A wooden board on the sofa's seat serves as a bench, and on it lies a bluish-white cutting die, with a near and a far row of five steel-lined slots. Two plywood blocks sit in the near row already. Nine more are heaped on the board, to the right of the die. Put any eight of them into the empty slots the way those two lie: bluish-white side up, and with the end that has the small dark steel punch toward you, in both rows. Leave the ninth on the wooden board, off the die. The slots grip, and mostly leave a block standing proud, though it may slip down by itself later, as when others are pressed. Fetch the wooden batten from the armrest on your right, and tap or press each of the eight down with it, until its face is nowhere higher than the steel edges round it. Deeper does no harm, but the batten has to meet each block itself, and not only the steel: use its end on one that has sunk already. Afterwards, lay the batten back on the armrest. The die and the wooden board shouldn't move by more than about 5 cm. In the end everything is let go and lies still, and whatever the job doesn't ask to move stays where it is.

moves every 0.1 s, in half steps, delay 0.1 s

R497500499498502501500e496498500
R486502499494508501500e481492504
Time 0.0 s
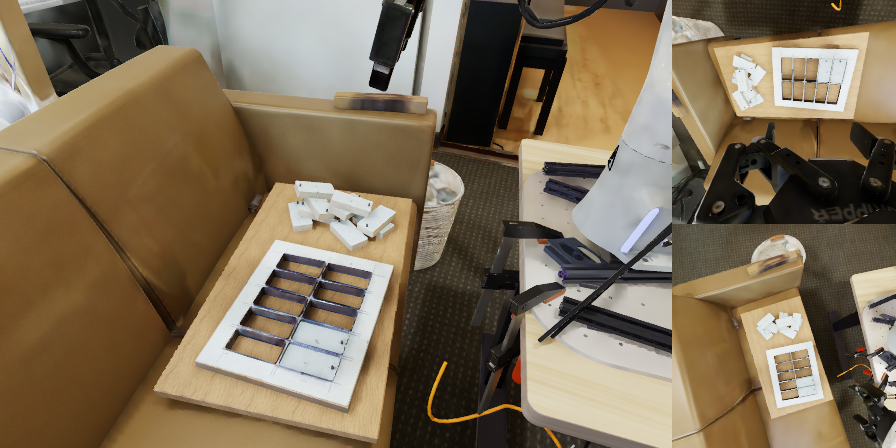C539 R512544382484595526467519407088e636444361

R471506498485516502500e459484510
R449510499475528505500e432474518
R426516508466540506500e400466527
R404526518459552505500e371462540
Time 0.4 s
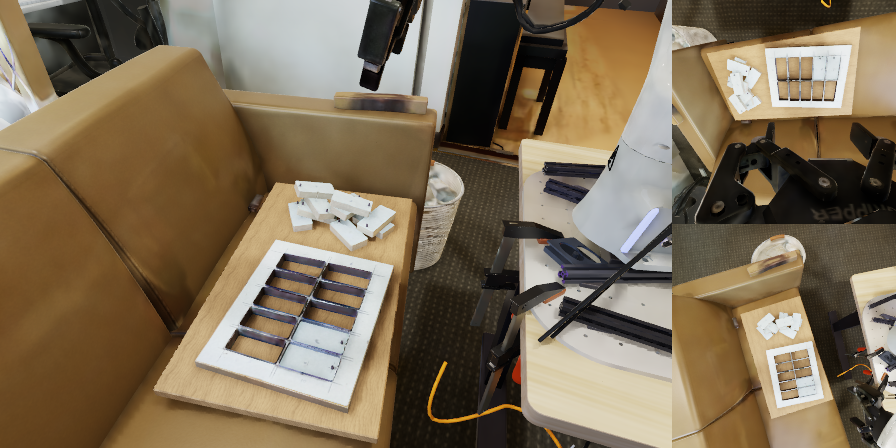C539 R508545381484597519457511410088e630442363

R386536534454564504500e344462553
R370548554448576502500e320470569
R359564577445586501500e305482587
R353582606444596502500e297500604
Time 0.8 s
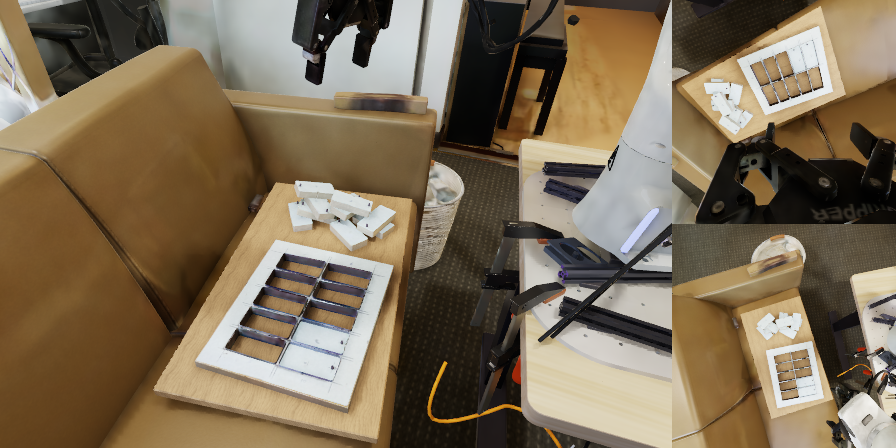C539 R493549388484599502429489430088e611438371

R356602634444604500500e294520619
R365626663448610498500e297544629
R381648686451614496500e304568636
R401670705455618494500e319590646
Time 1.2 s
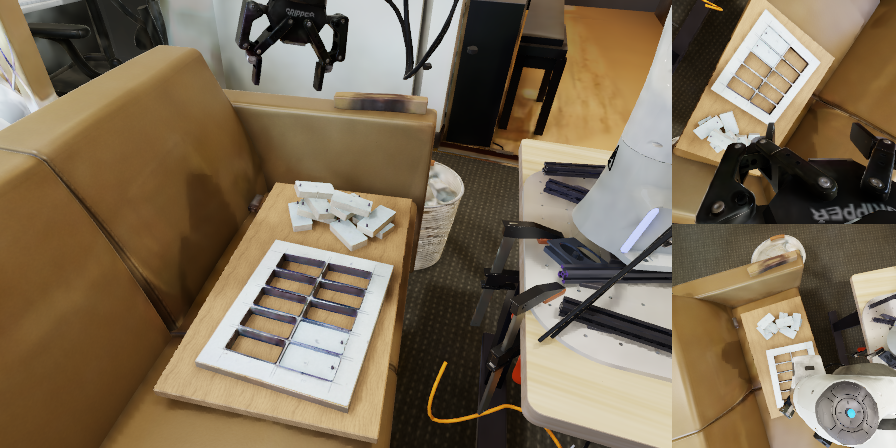C539 R477562407479597487406477475088e588439384

R432628646469584495500e372574611
R453640654471584494500e388588611
R474654667473592493500e400602611
R500680696474606492500e405622619
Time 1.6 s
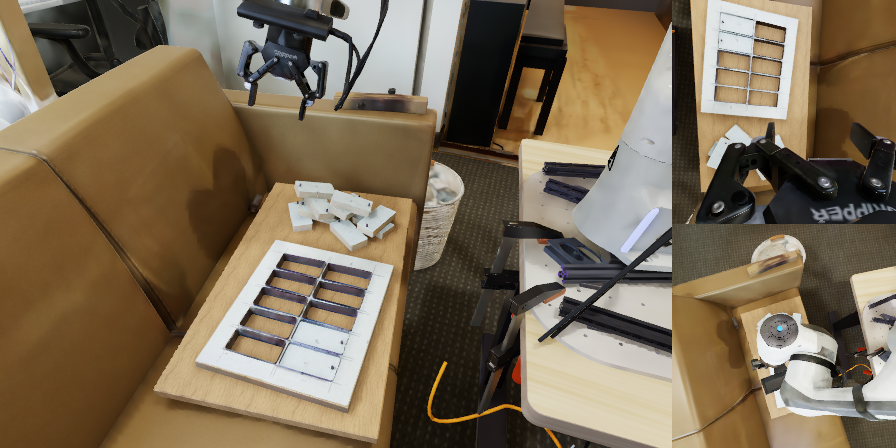C539 R469586437474595482407481532088e566452404

R506642651482578492500e431598593
R527658651483576491500e438610593
R543662646483580491500e448618590
R563674653485586490500e457628589
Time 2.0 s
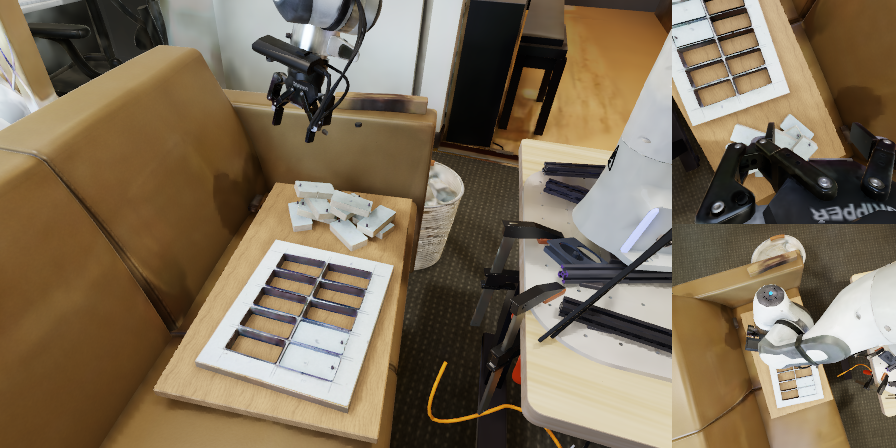C539 R474607459472595485425488565088e558465417

R583680651487582489500e465634587
R588670632490574490500e475628577
R577644606492564491500e483614563
R558610577496550493500e488590544
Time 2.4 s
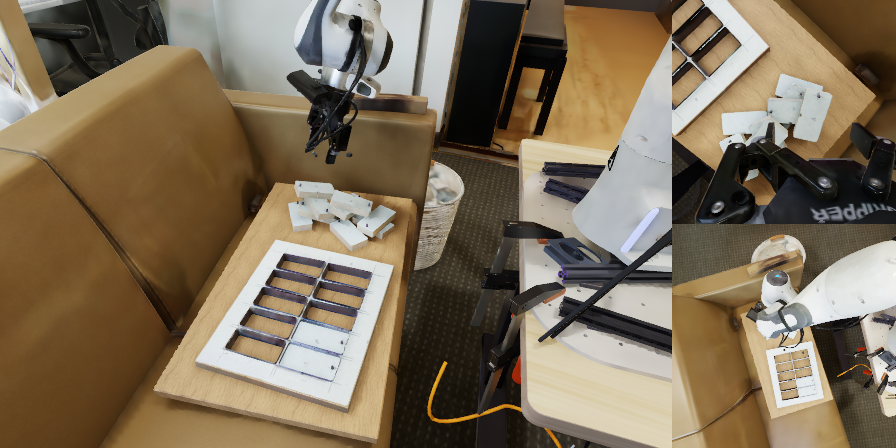C539 R488632481473596490456497590088e553482428

R532572548498534497500e492562526
R511538526497520499500e493536511
R498514513498512501500
R494502506498508501500
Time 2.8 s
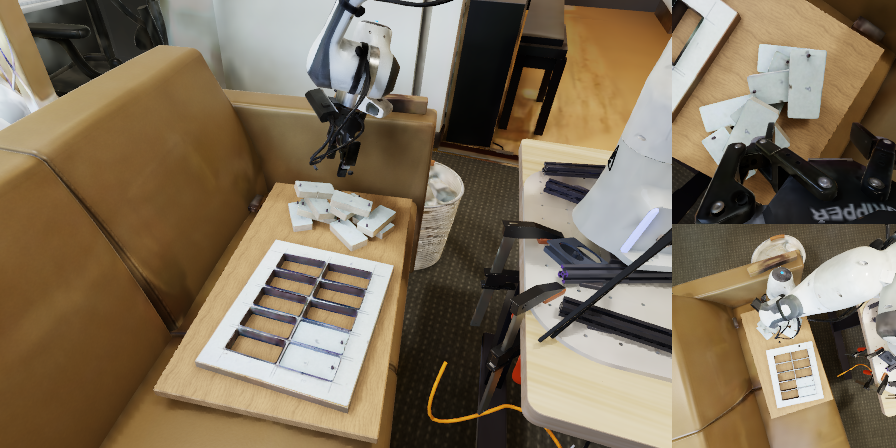C539 R495644488474596493471499596088e553492433

R497500502
hold
hold
R501502497
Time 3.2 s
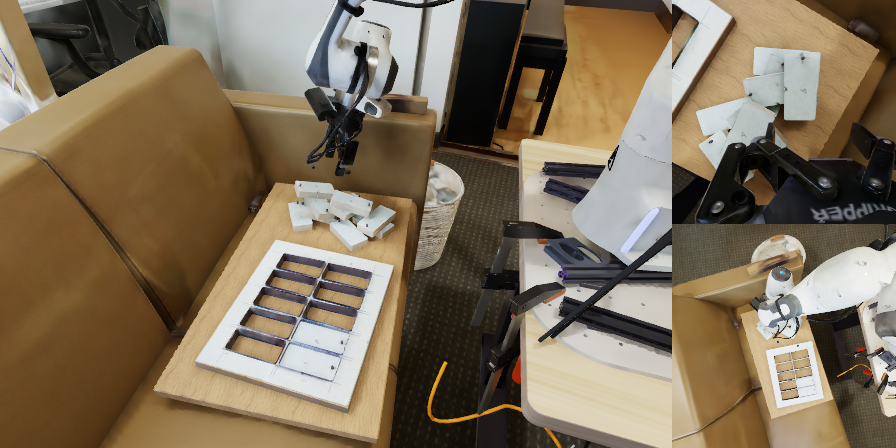C539 R494643489474596494473499596088e552492434

hold
hold
hold
hold
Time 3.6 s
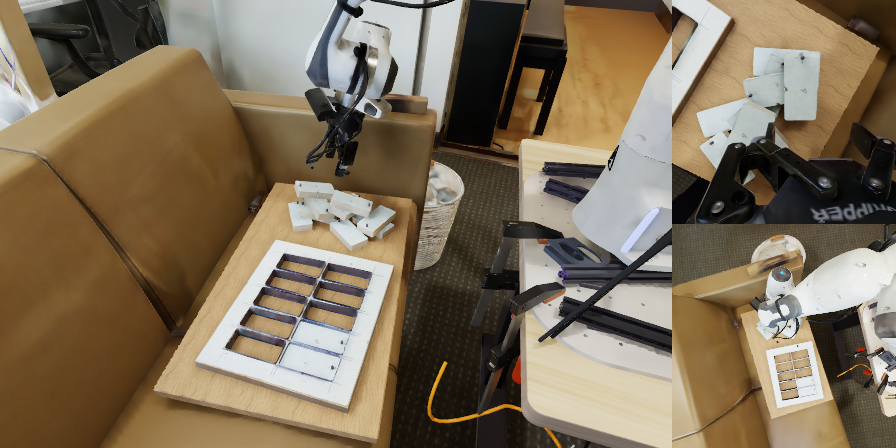C539 R494644489474596494474499597088e552492433

hold
hold
R483508491500500500482
R467518482499500498482
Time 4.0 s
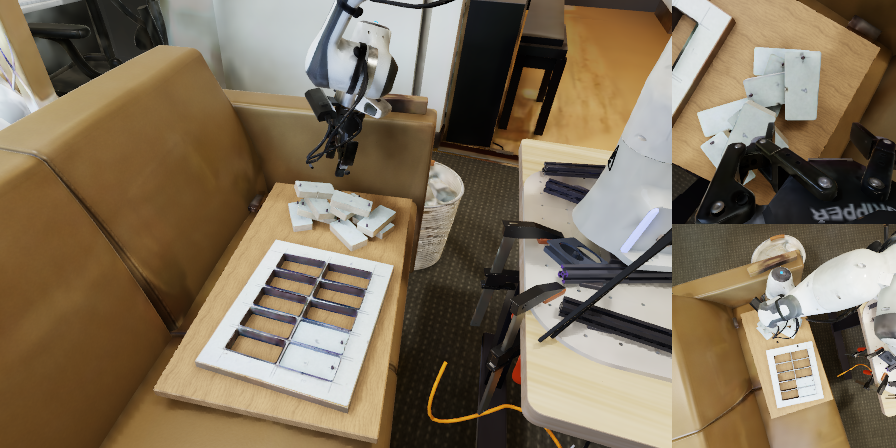C539 R494644489474596494474500597087e552493433

R453528474499500498485
R448534474
R457534481
R467534491
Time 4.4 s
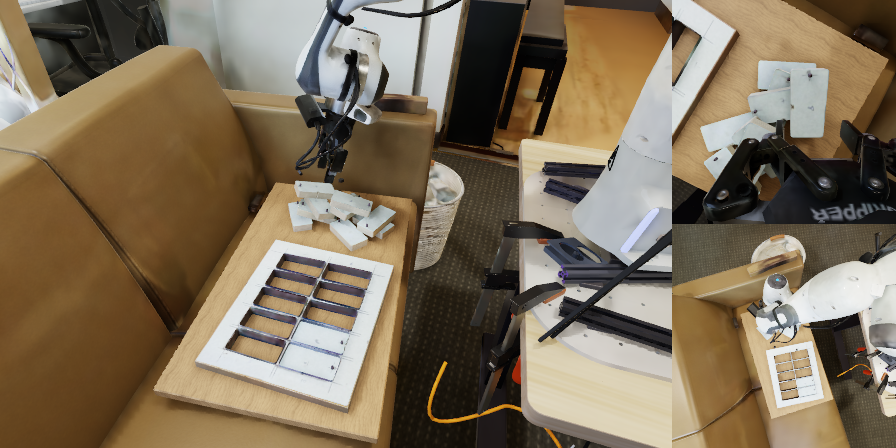C539 R487647484474596492474501597070e548496431

R479532500
R484528505
R490524506
R491518505
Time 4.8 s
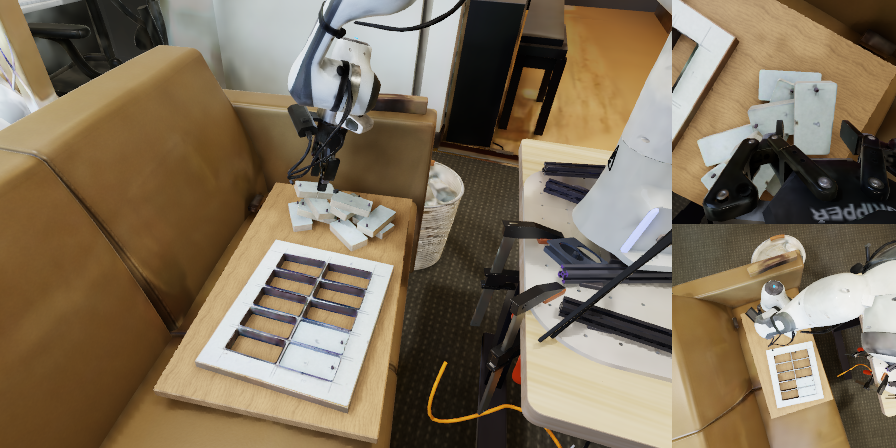C539 R484651483474596492474501597070e546500430

R491516505
R492516502
R492518502
R494516501
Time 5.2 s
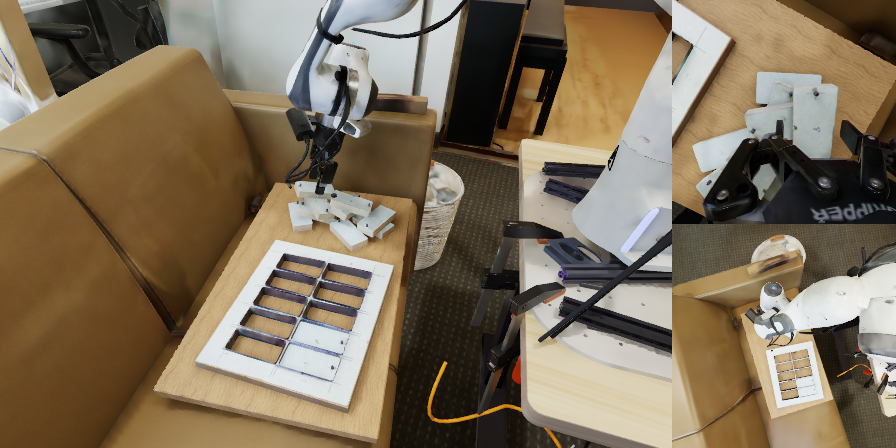C539 R483654483474596492474501597070e545503430

R495512503
R498508504
R499504503
R500502504
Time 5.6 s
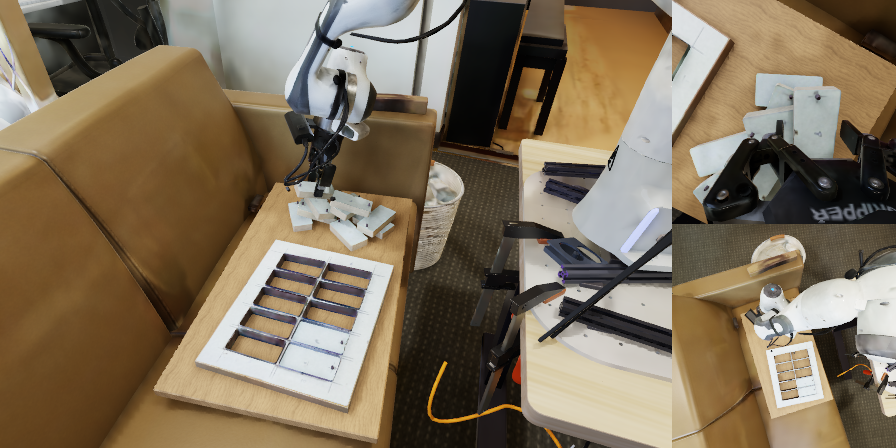C539 R482655483474596492474501597070e545504430

hold
hold
hold
hold
hold
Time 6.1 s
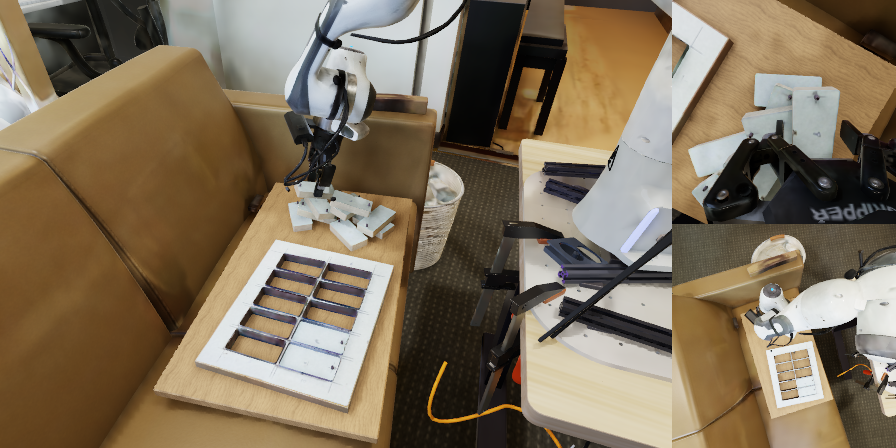C539 R482655483475596493474501597070e545505430

hold
hold
hold
R501502502500500500460
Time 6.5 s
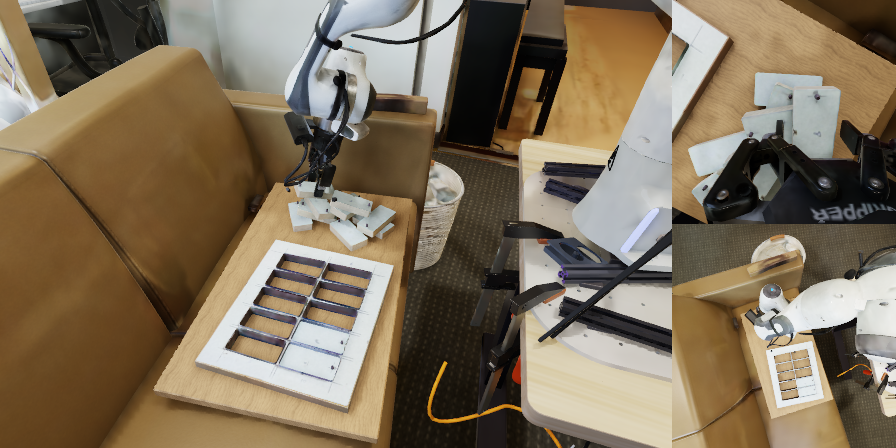C539 R482655483475597493474501597070e545505430

R500502500500500500460
R500502500500500500460
R500500500500500500460
R500500500500500500460
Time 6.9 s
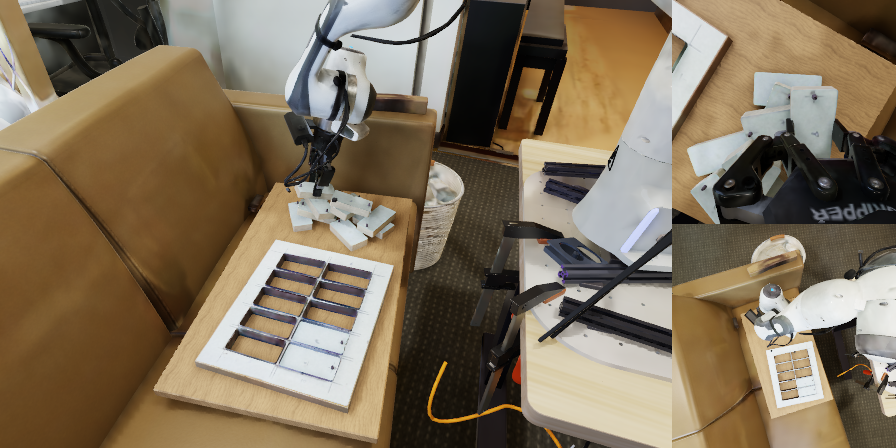C539 R482655483475597493474500597049e545505430

R500500500500500500460
R502484499500500500460
R503466501
R504438491502494499490
R505412481502488499490
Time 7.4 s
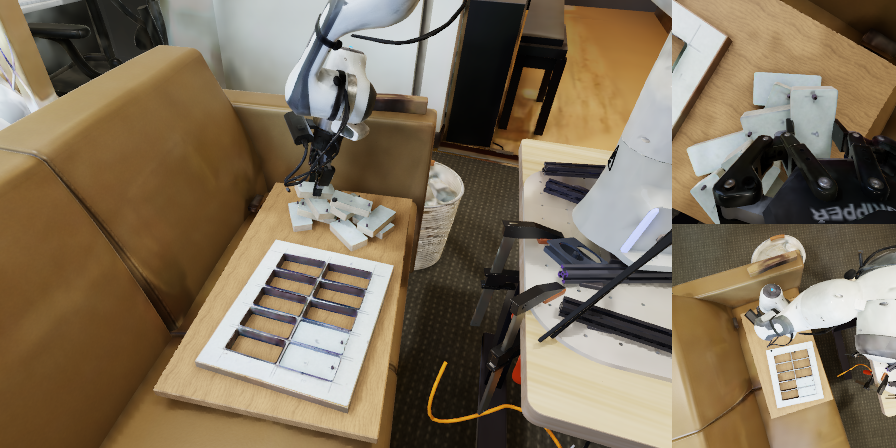C539 R482654484475597493474500596049e545503430

R505404453505474497490
R509408428509460495490
R511426406510450494490
R512444396512444493490
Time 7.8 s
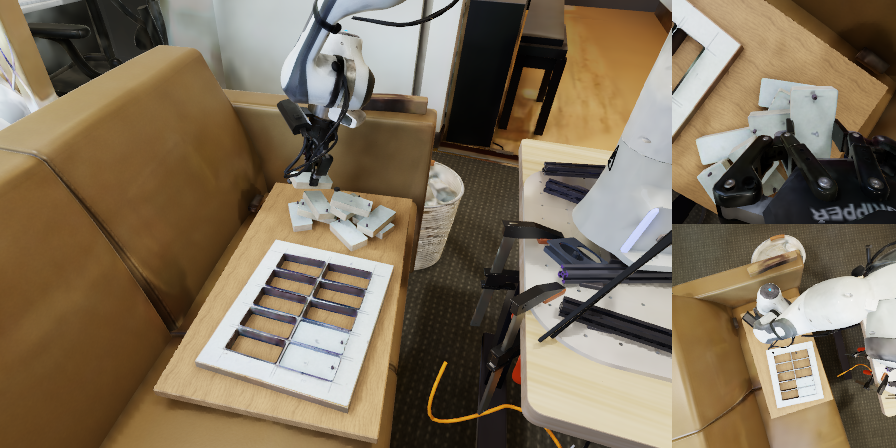C539 R480646480476597494463497593049e545497427

R512460394512442493490
R511470395510440494490
R510476397510440494490
R508478401511440496490
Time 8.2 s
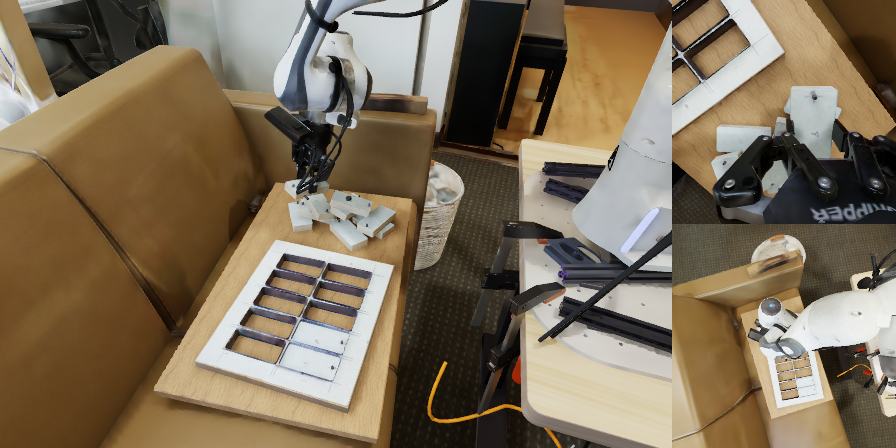C539 R478643467481598494439493579049e543491421

R507480404510440497490
R505480405509440495490
R503480406509440495490
R503480408509440495490
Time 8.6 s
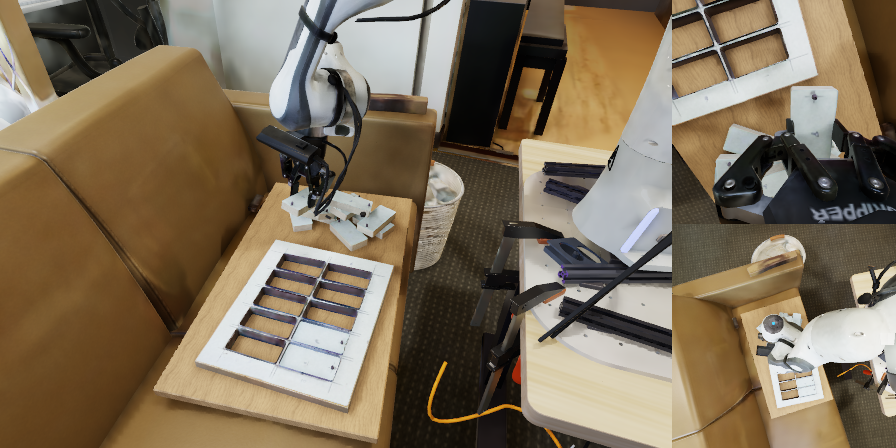C539 R477644451486599494417491555049e540489415

R503480408509440495490
R503480408507440496490
R504480410507440496490
R505480412507438496490
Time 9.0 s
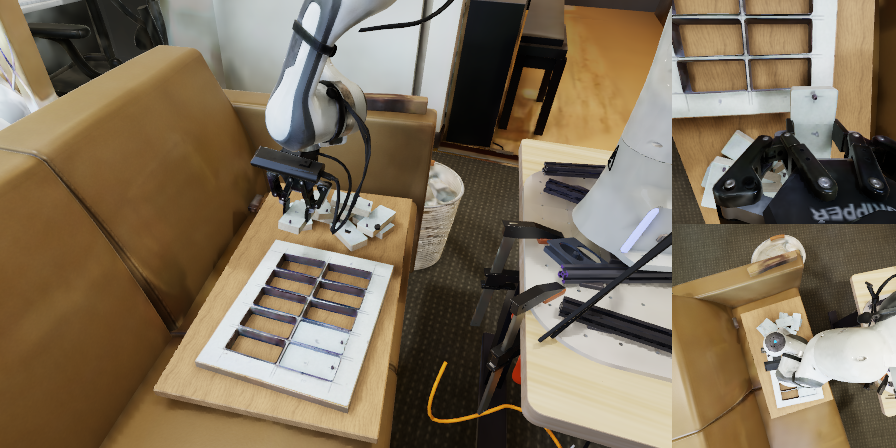C539 R475645440490599495405492532049e537488409

R505480412504438495490
R505480412504438495490
R503480413504440495490
R505480412503440494490
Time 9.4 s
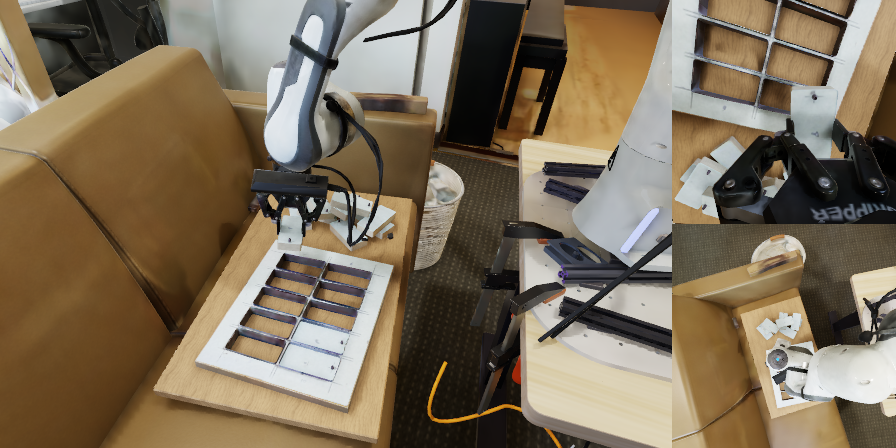C539 R473646427493600495400493502049e535487403

R505480412503440494490
R506480414500438493490
R507482415500438493490
R507482415499438491490
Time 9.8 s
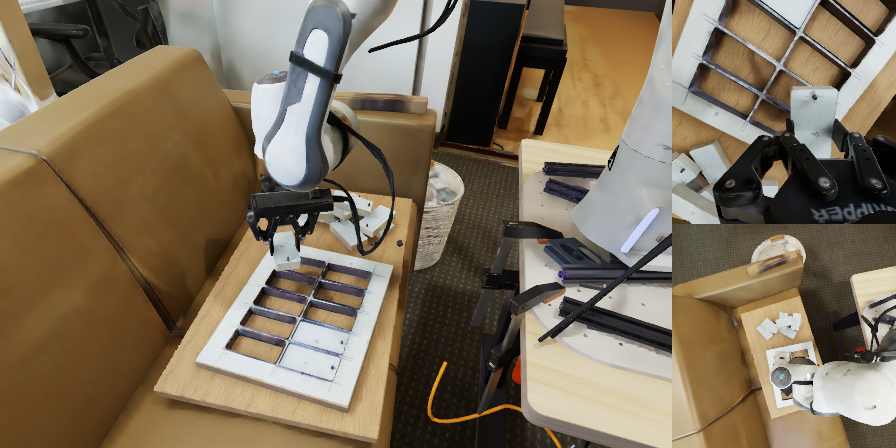C539 R470647413496600496404495473049e533487397

R507484415499440491490
R506484414498440489490
R501486414497438490490
R498486416497438490490
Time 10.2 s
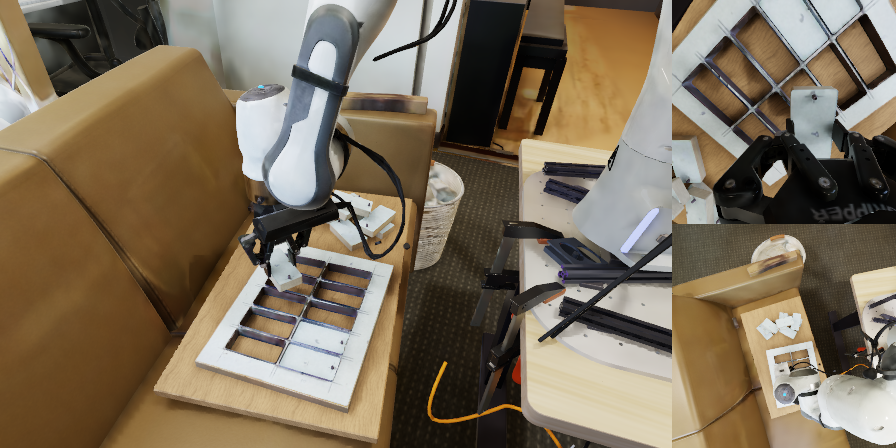C539 R470647400500600497416498447049e532487391

R494490418497438490490
R492494419497440490490
R491502417497440490490
R489512416495440491490
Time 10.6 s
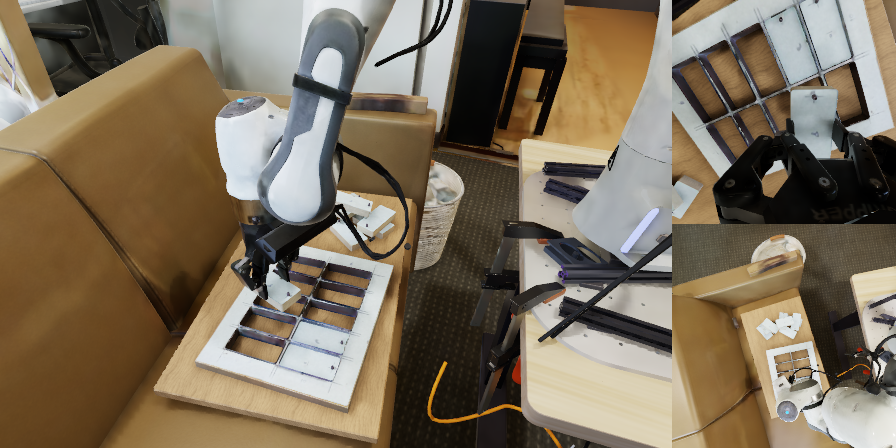C539 R468647387504600497435500424049e531488386

R492512442495456491490
R489520453496462493490
R488524463496464493490
R486526464496466493490
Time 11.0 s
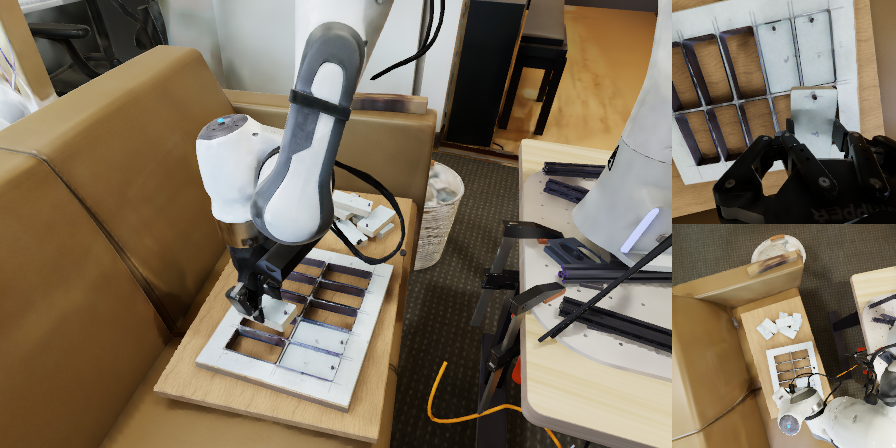C539 R467649377507600496453500412049e530491383

R490520471496474493490
R490522478499480494490
R490520487500486496490
R492520491500488496490
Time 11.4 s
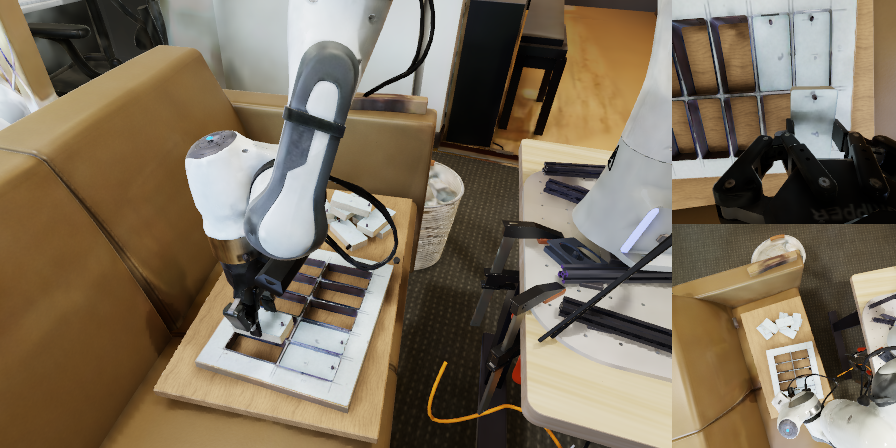C539 R465653374509600496462500407049e528495382

R494518494498490497490
R495518496500492496490
R495516496500492496490
R494514494500492496490
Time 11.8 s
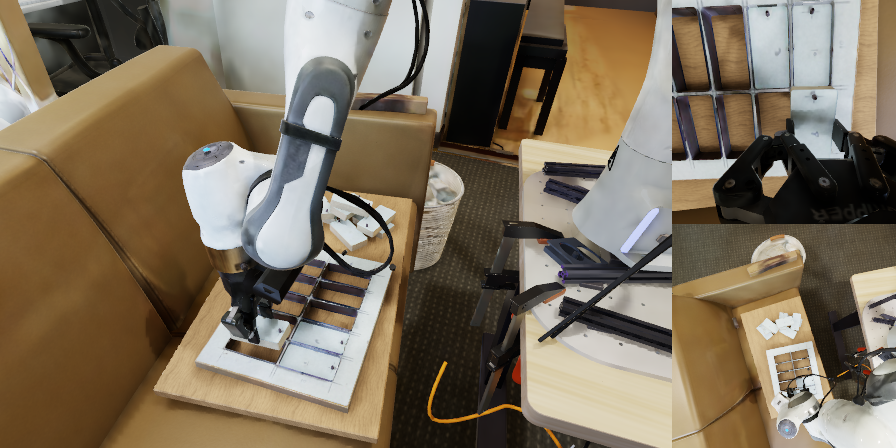C539 R464656373509600497464500407049e528499382

R494512494500492496490
R497506495500492496490
R501500497498492497490
R503496498498494497490
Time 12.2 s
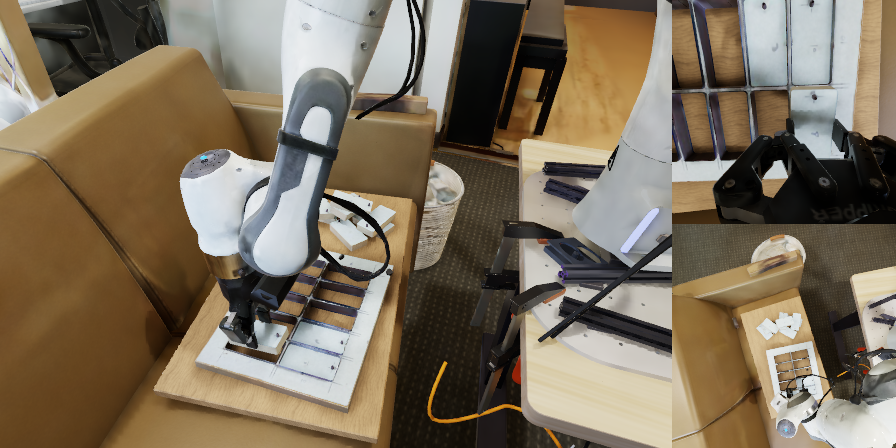C539 R463659372509600497465500406049e527501381

R503494498500494496490
R503494498500496496490
R502494499
R501496497
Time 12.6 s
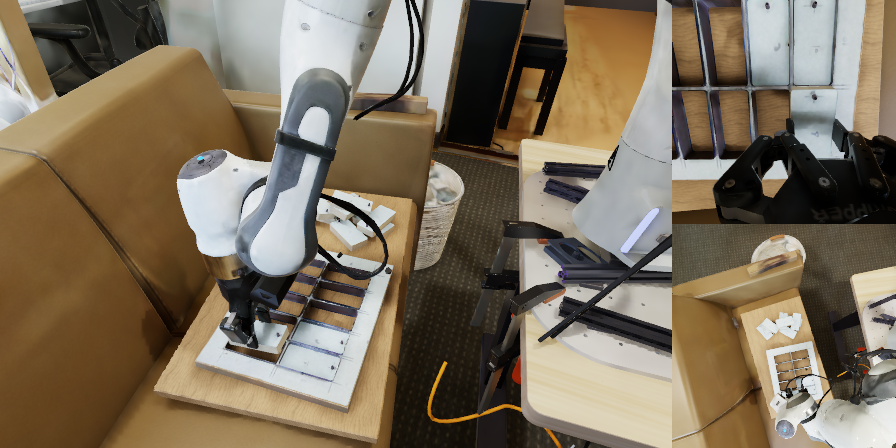C539 R463659372511599497467501406049e527502381

R503498498
R503498498
hold
hold
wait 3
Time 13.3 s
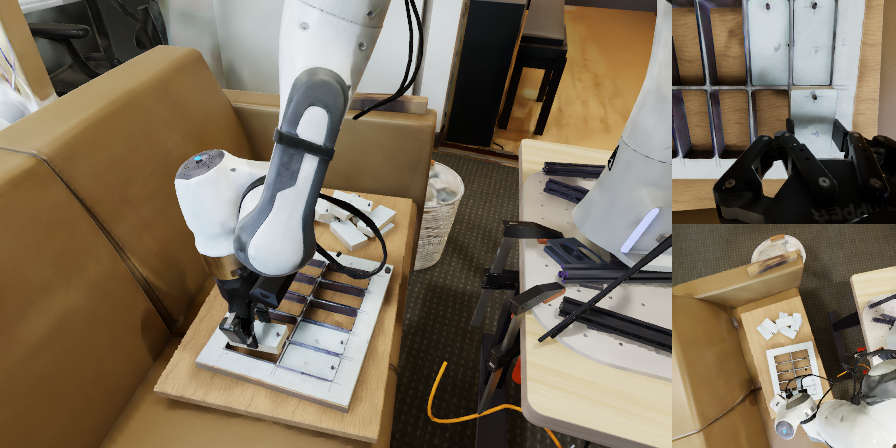C539 R463659372511599497467501406049e527502381

R501502497501502502490
R500506496502504503490
R500512496
R496516498
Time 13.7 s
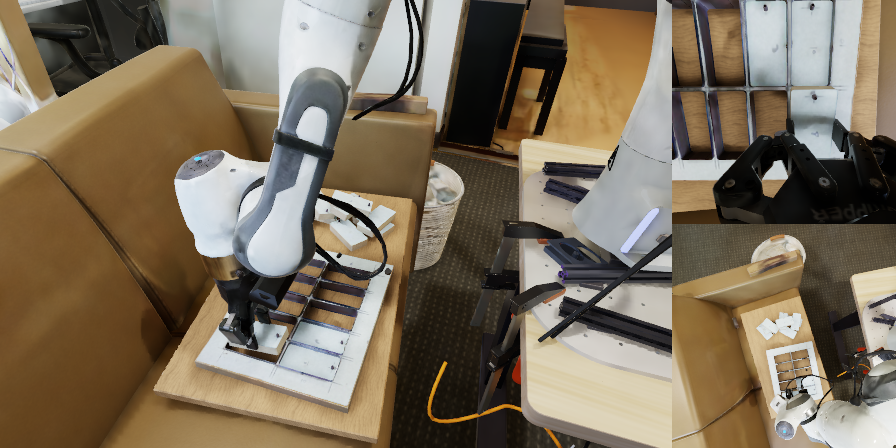C539 R463659371512599496467501406049e527502381

R495520503
R494524506
R490526506
R487526505503504505490
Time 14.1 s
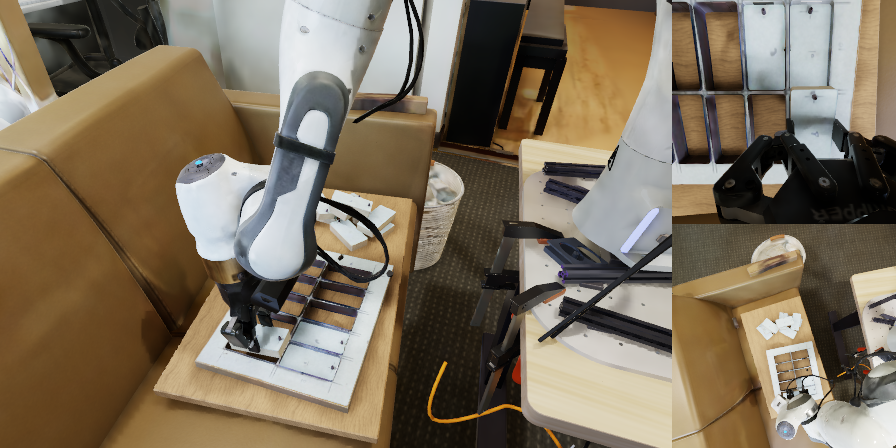C539 R464660371512599497467501406049e527502380

R481524504501504506490
R479522503501504506490
R474520503501504506490
R474518503501502506490
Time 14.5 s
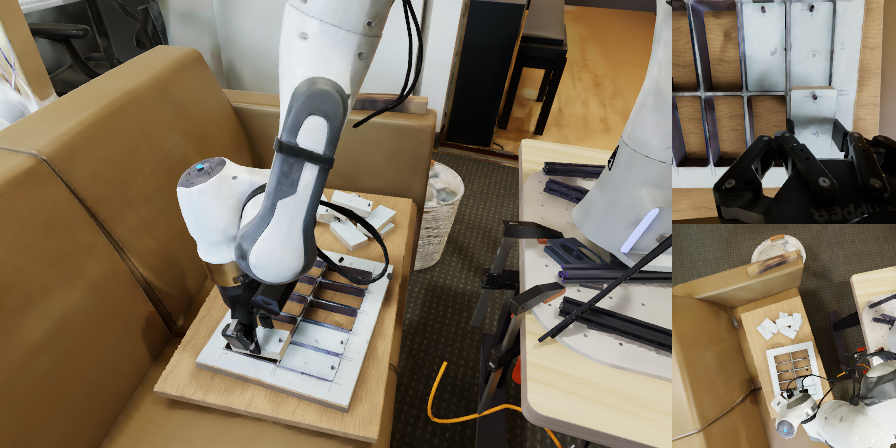C539 R463661371512599496467501406049e526504380

R476518502503502510490
R479518503504502511490
R483520503505502513490
R486522504506502515490
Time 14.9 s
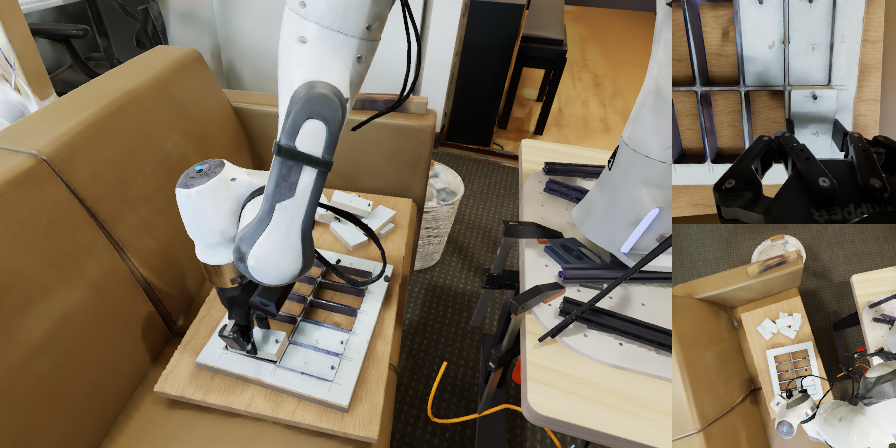C539 R462662371510599497467501406049e526505380

R489522502506504518490
R493522500506504518490
R496522498505504516490
R499520498505504513490
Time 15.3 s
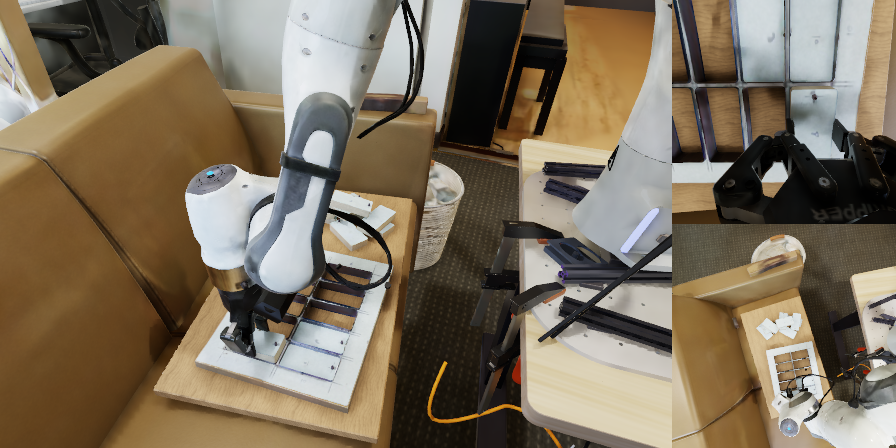C539 R461664372505600499467500406049e526506378

R499516498504502511490
R501514497502502508490
R501512497501502506490
R501512497501504506490
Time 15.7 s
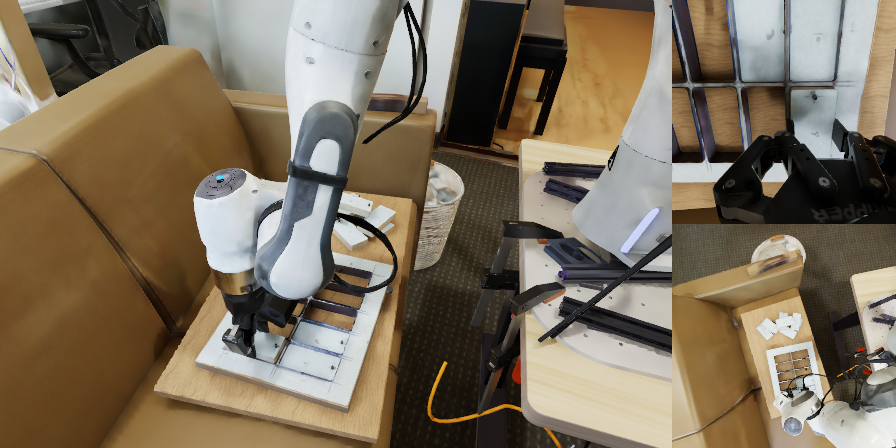C539 R461664372502600500467501406049e526506377

R501512497501504506490
R501510497
R501508497
R501508497
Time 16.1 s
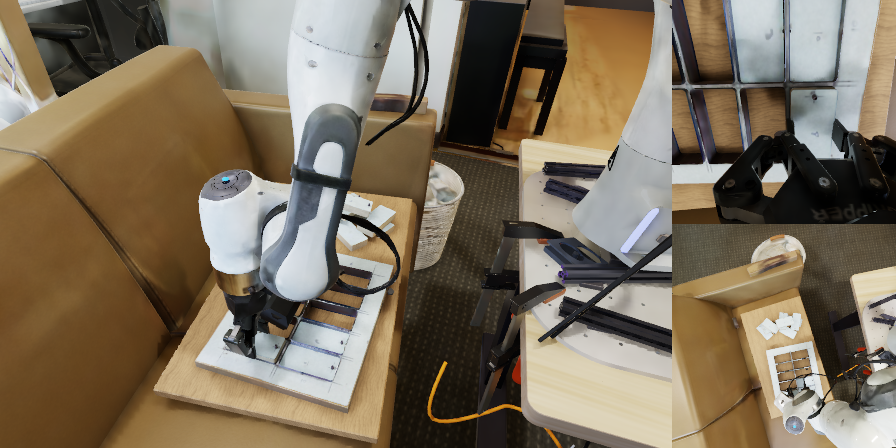C539 R461665372500600500466500406049e526506377

R501508497
R501508497
R501506497500500500514
R501504497500500500508
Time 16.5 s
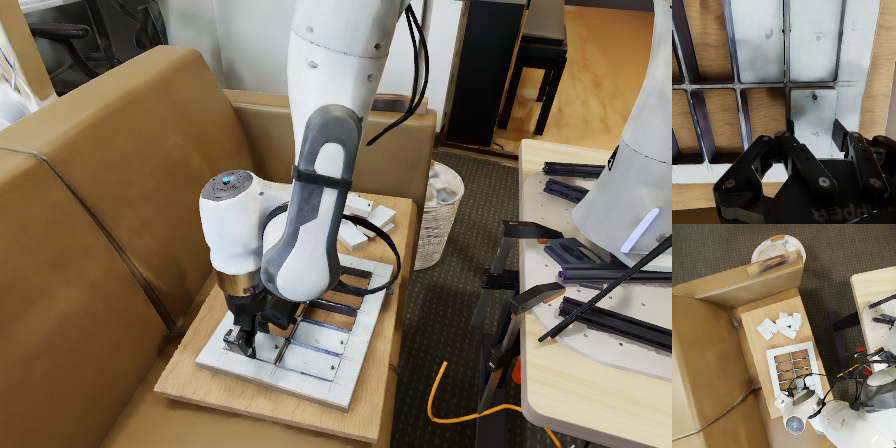C539 R461665372500600500466500406049e526506376

R501502497500500500508
R499500498
R498478501
R498458501
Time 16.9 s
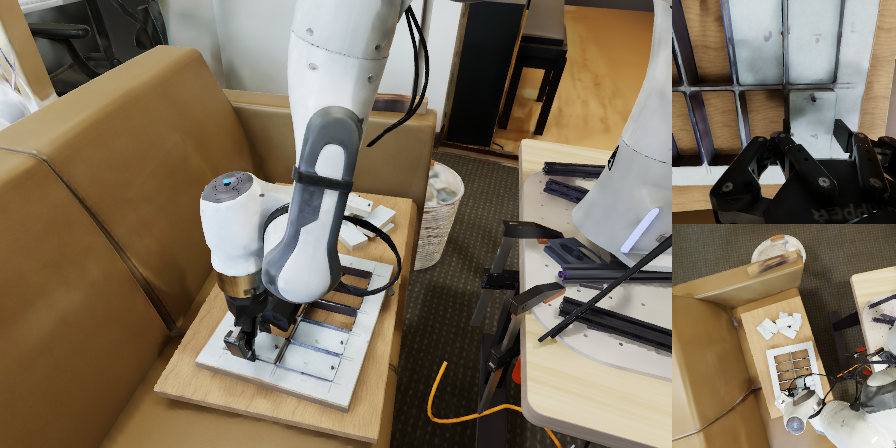C539 R461665371500600500466500406056e526506376

R501428509501500502514
R508398518500500500514
R523380547501498502511
R539370575499498503500
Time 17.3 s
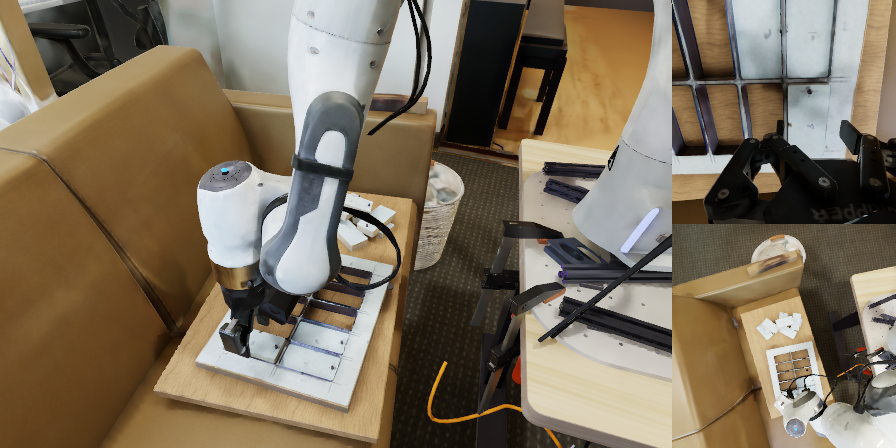C539 R460659372498600500466500406070e527501377

R552390595
R559412602498494504500
R560432597498492504500
R546452564498492504500
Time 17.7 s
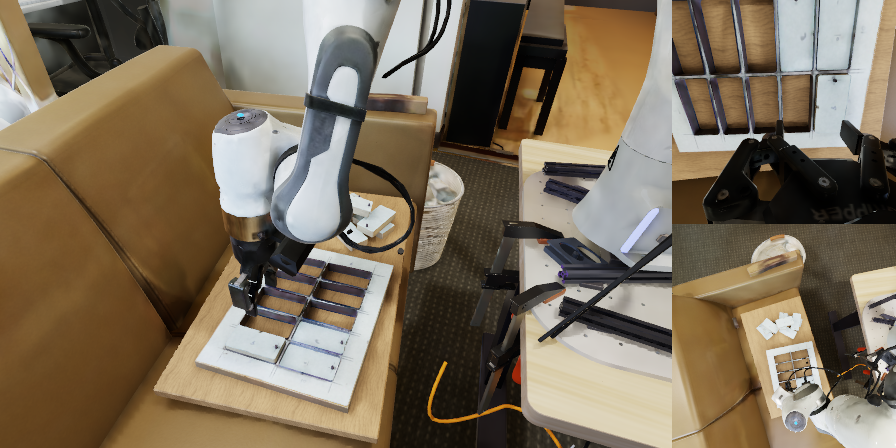C539 R464646385496600501465500406070e531488383

R542462557498492504500
R538468559496490505500
R541468571497490506500
R531472558496492505500
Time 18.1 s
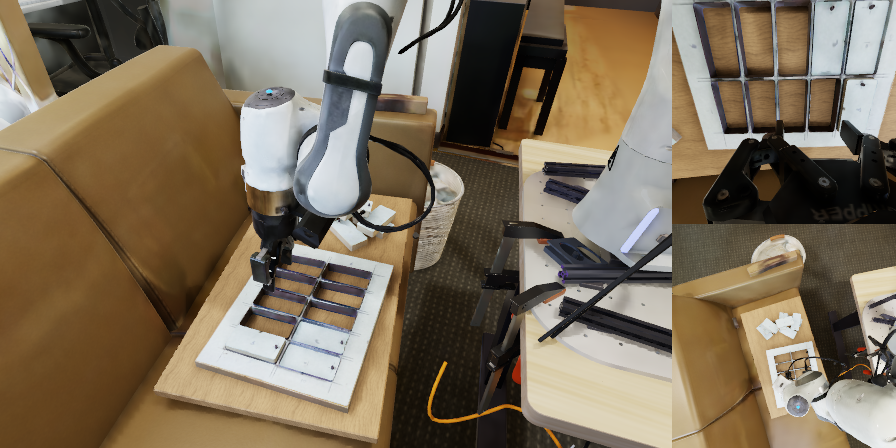C539 R471644396494600501466499406070e534483391

R533472564496492505500
R531472565497490506500
R534472575498490508500
R527472558497492506500
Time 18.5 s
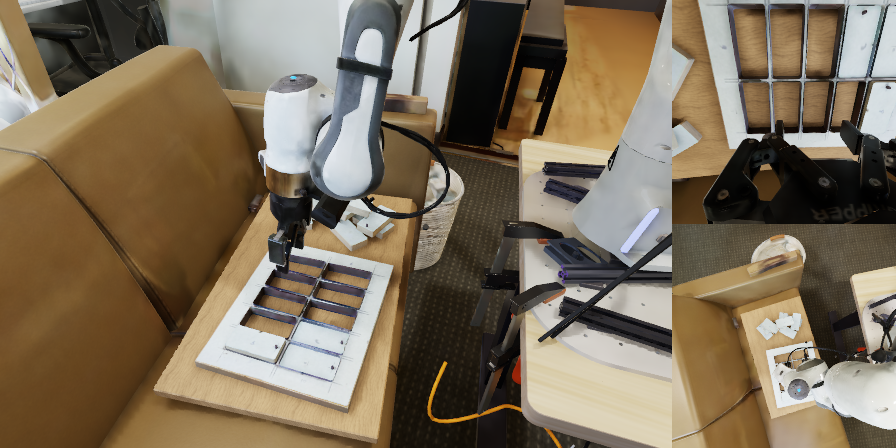C539 R476643407491600500468497405070e537482399

R529474562497492506500
R529472566497492506500
R532472576497490506500
R525474559497492506500
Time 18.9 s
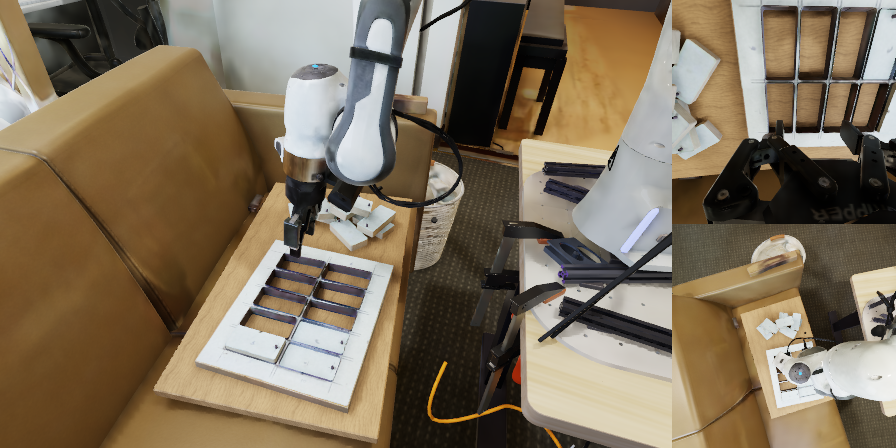C539 R480642416489599499469496405070e539481406

R525474564497492506500
R527474567498490508500
R531472577498490508500
R524474562500492507500
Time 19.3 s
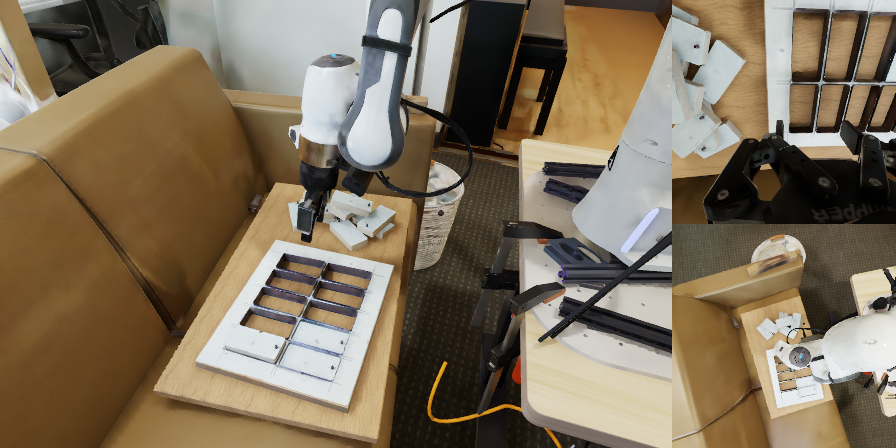C539 R485642426486599498470494405070e544481414

R526474566500492507500
R527474570500492507500
R531472577498490508500
R523474563500492507500
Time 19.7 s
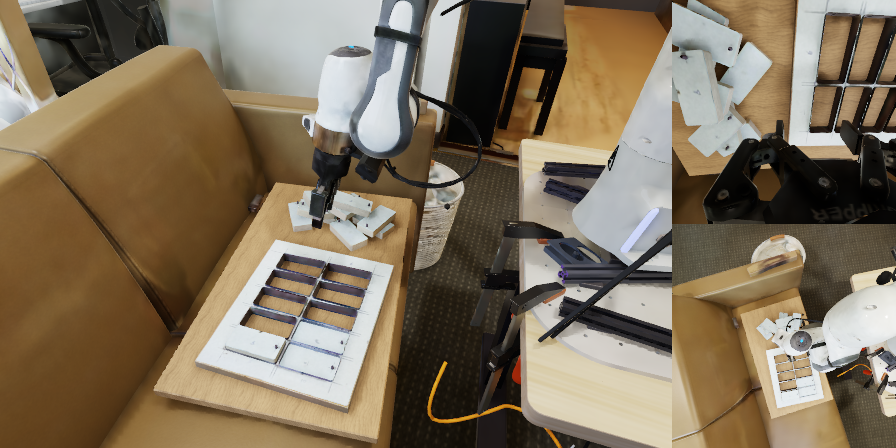C539 R490641437483599498472493404070e550481423

R526476568500492507500
R528478572500492507500
R528478581500490507500
R522480566500492507500
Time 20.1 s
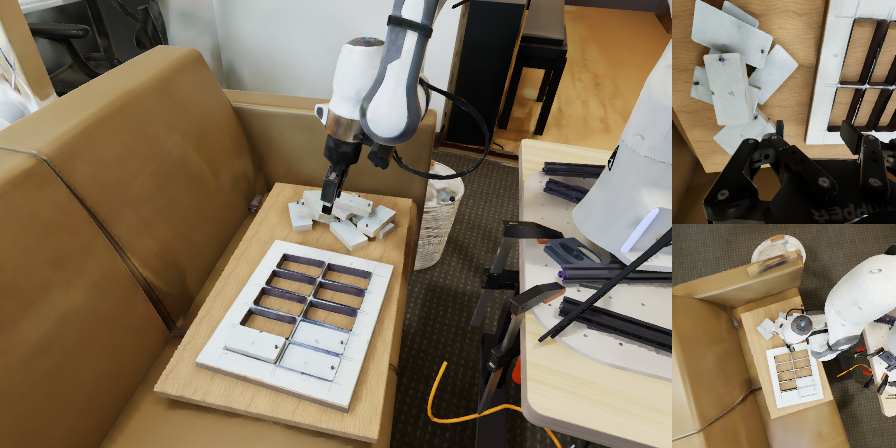C539 R494640446481598497473492404070e556481430

R524486569500492507500
R521492569499492505500
R517496566499492505500
R516500564499492503500
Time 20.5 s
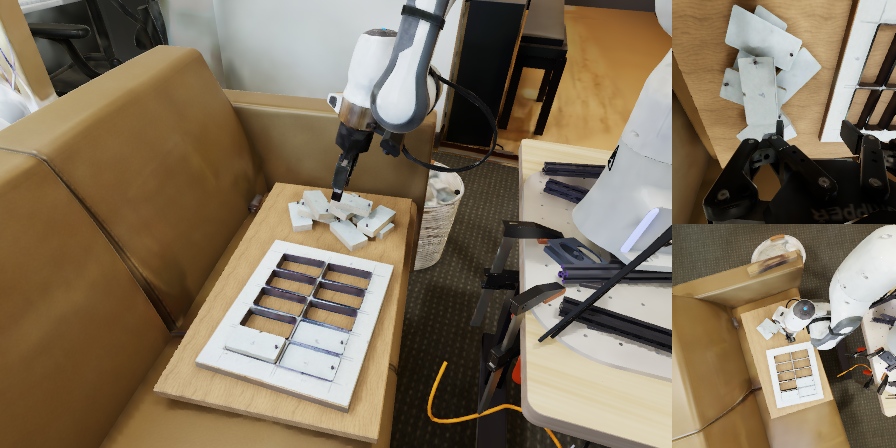C539 R499638456478597497475491404070e564481437

R512504558499492503500
R507506549499492503500
R503506542499494503500
R500506537500494500500
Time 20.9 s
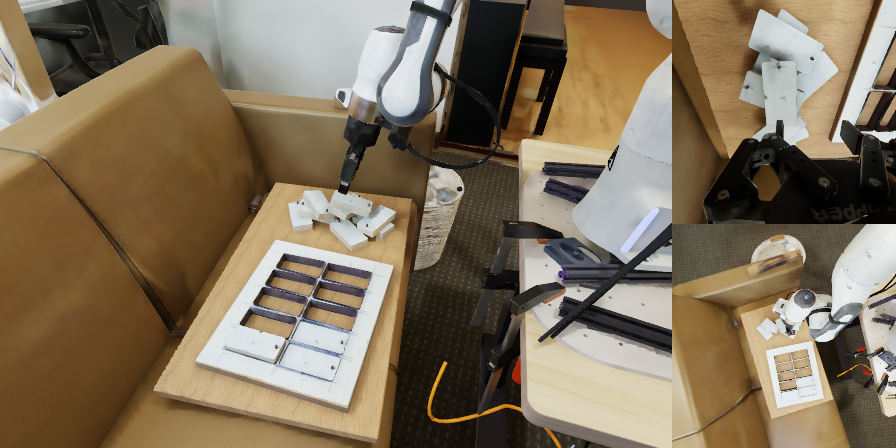C539 R502639462476597497476491403070e569482442

R499504535500494500500
R498504533500494500500
R501502534500494500500
R502502536500494500500
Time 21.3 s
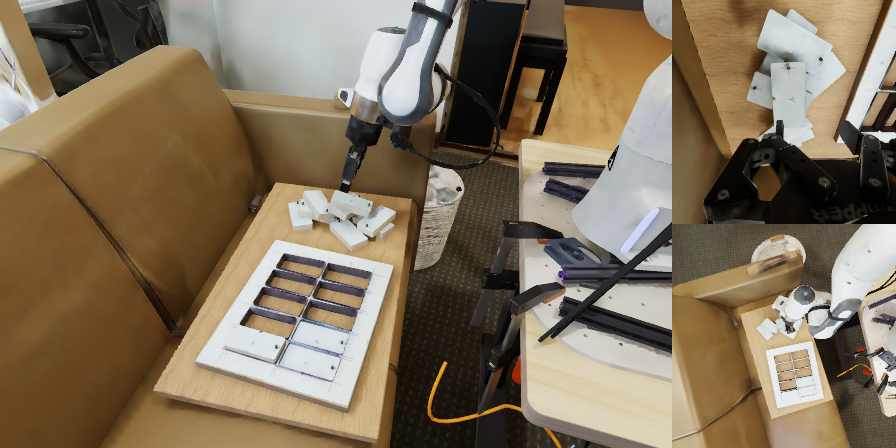C539 R503640465476597497476490403070e571484444

R501502530500494500500
R498500524500494500500
R497500518500494500500
R496498516500494500500
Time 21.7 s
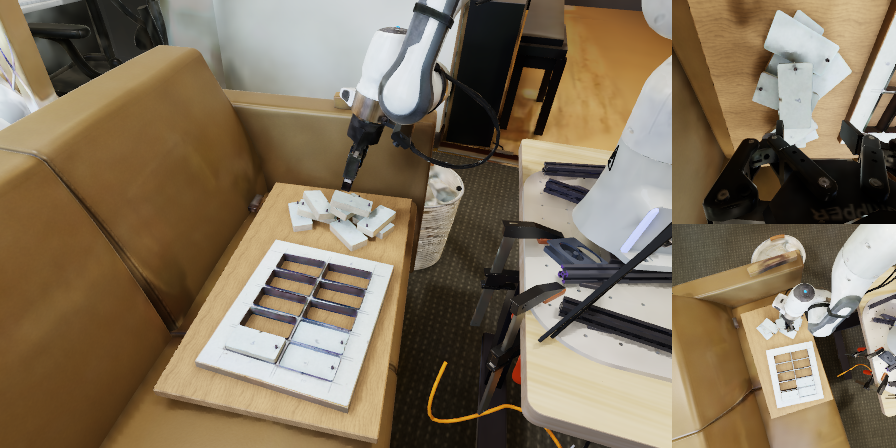C539 R504640467475597497476490403070e572484444

R496498516500494500500
R498498517
R500500512
R501500506
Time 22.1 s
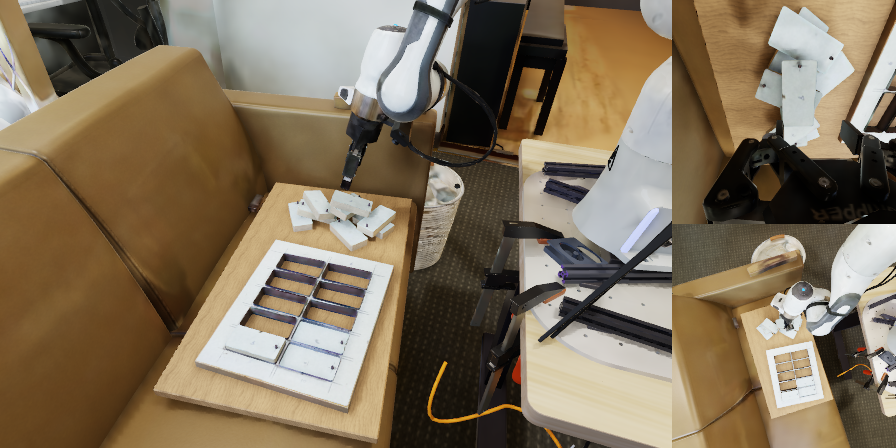C539 R504640469475597496478491403070e573485445

hold
hold
hold
hold
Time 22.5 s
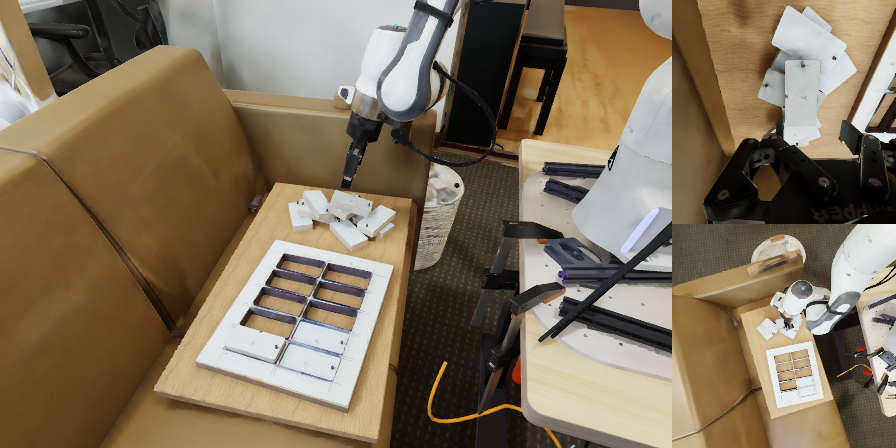C539 R504640469475597496479490403070e574486446

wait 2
R512524500
R522542501
R523546503
R517552506
R508548509
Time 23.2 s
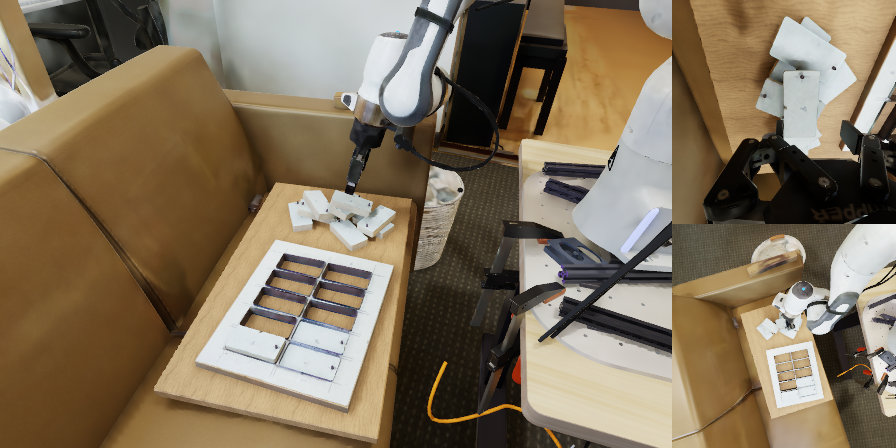C539 R507645468477597494479489403070e574489447

R502544508505502504500
R501538509505500504500
R498532508505500504500
R496526509506500503500
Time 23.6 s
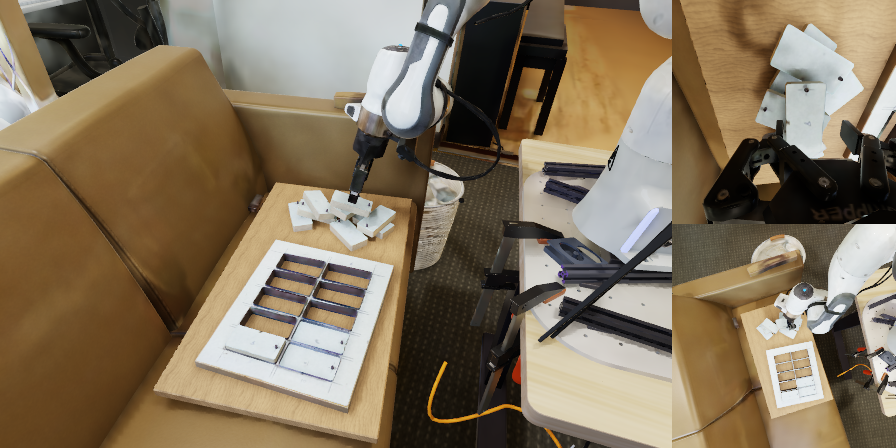C539 R508650468476597494478488403070e573493449

R494524510506500503500
R495522507506500503500
R495522507
R495520507
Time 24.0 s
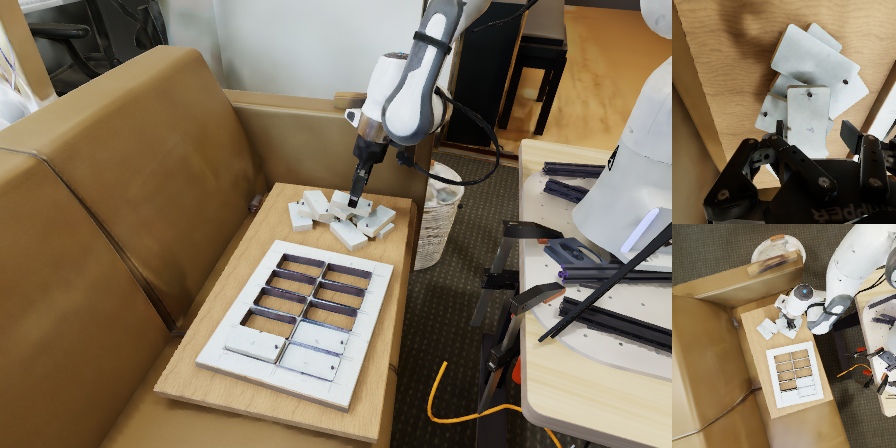C539 R508654468476597494478489403070e572496449

R496516509
R496510509
R498506508
R498504508
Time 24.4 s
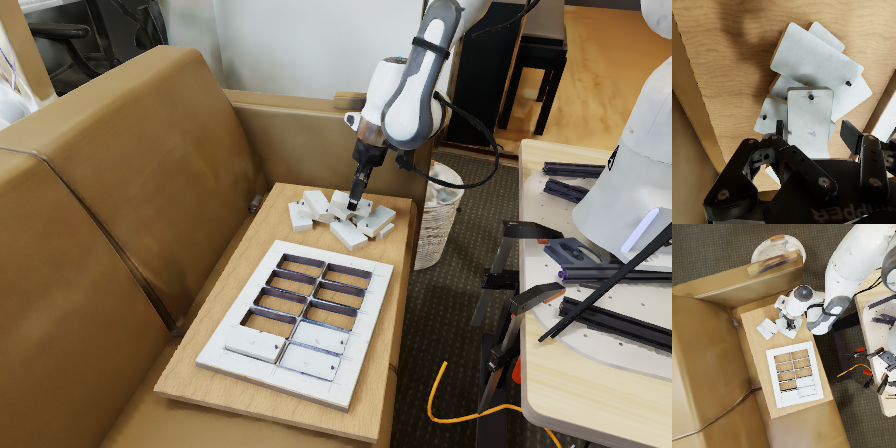C539 R507655468476597494478489403070e572497449

R498504508
R500504507
R499504505
hold
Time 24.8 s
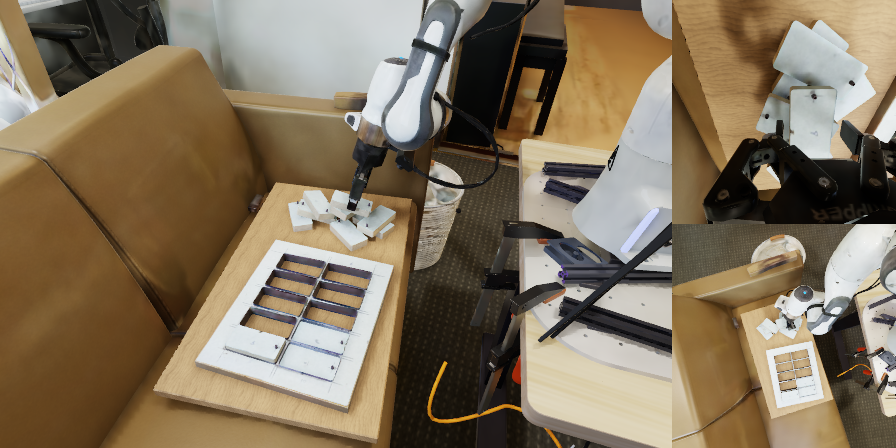C539 R507656469475597496479490403070e571498449

hold
hold
hold
hold
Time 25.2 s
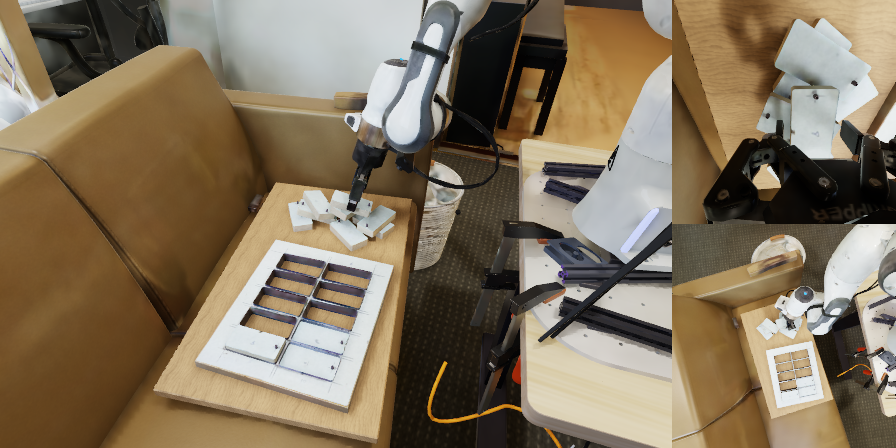C539 R507656469475597497479491403070e570498449

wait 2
R501500497499502498460
R501500497499502498460
R501500497499502498460
R502500499500500500460
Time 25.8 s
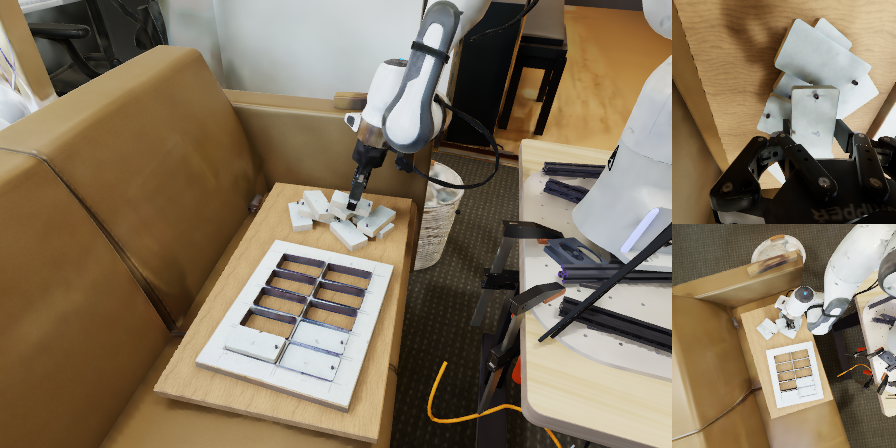C539 R507656469475597497479491403053e570498449

R502500499500500500460
R502500499500500500460
R502484499500500500460
R504468500
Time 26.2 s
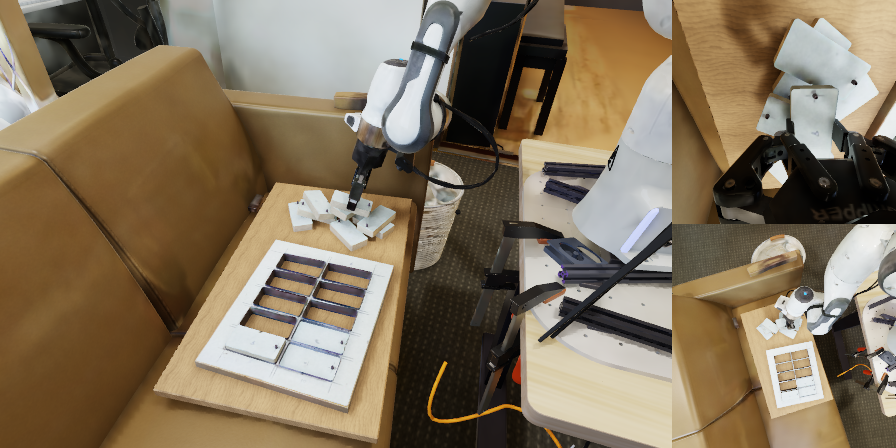C539 R507656469475597497478491403049e570498449

R500444484499500498490
R495422468500502496490
R484420440498502492490
R477428416497502488490
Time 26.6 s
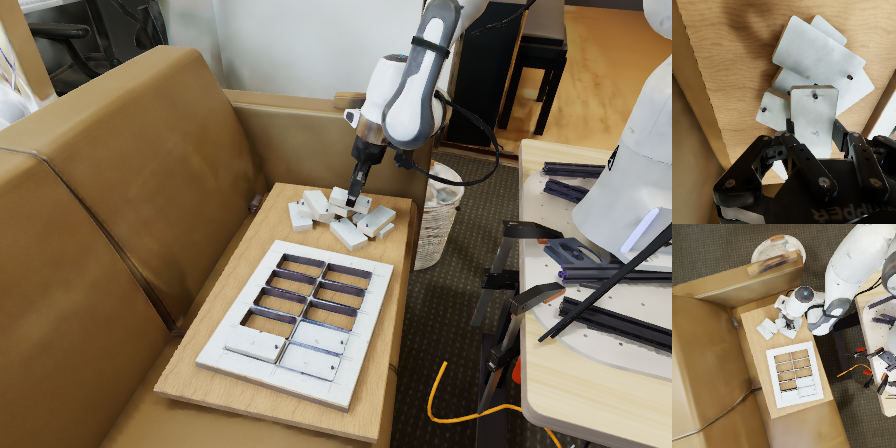C539 R506652468475597497478491403049e569495447

R478442409496502486490
R480458405498502485490
R484470408499502482490
R486478411499504482490
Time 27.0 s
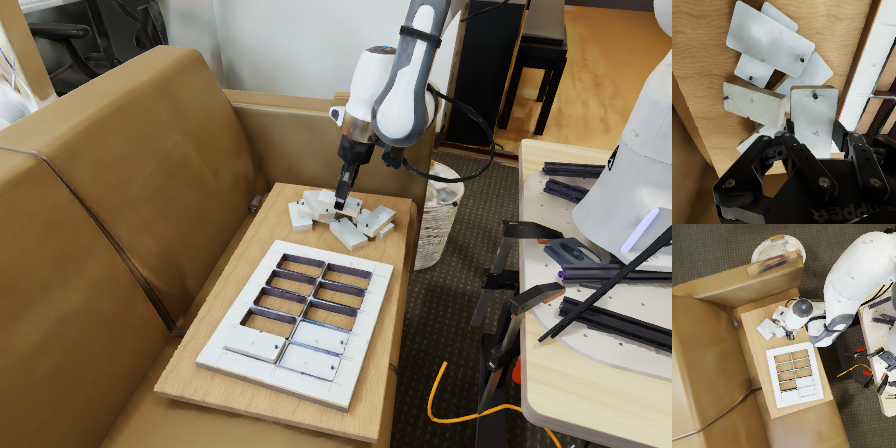C539 R499647455478598496476491403049e561488439

R495480436501504486490
R494482437499504487490
R493482435499504487490
R487484425500504484490
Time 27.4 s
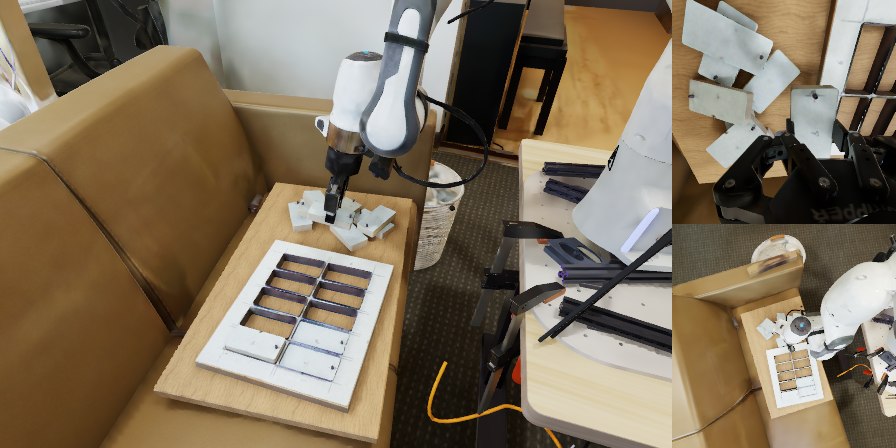C539 R494647442484599496474492404049e551485429

R491484441499502487490
R488484435501502486490
R484484433501502486490
R480486426500504484490
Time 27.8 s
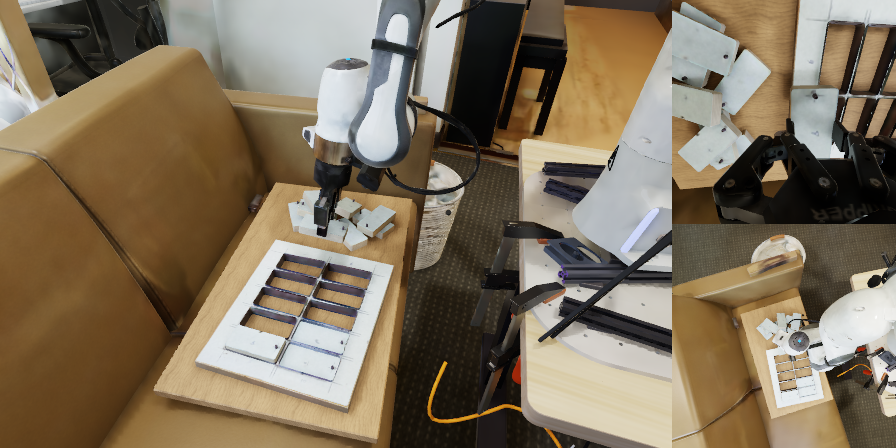C539 R490647431489599496473493404049e545485420

R485484442499502487490
R481486439499502487490
R480488438499504487490
R476490431501504486490
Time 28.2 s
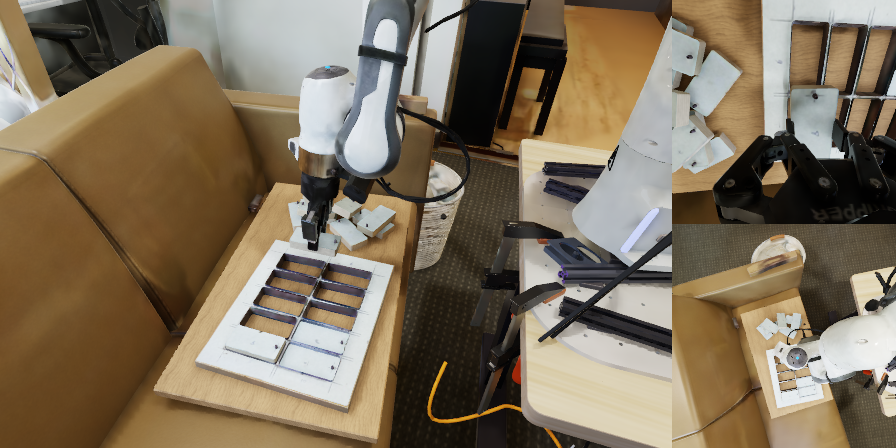C539 R486647420493600496471494404049e541484412

R482488445500504488490
R479490440501502486490
R477492437501504486490
R472492428500504484490
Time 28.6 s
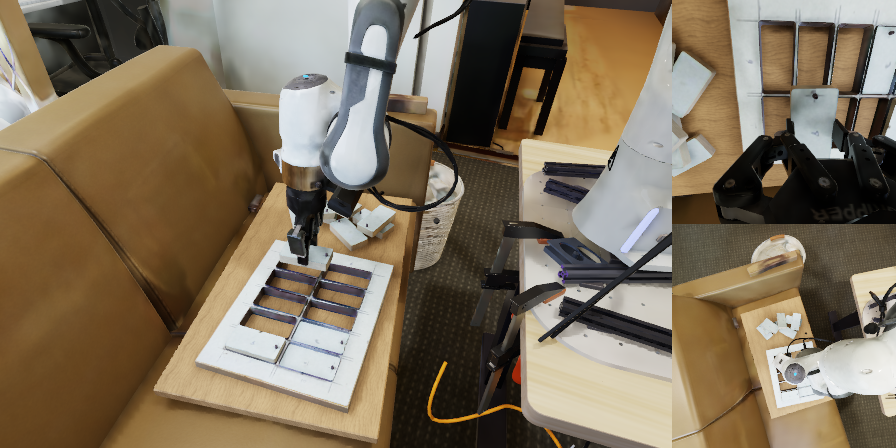C539 R482647410498600496469496405049e537484405

R479494443500502488490
R477500440500502488490
R475506436499504487490
R471512429500504484490
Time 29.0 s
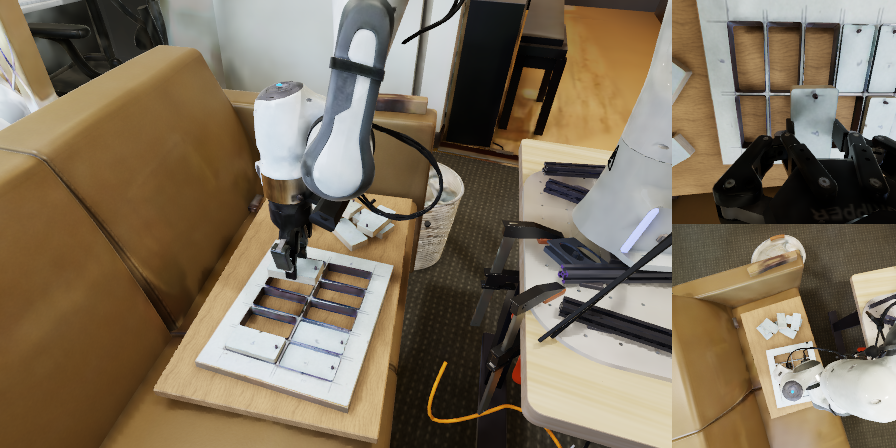C539 R477646399502600497468498405049e535485397

R475514445499504487490
R472524447498502489490
R473532453498502489490
R476536458498504489490
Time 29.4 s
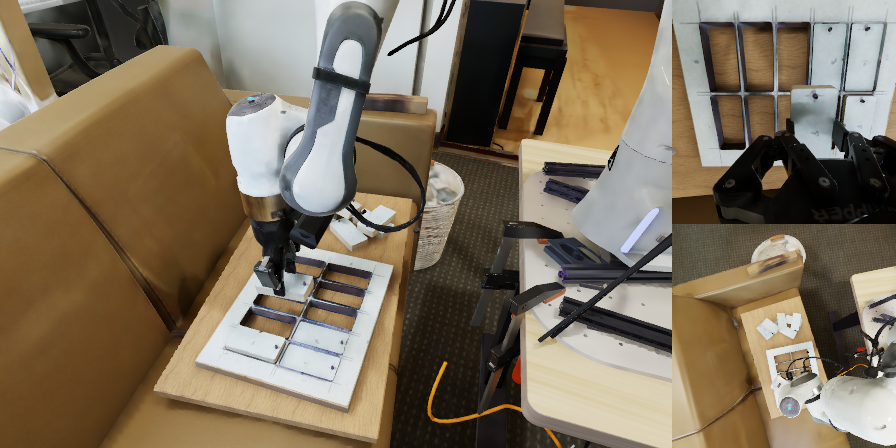C539 R473647391506600497467500406049e533487392

R477536460497504490490
R484528472498502492490
R487528482498502492490
R491528492497502495490
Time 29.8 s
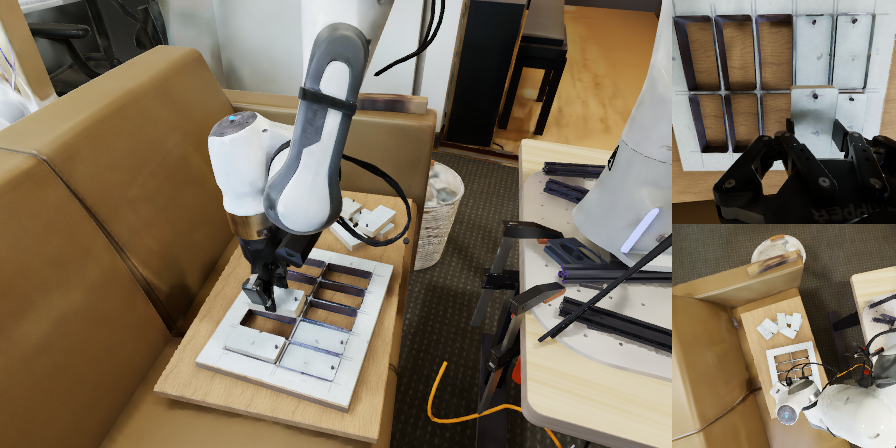C539 R469651386509600498466501406049e530492389

R493526495497502495490
R495526496497502495490
R497526495497502495490
R497524495497500495490
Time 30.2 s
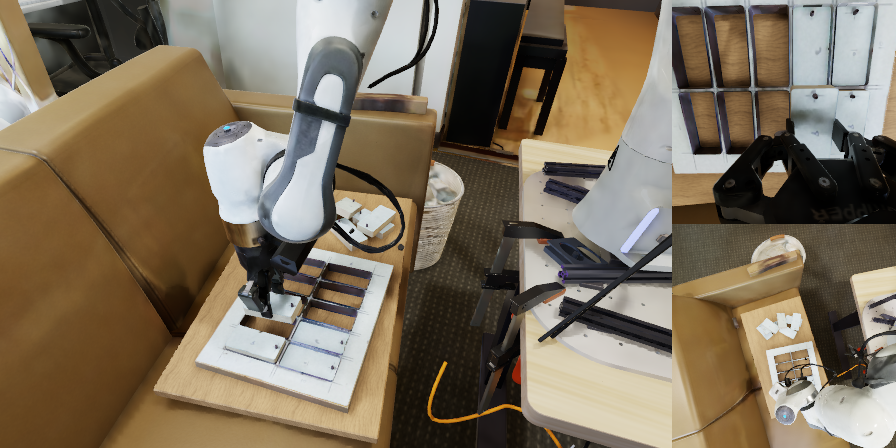C539 R468655385509600498466501406049e529496389

R496524493497500495490
R499518494497500495490
R500514493497500495490
R503508494497500495490
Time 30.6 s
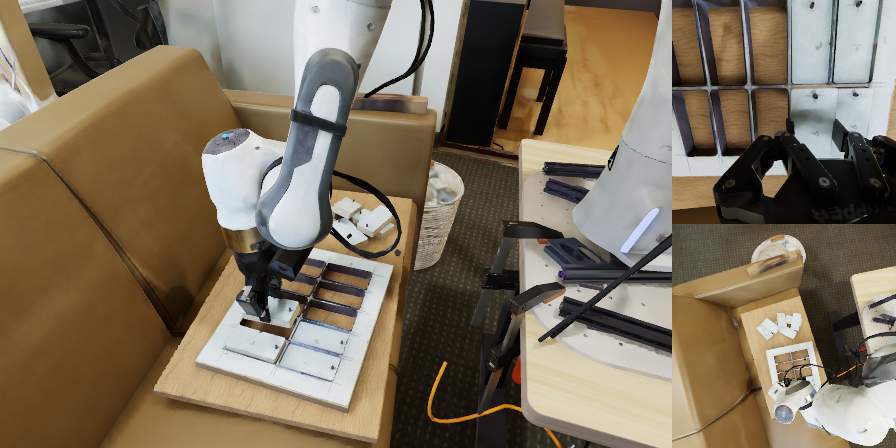C539 R467657385509600497466501406049e528498389

R504504495499500494490
R506502494499500494490
R507502496497500495490
R505502497
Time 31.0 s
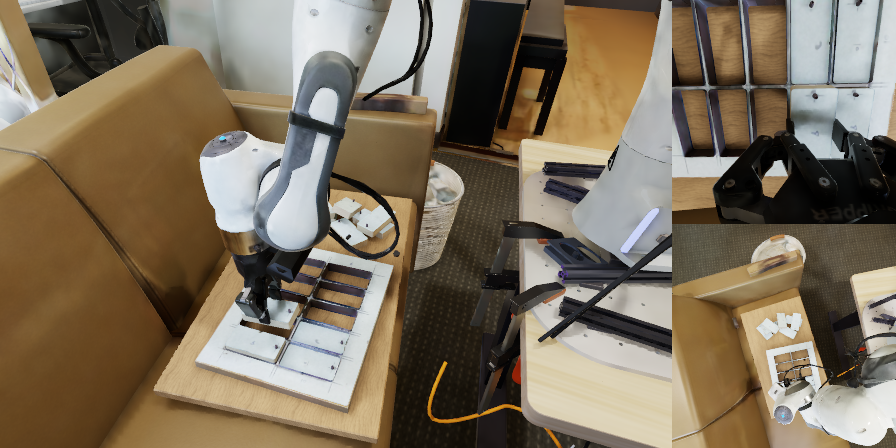C539 R467658385510599498466501406049e528499388

R503502498
R502502496
hold
hold
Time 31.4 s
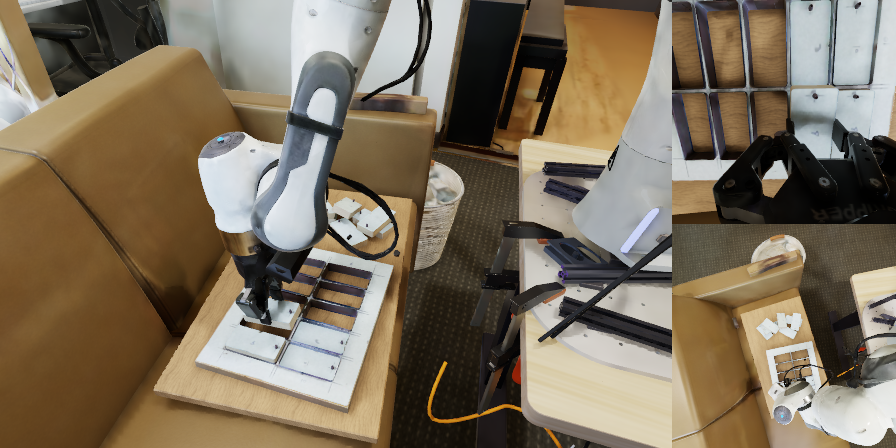C539 R467658385511599497465501406049e528499388

hold
hold
hold
hold
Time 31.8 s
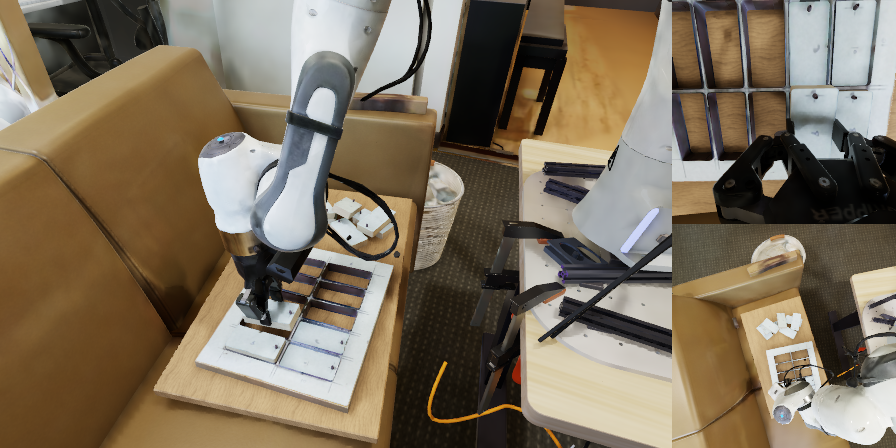C539 R467658384511599496466500406049e528499389

hold
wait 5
R501504502
R500508500499500498490
R498514501
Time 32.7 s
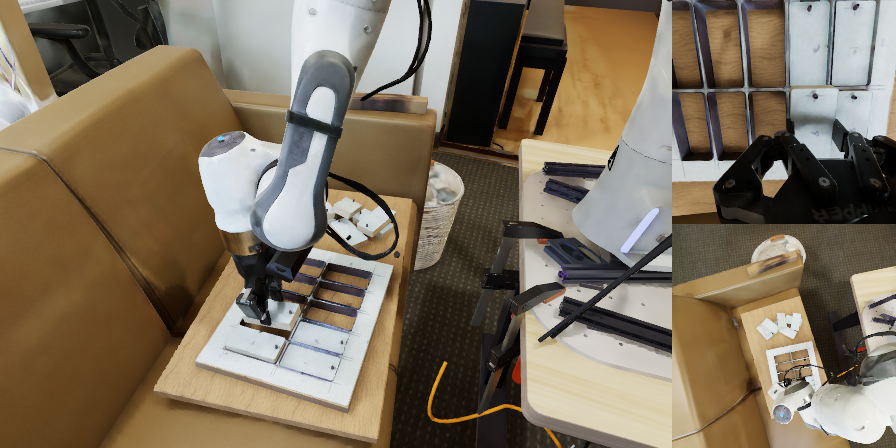C539 R467658384511599496466500406049e528499389

R496516500
R494518501
R493518500
R493518500
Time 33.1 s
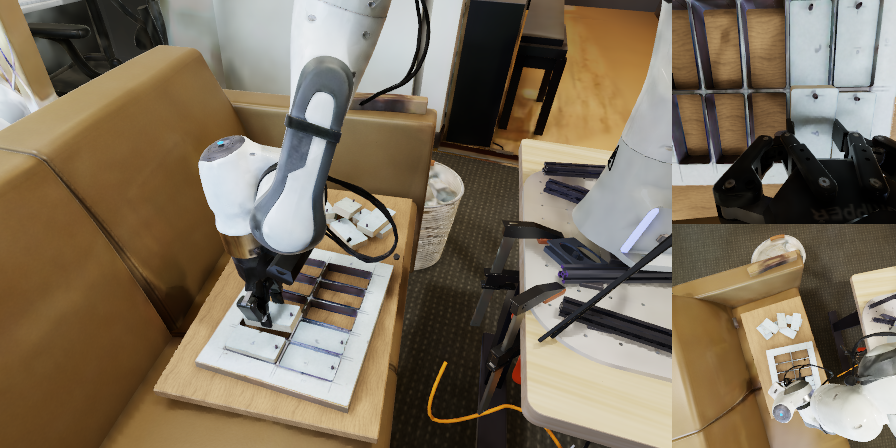C539 R467660384512599496466500406049e528501389

R491516501
R491512501
R489510502
R488508503
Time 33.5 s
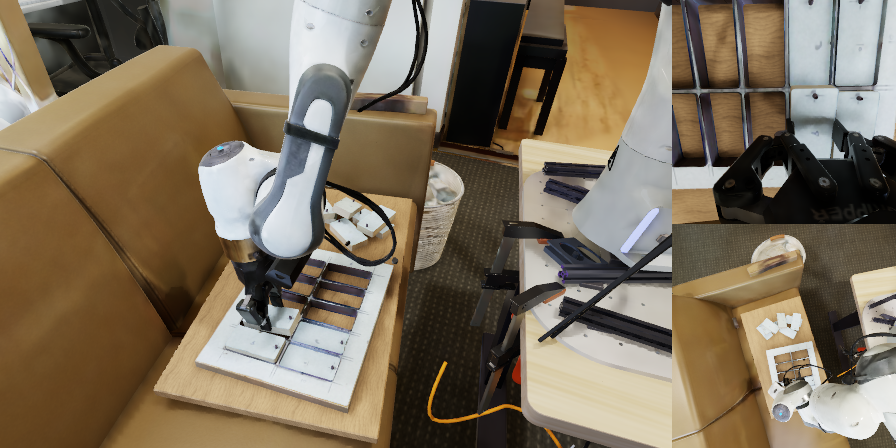C539 R467662384512599496466500406049e527503389

R488506503
R488506503502500503490
R489506502501500506490
R493508500503500510490
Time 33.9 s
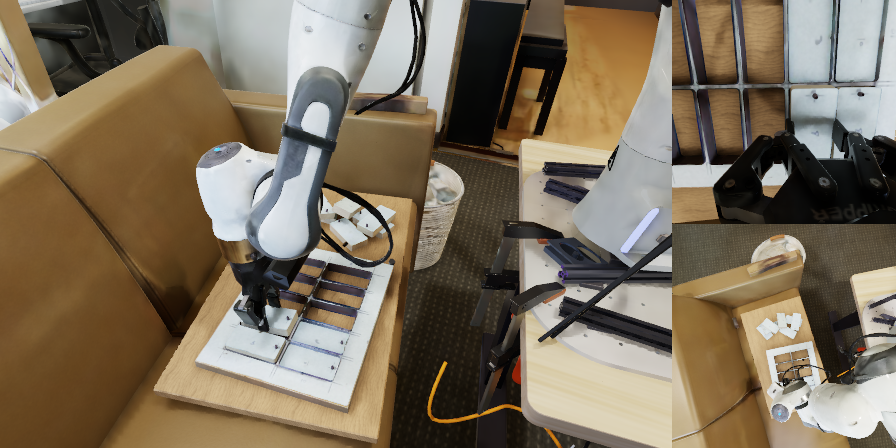C539 R466663384512599496466500406049e527504389

R493512500505500513490
R496514500506500515490
R500514500506500515490
R503514498506500515490
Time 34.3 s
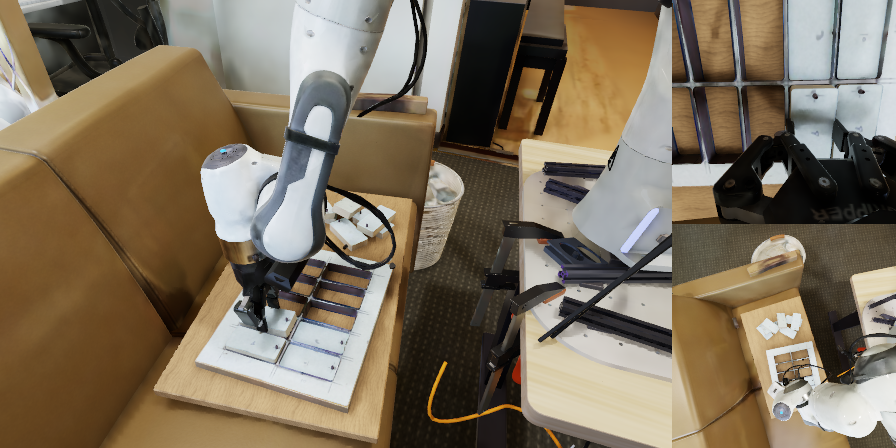C539 R465664385508600496466499406049e527505389

R505516497507500512490
R505514497506500510490
R505512497507500508490
R503510498506502506490
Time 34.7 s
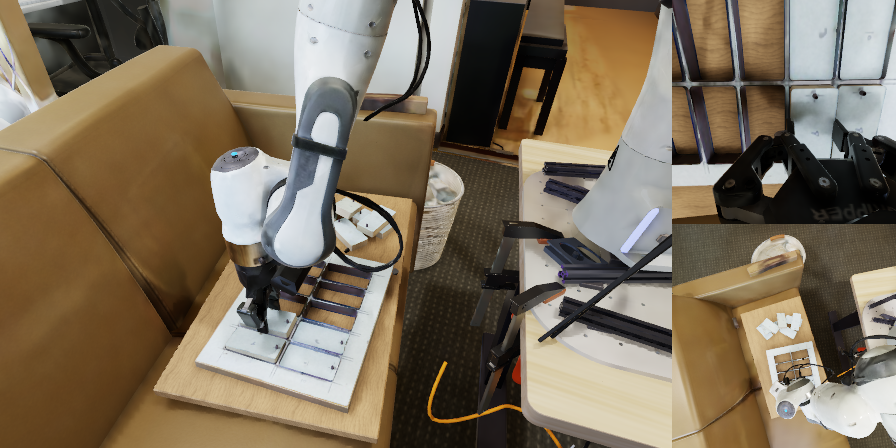C539 R465665385504600497467498406049e527505388

R503510498506502506490
R503510498506502506490
R503510498505502504490
R503508498505502504490
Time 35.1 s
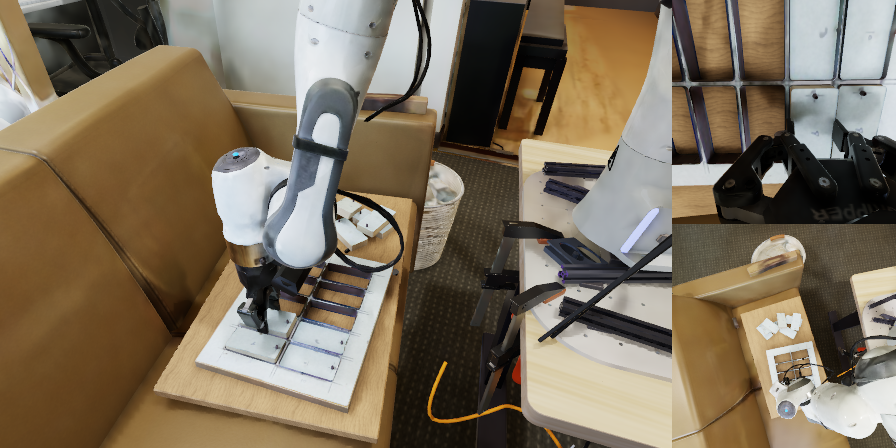C539 R465665385504600497467498406049e527505388

R503508498505502504490
R503506498505502504514
R503504498505502504508
R503502498505502504508
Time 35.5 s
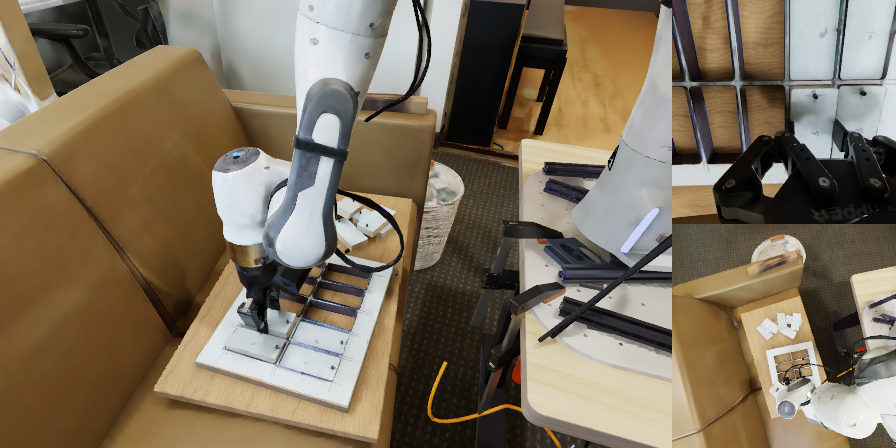C539 R465665385504600497467498406054e527505388

R504500495505502504500
R503480498505502504500
R503460498505502504500
R509432508505508504514
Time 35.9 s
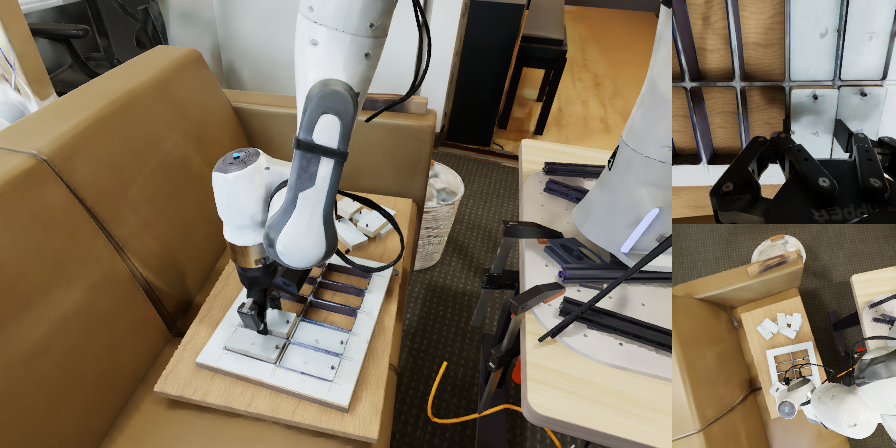C539 R465665385504600497467499406056e527504388

R521408520505514504514
R538406543505526504511
R557416562505536504500
R558436561504534502500
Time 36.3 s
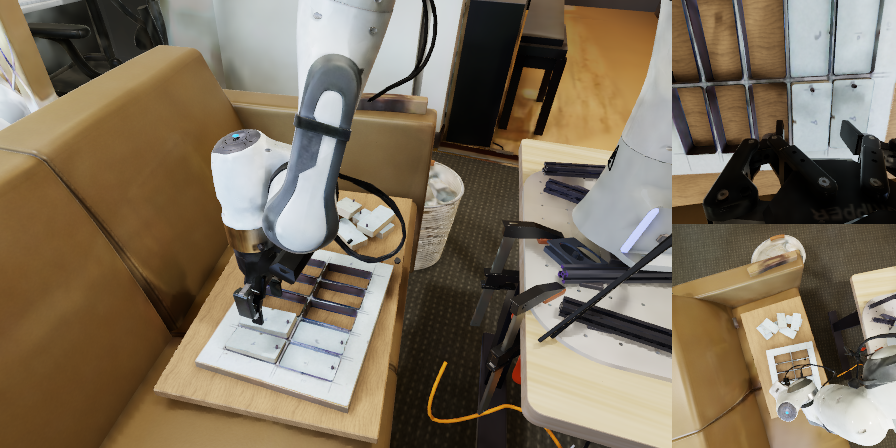C539 R466655388502600498459499409070e529496389

R566452566504540502500
R567462568504546502500
R551468549504536502500
R551470552505540504500
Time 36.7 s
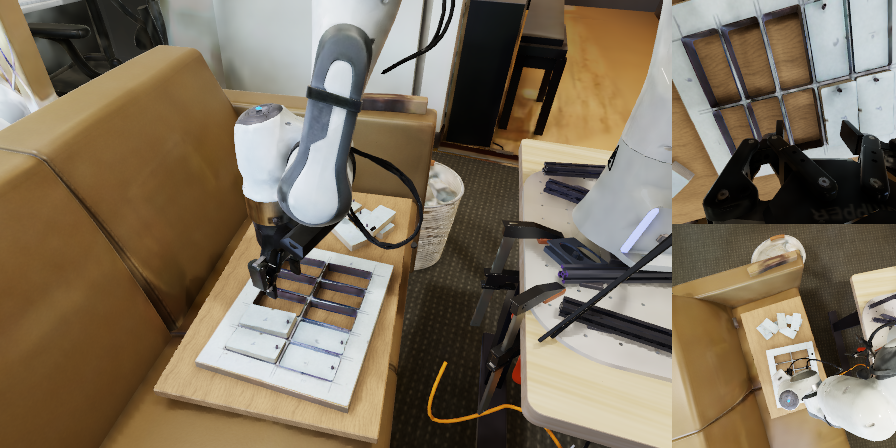C539 R474652398503600498443500418070e531490392

R551472556505546504500
R557472566505552504500
R562474575505554504500
R563474577505556504500
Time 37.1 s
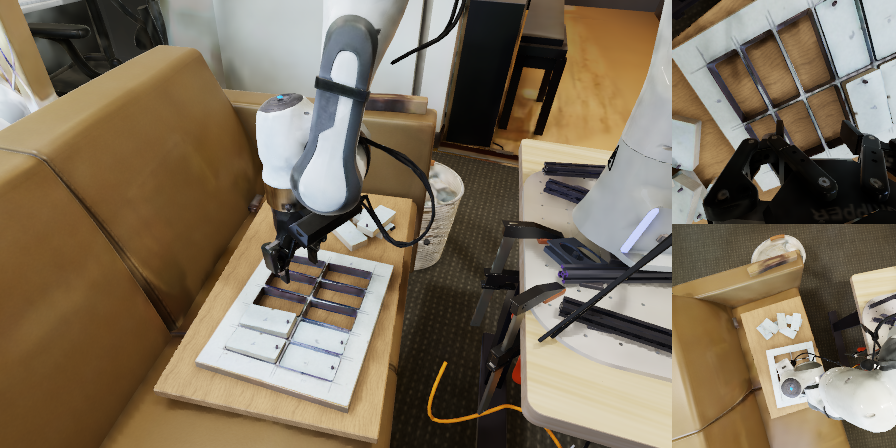C539 R480651406502600498428501431070e533488395

R563474577505558504500
R562474575505558504500
R561474573505558504500
R558474573505558504500
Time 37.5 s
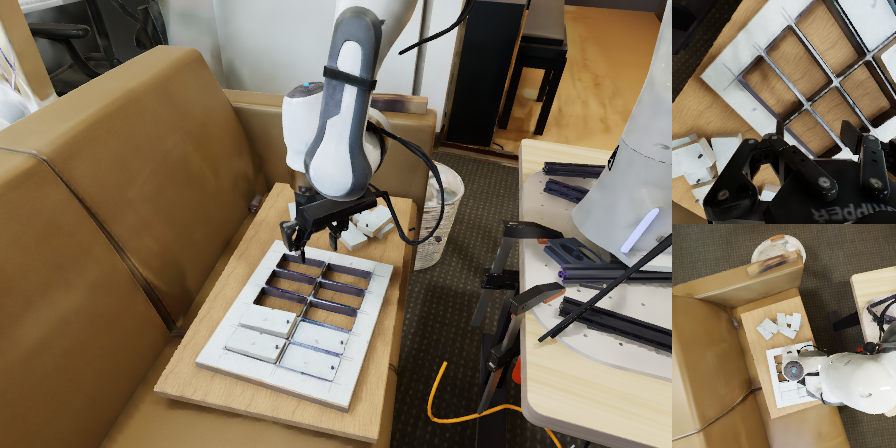C539 R489651417502600499412501453070e535486400

R558474573505556504500
R559472574505556504500
R559472574506556503500
R559474574506558503500
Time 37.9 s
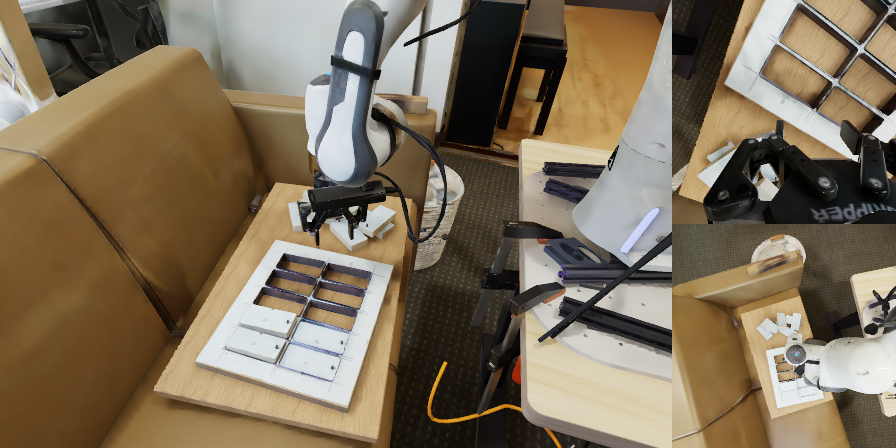C539 R498651430501600499402501483070e538485407

R556474574506558503500
R556474574505558504500
R556474574505558504500
R557474575505558504500
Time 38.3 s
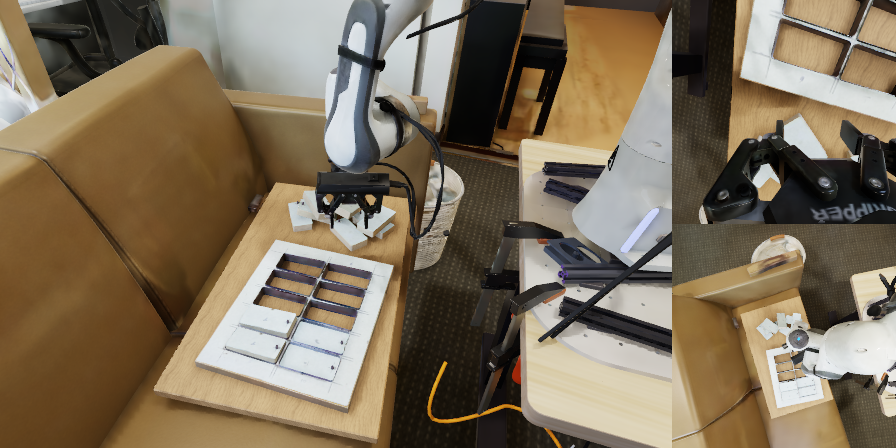C539 R506650441501600500401501511070e541484413

R557474575505556504500
R558476577504556502500
R558478577504556502500
R544480556504542502500
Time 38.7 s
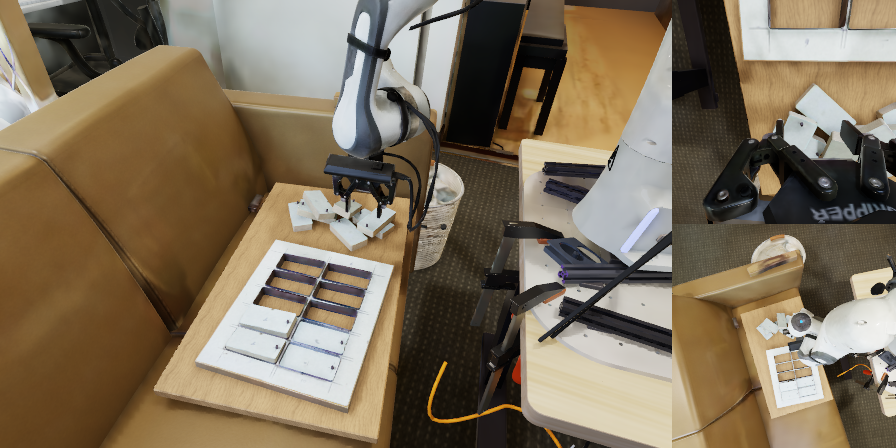C539 R514650451500600500406500534070e545484419

R539482551504536502500
R532484548505534501500
R530486548505532501500
R524486542505526501500
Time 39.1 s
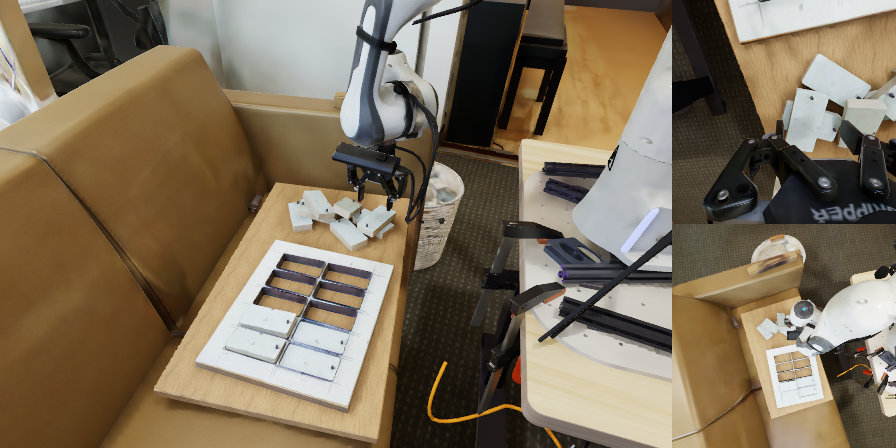C539 R521650459500600500415500552070e548484424

R520490539504520502500
R518492536504518502500
R515494533504516502500
R513496530504514502500
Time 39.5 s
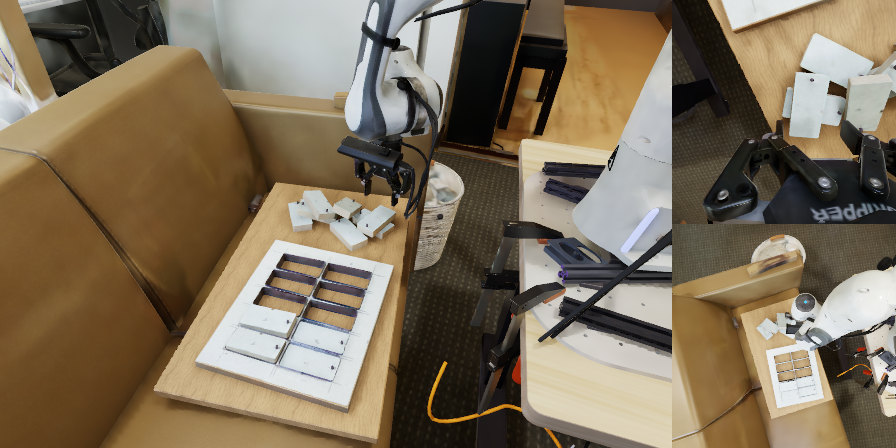C539 R524649464500600500419500559070e550484426

R510498525503512501500
R509500523503512501500
R509502523503512501500
R509504523503512501500
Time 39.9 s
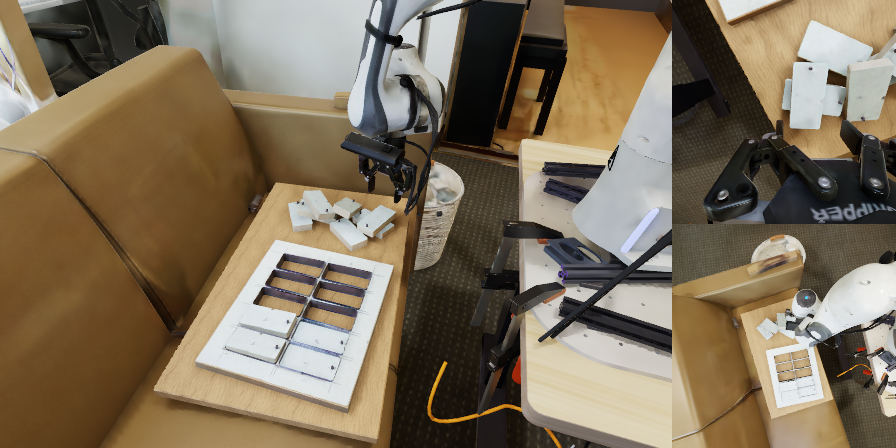C539 R526649467499600500421499562070e551484428

R507504519503510501500
R504502514503508501500
R502500511503506501500
R498500508
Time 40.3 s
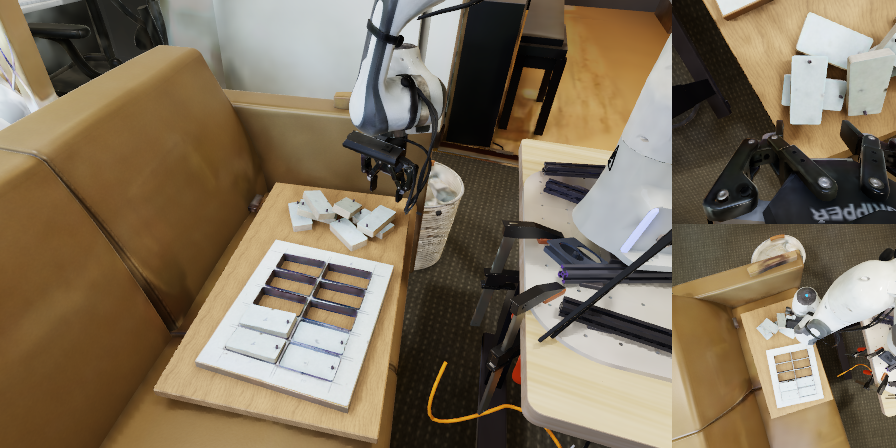C539 R527650468499600500422499563070e552484428

R498500508
R498500508
R500500507
R500500507
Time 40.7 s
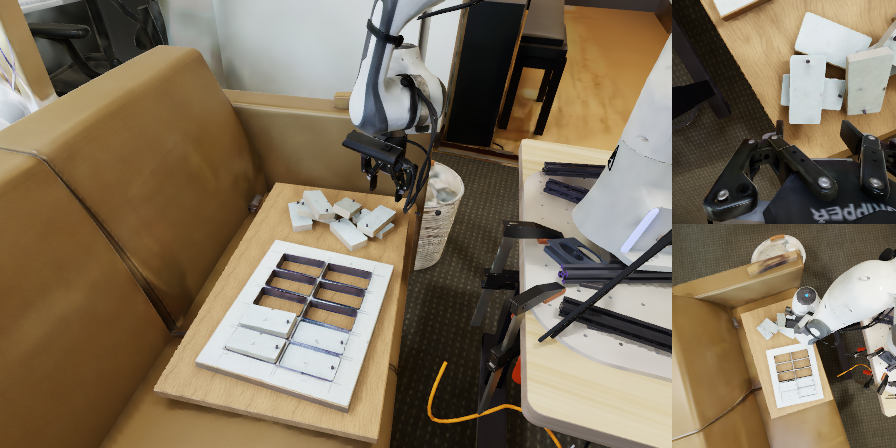C539 R527650468499600501424499564070e552484429

R500500504
R500500504
hold
hold
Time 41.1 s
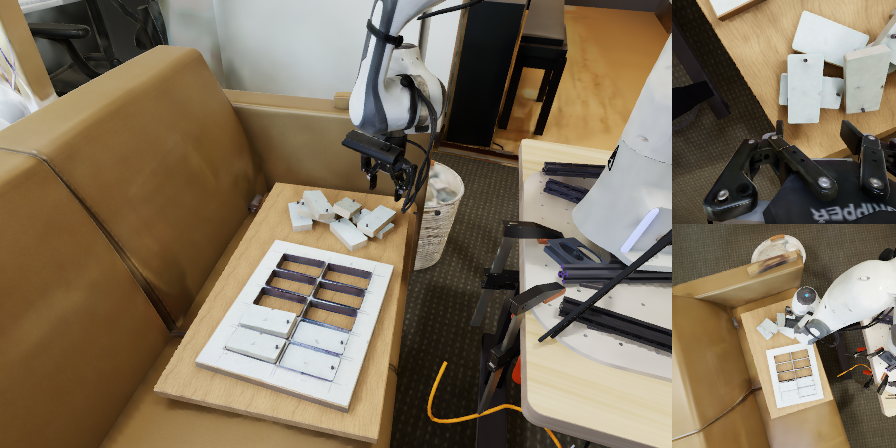C539 R526650469499600501424498565070e552484429

hold
hold
R493514488500500496500
R484528477500500493500
R478542466499500491500
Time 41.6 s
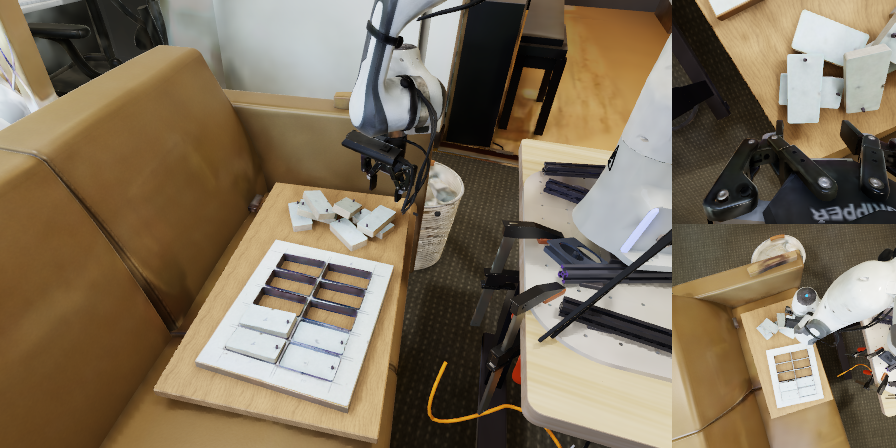C539 R526650468499600502424498565070e551485428

R477550465499498491500
R480546470499500491500
R487542482500500493500
R493536492
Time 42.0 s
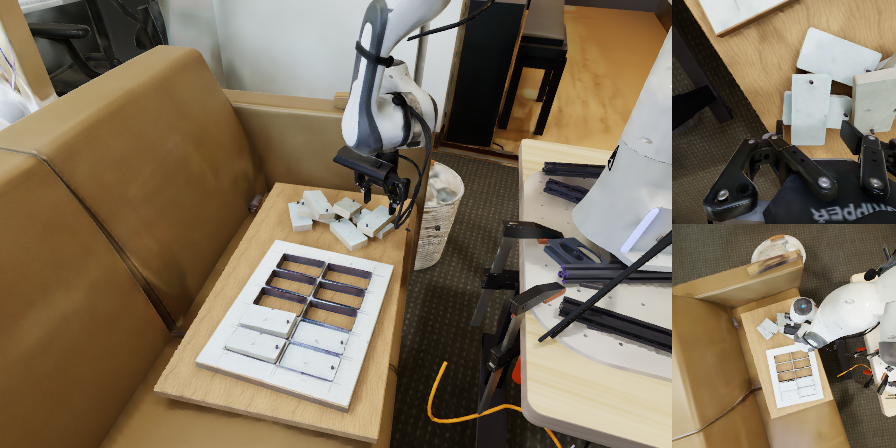C539 R523657463502600502424501565070e546490425

R496530498
R498524501
R498516501
R497516499
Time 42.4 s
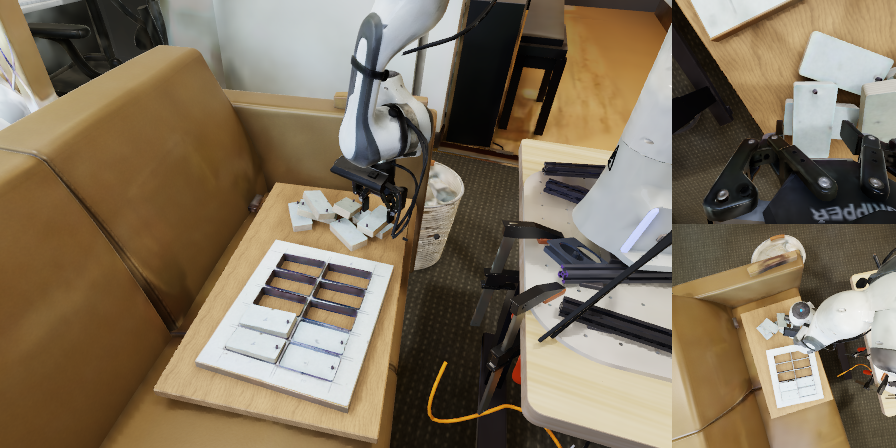C539 R522661462503600501424502565070e543495424

R497516499
R496518498
R496516498
R496510498
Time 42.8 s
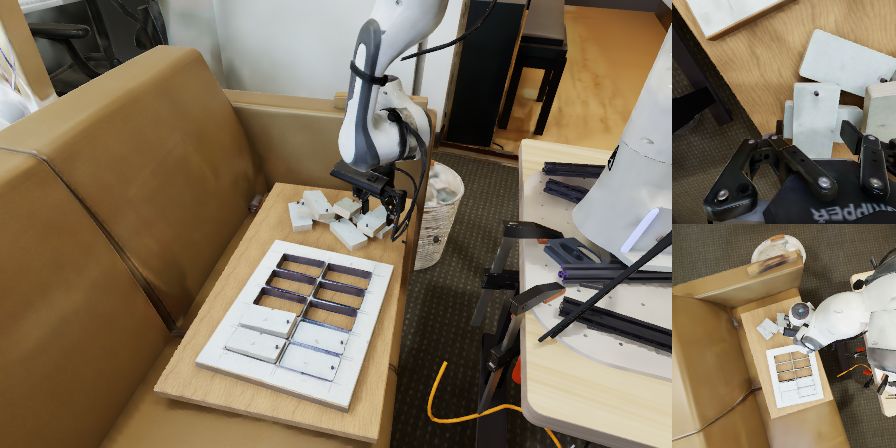C539 R522663462504600501424502565070e543496425

R495506499
R495502499
R496500498
R496500498
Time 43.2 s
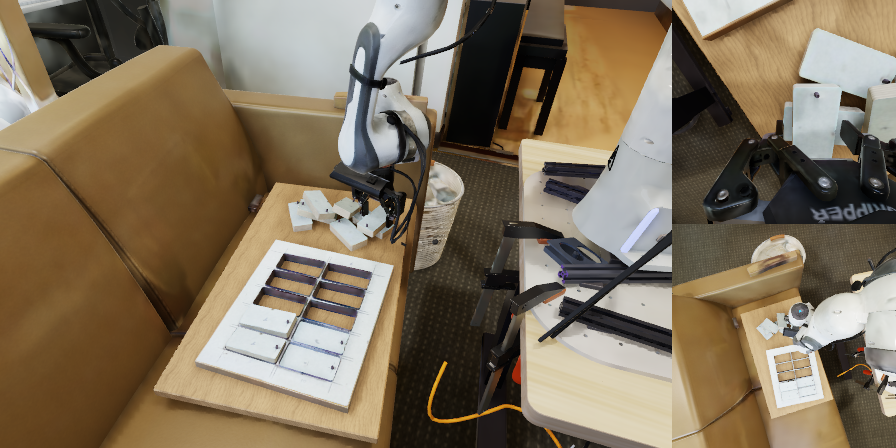C539 R522664462504600501424502565070e543498425

hold
hold
hold
R504500502
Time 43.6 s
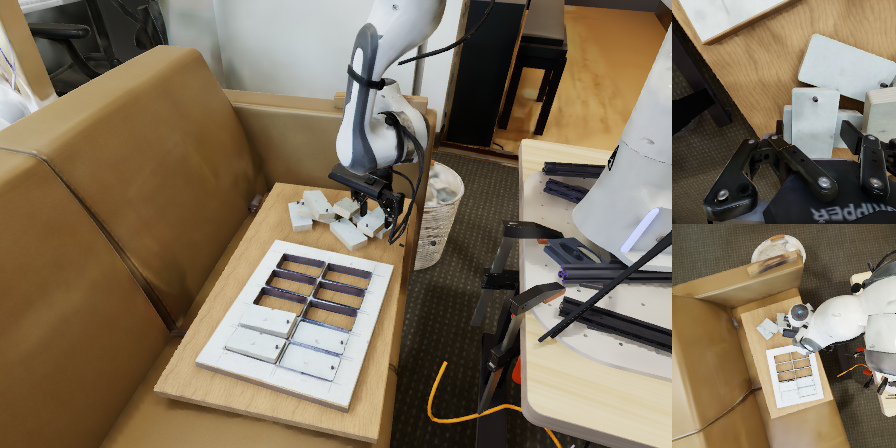C539 R521664461504600502424502565070e542498424

R504500502
hold
hold
hold
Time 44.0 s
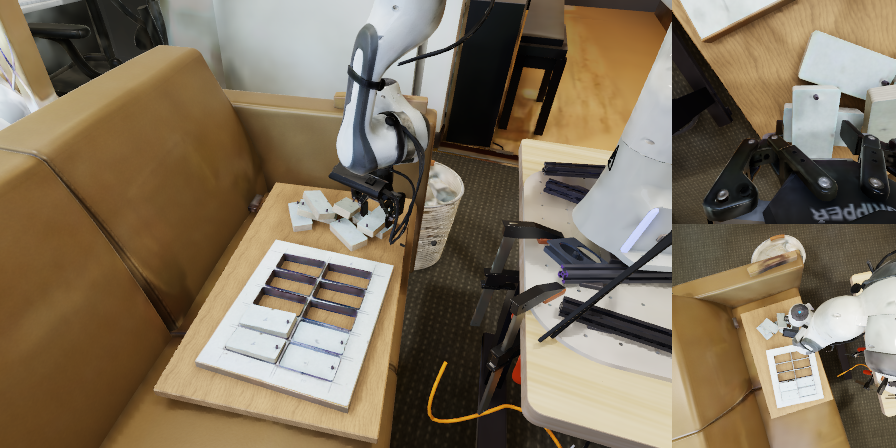C539 R522664462504600502424502565070e542498424

hold
R500500500499500498460
R500502500499500498460
R499502498499500498460
R501502497497500499460
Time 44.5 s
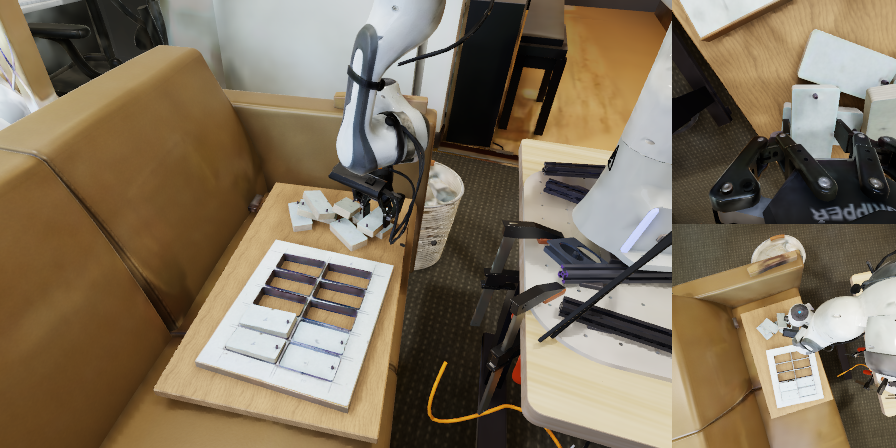C539 R522664462504600502424502565049e542498424

R501500497497500499460
R501500497497500499460
R501484497497500499460
R501466497
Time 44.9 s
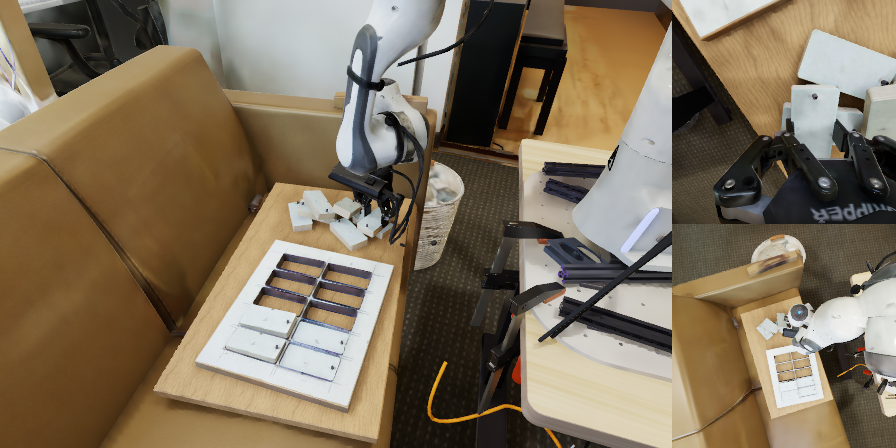C539 R522664462504600502424502565049e542497423

R498436492497498499490
R494408490497494499490
R484388468497480499490
R476380447495466499490
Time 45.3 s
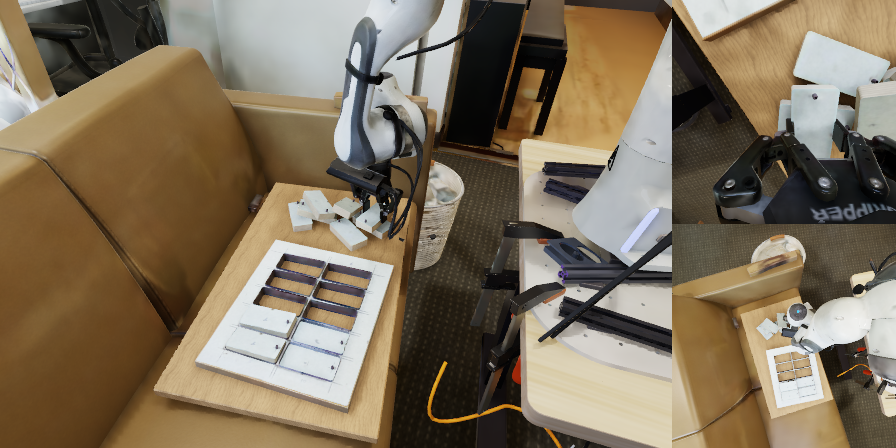C539 R520660463505600502423502564049e542494421

R471396429494452497490
R471416422494444497490
R474438423495440496490
R478456425495440496490
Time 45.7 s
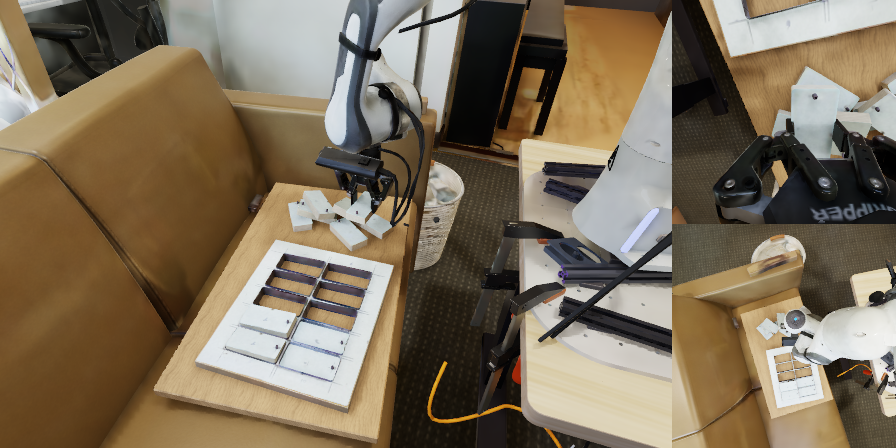C539 R512649454505600501412504547049e541484414

R476468431494438497490
R473474433494438497490
R469478435494438497490
R465478432492440498490
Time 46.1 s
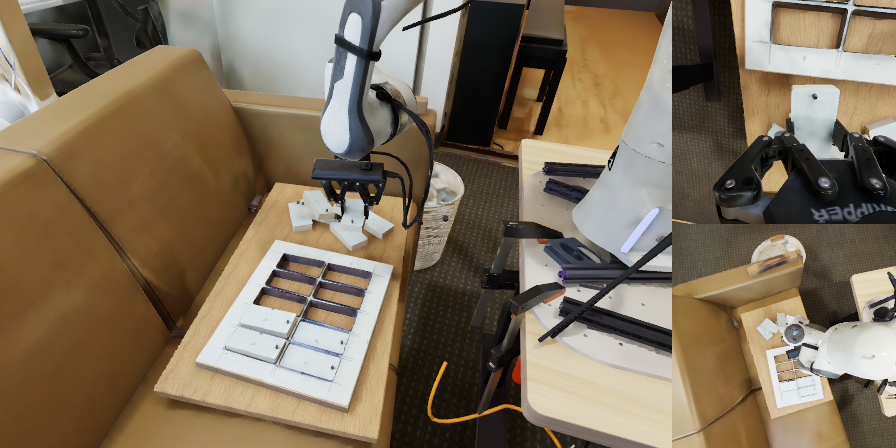C539 R507647444507600501402506519049e540482408

R460480431493440500490
R457480433493438500490
R455482434493438500490
R455484434492438498490
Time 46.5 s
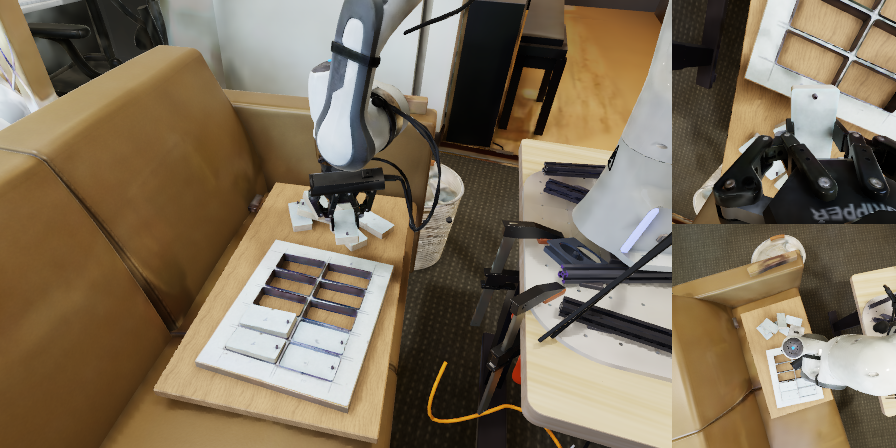C539 R501647433508600500401508490049e538482404

R453484435490438499490
R452486437491438501490
R453488439491438501490
R453492439493438500490
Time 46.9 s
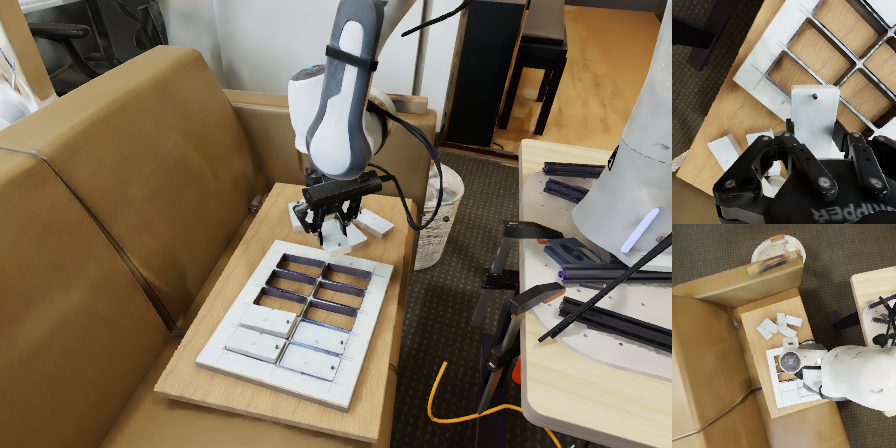C539 R493647422509600499410507458049e537482400

R452494437493440500490
R452498437493440500490
R450502437491438501490
R449508439491438501490
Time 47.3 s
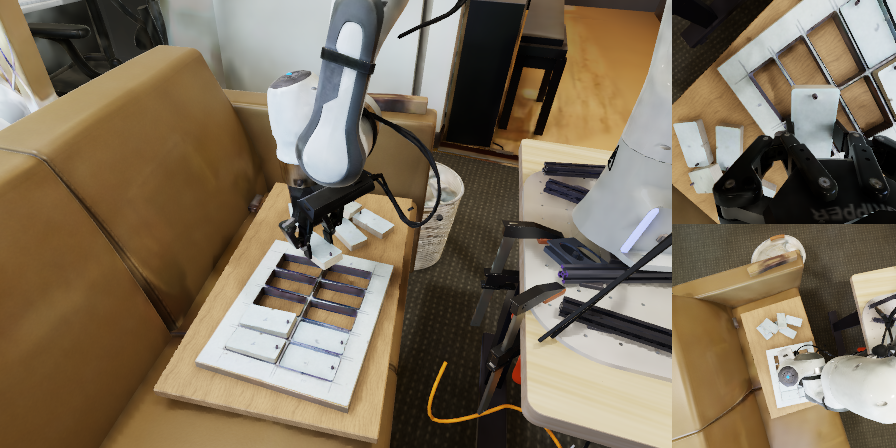C539 R487646413510599498423506436049e536482398

R445514441491438501490
R444518442491438501490
R445526449492444502490
R449530456494452501490
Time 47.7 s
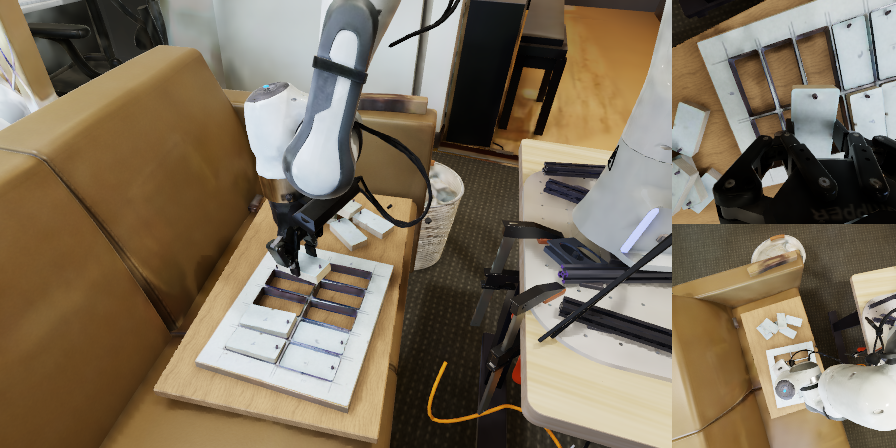C539 R480648402511599496448503415049e534486396

R455532466494460501490
R467524480497472502490
R472524491498480501490
R477522497498486501490
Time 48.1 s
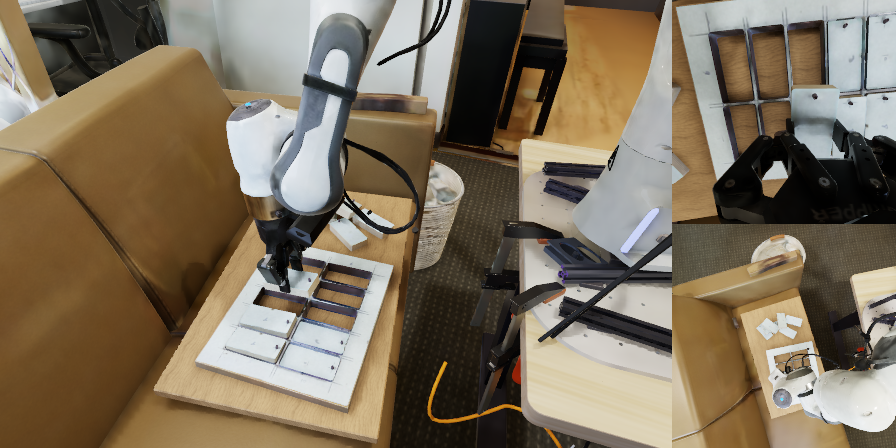C539 R475652398512599496460501409049e532491395

R480520498498488501490
R480520498498490501490
R483518498498492501490
R482516497499492503490
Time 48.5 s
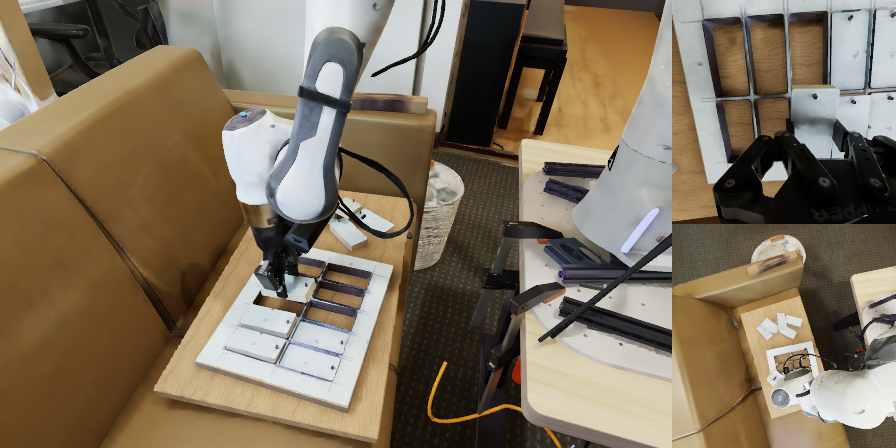C539 R474656398512599496462501407049e530495395

R484516496499492503490
R485512497499492503490
R486508496499492503490
R487502498499492503490
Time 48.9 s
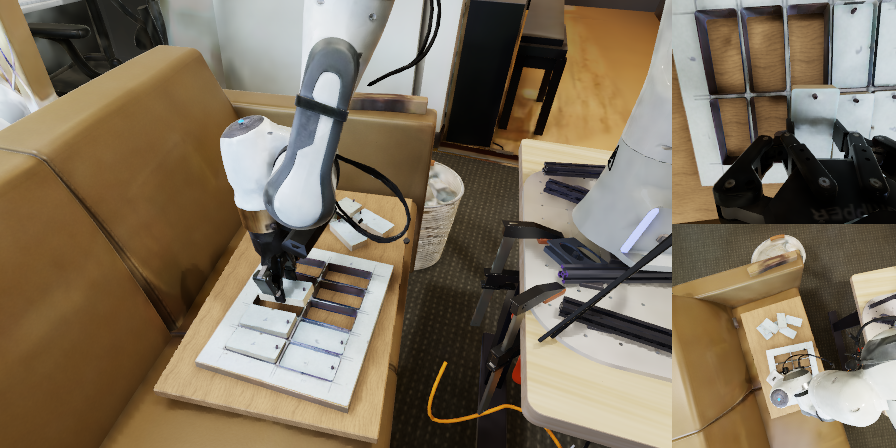C539 R473658398512599496463501407049e530497395

R490498499499492503490
R492496498498494501490
R492496498498494501490
R495496499498494501490
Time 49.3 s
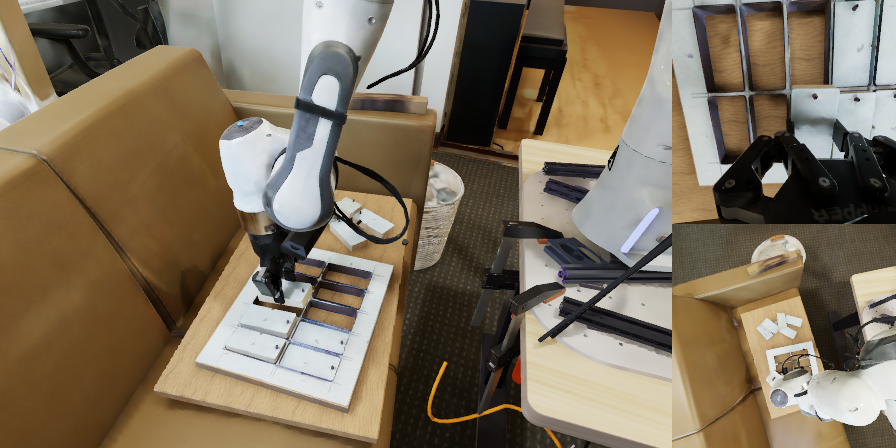C539 R472659398512599496464501407049e529498395

R495496499
hold
hold
hold
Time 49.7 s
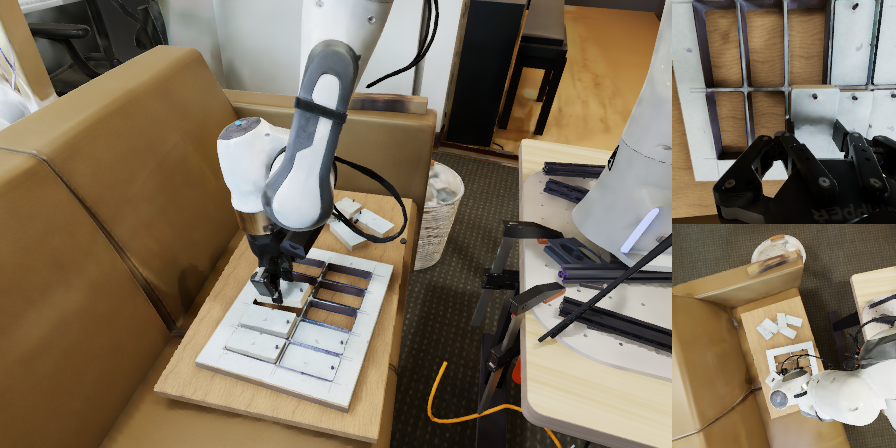C539 R471658397511599496466500406049e530498396

hold
hold
hold
hold
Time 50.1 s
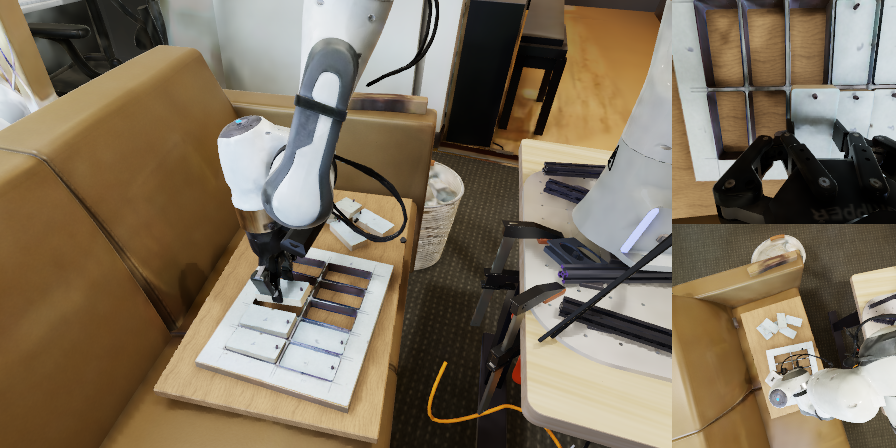C539 R471658398511599496466500406049e530498397

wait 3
R500506500
R500510500503502501490
R498516501
R495520503
R492520502
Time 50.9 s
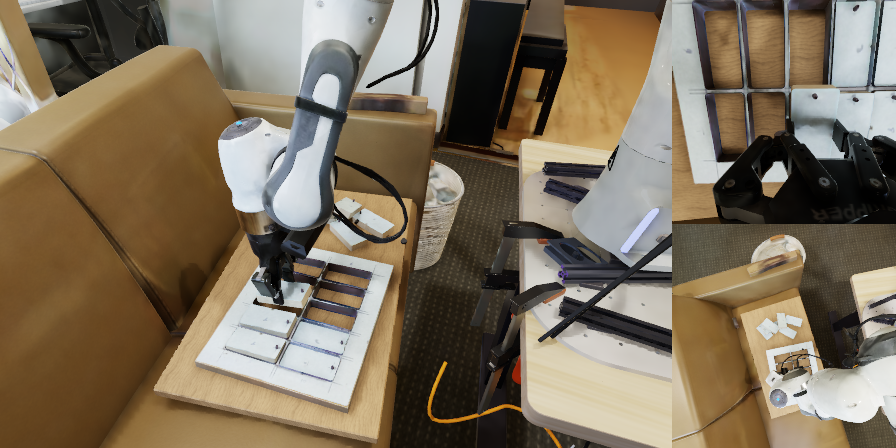C539 R472659397512599495466500406049e530499397

R492520502
R490520503
R490518503
R489516504
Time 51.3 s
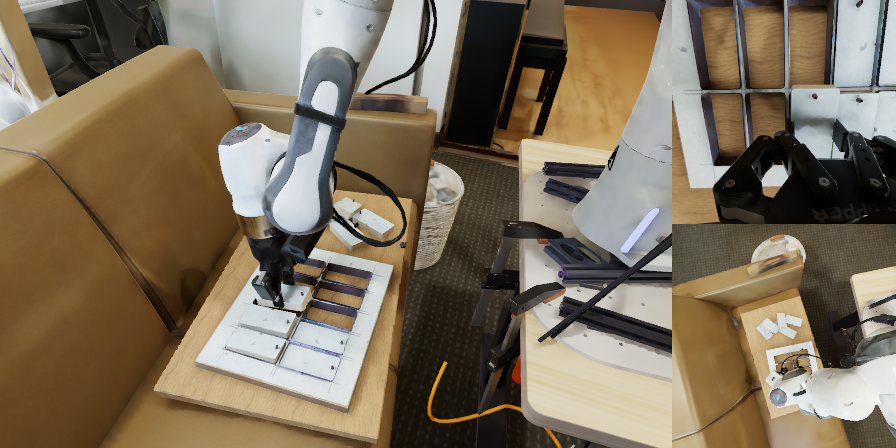C539 R471661397512599495466500406049e529501397

R488514503
R486510504
R486508504
R486508504505500504490
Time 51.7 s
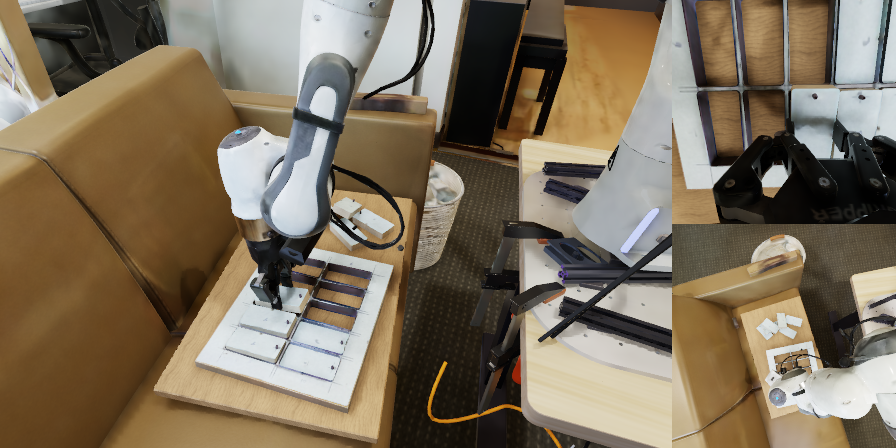C539 R470663397511599495466499406049e529502397

R488508503507500508490
R492510502506500510490
R492514502508500514490
R496514500508502514490
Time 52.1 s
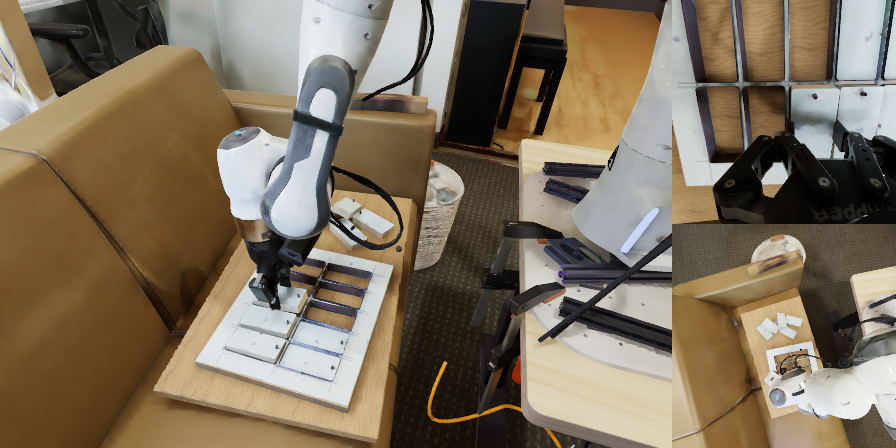C539 R469663398509599496467500406049e529503396

R499516498507502517490
R502516496506502515490
R500500500500500500490
R500500500500500500490
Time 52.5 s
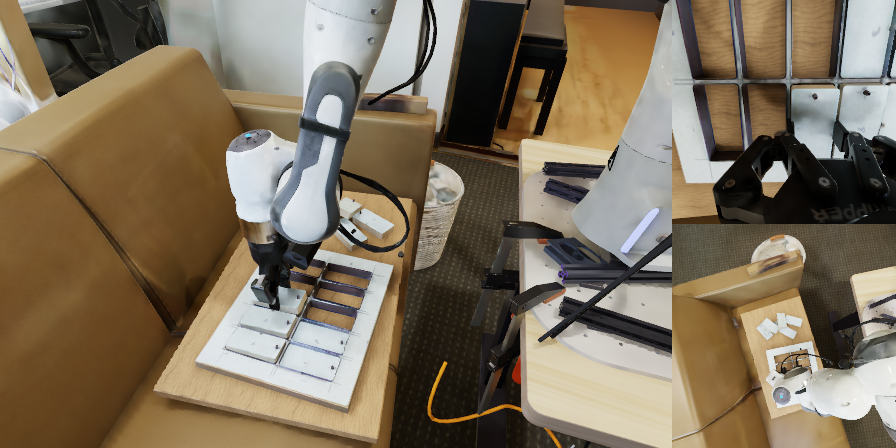C539 R469664398505600497467499406049e528503396

hold
hold
hold
R500500500500500500514
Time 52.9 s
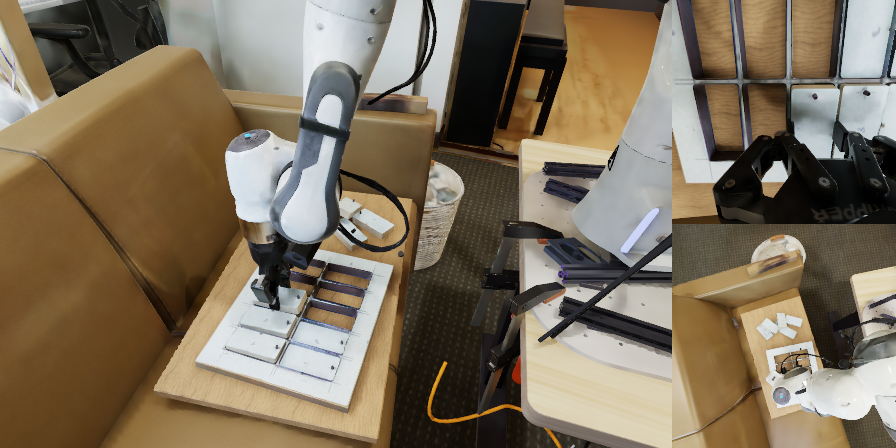C539 R469664398506600497467499406049e528503396

R500500500500500500508
R500498500500500500508
R498498497
R499478494500500500514
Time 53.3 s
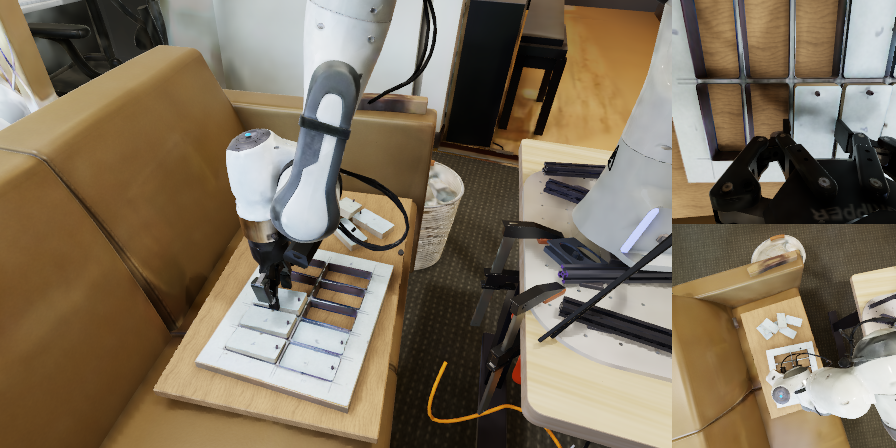C539 R469664399506600497467500405056e529503396

R499458494500500500514
R507428508499496503511
R519404526498490504500
R542404552497480506500
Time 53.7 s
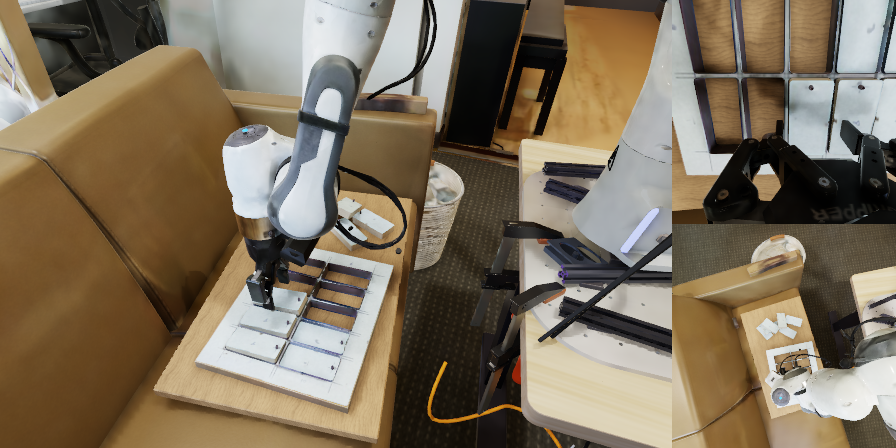C539 R467661399505600497468499405070e529501397

R559414570493470508500
R562434568493470508500
R562452568492464514500
R560462564492458518500
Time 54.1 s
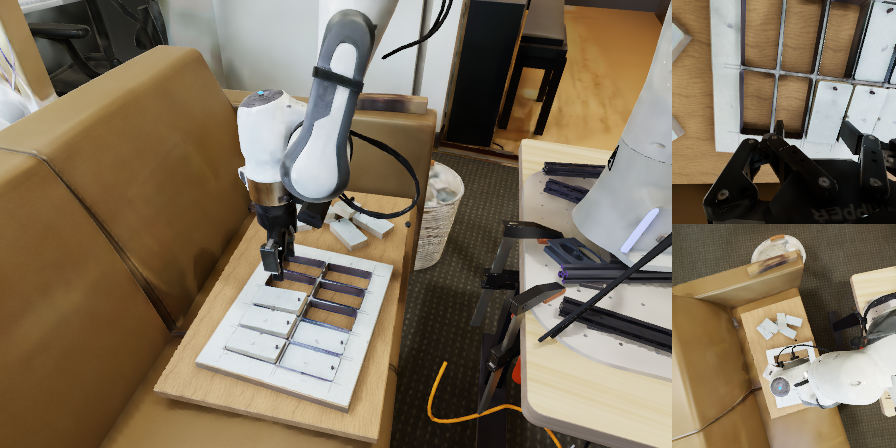C539 R472651408502600495481496402070e535491406

R558468564491452521500
R558470564492450523500
R553472564493448525500
R550472563496448525500
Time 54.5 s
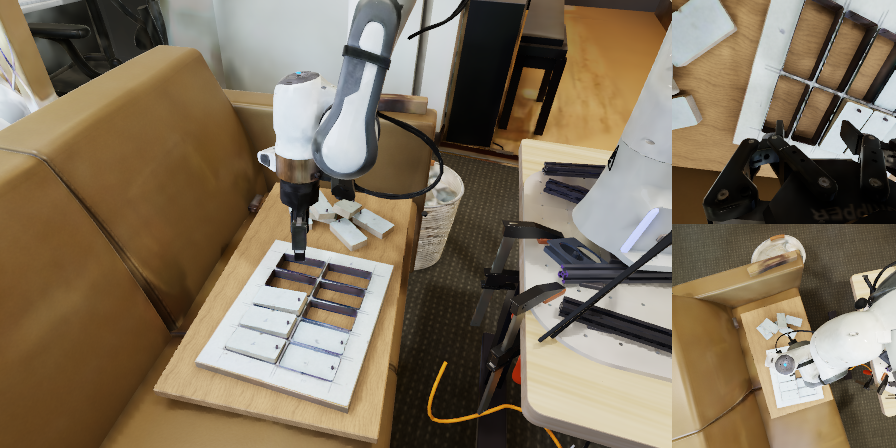C539 R480649421494599490509490401070e544489421

R547474561496448525500
R546476559497448527500
R543478558497448527500
R543482558498450529500
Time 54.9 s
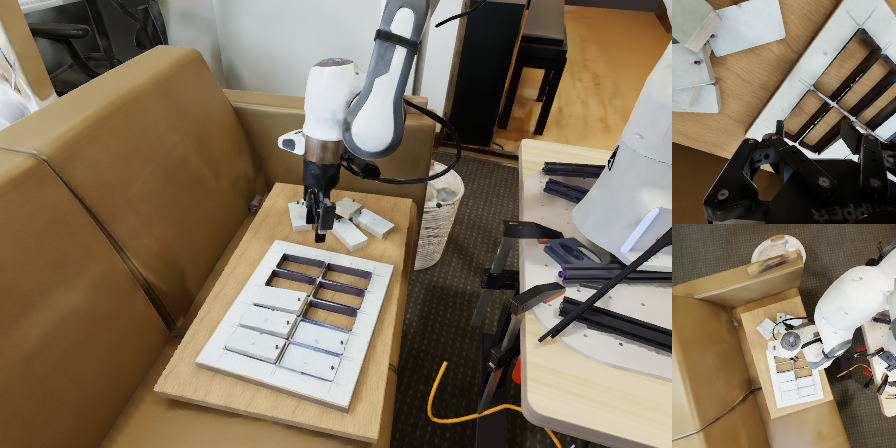C539 R486646430487598486533491406070e554489433

R540486558501450530500
R537490557499450531500
R536494555502450531500
R535496556502450531500
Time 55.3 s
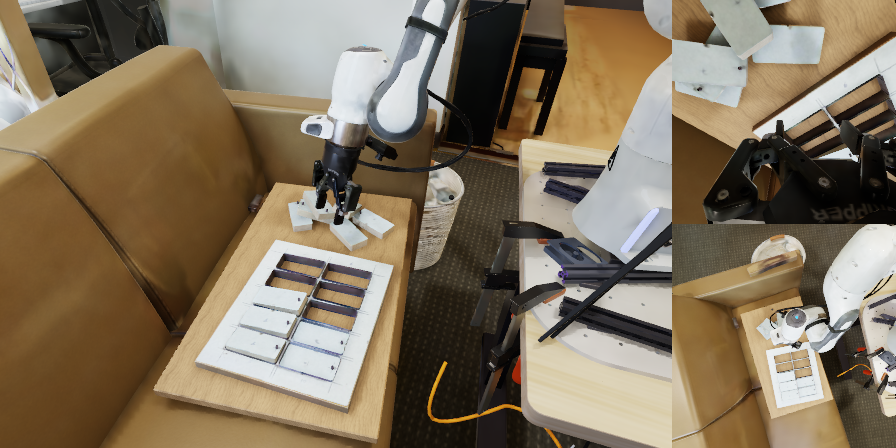C539 R493644441479596482558497418070e570490446

R538498559502452531500
R539500560504452530500
R536504562504456530500
R530508559503462526500
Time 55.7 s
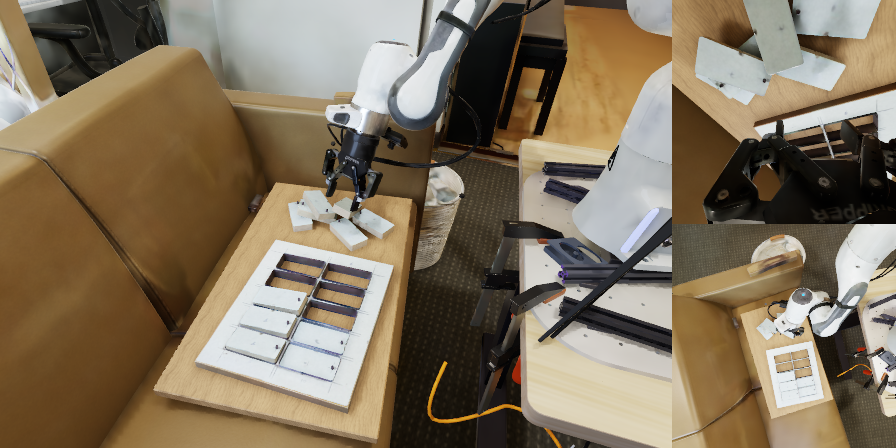C539 R501643453470593477578510438070e591497455

R522510550504468523500
R508510530503478517500
R503512521503484512500
R500512516501488509500
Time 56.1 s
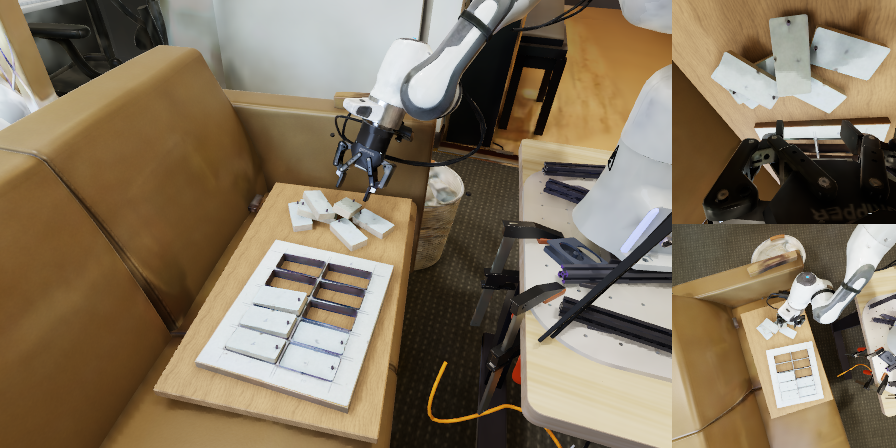C539 R506643460465590475583518448070e604503459

R502512515501490506500
R505510516501492506500
R505510513500492504500
R507510512499494505500
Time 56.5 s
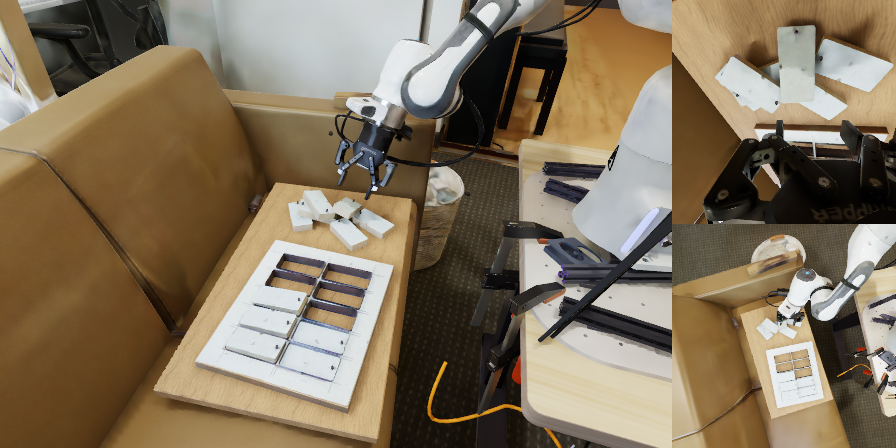C539 R507644463464590474585521452070e608506459

R506510510499494505500
R506510510499494505500
R503510505500496504500
R498508501
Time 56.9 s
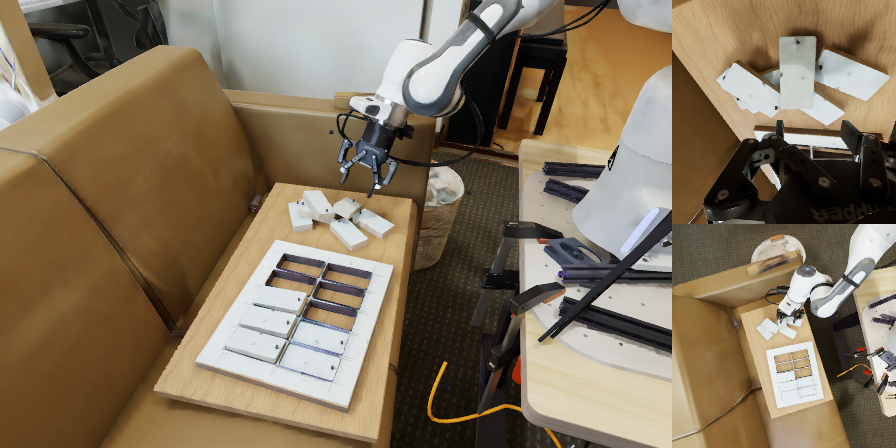C539 R508645466463589474586522454070e611508459

R496506498
R495506496
R497506495
R497506495
R498506497
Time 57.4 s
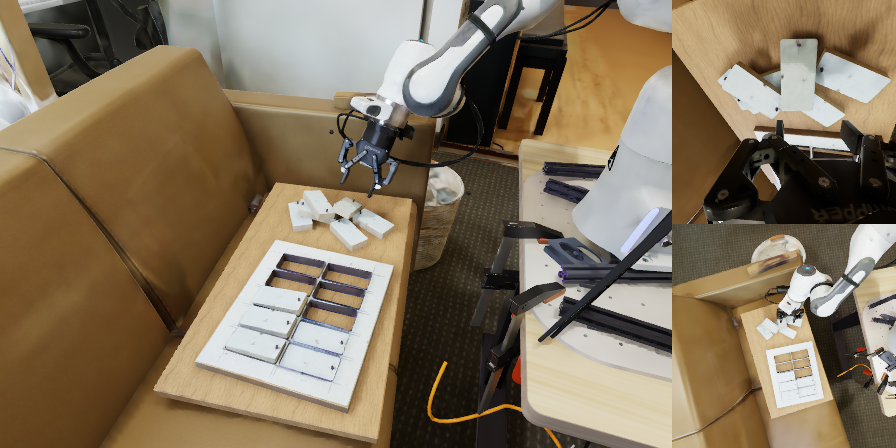C539 R508645466463589473586523455070e611509460

R499504498
hold
hold
hold
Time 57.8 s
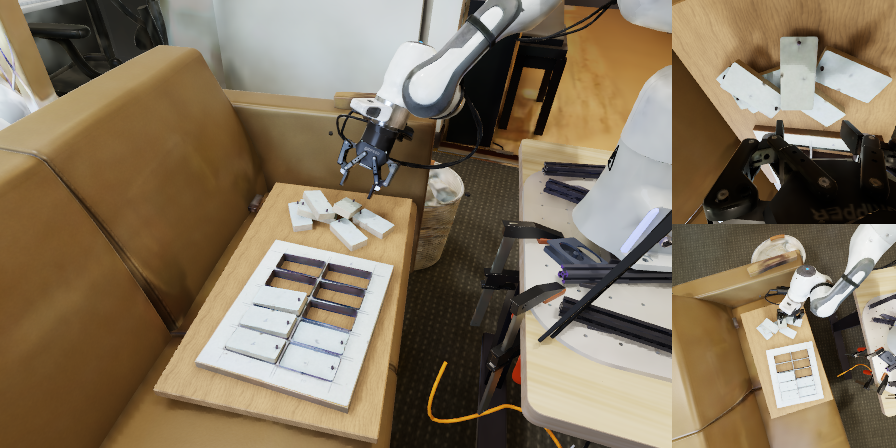C539 R508646466462589473586523455070e611510460

hold
R494516513
R490532527
R484548532
R480558530
R481556523
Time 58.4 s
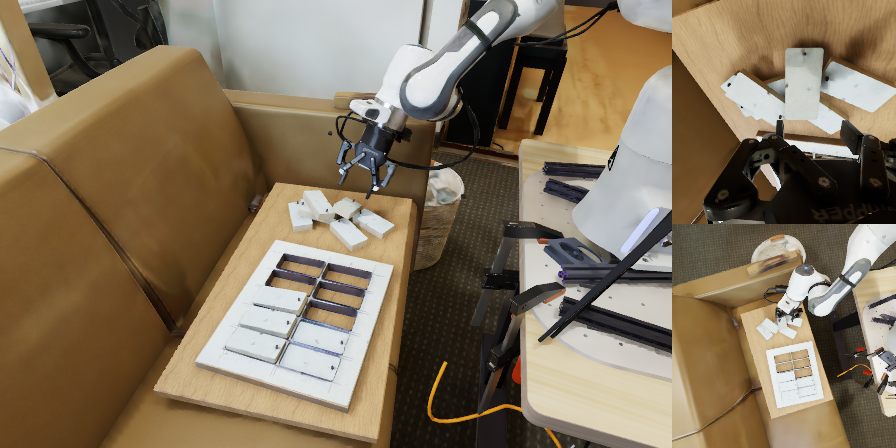C539 R507649469461589474586524455070e611513460

R482552513
R485544506
R489538502
R491532501
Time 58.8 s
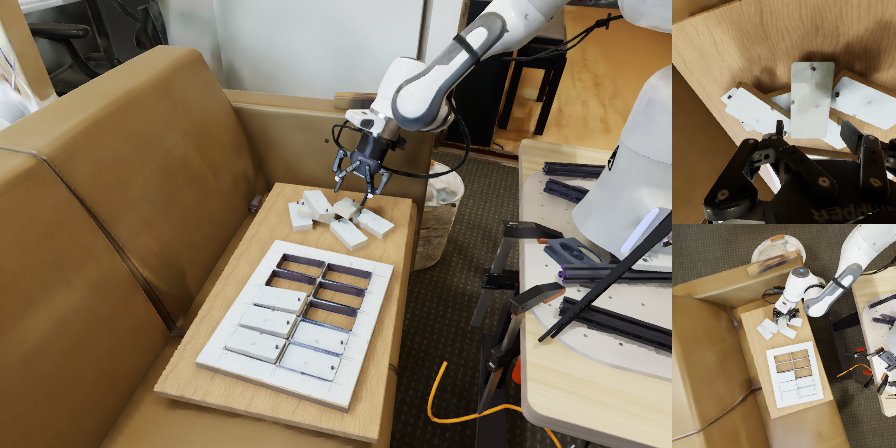C539 R504656471461588474586525455070e608520460

R496524500
R497522499
R499522498
R498522497
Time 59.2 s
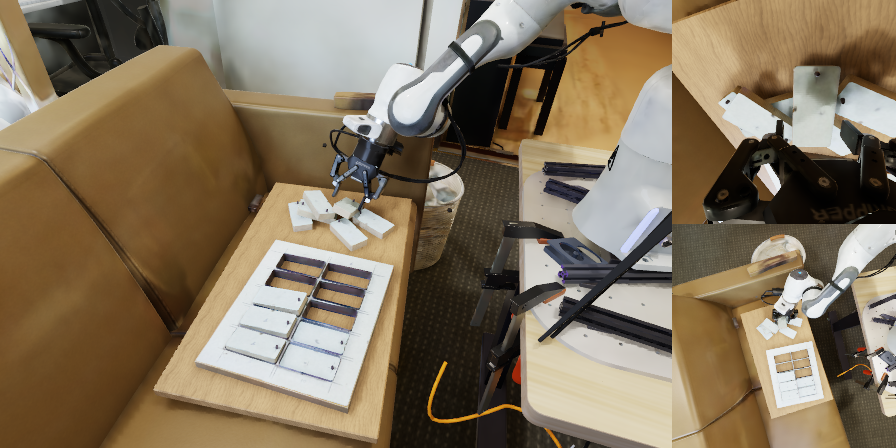C539 R503659472461588474586525455070e606523460

R498520497
R498516497
R501510497
R501508497
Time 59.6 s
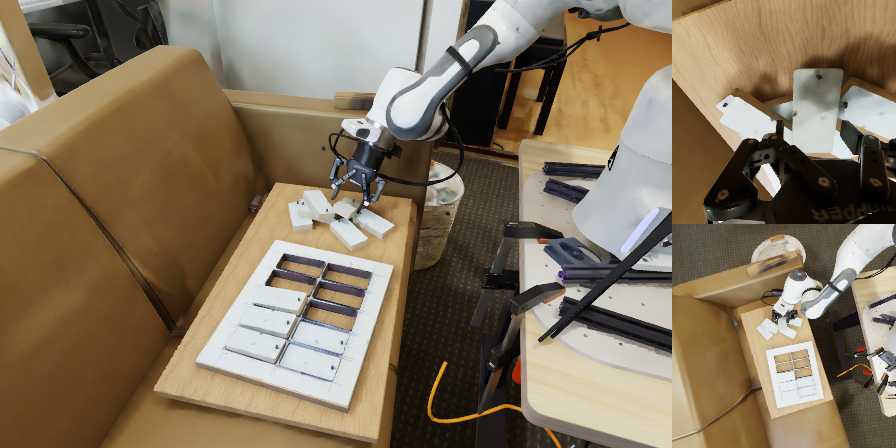C539 R502661471461588474586525455070e605525460

R503506498
R503504498
R503504498
R503502498
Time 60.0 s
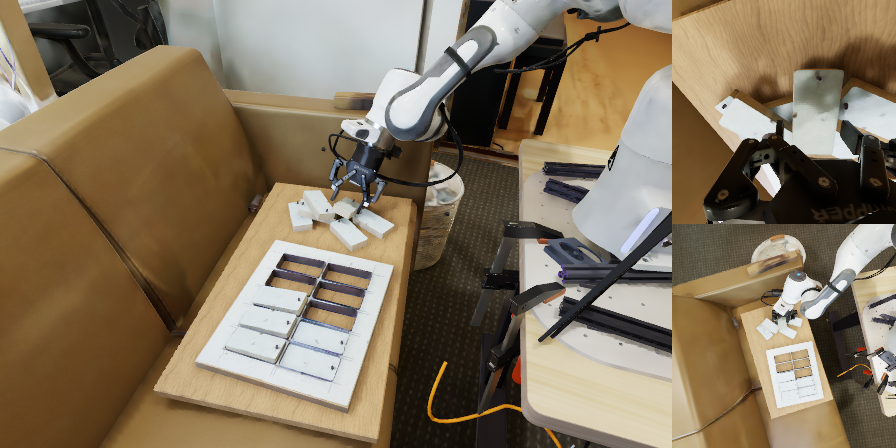C539 R502661471461588474586524455070e605525460

hold
hold
hold
hold
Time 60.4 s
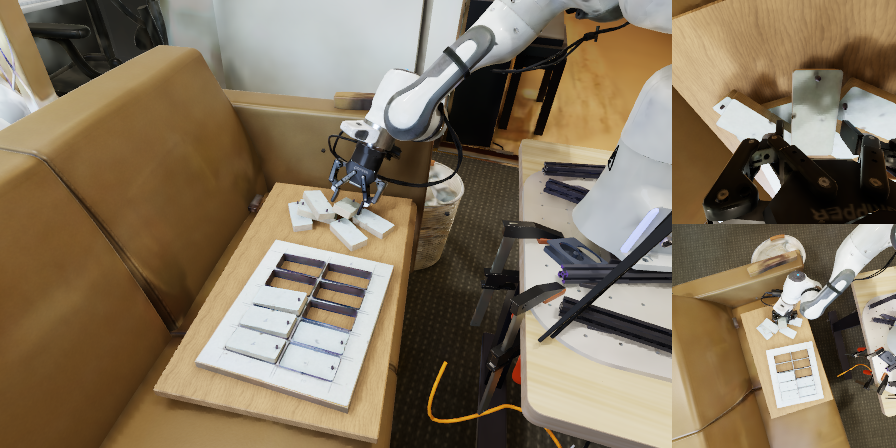C539 R502662471462589473586523455070e604525460

R502500499500498500460
R500500500498498501460
R500500500498500501460
R498498501498500501460
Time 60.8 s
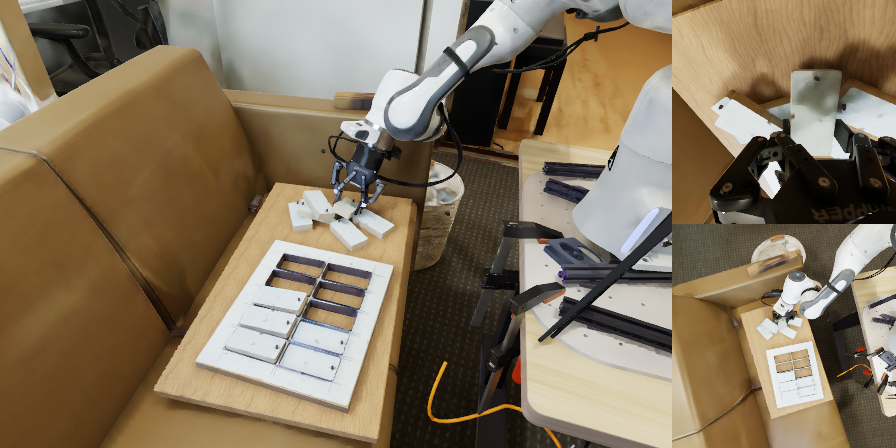C539 R503662471463589473587523456049e604525460

R497498499499500503460
R497498499501500502460e497496499
R500482500499500503460e501482502
R501466502
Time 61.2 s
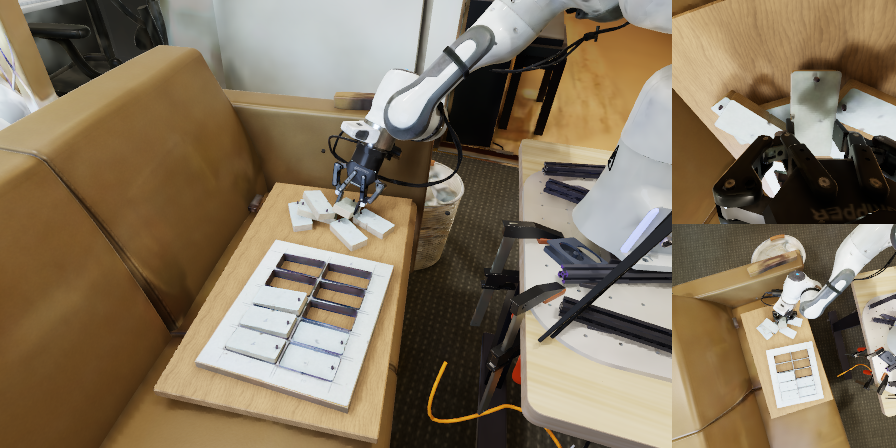C539 R503662471462588472587523455049e604524460

R502438496499506498490
R503414489499510494490
R498408469495522484490
R495412452496532477490
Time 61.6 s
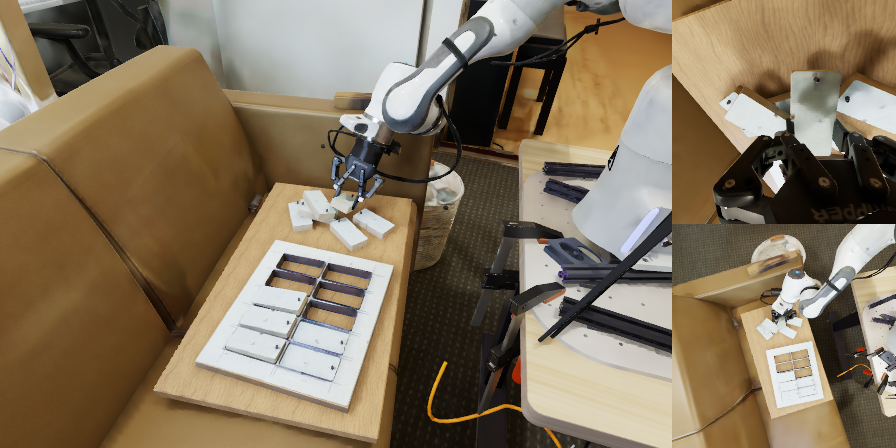C539 R501657471462588472585522453049e603520460

R488430435495540471490
R486448427497544467490
R484464428499546466490
R483472431499548466490
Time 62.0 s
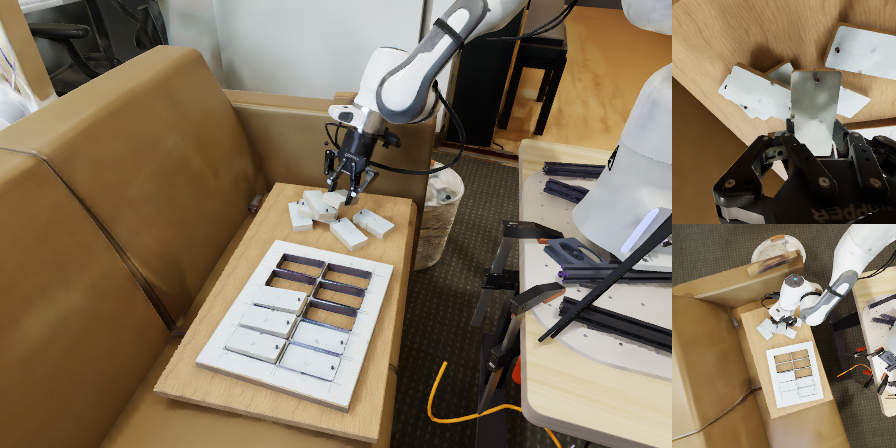C539 R497649462468591473578509438049e594508458

R484476436502550467490
R483480438503552468490
R481482439504552470490
R481482439505554472490
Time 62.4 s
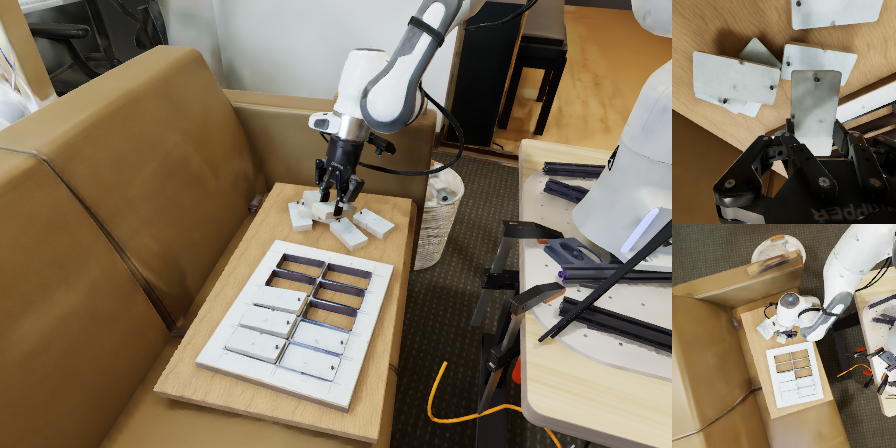C539 R493648450478595477561495421049e576498451

R478482439506554474490
R480484438507554473490
R480484438508554474490
R477484437508552474490
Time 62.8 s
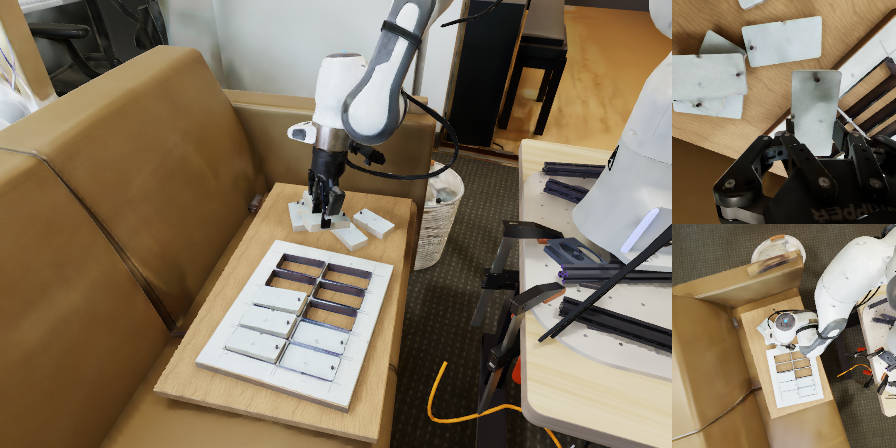C539 R488648440487598482538488408049e561493441

R479486436509552476490
R480488438508554474490
R481492439510554473490
R479494443512554472490
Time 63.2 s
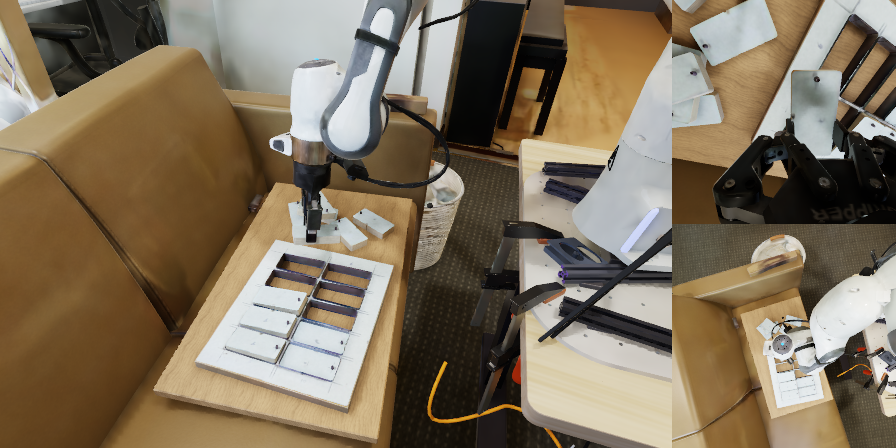C539 R482648427496599487509487401049e547489426

R474500443513554474490
R470506444514552476490
R471516450515548478490
R474524462512542481490
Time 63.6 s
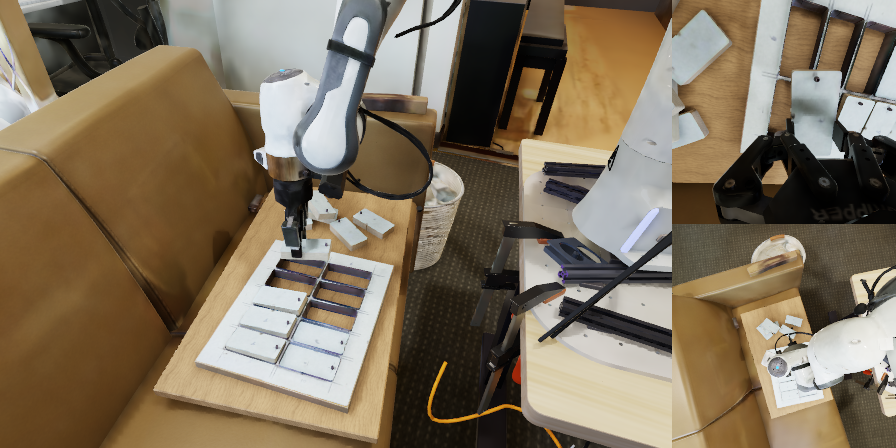C539 R477648417504600491486492401049e539489414

R478532474512534484490
R487532489508524491490
R492538502505516493490
R496540509504512495490
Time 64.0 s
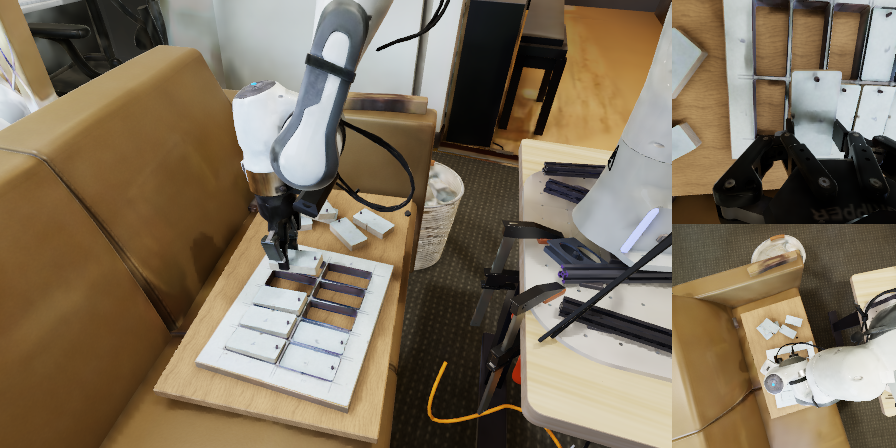C539 R473650411509599495471497404049e535491406

R497538511504510495490
R498536508504508495490
R498534504504508495490
R497532502502506496490
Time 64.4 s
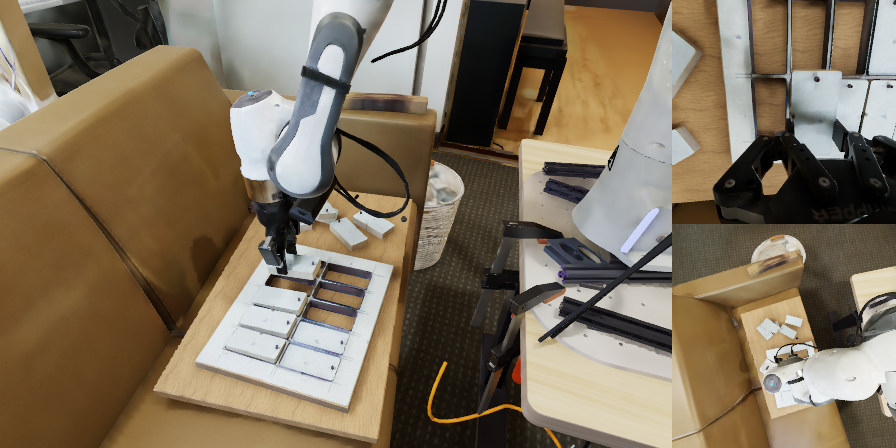C539 R472654412509599495469498405049e533495405

R497532502502506496490
R499528503502506496490
R502522503502506496490
R504518502502504496490
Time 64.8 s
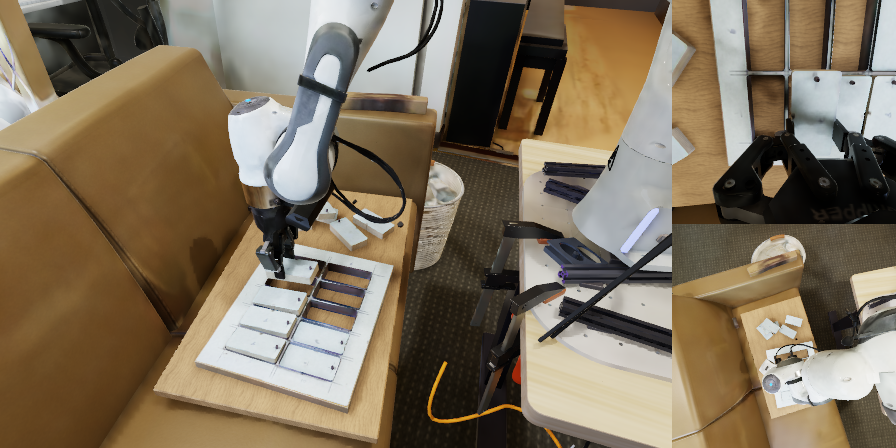C539 R471657412509599495468498405049e532498405

R505514504502504496490
R506512503502504496490
R505510501502504496490
R504508502
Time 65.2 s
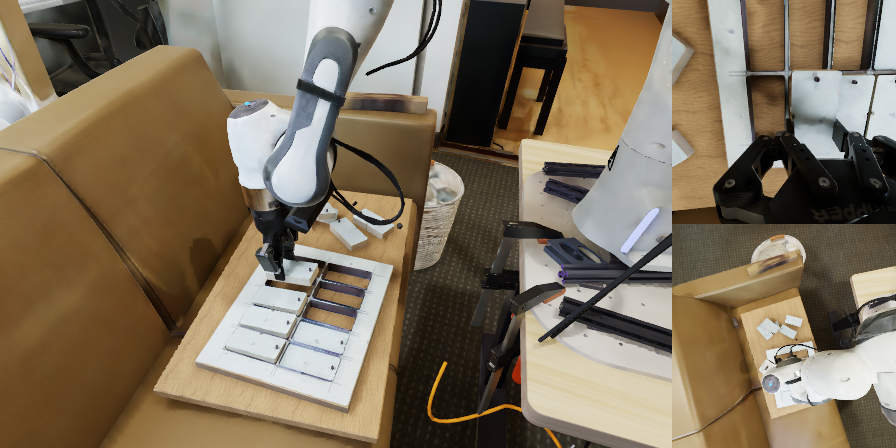C539 R471658412510599495466499406049e532499405

R501504502
hold
hold
hold
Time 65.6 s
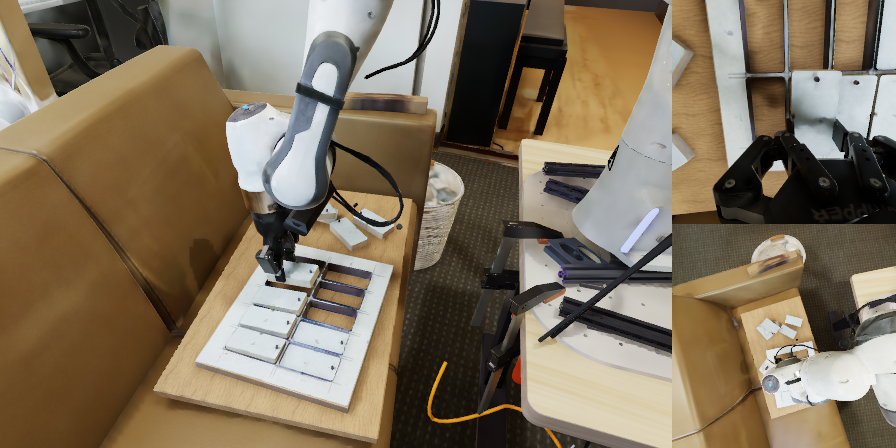C539 R471659412511599496465500406049e531500404

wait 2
R502504499
R502508499500496500490
R500512500
R497516499
R496518500
R494520501
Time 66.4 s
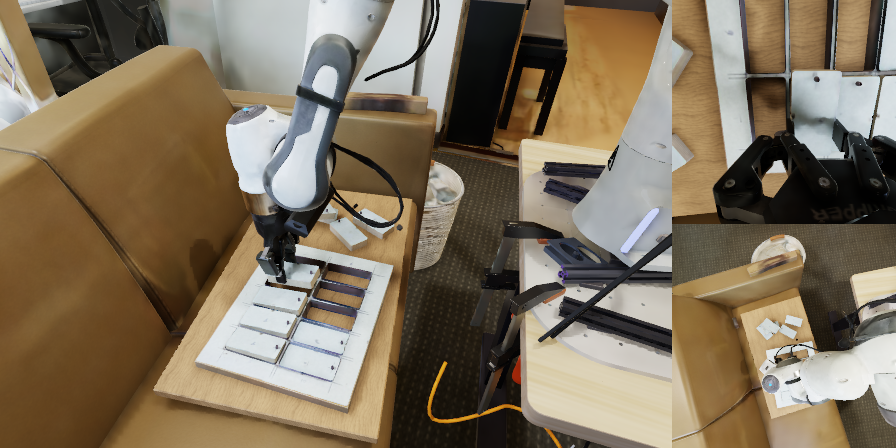C539 R472660412512599496466500406049e531501404

R494518501
R494516501
R492514502
R490512503
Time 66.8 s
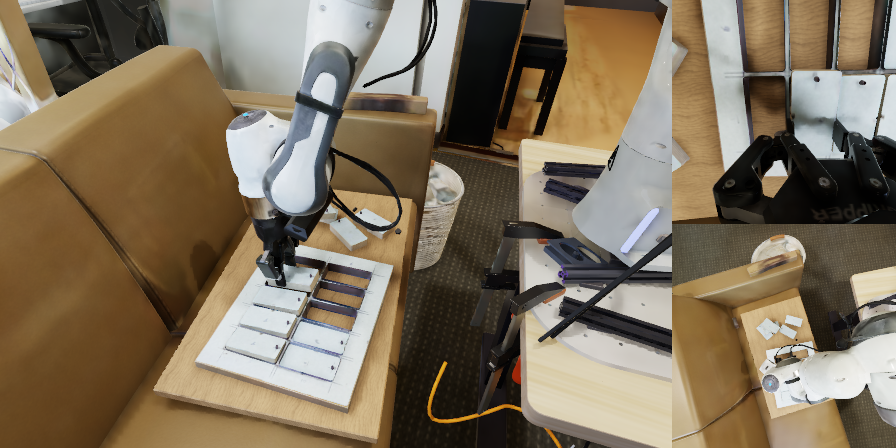C539 R471662412512599496466500406049e531503405

R490508503
R489506504
R490506503502498503490
R490506503504498507490
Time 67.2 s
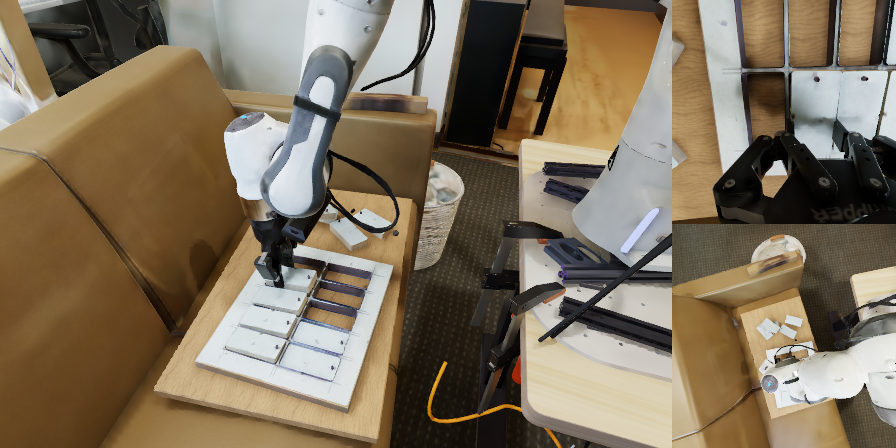C539 R470663412511599496466500406049e531504404

R495508503503498510490
R495510503505498513490
R498510501505498516490
R500512500505500516490
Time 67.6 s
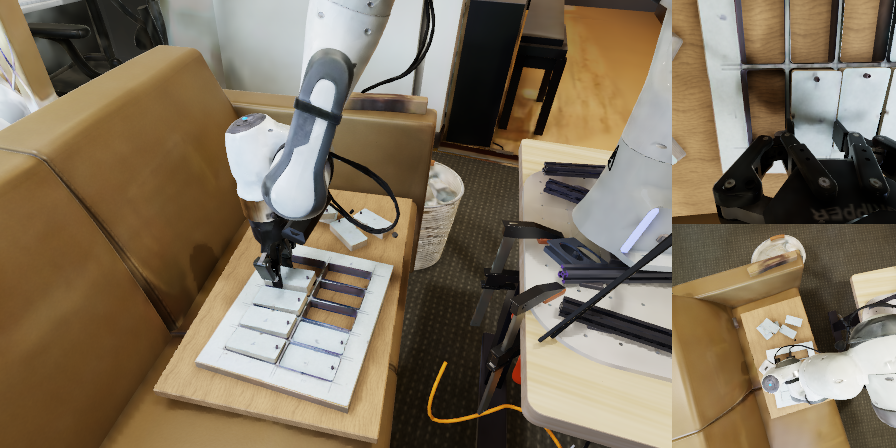C539 R469664413509600497466501406049e530505404

R502512499505500516490
R502512499504500514490
R502512499503500512490
R502512499503500510490
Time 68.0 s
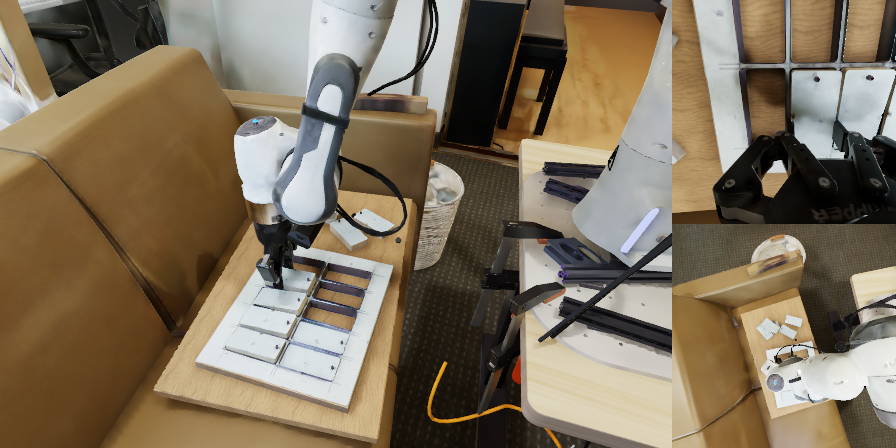C539 R469664413504600499467500406049e530505403

R502510499502500508490
R502510499502500508490
R502510499501500506490
R502510499501500506490
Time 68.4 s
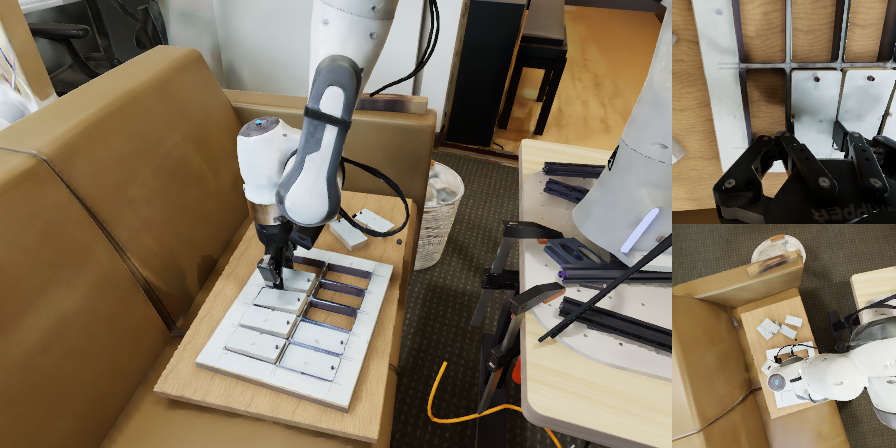C539 R469665413504600499467500406049e530504403

R503510498501500506490
R503510498501502506490
R503508498501502506514
R503504498501502506508
R503502498501502506508
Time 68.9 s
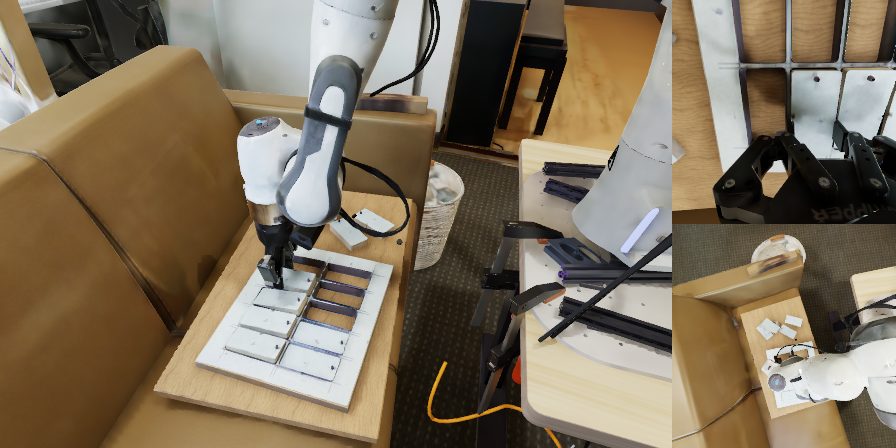C539 R469665413503600499467501406052e530504403

R501498495
R499478491
R499458491
R505428504499502505514
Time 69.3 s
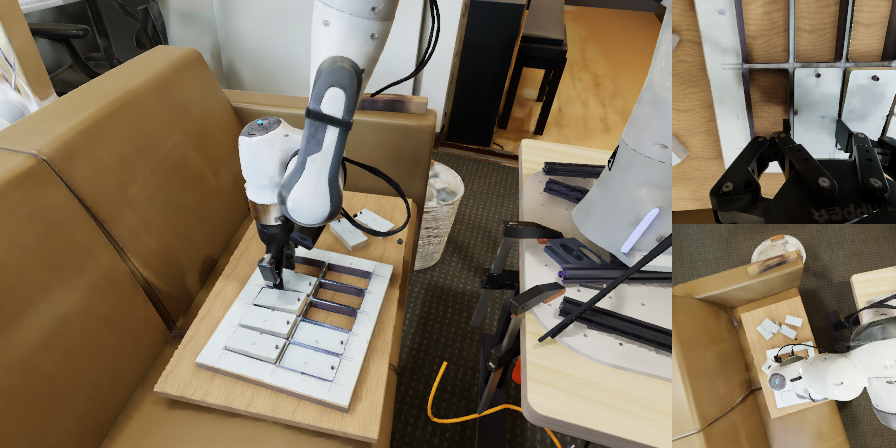C539 R469665414503600500466501406056e530504403

R510404517499504505514
R521404544499510505511
R533414564497516506500
R542430573497520506500
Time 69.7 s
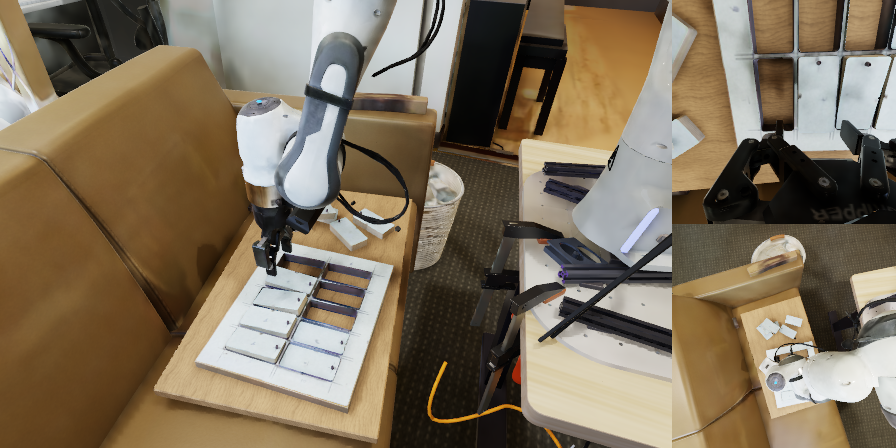C539 R468654419500600501463501407070e533497405

R545448578493528508500
R542458577493532511500
R535466572494534513500
R531470570492536514500
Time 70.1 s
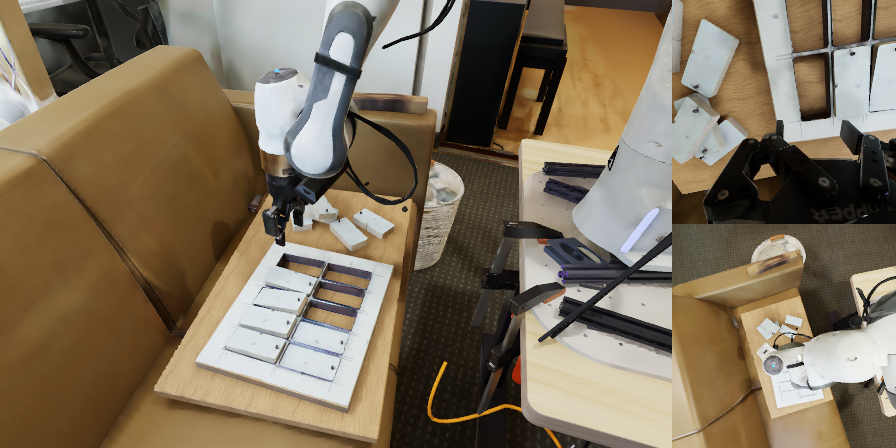C539 R473650433498600501452500412070e537492412

R526472568490538515500
R522474559490536515500
R521474564490536515500
R521474569490538515500
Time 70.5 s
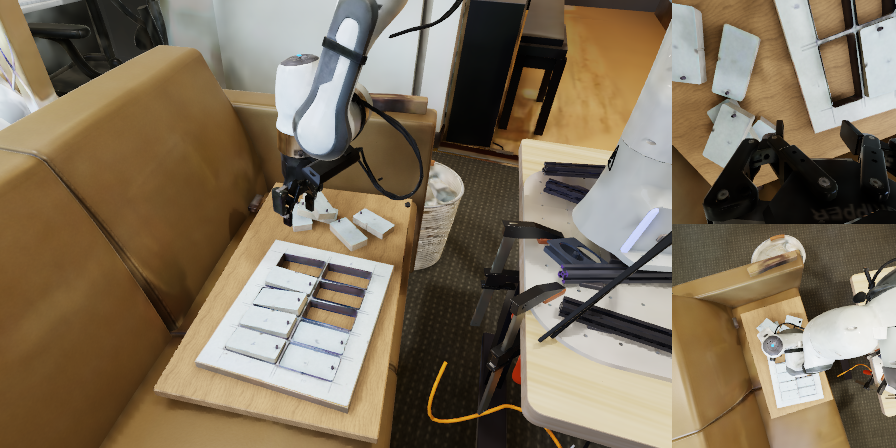C539 R476648446494600499437495423070e542491419

R518474559492536514500
R516476564492536514500
R513476571490536515500
R510478570490536515500
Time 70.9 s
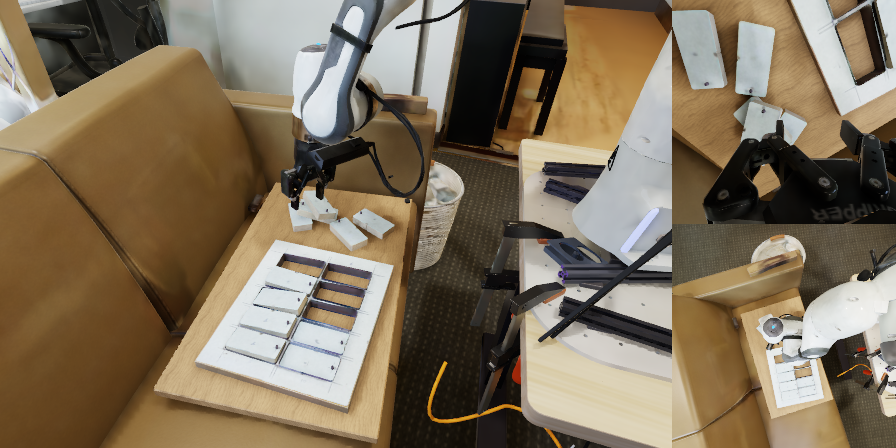C539 R480647457489599497424490435070e547491427

R512484576492534514500
R510490573492530514500
R506496563493526511500
R502502552493522511500
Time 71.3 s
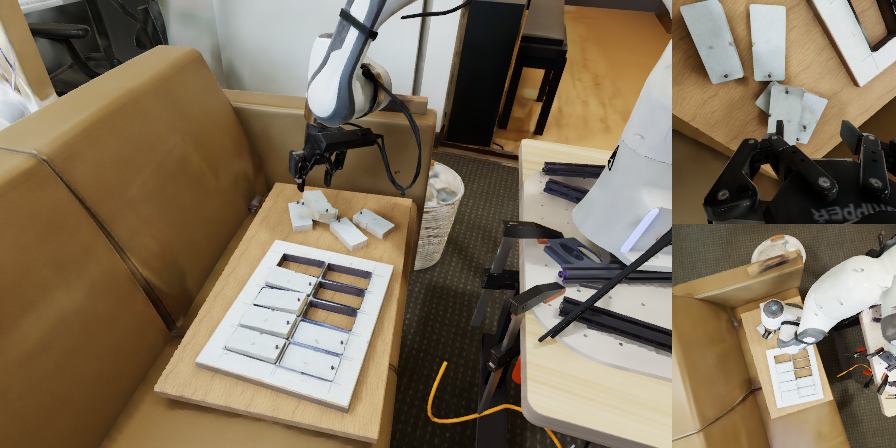C539 R484644471483599497415484450070e553491434

R500508539493516508500
R498510529492510507500
R497510523494508506500
R495508519494506506500
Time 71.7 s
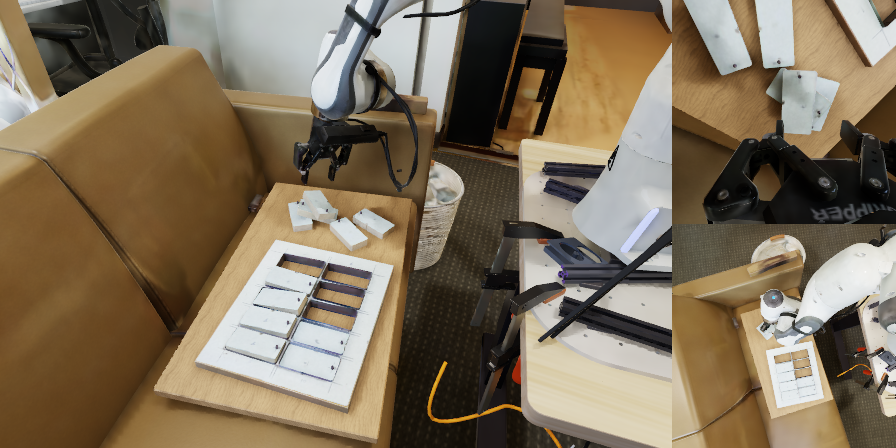C539 R485645477481598497412482456070e556493437

R496506516496504505500
R496506516496504505500
R496506516496504505500
R498506517496504505500
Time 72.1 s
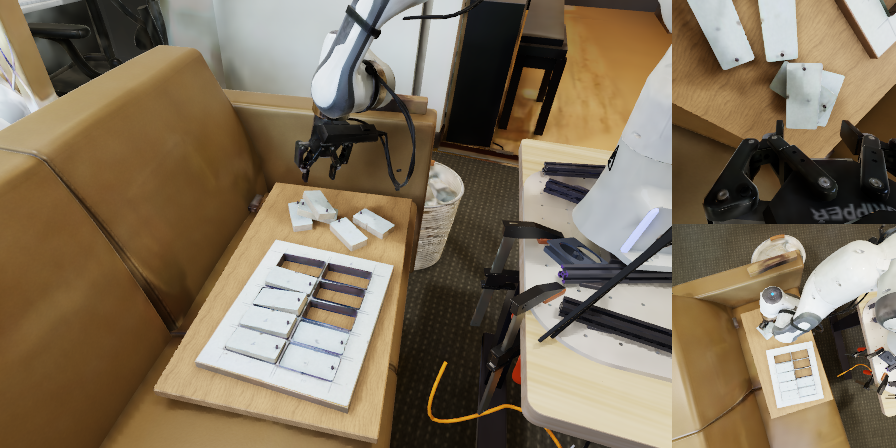C539 R485646480481598497411481458070e556495438

R498504513496502505500
R497502506496502505500
R496502500496500505500
R494500497496500505500
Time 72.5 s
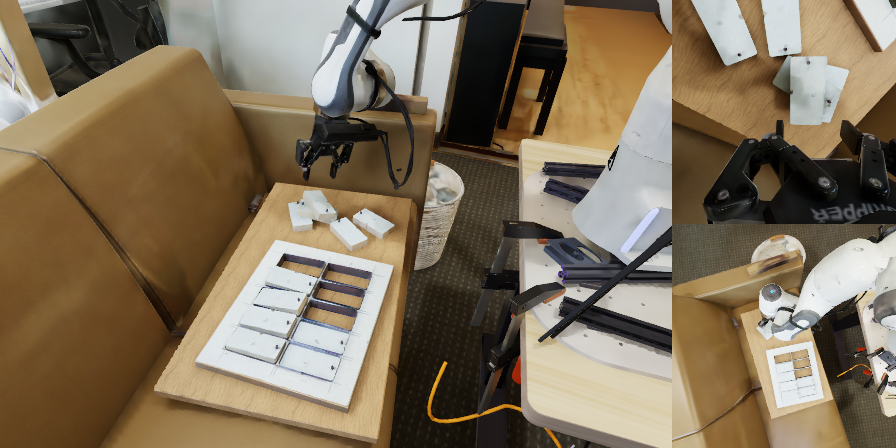C539 R486646482481598497411481459070e557496439

R495500496496500505500
R496500498496500505500
hold
hold
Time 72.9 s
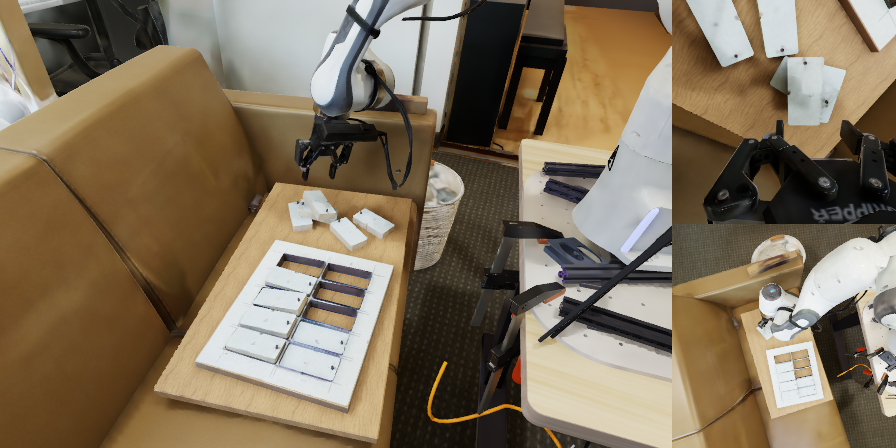C539 R485646481480598495411479460070e557496440

hold
hold
hold
hold
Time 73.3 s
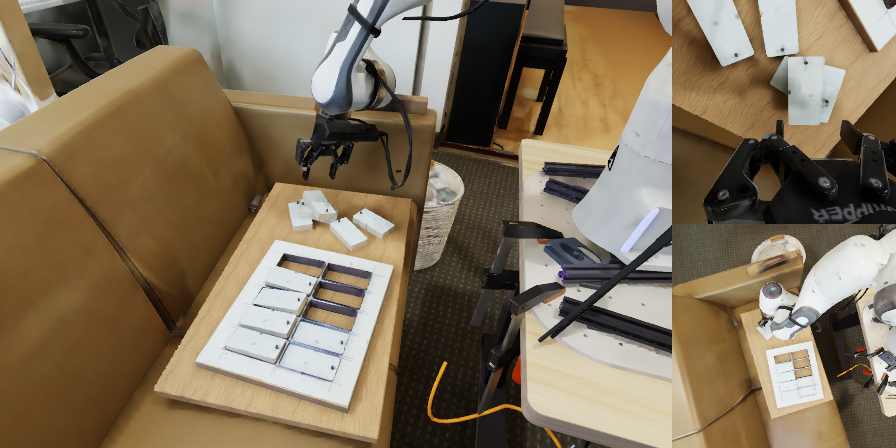C539 R485647482479598495411478460070e558496441

hold
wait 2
R507520484502500503500
R511536471501498506500
R513540470501498506500
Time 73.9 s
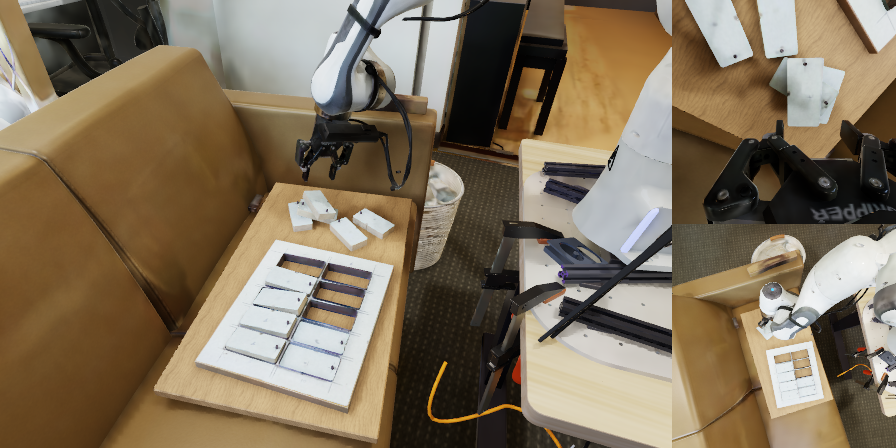C539 R485647481478597494411478459070e558497441

R509542472502500508500
R507538480504502507500
R503532485504502507500
R501526486503500505500
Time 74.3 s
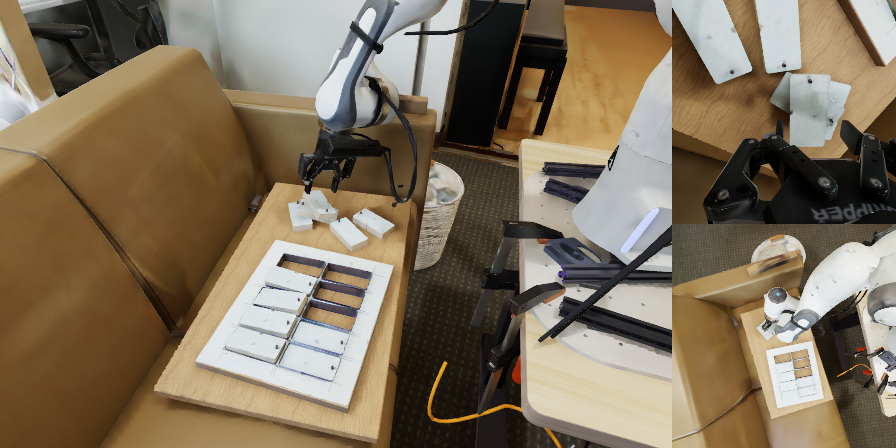C539 R487654477477597494412476459070e558501442

R499520491
R497516495
R496514500503502505500
R494516501503502505500
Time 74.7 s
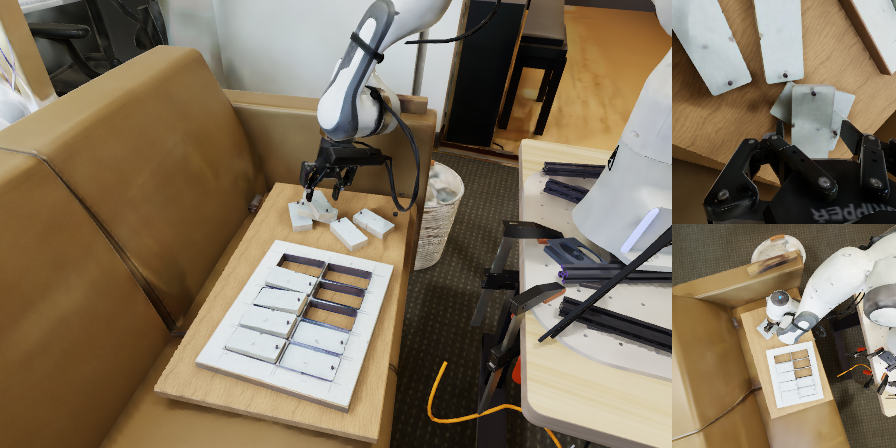C539 R487658474476597493412476458070e558504442

R492518502505502504500
R492516502505502504500
R492512502505502504500
R493506504
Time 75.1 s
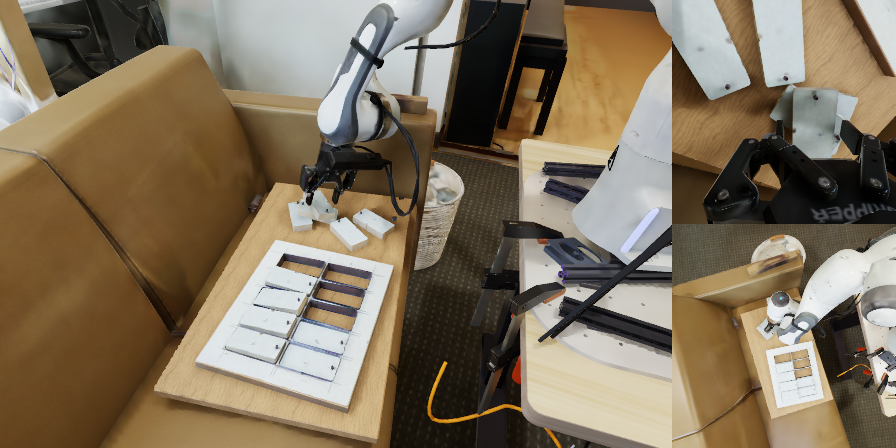C539 R487660474476597493412475459070e557506442

R493502504
R494500506
R494500506
R497500502
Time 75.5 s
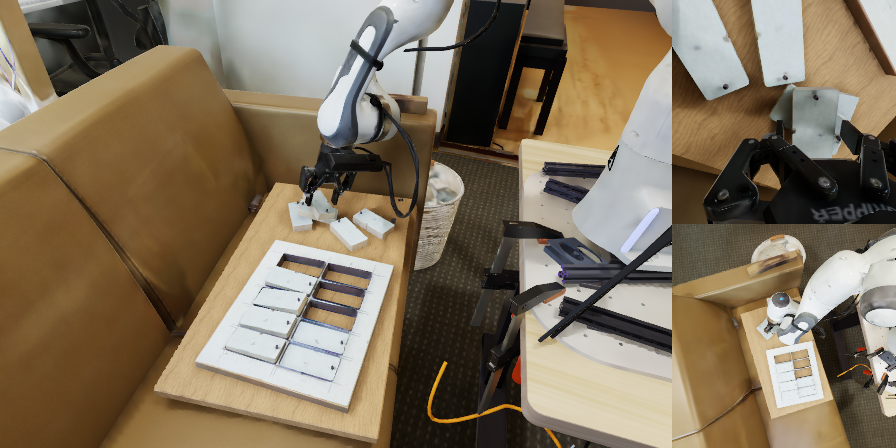C539 R486661474475597494412475459070e557507443

hold
hold
hold
hold
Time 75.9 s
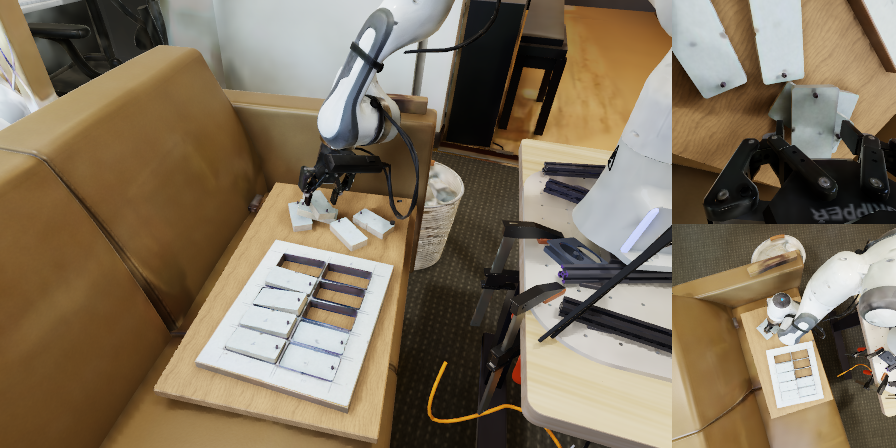C539 R486661474474596495412474459070e557507443

hold
hold
R502502499500498500460
R502506499500498500460
R502506499500500500460
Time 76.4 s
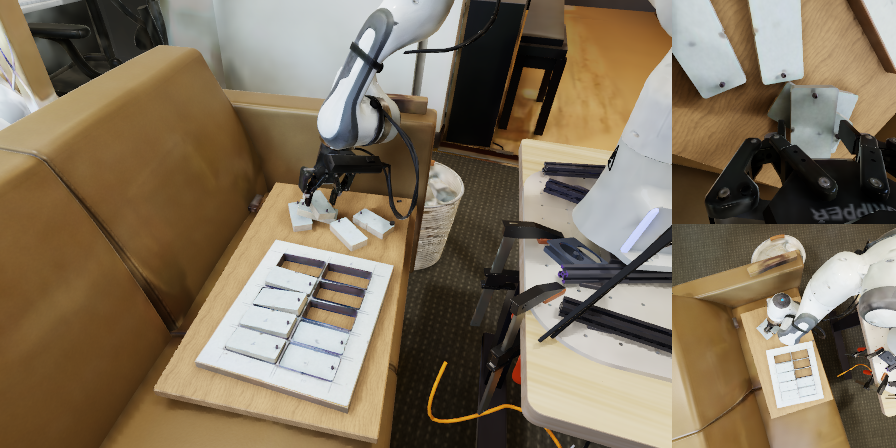C539 R486661474474596495413474459057e557507442

R500506500499500498460
R500504500500500500460
R500504500500500500460
R501488502500500500460
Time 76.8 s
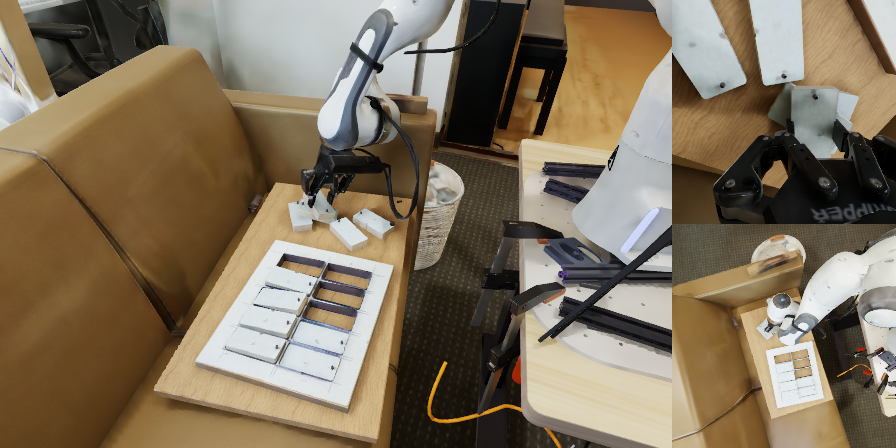C539 R486661474474596495413474459049e557507442

R503472501
R503448489501494497490
R505424476501490495490
R507418448505478488490
R510418425507470484490
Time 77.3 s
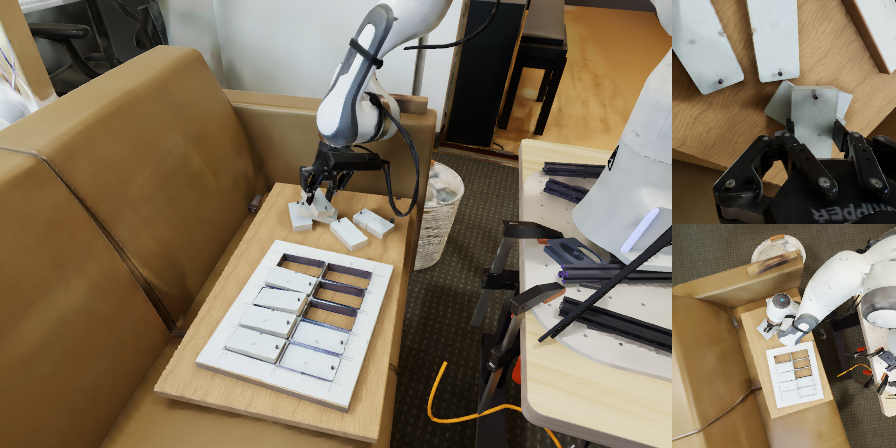C539 R484656472474596495414475455049e556503440

R516436431506472483490
R521450424505468481490
R524462422506464478490
R528470436504468479490
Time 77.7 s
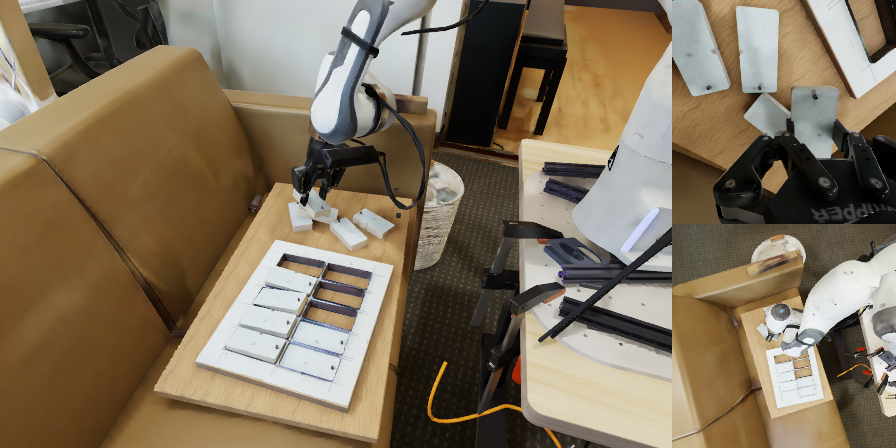C539 R482651462479598495420480443049e551496434

R525472430506466478490
R521474424505462476490
R520476438504468479490
R517476433504466479490
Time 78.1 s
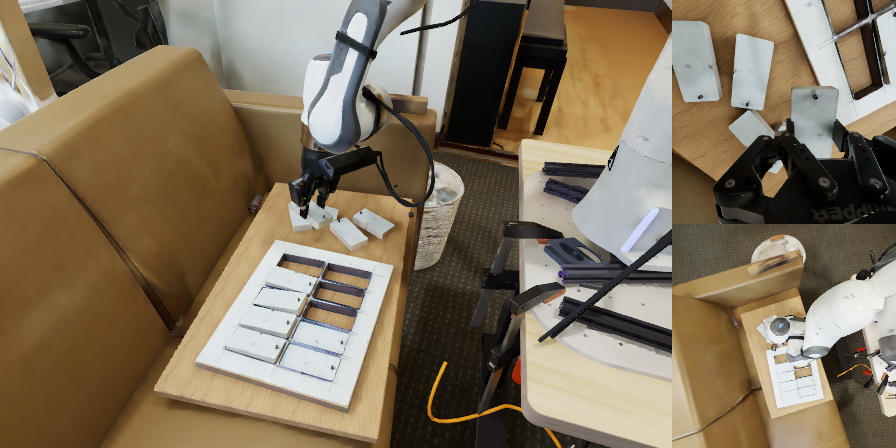C539 R482650448489599495431488428049e546492426

R516476428504462479490
R518478443502468480490
R515480438504466479490
R513484435503462477490
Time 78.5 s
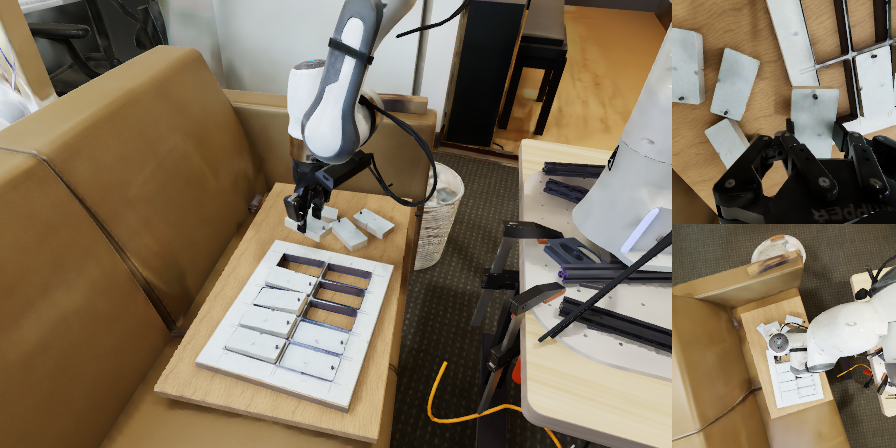C539 R482650438496600494442493419049e542490419

R513486446502468480490
R507494452502470483490
R502502464502472483490
R501508474503474485490
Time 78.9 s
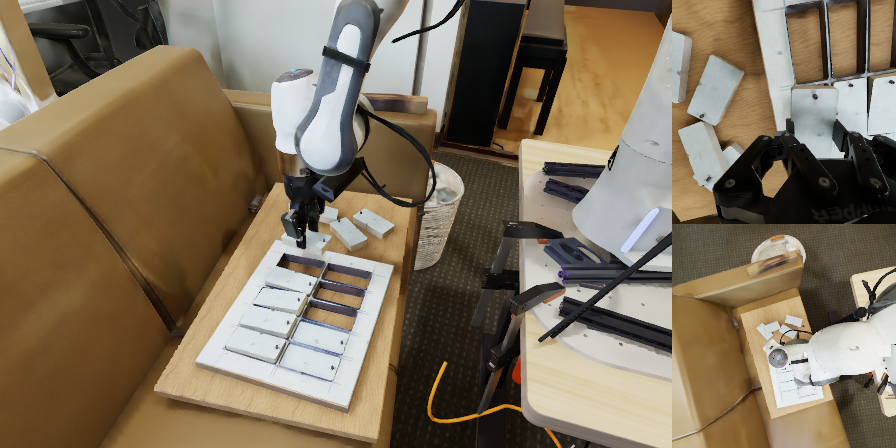C539 R482651426504600494456497410049e538490412

R498510485504478486490
R496518498503486489490
R495524507502490492490
R495524515503494494490
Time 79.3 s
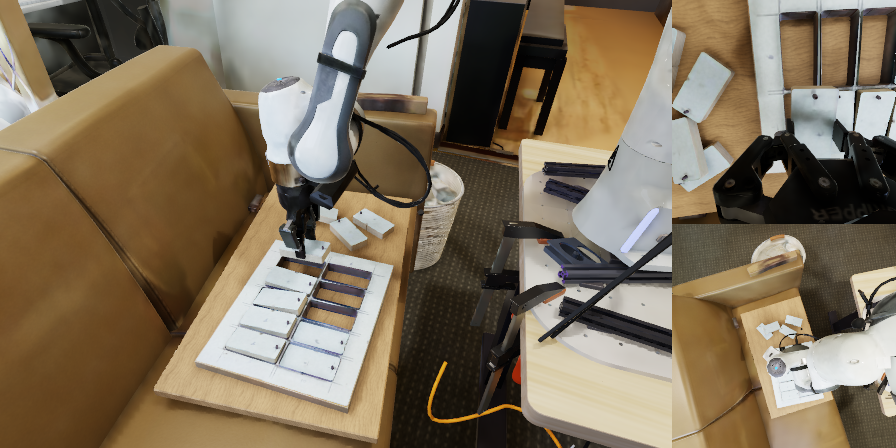C539 R481652422508600494463498407049e536491410

R497524518503494494490
R496522516503494494490
R496520514503496494490
R495520515503496494490
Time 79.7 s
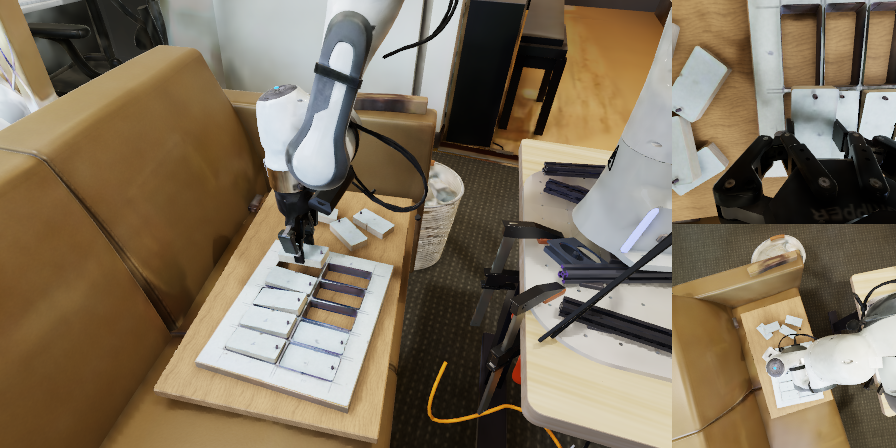C539 R480656422509599494464498407049e535494410

R496516514503496494490
R499510514503496494490
R501504513504496495490
R502500515504496495490
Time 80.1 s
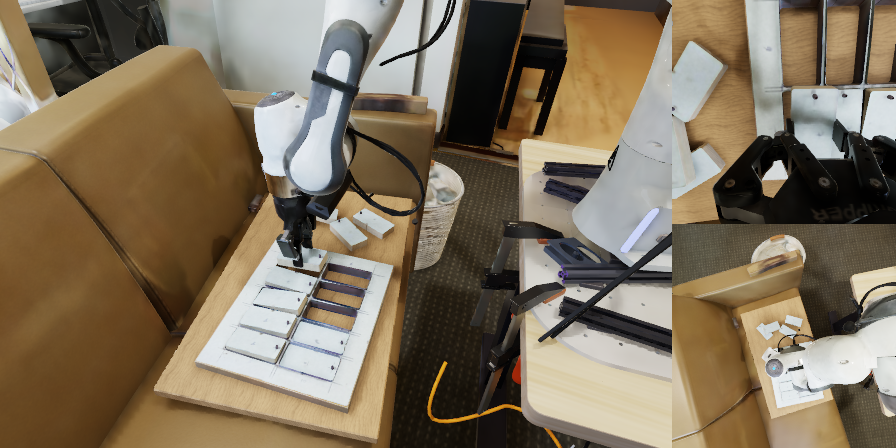C539 R480658422509599494465498406049e535497410

R502498515504496495490
R502498511
R501498506
hold
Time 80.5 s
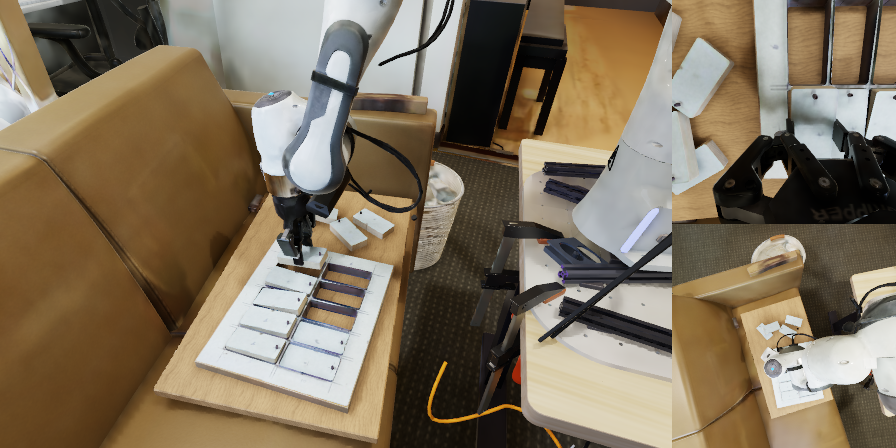C539 R480658424511599496467500406049e534497410

hold
hold
hold
hold
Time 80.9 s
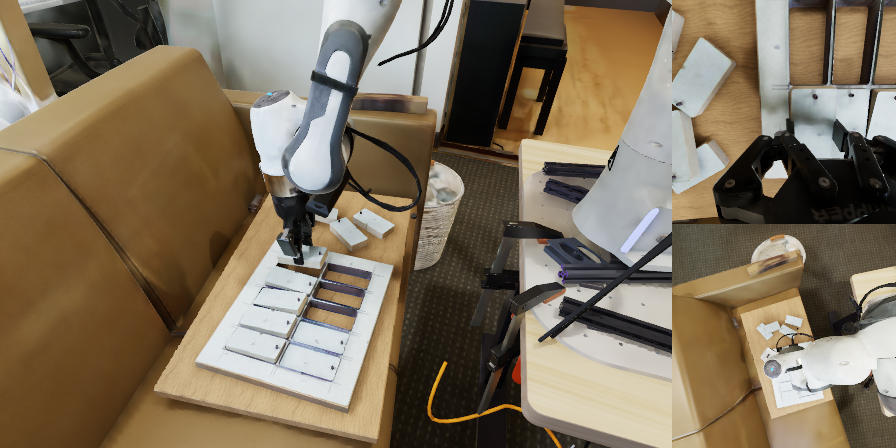C539 R480658424511599496467500406049e534497410

hold
hold
R500506500
R500510500
R500516500
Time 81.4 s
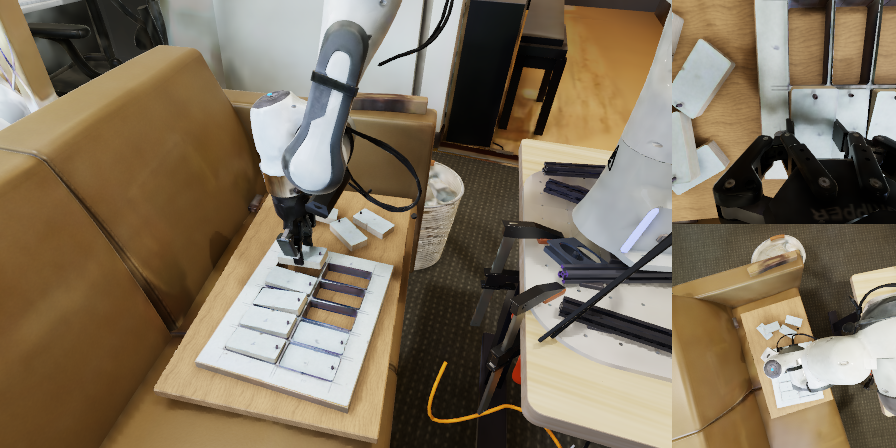C539 R480658424511599496466500406049e534497410

R497518502
R495518503
R492518502
R492518502
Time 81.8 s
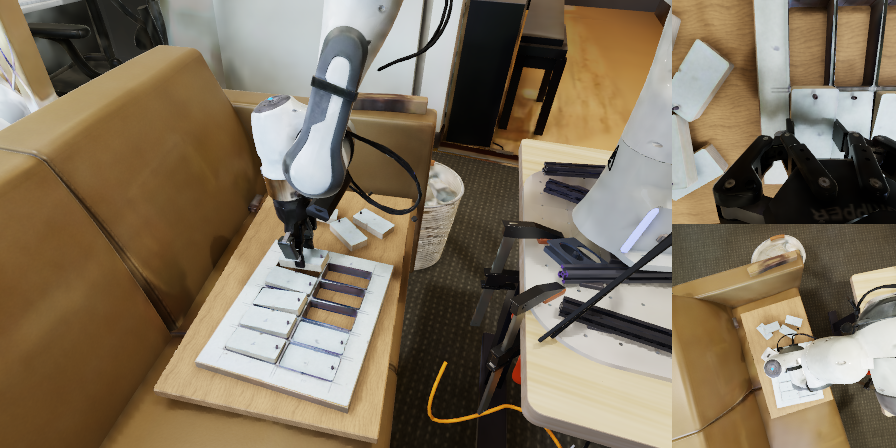C539 R480660424512599496466500406049e534499410

R492516502
R490514503
R489510504
R486508504
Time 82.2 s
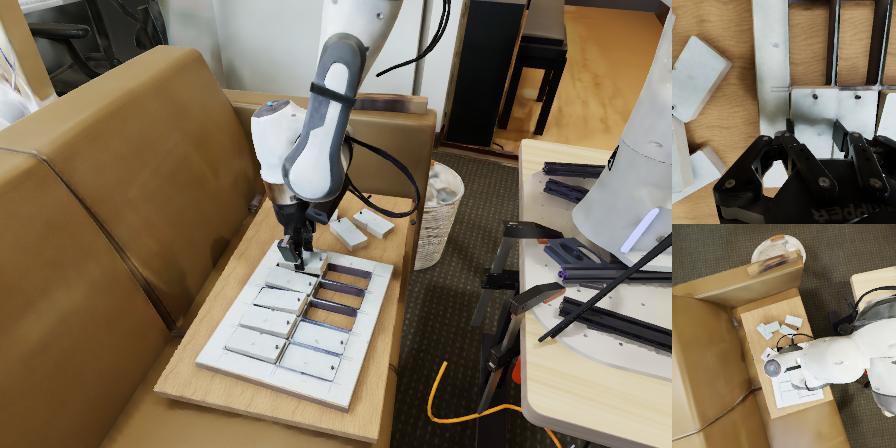C539 R480662424512599496466500406049e533501410

R487506505
R489506504500500504490
R490506503502500508490
R493508504503500510490
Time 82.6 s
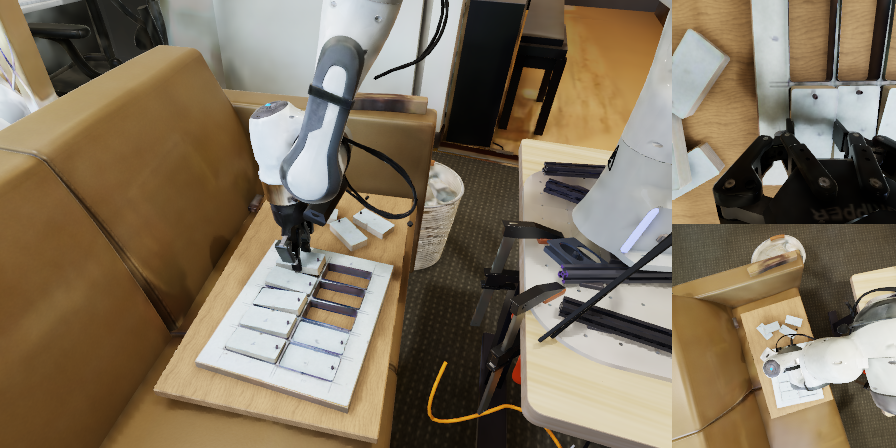C539 R478663424511599496466500406049e533502410

R495510503504500514490
R498512501504500514490
R500512500505500516490
R502514499505500516490
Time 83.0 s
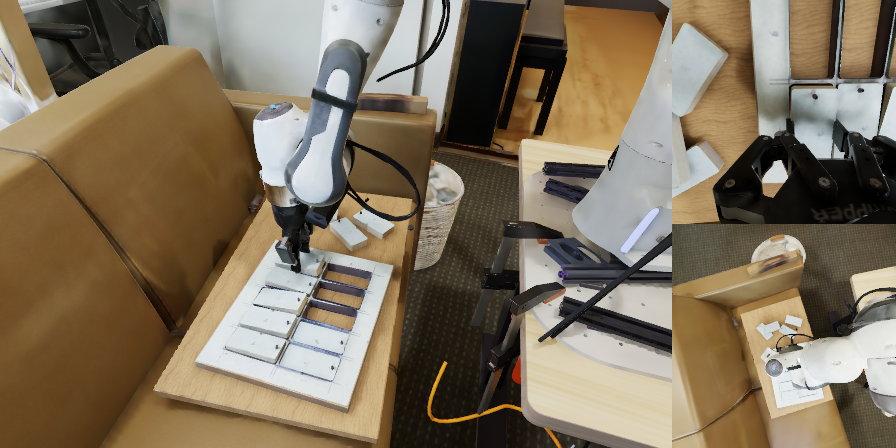C539 R478664424507600498467500406049e533502410

R504516500504500514490
R504514500503500510490
R503512498502500508490
R503512498501500506490
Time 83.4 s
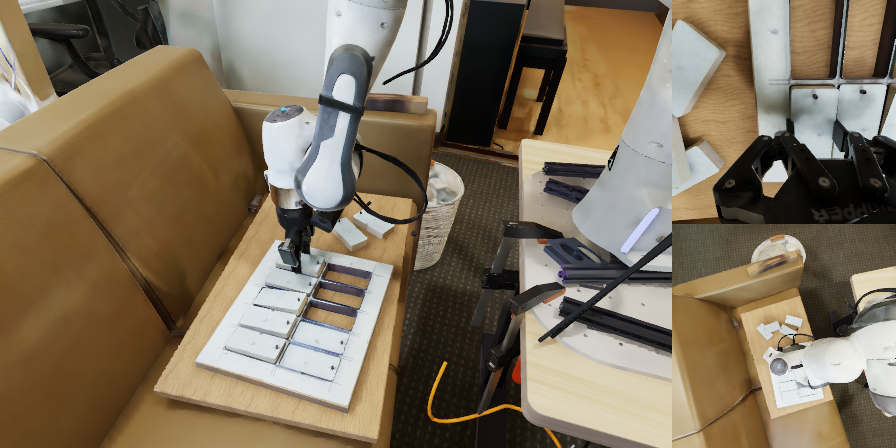C539 R478664424503600499467500406049e533502410

R503512498
R504512500
R503512498
R503512498
R503512498
R503508498500500504514
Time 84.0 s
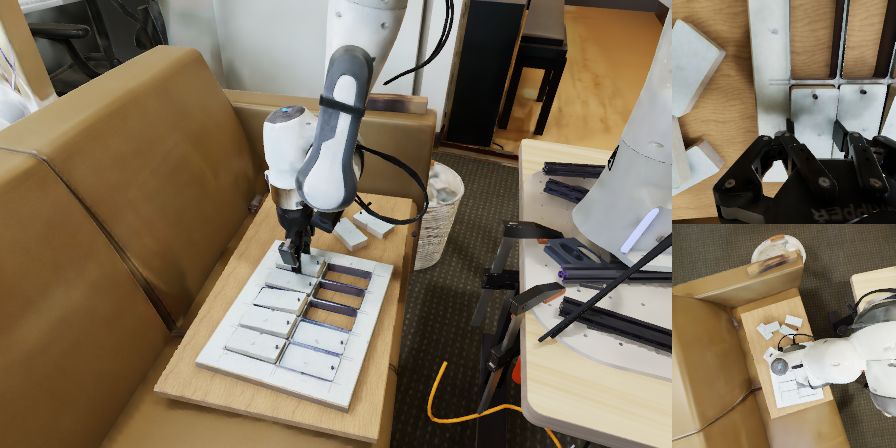C539 R478665424503600499467500406049e533502409

R503506498500500504508
R503502498500500504508
R502498496
R501476497500500504514
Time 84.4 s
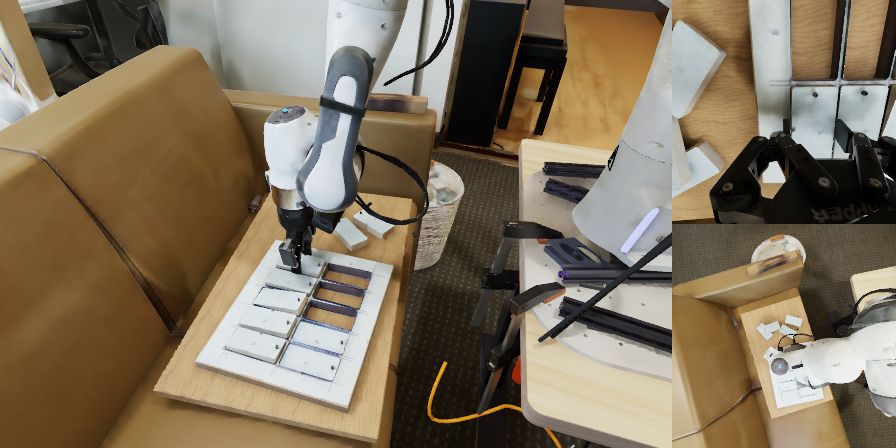C539 R478665425503600500467500406056e533502409

R501456497500500504514
R504426507500494504511
R509400516501486502500
R519392533502470499500
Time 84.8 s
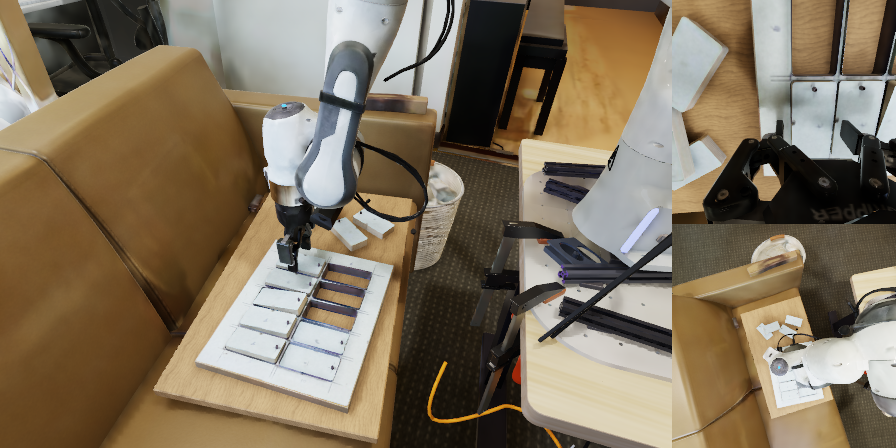C539 R477661425502600500468501405070e534500409

R530396548501458495500
R537416548500450493500
R535434540499444491500
R531452526497442490500
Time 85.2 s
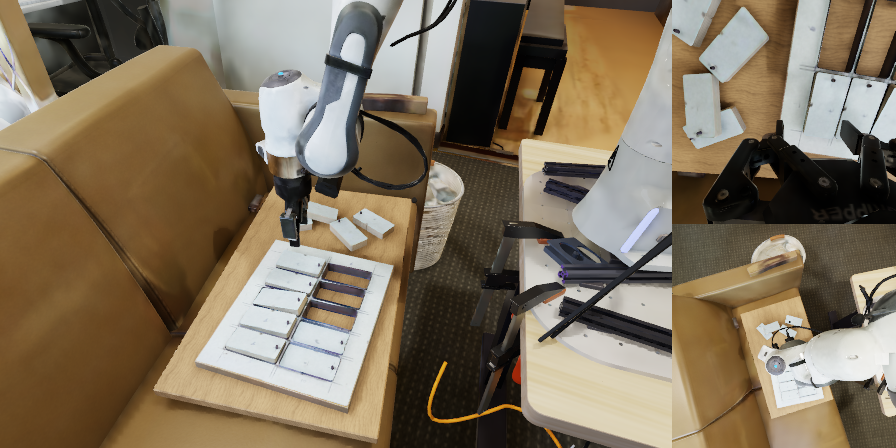C539 R478650433503600504486504401070e537491411

R524462514497442490500
R520468507495442491500
R516472507495442491500
R514472508495440491500
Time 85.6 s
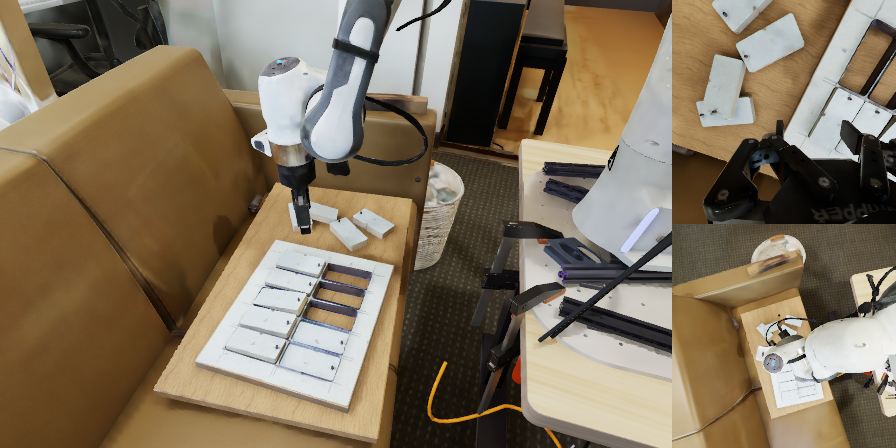C539 R481646438507600507514505401070e540487414

R510474510495440491500
R506474510494442490500
R504474511494442490500
R502476511492442491500
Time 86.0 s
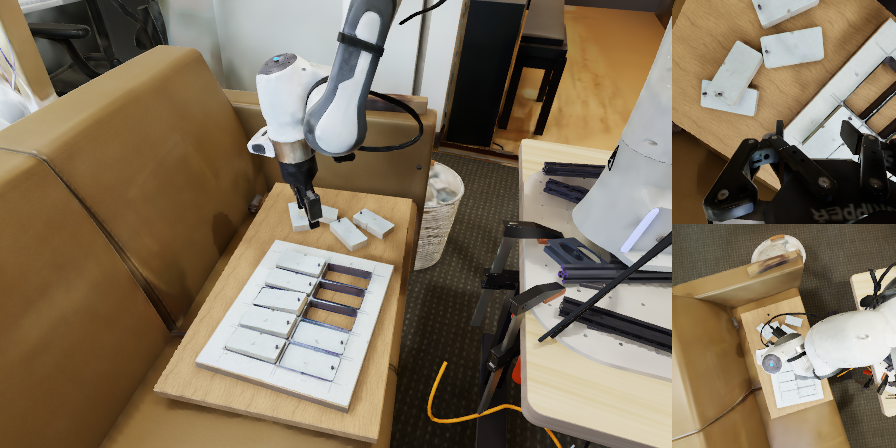C539 R483645440511599509542503409070e541487416

R502478511492442491500
R502478511492442491500
R502480511491442489500
R502482508491442489500
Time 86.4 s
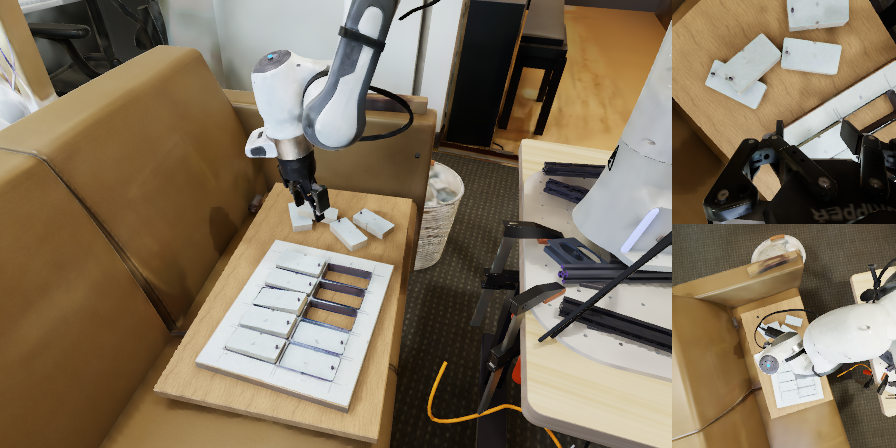C539 R483643443515598511565499424070e542487418

R501482509491442489500
R500484507490442490500
R500486507489442488500
R500488507489442488500
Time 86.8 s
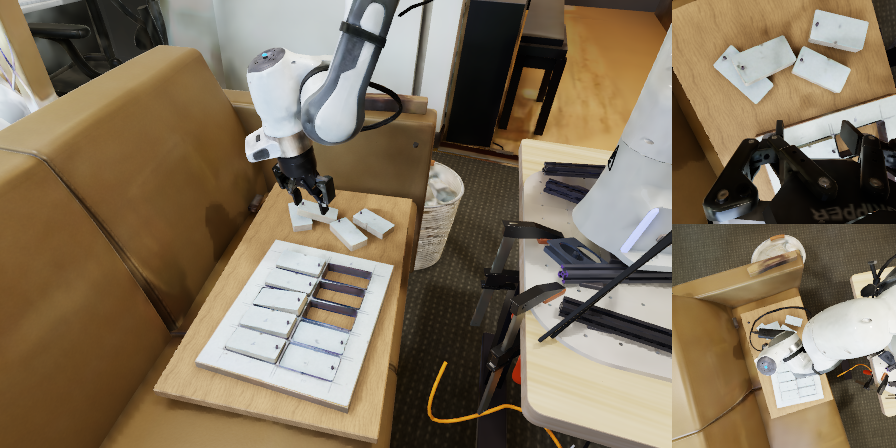C539 R484642446518597514583492445070e544486419

R498490508488442486500
R497492506488442486500
R496494505486442487500
R496498505486442487500
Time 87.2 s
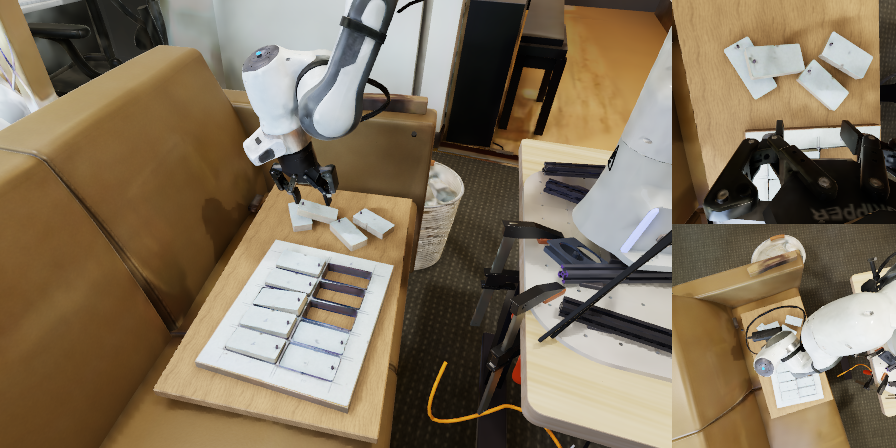C539 R485640449522596518595483474070e545487421

R496502505485444486500
R496502505485444486500
R493502504483444487500
R493502504482444485500
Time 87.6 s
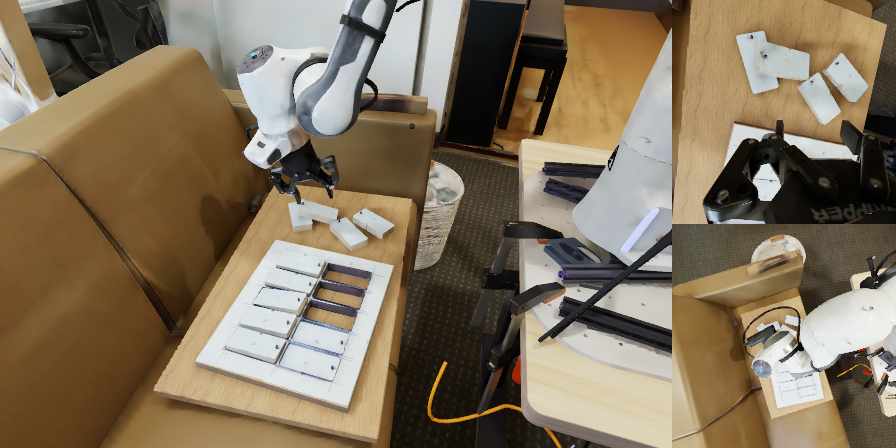C539 R486639451525595520597474498070e545487422

R494502506482444485500
R494504506482444485500
R494504506481444483500
R494504506479444484500
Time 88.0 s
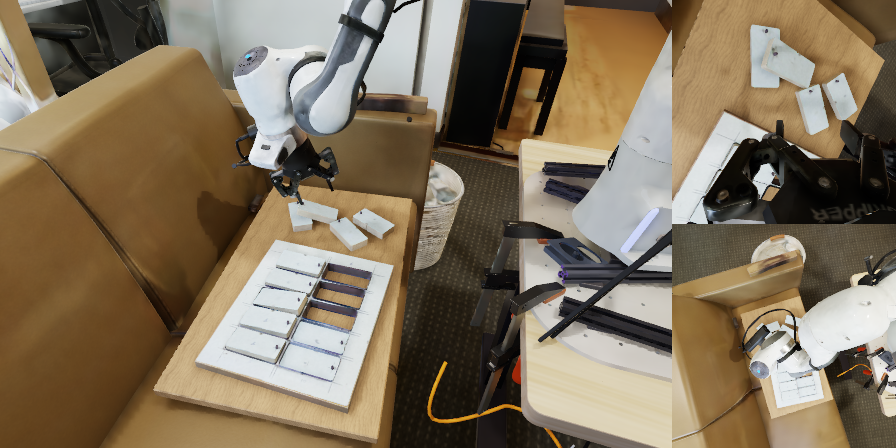C539 R487639454529593523589465528070e545489424

R494504506479446484500
R495504507478446482500
R495506507478446482500
R493506508478446482500
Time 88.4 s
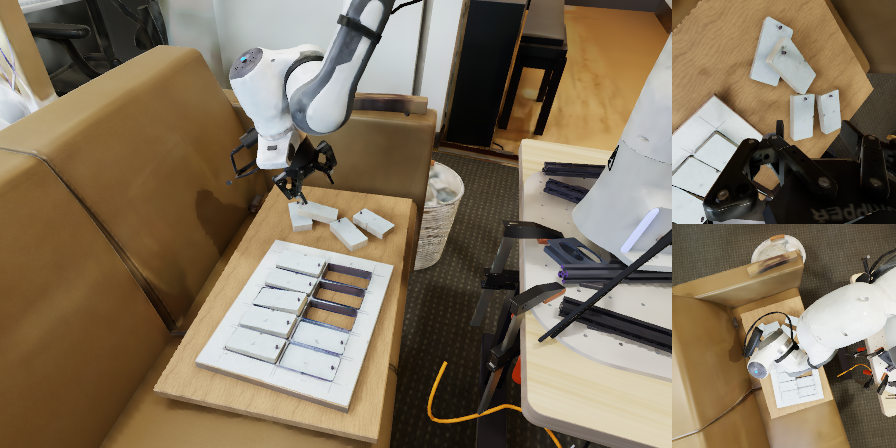C539 R488638457532591526575459552070e546490425

R493508508478446482500e502518511
R496508509477446481500e502518511
R497508511477446481500
R496508514476446479500
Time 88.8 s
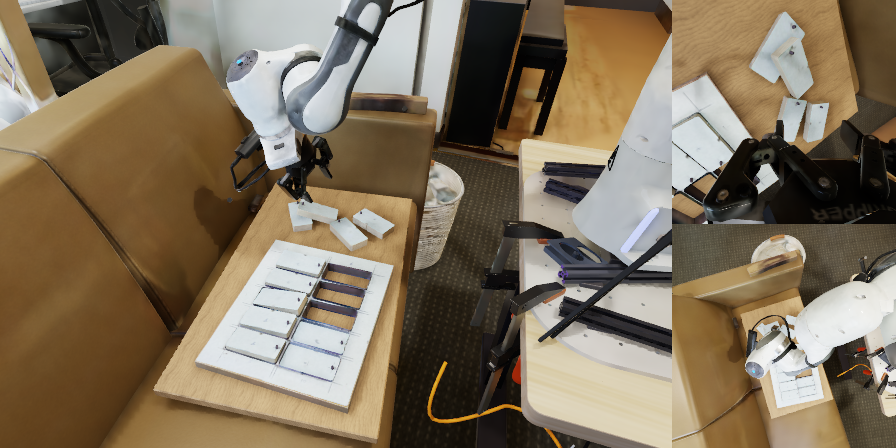C539 R488638459535590528557456569070e546492426

R497508515475446480500
R498512520475448480500
R498514520476452482500
R498514513479464487500
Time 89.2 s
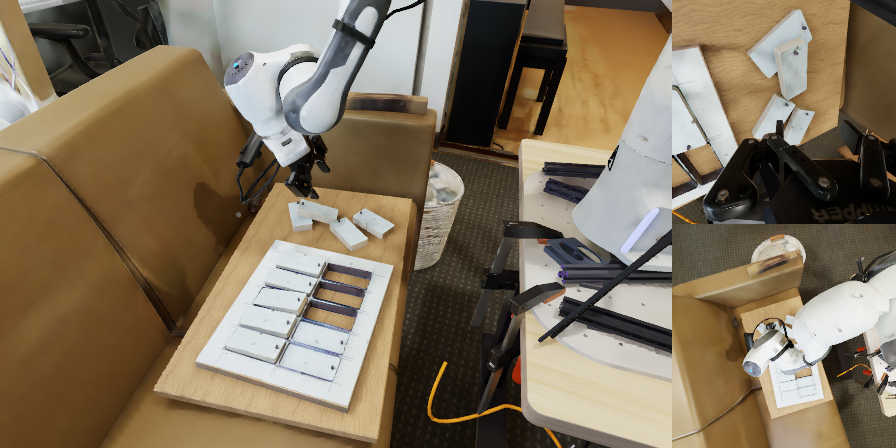C539 R489638464538587531532456584070e545494427

R496514509482474492500
R496514505484480496500
R496512505485484495500e518522531
R498512504485484495500e519524533
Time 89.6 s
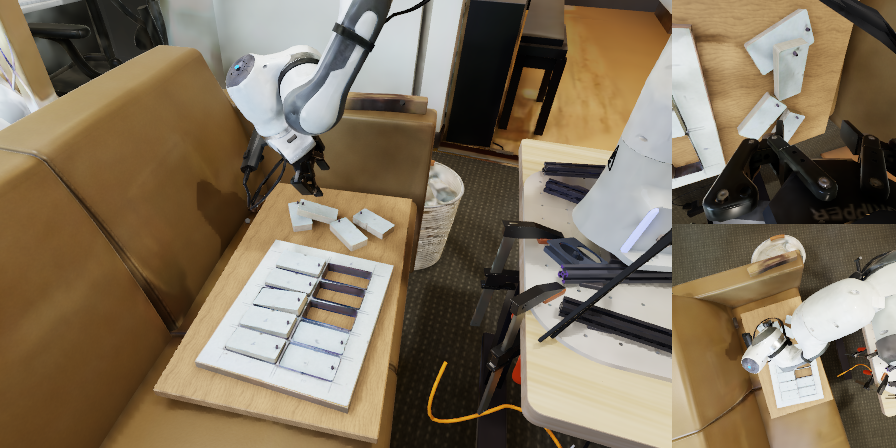C539 R490639468539586532519458589070e546496428

R495514503485486497500
R496516505485486497500
R495514499486490499500
R493510492487492498500
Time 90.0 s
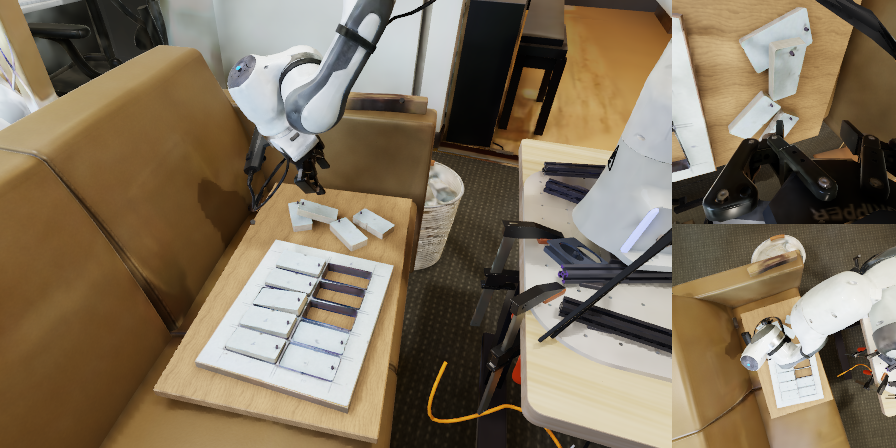C539 R491640471540586532513460591070e547498431

R492508486488494500500
R491506484488494500500
R491506484489496502500
R492506486489496502500
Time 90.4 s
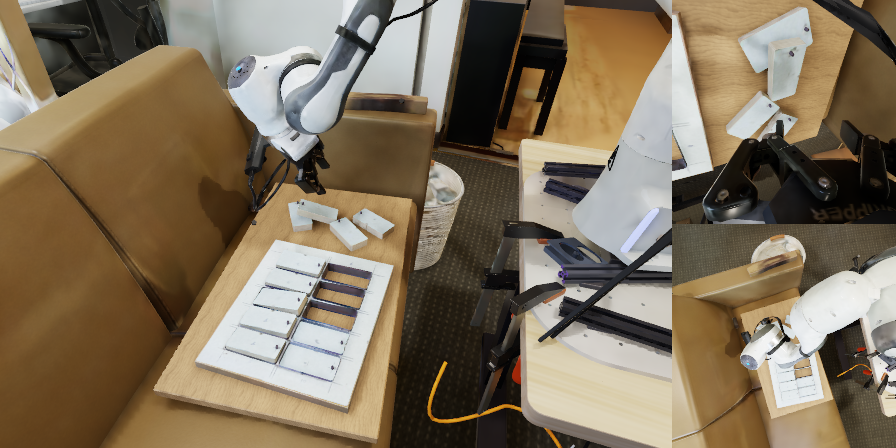C539 R491640471540586532512460591070e547499431

R496506489491496501500
R498506492493498500500
R499504494
R500502496
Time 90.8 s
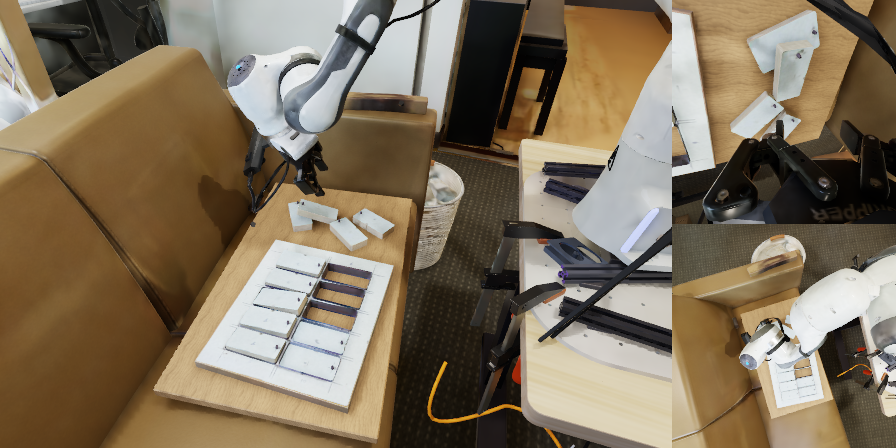C539 R490641470539587530510464593070e548499432

hold
hold
hold
hold
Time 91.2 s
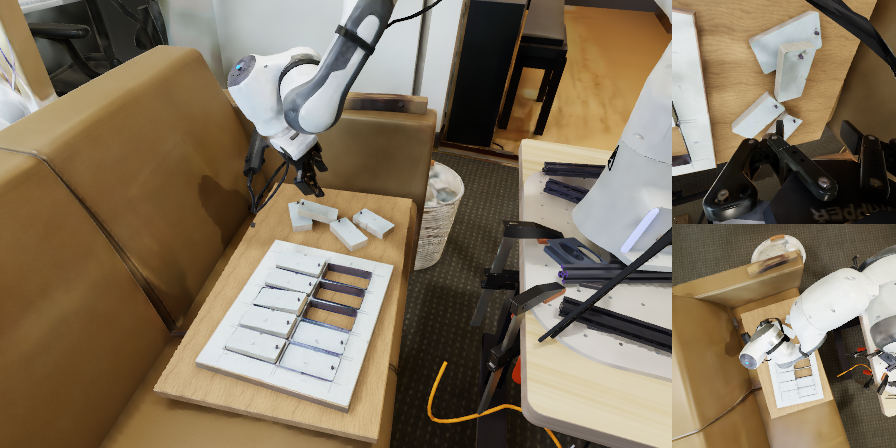C539 R490641469539587529510464593070e548500432

hold
hold
R506500494501506506500
R513502490502512511500
R523504480500522521500
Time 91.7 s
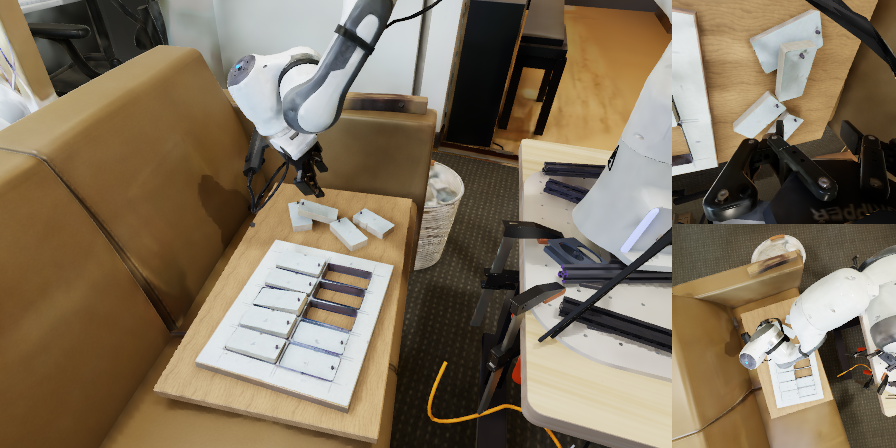C539 R490641469539587528511465593070e548500433

R532504472500530528500
R543504466500538532500
R551498461499542535500e557440532
R555496459499544535500e561440530
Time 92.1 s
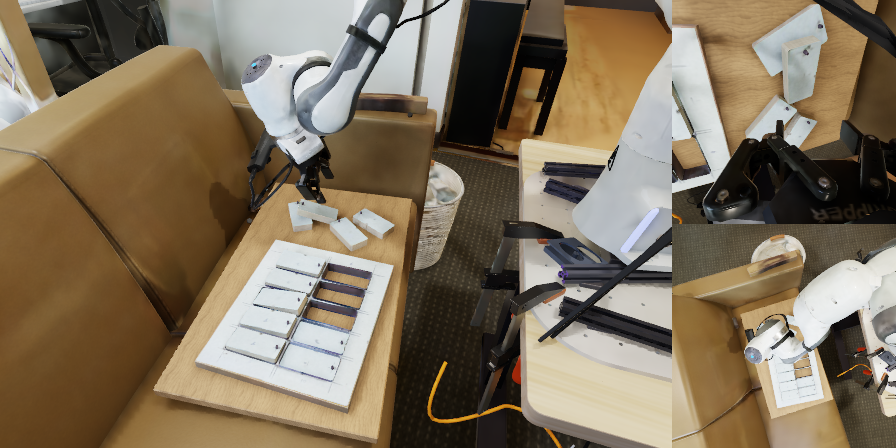C539 R492645466533592522529468590070e552498435

R556496456498546536500
R556500454497546534500
R555502452497546534500
R555508452496546533500
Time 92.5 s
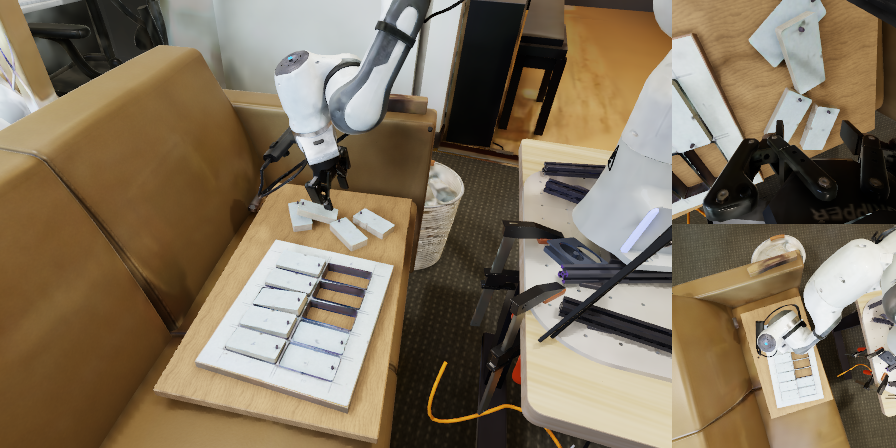C539 R499648461522597513554477581070e559494440

R553508456496544530500
R543502466497534523500
R537500472497530518500
R530496476498526517500
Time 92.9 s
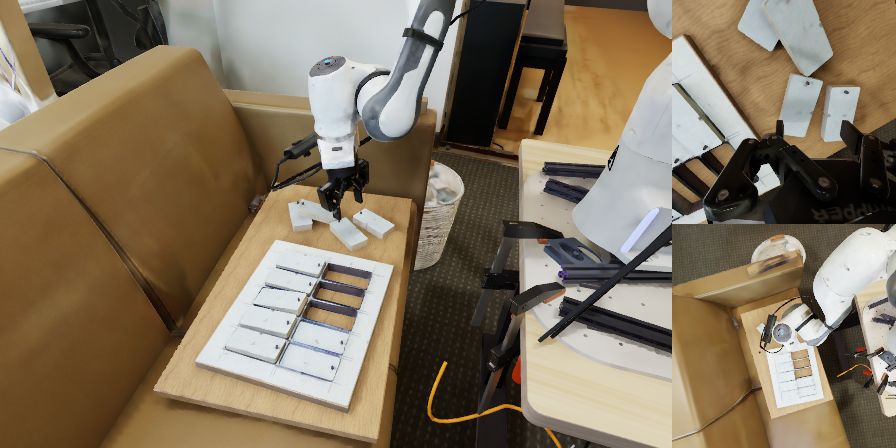C539 R505652455512599505573488568070e564493444

R526496478497524515500
R526496478497522515500
R524494482498518513500
R522494483498516513500
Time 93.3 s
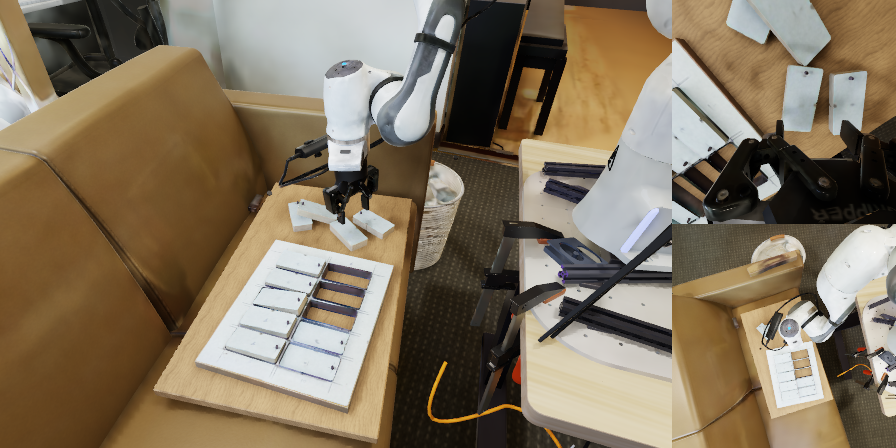C539 R508654453506600502580494560070e566494445

R520496482497516511500
R520496482497516511500
R518496483497514511500
R514494485499510510500
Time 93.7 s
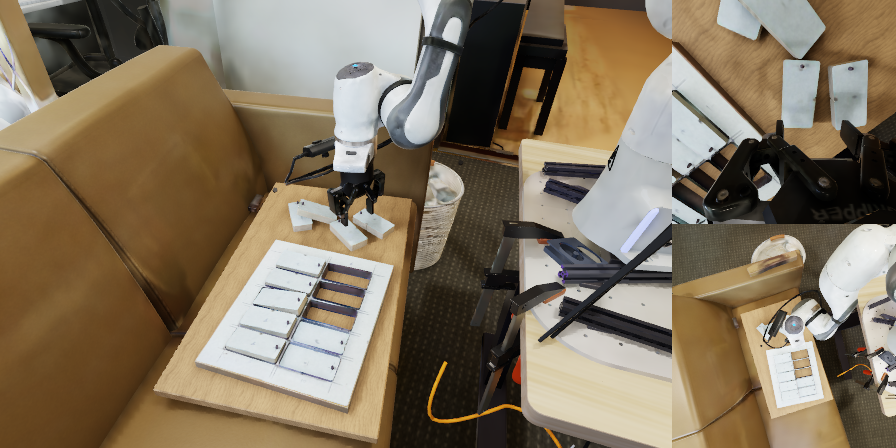C539 R510655452503600500584497554070e566494445

R511494487500506507500
R507492489499504505500
R506490490499504505500
R506490490499502505500
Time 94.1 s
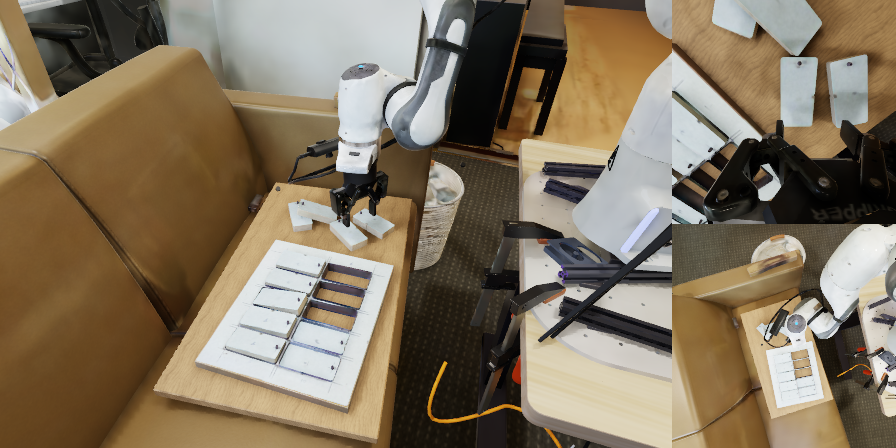C539 R511656452503600500585498553070e567494445

R505490488499502505500
R506492490e499488494
R506492494
R504492500
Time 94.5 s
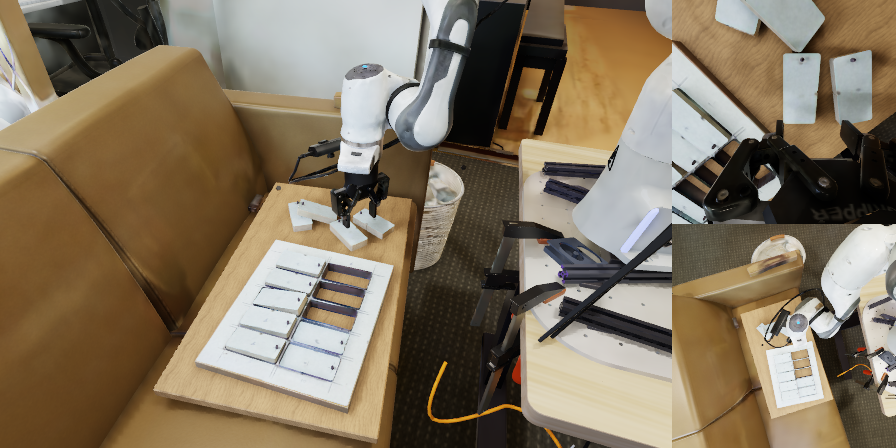C539 R511656450500600499585501552070e567494446

R504490502
R500492504
R499494503
hold
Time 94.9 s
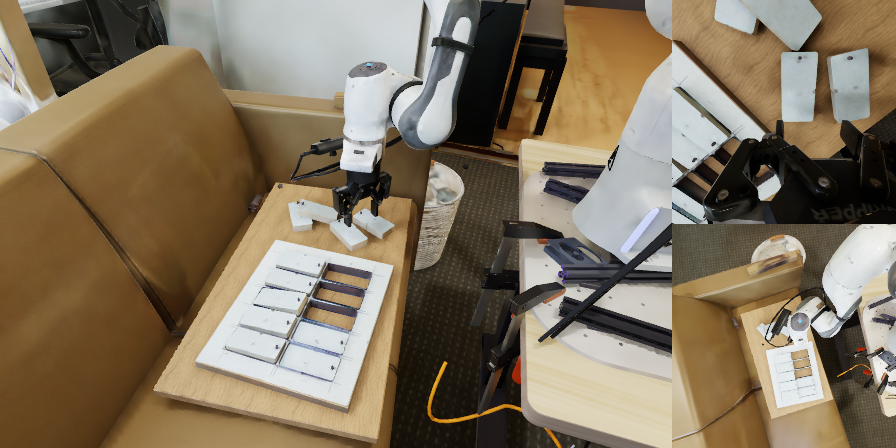C539 R511654450500600499586501552070e567492445

hold
hold
hold
hold
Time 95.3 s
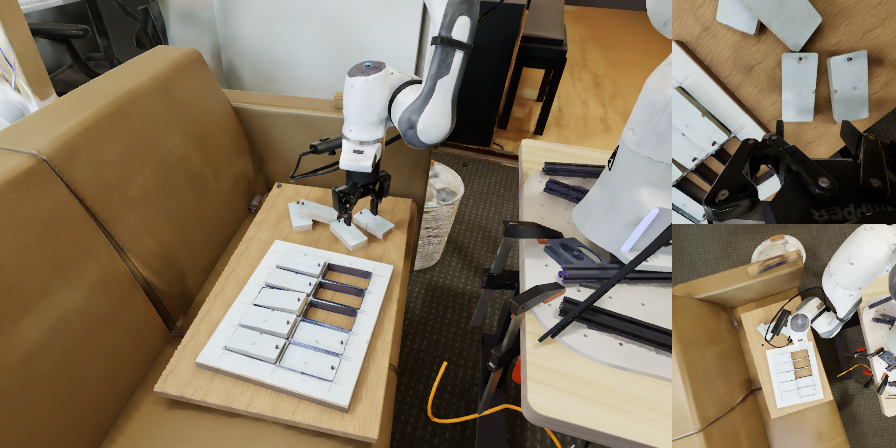C539 R511654450500600500585500552070e567492445

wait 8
R484516509
R472528519498502504500
R462544526
R459554526496498505500
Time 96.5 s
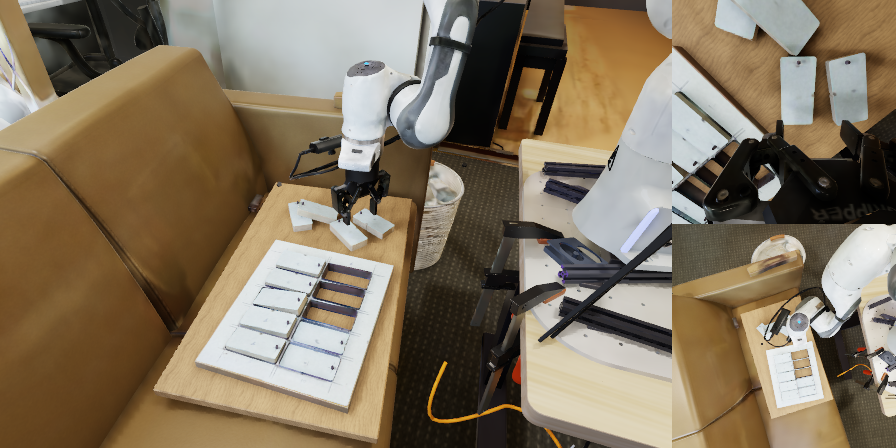C539 R510655452500600500586500550070e566494445

R461558520495496503500
R470558515495496503500
R478552510
R484546509
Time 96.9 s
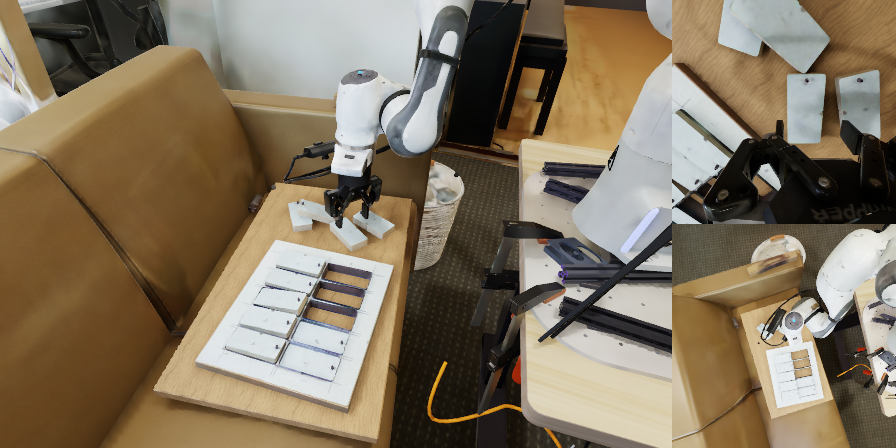C539 R506660455498600499586502551070e565499446

R488540507
R490532506
R490530506
R490530503
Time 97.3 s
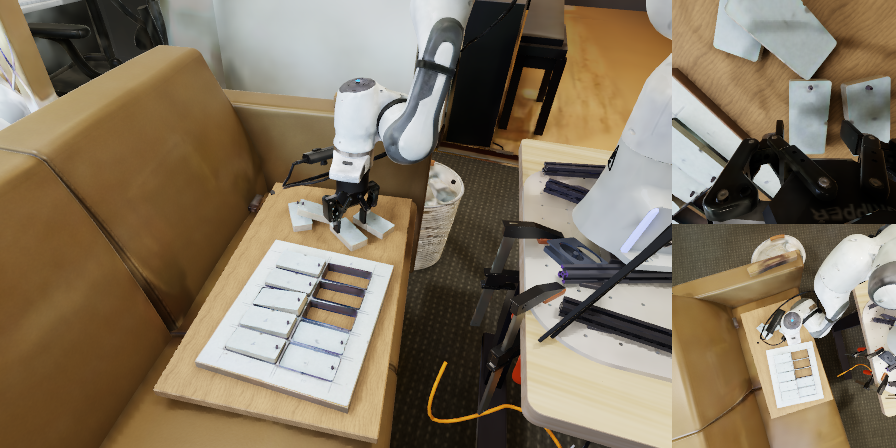C539 R505665456497600499586503551070e565504447

R492532502
R494530501
R494524501
R494520501
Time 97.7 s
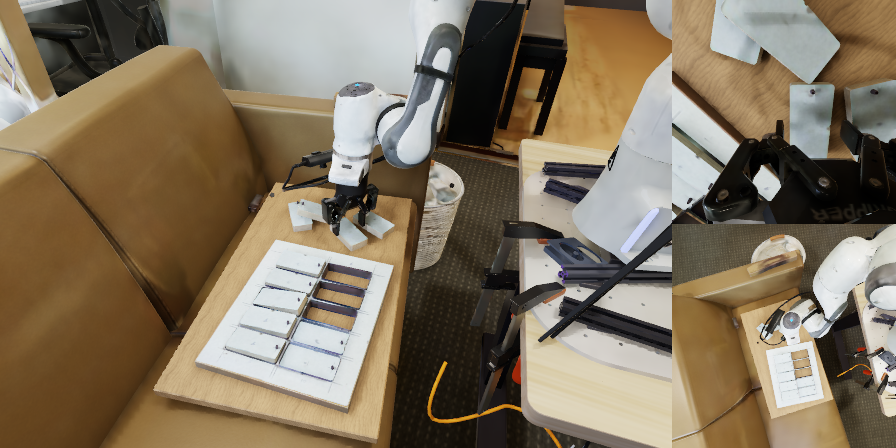C539 R504667456497600498586503551070e565506448

R496516500
R496514500
R496512500
R497512499
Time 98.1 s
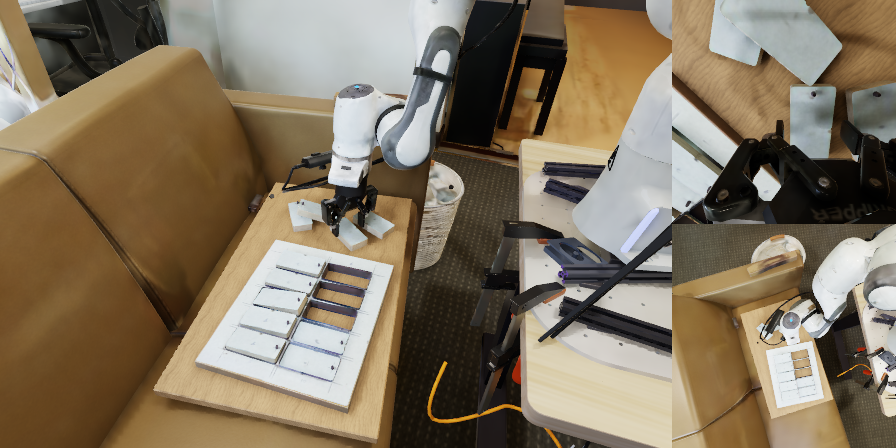C539 R504668456497600498586503551070e565508448

R497508499
R500504500
hold
hold
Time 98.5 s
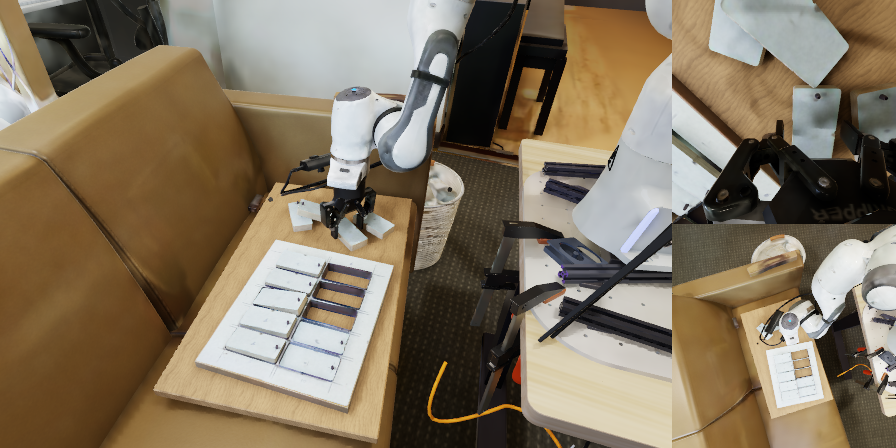C539 R504669456498600498585503552070e565509448

hold
hold
hold
hold
R502500499500500500460
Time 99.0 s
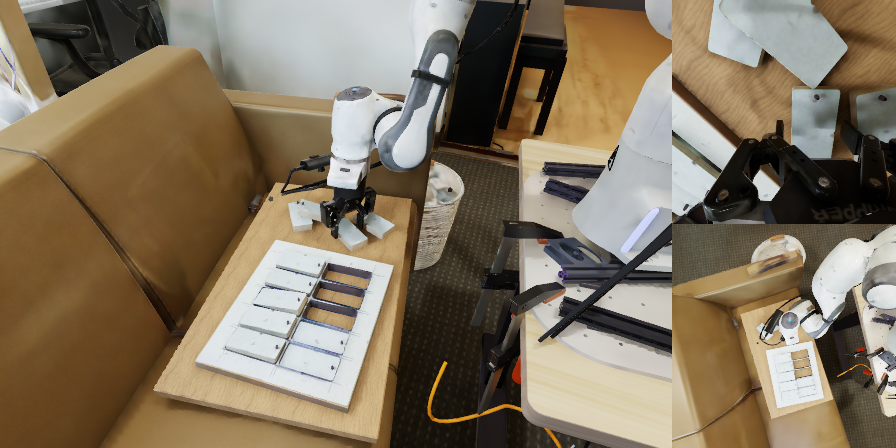C539 R504669456498600497585503552070e565509448

R502500499500500500460
R502500499500500500460
R502500499500500500460
R502500499500500500460
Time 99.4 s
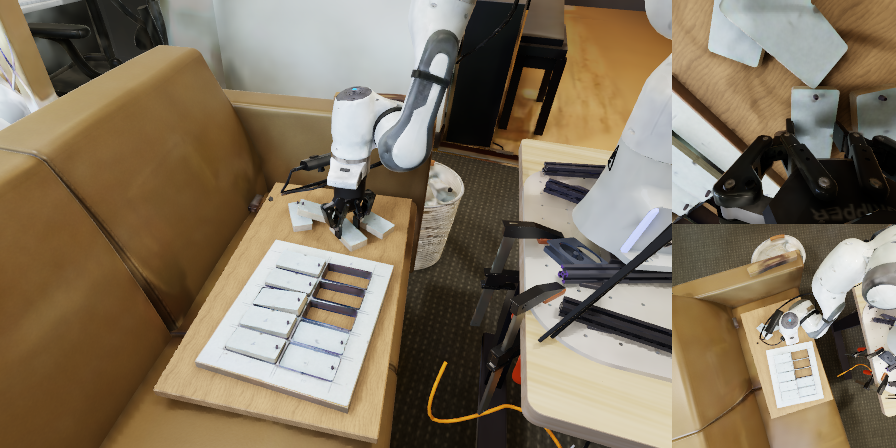C539 R504669456498600497585503552049e565509448

R502500499500500500460
R502484499500500500460
R502468499
R502438496499504498490
R503410494499508498490
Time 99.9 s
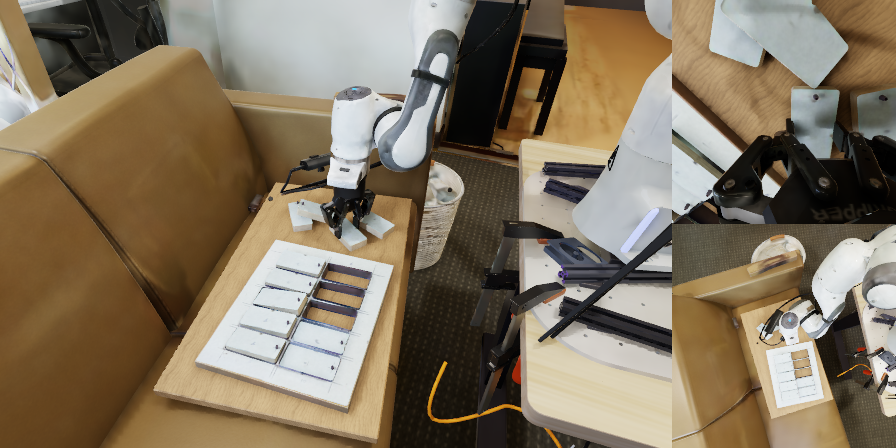C539 R503668456497600497586504551049e566507448

R506396483500522496490
R510392469501534495490
R513408455500546493490
R516424447501552490490
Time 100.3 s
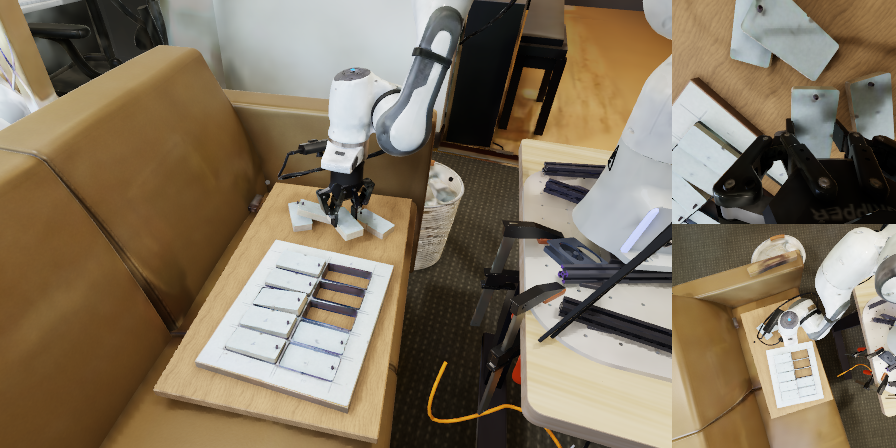C539 R502656453497600496592505539049e567499447

R515440445501554490490
R510452446504556491490
R509460451505558493490
R509466456505558493490
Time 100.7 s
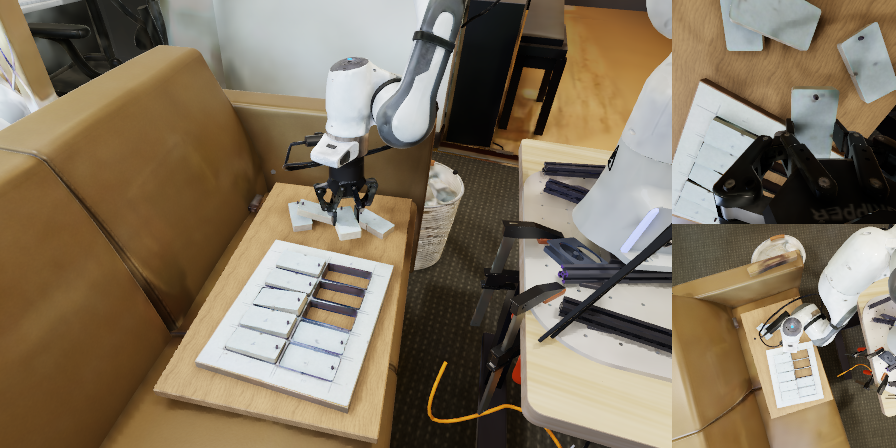C539 R502652445500600495599501517049e564492443

R504468459506558494490
R502470460507558496490
R499472459507558496490
R498474460506560499490
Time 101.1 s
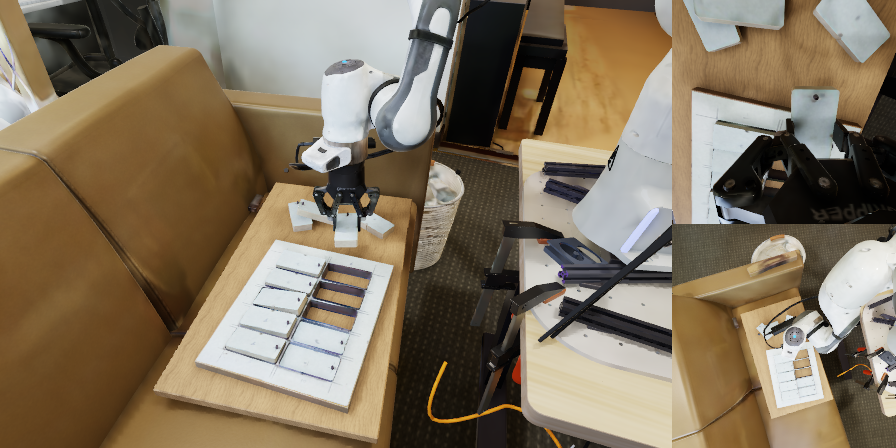C539 R503650436503600495599496489049e559488438

R495476459506560499490
R496476461506560499490
R496476461508558498490
R495476459508558498490
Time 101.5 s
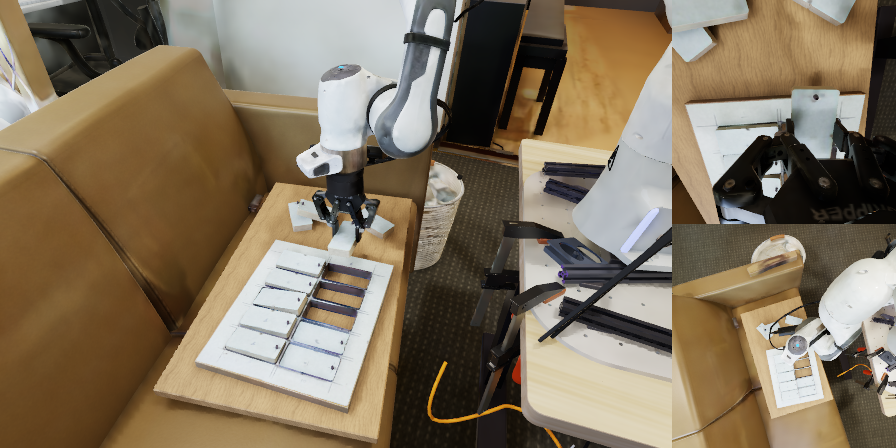C539 R503650429505600494592494461049e554486432

R495476459508558498490
R495476459508558498490
R493476460508558498490
R493478460508558498490
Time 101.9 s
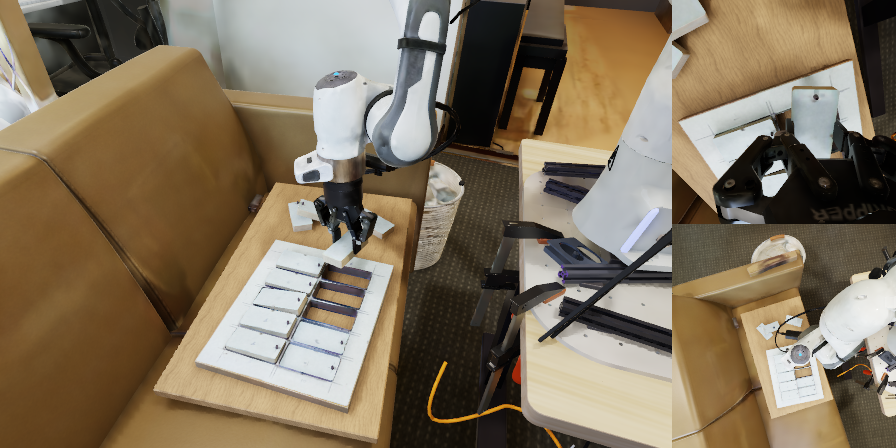C539 R503650421507600494577491437049e549484425

R493478460509558499490
R493478460509558499490
R493478460509558499490
R493476460509558499490
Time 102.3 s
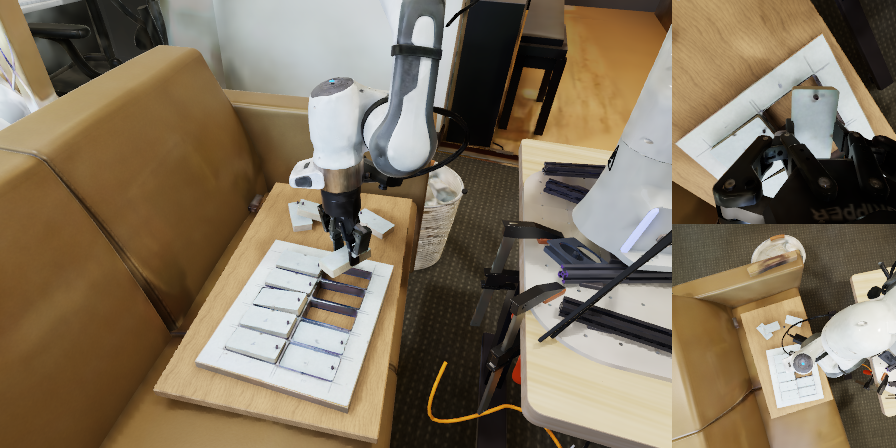C539 R502650413508599494556491418049e544483418

R491478461511558498490
R491478461511558498490
R490480462511558498490
R489482460511558498490
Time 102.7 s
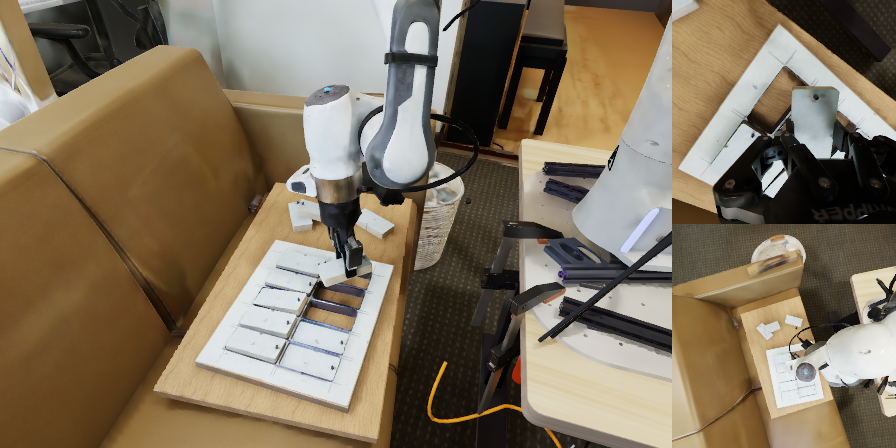C539 R502650404510599494527492404049e540482410

R489484460511558498490
R489486460511558498490
R487490461511558498490
R485494462511558498490
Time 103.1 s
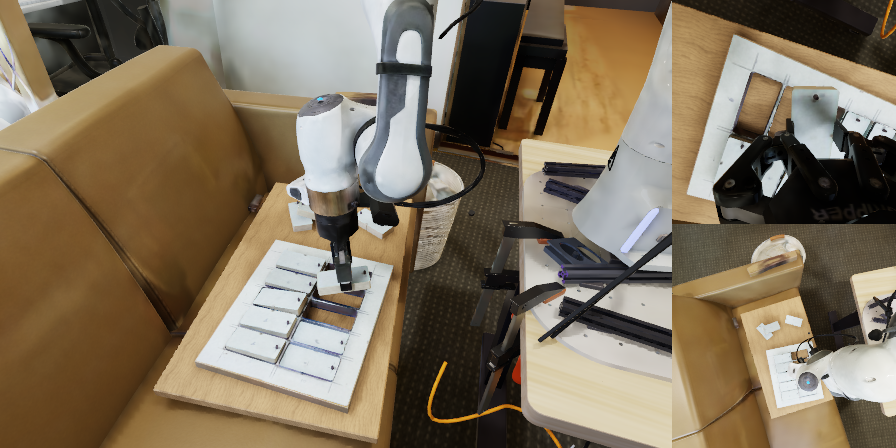C539 R501650397511599494502494400049e538482403

R483504466511554498490
R483512471511548498490
R483514482509536499490
R480522493507524500490
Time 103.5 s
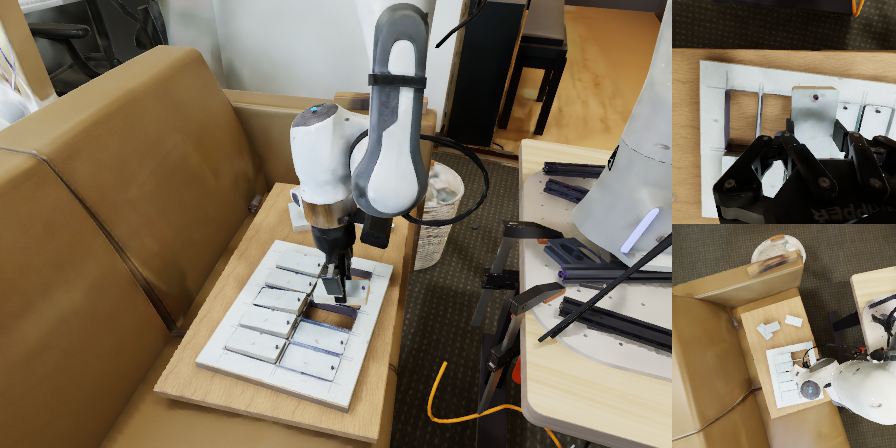C539 R501651390513599494475498403049e535483397

R476526502506516503490
R475526510505512504490
R475526510505510504490
R474526508505508504490
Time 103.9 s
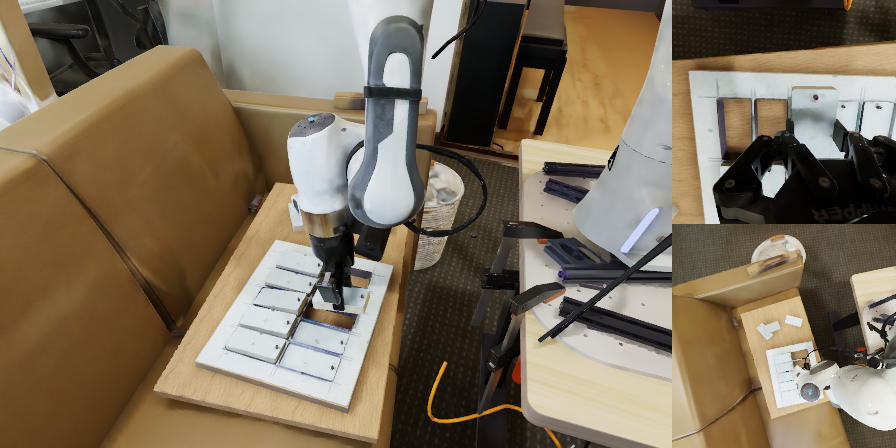C539 R500654389513599494470499405049e534485395

R473524506505508504490
R472524504505506504490
R475518505505506504490
R478514506505506504490
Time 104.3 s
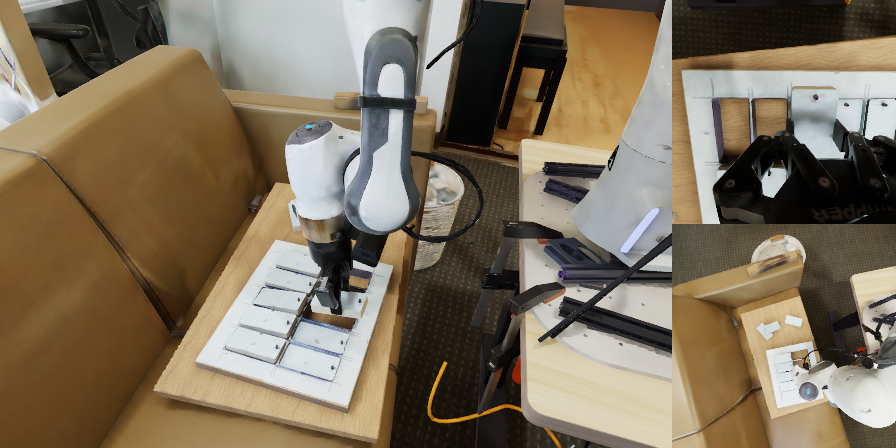C539 R499657389513599494468499405049e533488395

R481508507505504504490
R481504507505504504490
R481502507505504504490
R482502508505504504490
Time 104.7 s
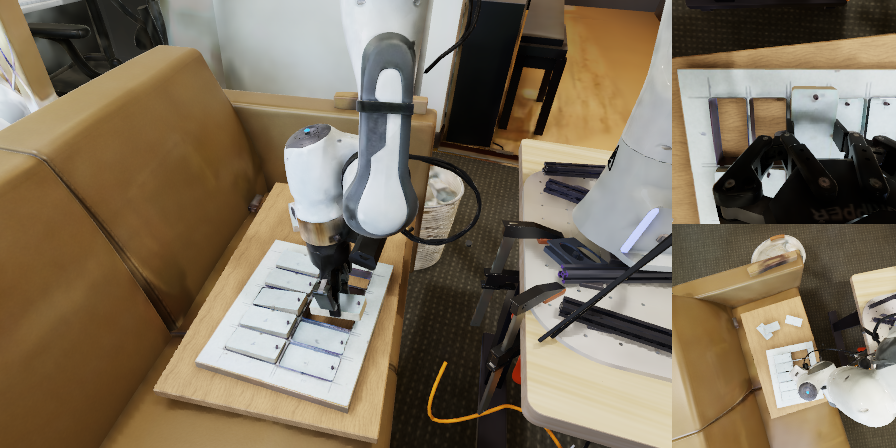C539 R499658389513599494468499405049e532489395

R485502506505502504490
R490504503
R496504500
hold
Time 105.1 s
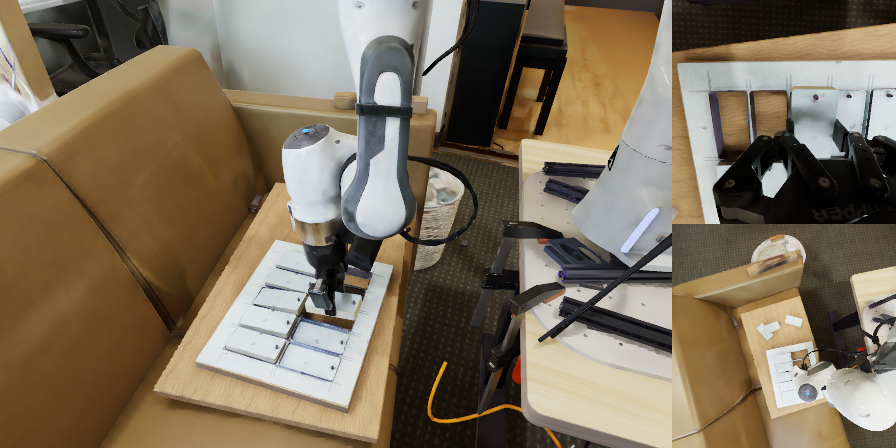C539 R497658389511599496466500406049e532489393

hold
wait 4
R502502499
R502508499499498503490
R500512500
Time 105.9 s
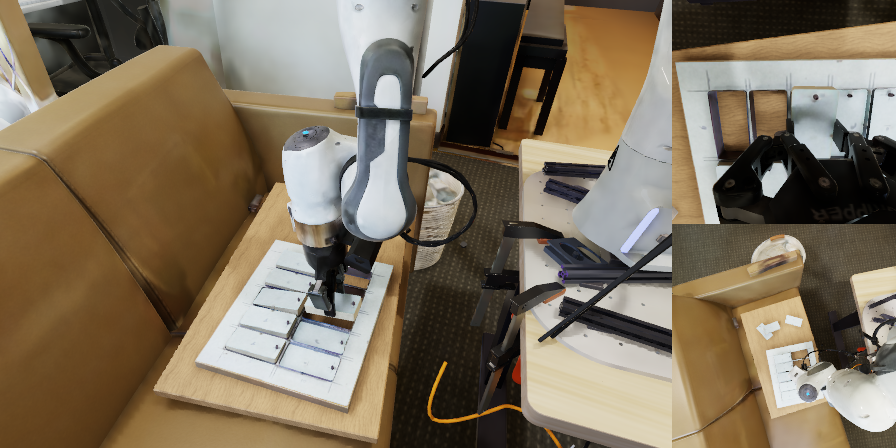C539 R496658389511599497466500406049e531490393

R500516500
R500518500
R498518501
R497516502
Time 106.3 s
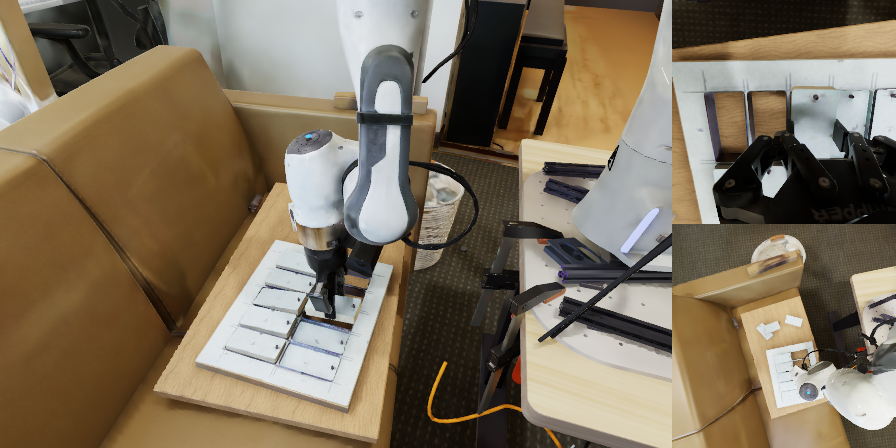C539 R497660389510599496466500406049e531491393

R497516502
R494514501
R492512502
R489508502
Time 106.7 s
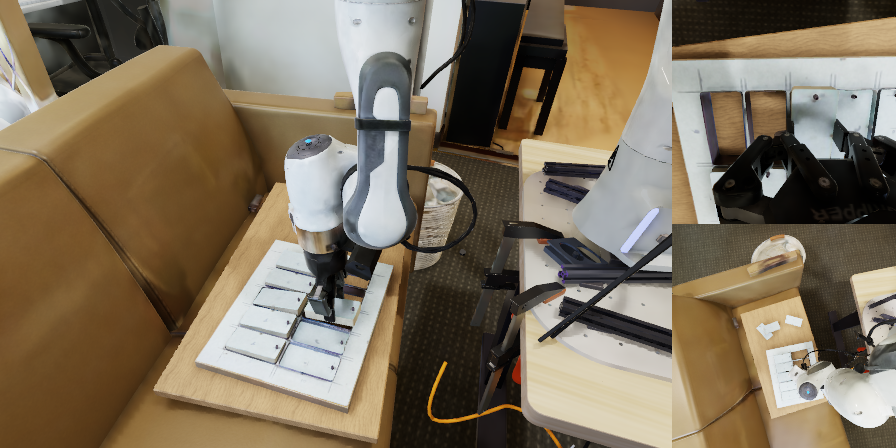C539 R496662389510599496466500406049e530493393

R488508503
R490506503502498503490
R494508501503498505490
R498508501504498507490
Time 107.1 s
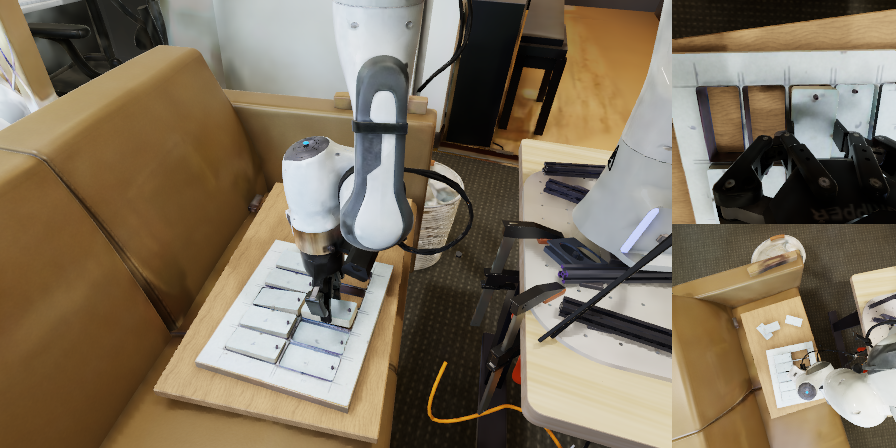C539 R495663390509600496466500406049e530494393

R498510501503498510490
R500512500504500511490
R500514500504500511490
R502516499504500511490
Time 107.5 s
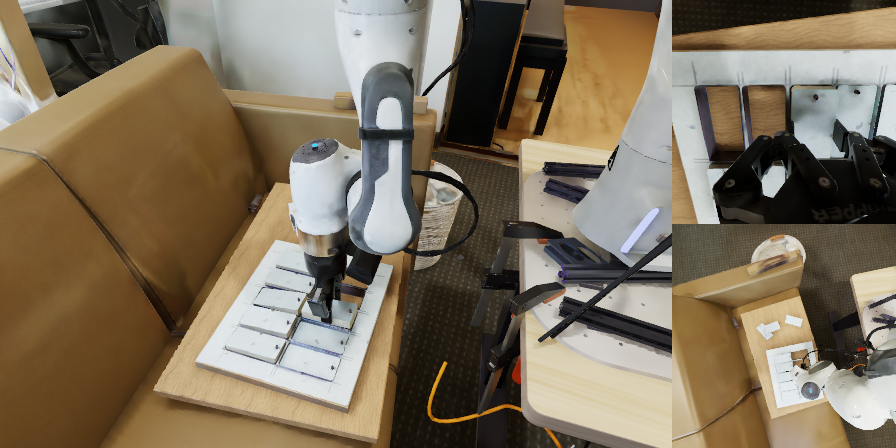C539 R495664390504600498467500406049e529495390

R502516499503500510490
R502512499501500506490
R502508499
R502506499
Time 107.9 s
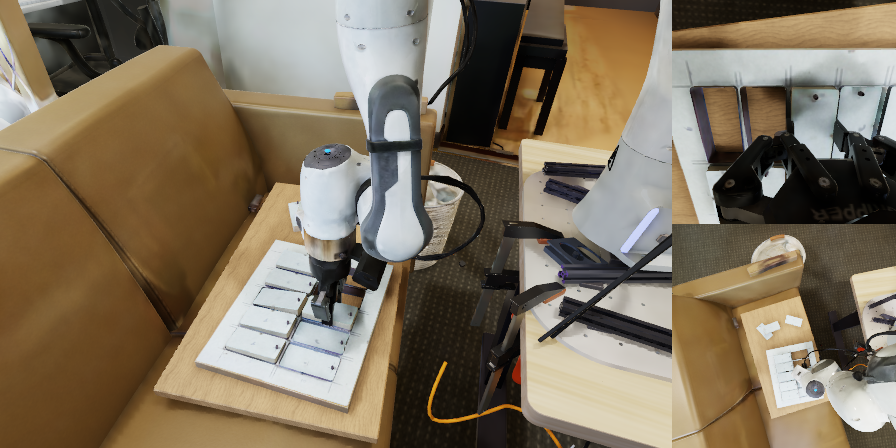C539 R495665390501600499467500406049e529497389

R502506499
R502506499
R502506499
R502506499
R502506499
R502504499501500502514
R502502499501500502508
R502500499501500502508
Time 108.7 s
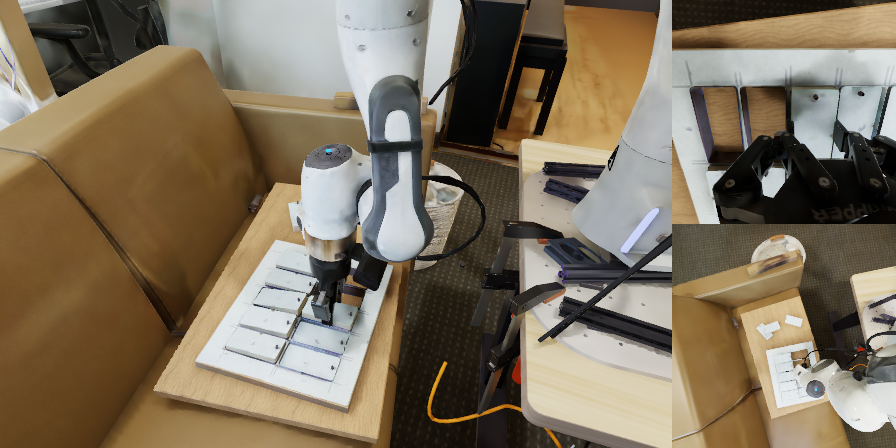C539 R495665390500600499467499406052e529497388

hold
R503476501501500497514
R503454501501500497514
R504428514500510500511
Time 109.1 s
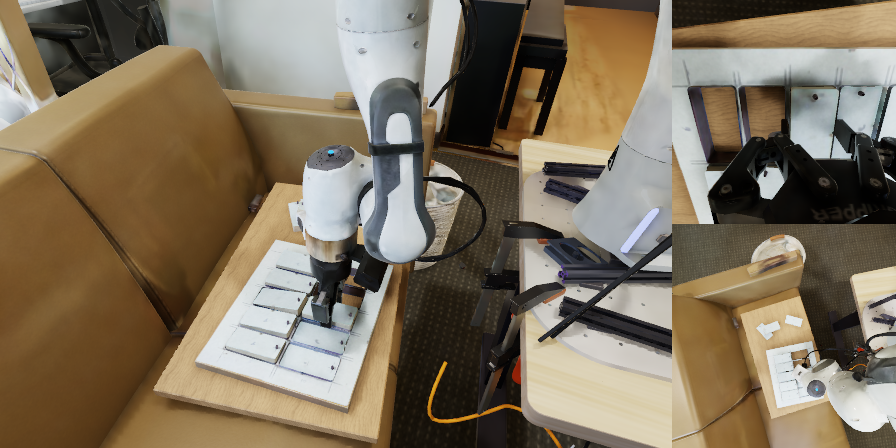C539 R494665390499600500467499406070e529496388

R508404526500518500500
R515404547499532498500
R522414561497544499500
R526434566496550498500
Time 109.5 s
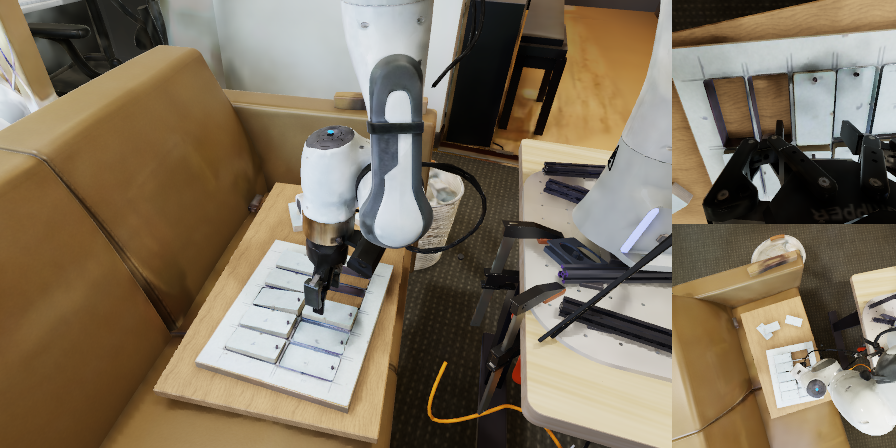C539 R492656395496600501455499411071e531490391

R528450560495554499500
R525462551493556500500
R520470542493556500500
R515472538491556501500
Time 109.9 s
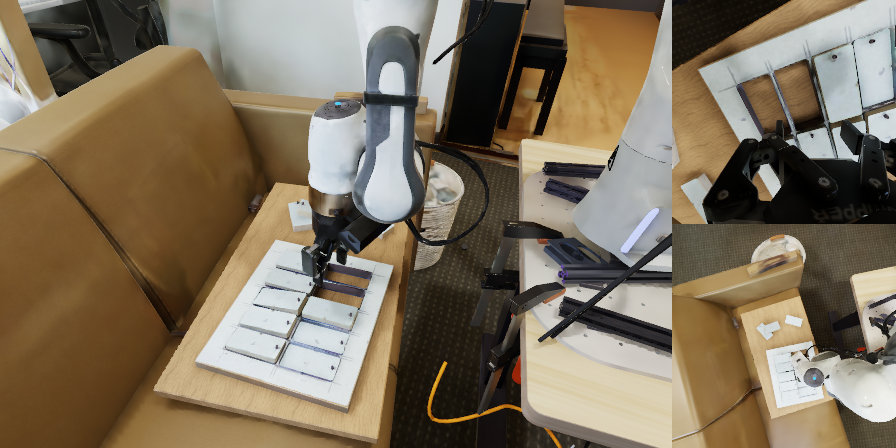C539 R494653406495600501435498424071e534486396

R511474535492556502500
R510476533490556503500
R508476534490556503500
R508478534490556503500
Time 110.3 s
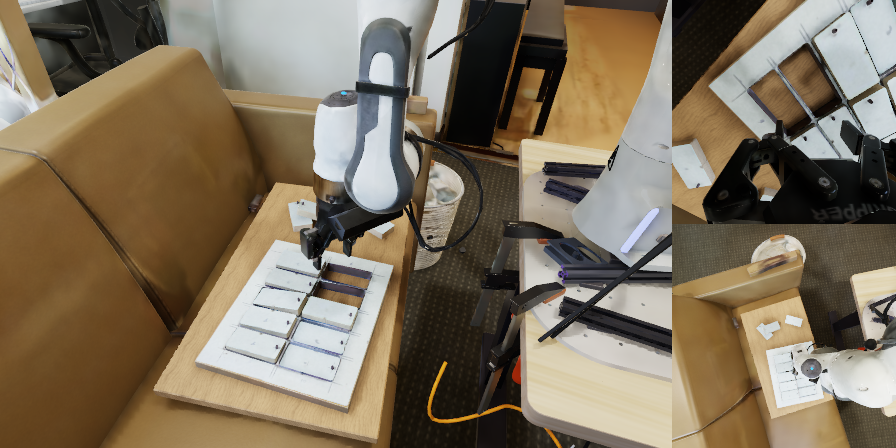C539 R495652414493600501414495450071e536486402

R507480535490556503500
R504480535489556504500
R501482534489556504500
R499484535489556504500
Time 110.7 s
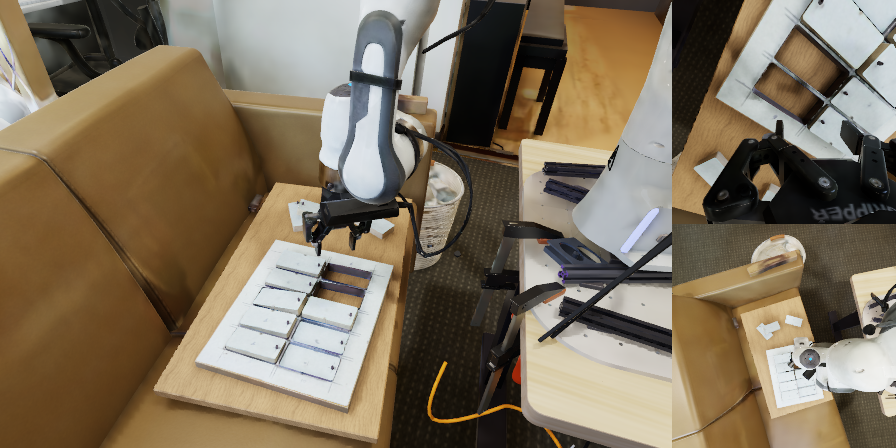C539 R496651421491600500403492476071e538486408

R498486536489556504500
R497488534489556504500
R497490534487556505500
R497492534487556505500
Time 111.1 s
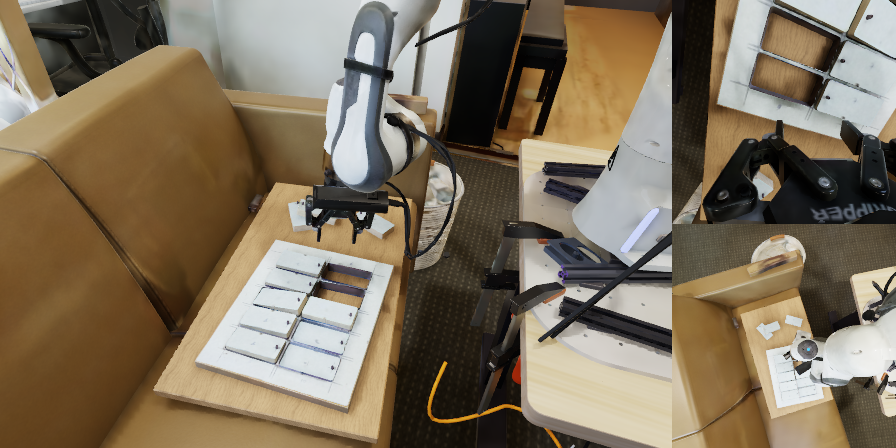C539 R496651428489599500401489502071e540486412

R495494535487556505500
R496498537487556505500
R495500535487556505500
R494502534484556505500
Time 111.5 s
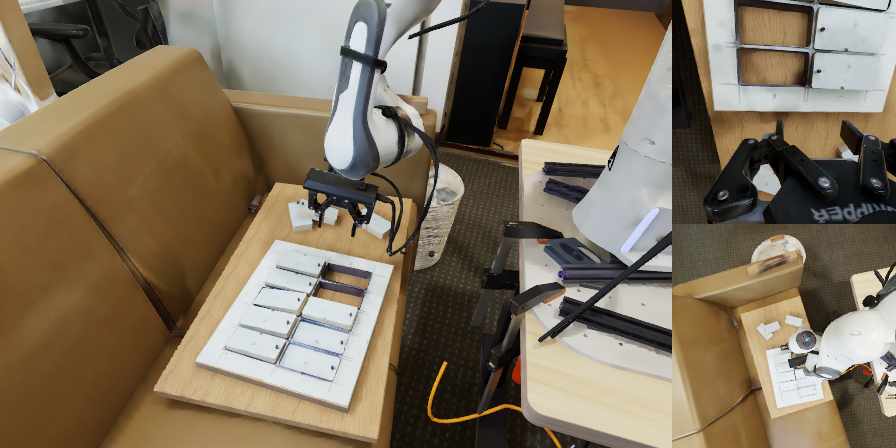C539 R497650435487599500406487531071e543486418

R492502535484556505500
R492502535482556506500
R491500533482556506500
R493500532480556505500
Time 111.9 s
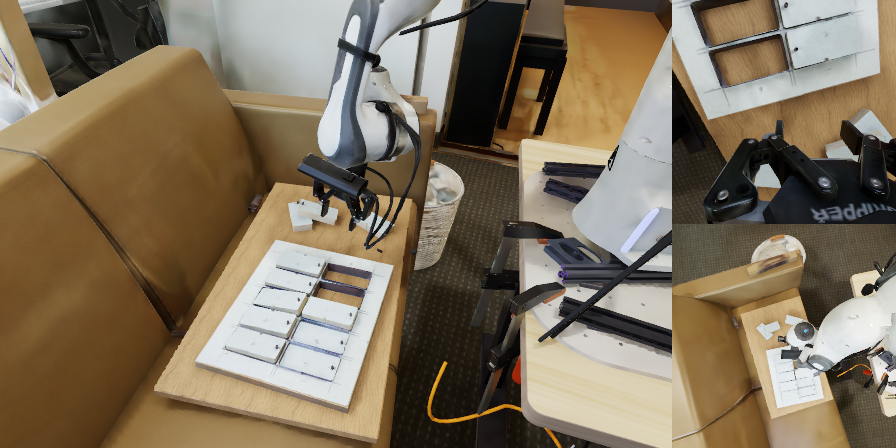C539 R497650444484599501421487560071e546487423

R492500530480556505500
R490500531480556505500
R490500531480554505500
R488500532478554506500
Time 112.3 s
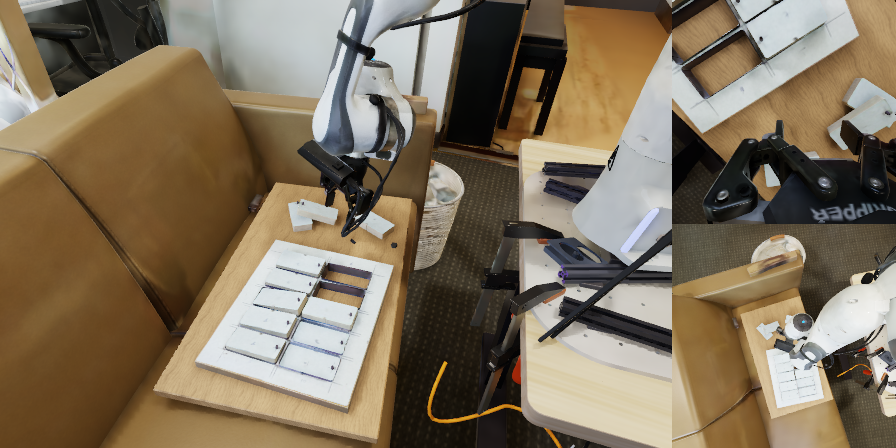C539 R498651452482598500442489580071e548489427

R488502532478554506500
R488502535478556506500
R486502536476556507500
R486504540476554507500e522514531
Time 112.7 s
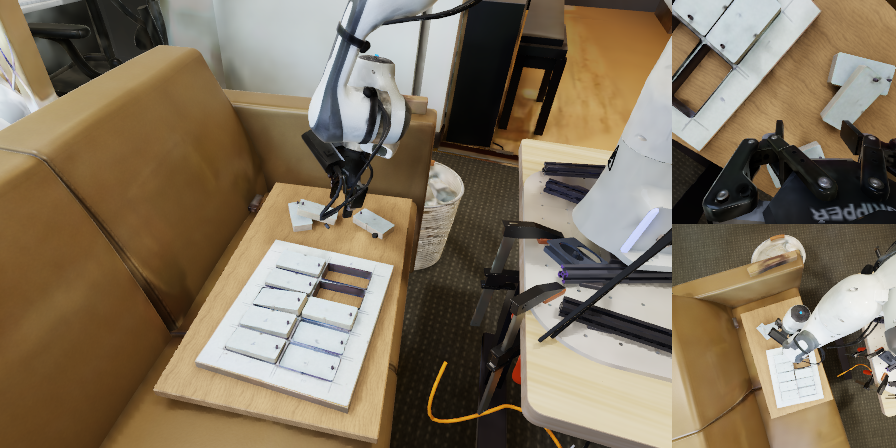C539 R499651458481598500464493593071e550490430

R487504545476554507500
R489506548478550506500
R491508544481544507500
R489508537482536506500
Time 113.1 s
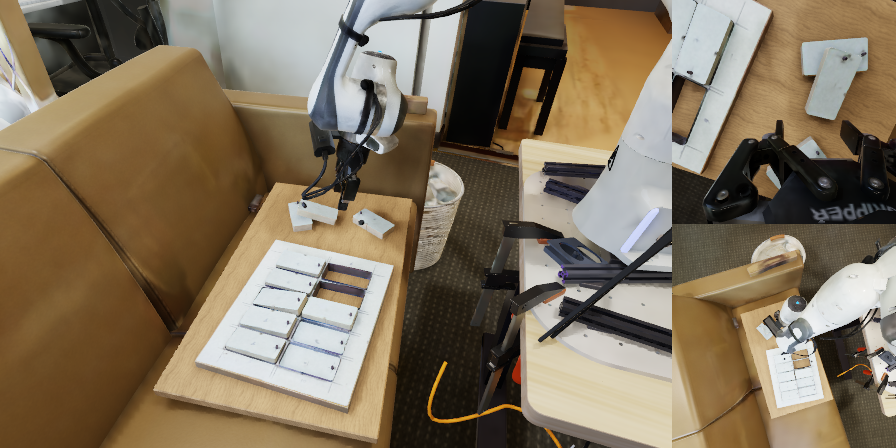C539 R499652466478598498490499600071e552492433

R488508528484528505500
R489506520486520504500
R487504514489516504500
R488504511489512504500
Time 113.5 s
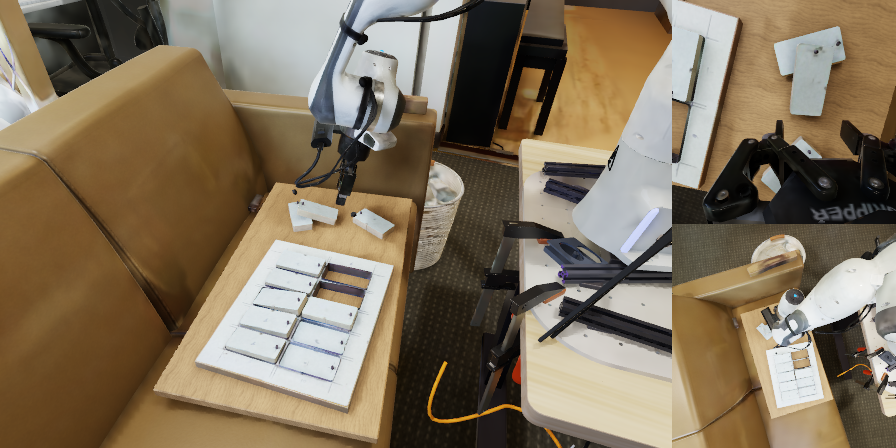C539 R499653473477597498506503600071e553495435

R489504509489510504500
R489504509489510504500
R490502510489510504500
R490500503490506503500
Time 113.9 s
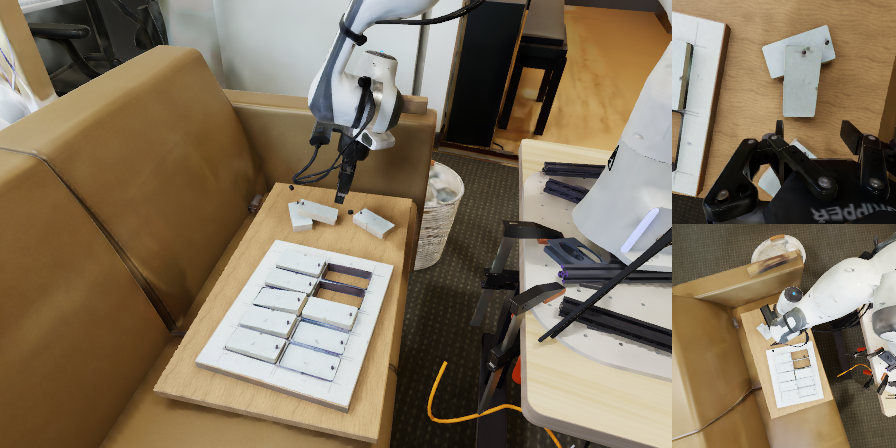C539 R498654475476597498510504599071e553496435

R490498499490504503500
R492498493490502503500
R491496492490502503500
R492496491490500503500
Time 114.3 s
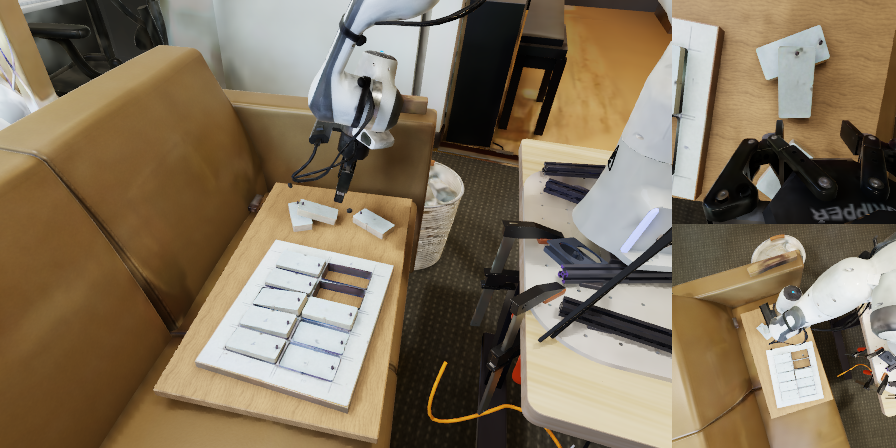C539 R498654476476597498512505599071e553497436

R492496491490500503500
R494496494492500502500
R496496498
R499496498
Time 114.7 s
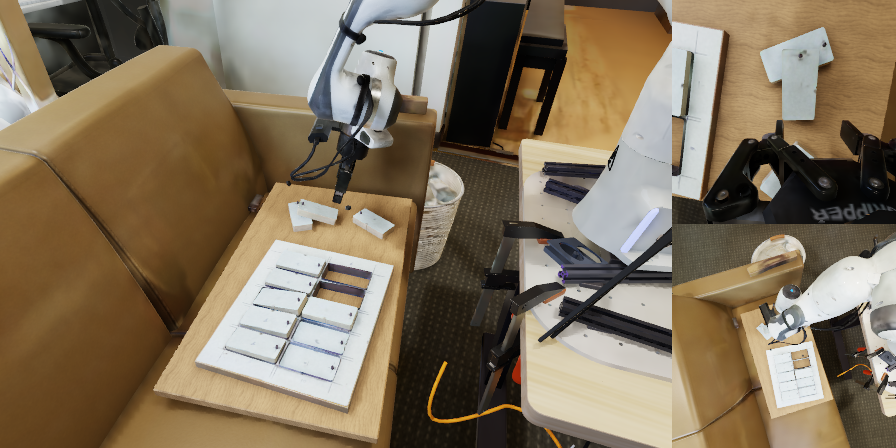C539 R497654475475597495512509599071e553496436

R499496498
R501496497
R501496497
R501496497
R501496497
R501496497
R501496497
R501496497
R501496497
R501496497
R501496497
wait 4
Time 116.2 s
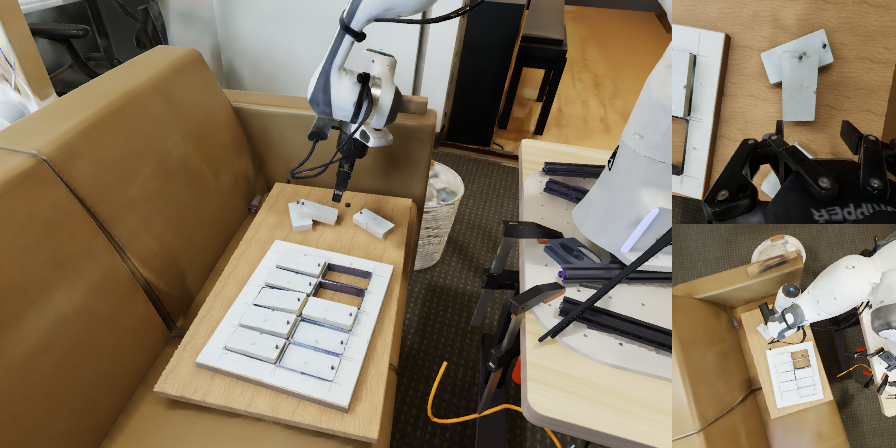C539 R497654475475597494512509599071e553496436

hold
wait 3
R480510498
R462518494501500502500
R446530494
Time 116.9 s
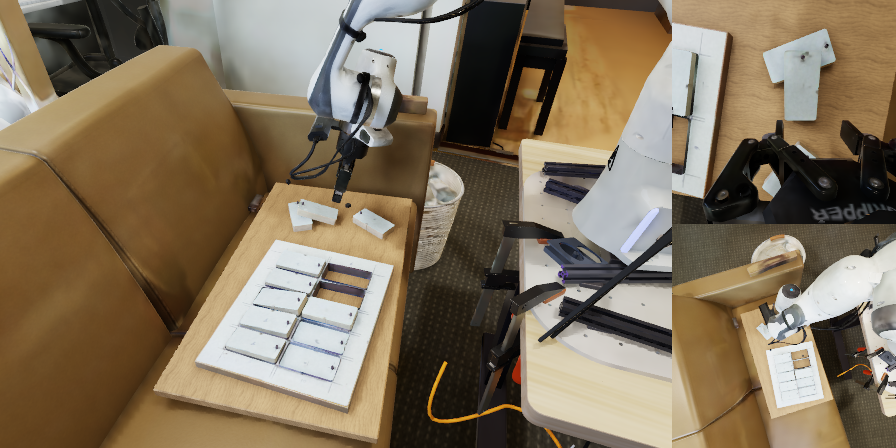C539 R496654474475597494511509599071e552496435

R441540497502502503500
R445548501
R458556508
R468558512
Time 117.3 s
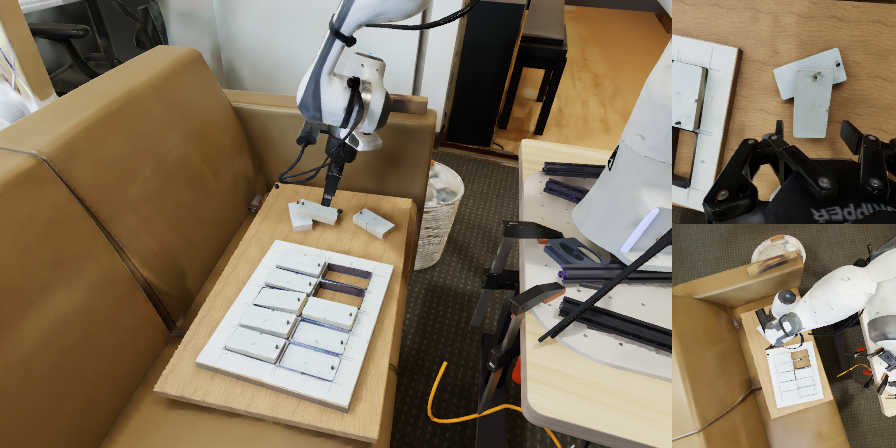C539 R490655472474596493510509599071e550499434

R474554515
R479550516
R482542517
R484540516
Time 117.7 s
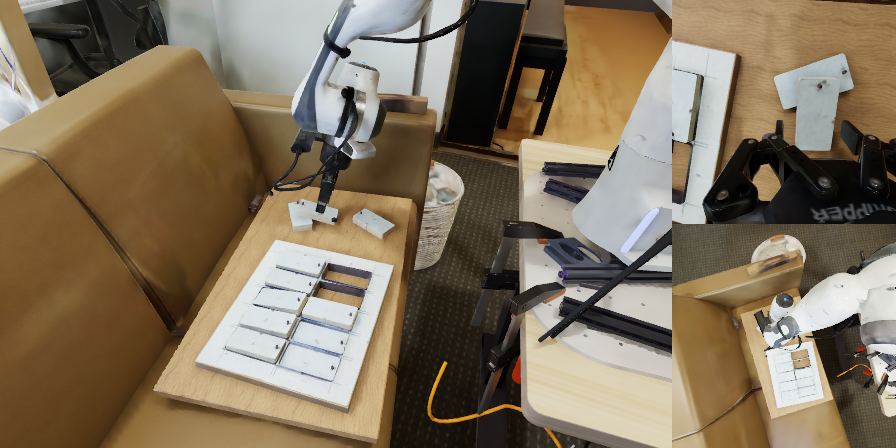C539 R487659471473596494510510599071e548503433

R486540515
R485542513
R486540512
R491536512
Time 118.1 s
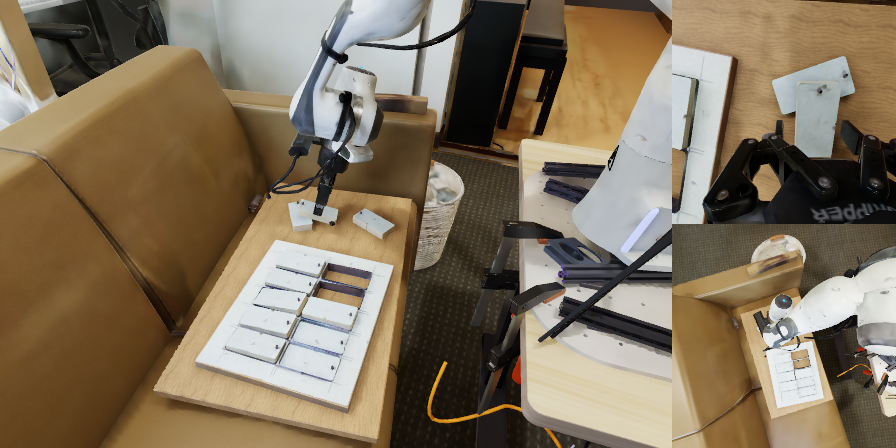C539 R485661472473596494511509599071e547506433

R494530513
R495526512
R496524514
R495524512
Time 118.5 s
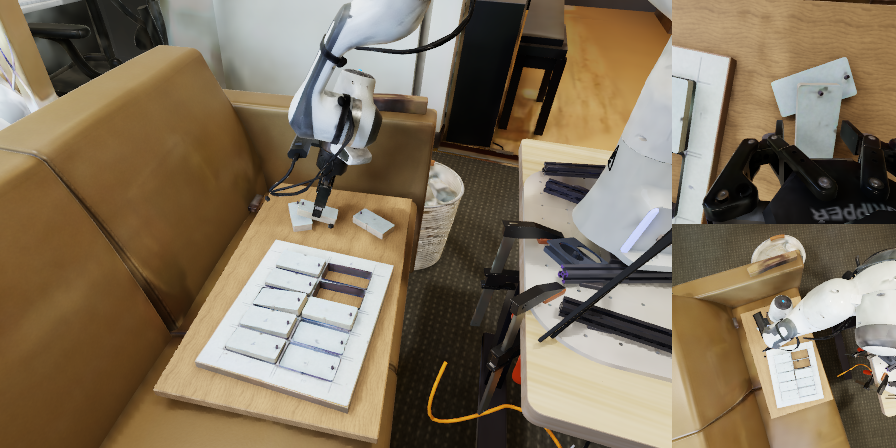C539 R485663472473596494511509599071e547507433

R496522509
R497518506
R498510504
R499504503
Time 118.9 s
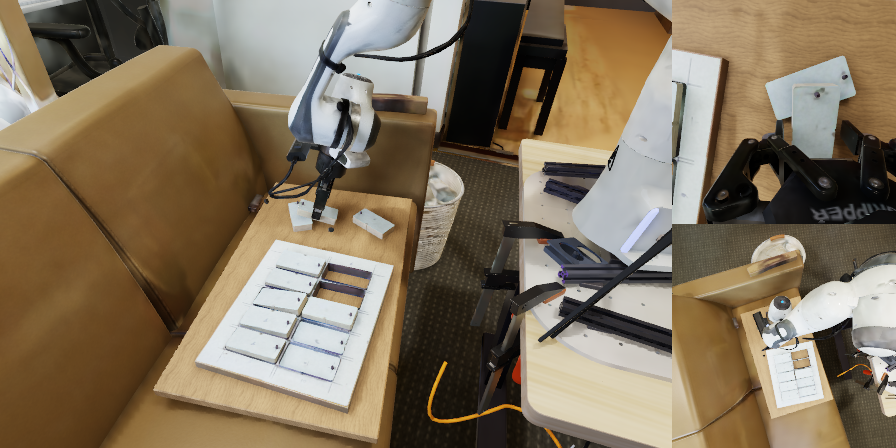C539 R484666473473596495512509599071e546510433

hold
R500496500
R502494499
R503496498
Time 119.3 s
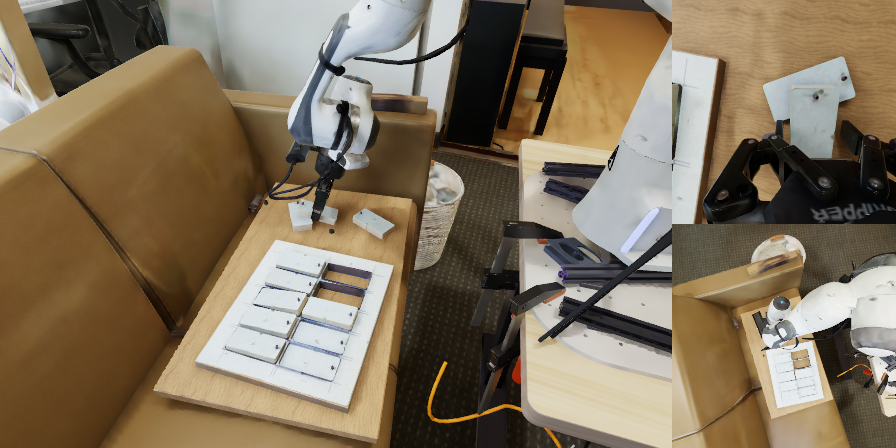C539 R484666473473596495512509599071e546511433

R503496498
R503496498
R503496498
R503496498
R503496498
R503496498
R503496498
R503496498
R503496498
R502496499
R502496499
R500496500
R500496500
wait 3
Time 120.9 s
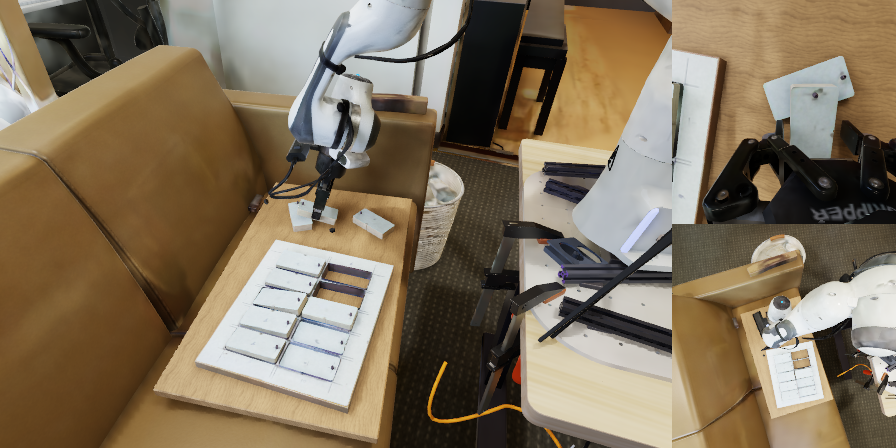C539 R484665473473596495512509599071e546510433

hold
hold
R499502498500498500460
R499502498500498500460
R499502498500500500460
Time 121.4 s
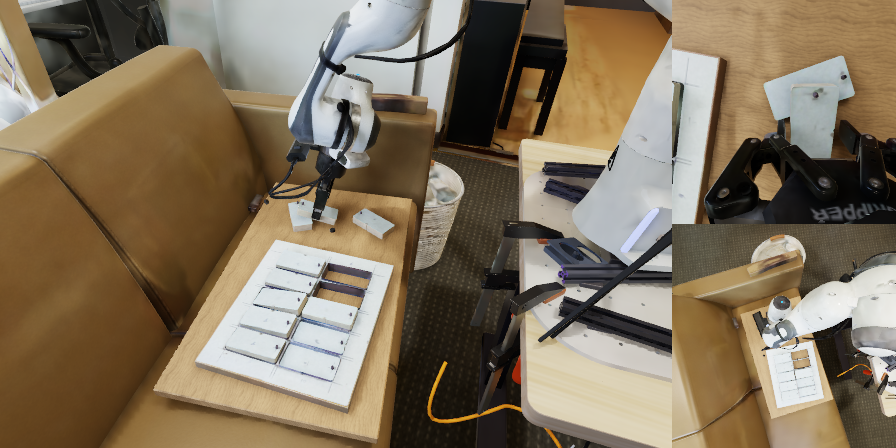C539 R484666473473596495512509599062e546510433

R499502498500500500460
R499502498500500500460
R499502498500500500460
R500486500500500500460
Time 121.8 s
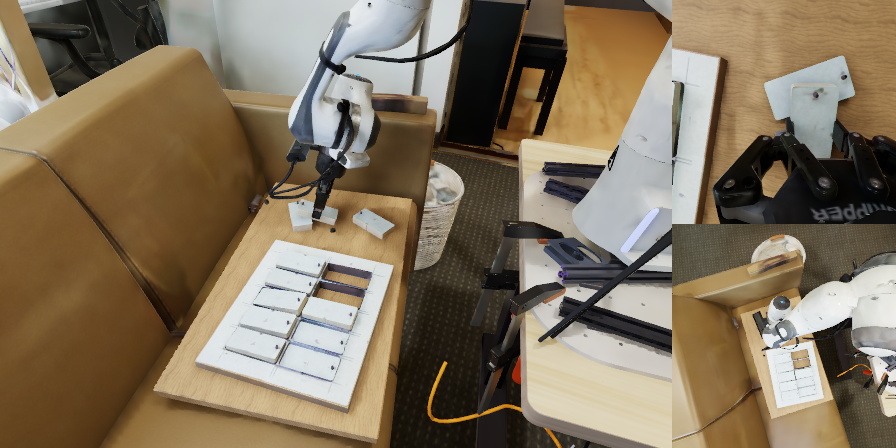C539 R484666473473596495512509599049e546510433

R503470501
R506444494503494501490
R510420490504488500490
R515416478508474498490
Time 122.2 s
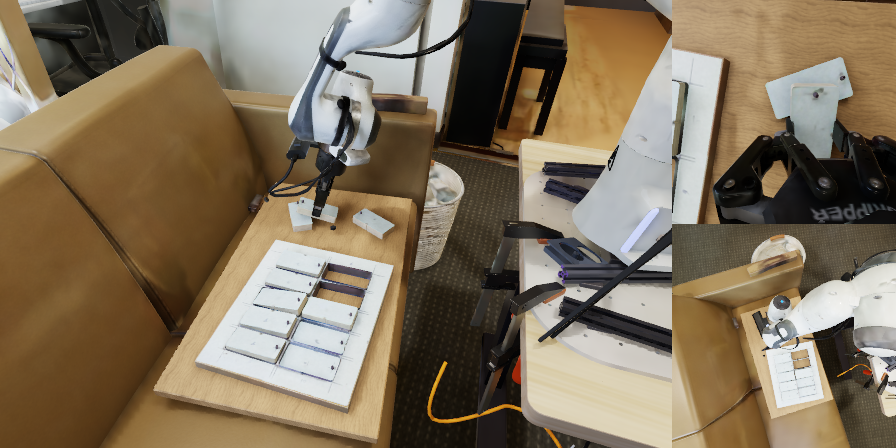C539 R484663473474596495511508599049e546507432

R518420467510462497490
R521436456513452495490
R521450449513448495490
R520462447516446495490
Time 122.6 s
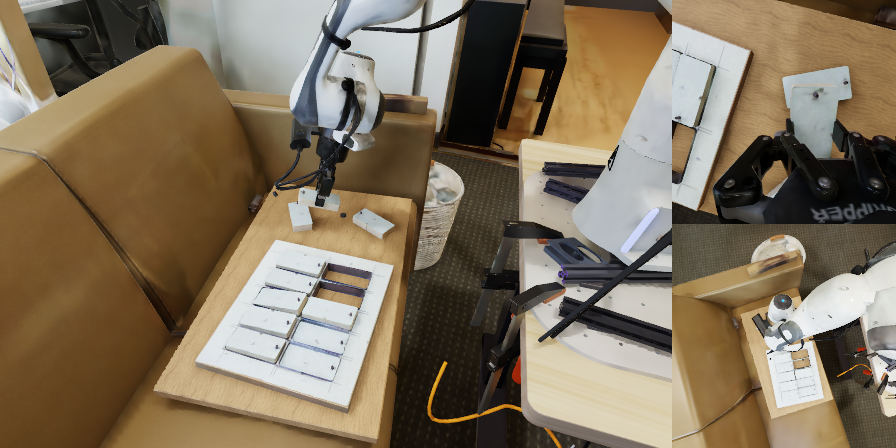C539 R487652468476597494490504599049e548496430

R518470451516446495490
R515474454517444497490
R513478458517444497490
R512480461517444497490
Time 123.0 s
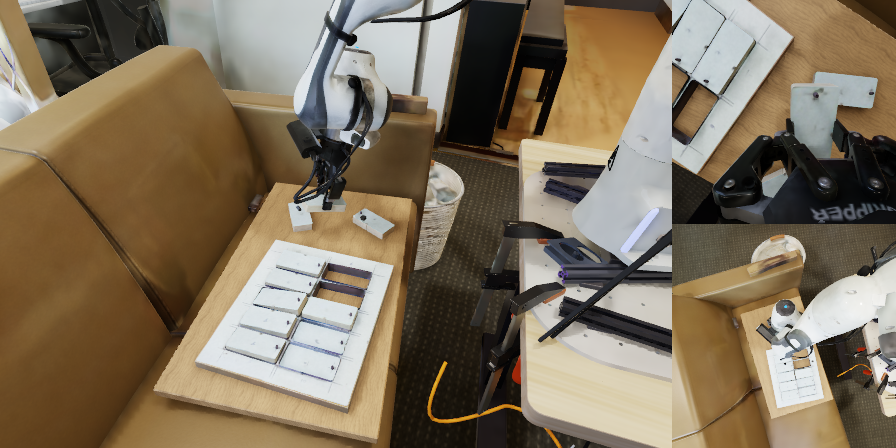C539 R489650461480598492466500594049e548491428

R510482462518444499490
R509484463518444499490
R508484461516444500490
R506486462515444498490
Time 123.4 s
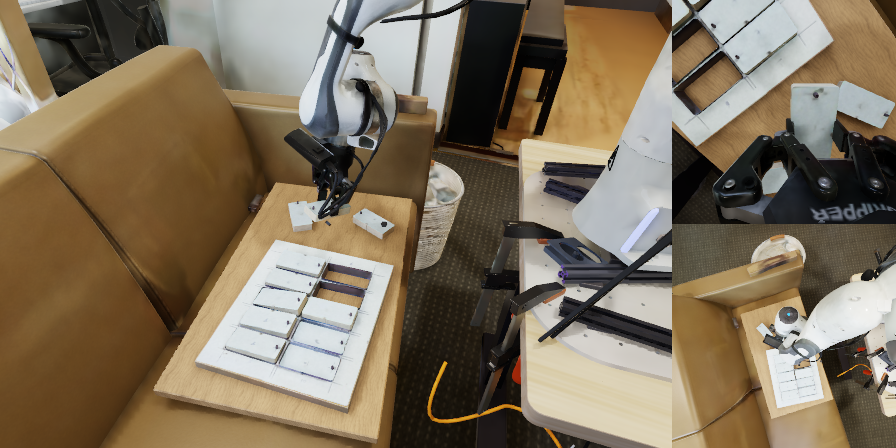C539 R492649452485599493438496578049e547488425

R504486463515444498490
R503486466515444498490
R504486467515444498490
R505486469513444499490
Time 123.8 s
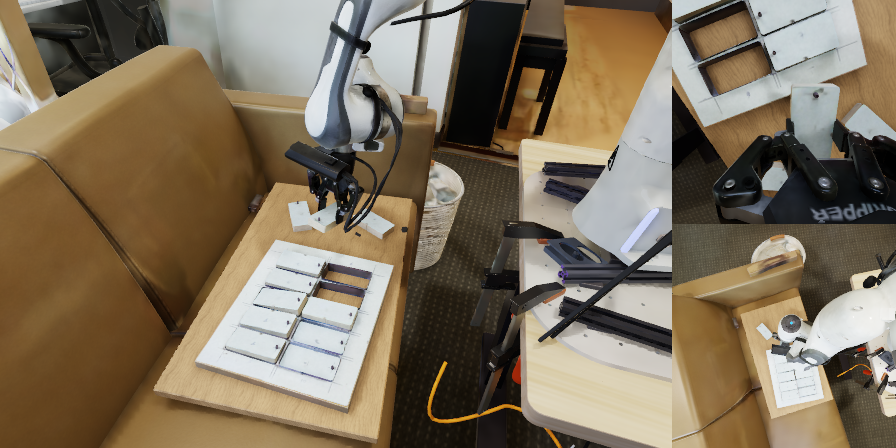C539 R493649445488599492421496561049e546486423

R506486471513444499490
R505486472513442499490
R505486472513442499490
R502486471512442500490
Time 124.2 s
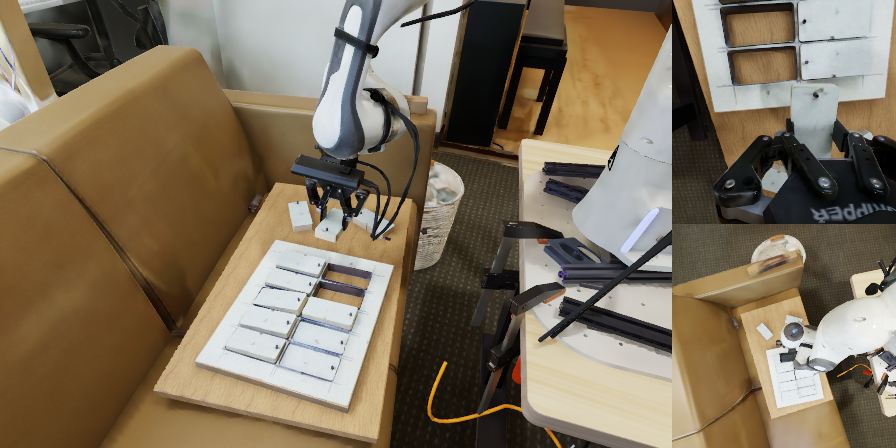C539 R496649438493599492407496536049e545485419

R502486471512442500490
R500488472512442500490
R500488472510442501490
R499488470510442501490
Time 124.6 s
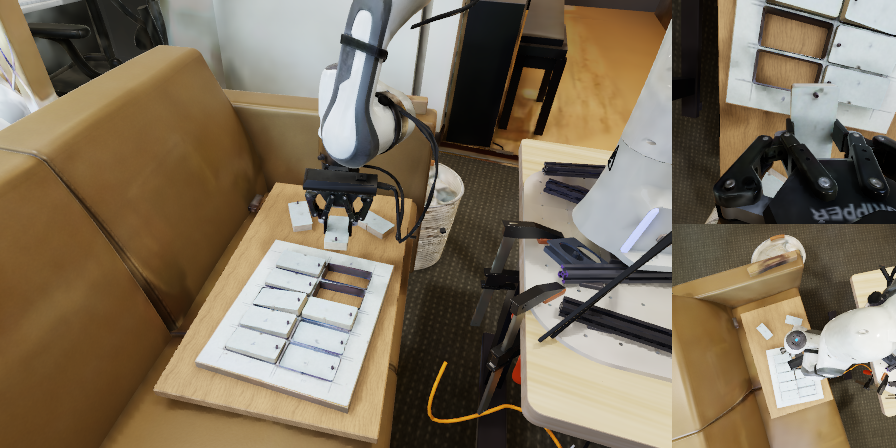C539 R498649431497600492400498508049e543483416

R499486470508442502490
R497486471508442502490
R497486471508442502490
R495488471508442502490
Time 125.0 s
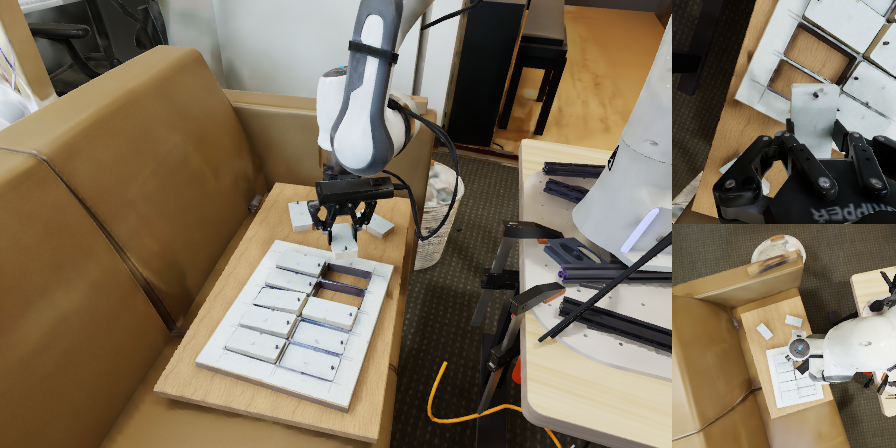C539 R500649424501600493402499479049e542482413

R495488471505442501490
R494488469505442501490
R494490469504442502490
R494490469503442501490
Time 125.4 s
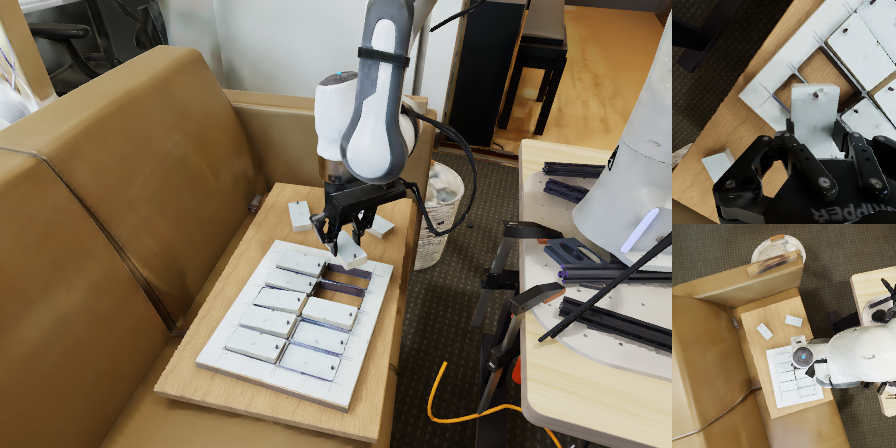C539 R502649416504600494414501450049e541481409

R494492469503442501490
R494494469502442499490
R494496469502442499490
R491500468499442498490
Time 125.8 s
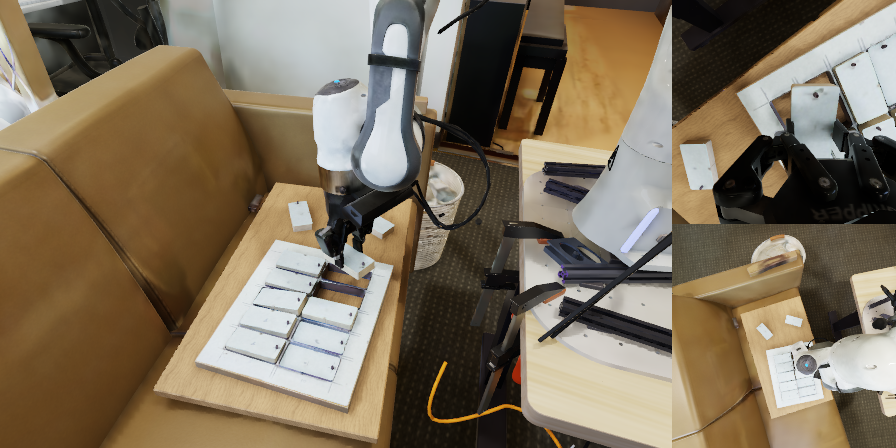C539 R504649410507600494429501430049e540481406

R489504469499442498490
R486512471499444498490
R482520473497448499490
R477522481498462501490
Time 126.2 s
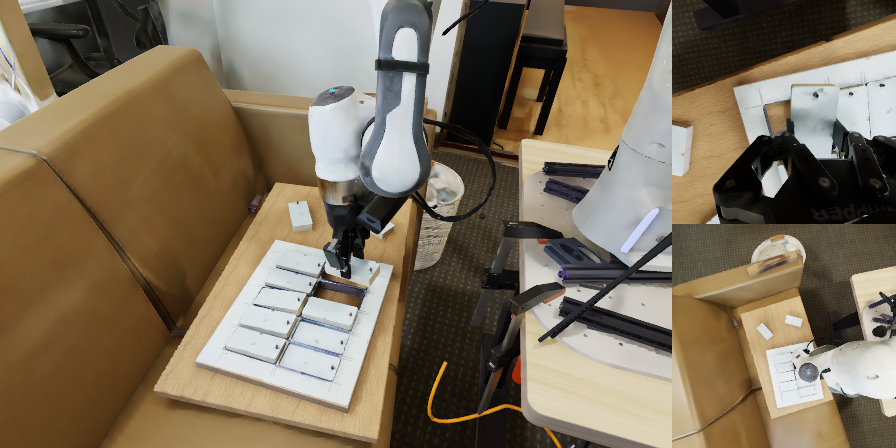C539 R505650405511599495451501413049e539481404

R472530491499476503490
R467534498499484503490
R464536502500488504490
R463536503502490503490
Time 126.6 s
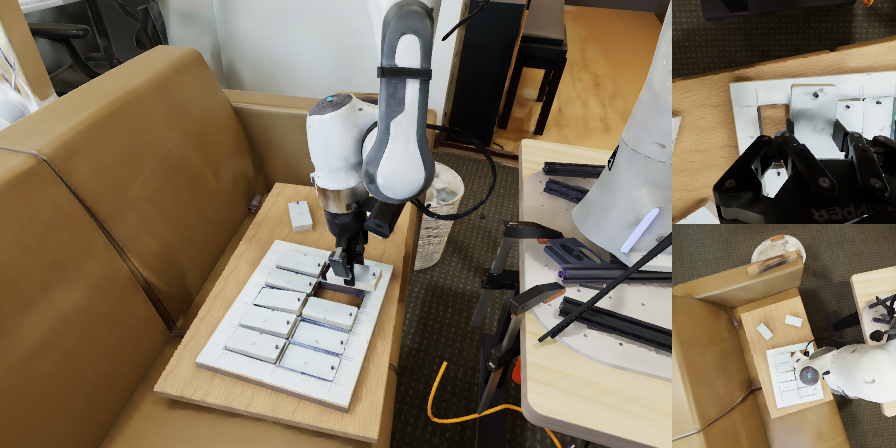C539 R506652402513599495461500408049e538483403

R463534503502492503490
R463534503502492503490
R464534505502492503490
R465528507502494503490
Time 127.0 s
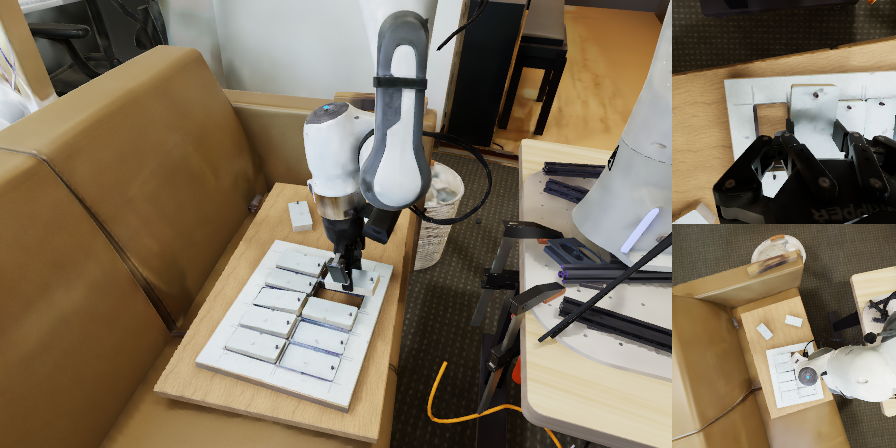C539 R505655401513599495463500407049e536486403

R467524507502494503490
R470518508502494503490
R472514507502494503490
R472512507502496503490
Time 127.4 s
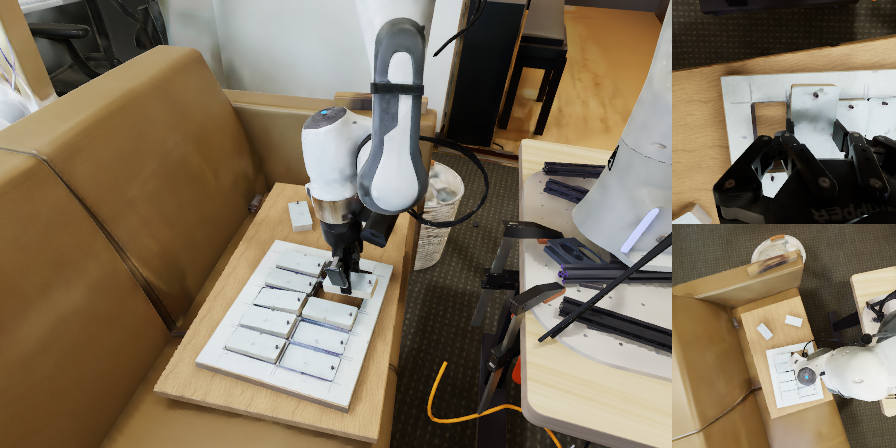C539 R504657402513599495464500407049e535487403

R472512507502496503490
R476512507
R484510505
R492508502
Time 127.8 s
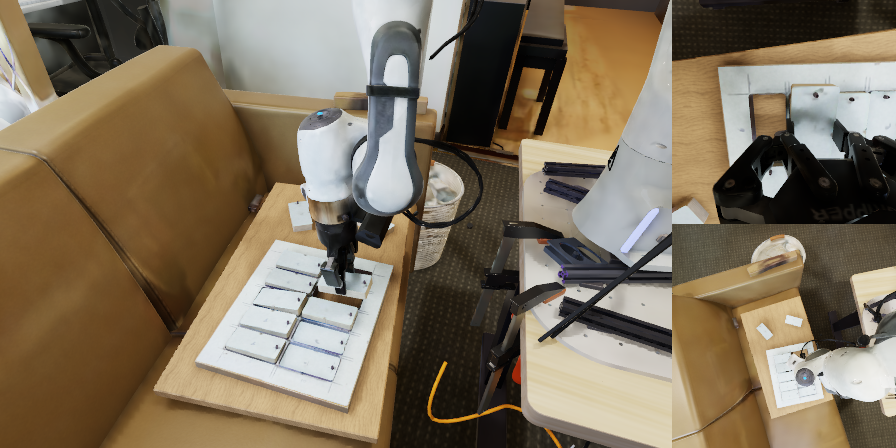C539 R501657402512599496465500406049e535488403

R498504501
hold
R503498501
R503496501
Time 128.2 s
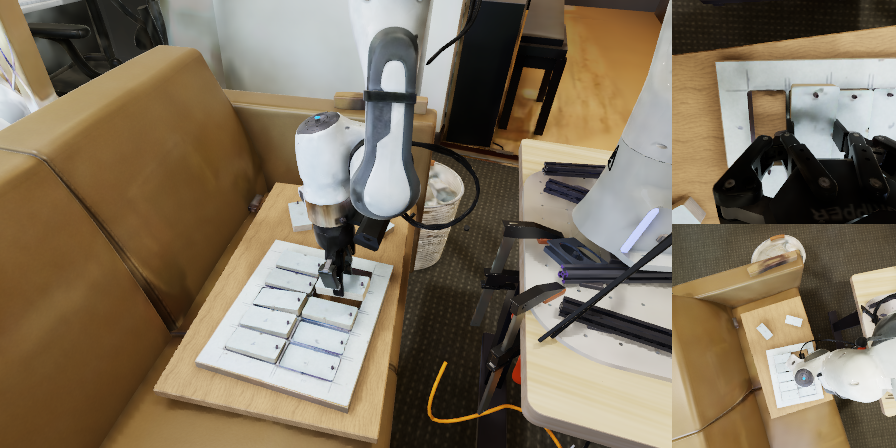C539 R501659402512599496466500406049e534490403

R502496499
R502496499
R502496499
R502496499
R502496499
R502496499
R502496499
R502496499
R502496499
R502496499
R502496499
R502496499
R500496500
R500496500
R498496501
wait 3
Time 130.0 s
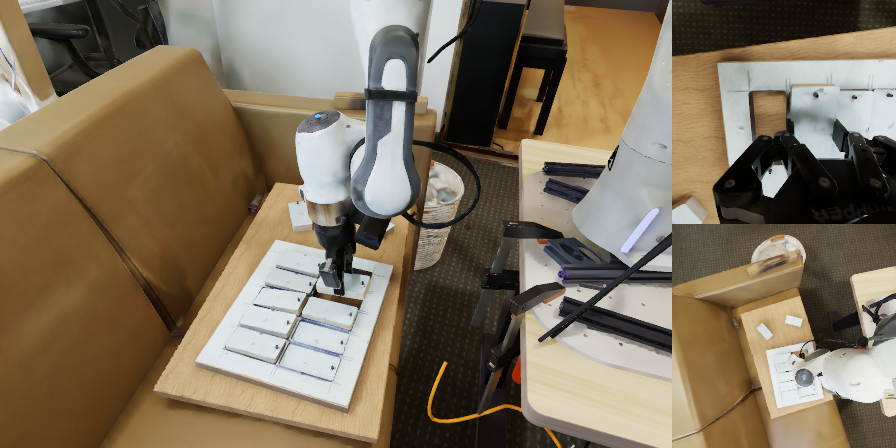C539 R501658402512599496466500406049e534489403

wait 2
R498506501501498502490
R497512502
R496516500
R494522501
R494526501
R492530502
R492534502
R489536502
R486534504
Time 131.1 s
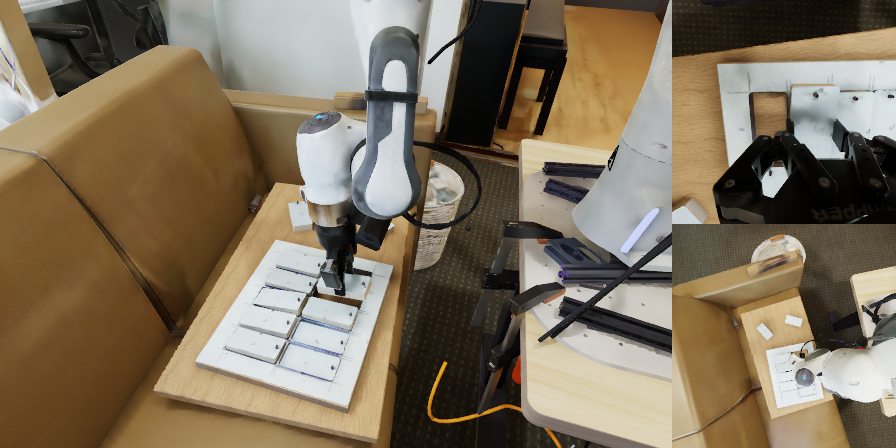C539 R501659402512599496466500406049e534490403

R481534504
R480530505
R480528505
R481528504503496505490
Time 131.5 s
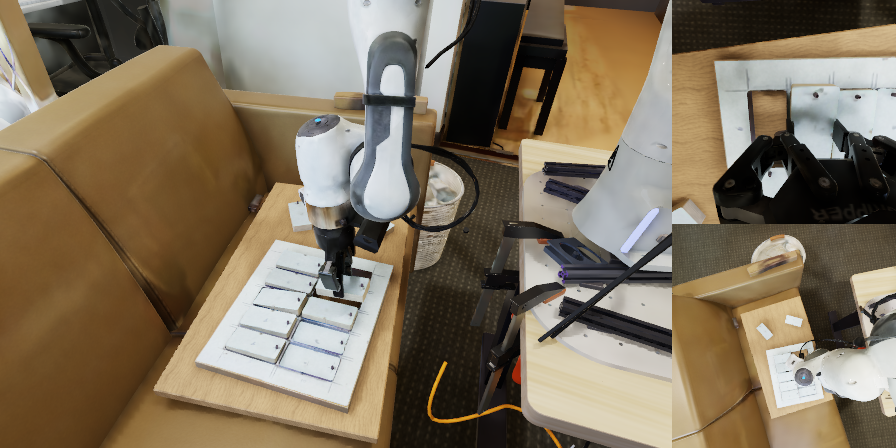C539 R500660403511599496466500406049e534491403

R483528503502496508490
R488530503503496510490
R491532501504498511490
R497532499504498511490
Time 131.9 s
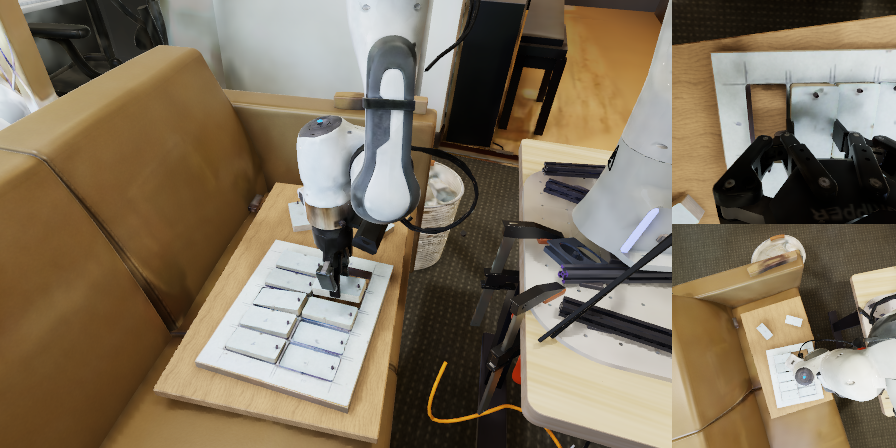C539 R499661403508600497466500406049e533492402

R501532497506498510490
R502530496506498510490
R502530496505500509490
R501526495504500507490
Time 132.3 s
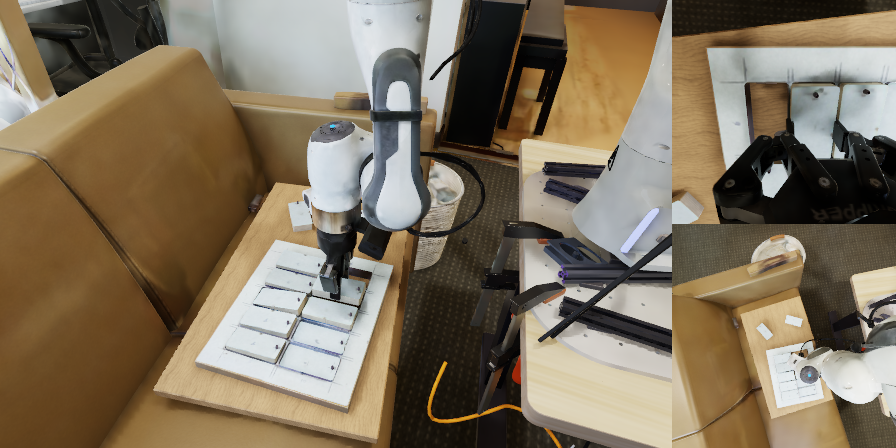C539 R499663404502600499468500405049e532494400

R501526495
R501524495
R501524495
R501524495
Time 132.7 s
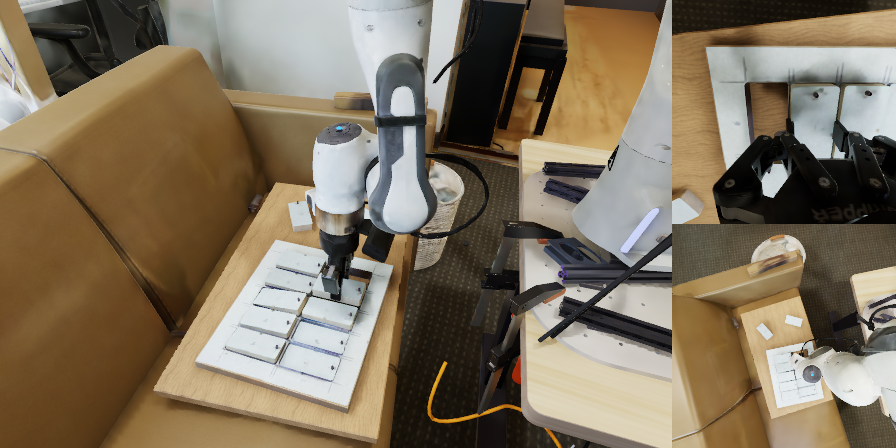C539 R499663404500600500468500405049e531495399

R501524495
R501524495
R501524495
R501524495
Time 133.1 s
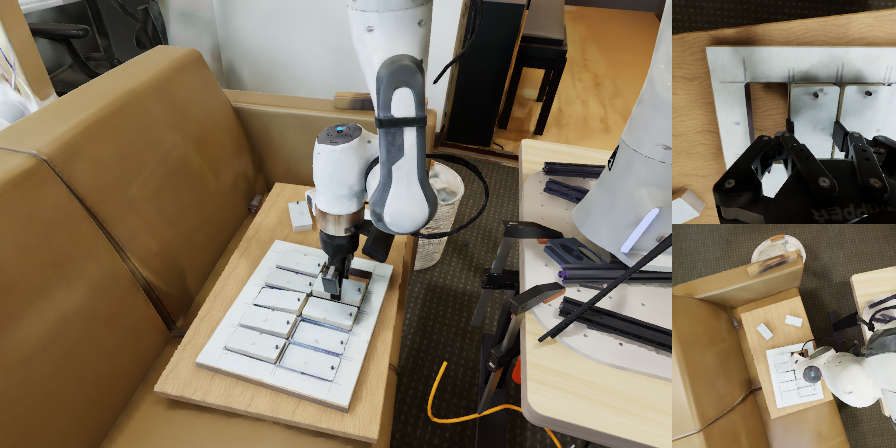C539 R499663404500600500468500405049e531495398

R501524495
R500516496
R497508495
R497500495501502502490
R497500495
R496500493
R496500493
R497502495
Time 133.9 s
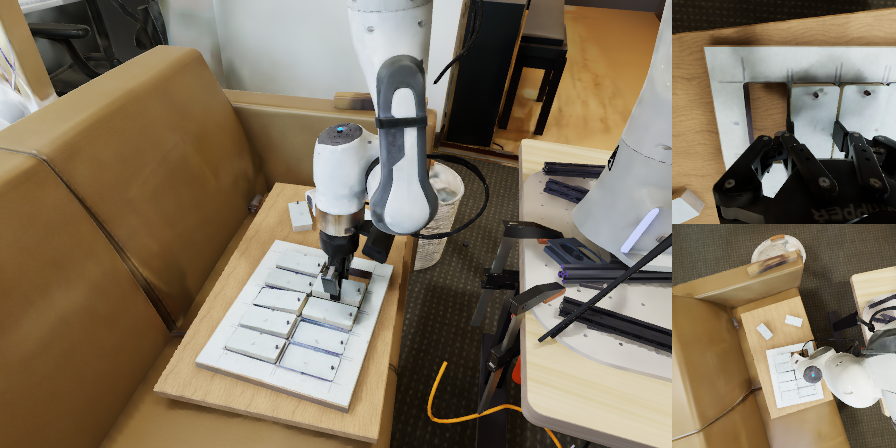C539 R498663403500600500468500405049e531495398

R498504497
R498506497
R499508498
R498512501
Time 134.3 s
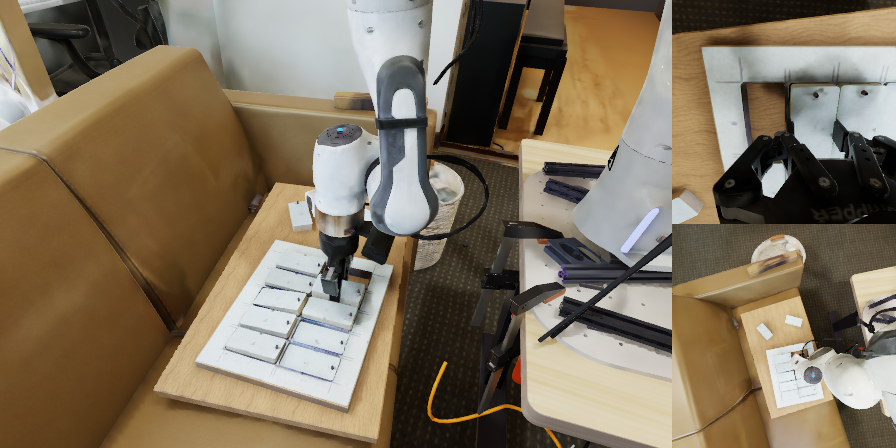C539 R498663403500600500468500405049e531495398

R499514503
R499518503
R499520503
R499522503
R498524504
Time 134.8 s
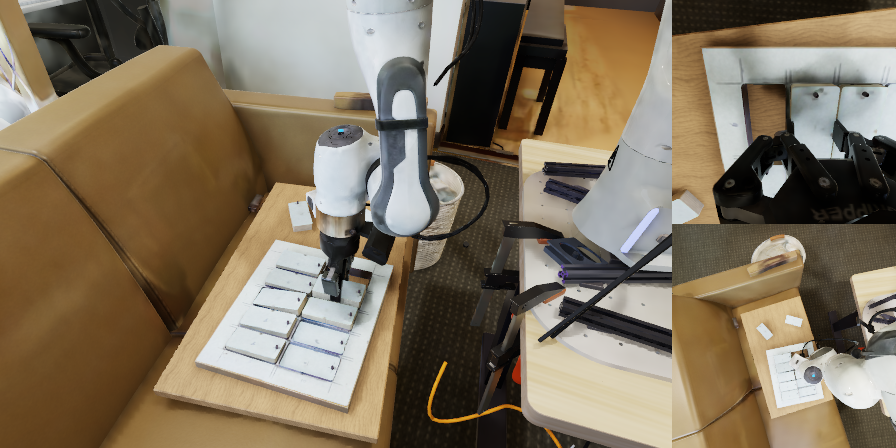C539 R499663403500600500468500405049e531495398

R498522504
R497522502
R497522502
R497522502
R497522502
R497520502
R497516502
R497516502
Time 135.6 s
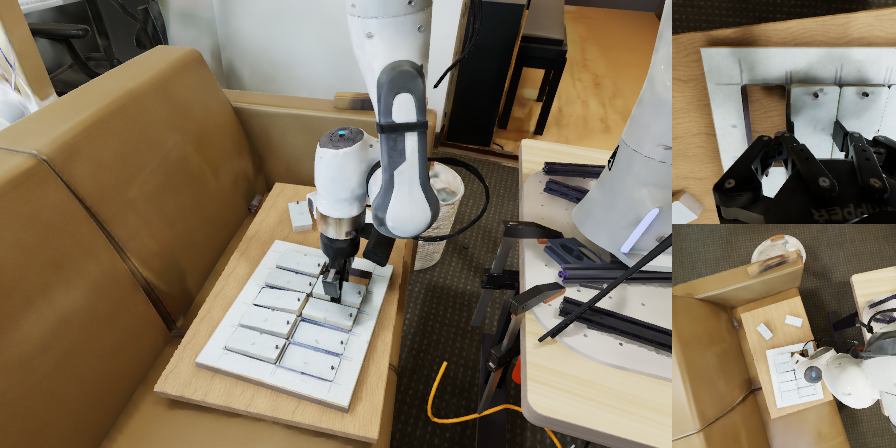C539 R499664403499600500468500405049e531496398

R497516502
R497512502500502500514
R497508502500502500508
R497502502500502500508
R496498498
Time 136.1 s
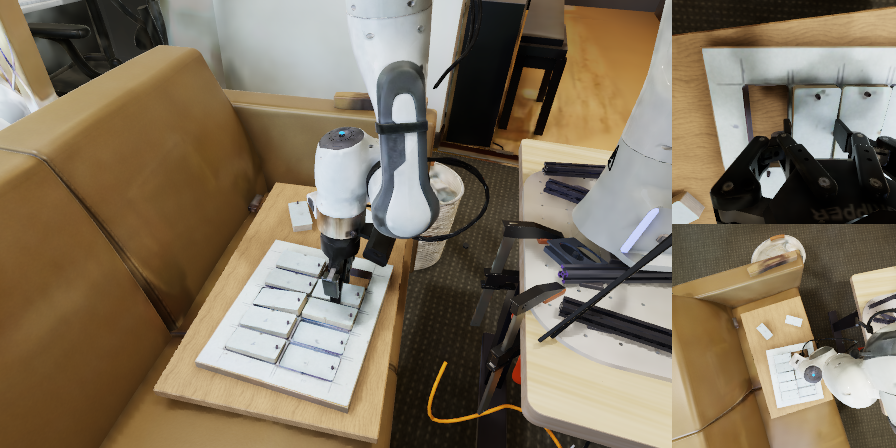C539 R499665404500600500467500405056e530496398

R495476496
R495456496
R491428508500494500514
R489402520500488500514
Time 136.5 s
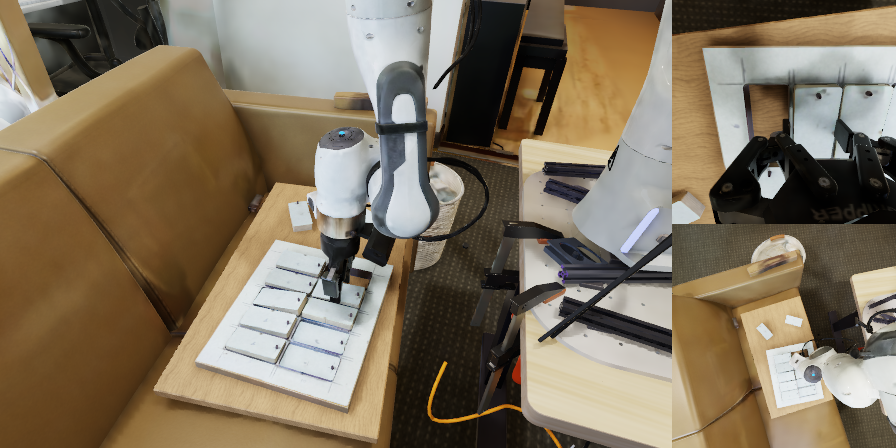C539 R498664404499600501467500406060e531495398

R490400543499472498511
R494406566500458496500
R500426572499448494500
R501444566497444495500
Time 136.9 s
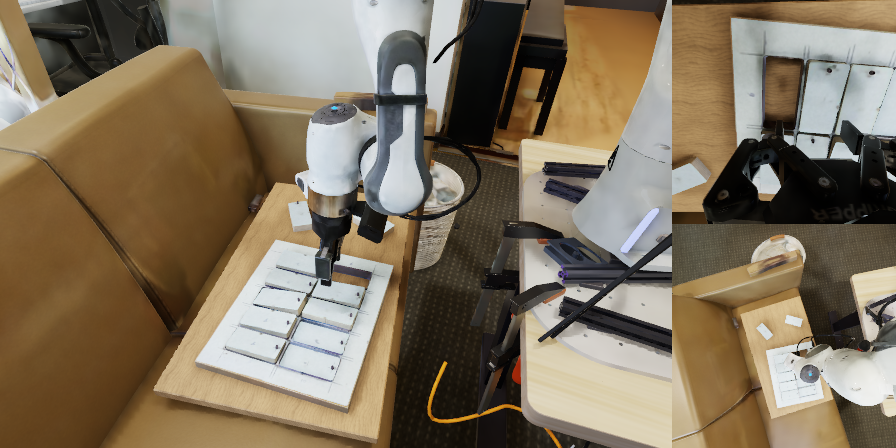C539 R494654412497600502482501402071e535489403

R497460555497442495500
R492470546497442495500
R488474544498440497500
R486476543500440496500
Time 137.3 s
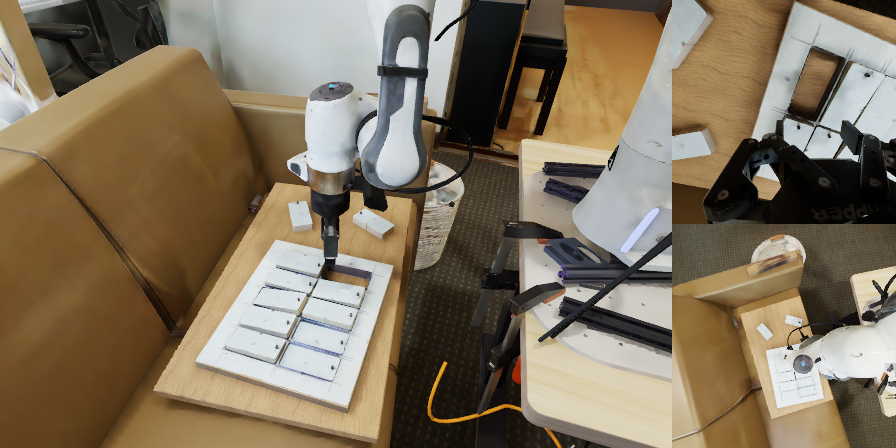C539 R493652420498600501505501400071e539486411

R487480545501440497500
R485484546501440497500
R485488546499440498500
R485492546498440497500
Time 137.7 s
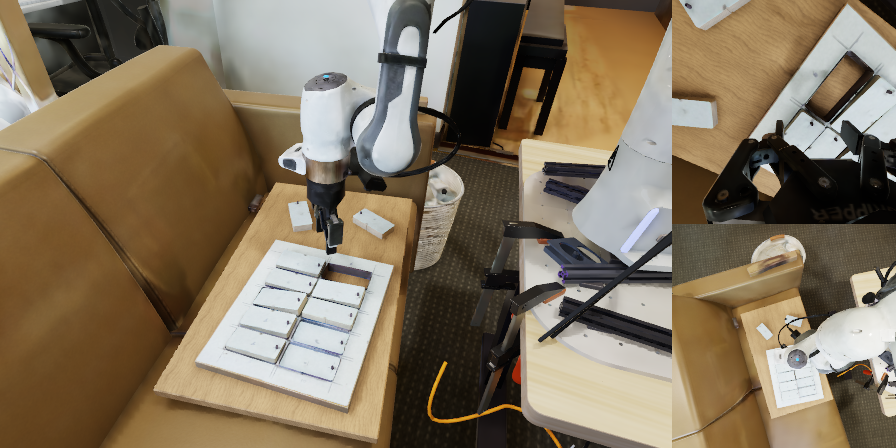C539 R491650427498600501536501407071e543487419

R485494546498440497500
R483496547499440498500
R483496547499440498500
R483496547499440498500
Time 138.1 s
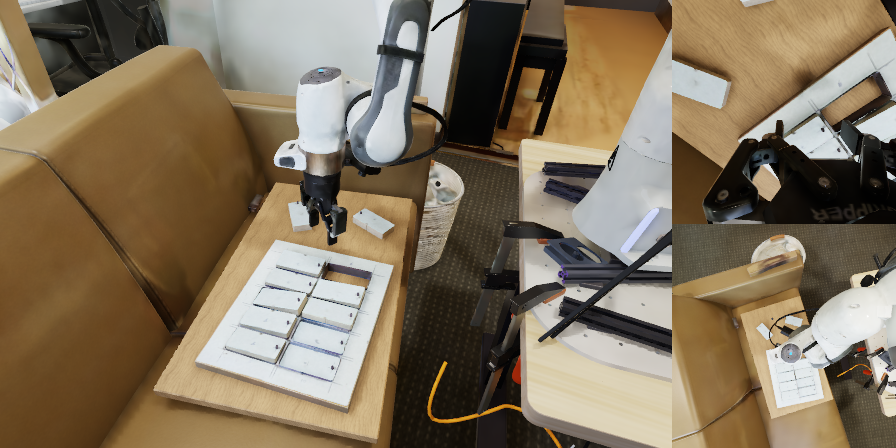C539 R490650432499600500558501418071e547488425

R483496547499440498500
R481496548500440500500
R482494549500440500500
R482494549500440500500
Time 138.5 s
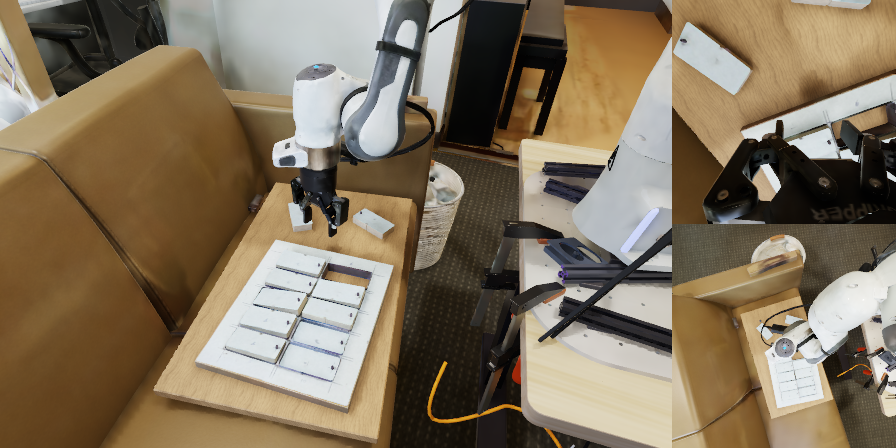C539 R488651439499600500580500441071e550492431

R482494552502440499500
R480494553502440499500
R479496556500440500500
R479496556500440500500
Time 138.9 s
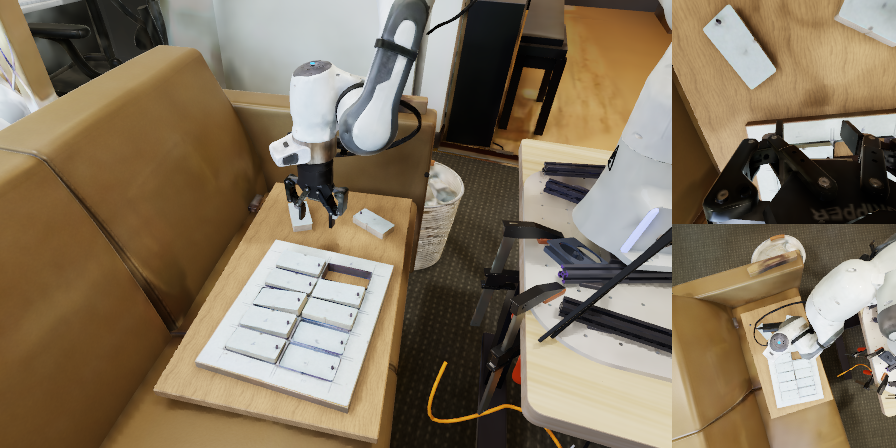C539 R486652445500600500593500462071e553495436

R479498560500440500500
R479498563500440500500
R475500565500444500500
R476500562500450500500
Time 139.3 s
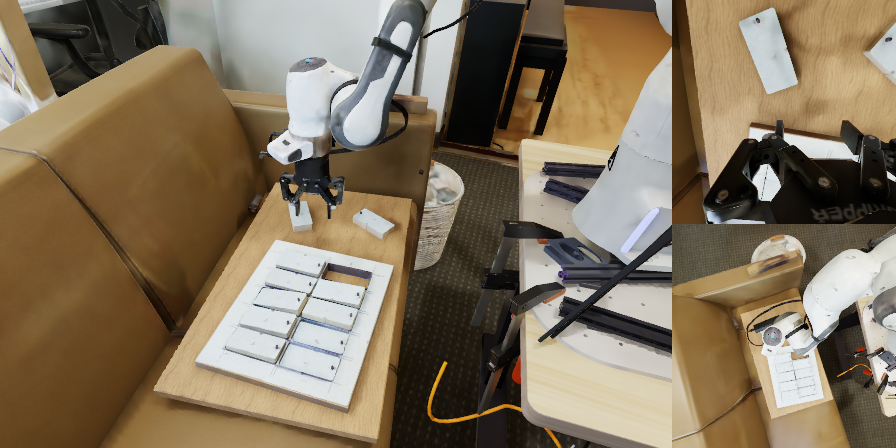C539 R484653453500600500599500490071e556499440

R478500554500458500500
R481498548500468500500
R485498541500476500500
R487496538502480499500
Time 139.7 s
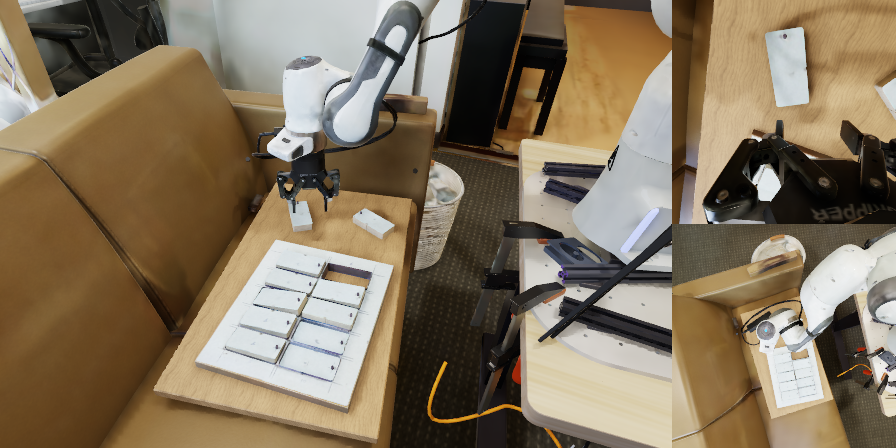C539 R481655460500600499600500509071e558505443

R488494535502484499500
R490492531500484500500
R490490531500486500500
R492490530500486500500
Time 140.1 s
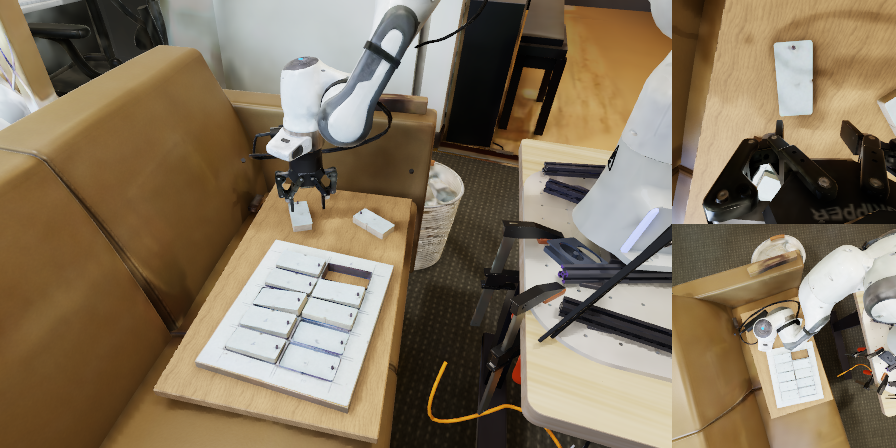C539 R480656463500600500599500515071e559507444

R493490527499488498500
R496488521499490498500
R496486516499494498500
R498486513
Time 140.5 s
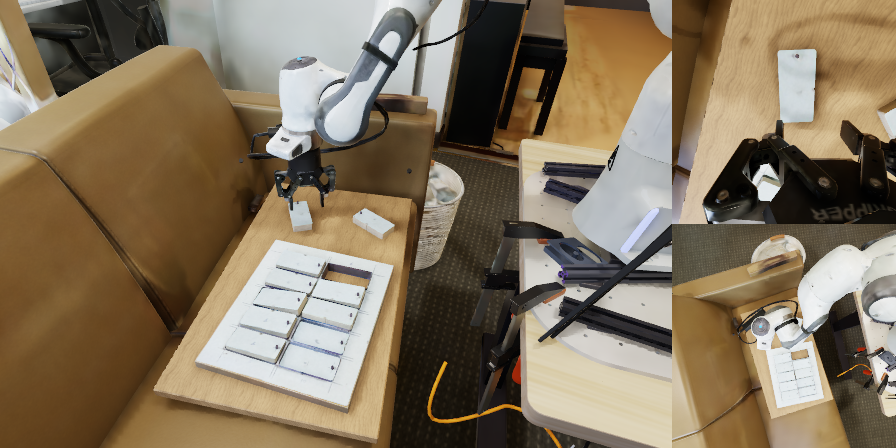C539 R479657465500600500598500517071e559509444

R499484510
R499484510
R499484510
R501484509
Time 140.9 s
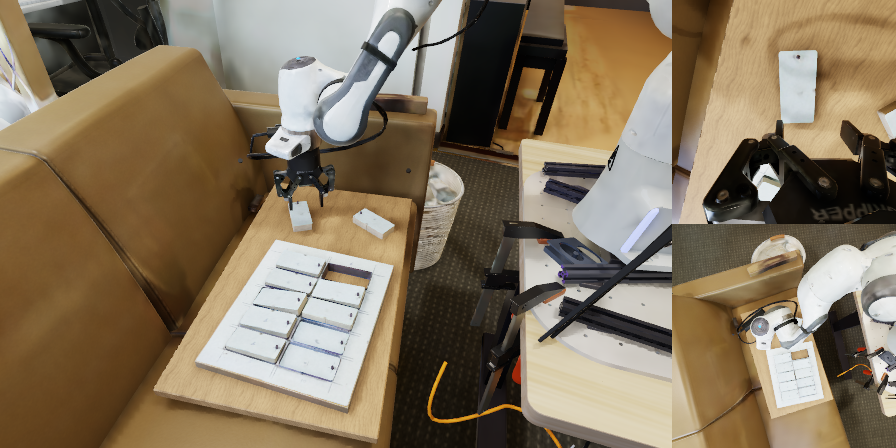C539 R479656466500600500598500518071e559509444

R502490508
R505494504
R503496501
hold
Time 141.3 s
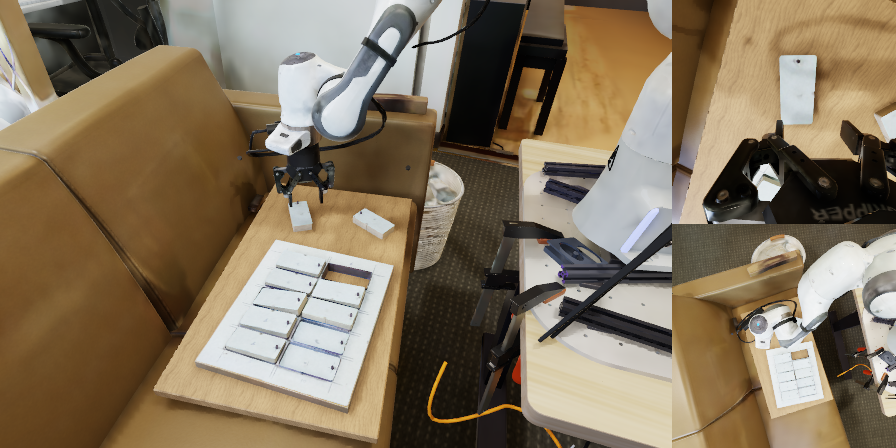C539 R479655467500600499598500519071e560509445

hold
hold
hold
hold
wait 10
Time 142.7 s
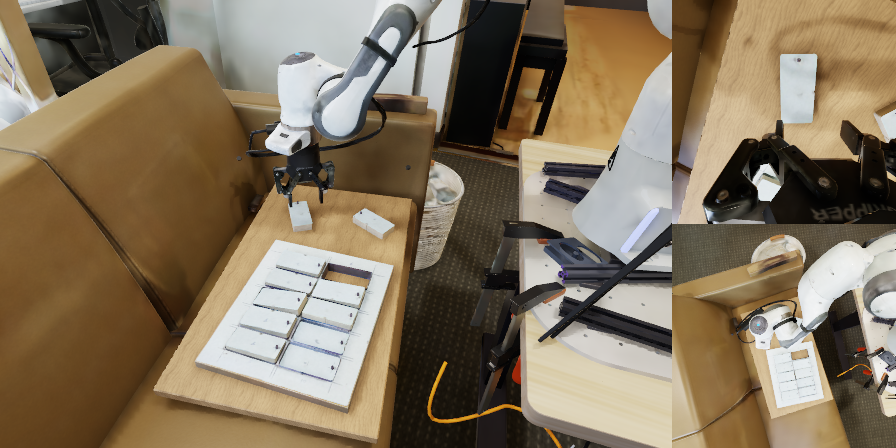C539 R479655467500600499598500520071e560509445

hold
hold
hold
hold
R490514515
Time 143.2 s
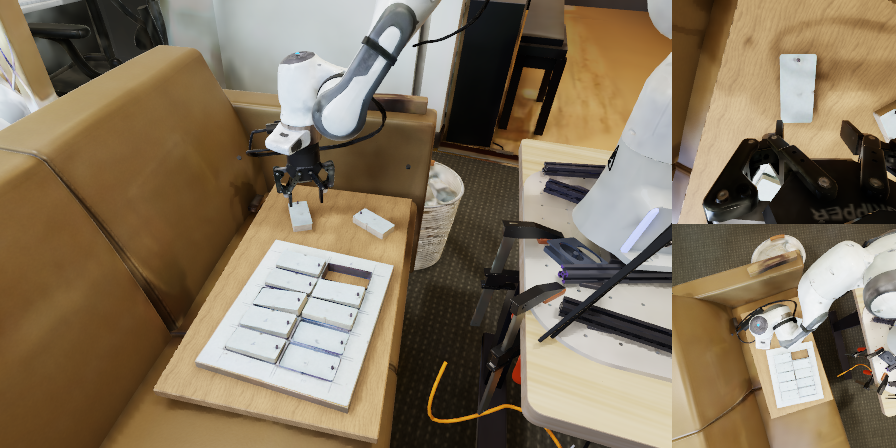C539 R479655467501600499598499519071e560509445

R479526528501500502500
R471540538
R465554536499498505500
R466560529496498505500
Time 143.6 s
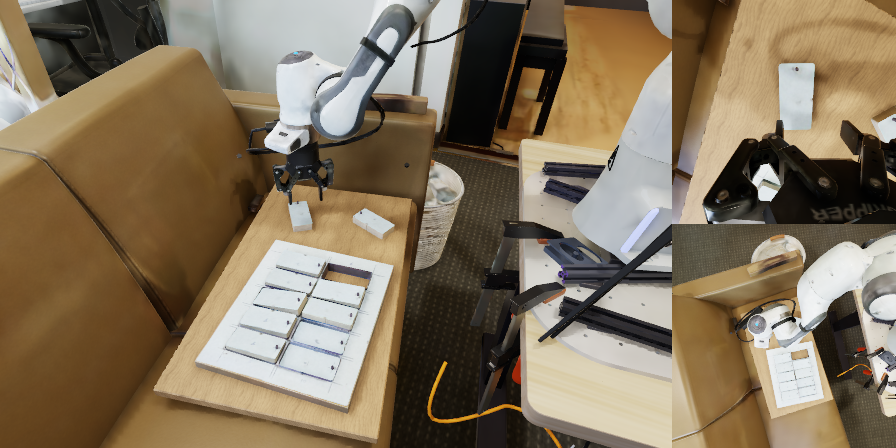C539 R477655471501600502598499519071e559511445

R473566520496498505500
R477562516495498503500
R479556512495498503500
R481550511
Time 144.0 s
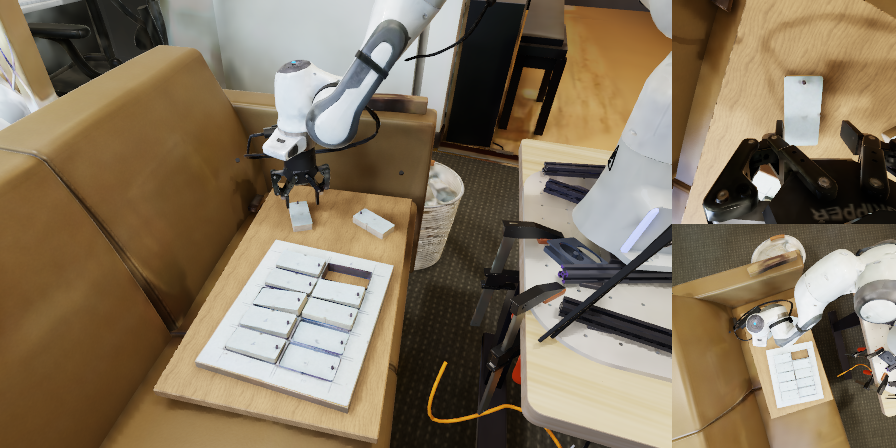C539 R476661473500600502598499519071e558517444

R484542509
R488540507
R490540506
R490540506
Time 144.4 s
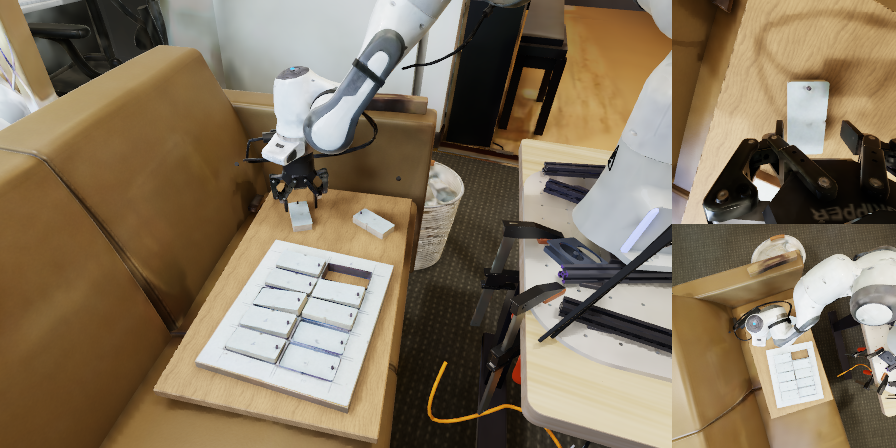C539 R475664474500600502598500519071e558520444

R491538505
R490534503
R492530502
R494526501
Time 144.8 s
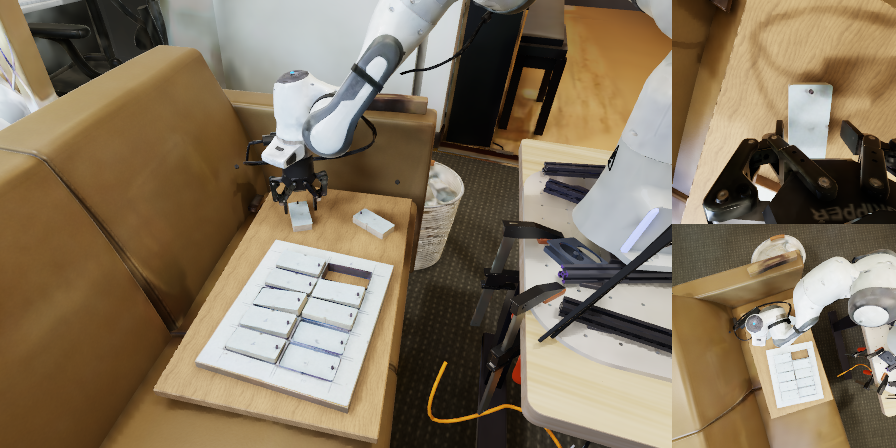C539 R474666474500600502598500520071e557523443

R494524501
R496522500
R497520502
R497514502
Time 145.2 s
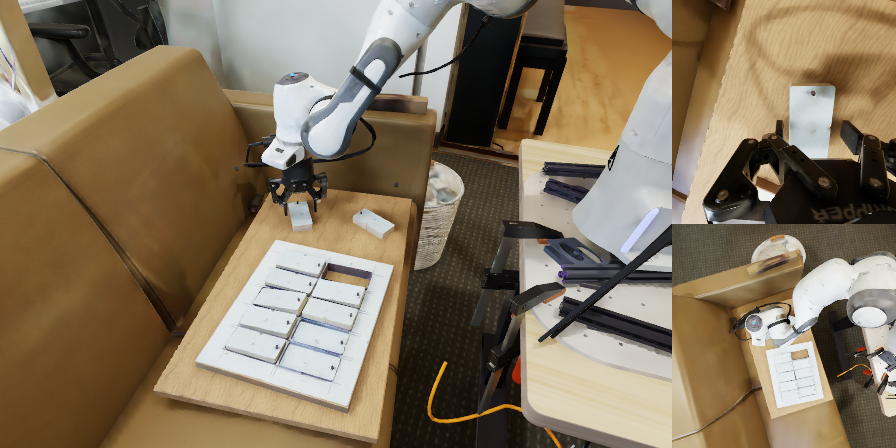C539 R474667474500600501598500520071e557524443

R496508500
R495500499
R495496499
R496494498
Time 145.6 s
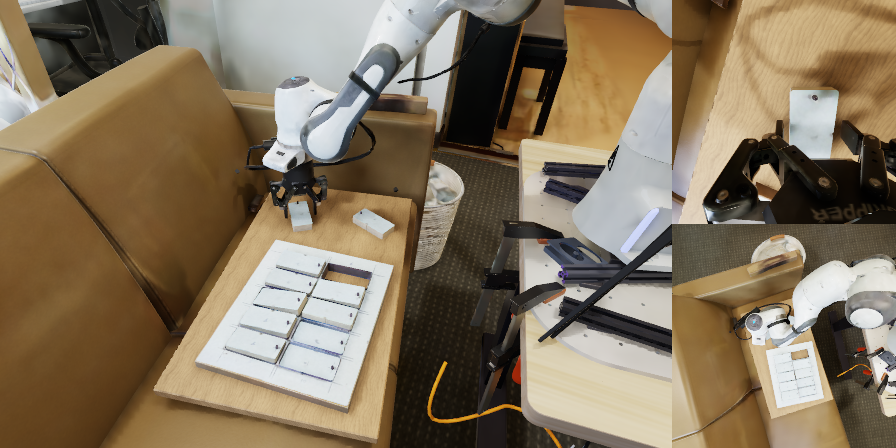C539 R474669475499600500598501520071e557527443

R499496498
R503498498
R503498498
R503498498
R503498498
R503498498
R503498498
R503498498
R503498498
R503498498
R503498498
hold
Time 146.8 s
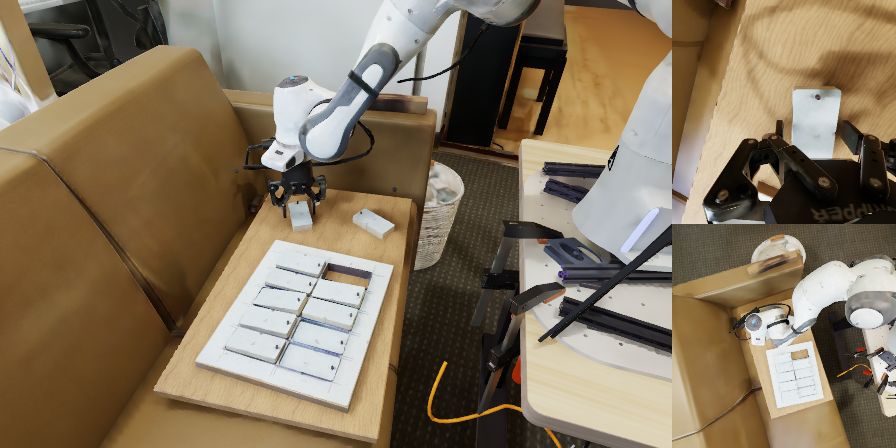C539 R473669474499600500598501520071e557527443

hold
hold
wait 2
R501498502500500500460
R501498502500500500460
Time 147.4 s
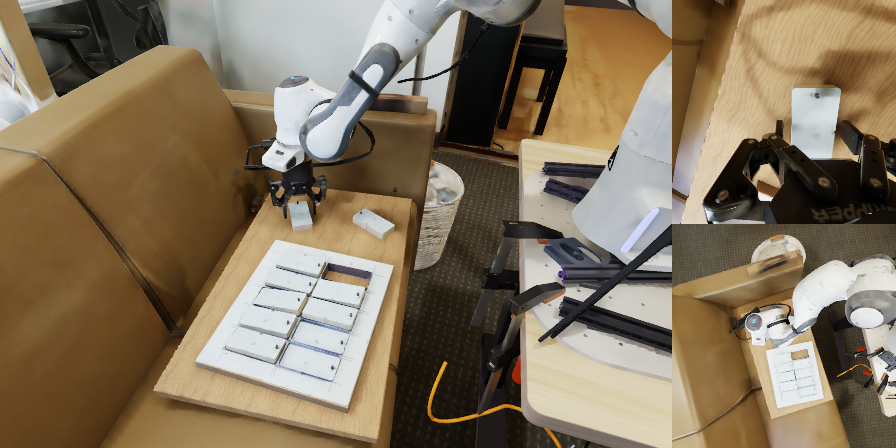C539 R474669474499600499598501520069e557527443

R501498502500500500460
R500498500500500500460
R500500500500500500460
R500500500500500500460
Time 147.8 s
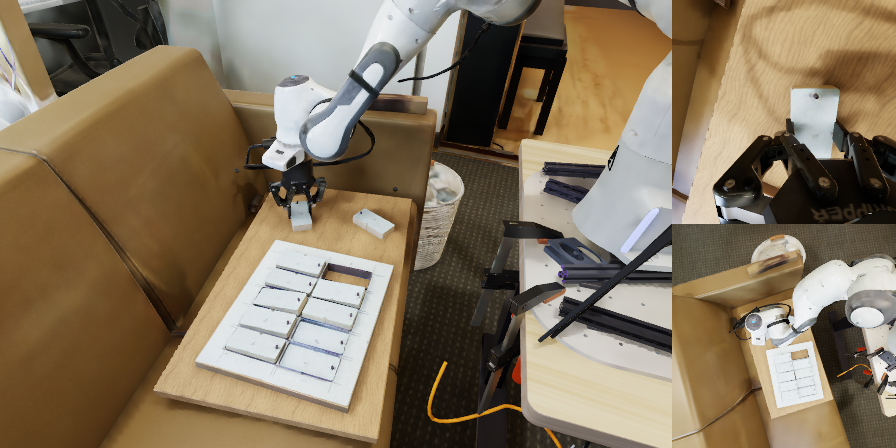C539 R474669474499600499598501520049e557527443

R500484500500500500460
R498466501
R502436496500504500490
R505414493500508500490
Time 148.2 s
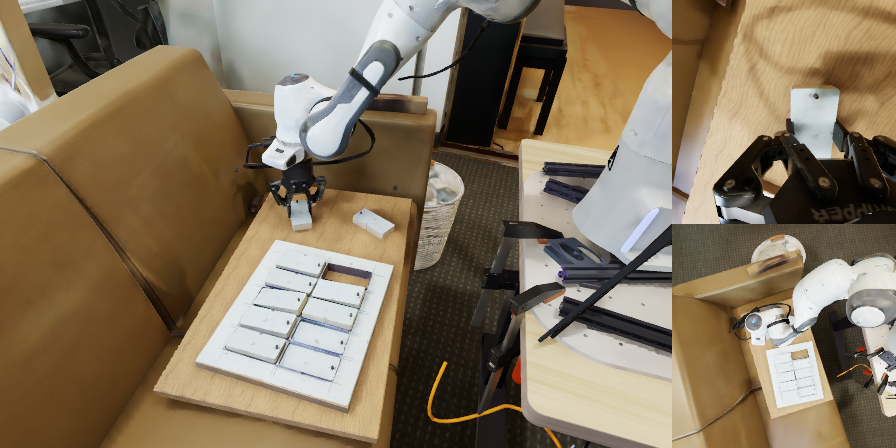C539 R473667474499600499598501520049e558525443

R517404477501526497490
R528406461500540496490e504378495
R538422446500550496490
R543440443501554495490
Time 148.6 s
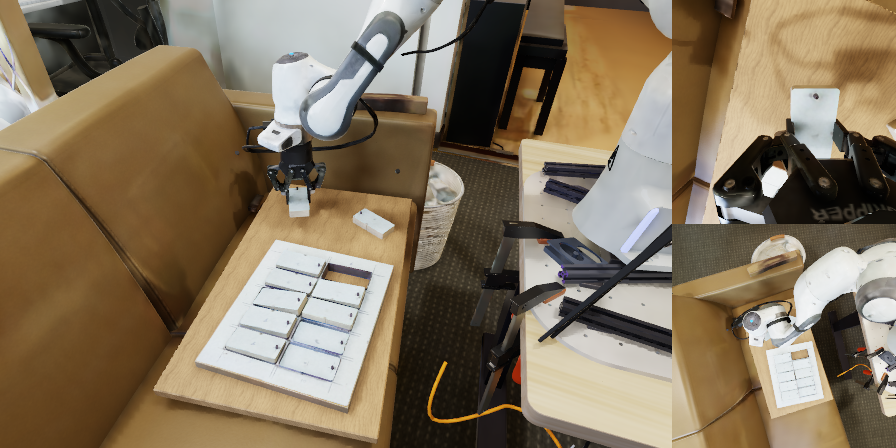C539 R475654470499600498600501506049e559512444

R546458443504558495490
R542470445504560495490
R536476447504560495490
R531478450505560497490
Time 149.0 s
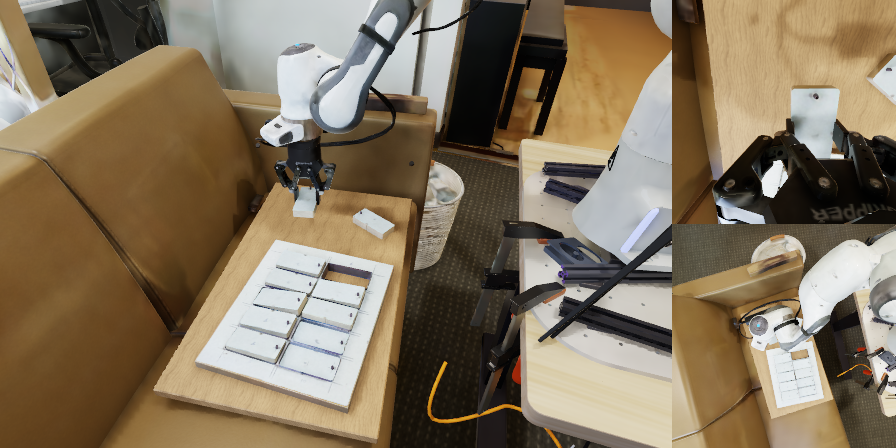C539 R481650462502600497598497481049e559501442

R527482450506560499490
R523484452506560499490
R523486452508560498490
R521486453508558498490
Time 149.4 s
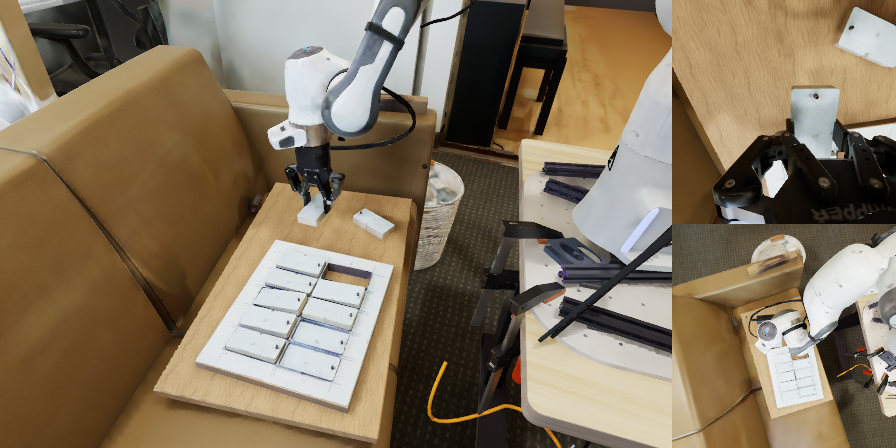C539 R487649453504600496588494452049e557495439

R519486452508558498490
R516484452508558498490
R516484452508558498490
R517484453509558499490
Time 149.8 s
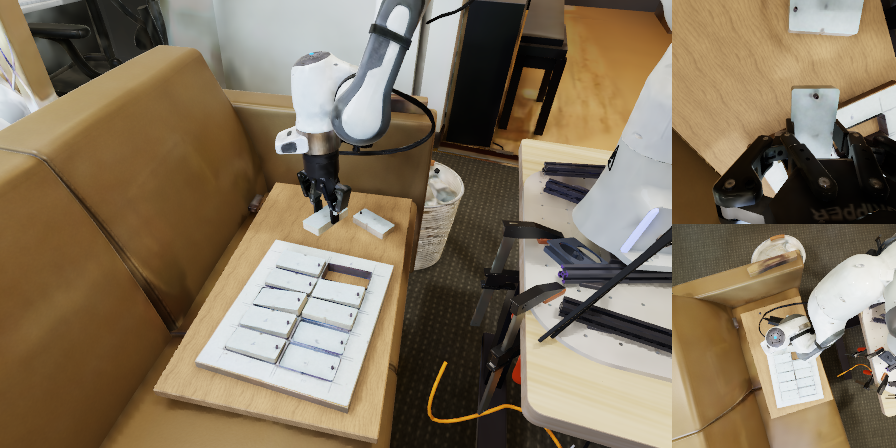C539 R493649444507600495567492426049e553490433

R515486454509558499490
R514486453509558499490
R514486453509558499490
R513486451509558499490
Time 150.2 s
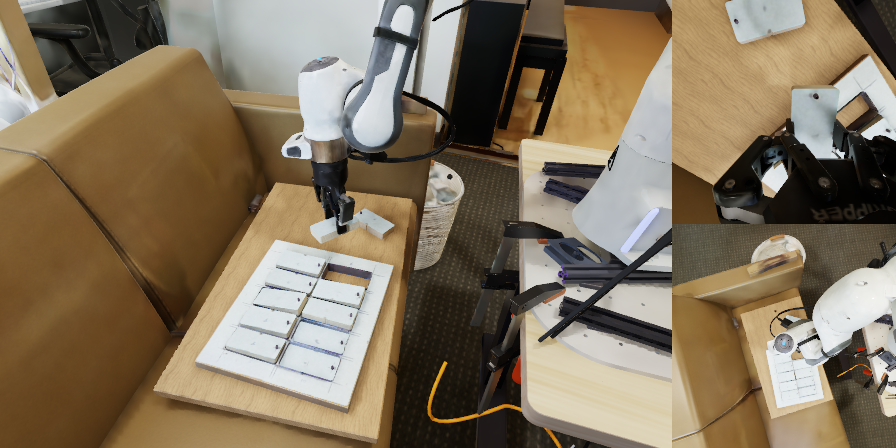C539 R498649435508600495542492410049e550486427

R511488452511558498490
R511488452511556498490
R509492451511556498490
R507494452509556499490
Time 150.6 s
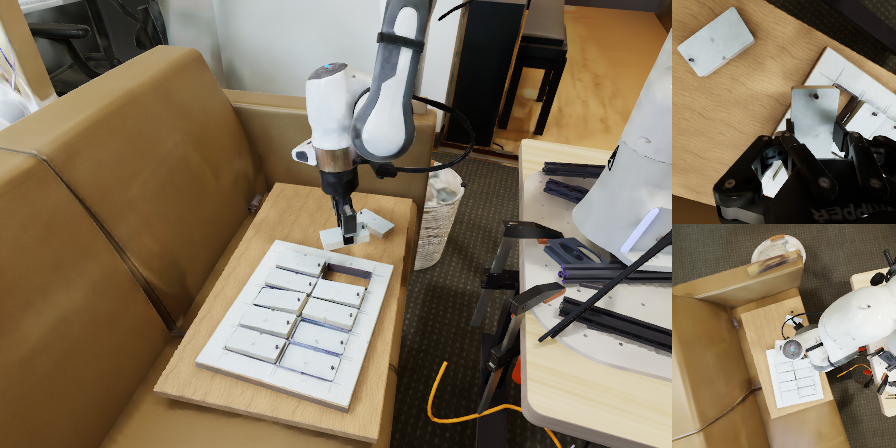C539 R503649428510599495517493402049e547483422

R507498452509556499490
R505502453511556498490
R501512458511554498490
R495518464511548498490
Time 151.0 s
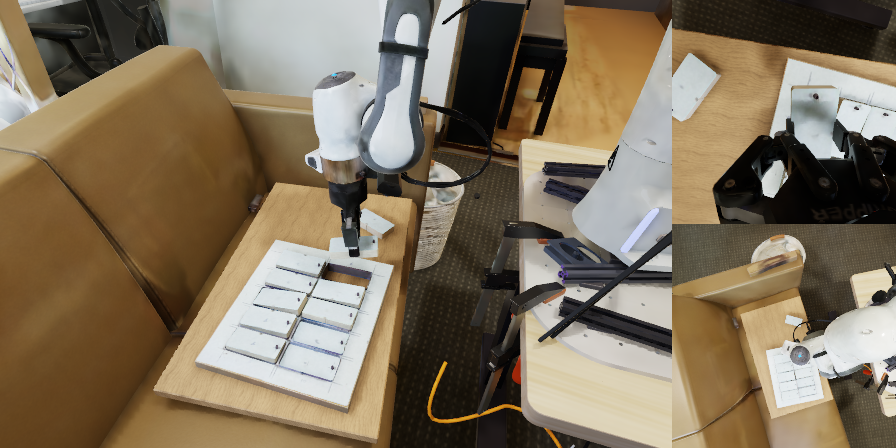C539 R508650420512599494488496401049e544482415

R488516475507534500490
R477522488506522503490
R471528498505514504490
R470534504505508504490
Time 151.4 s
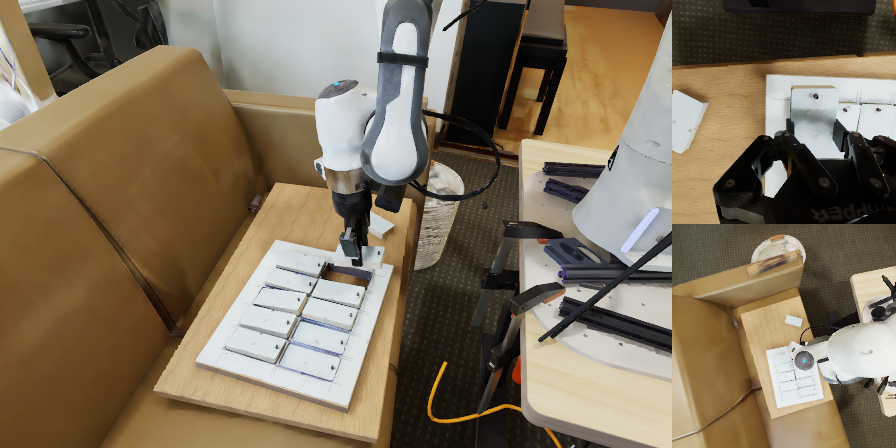C539 R510651415513599494471498404049e541482411

R468538505505506504490
R464540505505504504490
R459540505505502504490
R458540503505502504490
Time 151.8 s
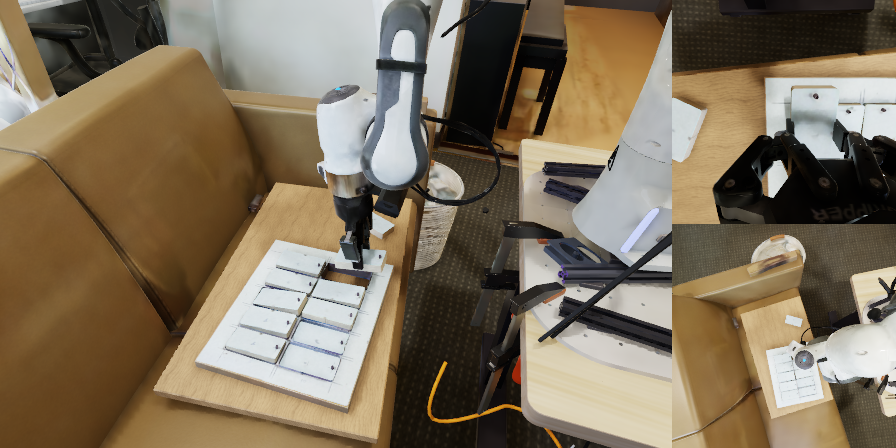C539 R510653415514599494468499405049e540484411

R458536503506502506490
R461530504506502506490
R463524503505500504490
R465520504503500505490
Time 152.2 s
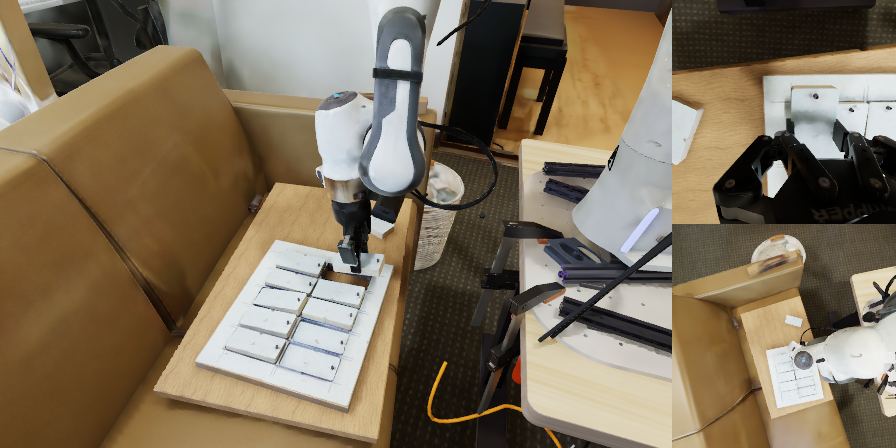C539 R510656415513599494467499406049e539486410

R465518504503500505490
R467518503
R471518503
R481514499
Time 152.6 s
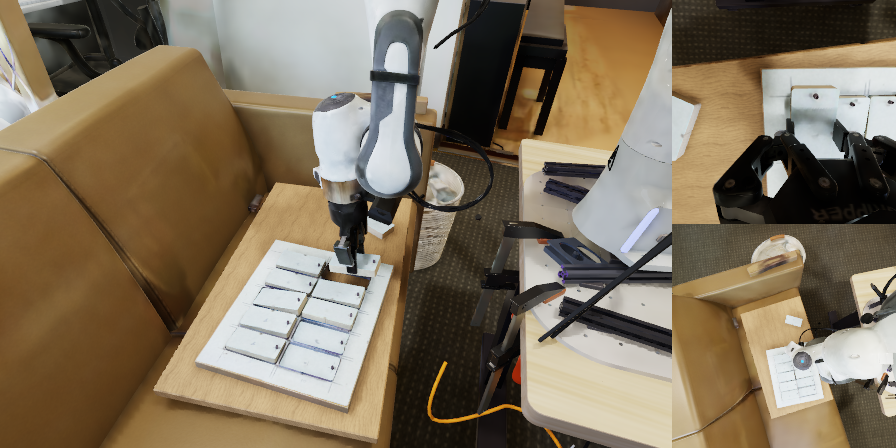C539 R506657415512599495466499406049e538488410

R491510501
R497504502
hold
R502496503
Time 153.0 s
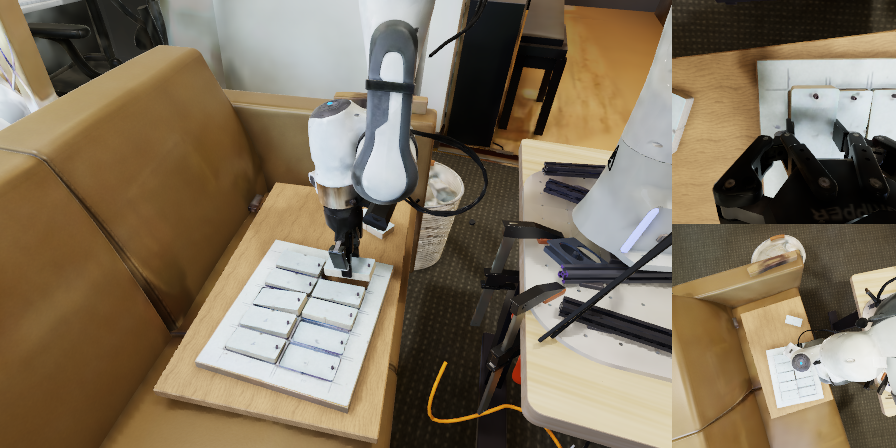C539 R505659415511599496466500406049e537490409

R503494501
R503494498
R503494498
R503494498
R503494498
R503494498
R503494498
R503494498
R502494499
R502494499
R502494499
R500496500
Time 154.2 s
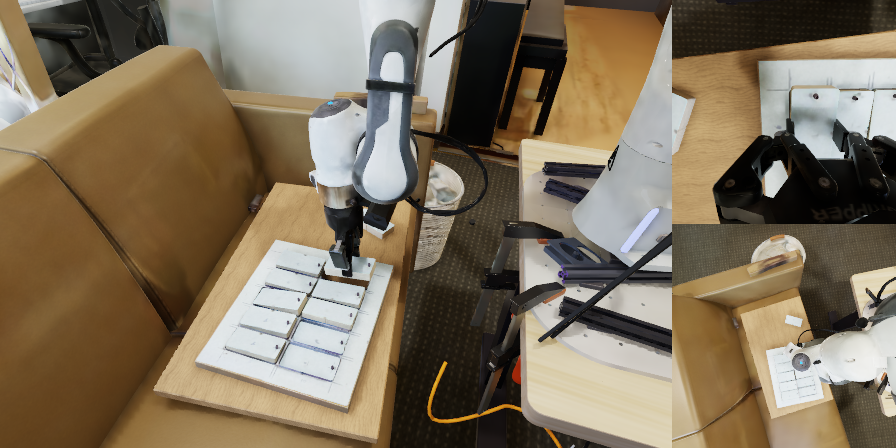C539 R505659416511599496466500406049e537489409

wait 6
R499506498
R499512498
R497516499
R496522500
R496526500
R494530501
R492532502
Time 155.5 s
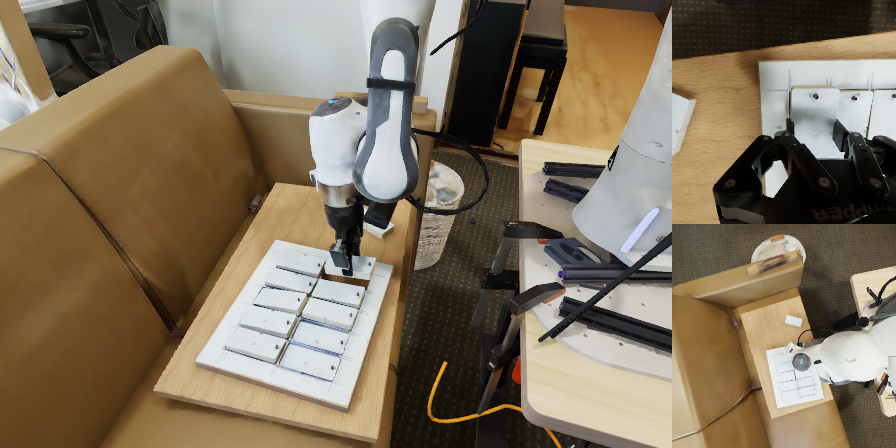C539 R505658415511599496466500406049e537489410

R489534502
R486532504
R484532505
R482530506
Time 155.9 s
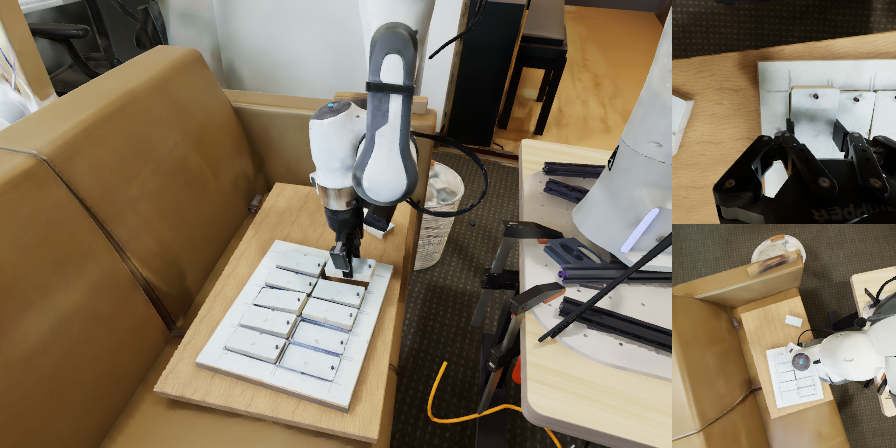C539 R505660416511599496466500406049e537491410

R482528506501498502490
R484526505503498505490
R486526504504498507490
R489528504505498509490
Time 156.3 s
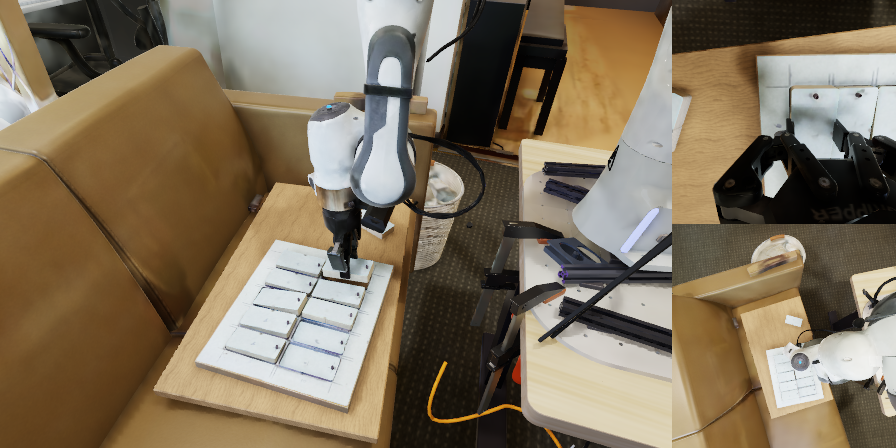C539 R504661416510599496466500406049e536492410

R493530504506498510490
R500530504506498510490
R504530502506500510490
R506528503507500508490
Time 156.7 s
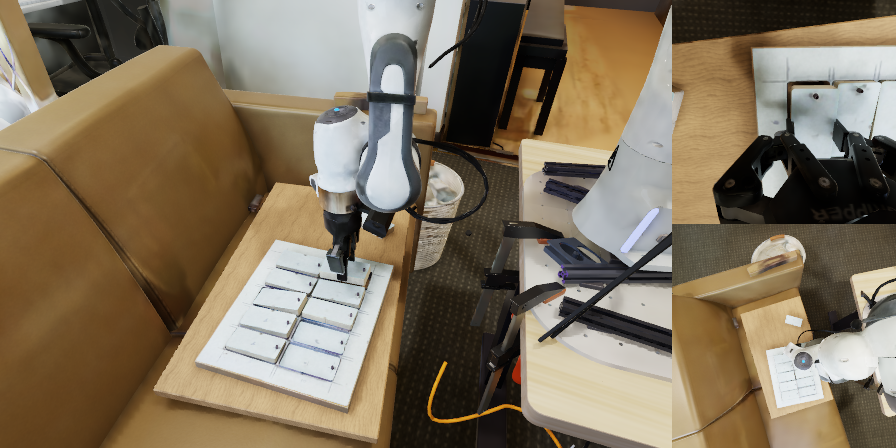C539 R503662416504600497466498406049e535494410

R506528503507500508490
R505524504507500505490
R503522505506500503490
R500520504
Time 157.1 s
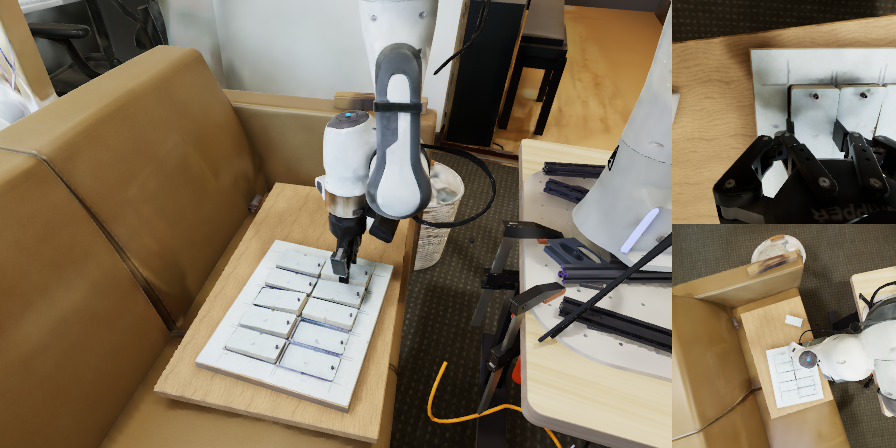C539 R503664415501600498467498406049e535495409

R500520504
R500520504
R500520504
R500518504
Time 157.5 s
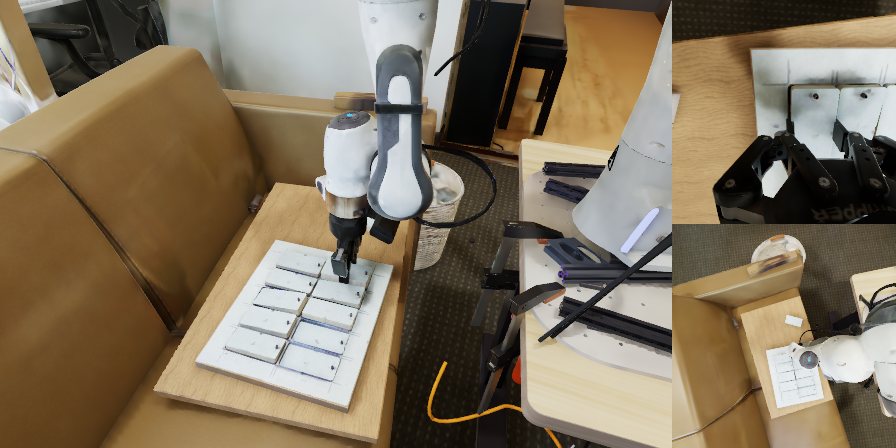C539 R503664416501600499467499406049e534495408

R500516504
R499514503
R499512503
R499512503
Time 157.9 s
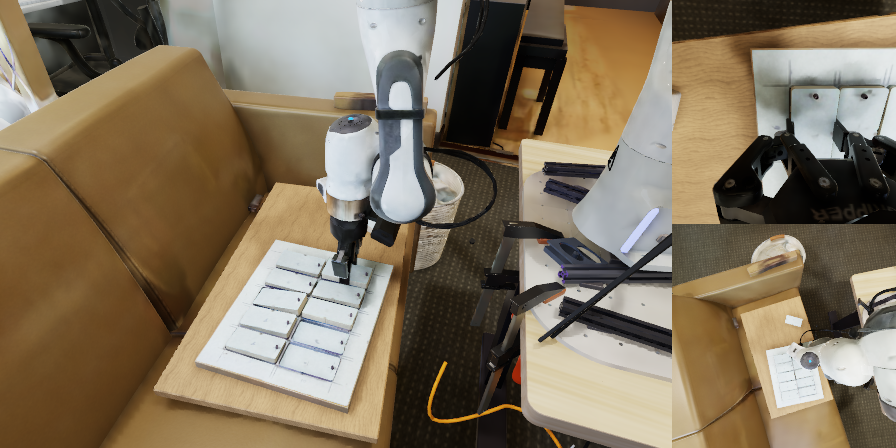C539 R503665416500600500467500406049e533496406

R499510503
R499510503
R499508503
R499506503499502498514
R499502503499502498508
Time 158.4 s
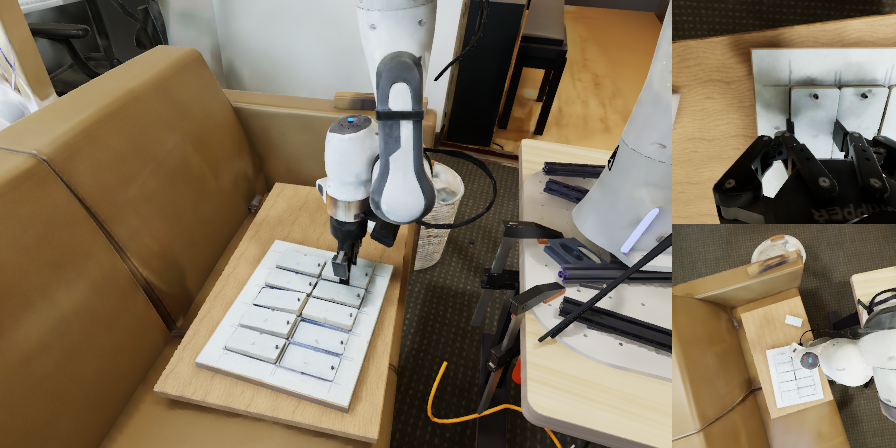C539 R503665416500600500467500406049e533496406

R499500503499502498508
R498496501
R498474501499500498518
R498454501499500498519
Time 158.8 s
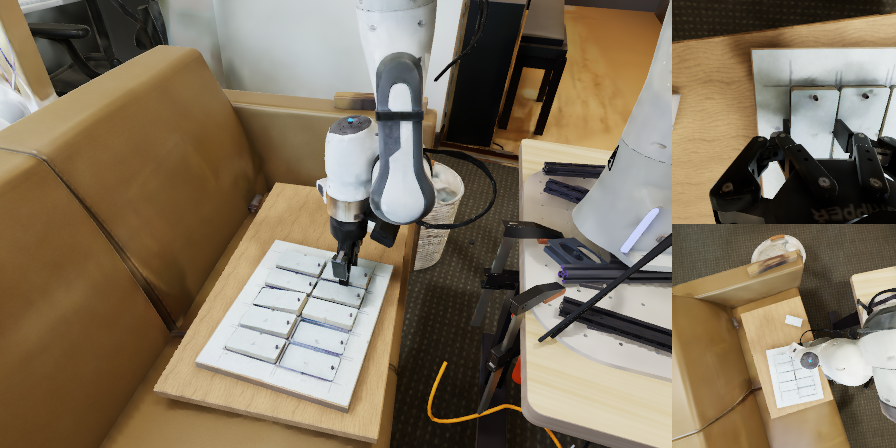C539 R503665416500600500467500406060e533496406

R500422507500500500515
R499390514498500501506
R505368545499498503500
R513358575499498505500
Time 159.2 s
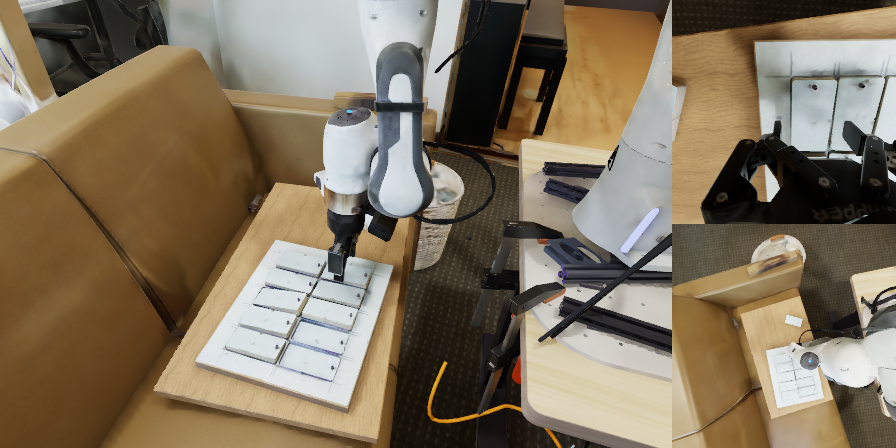C539 R500658418497600501466500406075e536491408

R521372589499494505500
R527392591498492504500
R526408582498492504500
R522432550497492502500
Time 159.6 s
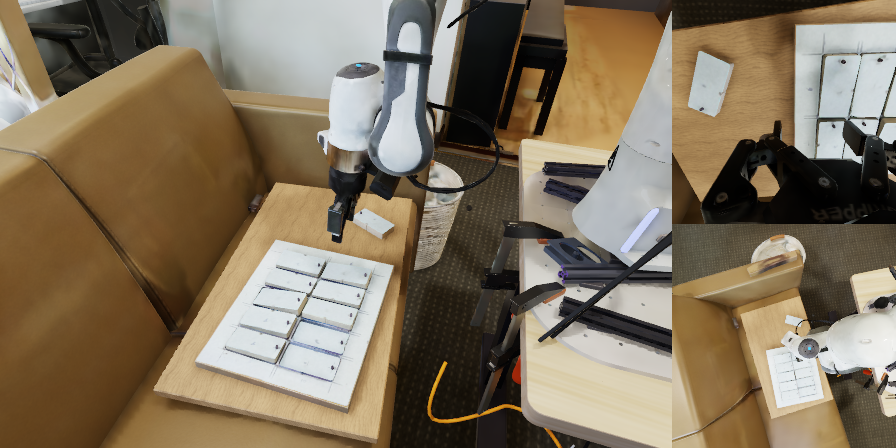C539 R501646432493600503465500406075e543481413

R517436546497492502500
R513434550497490502500
R511428563498490504500
R512436553498490504500
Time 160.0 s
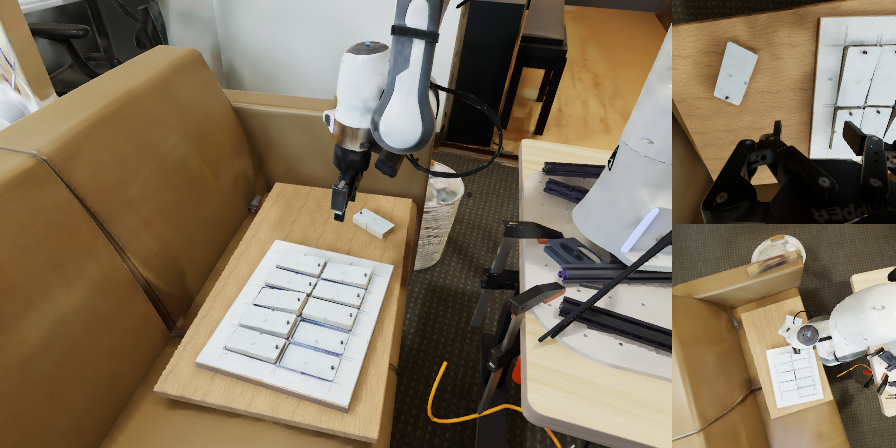C539 R501640441490599503466499406075e550477420

R513434562499490503500
R510434566500490504500
R508430574500490504500
R508438558499490503500
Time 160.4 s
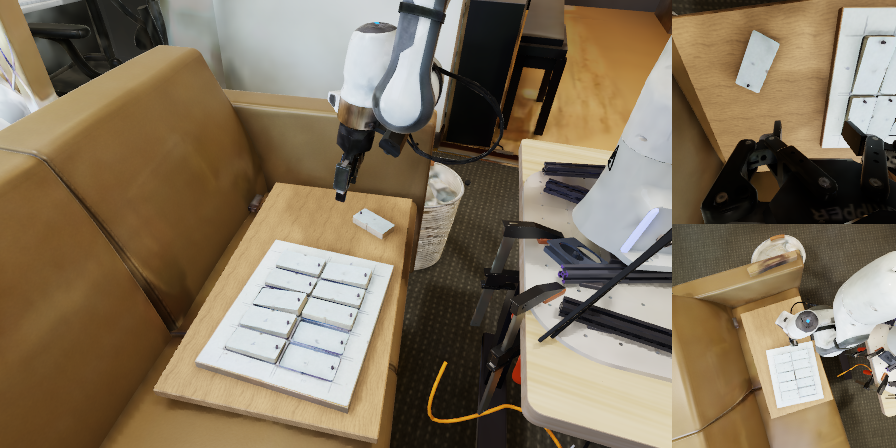C539 R502634453485599503467498405075e558474427

R508436562499490503500
R508434567500490504500
R507430577500490504500
R510438561502490503500
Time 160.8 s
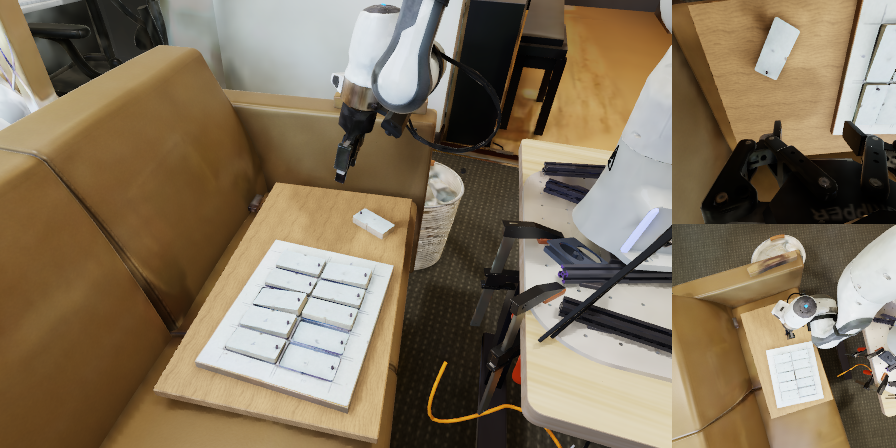C539 R502629461482598503468497405075e565472431

R510438566502490503500
R509436568502490503500
R509432576502488503500
R511440563503490501500
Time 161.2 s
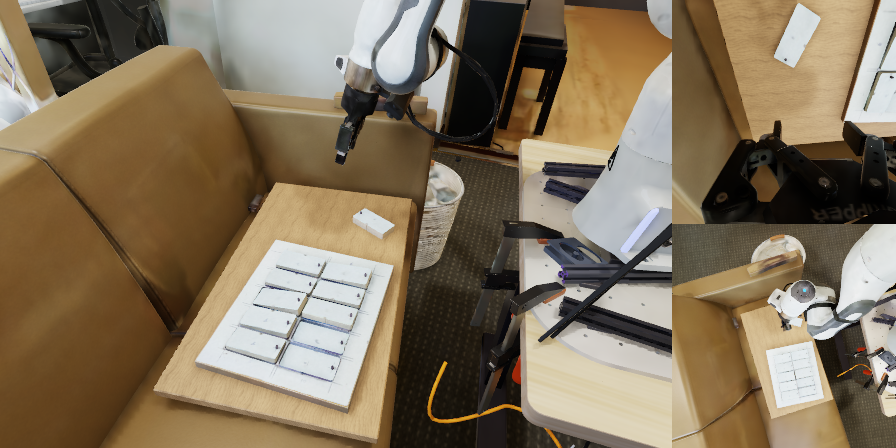C539 R501623472477597504470496405075e572471435

R513438566504490502500
R512438569502490503500
R510432577503490505500
R512442565502490503500
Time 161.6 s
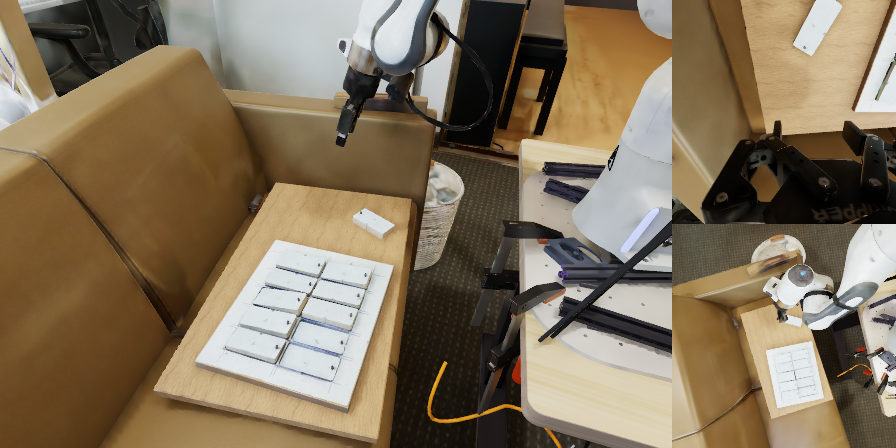C539 R501617482474596505471497404075e579470439

R514446568502490503500
R513448571501490506500
R512446581502490508500
R510458566501492506500
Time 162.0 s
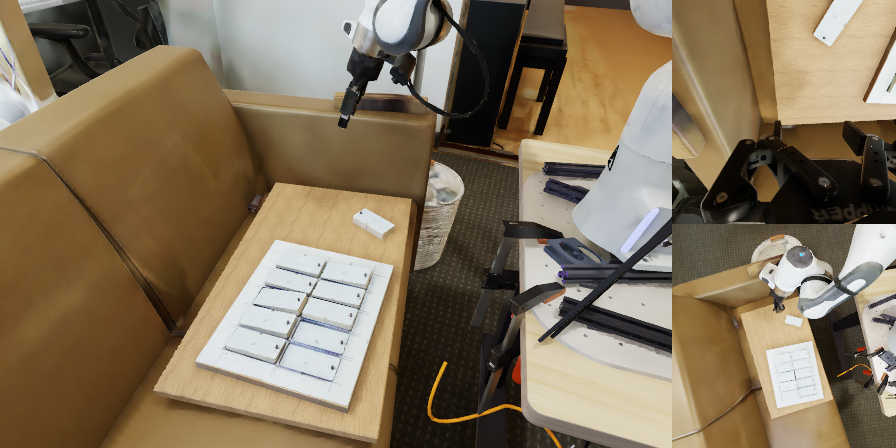C539 R503611493470595506473498404075e586470441

R513464571501492509500
R512466574502490511500
R512464585501490513500
R512470569501490509500
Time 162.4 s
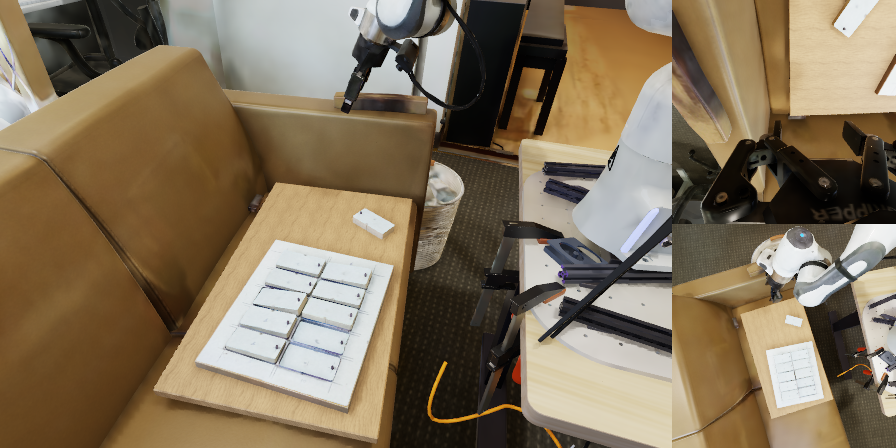C539 R504607503466594507474498403075e592472444

R515472574502490511500
R515474579503490512500
R517474589503490517500
R516476572503490512500e556538525
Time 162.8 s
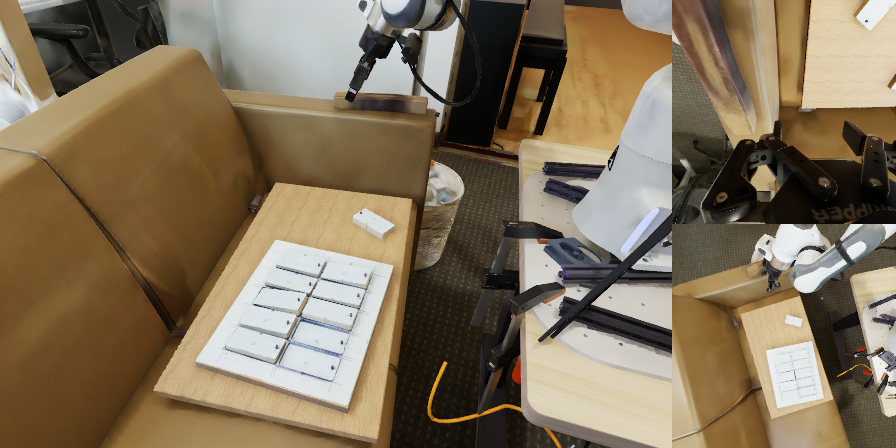C539 R507605516459591508476498403075e600477449

R520482574502490515500
R520484571504490514500
R521486573506488515500
R521486569505488513500
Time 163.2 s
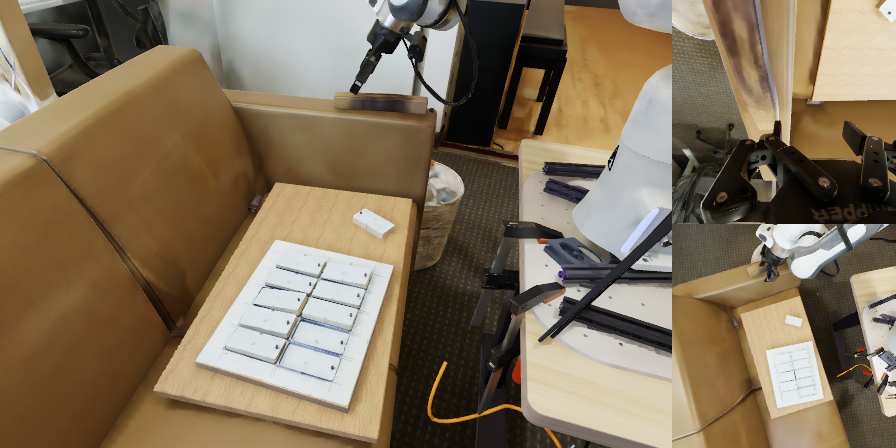C539 R509605524454588508478498403075e606483452

R519486561504490511500
R516484551505490509500
R513482543504490507500
R513482534506490506500
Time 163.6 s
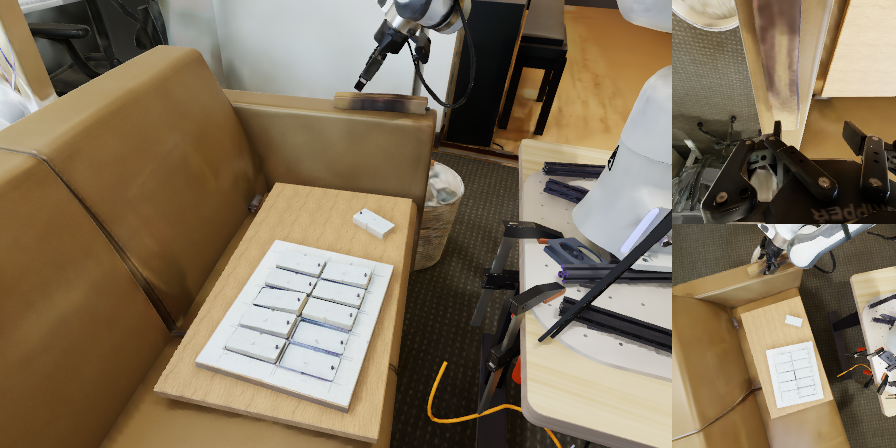C539 R512606533448585509479498402075e611490455

R514480531505490504500
R514480529505492504500
R514480529505492504500
R516478528505492504500
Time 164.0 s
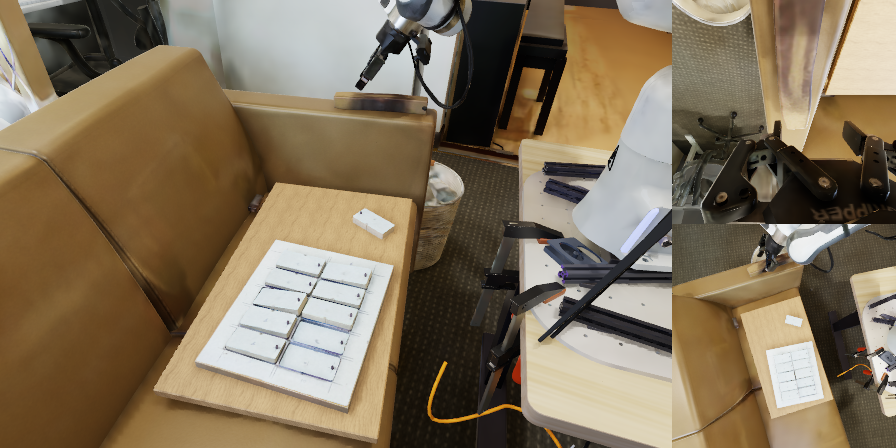C539 R512606536446584510480498402075e613493456

R516478523504492502500
R514478517503492501500
R511476512503492501500
R510476510502492499500
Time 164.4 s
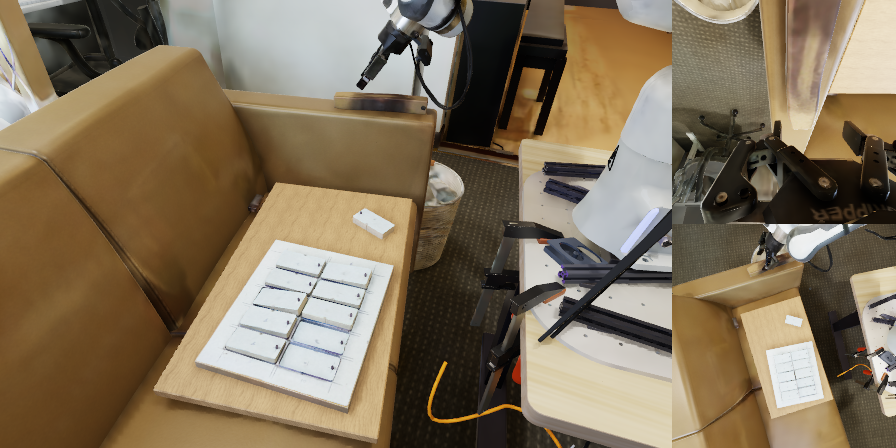C539 R513607538445583510480498402075e614495456

R509476508502492499500
R512476509503492498500
R511478507503494498500
R511486503
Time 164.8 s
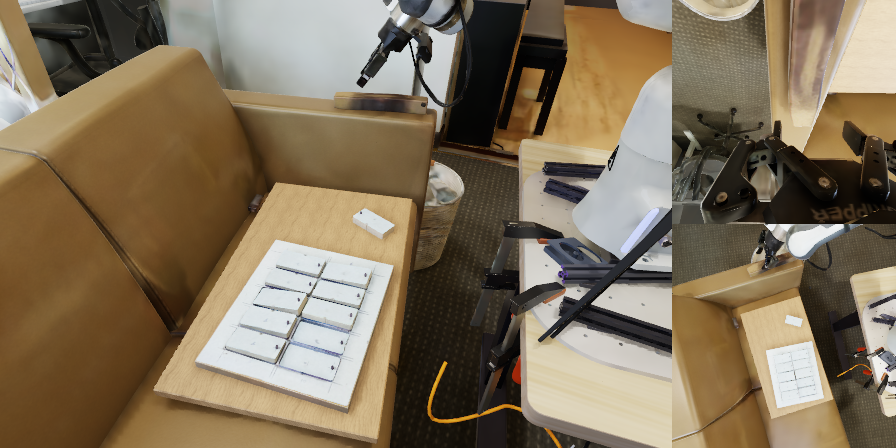C539 R513604539444582509482499402075e615495456

R509492499
R505496497
R502496496
R502496496
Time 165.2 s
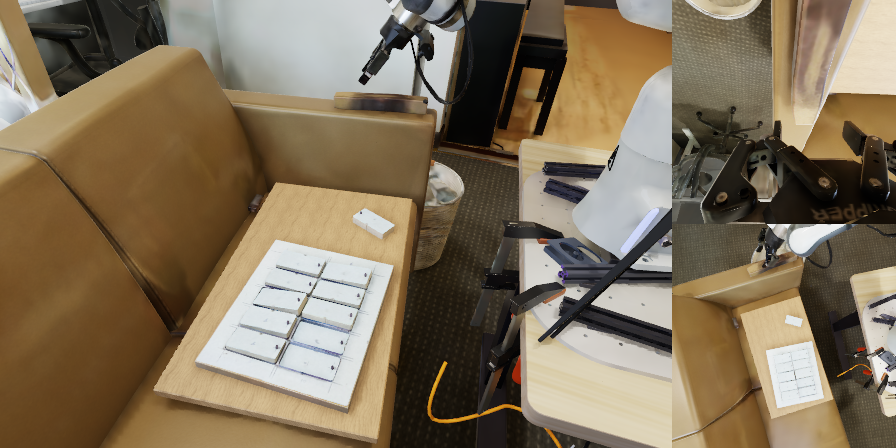C539 R514604539444583509483499401075e616495456

R502498496
R502498496
R500500496
R500502496
R501502497
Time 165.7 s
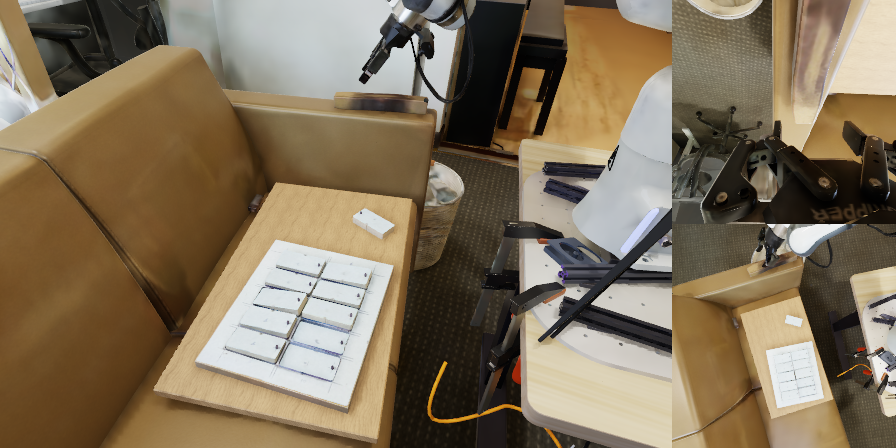C539 R514603539445583509484500401075e616494456

hold
hold
R503502501
hold
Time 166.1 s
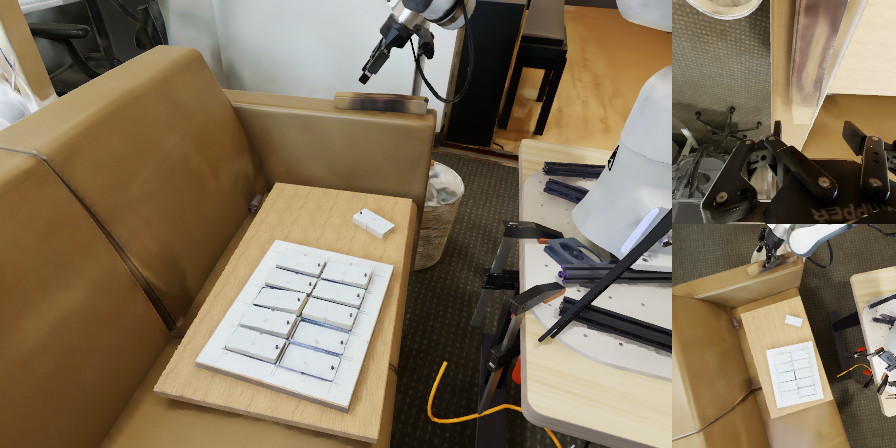C539 R514603539445583509484500401075e616494456

hold
hold
hold
hold
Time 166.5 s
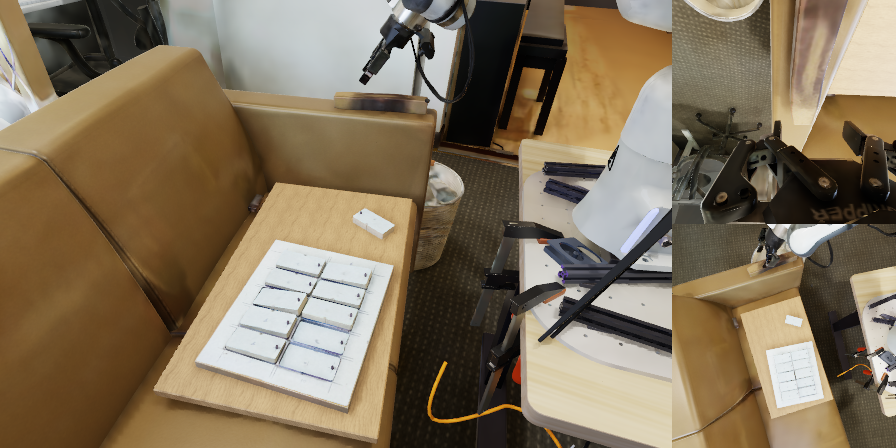C539 R514603539445583509483499401075e616493456

hold
R495520503
R491542505
R487560505
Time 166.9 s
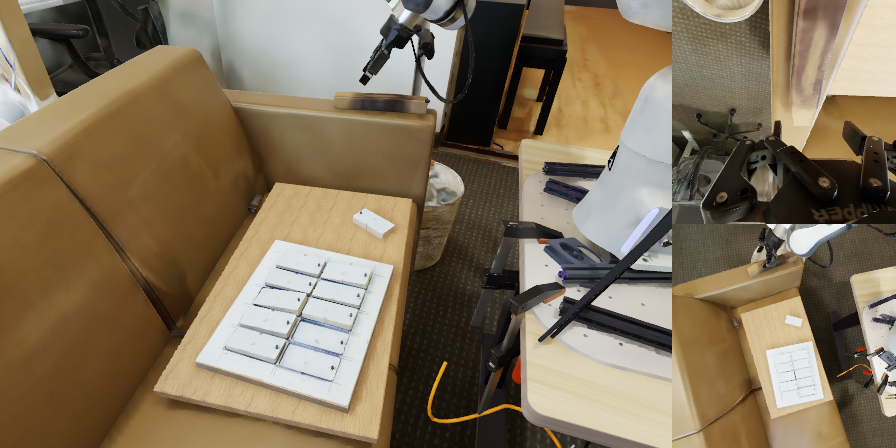C539 R515604538446584508483499401075e615494456

R481568511
R478564515501500506500
R478560517502500508500
R480552518502500508500
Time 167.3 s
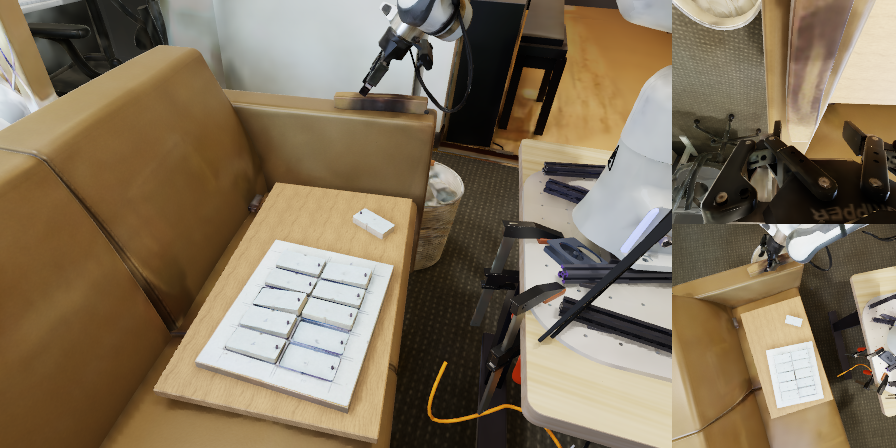C539 R514612537447585508483499401075e613497457

R483548519504498507500
R483542519504498507500
R483534519504498507500
R485532518504498507500
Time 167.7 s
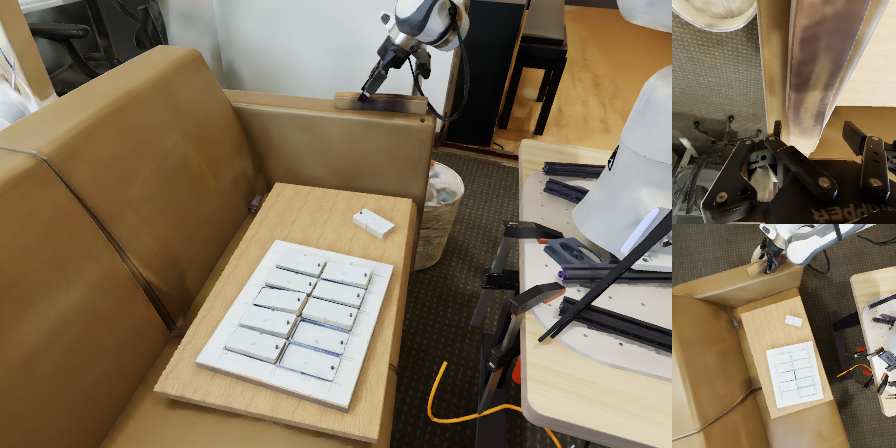C539 R514617537447584508482498402075e612501458

R487532517505496504500
R486536515505496504500
R486536515505496504500
R485532513505496504500
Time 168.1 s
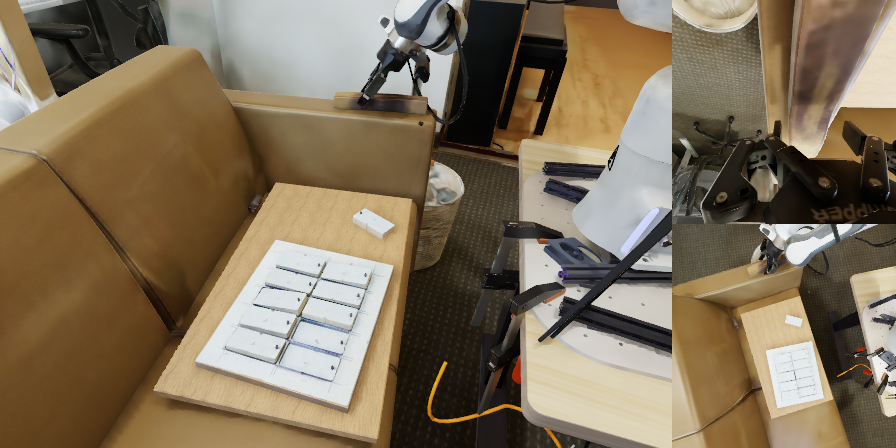C539 R513619538447584508482498402075e611503459

R487526514505498504500
R489522513506498506500
R489518513506498506500
R491518512503498505500
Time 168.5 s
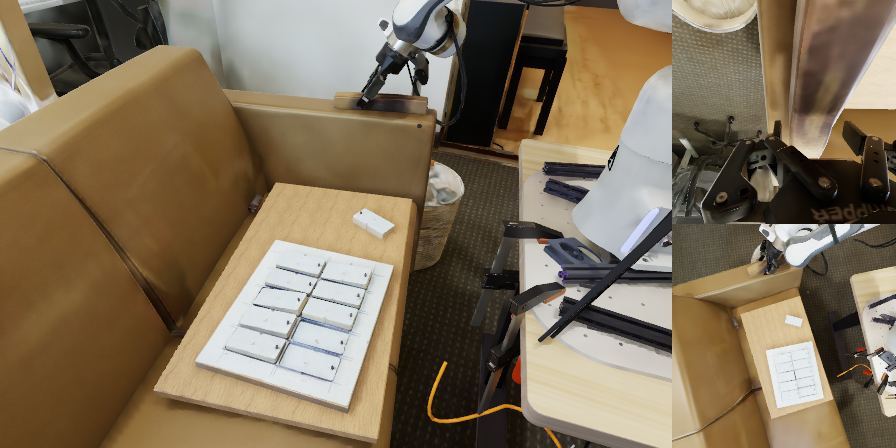C539 R513620538447584508482498402075e611504459

R490518510503496505500
R489516509503498505500
R490512506
R489504504
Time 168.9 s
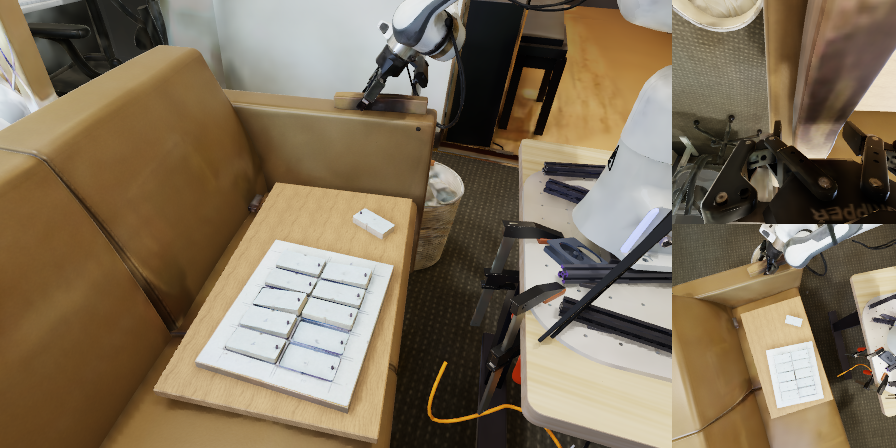C539 R513622539446584509483499401075e611506459

R492498502
R497494502
R502494499
R503496498
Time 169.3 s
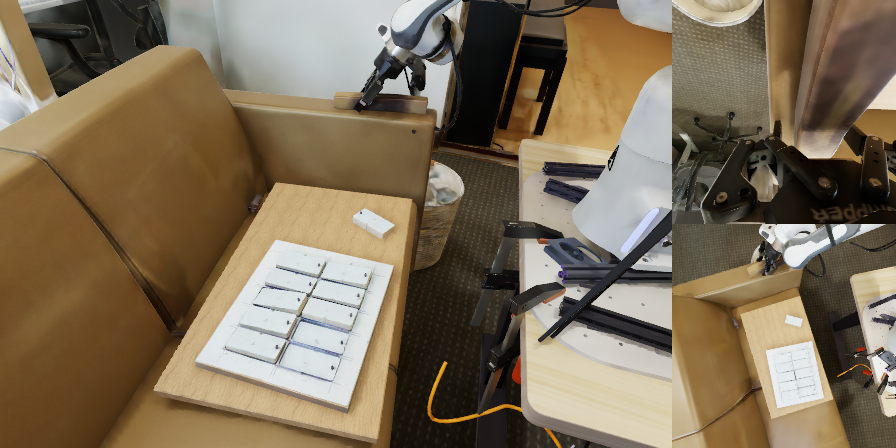C539 R511623540444583509483500401075e611508460

R504498495
R504498495
R504498495
R504498495
R504498495
R504498495
R503498494
R501498495
R501498495
R502498496
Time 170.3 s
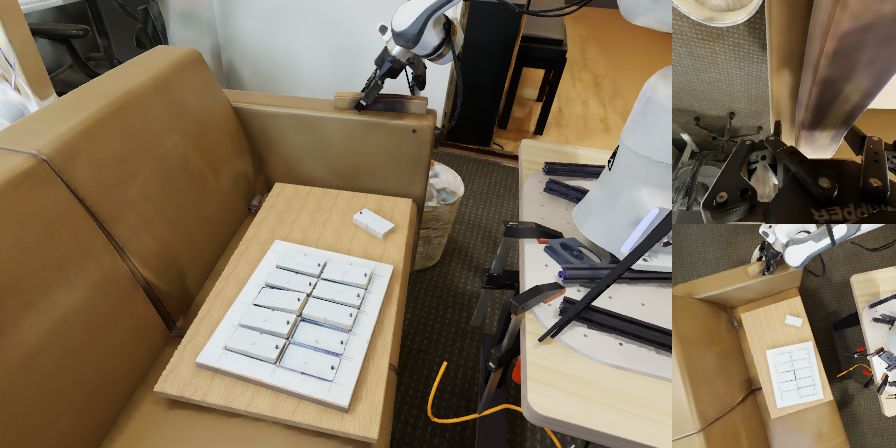C539 R512623540444582509483500401075e611508460

R503498498
R503496498
R502496499
hold
hold
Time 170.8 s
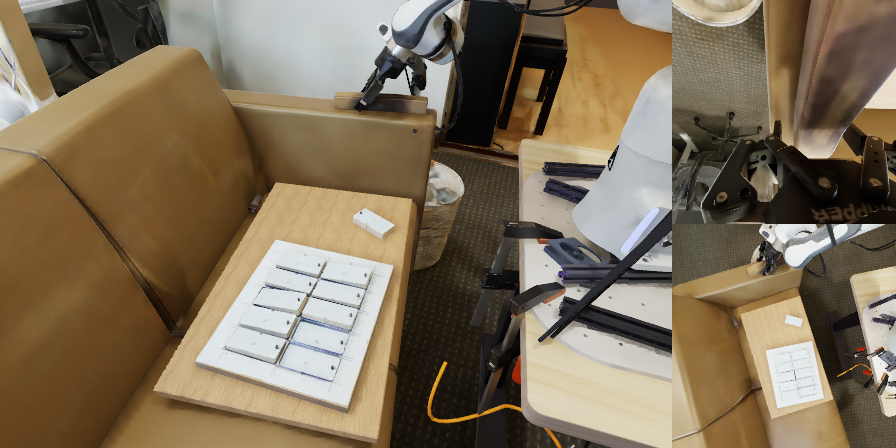C539 R512622540444583509483500401075e611508459

hold
hold
hold
hold
R503502501499500498460
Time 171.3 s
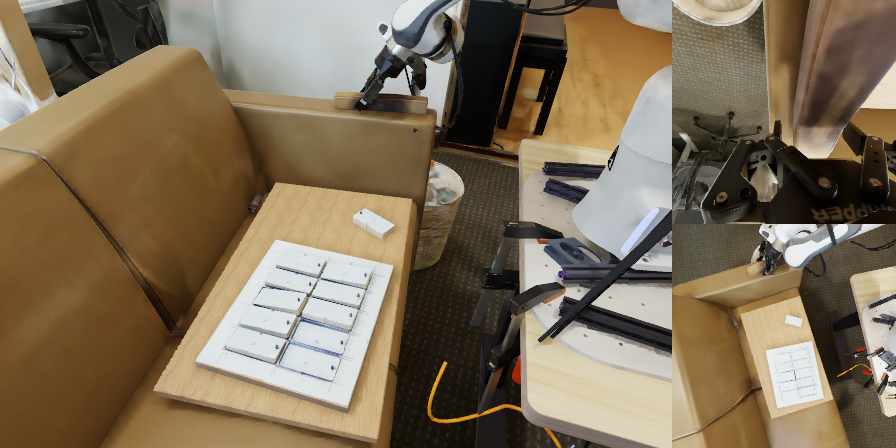C539 R512622539444583509483500401075e611508459

R503504501499500498460
R503502501499500498460
R501502502499500498460
R501502502500500500460
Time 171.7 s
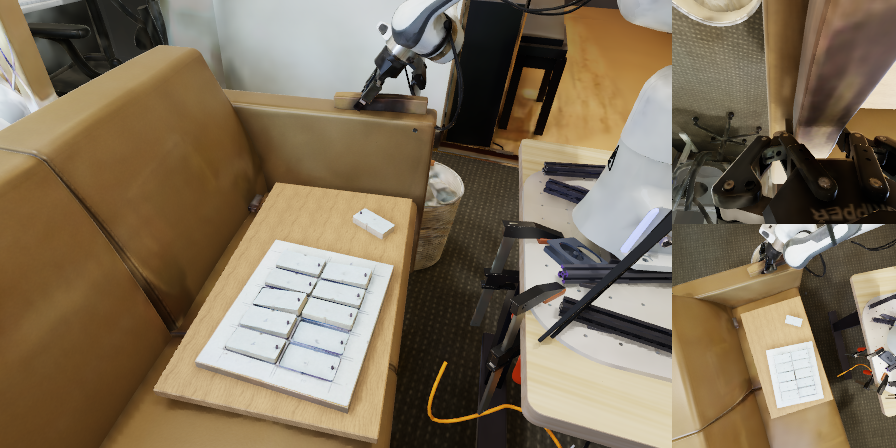C539 R512622539444583509483500401049e611508459

R501502502500500500460
R501502502500500500460
R501502502500500500460
R501482502
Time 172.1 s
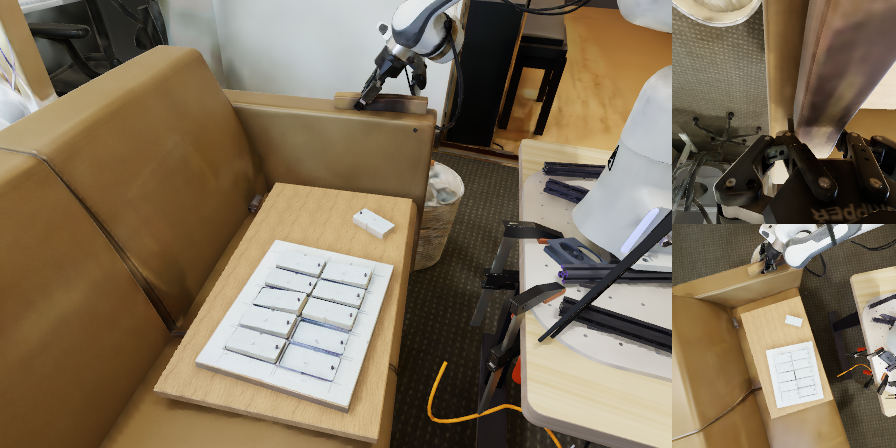C539 R512622539445583509484499401046e611507459

R501464502
R501432495497502499490
R498404485495504499490
R496400456483512498490
R496408429476518498490
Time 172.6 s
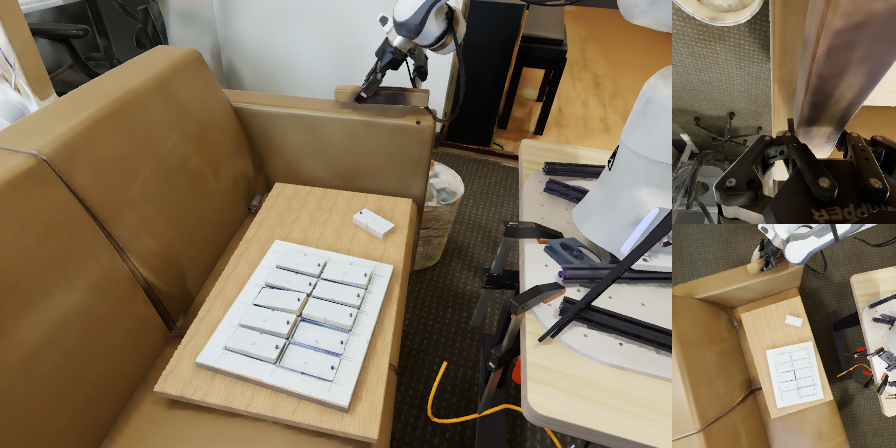C539 R512616540446583509483499402046e612503458

R496428421474520499490
R499452406470524496490
R498468397467528496490
R498478409472524495490
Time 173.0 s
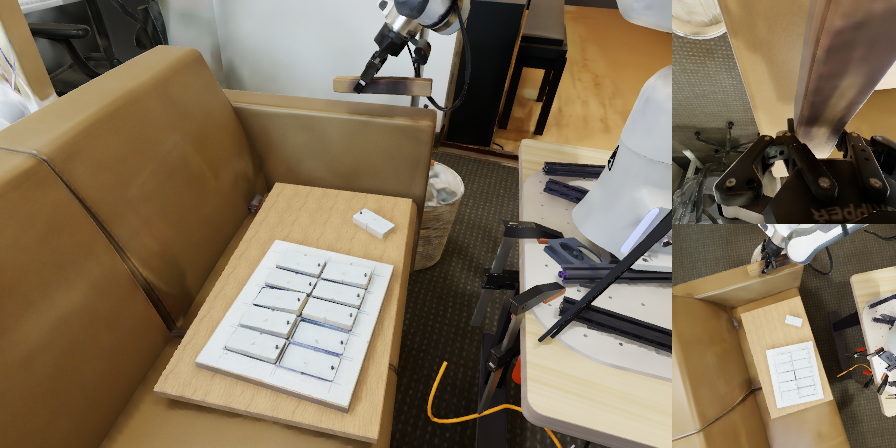C539 R511607530448585503473486405046e612491456

R500482408471526494490
R500482408470528492490
R501482421474526492490
R499480418473526490490
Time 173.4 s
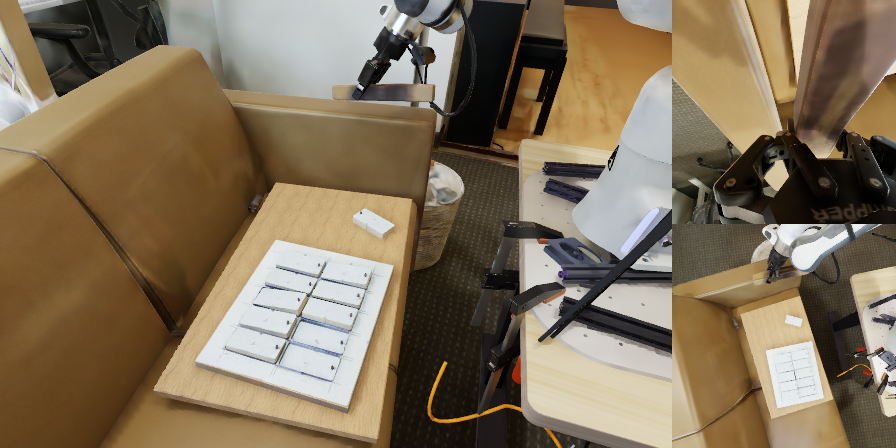C539 R511607514451587494460471413046e611484453

R497480414472528488490
R494480422476526491490
R492478419475526489490
R494480413474528487490
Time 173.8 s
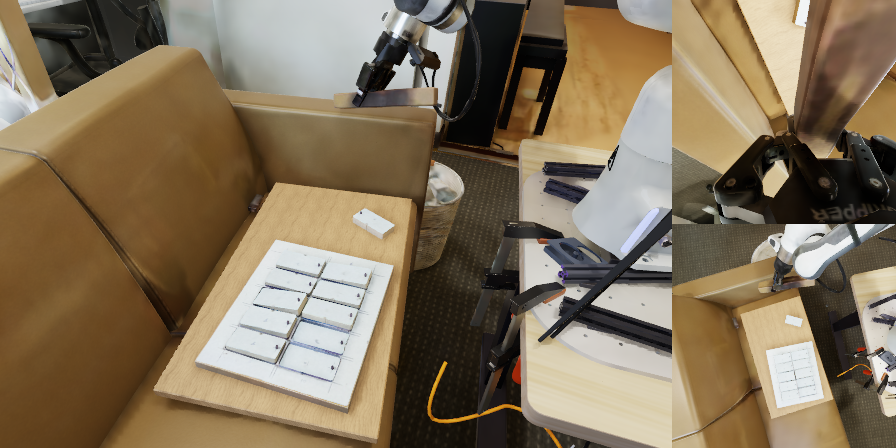C539 R512607504453588488449463422046e610479450

R493480423477526488490
R491480420476526486490
R490480415475528484490
R491480424479526487490
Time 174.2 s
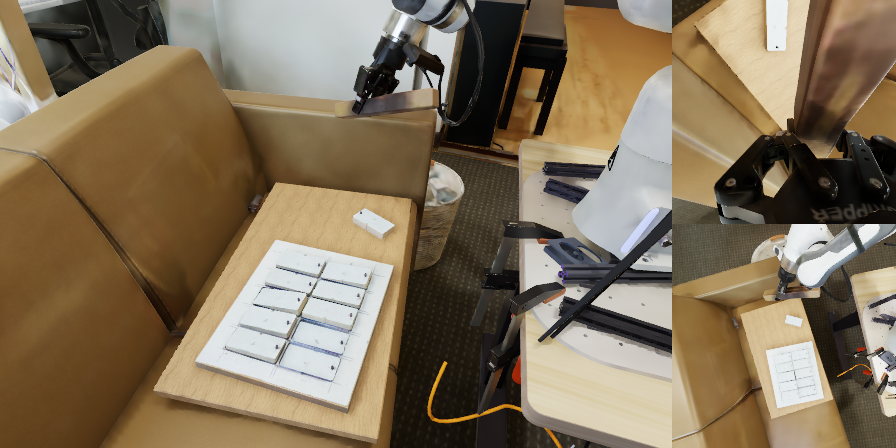C539 R512607491457588481437456436046e608474447

R491478420478526485490
R490478415477528483490
R489480425480524486490
R489480421479526484490
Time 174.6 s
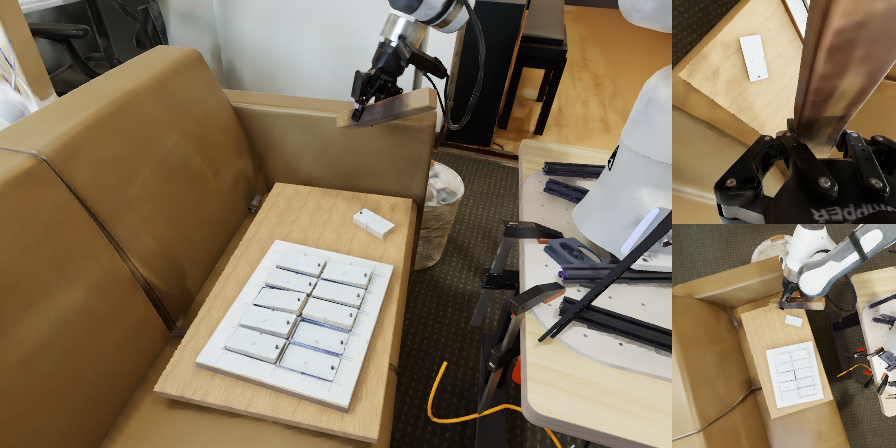C539 R511607479460588475427453451046e605470444

R488482415477528483490
R488482426479524484490
R487484422479524484490
R484488417478526482490
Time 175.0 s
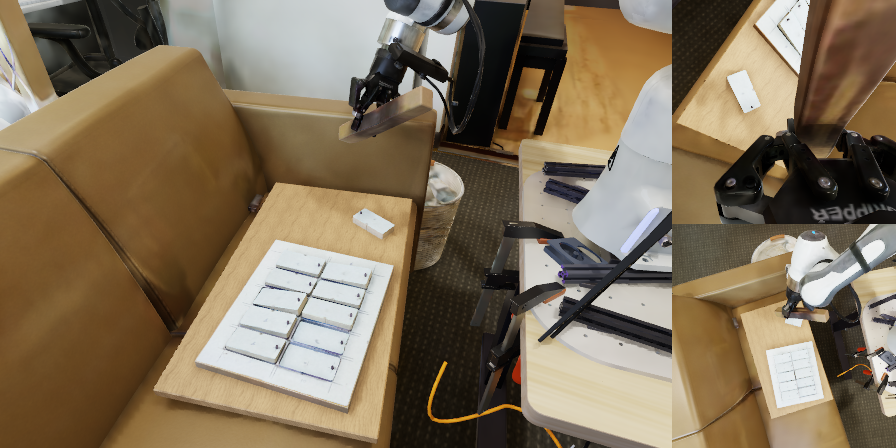C539 R511607467464588469417454467046e602466441

R485490426481524483490
R482496420480524481490
R480500417477526481490
R479500427481524483490
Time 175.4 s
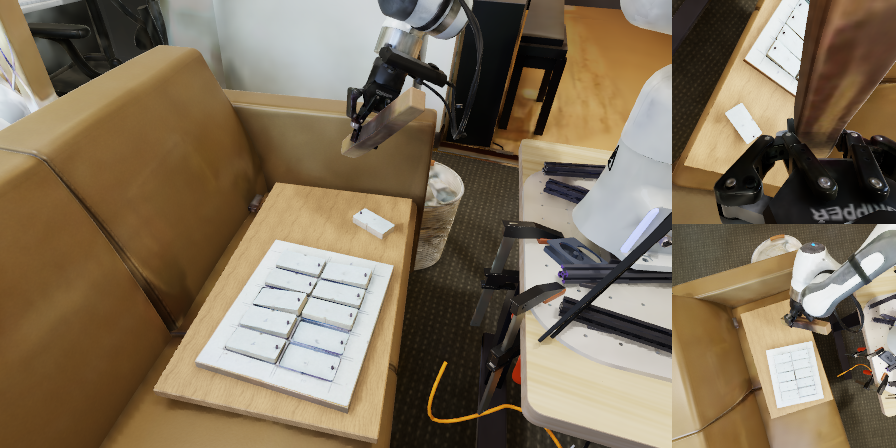C539 R511609453468587462409460485046e598464439

R475506424481524483490
R474514423480524481490
R473516425481524483490
R468526424480522481490
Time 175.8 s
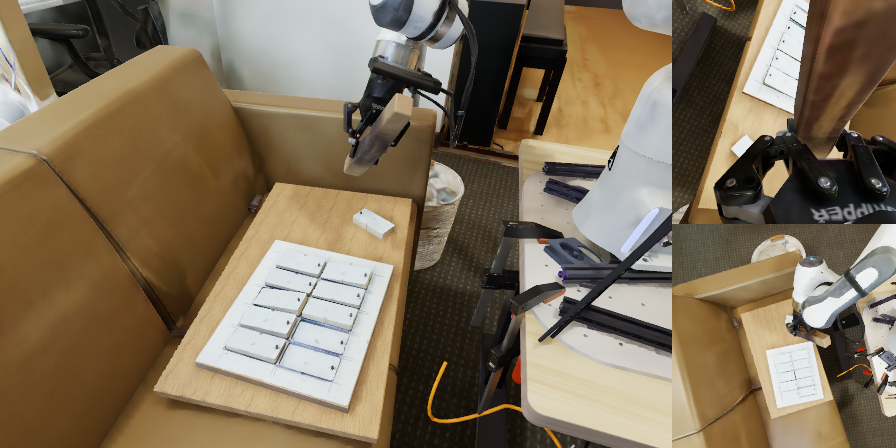C539 R510612441472586456405469500046e593464438

R462536423480522481490
R458548420480524481490
R459538441485518490490
R455544445485518490490
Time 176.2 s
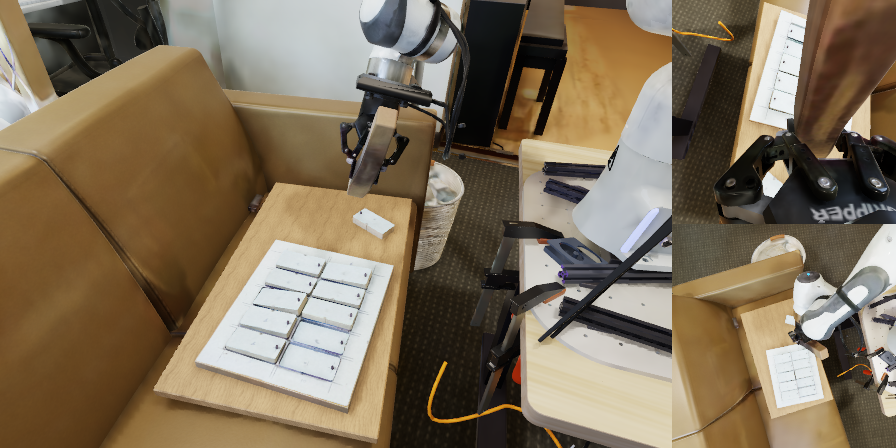C539 R510617431477584452403480511046e588466439

R452552449485520490490
R446562443484522488490
R447554452488518491490
R443560450488518491490
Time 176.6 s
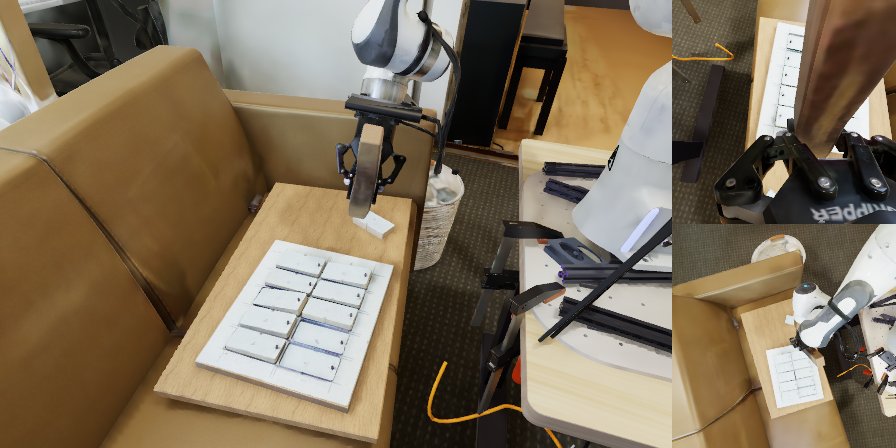C539 R508623423480583447403489520046e582471441

R445560453488518491490
R448558454489518493490
R450554457490516494490
R455540470492512498490
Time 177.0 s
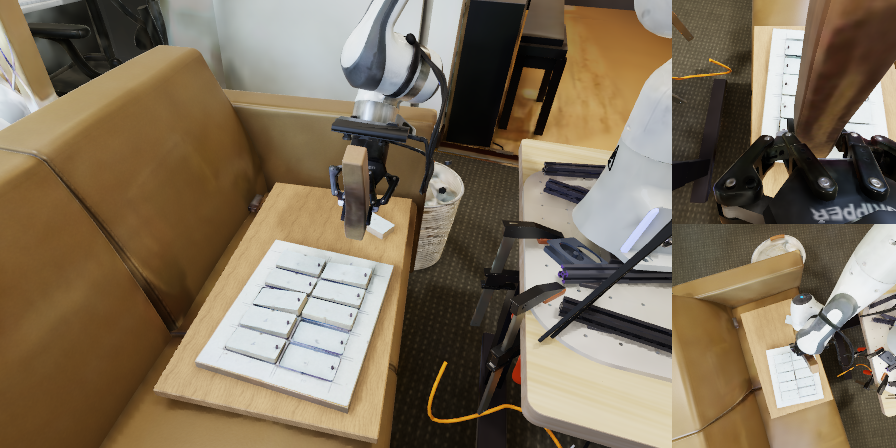C539 R506631417482581444404497527046e576478443

R458538480495508499490
R461534485496508500490e471540505
R462534487497506502490
R464530486497506502490
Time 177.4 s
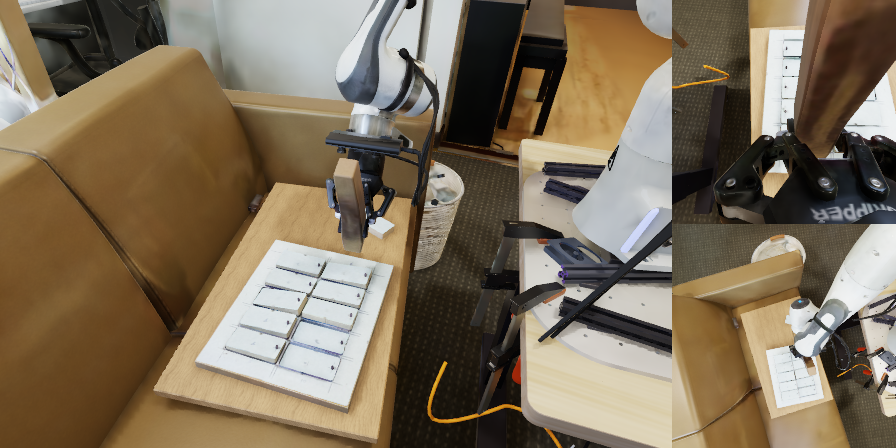C539 R505636414482580443405500530046e573483444

R466530485
R466528485
R467528487
R466528485499504503490
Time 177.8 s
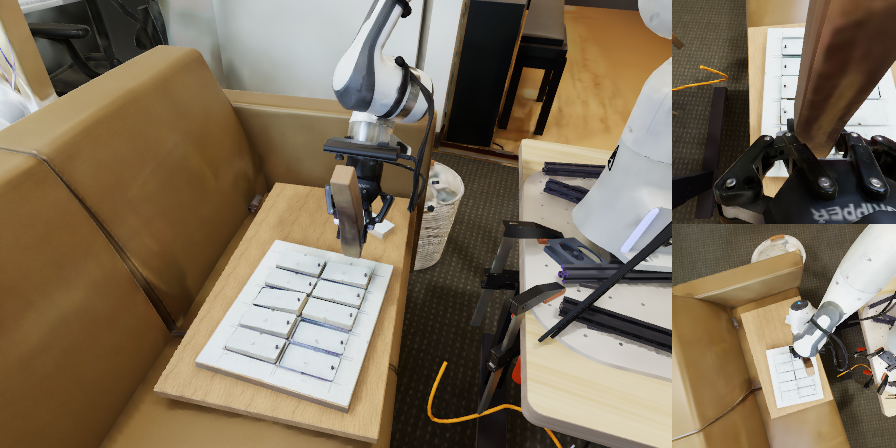C539 R504639414482580442405502531046e571485444

R467522487
R470518487
R470512487
R471510489
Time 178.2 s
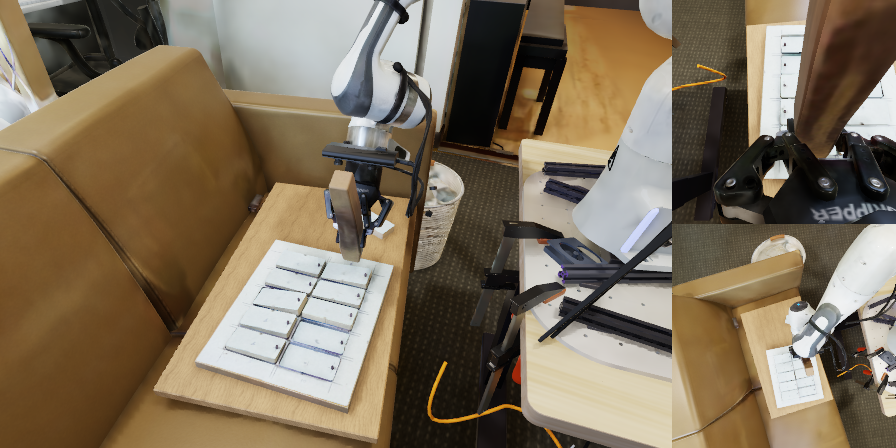C539 R504641413482580442405502532046e570487445

R471508489
R471508489
R473506490
R481504490
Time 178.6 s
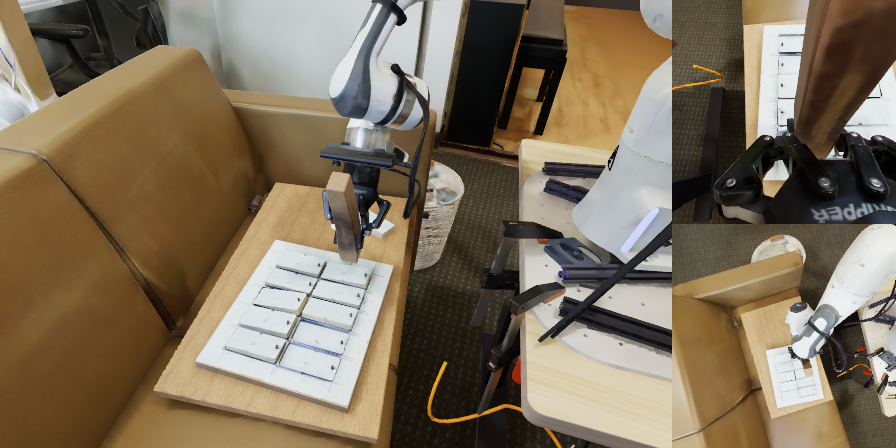C539 R502642413482580442405502533046e569488444

R487502494
R494498497
hold
R501496502
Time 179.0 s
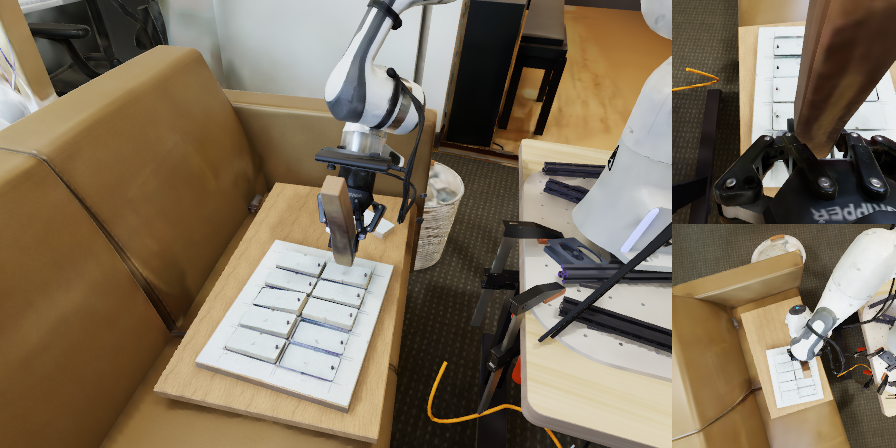C539 R500642412481579442406501533046e568489445

R501496502
R503496501
R503496501
R503496501
R504498500
R503498498
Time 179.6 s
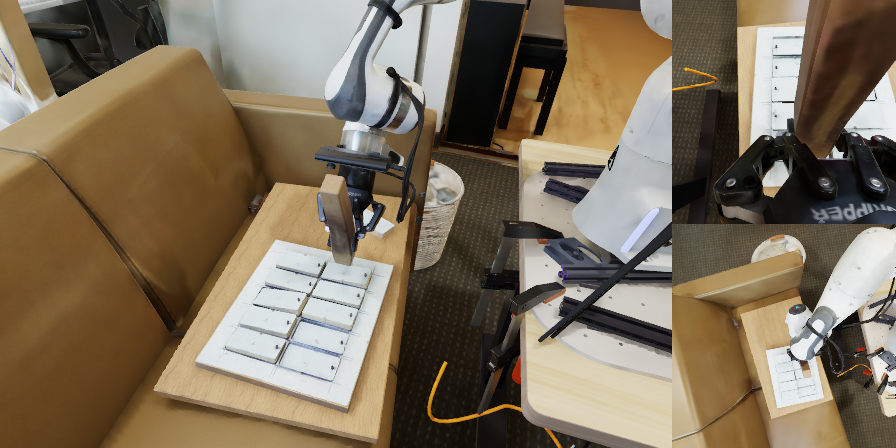C539 R499642412480579442406500533046e568489445

R505498497
R504498495
R502498496
hold
hold
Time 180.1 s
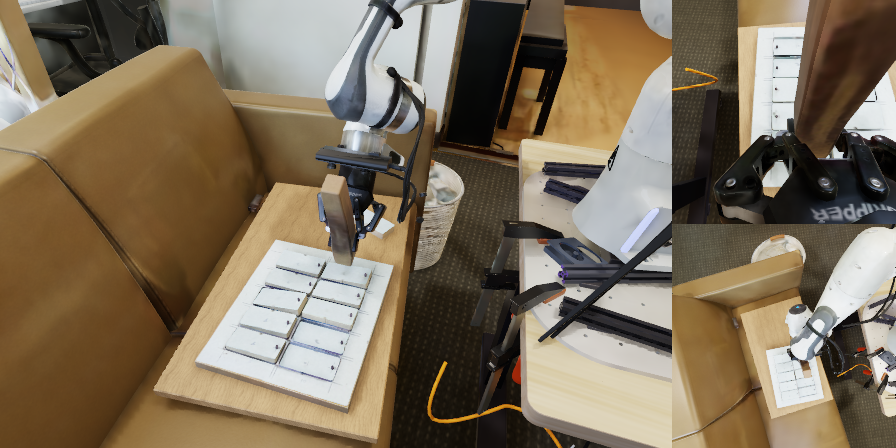C539 R500642412480579442406500533046e569490445

R501518502
R500536504
R500552507
R497562511
R496564514
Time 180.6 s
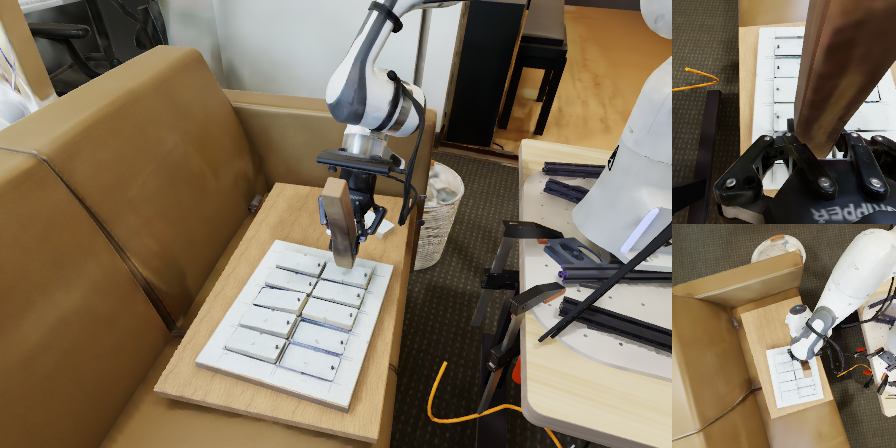C539 R500644411480579441406501533046e568491445

R494558513
R494546513
R493542511
R492542514
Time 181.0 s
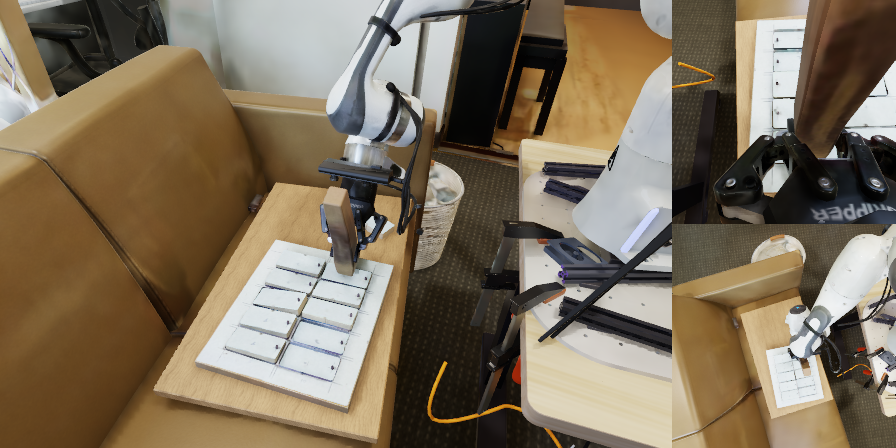C539 R501649411479578441406501534046e568496447

R492544514
R490548515504496500490
R491550517504496500490
R491548517506496499490
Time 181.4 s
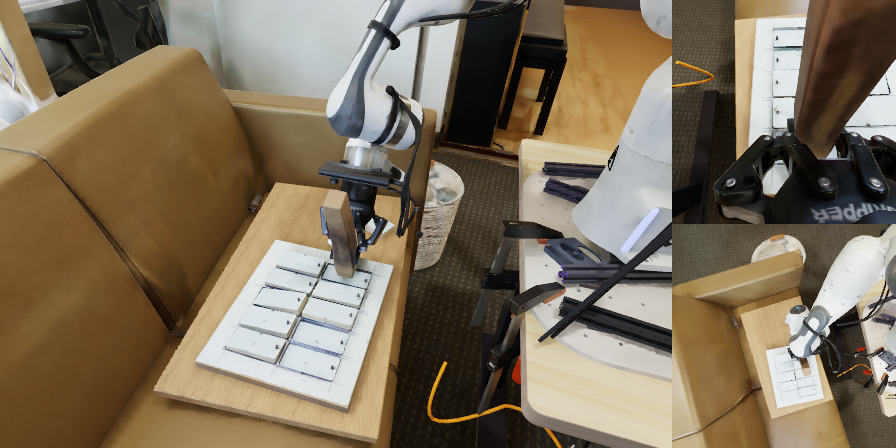C539 R500650411479577440406501534046e568497447

R491548517506496499490
R491548517506496499490
R491548517506496499490
R491548517506496499490
R491548517506496499490
R491548517506496499490
R491548517506496499490
R491548517506496499490
R494528513504496500490
R495508512
R498480508
R500450504
R491444477
R489442449
R484470428
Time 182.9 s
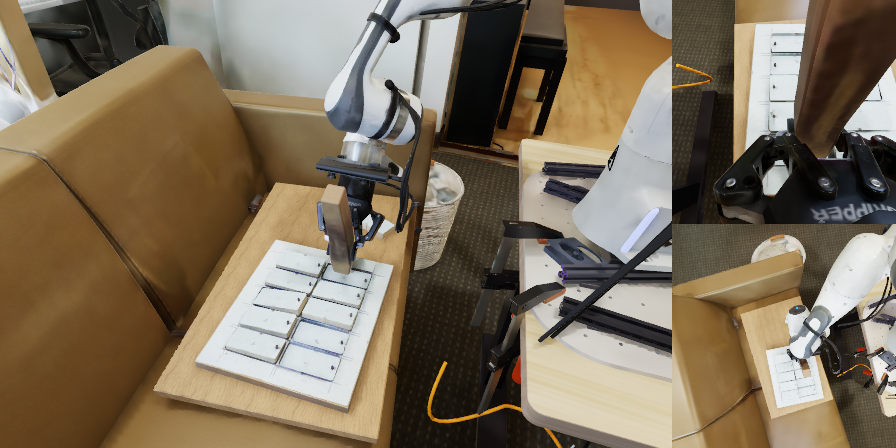C539 R498646410478577440405499533046e568495447

R484496424503502494490
R489512444503502494490
R493532472503502494490
R493544492502504496490
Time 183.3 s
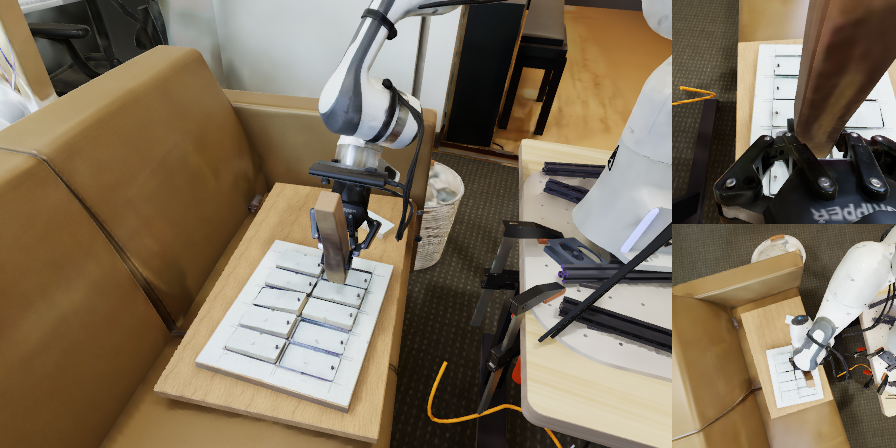C539 R496643400480577440405499531046e566493444

R496552505502504496490
R494554510502504496490
R494548510
R493544511
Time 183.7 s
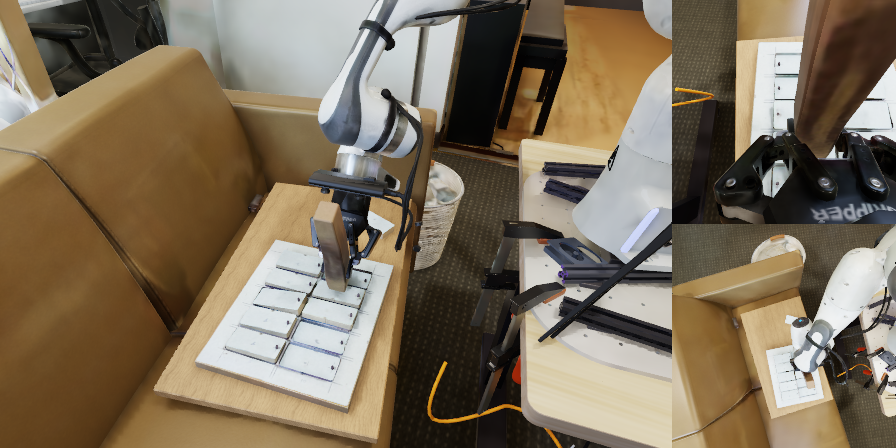C539 R496648398479577440406500533046e564497445

R493542511
R494546513
R494550513
R495556515
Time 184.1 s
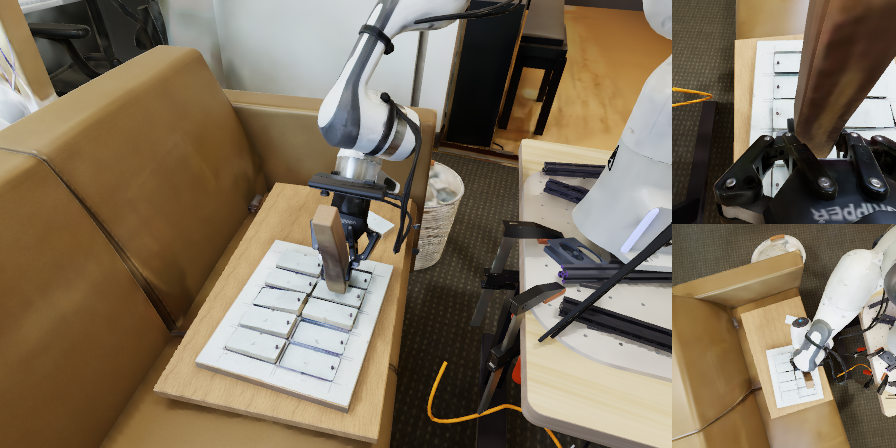C539 R496649398479577440406500533046e564498445

R495554515
R494546513
R493542516
R493542516
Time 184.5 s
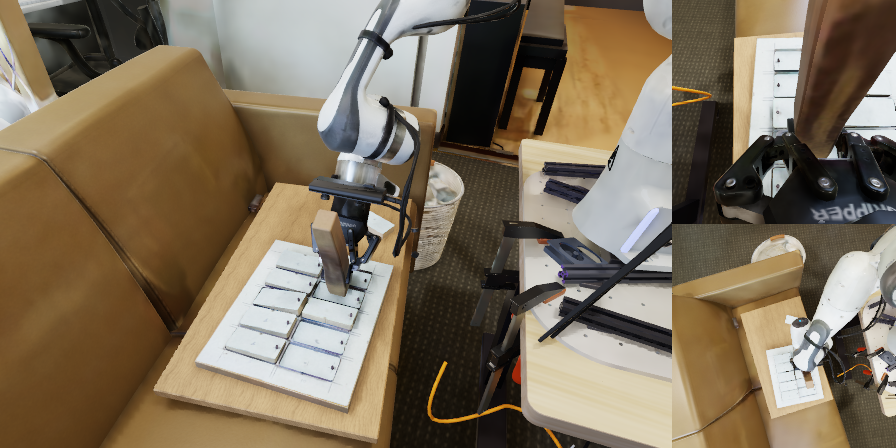C539 R496650398479577439406501533046e564500445

R493542516
R493542516
R493542516
R493542516
R493542516
R494522513
R495502512
R497474506
R499446503504498500490
R490442475
R486446448
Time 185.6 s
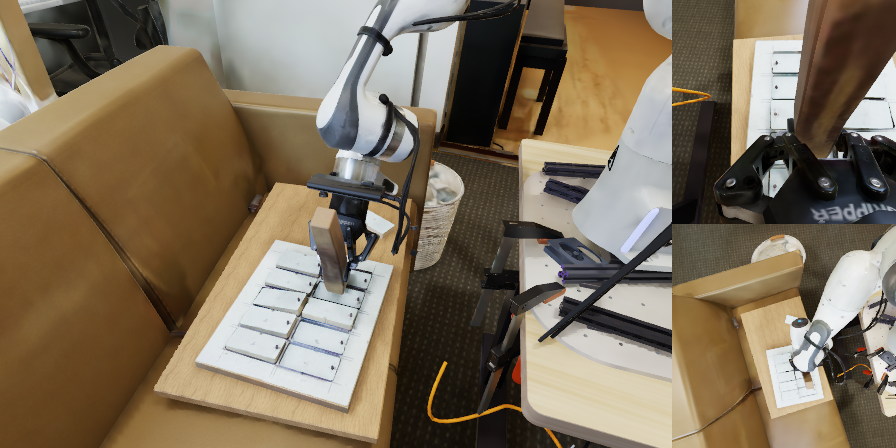C539 R495648398479577440405499532046e564498445

R483476431503502494490
R483504427503502494490
R488518447505502493490
R490536471504502495490
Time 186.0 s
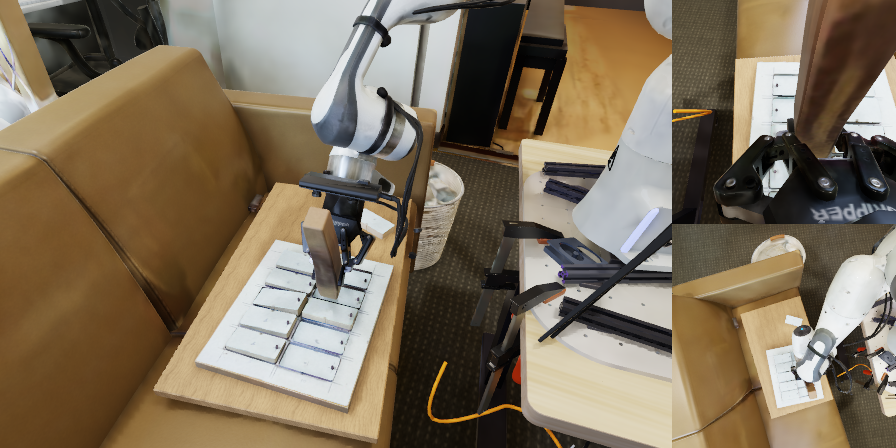C539 R492643388479577439405499531046e562495443

R491546492502504496490
R491552505501506497490
R493554511501506497490
R493548511
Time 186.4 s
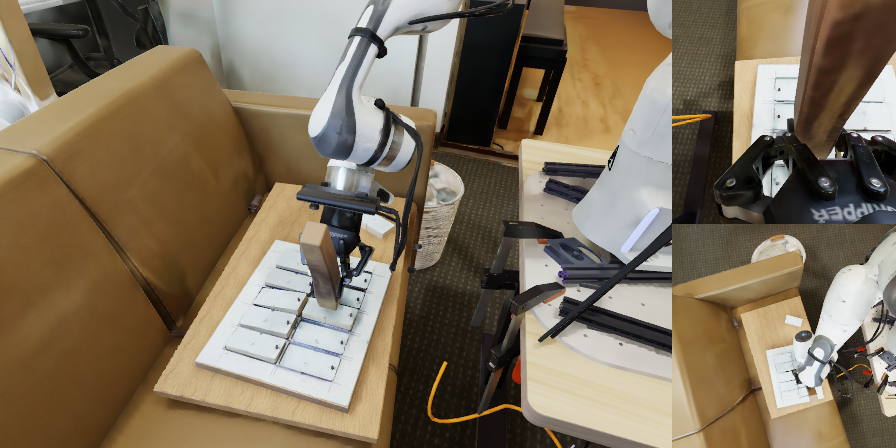C539 R492647385480577440405500532046e559498442

R492542509
R494548513
R494552513
R492558514
R493564516
R493566516
R494566517
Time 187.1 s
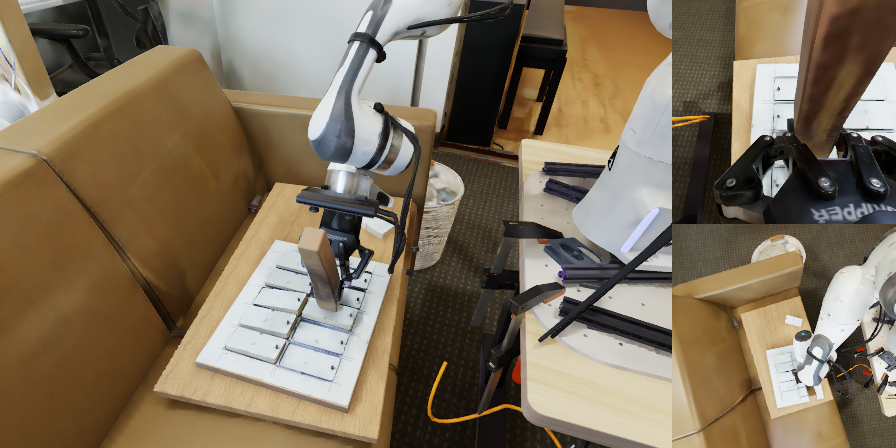C539 R492647385479576439405500532046e559500442

R494564517
R495564519
R495564519506500499490
R496564521506500499490
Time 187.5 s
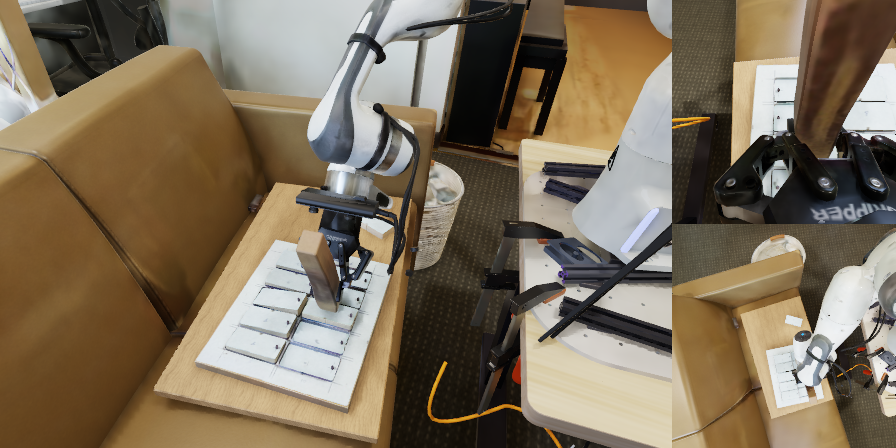C539 R492648384479576439405501532046e559501442

R493562520506500499490
R491546517
R490536522507502500490
R491534528509502499490
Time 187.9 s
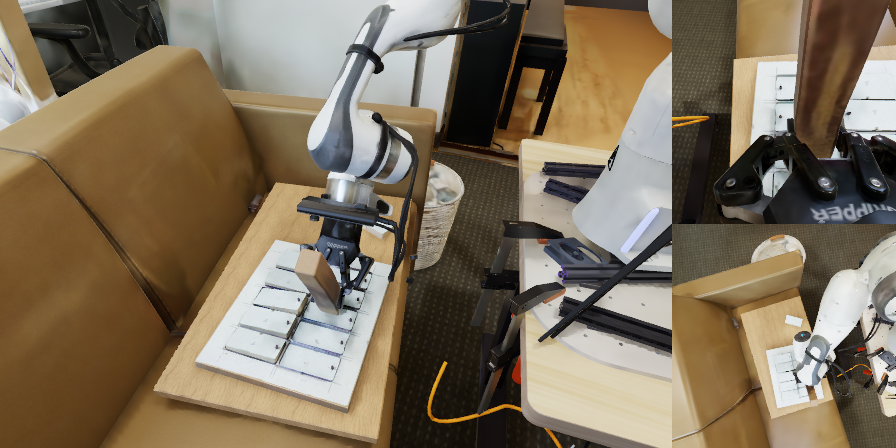C539 R492651383480576438405501532046e558504442

R492534530509502499490
R493534532509502499490
R493512532509502499490
R495492531507502500490
R497462527506502499490
R499432526506502499490
R487420549506502499490
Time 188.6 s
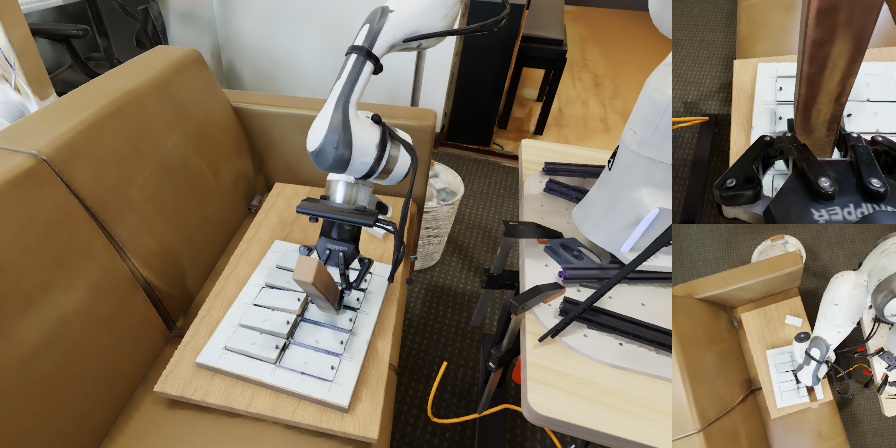C539 R492651383480576438405501532046e558503442

R481412564
R476420574
R474436579
R482452561497500495490
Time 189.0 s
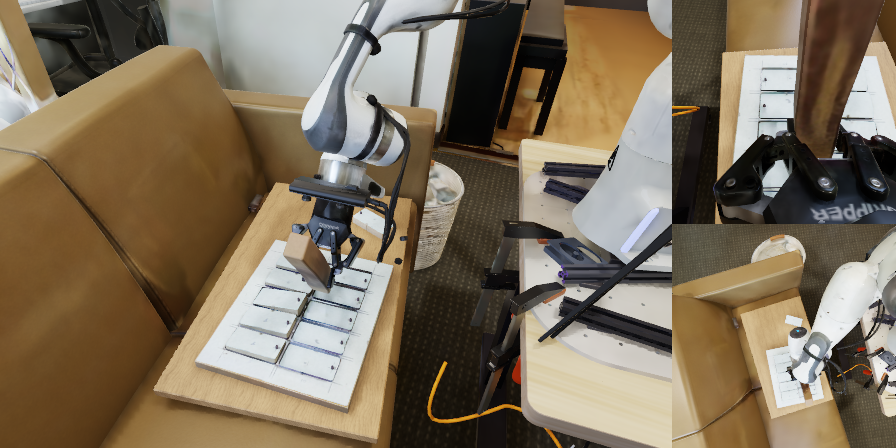C539 R487646393478578441405498533046e559498442

R480462562497500495490
R478468561496500493490
R482468549496498493490
R476468558496498493490
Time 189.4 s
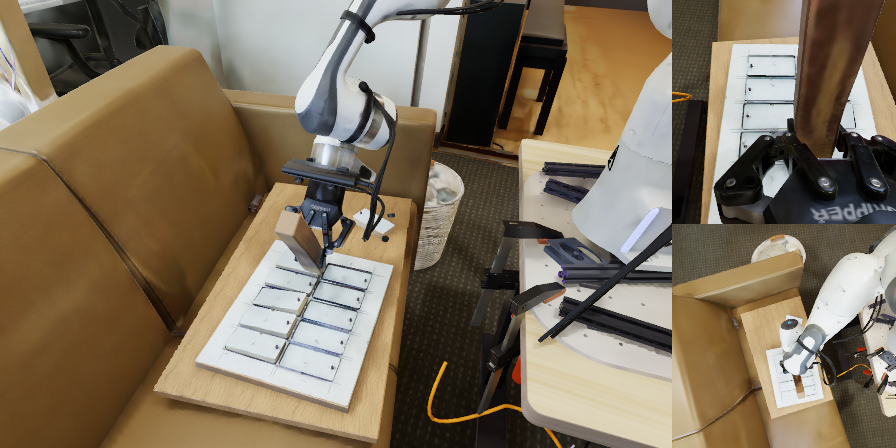C539 R483644404477578441406497533046e560496442

R470470561496498493490
R474472547496500493490
R472492548496500493490
R477508544496500493490
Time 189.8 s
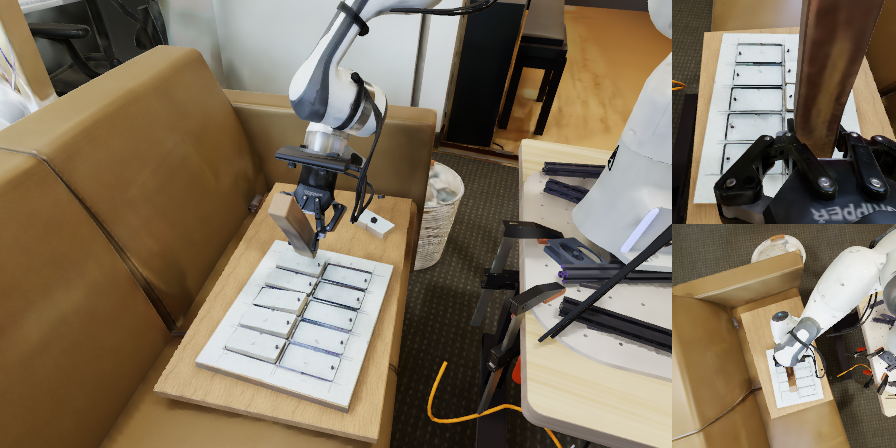C539 R479643415477578441406497533046e560497442

R481514532496498493490
R487524517496500493490
R490526503494500494490
R495526496494500494490
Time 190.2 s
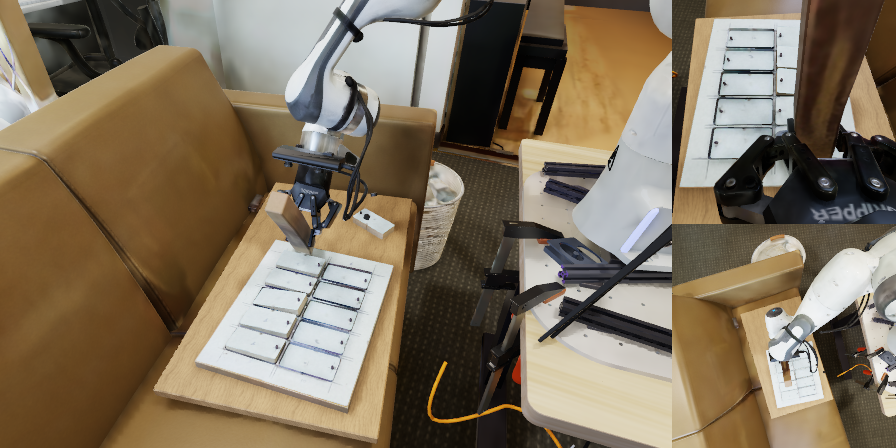C539 R477649421478578442406498533046e559502442

R496522493494498494490
R500514493497498495490
R503518498
R504524502
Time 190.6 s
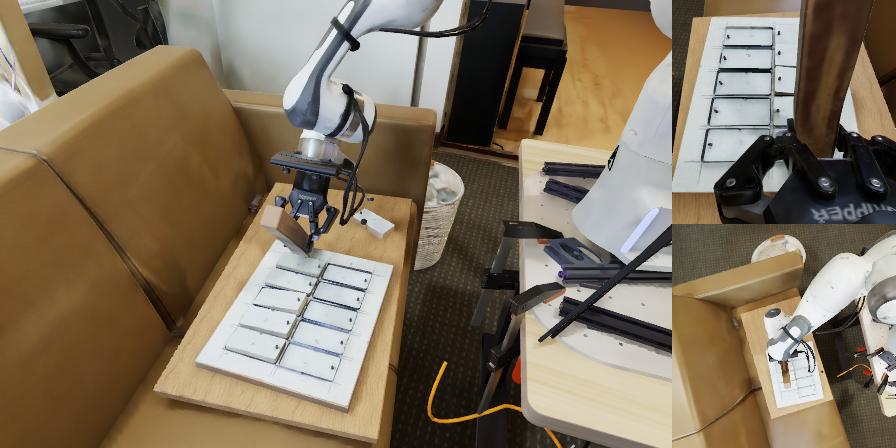C539 R476650420478577440405498532046e558505442

R506528506
R508532509
R509536516
R511536519
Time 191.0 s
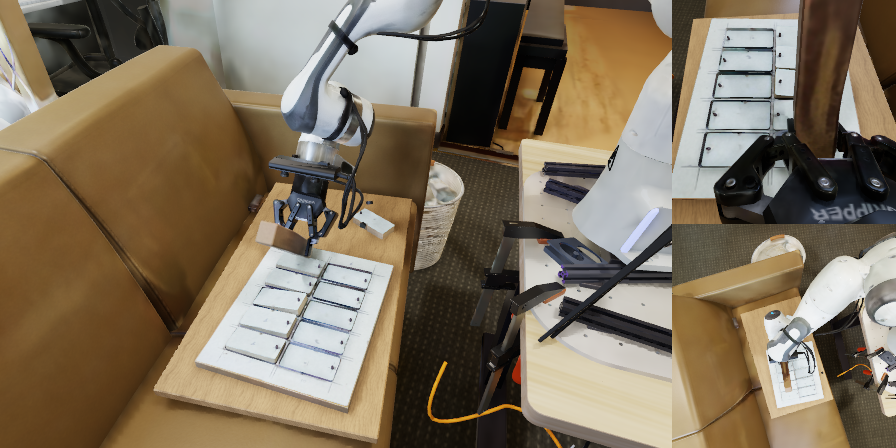C539 R475651418479576439405499532046e557506442

R511532524
R512528525
R514524529504502495490
R515522530504502495490
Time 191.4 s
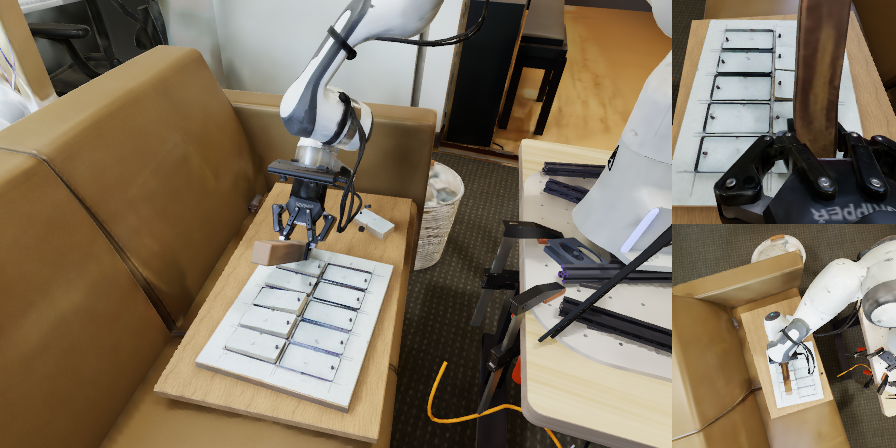C539 R475653417479576438405499532046e556508442

R513516527504502495490
R507504512
R500500500500500500490
R500500500
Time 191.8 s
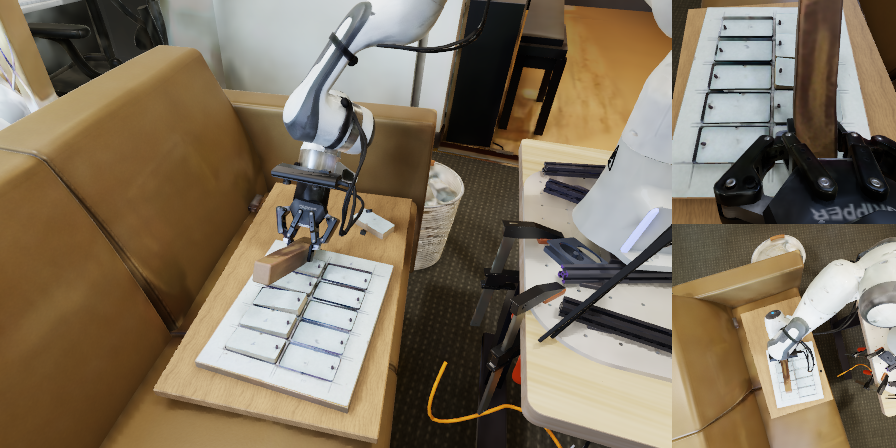C539 R476657420479577439406500533046e556511442

hold
R498494501
R498492501
R498490501
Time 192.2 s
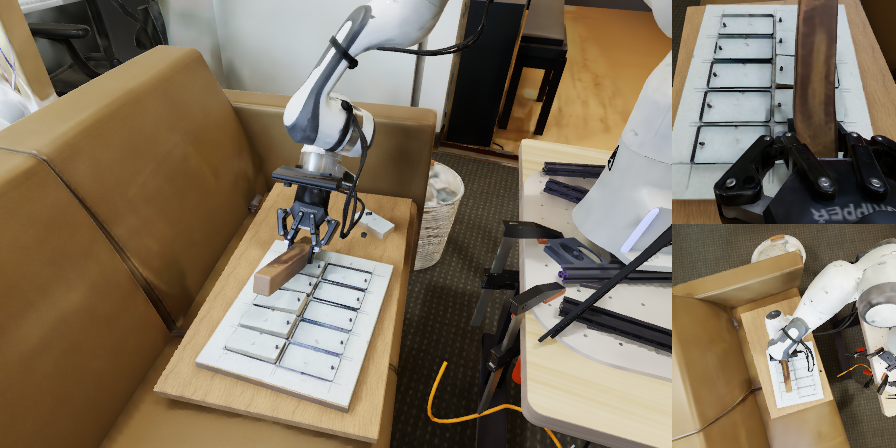C539 R477658420479577439405499533046e556512442

R498488501
R499488498
R499488498
R500488496
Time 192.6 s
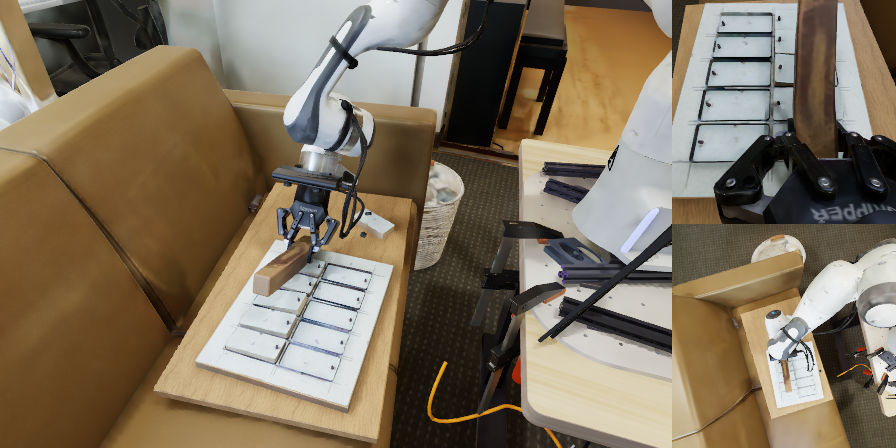C539 R476658420478577440406499533046e556511442

R500488496
R500470496
R500452496
R506430506
R512412514501500497490
R525422539501502495490
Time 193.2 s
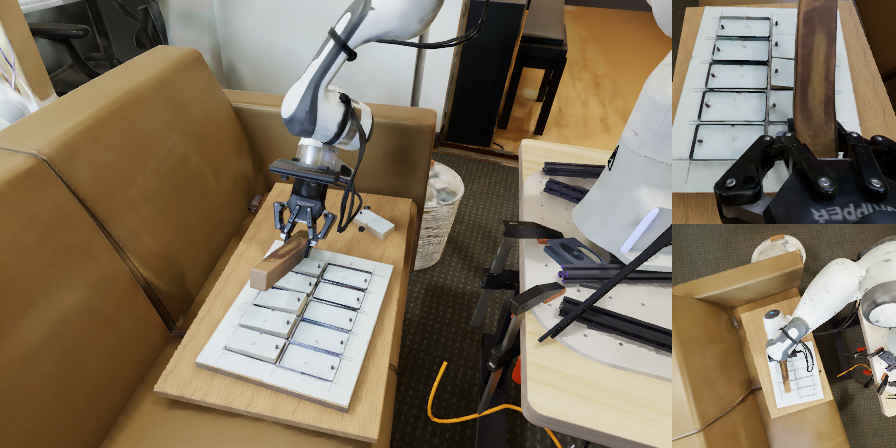C539 R475653422478578441405497532046e557508442

R537436560503502494490
R540456562502502492490
R546478572504502491490
R546492575506502490490
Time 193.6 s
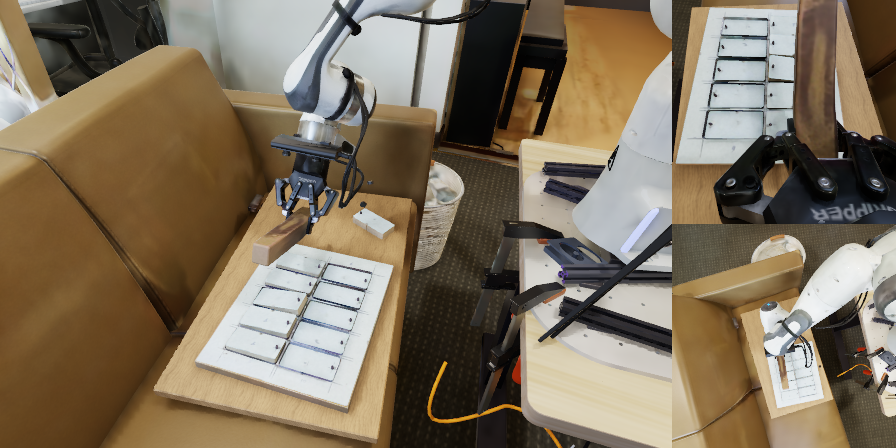C539 R477645431478580444405497532046e559500442

R543500582507502489490
R537502587508502491490
R531502590507500492490
R530502591507500492490
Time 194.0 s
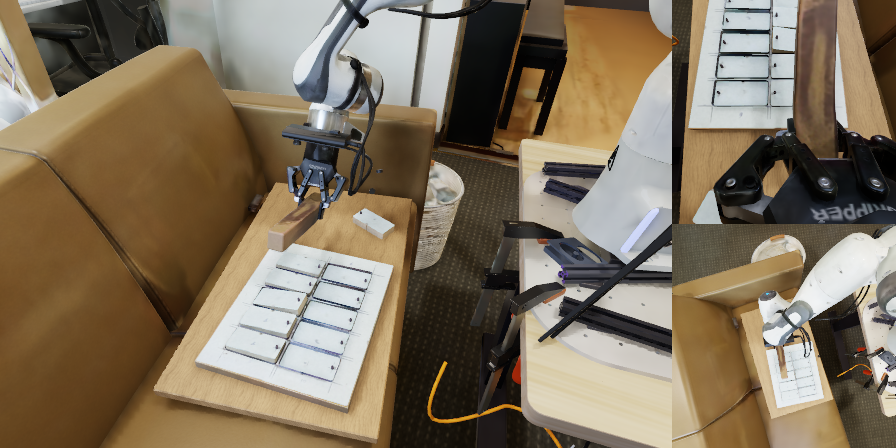C539 R482645444480583448405498532046e561499443

R531504593507502492490
R531506593507502492490
R530508591507502492490
R530512591507502492490
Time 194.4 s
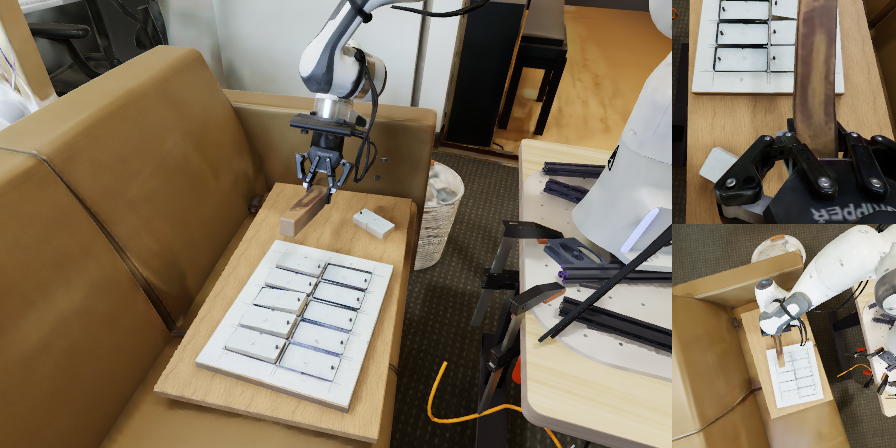C539 R487645460483587454405498532046e562499444

R527514591507502492490
R527520591505502493490
R525534587508502493490
R524550585509502492490
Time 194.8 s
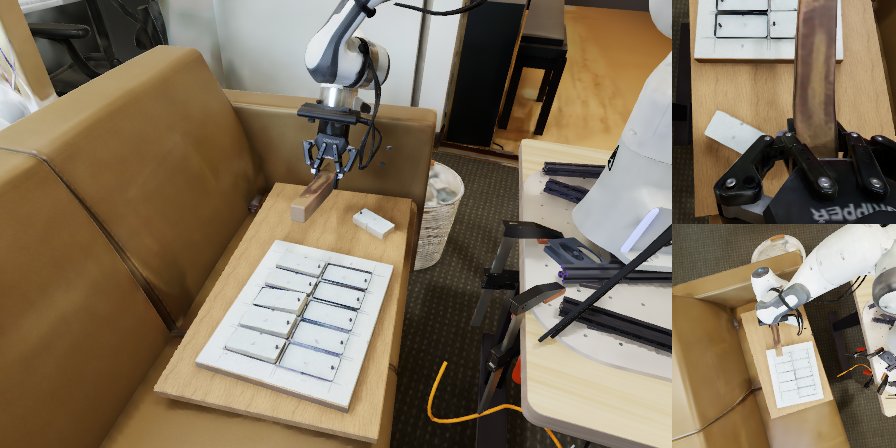C539 R491645473485590459405499532046e563500445

R522558578509502492490
R515576558511502491490
R510584541511502491490
R502586527511502491490
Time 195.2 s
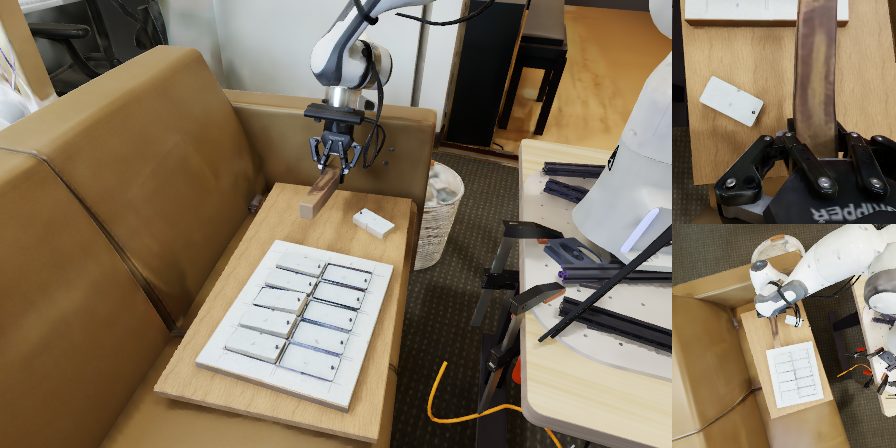C539 R495650484487593465405499532046e563506446

R497584518510502494490
R494574513510502494490
R497564511510502497490
R499556510508502498490
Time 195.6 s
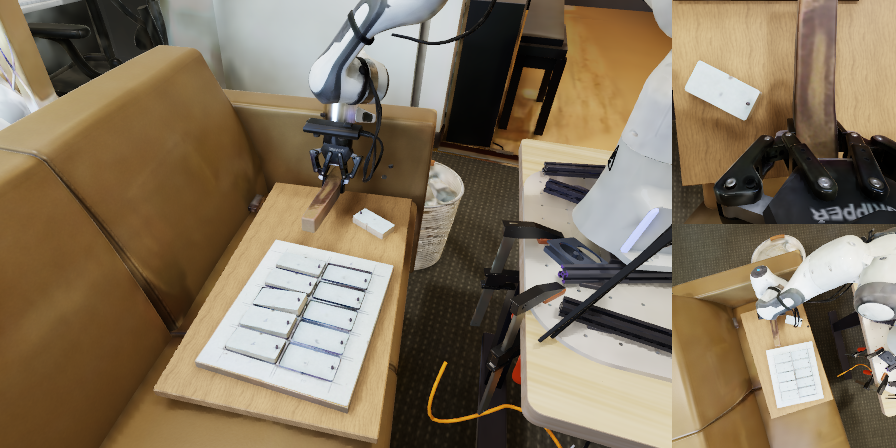C539 R495659486490594469405500531046e560513445

R501546509507504496490
R502542508505504497490
R502540508505504497490
R501542506505502497490
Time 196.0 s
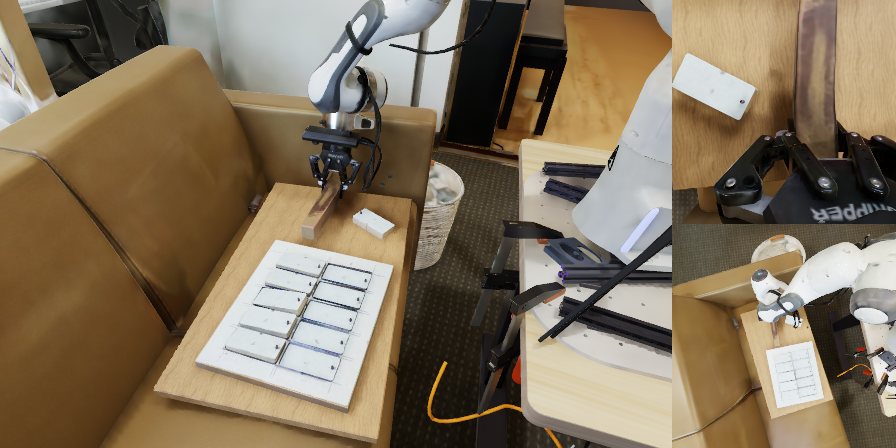C539 R494663486490595471405500532046e559516445

R503544505507502496490
R503538505505502497490
R502532503
R502526503
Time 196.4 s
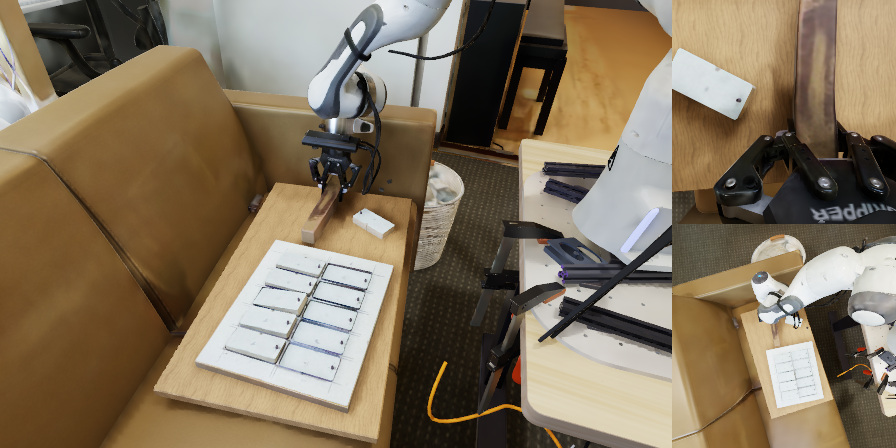C539 R494665487491596473405500531046e558518444

R503524505
R505522504
R504522502
R503516501
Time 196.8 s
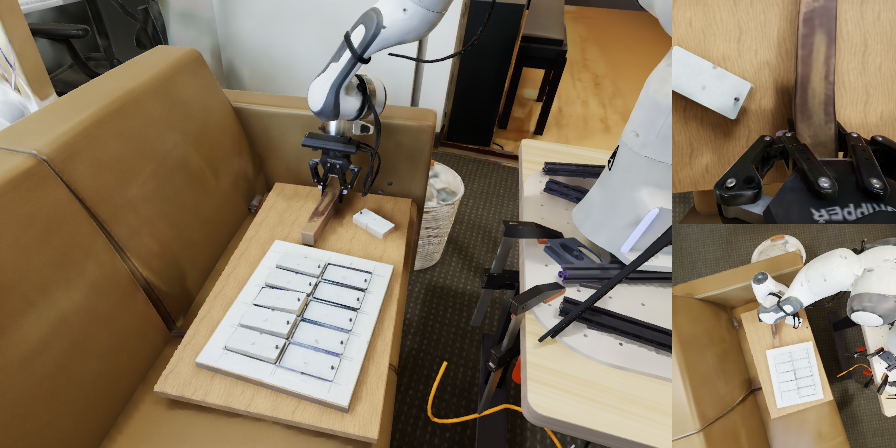C539 R494667487491596474405500532046e558520444

R500508500
hold
hold
hold
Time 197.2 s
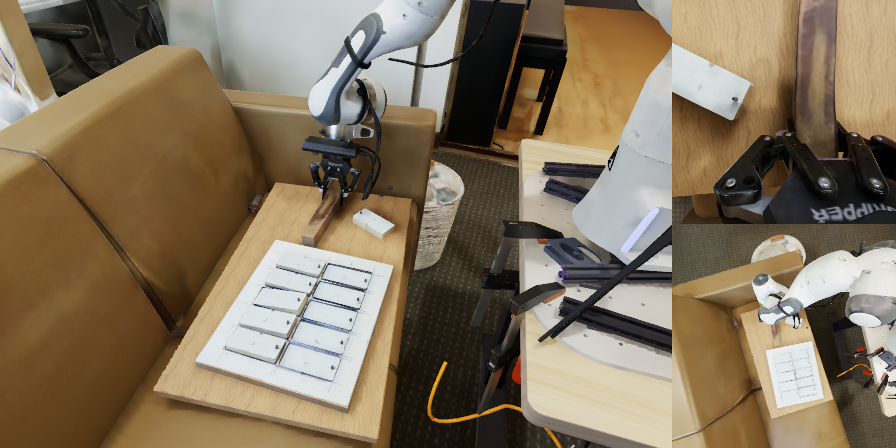C539 R494669487491596474405500532046e558521444

hold
hold
hold
R502500499499500498521
R502500499499500498521
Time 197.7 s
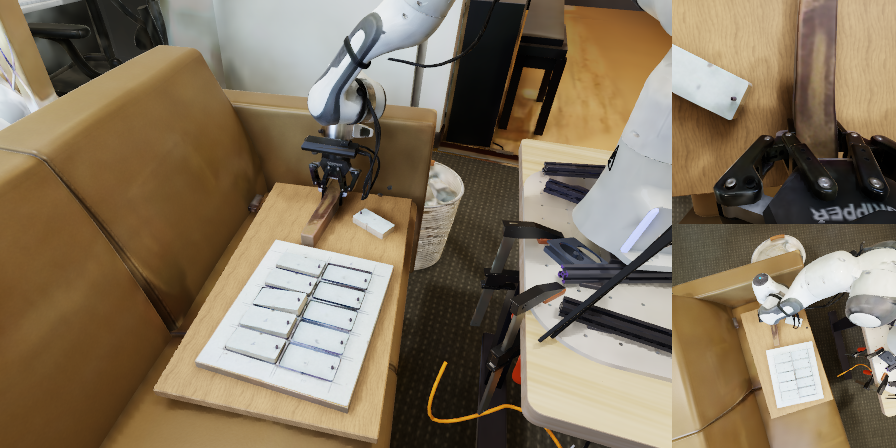C539 R494668487491596474405500533046e558521444

R502498499500500500521
R503500498500500500514
R502500496499500498505
R503500498
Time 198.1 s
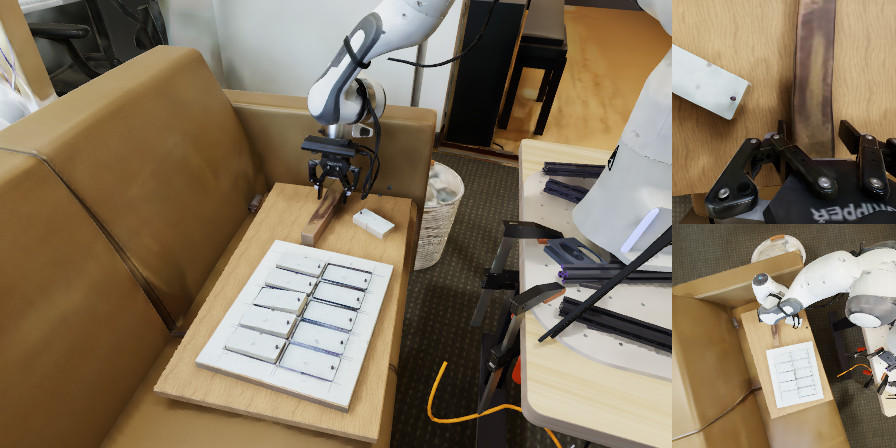C539 R494668488491596474406500533067e558521444

R503500498
R503500498
R502500496
R502500496
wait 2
R502496503514500496500
R504494507527500491500
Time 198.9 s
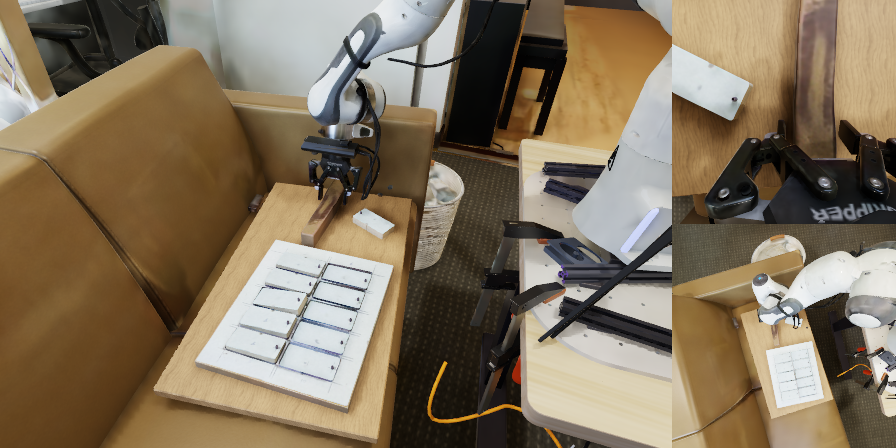C539 R495669487492596475406501533067e556521443

R502492508541500488500
R502486503545498486500
R505480501547498485500
R509476504548500486500
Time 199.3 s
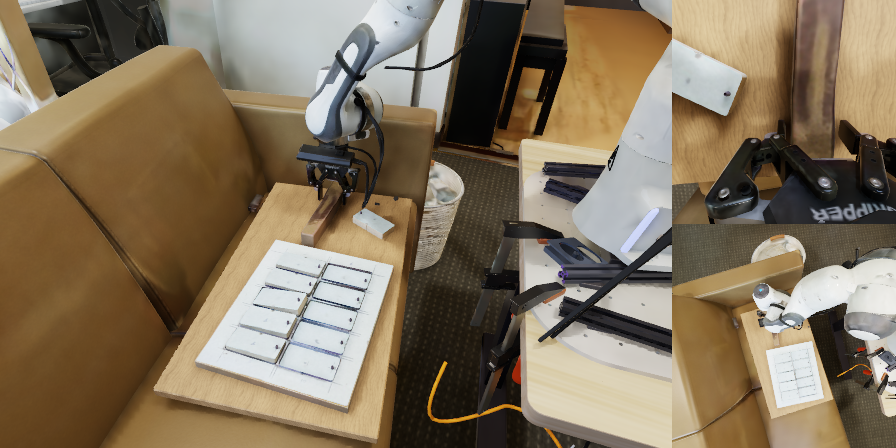C539 R494670490499600492405501533067e550519437

R513478506548500486500
R515480505548500486500
R515484505548500486500
R512488505548498486500
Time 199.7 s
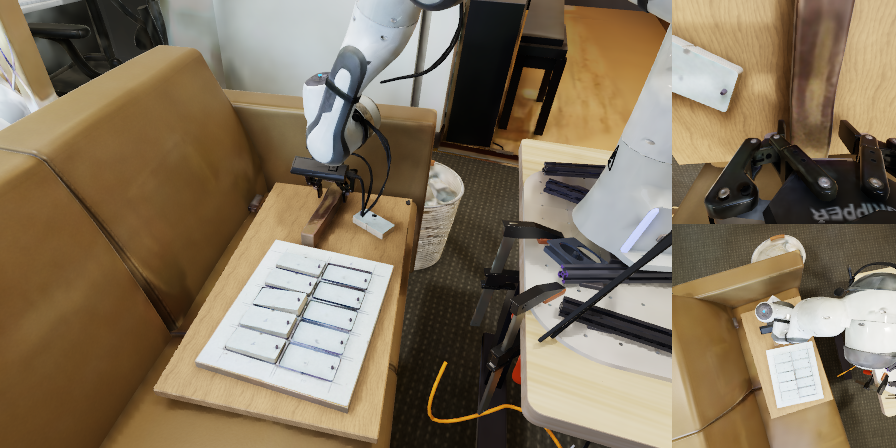C539 R495668492508598517406502533067e539517424

R508496507548498486500
R508506507549496488500
R507512508545496490500
R507518508541494490500
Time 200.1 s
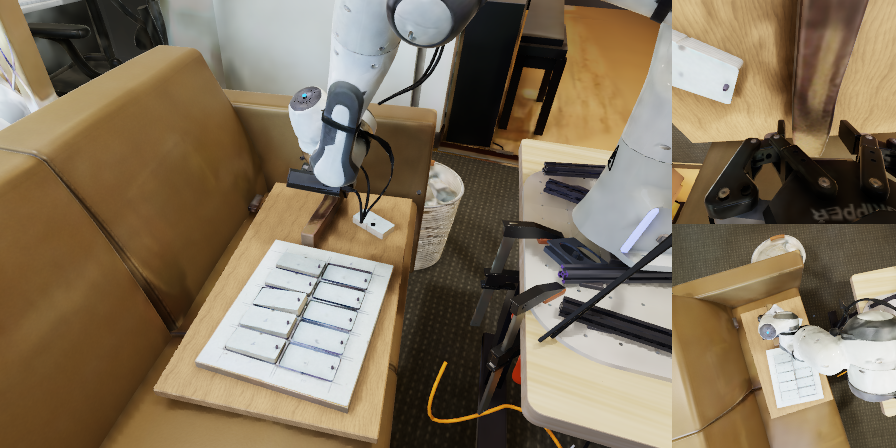C539 R496665493517590540406502535067e530520407

R504520507528494496500
R503520505513496499500
R503518505
R500516507
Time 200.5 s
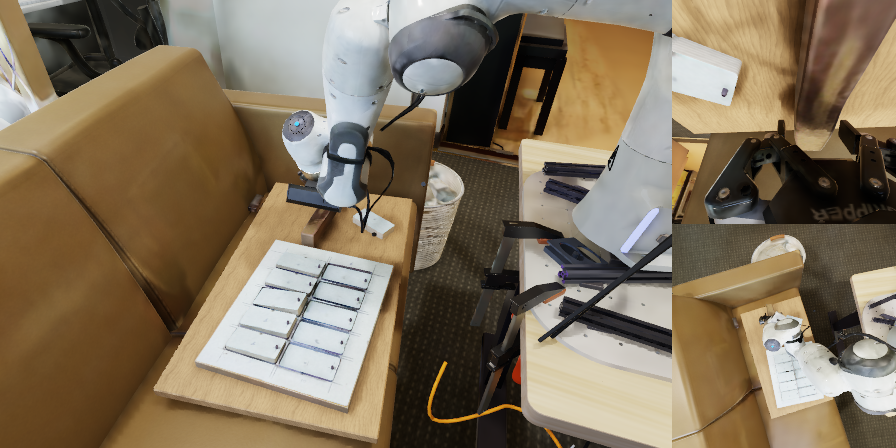C539 R497665493520582553406501534067e527528394

R498516504
R496520498496496505500
R497520495498496504500
R497518495
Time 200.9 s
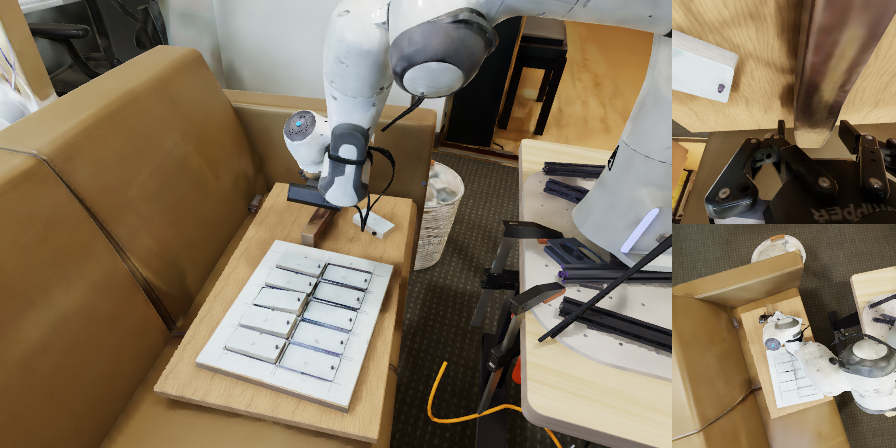C539 R497665495519582554406500534067e527528394

R497514495
R497508495
R496502498
hold
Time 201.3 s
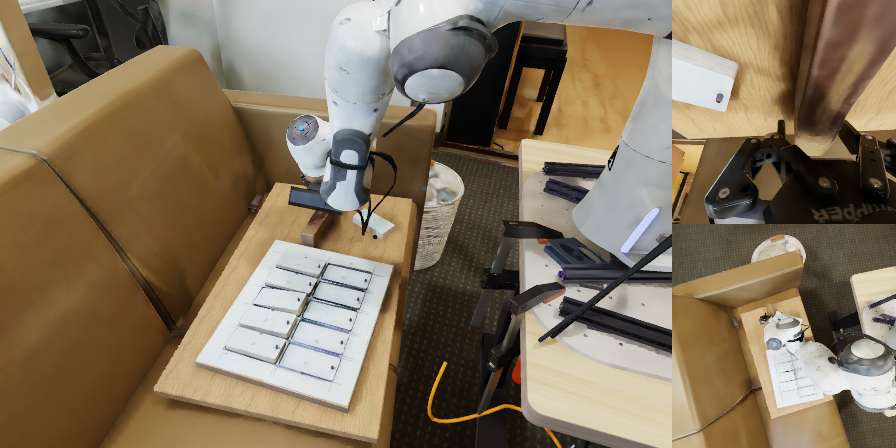C539 R497667494518582554405499533067e528530395

hold
hold
R502498496
R502498496
R502498496
R503496498
R503496498
R503496498
R503496498
R503496498
R503496498
R502496499
R502496499
R501496497
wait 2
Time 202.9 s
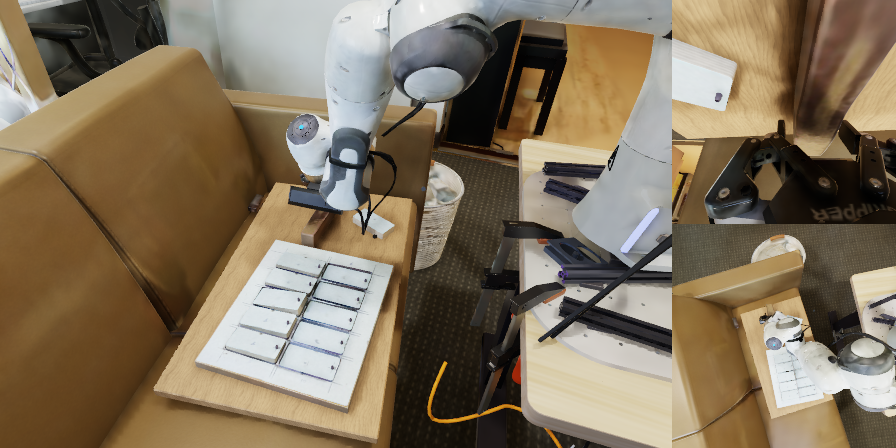C539 R497667494518583553405500532067e528530395

hold
hold
hold
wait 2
R500502500500500500460
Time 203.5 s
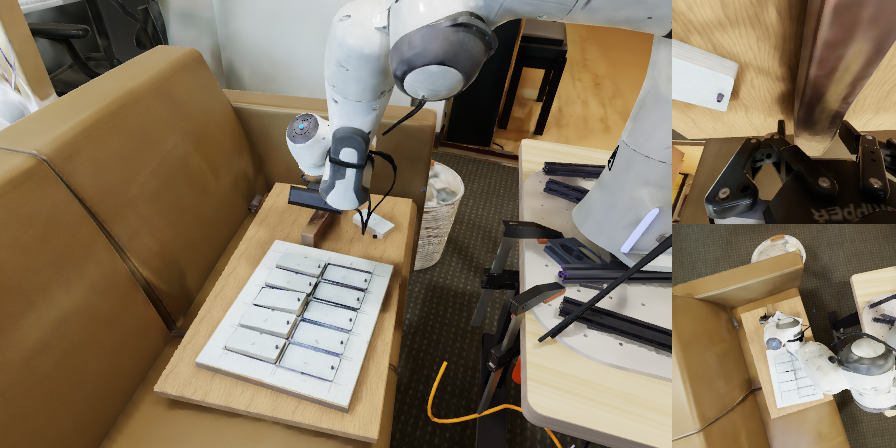C539 R497667494518583553405500533067e528529395

R501504502500500500460
R501504502500500500460
R499504503500500500460
R499504503500500500460
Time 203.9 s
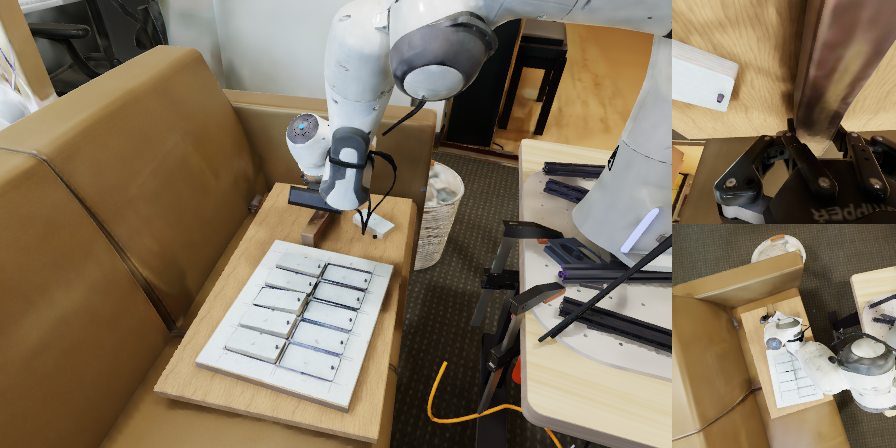C539 R497667494518583553405500533046e528529395

R499504503500500500460
R499484498496500500460
R498466497492500502490
R496434489486500504490
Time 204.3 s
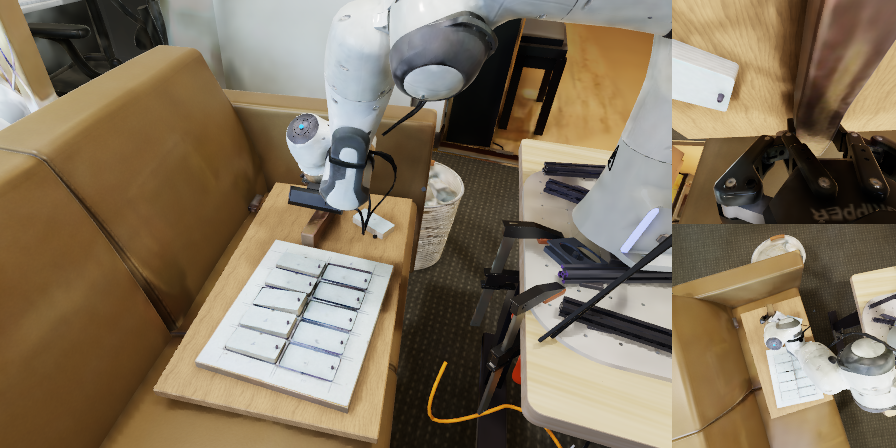C539 R497667494518583553405500532046e528528395

R493406483479502508490
R486386460468502512490
R483378438458502515490
R481394419454502517490
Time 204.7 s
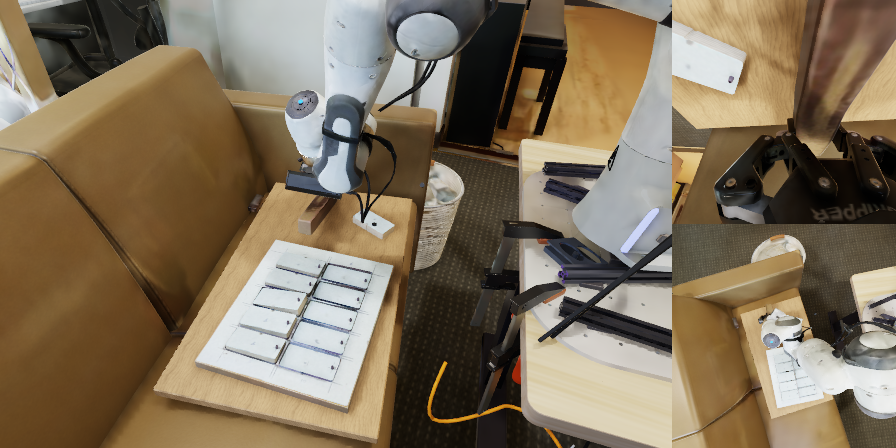C539 R495657491516588545405500532046e528516399

R483412406452502516490
R491438417460500511490
R495456415462502510490
R495468415462502510490
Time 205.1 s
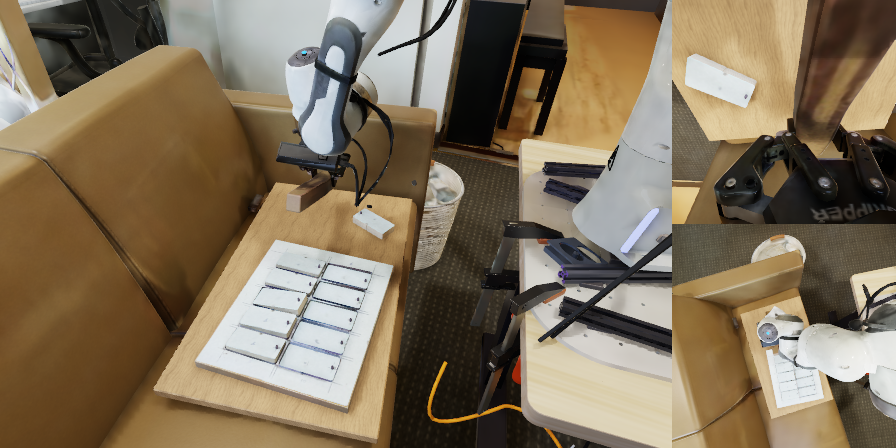C539 R490646478507597525405499531046e534496408

R498478429466504508490e547448554
R496478429464504509490
R495476427462504510490
R499478438466504508490
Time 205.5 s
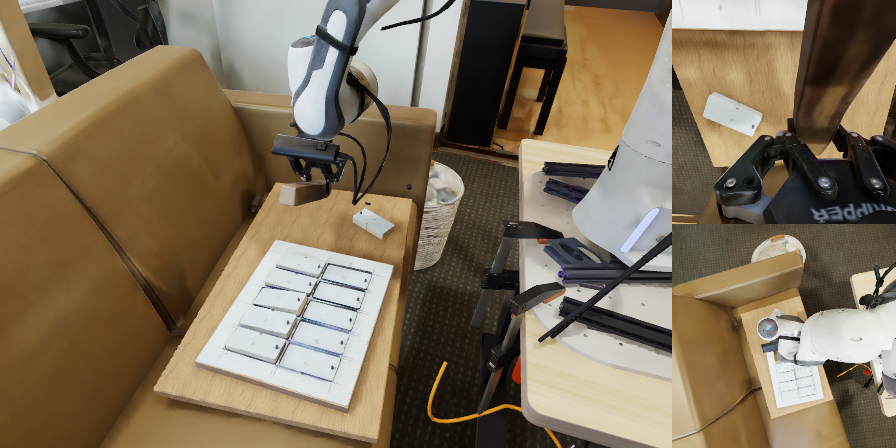C539 R486644464500600504405499530046e541489416

R499478434466506508490
R497478428463506508490
R500482436467506507490
R498482432465506507490
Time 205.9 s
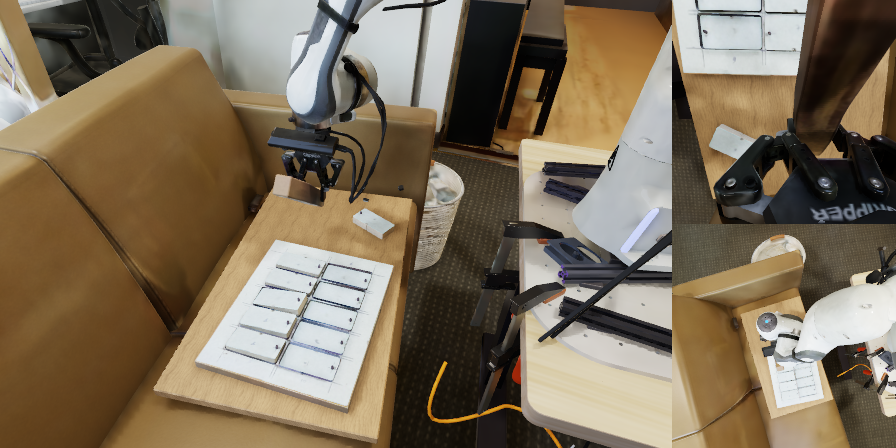C539 R483641454495599489405499530046e546486423

R496482429461506509490
R499484438466506506490
R497486435465508507490
R496490433463508508490
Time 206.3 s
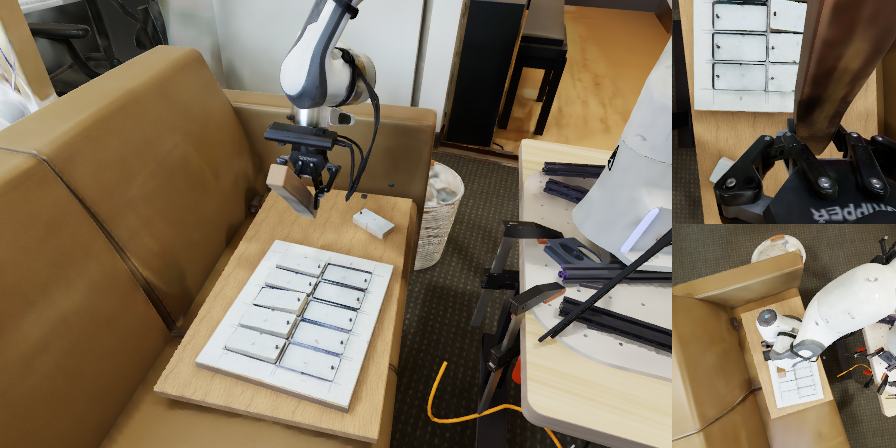C539 R479638441489595470404499529046e552485429

R497496439466508506490
R497508446468508505490
R497520455470508504490
R497528463471508503490
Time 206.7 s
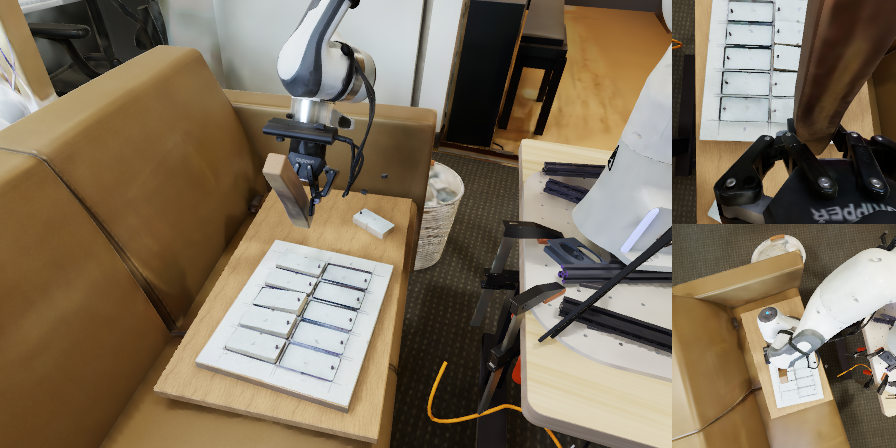C539 R478635430485588456404498529046e556486433

R497530471476508502490
R494532482479508500490
R493530488484508500490
R493530492486510499490
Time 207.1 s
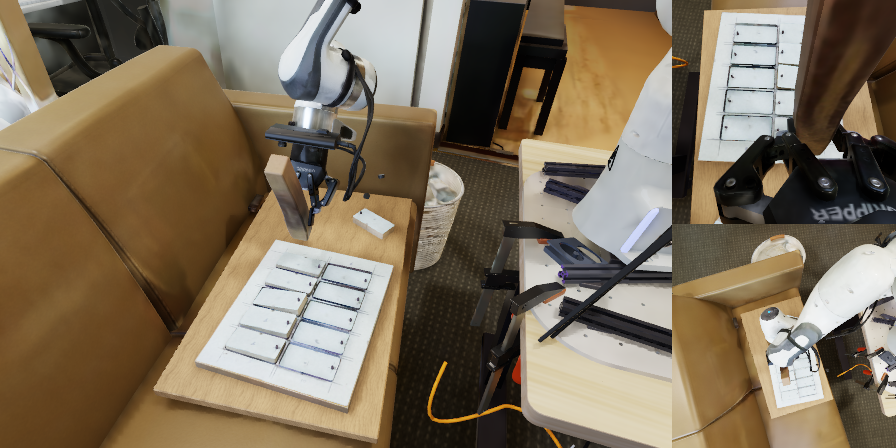C539 R477637425483584449404498529046e557489436

R493530495486510499490
R495530496485510497490
R495530496485508497490
R497528499487508498490
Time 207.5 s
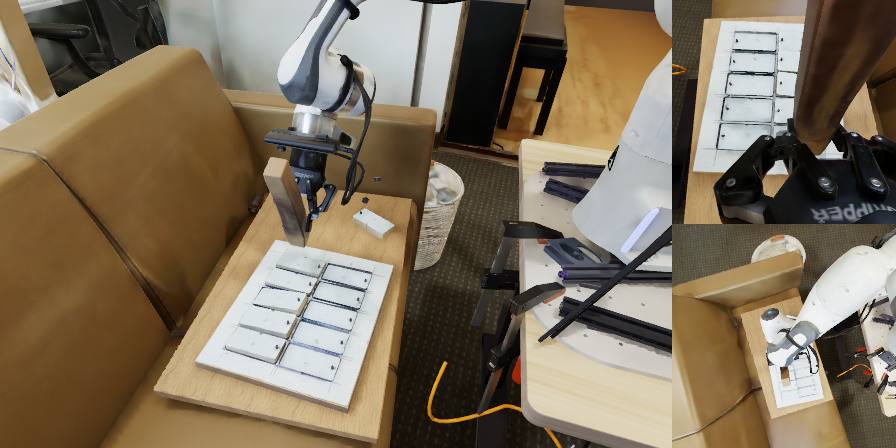C539 R476638422482582445404498529046e557492438

R498526504489510497490
R500522507491510496490
R502520511493510495490
R502518511493508495490
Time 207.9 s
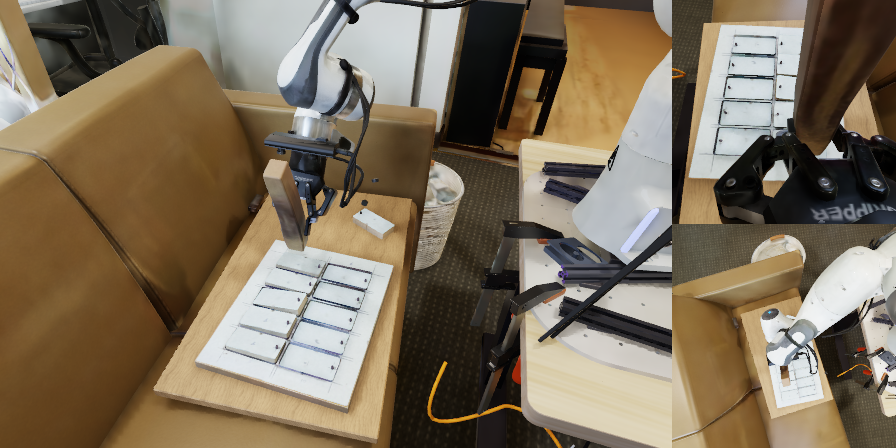C539 R476639421481580443404498529046e557494439

R503518510493508495490
R503518510495508496490
R503516510497506495490
R503510505
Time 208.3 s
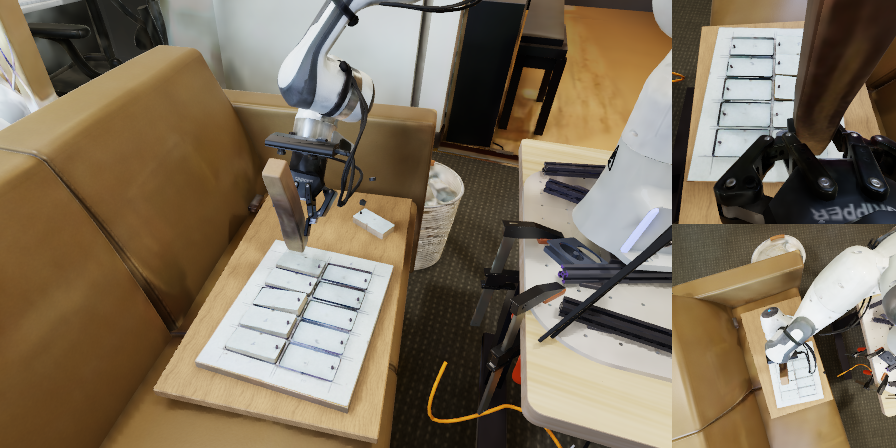C539 R476641422480578441405499532046e558496440

R502504503
hold
hold
hold
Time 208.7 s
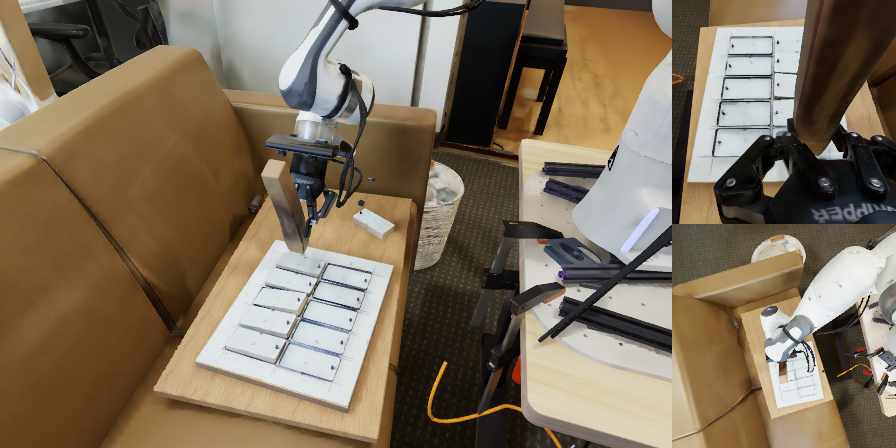C539 R476642422480578441406501533046e558497440

R503498498
R503498498
R504498500
R504496502
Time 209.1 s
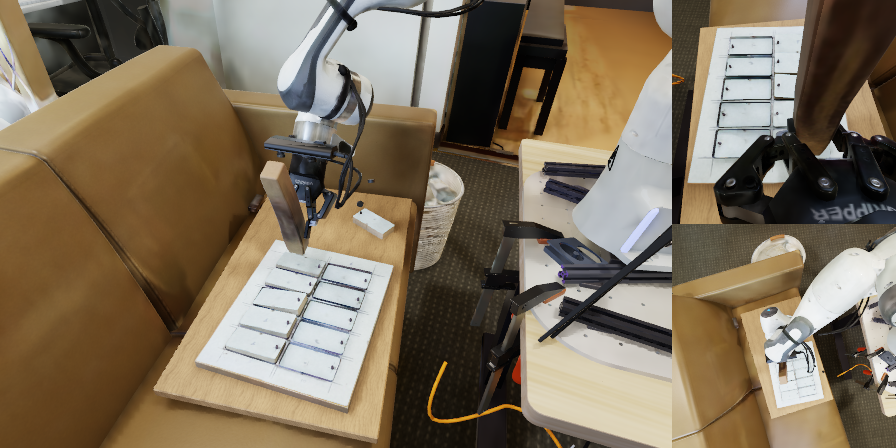C539 R475642422481578441405501533046e557497440

R505496504
R502496503
R503496501
R502496499
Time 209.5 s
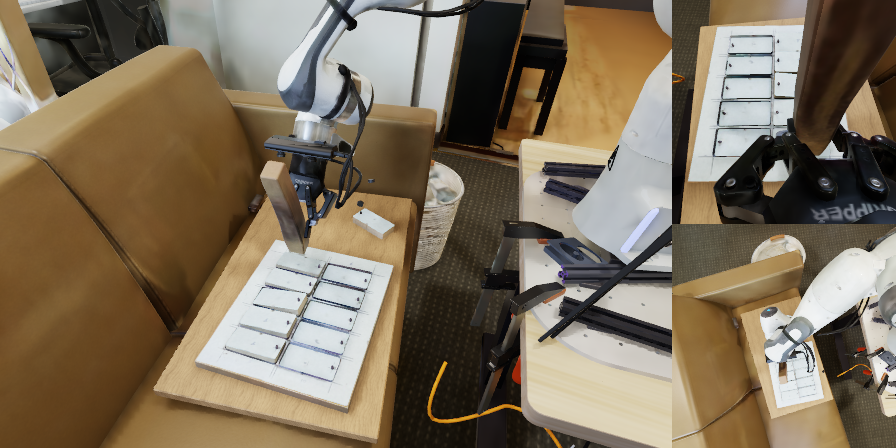C539 R476642422481579441405501533046e557497440

R503498498
R505498497
R505500497
R505500497
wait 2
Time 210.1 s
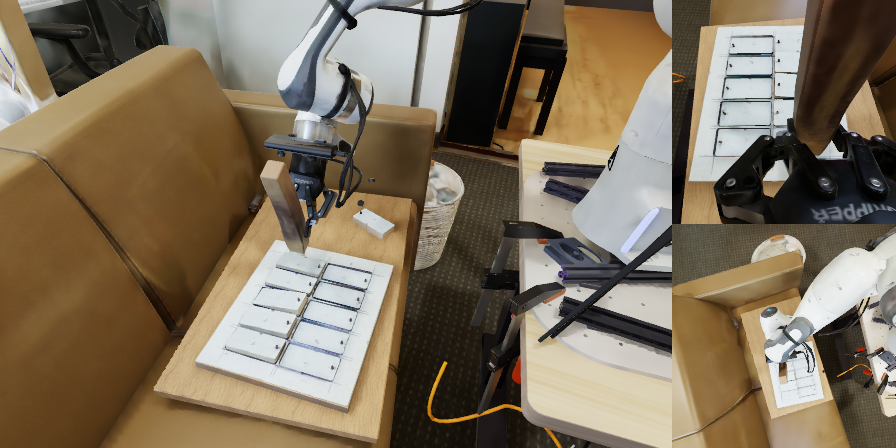C539 R476642422481579441405501532046e557496440

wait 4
R500512500
R501524497
R500536500
R497546499
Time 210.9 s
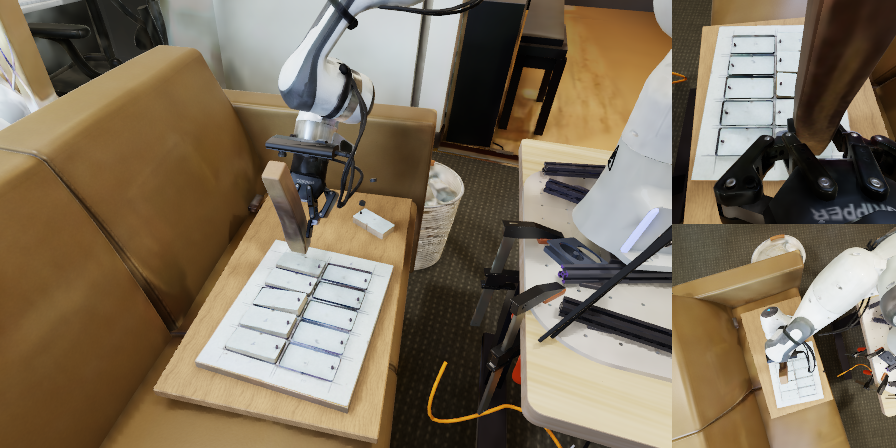C539 R477642422481579441405502532046e557496440

R492556502
R485560506
R482552508
R480552509
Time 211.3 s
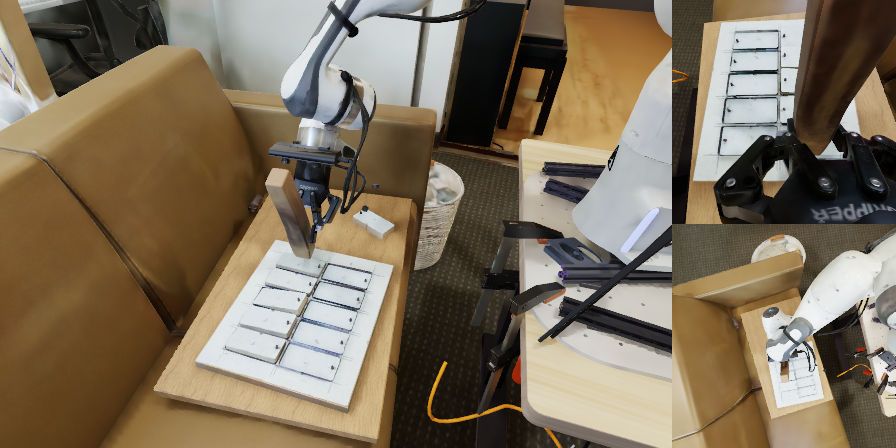C539 R478646422483579441406504533046e556499440

R478548510501500506490
R478548510501500506490
R480544509501498506490
R482544508503498505490
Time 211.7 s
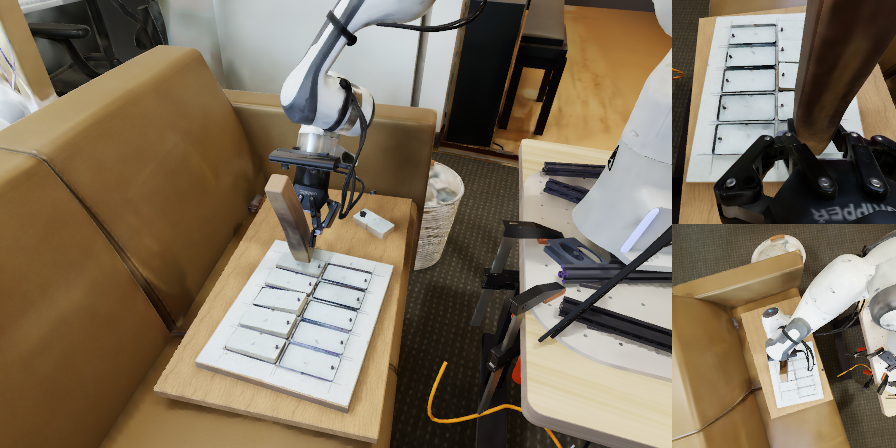C539 R478649423482579441406504533046e556502440

R482544508503498505490
R482550508503498505490
R481550511503498505490
R481550511503498505490
R481550511503498505490
R482550508503498505490
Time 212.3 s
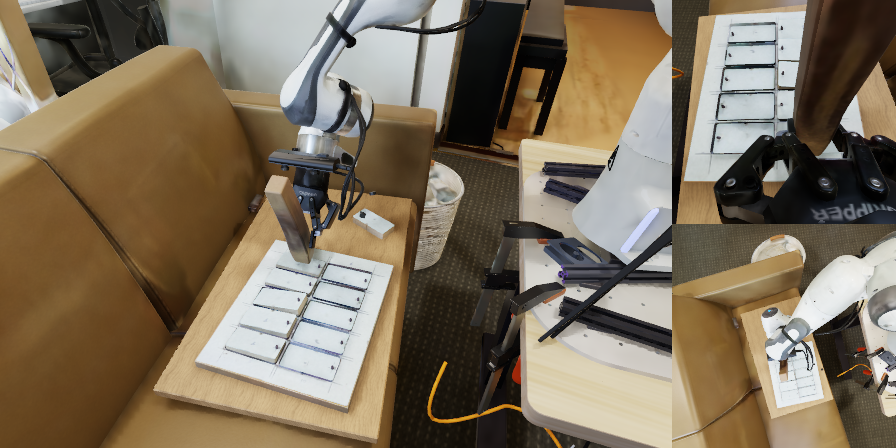C539 R478650423483579441406504533046e555503440

R482550508503500505490
R482548508503500505490
R485538506501500506490
R500500500500500500490
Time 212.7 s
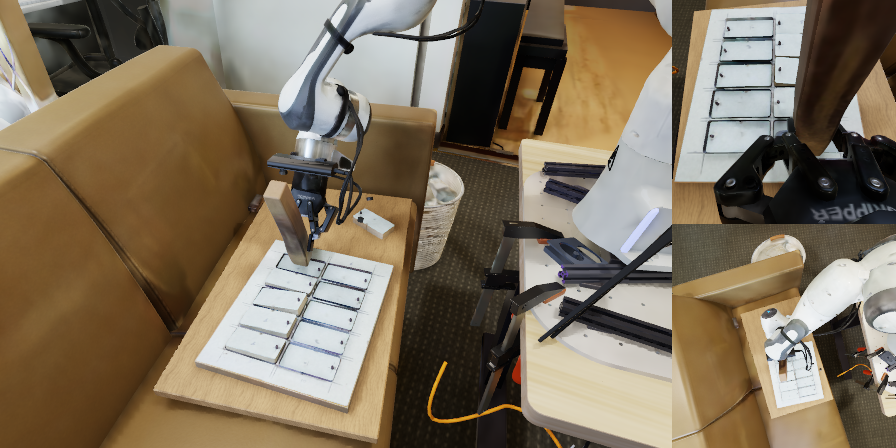C539 R477652423482579441405503532046e555505440

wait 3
R500490496501500502490
R499478494501500506490
R499454491
R497430488
R493420460
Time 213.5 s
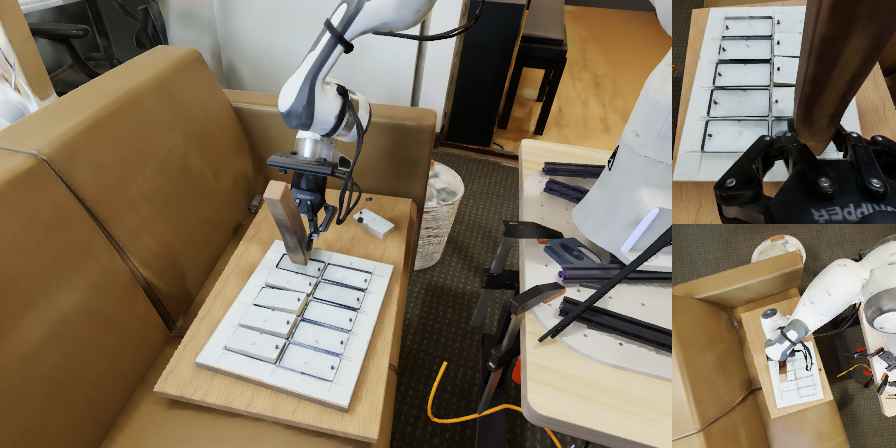C539 R476651423481579442405501532046e555504440

R490418434
R495436439
R495458427
R491478420498506497490
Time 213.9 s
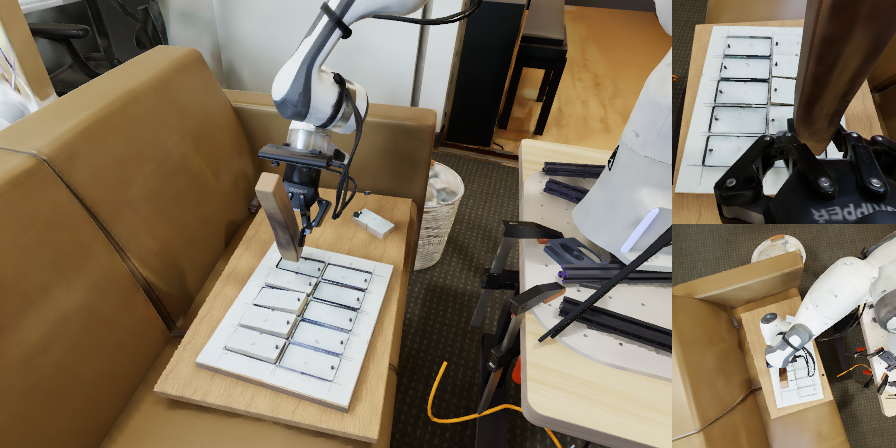C539 R473644417481579442405499530046e554499438

R496500438498506497490
R500516461498506497490
R502524483497506499490
R503530498497508499490
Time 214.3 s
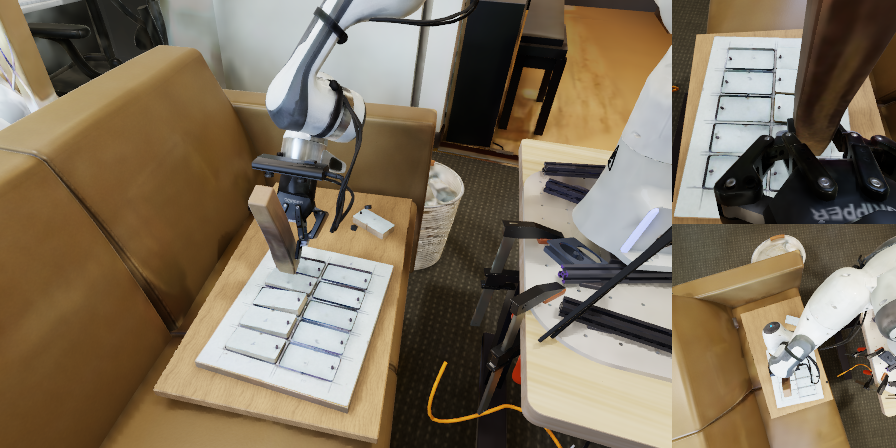C539 R472645409482580442404500529046e552499436

R501530502497508499490
R495528503496506500490
R489524502497504502490
R489522502
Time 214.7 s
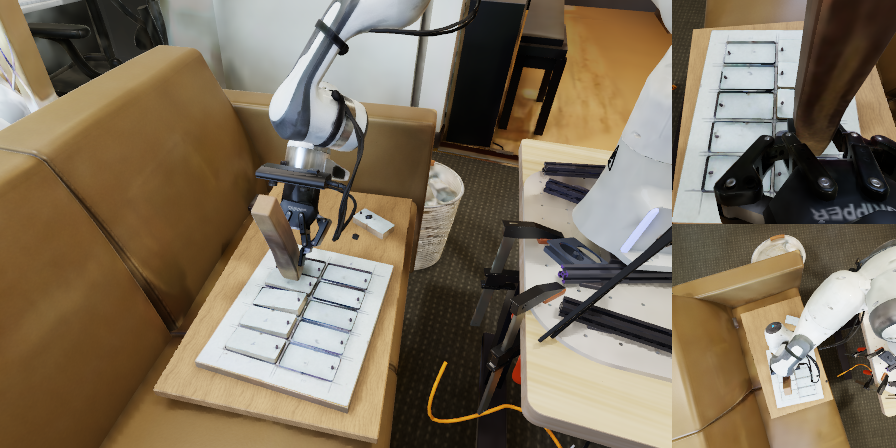C539 R473650409482580442405501531046e551503437

R489520502
R489522502
R491518501
R493518500
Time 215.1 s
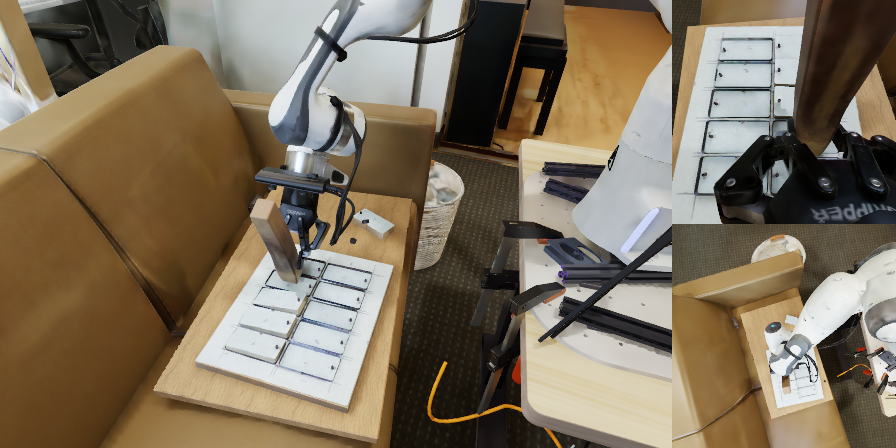C539 R472652410481579442405501532046e551505437

R496520500
R497524502
R495528503
R495530503
R495532503
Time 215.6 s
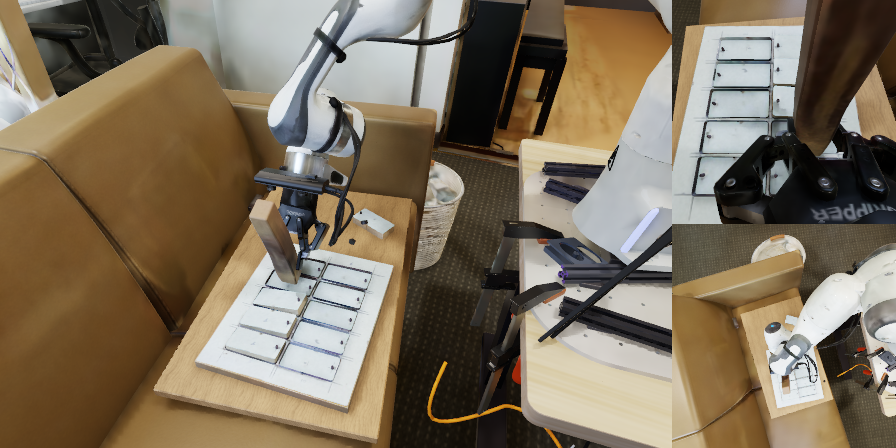C539 R472652410481579442405501532046e551505437

R495532503
R495532503
R495532503
R495532503
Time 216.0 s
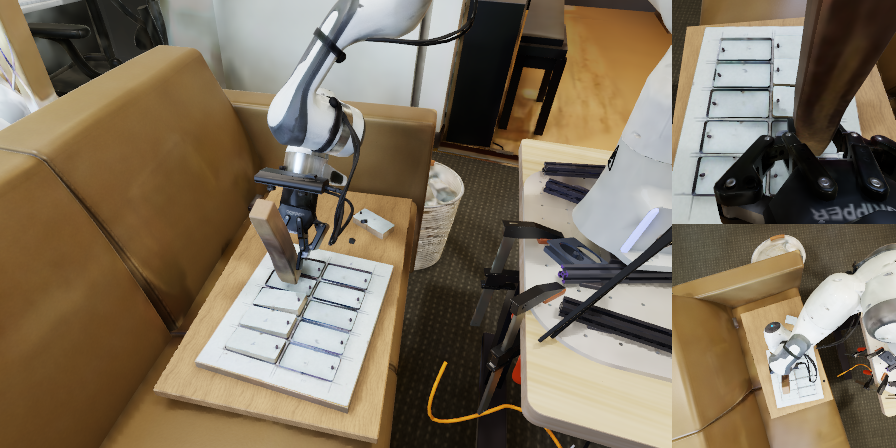C539 R472652410481579441405501532046e551505437

R495532503
R495532503
R495532503
R495532503
R500504500
R504476495
R503452494
R502430492
R495420464
R489418437
R495434439
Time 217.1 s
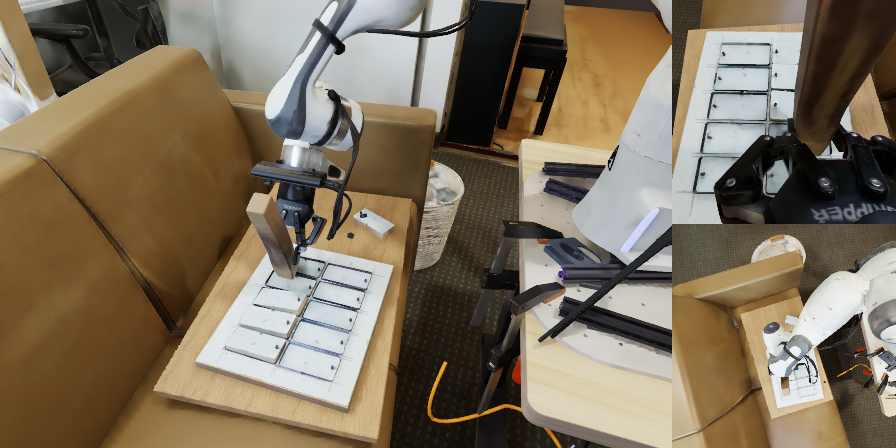C539 R469646407481579442405499530046e551502436

R495458427498506497490
R492478422498506497490
R496500440498506497490
R500516463498506497490
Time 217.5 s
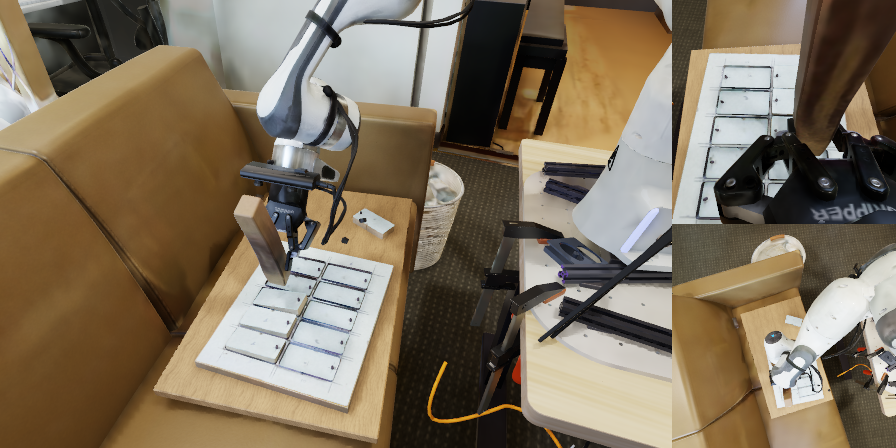C539 R467644399481579442405499530046e549499433

R503526485497506499490
R503532498497508499490
R500532504497508499490
R495528503496506500490
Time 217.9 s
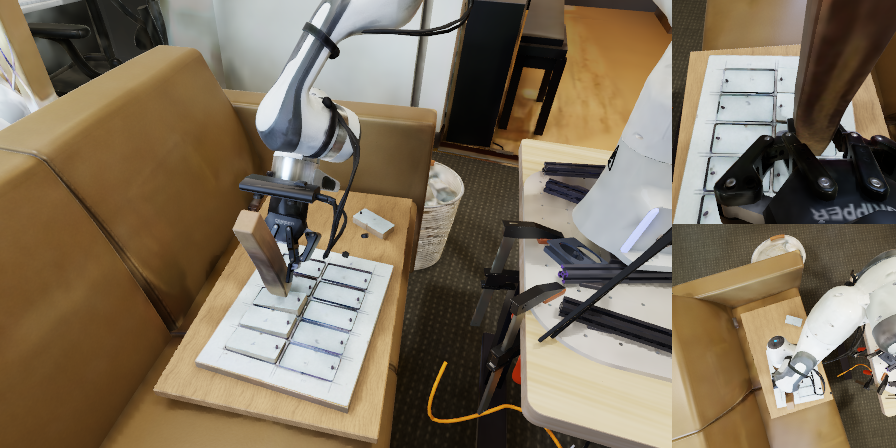C539 R468647396482580442405501531046e548501432

R492524502
R493522500
R497522499
R499524498
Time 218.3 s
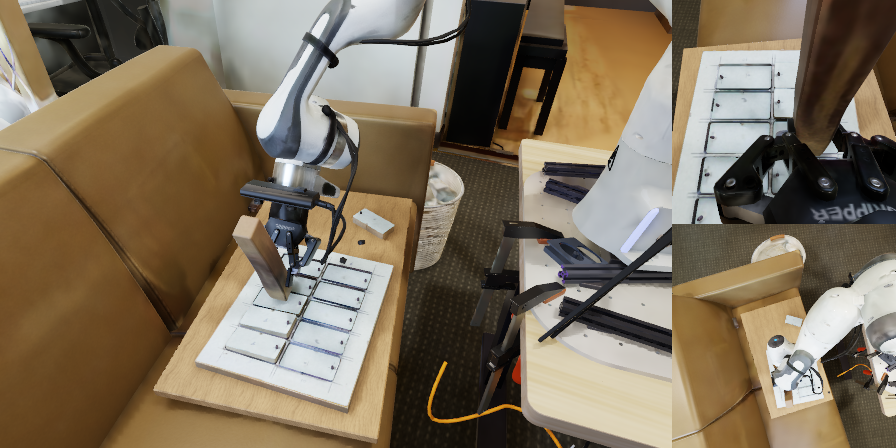C539 R468651396481579442405501532046e547504433

R501520497
R503520498
R505520497
R505524497
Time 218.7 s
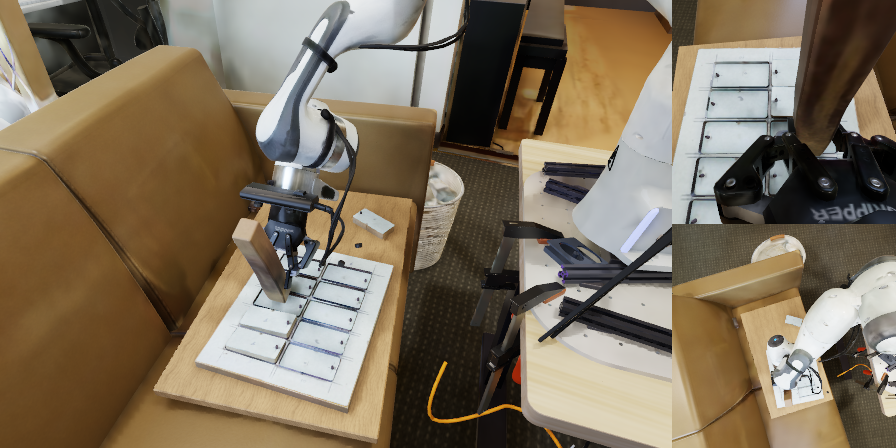C539 R467652397480579442405500532046e547506433

R506528499
R506530499
R506532499
R506532499
R506532499
R506532499
R506532499
R506532499
R506532499
R506532499
R506532499
R505504497
R504476495
R505452493
R504428491
R497420463
R491416436
R496432438
R496458429
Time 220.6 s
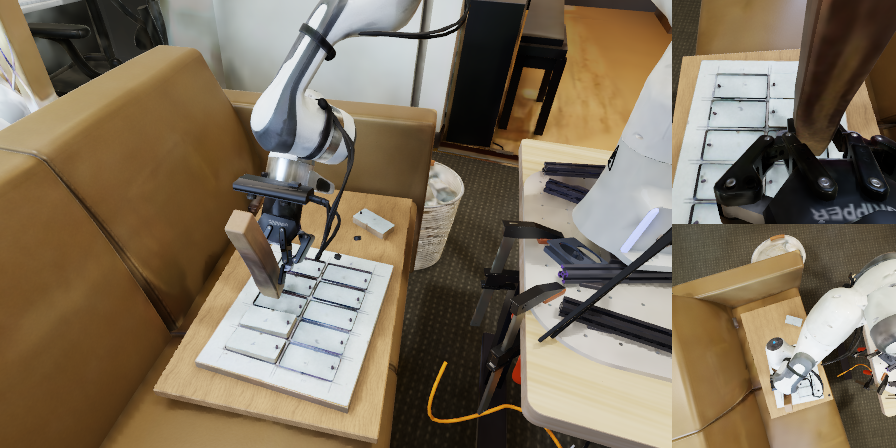C539 R464644391480579441405499531046e546501431

R493478423
R495500443501506497490
R498516464499506498490
R501526486499506498490
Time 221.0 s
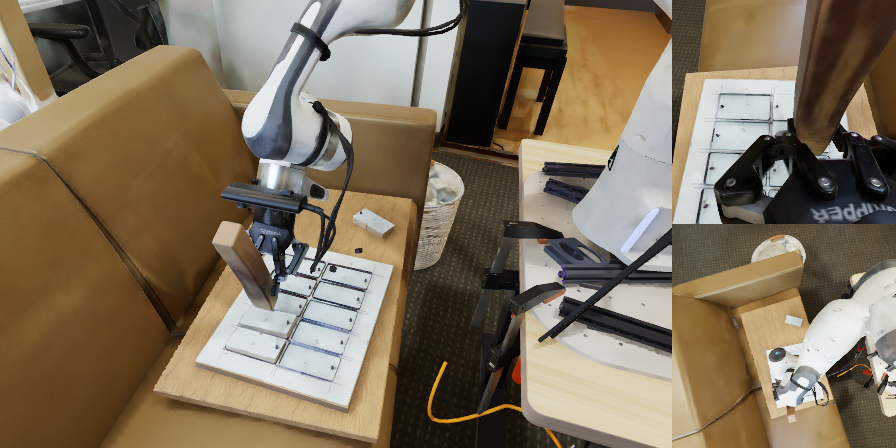C539 R463644383481579442405499530046e544500428

R503532498496508498490
R500532504496508498490
R496528505496506500490
R492524502
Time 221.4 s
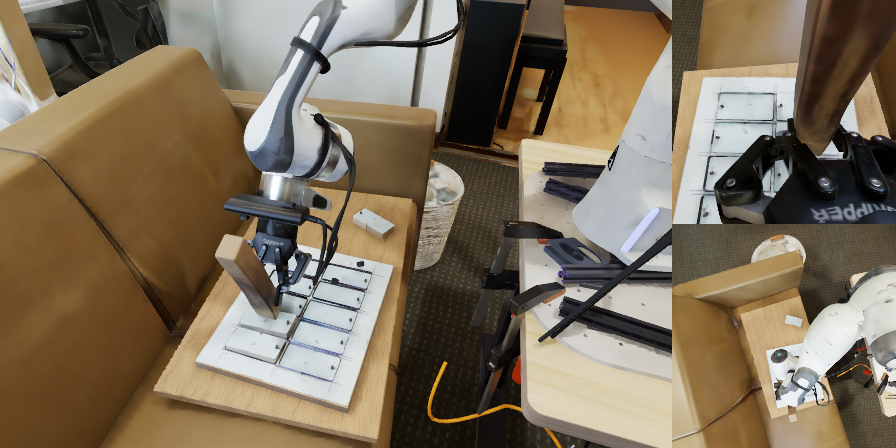C539 R464649383482580442405501531046e543503427

R491522501
R494522501
R496524500
R497518499
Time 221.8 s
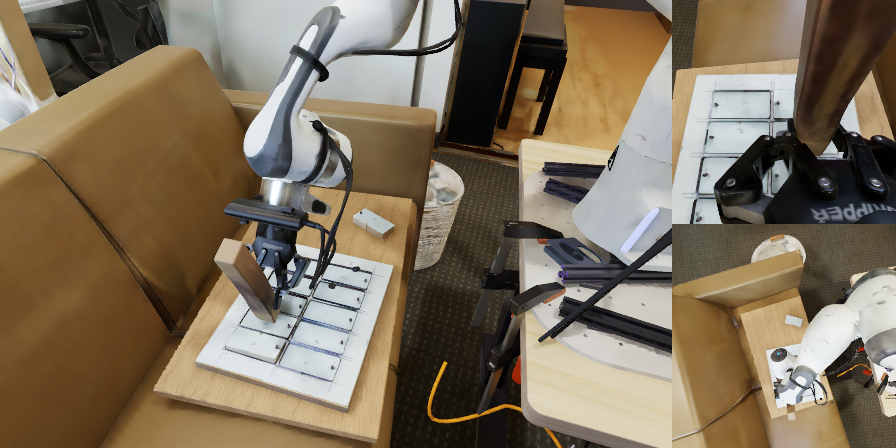C539 R463651383481579442405501532046e543506428

R500518500
R502520499
R502524499
R502528499
R503530501
R503532501
R503532501
R503532501
R503532501
R503532501
R503532501
R503532501
R503532501
R503532501
R502504499
R503476498
R501452495
R502428492
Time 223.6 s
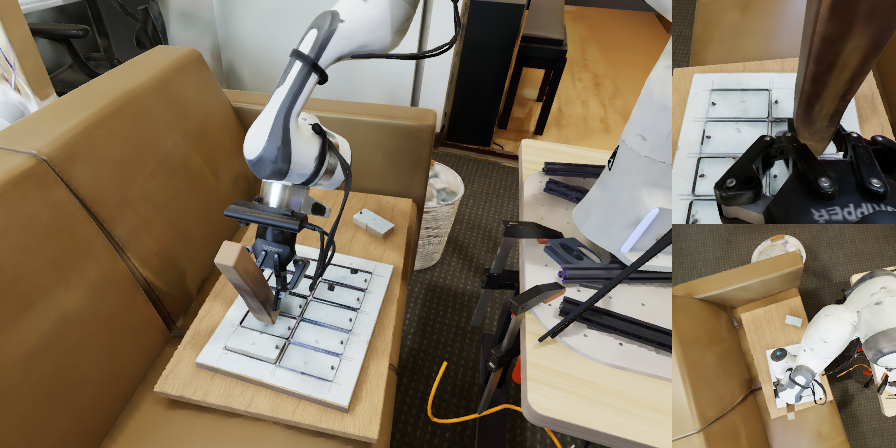C539 R463652383480579442405500532046e542506427

R493420465
R490418439
R497434442
R495458431
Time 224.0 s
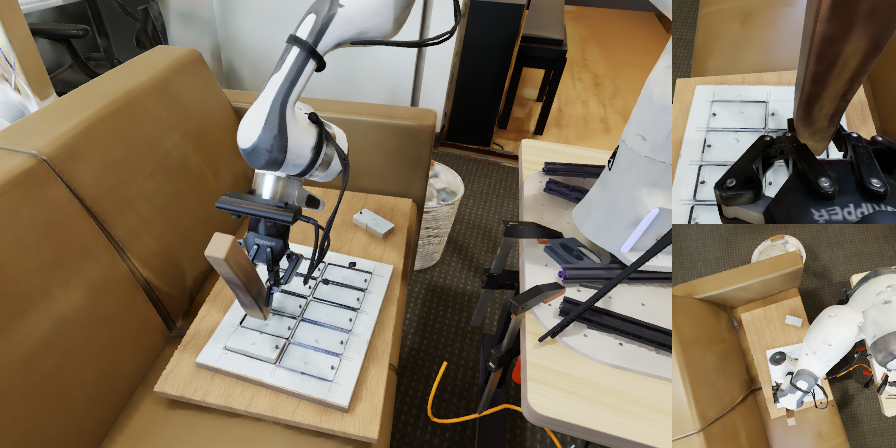C539 R460645379480579442405499531046e542503426

R492478426500504496490
R496500445500506496490
R499516466498506497490
R502526487498506497490
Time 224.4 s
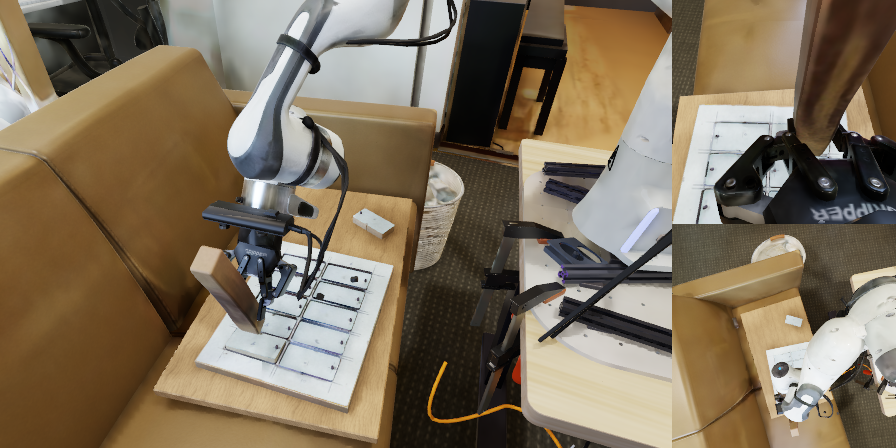C539 R458644370481579442404499530046e540502422

R502534503496508498490
R496534509497508499490
R492530507497506499490
R492524502
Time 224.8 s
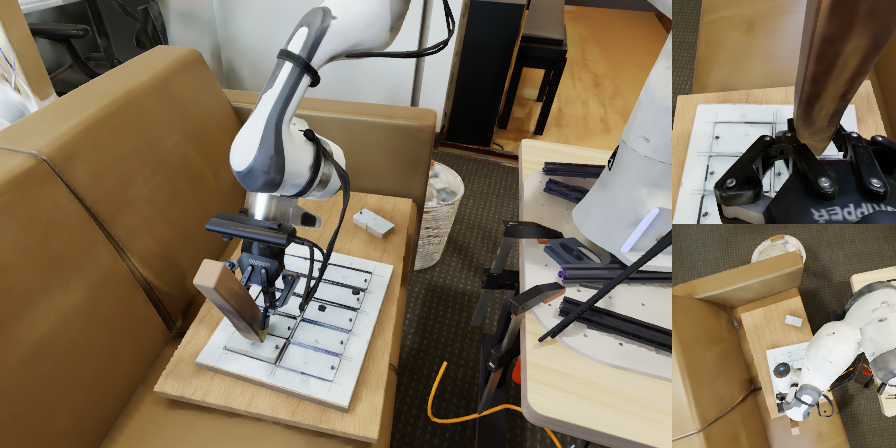C539 R460649370482580442405501531046e539505421

R491520501
R491524501
R492530502
R492536502
R492540502
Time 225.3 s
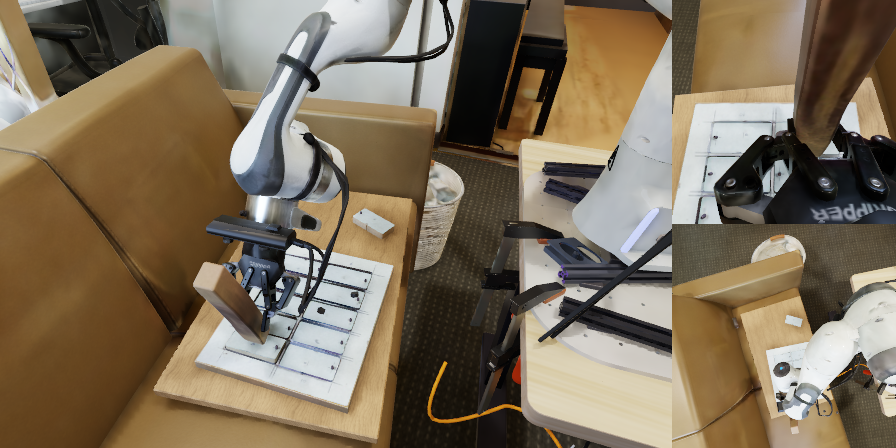C539 R460650370482579442405501532046e538507422

R493542504
R497538502
R501530502
R500500500
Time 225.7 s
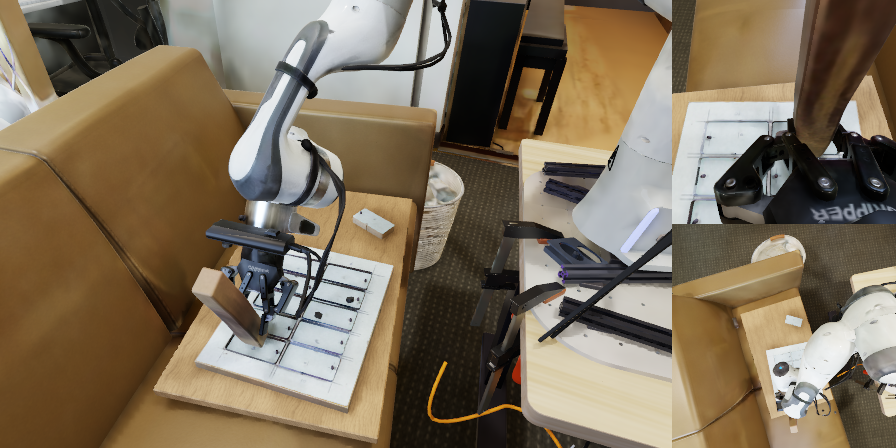C539 R459652370481579442405501532046e538509421

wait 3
R500476500
R500450500
R501414502
R505380504500500500490
R518356527501498502490
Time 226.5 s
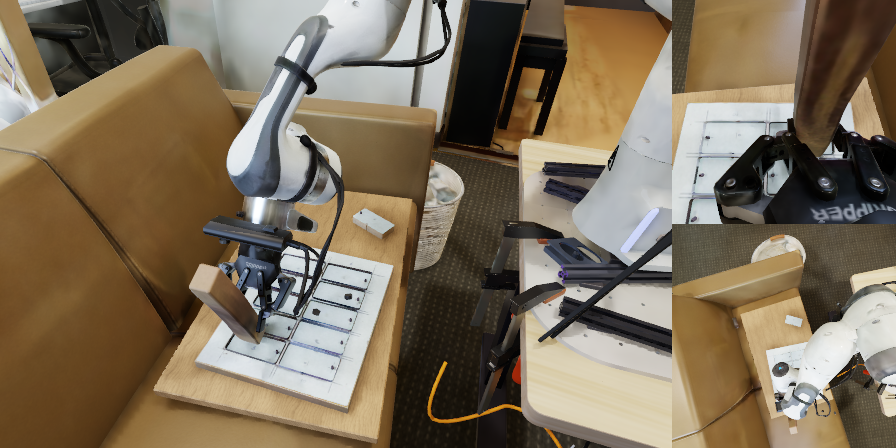C539 R457649370480579442405500532046e539506422

R533346550504494502490
R550368570504492502490
R563396581505490504490
R567420584506488506490
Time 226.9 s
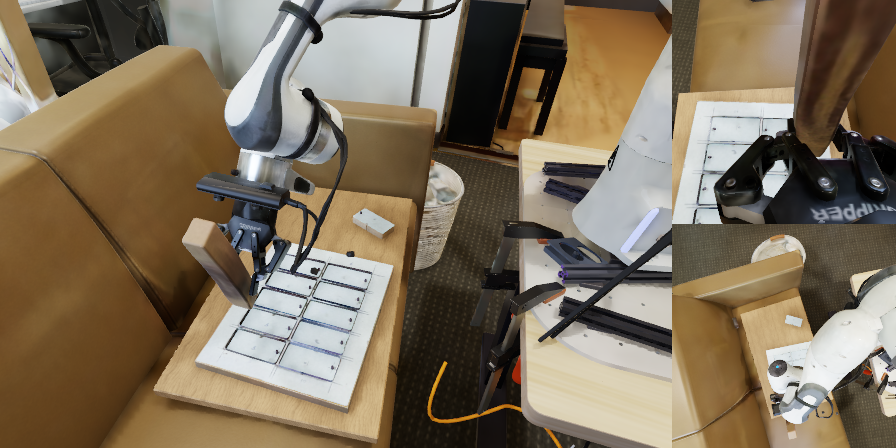C539 R456632378478580445405495530046e544493423

R557444555504488502490
R552450551502488503490
R546450552503486505490
R546446564507486508490
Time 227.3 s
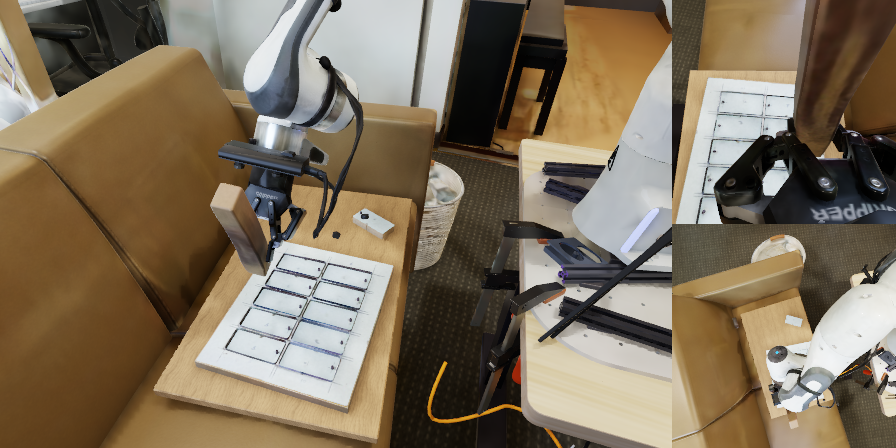C539 R462627390477582447404490526046e551485428

R541450550504488507490
R544448556504488507490
R545446557504486507490
R545442566506486506490
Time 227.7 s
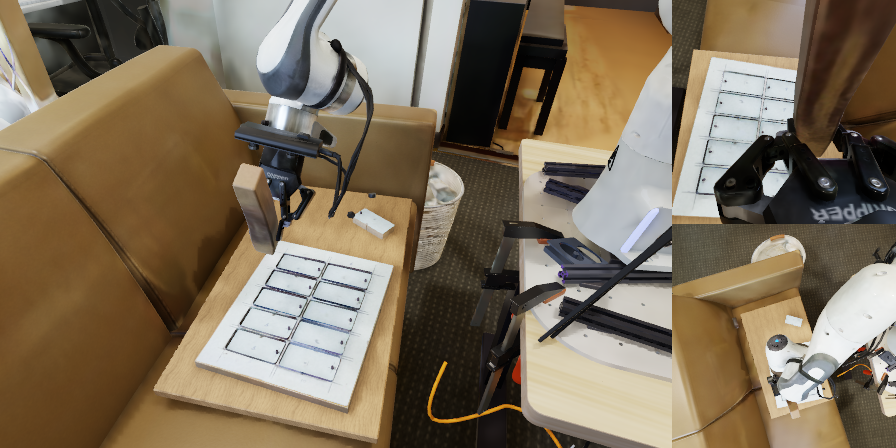C539 R465623401476583449403485522046e556481430

R540448549503488505490
R540448553505488504490
R542448557506486506490
R545446566507484508490
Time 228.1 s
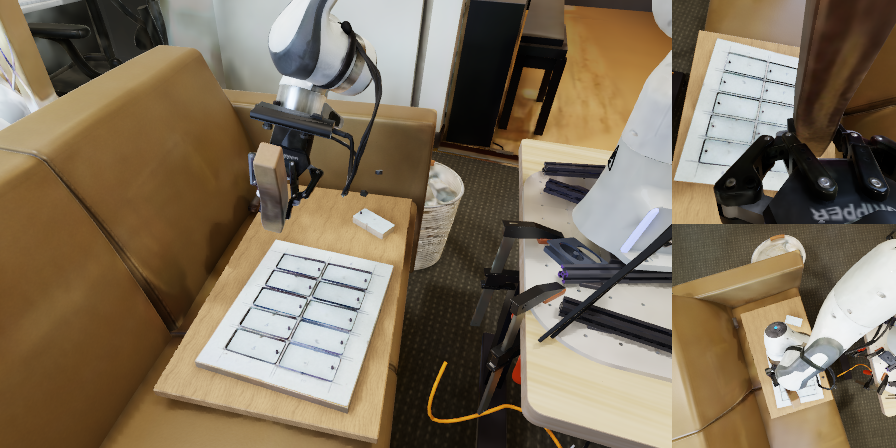C539 R468619411475584451403481517046e561477432

R541452550506488506490
R543452554506488506490
R543452558507486508490
R543450567507484508490
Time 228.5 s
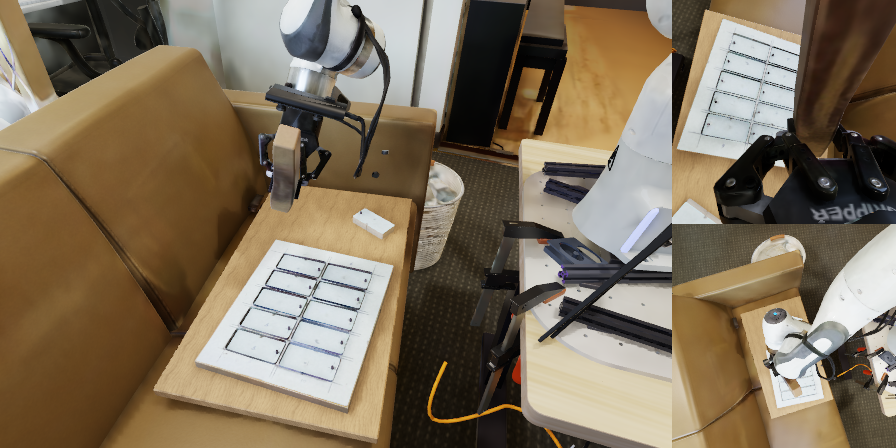C539 R472615422474585454404476511046e566474434

R538454550506486506490
R538456554507484508490
R538456559509482508490
R540456569510480510490
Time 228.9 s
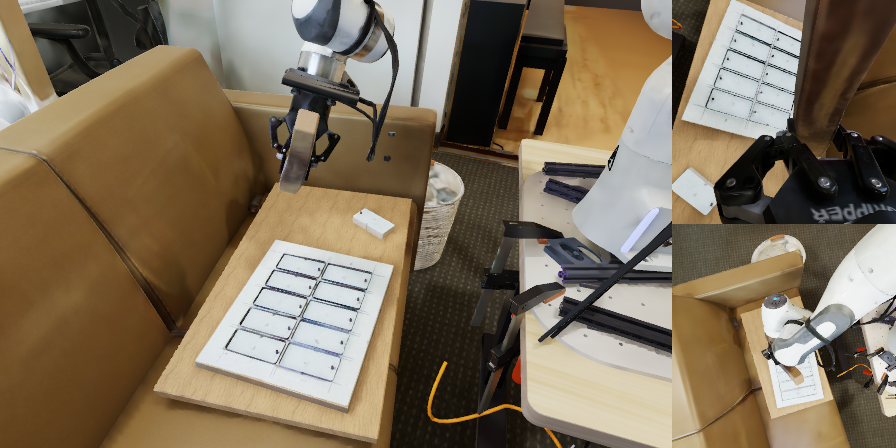C539 R476612432472586456404471504046e571472435

R534460552508484507490
R533462557509484508490
R532464563511480512490
R534464575515476514490
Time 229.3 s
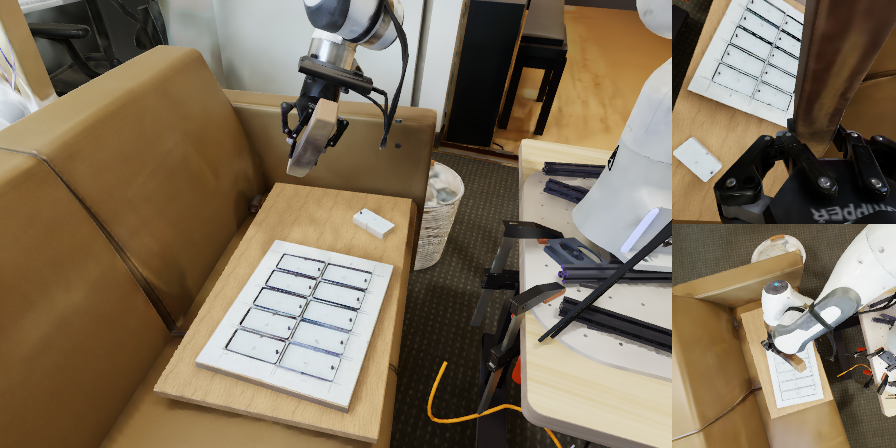C539 R480609443471587460406467495046e575470437

R529466557510482510490
R529468562511480512490
R528470565514476513490
R529470571518474515490e531486501
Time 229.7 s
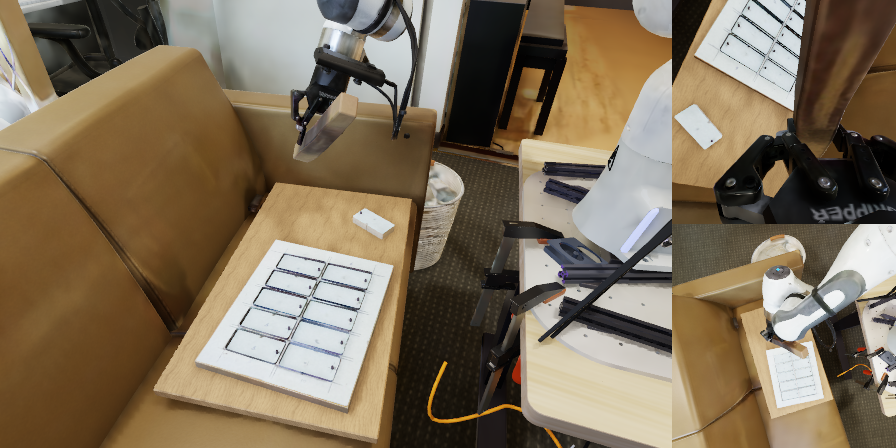C539 R484608454469588464409461484046e579470438

R533472580521472516490
R534474587523472517490
R532478579522474515490
R531482581524474514490
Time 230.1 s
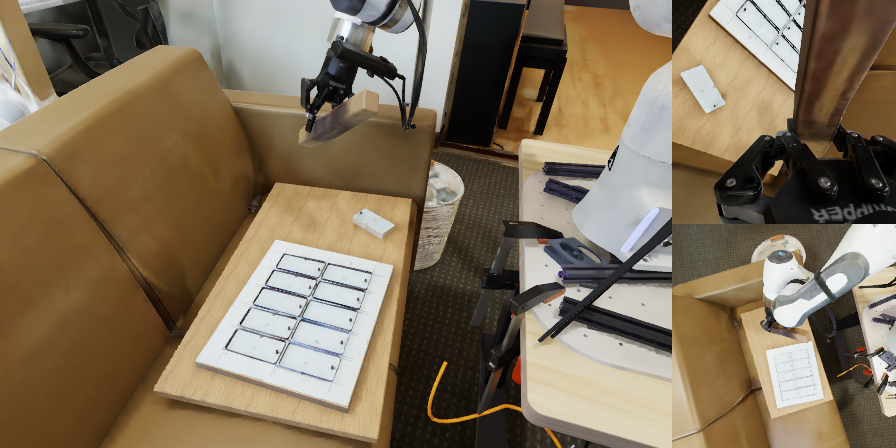C539 R488606466466589469415457469046e583470440

R528486585525472516490
R522488575524474514490
R521492580525474516490
R520496583526472517490
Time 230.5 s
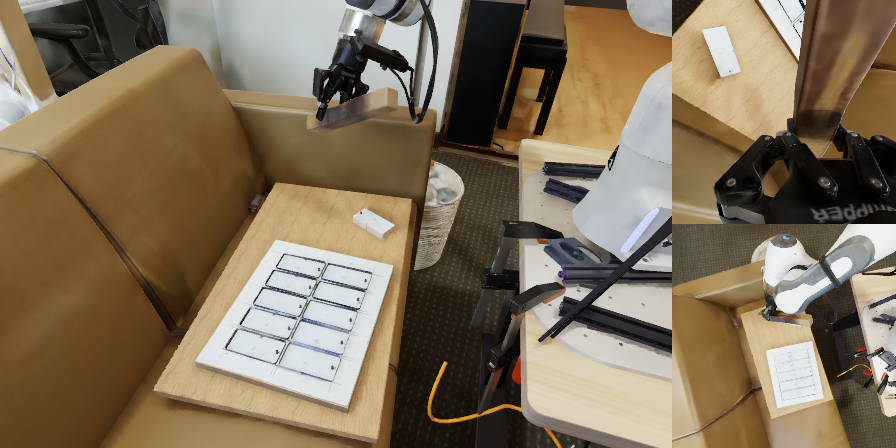C539 R492605478464590476423457453046e588470442

R515498574522474515490
R515498579523474517490
R515496586526472517490
R510496577523476517490
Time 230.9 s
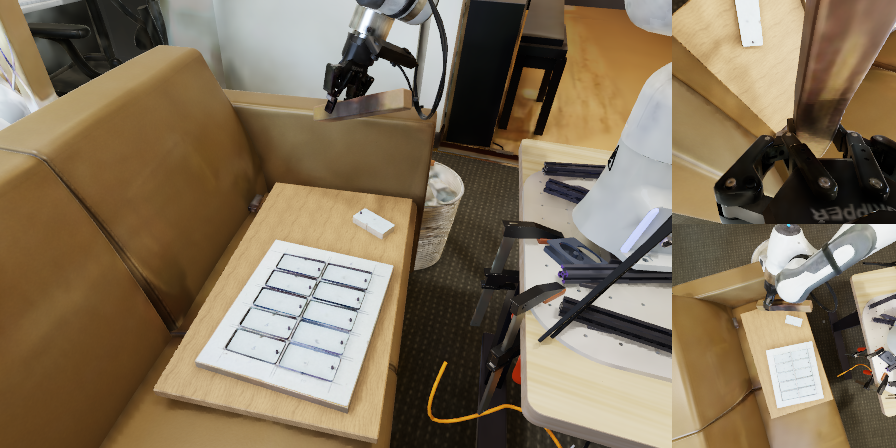C539 R497605490462591482433460438046e591472444

R510494582525474516490
R511494586525472516490
R507492577524476514490
R510492582525474516490
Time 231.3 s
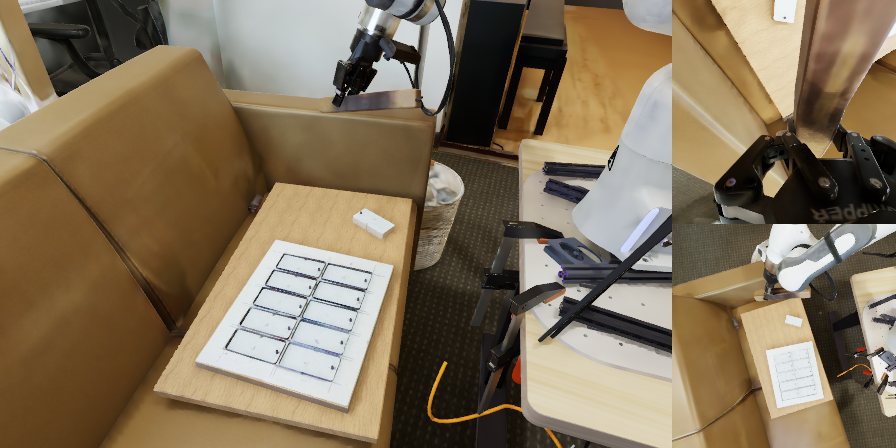C539 R500605502459591488444465425046e595475447

R512494588528472516490
R509494580524476514490
R512494585527476515490
R513494590529474514490
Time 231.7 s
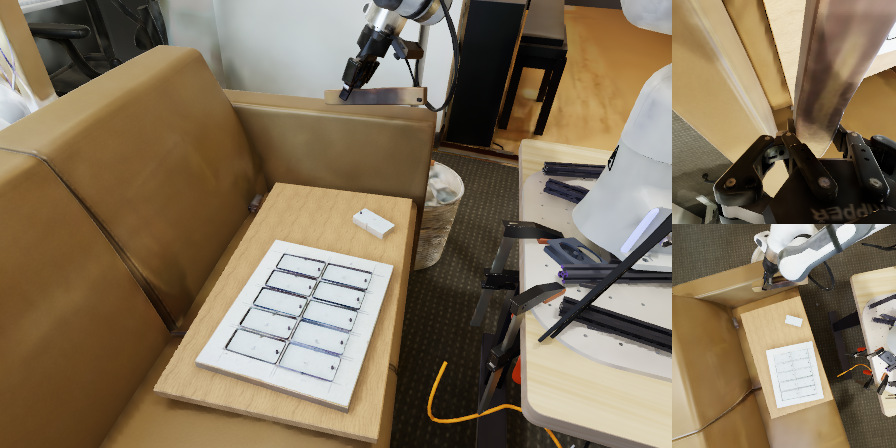C539 R504606513456590494456473414046e599479450

R508492581526476513490
R511496586528476512490
R511498591530474513490
R509498583528476512490
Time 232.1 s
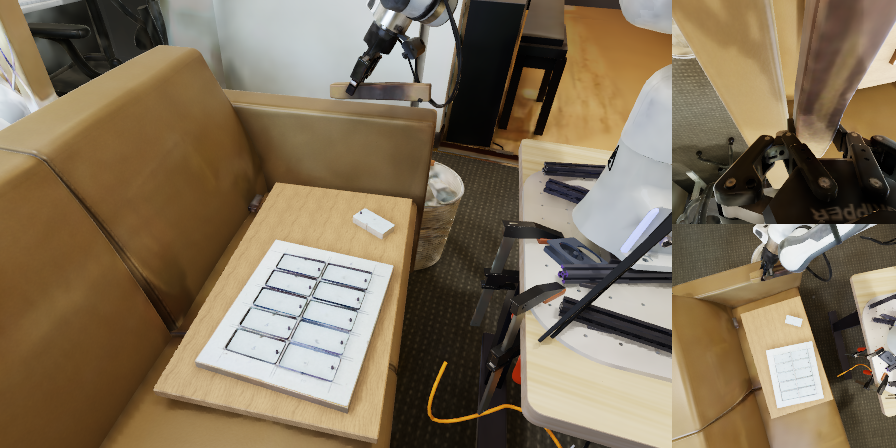C539 R507606525454589500468484407046e603485453

R507518577525478511490
R506532570522482510490
R503538561519484510490
R497540548515490510490
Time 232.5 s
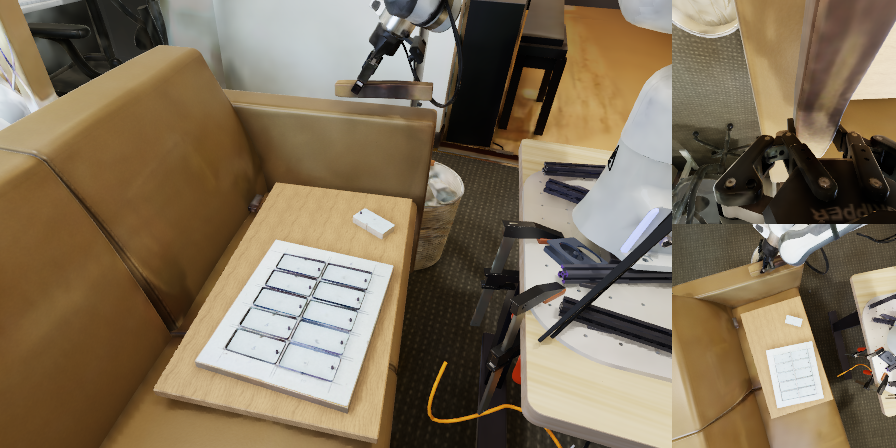C539 R510610534451587505479494402046e605491456

R495538535511494507490
R494530526508496507490
R494524522507498505490
R496514521506498506490
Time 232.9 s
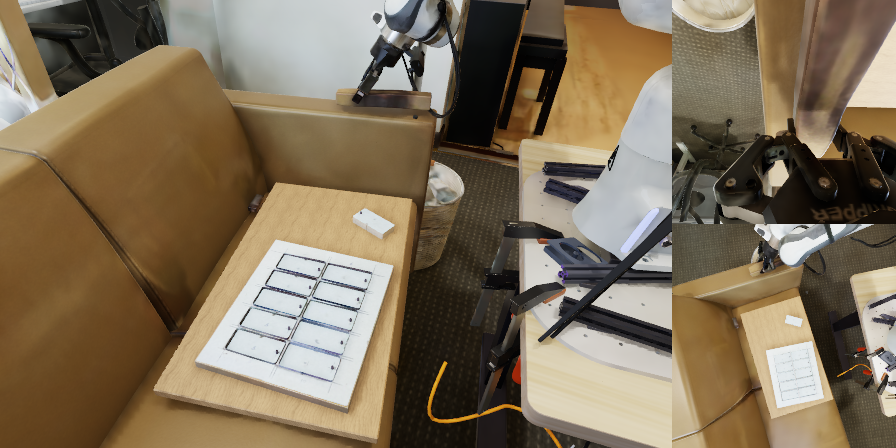C539 R511617537450586507483498401046e606499458

R495510519505500504490
R494508517505500504490
R495508515505500504490
R495510515506500503490
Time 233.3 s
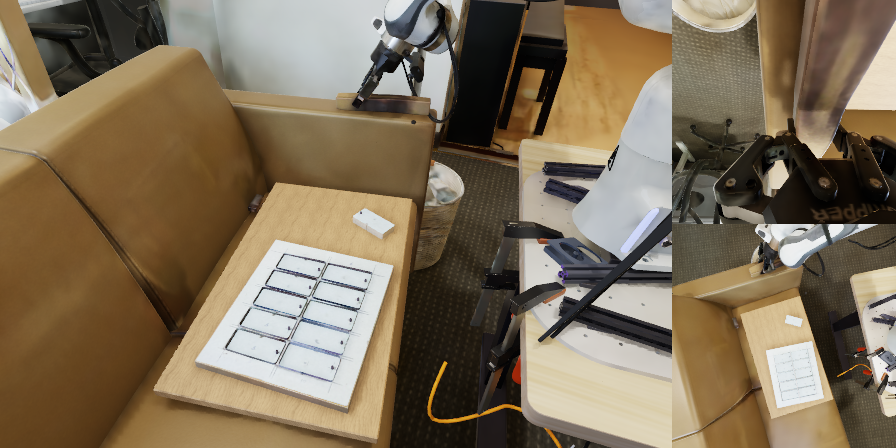C539 R511620538449586507483498401046e606502459

R495512515
R495512515
R495512512
R495512512
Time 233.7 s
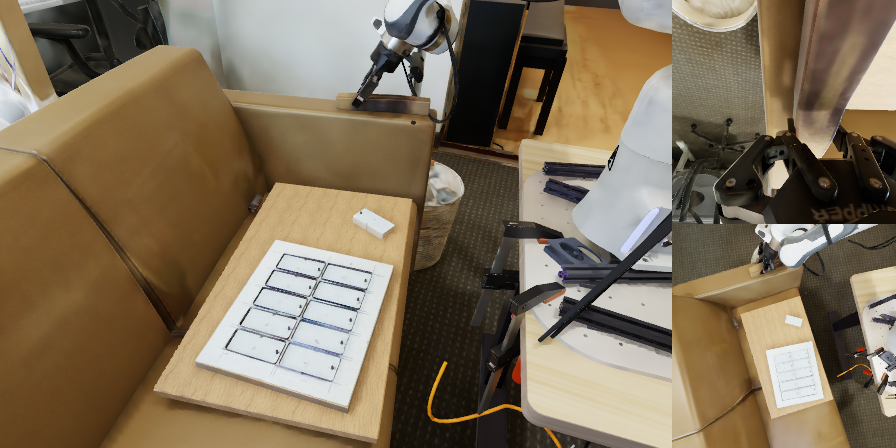C539 R510620538449586507483498401046e605502459

R495512512
R495512512
R495512512
R495512512
R495512512
R495512512504500502529
R495512512504500502529
R495512512504500502529
R496510514504500502521
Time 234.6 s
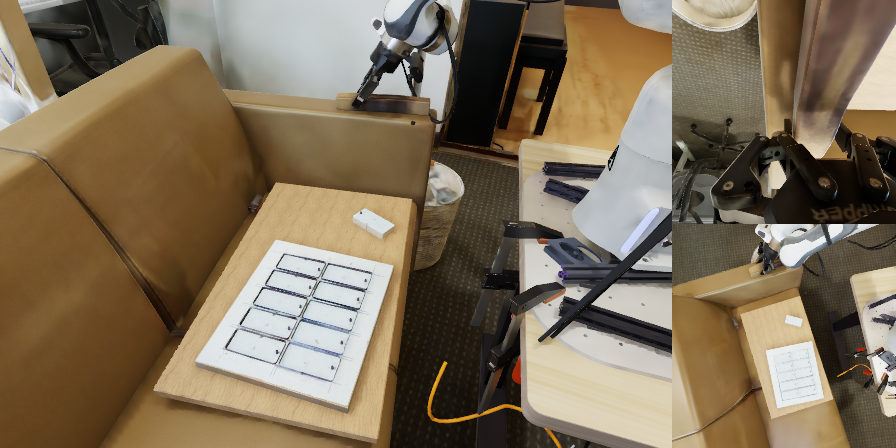C539 R510620538449586507483498401059e605503459

R499506510504500502512
R500500507
R504478502
R508456498
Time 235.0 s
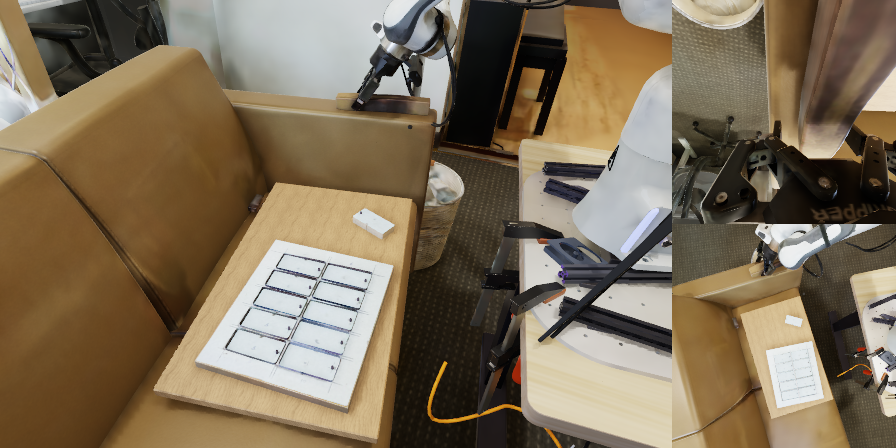C539 R510622540448585509483500401075e605505459

R513428490
R521404484
R529384467
R537372448495498496500
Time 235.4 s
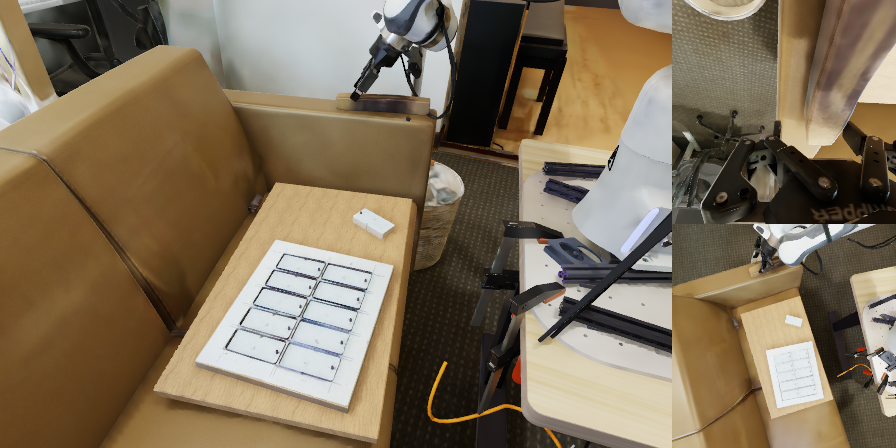C539 R509612543446583512483503401075e607500458

R540378433492500493500
R543388422491500492500
R538426430489500493500
R534458439489502493500
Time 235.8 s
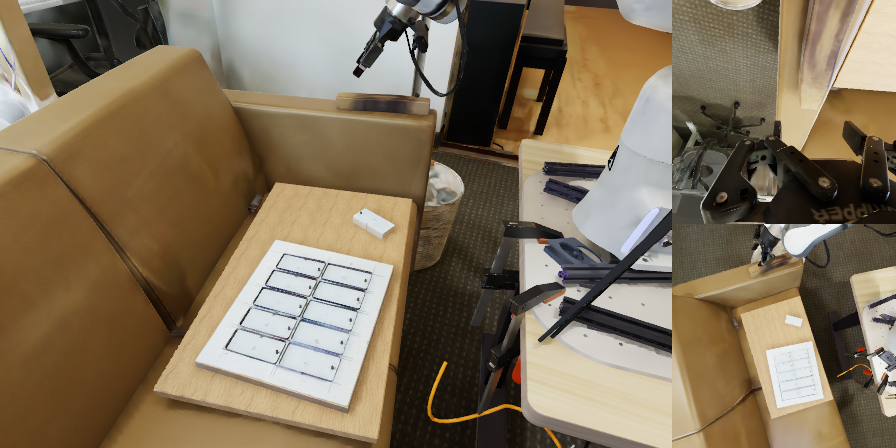C539 R510598540445583512484504401075e611490455

R529482451489502493500
R524492458490502494500
R519492466490502494500
R519490468491504496500
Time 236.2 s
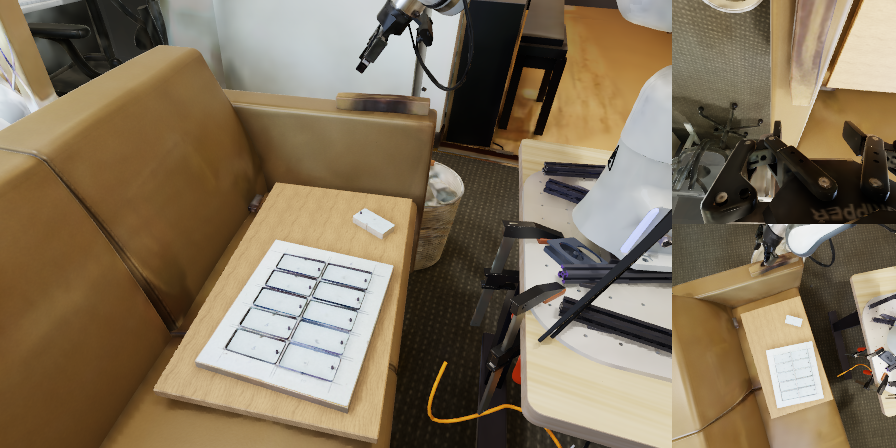C539 R512595536446583511485503401075e613485453

R517488474493502495500
R512488481495502496500
R507490489
R502496496
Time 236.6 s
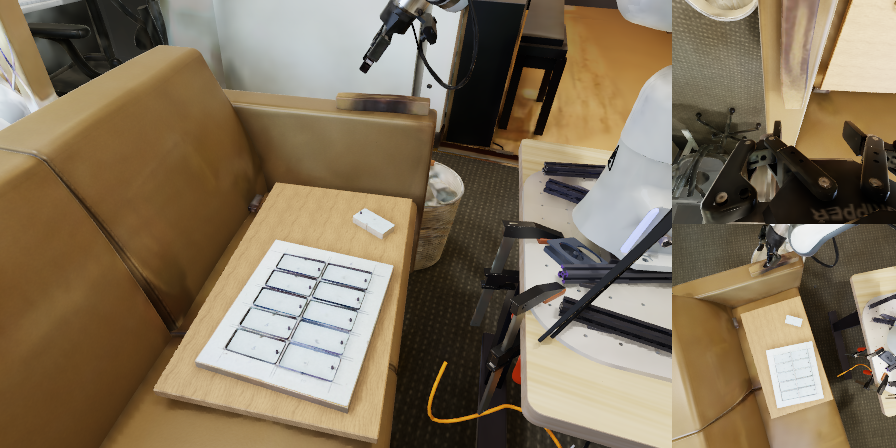C539 R514594533448585509483500401075e614482451

hold
R498504504
R498504504
R497504506
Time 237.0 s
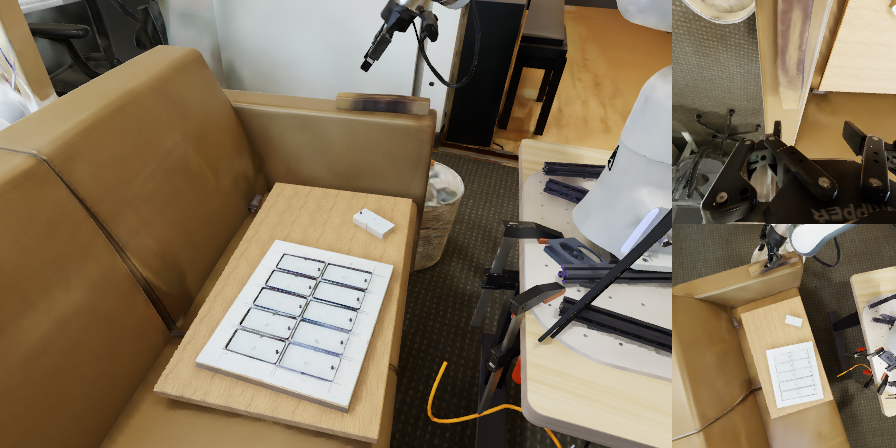C539 R515593533448585508483500401075e614481451

R497504506
R497504506
R497504506
R497504506
R497504506
R497504506
R496504505
R496502505
R496502505
R497500502
hold
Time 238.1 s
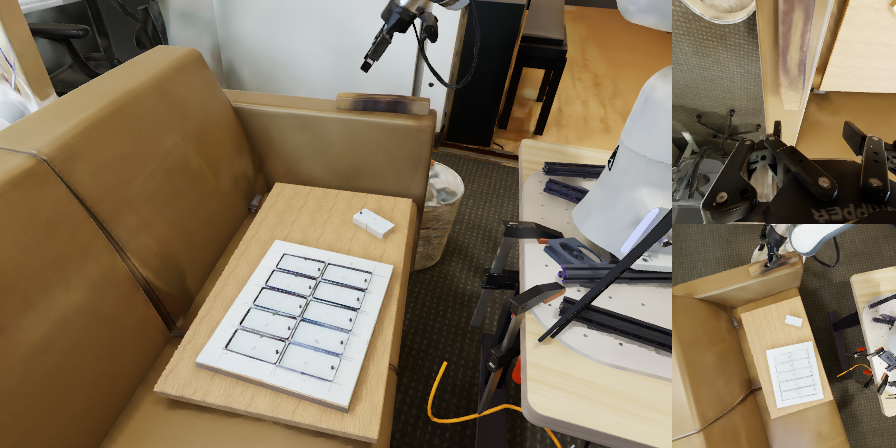C539 R515594533448585508483499402075e614481451

hold
hold
hold
hold
hold
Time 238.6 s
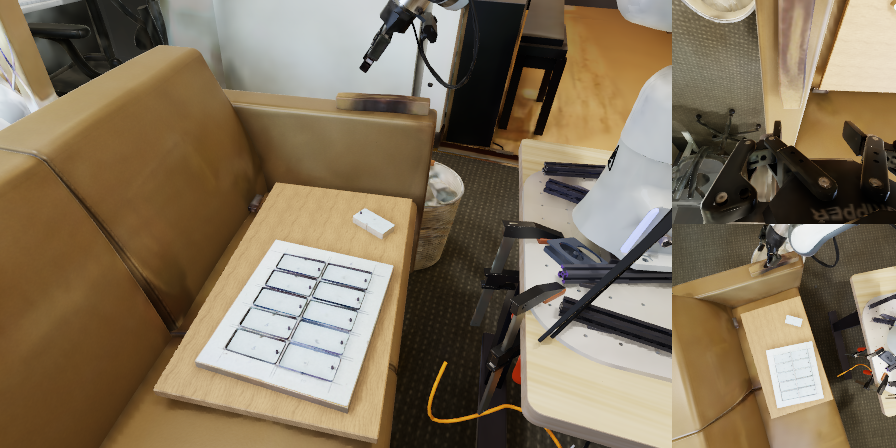C539 R514594533448585508483499401075e614481451

hold
hold
hold
hold
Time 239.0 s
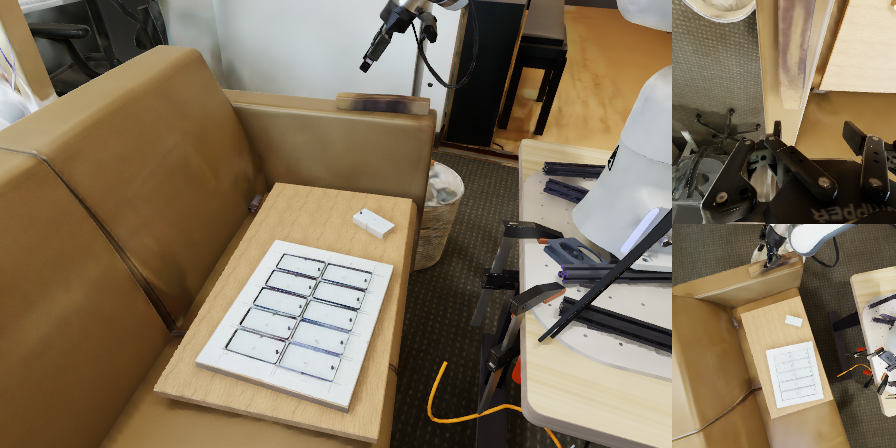C539 R514594533448585508483499401075e613481451

hold
hold
hold
hold
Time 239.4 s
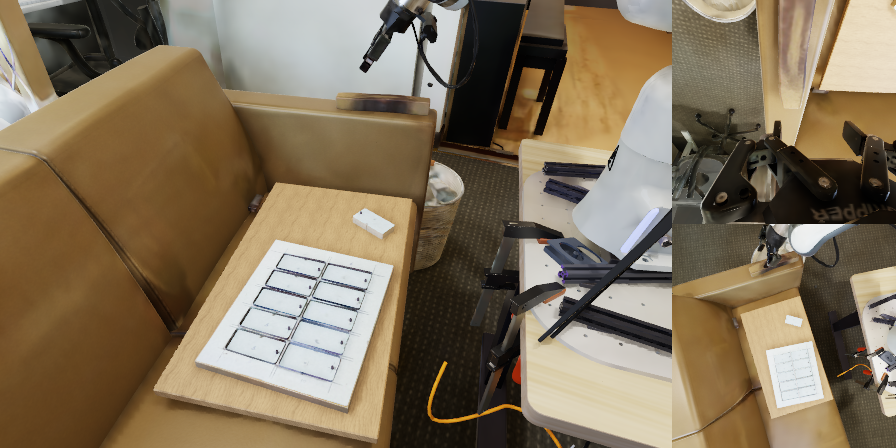C539 R514594533448585508483500401075e613481451

hold
hold
hold
hold
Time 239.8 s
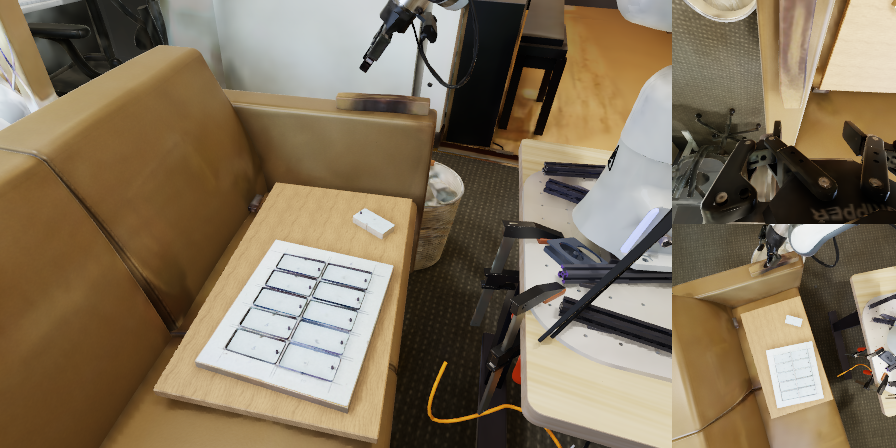C539 R514594533448585509483500401075e613481451

done
